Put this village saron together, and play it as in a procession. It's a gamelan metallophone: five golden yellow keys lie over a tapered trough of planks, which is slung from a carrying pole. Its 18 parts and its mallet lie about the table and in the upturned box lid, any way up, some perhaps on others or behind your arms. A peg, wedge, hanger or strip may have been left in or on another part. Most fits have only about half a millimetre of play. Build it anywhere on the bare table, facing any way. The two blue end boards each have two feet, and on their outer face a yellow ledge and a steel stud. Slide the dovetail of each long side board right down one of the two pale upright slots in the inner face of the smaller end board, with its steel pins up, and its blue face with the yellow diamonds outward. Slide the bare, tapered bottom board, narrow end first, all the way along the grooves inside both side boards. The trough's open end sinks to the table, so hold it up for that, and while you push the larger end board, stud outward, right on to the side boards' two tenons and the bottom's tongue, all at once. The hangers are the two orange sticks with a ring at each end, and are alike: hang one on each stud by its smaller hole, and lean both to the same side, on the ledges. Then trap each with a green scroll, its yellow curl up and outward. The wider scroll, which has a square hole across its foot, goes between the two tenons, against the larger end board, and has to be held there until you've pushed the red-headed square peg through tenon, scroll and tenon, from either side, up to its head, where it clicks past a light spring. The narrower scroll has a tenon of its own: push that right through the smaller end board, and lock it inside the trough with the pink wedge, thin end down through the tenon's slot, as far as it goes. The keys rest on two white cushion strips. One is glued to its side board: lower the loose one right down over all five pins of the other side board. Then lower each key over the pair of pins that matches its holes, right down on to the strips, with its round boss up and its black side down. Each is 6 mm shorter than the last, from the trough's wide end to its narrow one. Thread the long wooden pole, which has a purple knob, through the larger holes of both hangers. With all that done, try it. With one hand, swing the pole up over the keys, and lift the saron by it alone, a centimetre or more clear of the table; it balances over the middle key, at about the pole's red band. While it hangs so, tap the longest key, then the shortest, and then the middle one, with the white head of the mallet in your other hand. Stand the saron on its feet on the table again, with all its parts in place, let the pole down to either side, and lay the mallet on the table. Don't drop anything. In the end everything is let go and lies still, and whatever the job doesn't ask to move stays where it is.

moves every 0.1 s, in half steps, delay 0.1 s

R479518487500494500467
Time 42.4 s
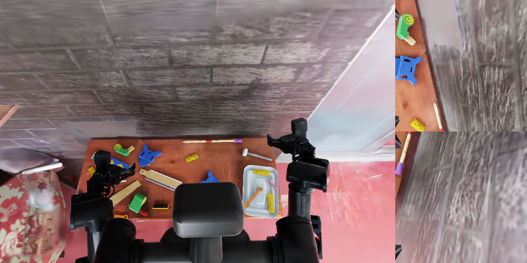C565 R580755370476558578596503528107e580751257 L419758340522560577596498474107e419747226

R460536474502490500467
R448552463500488502475
R462540470498492502493
R464538472498490502500e503498454
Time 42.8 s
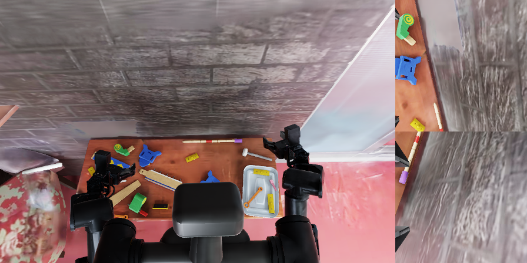C565 R573761366471557577594502534075e578752249 L419758340522560577596498474107e419747226

R456540470502488502500e507494446
R454552461500488500500
R468542470498492500500
R466542470498492500500
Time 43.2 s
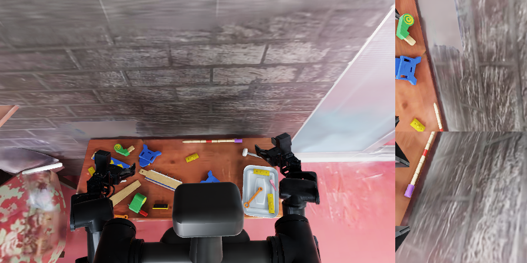C565 R566767361465555576591502541074e578751241 L419758340522560577596498474107e419747226

R456544468500488500500e512488457
R450554461498486502500e517484455
R468540470498490500500
R468540470498492500500
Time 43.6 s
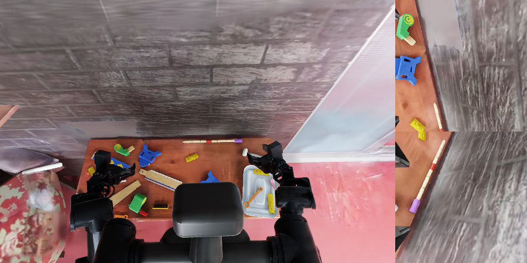C565 R557775355459554573588502548074e579749233 L419758340522560577596498474107e419747226

R458544468500490500500
R450554461498488500500e520484471
R466538472498490500500e527484482
R468540470500490500500
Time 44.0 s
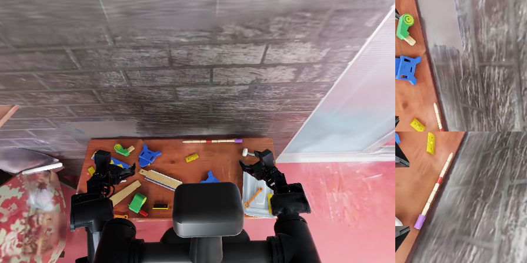C565 R549783350454554571584502554074e580747227 L419758340522560577596498474107e419747226

R458544468502488500500
R450556459498486500500
R466536472498492500500
R468536474498492500500e516492495
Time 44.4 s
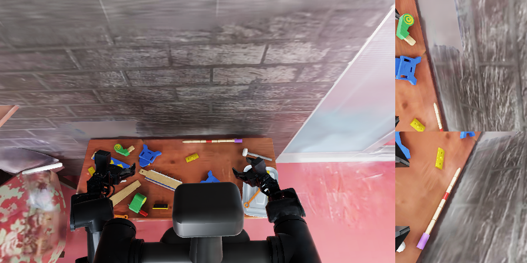C565 R541790344448553567580502560074e582745225 L419758340522560577596498474107e419747226

R458540470502488500500e518492497
R452552461500486500500
R466538470498492500500
R466536472498492500500
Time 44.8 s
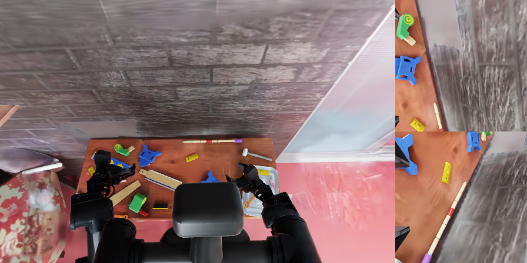C565 R533798338443552564575501566074e583744224 L419758340522560577596498474107e419747226

R456540470502488500500
R452548465500486500500
R467534476500492500500
R473526484502494502500
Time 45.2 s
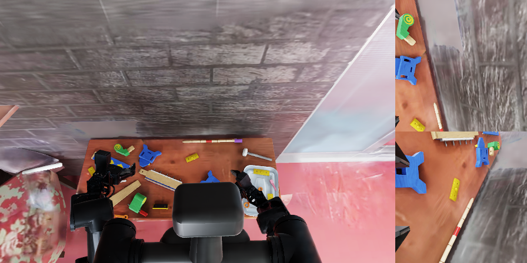C565 R525805332439552560570501571074e583745224 L419758340522560577596498474107e419747226

R473524484502492502500e507502510
R475524483500494500500e509502512
R479518487500494500500
R481514489
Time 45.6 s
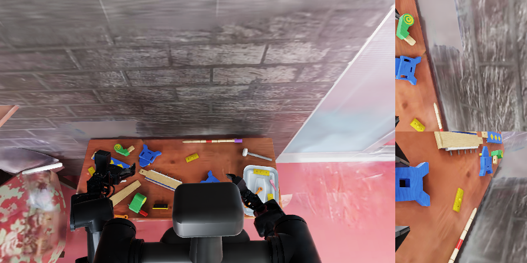C565 R520810329436551558567501574074e583745225 L419758340522560577596498474107e419747226

R488512493500496500500
R490510495
R488508495502496500500
R488508495
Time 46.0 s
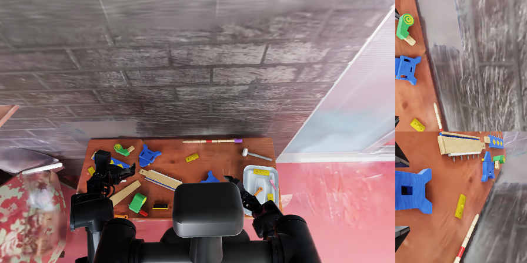C565 R518812327434550556565501576074e583745225 L419758340522560577596498474107e419747226

R490508495
R490506497
R494504498
Re508500508
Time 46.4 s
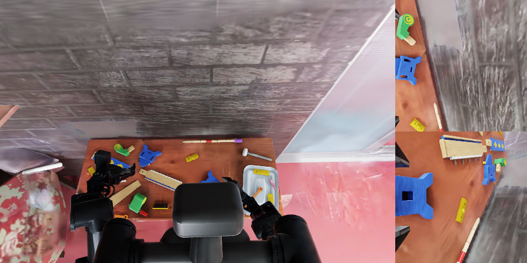C565 R517814326434550555564500577074e582746226 L419758340522560577596498474107e419747226

Re508500508
hold
hold
hold
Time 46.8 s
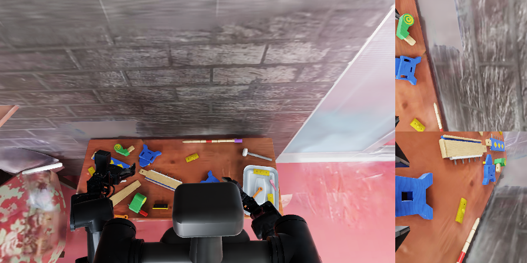C565 R516814326434550556564500577074e583746227 L419758340522560577596498474107e419747226

R485508511500498500500
R471518522
R466520528
R468518528
R475512523
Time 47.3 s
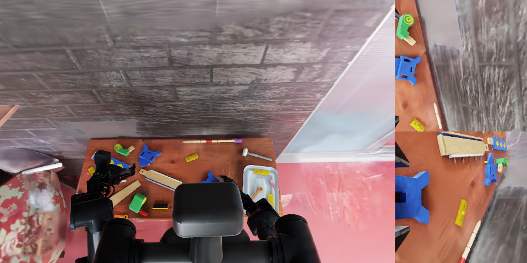C565 R512818330433551555564500577074e580748231 L419758340522560577596498474107e419747226

R481508519e498508528
R487506513e505504524
R492504506
R496502502500498500492
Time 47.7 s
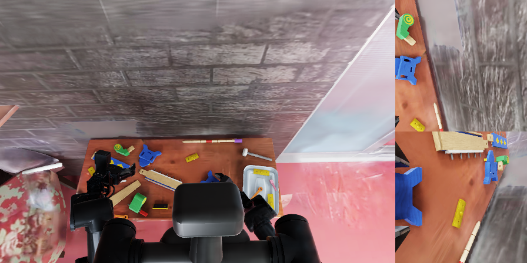C565 R508819333433550555564500577074e579750235 L419758340522560577596498474107e419747226

R498500500500500500492
R498500500500500500484
R500500500500500500484
R498500500500500500484
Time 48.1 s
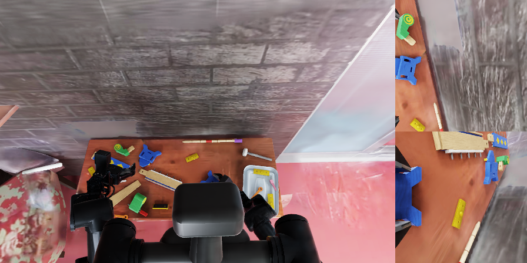C565 R508820333433550555564500577062e579750236 L419758340522560577596498474107e419747226

R500500500500500500484
R500500500500500500492
R498500500500500500492
R498484500500500500492
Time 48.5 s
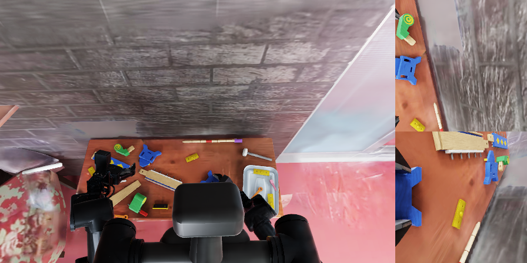C565 R508820333433550555564500577060e579750236 L419758340522560577596498474107e419747226

R500470500
R500446500
R502432498
R500452500
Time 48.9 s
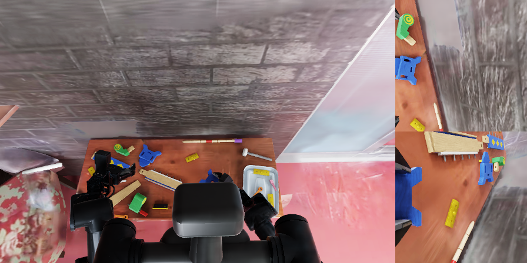C565 R508812333433551555564500577060e580749234 L419758340522560577596498474107e419747226

R500484498
R502502498
R502500498e508498504
hold
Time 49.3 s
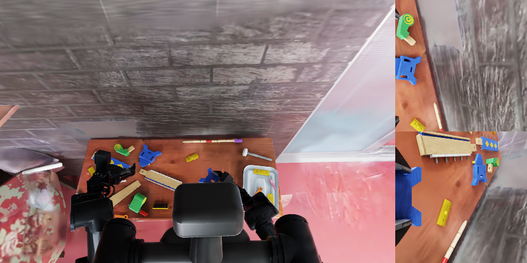C565 R508808333433550555564500577060e582748233 L419758340522560577596498474107e419747226

hold
R498496502
hold
hold
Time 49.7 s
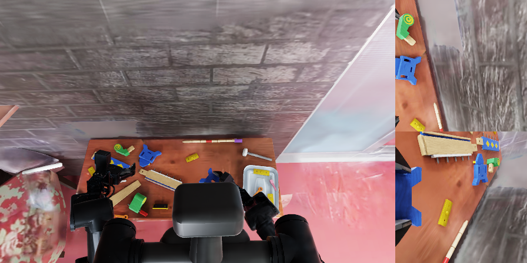C565 R508809333433550555564500577060e583748234 L419758340522560577596498474107e419747226

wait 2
R515480525486498497490
R529462550474498496490
R541456580479496489490
R544478576481490485490
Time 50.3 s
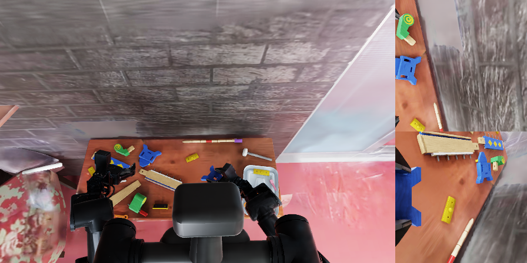C565 R511806337434560545562510578060e584749240 L419758340522560577596498474107e419747226

R531488554491492488490
R532492542489492487490
R540502528477486483490
R532494532460526504490
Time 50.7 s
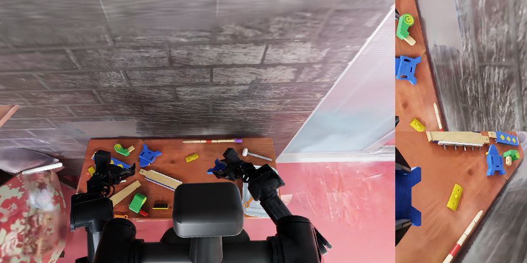C565 R518805345437571531557515581060e584749254 L419758340522560577596498474107e419747226

R511492523443568523490
R492494504434582534490
R492494504434584536490
R492494508434586538490
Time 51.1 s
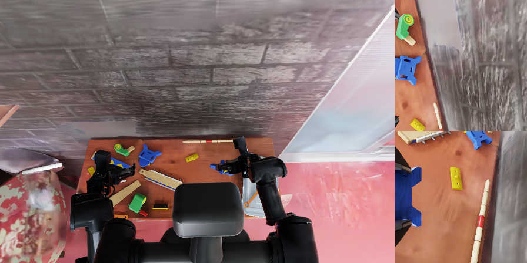C565 R522805348441576527579549535060e570753261 L419758340522560577596498474107e419747226

R488490505432586540490
R510496503447566527490e522498503
R518492501428586534490
R526492499408608543490e511506455
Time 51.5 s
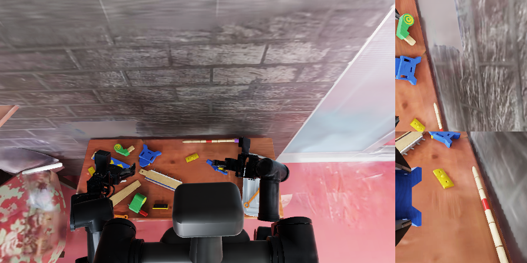C565 R517804350439573530576565498060e560754262 L419758340522560577596498474107e419747226

R529500488389626552490e506506430
R530514468369634560490e501506414
R521530447360632568490e495504410
R506536434362626572490e489502420
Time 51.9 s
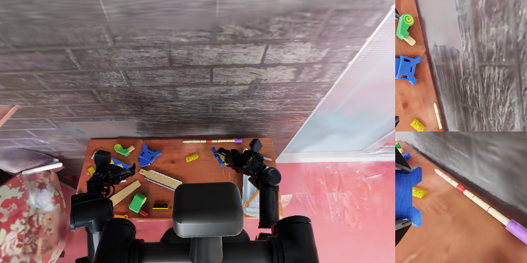C565 R521800357443571541543568441060e561754257 L419758340522560577596498474107e419747226

R513532417384586545490e513500447
R524526402405546520490e536498470
R534518398432514500490e553496479
R542506421465492486490
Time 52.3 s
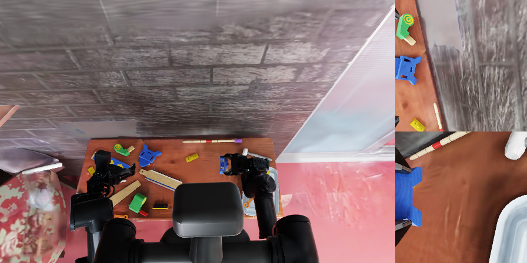C565 R526804346443580520499523403060e563754249 L419758340522560577596498474107e419747226

R533504448481490487490
R526518458485498489490
R522530459485502491490e545490487
R518532459486504493490e556488491
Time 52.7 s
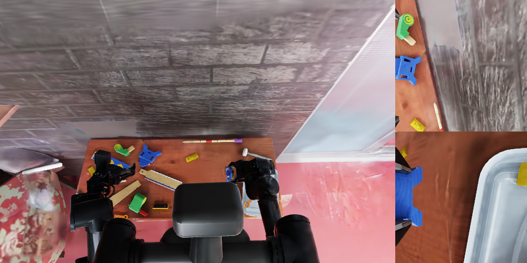C565 R532805335449586505503508400060e570753247 L419758340522560577596498474107e419747226

R520526467488500493490
R507524482494500496490
R506526492
R504526492496502500490e539490508
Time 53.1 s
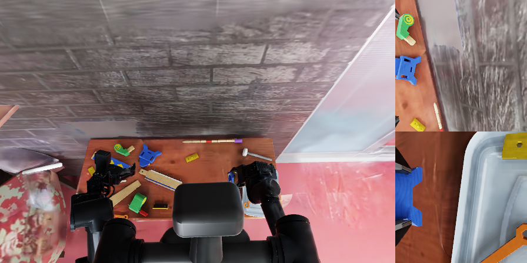C565 R534809331452588501502502400060e576752246 L419758340522560577596498474107e419747226

R504518492e547486513
R510516495
R502516500
R500516500e523492511
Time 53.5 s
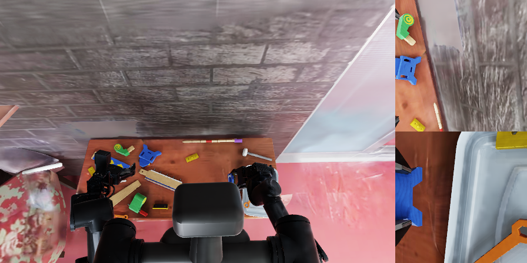C565 R535813330452588500502501400060e582750248 L419758340522560577596498474107e419747226

R500516500e527490512
R508514500
R504508498
R502504500
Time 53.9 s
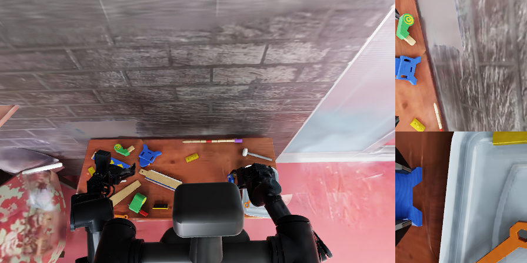C565 R535816330452588500502501400060e585749249 L419758340522560577596498474107e419747226

hold
hold
R502502500500500498514
R502502500500500498514
R502502500500500500511
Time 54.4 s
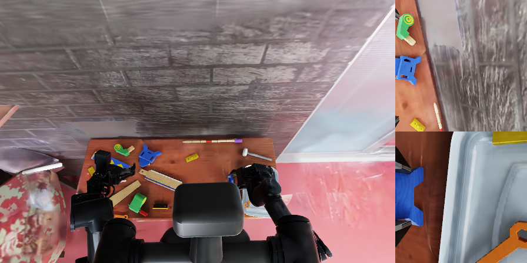C565 R534816329452588500502501400066e585749249 L419758340522560577596498474107e419747226

hold
hold
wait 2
R508488500
R514476499
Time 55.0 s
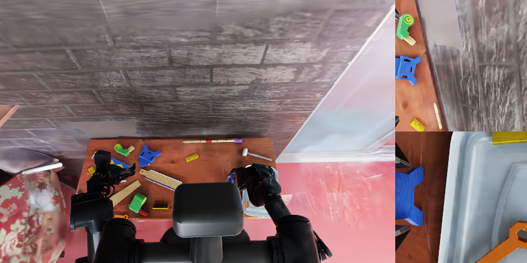C565 R535816329452588499502500400073e586749249 L419758340522560577596498474107e419747226

R526456500
R534440498e550478499
R524460501e542480502
R512490499
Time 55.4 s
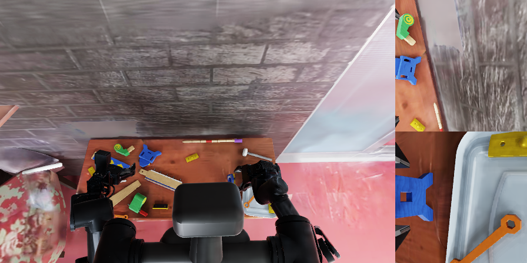C565 R540807330451587500501500400073e591747249 L419758340522560577596498474107e419747226

R498502496
hold
hold
R496470498504490500500 L504512500498510506461
R496440500510482499500 L510522499495518510461
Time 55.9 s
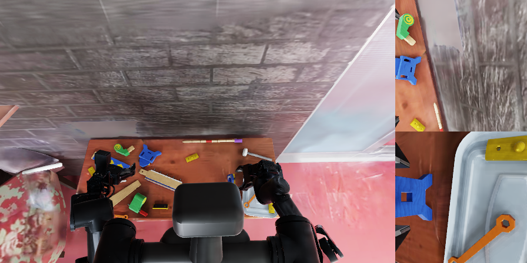C565 R540805329452588499503501400073e593745249 L419758340523560577596499472103e418746226

R496426506514478499500 L510532497491520513469
R498426506514478499500e556464527 L512530497493522514488
R498426508514478499500e564458532 L512532497493524514500
R504428506514478495500 L512532497491522513500
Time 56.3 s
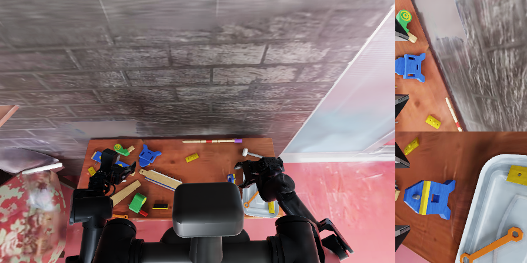C565 R539791330451587499518509402073e600741252 L422763340528565571591506458068e409742225

R498426506512478497500 L510532497493522512500
R496424506512478499500e542462532 L510530497493522514500
R499424510514478501500e548452535 L510532495491522515500
R502426508516478497500 L512528497493522512500
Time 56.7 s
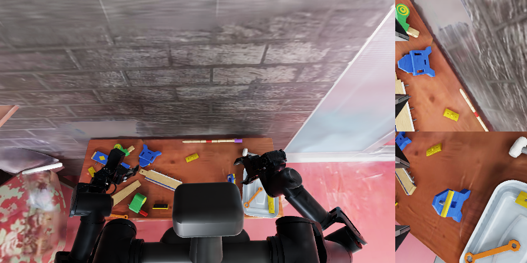C565 R538777330452588498533516407073e608734257 L424769340532571562582512444068e400737227

R498426508514478497500 L510528499493522512500
R496424508514478499500e532456534 L510530499493522514500
R493424514516478499492e532450542 L510530499493524514500
R493426514516474497492 L514532499493526514500
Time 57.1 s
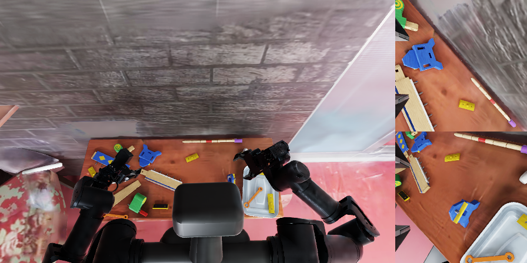C565 R537762331452588499547524415072e614727264 L426775339534577553570516431068e393732231

R489440513514478499484 L508528500495520514500
R467464524514480497484e495482556 L510528499493520512500
R444482531512478493484e478490575 L512530499493524514500
R446486533512478493484 L508524502495522514500
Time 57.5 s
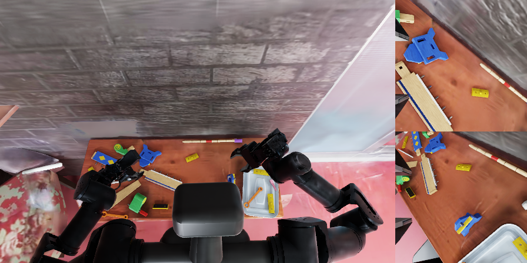C565 R532753334455589499561530426053e615723273 L428781339534583544556519420068e387727238

R437488524512478495484 L510524499493522512500
R431494512510478495484 L510526499493522512500
R424494506510478495488e464490566 L508526502495522512500
R456494507524446499494e495460554 L512532501493526516500
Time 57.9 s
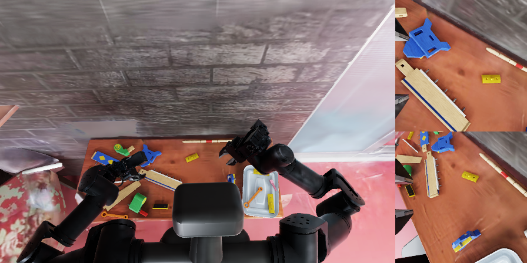C565 R520752337459591498573532439032e608724285 L430786339533588534541520411068e383723246

R488494505540414500500 L514538501491530519500
R509498512546406499500 L516540501491532519500
R507500510546402501500e489450555 L514540501491532521500
R503498510546400501500e478446565 L516538501491534521500
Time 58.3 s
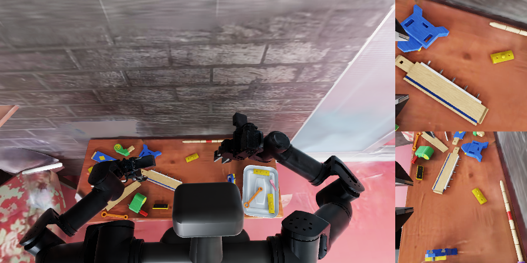C565 R516752336459591498591541498029e606717295 L433794338526594522518518403068e382722255

R505496512548400499500 L516538503491534519500
R501492512546402499500 L516540503491532519500
R497492510544404501500 L516538503491532519500
R493488510542406504500 L518538503491532519500
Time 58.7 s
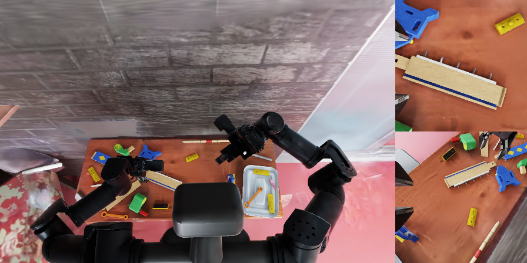C565 R517753336460591497565531570029e600711305 L435802338516598510491512401068e385724264

R500486508548398501500 L516538503491532519500
R508488506558376501500e570372494 L516540503491532519500
R514486505568352498500e585362479 L516540503491532519500
R518478497576326498500e592364463 L510522503495518510500
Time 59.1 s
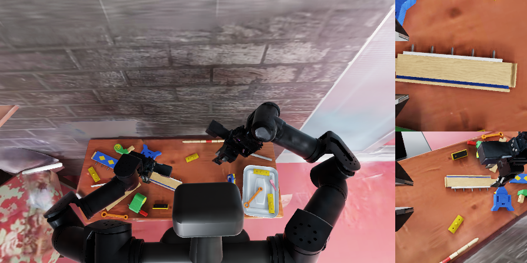C565 R514755339456590501538517591029e601703308 L439810338504600501467502406068e390728271

R525472475584300491500e591382451 L504506504
R531474454589282483500e585406445
R540484438595270475500e571430446
R525498410580298467500e542454468
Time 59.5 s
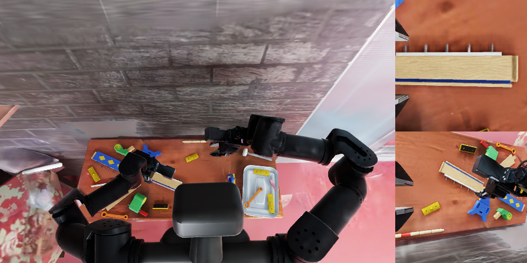C565 R510751347448585507491486599029e608692306 L440812339501600499462500407068e392729273

R512512389566332462500e514474491
R502522398546380463500e492488508
R481518417525432477500
R454504439512466493500
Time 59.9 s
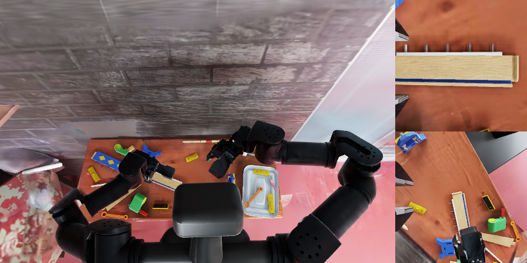C565 R509752332461592497420468551029e610688305 L439812339501600499462500407068e392729273

R457498456508478498500
R459500452508480498500
R461500452508480498500
R465500450506480498500
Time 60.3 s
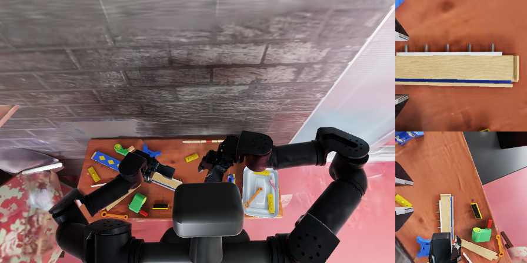C565 R501752322464593497412467535029e604688310 L439812339501600499462500407068e392729273

R478498471504488498500
R485506477504490498500
R485512481504490500500
R485514477502488500500
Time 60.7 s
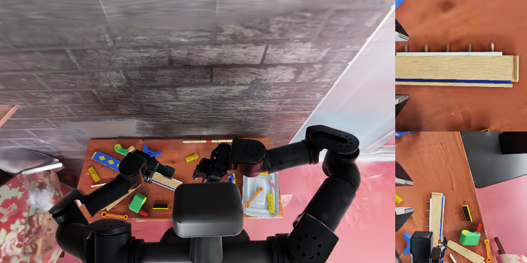C565 R496753316466594497409468526029e600688313 L439812339501600499462500407068e392729273

R487512481502490500500
R491512484502494500500e490516505
R491510488502494500500e492514502
R491508486
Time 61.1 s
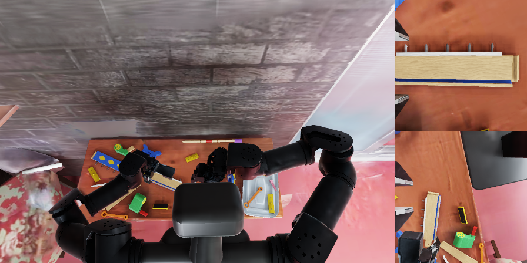C565 R495755313467594497407468520029e598690314 L439812339501600499462500407068e392729273

R491506490502496500500
R493506488502496500500
R493506486500494500500
R495504490
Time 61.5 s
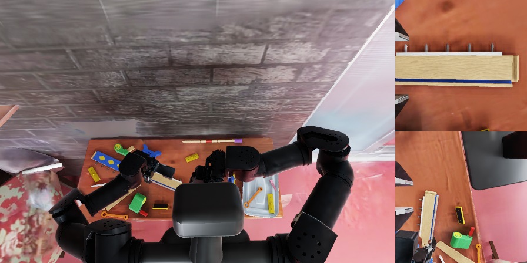C565 R493756312467594497407468517029e596691315 L439812339501600499462500407068e392729273

R496502496
R498502500
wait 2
L498520498
L498542496
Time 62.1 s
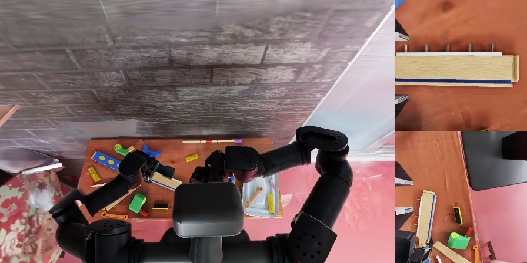C565 R493757311467594496407468516029e596691315 L439812339501600500462500407068e393729273

L498550494
L500546494
L500534496
L500526496
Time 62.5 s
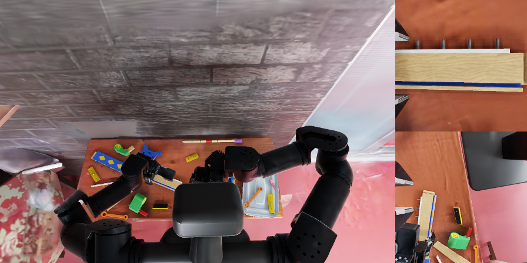C565 R493757311467594496407468516029e596691315 L439821339501600500462500407068e395732274

L500518498
L500512498
L500506498498500502492
L500502498498500502492
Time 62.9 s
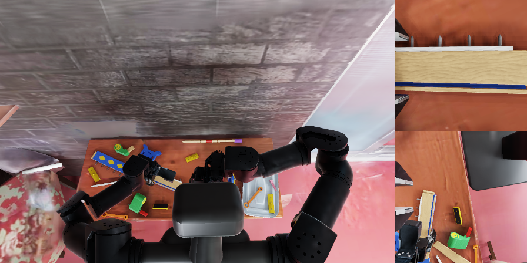C565 R493757311467594496407468516029e596691315 L439824338500600499462499407067e397733274

L500500500500500500484
L498500500500500500484
L500500500500500500484
L500500500500500500484
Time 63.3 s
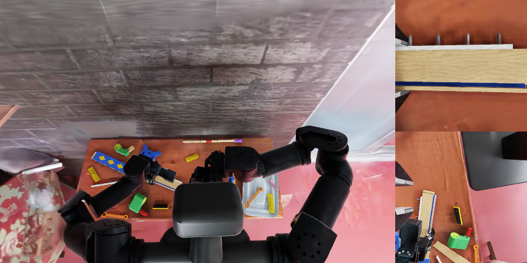C565 R493757311467594496407468516029e596691315 L439824338500600499462499407054e397733274

L498500500500500500492
L498500500500498500492
L498484500500498500492
L498470500
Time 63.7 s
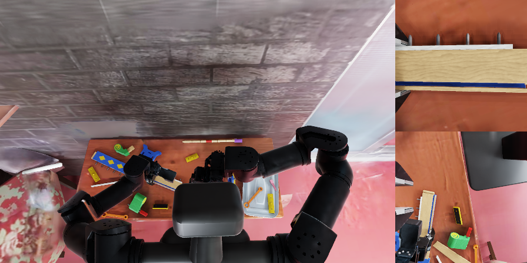C565 R493757311467594496407468516029e596691315 L439824338500600498462498407054e397733274

L500448502
L500432502
L500454504
L500484504
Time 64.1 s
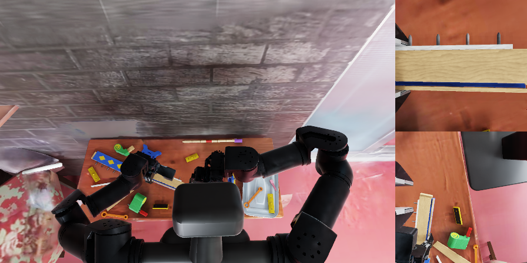C565 R493757311467594496407468516029e596691315 L439814338500600498462498407054e394730273

hold
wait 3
R492524500 L518488497505510486490
R484548499 L537476490510518473490
R490536495 L539472486510520471490
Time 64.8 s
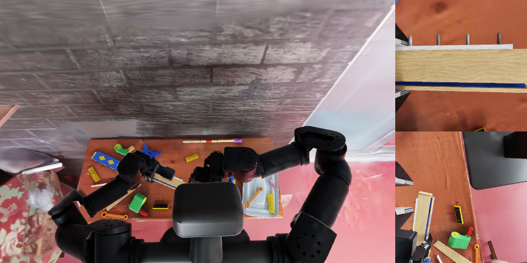C565 R491760312466594497407467516029e595692316 L442812338507600501458504409054e391728272

R498512496 L541474486508522471490
L539474488510522471490
L537472488510520471490
L537474484510520471490
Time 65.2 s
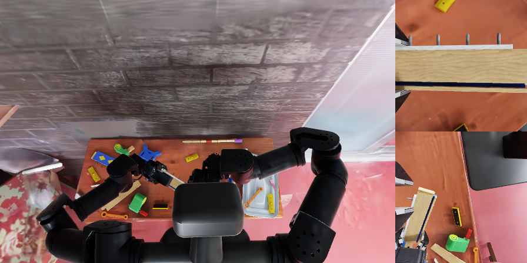C565 R491763311467594496407468516029e593694316 L452806335530595506447522418054e386724268

L539474486510520471490
L539474486508522471490
L537474488508520471490
L535476488510520473490
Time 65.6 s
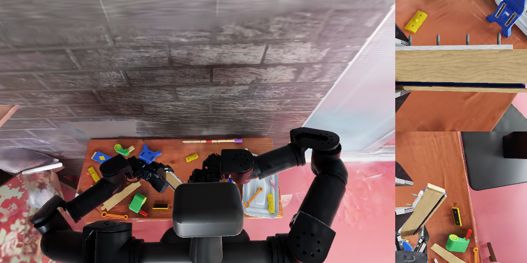C565 R491763311467594496407468516029e593694316 L461800332551586506442540429054e384722266

L537476488510520473490
L537476488510520471490
L540474492510520469490
L540474492510520471490
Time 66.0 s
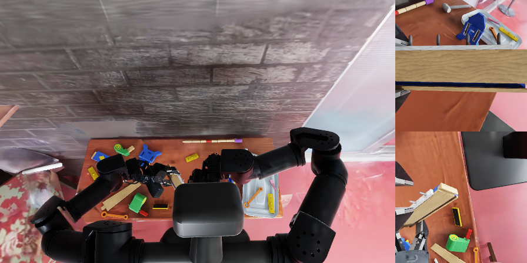C565 R491763311467594496407468516029e593694316 L470794329570572503443558442054e385723267

L540474492510520471490
L541472490510520471490
L542474492510520471490
L540476492508520473490
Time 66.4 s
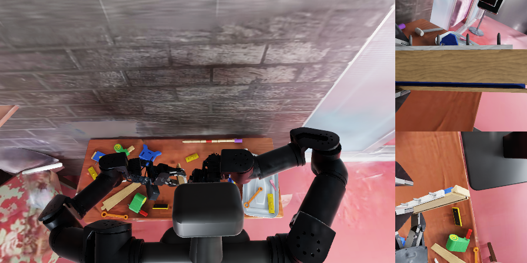C565 R491763311467594496407468516029e593694316 L479788326583555496449574456054e389726271

L532480494507516478490
L526484497507512482490
L514492499503506490490
L512492499502506492490
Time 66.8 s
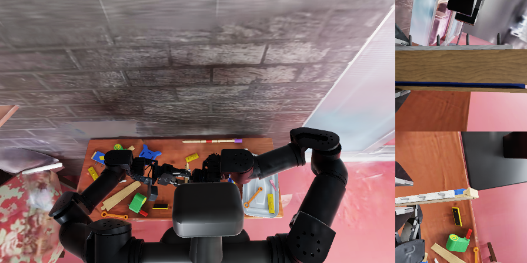C565 R491763311467594496407468516029e593694316 L485784324590542489457583465054e394730275

L514490497504506492490
L514490499504506492490
L512492499502506492490
L510494499502504492490
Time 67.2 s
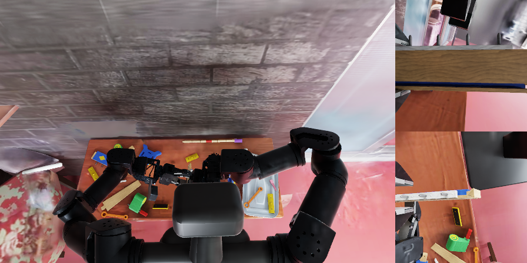C565 R491763311467594496407468516029e593694316 L487782324592537486460586468054e396731277

L510494497504504494490
L510494497504504494490
L510492499502504494490
L506496502
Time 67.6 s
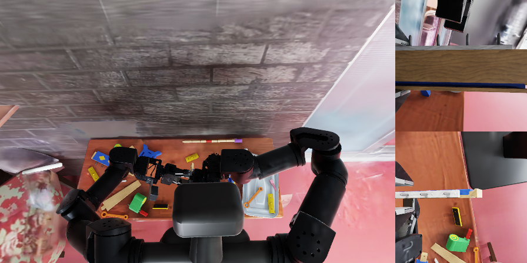C565 R491763311467594496407468516029e593694316 L489781323593533484464588471054e398732278

hold
hold
hold
R496522498502500498500
R494538498
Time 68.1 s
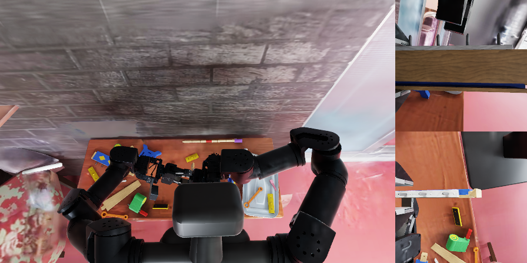C565 R490763311467594497407468516029e593694316 L489780323593532484464589471054e399732279

R496538492
R494532494
R492528494
R494526494
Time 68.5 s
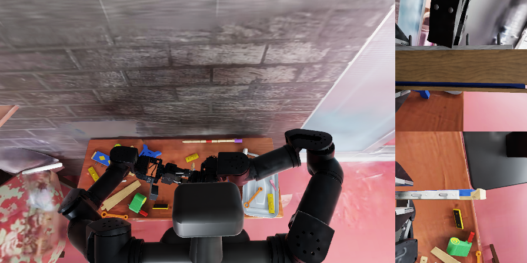C565 R489769311467594497407468516029e590697317 L490780323593532484464589471054e399733279

R496516494
R496514496
R496514496
R496516496
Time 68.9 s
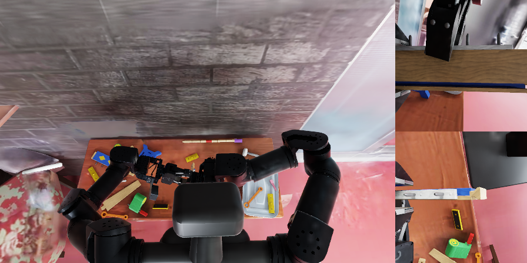C565 R488772311467595497407468516029e589699317 L490780323593532484464589471054e399733279

R496516494
R496516494
R498514496
R500508496
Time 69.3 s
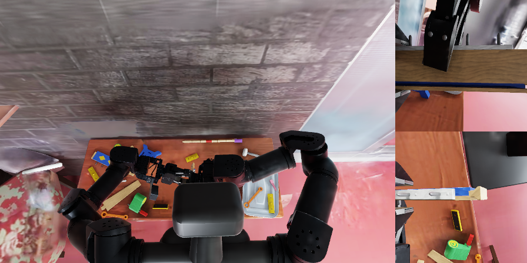C565 R487775311467595497407468516029e588700317 L490780323593532484464589471054e399733279

R500504496
R500502496500498500492
R500502496500498500492
R500502496500498500484
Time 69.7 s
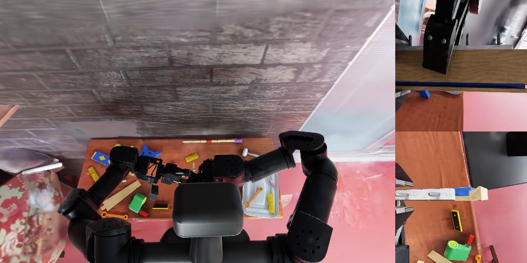C565 R487775311468595497407468516024e587700317 L490780323593532484464589471054e399733279

R500502498500500500486
R500502498500500500488
R500502498500500500491
R500502498500500500495
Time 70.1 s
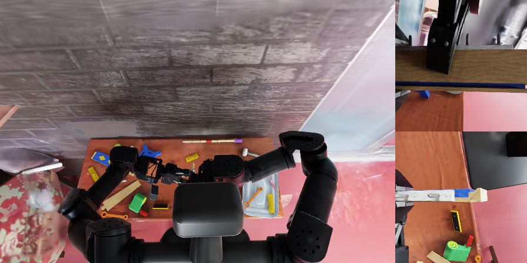C565 R487775311468595497406469516012e587700317 L489780323593532484464589471054e399733279

R500502498500500500495
R498502498500498500495
hold
hold
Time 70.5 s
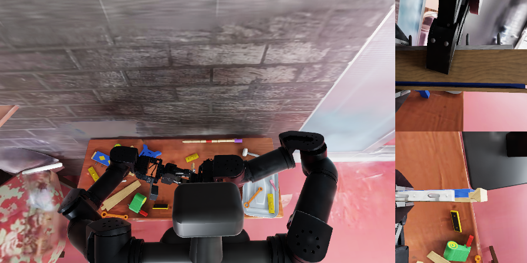C565 R487776311468595497406469516012e587700317 L489781323593532484464589471054e399732279

hold
hold
L500498498500500500514
L500498498500500498514
L500498500500500498511
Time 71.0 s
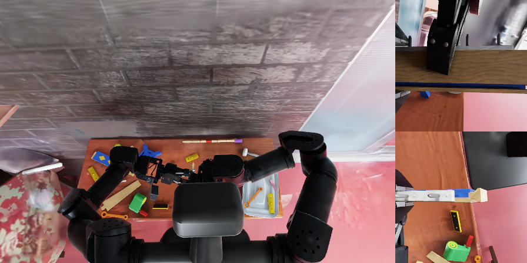C565 R487776311468595497406469516012e587700317 L490780323593532484465589471060e399732279

L498504500
L498504500
L496504500
L496504500
L482500503
L468496506
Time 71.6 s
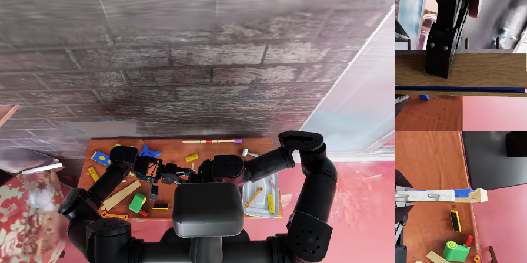C565 R487776311468595497406469515012e587700317 L490780323594531484465589471066e399732279

L462494506
L466492508
L470494508
L474496507
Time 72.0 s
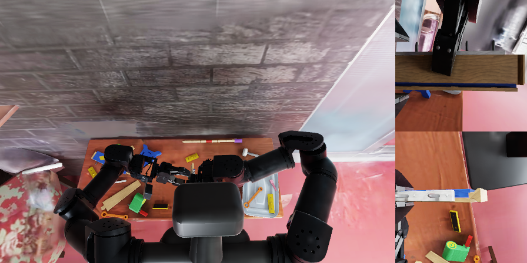C565 R487776310468595497406469515012e587700317 L484778324594531483465589471066e397731279

L480498505e486482509
L482498505e486480509
L484500503
L486500503
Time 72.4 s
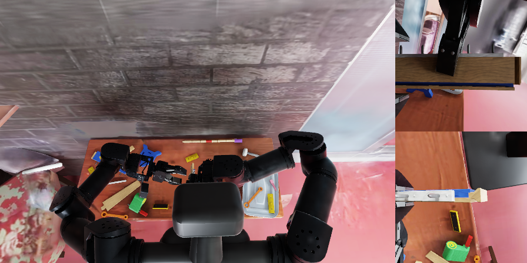C565 R487776310468595497406469515012e587700317 L481776325594531484466589471066e395728280

L486500501
L484500503
L488502503
L492502502
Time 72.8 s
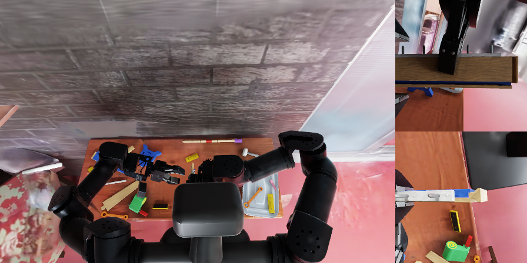C565 R487776311468595497406469515012e587700317 L479776325594531483465589471066e394727280

L494502500e494490506
L496504500e494490506
L496504500
L496504500
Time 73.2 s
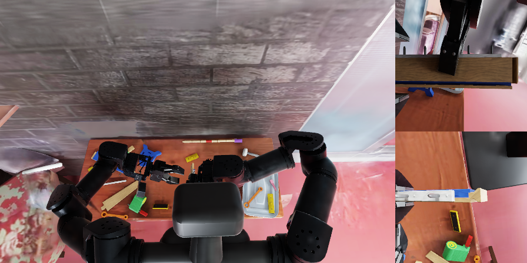C565 R487776311468595497406469515012e587700317 L478776325594531484466589471066e393726280

L496504500
L496504500
L496504500
L496504500
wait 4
R504506508506488500490 L472486500
R509512514510474499490 L446472499
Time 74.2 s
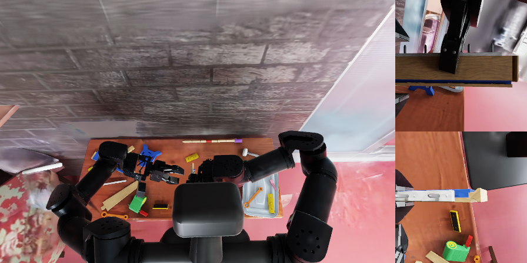C565 R487776311468595497406468513012e587700318 L477776325593531483465589471066e392725280

R511510515508480500490 L454476503
R511510519508478500490 L456476505
R511514517510470499490 L446470501
R509510520508480498490 L454476505
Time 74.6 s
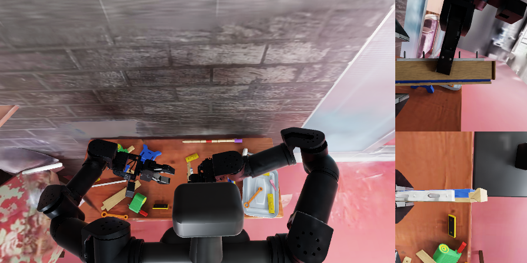C565 R489778313468595496406468494012e587697318 L467771324593531483465589471066e388721279

R509510518508478498490 L482490503e486476507
R509514520512468499490 Le492482508
R513518523512464499490
R511516523512464497490
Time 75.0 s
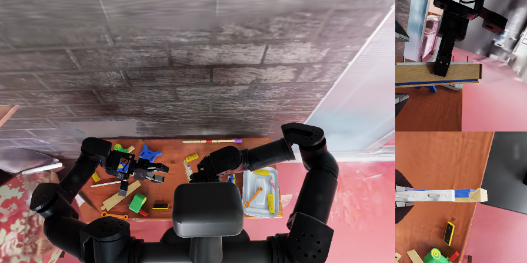C565 R491781316469595496409469472012e585693320 L463769325594532484465589471066e386717279

R513516525514466497490
R511516523514466499490e484490507
R513516523512466497490e484492507 Le496486508
R511516521510464497490 Le494484508
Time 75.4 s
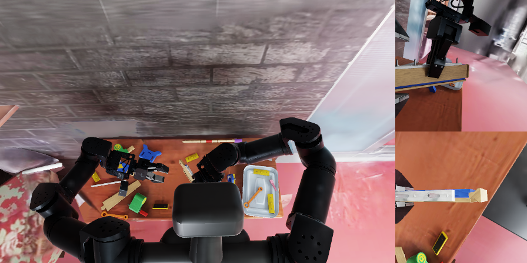C565 R493785320471596497420474447012e582690322 L463769325594531484465589471066e386716280

R509516522512464499490
R511516523514464499490
R513516521512464497490
R513516521512466497490
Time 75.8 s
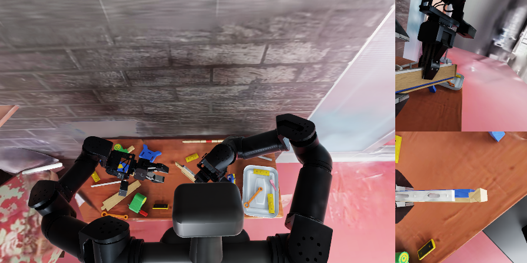C565 R495788324471596498435479427012e579688323 L463769325593531484465589471066e385714280

R511516521512466497490
R513516519512464497490
R511514521512464499490 Le496486508
R513516519512466497490 Le496484508
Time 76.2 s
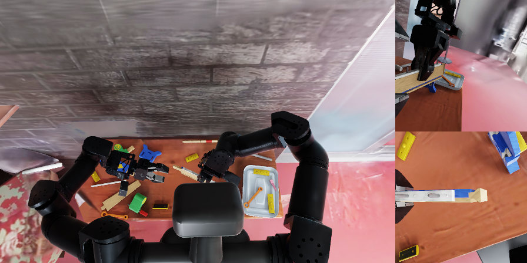C565 R497792328472596499459487409012e574686325 L463769325594531484465589471066e385714281

R513516519512466497490
R513516517512464497490e496502500
R515516519512466497490e500504500
R511516511508472500490
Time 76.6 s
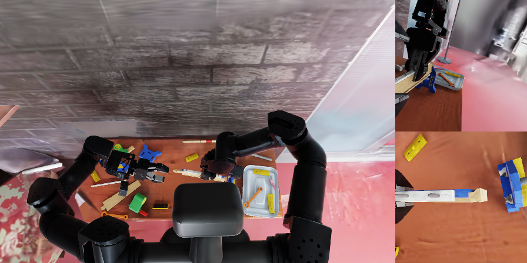C565 R500795333474596501485497401012e573685325 L463769325593531484465589471066e384712281

R510512505504482500490
R510508501502492500490
R510506501
R512506499 Le498488508
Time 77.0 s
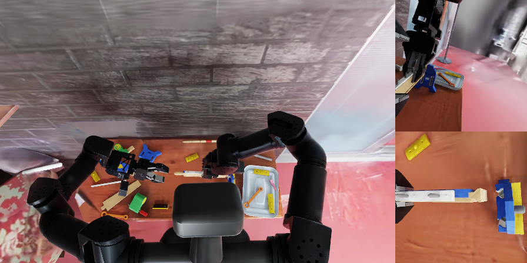C565 R502798334473596501496500400012e573685325 L463769325593531484465589471066e384712282

R512508499 Le496486508
R510508497
R510508497
R510506497
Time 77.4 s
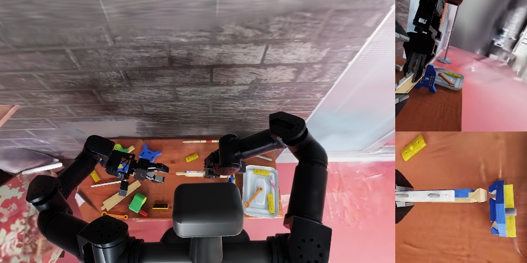C565 R504799335473596502496501400012e574685325 L463769325593531484465589471066e384711282

R506504498e510512497
R504504496e508510498
R498502494
hold
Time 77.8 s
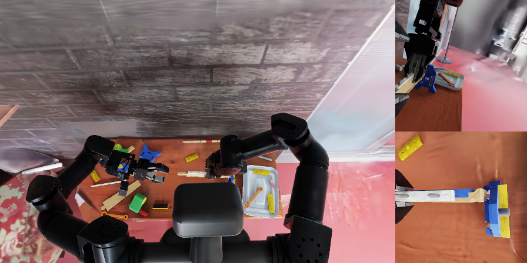C565 R505800335474596502496501400012e575687324 L463769325593531484465589471066e384711282

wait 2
R502504498500498500490
R504508500
R506510500
R506510500
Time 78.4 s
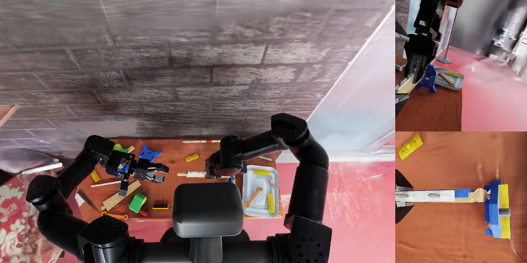C565 R505800334473596501497501400012e575687324 L463769325593531484465589471066e384711282

R504510500
R504510500
R504512500
R502512498
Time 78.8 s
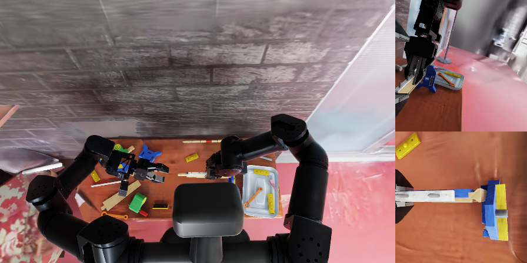C565 R505802335473596501497501400012e575688324 L463769325593531484465589471066e384711282

R502514498
R500516500
R502512500
R502506498
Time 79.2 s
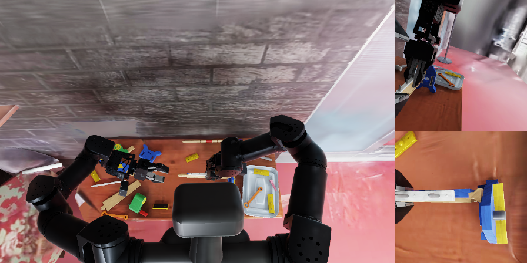C565 R506804335473596501497501400012e575690324 L463769325593531484465589471066e384711282

hold
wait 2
R502510498500498498490
R500520498
R500522498
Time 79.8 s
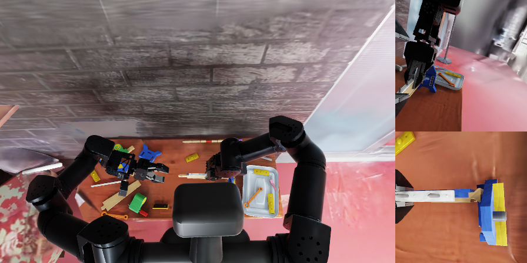C565 R506806334474596501498501400012e574690324 L463769325593531484465589471066e384711282

R500520498
R500516498500498498490
R500516496
R500514498
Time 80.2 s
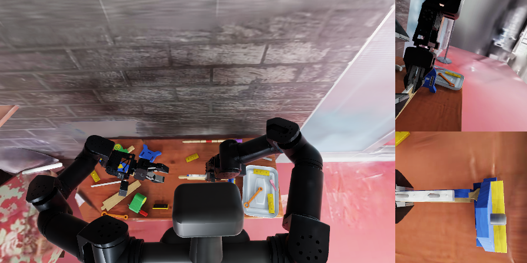C565 R506809334474597501498501400012e573693324 L463769325593531484465589471066e384711282

R500514498e504520496
R500512500500498500490e506518494
R500506498
hold
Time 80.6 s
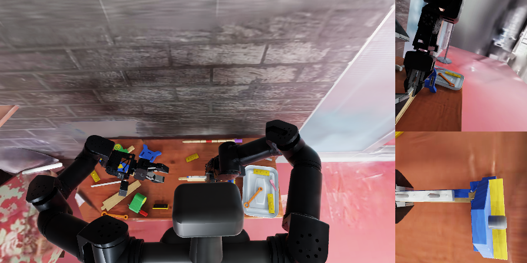C565 R505812333475597501500501400012e573696323 L463769325593531484465589471066e384711282

hold
hold
R500504500500500496490
R498508500500500492490
R496510502499500490490
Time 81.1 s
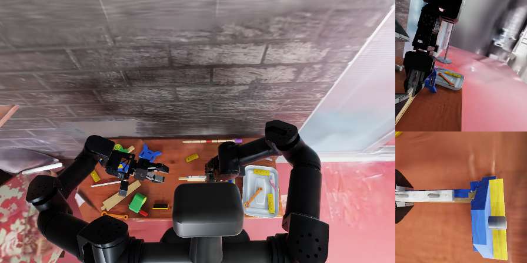C565 R505812333476597501500500400012e572696323 L463769325593531484465589471066e384711282

R496510500501500490490
R496510500501500490490
R496510500501500488490
R498506500500500494490e490518497
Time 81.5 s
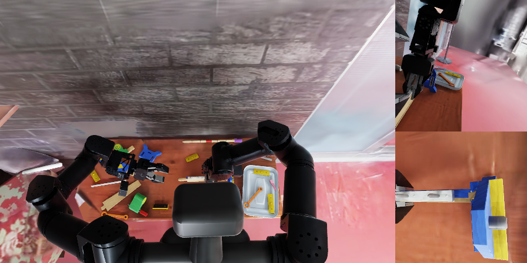C565 R505814333483599501500501400012e567697324 L463769325593531484465589471066e384711282

Re504516496
hold
hold
hold
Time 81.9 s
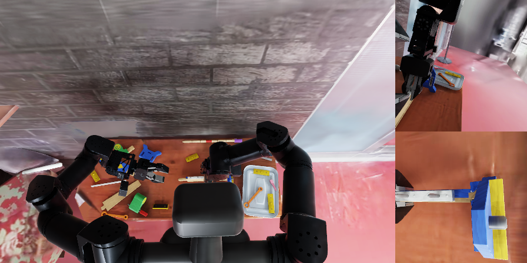C565 R505815334485599501500501400012e566699324 L463769325593531484465589471066e384711282

hold
R500500498500500498514
R500500498500500498512
R498500500500500500509
R498498504
R498498504
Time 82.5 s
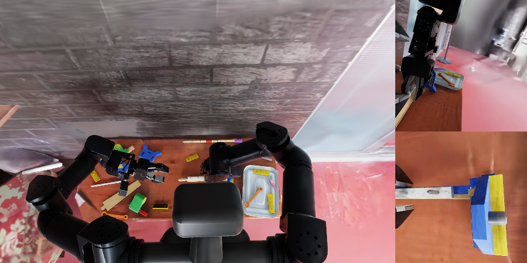C565 R505815333485599501500500400023e566699324 L463769325593531484465589471066e384711282

R498498504
R498498504
R500486504
R502472504
R506446504
R510426505
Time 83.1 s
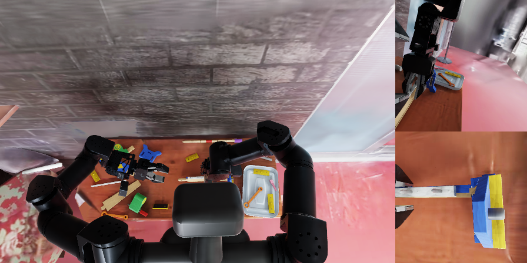C565 R505812332485599500500500400023e567697324 L463769325593531484465589471066e384711282

R507448510
R501478510e512494499
R500496502e508506498
hold
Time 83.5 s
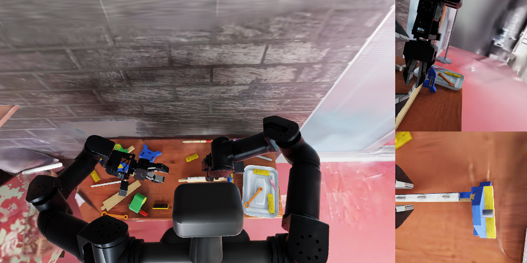C565 R506804334485599501500501400023e571692324 L463769325593531484465589471066e384711282

hold
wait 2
R506476502503510512505 L477516511497492514495
R512454503503518526505 L451532521492484527495
R518444505504522530500 L439536524490480531500
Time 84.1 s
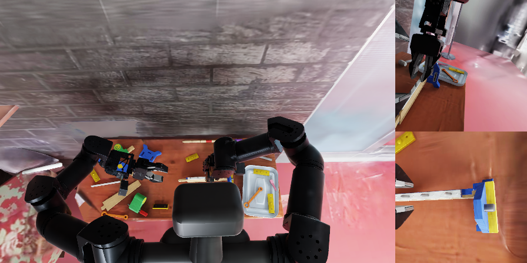C565 R506801333479598503496502400025e576692323 L460771326592538487460586468064e383709281

R519442509504522530500 L439538524490480531500
R514442505504522532500 L441538521490480529500
R516442507506522530500 L443536521490480529500
R518442505504522530500 L441536519490480531500
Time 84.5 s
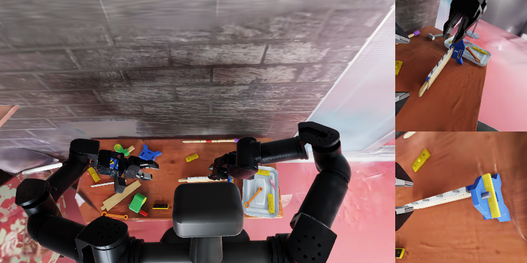C565 R508791334461592509482502402027e594690317 L449778331584554495449575457062e379705278

R518444507504522530500 L443536521492480531500
R518444507506522530500 L443536521492480529500
R518446503504522530500 L443534521490480529500
R518446503504522530500 L443536521490480529500
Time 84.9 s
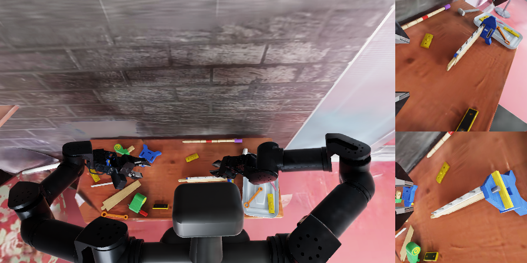C565 R512777335442579520465499406027e611689303 L435787337567574503441556442062e377702275

R518446503504522530500 L445534521492480529500
R518446501504522530500 L445534519490480529500
R518448503504522530500 L445534521490480529500
R518448503502522530500 L445534523490480529500
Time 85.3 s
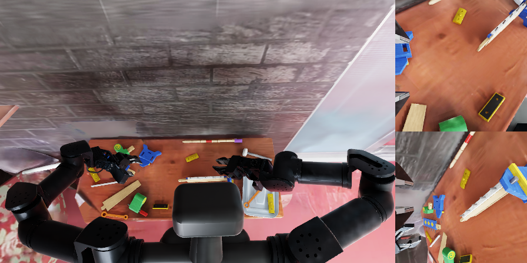C565 R514766336430564533452492412027e622689290 L422795341548587506441538429062e376701274

R520448501502522530500 L447534521490482529500
R512472499501514516500 L449536523492482529500
R506498498 L445536523492480529500e513522511
L451532521492482527500e515524511
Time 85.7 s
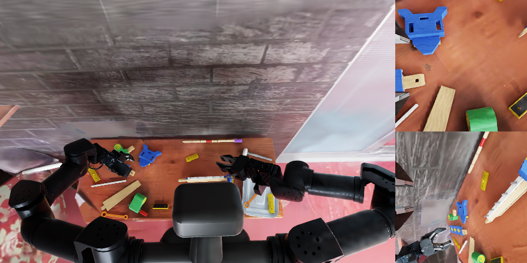C565 R517757337426552542444486418027e627689280 L410802346527596505445520419062e377702276

L461528516493484520500
L469524512493488516500
L480514507497494510500
L486512507498494508500
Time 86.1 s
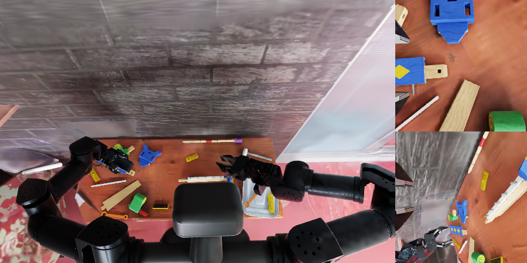C565 R517757337426552542444486419027e627689280 L401807349512599502452508413062e380706278

L482512507497492510500
L484512507496494508500
L486510507496496506500
L488508505496496506500
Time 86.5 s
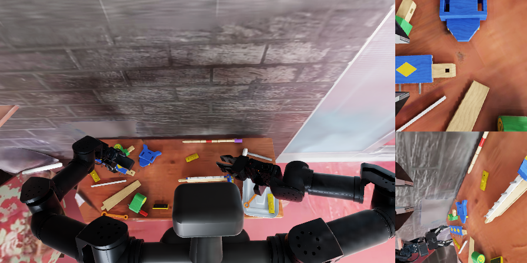C565 R517758336426552542444485419027e627689280 L398809350506600501455503411062e381707280

L492506504498496506500
L492506504
L492508504498498504500
L490508503498496506500
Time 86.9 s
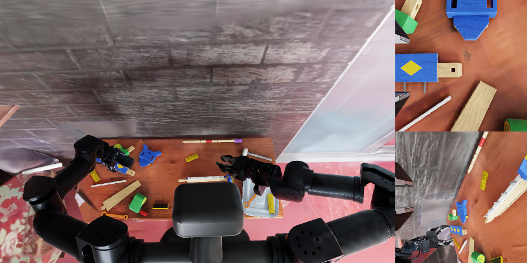C565 R517758336426552542444485419027e627689280 L396811351502600500457501410062e382708281

L496504502
hold
hold
hold
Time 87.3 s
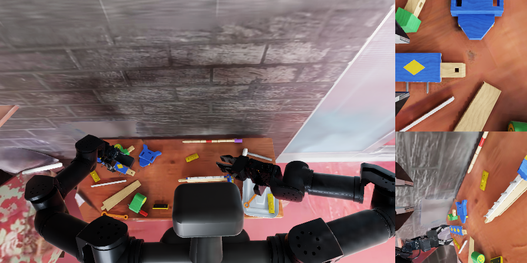C565 R517758336426552542444485419027e627689280 L395811352500600499459499409062e383709282

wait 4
L498522500
L498544500
L500550494
L500546494
L500536496
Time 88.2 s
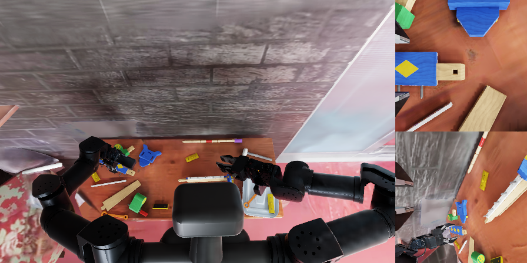C565 R517758336426552542444485419027e627689280 L395819352500600500459500409062e386712284

L502528496
L500518498
L500512498
L500506498498500500492
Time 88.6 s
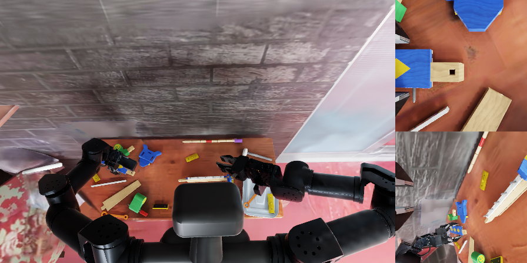C565 R517758336426552542444485419027e627689280 L395823352500600499459499409062e389715286

L502504496498500498492
L502502498500500498484
L500500500500500500484
L502500500500500500484
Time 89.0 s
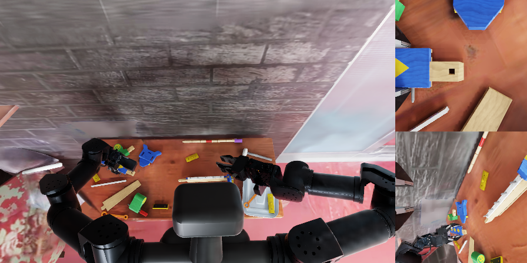C565 R517758336426552542444485419027e627689280 L395824352500600499459499409050e389716286

L502500500500500500484
L502500500500500500492
L502500498500500500492
L502486498500500500492
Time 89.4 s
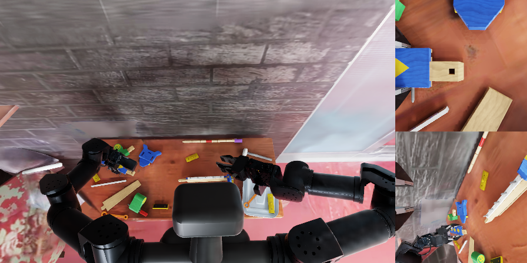C565 R517758336426552542444485419027e627689280 L395824352500600499459499409048e389716286

L502470500
L498446502
L500430506
L500454506
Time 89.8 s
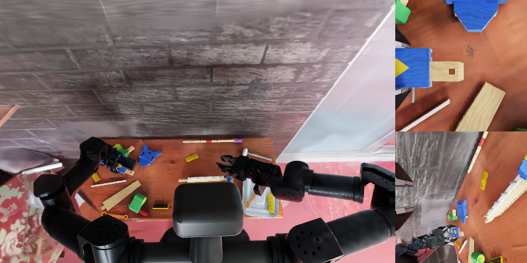C565 R517758336426552542444485419027e627689280 L395817351500600498459498409048e386712284

L502482506
L502498500
hold
hold
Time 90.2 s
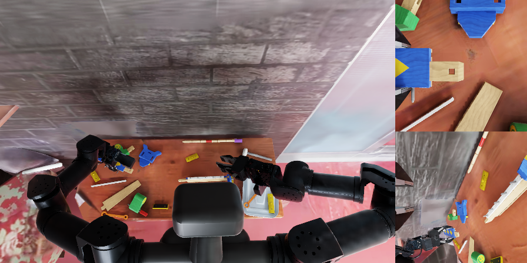C565 R517758336426552542444485419027e626690281 L395813352500600498459499409048e384710283

R482512509 L526486500499488488490
R463524520 L550474499497476476490
R471518514 L558470501497474474490
R488506503 L556470501499474474490
L556470499499472474490
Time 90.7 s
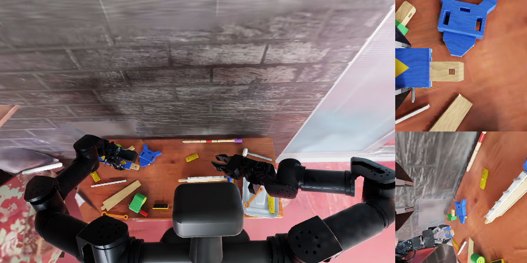C565 R512761338426552542444485419027e623692286 L405808352516599498474502403048e382709281

R500498504 L554470499497472474490
R500496504 L558470501496474472490
R500496502 L558470501499474474490
R500496502 L556470499497474474490
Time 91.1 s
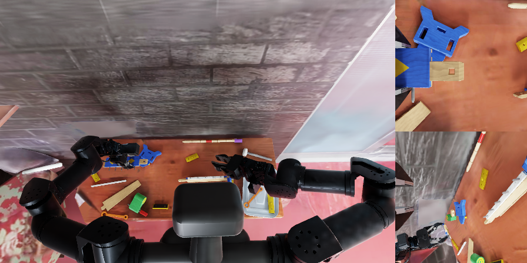C565 R513761339426552542444485419027e623692287 L417802352536593501496502400048e381708278

R500496502 L556470499497474474490
R498496502 L554470501499472474490
R498496502 L556470499497474474490
L556470497497474474490e497508478
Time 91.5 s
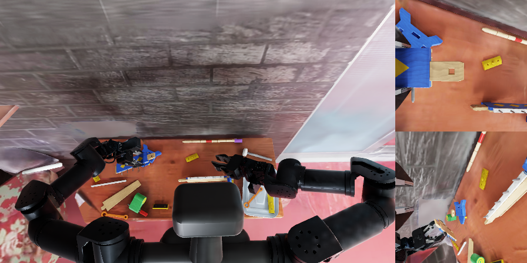C565 R513761339426552542444485419027e623692287 L429796352553585508517499401048e379708275

L558468501497472474490e497510478
L558470497496472472490
L556470497497474474490
L554472497497474474490
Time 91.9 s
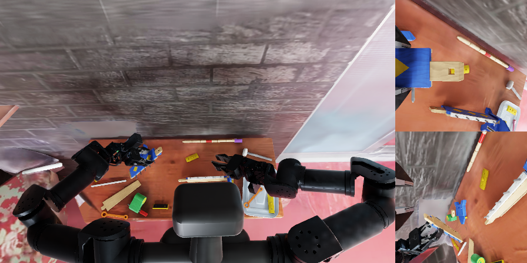C565 R512761339426552542444485419027e623692287 L441790352566573518536491407048e378709272

L556470499497474474490
L556470497497474474490
L558470497497474474490
L558470497496474472490
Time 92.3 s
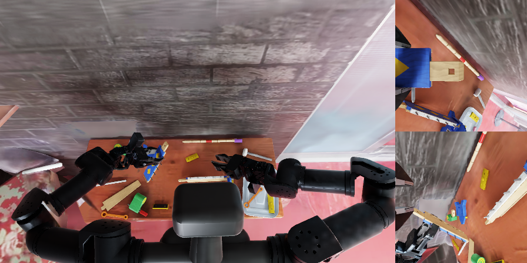C565 R512761339426552542444485419027e623692287 L452783353573561531552480417048e378710269

L558470497496474472490
L558470497497474474490
L560470495496474472490
L560468497496474472490e513536475
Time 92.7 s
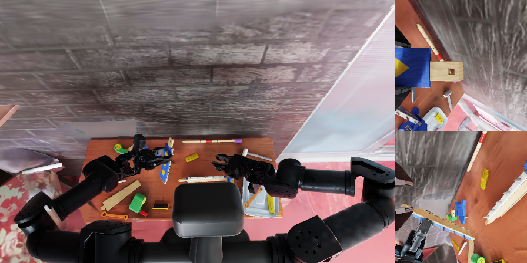C565 R512761339426552542444485419027e623692287 L464777353576547545563467429048e378713265

L560470495496474472490e519542475
L560468497498474470490
L560472495496474472490
L560470495494474472490
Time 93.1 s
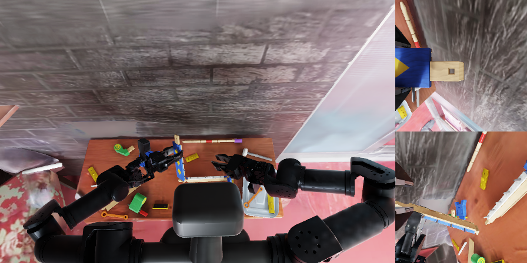C565 R512761339426552542444485419027e623692287 L474771354574535558567455441048e381719262

L560466497496474470490
L556470497496474472490
L548476495497480478490
L540480494497484482490
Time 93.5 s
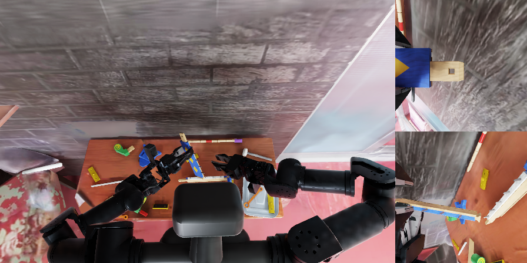C565 R512761339426552542444485419027e623692287 L486765354565522572567439458048e389730258

L522488497499490490490
L520490497500494492490
L516488501499492490490
L518488499499492490490e527524482
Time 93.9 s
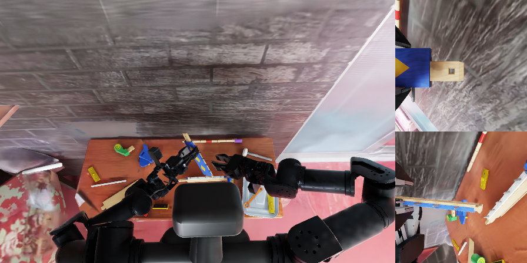C565 R512761339426552542444485419027e623692287 L491762354561518577565434464048e394735256

L516492497498492492490e523522485
L512492499498494492490
L510490499500496494490
L510492499500494494490
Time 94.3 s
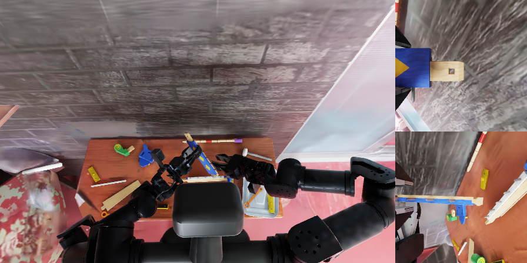C565 R512761339426552542444485419027e623692287 L493761353558516580564430467048e398739254

L510492499500494494490
L510494499500496496490
L506496500
L502496500
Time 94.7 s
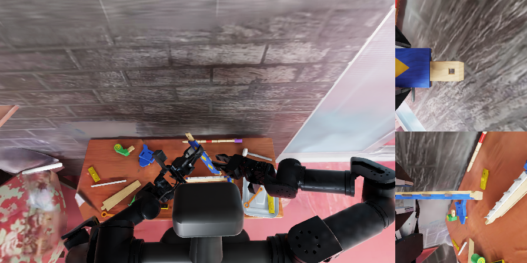C565 R512761339426552542444485419027e623692287 L495760353556514582563428470048e400741253

hold
hold
R487514511
R473524520
R477524515
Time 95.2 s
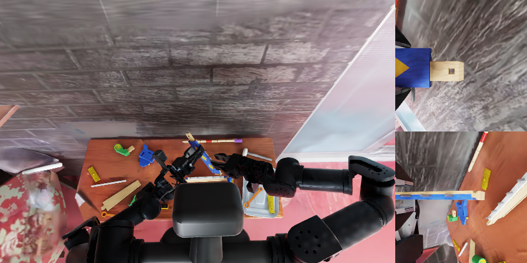C565 R510762340426552542444486419027e622692289 L495760353556514582563428470048e400741253

R481520511
R483518511
R482518509
R490512505
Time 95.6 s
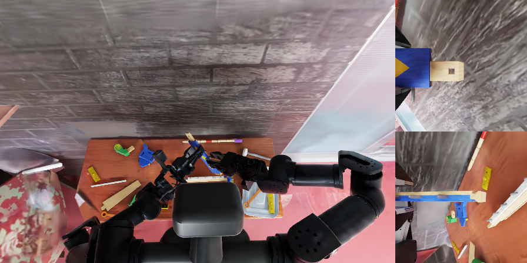C565 R506765343426552542444486419027e618695294 L495760353556514582563428470048e400741253

R494510502
R494512504
R490512505
R490512505
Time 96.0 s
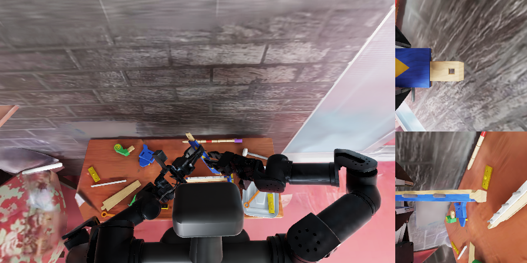C565 R504767344426552542444486418027e616696296 L495760353556514582563428470048e400741253

R490512507
R494510504
R498506502
R502506500
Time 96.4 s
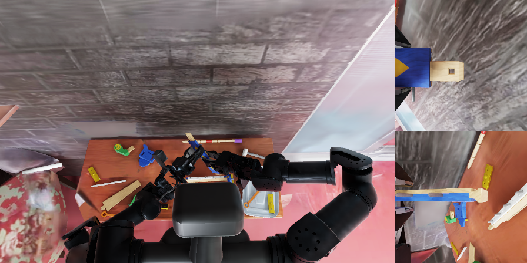C565 R502768345425552542444486418027e614697298 L495760353556514582563428470048e400741253

R502506500500500500492
R502504500500498500492
R502504500498498500484
R504504500500500500486
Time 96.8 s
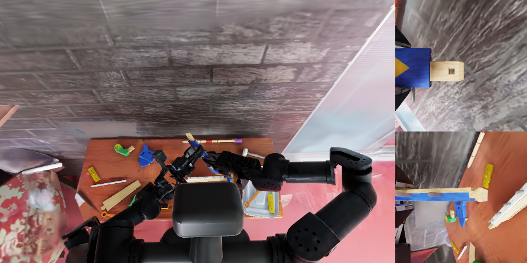C565 R502768345425551541445485418019e614697298 L495760353556514582563428470048e400741253

R504504502500502498489
R502504500500500500491
R502504498500500500495
R502504498500500500495
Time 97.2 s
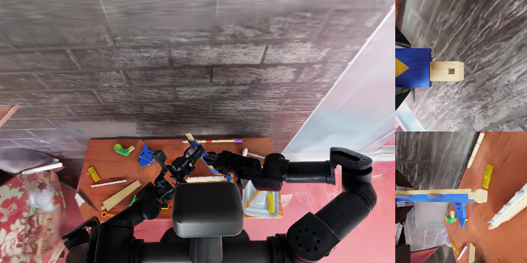C565 R502768345425551542444485418012e614698298 L495760353556514582563428470048e400741253

R502504498500500498495
R502504498
R502504498
R502504498
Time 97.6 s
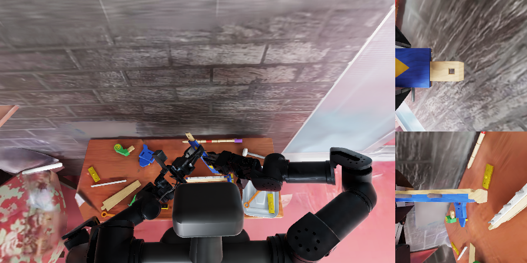C565 R502768345425552542444485418012e614698298 L495760353556514582563428470048e400741253

R502504498
R502504500
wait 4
L500500500500500500514
L500500500500500500514
L500500500500500500511
hold
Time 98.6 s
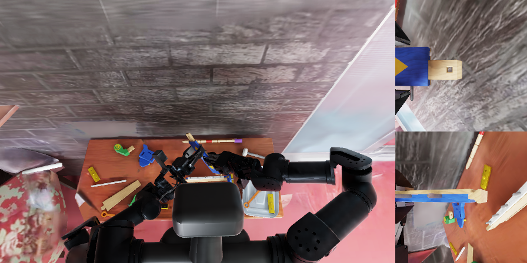C565 R503769345426552542444486418012e614698298 L495760353556514582562428470059e400741253

hold
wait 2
L491498488
L485496475
L480498469
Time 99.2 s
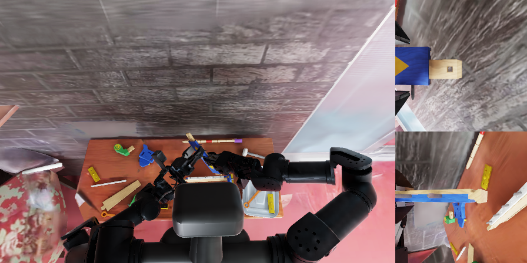C565 R502768345425552542444485418012e614698298 L494759352556514582562428470060e399740252

L482498471
L485498477
L487498481
L489498485
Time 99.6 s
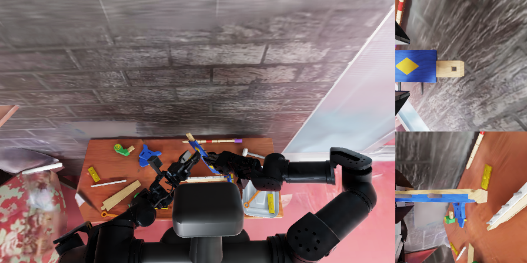C565 R502768345425552542444485418012e614698298 L491758347556514582562428470060e395737248

L491500488
L493500490
L493500490
L493498490
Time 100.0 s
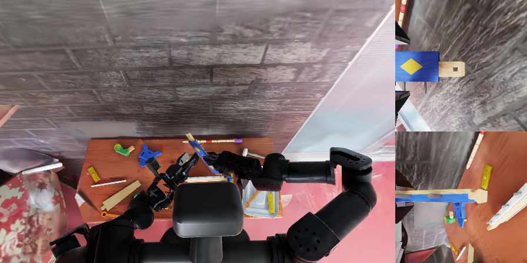C565 R502768345425552542444485418012e614698298 L490758345556514582562428470060e393735247

L493498490
L496500494
hold
hold
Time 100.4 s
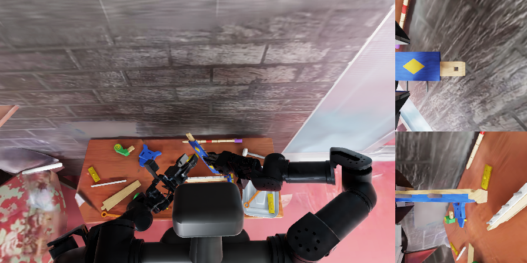C565 R502768345425552542444485418012e614697298 L489758343556514582562428470060e392734246

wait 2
R497514488497490490490 L472486498
R497528478497482478490 L446472497
R497520488499486482490 L456478501
R495518488501486482490 L456480499
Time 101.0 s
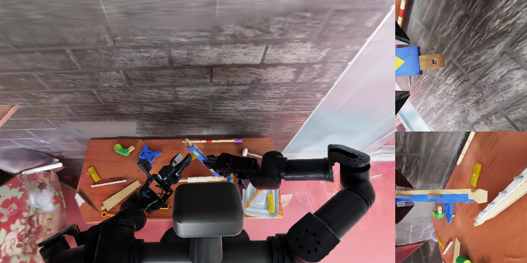C565 R502772342427559535450489414012e612696300 L482755343556514582562428470060e387728246

R497528480499480476490 L444472497
R495518486499484482490 L456478499
R495520488501484480490 L484492499e492486492
R497532478498480472490
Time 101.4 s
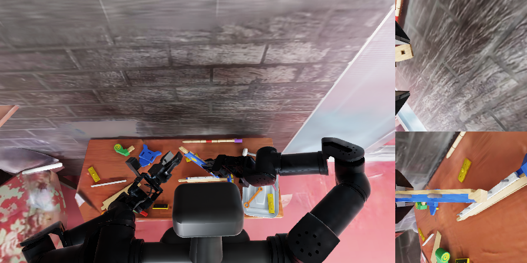C565 R502777338433570526459495409012e608694306 L474750343556514582563428469060e380720246

R495534474498476470490
R493532478498474472490
R495536476498474470490
R493534476498476470490
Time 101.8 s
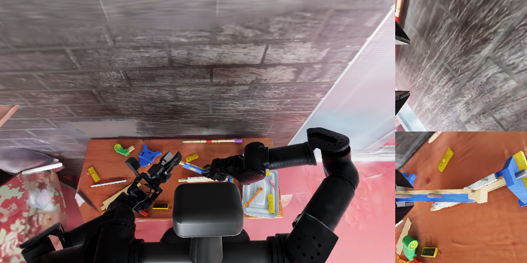C565 R501785333446583514475500403012e598691313 L473750343556514582563428470060e380720245

R493534474498476470490
R493536476498474470490
R495536474498474470490
R495534476498476470490
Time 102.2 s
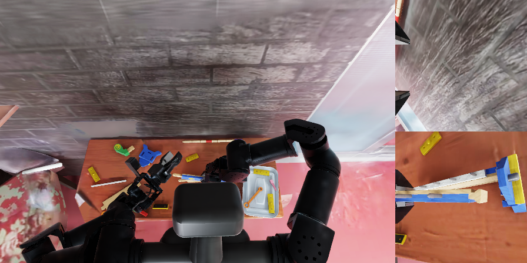C565 R500793327464593504493502400012e584690321 L473750343556514582563428470060e380720245

R495520484499486482490
R495516488499488486490
R503522488499486482490
R497520486499486482490
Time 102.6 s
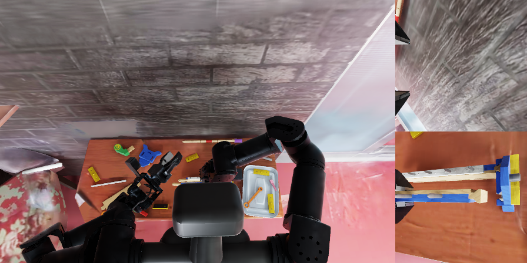C565 R500798323477597499505500400012e573690324 L473750343556514582563428470060e380720245

R498514494499490488490e474518501
R504510498e502520496
R508508496
R512506499
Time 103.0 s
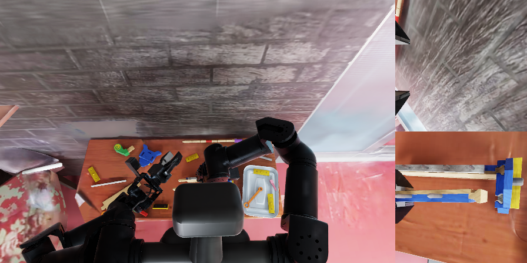C565 R500801322484599498511500401012e567692325 L473750343556514582563428470060e380720245

R512506499
R512508497
R514508497
R512506497
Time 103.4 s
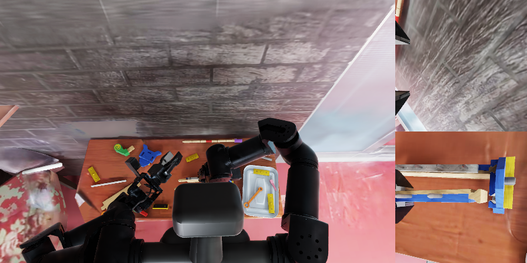C565 R502802322484599498511500401012e569693325 L473750343556514582563428470060e380720245

R508504498e510512495
R504502498e506512496
R500500496
hold
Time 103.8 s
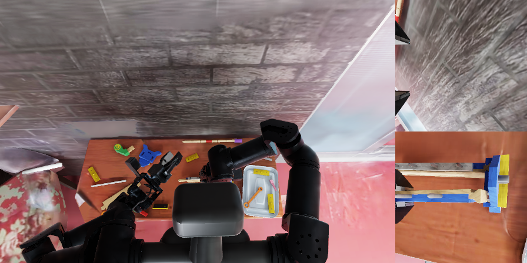C565 R503803322484599498511499401012e570694324 L473750343556514582563428470060e380720245

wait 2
R502504498
R506508500
R506510502
R508510500
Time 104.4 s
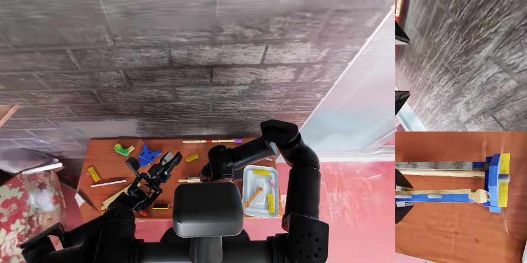C565 R503803322484599498511499401012e571695324 L473750343556514582563428470060e380720245

R506510500
R504510502
R504512502
R504512500e504518494
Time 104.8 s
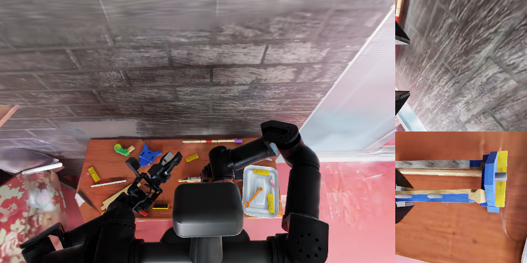C565 R504805322484599498511499401012e571696324 L473750343556514582563428470060e380720245

R502514500e504522494
R502514498
R502510500
R502504500
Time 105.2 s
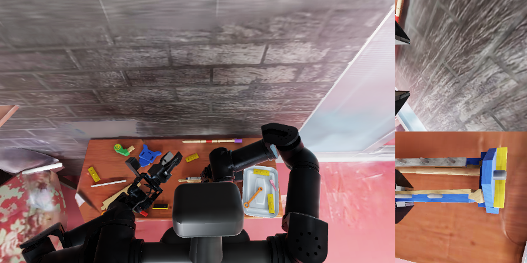C565 R504807322484599498511499401012e571699323 L473750343556514582563428470060e380720245

hold
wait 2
R502512502
R502520502
R504524500
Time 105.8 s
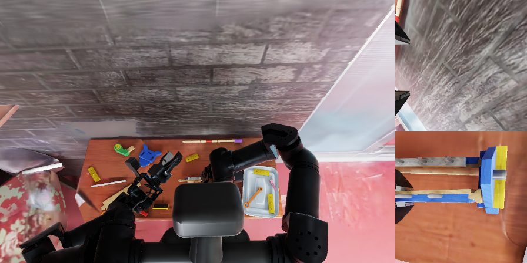C565 R505809322484599498511499401012e571699323 L473750343556514582563428470060e380720245

R502520498
R502516498
R500514498
R500514498e506518494
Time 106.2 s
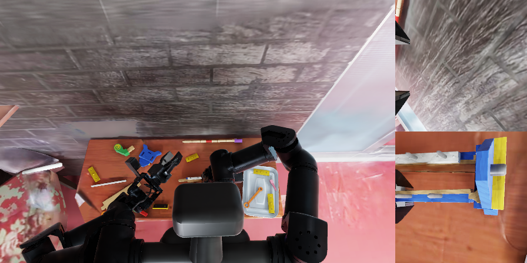C565 R505812322484599498511499401012e571702322 L473750343556514582563428470060e380720245

R502516498e508520492
R500512498
R500506498
hold
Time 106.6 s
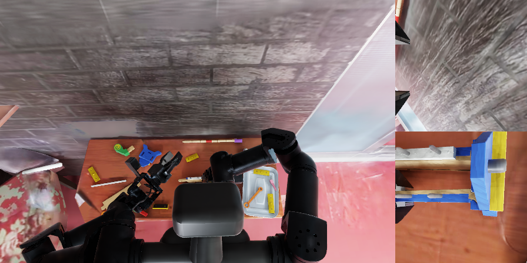C565 R505815322485599498511499401012e571704321 L473750343556514582563428470060e380720245

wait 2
R498500500500500502514
R498500500500500502512
R500500500500500500509
hold
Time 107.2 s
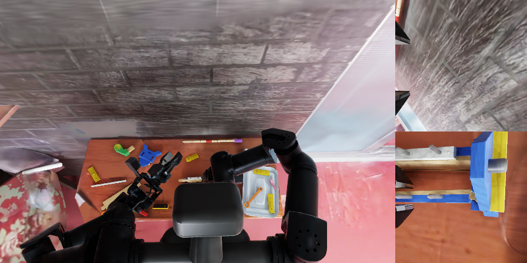C565 R505815322484599498511499401022e572705321 L473750343556514582563428470060e380720245

hold
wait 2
R502486500
R504472502
R508446506
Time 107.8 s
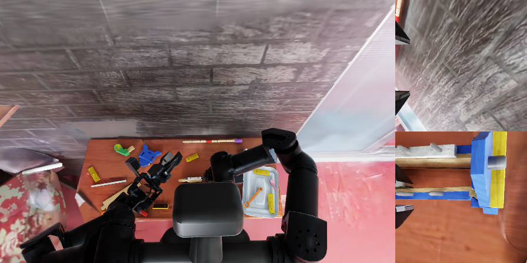C565 R505813321484599497511499401023e572704321 L473750343556514582563428470060e380720245

R513428509
R507450512
R501482510
R502498502
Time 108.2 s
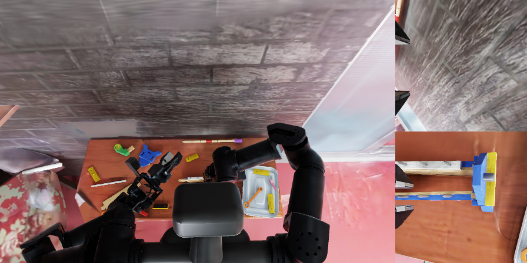C565 R507804322484599497511499401023e576698322 L473750343556514582563428470060e380719245

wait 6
R500488504494514502500 L477520491495508510500
R502478506486526503500 L455538483489516523500
R499484512490520503500 L461530488493512522500
R499484510488520503500 L461530488493512522500
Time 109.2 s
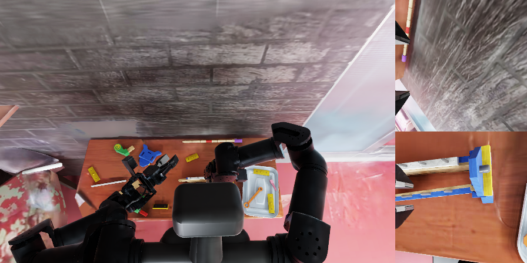C565 R507801322482598494501494400023e578697322 L469755341559523577567432469060e376711247

R500480504484528503500 L453542481489518525500
R501484510490522501500 L459530488493512520500
R500484508488520501500 L457532488493512522500
R498480506484528503500 L451542483490516527500
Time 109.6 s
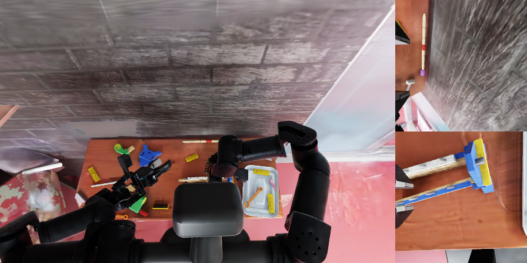C565 R507797323480597487485484402023e580697321 L461761338563536569572441465060e371698251

R499486512490522503500 L457530490493512520500
R501486510490520503500 L459528490493512520500
R500480506484528503500 L449540485490516527500
R503484510490522501500 L457528492493512520500
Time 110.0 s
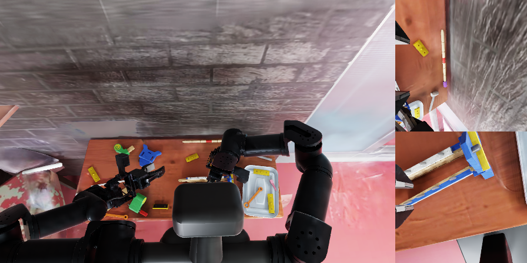C565 R507794324477596482472476407023e582698320 L454768334563548561577448462060e369689254

R503484510490520501500 L457528492493512520500
R498480506484526503500 L449538485491516525500
R501486510490522503500 L458526494495512518500
R502486508488522501500 L457528492493512520500
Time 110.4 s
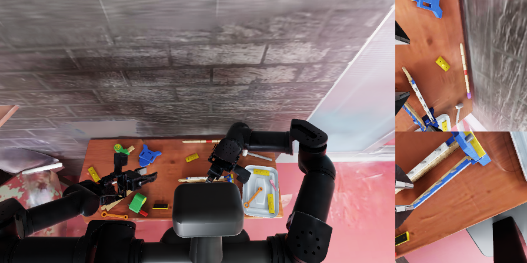C565 R507789325472593477456467416023e585697319 L445775331560562550580458456060e369683256

R500480506484528503500 L449538487490516527500
R501486512490520503500 L460524496495512520500
R503486510490520501500 L460524496495512518500
R500480506484528503500 L449538485489516525500
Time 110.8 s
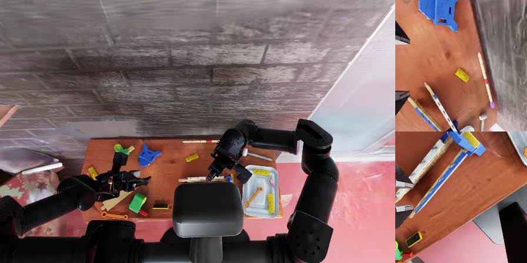C565 R508786326467591474443458429023e588697318 L436782327554575539580468450060e369682257

R503486510490522503500 L460526496495510518500
R503486512490522501500 L462522498495510518500
R498480508484528503500 L449536487489516525500
R503488512490520501500 L464524496495510518500
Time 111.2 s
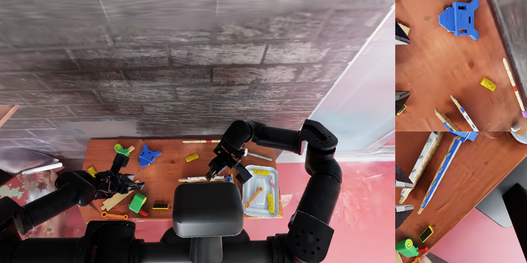C565 R507781327460587471433451444023e590697317 L427790323544585528579477443060e369686256

R505488510490520501500 L464524498495510518500
R500480508484528503500 L449536487491518525500
R507488510490522501500 L466524496495510516500
R507488510490520499500 L466526494493510516500e508540496
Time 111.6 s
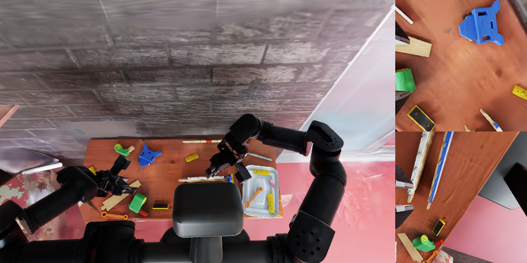C565 R507777328454584470426445461023e594696315 L418796321533592519575486436060e370693255

R502478506484526501500 L451538487489516525500
R505486510490520501500 L468526494495510516500
R504488508490520501500e521506485 L467526492493510516500
R500482506486526503500e523508483 L453534487491514525500
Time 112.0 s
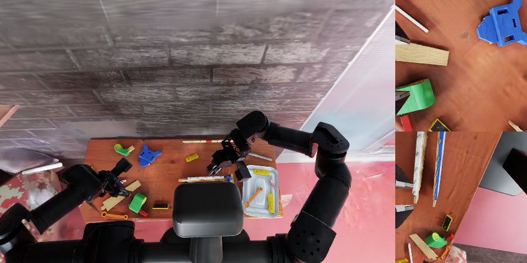C565 R508774329449581470421442478023e597696313 L410803318521597510571492430060e372701255

R502486506488522503500 L467528490493512518500
R502490502490516501500 L475522491493510512500
R500490502492516500500 L471522492495508514500
R502494502492514500500 L475520491495508512500
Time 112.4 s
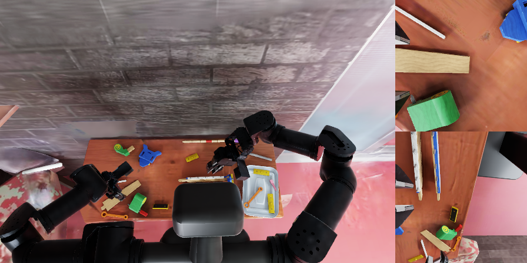C565 R507770331444578472420440495023e601696311 L403808316508600504565497424060e373705256

R502494500492510500500 L480516493495508510500
R502496500494508500500 L482512497496504508500
R502498500496508500500 L488510497498504506500
R502496502496510500500 L490506499
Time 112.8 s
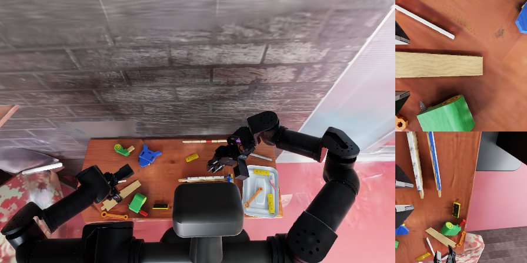C565 R508768331441576472420440503023e603696309 L399811314502600500561499421060e374707257

R502494502494512500500 L496502498
R502494502492514500500
R502494500492514500500
R502494500492512500500
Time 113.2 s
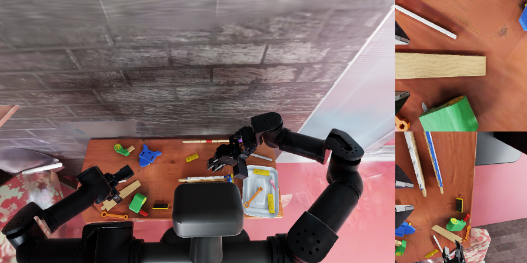C565 R508766332438574475422439513023e605695308 L398812314501600500560500420060e375707257

R502498500494508500500
hold
R502504498
R500504496
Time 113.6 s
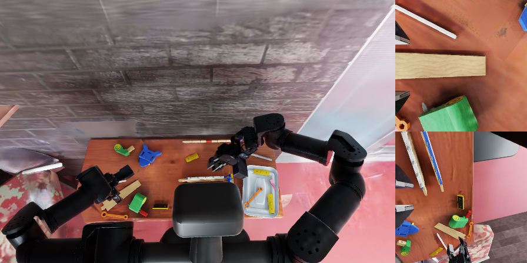C565 R508765332437573475423439518023e606695307 L398812314501600500560500420060e375707257

R500504498
hold
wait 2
L500520502
L498542502498500502500
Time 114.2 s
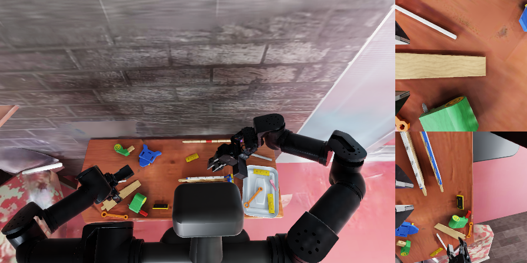C565 R508765332437573475422440519023e606695307 L398812314500600500560500420060e375708258

L504550498
L506544498
L502534498
L502526498
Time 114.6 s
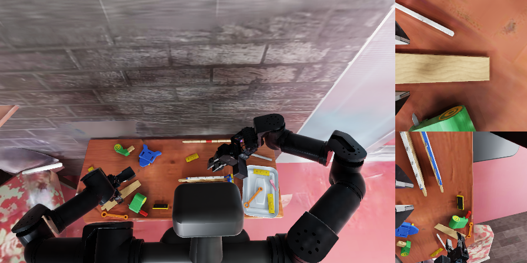C565 R508766332437573475422440519023e606695307 L397821314499600500560500420060e377714258

L502516500
L504510500
L502506500500500500492
L504502500500500500492
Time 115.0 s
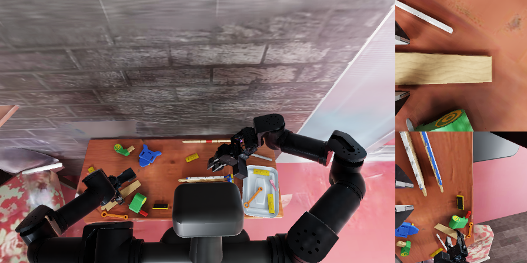C565 R508766332437573475422440519023e606695307 L397824314499600499561500420060e379716259

L502500500500500500484
L502500500500500500484
L504500500500500498484
L502500500500500498484
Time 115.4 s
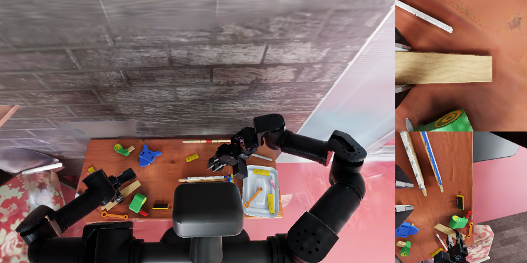C565 R508766332437573475422440519023e606695307 L397824314499600499561500420044e379716259

L502500500500500500492
L502500500500500500492
L502486500500500500492
L502470500
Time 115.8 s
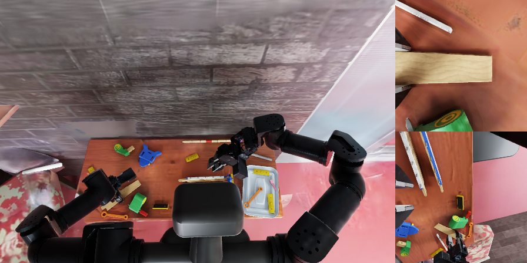C565 R508766332437573475422440519023e606695307 L397824314500600499561500420044e378715259

L502448502
L502432502
L500456502
L500486502
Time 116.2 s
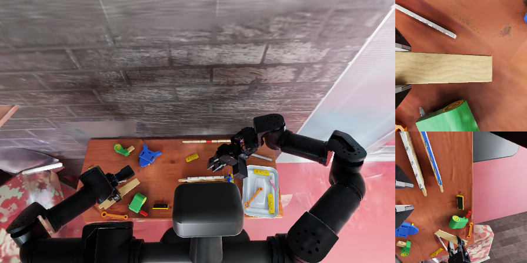C565 R508766332437573475422440519023e606695307 L397814314499600500561500420044e376710258

L504500496
L504500498
L504500498
L504500498
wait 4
R490512495 L530492498496494492490
R479524491 L558482497491490486490
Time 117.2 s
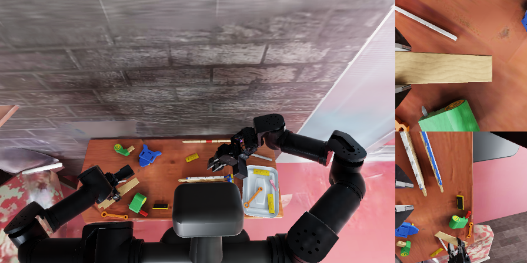C565 R508766332437573475422440519023e606696307 L398813314500600498561499421044e375709258

R475530485 L572476504493490482490
R483520491 L548482507497494488490
R494508496 L546482503497492490490
L560480499493490486490
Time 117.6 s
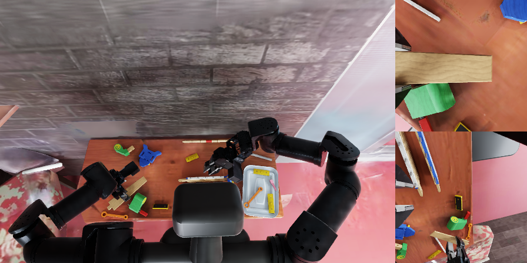C565 R504770330437573475422440519023e604698308 L410809313510599493566488426044e377712260

L572476502493490482490
L546484505495492488490
L544484505495492488490
L560480501493490486490
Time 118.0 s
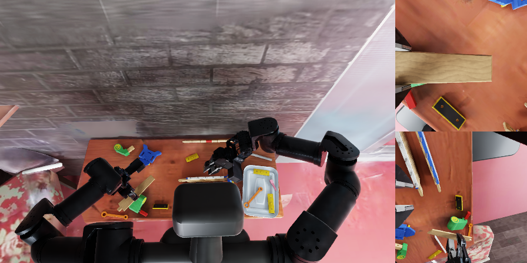C565 R504770330437573475422440519023e604698308 L422805312520597489569478431044e380717261

L570476502493488484490
L548482505495492488490
L546484503495492488490e511512513
L560480499493490484490e517518515
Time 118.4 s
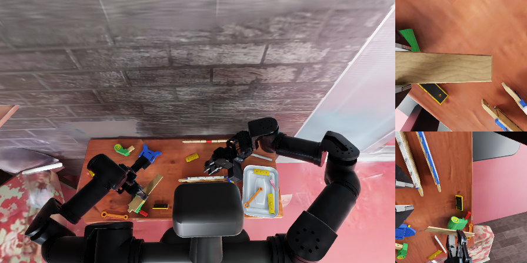C565 R504770330437573475422440519023e604698308 L434801311531594485571467437044e384723262

L564476506493488484490
L542484506495492490490
L541486508495492490490
L558480501493490486490
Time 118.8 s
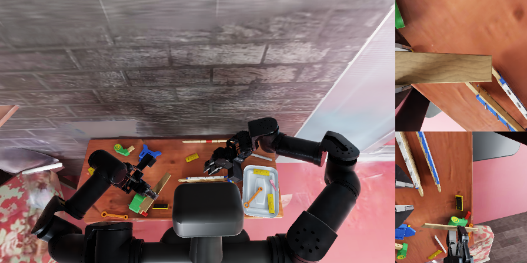C565 R504770330437573475422440519023e604698308 L445797310540590483571457444044e387726265

L566478502491488482490
L540486504495492488490
L542488504495492490490
L560482501491488486490e509504514
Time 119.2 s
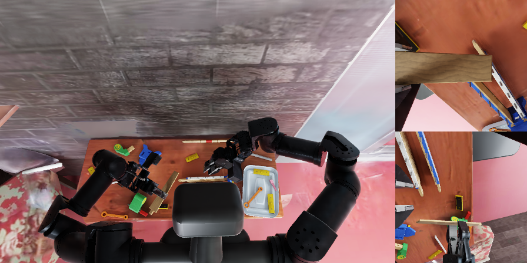C565 R504770330437573475422440519023e604698308 L456794310550585481570448451044e390729267

L568478500489488483490e507502516
L536490500494494492490
L542488500495492490490
L560482499493488486490e501496510
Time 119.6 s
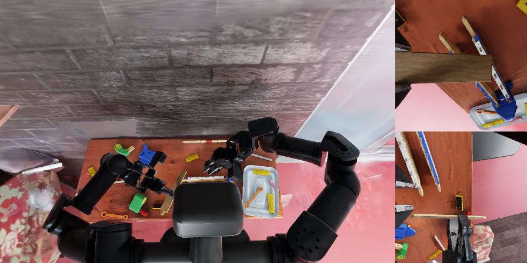C565 R504770330437573475422440519023e604698308 L468790310559578481567439459044e392730270

L564482496491490484490e499494512
L540490496494494492490
L534492500496494492490
L536490500493494490490
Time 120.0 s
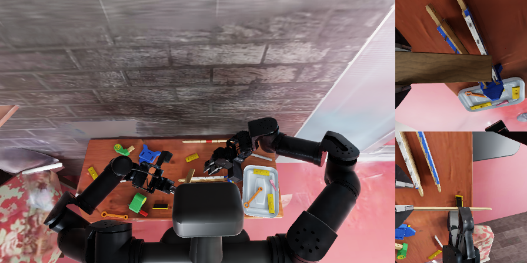C565 R504770330437573475422440519023e604698308 L479786309567572481564431466044e392730271

L534490498494494492490e500498508
L526494499496496494490e496494508
L518496497498498496490
L518496499498496496490
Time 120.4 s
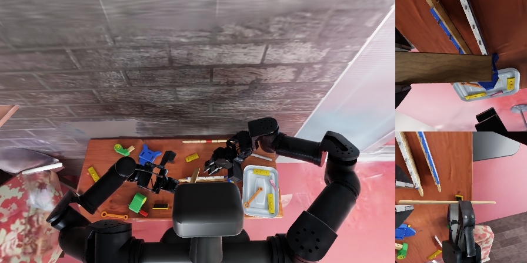C565 R504770330437573475422440519023e604698308 L485784309572567481561426471044e393730272

L516496499
L514496497498498498490
L512496499
L512498499500498496490
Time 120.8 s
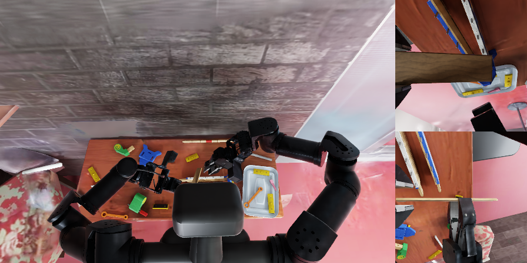C565 R504770330437573475422440519023e604698308 L488783309573566482560425473044e394731272

L512498499
L508498500e498496504
L506498502
hold
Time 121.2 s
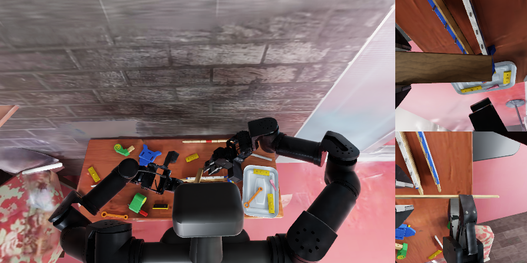C565 R504770330437573475422440519023e604698308 L490783308575564482559424474044e394731271

hold
hold
R488516493
R477530487500500502500
R481526483
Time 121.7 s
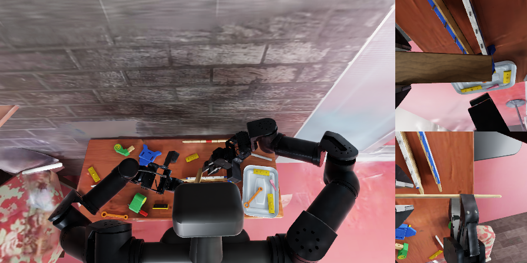C565 R502772330436573476423439519023e603699308 L490782308575564482559424474044e394731272

R485524487
R483520491
R485518491
R492512494
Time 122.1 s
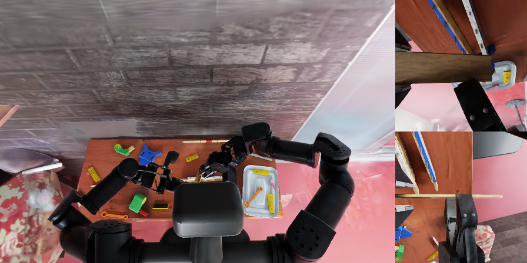C565 R499776328436573475423439519023e601702309 L490782308575564482559424474044e394731272

R494510496
R494510494
R492512494
R492512494
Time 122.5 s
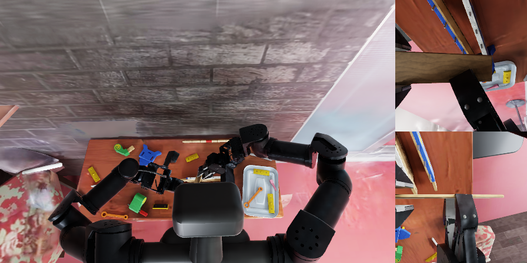C565 R497778327436573475423439519023e599703309 L490782308575564482559424474044e394731272

R492512494
R494508494
R498504496
hold
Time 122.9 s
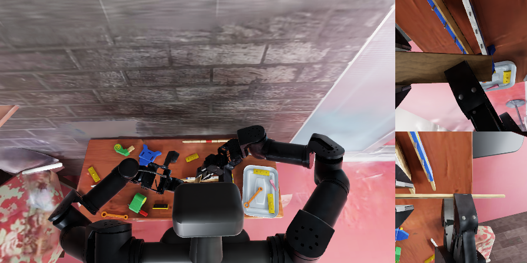C565 R496780327436573475423439519023e598704310 L490782308575564482559424474044e394731272

R500502498500500502492
R500502498500500502492
R502502498500500500487
R502500498500500500489
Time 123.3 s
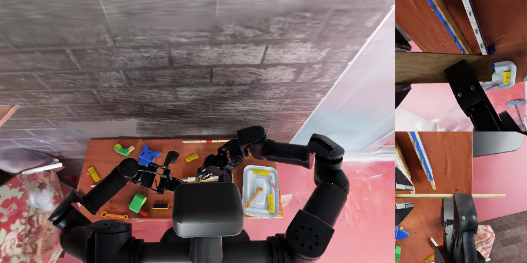C565 R495780327435572476424438519015e598704310 L490782308575564482559424474044e394731272

R502500498500500500491
R502500498500500500494
R502500500500500500495
R502500500500500500495
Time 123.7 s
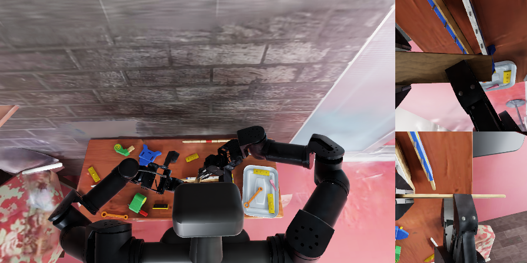C565 R495780327435572476424438518006e598704310 L490782308575564482559424474044e394731272

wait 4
L500500500498500500514
L498500500498500500514
L498502500500500500510
hold
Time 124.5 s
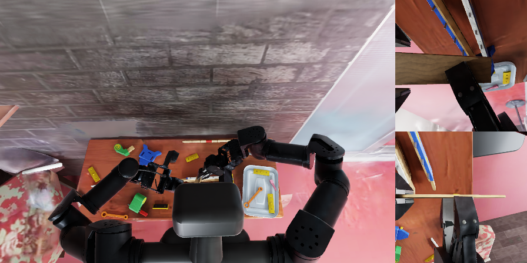C565 R496780327435572476424438519005e598704310 L490782309575564482559424474055e394731272

hold
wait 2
L490490501
L478480505
L457464513
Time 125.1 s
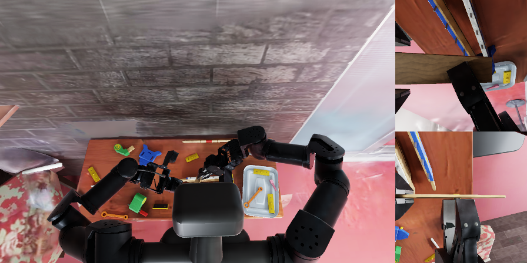C565 R496780327435572476424438519005e598704310 L488781309575564482559424474056e393730272

L443450517
L461468514
L488490507
hold
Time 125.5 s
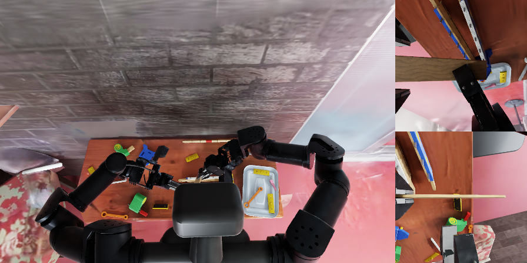C565 R496780327435572476424438519005e599704309 L480775311575564482559424474056e387724272

hold
R528498506500512508495 L494494504494488492492
R557498515501524516495 L484488509487476487492
R551502515501518510495 L482496507490482493484
R547500513501518512495 L484498507490482493484
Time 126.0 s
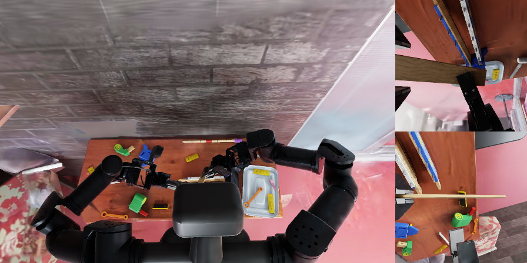C565 R502780328429568482430433525005e605704304 L479773312580559486557419483048e385723268

R551494517501526520495 L483490513487474487484
R563502520499532518495 L475492513483470487484
R555502519501530520495 L475492511483470485487
R541498518501530520495 L477494511485470485493
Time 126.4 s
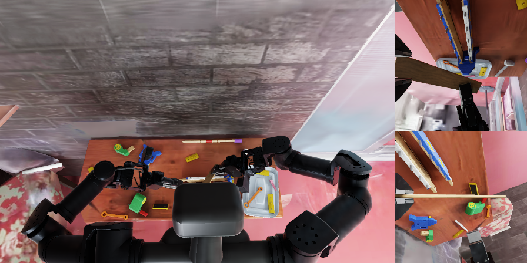C565 R512779332418558497445424536005e614704295 L476770315587550496550413502026e382720262

R533502516501530520495 L477494509483470487500
R515500515501528520495 L477492509483472487500
R507502516499530520495 L475492511483472487500
R493498514501530522495 L477492511483470485500
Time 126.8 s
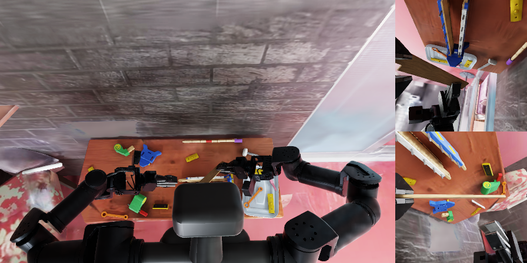C565 R517779336412544516466417544005e619705288 L471768319591540511537410521022e378715255

R485500513501528520495 L477494509485470485500
R473498512499526520495 L478496507485472487500
R467498510499524518495e489536487 L480496505485476489500
R470500504499516514495e489532489 L486496503490484493500
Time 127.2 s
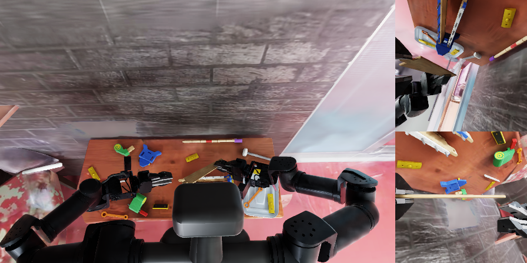C565 R513778341412531535488413548005e619709285 L467765322591532527521409537022e375709250

R476500501499512510495 L490498503492488494500
R480500505500512508495 L492498504494490494500
R482496505500510508495 L492498502496492496500
R484498503500506506495 L494498502496492496500
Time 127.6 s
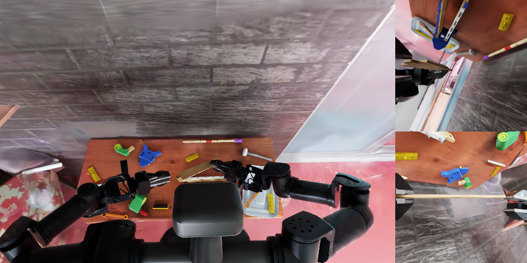C565 R509778341414525544499412548005e617714283 L465765323590529533513411544022e374706249

R486496505500506506495 L494498502496492496500
R488496505500506506495 L494498502496494496500
R488498503500506506495 L494498502496494498500e500500492
R488498505500506506495 L496498502498494498500
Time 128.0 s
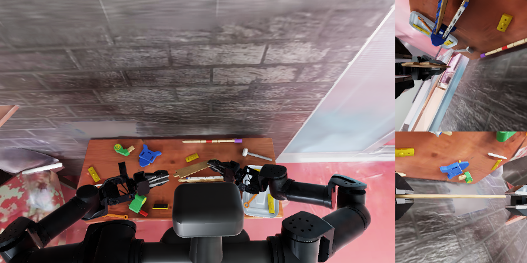C565 R507778342415522548504412548005e615716283 L463764323589528537509412547022e373705248

R492498502 L498500500
R496498502
hold
hold
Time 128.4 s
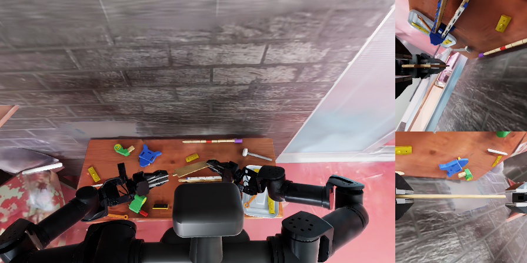C565 R506778342415520549507412548005e615717283 L463764323588528538507412547022e373706247

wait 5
L521506509498498500500
L535510514
L535502510500498500500
L527502510
L525504509
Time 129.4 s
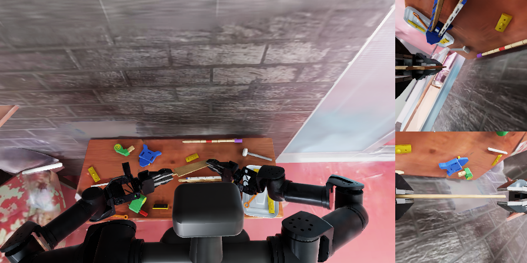C565 R506777343415520549507412548005e614717284 L468766326587529540507413549022e376711246

L523504509
L512502507
L510502505
L510504505
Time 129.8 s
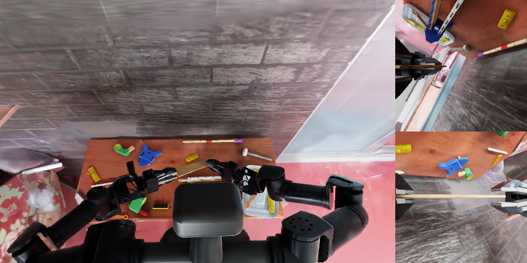C565 R506777343415520549507412548005e614717284 L471766327587528539507413548022e378715246

L510504503
L510504505
L510506505
L510504505
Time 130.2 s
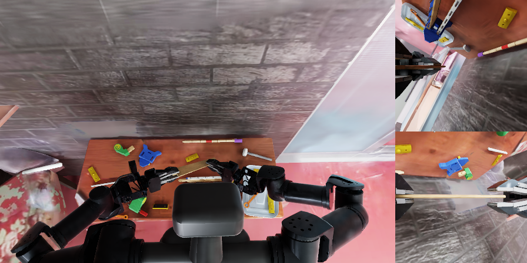C565 R506777343415520549507412548005e614717284 L473767328587529539507413548022e379718246

L506504504
L504502502
hold
L500500500500502500492
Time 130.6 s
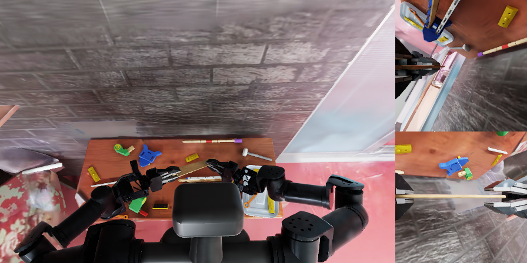C565 R506777343415520549507412548005e614717284 L475768329587529540507413548022e380719247

L500500500500502500492
L500500500500500500487
L502500498500500500489
L502500498500500500492
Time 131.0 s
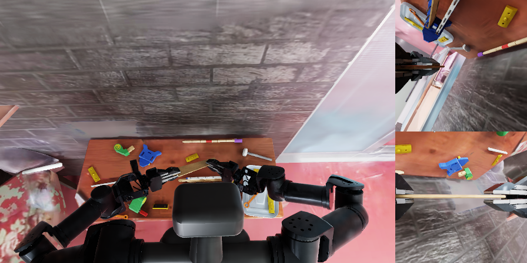C565 R506777343415520549507412548005e614717284 L475768329587529539507413548008e380719247

L502500498500500500495
L502500498500500500495
L502498498500500500495
hold
hold
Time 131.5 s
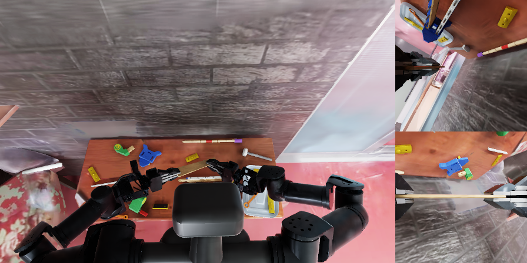C565 R506778343415520549507412548005e614717284 L475768329587529540507413548005e380719247

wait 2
R500500500500500500514
R500500500500500500514
R500500500500500498511
hold
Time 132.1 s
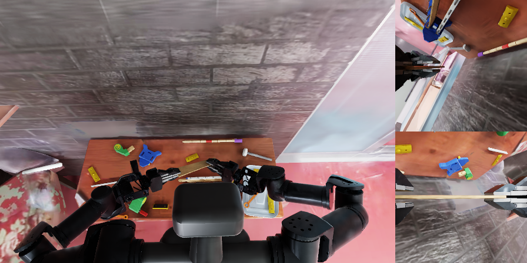C565 R506778343416520550507412548016e614717284 L475767328587529539507413548005e380719247

hold
hold
hold
R514496491
R525494485
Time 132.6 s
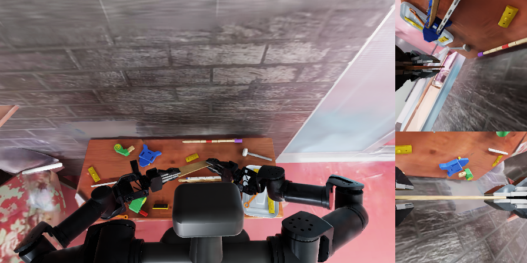C565 R506777342416521550507412548018e615716283 L475767328587529539507413548005e380719247

R531494482
R529496480
R525498481
R519500483
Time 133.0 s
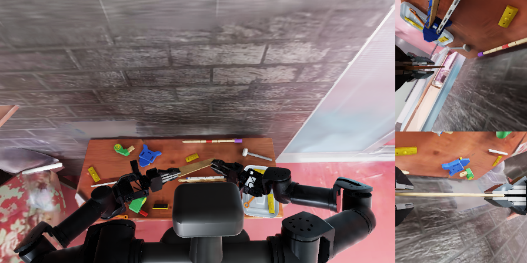C565 R511775340416520550507412547018e618713280 L475767328587529539507413548005e380719247

R513502485
R511502487
R511500487
R513500487
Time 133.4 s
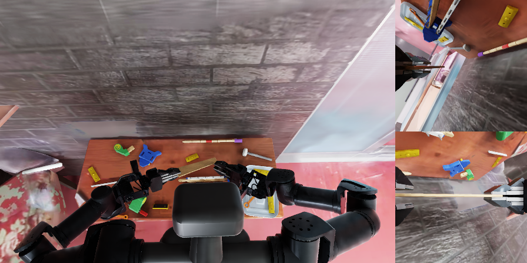C565 R514775338416520550507412547018e620711279 L475767328587529539507413548005e380719247

R513500487
R507502490
R502504492
R500504492
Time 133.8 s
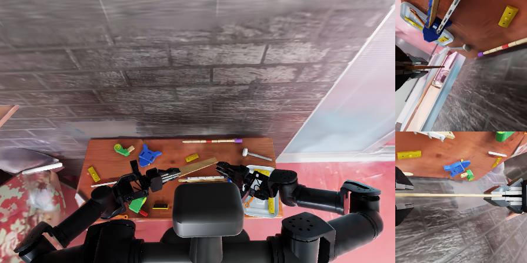C565 R516775337416520550507412547018e621710277 L475767328587529539507413548005e380719247

R500504494
R500504494
R500502494
R500502494
R500504494
R500504496
R500504496
R500504496
R500504496
R500504496
R500502496
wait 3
R500502498490500497540 L472512502508508500495
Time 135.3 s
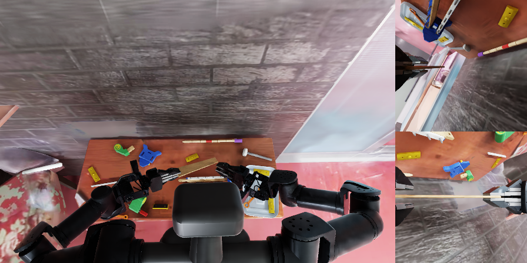C565 R516775337416521550507412548018e621710277 L475767328587529539507413548005e380719247

R500504498480502493540 L446524501514516499495
R502496504478502493540 L430534508514516503495
R502494506478502493525 L432530508516516501495
R504494508479502491514 L430528510516516501495
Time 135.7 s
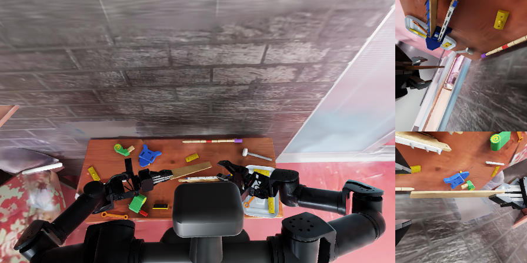C565 R516777335417532546503421561064e622708277 L465772327592524531511409539005e380720251

R502494506479502491505 L435526512514514501495
R502494508479502491500 L435526512516514499495
R502494508478502493500 L434526510516516499495
R502494508480502493500 L437524512514514499495
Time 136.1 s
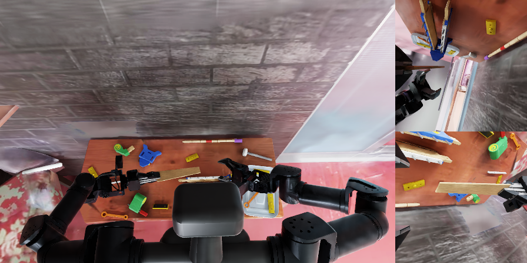C565 R517778335420545539498433574073e623706277 L451778327595521522515405527005e382722258

R504496508479502491500 L439522514516514499495
R504498506477502491500 L438524510516516499495
R504496508479502491500 L440522509516516499495
R504498506480502493500 L440524509516516501495
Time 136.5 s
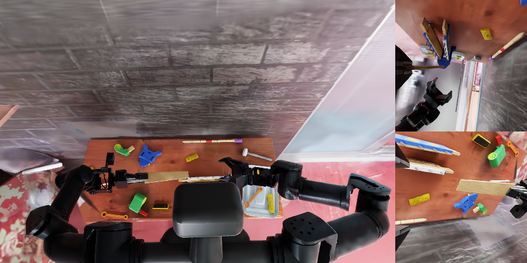C565 R518779335424557531495448585073e623704279 L437784327598518512516402514005e385723267

R504500506480502493500 L440526507516518501495
R506504506479502491500 L442528505516518501495
R508506504473502490500 L470516506508510500495
R510512501467502490500 L494506504
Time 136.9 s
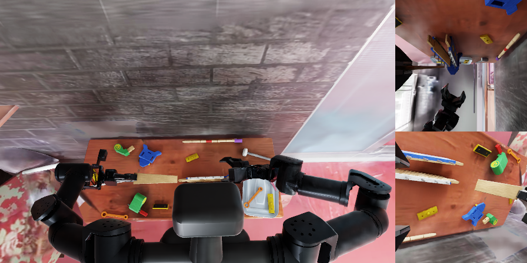C565 R520781334429567521494465593073e623704281 L425789328599517503517401501005e388722275

R524528505467502488500e489512513
R538544502467502488500e488516509
R542554496475504491500
R544558495484504493500
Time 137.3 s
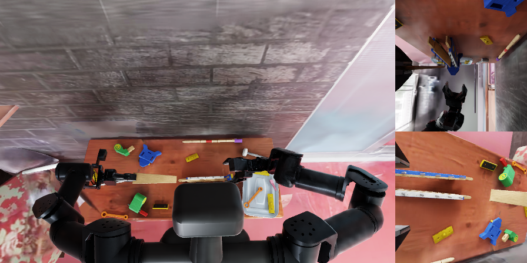C565 R526788333435576504492488599073e621706283 L425789328599517502517401501005e388723276

R539554490486502495500
R524532493492502496500
R520526495
R520528495496500500500
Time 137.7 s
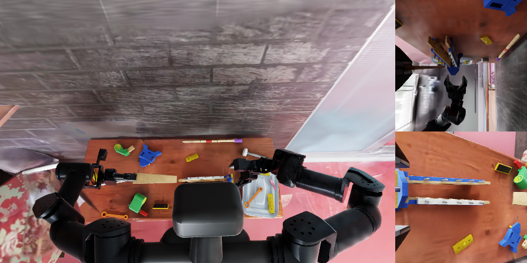C565 R532797332437578499493496600073e620707283 L425789328599517502517401501005e388723276

R524532493
R518524495
R514520495
R512516495498500498500
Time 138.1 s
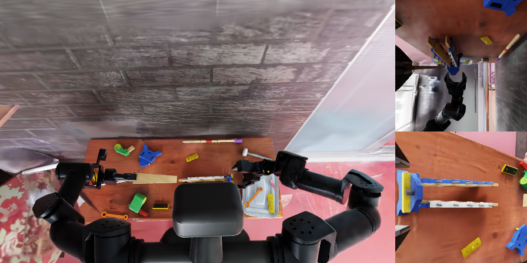C565 R536802331437578498494497600073e620708282 L425789328599517502517401501005e388723276

R510514497
R506510500 Le494490502
R506510498 Le494490502
R506510498 L496502498
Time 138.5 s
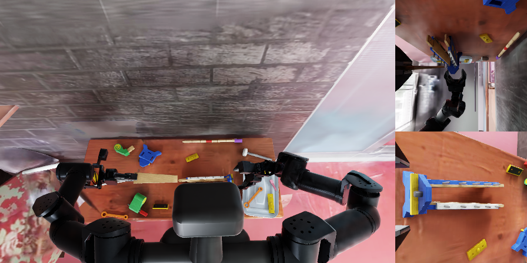C565 R538804330438578497494498600073e620709282 L426789328599516502516401501005e388722277

R508510498
R506508498498500500500
R502504498
hold
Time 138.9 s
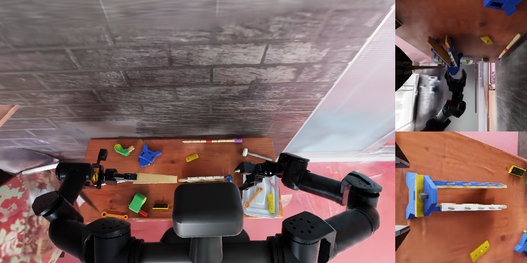C565 R539806330438578497493499600073e619710282 L425789328599517502517401501005e388722277

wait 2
R486516497
R476528495496500500500
R478528493
R482524499
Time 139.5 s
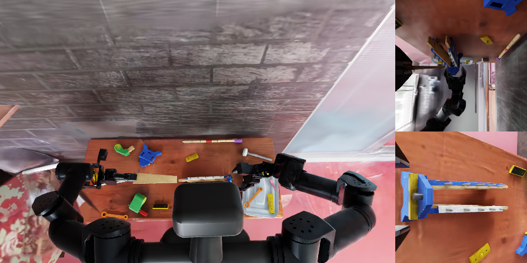C565 R536809329438578496493500600073e618712284 L425789328599517502517401501005e388722277

R486520499
R486518499
R490516499
R492514500
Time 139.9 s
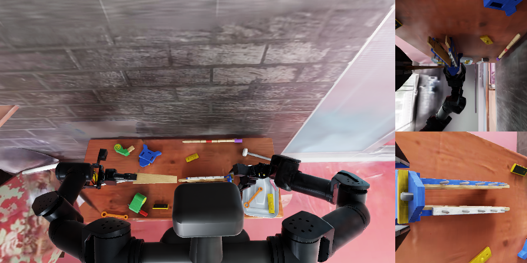C565 R533813329437578495493501600073e615715285 L425789328599517502517401501005e388722277

R494512500
R492512500
R494508500
R496506500
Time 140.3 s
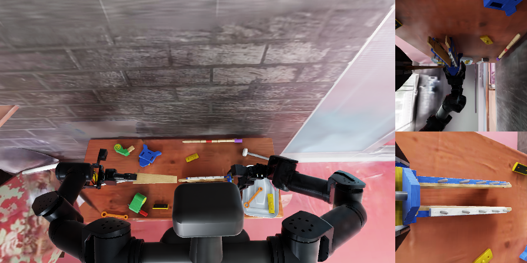C565 R531815329438578495493501600073e613716286 L425789328599517502517401501005e388722277

R498506500
R498506500500500500460
R500502500500500500460
R502500500502500500460
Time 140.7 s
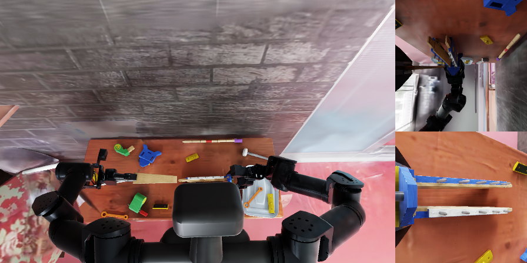C565 R531816329438578495493501600061e613717286 L425789328599517502517401501005e388722277

R502500500502500500460
R500500500500500500460
R500500500500500500460
hold
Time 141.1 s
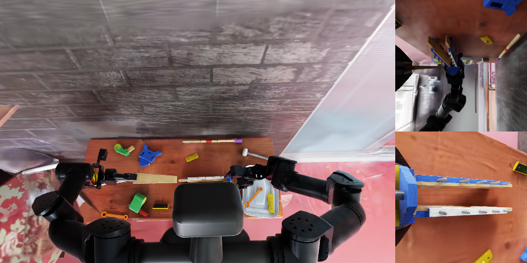C565 R531816329437578496493500600060e613717286 L425789328599517502517401501005e388722277

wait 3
R504492502500502506490
R506484502499502512490
R510480505499504518490
R509478510501506520490
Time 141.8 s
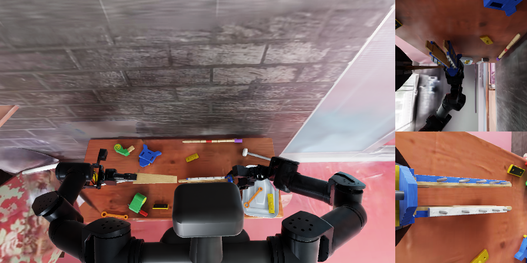C565 R531814328433574495494501600060e614717285 L425789328599517502517401501005e388722277

R510482505499506520490
R510482503499504520490
R510482505499504520490
R510480507499506520490
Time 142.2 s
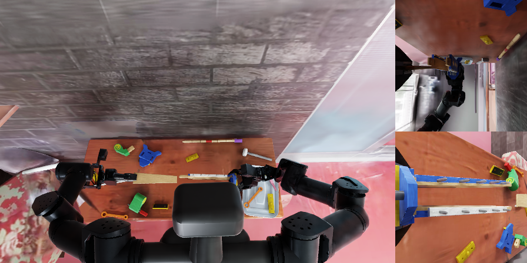C565 R532810329422563497496500600060e615717282 L425789328599517502517401501005e388722277

R506488508501504510490
R502496504
R500496504
R498494504
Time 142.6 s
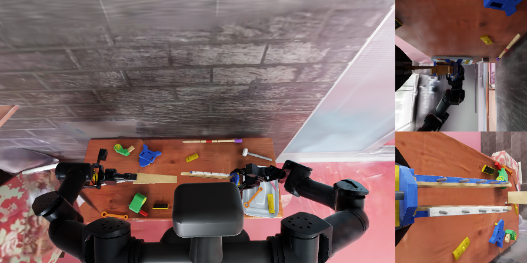C565 R534808329419558498498501600060e615718281 L425789328599517502517401501005e388722277

R498494506
R498494506
R498494506
R498496506
R498496506
R500496504
R500496504
R498496504
R498496504
R500496504 L518508499
R500496504 L538518498502498500495
R498496504 L552520493
R498496504 L554520491502500498495
R500496504 L560516497
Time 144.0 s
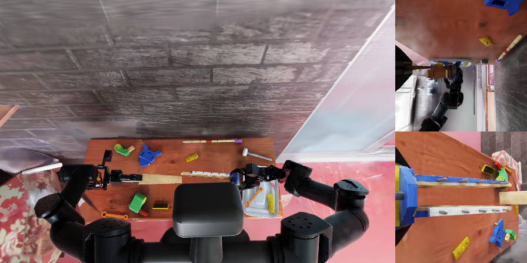C565 R534808329419558498498501600060e615718281 L432793328598518503518402500005e389724275

R500496504 L566512498
R498496504 L568508498
R498496504 L568508496
R500496504 L564506496
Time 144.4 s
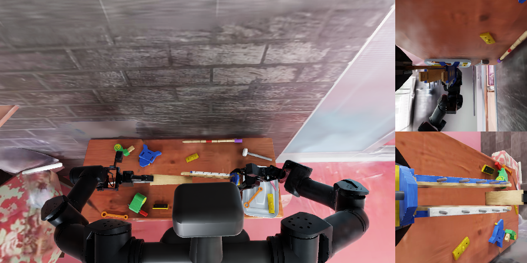C565 R534808329419558498498501600060e615718281 L444796328598518504518402499005e391727274

R500496504 L554506497
R498496504 L542504500
R498496504 L526502499
R500496504 L522500499
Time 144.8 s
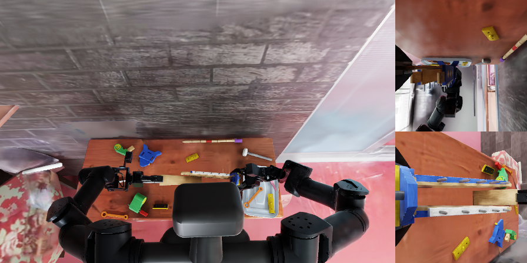C565 R534808329419558498498501600060e615718281 L454797328598517503517402500005e393730273

R500496504 L522502499
R498496504 L524500499
R498496504 L520502499e512514495
R500496504 L518500499e512514495
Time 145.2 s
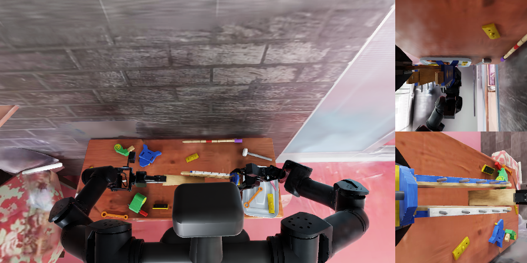C565 R534808329419558498498501600060e615718281 L457797328598517503517402500005e395731273

R500496504 L516500499
R498496504 L514500499
R498496502 L514500499
R500496502 L514500499
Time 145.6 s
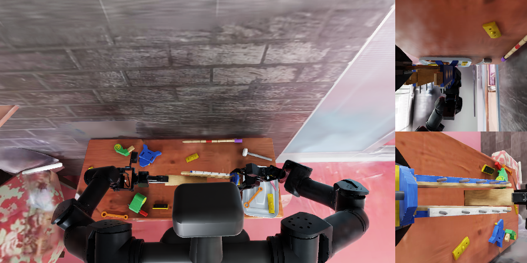C565 R534808329419558498498501600060e615718281 L460798328598517503517402500005e396733272

R500496504 L510500497
R498496504 L506498498
R498498504 L504498498
R498498504
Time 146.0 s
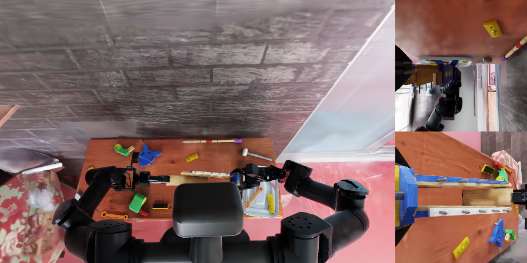C565 R534808329419558498498501600060e615718281 L461798328598517503517401500005e397734272

R498496504
R498496502
R498496502
R498496502
R496496502
R496496502
R498496502
R498496502
R498496502
R498496504
R498498504
L504500498502498498495
L510500495502496498495
L512502491500494500495
L510502491
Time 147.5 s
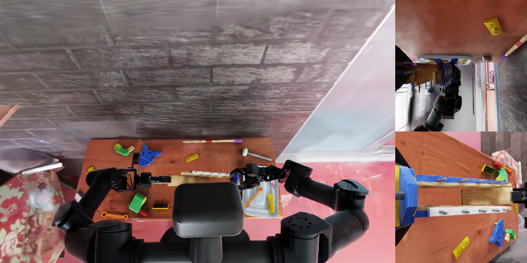C565 R534808329419558498498501600060e615718281 L463798327599516505516401499005e396734270

L508502492502494500495
L508502494502494500495
L510504495
L512504501
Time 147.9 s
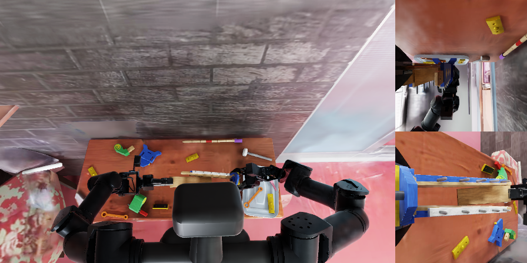C565 R534808329418558498498500600060e615718281 L465798326598516509516401499005e396735267

L512504505500502500495
L512504505
L512506505
L512506503500502500495
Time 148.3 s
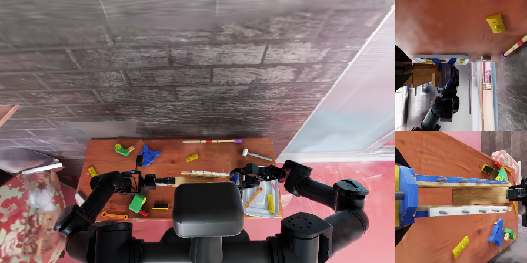C565 R534808329418558498498500600060e615718281 L468799326598516508516401499005e398736268

L512506503
L512506505500504500495
L512504503
L512502503
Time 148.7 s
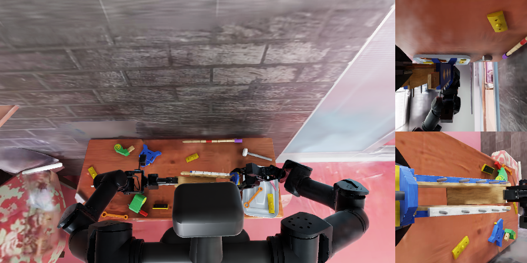C565 R534808329418558498498500600060e615718281 L471800327599515506515401499005e400737269

L510502501
L510500501
L510500501
L512500503500502500495
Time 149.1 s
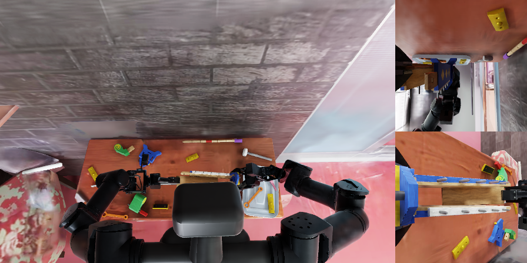C565 R534808329418558498498500600060e615718281 L473800327599516506516401499005e401738270

L508500502
L506500504
L506502502
L506502502
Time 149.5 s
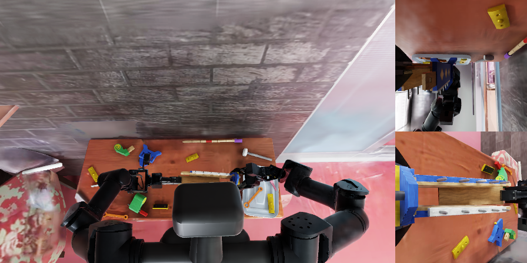C565 R534808330418558499498500600060e615718281 L475800327599515505516401499005e402738271

L506502502
L508504504498502500495
L506502502
hold
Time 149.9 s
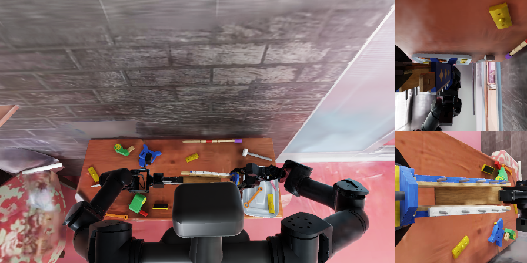C565 R534808330418558499498500600060e615718281 L476800327599515504515401500005e403739271

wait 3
L506502502
L516504505500502500495
L522504505
L522504505500502500495
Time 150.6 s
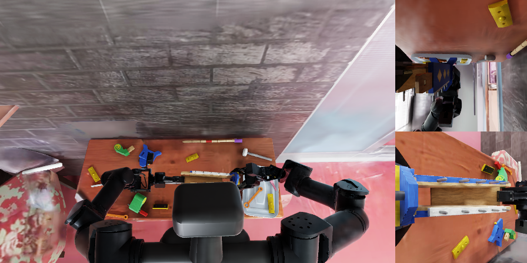C565 R534808330418558499498500600060e615718281 L478801328599515503515401500005e404739273

L520504503
L522504503
L522504501
L520504501
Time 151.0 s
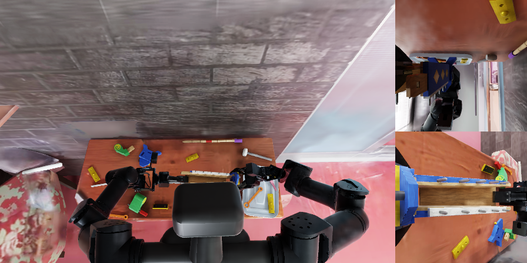C565 R534808330418558499498500600060e615718281 L483801328599515502515401500005e407740274

L514504501
L510500501
L506498502500502502495
L504500500
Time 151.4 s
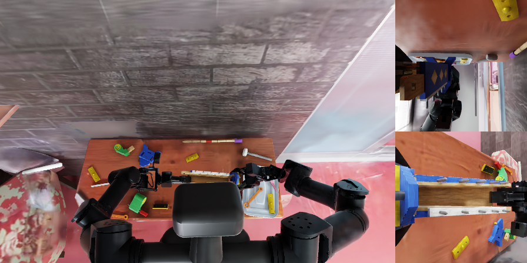C565 R534808330418558498498500600060e615718281 L485802329599516502516401500005e408741274

L504502500
L506504500502500498495
L506506500
L504506500500500498495
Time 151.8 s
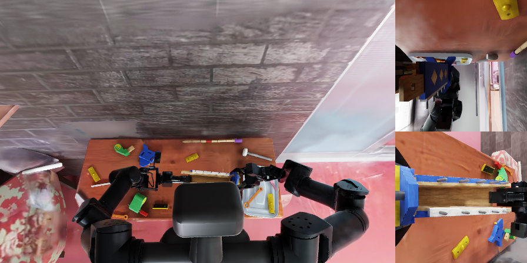C565 R534808330418558498498500600060e615718281 L486802329599515502515401499005e409741274

L502504500
L504502500
L504500500
L504500500
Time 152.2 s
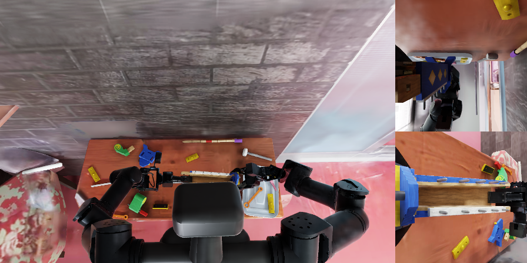C565 R534808330418558498498500600060e615718281 L486802329599514502515401499005e409741275

L504500500
L504500500
hold
hold
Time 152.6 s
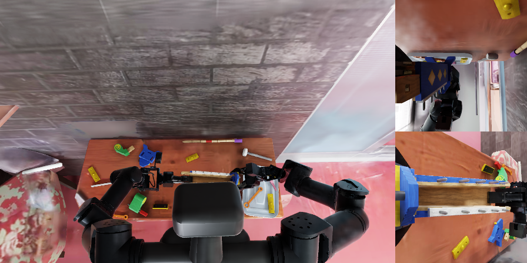C565 R534808330418558498498500600060e615718281 L487802329599515502515401499005e409742275

hold
L502500500500500502514
L502500500500500502511
L500498500500500500509
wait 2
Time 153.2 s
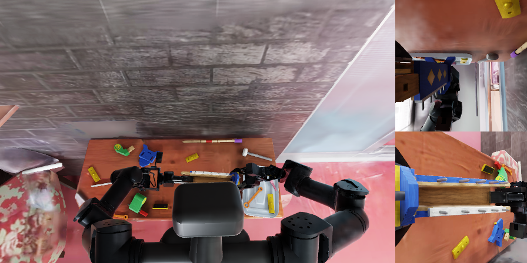C565 R534808330418558498498500600060e615718281 L487802329599515502515401499015e409742275

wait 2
L488498499
L478498499
L462496500
L458496500
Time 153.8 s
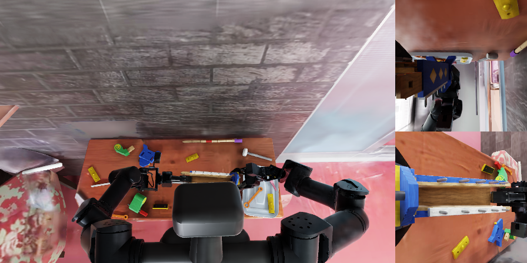C565 R534808330418558498498500600060e615718281 L486802329599515502515401499015e408741274

L464498500
L474498501
L476498499
L478498499
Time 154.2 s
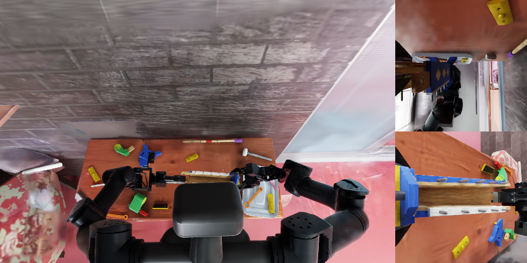C565 R534808330418558498498500600060e615718281 L478801328599515502515401499015e405739274

L482500499
L486498501
L488498501
L488500501
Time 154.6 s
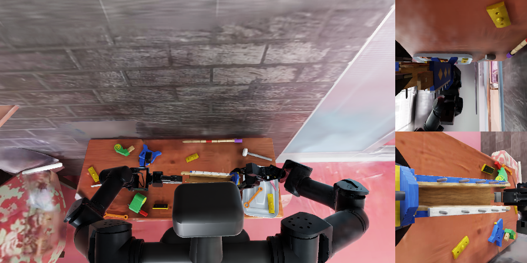C565 R534808330418558498498500600060e615718281 L475800328599515502515401499015e403738274

L488500499
L488500501
L492502500
L496502500
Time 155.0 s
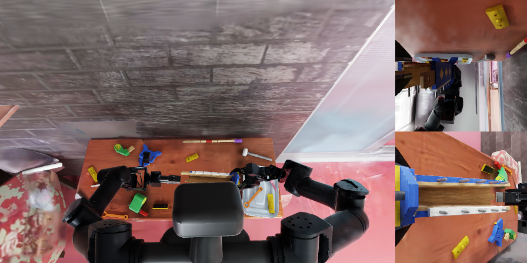C565 R534808330418558498498500600060e615718281 L473800328599515502515401499015e402737274

L496502500
hold
hold
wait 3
L485506511511496511540
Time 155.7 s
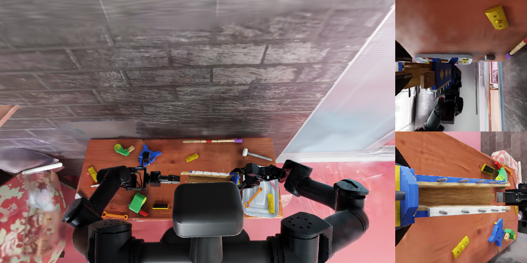C565 R534808330418558498498500600060e615718281 L473800328599515502515401499015e402737273

L467512522521494523540
L459508526523494525540
L461510526523494525540
L463510526525494525534
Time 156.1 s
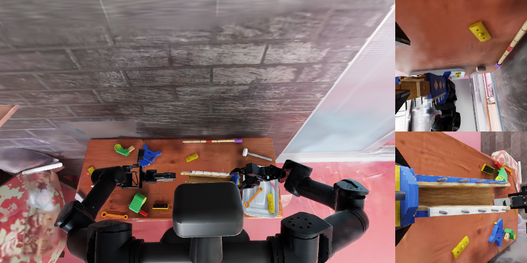C565 R534808330418558498498500600060e615718281 L466802333595530509531406487064e397735270

L463510524525494525520
L461510524525494525507
L461510524523494525500
L463510524523492525500
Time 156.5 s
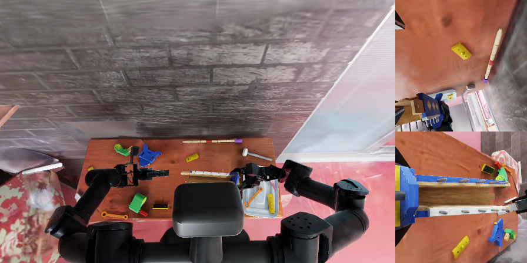C565 R534808330418558498498500600060e615718281 L457805339587545520549418472091e392732265

L463510524525494525500
L463512522525494525500
L463510524523494525500
L463510522523494525500
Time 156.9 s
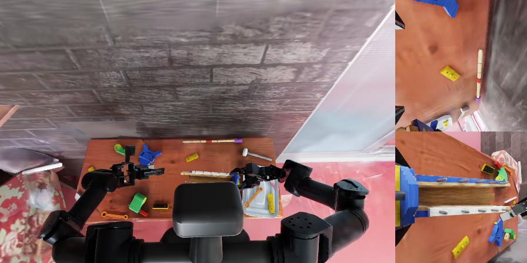C565 R534808330418558498498500600060e615718281 L449808345576556534565435461091e389730260

L463510524526494527500e499502474
L463510522523494525500e500506474
L467508524523492523500
L465510526523492525500
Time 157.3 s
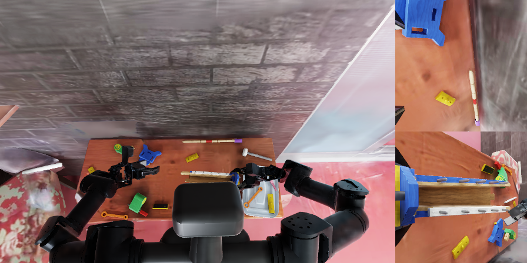C565 R534808330418558498498500600060e615718281 L440810351562562548578457455091e388730256

L467510524523494525500
L469510522523494523500
L477510515519496517500
L480512509513496513500
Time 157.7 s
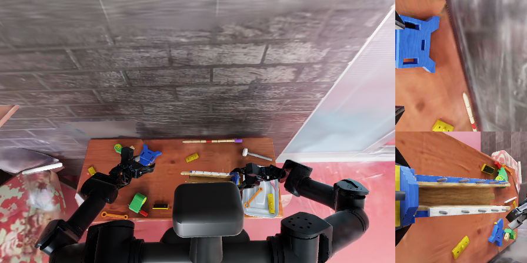C565 R534808330418558498498500600060e615718281 L432812357548563562586481453091e389730253

L488506507506496508500
L492504504506498506500
L490504507508498508500
L490506505506498508500
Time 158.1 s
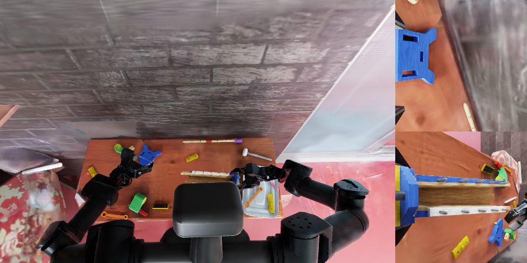C565 R534808330418558498498500600060e615718281 L429813359542561567588490453091e389731253

L494506504504498506500
L494504506504498506500
L494504506506498506500
L492502506506498504500
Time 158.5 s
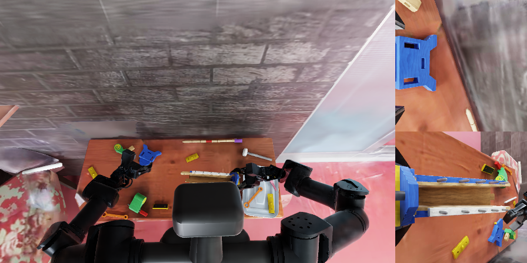C565 R534808330418558498498500600060e615718281 L427814360538561570589497454091e390732252

L494502504504498504500
hold
hold
hold
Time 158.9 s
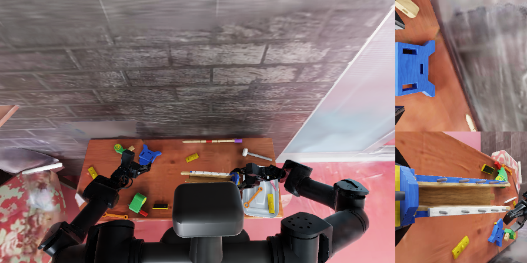C565 R534808330418558498498500600060e615718281 L426814361536560571589500455091e391733253

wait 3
L511514513
L518526527
L520526533
L514522535
L512516529
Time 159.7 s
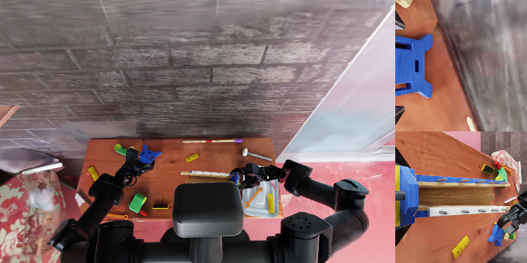C565 R534808330418558498498500600060e615718281 L429819364536560571589500455091e395736256

L509512523
L505506516
L503504510
L500502506500500500492
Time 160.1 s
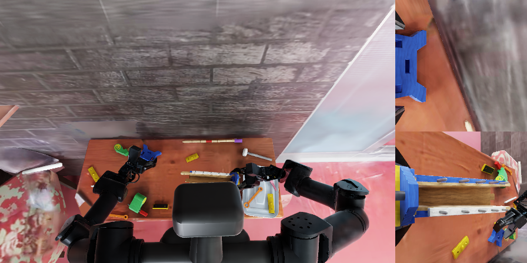C565 R534808330418558498498500600060e615718281 L431822369536560571589500455091e399739260

L500500502500500500492
L500498502500500500484
L500498502500500500484
L500498502500500500484
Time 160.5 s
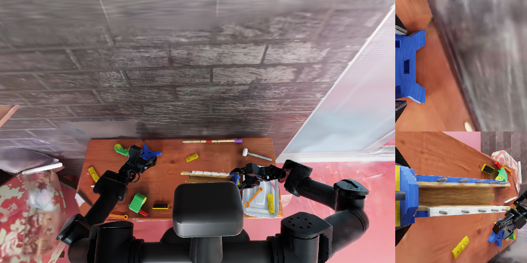C565 R534808330418558498498500600060e615718281 L431822369536560571589500455080e399739260

L500498500500502500484
L500498500500502500492
L498500502500500500492
L498484502500500500492
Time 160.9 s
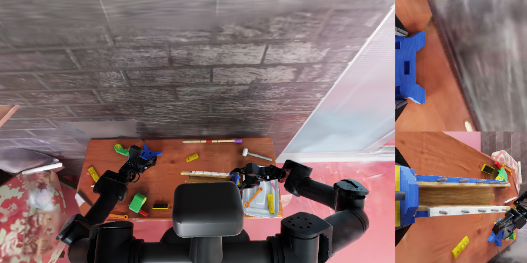C565 R534808330418558498498500600060e615718281 L431822369536560571589500455078e399739260

L498468502
L498444502
L498432502
L498454502
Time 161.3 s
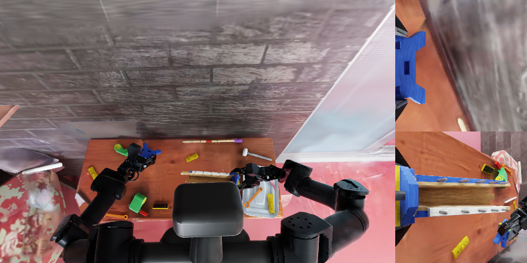C565 R534808330418558498498500600060e615718281 L431815369536561571589499455078e396737259

L498482502
hold
Le506506494
Le506506494
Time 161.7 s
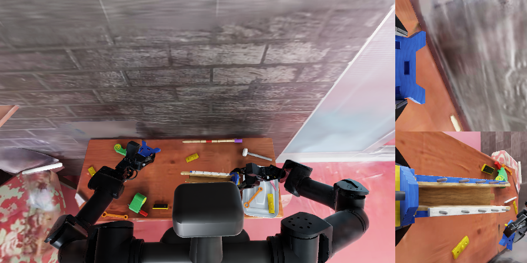C565 R534808330418558498498500600060e615718281 L431811369536560571589500454078e393735258

hold
hold
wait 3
L500502496491506511490
L497502490481514523490
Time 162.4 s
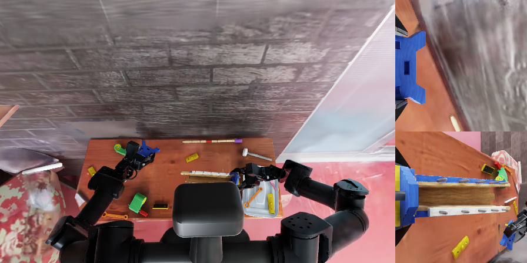C565 R534808330418558498498500600060e615718281 L431811369536562570589500454078e393735258

L496490496480518527490
L498488498480516527490
L498492498482516527490
L500492498482518527490
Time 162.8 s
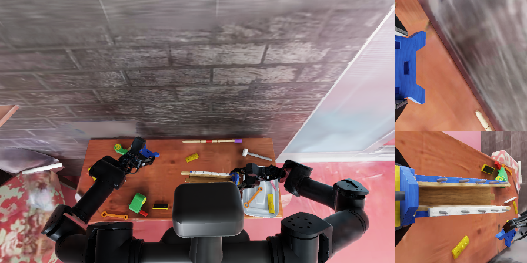C565 R534808330418558498498500600060e615718281 L430812366529579554582508444078e391731265

L498492498480518527490
L500490500480518527490
L500492500480516527490
L502492498480516527490
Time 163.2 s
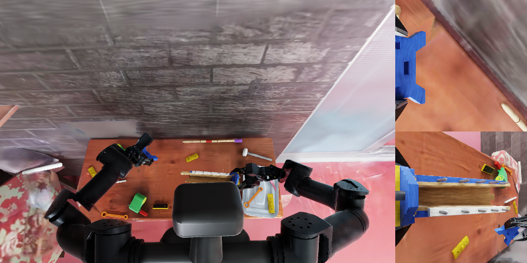C565 R534808330418558498498500600060e615718281 L429812363517591537572514432078e392727276

L500494498480518527490
L498494498480518527490
L496494498480516527490
L496494498480516529490
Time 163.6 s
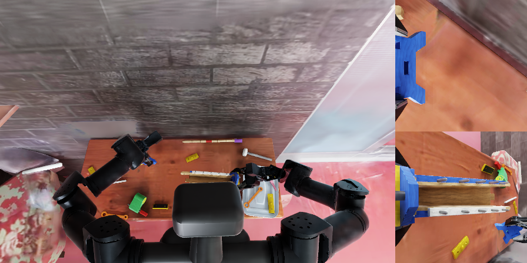C565 R534808330418558498498500600060e615718281 L429812361503598520560514422078e397724288

L494496496480518529490
L494496496480518529490
L490496497478516529490
L492494498478518529490
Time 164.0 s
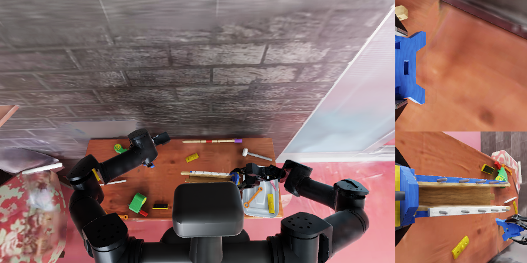C565 R534808330418558498498500600060e615718281 L428811359484599504548511413078e405720300

L488492499480518531490
L488494499480518531490
L488494499480516531490
L488494499480516529490
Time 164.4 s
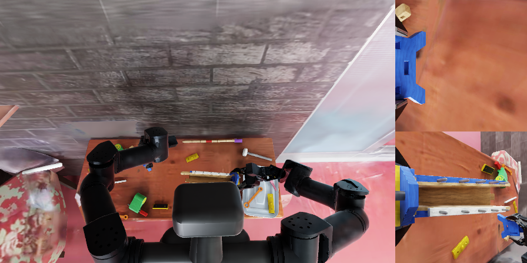C565 R534808330418558498498500600060e615718281 L427811357467594492536504407078e415715309

L490504501487512521490
L488514505497506512490
L490514503498502506490
L494514498
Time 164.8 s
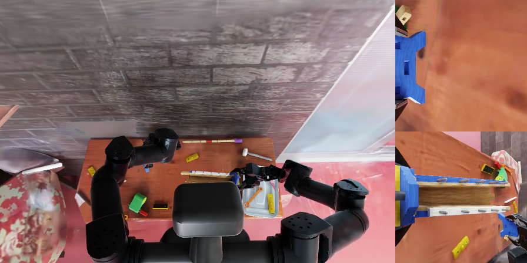C565 R534808330418558498498500600060e615718281 L426812356453587486528500404078e426715314

L496512500
L498512500
L498512502
L498512502
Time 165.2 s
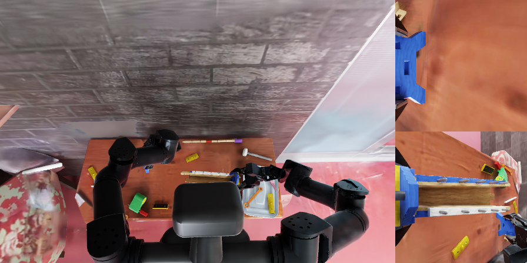C565 R534808330418558498498500600060e615718281 L426815356452587486528499404078e428716313

L496510500
L498506500
hold
hold
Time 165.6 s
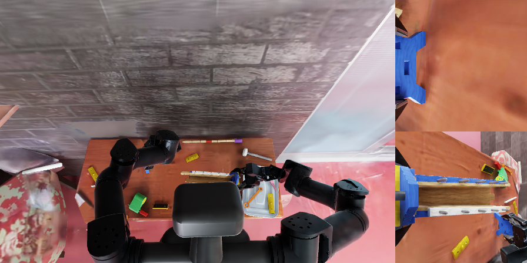C565 R534808330418558498498500600060e615718281 L426816356452587486528500404078e429717313

hold
L498500500500500500514
L498500500500500500514
L498500500500500500511
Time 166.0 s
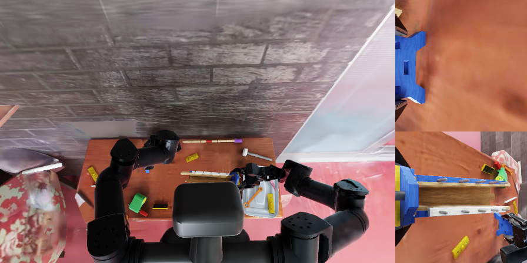C565 R534808330418558498498500600060e615718281 L426816356452587486528500404084e429718313

hold
hold
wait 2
L504488502
L512476503
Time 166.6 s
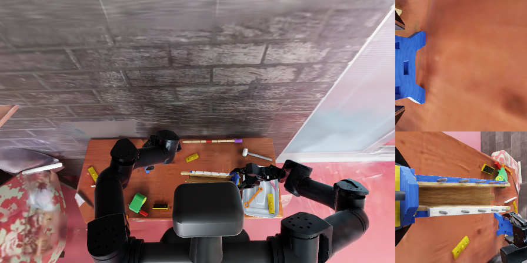C565 R534808330418558498498500600060e615718281 L426816356452587486528499404091e429717313

L525454511
L533438512
L521458513
L506484508
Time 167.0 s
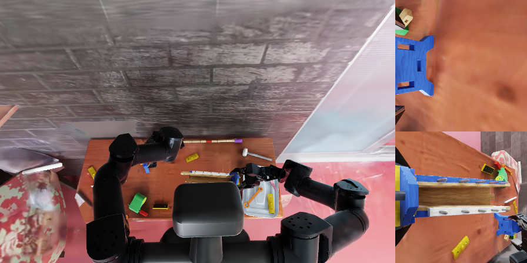C565 R534808330418558498498500600060e615718281 L431808357452587486528499404091e429713315

hold
hold
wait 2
L494498500505500486500
L490496499508500471500
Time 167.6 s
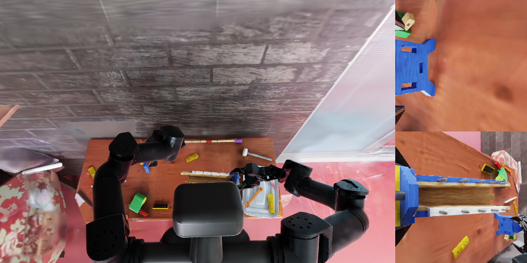C565 R534808330418558498498500600060e615718281 L431807358454588487527500404091e427711315

L486494495508498465500
L492496494508498463500
L490496495510498463500
L488496495510498465500
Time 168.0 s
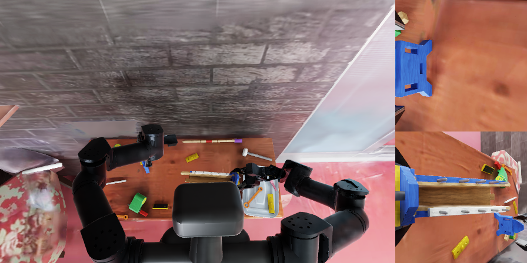C565 R534808330418558498498500600060e615718281 L429806358476597493527500404091e409709308

L488496493510498465500
L488496495510500465500
L486496495508500469500
L486496495506498474500
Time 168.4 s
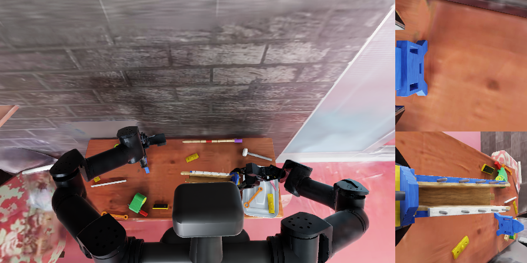C565 R534808330418558498498500600060e615718281 L427805357501600500527500404091e394708297

L490496497505498480500
L490498497505498480500
L492498496507500478500
L484498497507498480500
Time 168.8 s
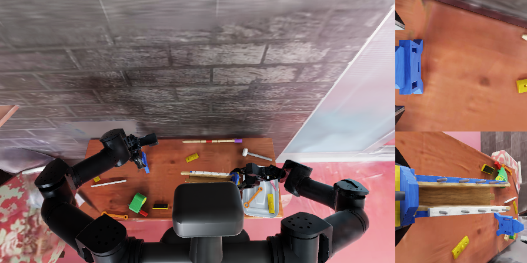C565 R534808330418558498498500600060e615718281 L427804356516599504527499404091e387707291

L488500497503498488500
L492502498
hold
hold
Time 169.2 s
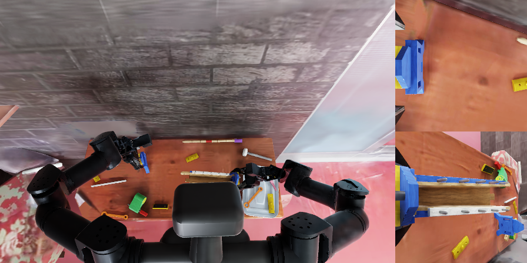C565 R534808330418558498498500600060e615718281 L424804356525597506528499404091e384707286

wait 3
L506520502
L512540503
L514548501
L510546499
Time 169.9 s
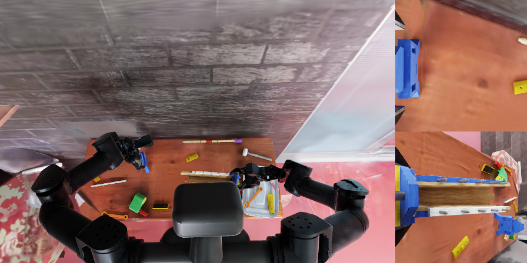C565 R534808330418558498498500600060e615718281 L426809357526596507528499404091e386709287

L508536500
L506526498
L504516500
L502512500
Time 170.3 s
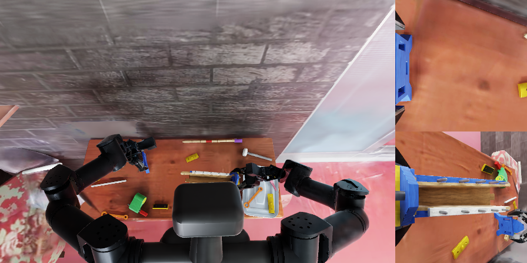C565 R534808330418558498498500600060e615718281 L428815357526596507528499404091e389713289

L500506500502500502492
L500502498502500502492
L502502496500502500484
L498502498500500500484
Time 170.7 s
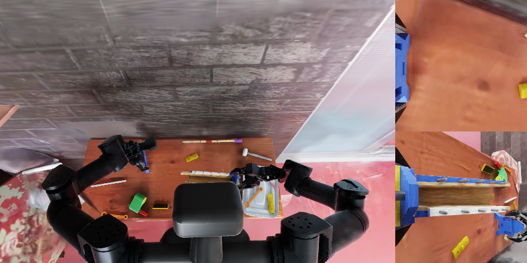C565 R534808330418558498498500600060e615718281 L428816357526596507528500404083e390713289

L496500498500500500484
L496500498500500500484
L498502498498500502492
L498502500498500502492
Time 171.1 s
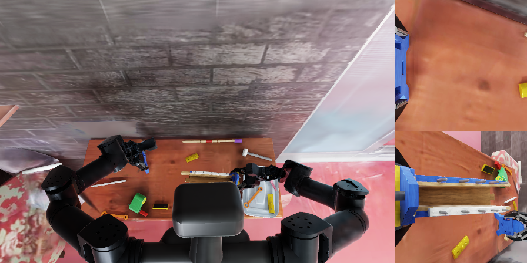C565 R534808330418558498498500600060e615718281 L428816357526596507528500404078e389713289

L498486500500500500492
L498472500
L498446502
L500428504
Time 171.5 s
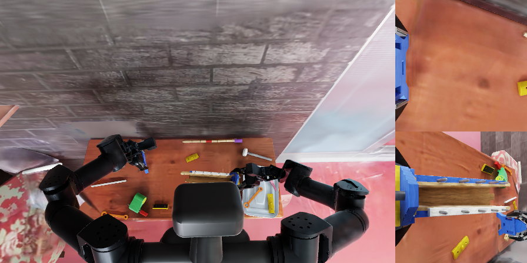C565 R534808330418558498498500600060e615718281 L428812356525597506528499404078e388712288

L502450506
L502482506
hold
hold
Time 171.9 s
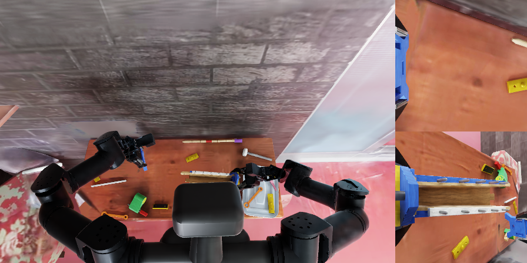C565 R534808330418558498498500600060e615718281 L428805357526596507528500404078e386708287

hold
R496510500501500490490 L523504481500506502490
R494520502501500480490 L546508461500510502490
R490518503501500478490 L561510450498512500490
R492508504503500488490 L536508468498508500490
R492498502 L538508470500510500490
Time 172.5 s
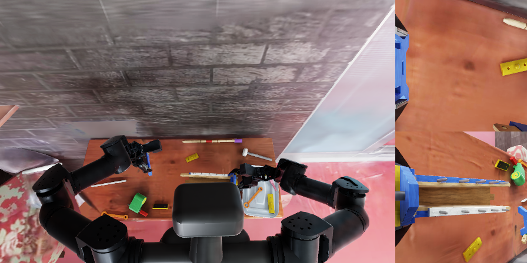C565 R533812330426568499499500600060e615717282 L436806350525597505522500403078e386709287

L548510463502510500490
L561512450500512500490
L538506468498508500490
L540506470500510500490
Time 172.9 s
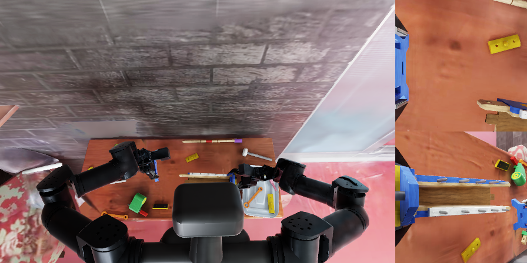C565 R532812330427568500499499600060e615717282 L445808343525597504516500401078e387711287

L546508463500510500490
L559510453498512498490
L538508468500508500490
L531506474500508500490
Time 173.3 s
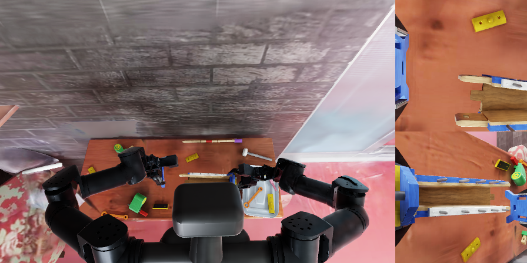C565 R532812330427568500499499600060e615717283 L453809336525597502510500400078e389714287

L529506476500506500490
L531504476500506500490
L525504481
L519504485500506500490
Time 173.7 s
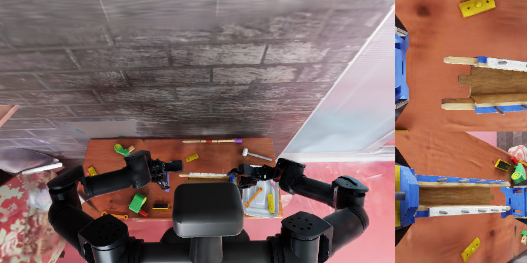C565 R532812330427568500499499600060e615717283 L458810332525597501506500400078e390716288

L515502487
L513502489e506512496
L514500491e506512496
L513502489500502500490
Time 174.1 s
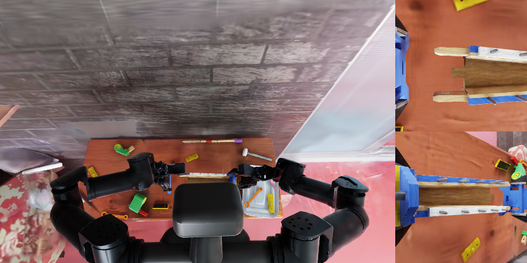C565 R532812330427568500499499600060e615717283 L461811330525597501504500400078e391717288

L512500493
L512500493
L508500494500502500490
L506500496
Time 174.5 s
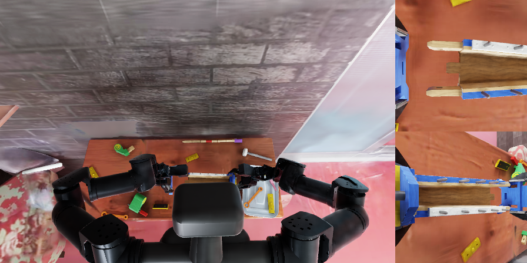C565 R532812330427568500499499600060e615717283 L463811329524597501503500400078e392718288

hold
hold
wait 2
L512500501
L520500503
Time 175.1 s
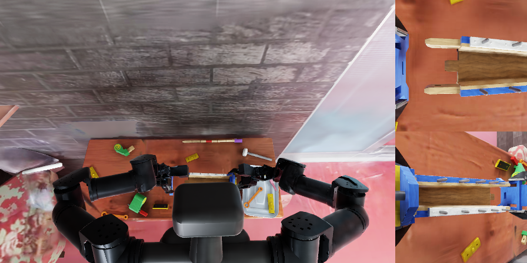C565 R532812330427568500499499600060e615717283 L464811328524597500502500400078e393718288

L520500503
L508500504
L506500504502500500490
L508500504
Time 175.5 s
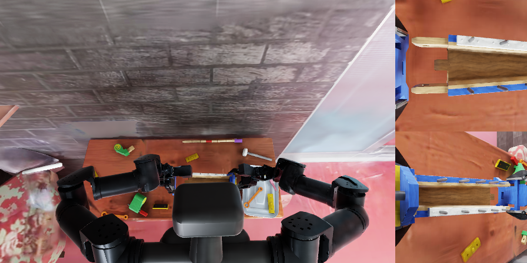C565 R532812330427568500499499600060e615717283 L467811328525597500501500400078e395720290

L512500503
L510500503
L508500504
L508500504
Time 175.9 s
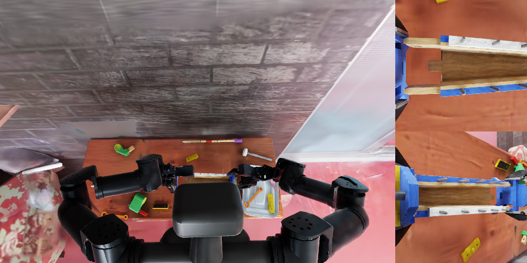C565 R532812330427568500499499600060e615717283 L469811328525597501501501400078e396720290

L504500502
hold
hold
hold
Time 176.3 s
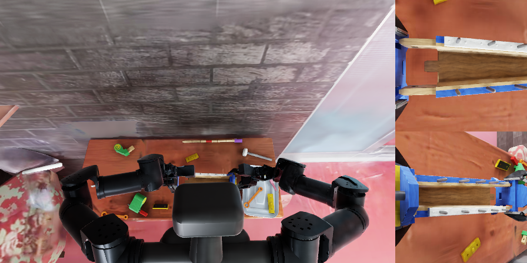C565 R532812330427568500499499600060e615717283 L470811329525597501501501400078e397721291

L502500502
L506500504
L508500504
L508500502
L508500502
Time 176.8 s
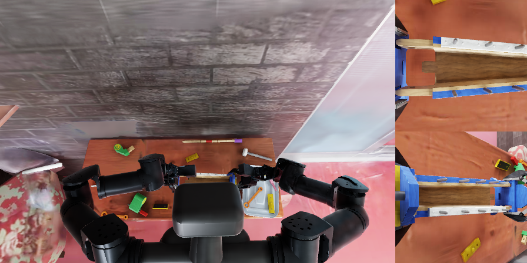C565 R532812330427568500499499600060e615717283 L471811329525597501501501400078e398721291

L508500502
L508500502
L508500502
L510502501
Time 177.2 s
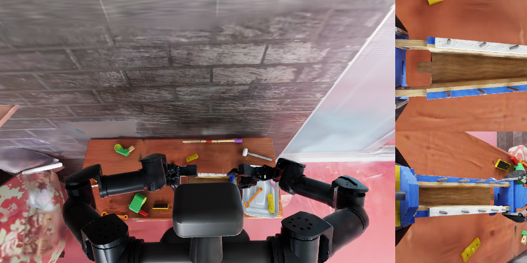C565 R532812330427568500499499600060e615717283 L473811329525597501501501400078e399722292

L512502501
L512500501
L510500501
L506500502
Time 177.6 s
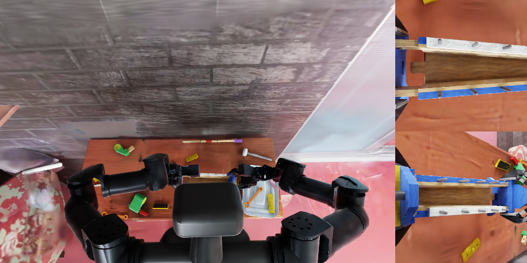C565 R532812330427568500499499600060e615717283 L475811329525597501501501400078e400723293

hold
hold
hold
L506500500
L514500499
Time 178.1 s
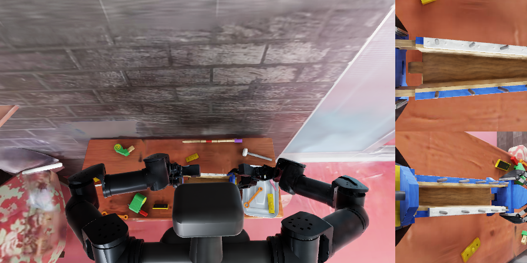C565 R532812330427568500499499600060e615717283 L476811329525597501501501400078e401723293

L518502501
L518502501500500498490
L516500501
L512500499
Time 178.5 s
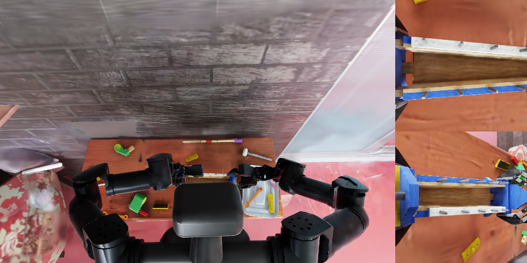C565 R532812330427568500499499600060e615717283 L479811329525597501502501400078e403724294

L510500499
L510502499
L512502501
L512500501
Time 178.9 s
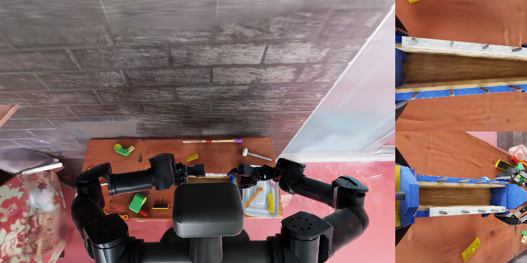C565 R532812330427568500499499600060e615717283 L481812329525597501502501400078e405725295

L506500500
L504500500
L504498500
L504498500
L504498500
L504498500
L504498500
L504498500
L504498500
L504500500
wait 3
R498506500 L502506500
R498512500498500498490 L502512500
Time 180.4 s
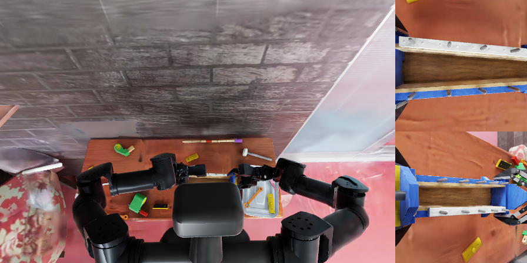C565 R533812330427568500499499600060e615717283 L482812329525597501502501400078e406726295

R498512498 L500514500500502498490
R498512496 L500512498
R496510496 L500508498
R496510496 L498510498
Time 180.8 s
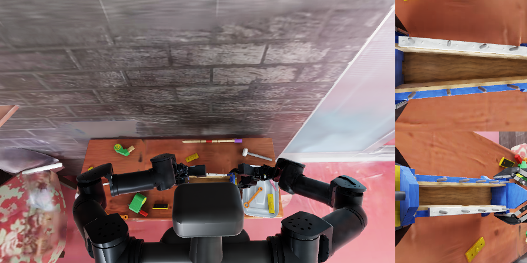C565 R533814331428569500499500600060e614718283 L482814330526597501501501400078e406726295

R498510496 L500512500
R498508496 L500510498
R498506496 L500506498
R496504496
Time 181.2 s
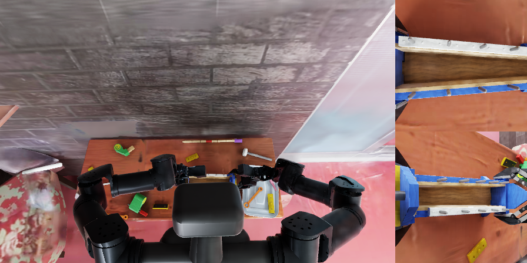C565 R533815331428569499499500600060e613719283 L482816330526597501501501400078e406727294

R496502496
R498502496
R498502496
R496502496
R496502496
R498502496
R498502496
R496502496
R496502496
R498502496
R498502496
R496502496498500500520
R496502496498500500520
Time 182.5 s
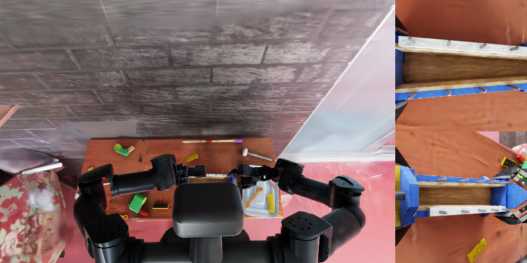C565 R533816331428569499499500600061e613719283 L482816330526597501501501400078e406727294

R498502498500500500517
R502502498500500500505
R504504498
R504504498
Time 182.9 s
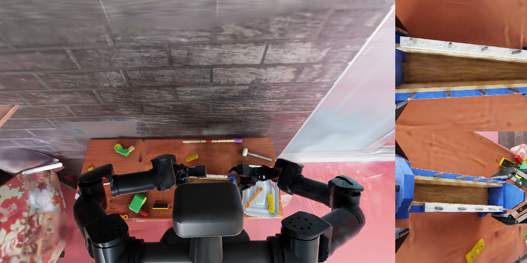C565 R532815330427568499499500600079e613719283 L483816330526596501501501400078e407727294

R504504498
R516496497
R526484499
R550466501
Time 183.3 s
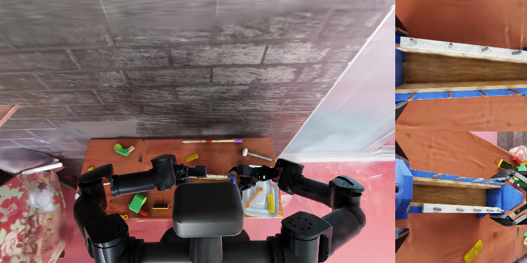C565 R532814330426568498498500600079e614718283 L483816330526596501501501400078e407727294

R568452506
R552472507
R524494507
R508504502
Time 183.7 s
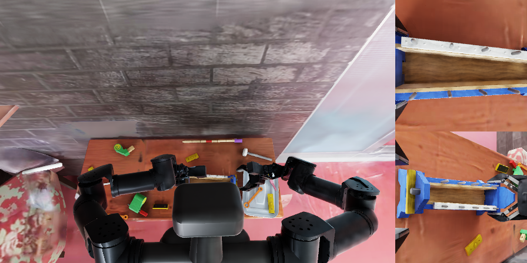C565 R540807330427568499498500600079e619712280 L483816330526596501501501400078e407727294

R510504501
R510504501
R510504501
R510506503
R512506503
R512506503
R512506503
R510506503
R510506503
R508504502
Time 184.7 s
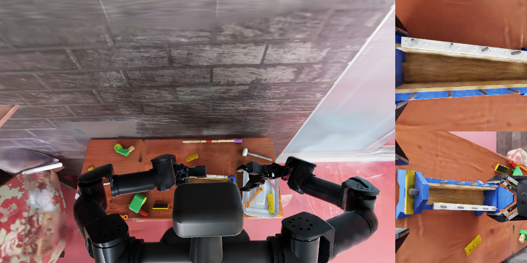C565 R540806330426568499498500600079e619712280 L483816330526596501501501400078e407727294

R508504502
R510468507508490498500
R515430513516480497500
R520416527518478497460
R522424531514478495460
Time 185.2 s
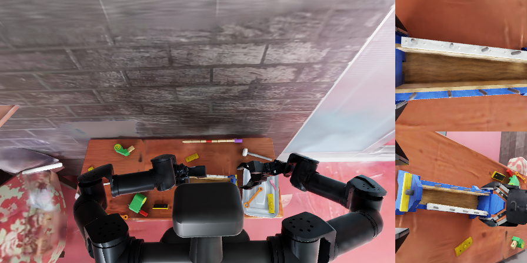C565 R541798331427568495488494599073e621708280 L483816330526596501501501400078e407727294

R535454546502478494460
R546480559489480491475
R551498555485482489486
R546498539483482489495
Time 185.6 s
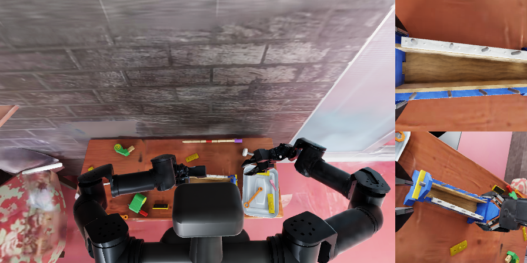C565 R548790338432571480470498596027e620706284 L483816330526596501501501400078e407727294

R529502522520460503500
R509502516553440521500e467538520
R508508502535460514500e475532509
R506512500535460516500
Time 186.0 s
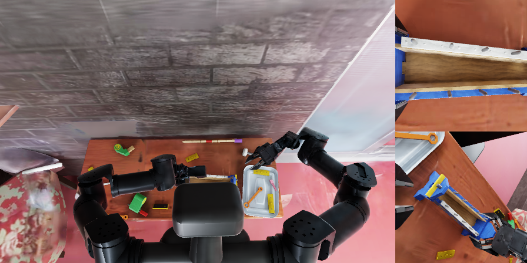C565 R552788342437572473443480579024e613711292 L483816330526596501501501400078e407727294

R504508498557436523500
R502508504566426528500
R500502508566426530500e439504560
R496496508568420534500e486480529
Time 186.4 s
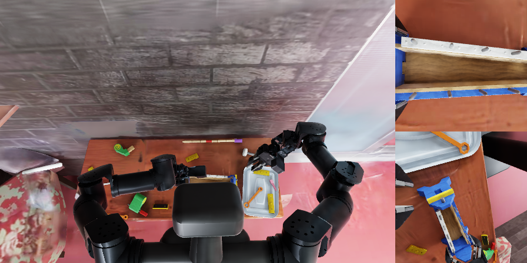C565 R553790341438574474423448537024e605715298 L483816330526596501501501400078e407727294

R506492500580402537500e530458502
R516488499594384541500e557448479
R526482502611366546500e574442460
R526474499621348549500e581444445
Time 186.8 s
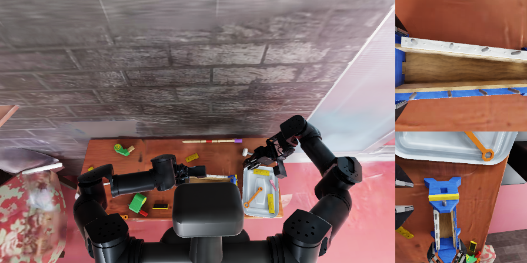C565 R550793343436574479424434501024e605713299 L483816330526596501501501400078e407727294

R519464485627330553500e580452435
R510458465629318553500e574462432
R501460446627314549500e560476434
R500470430619320541500e541492446
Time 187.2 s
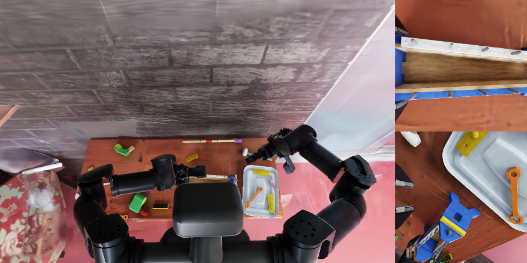C565 R553792351433573487452445432024e613708294 L483816330526596501501501400078e407727294

R504486424612332536500e520510463
R526498400571364524500e514508473
R551506381533394512500e513502479
R560512394506432500500
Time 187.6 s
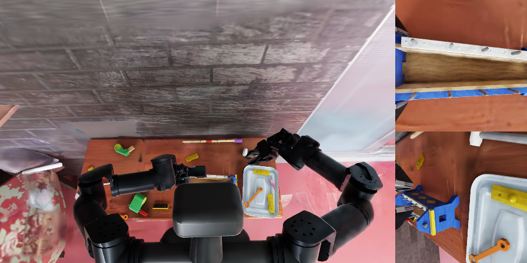C565 R553788343435571472525486404024e617708288 L483816330526596501501501400078e407727294

R548516431496472496500
R534512436496478500500
R532514434496478500500
R525536448502478504500
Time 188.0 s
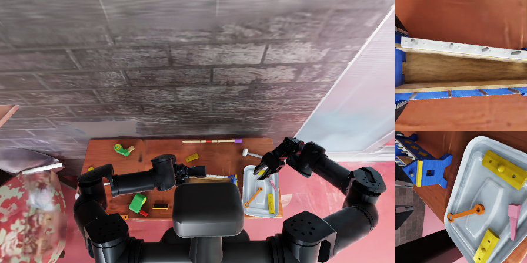C565 R560789329444571457549486414024e619707286 L483816330526596501501501400078e407727294

R520556461506478508500
R516562467504482506500
R509554477502484506500e473524522
R505546486502488504500e471520526
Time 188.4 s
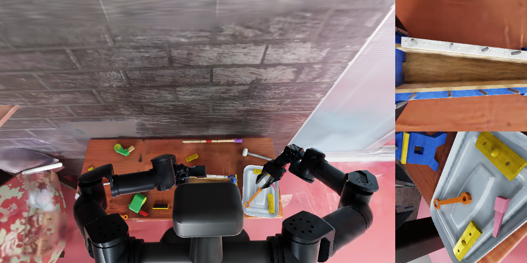C565 R564799321448570451563493423024e616712286 L483816330526596501501501400078e407727294

R508536492504490502500
R506528494504492504500
R506526492
R506524492500496502500
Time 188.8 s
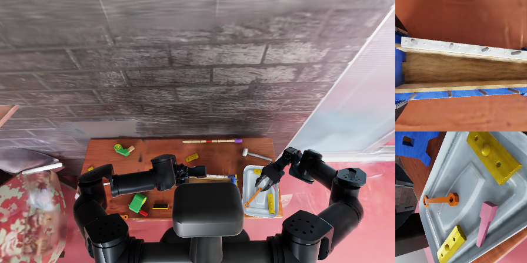C565 R565805320449570450568497427024e611716290 L483816330526596501501501400078e407727294

R506518492502496502500
R504518492502496500500e487502515
R504516492500496500500e485502517
R508514496500494500500
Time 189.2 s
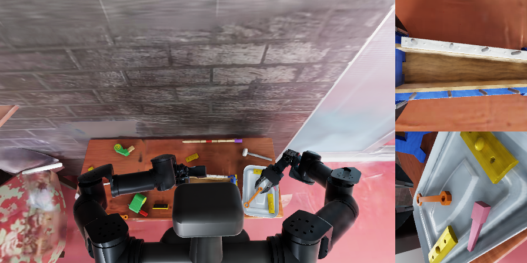C565 R565809318450570449570499429024e608718292 L483816330526596501501501400078e407727294

R504510498
R504508498
R504506494
R504504494
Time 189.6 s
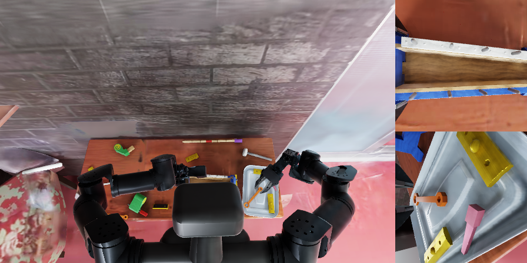C565 R565810319450570449571500430024e606719293 L483816330526596501501501400078e407727294

R504502494
R504502494
R504502494
R504504494
R504504494
R504502494
R504502496
R506502496
R506502496
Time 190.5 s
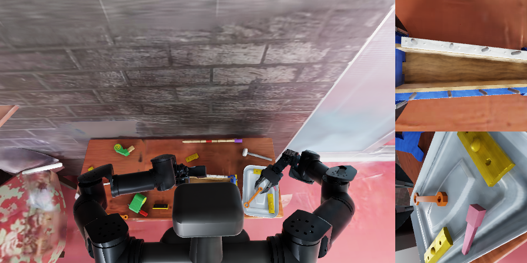C565 R565810319450570449571500430024e606719293 L483816330526596501501501400078e407727294

R504502496
R495520484
R488536471502498498500
R482538465
R480532469
R485526475
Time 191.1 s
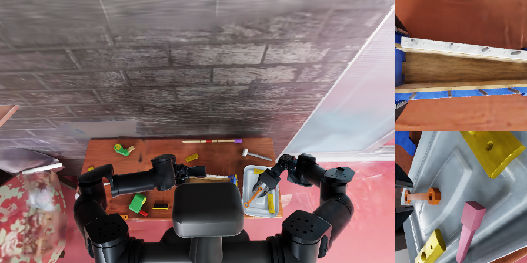C565 R562816315451571450572500430024e605721292 L483816330526596501501501400078e407727294

R489520479
R495514486e493496512
R495510490e491494517
R504504498500498498492
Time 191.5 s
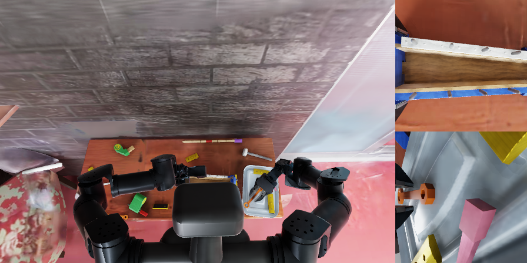C565 R559819311450570449571500430024e604722293 L483816330526596501501501400078e407727294

R504502500500500498492
R504502500500500498486
R506502498500498500488
R506502496500498500490
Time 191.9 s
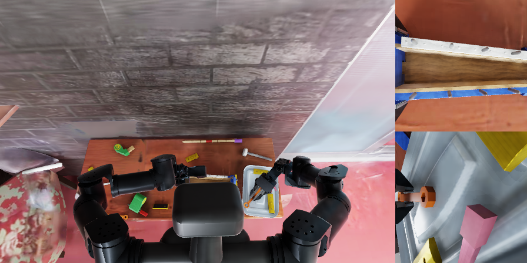C565 R559819312450571449572500430014e604721294 L483816330526596501501501400078e407727294

R504502496500500498492
R502502496498500498495
R506502498498500500495
R506488498
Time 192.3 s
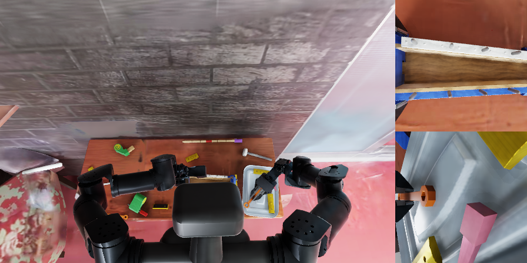C565 R559819311451571449572500430010e604720294 L483816330526596501501501400078e407727294

R502472496
R502448500
R504432502
R506454504
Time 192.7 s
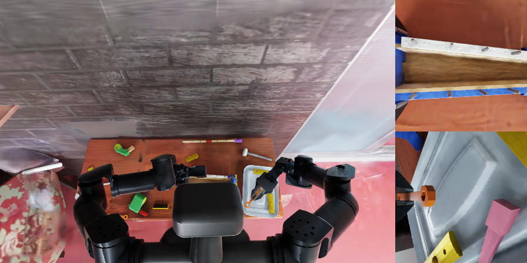C565 R559812311451570448572499430010e609716292 L483816330526596501501501400078e407727294

R504484502e510480503
Re502490506
hold
hold
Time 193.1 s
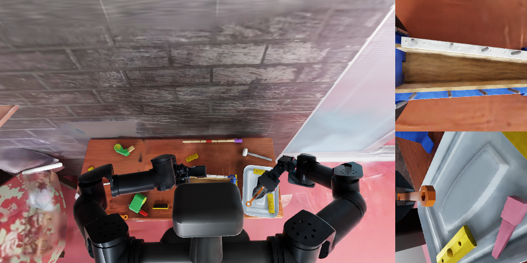C565 R560808311451570449572499430010e612712292 L483816330526596501501501400078e407727294

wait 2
R500474500490510503491
R498450500478522507491
R506448502474526507491
R506454500474526507491
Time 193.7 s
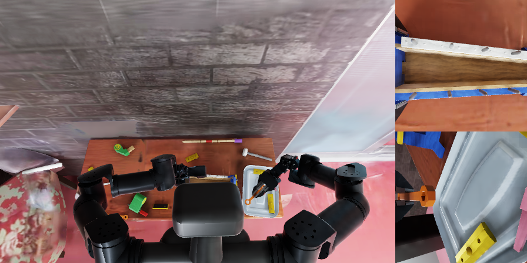C565 R559801311443563447564494424010e614710290 L483816330526596501501501400078e407727294

R504466500474526507491
R506478498474526505491
R506492494472526506491
R506500494472526508491
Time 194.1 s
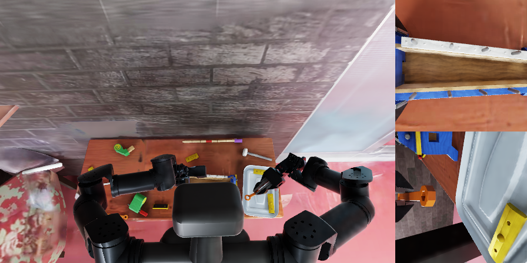C565 R558794312429549449549483415010e617709288 L483816330526596501501501400078e407727294

R504506494472526506491
R502508494472526506491
R502506496472526508491
R504506496472526508491
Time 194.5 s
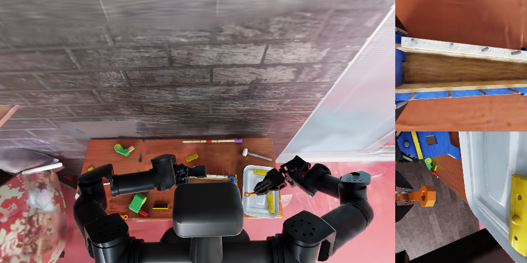C565 R558793313417534457533468411010e617712285 L483816330526596501501501400078e407727294

R502504496472526508491
R502504496472524508491
R502504496472526508491
R502504498472526508491
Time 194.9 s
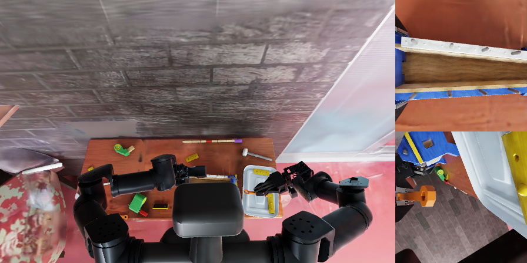C565 R558793313408521468519452414010e616715282 L483816330526596501501501400078e407727294

R502502498472526508491
R502502500474526507491
R502502500474526507491
R502502500472526508491
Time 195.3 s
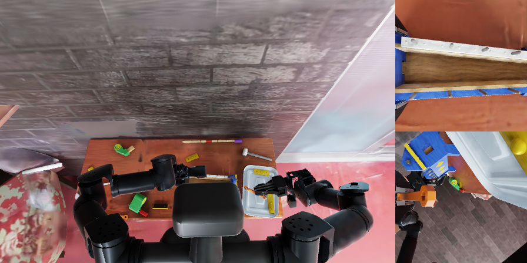C565 R558793314402511482508439421010e617716280 L483816330526596501501501400078e407727294

R502502500472526508491
R500502500472526508491
R500500500473526510491
R500500502475526509491
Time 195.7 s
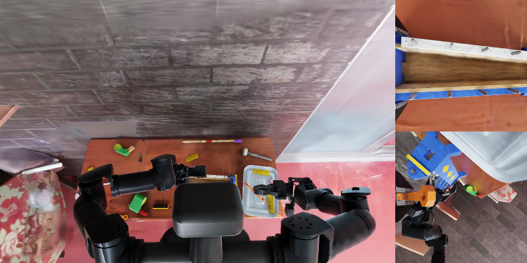C565 R557793315400504500497424435010e618716277 L483816330526596501501501400078e407727294

R500502504474526507491
R500502504472526508491
R500500504472526508491
R500500504473524510491
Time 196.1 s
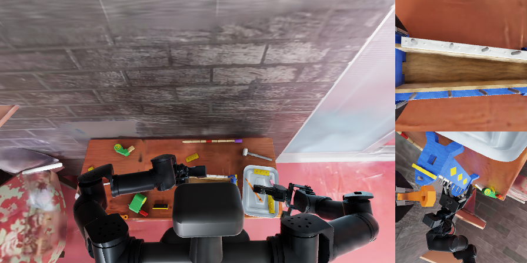C565 R557793318402499522491412454010e620715273 L483816330526596501501501400078e407727294

R500500506475524509491
R498500508474526507491
R497500512472526508491
R497500514473526510491
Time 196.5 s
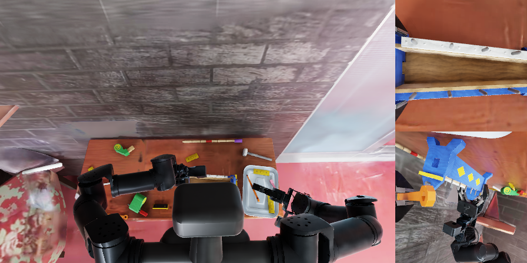C565 R556793320409499541490404474010e622714270 L483816330526596501501501400078e407727294

R495498520475526509491
R493500520475526509491
R492498527475526509491
R490500529474524507491
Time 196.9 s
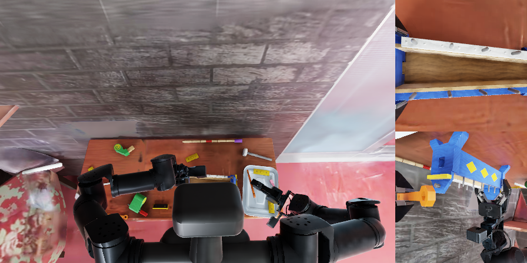C565 R555794326419503558493400496010e623713269 L483816330526596501501501400078e407727294

R485500545478520507491
R479500559482518507491
R477496559488514507491
R481510545494506504491
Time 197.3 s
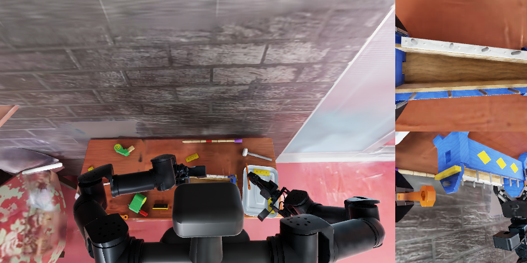C565 R552795335428510569499401513010e622714270 L483816330526596501501501400078e407727294

R488526533498504502491
R492532527
R491526519498502500491
R495522516
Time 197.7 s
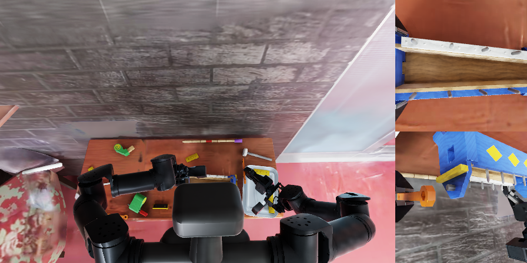C565 R549799341430510571501401515010e618718273 L483816330526596501501501400078e407727294

R499512510
R494504506
R488502505
R486502505
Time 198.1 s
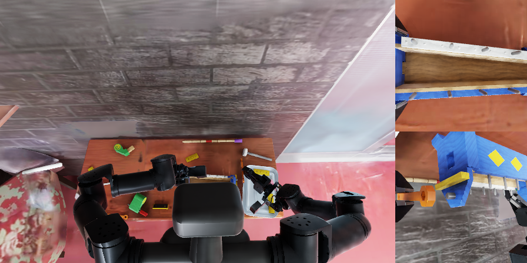C565 R548802343430511571501401516010e616721274 L483816330526596501501501400078e407727294

R488502505
R488502503
R488502503
R492500500
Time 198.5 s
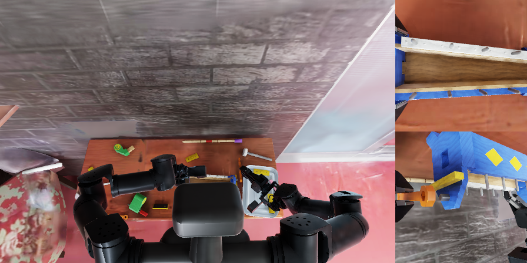C565 R545802343430511571500401515010e615722275 L483816330526596501501501400078e407727294

hold
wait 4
R500500502
R496500502
R494500502
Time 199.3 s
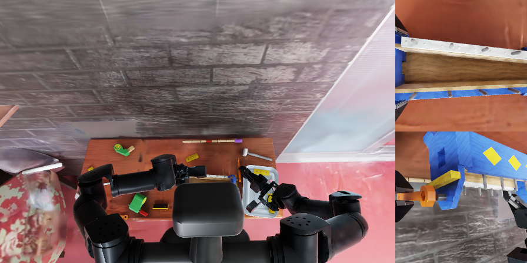C565 R545802343430511571500401516010e615722275 L483816330526596501501501400078e407727294

R490498501
R488498501
R488500501
R488500499
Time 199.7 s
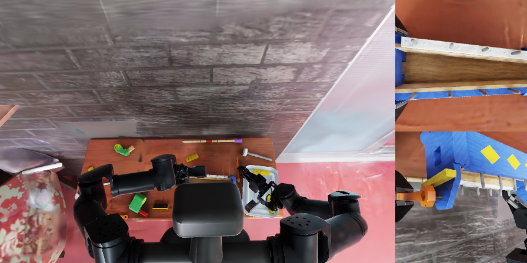C565 R543802344431511571500401515010e615722275 L483816330526596501501501400078e407727294

R488500499
R488500499
R488500499
R490502497
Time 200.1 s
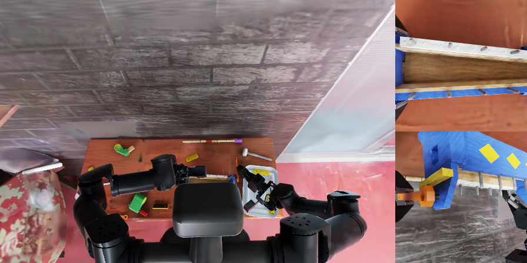C565 R542802344431511572500401515010e614723275 L483816330526596501501501400078e407727294

R492502496
R492502496
R494502496
R494502496
R496502496
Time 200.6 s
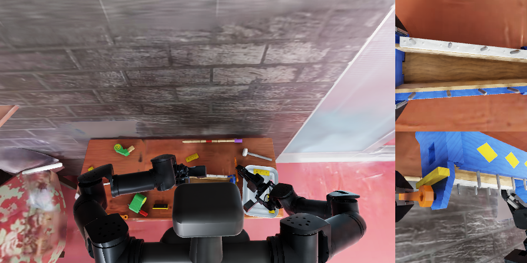C565 R541802344431510571501401515010e614723275 L483816330526596501501501400078e407727294

R498502496
R498502496
R498502496
R498502496
R498502496
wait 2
R496502498500504500491
R494500498500506500491
R496502498
hold
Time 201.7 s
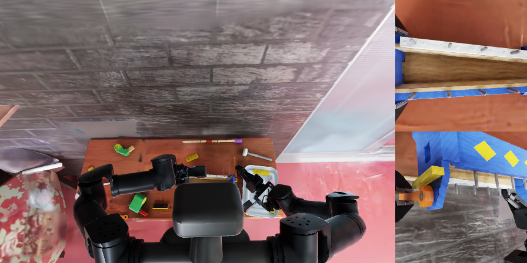C565 R540802344432510573501401515010e614724275 L483816330526596501501501400078e407727294

hold
hold
R502504500494500498491
R502508498486500499491
R502510498484500499491
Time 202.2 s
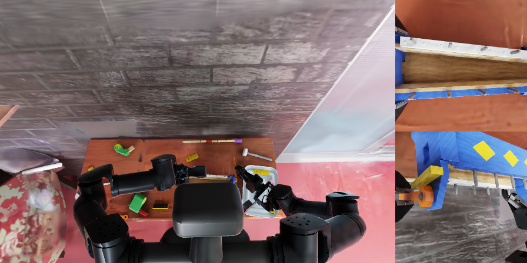C565 R540802344433513573501402518010e614723275 L483816330526596501501501400078e407727294

R504508498486502499491
R504506500492500498491
hold
hold
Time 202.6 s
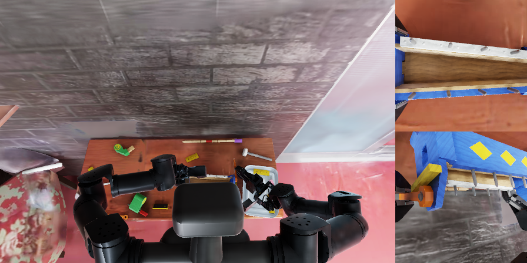C565 R540804344433518572501403526010e615722275 L483816330526596501501501400078e407727294

hold
hold
R502500500500500498514
R502500500500500498513
R502500500500500500510
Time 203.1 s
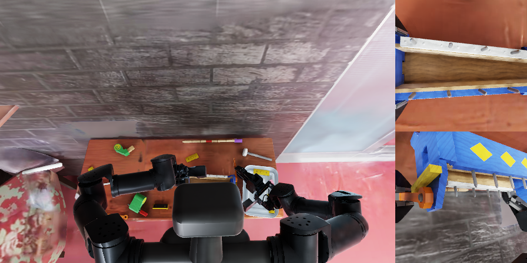C565 R540804343433519572500404526015e615722275 L483816330526596501501501400078e407727294

R500496502
R500496504
R500494504
R500494504
R508492494
R517490485
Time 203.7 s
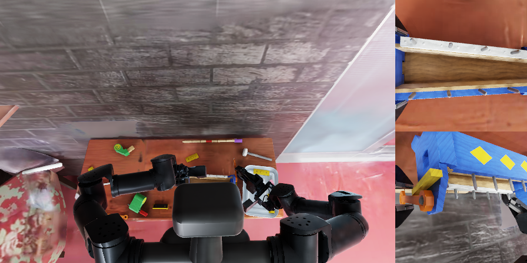C565 R541804343433520571500404527021e615722275 L483816330526596501501501400078e407727294

R523490479
R521490479
R517492483
R513492487
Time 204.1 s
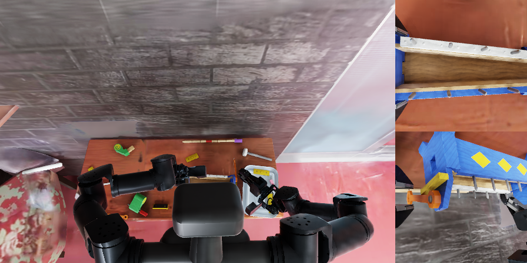C565 R545803339433520571500404527021e618719273 L483816330526596501501501400078e407727294

R509492489
R507492490
R509494489
R510494491
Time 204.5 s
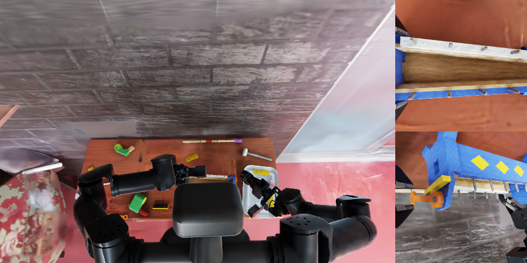C565 R547803337433520571500404527021e619718271 L483816330526596501501501400078e407727294

R508494492
R502494496
R500494500
R500494502
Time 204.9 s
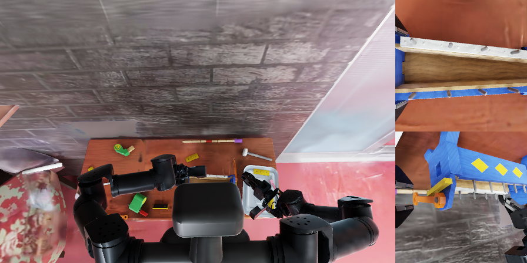C565 R548803335433520571500404527021e620717271 L483816330526596501501501400078e407727294

R500494502
R500494502
R500494502
R498494502
R498494502
R500496502
R500496502
R500496502
R500496502
R500496502
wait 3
R506480500502488492526 L500500500498500500514
R512460497505474484526 L500500500498500500514
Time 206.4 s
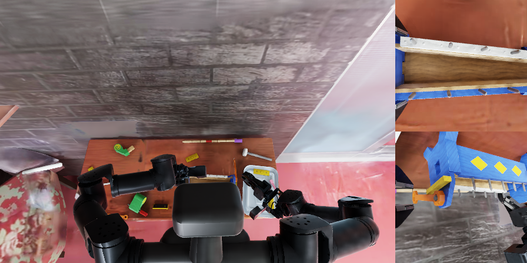C565 R548801335432520570499404527025e621716270 L483816329526597501501501400079e407727294

R518448505507470482517 L500498502500500498511
R516448507507470482505 L504496502
R510446507507470484500 L502496502
R506446508507470484500 L504494504
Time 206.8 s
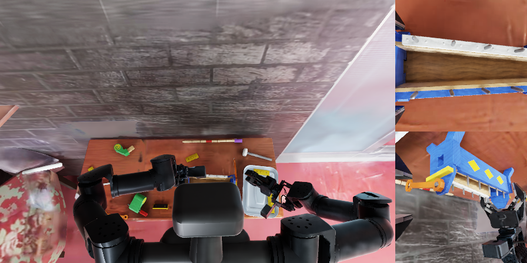C565 R550793333420528554481404521047e626706270 L482817329526597500501500400091e406727294

R499444510509468481500 L500476504
R495444510509468481500 L496460504
R485442511509470483500 L484430509
R478442509509470483500 L475410509502498498500
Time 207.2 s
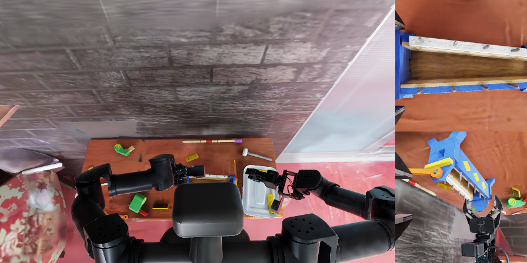C565 R549783332414537535464407511047e628698270 L481812328526597499501499400091e404725294

R472448508507472486500 L461420522504494498492
R473454510507478488500 L453440525504492496492
R470460508505480490500 L449450525502492496484
R466462504505478490500 L445466527502492494484
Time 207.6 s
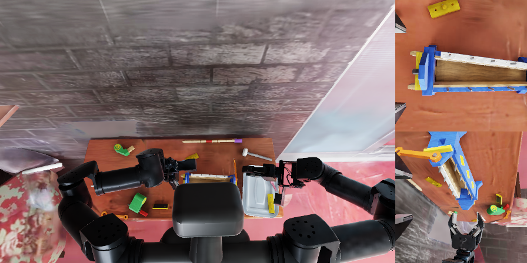C565 R545776332413545521454411501047e629694271 L473800331527596501505500400085e396718293

R460462504507478490500 L438480532504490494484
R458460504507478490500 L430490528502488496484
R472472506504486494500 L457494519502492498484
R470472506504486494500 L459496518502492498484
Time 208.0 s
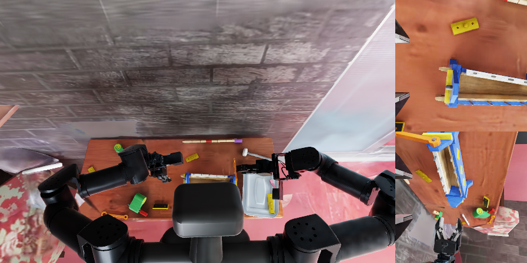C565 R537769331415552509447416491047e628693276 L459795336529595504512501401061e387712286

R462472500503482490500 L449496523502492494484
R450460503506478492500 L428496530502488496484e472486464
R464472504504486496500 L453496521502492498485e485494475
R462472504504486494500e484512527 L457498521502492496490
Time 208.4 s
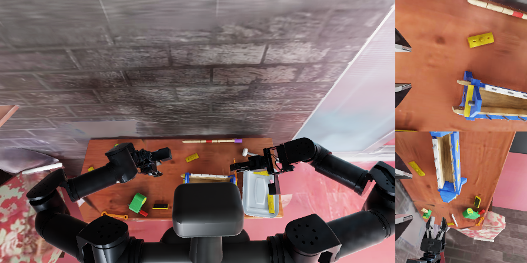C565 R531764331418558500443420483047e625694282 L449795340531595507518501402039e382709281

R456472499503482490500e478514537 L447496525502490494495
R444464501506480492500 L428496532502486496500
R464478502504486494500 L457496523502492498500
R462472504504486494500 L457496524502490498500
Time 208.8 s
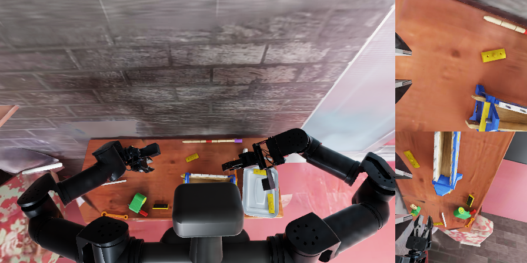C565 R522759330423563492440424474047e621695289 L438796344533594510524502403032e379707277

R454470503503482490500 L450494531502488494500
R442464501504478492500 L430494536504486494500
R462476502504486494500 L455494525502490496500
R484490503502494498500 L457496526502488496500
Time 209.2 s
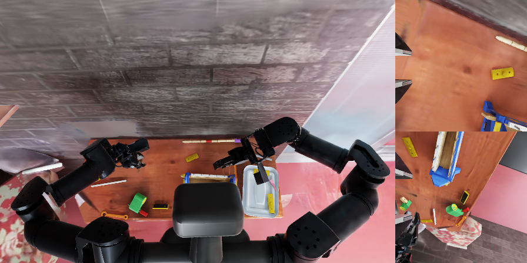C565 R514754330429568484439428465047e615695298 L427795349535593514532502405032e378705275

L454494539504486494500
L439496546504482494500
L462494532502488496500
L466494536502488496500
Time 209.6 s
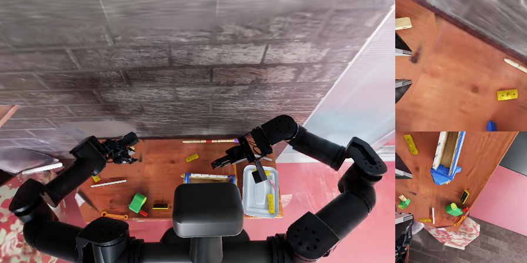C565 R513753331429569483439429464047e614695299 L417796356536591518541502409032e378705275

L463494550504482492500e510518507
L449492559506478492500e513520509
L459508556505478490500
L467522556503478490500
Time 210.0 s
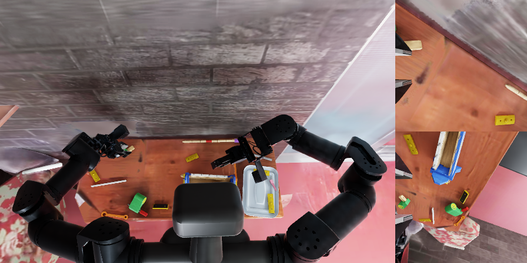C565 R513753331429569483439429464047e614695300 L408796365538589525553501415032e380707277

L480520543504484492500
L492522527504490496500
L497526518502494498500
L501530510
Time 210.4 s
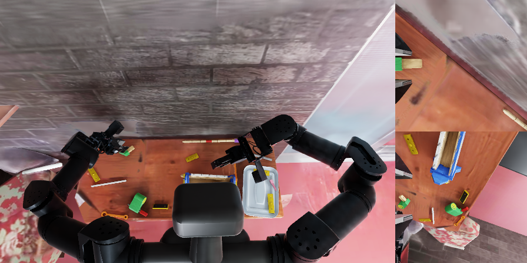C565 R513753331429569483439429464047e614695300 L404801372538588530561500421032e384712280

L500524508
L500518508502498498500
L502512508
L502510506
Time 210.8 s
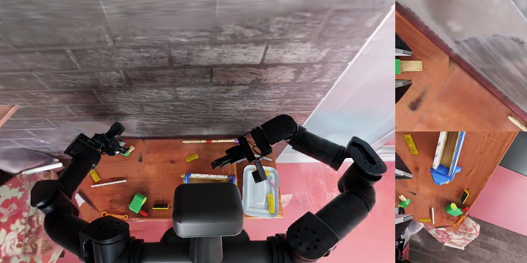C565 R513753331429569483439429464047e614695300 L404807372538587530562500422032e386715282

L502506506
L502506506
L502506508502498498500
L504508506
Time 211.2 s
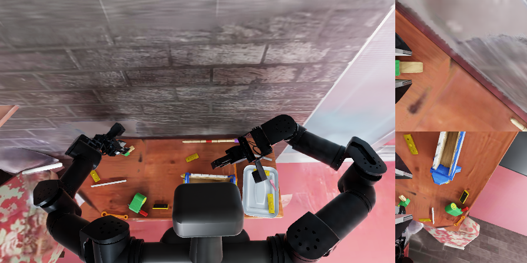C565 R513753331429569483439429464047e614695300 L403809373538587531563500422032e388717283

L504504506
L504498506
L502494506
L502494506
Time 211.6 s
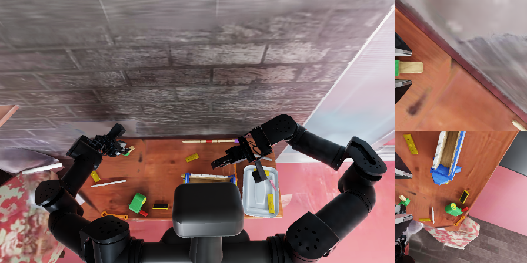C565 R513753331429569483439429464047e614695300 L403811373538587531563500422032e389718284

L502494506
L504494506
L504494506
L504494506
L504494506
L504494506
L504494506
L502496504
L502498502
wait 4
L510514507
L519532515500502498500
L521540515
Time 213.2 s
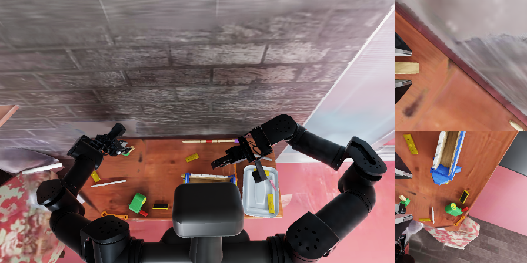C565 R513753331429569483439429464047e614695300 L405812375539586532563500422032e390719285

L515538511
L511530509
L508522508
L504514504
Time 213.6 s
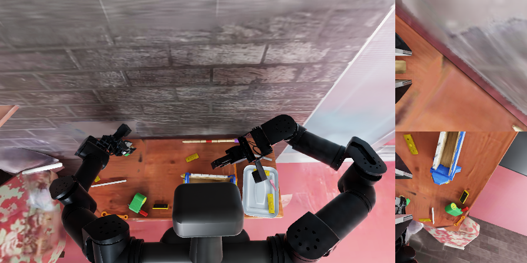C565 R513753331429569483439429464047e614695300 L409819377540586531562500422032e397723289

L500510502
L498504500500500500492
L498502500500500500492
L498500500500500500484
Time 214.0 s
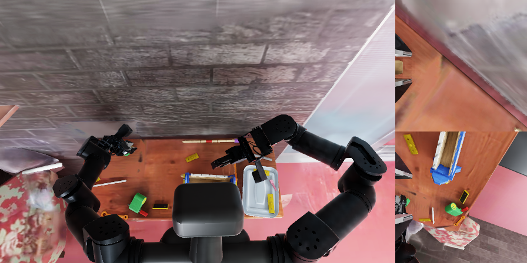C565 R513753331429569483439429464047e614695300 L409820378540586531562500422028e399724291

L498500500498500500484
L500500500498500500486
L498500500500500500488
L498502498500500502492
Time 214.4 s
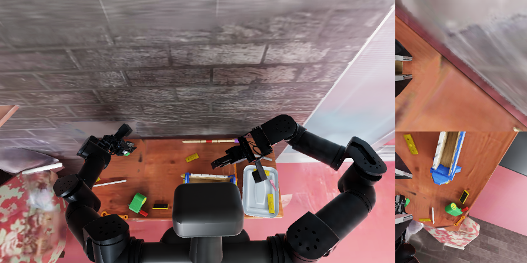C565 R513753331429569483439429464047e614695300 L409820378540586531562499422018e400724291

L498502498500500502492
L498486498500500500492
L496472498
L496448500
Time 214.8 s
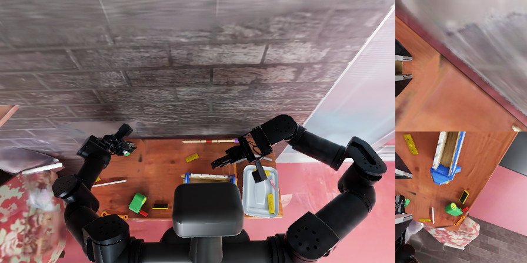C565 R513753331429569483439429464047e614695300 L410819377540586531562499422018e398723290

L498432500
L498454502
L498482504
hold
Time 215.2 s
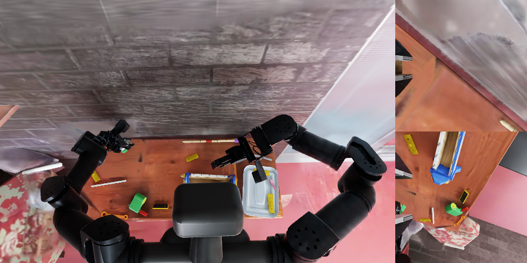C565 R513753331429569483439429464047e613695300 L409809378540586531562499422018e391718286

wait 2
R482518495 L517494485506514502490
R463534490 L537486474512528503490
R475528487 L544488463514534503490
R491512490 L544488463514536503490
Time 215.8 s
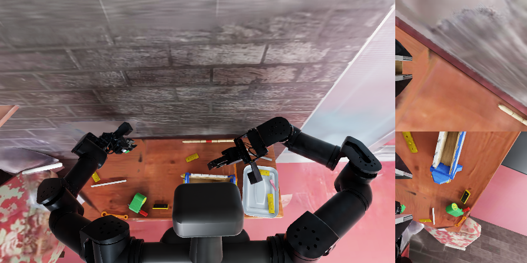C565 R509756330429569483439429464047e612696301 L414807375543585531552505415018e389717284

L542488462512536503490
L544486463512534503490
L544486463514534503490
L544486463514534501490
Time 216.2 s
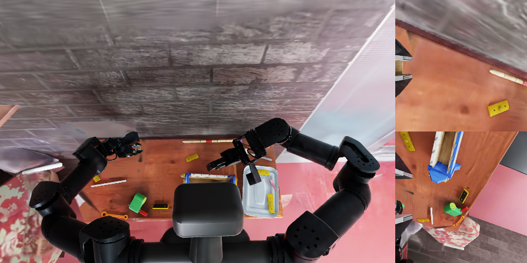C565 R508757330429569483440429464047e611697301 L422804369548583528531514406018e385715279

L542486464514534503490
L542486466514534503490
L544486465514534501490
L542486466514534503490
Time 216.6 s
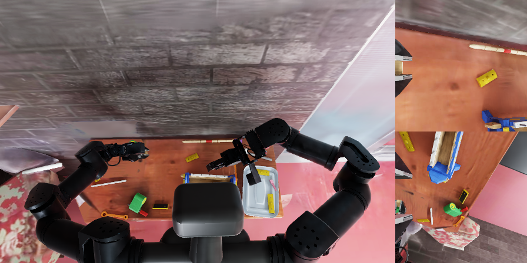C565 R508757329429569483440429464047e611697301 L432801362553581525506526404018e382713277

L542486466514534503490
L544484465514534503490
L542482468514534503490
L544482469514534501490e500506494
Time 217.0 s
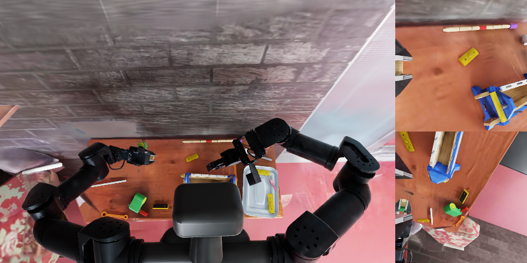C565 R508757329429569483440429464047e611697301 L442797354557580518478537410018e381712275

L542482470514534501490e502508496
L546484467514534501490
L546484467514534503490
L546482469514534501490
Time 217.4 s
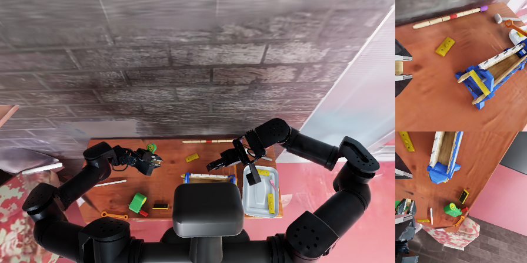C565 R508757329429569483439429464047e611697301 L450794347560579512456545422018e381712275

L546480469514536501490
L546482469516536503490
L548482469516534501490
L548480467514534501490
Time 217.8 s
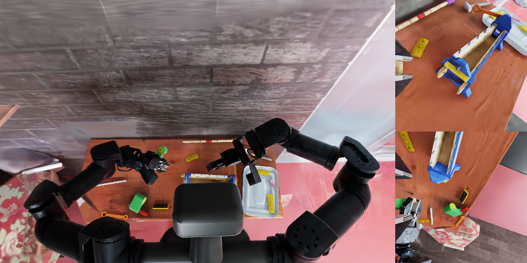C565 R508757329429569483439429464047e611697301 L460791341560580505437551442018e382712277

L546482467514534501490
L546480469514536501490
L546482469514536501490
L546480471516534501490
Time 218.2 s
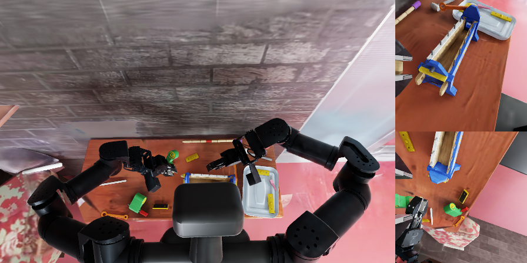C565 R508757329429569483439429464047e611697301 L469787334559580498424555465018e384713279

L546482469516534503490
L546482467514534503490
L548480467514536501490
L546480469516536501490
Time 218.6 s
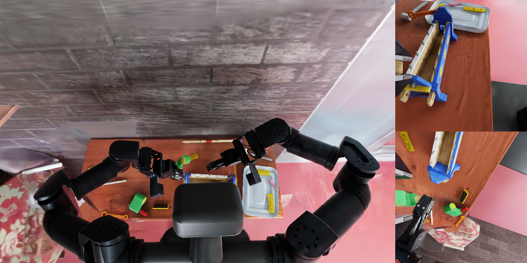C565 R508757329429569483439429464047e611697301 L478784327556582492418556491018e387715283

L543482474514532501490e523518519
L537486476512526501490e521518515
L531488480510520499490
L517492487504512500490
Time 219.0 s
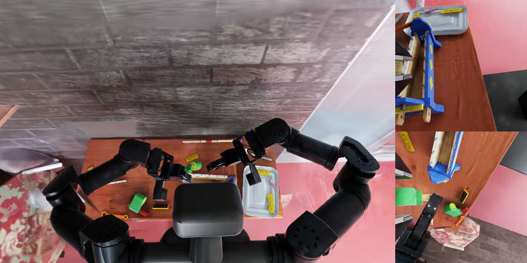C565 R508757329429569483439429464047e611697301 L486781322553584489417555514018e391717287

L514494491504510502490
L514496491506512502490
L515494489504512500490
L512494491504510500490
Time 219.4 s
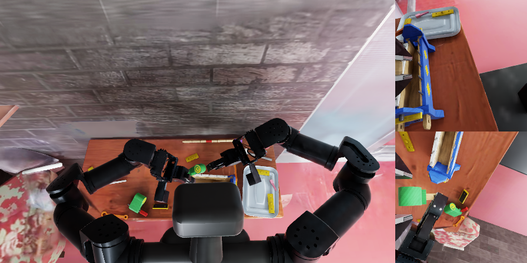C565 R508757329429569483439429464047e611697301 L489780320552585487419553523018e393718289

L510496493504508502490
L510496493502506502490
L510496493502508500490
L510496493504508500490
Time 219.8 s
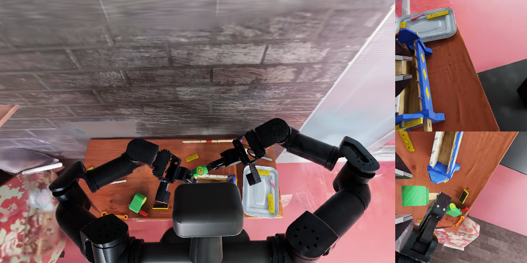C565 R508757329429569483439429464047e611697301 L491779318551585486420552528018e394718291

L506498498
L504500498
hold
hold
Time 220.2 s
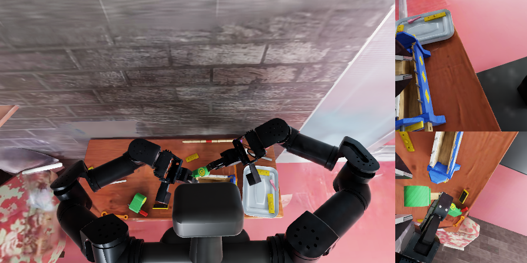C565 R508757329429569483439429464047e611698301 L492779318550585486420552531018e395718291

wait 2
R486514497502500498500
R476526495
R477524489
R483522491
R484520495
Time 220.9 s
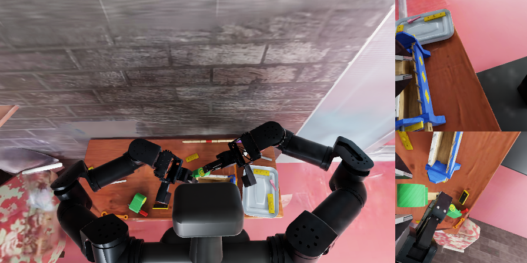C565 R505761329430569484439430463047e609699302 L492779317550585486420552531018e395718291

R486518495
R492510498
R494510498
R494512498
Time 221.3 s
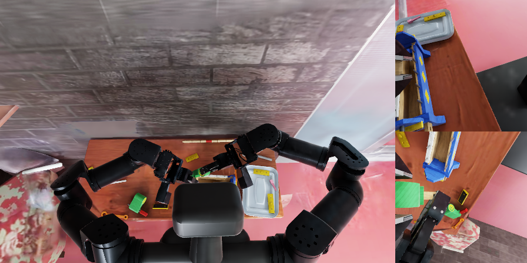C565 R502764328430569484439430463047e607701303 L492779317550585486420552531018e395718291

R492512496
R492512498
R492512498
R496510498
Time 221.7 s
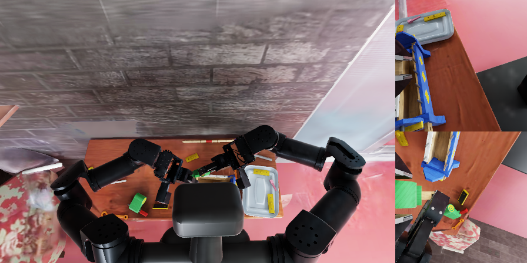C565 R500765327430569484439430463047e606703304 L492779317550585486420552531018e395718291

R498506500
hold
R502502502500500498492
R502502502500500498492
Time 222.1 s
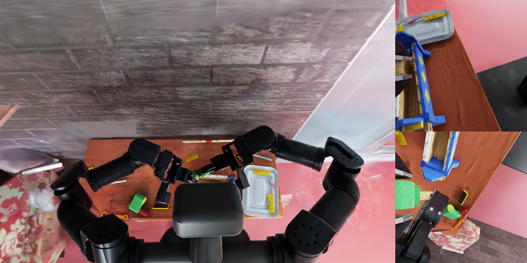C565 R499766327430570484439430463046e606703304 L492779317550585486420552531018e395718291

R500500500498500500484
R500500500498500500484
R502500502500500500484
R502498502500500500484
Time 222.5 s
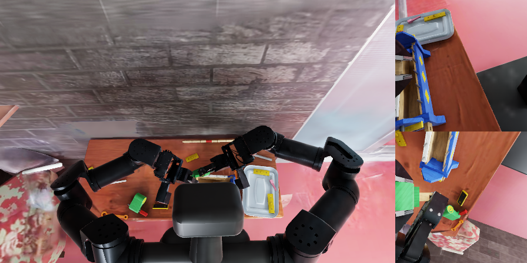C565 R499767327430570483439430464032e606703304 L492779317550585486420552531018e395718291

R500498500500500500492
R502500502500500500492
R502500500500500500492
hold
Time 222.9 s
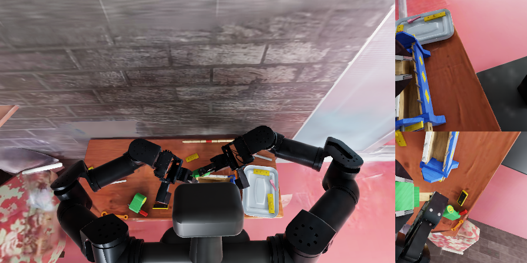C565 R499767327430570483439430464032e606703304 L492779317550585486420552531018e395718291

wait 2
L500500500500500500514
L500500500500500500514
L500500500500500500511
hold
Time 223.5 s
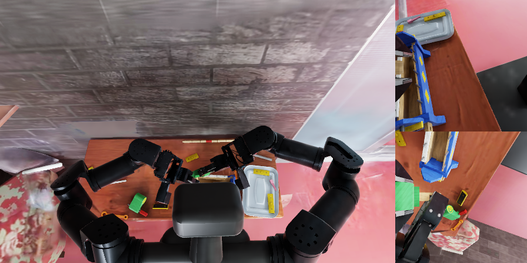C565 R499767327430570483439430464032e606703304 L492779317550585486420552531029e395718291

hold
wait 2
L492486502
L484474505
L469452510
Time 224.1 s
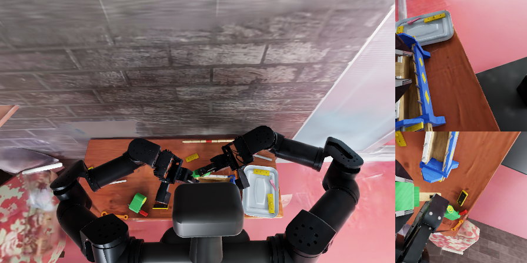C565 R499767327430570483439430464032e606703304 L491777317550585486421552531030e394717291

L459434512
L471458514
L488488509
hold
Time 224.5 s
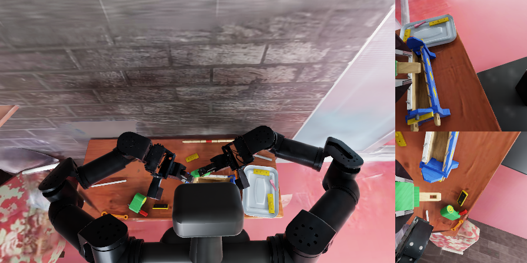C565 R499767327430570483439430464032e606703304 L486768319550585486420552531030e390712291

hold
R528506502494508498490 L500508500494492500540
R558512503488516497490 L500514502490482503540
R574518500486520495490 L498520504488476505539
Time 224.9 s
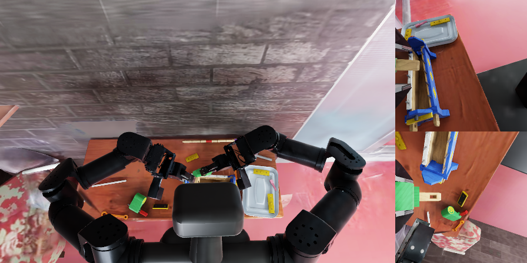C565 R503767328430570484437429468032e608703303 L486768320551585487419552527052e390712290

R548514495492514496490 L500512500492486502520
R546514497490514497490 L500512498492486500509
R558514497486518497490 L500516502490480503500
R574522500486522495490 L500520502488476503500
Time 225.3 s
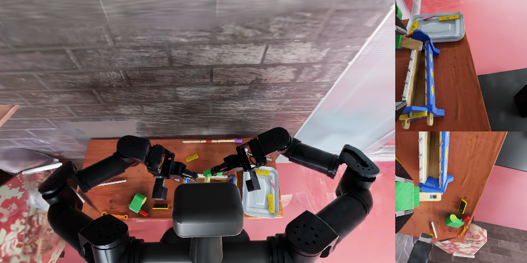C565 R514769328430570487432429481032e614701296 L486771321551585488416552512081e389714288

R576522500486522495490 L502518500488476503500
R574522500484522495490 L500518500488478503500
R572520500484522495490 L500518500488478503500
R572522498484522495490 L500520502486476503500
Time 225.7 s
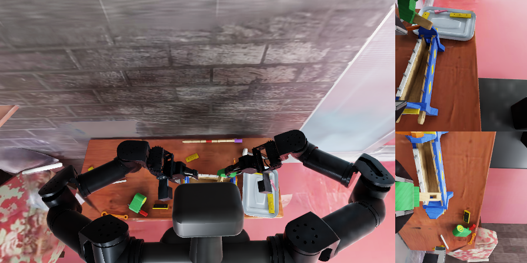C565 R529773329430571490429430499032e621698288 L487775322551585490414551493081e389715286

R574524498484524495490 L500520500486474503500
R566522498486522495490 L500518500488478503500
R566522498484524493490 L502520500486476503500
R568524498480528493490 L502522506486468505500
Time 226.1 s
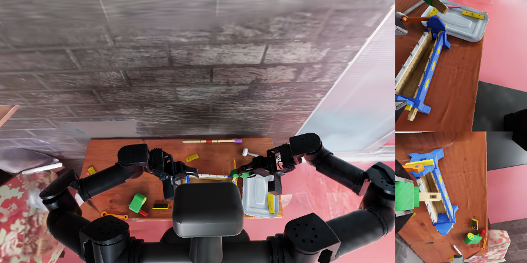C565 R541776329431572494428432515032e624696282 L487778322551585491416548476081e388717283

R550520497486520495490 L502516500490480503500
R548522497486520495490 L504516498488480501500
R556524499480528495490 L502522506484468503500
R566532498477534491490 L504526502482466505500
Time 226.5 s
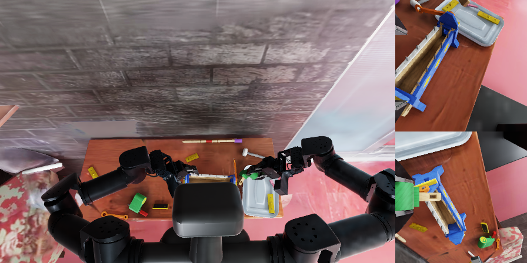C565 R553780329433574497431439538032e627694278 L487782324550586494422542453081e389720281

R558532497477532491490 L506524502482466503500e513530483
R546530495478532493490 L506524502484466503500e515532481
R538530496478532493490 L506526502482466503500
R528530492478530493490 L506524502482466503500
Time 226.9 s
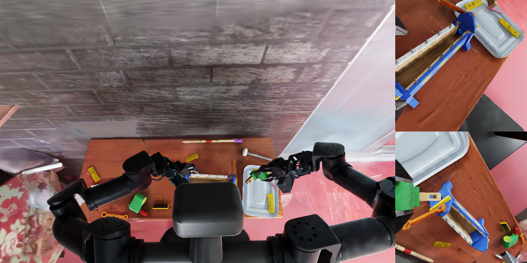C565 R563785330436577501440450563032e628693274 L487788326549587496436533430081e391725278

R520530493478530493490 L504524504482466503500
R510528491478530493490 L506524502482466503500
R504528492478530493490 L506524504484466503500
R495526490476530493490e501512488 L506524504484466503500
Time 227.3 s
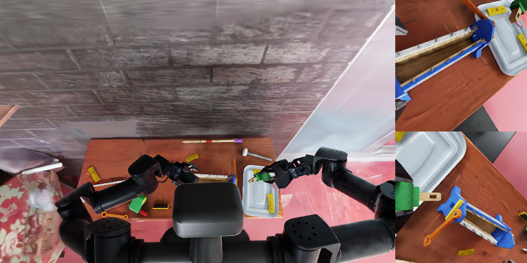C565 R567790330440580503453462580032e629693272 L487792327547588498453523415081e395729277

R491526490476530493490e499512490 L506524504482464503500
R481526489478530495490 L506526504482464503500
R475528489478530495490 L504526506482466503500
R467524492478530495490 L504526506482466503500
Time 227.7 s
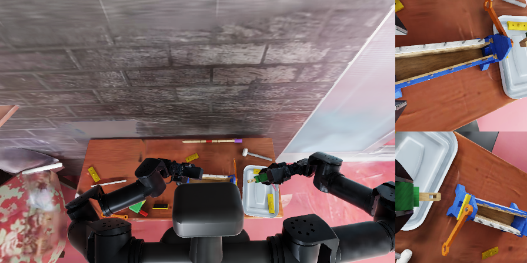C565 R567795330446584503472479594032e629695270 L488797328545589499477511403081e400735276

R467524492478528495490 L504526508484464503500
R466520494482524497490 L502516502490480503500
R468516496486520497490 L502506498496494500500
R470512496488516499490
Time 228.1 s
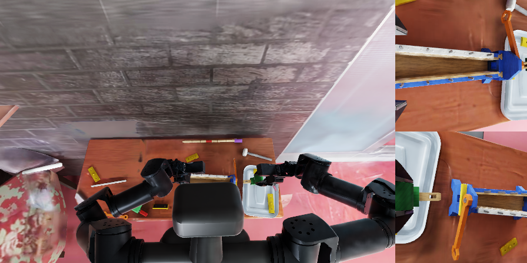C565 R562801329450587502495496600032e627698273 L489801329543590499497500400081e407739276

R480506497494506500490
R482502499
R482500499
R480500499500500500490
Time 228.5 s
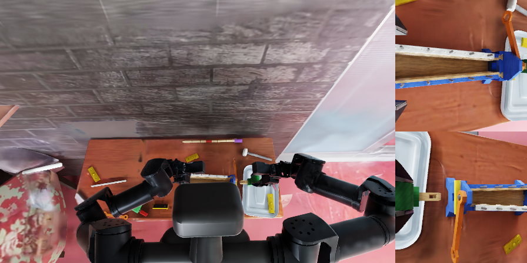C565 R558802328451587501500500600032e626700275 L489801329543590499498500400081e407739276

R484500501
R484498499
R484498501498502502490
R484498501
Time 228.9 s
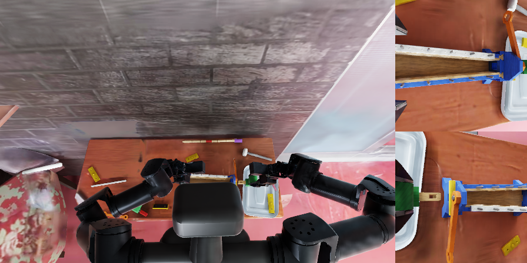C565 R556802328451587501501500600032e626701276 L489802329543590499498500400081e407740276

R488498503
R492498500
R494498500
R494498500
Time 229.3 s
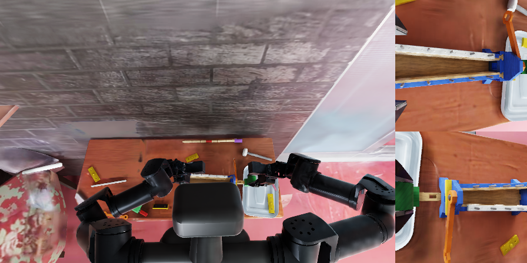C565 R555802328451587501502500600032e625701276 L489802329543590499498500400081e407740276

R496498500
R496498500
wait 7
L506516502
L512528501
L514530497
L512524495
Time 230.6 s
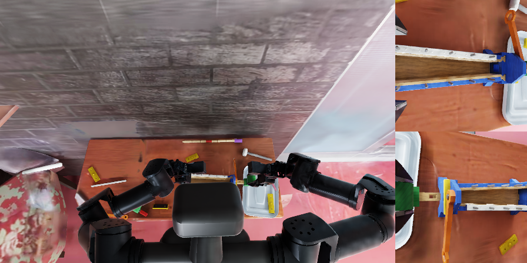C565 R554802329450587501502500600032e625701276 L490805329543590499499500400081e408741276

L508520498
L508516498
L506514498
L506512500
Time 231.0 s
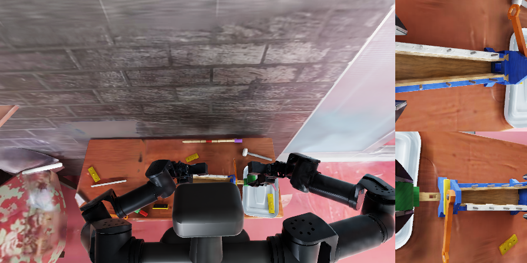C565 R554802329450587501502500600032e625701276 L492809329543590499499500400081e410742275

L504510500
L506510500
L506510498
L504506498
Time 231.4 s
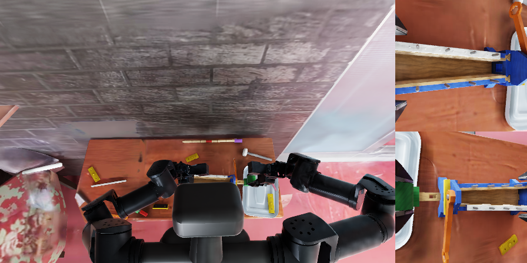C565 R554802328450587501502500600032e625701276 L493811329543590499499500400081e411742275

hold
hold
L502500500500502502494
L502500500500502502494
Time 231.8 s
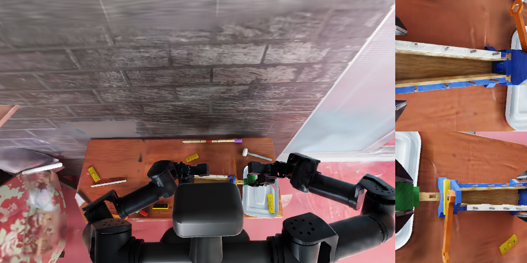C565 R554802328450587501502500600032e625701276 L493811329543590499498499400080e412743275

L500500500500500500488
L498500500500500500488
L498500502500500500488
L500500500500500500488
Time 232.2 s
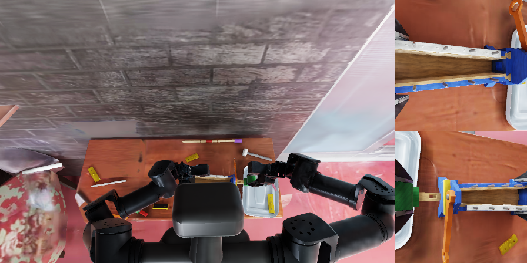C565 R554802328450587501502500600032e625701276 L494811329543590499498500400067e412743276

L498500500500500500488
L498500500500500500494
L500500500500500500494
L500500500500500500494
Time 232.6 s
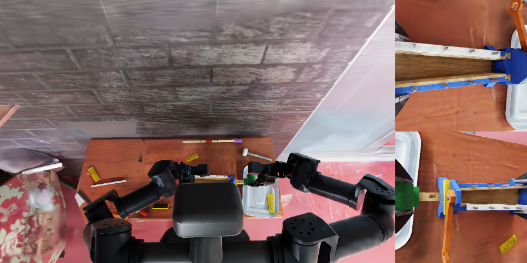C565 R554802328450587501502500600032e625701277 L494811329543590499498500400065e412743276

L498500500500500500504
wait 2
R496500502
R492502502
R490500503
R492500502
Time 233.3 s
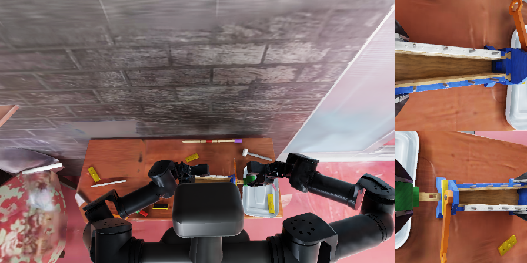C565 R553802328450587500501500600032e625702277 L494811329543590499498500400065e412743276

R492500502
R490500503
R490498503
R490498503
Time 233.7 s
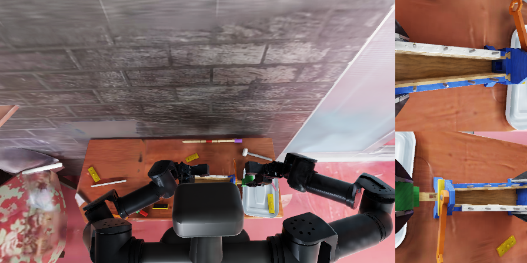C565 R552802328451587500502501600032e624702278 L494811329543590499498500400065e412743276

R486498503
R482498503
R482498501
R484498501
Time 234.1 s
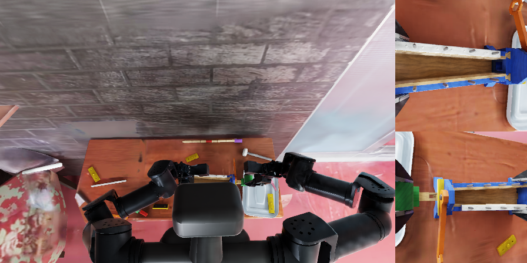C565 R551802329451587500502501600032e624703278 L493811329543590499498500400065e412742276

R486498501
R486498501
R486498501
R486498501
R486498501
R486498501
R486498501
R486498499
R486498499
R486498501
R486498501
R486498499
R492498500
R498500500
R500500500500498500490
R504500500
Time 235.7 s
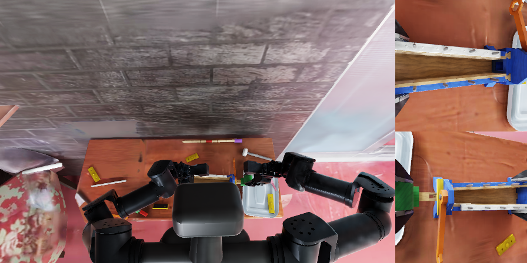C565 R551802329451587500502501600032e624703278 L493811329543590499498500400065e412742276

R512500499
R512500499
R510502499
R508502500
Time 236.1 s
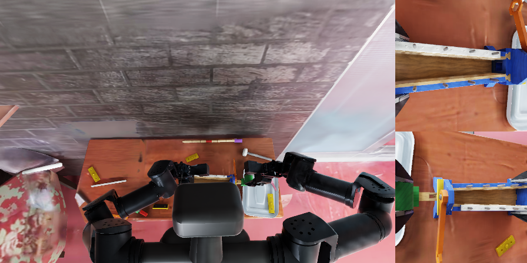C565 R551802329451587500501501600032e624703278 L493811329543590499498500400065e412743276

R506502502
R506502502
R506502502
R506502502
R504502502
R504502502
hold
R504500500
R504500502
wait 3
R504500502502502500490
R504500502
R498502500
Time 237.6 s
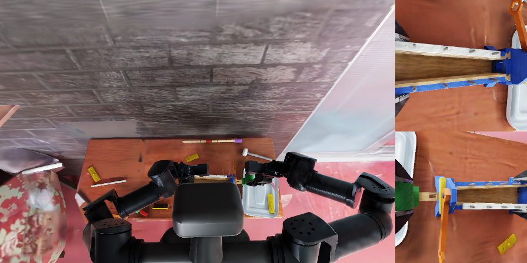C565 R552802329451587501502500600032e624702278 L493811329543590499498500400065e412743276

R492502498
R488500499
R488500499
R484500497
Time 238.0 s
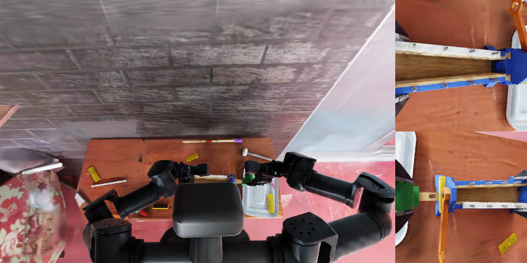C565 R552802329452587501502500600032e624703278 L493811329543590499498500400065e412743276

R482500499
R480498499
R482498499
R482498499
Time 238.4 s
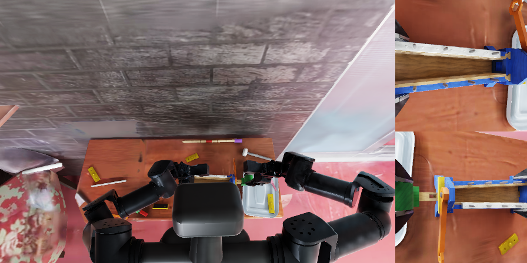C565 R551803329453588501503501600032e624703279 L493811329543590499498500400065e412743276

R482498499
R482498499
R482498499
R482498499
R482498499
R482498499
R482498499
R482498499
R482498499
R482498499
R482498499
R490498499
R496498500
R498498500500500502490
R502500500
R508500500500502498490
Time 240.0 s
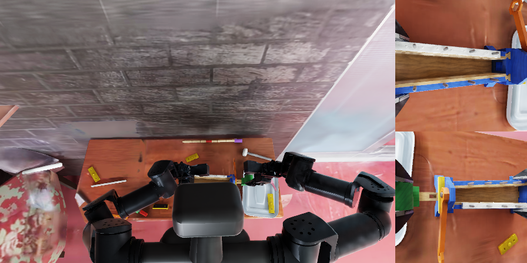C565 R551803329452588501503500600032e624703278 L493811329543590499498500400065e412743276

R512500499
R508500500
hold
hold
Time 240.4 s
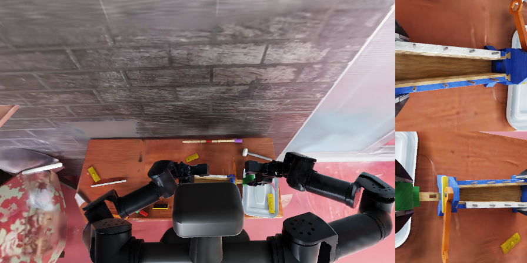C565 R553803329453588501503500600032e624702278 L493811329543590499498500400065e412743276

hold
R498498498500498502490
R496496496500496504490
hold
hold
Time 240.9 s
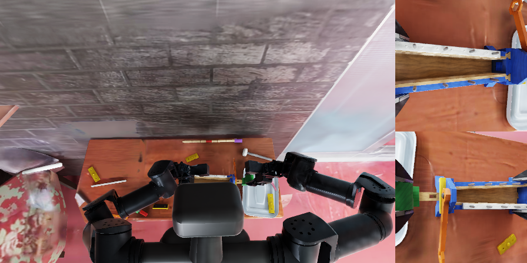C565 R552802329451587501502500600032e624702278 L493811329543590499498500400065e412743276

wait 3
R500502498
R496502498
R492502500
R488502501
R486500499
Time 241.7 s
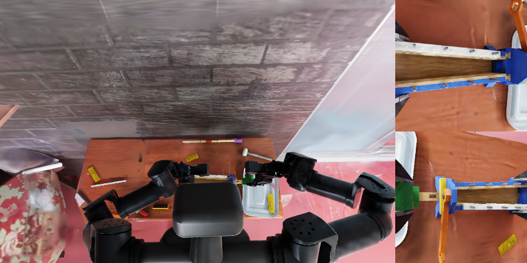C565 R552802329451587501502500600032e624702278 L493811329543590499498500400065e412743276

R484500499
R482498499
R480498499
R482498499
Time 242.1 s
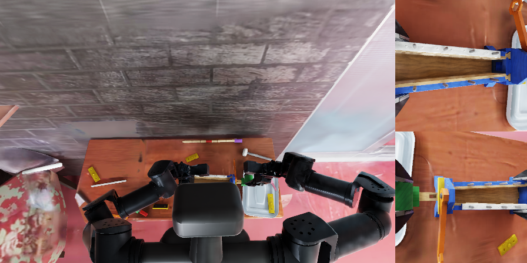C565 R551803329452588501502501600032e624703278 L493811329543590499498500400065e412743276

R482498499
R482498499
R482498499
R482498499
R482498499
R482498499
R482498499
R482498499
R482498499
R482498499
R482498499
R482498499
R488498501
R494500500
R498500500
R502500500500500500490
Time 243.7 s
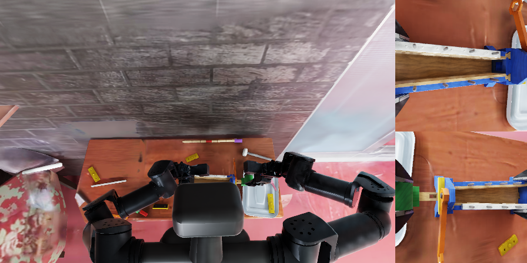C565 R551803329452588500502501600032e624703279 L493811329543590499498500400065e412743276

R506500500
R510500499
R508498500
hold
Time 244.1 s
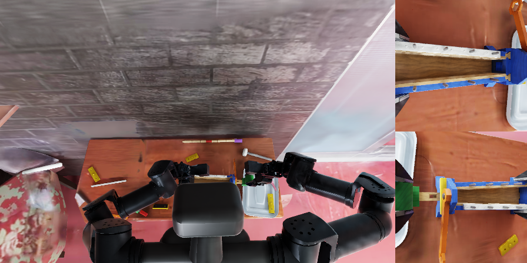C565 R552803329452588500502501600032e624703278 L493811329543590499498500400065e412743276

hold
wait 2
R496498500502500498490
R492498500502498496490
R488496501
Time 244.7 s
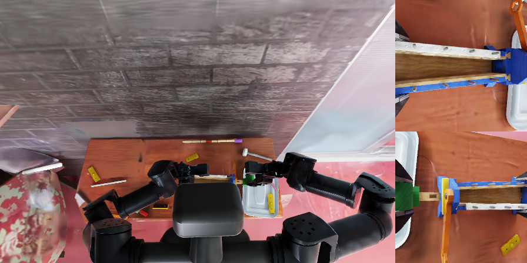C565 R553803329453588501502500600032e624702278 L493811329543590499498500400065e412743276

R486496501
R486498501
R486498503
R484498503
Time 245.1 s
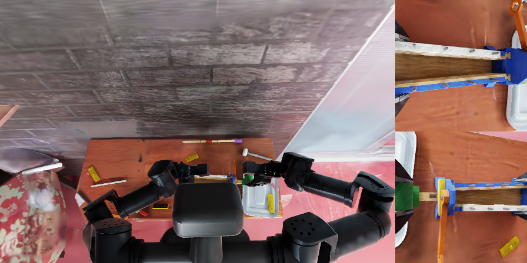C565 R551803329454589500501500600032e624703279 L493811329543590499498500400065e412743276

R480498503
R478496501
R480494501
R480492499
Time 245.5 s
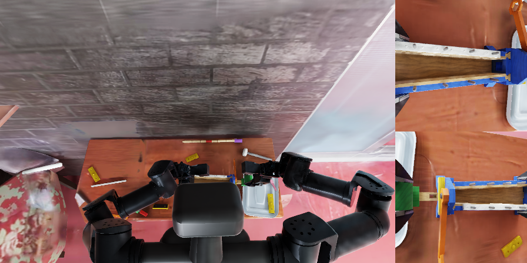C565 R551803329456590501502500600032e623703279 L493811329543590499498500400065e412743276

R480492499
R480492499
R480494499
R482494499
R482492499
R480492501
R480494499
R482494499
R482492499
R480492499
R480494499
R488492501
R494492500
R496492500
R502492500
R506494500
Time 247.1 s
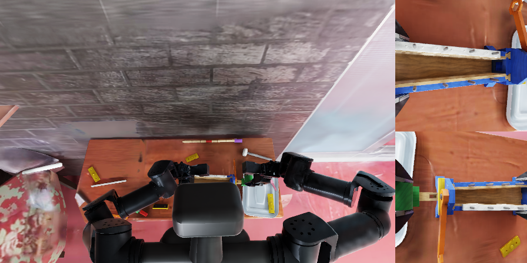C565 R551803329454589501501500600032e624703279 L493811329543590499498500400065e412743276

R510496501
R508498504
R504498504
hold
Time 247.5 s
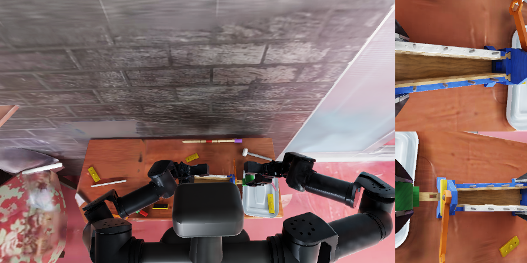C565 R552802329454589500501500600032e624702278 L493811329543590499498500400065e412743276

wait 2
R496498504
R494498504
R494498502
R494498502
R496498502
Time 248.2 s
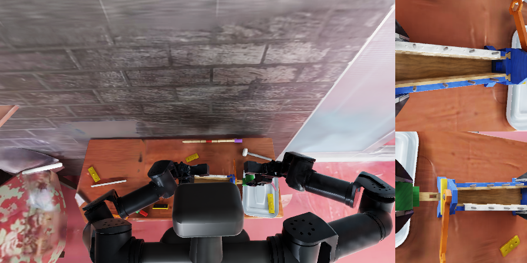C565 R552802329454589500501500600032e624702278 L493811329543590499498500400065e412743276

R496498502
R496498502
R496498502
R496498502
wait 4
R498500500
R494500500
R492500500
R492500500
R494500500
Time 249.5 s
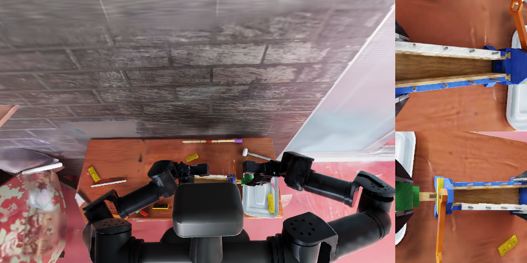C565 R551802329454589501501500600032e624703279 L493811329543590499498500400065e412743276

R494500500
R492500500
R492498500
R494498500
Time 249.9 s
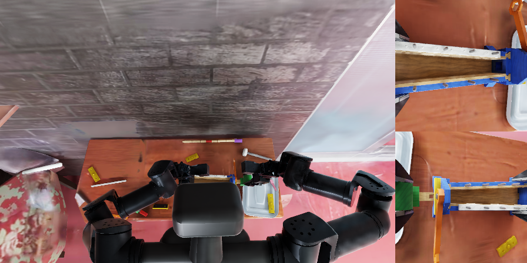C565 R550802329454589500501500600032e624703279 L493811329543590499498500400065e412743276

hold
hold
hold
R496500502502500504490
R492502500
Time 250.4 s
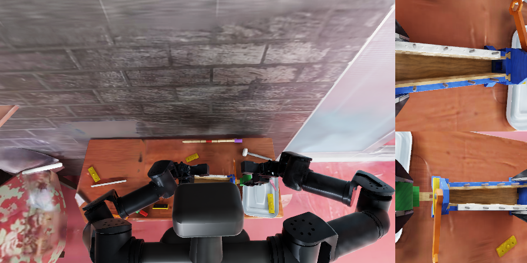C565 R549802329454589501501500600032e623703280 L493811329543590499498500400065e412743276

R490502501
R486500501
R482500499
R480500499
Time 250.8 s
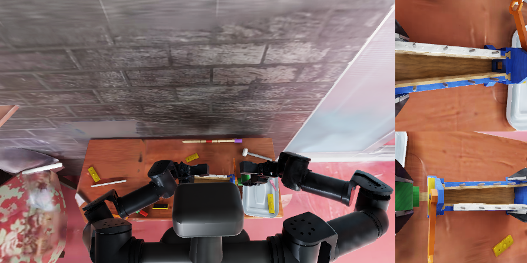C565 R548802329453588501501499600032e623704280 L493811329543590499498500400065e412743276

R482500501
R482500501
R482500499
R478500499
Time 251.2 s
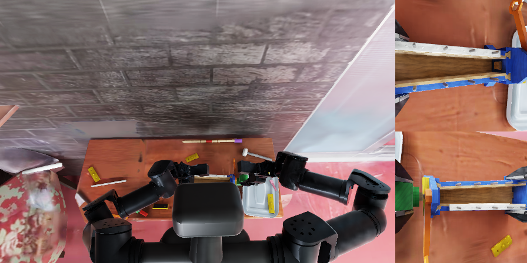C565 R545802329453588501502500600032e622705281 L493811329543590499498500400065e412743276

R476500499
R476500499
R478500499
R480500497
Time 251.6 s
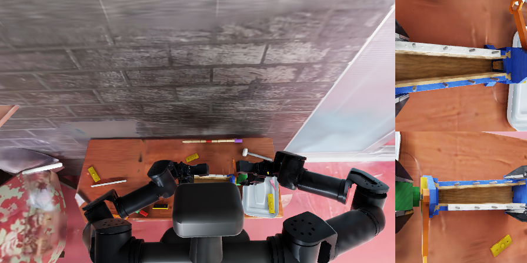C565 R544802330454589501502500600032e622705282 L493811329543590499498500400065e412742276

R482500497
R484500497
R486500497 L504500498
R498500496
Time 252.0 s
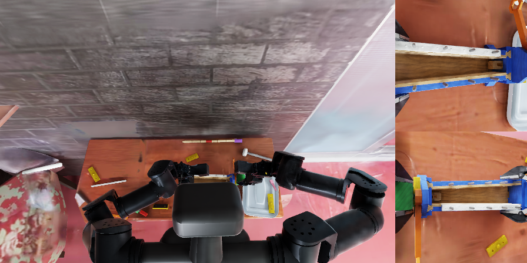C565 R542802330453588502502499600032e621706282 L493811329543590499498500400065e412743276

R498500496
R498500496
R498500496
R498500496
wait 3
R498500498500500502514
R498500498500500502511
R502502500498500500507
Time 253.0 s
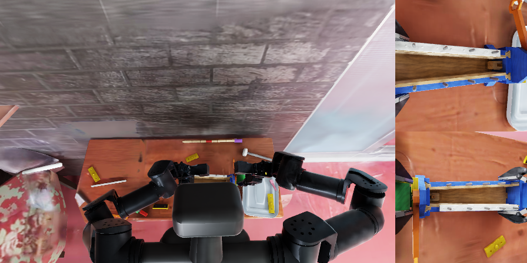C565 R542802329452588502501499600037e621706282 L493811329543590499498500400065e412743276

hold
hold
R502502502
R508490502
R514478503
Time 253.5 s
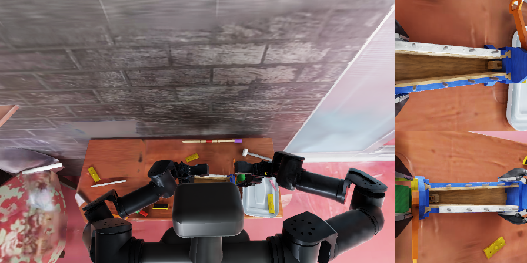C565 R542802329452588501501500600041e622705282 L493811329543590499498500400065e412743276

R528454504
R542440506
R535460508
R519488509
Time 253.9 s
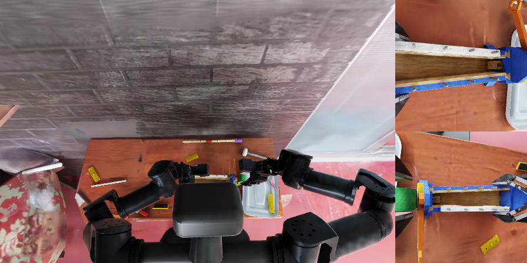C565 R545793329451587500500500600041e625701279 L494811329543590499498500400065e412743276

R508500504
R508502502
R508502502
R508502502
R508502502
R508502502
R506502502
R504500502
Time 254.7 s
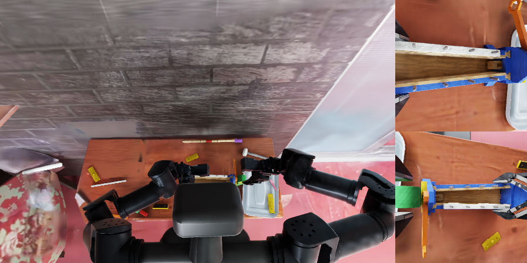C565 R547792329451587501501500600041e625699278 L494811329543590499498500400065e412743276

hold
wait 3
R530506502498512496492 L500500502500500500514
R560512505496522492492 L500500502500500500514
R564514502495522490484 L498500502500500500511
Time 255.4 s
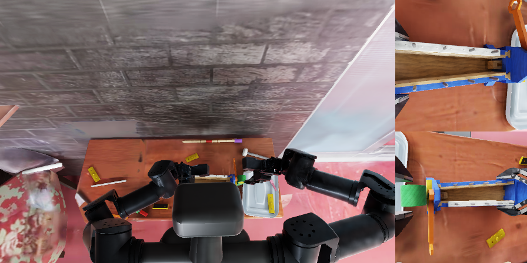C565 R550792330453588503506501600037e626699277 L494811329543590499498499400071e412743275

R564516502493524490485
R568516502494528492489
R558512503496522492500
R560514501493524490500
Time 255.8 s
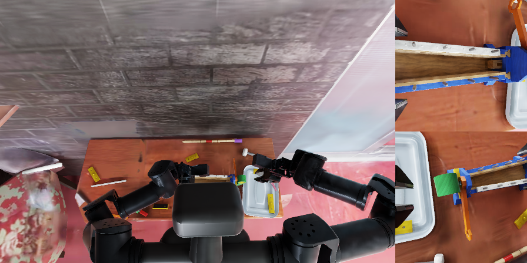C565 R563795331459591507524503597021e628696273 L494811329543590498498499400078e412743275

R564516504493532490500
R548514503496522492500
R542514502494520492500 L492482500
R550518501491530490500 L484466501
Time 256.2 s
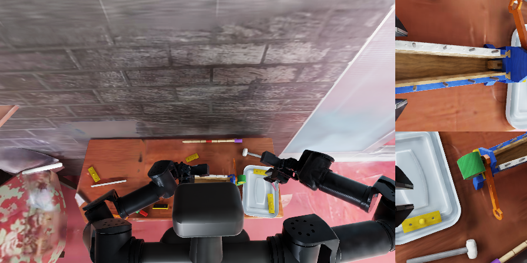C565 R574798331467594509541506591020e629694272 L493811329543590498498499400078e412742276

R550518505493532488500 L484444505
R538516504493530490500 L488432507
R522512503496520494500 L494444506
R514512501496518494500 L521452509502496496494
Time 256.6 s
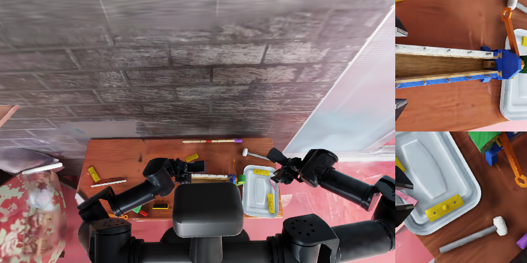C565 R583801332475596511560506580020e629695272 L490801329543590498498499400078e409740277

R510514501494522492500 L545452507502492494494
R510514503494522492500 L559446511501492490488
R504508504498512496500 L538466506500496494488
R502512502496518494500 L537466508499488488488
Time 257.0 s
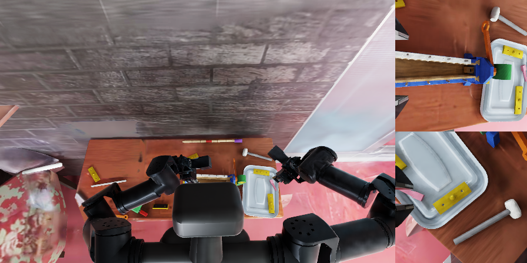C565 R586803332482598511571506571020e628696274 L497793330546589500503499400071e412741279

R502518500491528490500 L545460507499480480488
R498514502496518494500e488526509 L536470502499486484488
R494512502496520494500e488530507 L526478500497484484488
R492520496491530490500 L530474502497476478488
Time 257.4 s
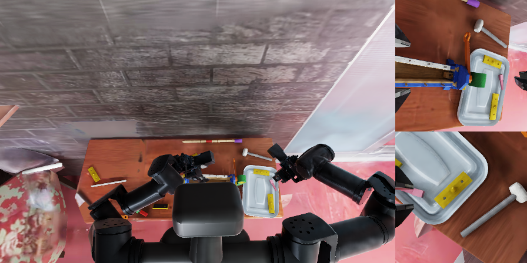C565 R587805333489599510581503558020e626700277 L504786332555583505514497401052e417744277

R490516499494520494500 L522482499499482484488
R488514503496520494500 L516486497497482482488
R486518501493530490500 L518484501497476476488
R486516499494518496500 L518486499496472472488
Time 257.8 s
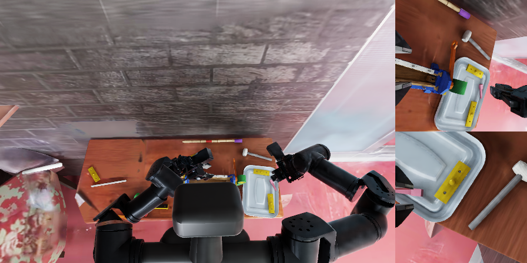C565 R586807333497600507591500541020e623705279 L508782333564575514528494404036e423749268

R494508498 L514490497496470472488
L510492497494470472492
L510492495494472472500
L506494498494470472500
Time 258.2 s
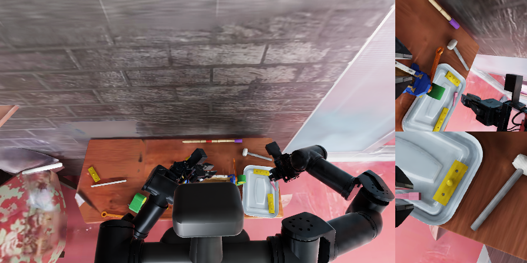C565 R584808333498600505593500537020e621707281 L511779334574562527545485412023e431754252

L506494498494470472500
L504496498496470472500e522496431
L504498496496470472500e512492437
L496502496495472476500
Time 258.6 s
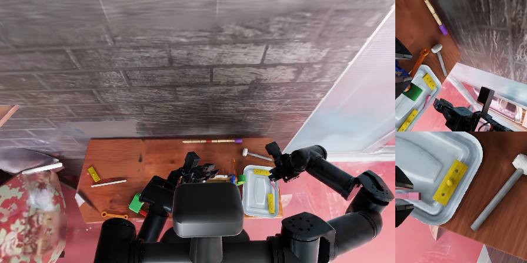C565 R584809333498600505593500537020e621707281 L513777334578546542558472423022e439754237

L500504496495472474500
L500504498495472474500
L500506496493472474500e515484451
L500502496495470474500e504484458
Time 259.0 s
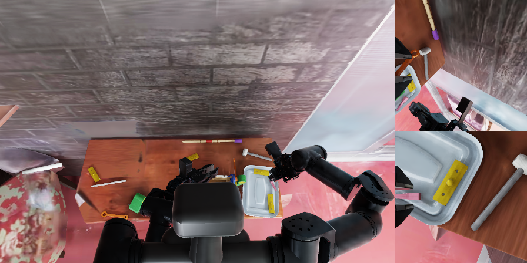C565 R584809333498600505593500537020e621707281 L513776335575532557566459437022e445751225

L500506494497472476500
L504506492495474474500
L504506496494472472500e499488474
L504506496495472474500e493492480
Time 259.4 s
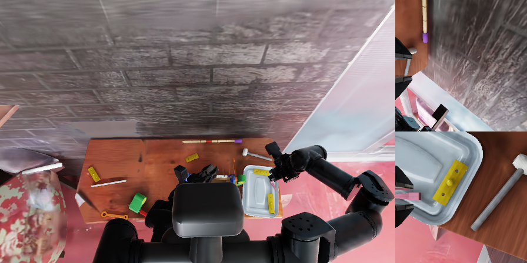C565 R584809333498600505593500537020e621707281 L513775336566519572568444453022e448748217

L506508492495474476500
L506504492497486484500
L508506494e496500498
Le490502505
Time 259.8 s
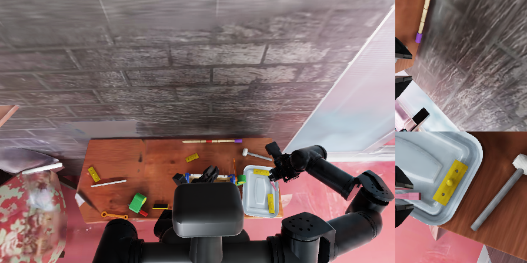C565 R584809333498600505593500537020e621707281 L513776335557513581566434464022e448746214

hold
hold
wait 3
R498520502502502502500
R498540502504502504500
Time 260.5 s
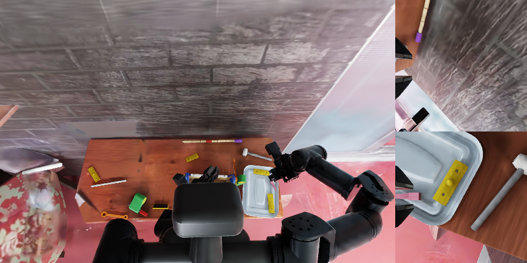C565 R584809333498600505593500537020e621707281 L513776335557513581566434464022e447747215

R498548496
R498546494
R496536496
R498528496
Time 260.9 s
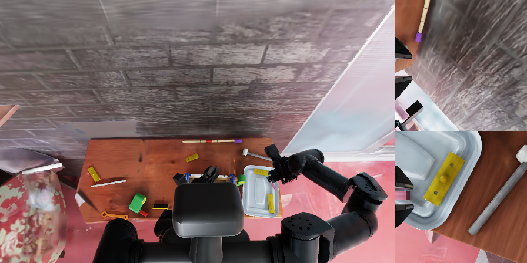C565 R584817334496600507593501536020e619711281 L513776335557513581566434464022e447747215

R500518498
R498512498
R498506498500500500492
R500502498500500500492
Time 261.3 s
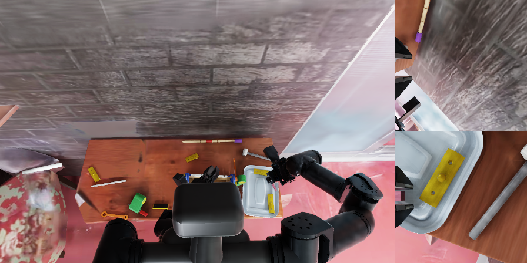C565 R584821334496600507593501536019e618713282 L513776335557513581566434464022e447747215

R500502498500500500488
R500502498500500500490
R500500498500500500491
R500500498500500500495
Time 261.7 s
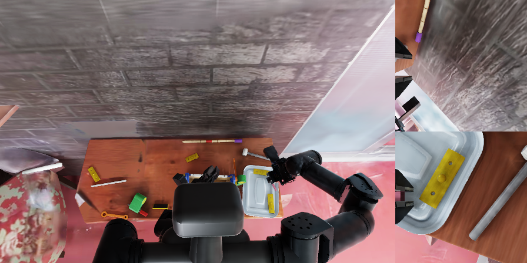C565 R584821334496600507593501536013e618713282 L513776335557513581566434464022e447747215

R500502498500500500495
R500486498500500500495
R500470498
R502446502
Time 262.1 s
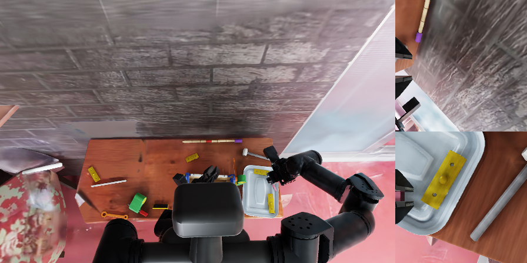C565 R583820333496600506593501536013e618712281 L513776335557513581566434464022e447747215

R502428508
R503452510
R502482508
hold
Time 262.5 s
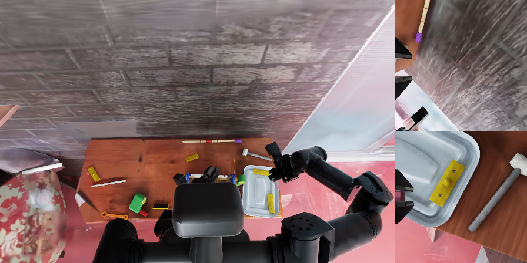C565 R584810334496600507593501536013e621708280 L513776335557513581566434464022e447747215

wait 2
R475484509506494508490 L509502514
R449468519513488513490 L520504527
R441462523515488515490 L526502533e489522547
R441460523515488515490 L517498521e470518538
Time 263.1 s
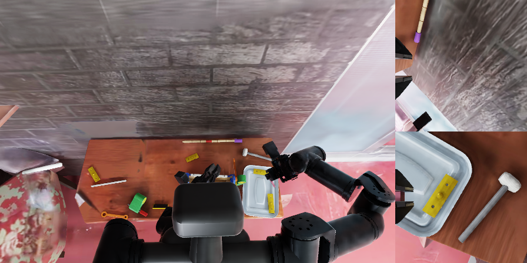C565 R577806335490599511591505541013e622707280 L516777338557513581566433465022e448748218

R441460523515486513490 L506498506
R439460524515486513490
R439460524515488515490 Le469506518
R439460524517488515490 Le459508524
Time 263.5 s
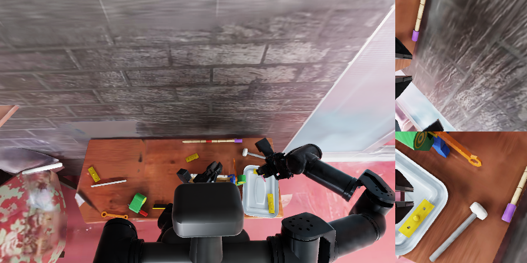C565 R565799339478596520586509550013e623705279 L517777340557513581566433465022e444750223

R441462523517486515490 L504500500
R441462519515486515490 L504498500
R441460521515488513490 Le469504522
R439460524515486515490e494514502 Le459504526
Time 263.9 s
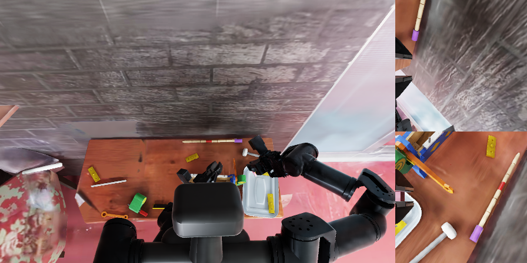C565 R553792344466590527580512559013e623705279 L517777340557513581566433465022e439751226

R435460524515486515490e492516502 L504500498
R435464518513488515490 L504498500
R435464516513486515490 Le479502517
R437462520515486515490 Le473502522
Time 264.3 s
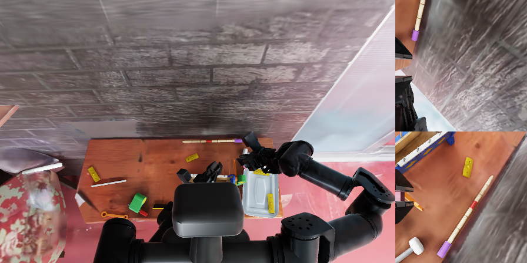C565 R540784348454583532572513568013e621707280 L517777340557513581566433464022e434752229

R435460522515486515490
R441462519513488515490
R461474512509492510490
R469480510508494508490 Le481500517
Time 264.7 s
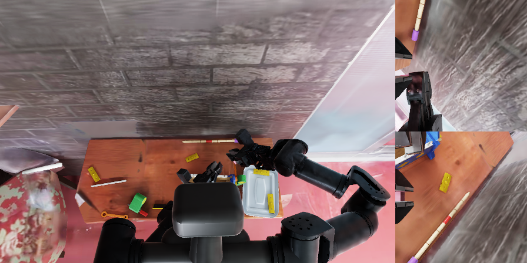C565 R530778351444575535565514575013e620709282 L517777340557513581566434464022e431752231

R467478512508494508490 Le477500519
R468480508506494508490
R474482507506494506490
R478486507504494506490
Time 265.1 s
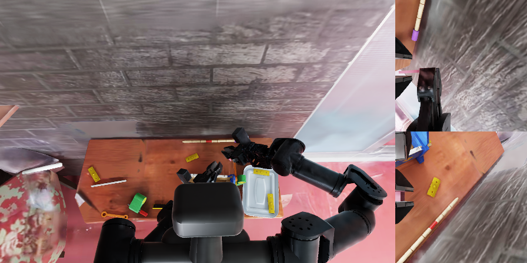C565 R524774353439570536561513578013e618710284 L517777340557513581566434464022e428752234

R480488505504496506490
R486492507 Le487500513
R490494503502498502490 Le485500515
R488494503
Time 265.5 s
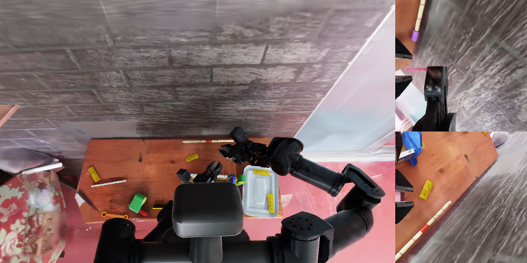C565 R520772354436568536559513580013e617711284 L517777340557513581566433464022e427752235

R488494505502498502490e494512500
R488492505504498504490
R492496502
R496500498
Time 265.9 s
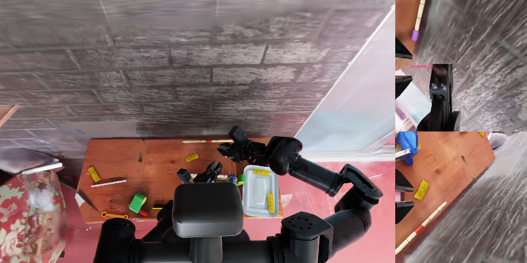C565 R519770355435566537558512581013e617712285 L517777340557513581566434464022e426752236

Le492500508
Le492500508
hold
hold
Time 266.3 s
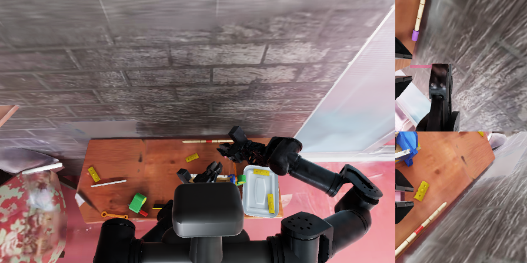C565 R519770355435566537558512581013e617713284 L517777340557513581566434464022e426752237

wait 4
L513504517
L522508533502502500500
L520504531
L515504525
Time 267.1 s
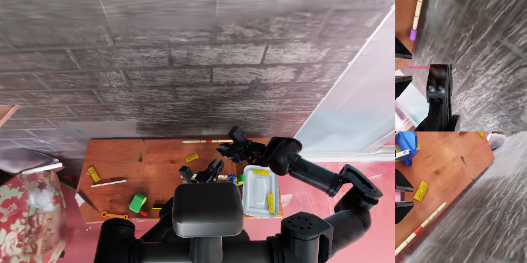C565 R518770355434566537558512581013e617713284 L519778344558512581565434463022e428753240

L517502521
L515500519e506504530
L511500511e496500526
L509500510
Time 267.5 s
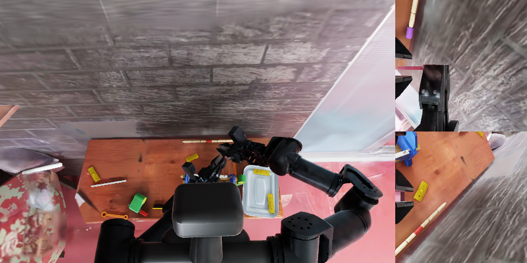C565 R518770355434566537558512581013e617713284 L522778348558512581565434463022e431754244

L509500510
L509500510
L509500510
L509502510e497500522
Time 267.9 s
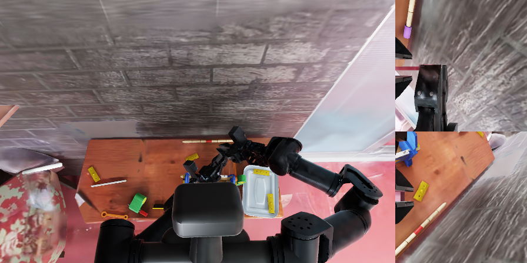C565 R518770355434566537558512581013e617713284 L523779350558512581565434463022e431754247

L509500510e495500524
L508498506
L504498502
hold
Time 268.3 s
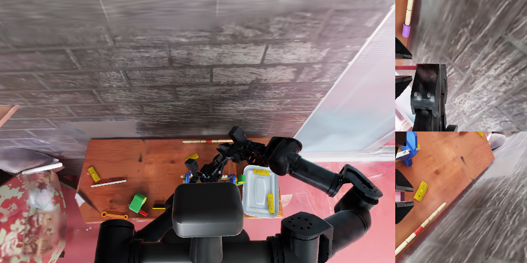C565 R518770355434566537558512581013e617713284 L525779351558512581565434463022e431754250

L502500500500500498492
L502500500500500498492
L500500500500500500487
L500500500500500500489
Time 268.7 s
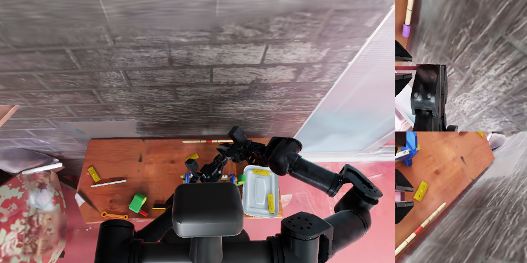C565 R518770355434566537558512581013e617713284 L525779351558512581565434463014e431754250

L500500500500500500491
L500500500500500500495
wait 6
R500500500500498500514
R500500500500498500514
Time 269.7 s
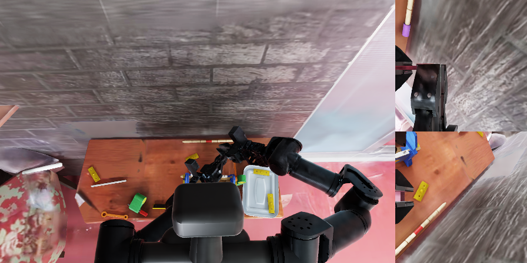C565 R518770355434566537557512581014e617713284 L525779351558512581565434463005e431754250

R502502500500500500511
R502500502
hold
hold
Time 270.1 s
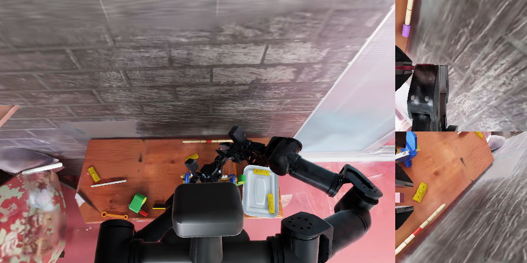C565 R518770355434565536557512581025e617712284 L525779351558512581565434463005e431754250

hold
R512492495
R522482491
R541464482
R555450473
R539468484
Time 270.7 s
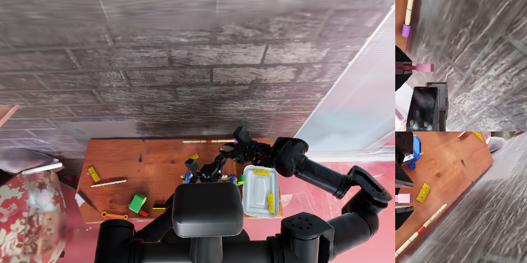C565 R523765352434565536557512581025e620708281 L525779351558512581565434463005e431754250

R516492497
hold
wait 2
R500496494500486494500
R501490490501470488500
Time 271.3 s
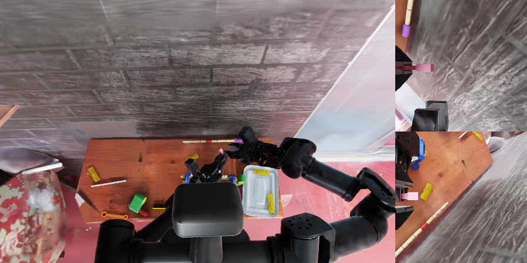C565 R527762350434566535555512583025e623704279 L525779351558512581565434463005e431754250

R504480498505466486500
R504480500507468486500
R502480498507468486500 L500496494505510510496e467492524
R502482494505466486500 L499492488509520520496e446486537
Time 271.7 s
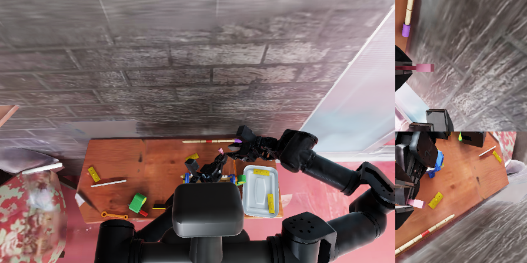C565 R528760348434572520534505594025e623702283 L525779351559512580565435462005e430754251

R500482496505466486500 L495486490513526525496
R502482496505466486500 L497484488515526525496
R502482496505466486500 L495484488515524523496
R502482498505466486500 L497484488513524523496
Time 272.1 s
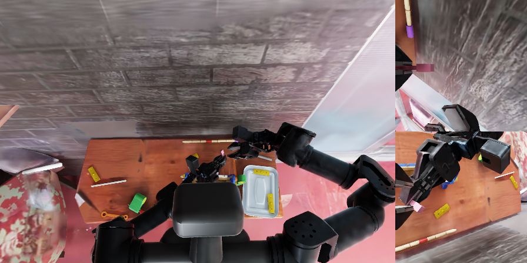C565 R528757345439579505509500600025e621699287 L524778348569517570567450446005e419750258

R502482496505466486500 L497484488513526525496
R502482496505466486500 L497484488515526523496
R502484496505466486500 L497484488515524523496e470480528
R502484498505468486500 L497486488513524525496
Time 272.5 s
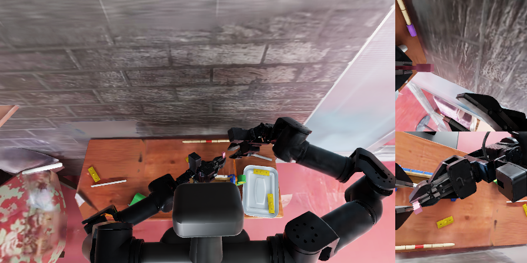C565 R529754343448585493483498599025e619697292 L523776345577525558563468430005e411746265

R502484498505468486500 L495482490513524523496
R502482496505466486500e485498521 L495482490515524523496
R500490500504480492500e491504513 L497486488513522521496
R496496504 L497488490511520517496
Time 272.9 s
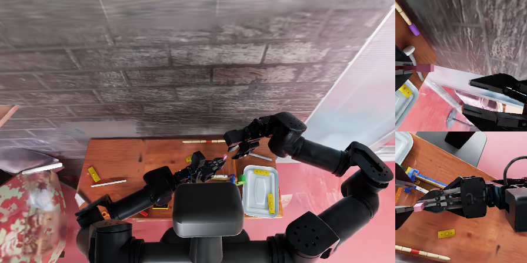C565 R530751342460590484461498592025e616696296 L523774342581534547554485417005e406741271

L498490494509516516496
L498490494509516516496
L500488492509516516496
L498490492509516516496
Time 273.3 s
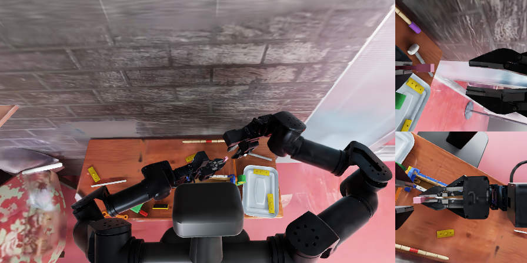C565 R530751342460590484460498592025e616696296 L522773340582541539545496411005e404737277

L500492496506510508496
L500494500
hold
hold
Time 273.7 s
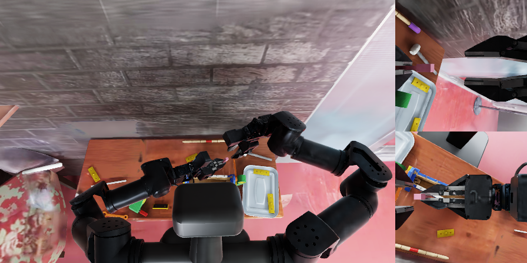C565 R530751342460590484460498592025e616696296 L522772339582544536540501408005e403735280

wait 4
R492520494
R485536491498502500500
R487534489
R492528492
R492526494
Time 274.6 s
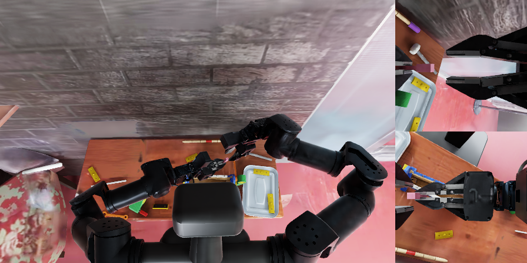C565 R527756342459590484460498592025e615698297 L522772339582544536540501408005e403735280

R492526492
R496516494
R496512496
R496514496
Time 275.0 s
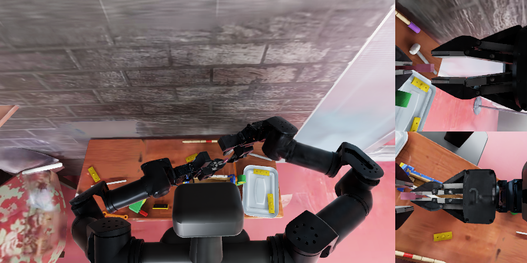C565 R526759341459590484460498592025e614700297 L522772339582544536540501408005e403735280

R496516494
R496516494
R496516496
R496514496
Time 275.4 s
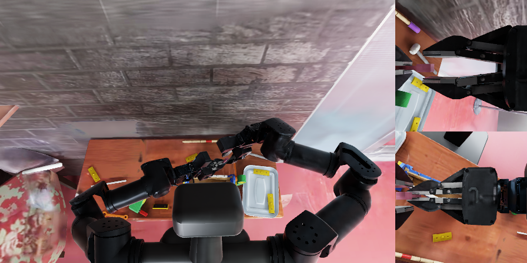C565 R525762340459590484460498592025e613701298 L522772339582544536540501408005e403735280

R498508498
R500504498
R502502498500500498492
R502502498500500498492
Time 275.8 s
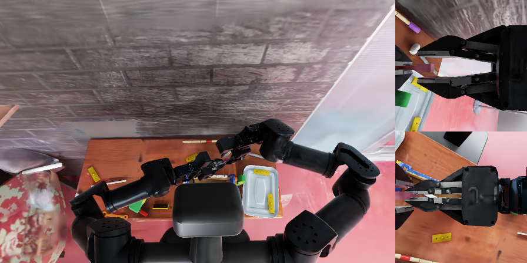C565 R524763340459590484460498592024e613701298 L522772339582544536540501408005e403735280

R500502498500500500485
R500500498500500500487
R500500498500500500490
R500500498500500500492
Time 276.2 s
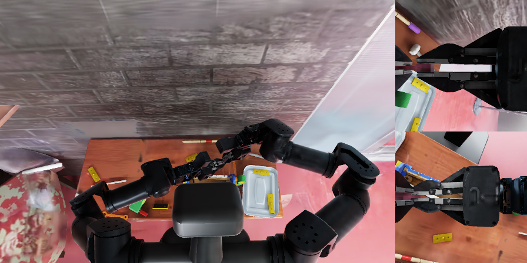C565 R524763340460590484461498592010e613701298 L522772339582544536540501408005e403735280

R500500498500500500495
R500500498500500500495
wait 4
L500500500500500500514
L500500500500500500514
L500500500500500500511
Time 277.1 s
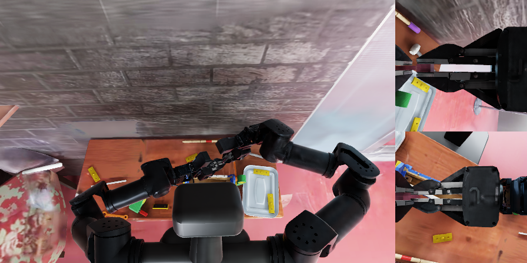C565 R524763340460590484461498592010e613701298 L522772339582544536540501408011e403735280

hold
hold
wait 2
L488494495
L475488489
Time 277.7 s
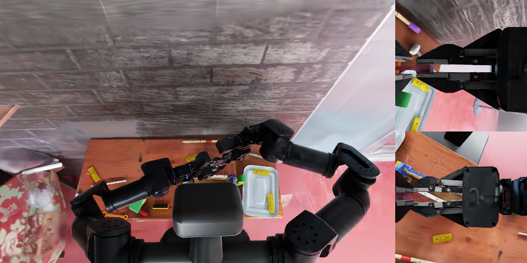C565 R524763340460590484461498592010e613701298 L521772339582544536539501408017e402735279

L469486490
L471486490
L475488491
L482492493
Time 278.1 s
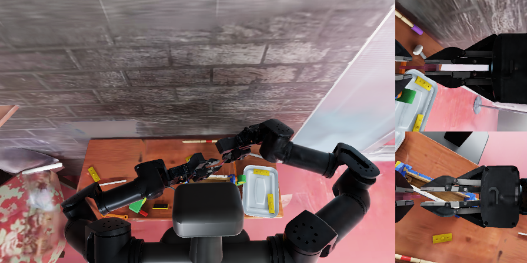C565 R524763340460590484461498592010e613701298 L516769337582544536539501408017e398732277

L486494495
L488494497
L488494497
L490496497
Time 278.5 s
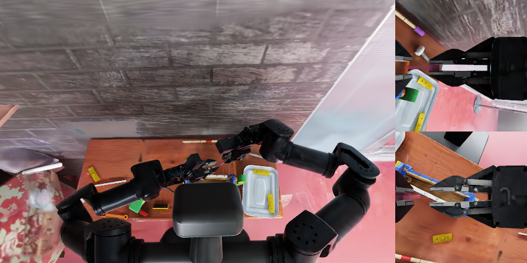C565 R524763340460590484461498592010e613701298 L513767336582544536539501408017e395730276

L490496497
L490496497
L494498498
hold
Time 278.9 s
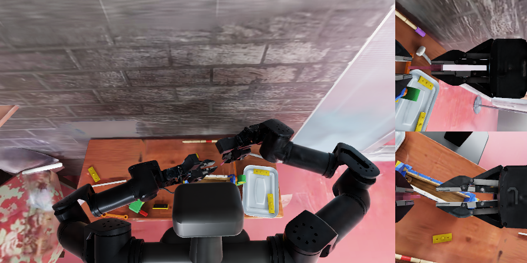C565 R524763340460590484461498592010e612701298 L512766335582544536539501408017e393729275

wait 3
R502518494501508490490 L471510490499502512506
R503538488503514482490 L445522479497506524506
R497536480503510484490 L447520483497506524505
R499536480503510482490 L447520483497504524500
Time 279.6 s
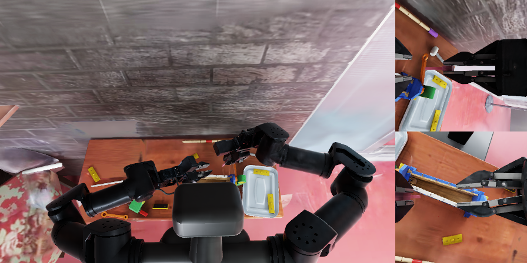C565 R526768339467594488468500595010e611703299 L505769332578553533537504407022e389725274

R499540480503514480490 L441522477498506528500
R495534478503512482490 L447520481497506524500
R497536480503510482490 L449518481497506522500
R499542480505512480490 L441524477496506526500
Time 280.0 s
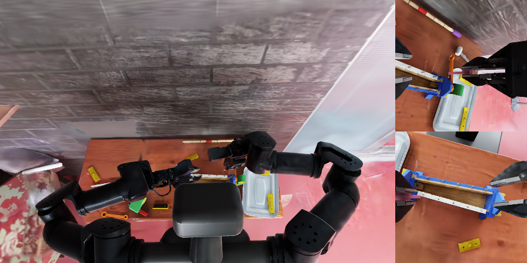C565 R527774336478597493477502597010e606705303 L495773328570565530533507406023e385720275

R497536480503512484490 L447520481497504524500
R495538476503512484490 L447520483497504524500e492488492
R499542478505514480490 L439524479498506526500e492488492
R495540476501510482490 L447520481497504522500
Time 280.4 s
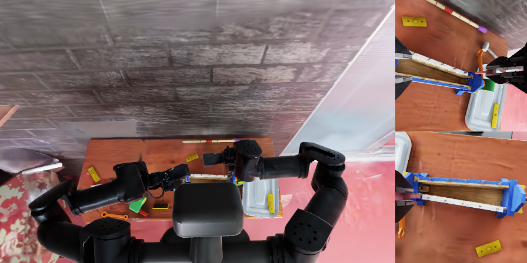C565 R528783333493600499490501599010e598710307 L482779323556579524527510404023e383715274

R499540482499508486490 L447522479497506524500
R499524490501506490490 L467512488499504516500
R501526486503510486490 L463514486497504516500
R501528488505512484490e442428565 L457518484497504518500
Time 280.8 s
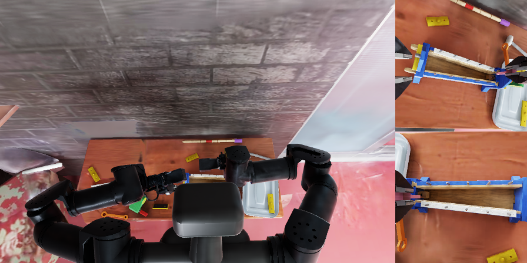C565 R528790330502600498495502600010e591713309 L472783319544587521522512403023e381713274

R508522500507510486490e451430559 L447522481497504524500
R514518503507508490490e468438542 L439524477496506528500
R518514507506506494490e484450529 L447520481497506524500
R515504515506504496490 L447520481497506522500
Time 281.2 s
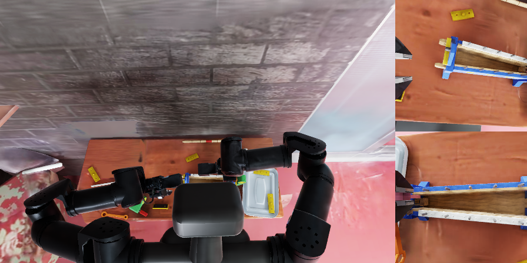C565 R530795328507600499499501600010e587706316 L461787315529594517517513402023e380711275

R507500510 L440524475496506526500
L445520479497504524500
Re491472513 L449520479497506524500
Re489466517 L441524477496506526500
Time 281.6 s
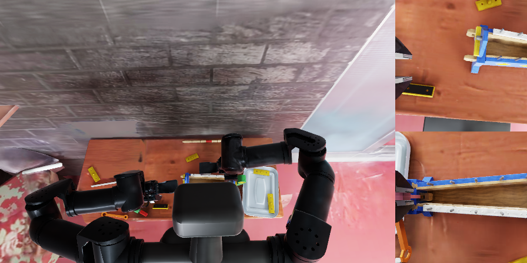C565 R531796328508600500500500600010e586702317 L449792311513598515511513401023e380709276

R503496512 L449522479495506522500
R500498508 L447522479495506524500
L437524478496506528500
Re491474511 L447520479497504524500
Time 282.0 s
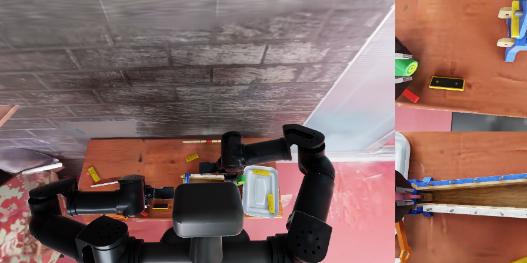C565 R531795329508600501500499600010e585698319 L438796306496599511504511401023e381708279

Re489470513 L445520481497504524500
R502496508 L439524479496506528500
R500498504 L441520487498506526500
L438516498500506530500e534474570
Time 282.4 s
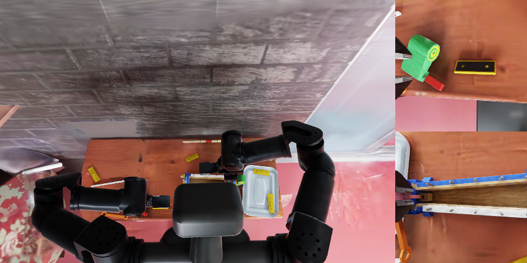C565 R531795329508600501500499600010e583695321 L427801300480598508499508400023e383705285

Re492480506 L432518494500506532500
Re490474509 L442518497500506526500
R502498506 L441520487497506524500
R500498504 L439520483498506526500
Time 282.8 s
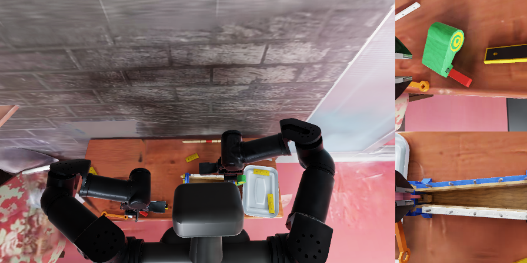C565 R531796329508600500500500600010e582692321 L415805297462592508494506400023e389703295

L443518483495506524500
L466512494497504514500
Re492484504 L472510494499502512500
Re492482506 L472510494499502514500e523504521
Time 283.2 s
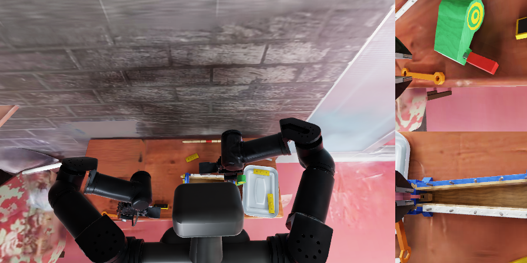C565 R531795329508600500500500600010e582692322 L406808294450586507490503400023e394705299

R502498506 L471510492499502512500e525504521
L476506499501504510500
L480504497499502510500
L484506497498502508500
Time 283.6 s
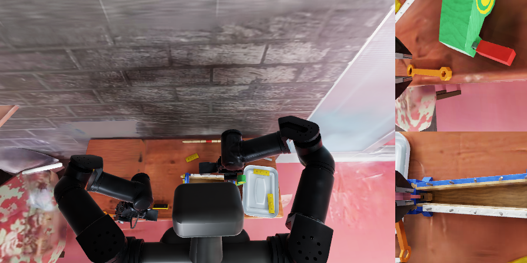C565 R531795329508600501500499600010e581690322 L401810293444582507489501401023e397706302

L488506499e523492523
L488504497500502504500e528486528
Re494488504 L482500507500504508500
Re494486504 L484502503500502506500
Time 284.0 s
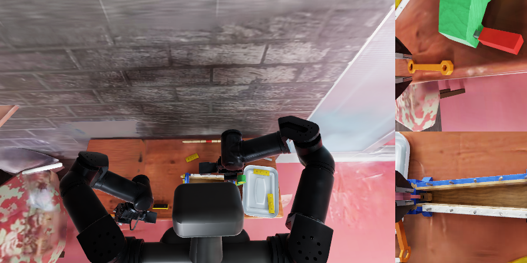C565 R531795329508600500500500600010e581689322 L399811291441581507488500401023e401706305

R502500504 L490502501
L494500498e519492517
L496500502e519492519
L495498510
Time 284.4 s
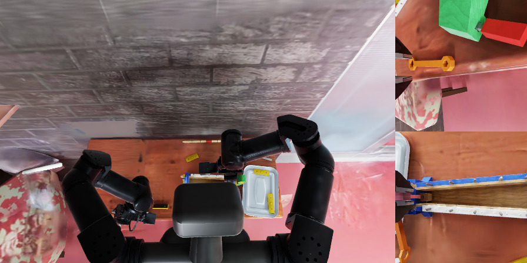C565 R531795329508600501500499600010e580688323 L398812290440580506488499401023e402706307

L496498506
L498500504
L498500506
L498500504
L498500504
L498500504
L498500504
L498500504
L498500504
hold
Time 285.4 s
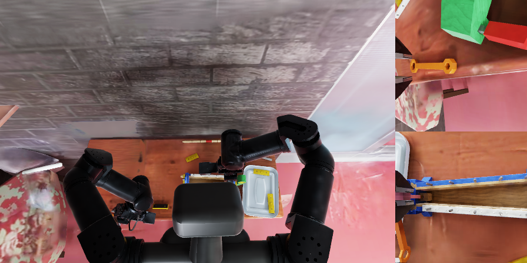C565 R531795329508600501500499600010e580688323 L397811291440580507488499401023e403705307

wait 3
R500504500
R500508500
R500510500
R500510498
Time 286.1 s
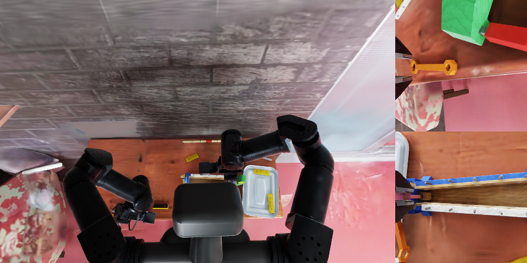C565 R531796330508600501500499600010e580688323 L397811291440579507488499401023e403705308

R500510498
R500512498
R502514498
R502514498
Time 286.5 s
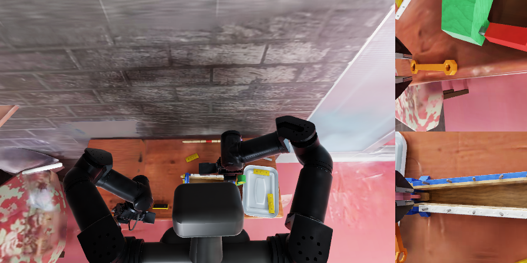C565 R531798330508600501500499600010e579689323 L397811291440579507488499401023e403705308

R502512498
R500508498
hold
hold
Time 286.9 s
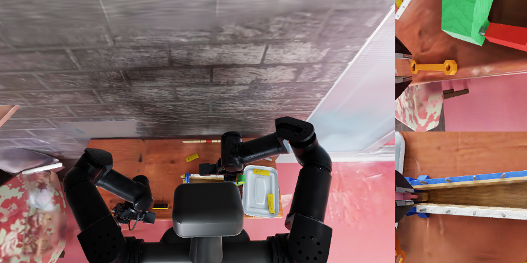C565 R531800329508600501500499600010e579691323 L397811291440579507488499401023e403705308

hold
R500504500500498500506
R502510500
R502512500
R502512500
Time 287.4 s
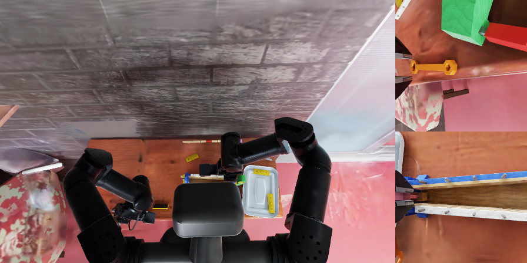C565 R531801330508600501499499600010e579691323 L397811291440579507488499401023e403705308

R500512500
R500512500
R500512500
R500512500
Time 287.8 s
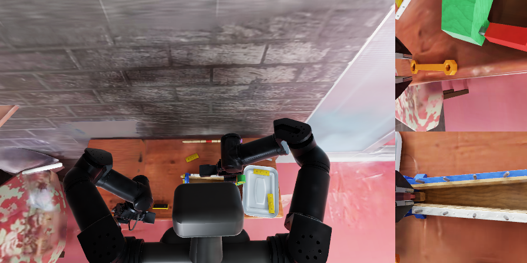C565 R531803330508600501499499600010e578692323 L397811291440579507488499401023e403705308

R500508500
R500506500
R502506500
R502506500
R502506498
R502504498
R502504500
R500504500
R500504498
R502504500
R502504500
R502504498
R502504500
R500504500500500500514
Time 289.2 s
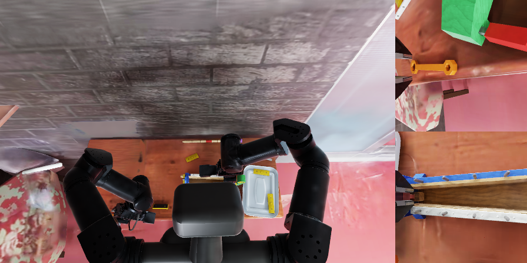C565 R531804330508600501499499600010e578693323 L397811291440579507488499401023e403705308

R500504498500500500510
R502502498500500500506
hold
hold
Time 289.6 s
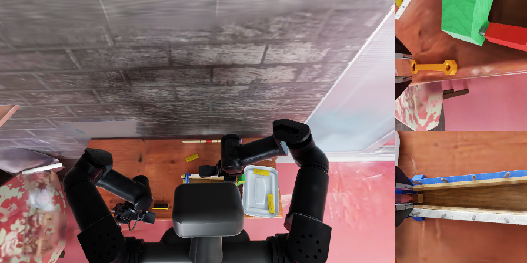C565 R531805329508600501499499600019e578693323 L397811291440579507488499401023e403705308

hold
R500486502
R498472500
R494446502
R492426504
R492450506
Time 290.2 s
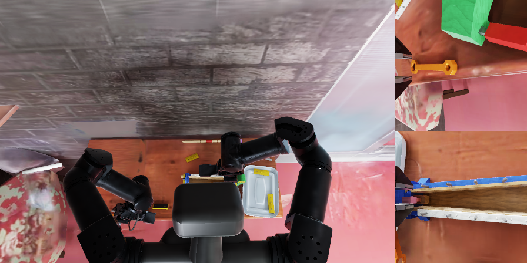C565 R531798328509600500499500600019e579690323 L397811291440579507488499401023e403705308

R494480508
R500496500
hold
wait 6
R492500500499500516540 L496498500497500486500
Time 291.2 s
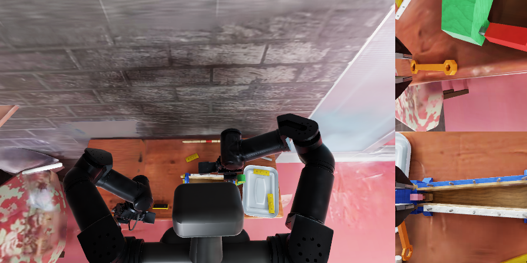C565 R530794329508600501499499600019e581687323 L397811291440579507488499401023e402703307

R486500501498500530540 L490496501496500470500
R498500502498500534537 L486488497496500464500
R502502500500500536519 L482486497496500464500
R506502498500502536508 L480486499496498466500
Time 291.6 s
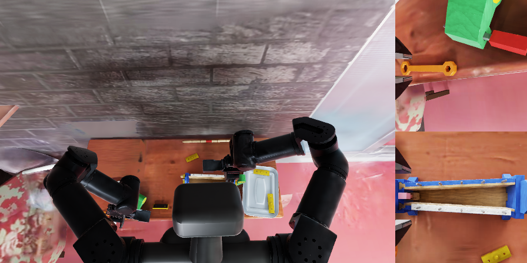C565 R527793330486599500498499600063e592686318 L397812292459591505486500401023e394692304

R508502494498502534500 L478486499494498468500
R508516494497502524500 L482490501497498482500e457458452
R510528493497502512500e529528474 L484492501e466492460
R506528494496502508500e515528483 L502498496
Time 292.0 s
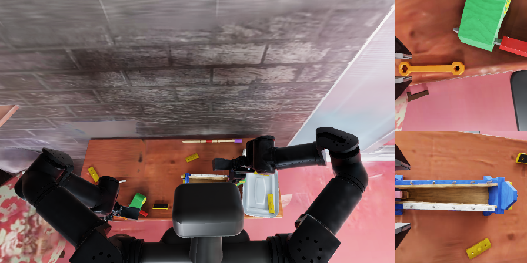C565 R527794330466594500498499600068e605687310 L393810292476597502487499401023e386678297

R502522496498502508500 L504500500
R502518498
R504518496498500504500 Le483508475
R502516496 Le478510469
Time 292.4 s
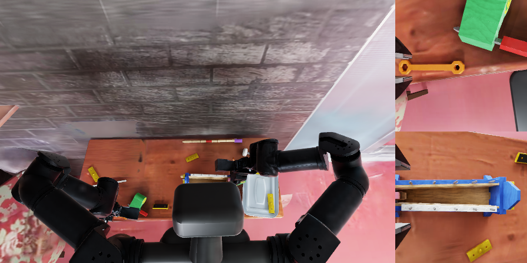C565 R527797330461592500499500600068e607691308 L393810292476597502487499401023e384679295

R506518496498500504500 L506500494
R502516496 L504500498
R506514496
R502508496 Le489506485
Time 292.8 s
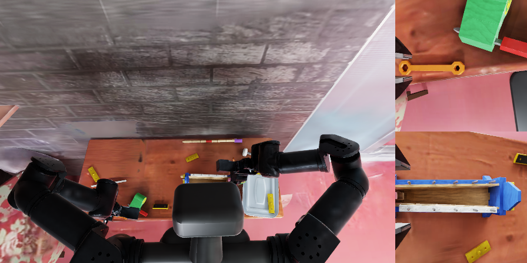C565 R527800330458591499499500600068e607692307 L394810292476597503487499401023e381680291

R502506498 Le489506485
R502506498 L504500496
R502506498 L504500498
R502504498 L502500496
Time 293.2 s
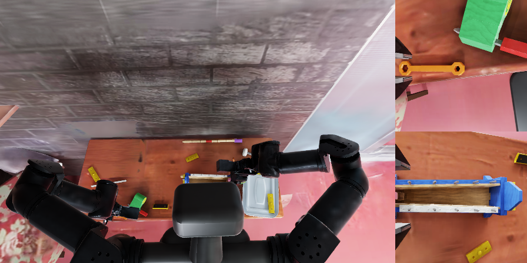C565 R527800330458591499499500600068e607692307 L394810292476597503487500401023e380680289

R502504498
R500504498
R500504498
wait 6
L496522500
L492542500
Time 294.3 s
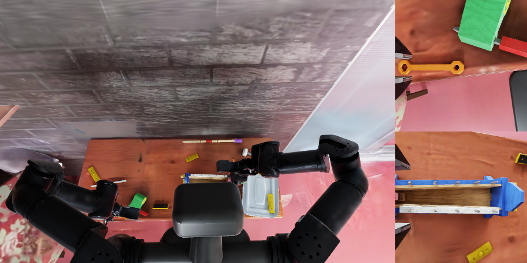C565 R527801330459591499499500600068e607693307 L394811292476597502487499401023e380681289

L490548501
L490544501e495540484
L492534500e491532478
L492526494
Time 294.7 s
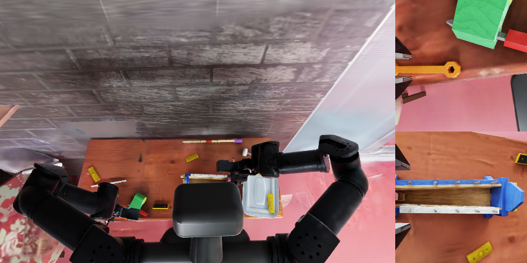C565 R527801330459591499499500600068e607693307 L392819292476597503487499401023e380688289

L496516500
L498510502
L500506504502500500492
L500502504502500500492e495504490
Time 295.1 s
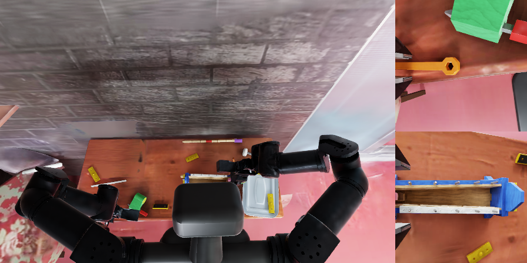C565 R527801330459591499499500600068e607693307 L391822292476597502488499401023e380691287

L500502502500500500486e495502490
L502502500500500498488
L502500500500500498491
L500500500500500500492
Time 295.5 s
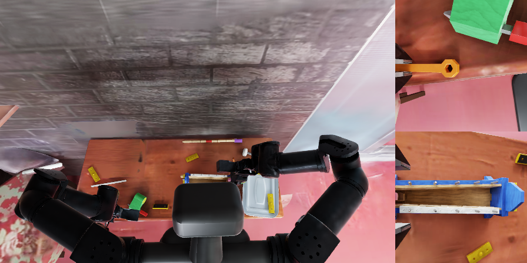C565 R527801330459591499499500600068e607693307 L391822292476597503487500401010e379691286

L500500500500500500495
L500500502500500500495
L502486502
L502470502
L500448504
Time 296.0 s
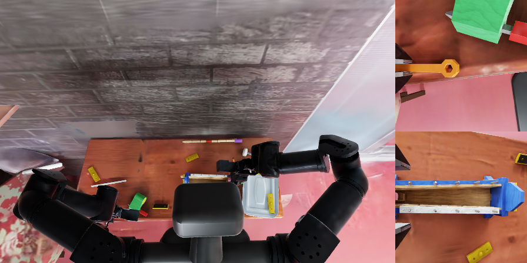C565 R527801330459591499499500600068e607693307 L391821292476597502488499401010e379690285

L500432506
L500456508e480470461
L500484508e486494473
hold
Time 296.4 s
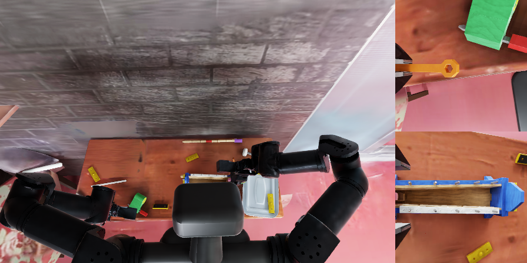C565 R527801330459591499499500600068e607693307 L391811292476597503487500401010e375683280

hold
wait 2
R500500500500500502500 L523496519509508489491
L548490535517518477491
L556486539518520473491
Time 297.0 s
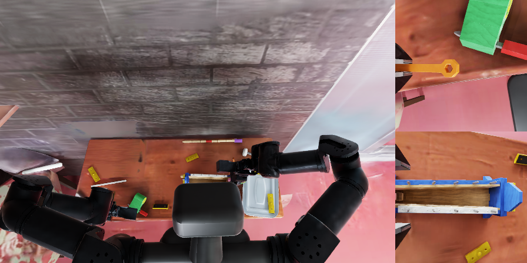C565 R527800330458591499498500600068e607693307 L395811295482598508483505402010e374683275

L552484541521518475491e461560306
L556488533520514471491e477578283
L556486539524516469491e496550360
L540486538521512475491
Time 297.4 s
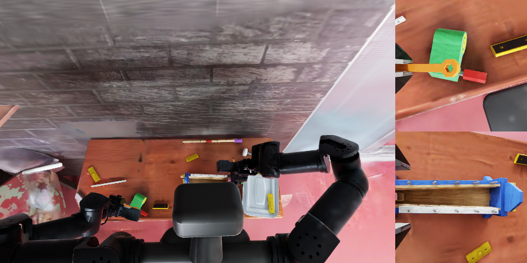C565 R527801330458591499499500600068e607693307 L408808303505597523470524408010e369690250

L546488539519518477491
L550488537519520475491
L550488539519520475491
L550490539519518475491e500484564
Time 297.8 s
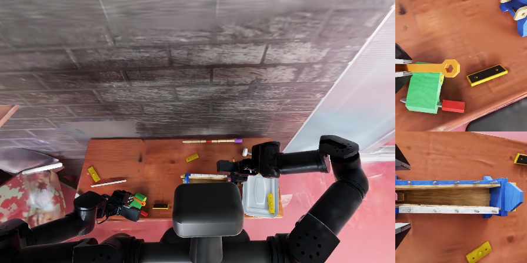C565 R527801330458591499499500600068e607693307 L420805311528589536466544417010e370690249

L550490537519520477491
L552494529517522477491
L552494531517522475491
L552492535519520477491
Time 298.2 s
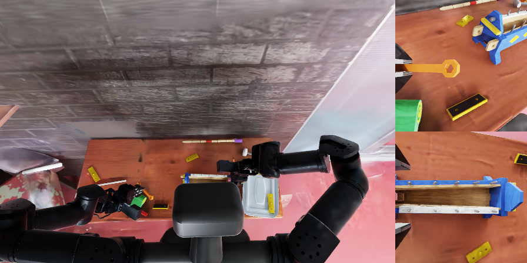C565 R527801330458591499499500600068e607693307 L431801320550575543466563430010e371688263

L552492533519520477491
L554492533519522475491
L552494535519522477491
L554494533519520477491
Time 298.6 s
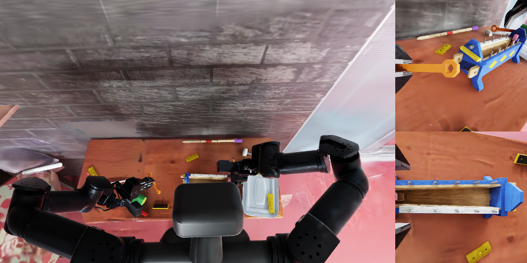C565 R527801330458591499499500600068e607693307 L442798327567559545470577444010e374690276

L556494533519520475491
L556494533519522475491
L554494535519522477491e543546546
L554494535519520477491e546550541
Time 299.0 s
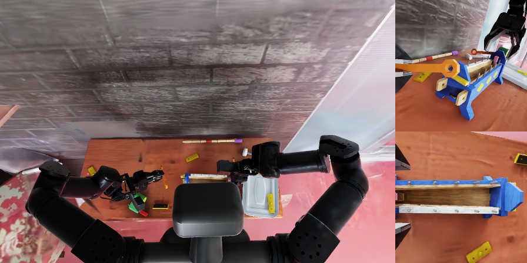C565 R527801330458591499499500600068e607693307 L455795336584536540480590462010e384697291

L556492537519518475491
L558494535519520475491
L554494535519520477491
L533500520511512487491
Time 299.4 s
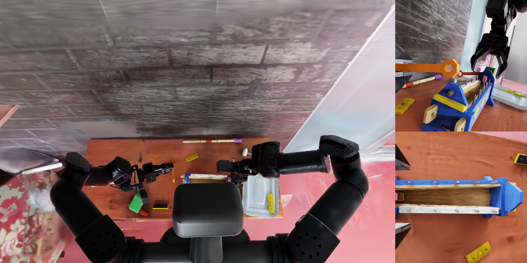C565 R527801330458591499499500600068e607693307 L466792343594513531494597478010e395707300

L523512513506508494491
L523520511506508492491
L522530507504506494491
L512536499
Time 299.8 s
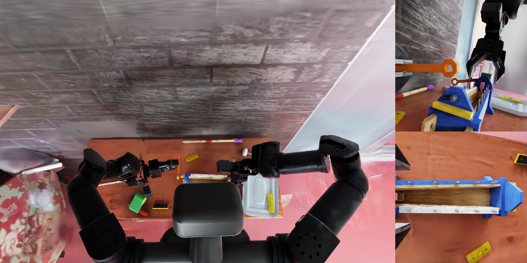C565 R527801330458591499499500600068e607693307 L472793347597504526500599484010e404714304

L504532496
L502518498
L504514500
L504514500
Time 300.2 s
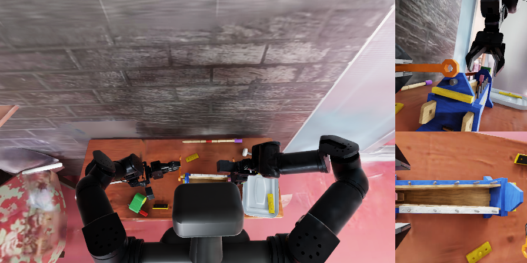C565 R527801330458591499499500600068e607693307 L473798346597504525500599484010e410719304

L504514498e505518490
L502514498e503516490
L500512502
L502512500
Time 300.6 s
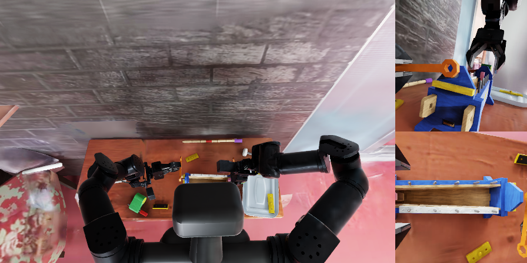C565 R527801330458591499499500600068e607693307 L473801346597504525500599484010e411722302

L504512500
L502508500
L502504498
hold
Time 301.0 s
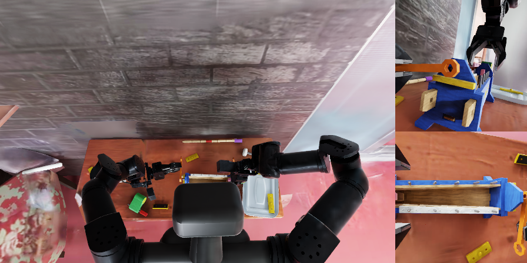C565 R527801330458591499499500600068e607693307 L473803346597504525500599484010e413724302

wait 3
R492516500
R486530501502502500500
R484526497
R484520497
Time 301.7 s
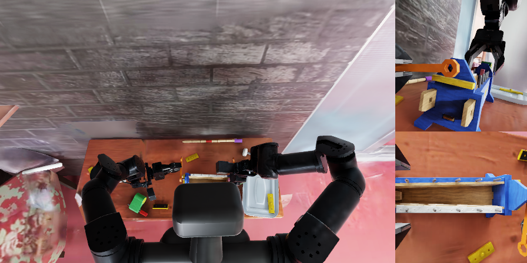C565 R526804330458591500500500600068e606695307 L474803346597504525500599484010e413724302

R484518501
R486516501
R490510501
R490508503
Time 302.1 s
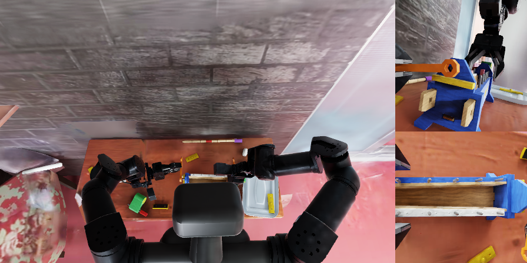C565 R524808329458591500500500600068e603698309 L474803346597504525500599484010e413724302

R490508503
R490510501
R490512501
R490508501
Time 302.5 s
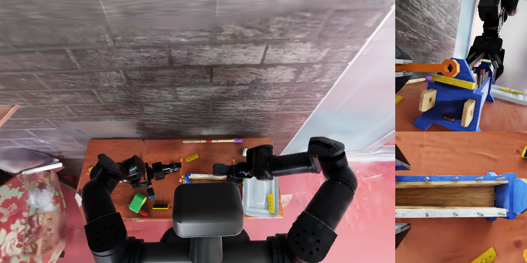C565 R524810329458591500500500600068e602699309 L474803346597504525500599484010e413724302

R492502502
R494498502
R494498502500498502494
R494498502500498502494
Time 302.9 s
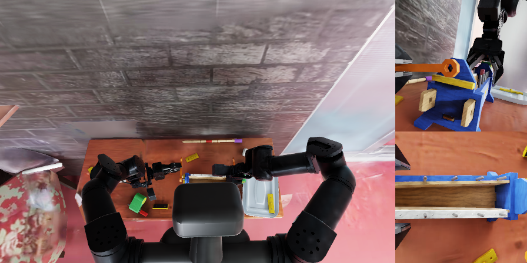C565 R523811329458591500500500600067e601700309 L474803346597504525500599484010e413724302

R496498502502500500488
R496498500500500500488
R496498498500500500488
R496498500500500500488
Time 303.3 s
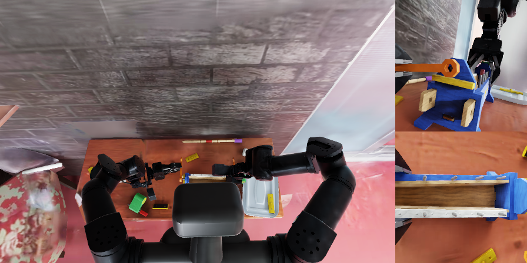C565 R523811330458591500499500600054e601700309 L474803346597504525500599484010e413724302

R496498500500500500488
R494498500500500500494
R494498500500500500494
R496498500500500502494
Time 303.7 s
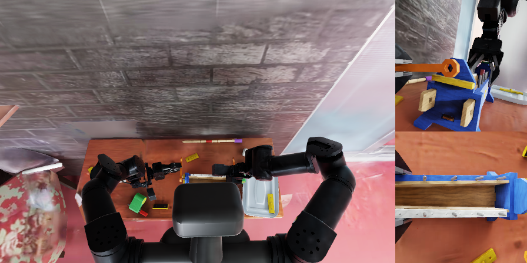C565 R523811330458591500500500600052e601700309 L474803346597504525500599484010e413724302

R496498500500500502504
R496498500
R496498500
R496498500
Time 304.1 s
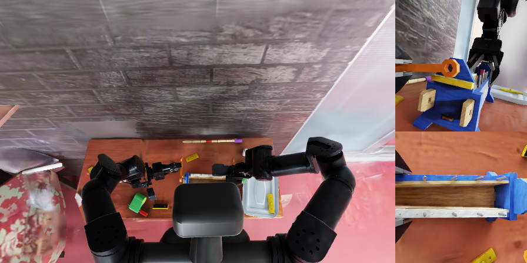C565 R523811330458591500500500600052e601700309 L474803346597504525500599484010e413724302

R496498500
R496498500
hold
hold
L502500502
L504502504
L502502504
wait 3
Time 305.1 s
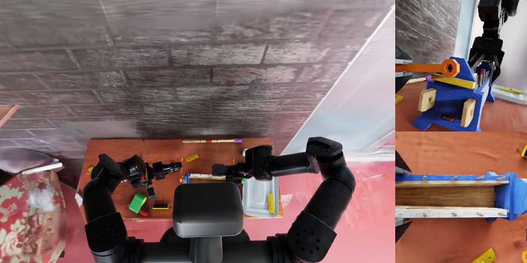C565 R523811330458591500500500600052e601700309 L474803347597504525500599484010e414724302

hold
L500498500500500502491
hold
L504496502
L508498502
L510498501
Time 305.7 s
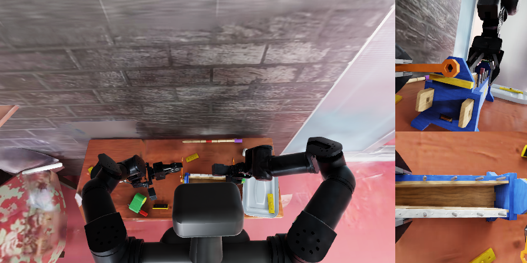C565 R523811330458591500500500600052e601700309 L475803346597505525499599483010e413724302

L510498501
L510500499
L512500499
L508500500
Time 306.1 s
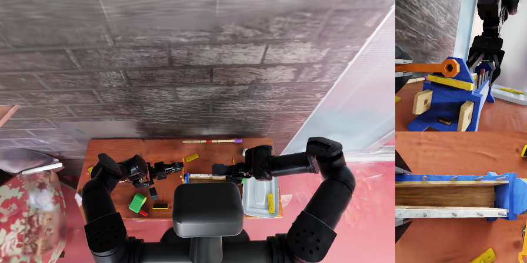C565 R523811330458591500500500600052e601700309 L476803347597505525499599483010e414724302

L504500500
hold
hold
L500504500494500500491
L500508498488500501491
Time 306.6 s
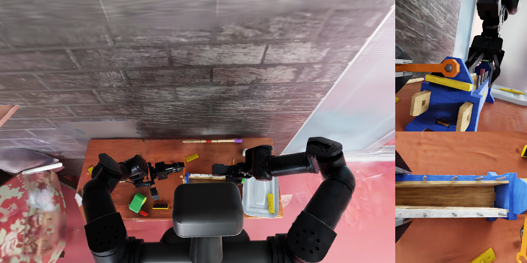C565 R522811330458591500500500600052e601700309 L477803347597505525499598483010e414724303

L498510498486500501491
L498510498484500501491
L498506498490500501491
hold
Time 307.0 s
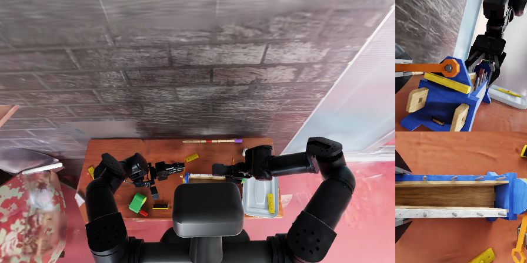C565 R522811330458591500500500600052e601700309 L477804346597508524499596473010e416725303

hold
hold
L500502500500500500514
L500502500500500500513
L500500498500500500510
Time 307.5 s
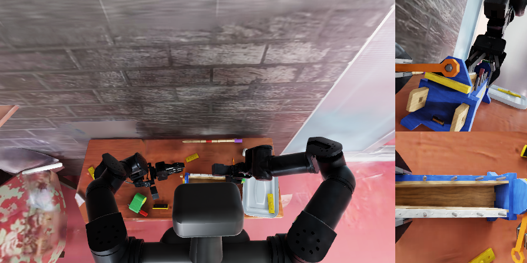C565 R522811330458591500500500600052e601700309 L477805347597508524499596473015e417725303

hold
hold
hold
hold
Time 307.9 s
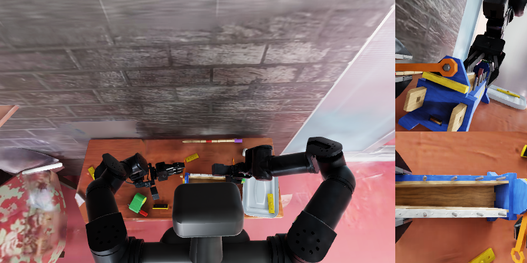C565 R522811330458591500500500600052e601700309 L477805346597508524499596472021e416725303

L488500499
L478500495
L474500494
L476498495
L482498497
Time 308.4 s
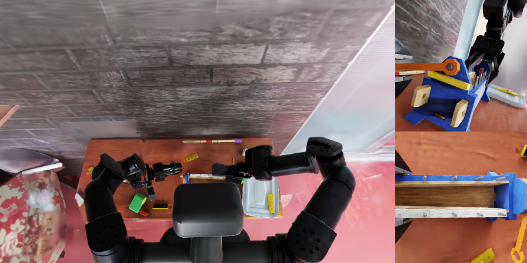C565 R522811330458591500500500600052e601700309 L473804345597508524499596473021e415725302

L486498497
L488500497
L488500497
L488500497
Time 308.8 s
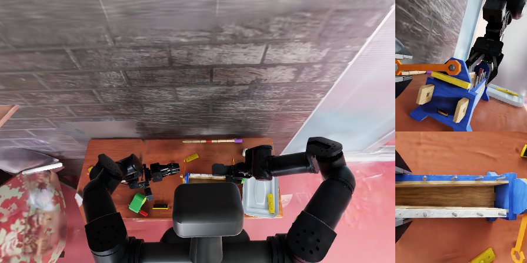C565 R522811330458591500500500600052e601700309 L471804345597508524499596473021e414724302

L488498497
L492498496
L496500498
hold
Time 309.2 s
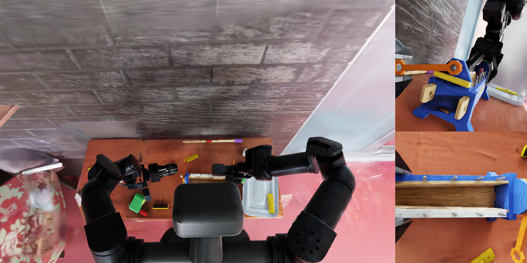C565 R522811330458591500500500600052e601700309 L469804344597508524499596473021e413724302

hold
hold
hold
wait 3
R500500500500500500514 L485500485507506516540
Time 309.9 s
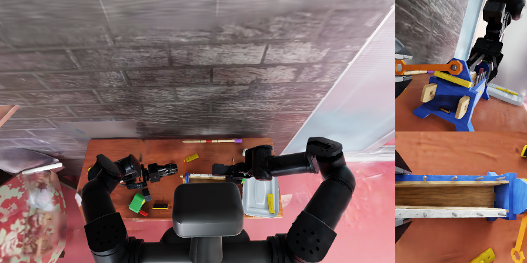C565 R522811330458591500500500600052e601700309 L469804344597508524499596473021e411723301

R500500500500500500514 L468502472512512529540
R500500500500500500510 L458490474514512529528
L462490474514512529509
L464490472514512531500
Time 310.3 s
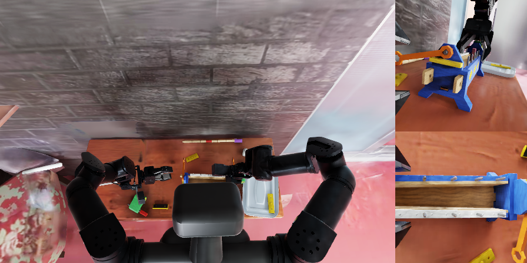C565 R522811330458591500500500600065e601700309 L463806338595526517477596481060e401713301

L464490472514512531500
R508486502 L464490474514512529500
R516470501 L464492472514512529500
R526450504 L464492474514512529500
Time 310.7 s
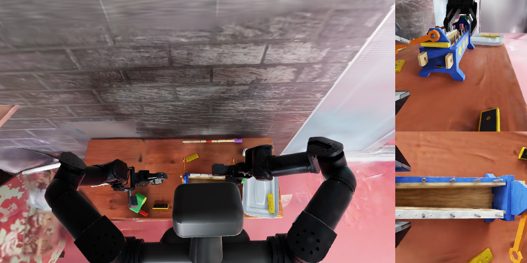C565 R522809329457590500499500600065e602699309 L455806331587547511453588493060e390702297

R530438504498500502500 L469492476514510527500e458462462
R524452507 L479492487509506518500e470478470
R511464509495502514500 L479490485509506518500
R496466506488502529500e536506464 L471494478514512527500
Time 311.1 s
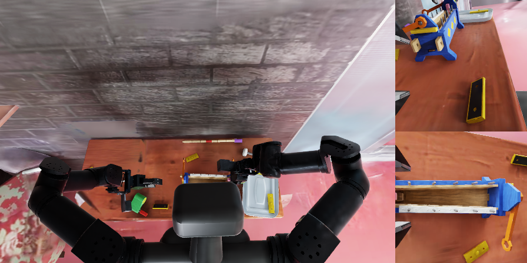C565 R526799329454589497499502600065e609693305 L448806326578562509437578504060e383695291

R499468516488504533500e534514460 L464494472516512531500
R499472512486504533500 L466492472514512531500
R499474510486504531500 L468492472514512529500
R497474512486504531500 L468492474514512529500
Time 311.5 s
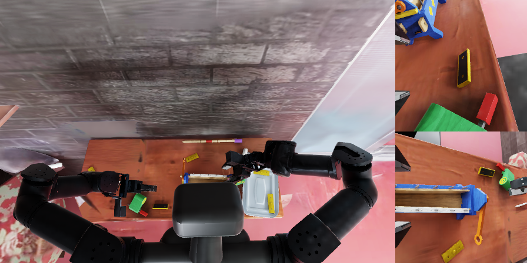C565 R523791331434574489497512599065e614695299 L440807319561578509422559518060e378689284

R497472510486504533500 L466494470514512529500
R497474510486504533500 L468492472514512529500
R496476508484502531500 L468494470514512529500
R494476508484502531500 L468494472514512529500
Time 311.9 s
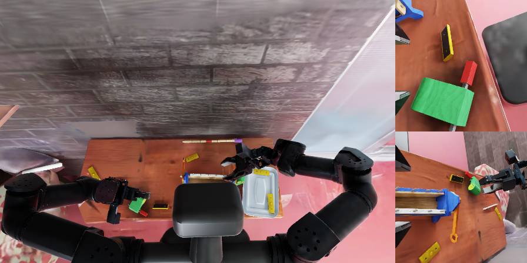C565 R521783333417554483494521598065e614699297 L431807313542590513412537531060e374686275

R492474508486502533500 L468494470514512531500
R492476506484502533500 L470494470514512531500
R492476506484502531500 L470498468514512529500e489510453
R490476507486502531500e485544491 L470502468512512529500e492512458
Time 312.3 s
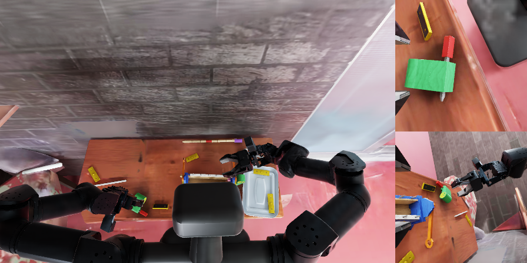C565 R519776335407529479488530595065e612705297 L423807307520596519410510543060e371685267

R490474507486502533500e481546489 L487502479507506516500
R490474507484502535500 L504500492
R490478505484502529500
R490482505487502523500 L502498504
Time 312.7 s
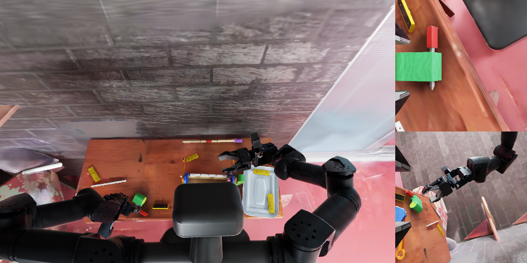C565 R517769336402503478481536591065e608713296 L420807303511597522412499547060e370687262

R492486502491500521500 L502498504
R496494500495500512500 L502498504
R498496500494500508500 L502498504
R500492504495502510500 L502498502
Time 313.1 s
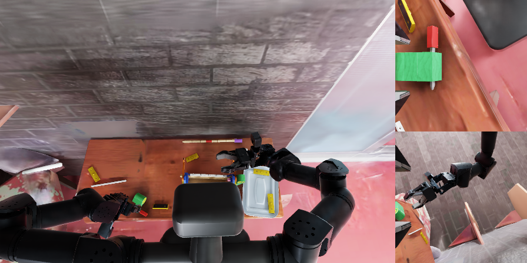C565 R516765337403489478476539589065e605717296 L420807303511597523412499547060e370687262

R496492504495502510500
R496494500495500510500
R498494500497500510500
R498494502497500510500
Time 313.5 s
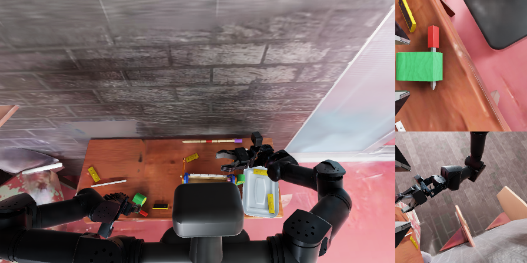C565 R515763338404481479473539588065e604719296 L420807303511597523412499547060e370687262

R498496502496500506500
hold
hold
hold
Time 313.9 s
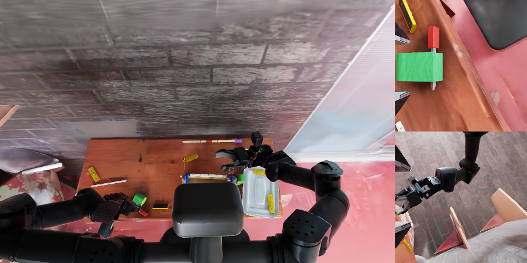C565 R515762338405477480472540587065e603720296 L420807303512597523412500547060e370687263

hold
L504518506
L507538512
L502548506
L500548502
L500536500
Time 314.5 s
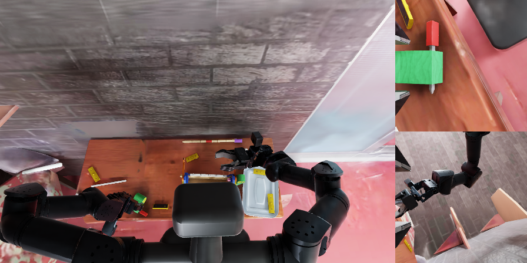C565 R515762338405477480472540587065e603720296 L422813306512596524411500546060e373688273

L500528498
L500518500
L500512500
L500506500498502500492
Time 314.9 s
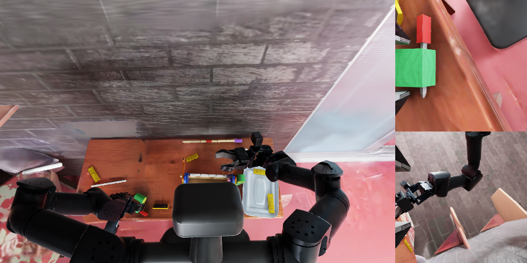C565 R515762338405477480472540587065e603720296 L422818306512597523412499547060e375691278

L498504500498502500492
L498502500500500500484
L498500500500500500484
L498500500500500500484
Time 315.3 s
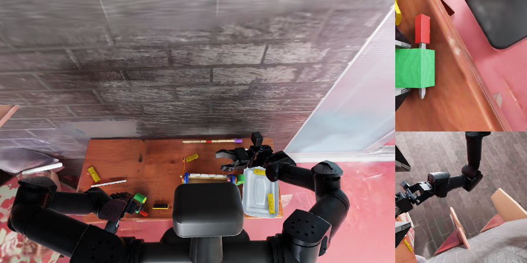C565 R515762338405477480472540587065e603720296 L422819306512597523412500547048e376691279

L498502500500500500484
L498502500500500500492
L498500500500500502492
L498486500500500502492
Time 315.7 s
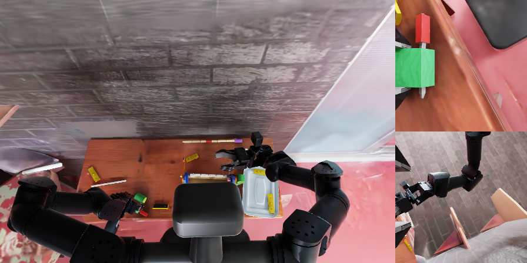C565 R515762338405477480472540587065e603720296 L422819306512597523412500547047e375691278

L500472500
L502448502
L500432504
L502454508
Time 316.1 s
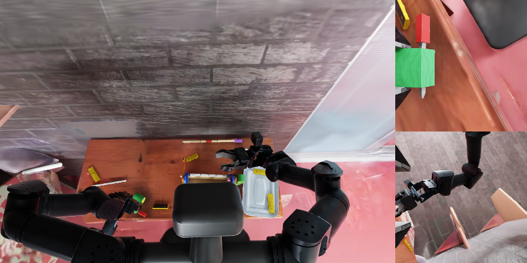C565 R515762338405477480472540587065e603720296 L422811305511597522412499548047e373688273

L503482512e495500478
Le497504490
hold
hold
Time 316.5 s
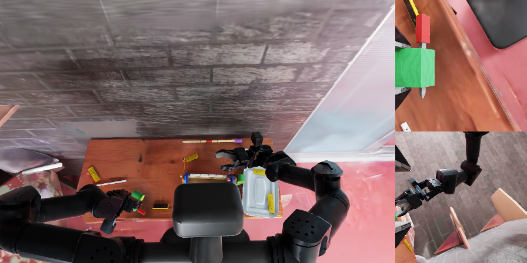C565 R515762338405477480472540587065e603720296 L422807307511597523412499547047e371687267

hold
R484496497 L526486506499506490490
R467494492 L549468515503512482490
R459490486 L554462525507512482490
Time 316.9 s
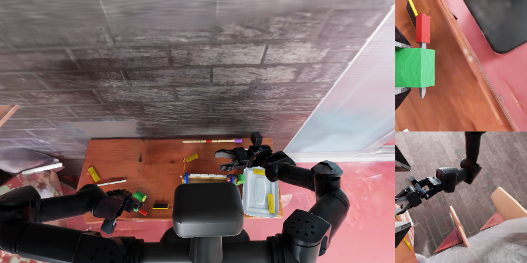C565 R513762338405477481473540587065e602720296 L425806307517596522413504550047e371687267

R475492491 L554462525505512482490
R492496496 L558460527505514480490
L554460527505512482490
L554460525505512482490
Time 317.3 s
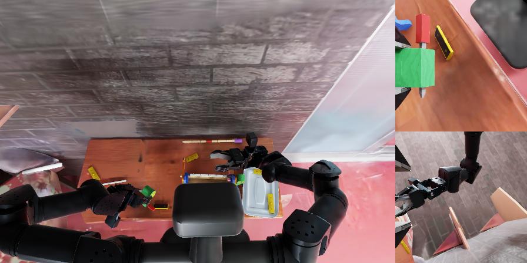C565 R509761337405476480472540587065e602721296 L437798311532592523420514558047e371686267

L558460527507514480490
L556462525507512480490
L555462523505512482490
L558460525505514480490
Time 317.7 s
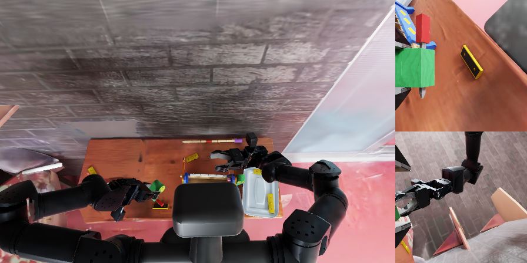C565 R509761337405477480472540587065e602721296 L448790315547585522428523565047e371685269

L556460525505514480490e505504516
L551464523505512482490e505506516
L555464523505512482490
L553466521505512482490
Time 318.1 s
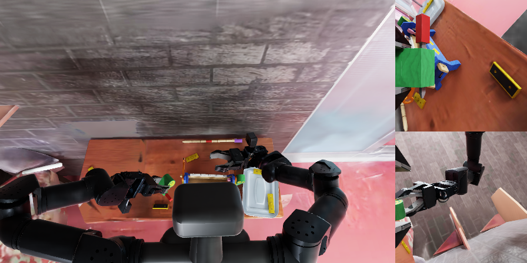C565 R509761337405477480472540587065e601721297 L460782320561576519439531573047e373685273

L553464523505512482490
L553464523503512482490
L553464523505512482490
L553464523505512482490
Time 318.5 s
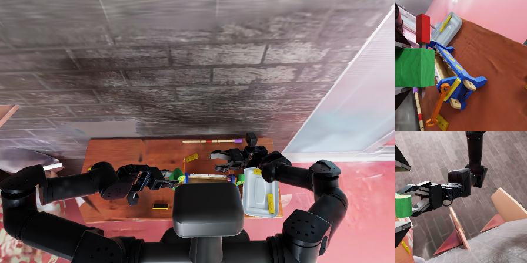C565 R509761337405477480472540587065e601721297 L472774324573566515451536579047e375684280

L553466521503514480490
L549468521505512482490
L529482514503506490490e509510516
L525484509502506492490
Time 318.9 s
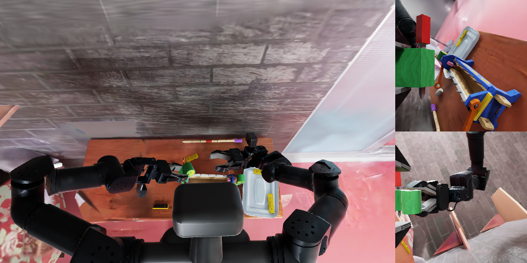C565 R509761337405477480472540587065e601721297 L482767327582556511462539584047e378684286

L525484511502506492490
L525484513502506492490
L521486511502504492490
L517490509502502494490
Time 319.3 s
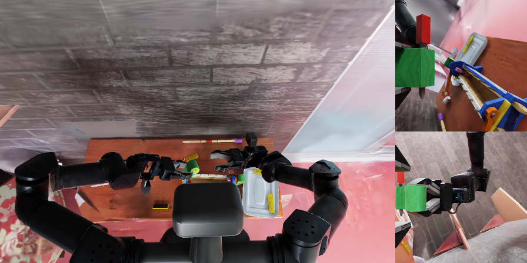C565 R509761337405477480472540587065e601721297 L487764329586551507469540586047e380685289

L514492505500502496490
L512492505500502496490
L510492505502502496490
L508494506
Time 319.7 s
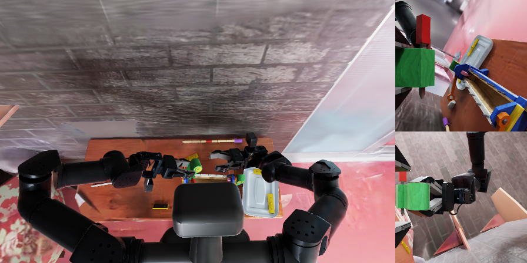C565 R509761337405477480472540587065e601721297 L490762330587548506471541587047e381686291

L508494506502502496490
L508494506
L504498504
L502500504
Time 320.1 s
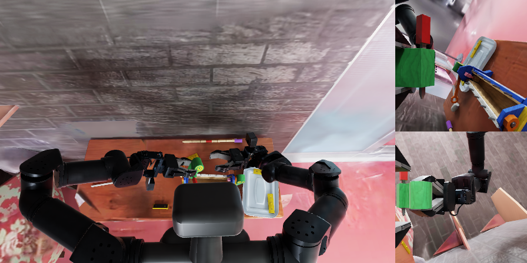C565 R509761337405477480472540587065e601721297 L491761331589546506473541587047e382686292

hold
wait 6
R480494493
R463490488502502500500
R469490488
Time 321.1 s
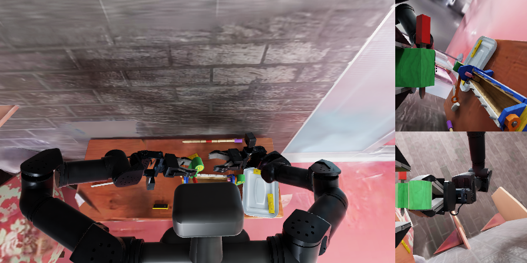C565 R506760336405477481473540588065e601721297 L491761331589546506473541587047e382686292

R476492493
R476494495
R478492493
R488496497
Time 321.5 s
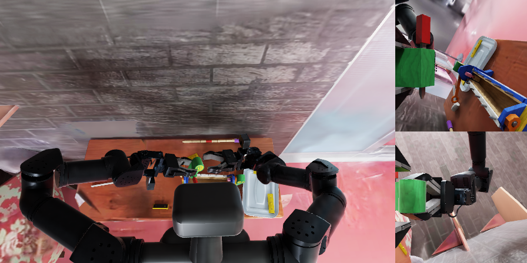C565 R501759335405477481473539588065e600721297 L491761331589546506473541587047e382686292

R490498499
R488498497
R488496497
R488496497
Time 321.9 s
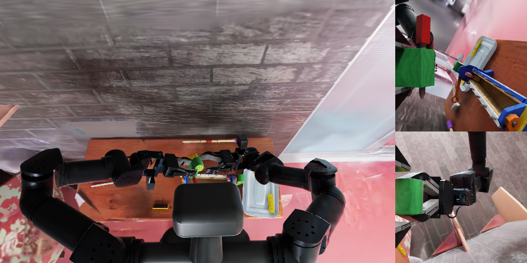C565 R498758334405477481473539588065e599721298 L491761331589546506473541587047e382686292

R488498497
R490498497
R494500498
hold
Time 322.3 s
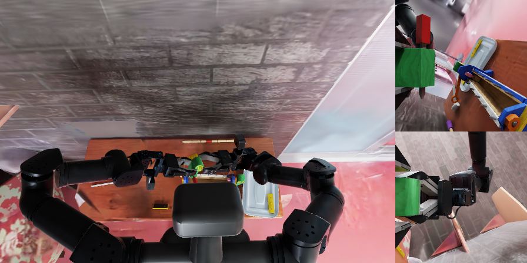C565 R496758334405477481473539588065e599721298 L491761331589546506473541587047e382686292

R500500500500500500492
R502500500500500500492
R502502500500500498484
R502502500500500498484
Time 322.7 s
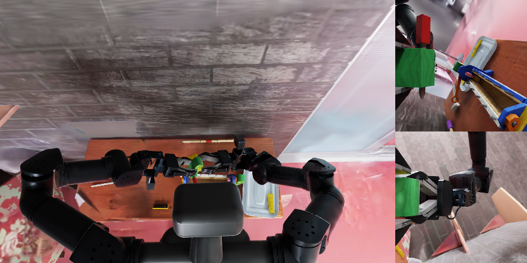C565 R496757333405477480472539588059e599721298 L491761331589546506473541587047e382686292

R502500502500500500484
R502500500500500500484
R502500500500500500484
R502500500500500500492
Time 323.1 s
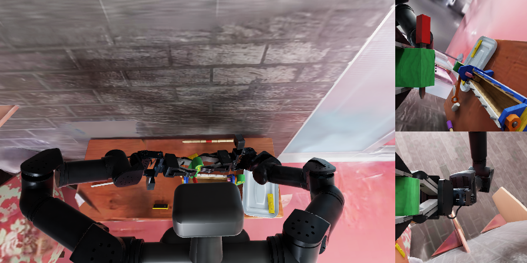C565 R496758334405477480473539588047e599721299 L491761331589546506473541587047e382686292

R502500500500500500492
R502500500500500500492
hold
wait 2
L500500500500502500514
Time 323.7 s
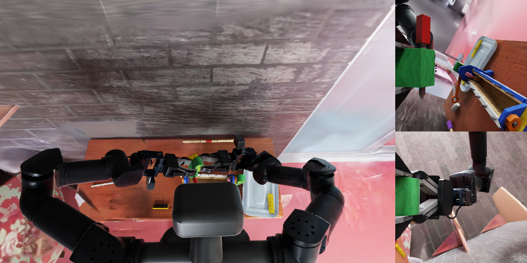C565 R496758334405477481473539588047e599721299 L492761331589546506473541587047e382686292

L500500500500502500514
L500500500500500500511
hold
hold
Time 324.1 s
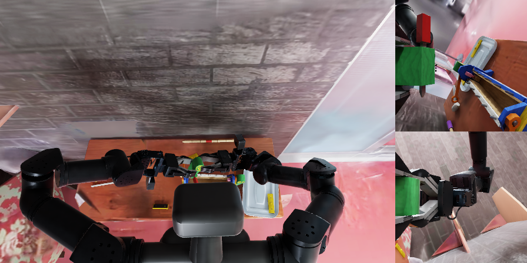C565 R496758333405477480473539588047e599721298 L491761331589546506473541587059e382686292

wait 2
L488492497
L474486498
L468484500
L472486500
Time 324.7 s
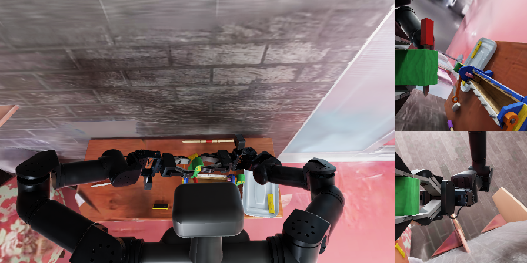C565 R496758333405477480473539588047e599721298 L489759331589546505474541587059e381685290

L476488499
L480490499
L484492499
L488494499
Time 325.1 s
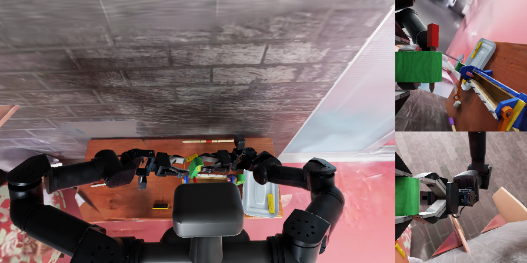C565 R496758333405477480473539588047e599721298 L484757331589546505474541587059e378684285

L488496497
L488496497
L490496499
L490496499
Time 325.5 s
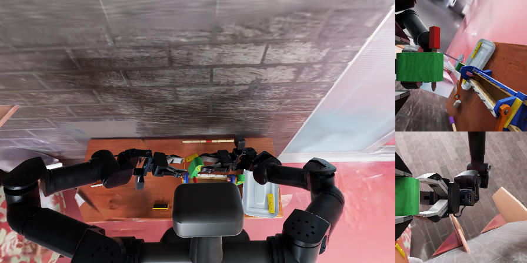C565 R496758333405477480473539588047e599721298 L482756330589546505474541587059e377683283

L494498498
hold
hold
hold
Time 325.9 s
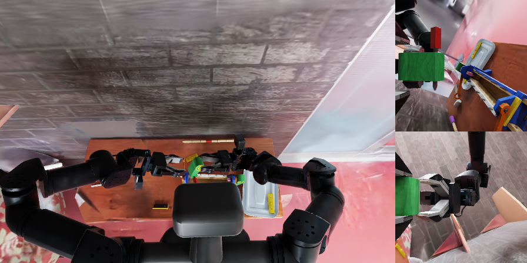C565 R496758333405477480473539588047e599721298 L481755331589546506474541587059e376683282

hold
R508502498507500488490
R514502497514502473490
R518496501516502473490 L472510494498492504492
R514492501515500479490 L443520489496484508492
R510496497513500479490 L431524488497482510484
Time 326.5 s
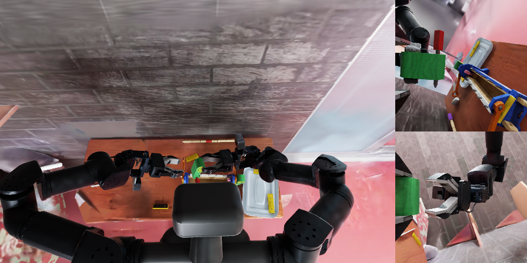C565 R498759333402493480479536591047e604715299 L479756330588547507472541587058e375683280

R504496498511502479490 L435524490497482510484
R500494500513502479490 L435524490497480512484
R498494498513500479490 L435524488497480512485
R492494498513500479490 L437524488499478510490
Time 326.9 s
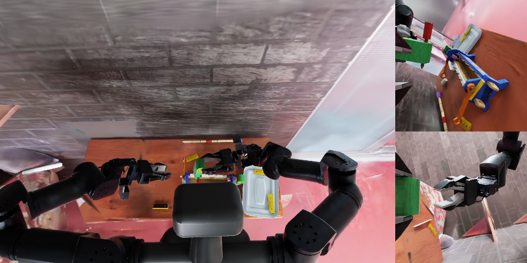C565 R498759332402512482486530594047e609707299 L463762327581556518455540580035e370685264

R486496497513500477490 L435528486499478512495
R484494497513500481490 L443526485497480510500
R472492498515500479490e499482510 L447528485495476512500
R460496496516500473490e491482519 L445536481495472516500
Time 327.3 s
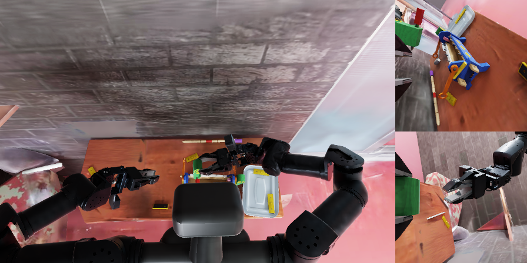C565 R495760332406530485492524597047e610702301 L450768324572563529440536571028e369687250

R466486496511500483490 L467522484497482510500
R454486495513498483490 L475526483497482510500e501492480
R440496495516500473490 L469536482497474514500e501490482
R421488491517498475490 L480542473493472514500
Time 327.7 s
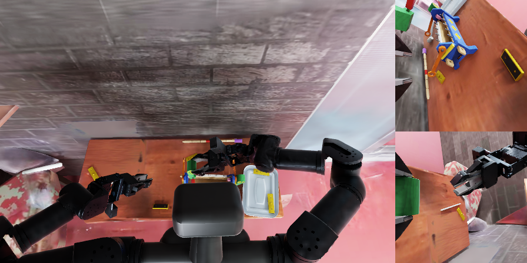C565 R487762331413548490497516599047e606699305 L442774322559570539425530559028e369687243

R421486493517498477490 L495538474493474514500
R438490494513498481490 L505528480495482510500
R442504493511496485490e438506534 L517530479495482510500
R440526495511498483490e428520530 L525538479495474514500
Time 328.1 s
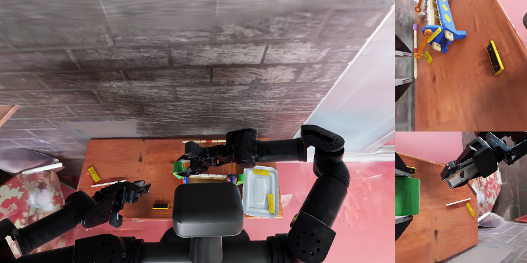C565 R474761330422562496499506600047e594696315 L440781318544577546413523543028e369687244

R455522493505500490490 L525528479494484508500
R473534492502500496490 L533526476494488506500
R484558501504500496490 L537528484497480512500
R486566495502500494490 L545530473493484510500
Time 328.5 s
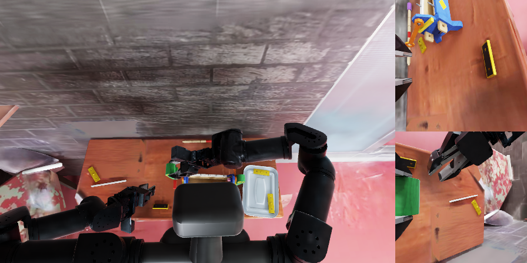C565 R466768330427568499500501600047e584699319 L444786316529581551405516528028e370689255

R488568493 L551532473492486508500
R488570495500500496490 L553532477495484510500
R492572492 L553534475495484510500
R492544492e485536489 L537522482494490504500
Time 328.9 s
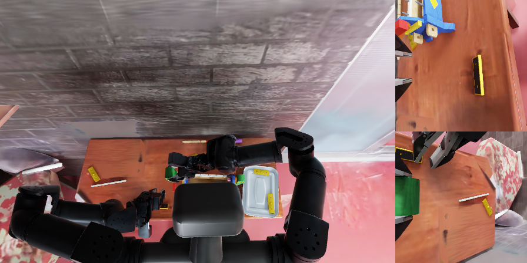C565 R464780330429570500500500600047e579705319 L452791313516584552402509516028e375695274

R496538494e491534488 L533518484494494504500e528540528
R492534498500500500490 L528516494498490506500e530544528
R494534498 L532516492498492504500
R496528496500500498490 L523516491498494504500
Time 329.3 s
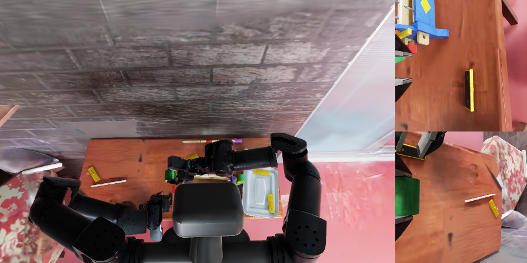C565 R463789330429571500500499600047e576711317 L459795311507586551400504507028e382704284

R498524496 L520512495498494502500
R496518496 L516510495498494502500
R498516498 L512506497
R498514498 L510506497500496502500
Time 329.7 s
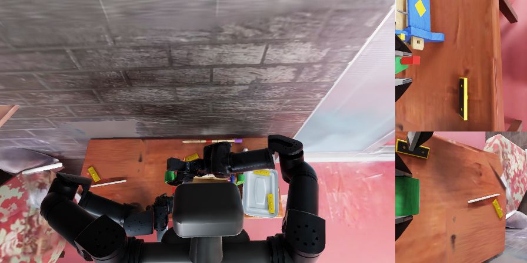C565 R462793330430571500500499600047e574713317 L463797309504587550400502503028e387709288

R498514498 L508506498
R498512496 L512506497498496502500
R498512496 L510506499
R498510498500500498490 L508504502
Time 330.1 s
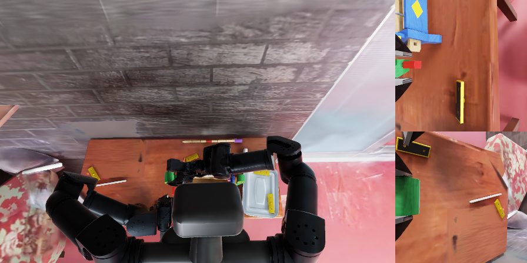C565 R462795330430571500500499600047e573714316 L465798309501587549400501501028e389712290

R500506498e500512494
Re504510494
hold
hold
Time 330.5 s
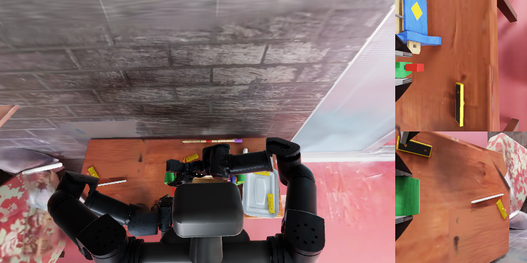C565 R462796329431572500500499600047e573716315 L465798309501587549400501501028e390713291

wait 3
L501514510
L499528518
L499520514
L499518510
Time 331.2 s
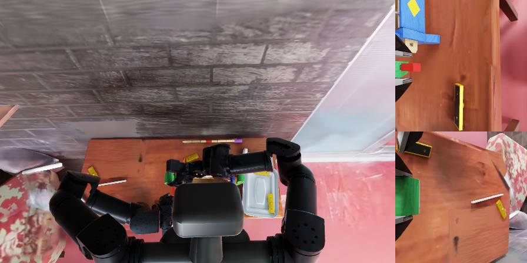C565 R462796329431572500500499600047e573716315 L465802311501587549400501500028e391713291

L503520512
L501518512
L501514510
L500512506
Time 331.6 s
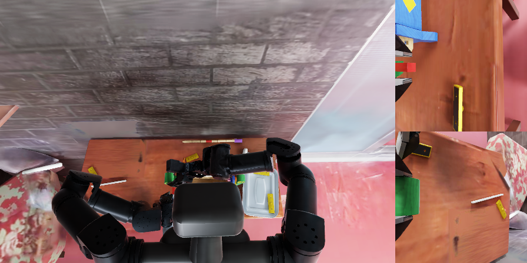C565 R462796329431572500500499600047e573716315 L465805313501587549400501500028e393714292

L500510506
L500510506
L500508506
L500508504
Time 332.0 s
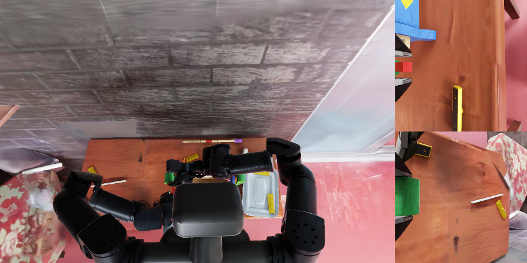C565 R462796329431572500500499600047e573716315 L465807315501587549400500500028e393715292

L500506504
L500504502500500502492
L502502500500500502492
L502500500500500500484
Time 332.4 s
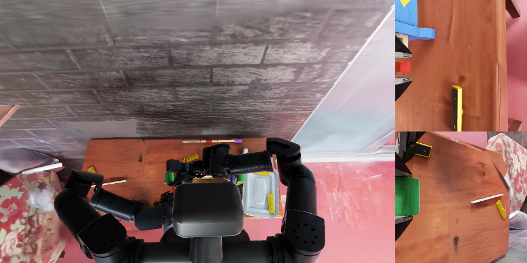C565 R462796329431572500500499600047e573716315 L465808315500587549400500500024e394716293

L500500500500500500486
L500500500500500500489
L500500500500500500491
L500500500500500500495
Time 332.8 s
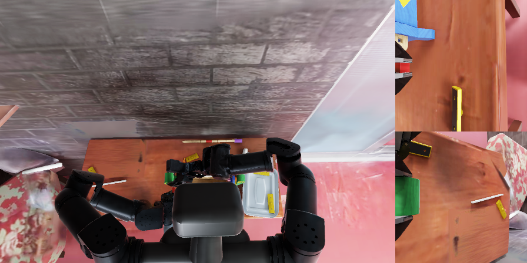C565 R462796329431572500500499600047e573716315 L465809315500587549400500500013e394716293

L500500500500500500495
L500500500500500500495
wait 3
L500500494
L499500488
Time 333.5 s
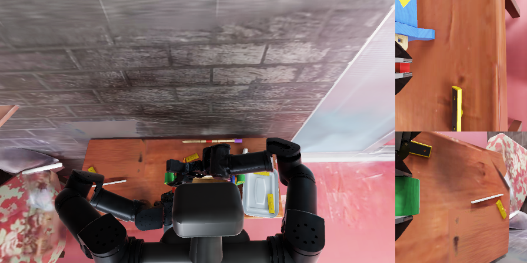C565 R462796329431572500500499600047e573716315 L465809315500587549400500500013e394716293

L499500484
L499500482
L500500470
R500500504 L502500458
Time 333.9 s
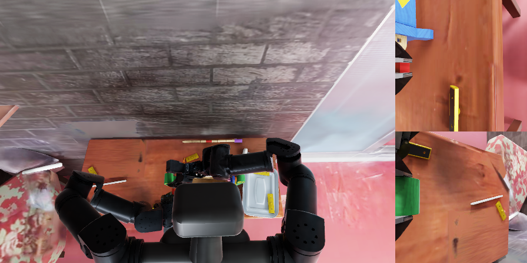C565 R461796329430572500499500600047e573716315 L465808313499587550400500500013e394717292

L501502452
L499502452
L499502456
L500500462
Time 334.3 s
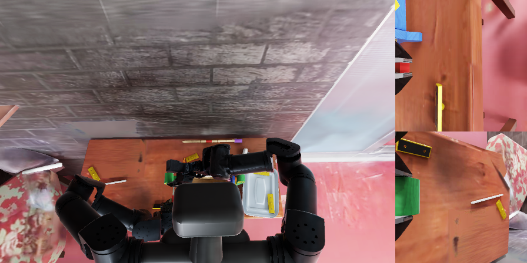C565 R462796329431572500500499600047e573716315 L465808305500587550400500500013e394719289

L500500470
L499500480
L499500484
L499500484
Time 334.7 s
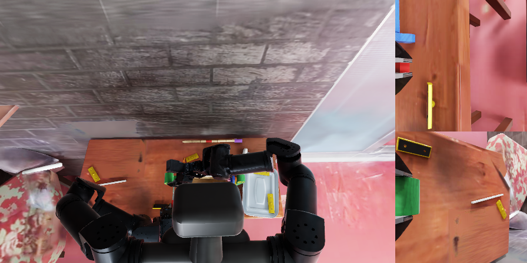C565 R462796329431572500500499600047e573716315 L465809300500587549400500500013e394721288

L501500484
L501500486
L501500486
L501500486
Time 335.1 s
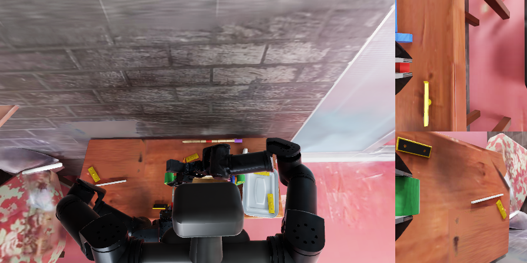C565 R462796329431572500500499600047e573716315 L465809298499587550400499500013e394721287

L501500486
L501498490
L502498494
hold
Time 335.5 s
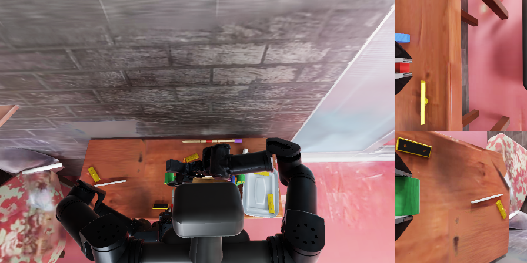C565 R462796329431572500500499600047e573716315 L465809296499587549400499500013e394722286

hold
R504508500 L516504497
R506516500500498500490 L530508496
R508518500 L536510498
R510516495 L528508500
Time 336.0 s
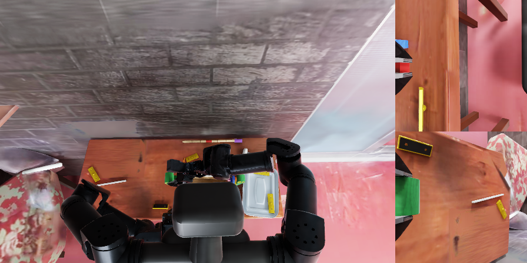C565 R462797330430572500499499600047e573716315 L469809295500587549400500500013e397724287

R508510496 L522506501
R506508498 L512504501
R506506498 L510504499
R508506498 L510504499502500500490
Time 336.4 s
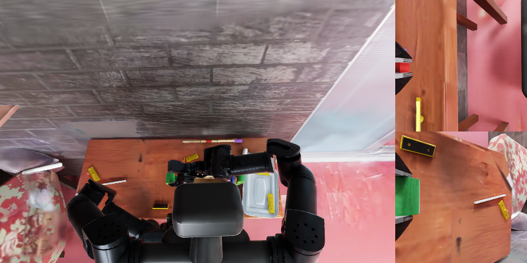C565 R463798330430572500499499600047e573717315 L473810295500587549400500500013e400727288

R508504498 L512504499
R508504496 L512504499
R506504496 L512504501
R506504496 L512504501
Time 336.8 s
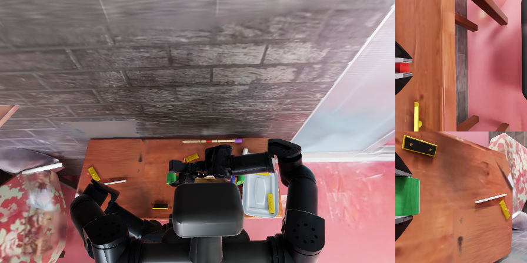C565 R464799330431572500499499600047e574717315 L475811295500587550400500500013e402729288

R506502496 L508504502
R504502496
R502502498
R502502498
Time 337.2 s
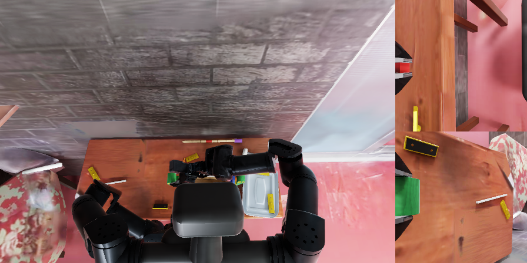C565 R465799330431572500499499600047e575717314 L476812295500587550400500500013e404730288

R502502496
R502502498
R502502498
R502502498
R502504498
R502504498
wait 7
R504500500
R506498500
R508498500
R508498500
R508498500
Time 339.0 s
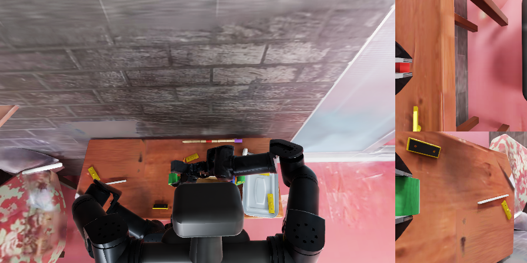C565 R466799329431572500499500600047e576717314 L476812295500587550400500500013e404730288

R508496500
R510496501
R512496501
R514498501
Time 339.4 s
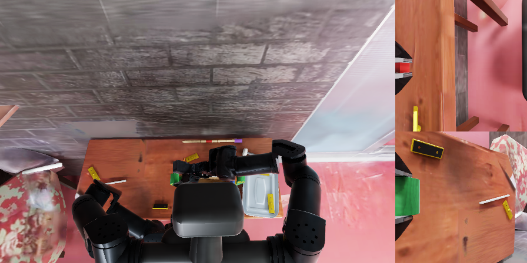C565 R468800329431572500499500600047e578716314 L476812295500587550400500500013e404730288

R512496501
R510496501
R510496501
R512496501
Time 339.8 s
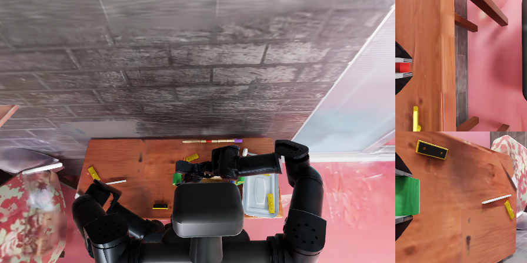C565 R471800329431572500499500600047e580716313 L476812295500587550400500500013e404730288

R512498501
R506498500
R502498500
hold
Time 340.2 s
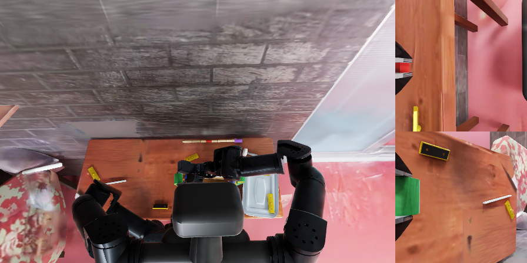C565 R472799329430572500499500600047e582715313 L476812295500587550400500500013e404730288

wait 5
L500500502500498500490
L500500504502496502490
L500500506
L502500506
L501500510
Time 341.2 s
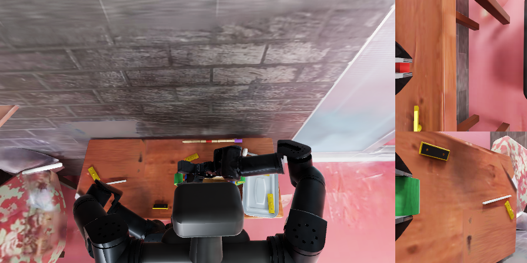C565 R472799329430572500499499600047e582715313 L476812295498586551400499498013e404730289

L501498512
L501498514
L501498512
L499500512
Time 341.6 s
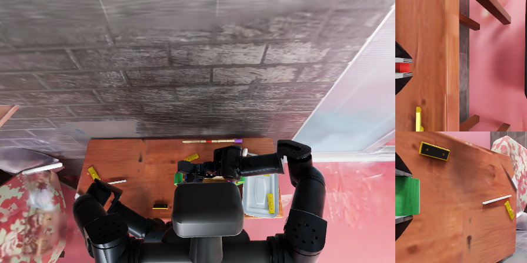C565 R472799329430572500499499600047e582715313 L476812297498586550400499498013e405730289

L499500512
L499500512
L499498512
L499498514
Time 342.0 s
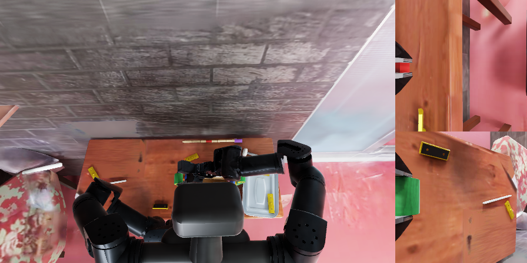C565 R472799329431572500499499600047e582715313 L477812299499586550400499498013e405729290

L499498516
L499500512
L499500512
L497500514
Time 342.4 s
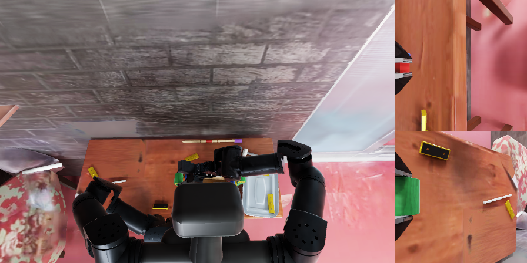C565 R473799330431572500499499600047e582715313 L477812301499586550400499499013e404729291

L497500518
L497500514
L496498508
L498500504
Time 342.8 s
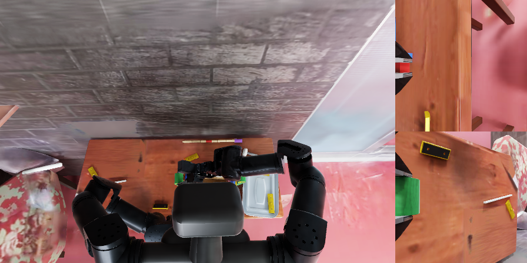C565 R473799330431572500499499600047e582715313 L477812303499586551400499499013e404728291

L498500502
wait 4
L499500510
L497500516
L497498522
L497498522
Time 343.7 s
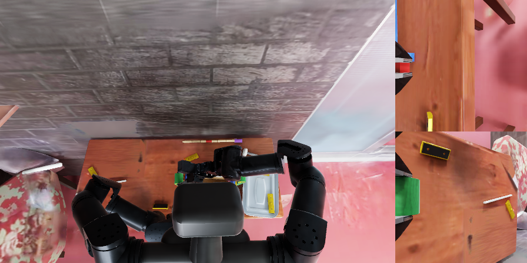C565 R473799329431572500499499600047e582715313 L477812305499586551400499499013e404727292

L497500524
L499500524
L497498524
L497498524
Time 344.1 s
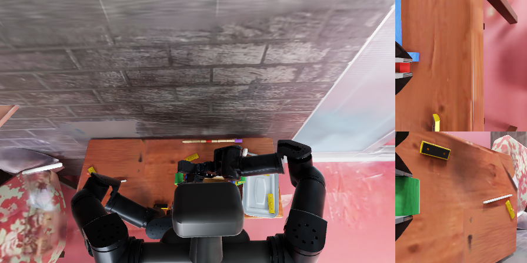C565 R473799330431572500499499600047e582715313 L477812308499586550400499499013e404726293

L497500524
L499500524
L499498522500502500490
L497498520
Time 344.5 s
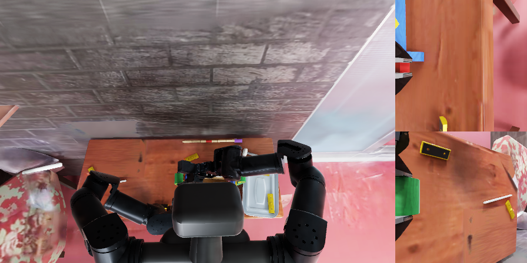C565 R473799329431572500499499600047e582715313 L477812312499586550400499499013e404725295

L497498518
L499498516
L499498518
L499498518
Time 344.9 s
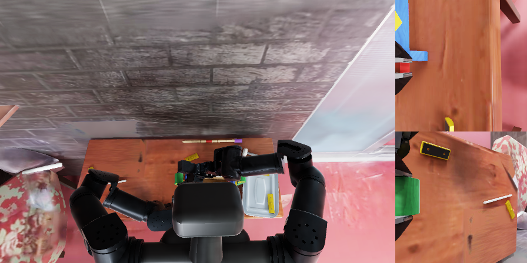C565 R473799329431572500499499600047e582715313 L476812315499587550400499500013e404723296

L499498514
L499498512
L499498510
L499498510
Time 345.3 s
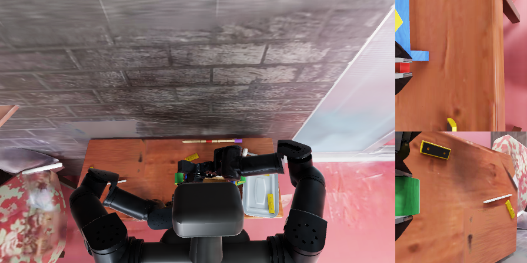C565 R473799330431572500499499600047e582715313 L476812315499587549400499500013e404723296

L499498510
L499498510
L499498510
L499498510
L499498510
L499498510
L499498510
L499498510
L499498510
L499498510
L498498506
L498498500
R500500500500500500514 L500498502500500500514
R500500500500500500510 L500498504500500500510
R502502504502500500506 L500498504502500500507
R504504508
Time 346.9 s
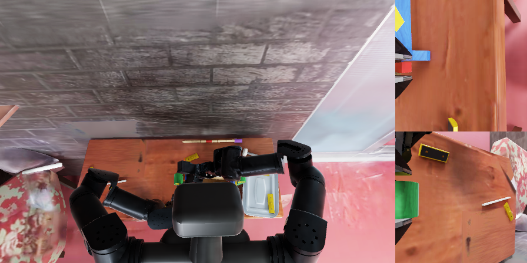C565 R472799328430572499498500600056e582715313 L476811316499587550400499500022e404723296

R504504508
R506506508
R515496509 L500490492
R525486509 L499478486
R545468511 L502454472
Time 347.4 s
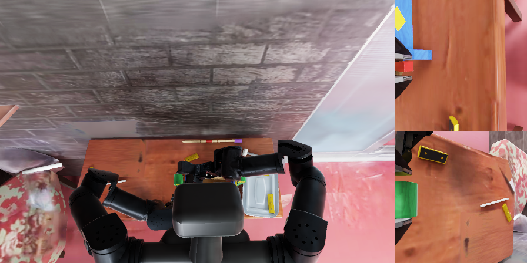C565 R473797328430571498497500600056e583714313 L476810315499586550400499500022e403723296

R557454513 L502438466
R541472516 L505460478
R519492517 L504488494
R509502512
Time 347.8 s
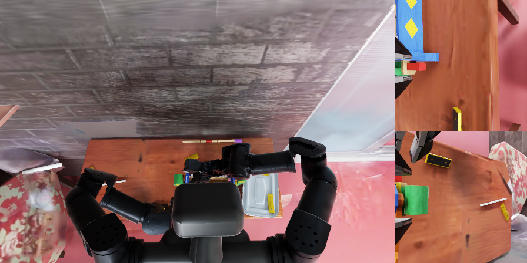C565 R479791328430571498497500600056e590709312 L476802310499586550400499500022e401721296

R509504512
R509504514
R507504514
R505504510
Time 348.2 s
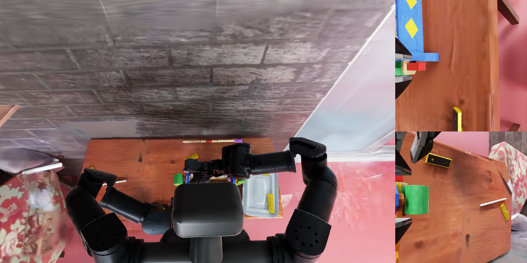C565 R480791328430571499498499600056e590709312 L476802310499586550400499500022e401721296

R505504510
R505504510
R505504510
R505504510
R504504508
R504502506
R502502504
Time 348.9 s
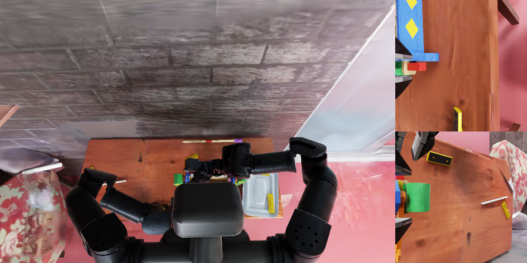C565 R480791329430572499498499600056e590709312 L476802310499586550400499500022e400720296

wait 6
R511478517492510494492 L472502508494514502500
R522454533483520489492 L445506515490526507500
R512454533492514494484 L449500519496516508500
R510454535494514494484 L453500519496518508500
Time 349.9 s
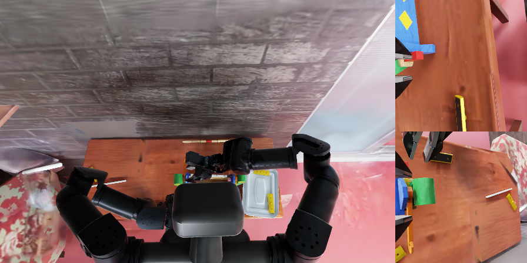C565 R483787333434575500507506600047e591706313 L470803312502588547401497511022e395713295

R520452533483520489484 L445506515490528507500
R512456533492514494487 L451502521494518506500
R512454537494516492492 L451500523496518508500
R522452535483520489500 L443506519492528508500
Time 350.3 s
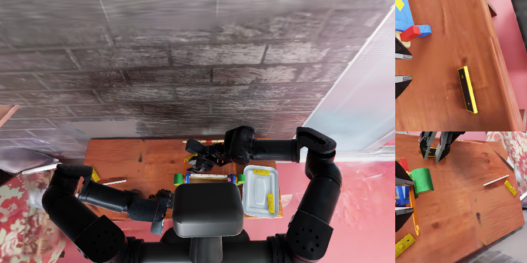C565 R487779338439579500519514597028e591701315 L462804314506591541404494527022e388704294

R510456535492514494500e496488506 L449502521496516508500
R512456535492514492500e494490506 L449500523496516508500e479472483
R518452531483520491500 L441506517490528509500e477466479
R510460531492514494500 L451502525496518506500
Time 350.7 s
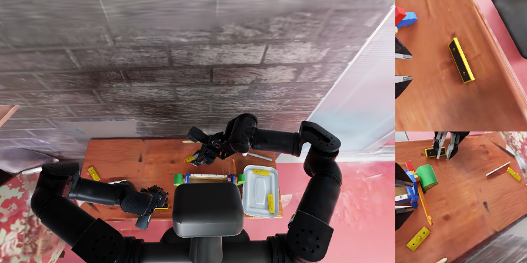C565 R491771344445584499532523592026e590697317 L452805315509594534411492544022e384696292

R510456533492514494500 L451502525496518506500
R518450533483520489500 L439508518492526508500
R510458535492516492500 L449502523496516508500
R510456535492514494500 L451502521496518508500
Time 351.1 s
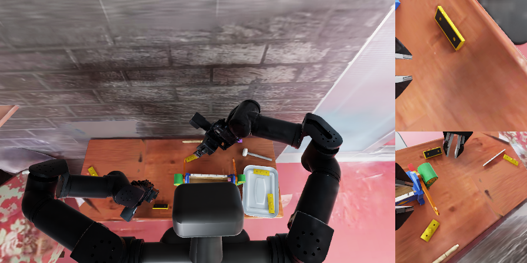C565 R494763350450587497545528585026e587692319 L442806319510595528419491558022e381691289

R520450533483518491500 L441506519492528508500
R512458535494516492500 L451504519494516508500
R501480518500506498500 L449502521494518508500
R498496500 L437506518490528509500
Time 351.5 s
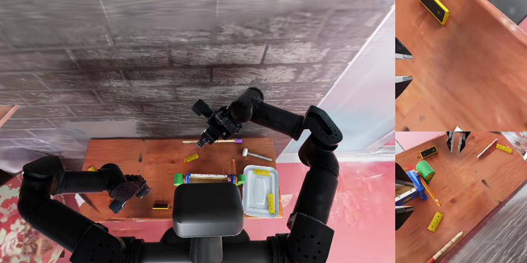C565 R497755355455589496555531577026e584687321 L433807322510597522430491571022e380687289

R498500500 L451504519496516508500
L453504517496518506500
L441506517490528509500
L451504517494516508500
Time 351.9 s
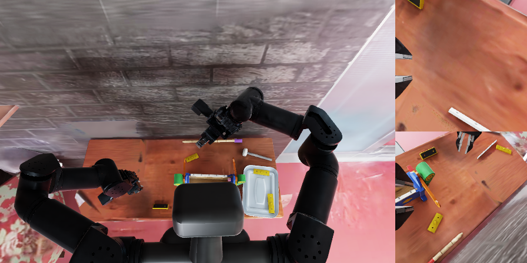C565 R497755355454589496555532577026e584687322 L422808325509598515444492583022e380684289

L453502519496518506500e498498498
L439506516490528509500e498496498
L451504513494516508500
L459504512496514506500
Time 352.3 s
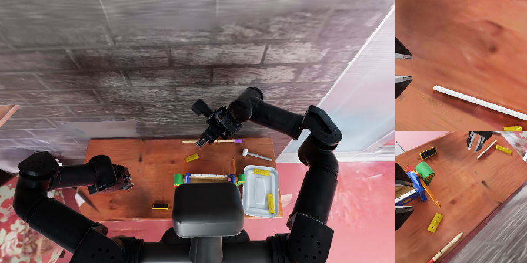C565 R497755355454589496555532577026e584687322 L412809328506599509459494591022e380683290

L455506515494520506500
L451504517494518508500
L473502510496510504500
L478502507498508502500
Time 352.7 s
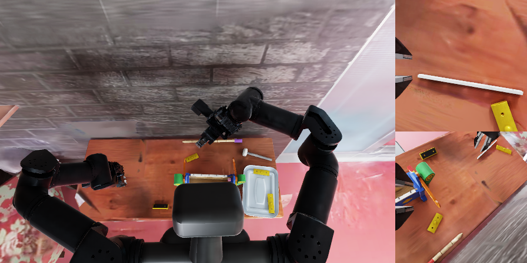C565 R497755355454589496555532577026e584687322 L404810330503600505470497595022e381682291

L474502507496512504500
L473502510496510504500
L480502509498508502500
L482502507498506502500
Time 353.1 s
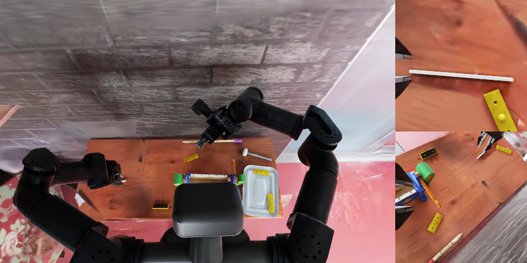C565 R497755355454589495555532577026e584687322 L400810331502600502478499597022e382681292

L486502505498504504500
L486500507500504504500
L486500505500506502500
L486502505498506502500
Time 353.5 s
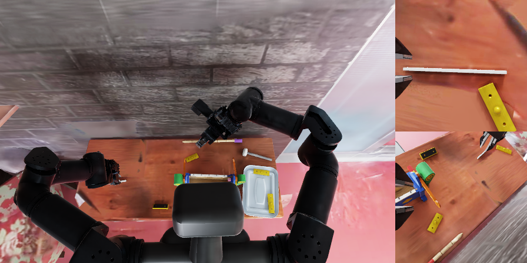C565 R497755355454589495555532577026e584687322 L398811332500600501482499598022e382681293

L488502505
L494500504
hold
hold
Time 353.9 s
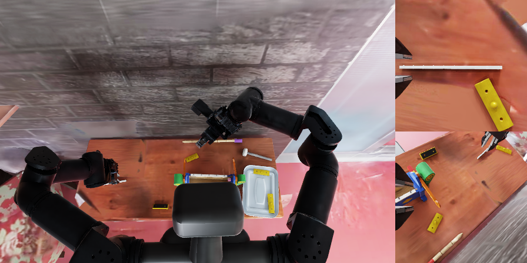C565 R497755355454589496555532577026e584687322 L396811332500600500484500599022e383681293

hold
L498522500
L498544500
L500550496
L500546496
L502536498
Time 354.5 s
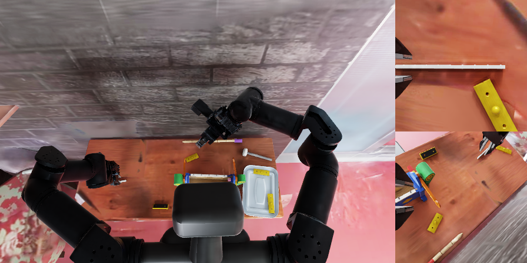C565 R497755355454589496555532577026e584687322 L396818333499600501484499599022e385686296

L502528498
L502518500
L500512500
L500506502500500500492
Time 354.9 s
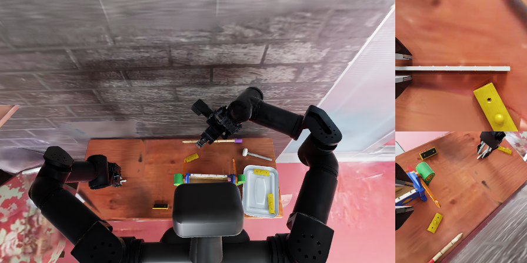C565 R497755355454589496555532577026e584687322 L396823332499600500484500599022e387690297

L502502502500500500492
L502500502500500500487
L502500500500500500489
L502500500500500500491
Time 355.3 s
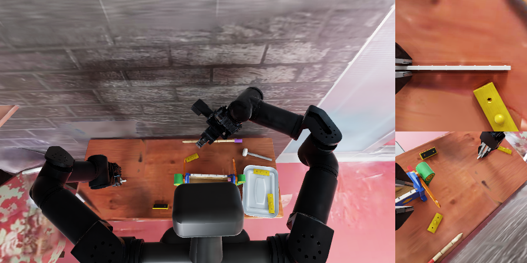C565 R497755355454589496555532577026e584687322 L396823332499600500484500599008e387690298

L502500500500500500495
L502500500500500500495
L502500500500500500495
L502484500
L502470500
L498448504
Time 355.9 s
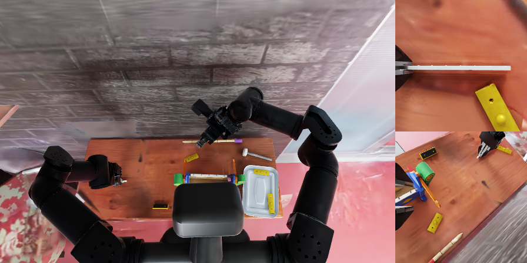C565 R497755355454589496555532577026e584687322 L396822332499600500484500599005e387689297

L498432504
L498454506
L498482506
hold
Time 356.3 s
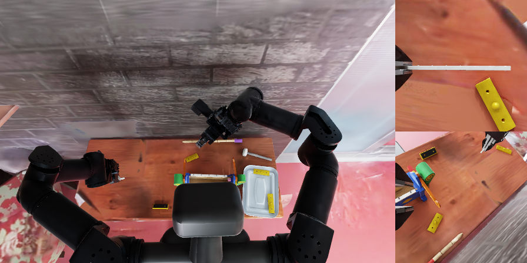C565 R497755355454589496555532577026e584687322 L396812332499600500484500599005e383682294

hold
hold
R492516498 L526490504510504497495
R484532499 L556480507520510497495
R482538493 L564480504520512495495
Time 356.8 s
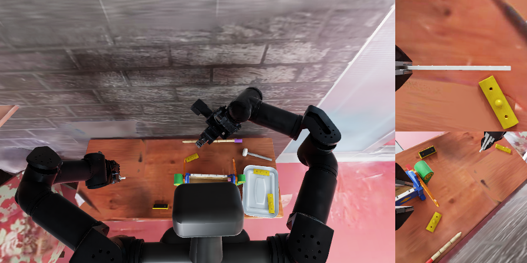C565 R496757356454589496555531578026e583687322 L399811333500600505486495599005e383681293

R490524493 L564478506520512495495
R498510496 L564478506520514495495
L562480506518514495495
L562478506520512495495
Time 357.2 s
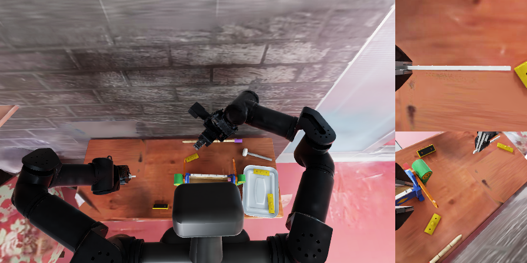C565 R494760355455589496555532578026e582689322 L412807334504598520495480598005e382679292

L569476508522512495495
L564478504520512495495
L564480504520514497495
L568480504520514497495
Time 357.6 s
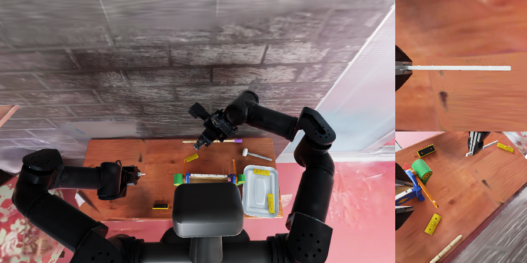C565 R494760355454589496555532578026e582689322 L425802337509593535503465594005e382679293

L566480502518512495495
L564480502518512495495
L568480504520514495495
L566482504520514495495
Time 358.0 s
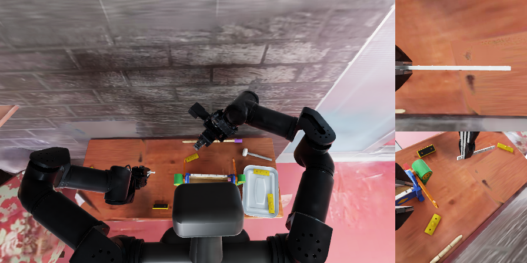C565 R494761355454589496555532577026e582690322 L438797338515587547510451587005e385681296

L566482502520514495495
L570480502520514497495
L564482500518512497495
L566482502518514495495
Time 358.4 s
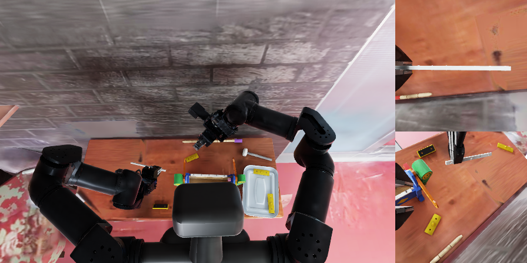C565 R494761355454589496555532577026e582690322 L451793340522578559516438577005e389685301

L568480502520514495495
L564482502518512495495
L566484500518512495495
L570480504522514495495
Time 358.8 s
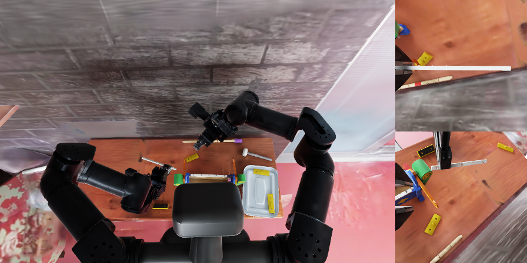C565 R494761355454589496555532577026e582690322 L463788341529568567520427565005e395689305

L566482500518514495495
L564482500518514497495
L570478504522514497495
L566482502518512495495
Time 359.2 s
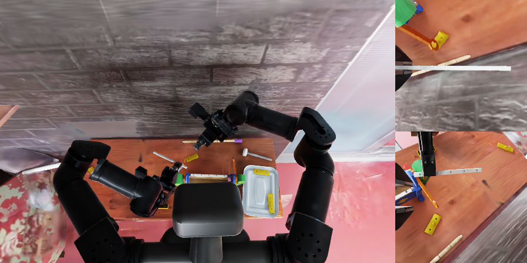C565 R494761355454589496555532577026e582690322 L476784342538556574524417551005e402694310

L564482504518512495495
L562480506520512497495
L560482505518512497495
L536490502512506497495
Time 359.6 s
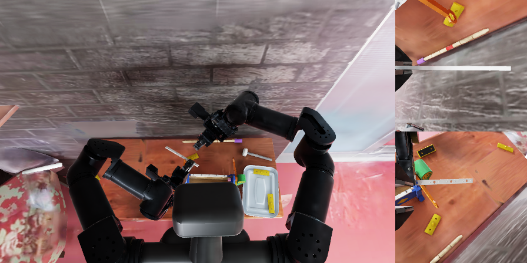C565 R494761355454589496555532577026e582690322 L489779343546545577526411536005e410699314

L528494502510504497495
L530492502510506497495
L530490502508506498495
L524492503508504500495
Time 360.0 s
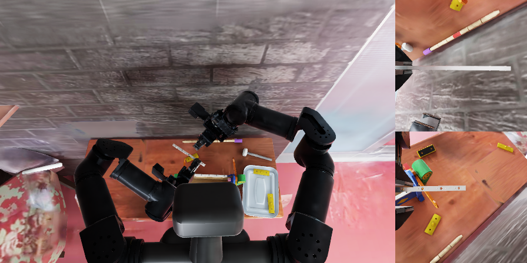C565 R494761355454589496555532577026e582690322 L496777344550538578526408528005e414702315

L520494503508504500495
L516496503504504498495
L512498503504502498495
L512498503
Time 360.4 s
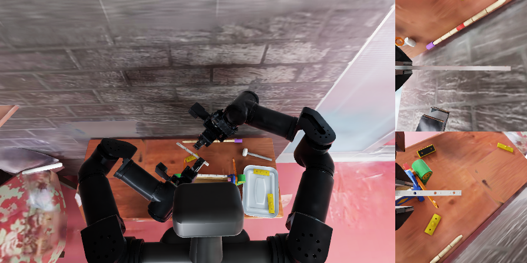C565 R494761355454589496555532577026e582690322 L500776344552534578526406524005e417703316

L512498501504502500495e516498507
L512496501e516496507
L510496503504502500495
L506498502
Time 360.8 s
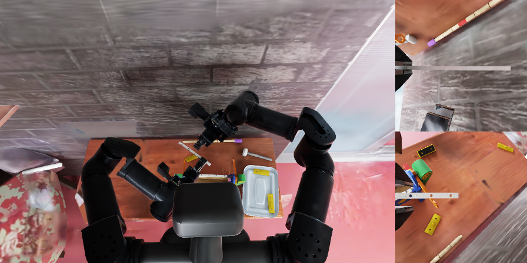C565 R494761355454589496555532577026e582690322 L502775344553532578526406521005e420703317

hold
hold
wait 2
R490520499
R482536497
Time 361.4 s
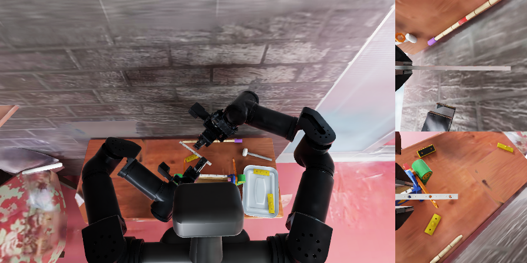C565 R494761356454589496555532577026e581690322 L502775344554531578526406520005e420703317

R483534491
R485528491
R486524497
R486524495
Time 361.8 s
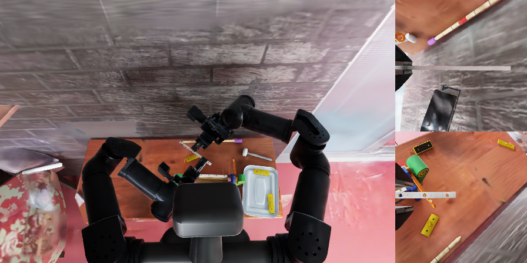C565 R491767355454589496555532577026e579693322 L502775344554531578526405520005e420703317

R492514496
R494510494
R492512496
R490514497
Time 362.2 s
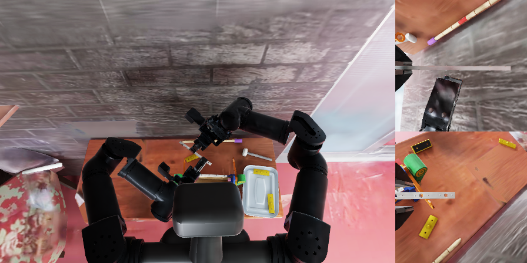C565 R490770355454589496555532577026e578695322 L502775344554531578526405520005e420703317

R492514496
R492512496
R494510496
R494506496
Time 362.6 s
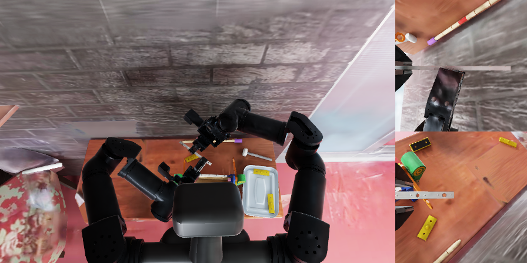C565 R489772355454589496555532577026e576696322 L502775344554531578526405520005e420703317

R496502498
R498500498500498500492
R498500498500498500492
R498500498500498500485
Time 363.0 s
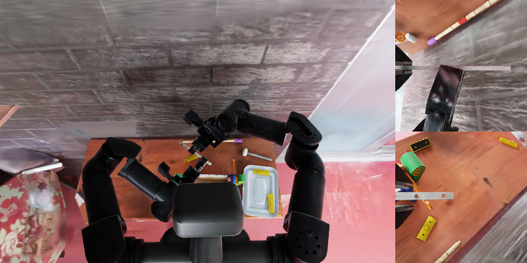C565 R488773355454589495555532577021e576696323 L502775344554531578526405520005e420703317

R498500498500498500487
R500500500500500500490
R500500500500500500492
R498500500500500500495
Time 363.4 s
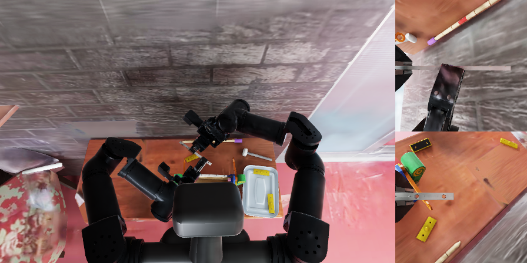C565 R488773354454589495554532578010e576696323 L502775344554531578526405520005e420703317

R498500500500500500495
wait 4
L500500500500500500514
L500500500500500500514
L500500500500500500511
hold
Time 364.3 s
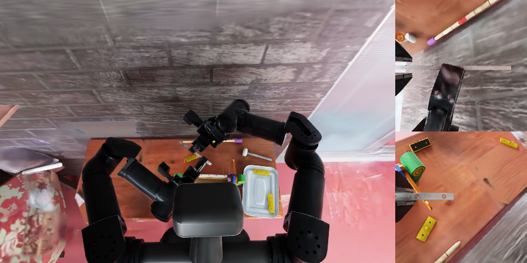C565 R488773355454589495554532578010e576696323 L502775345554531578526405520016e420703317

hold
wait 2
L491494488
L483490477
L480490471
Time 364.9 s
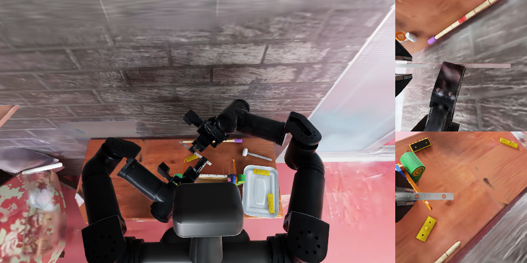C565 R488773355454589495554532578010e576696323 L502774343554530579525405519017e419703317

L480494473
L483496477
L485498481
L489498483e498492502
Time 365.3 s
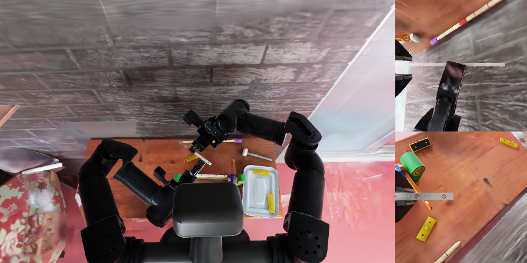C565 R488773355454589495554532578010e576696323 L498772339554530579525405519017e417703315

L491500486e500492504
L495496490
L493496490
L491498490
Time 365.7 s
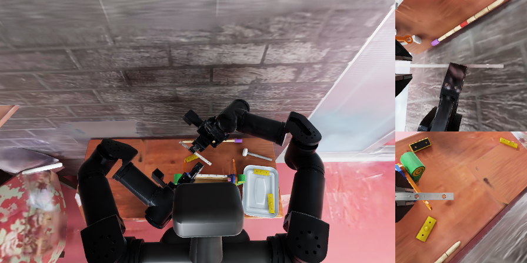C565 R488773355454589495554532578010e576696323 L497771336554531578525405520017e416703315

L489500491
L494500492
L496502496
L498502498e504492506
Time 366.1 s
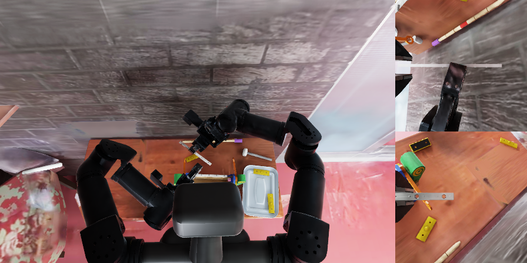C565 R488773355454589495554532578010e576696323 L496771335554531578525405520017e415703315

Le504492506
hold
hold
hold
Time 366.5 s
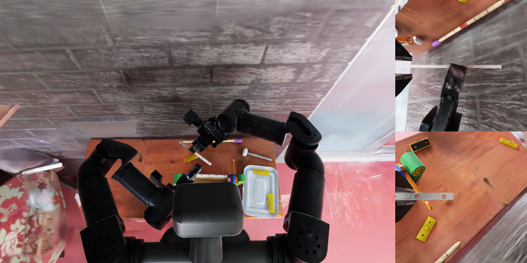C565 R488773355454589495554532578010e576696323 L496771335554531578525405520017e415703315

L473510492492488494540
L449520483483476487540
R511514479506486496490 L438528476477470483540
R520528457512474493490 L440528475477470483537
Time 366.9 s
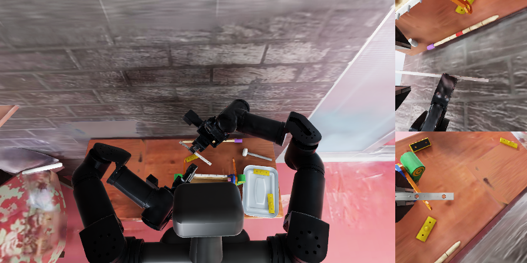C565 R488774354455589495553531579010e576696322 L489773333547534582517406529054e410705311

R525534446514470491490 L442526475479470483526
R525536446514470491490 L443526477479470485513e456514458
R525538444512470491490 L445526477477468485500e458510460
R525538444512470491490 L447524479479470483500
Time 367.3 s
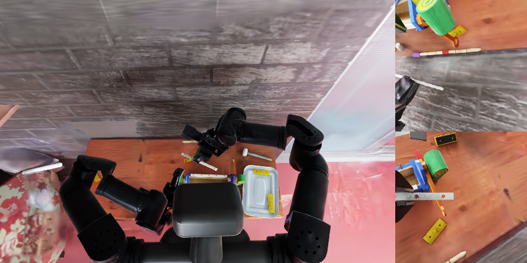C565 R493780344461592496536519591010e579697321 L477779329533542584498411545085e399709302

R525538446512470491490 L449524477481470483500
R525538444512470491490e515518489 L449526477479470485500
R527536444512470491490e513518489 L455526477479470485500
R525538440510470493490 L457524476479470485500
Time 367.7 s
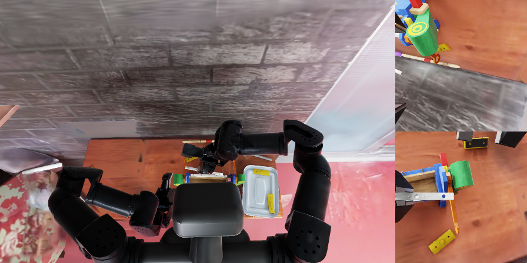C565 R497788335468595498516507599010e582699320 L467784324520552583477420555085e391710293

R525538444510470491490 L459524478479470485500
R527538444510470491490 L459524480481468485500
R516538465506482494490 L463526480481468485500
R507536484502494498490 L465526478479470485500
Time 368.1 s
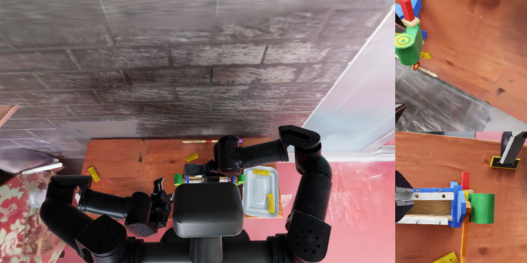C565 R502795324474597499496499600010e583700319 L459789320509562578455433559085e386710286

R502522496 L467526478479470485500
R502510496 L471526480481470485500
L475526479481470485500
L477526479479470485500
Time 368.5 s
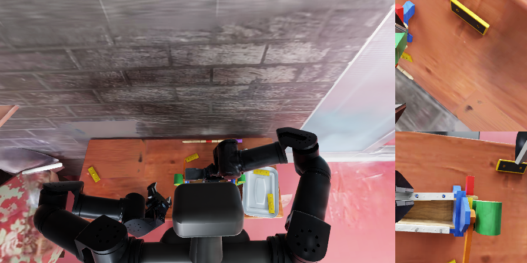C565 R503799323474597500494499600010e582702319 L454794316501571570438446557085e383710281

L481524479479470485500
L483524481481470485500
L487524479481472485500
L487526479481472487500
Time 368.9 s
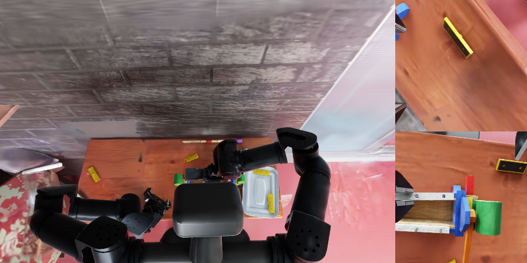C565 R502799323474597500494499600010e582702319 L450800311496583556419464547085e380709277

L491526478481470485500
L493524478479470485500
L495524478479470485500
L497524482481470485500
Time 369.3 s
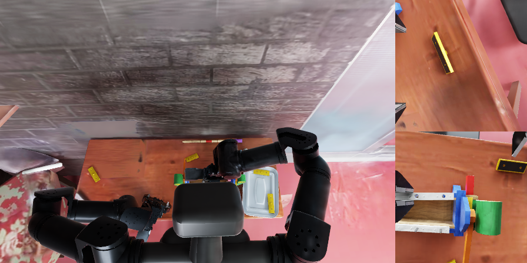C565 R502799323474597500494499600010e582702319 L449805306495591542407480532085e380709275

L497524482483472487500
L497520484485478491500
L499516486487482491500
L500508494494490494500e497506488
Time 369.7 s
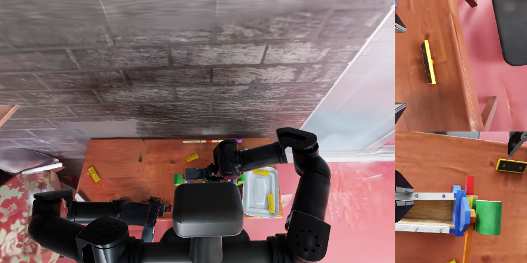C565 R502799323474597500494499600010e582702319 L449809303497595530402492516085e380710273

L498506494496492496500
L499508490494490496500
L499510490492490496500
L500510494492490494500
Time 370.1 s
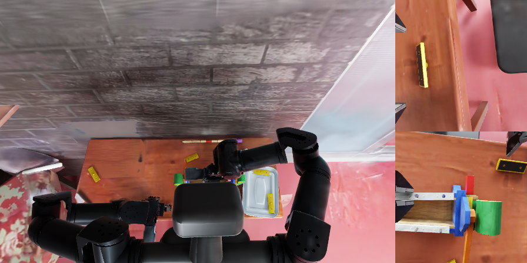C565 R502799323474597500494499600010e582702319 L449811301498597525401496509085e379711272

L502508494494490494500
L502506494496490496500
L500504496496496498500
hold
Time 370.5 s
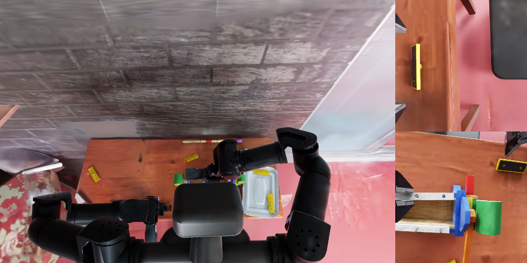C565 R502799323474597500494499600010e582702319 L449812300500598521400499503085e379711272

hold
hold
hold
R502504500
R504506502
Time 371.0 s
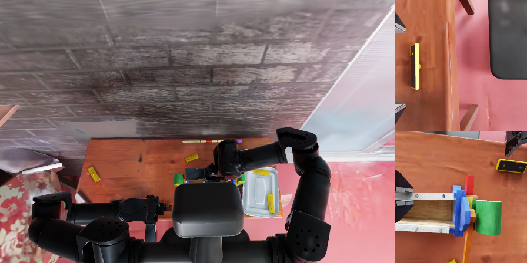C565 R502799323474597500494499600010e582702319 L449812300500598520400499503085e379711272

R504508500
R504510500
R504510500
R502510498
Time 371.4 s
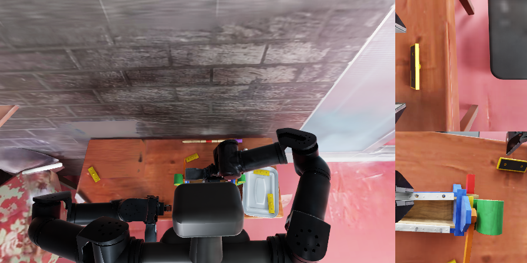C565 R503800324474597500494498600010e582703319 L449812300500598520400499503085e379711272

R502512498
R502516498
R502512500
R502512500
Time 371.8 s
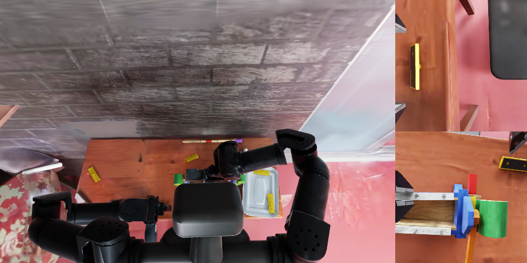C565 R503803324474597500494499600010e582704318 L449812300500598520400499503085e379711272

R500512498
R500514498
R502510500
R502506500
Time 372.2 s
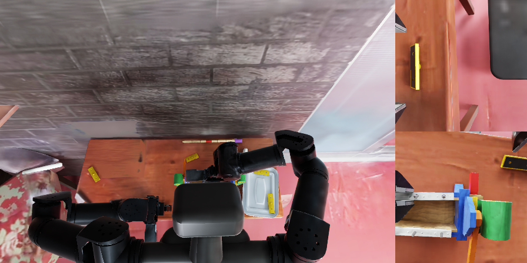C565 R503805323474597500494499600010e581705318 L449812300500598520400499503085e379711272

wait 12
R496502500
R492502498
R484502499
R480502499
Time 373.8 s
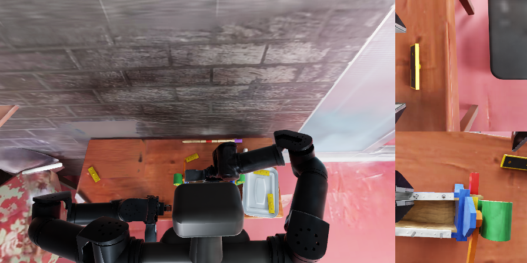C565 R502805324474597500494499600010e580705318 L449812300500598520400499503085e379711272

R476502497
R478502495
R484502495
R488502495
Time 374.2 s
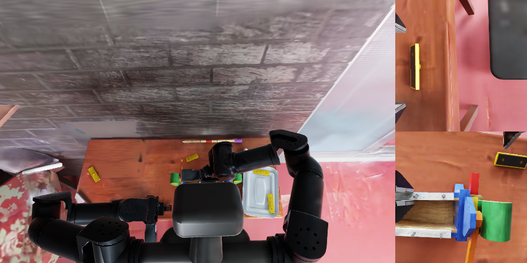C565 R498805324474597500494498600010e577706319 L449812300500598520400499503085e379711272

R486502495
R484502495
R490502495
R492502494
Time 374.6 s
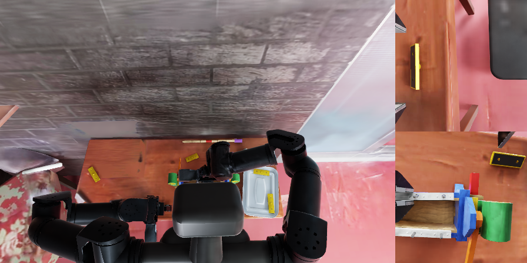C565 R496805324474597500494498600010e575707319 L449812300500598520400499503085e379711272

R490504495
R490504495
R496504492
R498504492
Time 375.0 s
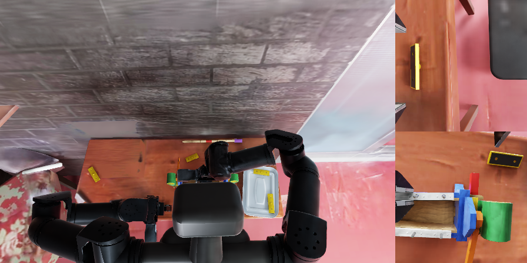C565 R494805324474597500494498600010e574707320 L449812300500598520400499503085e379711272

R498504494
R498504494
R498504492
R500504492
R500504492
R500504492
R500504492
R500504494
R500504494
R500504492
R500502496
R500500498
R500500498500500500514
R500502498500500500510
R500502498500500500508
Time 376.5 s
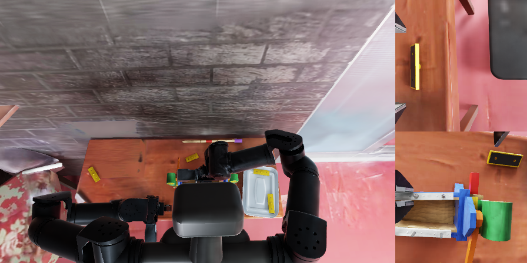C565 R494805324474597500494498600015e574707320 L449812300500598520400499503085e379711272

R502502496
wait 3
R506488498
R508476498
R512454505
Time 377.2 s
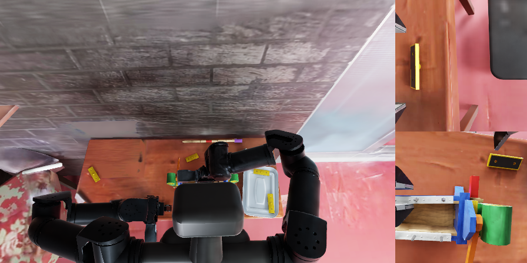C565 R495804323474597500494499600019e574706320 L449812300500598520400499503085e379711272

R514436507
R509454510
R501482510
R502496504
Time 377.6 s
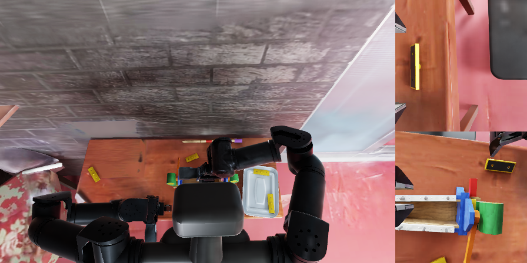C565 R497796324474597500494498600020e578702320 L449812300500598520400499503085e379711272

R502498502
R502498502
R502498502
R502498502
R500498504
R500498504
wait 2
R496488504499508514522 L502500500
R494480504498518528522 L502500498500498498500
R498478504498522532514
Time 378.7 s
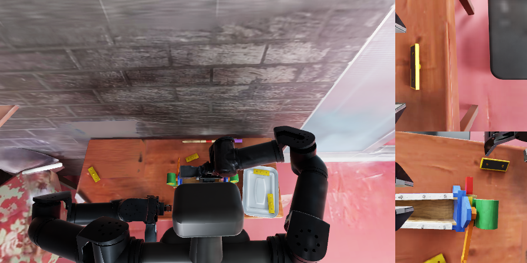C565 R496794324467595501498498600032e582702319 L449812300500598520400500503085e379711272

R498480502496522530500
R496480502496522532500
R496480502498522532500
R498482500496522530500
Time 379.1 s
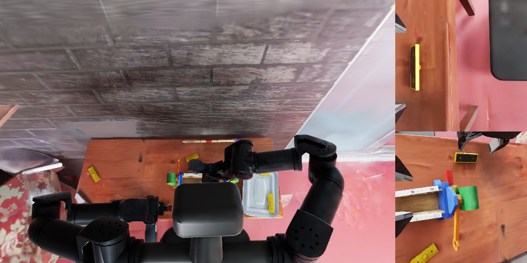C565 R494789326447584506514501599041e596705311 L449813300500598520400500502085e379711272

R496480500496522532500e551530445
R498480502498522532500e549532441
R498482498496524532500
R496482498496522532500
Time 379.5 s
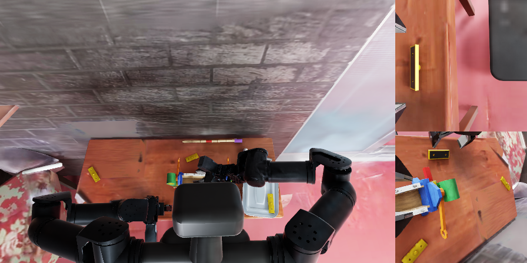C565 R493783327430569515528507596041e606710301 L449812300501598520400500502085e379711271

R498482498496522530500
R498484500494522530500
R498484498496522532500
R500486500496522532500
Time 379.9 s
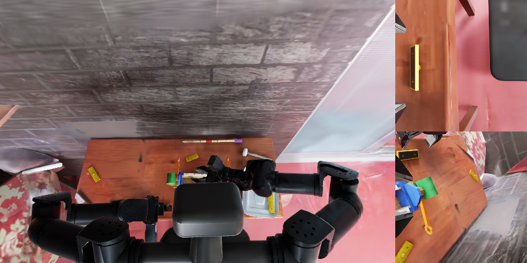C565 R491778328418551526540517590041e611714292 L449812300501598520400500502085e379711271

R500486498494522530500
R498486502496522530500
R496486502496522530500
R496486500496522530500
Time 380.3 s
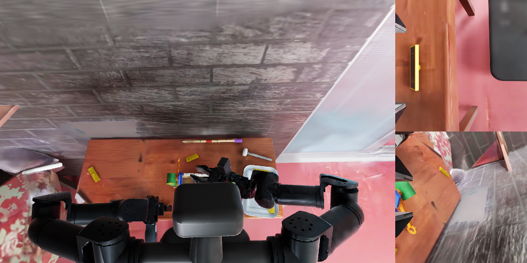C565 R490773330414532539548529583041e612720284 L449812300501598520400500502085e379711271

R494484498496520532500e486544459
R494486498496520532500e481548457
R494486498496522532500
R494484498496522532500
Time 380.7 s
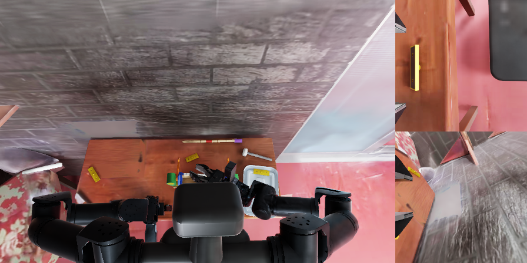C565 R490768331415512552552542574041e609728277 L449812300501598520400500502085e379711271

R494484498496520532500
R492484500496520532500
R492484500496522532500
R492484498496520530500
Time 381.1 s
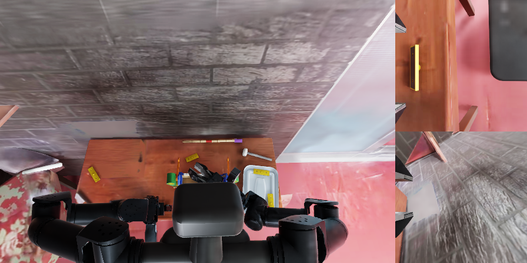C565 R489763332424493565551556566041e602736272 L449812300501598520400500502085e379711271

R494488498495516524500
R496490500497512520500
R496496500497508512500
R496498500497508510500e481516477
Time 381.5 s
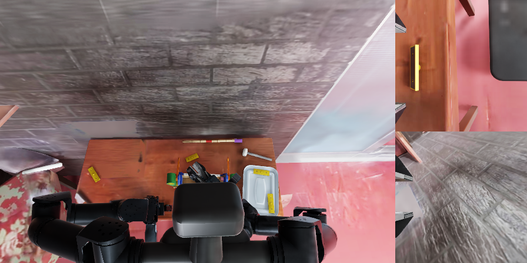C565 R488760333433482572547565560041e594743267 L449812300501598520400500502085e379711271

R500492502499510512500
R498492500499510514500
R496492500499510516500
R498494502497508512500
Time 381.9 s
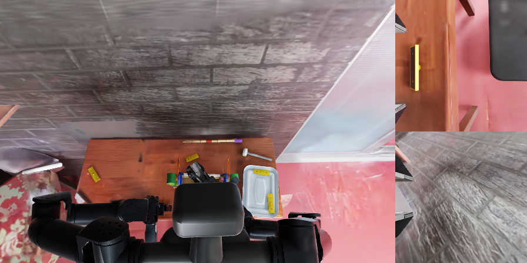C565 R488758333440477576545569556041e590746264 L449812300501598520400500502085e379711271

R498500500496504504500
hold
hold
hold
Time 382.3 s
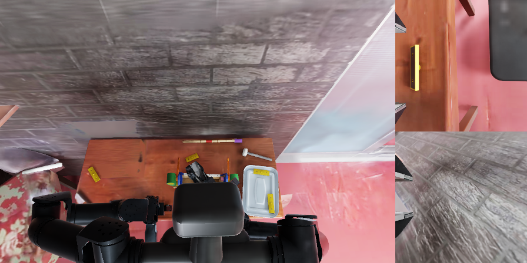C565 R487758333442476578544572554041e588747262 L449812300501598520400500502085e380712272

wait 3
L500520506
L499542510500498502500
L499548510
L500544506
L498534506
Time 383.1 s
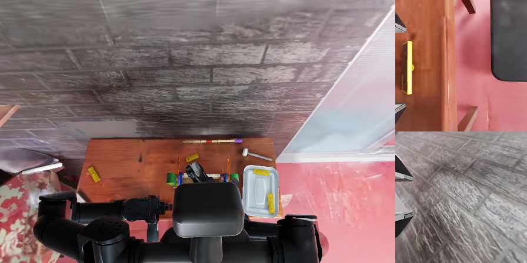C565 R487758333442476578544572554041e588747262 L449819302500598520400500501085e382715273

L498528504
L498518502
L500512500
L500506500500500500492
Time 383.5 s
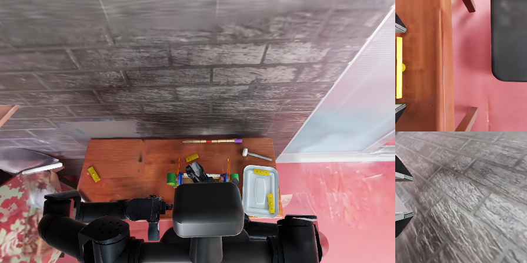C565 R487758333442476578544572554041e588747262 L449824303500598520400499501085e384717274

L500504500500500500492
L498502500500500500484
L498502500500500500484
L498502500500500500484
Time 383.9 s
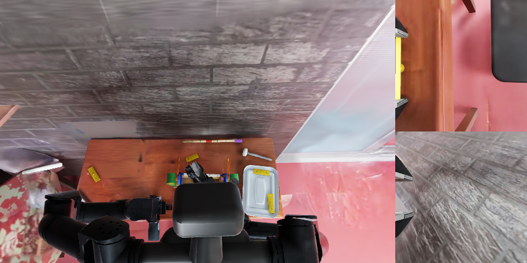C565 R487758333442476578544572554041e588747262 L449824303500598520400500501074e384717274

L498502500500500500484
L498502500500500502492
L498502500500500502492
L498486500500500500492
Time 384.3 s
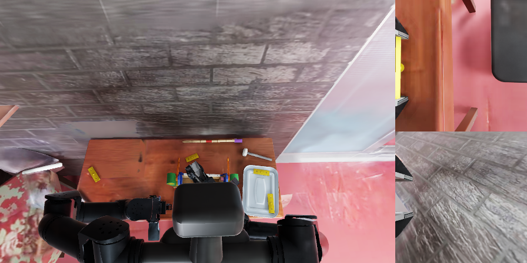C565 R487758333442476578544572554041e588747262 L449824303500598520400500501072e384717274

L498472500
L500448502
L500432504
L502456506
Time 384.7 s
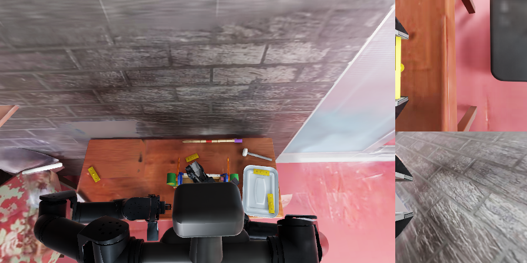C565 R487758333442476578544572554041e588747262 L449817302500598520400500501072e382714273

L500486506
hold
hold
L511478519500494492490
L522456537499488482490
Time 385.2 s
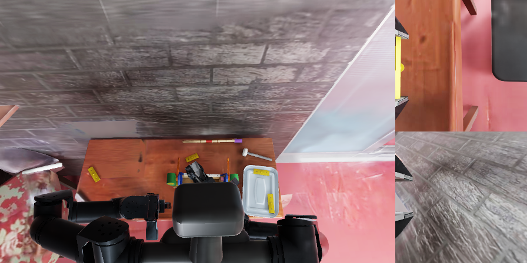C565 R487758333442476578544572554041e588747262 L450813303501598519400501500072e380711273

L521452545501488482490
L519452545501488482490
L525448547501486480490
L521454545501488484490
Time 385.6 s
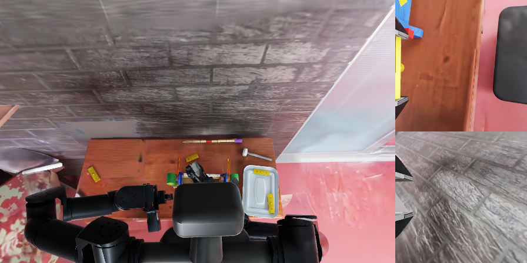C565 R487758333442476578544572554041e588747262 L454804310513597518402515490072e378707273

L521454545501488482490
L523448547501484480490
L519452545503486484490
L521454545501488482490
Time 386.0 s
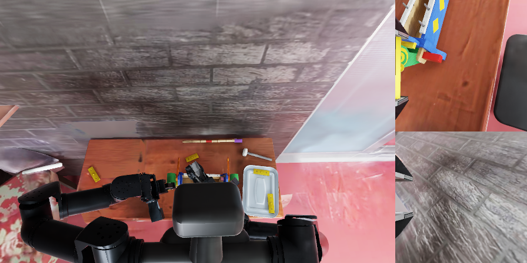C565 R487758333442476578544572554041e588747262 L459795317523595519406527481072e377704273

L523450545499486480490
L519454545503486484490
R530498504 L516458541503488484490
R560498507 L520456537499488482490
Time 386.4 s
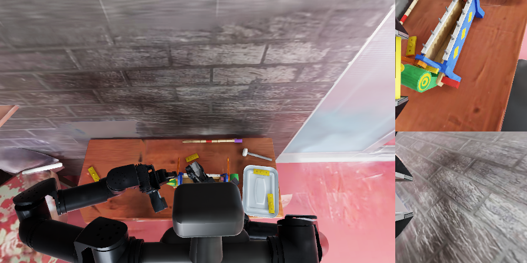C565 R488757333442476578544572554041e589747262 L464785326535591522413540471072e376702274

R577502510 L519454543501488484490
R550502507 L510470531501492490490
R511498511 L514466533501490488490
R483494517 L521456543499486482490e502506502
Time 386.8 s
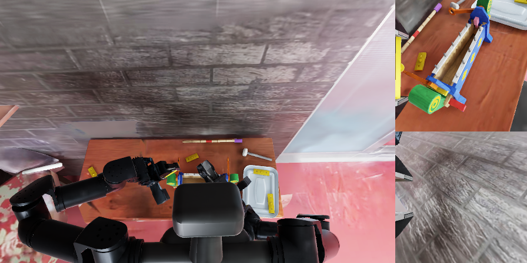C565 R499757335443476578544572554041e596743262 L467777332543587524421549464072e376701274

R477492519 L521454545501486482490e502506502
R489496513e488508499 L520456541501486482490
R498500504e496504494 L522454541499486480490
L522454541501488482490
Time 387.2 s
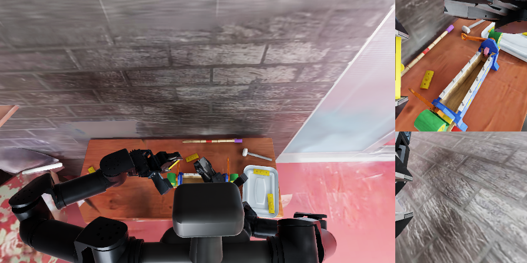C565 R496756337443476578544572554041e594744263 L472768340552581528432559456072e377701275

R480502501 L516464535501490486490
R464502502 L514472527501492490490
R462500502502498502500 L509478523502494492490
R470500504 L509480518500494492490
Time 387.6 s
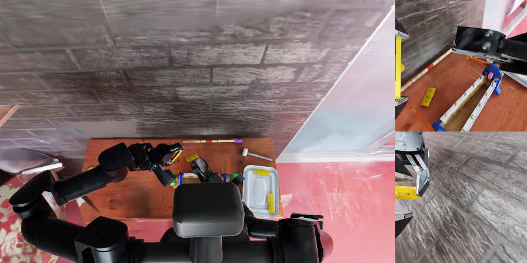C565 R492756337443476578543572554041e591746263 L475761346557575532441565452072e377701277

R476500503 L505486516500496494490
R480500503 L505488512502498496490
R484500503 L505490510500498498490
R486502503 L505492510500496498490
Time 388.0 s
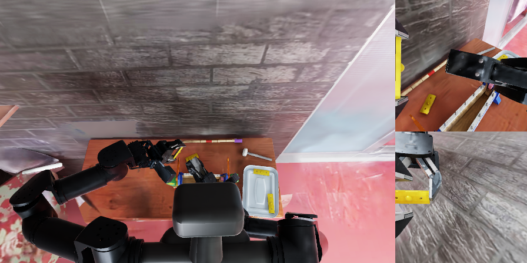C565 R487756338443475578543572555041e587747264 L476758349559573534445567450072e378701278

R488502503 L505492510500498496490
R488502503 L506492506
R488500503 L504492508502498498490
R490500501 L502494508
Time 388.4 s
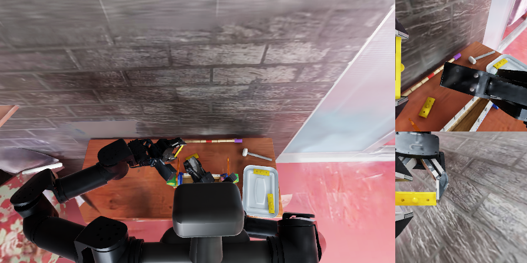C565 R485756338443475578543572555041e585748264 L477757350560572534447568449072e378701278

R494502500 L502496502
R498504502
hold
hold
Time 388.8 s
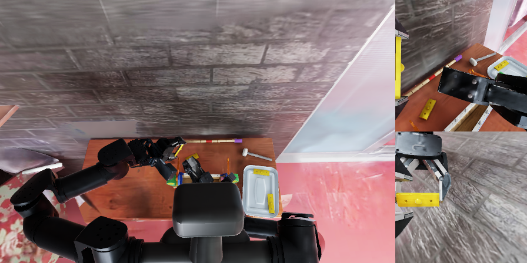C565 R484756338443475578543572555041e584748264 L477756351560572535448569449072e378701278

hold
R495504510508488506500
R493506518515478515500
R495506524519478517500
R491506525521476517500
R492506527519476517500
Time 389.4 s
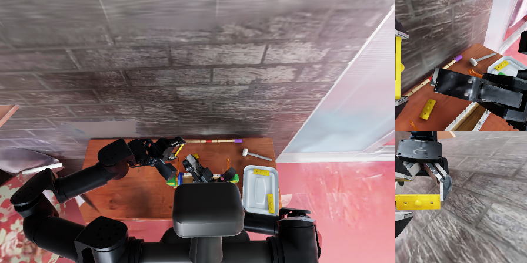C565 R483757340435460564525569568041e581748268 L477756351560572535448569449072e378701278

R494504528519476517500
R492502529519480515500
R490500531517482513500
R482490527508488508500
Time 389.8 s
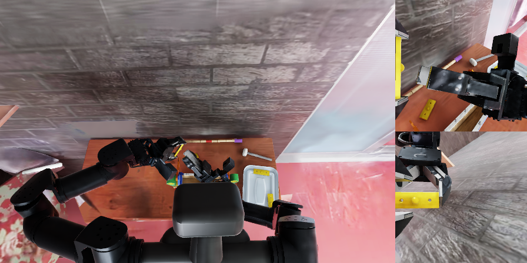C565 R481758345431444546504560580041e574749274 L477756351560572535448569449072e378701278

R478482527504496504500
R473474520
R471474520
R483482511
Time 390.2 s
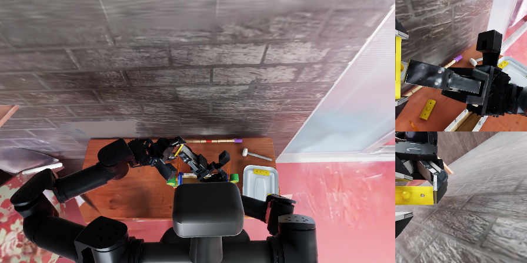C565 R476755349431441542499558581041e568748278 L477756351560572535448569449072e378701278

R494492502
R498500500500500500492
R498500500500500500492
R500500500500500498484
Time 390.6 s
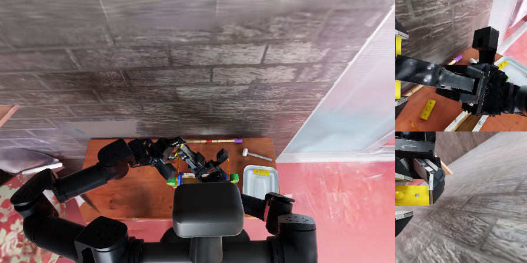C565 R475753350431440542499558581037e567748280 L477756351560572535448569449072e378701278

R500500500500500498484
R500500498500500500484
R500502500500500500484
R500502500500500500492
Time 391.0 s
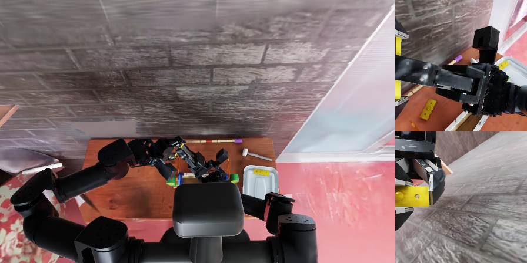C565 R475753350431441542499558581026e567748280 L477756351560572535448569449072e378701278

R500502500500500500492
R500502500500500500492
hold
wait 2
L500500500500500498514
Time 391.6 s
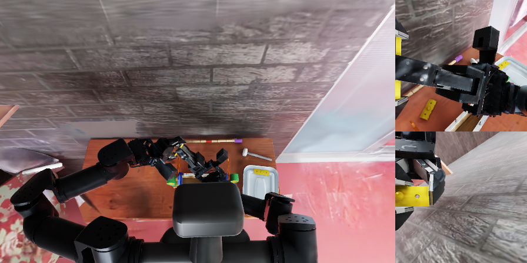C565 R475753350431440542499558581026e567748280 L477756351560572535448569449072e378701278

L500500500500500498514
L498502502498498500511
L498502502
hold
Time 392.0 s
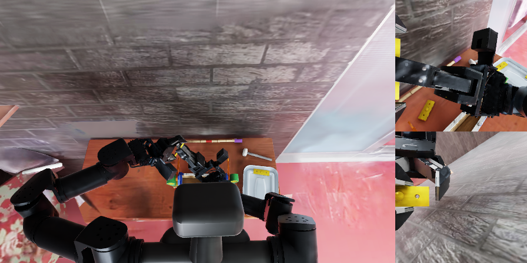C565 R475753350431440542499558581026e567748280 L478756351561571535448569449085e378701278

hold
hold
L488492495
L479480489
L463460482
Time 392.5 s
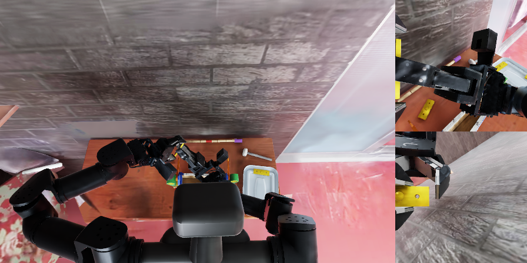C565 R475753350431441542499558581026e567748280 L477755350561571535449569449085e377700277

L452444475
L465464488
L486488499
hold
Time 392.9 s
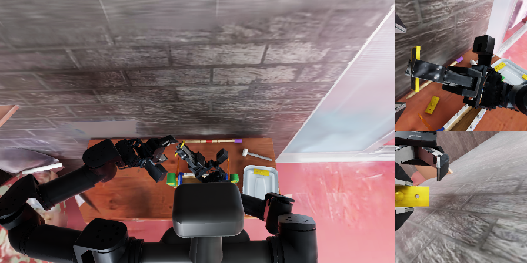C565 R475753350431441542499558581026e567748280 L470747347561571535449569449085e373694271

hold
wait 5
R508508496493502490490 L474518500502512506513
R514518491487504479490 L450534497505522512513
R517520489487502479490 L440534505503516512509
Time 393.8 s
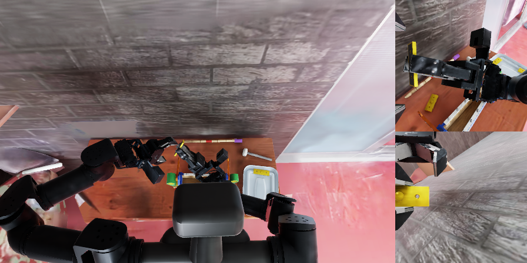C565 R475753351430443544501560580026e569748279 L469748345562572532445569452088e373693270

R517520489487502481490 L444532505503516512500
R517518489487504479490 L438536506505520512500
R518516491489502481490 L444534505503518510500
R518516491489502481490 L442534505503518512500
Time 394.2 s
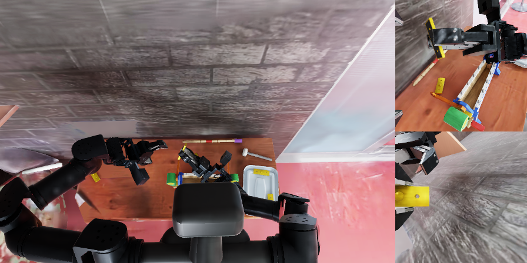C565 R478759348423462552515568572026e582745278 L456756345559577524431564465098e372692269

R518518491487504477490 L440536503505522514500
R518514491489502481490 L448532505503518512500
R518512491489502481490 L448532505503518510500
R518518493487504477490 L442536503505520512500
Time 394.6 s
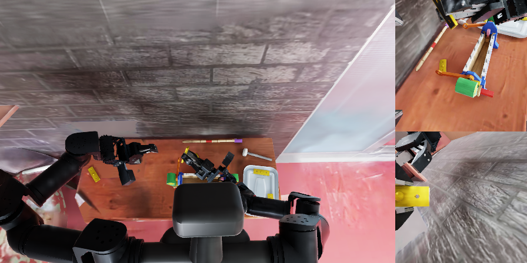C565 R481763347420480557527572564026e590741278 L445763345555582517421558478098e373693271

R518514493489504481490e534484492 L448532503503516510500
R518512493489504481490e531484490 L450530503503518510500
R520516493487504479490 L442534503503522512500
R518514493489504483490 L450528505503518510500
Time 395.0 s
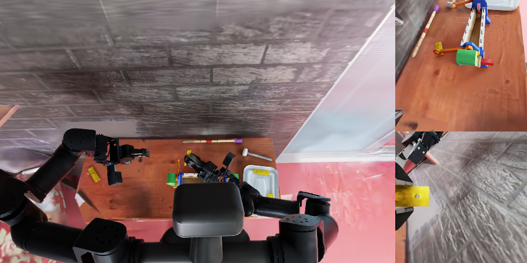C565 R483767345420498560541572556026e597738277 L433771344550586511414551492098e374694274

R518512495489504481490 L450528505505518510500
R518516493487504477490 L444534503505522512500e509516516
R518510495489502483490 L452528503503518510500e509516514
R516512495489502483490 L456528503503518510500
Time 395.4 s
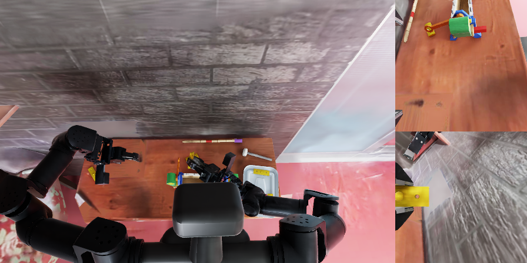C565 R487770343423516562553571547026e602734278 L422777344544590506410544507098e376696277

R518518495487504477490 L446536499503522512500
R516512495489504481490 L454530501503518510500
R516510495489504483490 L454530501503520510500
R518518493485504479490 L446534499503524512500
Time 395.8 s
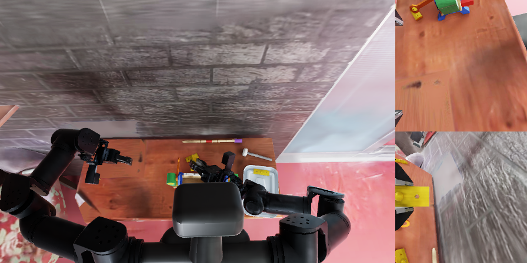C565 R490774341429533562564566539026e605731279 L411784344537593502409536522098e377697279

R516512495489504481490 L456530499503520510500
R516510497489504481490 L456532499503520510500
R516516493485504479490 L448536497505522512500
R514510497489502483490e500498504 L454532497503520510500
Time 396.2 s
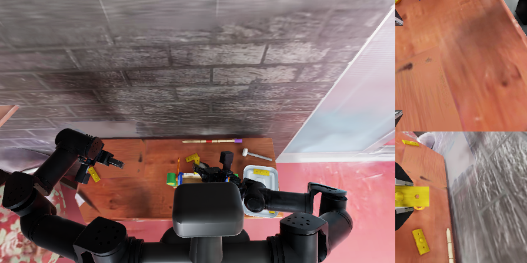C565 R493779339437551559575559529026e606729281 L400791344529596499411527537098e378697280

R514510497489502483490e498500504 L450532495503520510500
R518514497487506479490 L444536499503522512500
R512510495489504483490 L452534495501518512500
R510506499489504483490 L450534497503518512500
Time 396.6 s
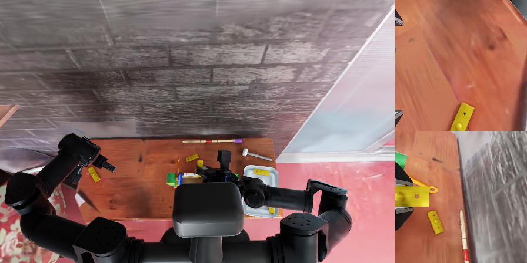C565 R497783337448565555584549522026e606728283 L389798343521598497416519551098e378698280

R514514497487504479490 L444536497503524512500
R510508499491504482490 L450534493501520510500
R512508501489504483490 L452536493503520510500
R516514497487504479490 L444540495503522512500
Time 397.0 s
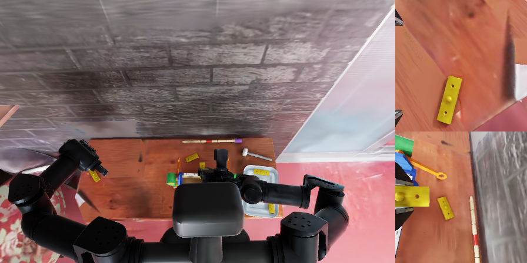C565 R500786335460577549591538515026e603728286 L378804343512599498424511564098e378700280

R512510503491504480490 L449536491501518512500
R510512499489504483490 L450536493501520512500
R514516497487504479490 L446538495503522512500
R514514499489504481490 L449536491501518510500
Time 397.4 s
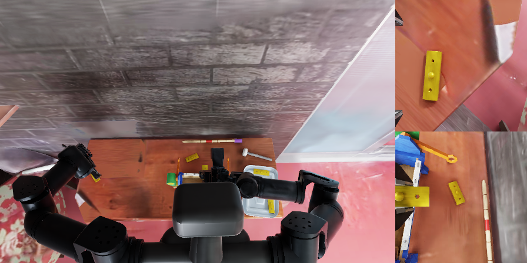C565 R503789333474587542596525509026e599728290 L367811343503600499435503576098e379702280

R514516497487506479490 L472520494500510506500
R520522493480506473490 L494508496
R516522495483504475490
R512520501489504481490
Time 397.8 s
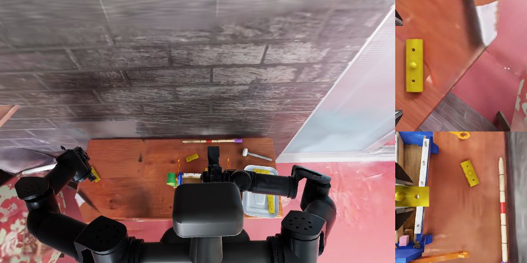C565 R507794331491595531600508503026e594729294 L362814343499600500440500580098e380704280

R508518498491504486490
R504516500496502492490
R502514502
R502512502e499486514
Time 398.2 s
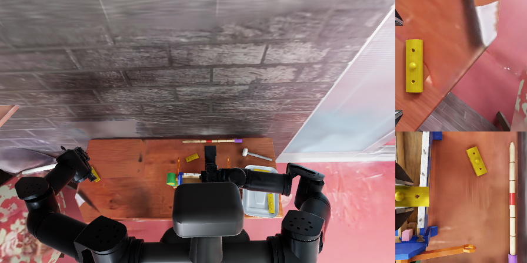C565 R508797331500597526600500502026e590730297 L362815342499600500440500580098e380704280

R502512502e501484518
R504510508
R506512508
R504512504
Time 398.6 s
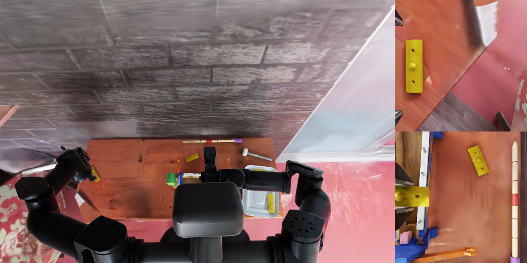C565 R508799330500597526600500502026e590728298 L362815342499600500440500580098e380704280

R502506502
Re498492508
Re500492508
R502500504
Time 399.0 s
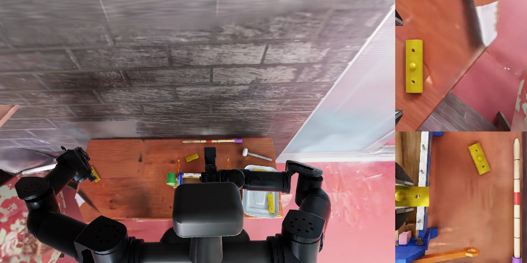C565 R508801331500597526600499502026e590728299 L362815342499600500440500580098e380704280

R500500504
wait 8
R500502500
R500504500
R500506500
R500510500
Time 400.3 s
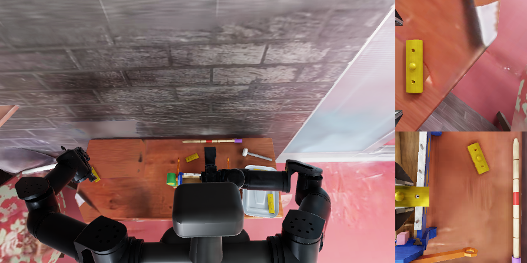C565 R508801331500597526600499501026e589727299 L362815342499600500440500580098e380704280

R500510498e497490512
R502510498e497488514
R502510502
R500512502
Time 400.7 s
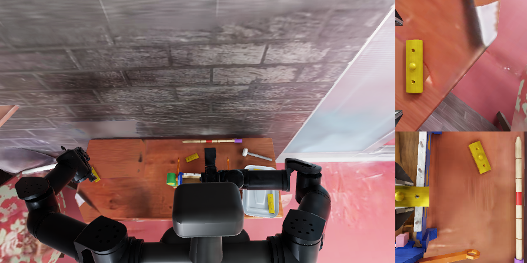C565 R508803331500597526600500501026e589726301 L362815342499600500440500580098e380704280

R502514500
R502510500
R502506500
Re496494508
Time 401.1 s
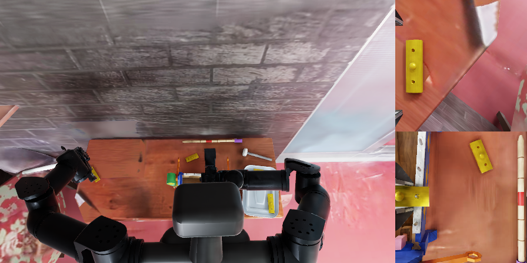C565 R508805331500597526600500502026e589727301 L362815342499600500440500580098e380704280

Re498494508
hold
hold
hold
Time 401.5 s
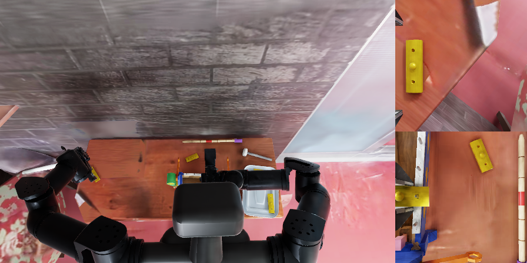C565 R508805331500597526600500501026e588726302 L362815342499600500440500580098e380704280

R500498500500500498514
R500498500500500498508
hold
hold
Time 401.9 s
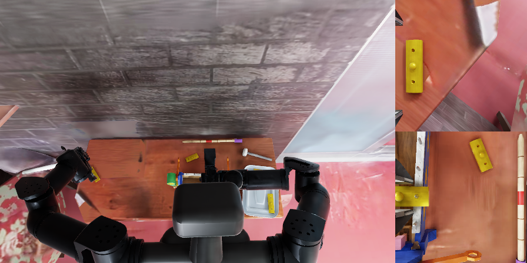C565 R508805331501597526600499501034e588726302 L362815342499600500440500580098e380704280

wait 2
R500490498
R500478494
R499454490
R499438488
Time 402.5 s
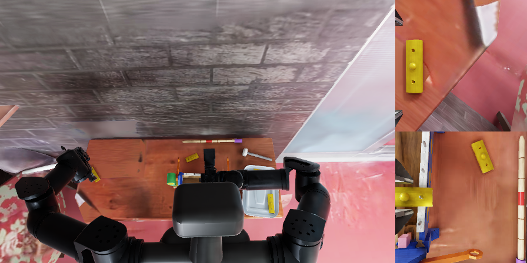C565 R508802329501597525600498502034e589725302 L362815342499600500440500580098e380704280

R498458494
R498486502e506488508
R502498502e504490506
hold
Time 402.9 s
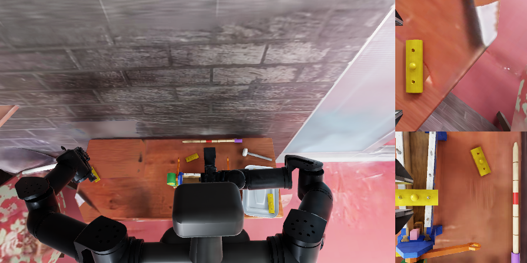C565 R508796328501597525600499501034e590723303 L362815342499600500440500580098e380704280

hold
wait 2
L500520498
L500540496498498500500
L500546494
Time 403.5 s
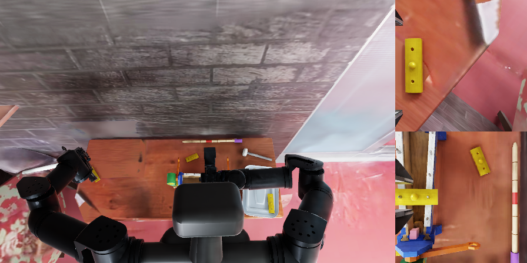C565 R508796328501597526600499502034e590723303 L362817343499600500440500580098e381706281

L498544496
L496534496
L496526496
L496516498
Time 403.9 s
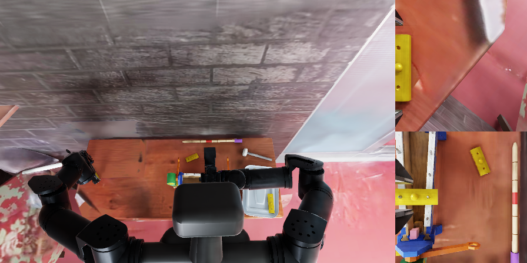C565 R508796328501597526600499501034e591723303 L362825342499600499440500580098e385711285

L498510498
L496504498500500500492
L498502498500500500492
L498500498500498500484
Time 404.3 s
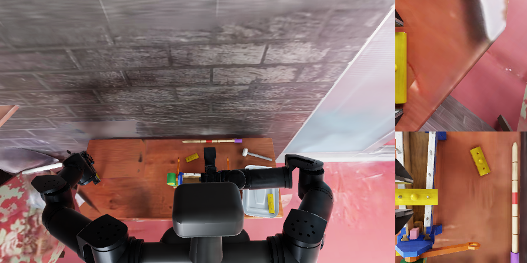C565 R508796328501597526600499501034e591723303 L362827342499600499440500580094e387713285

L498500500500498500484
L498498500500500500484
L498498500500500500484
L498500500500500500492
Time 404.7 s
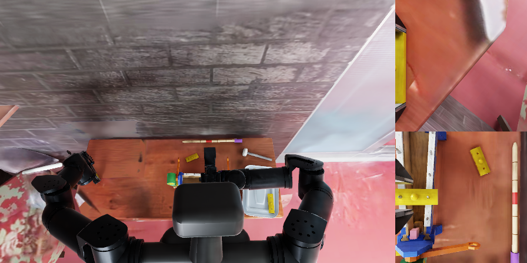C565 R508796328501597526600499501034e591723303 L362827342499600499440501580084e387713285

L498500500500500500492
L498484498500500500492
L498468498
L496444502
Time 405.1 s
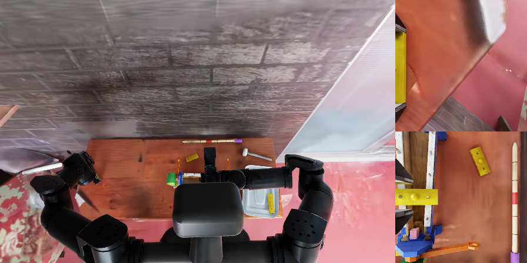C565 R508796328501597526600499501034e591723303 L363826342500600499440501580084e386712285

L496430504
L496452506
L498482506
hold
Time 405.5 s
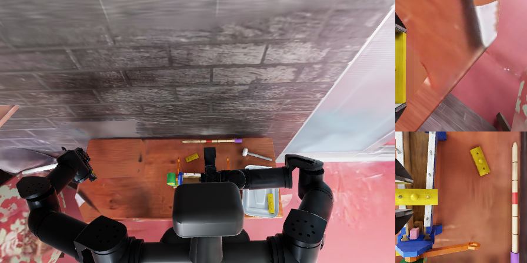C565 R508796328501597526600499501034e591723303 L362816342500600499440501580084e380705281

hold
hold
R524466507496502502540 L512452499
R551434513494504502540 L526408499500502500490
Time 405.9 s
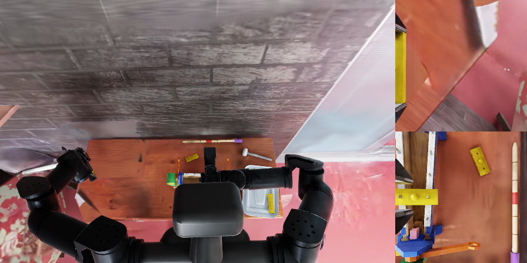C565 R509795328501597525600499502040e592722303 L363814341500600498440501580084e380703280

R568446528496506500540 L528404506
R570478526496506500528 L528422506504504500490
R573496524494506500516 L526430502502506500490
R547496515496504500507e530464496 L516456503
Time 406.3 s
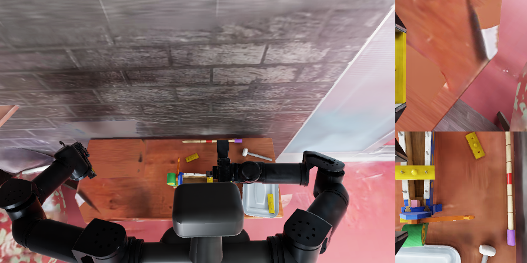C565 R521787331500598520600500498088e602714301 L368798341499600498442501581084e375695274

R549496519496506498500e528464496 L526472504502504500490
R561498519494504498500 L544474497500506500490
R577500524494506498500 L554470499502508498490
R553498517496506500500 L534478502
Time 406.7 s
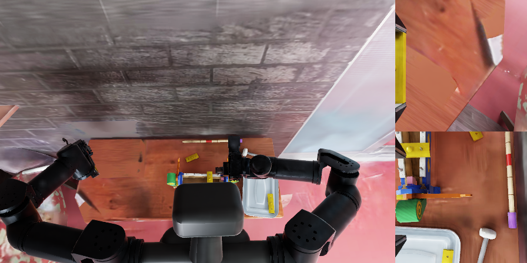C565 R532787333500599515600500496092e609708299 L375792340499600498445501583084e373692272

R551496519496506500500 L540490500502506500490
R559498517494504500500 L558496495500508500490
R576498526494508498500 L576498496500510498490
R551498517496506500500 L550498499502508500490
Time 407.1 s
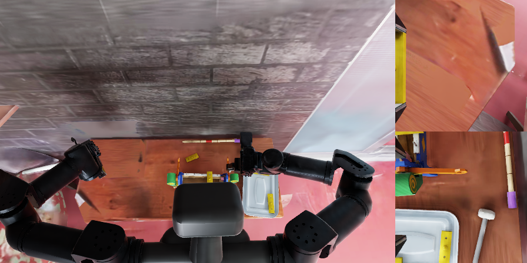C565 R542787336500599511600500493092e614704295 L383790340499600499448501585084e373691272

R551498519498506500500 L550498499502508500490
R561498519494504500500 L560500495500508500490
R575498524492506498500 L578500496500512498490
R551496519496506500500 L552498497500508498490
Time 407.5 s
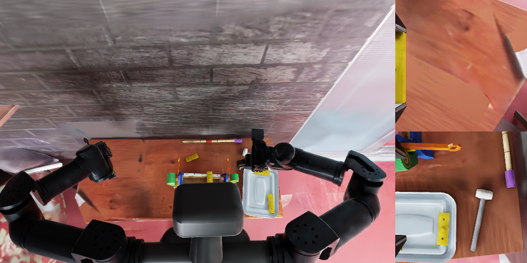C565 R555787339500600506599500490092e618700292 L397790339499600499454500589084e374693275

R545504517498506500500 L550498497500506498490
R549512515496504500500 L560500497500508500490
R559516519494506498500 L578500496500512498490
R541512512 L552500495500508498490
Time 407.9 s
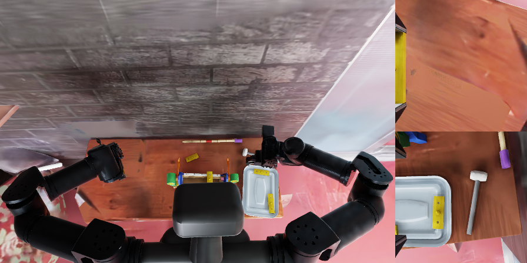C565 R565789342500600503599501487092e619698291 L409789338500600499459500591084e376694279

R524532507 L550500495500508500490
R516554503498500500500 L562500494500508500490
R518568497 L580500493500512498490e522526529
R510548495 L548500497500508498490e515520517
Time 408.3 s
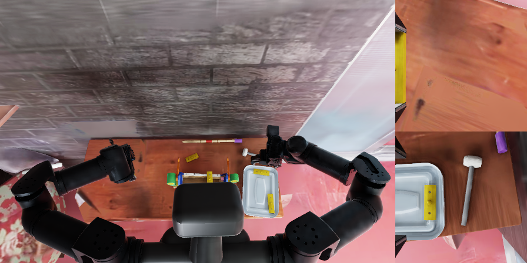C565 R570794344500600502599500485092e619699291 L419790337500600499464501593084e379697283

R508550496496502500500 L552502493500506498490
R508564500 L562500494500508500490
R514578495 L580500493500512498490
R508554494e482534505 L550500497500508498490
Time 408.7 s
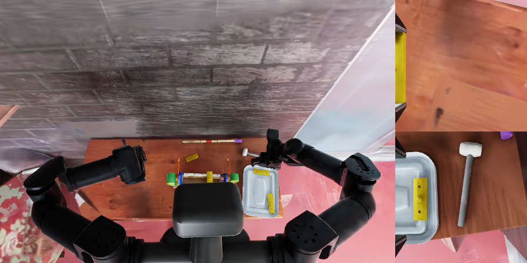C565 R573807345499600501599501484092e616704293 L432790336500600499470501595084e384701289

R502522494e490520499 L552500495500508498490
R498506496 L562500494500508500490
L578500492500510498490
L550500495500506498490e528500530
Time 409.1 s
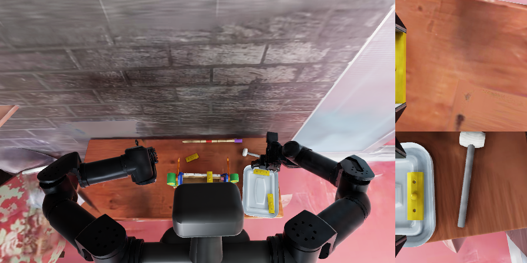C565 R574812344500600500599500484092e614707293 L444790335500600500476500597084e390705295

L552500495500508498490e530498532
L558496505502508502490
L574498496500510500490
L550500495500506498490
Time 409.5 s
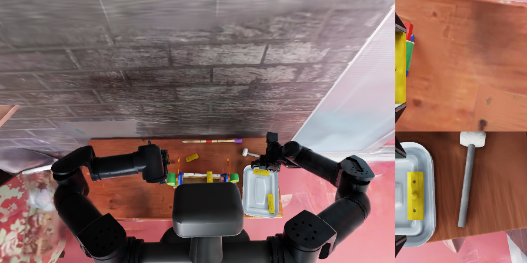C565 R574812344500600500599500484092e614707293 L456789333500600500482500598084e397707302

L548502495500506498490
L560502495500508500490e548500535
L576500494500512498490e559494543
L546496505502506500490
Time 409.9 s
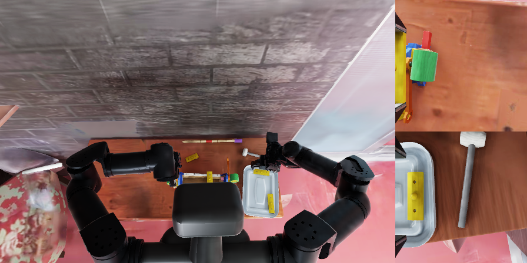C565 R574812344500600500599500484092e614707293 L468790331501600499488501599084e406710307

L546504499500506500490
L560510497500508500490
L572512492500510500490
L558524497500508500490
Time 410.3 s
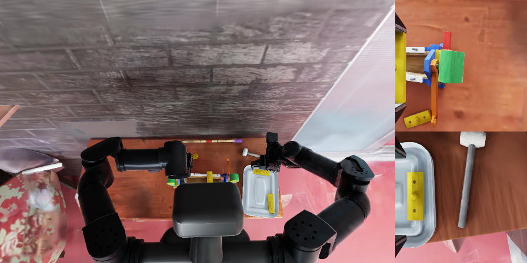C565 R574812344500600500599500484092e614707293 L480791331501600499494501600084e416710312

L540532500e541492520
L526534497500504500490e533488516
L518524505
L516520501
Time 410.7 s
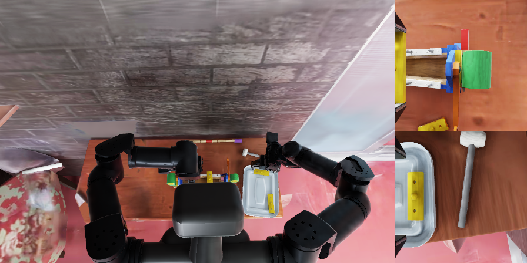C565 R574812344500600500599500484092e614707293 L488797330502600499498501600084e424710316

L512514501500502502490
L504514498e513482511
L500514500e509478512
L496512508
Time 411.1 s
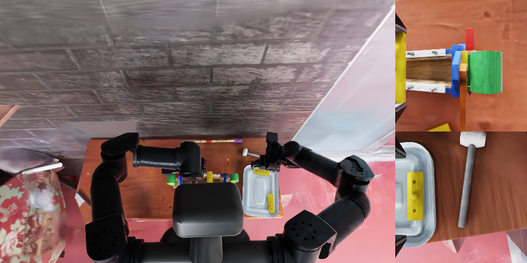C565 R574812344500600500599500484092e614707293 L490800329501600499499501600084e427709317

L498512504
L500512502
L500512500e504486506
L502512498e506484508
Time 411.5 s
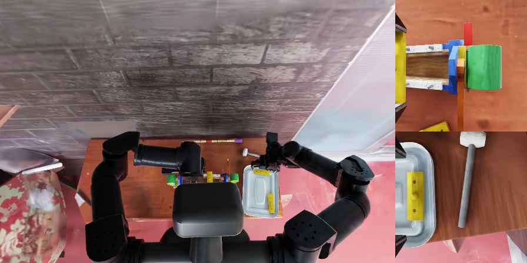C565 R574812344500600500599500484092e614707293 L490802330501600499499501600084e428708317

L496506508
L498502504
hold
hold
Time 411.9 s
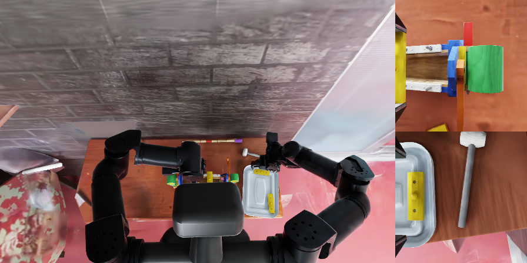C565 R574812344500600500599500484092e614707293 L490803330501600500499500600084e429707318

hold
L500502502
L498506502
L498508502
L498510500
L500510500
L500510498e504492504
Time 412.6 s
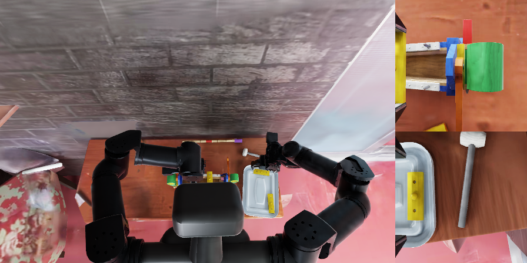C565 R574812344500600500599500484092e614707293 L490805330501600500499500600084e429707318

L500512498e504490506
L498512502
L498512502
L500510502
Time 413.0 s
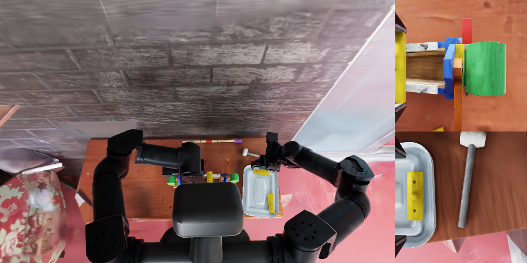C565 R574812344500600500599500484092e614707293 L490807330501600499499501600084e430706319

L500508500
hold
hold
hold
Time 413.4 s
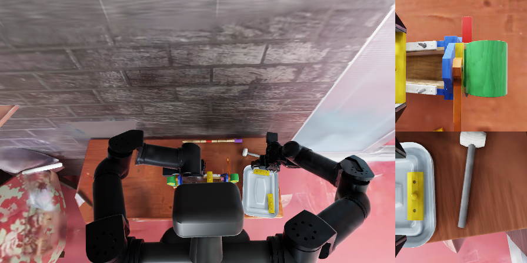C565 R574812344500600500599500484092e614707293 L490808330501600499499501600084e431706319

hold
L500500500500500498514
L500500500500500498511
L498500500500500500508
hold
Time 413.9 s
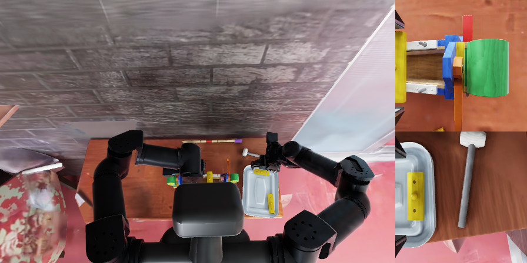C565 R574812344500600500599500484092e614707293 L490808330502600500499500600094e430707319

hold
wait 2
L500488500
L500474500
L502452502
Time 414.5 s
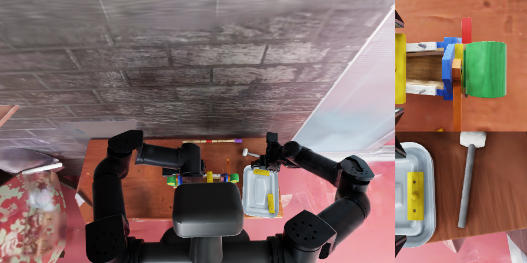C565 R574812344500600500599500484092e614707293 L490807330501600499499501600094e430706319

L500436504
L502456506
L502484506e500482506
Le502490504
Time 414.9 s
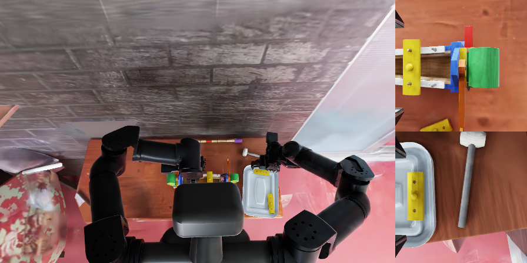C565 R574812344500600500599500484092e614707293 L490798330501600499499501600094e428702320

L498498504
hold
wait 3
L500480526506488502492
L499460548510476505492
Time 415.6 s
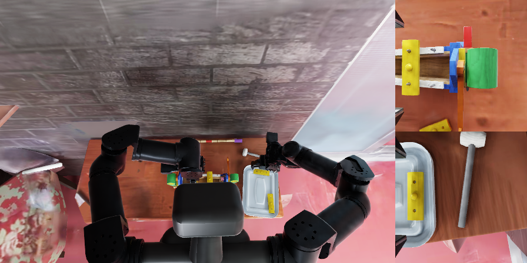C565 R574812344500600500599500484092e614707293 L489798331501600500497500600093e429701320

L502470566514478505488
L502492572516482505492e529478512
L497502554512486505495e527474512
L494498534508452500500
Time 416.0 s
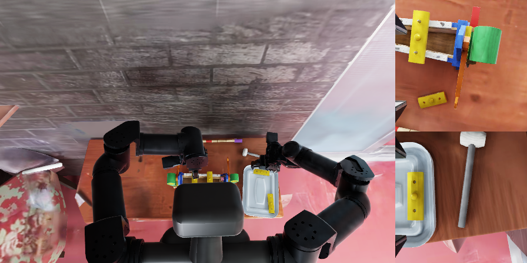C565 R574812344500600500599500484092e614707293 L489793343496599510483490598081e431700321

L496498508506414492500
L498504498501396486500
L496506496501388486500
L488506499501386488500
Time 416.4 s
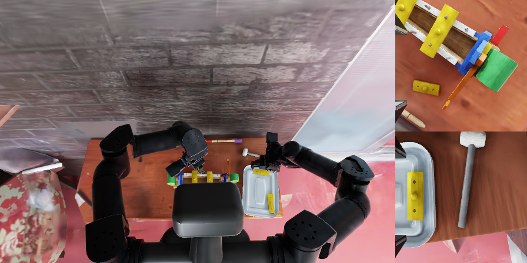C565 R574812344500600500599500484092e614707293 L490792346496599513435487575081e428707318

L488510493501396488500
L499506488501404486500
L501504486501406486500
L499504518508440494500
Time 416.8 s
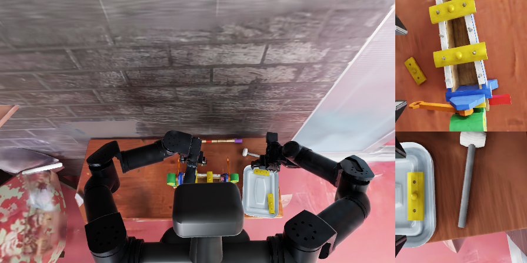C565 R574812344500600500599500484092e614707293 L488793348494599513400494506081e418718309

L499504546512474501500
L498500568514482505500
L499526552512478501500
L498550532510476497500
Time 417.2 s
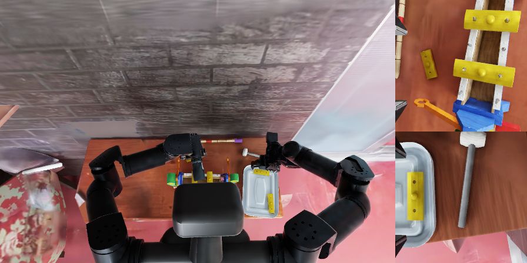C565 R574812344500600500599500484092e614707293 L488794357491598520402495481081e419722307

L497556510504480498500
L498550502502484498500
L500542500502488498500
L500536496500490498500
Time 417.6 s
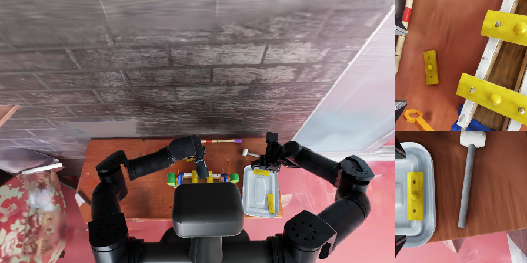C565 R574812344500600500599500484092e614707293 L487803361490597523406498467081e423726305

L500528498500492498500
L500524500500492500500
L500520498500494500500
L502516498
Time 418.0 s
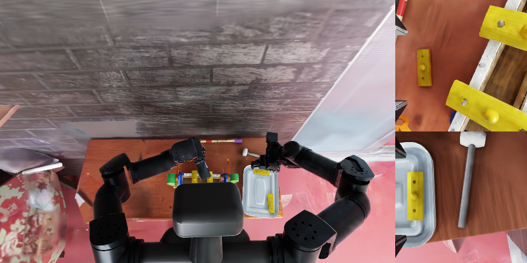C565 R574812344500600500599500484092e614707293 L487809361489597523408499462081e425728304

L500514498500496500500
L500512498
L500514498500496498500
L498514500
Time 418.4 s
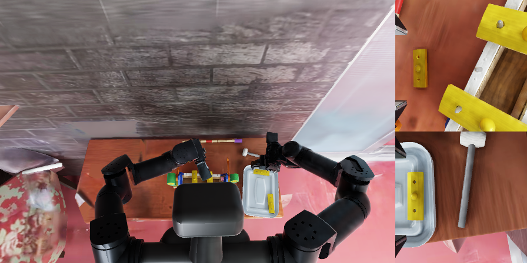C565 R574812344500600500599500484092e614707293 L487811361489597523409499459081e426729303

L500510498
hold
hold
hold
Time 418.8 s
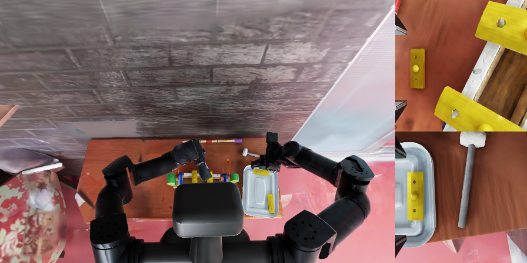C565 R574812344500600500599500484092e614707293 L487813361489597523409500459081e427730303

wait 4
L496518504498498500500
L493538510
L490546509
L492544506
L494534504
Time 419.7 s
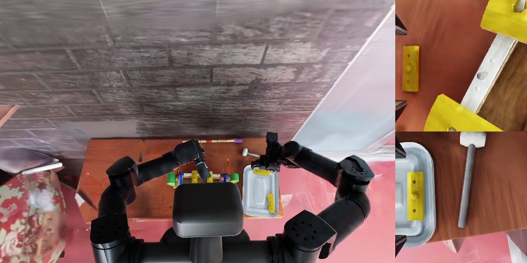C565 R574812344500600500599500484092e614707293 L486820364489597523409500458081e430731303

L494524504
L496516502
L498510500
L500506498500500500492
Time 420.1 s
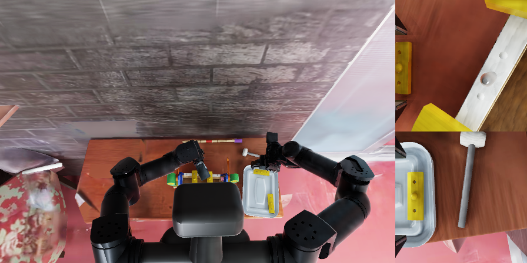C565 R574812344500600500599500484092e614707293 L485824365489597522410500457081e433732303

L500502498500500500492
L500500498498500500484
L500500500500500500484
L500500500500500500484
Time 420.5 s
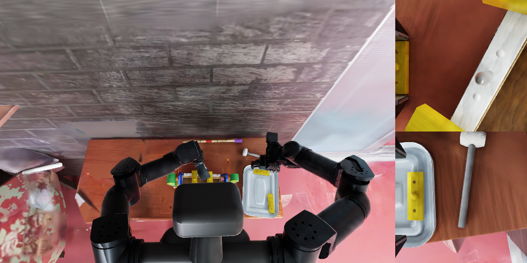C565 R574812344500600500599500484092e614707293 L485825364489597522410500457068e433732303

L500500500500500500484
L502500500500500500492
L502498500500500500492
L500484500500500500492
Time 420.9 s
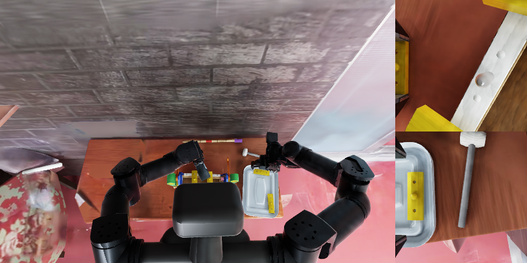C565 R574812344500600500599500484092e614707293 L486825364489597522410500457066e433732303

L500470500
L500446502
L500428504
L502452506
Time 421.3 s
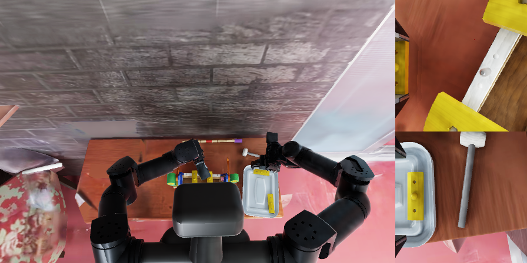C565 R574812344500600500599500484092e614707293 L486817363488597522410499457066e430731303

L502482506
hold
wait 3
L504456496500508500490
L509410489500518500490
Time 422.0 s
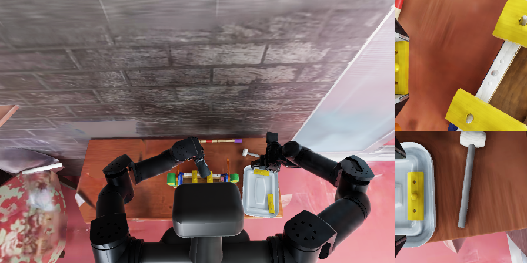C565 R574812344500600500599500484092e614707293 L486812364489597522409499458066e427729304

L518406493502526498490
L520426493502528498490
L517462485502532500490
L519484483502536500490
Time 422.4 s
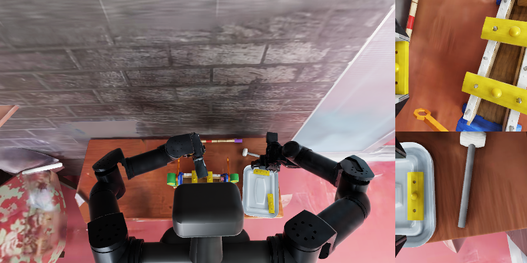C565 R574812344500600500599500484092e614707293 L489797361494597524403500476066e421724306

L519498479500538500490
L521498481500538500490
L519498481502538500490
L521498481502538500490
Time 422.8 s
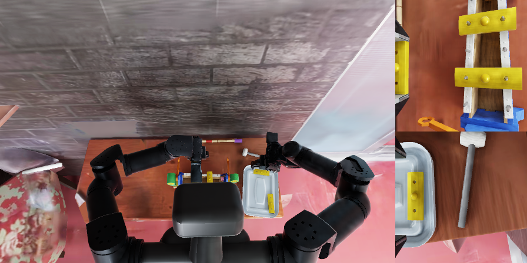C565 R574812344500600500599500484092e614707293 L493796357500597524400500500066e420721308

L519500479500538500490
L519500481502538500490
L521498481502538502490
L523498479500538502490
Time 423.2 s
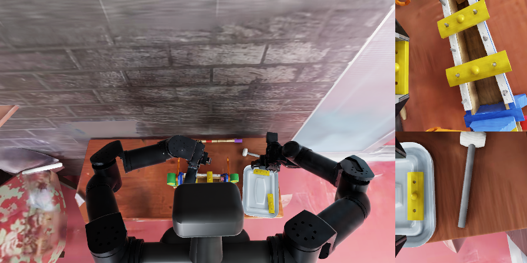C565 R574812344500600500599500484092e614707293 L497796352508597524405500531066e420717310

L523498481500538500490
L519500481502536500490
L521500481502536500490
L523498477500538500490
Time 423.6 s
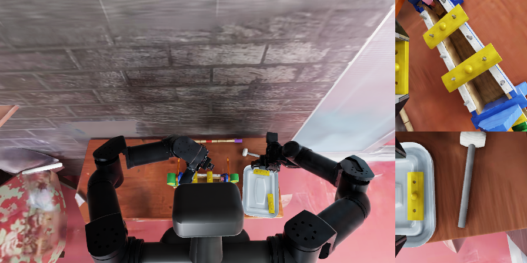C565 R574812344500600500599500484092e614707293 L502796347515597521417500556066e423713313

L523498479500538500490
L521498479502538500490
L523498477502538500490
L523498477500540500490
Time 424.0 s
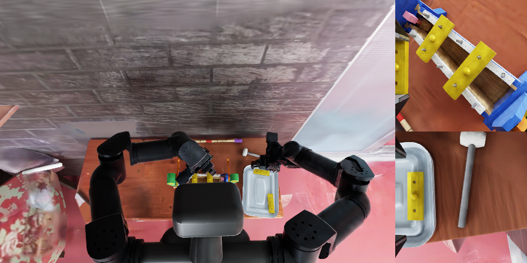C565 R574812344500600500599500484092e614707293 L506796342520597516436501577066e426710316

L523498479500540502490
L521498479502538502490e521492509
L523498477502538500490e518492507
L525500475500538498490
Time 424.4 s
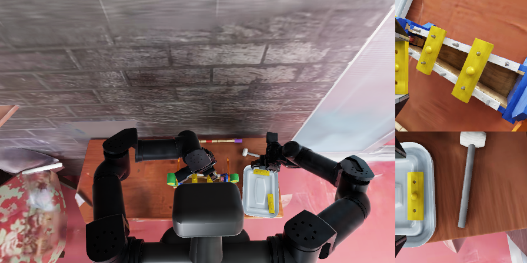C565 R574812344500600500599500484092e614707293 L510796338523597511457500590066e430708318

L523500475500538500490
L519498475502538502490
L519502479502536500490
L517506483500530500490
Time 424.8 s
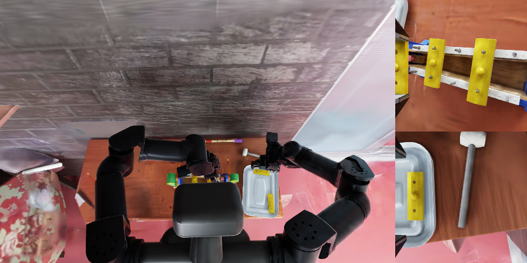C565 R574812344500600500599500484092e614707293 L515796333526596503487500599066e434704320

L507506490500518502490
L504508496502506500490
L502512498e500516494
L502514496
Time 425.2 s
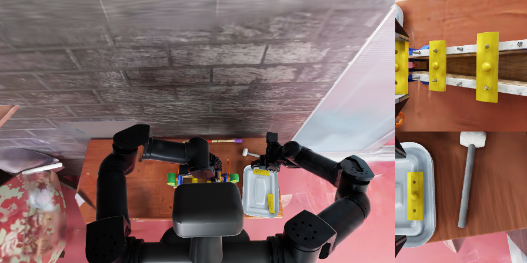C565 R574812344500600500599500484092e614707293 L517797331526596502498499600066e436702321

L502512494
L500512500
L500512500
L500512500
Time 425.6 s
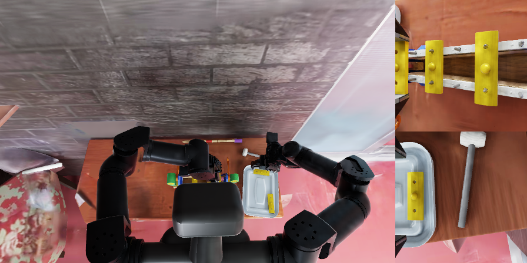C565 R574812344500600500599500484092e614707293 L517799331527596501498499600066e436704320

L502508498
L502504498e502512496
hold
hold
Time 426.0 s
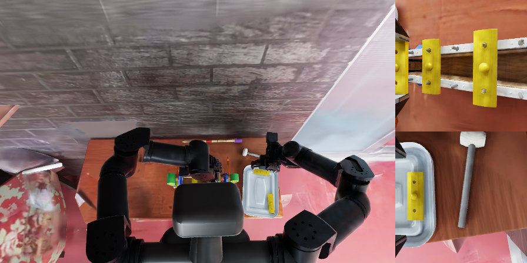C565 R574812344500600500599500484092e614707293 L517801331527596501498499600066e436706320

hold
hold
L500502500498502502490
L500504500498502504490
L500506502
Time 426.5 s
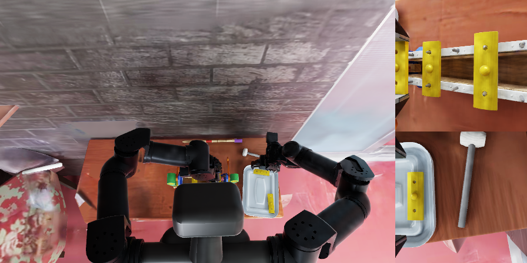C565 R574812344500600500599500484092e614707293 L517801330526596500498500600066e436706320

L500506502
L498508502
L500510500
L502512498
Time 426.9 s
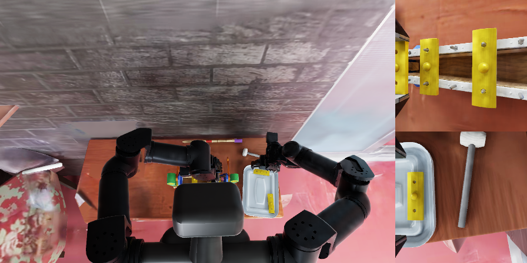C565 R574812344500600500599500484092e614707293 L517802331525597500498500600066e438706320

L502510498e502518492
L500512500e500520492
L500512498
L500512500
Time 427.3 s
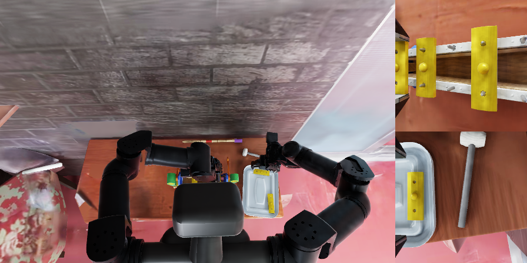C565 R574812344500600500599500484092e614707293 L517804330525597500499500600066e438709319

L500512502
L500508500
hold
hold
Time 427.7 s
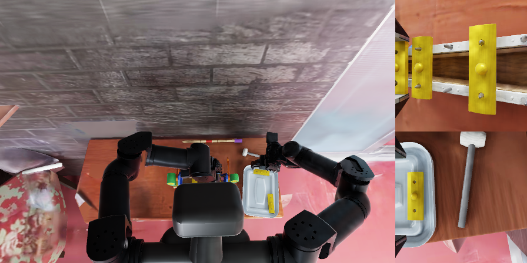C565 R574812344500600500599500484092e614707293 L517806330525597500498500600066e438710318

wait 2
L500502500500500500514
L500502500500500500511
L500500500500500500508
hold
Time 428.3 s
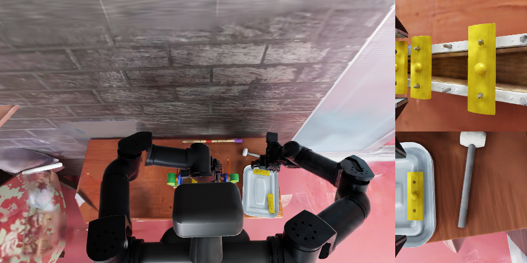C565 R574812344500600500599500484092e614707293 L517806330525597500498500600076e438710318

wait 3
L498488500
L494476500
L488454503
L484438503
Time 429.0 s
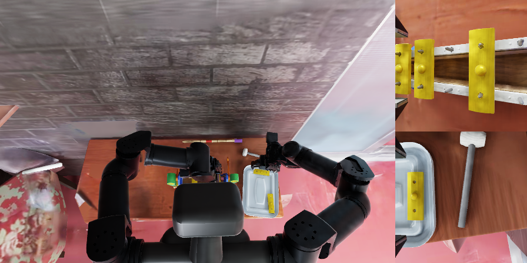C565 R574812344500600500599500484092e614707293 L516803330525597500499501600076e437709319

L492458506
L500484506
hold
hold
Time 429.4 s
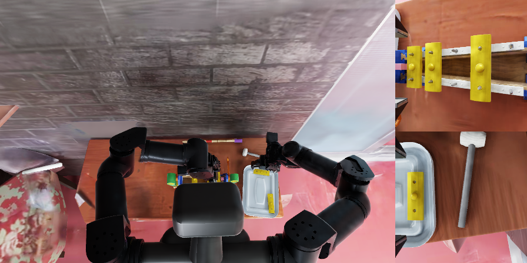C565 R574812344500600500599500484092e613707294 L515796330525597500498500600076e434705320

R498520500
R498540500
R500548496
R502546496
R502536498
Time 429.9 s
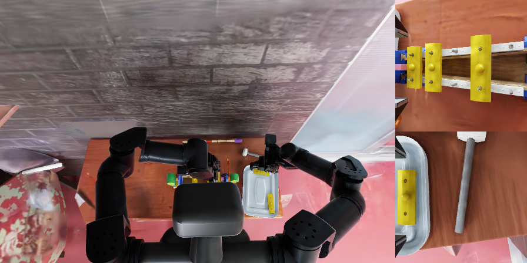C565 R573818344499600500599501484092e611710295 L515796330525597500499500600076e434705320

R500528496
R500520498
R502514498
R502506498500502500492
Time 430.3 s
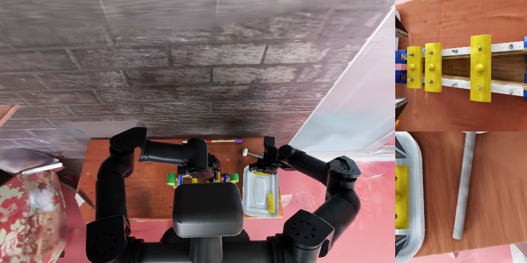C565 R573824344499600500599501484092e608713296 L515796330525597500498500600076e434705320

R502502498500502500492
R500500498500500500484
R500500500500500500484
R502500500500500500484
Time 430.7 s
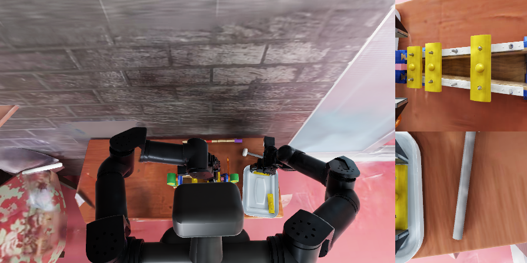C565 R573824344499600500599501484080e608713296 L515796330525597500498500600076e434705320

R502500500500500500484
R502500500500500500492
R502500500500500500492
R502486500500500500492
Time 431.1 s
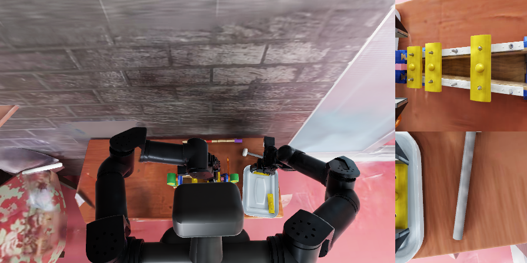C565 R573824344499600500599501484078e609713296 L515796330525597500498500600076e434705320

R502470500
R500446504
R498428506
R500450508
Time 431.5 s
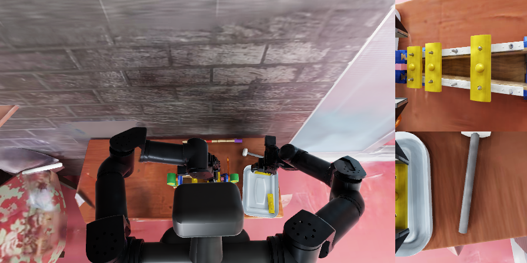C565 R573818343500600499599500484078e611710294 L515796330525597500498500600076e434705320

R500480508
R498496504e502506494
R498496502e500508494
hold
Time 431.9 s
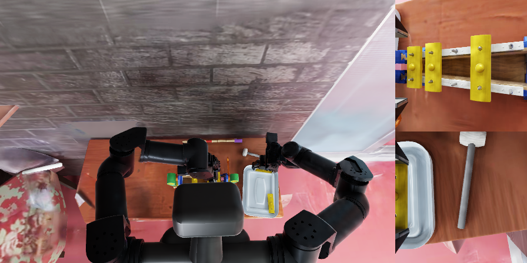C565 R573813344499600500599501484078e613708293 L515796330525597500498500600076e434705320

hold
hold
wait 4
L480476501498490498492
L462454500498478496492
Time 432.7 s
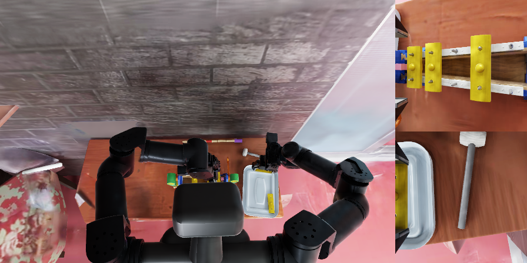C565 R573813344499600500599501484078e613709293 L514795330525597500497501600075e432705319

L462448504498476494486
R494472500500496500490 L454470501496480492490
R490442499500494500490 L440490503498478492494
R484424505502492502490 L432498500498476492500
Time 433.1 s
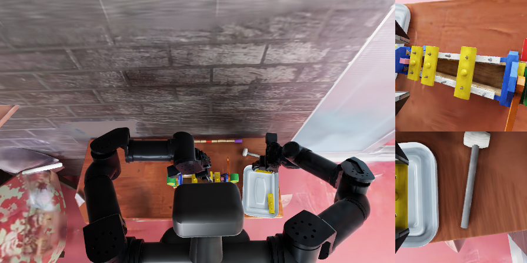C565 R573810343500600499599500486078e614708292 L504787331529596503481503598061e421704316

R490450509 L460500498498486494500
R488454507502494502490 L458502498498486494500
R486444499500492500490 L444500499497482490500
R480432505502490500490 L424502500495476490500
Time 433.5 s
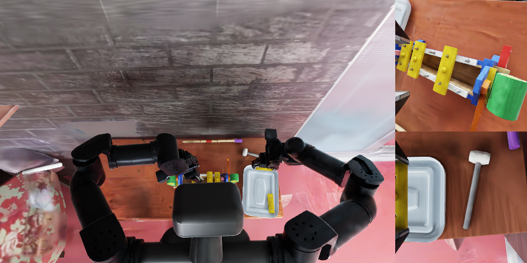C565 R571799342500600499600500491078e617703291 L494787332533594506469505595061e408705310

R488458507502494502490 L456502499498486494500
R482474505502490502490 L458502498498486494500
R474478498500482500490 L446500499497482490500
R464474498500478502490 L424502500496478492500
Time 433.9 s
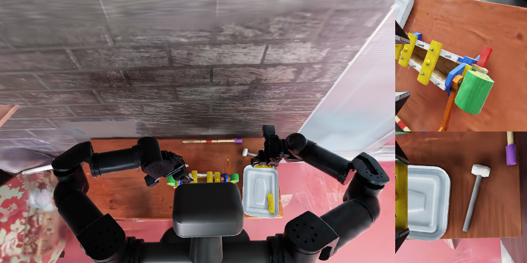C565 R568791342500600500600500499078e618701292 L483787332538592508458509590061e396704302

R476484501502488502490 L458502498498486494500
R466494500502480500490e485512513 L488502499480452493500
R450498493500468500490 L502500496461414490500
R433500490498462502490 L496504506457400488500
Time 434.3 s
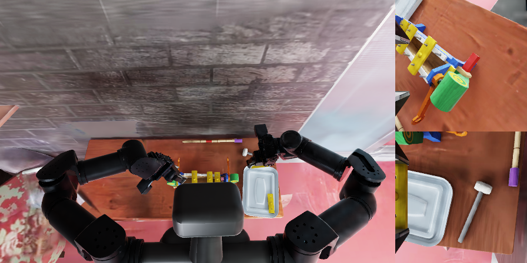C565 R562788341500600500599500514078e615701295 L476786331540591510434521572061e388704294

R435500492500462500490 L494508502455400489500
R436498494502462500490 L494510498453400491500
R435498492500462502490 L494510496455400491500e487538447
R435498492500462502490 L498508492455402489500e489540445
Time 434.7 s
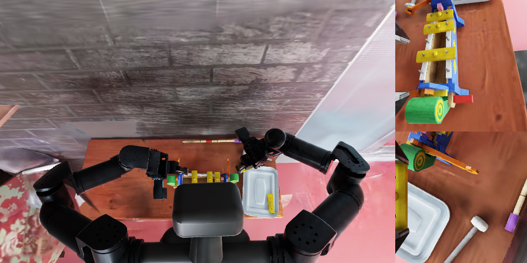C565 R549789339500600500591500541078e608704302 L475786333540591510408540498061e386709286

R438500494500462500490 L501508488455402487500
R437500492500460500490 L501506488455402487500
R435498492500460500490 L503504486455402487500
R435496492500462500490 L505504490455402489500
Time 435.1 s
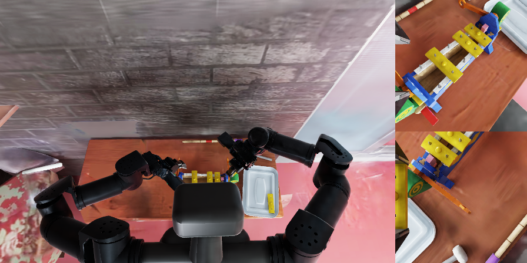C565 R537789337500600500576500565078e598706309 L474787333540591511443534426061e385717278

R435498492500462500490 L510500491455404487500
R444498493500466500490 L480498495473436486500
R450498493500470500490 L448498499491468486500e477500443
R458498494500474500490 L428504500494478492500e467484442
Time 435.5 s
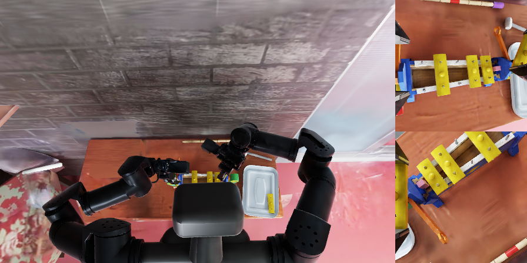C565 R526789335500600499557500582078e588706315 L472787333543589512495515401061e388723273

R456498495500476500490e460472528 L430504498494480492500
R456496497502474500490e458462530 L426504500493478490500
R462494500504472498490 L426506500493478490500
R460496494502474500490 L426506500494480492500
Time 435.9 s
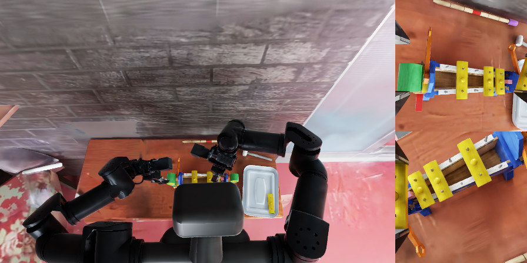C565 R517789334500600499541500591078e579703319 L458786333548586515511511401061e381718263

R457498492500472500490 L424506500493478490500
R459498490500474500490e455464521 L426506502494478492500
R455500491500474500490e451454523 L426522500492480492500
R462502500504470498490 L432536500491478490500
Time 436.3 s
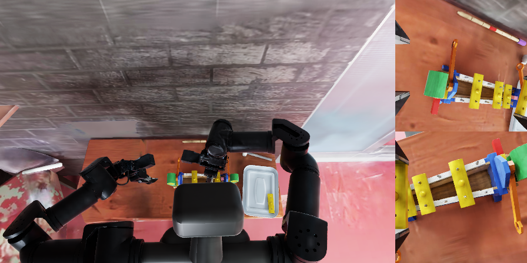C565 R509789331500600499523501597078e571700322 L445787333553583518525505403061e375709257

R462502498502474500490 L438540498492480492500
R467520492500480500490 L468524496494490498500
R476534495500484498490e462492504 L488510497e504508492
R482538493500486498490e464496504
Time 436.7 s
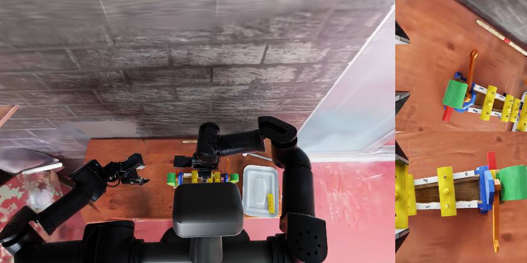C565 R502792331500600499507501600078e563697324 L435792334554582520535500406061e374707254

R488528501502488498490 L502502498
R490522499500492498490
R494512500
R498512500
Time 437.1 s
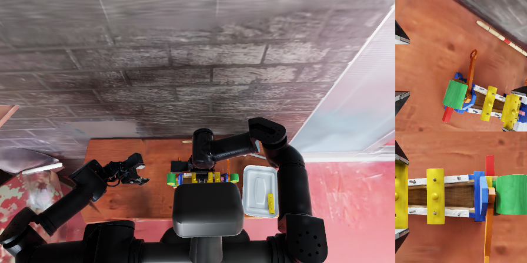C565 R499797330501600500500500600078e558697325 L435792334554582520535500406061e374708254

R498516500
R500516498
R500514498
R500514498
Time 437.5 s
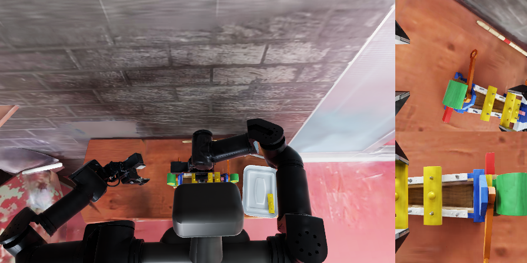C565 R499800331501600500499500600078e557698324 L435792334554582520535500406061e374708254

R500514498
R500514498
R500508498
R500504498e504512496
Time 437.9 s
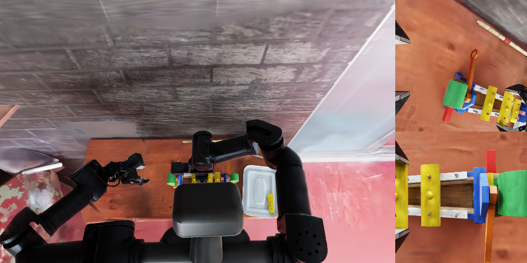C565 R499802331501600500499500600078e557699324 L435792333554582520535500406061e374708254

Re504510498
R498502496
hold
hold
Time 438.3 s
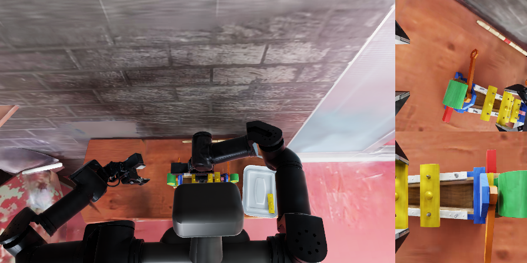C565 R499802331501600500499500600078e557701324 L435792333554582520535500406061e374708254

hold
R500504498
R502506498
R502510498
R502512500
R502512500
R500510500
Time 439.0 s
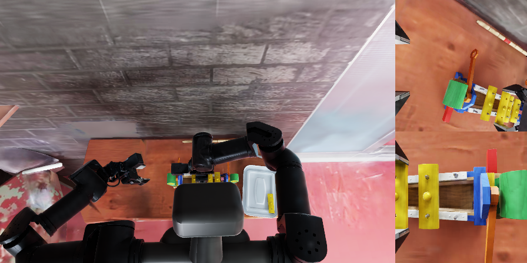C565 R499804330501600500500500600078e557702323 L435792333554582520535500406061e374708254

R500512498
R500514498
R500516498
R500512498
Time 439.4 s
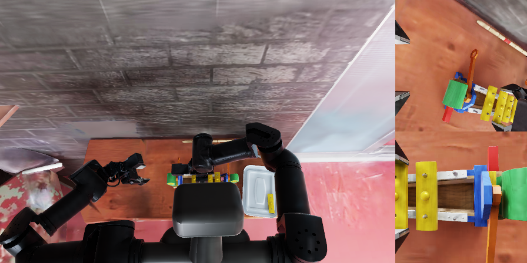C565 R499806330501600500500500600078e557703323 L435792333554582520535500406061e374708254

R500506498e498514496
Re500512496
hold
hold
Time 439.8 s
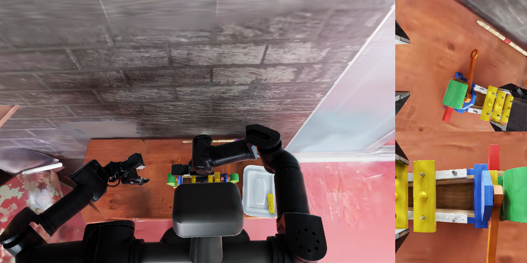C565 R499807330501600500499500600078e557704322 L435792333554582520535500406061e374708254

hold
hold
R500500500500498498514
R500500500500498498510
R500500500502500500507
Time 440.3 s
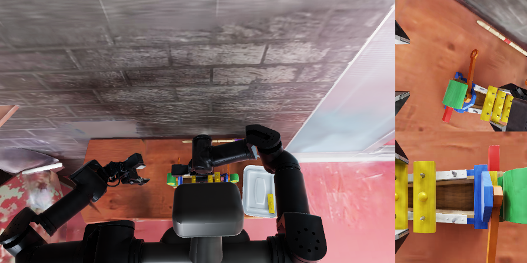C565 R499807330501600499499501600083e556705322 L435792333554582520535500406061e374708254

hold
hold
hold
R500488500
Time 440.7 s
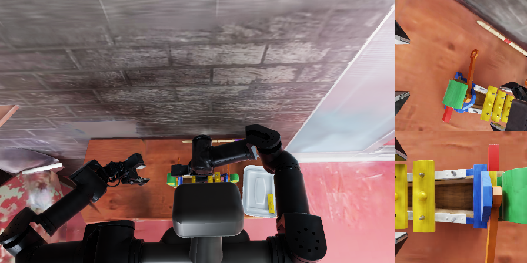C565 R499807330501600500499500600087e556704322 L435792333554582520535500406061e374708254

R500476500
R498452504
R498436506
R497456510
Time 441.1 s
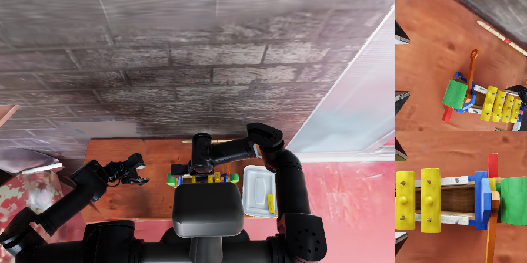C565 R499801329502600499499501600087e557703323 L435792333554582520535500406061e374708254

R497484510
R500498504
hold
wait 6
R518466495500500500516
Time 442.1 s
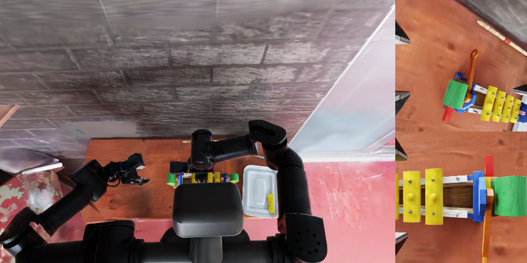C565 R499797330501600500499500600087e559700324 L435792333554582520535500406061e374708254

R533432490498500502516
R548448493500500506512
R562480490502502508500
R571500480500502508500e586478489
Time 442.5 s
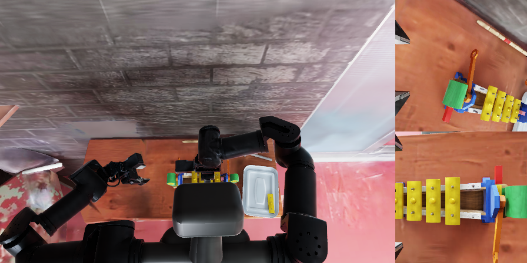C565 R506789328499600500499500600104e568695324 L435792333554582520535500406061e374708254

R547502483e552474493
R551498489500500502500
R559498485500500506500
R575500480500502506500
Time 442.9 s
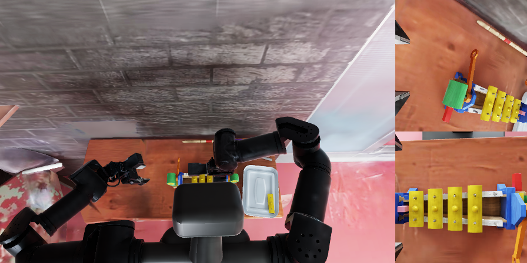C565 R517789325495600500499500600104e581692322 L435792333554582520535500406061e374708254

R549500483
R549500485500502504500
R559500483500502506500
R575500476498502506500
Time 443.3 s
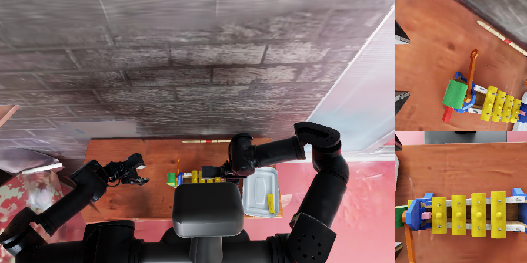C565 R526789322492600501500499600104e593690317 L435792333554582520535500406061e374708254

R547500483
R549500483500502504500
R557498483500502506500
R573500476498504506500
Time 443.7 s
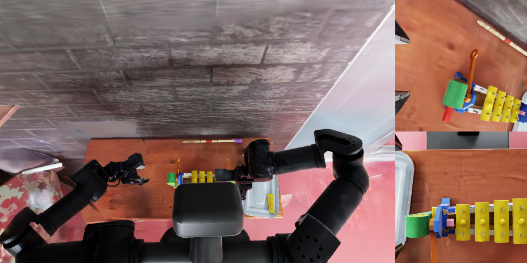C565 R540789318488599500500500600104e607687308 L435792333554582520535500406061e374708254

R547498485e551496447
R549498481498502504500e549498441
R557500479500502506500
R572502472498504506500
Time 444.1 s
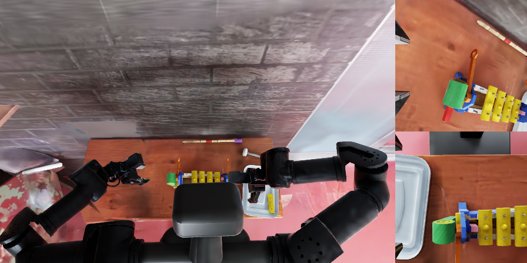C565 R551789315484599500501500600104e618685296 L435792333554582520535500406061e374708254

R547500481
R547498483500504504500
R555498483500502508500
R571500476498504508500
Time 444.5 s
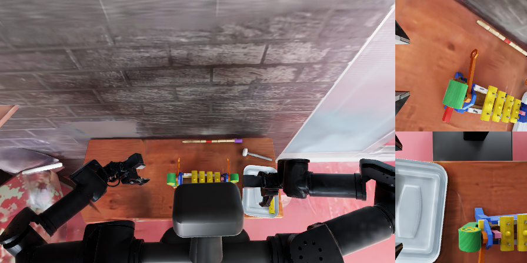C565 R562789312481598500501500600104e627684280 L435792333554582520535500406061e374708254

R547500483
R545508485500506504500
R555516485500502506500
R557520481498504504500
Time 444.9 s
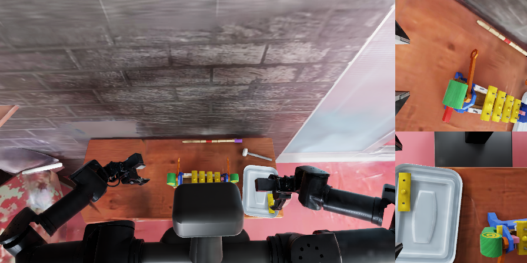C565 R573789308477597500501500600104e632685263 L435792333554582520535500406061e374708254

R539540486
R523560489500502502500
R517562485
R509554487
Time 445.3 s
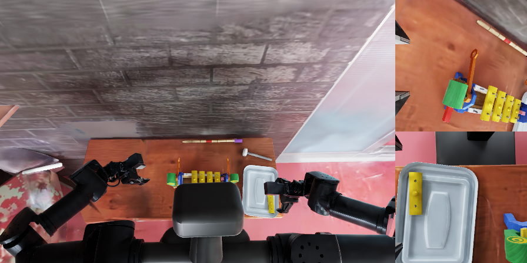C565 R580798307475597502503499600104e633686258 L435792333554582520535500406061e374708254

R503546490
R502538492
R501532490
R500526492e497512512
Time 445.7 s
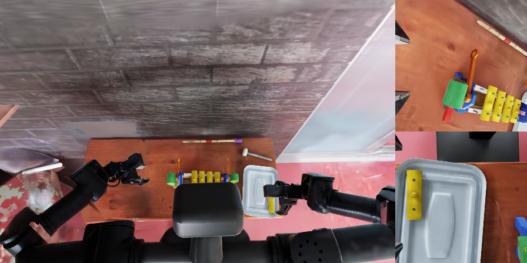C565 R581806307475597501503499600104e631686266 L435792333554582520535500406061e374708254

R500520492e496512506
R499518490
R500516492
R500516496
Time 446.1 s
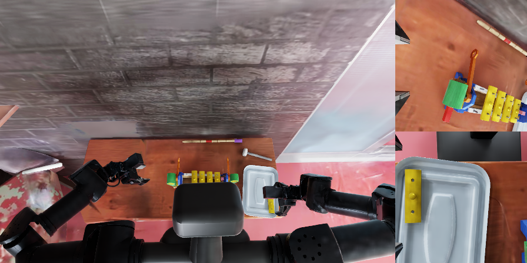C565 R581810306475597501503500600104e631688269 L435792333554582520535500406061e374708254

R500516496
R500512494
R498506494
R498504494
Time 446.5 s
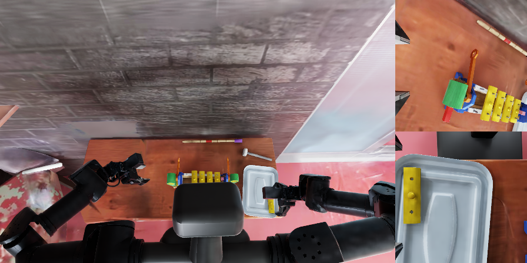C565 R582812306475597501503500600104e630689271 L435792333554582520535500406061e374708254

R498502496
R500502496
R500502496
R498502496
R498500496
R498500496
R498500496
R498500496
R498500496
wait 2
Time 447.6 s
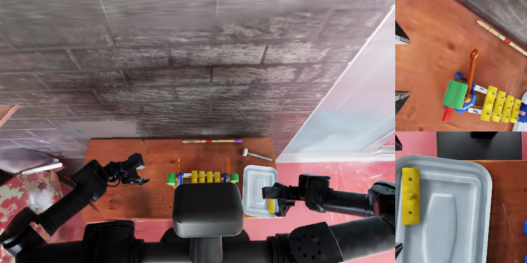C565 R581812306475597501503500600104e630689272 L435792333554582520535500406061e374708254

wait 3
R496522500500502502500
R490542501
R490546499
R488542499
R490534501
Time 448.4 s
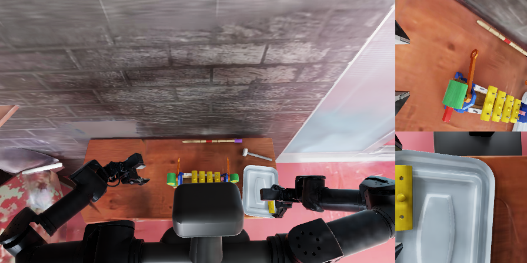C565 R580819305474597501504500600104e628692277 L435792333554582520535500406061e374708254

R492526500
R494516502
R494510504
R496504504500500502492
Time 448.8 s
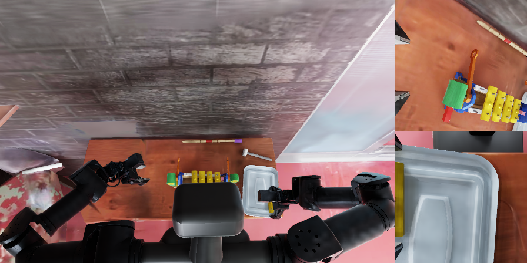C565 R579824305474597500504501600104e625695281 L435792333554582520535500406061e374708254

R498502506500500502492
R500500506500500500484
R498500504502500500484
R498498504502500500484
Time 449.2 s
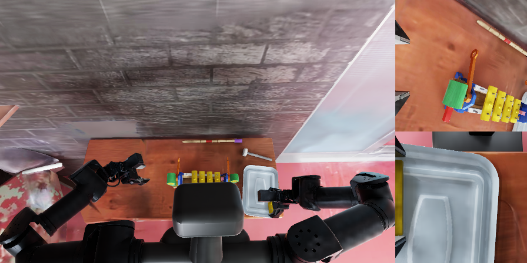C565 R578825305474597500504501600092e625695282 L435792333554582520535500406061e374708254

R498498502500500500484
R500498504500500500492
R500498504500500500492
R500484504500500500492
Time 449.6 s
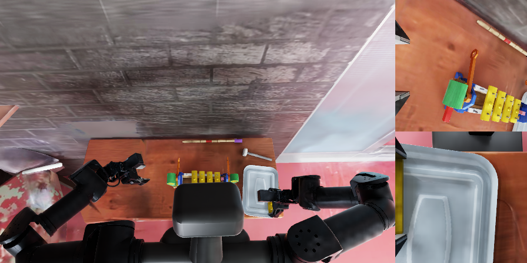C565 R578825305474597500504501600090e625695281 L435792333554582520535500406061e374708254

R500468504
R498446508
R499430510
R499454512
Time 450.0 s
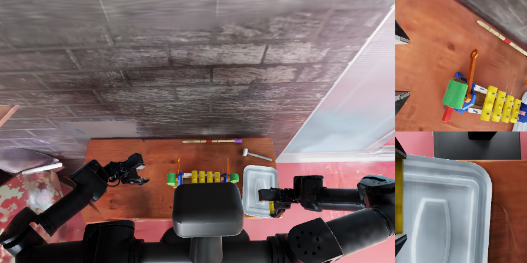C565 R578817304474597499503502600090e627692277 L435792333554582520535500406061e374708254

R499482514e507498480
R500496506e502504492
hold
hold
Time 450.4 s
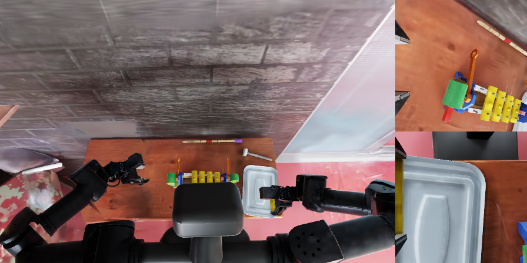C565 R578813305474597500504501600090e630690272 L435792333554582520535500406061e374708254

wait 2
R488454505
R478410507
R463394520
R459396526506500502490
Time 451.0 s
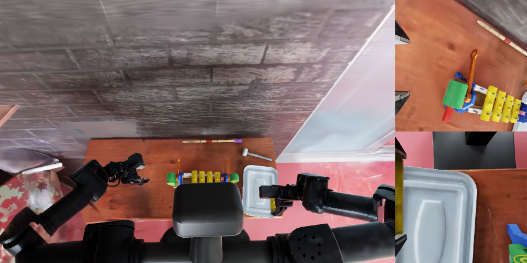C565 R576805304475597498504503600090e631688267 L435792333554582520535500406061e374708254

R447426527506498502490
R436454530506498502490
R443474521
R439486522
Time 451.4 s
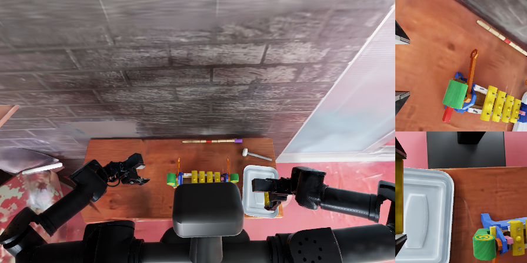C565 R565790308474597500504501600090e631686269 L435792333554582520535500406061e374708254

R433494522
R425496522e467520582
R453498515e477520547
R448502509
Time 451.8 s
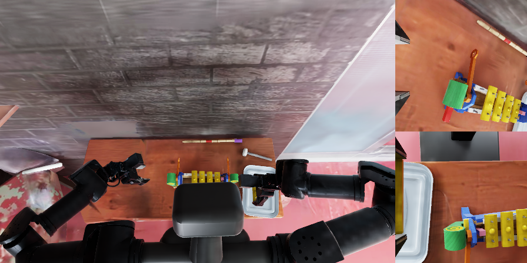C565 R553788312474597501503500600090e626687283 L435792333554582520535500406061e374708254

R439504514498498500490
R423500522
R451500515
R451498513
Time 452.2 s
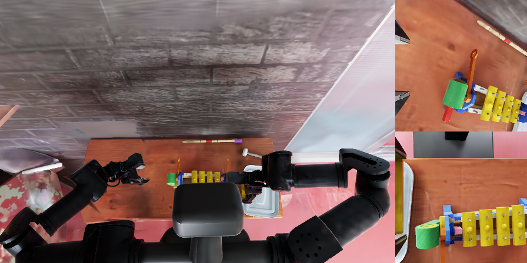C565 R542789314474597500502501600090e618691295 L435792333554582520535500406061e374708254

R441500515
R423498520e447538549
R449500513e466530528
R446502509
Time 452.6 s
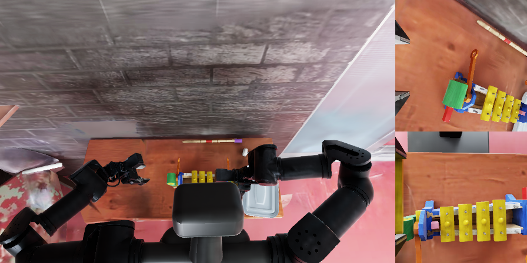C565 R531789317474597500502500600090e610695303 L435792333554582520535500406061e374708254

R439502514500498500490
R423498520
R449498513
R449498513
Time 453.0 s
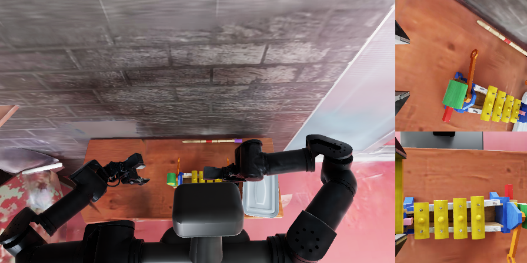C565 R520789320474597500501500600090e601699310 L435792333554582520535500406061e374708254

R437500516
R421498519e435532526
R449500511e459522514
R446500509498498504490
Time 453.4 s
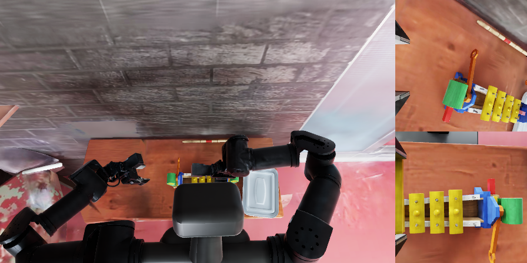C565 R510789323475597500501500600090e592703314 L435792333554582520535500406061e374708254

R437500516
R423498518
R449498511
R448502509
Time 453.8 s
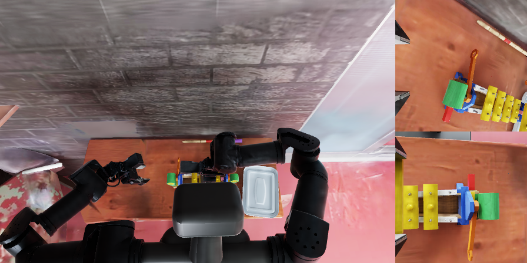C565 R498789326474596500500500600090e581705318 L435792333554582520535500406061e374708254

R439508514
R425506514
R441522511500498500490
R458532508
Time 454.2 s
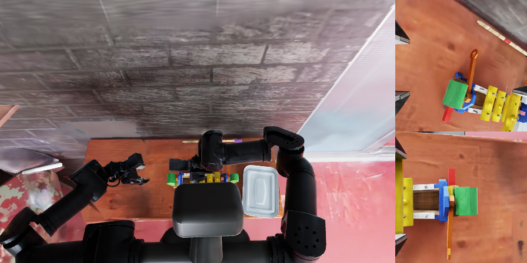C565 R487790328474596499500501600090e570707320 L435792333554582520535500406061e374708254

R474536503
R478530501
R482524501
R488514499
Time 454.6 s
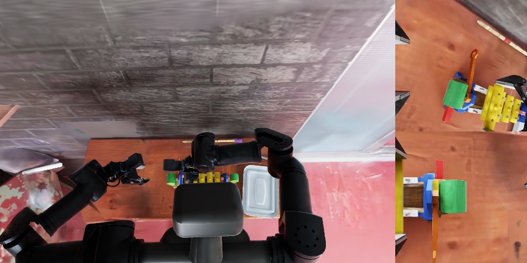C565 R480797330474597500499500600090e563709320 L435792333554582520535500406061e374708254

R494512500
R496514500
R498516498
R496516498
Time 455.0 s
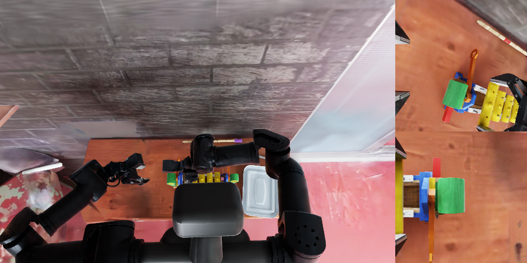C565 R480799330474597500499500600090e561711320 L435792333554582520535500406061e374708254

R496516498e498518492
R498514498e499518490
R496508494
R496502500
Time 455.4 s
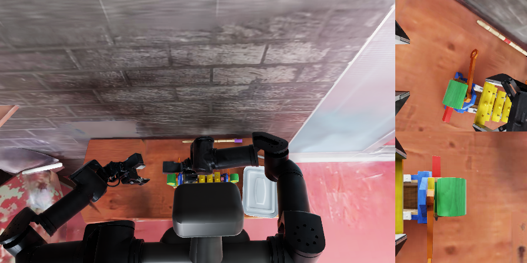C565 R479802330474597499499500600090e561713319 L435792333554582520535500406061e374708254

hold
R496498502
R496498500
R496498500
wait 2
R496502502
R494506502500498498490
R496506500
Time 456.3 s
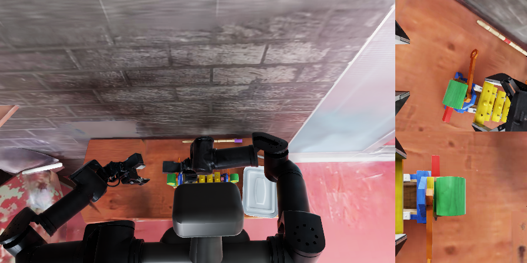C565 R479803330474597499499501600090e561713318 L435792333554582520535500406061e374708254

hold
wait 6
R500500502
R500502502500502498490
R500506502
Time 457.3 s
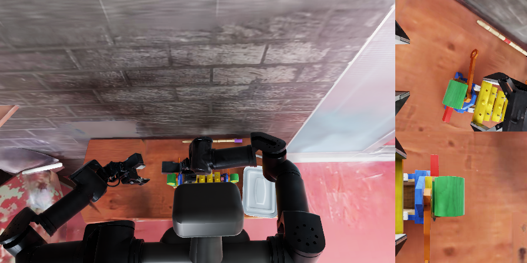C565 R479803330475597499499501600090e559713318 L435792333554582520535500406061e374708254

R500508498
R500510496
R500512496
R502514496
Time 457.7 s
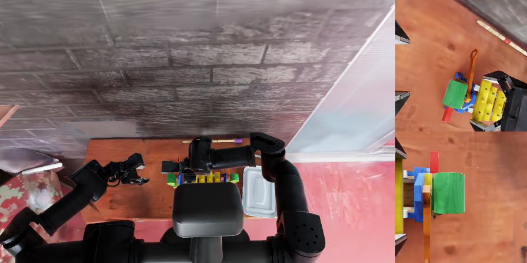C565 R478804331475597500499500600090e559714318 L435792333554582520535500406061e374708254

R504520494
R506524494
R510524491
R500500500500500500490
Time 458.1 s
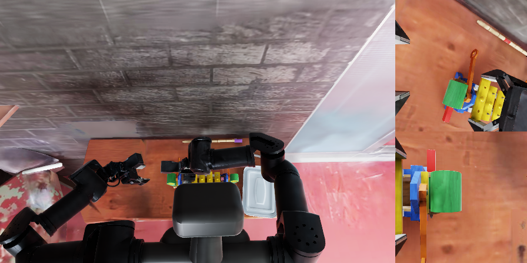C565 R477805332474597500499500600090e558714318 L435792333554582520535500406061e374708254

R500500500
R500494500
R500492498
R498494500
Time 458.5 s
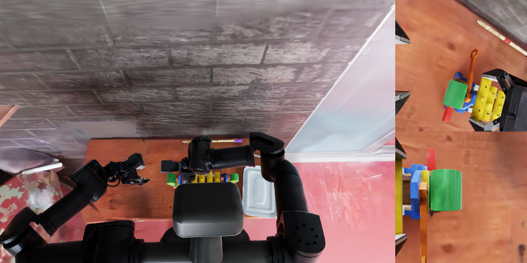C565 R477804332475597500499500600090e558713318 L435792333554582520535500406061e374708254

hold
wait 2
R504498496
R506498494500500502490
R508500492
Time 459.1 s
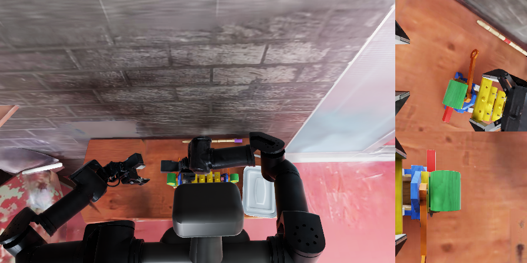C565 R478803332474597500499499600090e559713318 L435792333554582520535500406061e374708254

R507502490498502504490
R503504490
R504506494
R500502496
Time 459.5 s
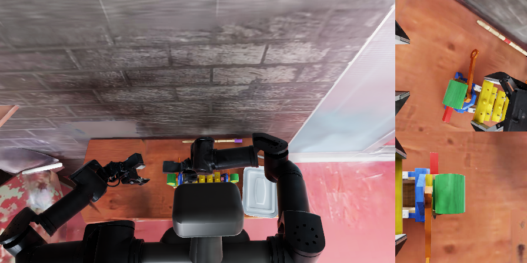C565 R479804331473596500500500600090e561714318 L435792333554582520535500406061e374708254

R500502496
R500502496
hold
hold
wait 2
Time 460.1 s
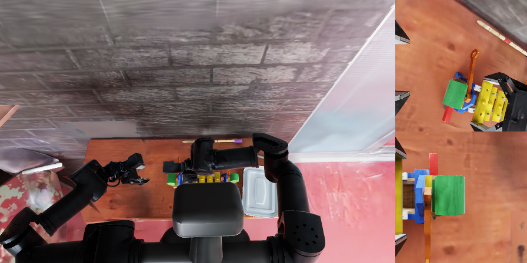C565 R479804330473596500500500600090e561714318 L435792333554582520535500406061e374708254

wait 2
R502502500
R502504500
R500506500
R500508502
R502510502
R502508500
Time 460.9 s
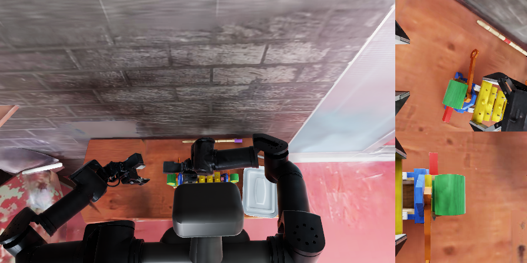C565 R479805330472596500500500600090e561715318 L435792333554582520535500406061e374708254

R502506498
hold
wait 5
R500504500
R500508500
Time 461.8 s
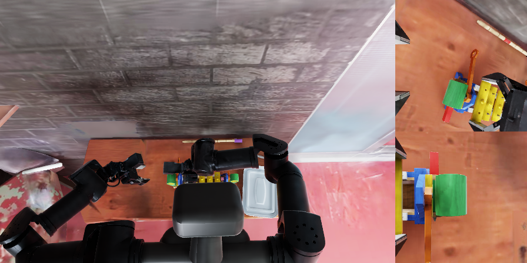C565 R479806330472596500500500600090e561715318 L435792333554582520535500406061e374708254

R500510500
R500508500
R500508500
R500510500
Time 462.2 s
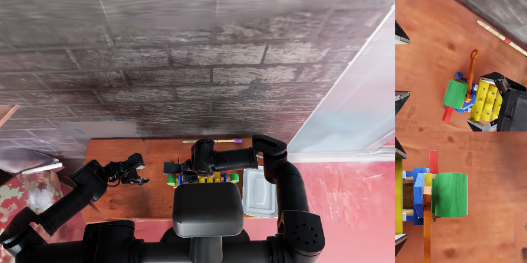C565 R479807330472596500500500600090e561715317 L435792333554582520535500406061e374708254

R500506500
hold
hold
hold
R500500500500500500514
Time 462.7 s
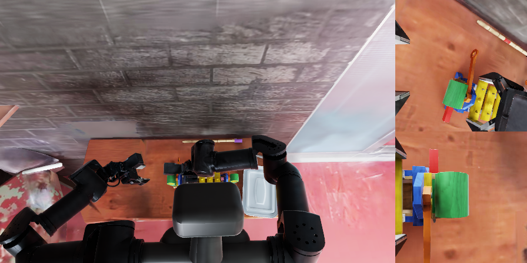C565 R479808330472596500500500600090e561716317 L435792333554582520535500406061e374708254

R500500500500500500511
R500500500500500500508
hold
hold
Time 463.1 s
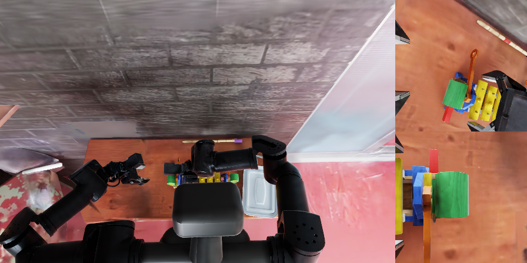C565 R479808330472596500500500600100e561716317 L435792333554582520535500406061e374708254

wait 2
R502488500
R506476500
R510452503
R516436507
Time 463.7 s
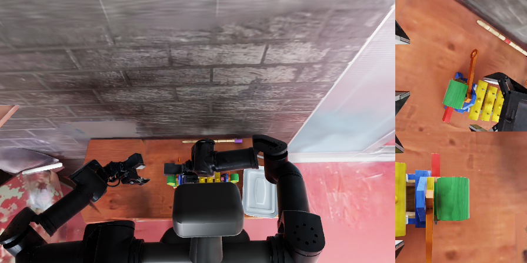C565 R480806329473596499499501600100e562715317 L435792333554582520535500406061e374708254

R509454510
R502482508
R500496502
hold
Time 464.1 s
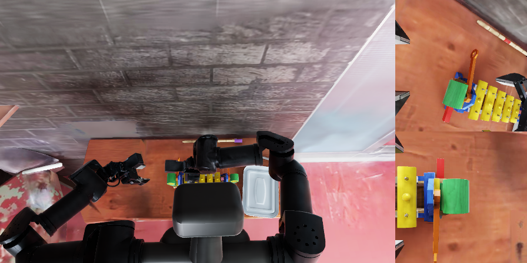C565 R481799330472596500500500600100e566711319 L435792333554582520535500406061e374708254

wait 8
R523466519502500500492
R546434535506500500492
R557448555508500502484
R557480553506500502484
R563498550506500500484
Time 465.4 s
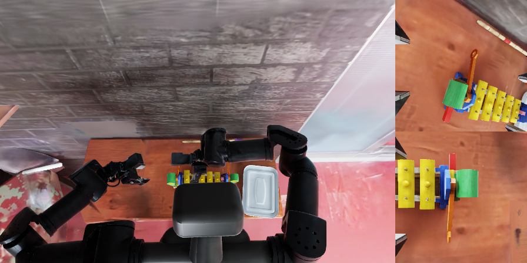C565 R490790337472596502499497600086e573705320 L435792333554582520535500406061e374708254

R540500530504500500484
R542502530504500500484
R548502535506498500484
R565502548506500498484
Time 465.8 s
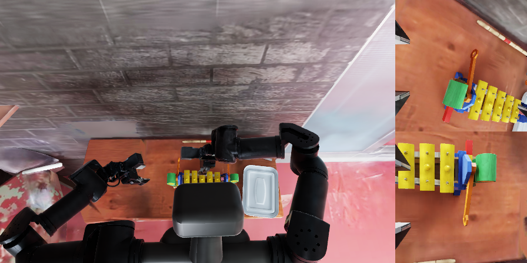C565 R499790344471596505499494600064e581701319 L435792333554582520535500406061e374708254

R542500532504500500484e531498488
R544502534504502500484e531502486
R548504533502500502484
R561506543506500500484
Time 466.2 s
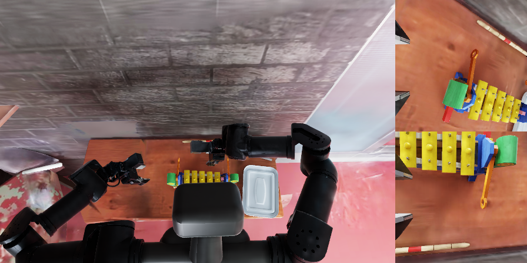C565 R508789352471595508498491600042e588699317 L435792333554582520535500406061e374708254

R546504531504502500489
R544502532504502500495
R552502541
R565504548506500500500
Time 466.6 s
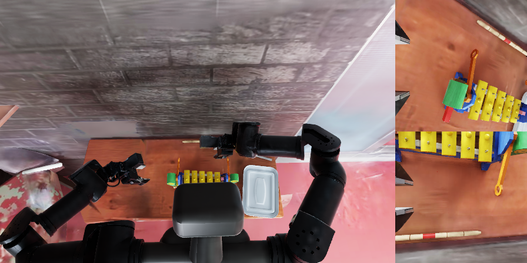C565 R517789359470595511498488599029e594697315 L435792333554582520535500406061e374708254

R546502533
R546504529
R550502539504500500500
R565504548506502500500e525504483
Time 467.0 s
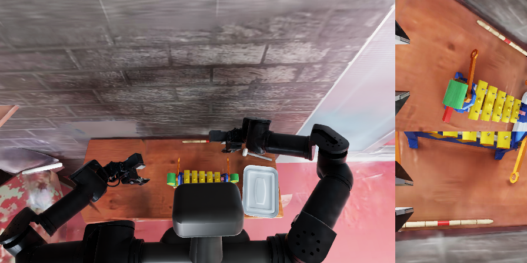C565 R526789367469594514498485599029e598696313 L435792333554582520535500406061e374708254

R546504529e517508485
R544508528504502500500
R548510535
R563512544504502500500
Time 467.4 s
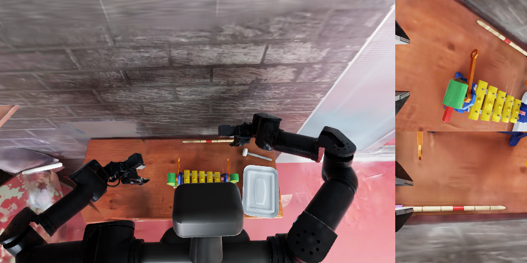C565 R536789375469593517498481598029e601696310 L435792333554582520535500406061e374708254

R556534537
R548554527502500498500
R535558516502500498500
R520554505
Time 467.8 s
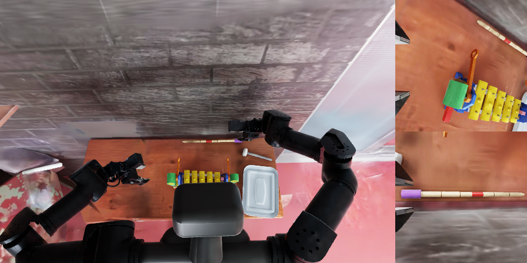C565 R546795383468593521499478597029e601698310 L435792333554582520535500406061e374708254

R512550501
R508544498
R506538498
R504532498e490526497
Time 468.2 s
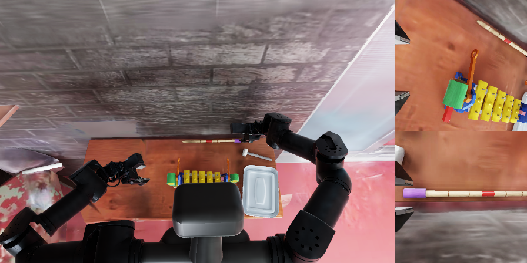C565 R548803384469592521499477597029e599703310 L435792333554582520535500406061e374708254

R504526498e492524494
R500522496
R502520498
R502518498
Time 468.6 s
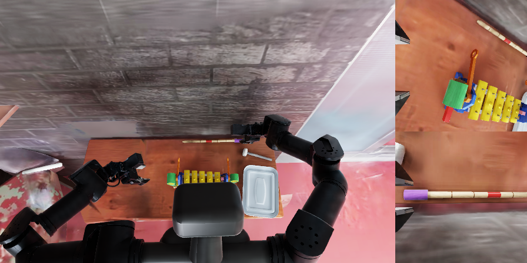C565 R549807385469593521499478597029e597706310 L435792333554582520535500406061e374708254

R502518500
R500514498
R498510498
R498506498
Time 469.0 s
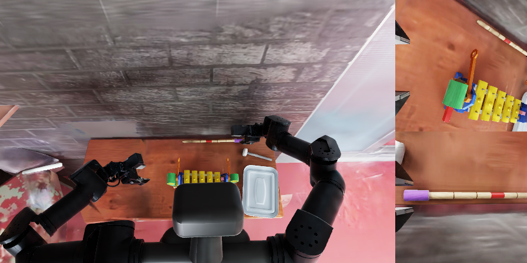C565 R550809385469593521499478597029e596708310 L435792333554582520535500406061e374708254

R498504498
R498504496
R500504496
R500504498
R498504498
R500504496
R498504496
R498504496
R500504496
R500504496
R500504496
R500504498
R500504498
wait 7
R492520502502500502500
R486540507
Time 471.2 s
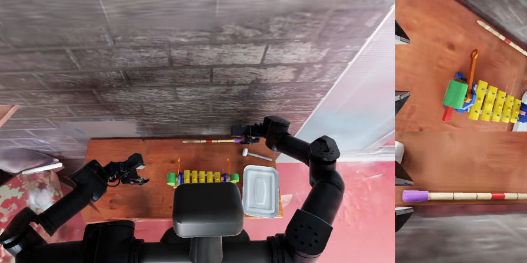C565 R549810385469593521499477597029e595709310 L435792333554582520535500406061e374708254

R484548503
R484544505
R488532507
R492526504
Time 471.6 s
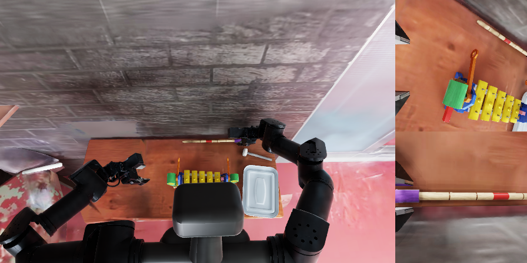C565 R547818387468592522499477597029e588714311 L435792333554582520535500406061e374708254

R496516502
R496510500
R498504500500500500471
R500502500500500500471
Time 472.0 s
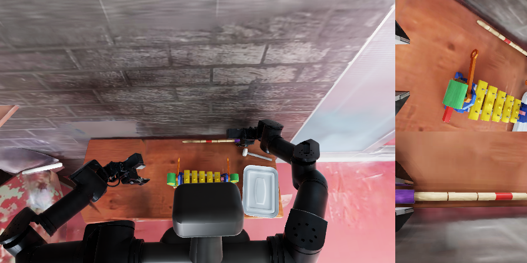C565 R546821387468592522499477597024e584716311 L435792333554582520535500406061e374708254

R500500500500500500482
R500500500500500500482
R500500500500500500482
R500486496
R502470492
R503444488
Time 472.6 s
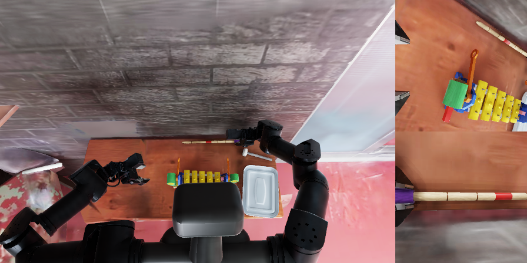C565 R545820386468592521498477597019e586715311 L435792333554582520535500406061e374708254

R505426484
R502450492
R502478502e514496493
R502496502e504506494
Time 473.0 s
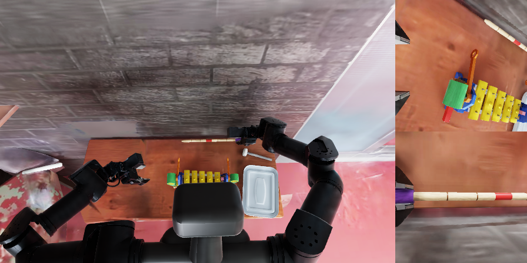C565 R545810384468592521498477597019e595709310 L435792333554582520535500406061e374708254

hold
hold
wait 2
R506458498
R510418495
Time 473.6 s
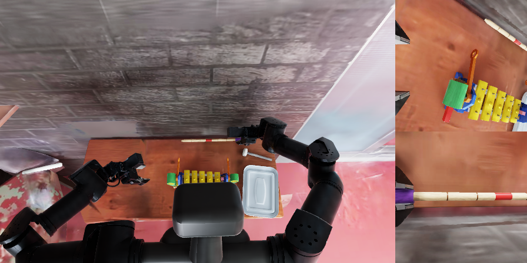C565 R545810384468592521499477597019e595710309 L435792333554582520535500406061e374708254

R530418496
R549444489
R545474485
R545488481
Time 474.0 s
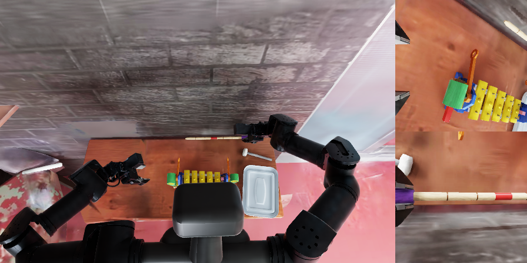C565 R552797381468592521499477597019e606702305 L435792333554582520535500406061e374708254

R555496475
R570500472e542498458
R568500470e540498456
R564502466
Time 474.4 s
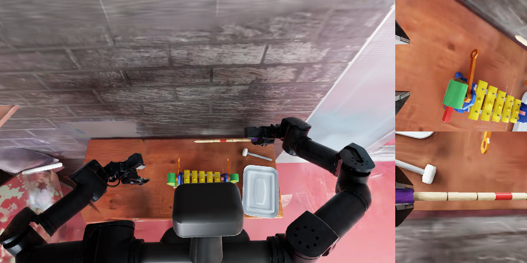C565 R564796376468592522498477597019e613700298 L435792333554582520535500406061e374708254

R566502468
R568502470498500502490
R568504466
R572504468
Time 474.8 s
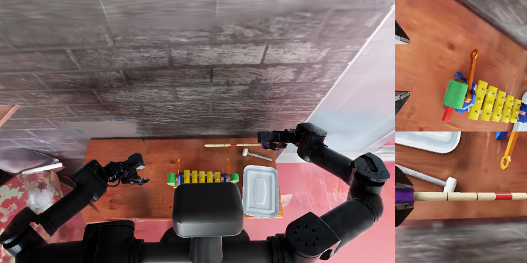C565 R576795370467592521498477597019e619698291 L435792333554582520535500406061e374708254

R570504468
R570504468
R570504468
R570504468
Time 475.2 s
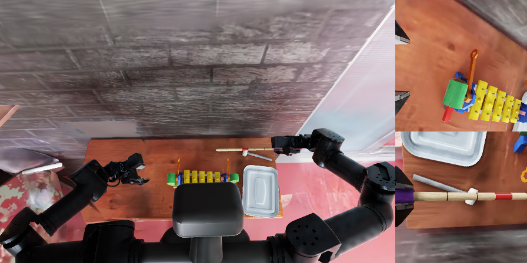C565 R588795365467592521498477597019e623696285 L435792333554582520535500406061e374708254

R572504468
R570504468
R543504479
R525522487
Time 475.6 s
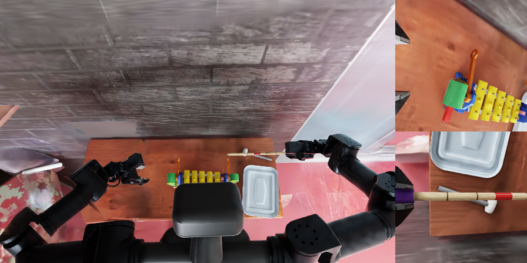C565 R603795359467592521499477597019e626694279 L435792333554582520535500406061e374708254

R517534489
R521538487
R515530489e494522500
R508520492e496518498
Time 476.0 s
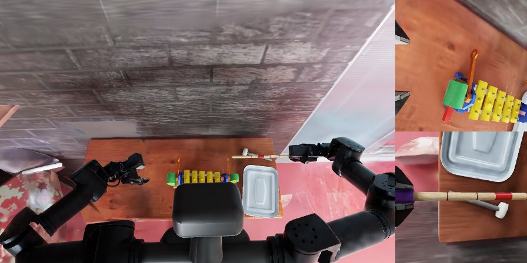C565 R607801357467592521499477597019e626696279 L435792333554582520535500406061e374708254

R496518494
R490518499
R490514501
R492514498
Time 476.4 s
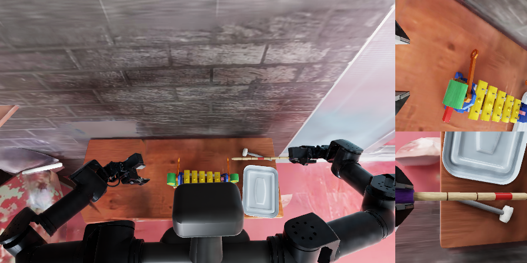C565 R607804357467592521499477597019e625699280 L435792333554582520535500406061e374708254

R492514498
R490516499
R492512498
R496508496
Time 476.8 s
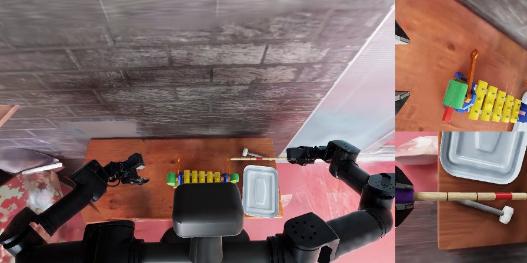C565 R606806357467592521499477597019e624700281 L435792333554582520535500406061e374708254

R498504498
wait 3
R496502498
R494500498
R490500499
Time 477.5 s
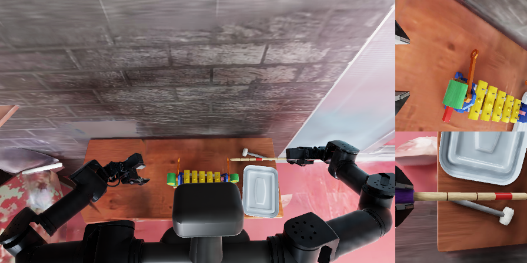C565 R606807357467592521499477597019e624700281 L435792333554582520535500406061e374708254

R492500498
R492500498
R490498499
R490498499
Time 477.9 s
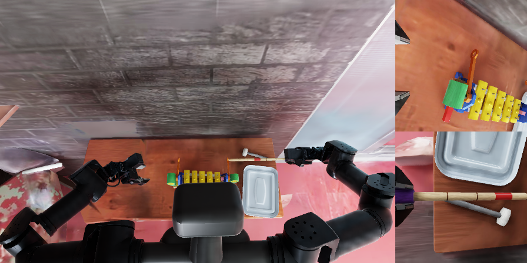C565 R603807356467592521499478597019e624700281 L435792333554582520535500406061e374708254

R490498501
R490498501
R488498501
R488498501
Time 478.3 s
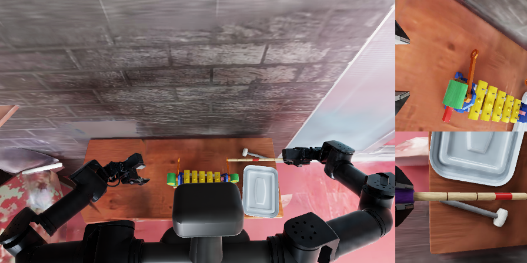C565 R602807356467592521499478597019e624700281 L435792333554582520535500406061e374708254

R490496501
R482498501
R476498501
R452498501
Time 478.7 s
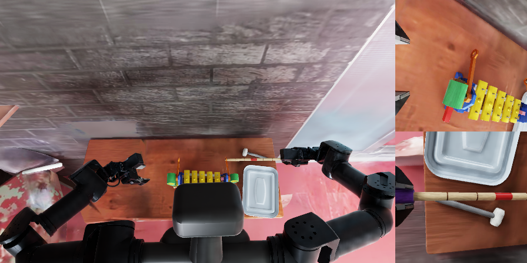C565 R599807356467592521499477597019e624700281 L435792333554582520535500406061e374708254

R432498500
R420498499
R422496499
R420496499
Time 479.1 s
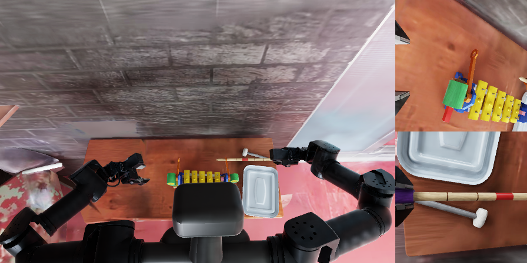C565 R587807356468592521499477597019e623701282 L435792333554582520535500406061e374708254

R420496499
R420498501
R420496501e485522513
R418496499e483524513
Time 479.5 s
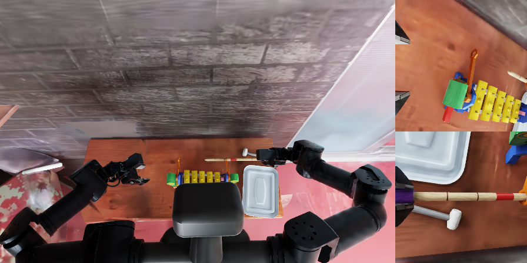C565 R573807356468592521499477597019e621703285 L435792333554582520535500406061e374708254

R420500497
R426500496
R436496498
R448496499
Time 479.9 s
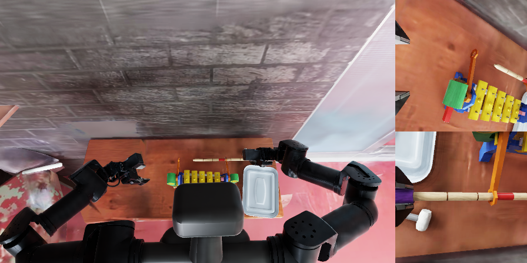C565 R559807356468592521499477597019e618706288 L435792333554582520535500406061e374708254

R468498500
R472498500
R474498500
R472496498
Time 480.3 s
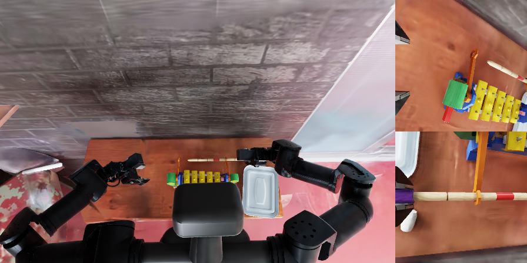C565 R553807356468592521499477597019e615708290 L435792333554582520535500406061e374708254

R476496497
R478498499
R480498499
R480498499
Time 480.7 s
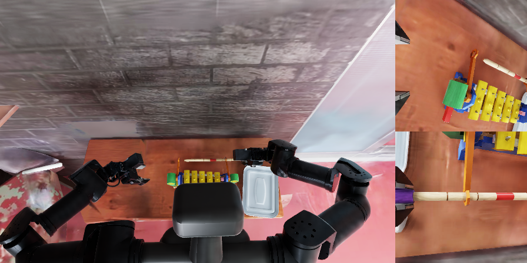C565 R550807356468592521499477597019e614709292 L435792333554582520535500406061e374708254

R480498499
R484498499
R490498499
R494498498
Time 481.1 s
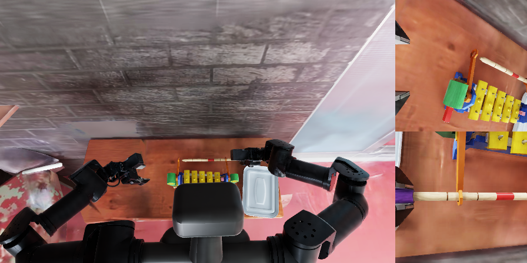C565 R547807356468592521499477597019e613710292 L435792333554582520535500406061e374708254

R496498498
hold
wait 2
R494498498500502500490
R490498499500502498490
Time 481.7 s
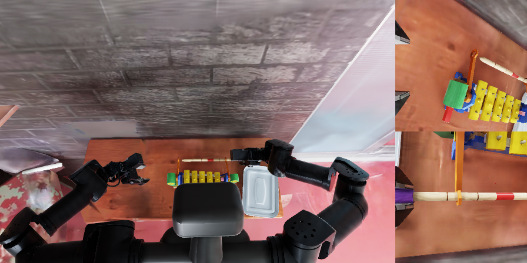C565 R547807356468592521499477597019e613710293 L435792333554582520535500406061e374708254

R486498499500500496490
R484498499
R490500499
hold
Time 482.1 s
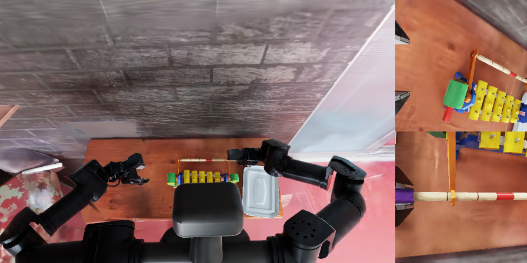C565 R545807356469593521499477597019e612710294 L435792333554582520535500406061e374708254

hold
hold
R494500500500500498490
R488500501
R482500499
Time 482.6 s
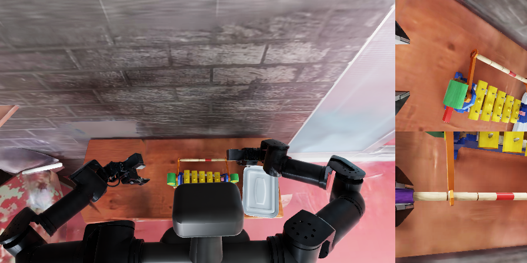C565 R544807356470593521499477597019e611711294 L435792333554582520535500406061e374708254

R482500499
R480500499
R478500499
R476500499
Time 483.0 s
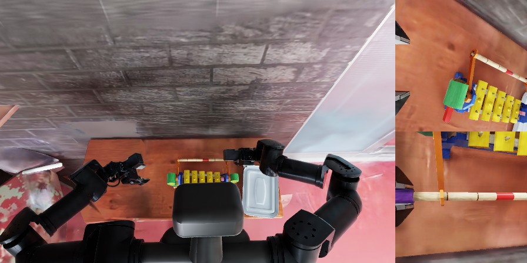C565 R540807356470593521499477597019e609712296 L435792333554582520535500406061e374708254

R476500499
R478500499
R486500499
R488500499
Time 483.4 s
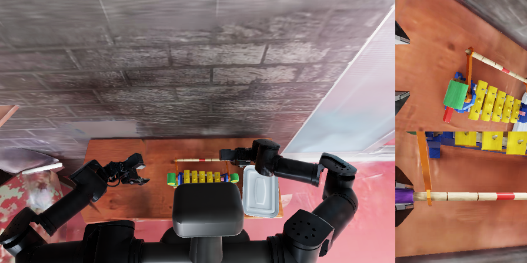C565 R536807356470593521499477597019e607713297 L435792333554582520535500406061e374708254

R488500499
R484500499
R484500499
R486500499
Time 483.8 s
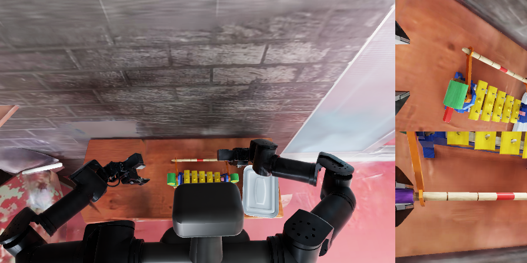C565 R534807356470593521499477597019e606714298 L435792333554582520535500406061e374708254

R492500498
hold
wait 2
R500500500500500500514
R500500500500500500511
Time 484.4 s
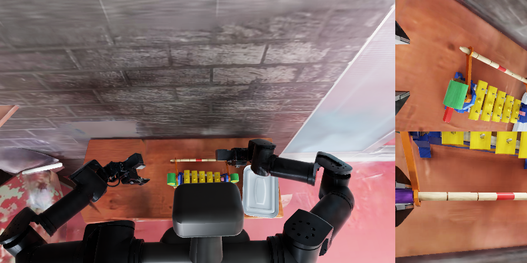C565 R533807356470593521499477597019e605714299 L435792333554582520535500406061e374708254

R500500500500500500508
hold
hold
hold
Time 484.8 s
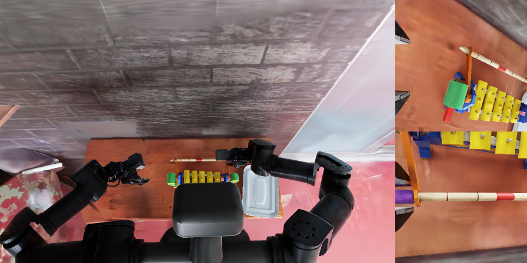C565 R533807356470593521499477597028e605714299 L435792333554582520535500406061e374708254

hold
R504488496
R508476494
R516450493
R524430493
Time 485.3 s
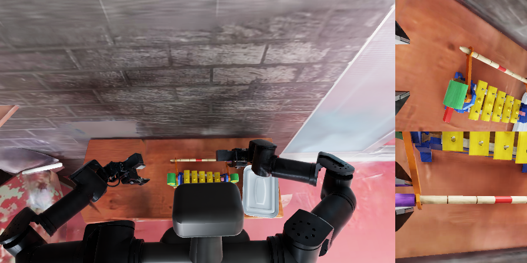C565 R533804353470593520499478598028e606713298 L435792333554582520535500406061e374708254

R518452501
R510482507
R504496504
R506498504
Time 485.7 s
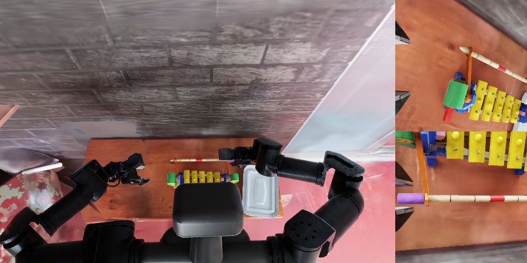C565 R535797353470593521499478597028e611709296 L435792333554582520535500406061e374708254

R506498504
R506498504
R504498504
R504498504
R504500504
R504500504
R504498504
R504498504
R504500504
R504500502
R504500502
R504500504
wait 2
R531508508496506504500
R557518515492510508500
R567522516494512506500
R567522514492512508500
R569522514491512511500
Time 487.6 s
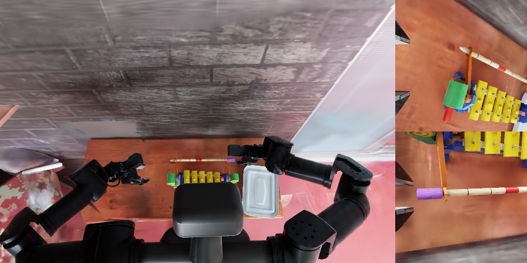C565 R544799355465592519505482598028e614708293 L435792333554582520535500406061e374708254

R569522516494514508500
R565522514494512508500
R569524514493512510500
R567522514492512506500
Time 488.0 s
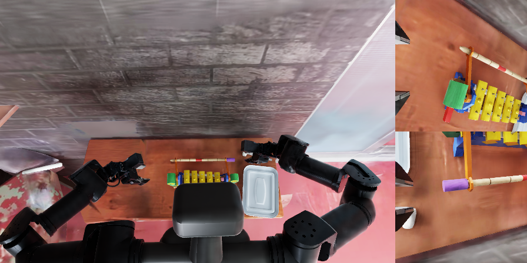C565 R556803358459590517514488598028e617707289 L435792333554582520535500406061e374708254

R565522512492512506500
R561520513493512510500e499516486
R563522512494510508500e497518488
R538518506496506504500
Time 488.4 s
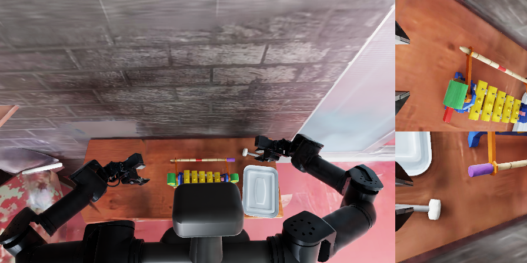C565 R568806361454587516521494597028e618708287 L435792333554582520535500406061e374708254

R526514502496506504500
R522508507496506506500
R530512506496506502500
R522510505498504502500
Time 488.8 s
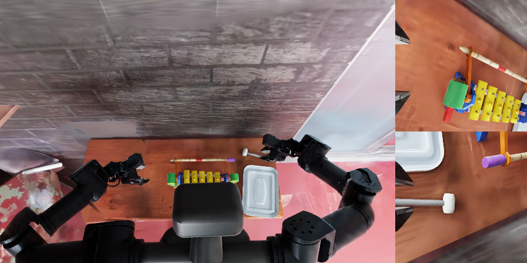C565 R574809362452586515526497597028e617710286 L435792333554582520535500406061e374708254

R516508503498504504500
R516506503
R514506503
R512506503498502502500
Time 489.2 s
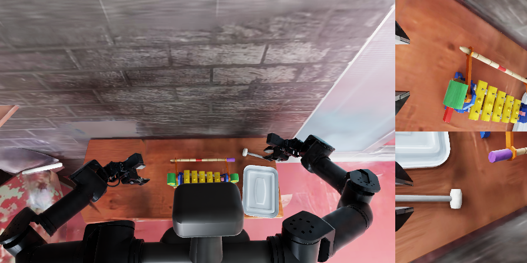C565 R578810363451586515528499596028e616711286 L435792333554582520535500406061e374708254

R512506501
R510506501498502502500
R506504502
hold
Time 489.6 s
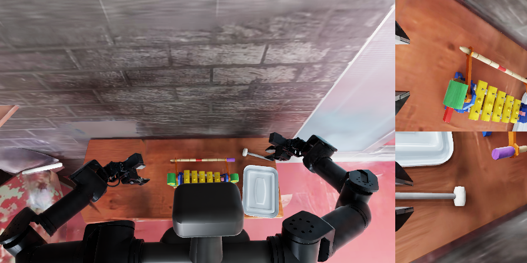C565 R580811363450585515528500596028e616712287 L435792333554582520535500406061e374708254

hold
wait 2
R486518501502502502500
R474536501
R470544498
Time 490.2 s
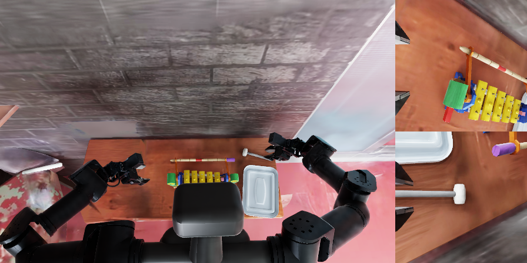C565 R579813364449584516530499596028e614713288 L435792333554582520535500406061e374708254

R476540501
R484532501
R488526501
R492518500
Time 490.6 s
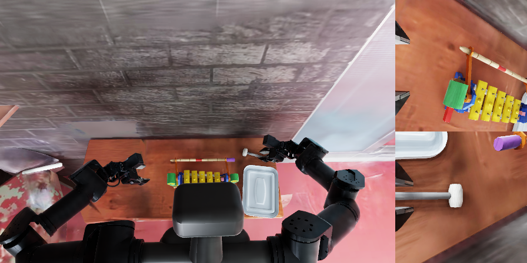C565 R574819365448584516530500595028e609718290 L435792333554582520535500406061e374708254

R496512498
R498506498500500500492
R500504498500500500492
R502504498500498500484
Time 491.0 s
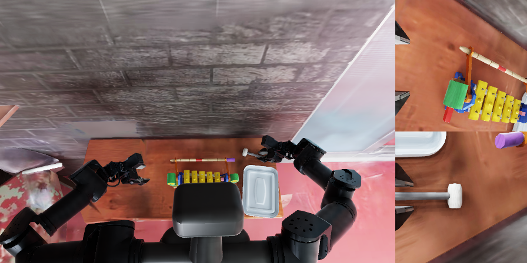C565 R573821365448584516530500595026e608719291 L435792333554582520535500406061e374708254

R502502498500498498486
R502502498500500498488
R500502498500500500491
R502502500500500500495
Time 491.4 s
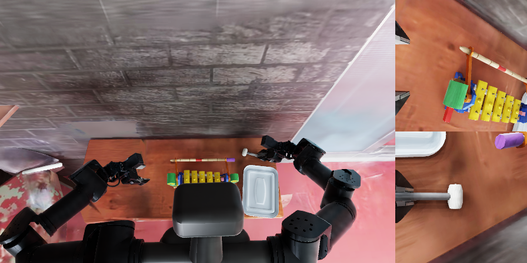C565 R573821365448584516529500596011e608720291 L435792333554582520535500406061e374708254

R504502498500500498495
R502488498500500498495
R502472498
R502446502
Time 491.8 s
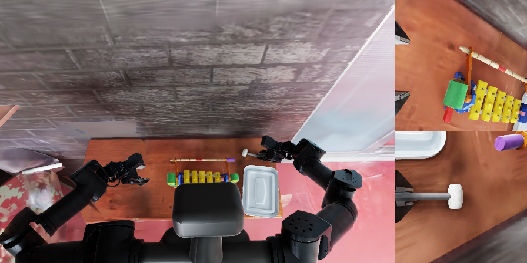C565 R573820364448584516529500596011e609718290 L435792333554582520535500406061e374708254

R504428504
R502450508
R504480508
hold
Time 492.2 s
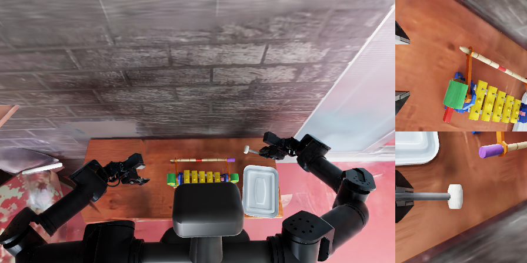C565 R573811365449584516529499596011e615712288 L435792333554582520535500406061e374708254

hold
R496468496498502502490
R490440495496504504490
R490422501498504504490
R494444502
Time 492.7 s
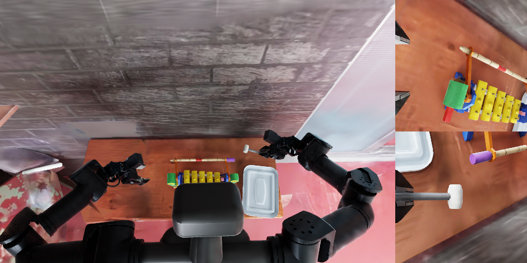C565 R572804363447584515531503595011e617709286 L435792333554582520535500406061e374708254

R494444500498502502490
R492436494496504504490
R490422501498504504490
R496446502
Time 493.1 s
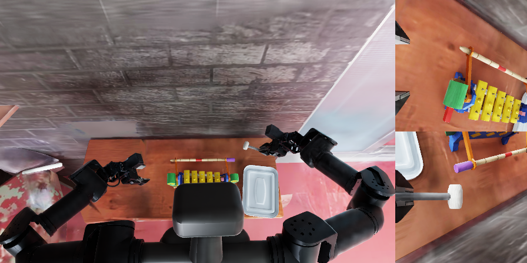C565 R570792362445583514533506594011e621703284 L435792333554582520535500406061e374708254

R486446499498504506490
R477440487492508508490
R482448493494506506490
R467466486491512513490
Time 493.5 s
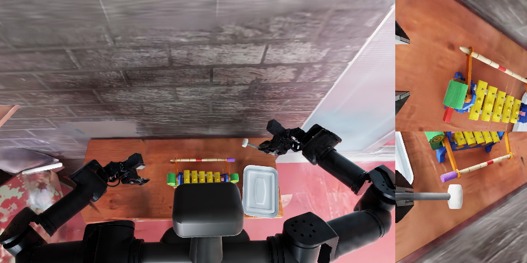C565 R566781360442581513537512592011e624699282 L435792333554582520535500406061e374708254

R452480473483518519490
R442492463479520519490e500516492
R442500463477520521490e497522490
R435502458475520523490
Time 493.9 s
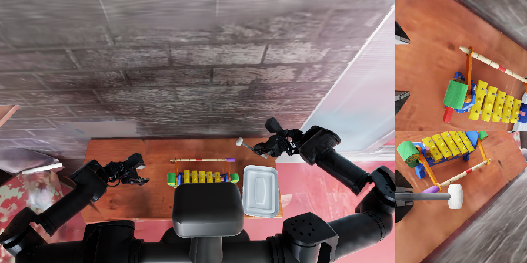C565 R556777355433574512546528584011e624699280 L435792333554582520535500406061e374708254

R437504458475522521490
R436502460477520521490
R438504460477520521490
R438504460477520523490
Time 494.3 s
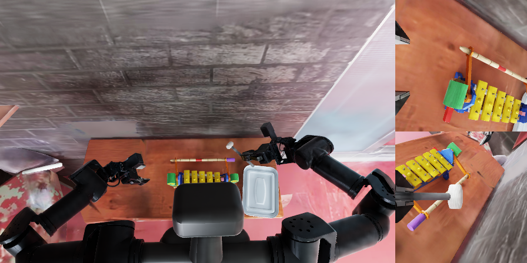C565 R543777348424564511552550569011e624703279 L435792333554582520535500406061e374708254

R438504460477520523490
R437504458475520523490
R435502456475520523490
R435504458477520521490
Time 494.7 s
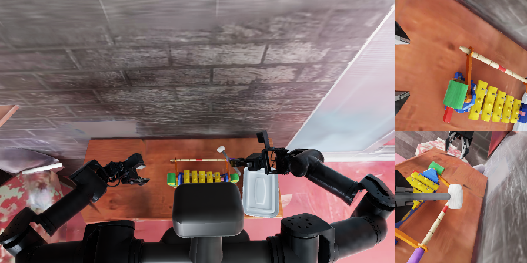C565 R530776340416552515551570550011e623707276 L435792333554582520535500406061e374708254

R435504456475520521490
R443504457477518521490e491538475 L516476505500502502492
R450506461481514519490e491536475 L533452512498506504492
R456504468483514515490 L539440518500508504484
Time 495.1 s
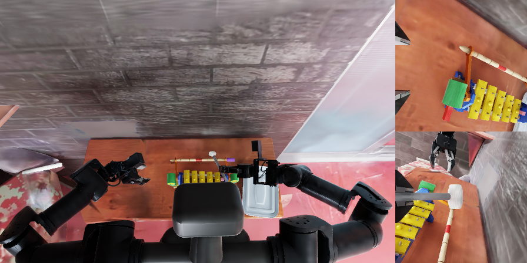C565 R518776333411541520545583531011e622713273 L437790333552583519535499406056e375709255

R458504468485512515490 L552464525502508506484
R456502468485512515490 L566486526501512510484
R456504466483514515490 L578492528500514508487
R454502467483514517490 L576490532500512508492
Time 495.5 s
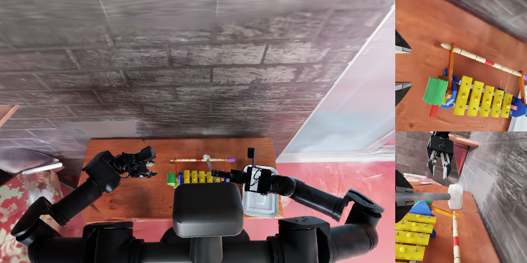C565 R510776329409534526539591517011e620718269 L447785337548587514528500404036e379715262

R456504464481512517490 L574492530498512508500
R456502464483512515490 L576494530500514508500
R471502478490508509490 L545496521500508506500
R471502476489508511490 L545496517500508506500
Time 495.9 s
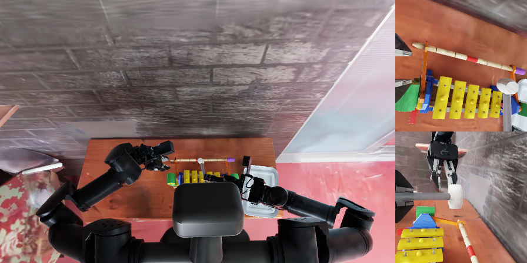C565 R502776324409527531530595504011e617724266 L461784342544589510520501402031e389723275

R465500476485512513490 L554500525499508510500
R454500465483512515490 L574498526499512510500
R471502476489508511490e483526475 L545496519500508506500
R471502476489508511490e480528471 L543496520500508506500
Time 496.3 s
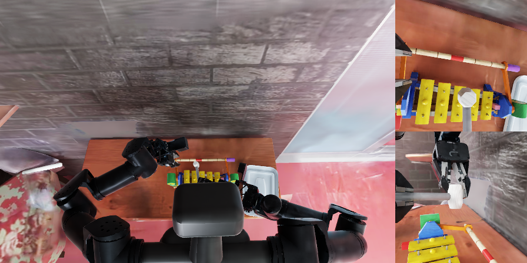C565 R495776320410522537521597494011e614729262 L472784346539592506514501401031e397725287

R465500478487512513490 L552502525499510510500
R456500470483514515490 L572498526499512510500
R471500478489508511490 L541498520498506508500
R466500474487508513490 L539510518498508506500
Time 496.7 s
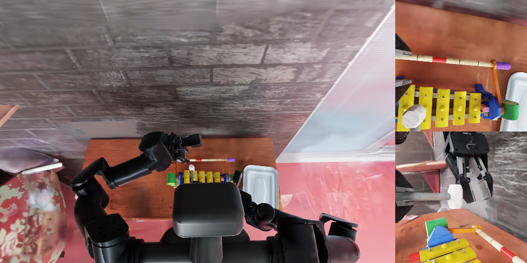C565 R489776316411518542512598484011e609734257 L483784350534594503508500400031e407725297

R458500474485514515490 L543524522498508508500
R456502466485512515490 L549522517498508508500
R475502477490506509490 L529528512500506506500
R494502492 L515532509
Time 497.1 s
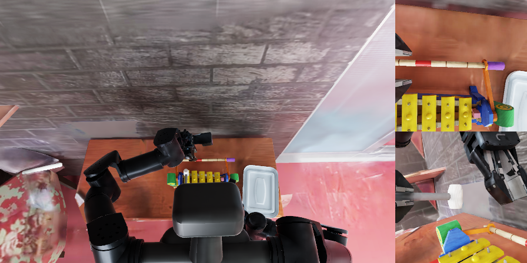C565 R482776312413514548501597475011e604739252 L491788354529596500503499400031e416725303

R500502498 L506534504
L506528502498500502500
L504524500
L504518502
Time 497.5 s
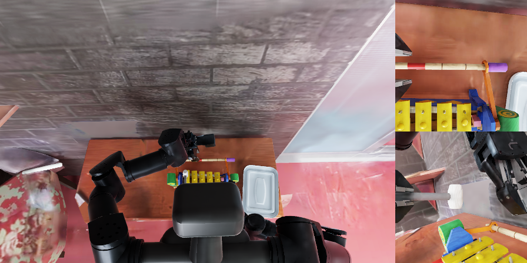C565 R482776312413514548501597474011e603739251 L493794355528596500502499400031e420726303

L504514500500502502500
L504512500
L502512502e508510494
L502512504e508512494
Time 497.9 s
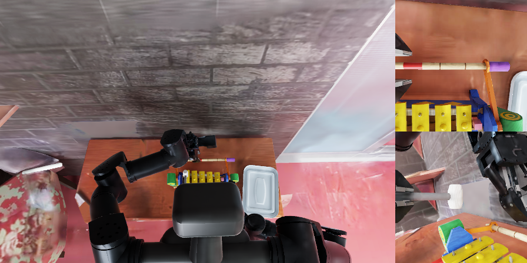C565 R482776312414514548501596474011e603739251 L493796355527596500501499400031e421727303

L504514498
L502508500
hold
hold
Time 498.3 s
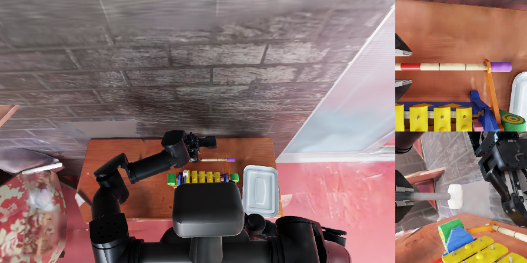C565 R482776312414514548501596474011e603739251 L494798355527596499501499400031e423729302

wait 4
R500504500 L504520500
R500506500 L508536500
R500504500 L506534496
R498504498 L504528496
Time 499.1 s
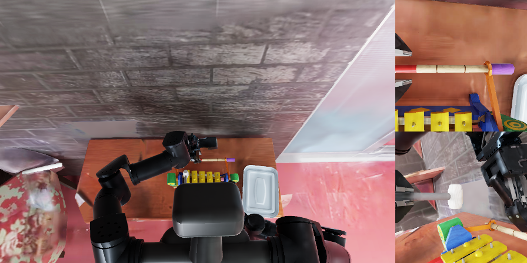C565 R482777312414514549501596474011e603740251 L495802356527596500501500400031e424730302

R498506498 L504524498
R498504498 L504522496
R500502500 L504514498
L504512498
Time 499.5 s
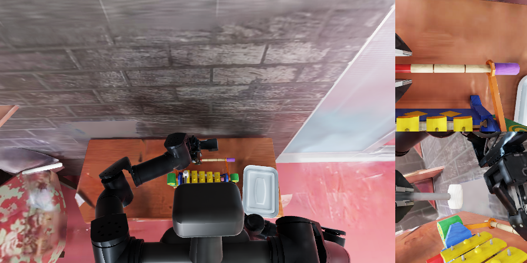C565 R482778312414514549501596473011e602740251 L496807355527596500501499400031e426731301

R498502500 L502512498
L502512498
R498502500 L502512498
L504512498
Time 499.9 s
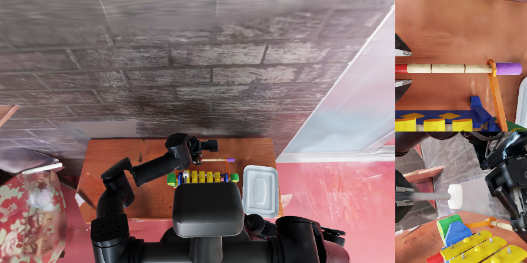C565 R482779312414514549501596473011e602740251 L496809355527596500501499400031e427732301

R500500500 L502512498
L502508498
L500504498
hold
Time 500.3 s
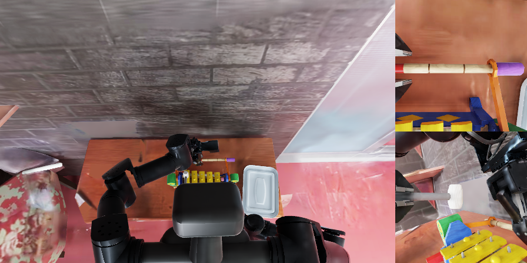C565 R482779312414514549501596473011e602740251 L497810355527596500501499400031e428733301

hold
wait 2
L500500500500500500469
L500500500500500500469
L500500500500500500481
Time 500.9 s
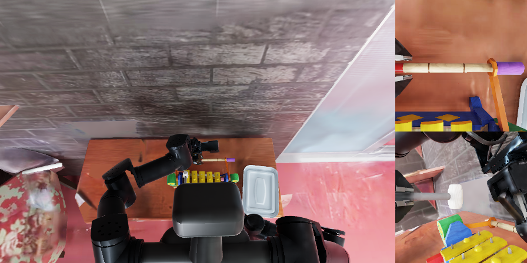C565 R482779312414514548501596474011e602740251 L497810355527596500501499400015e428733301

L500500500500500500489
L500500500500500500489
L500500500500500500489
L510478503
L518458507
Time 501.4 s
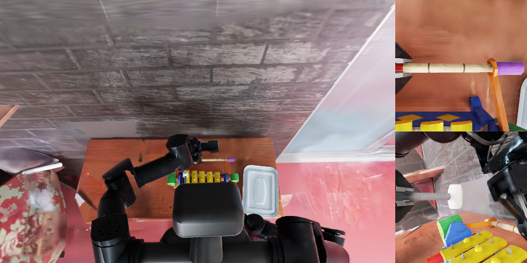C565 R482779312414514548501596474011e602740251 L497810355527596499501499400012e428732301

L518440507
L508438502
L504438494
L501440488
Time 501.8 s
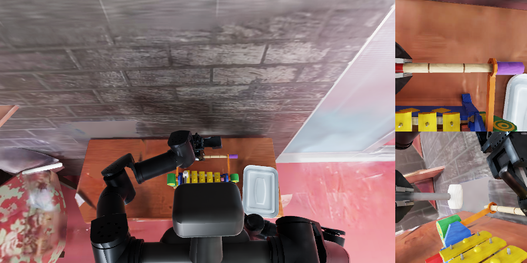C565 R482779312414514548501596474011e602740251 L499801356527596500501499400012e428730303

L503442480
L500444474
L502450468
L502454462
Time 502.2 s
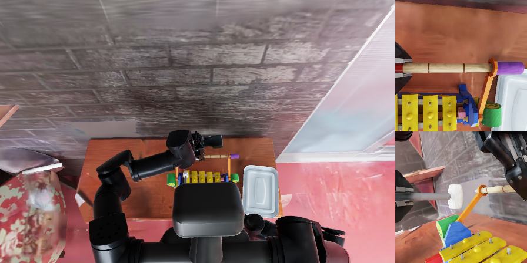C565 R482779312414514548501596474011e602740251 L499788351527596500502499400012e424727305

L501458456
L501462452
L501470448
L501476444
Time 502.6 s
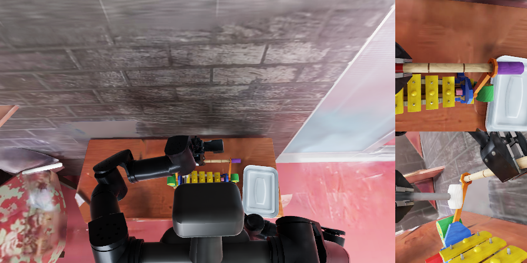C565 R482779312414514548501596474011e602740251 L499780342527596500501499400012e421725305

L501482444
L501490450
L502494464
L501492476e516538471
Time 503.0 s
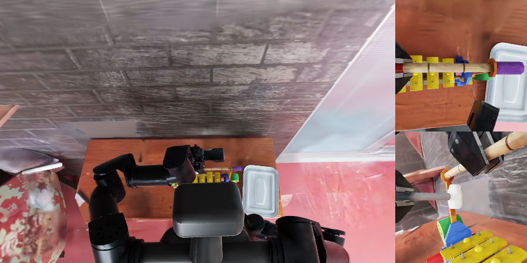C565 R482779312414514548501596474011e602740251 L499777333527596500501500400012e420727303

L505488482
L504480494
L504472500
L504470502
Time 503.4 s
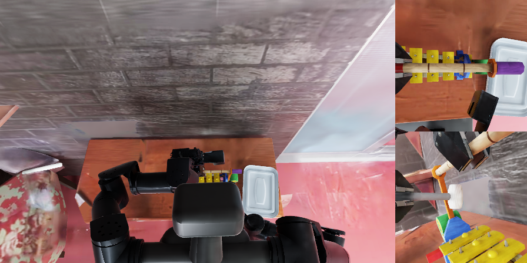C565 R482779312414514548501596474011e602740251 L499774330526596499501499400012e423732299

L504470504
L502480504
L502486506
L502490504
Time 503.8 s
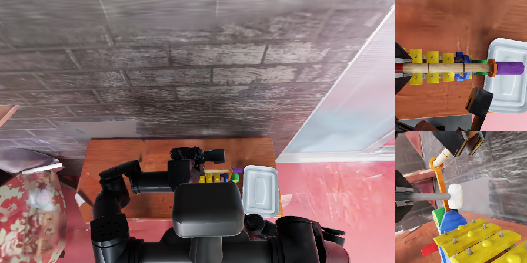C565 R482779312414514548501596474011e602740251 L499771329527596498500498400012e423732300

L502490504
L502490506
L502490506
L502492504
L502492504
L502492504
L502492504
L502492504
L502492504
L502492502
L502494502
hold
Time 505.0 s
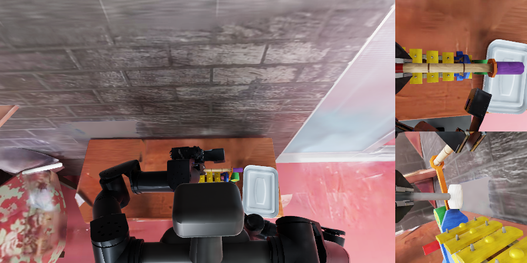C565 R482779312414514548501596474011e602740251 L499770330527596499500499400012e423732300

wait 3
R498506504500498502490
R498514508
R498538508
R498556504
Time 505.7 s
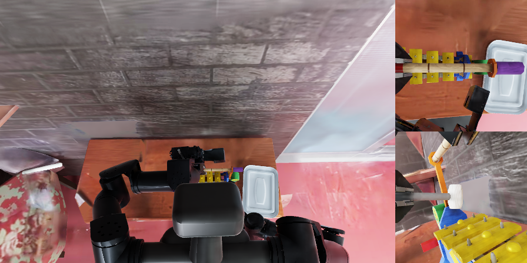C565 R482781312413513548500597474011e601740252 L499770330527596499501499400012e423732300

R498540500
R498514500
R500480498
R500450498
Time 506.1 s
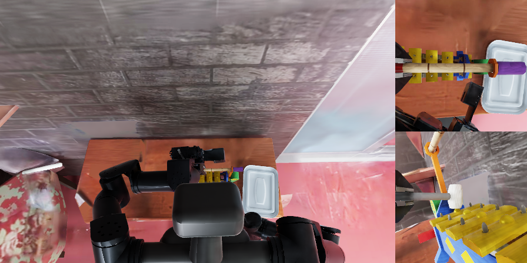C565 R481786313413513547500597474011e600741253 L499770330527596499501499400012e423732300

R530456498
R560482503
R574504502
R572500502e541462486
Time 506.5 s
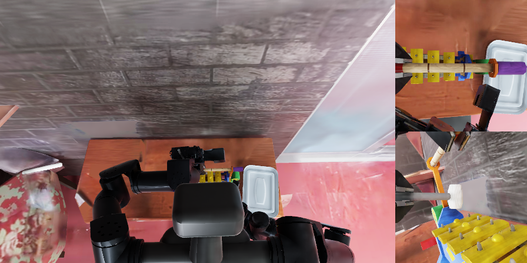C565 R489780313413513547500596474011e606736252 L499770330527596499501499400012e424732300

R570500500e539462486
R572500502
R572500500
R572500502
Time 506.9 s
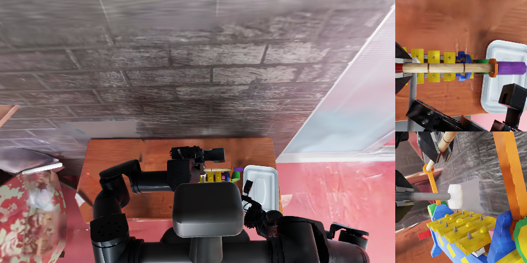C565 R503780313413513547500596474011e615728251 L499770330527596499501499400012e424732300

R572500500
R572502502
R544530501
R514556501
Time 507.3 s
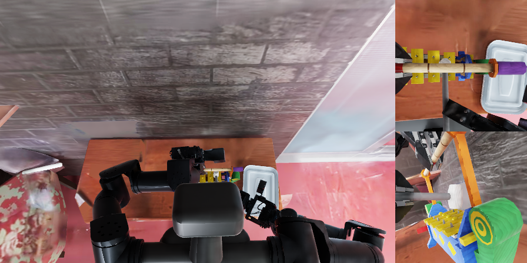C565 R517782313413513547500597474011e621721251 L499769330527596499501499400012e424732300

R498536500
R498516500
R502478498
R502448498
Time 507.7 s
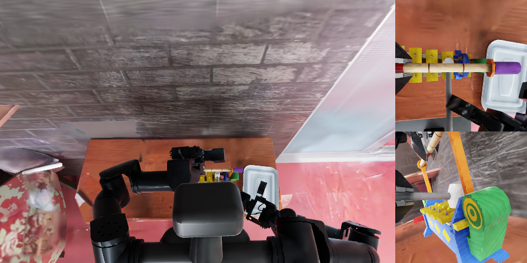C565 R517786313413513548500597474011e619723251 L499770330527596499501499400012e423732300

R476456499e503496486
R452484499e479530483
R438494498
R436494500
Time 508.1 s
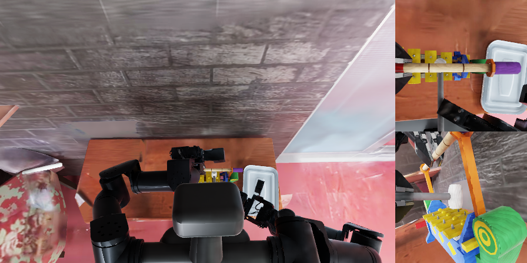C565 R512781313413515547502596473011e619723249 L499769330527596499501499400012e423732300

R436492500
R436490502
R460514502
R484532503
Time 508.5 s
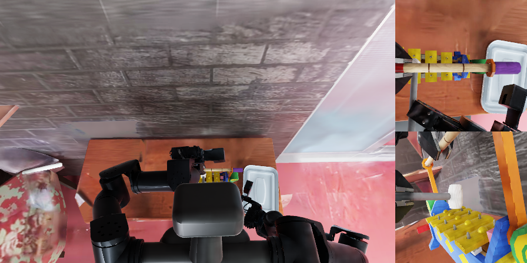C565 R501781312413515547502596473011e613730248 L499769330527596499501499400012e423732300

R498540502
R498516502
R502512500
R502482498
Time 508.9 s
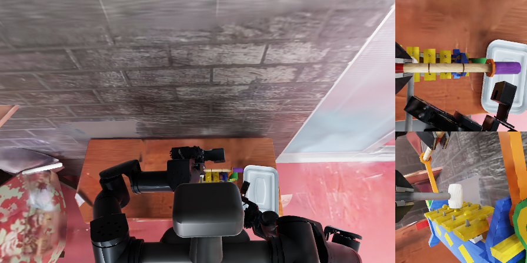C565 R499785313413512548499597475011e610734249 L499770330527596499500499400012e423732300

R502452498
R502458498
R500480500e501498488
Re497502488
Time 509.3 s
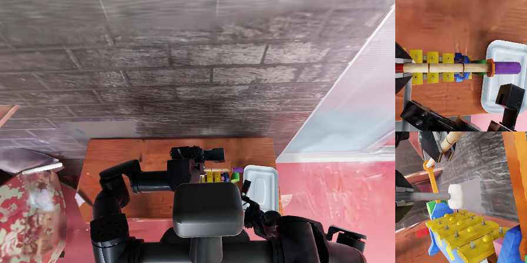C565 R499780312413514547501596474011e612731248 L499770330527596499501499400012e423732300

R498496500
R498496500
R498496502
R498496502
R500496502
R500496502
R500496502
R500496502
R500496502
hold
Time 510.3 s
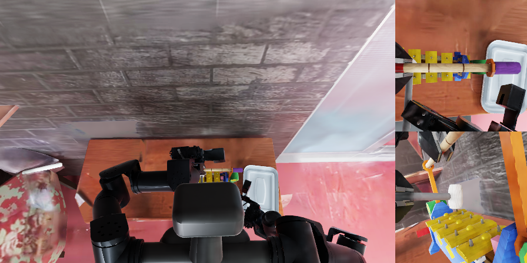C565 R500780313413514547501596474011e612731247 L499770330527596499501499400012e424732300

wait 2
R511496479 L500512500
R522496461 L500524500
R546502459506494494490 L500528498
R562504466509488489490 L498526496
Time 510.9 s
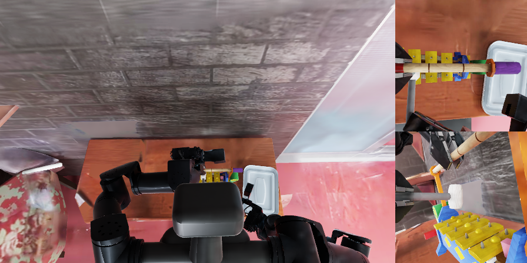C565 R503779308413512547500597475011e615728246 L499772330527596500501500400012e424733299

R547504483507490490490 L498518496e492496500
R531504490513488487490 L498512498e490492507
R527500490521480483490 L498506502
R528502498523478479490 L498510500
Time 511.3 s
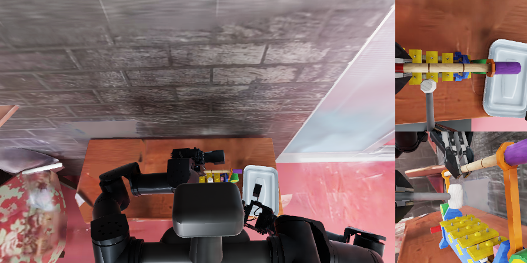C565 R511780303410516540510598484011e621720247 L499775330527596500501499400012e423733298

R522500503525480479490 L498512498
R516498503525480481490 L498510498
R514498501523478481490 L498508496
R512498503525478479490 L497510522
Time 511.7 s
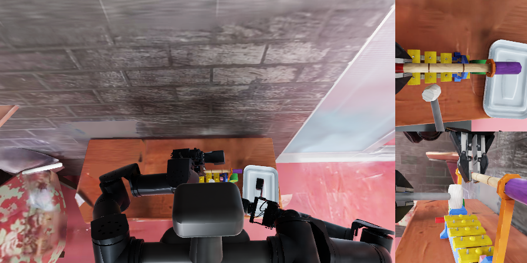C565 R515780302407524528526597503011e624715251 L500776330527596500501500400012e423734297

R510498505525478481490 L497514546e500492508
R506496506525478481490 L495520558e503494510
R506498508525480481490 L495522558
R506496506525480481490 L495532554
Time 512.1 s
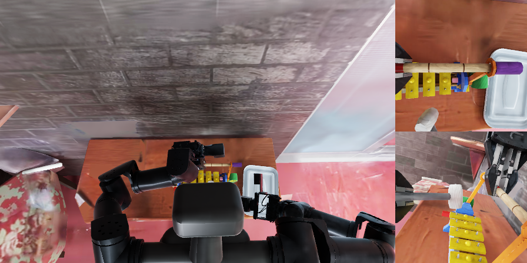C565 R517781302407532519536590522011e626712254 L500777338527596500500500400012e424733298

R506498504525478481490 L495538548
R504496506525478481490 L494546542
R504496508525480481490 L494550538
R504496506525478481490 L494556530
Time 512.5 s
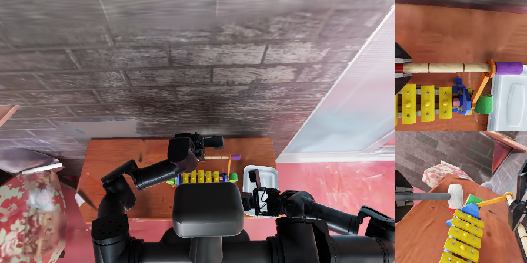C565 R518781301410543511543579543011e626710257 L500784349527596501500501400012e427734299

R504496506523478481490 L496560526
R502494508525480481490 L495566516
R502496508525480483490 L495568510
R500496506525478483490 L494570502
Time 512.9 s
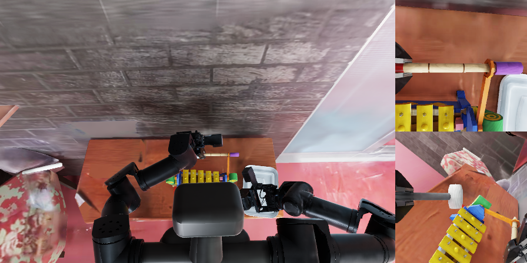C565 R519781301417556505545561565011e627709260 L500795356527596501500501400012e431736297

R500496506525478481490 L496570494e508508492
R496494504525478483490 L493556488e502504496
R496494504525478483490e493514510 L493540488
R496496502523478483490e491516511 L495530488
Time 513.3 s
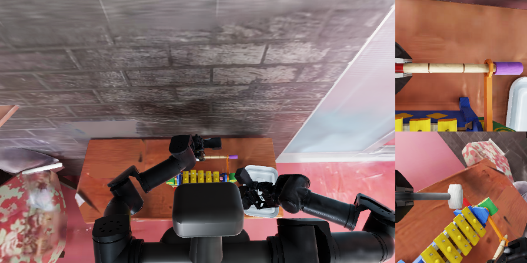C565 R520781302426567503541542581011e626709263 L500806357528596501501501400012e433738296

R496494504523478483490 L495530488
R496506504523480483490 L495522488
R494518502523480485490 L495514490
R494542498517484487490 L498510492
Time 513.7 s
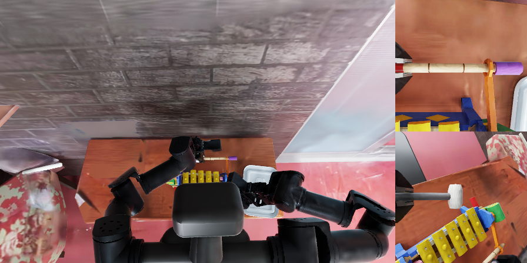C565 R520783302436576504532522592011e624713265 L499809356527596501501500400012e434738295

R494560496511486489490 L498508492
R498556496508490494490 L498508492e492494504
R498558496506494494490 L496510492e490494507
R498568498508492494490 L492508494
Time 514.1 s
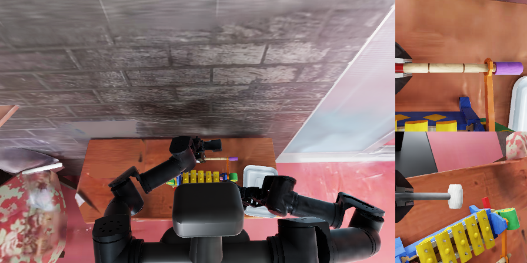C565 R520794302441580506524511596011e621718266 L500809356528596500501500400012e434738296

R496574496508492494490 L494508494
R500546496504496496490 L496508494
R498542496502494496490 L496508492
R498548502506494496490 L496508492
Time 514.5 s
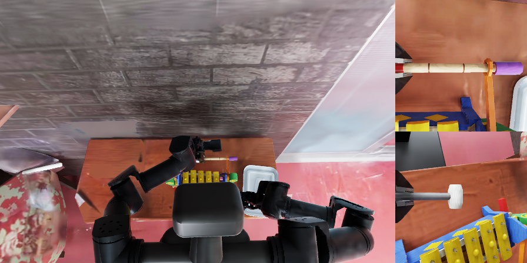C565 R520805302444582507521506598011e618722266 L500809356528596500501500400012e433738296

R498550498506494496490e482526493 L496508492
R498542498504496496490e483522491 L496508494
R498536494502498498490 L496508494
R498518496 L496506494
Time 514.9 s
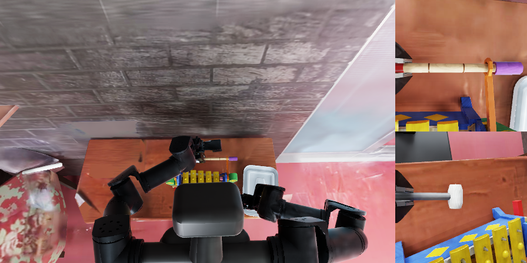C565 R520814303446584509517500599011e614727266 L500809356527596500501500400012e433737297

R500516494 L496506494e492492506
R498518498 L496506494e490492507
R500520498 L496504496
R498516496 L498504496
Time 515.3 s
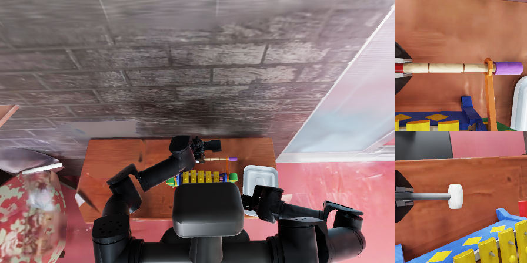C565 R520818303447584509516500599011e613728265 L500809356527596500501500400012e432737297

R498514496 L498506496
R498512496 L498506496
R500512498 L498504496
R500512498 L496504496
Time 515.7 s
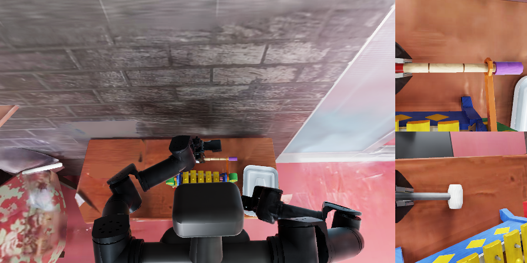C565 R520820303447584509516500599011e613729265 L500809356527596500501500400012e432736298

R500510498 L496506496
R498506496 L498506496
R498502496 L498506496
L498506496
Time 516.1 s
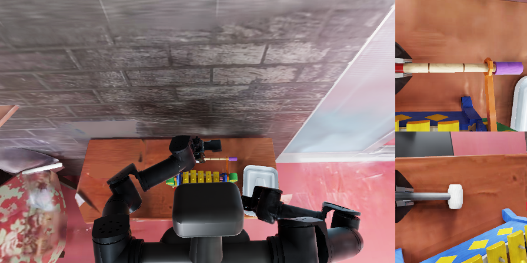C565 R520821303447584509516500599011e612729265 L499810356527596500501500400012e432736298

L496506496
L496504496
L498504496
L498504496
L498504496
L498504496
L498502496
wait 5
R500502500500500500518 L500502498500502500521
R500502500500500500518 L502502498500502500521
R500500500500500500514 L502502500500500500517
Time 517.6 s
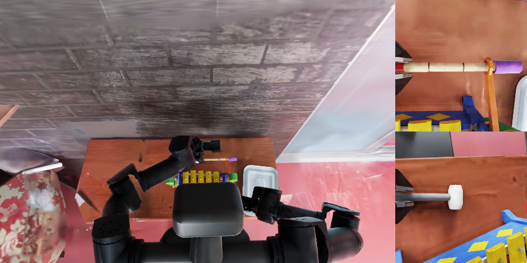C565 R520821302446584509516500599019e612729265 L499810356527596500500500400021e432736297

R502498504
R502498504
R502498504
R502498506
R508488504 L496486502
R514478503 L492474500
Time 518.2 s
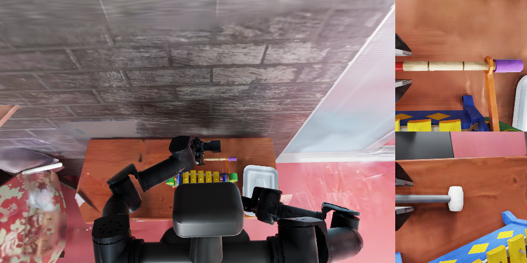C565 R520821301446584508516500599027e613729265 L499810355527596499500499400031e432736298

R528458502 L486450503
R540442502 L480434505
R546434501 L480424507
R546434499 L480422507
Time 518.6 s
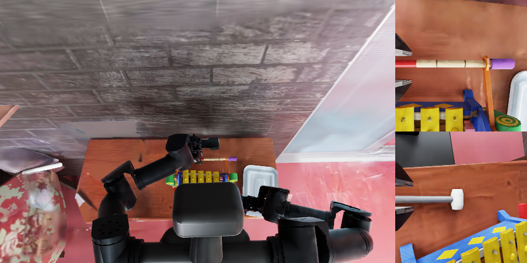C565 R524814301446584508516501599027e617724264 L497802354527596499501498400031e428734299

R530460502 L488450507
R514486505 L496482506
R502498504
R500498506
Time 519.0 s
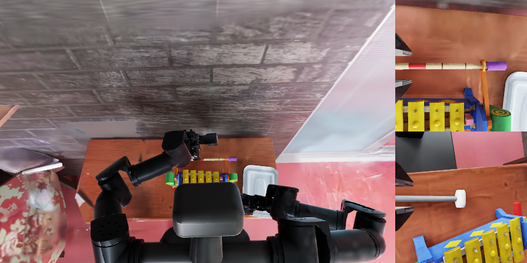C565 R530806300446584508516500599027e623716263 L495792355527596500501499400031e424731300

R500498506
R502498506
R502498506
R500498506
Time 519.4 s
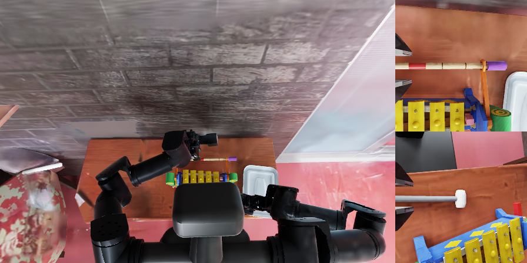C565 R530806300446584508516500599027e623716263 L495792355527596500501499400031e424731300

R500498506
R502498506
R502498506
R500498506
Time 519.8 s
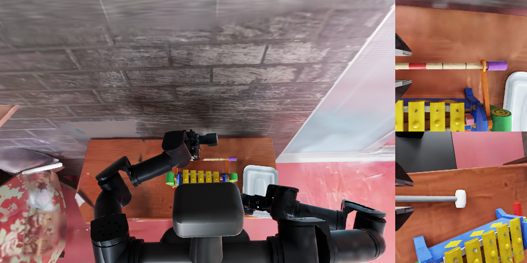C565 R530806300446584508516500599027e623716263 L495792355527596500501500400031e424731301

R500498506
R502498506
R500498506
R500498506
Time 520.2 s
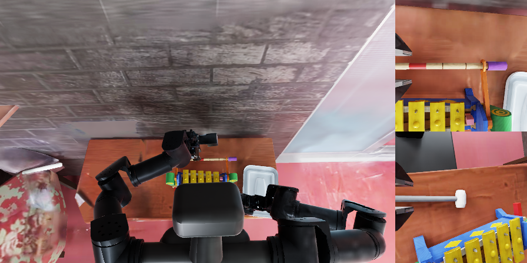C565 R530806300446584508516500599027e623716263 L494792355527596500501500400031e424731301

R500498506
R502498506
R502498506
R500498504
R500498504
R500498504
R500498504
done
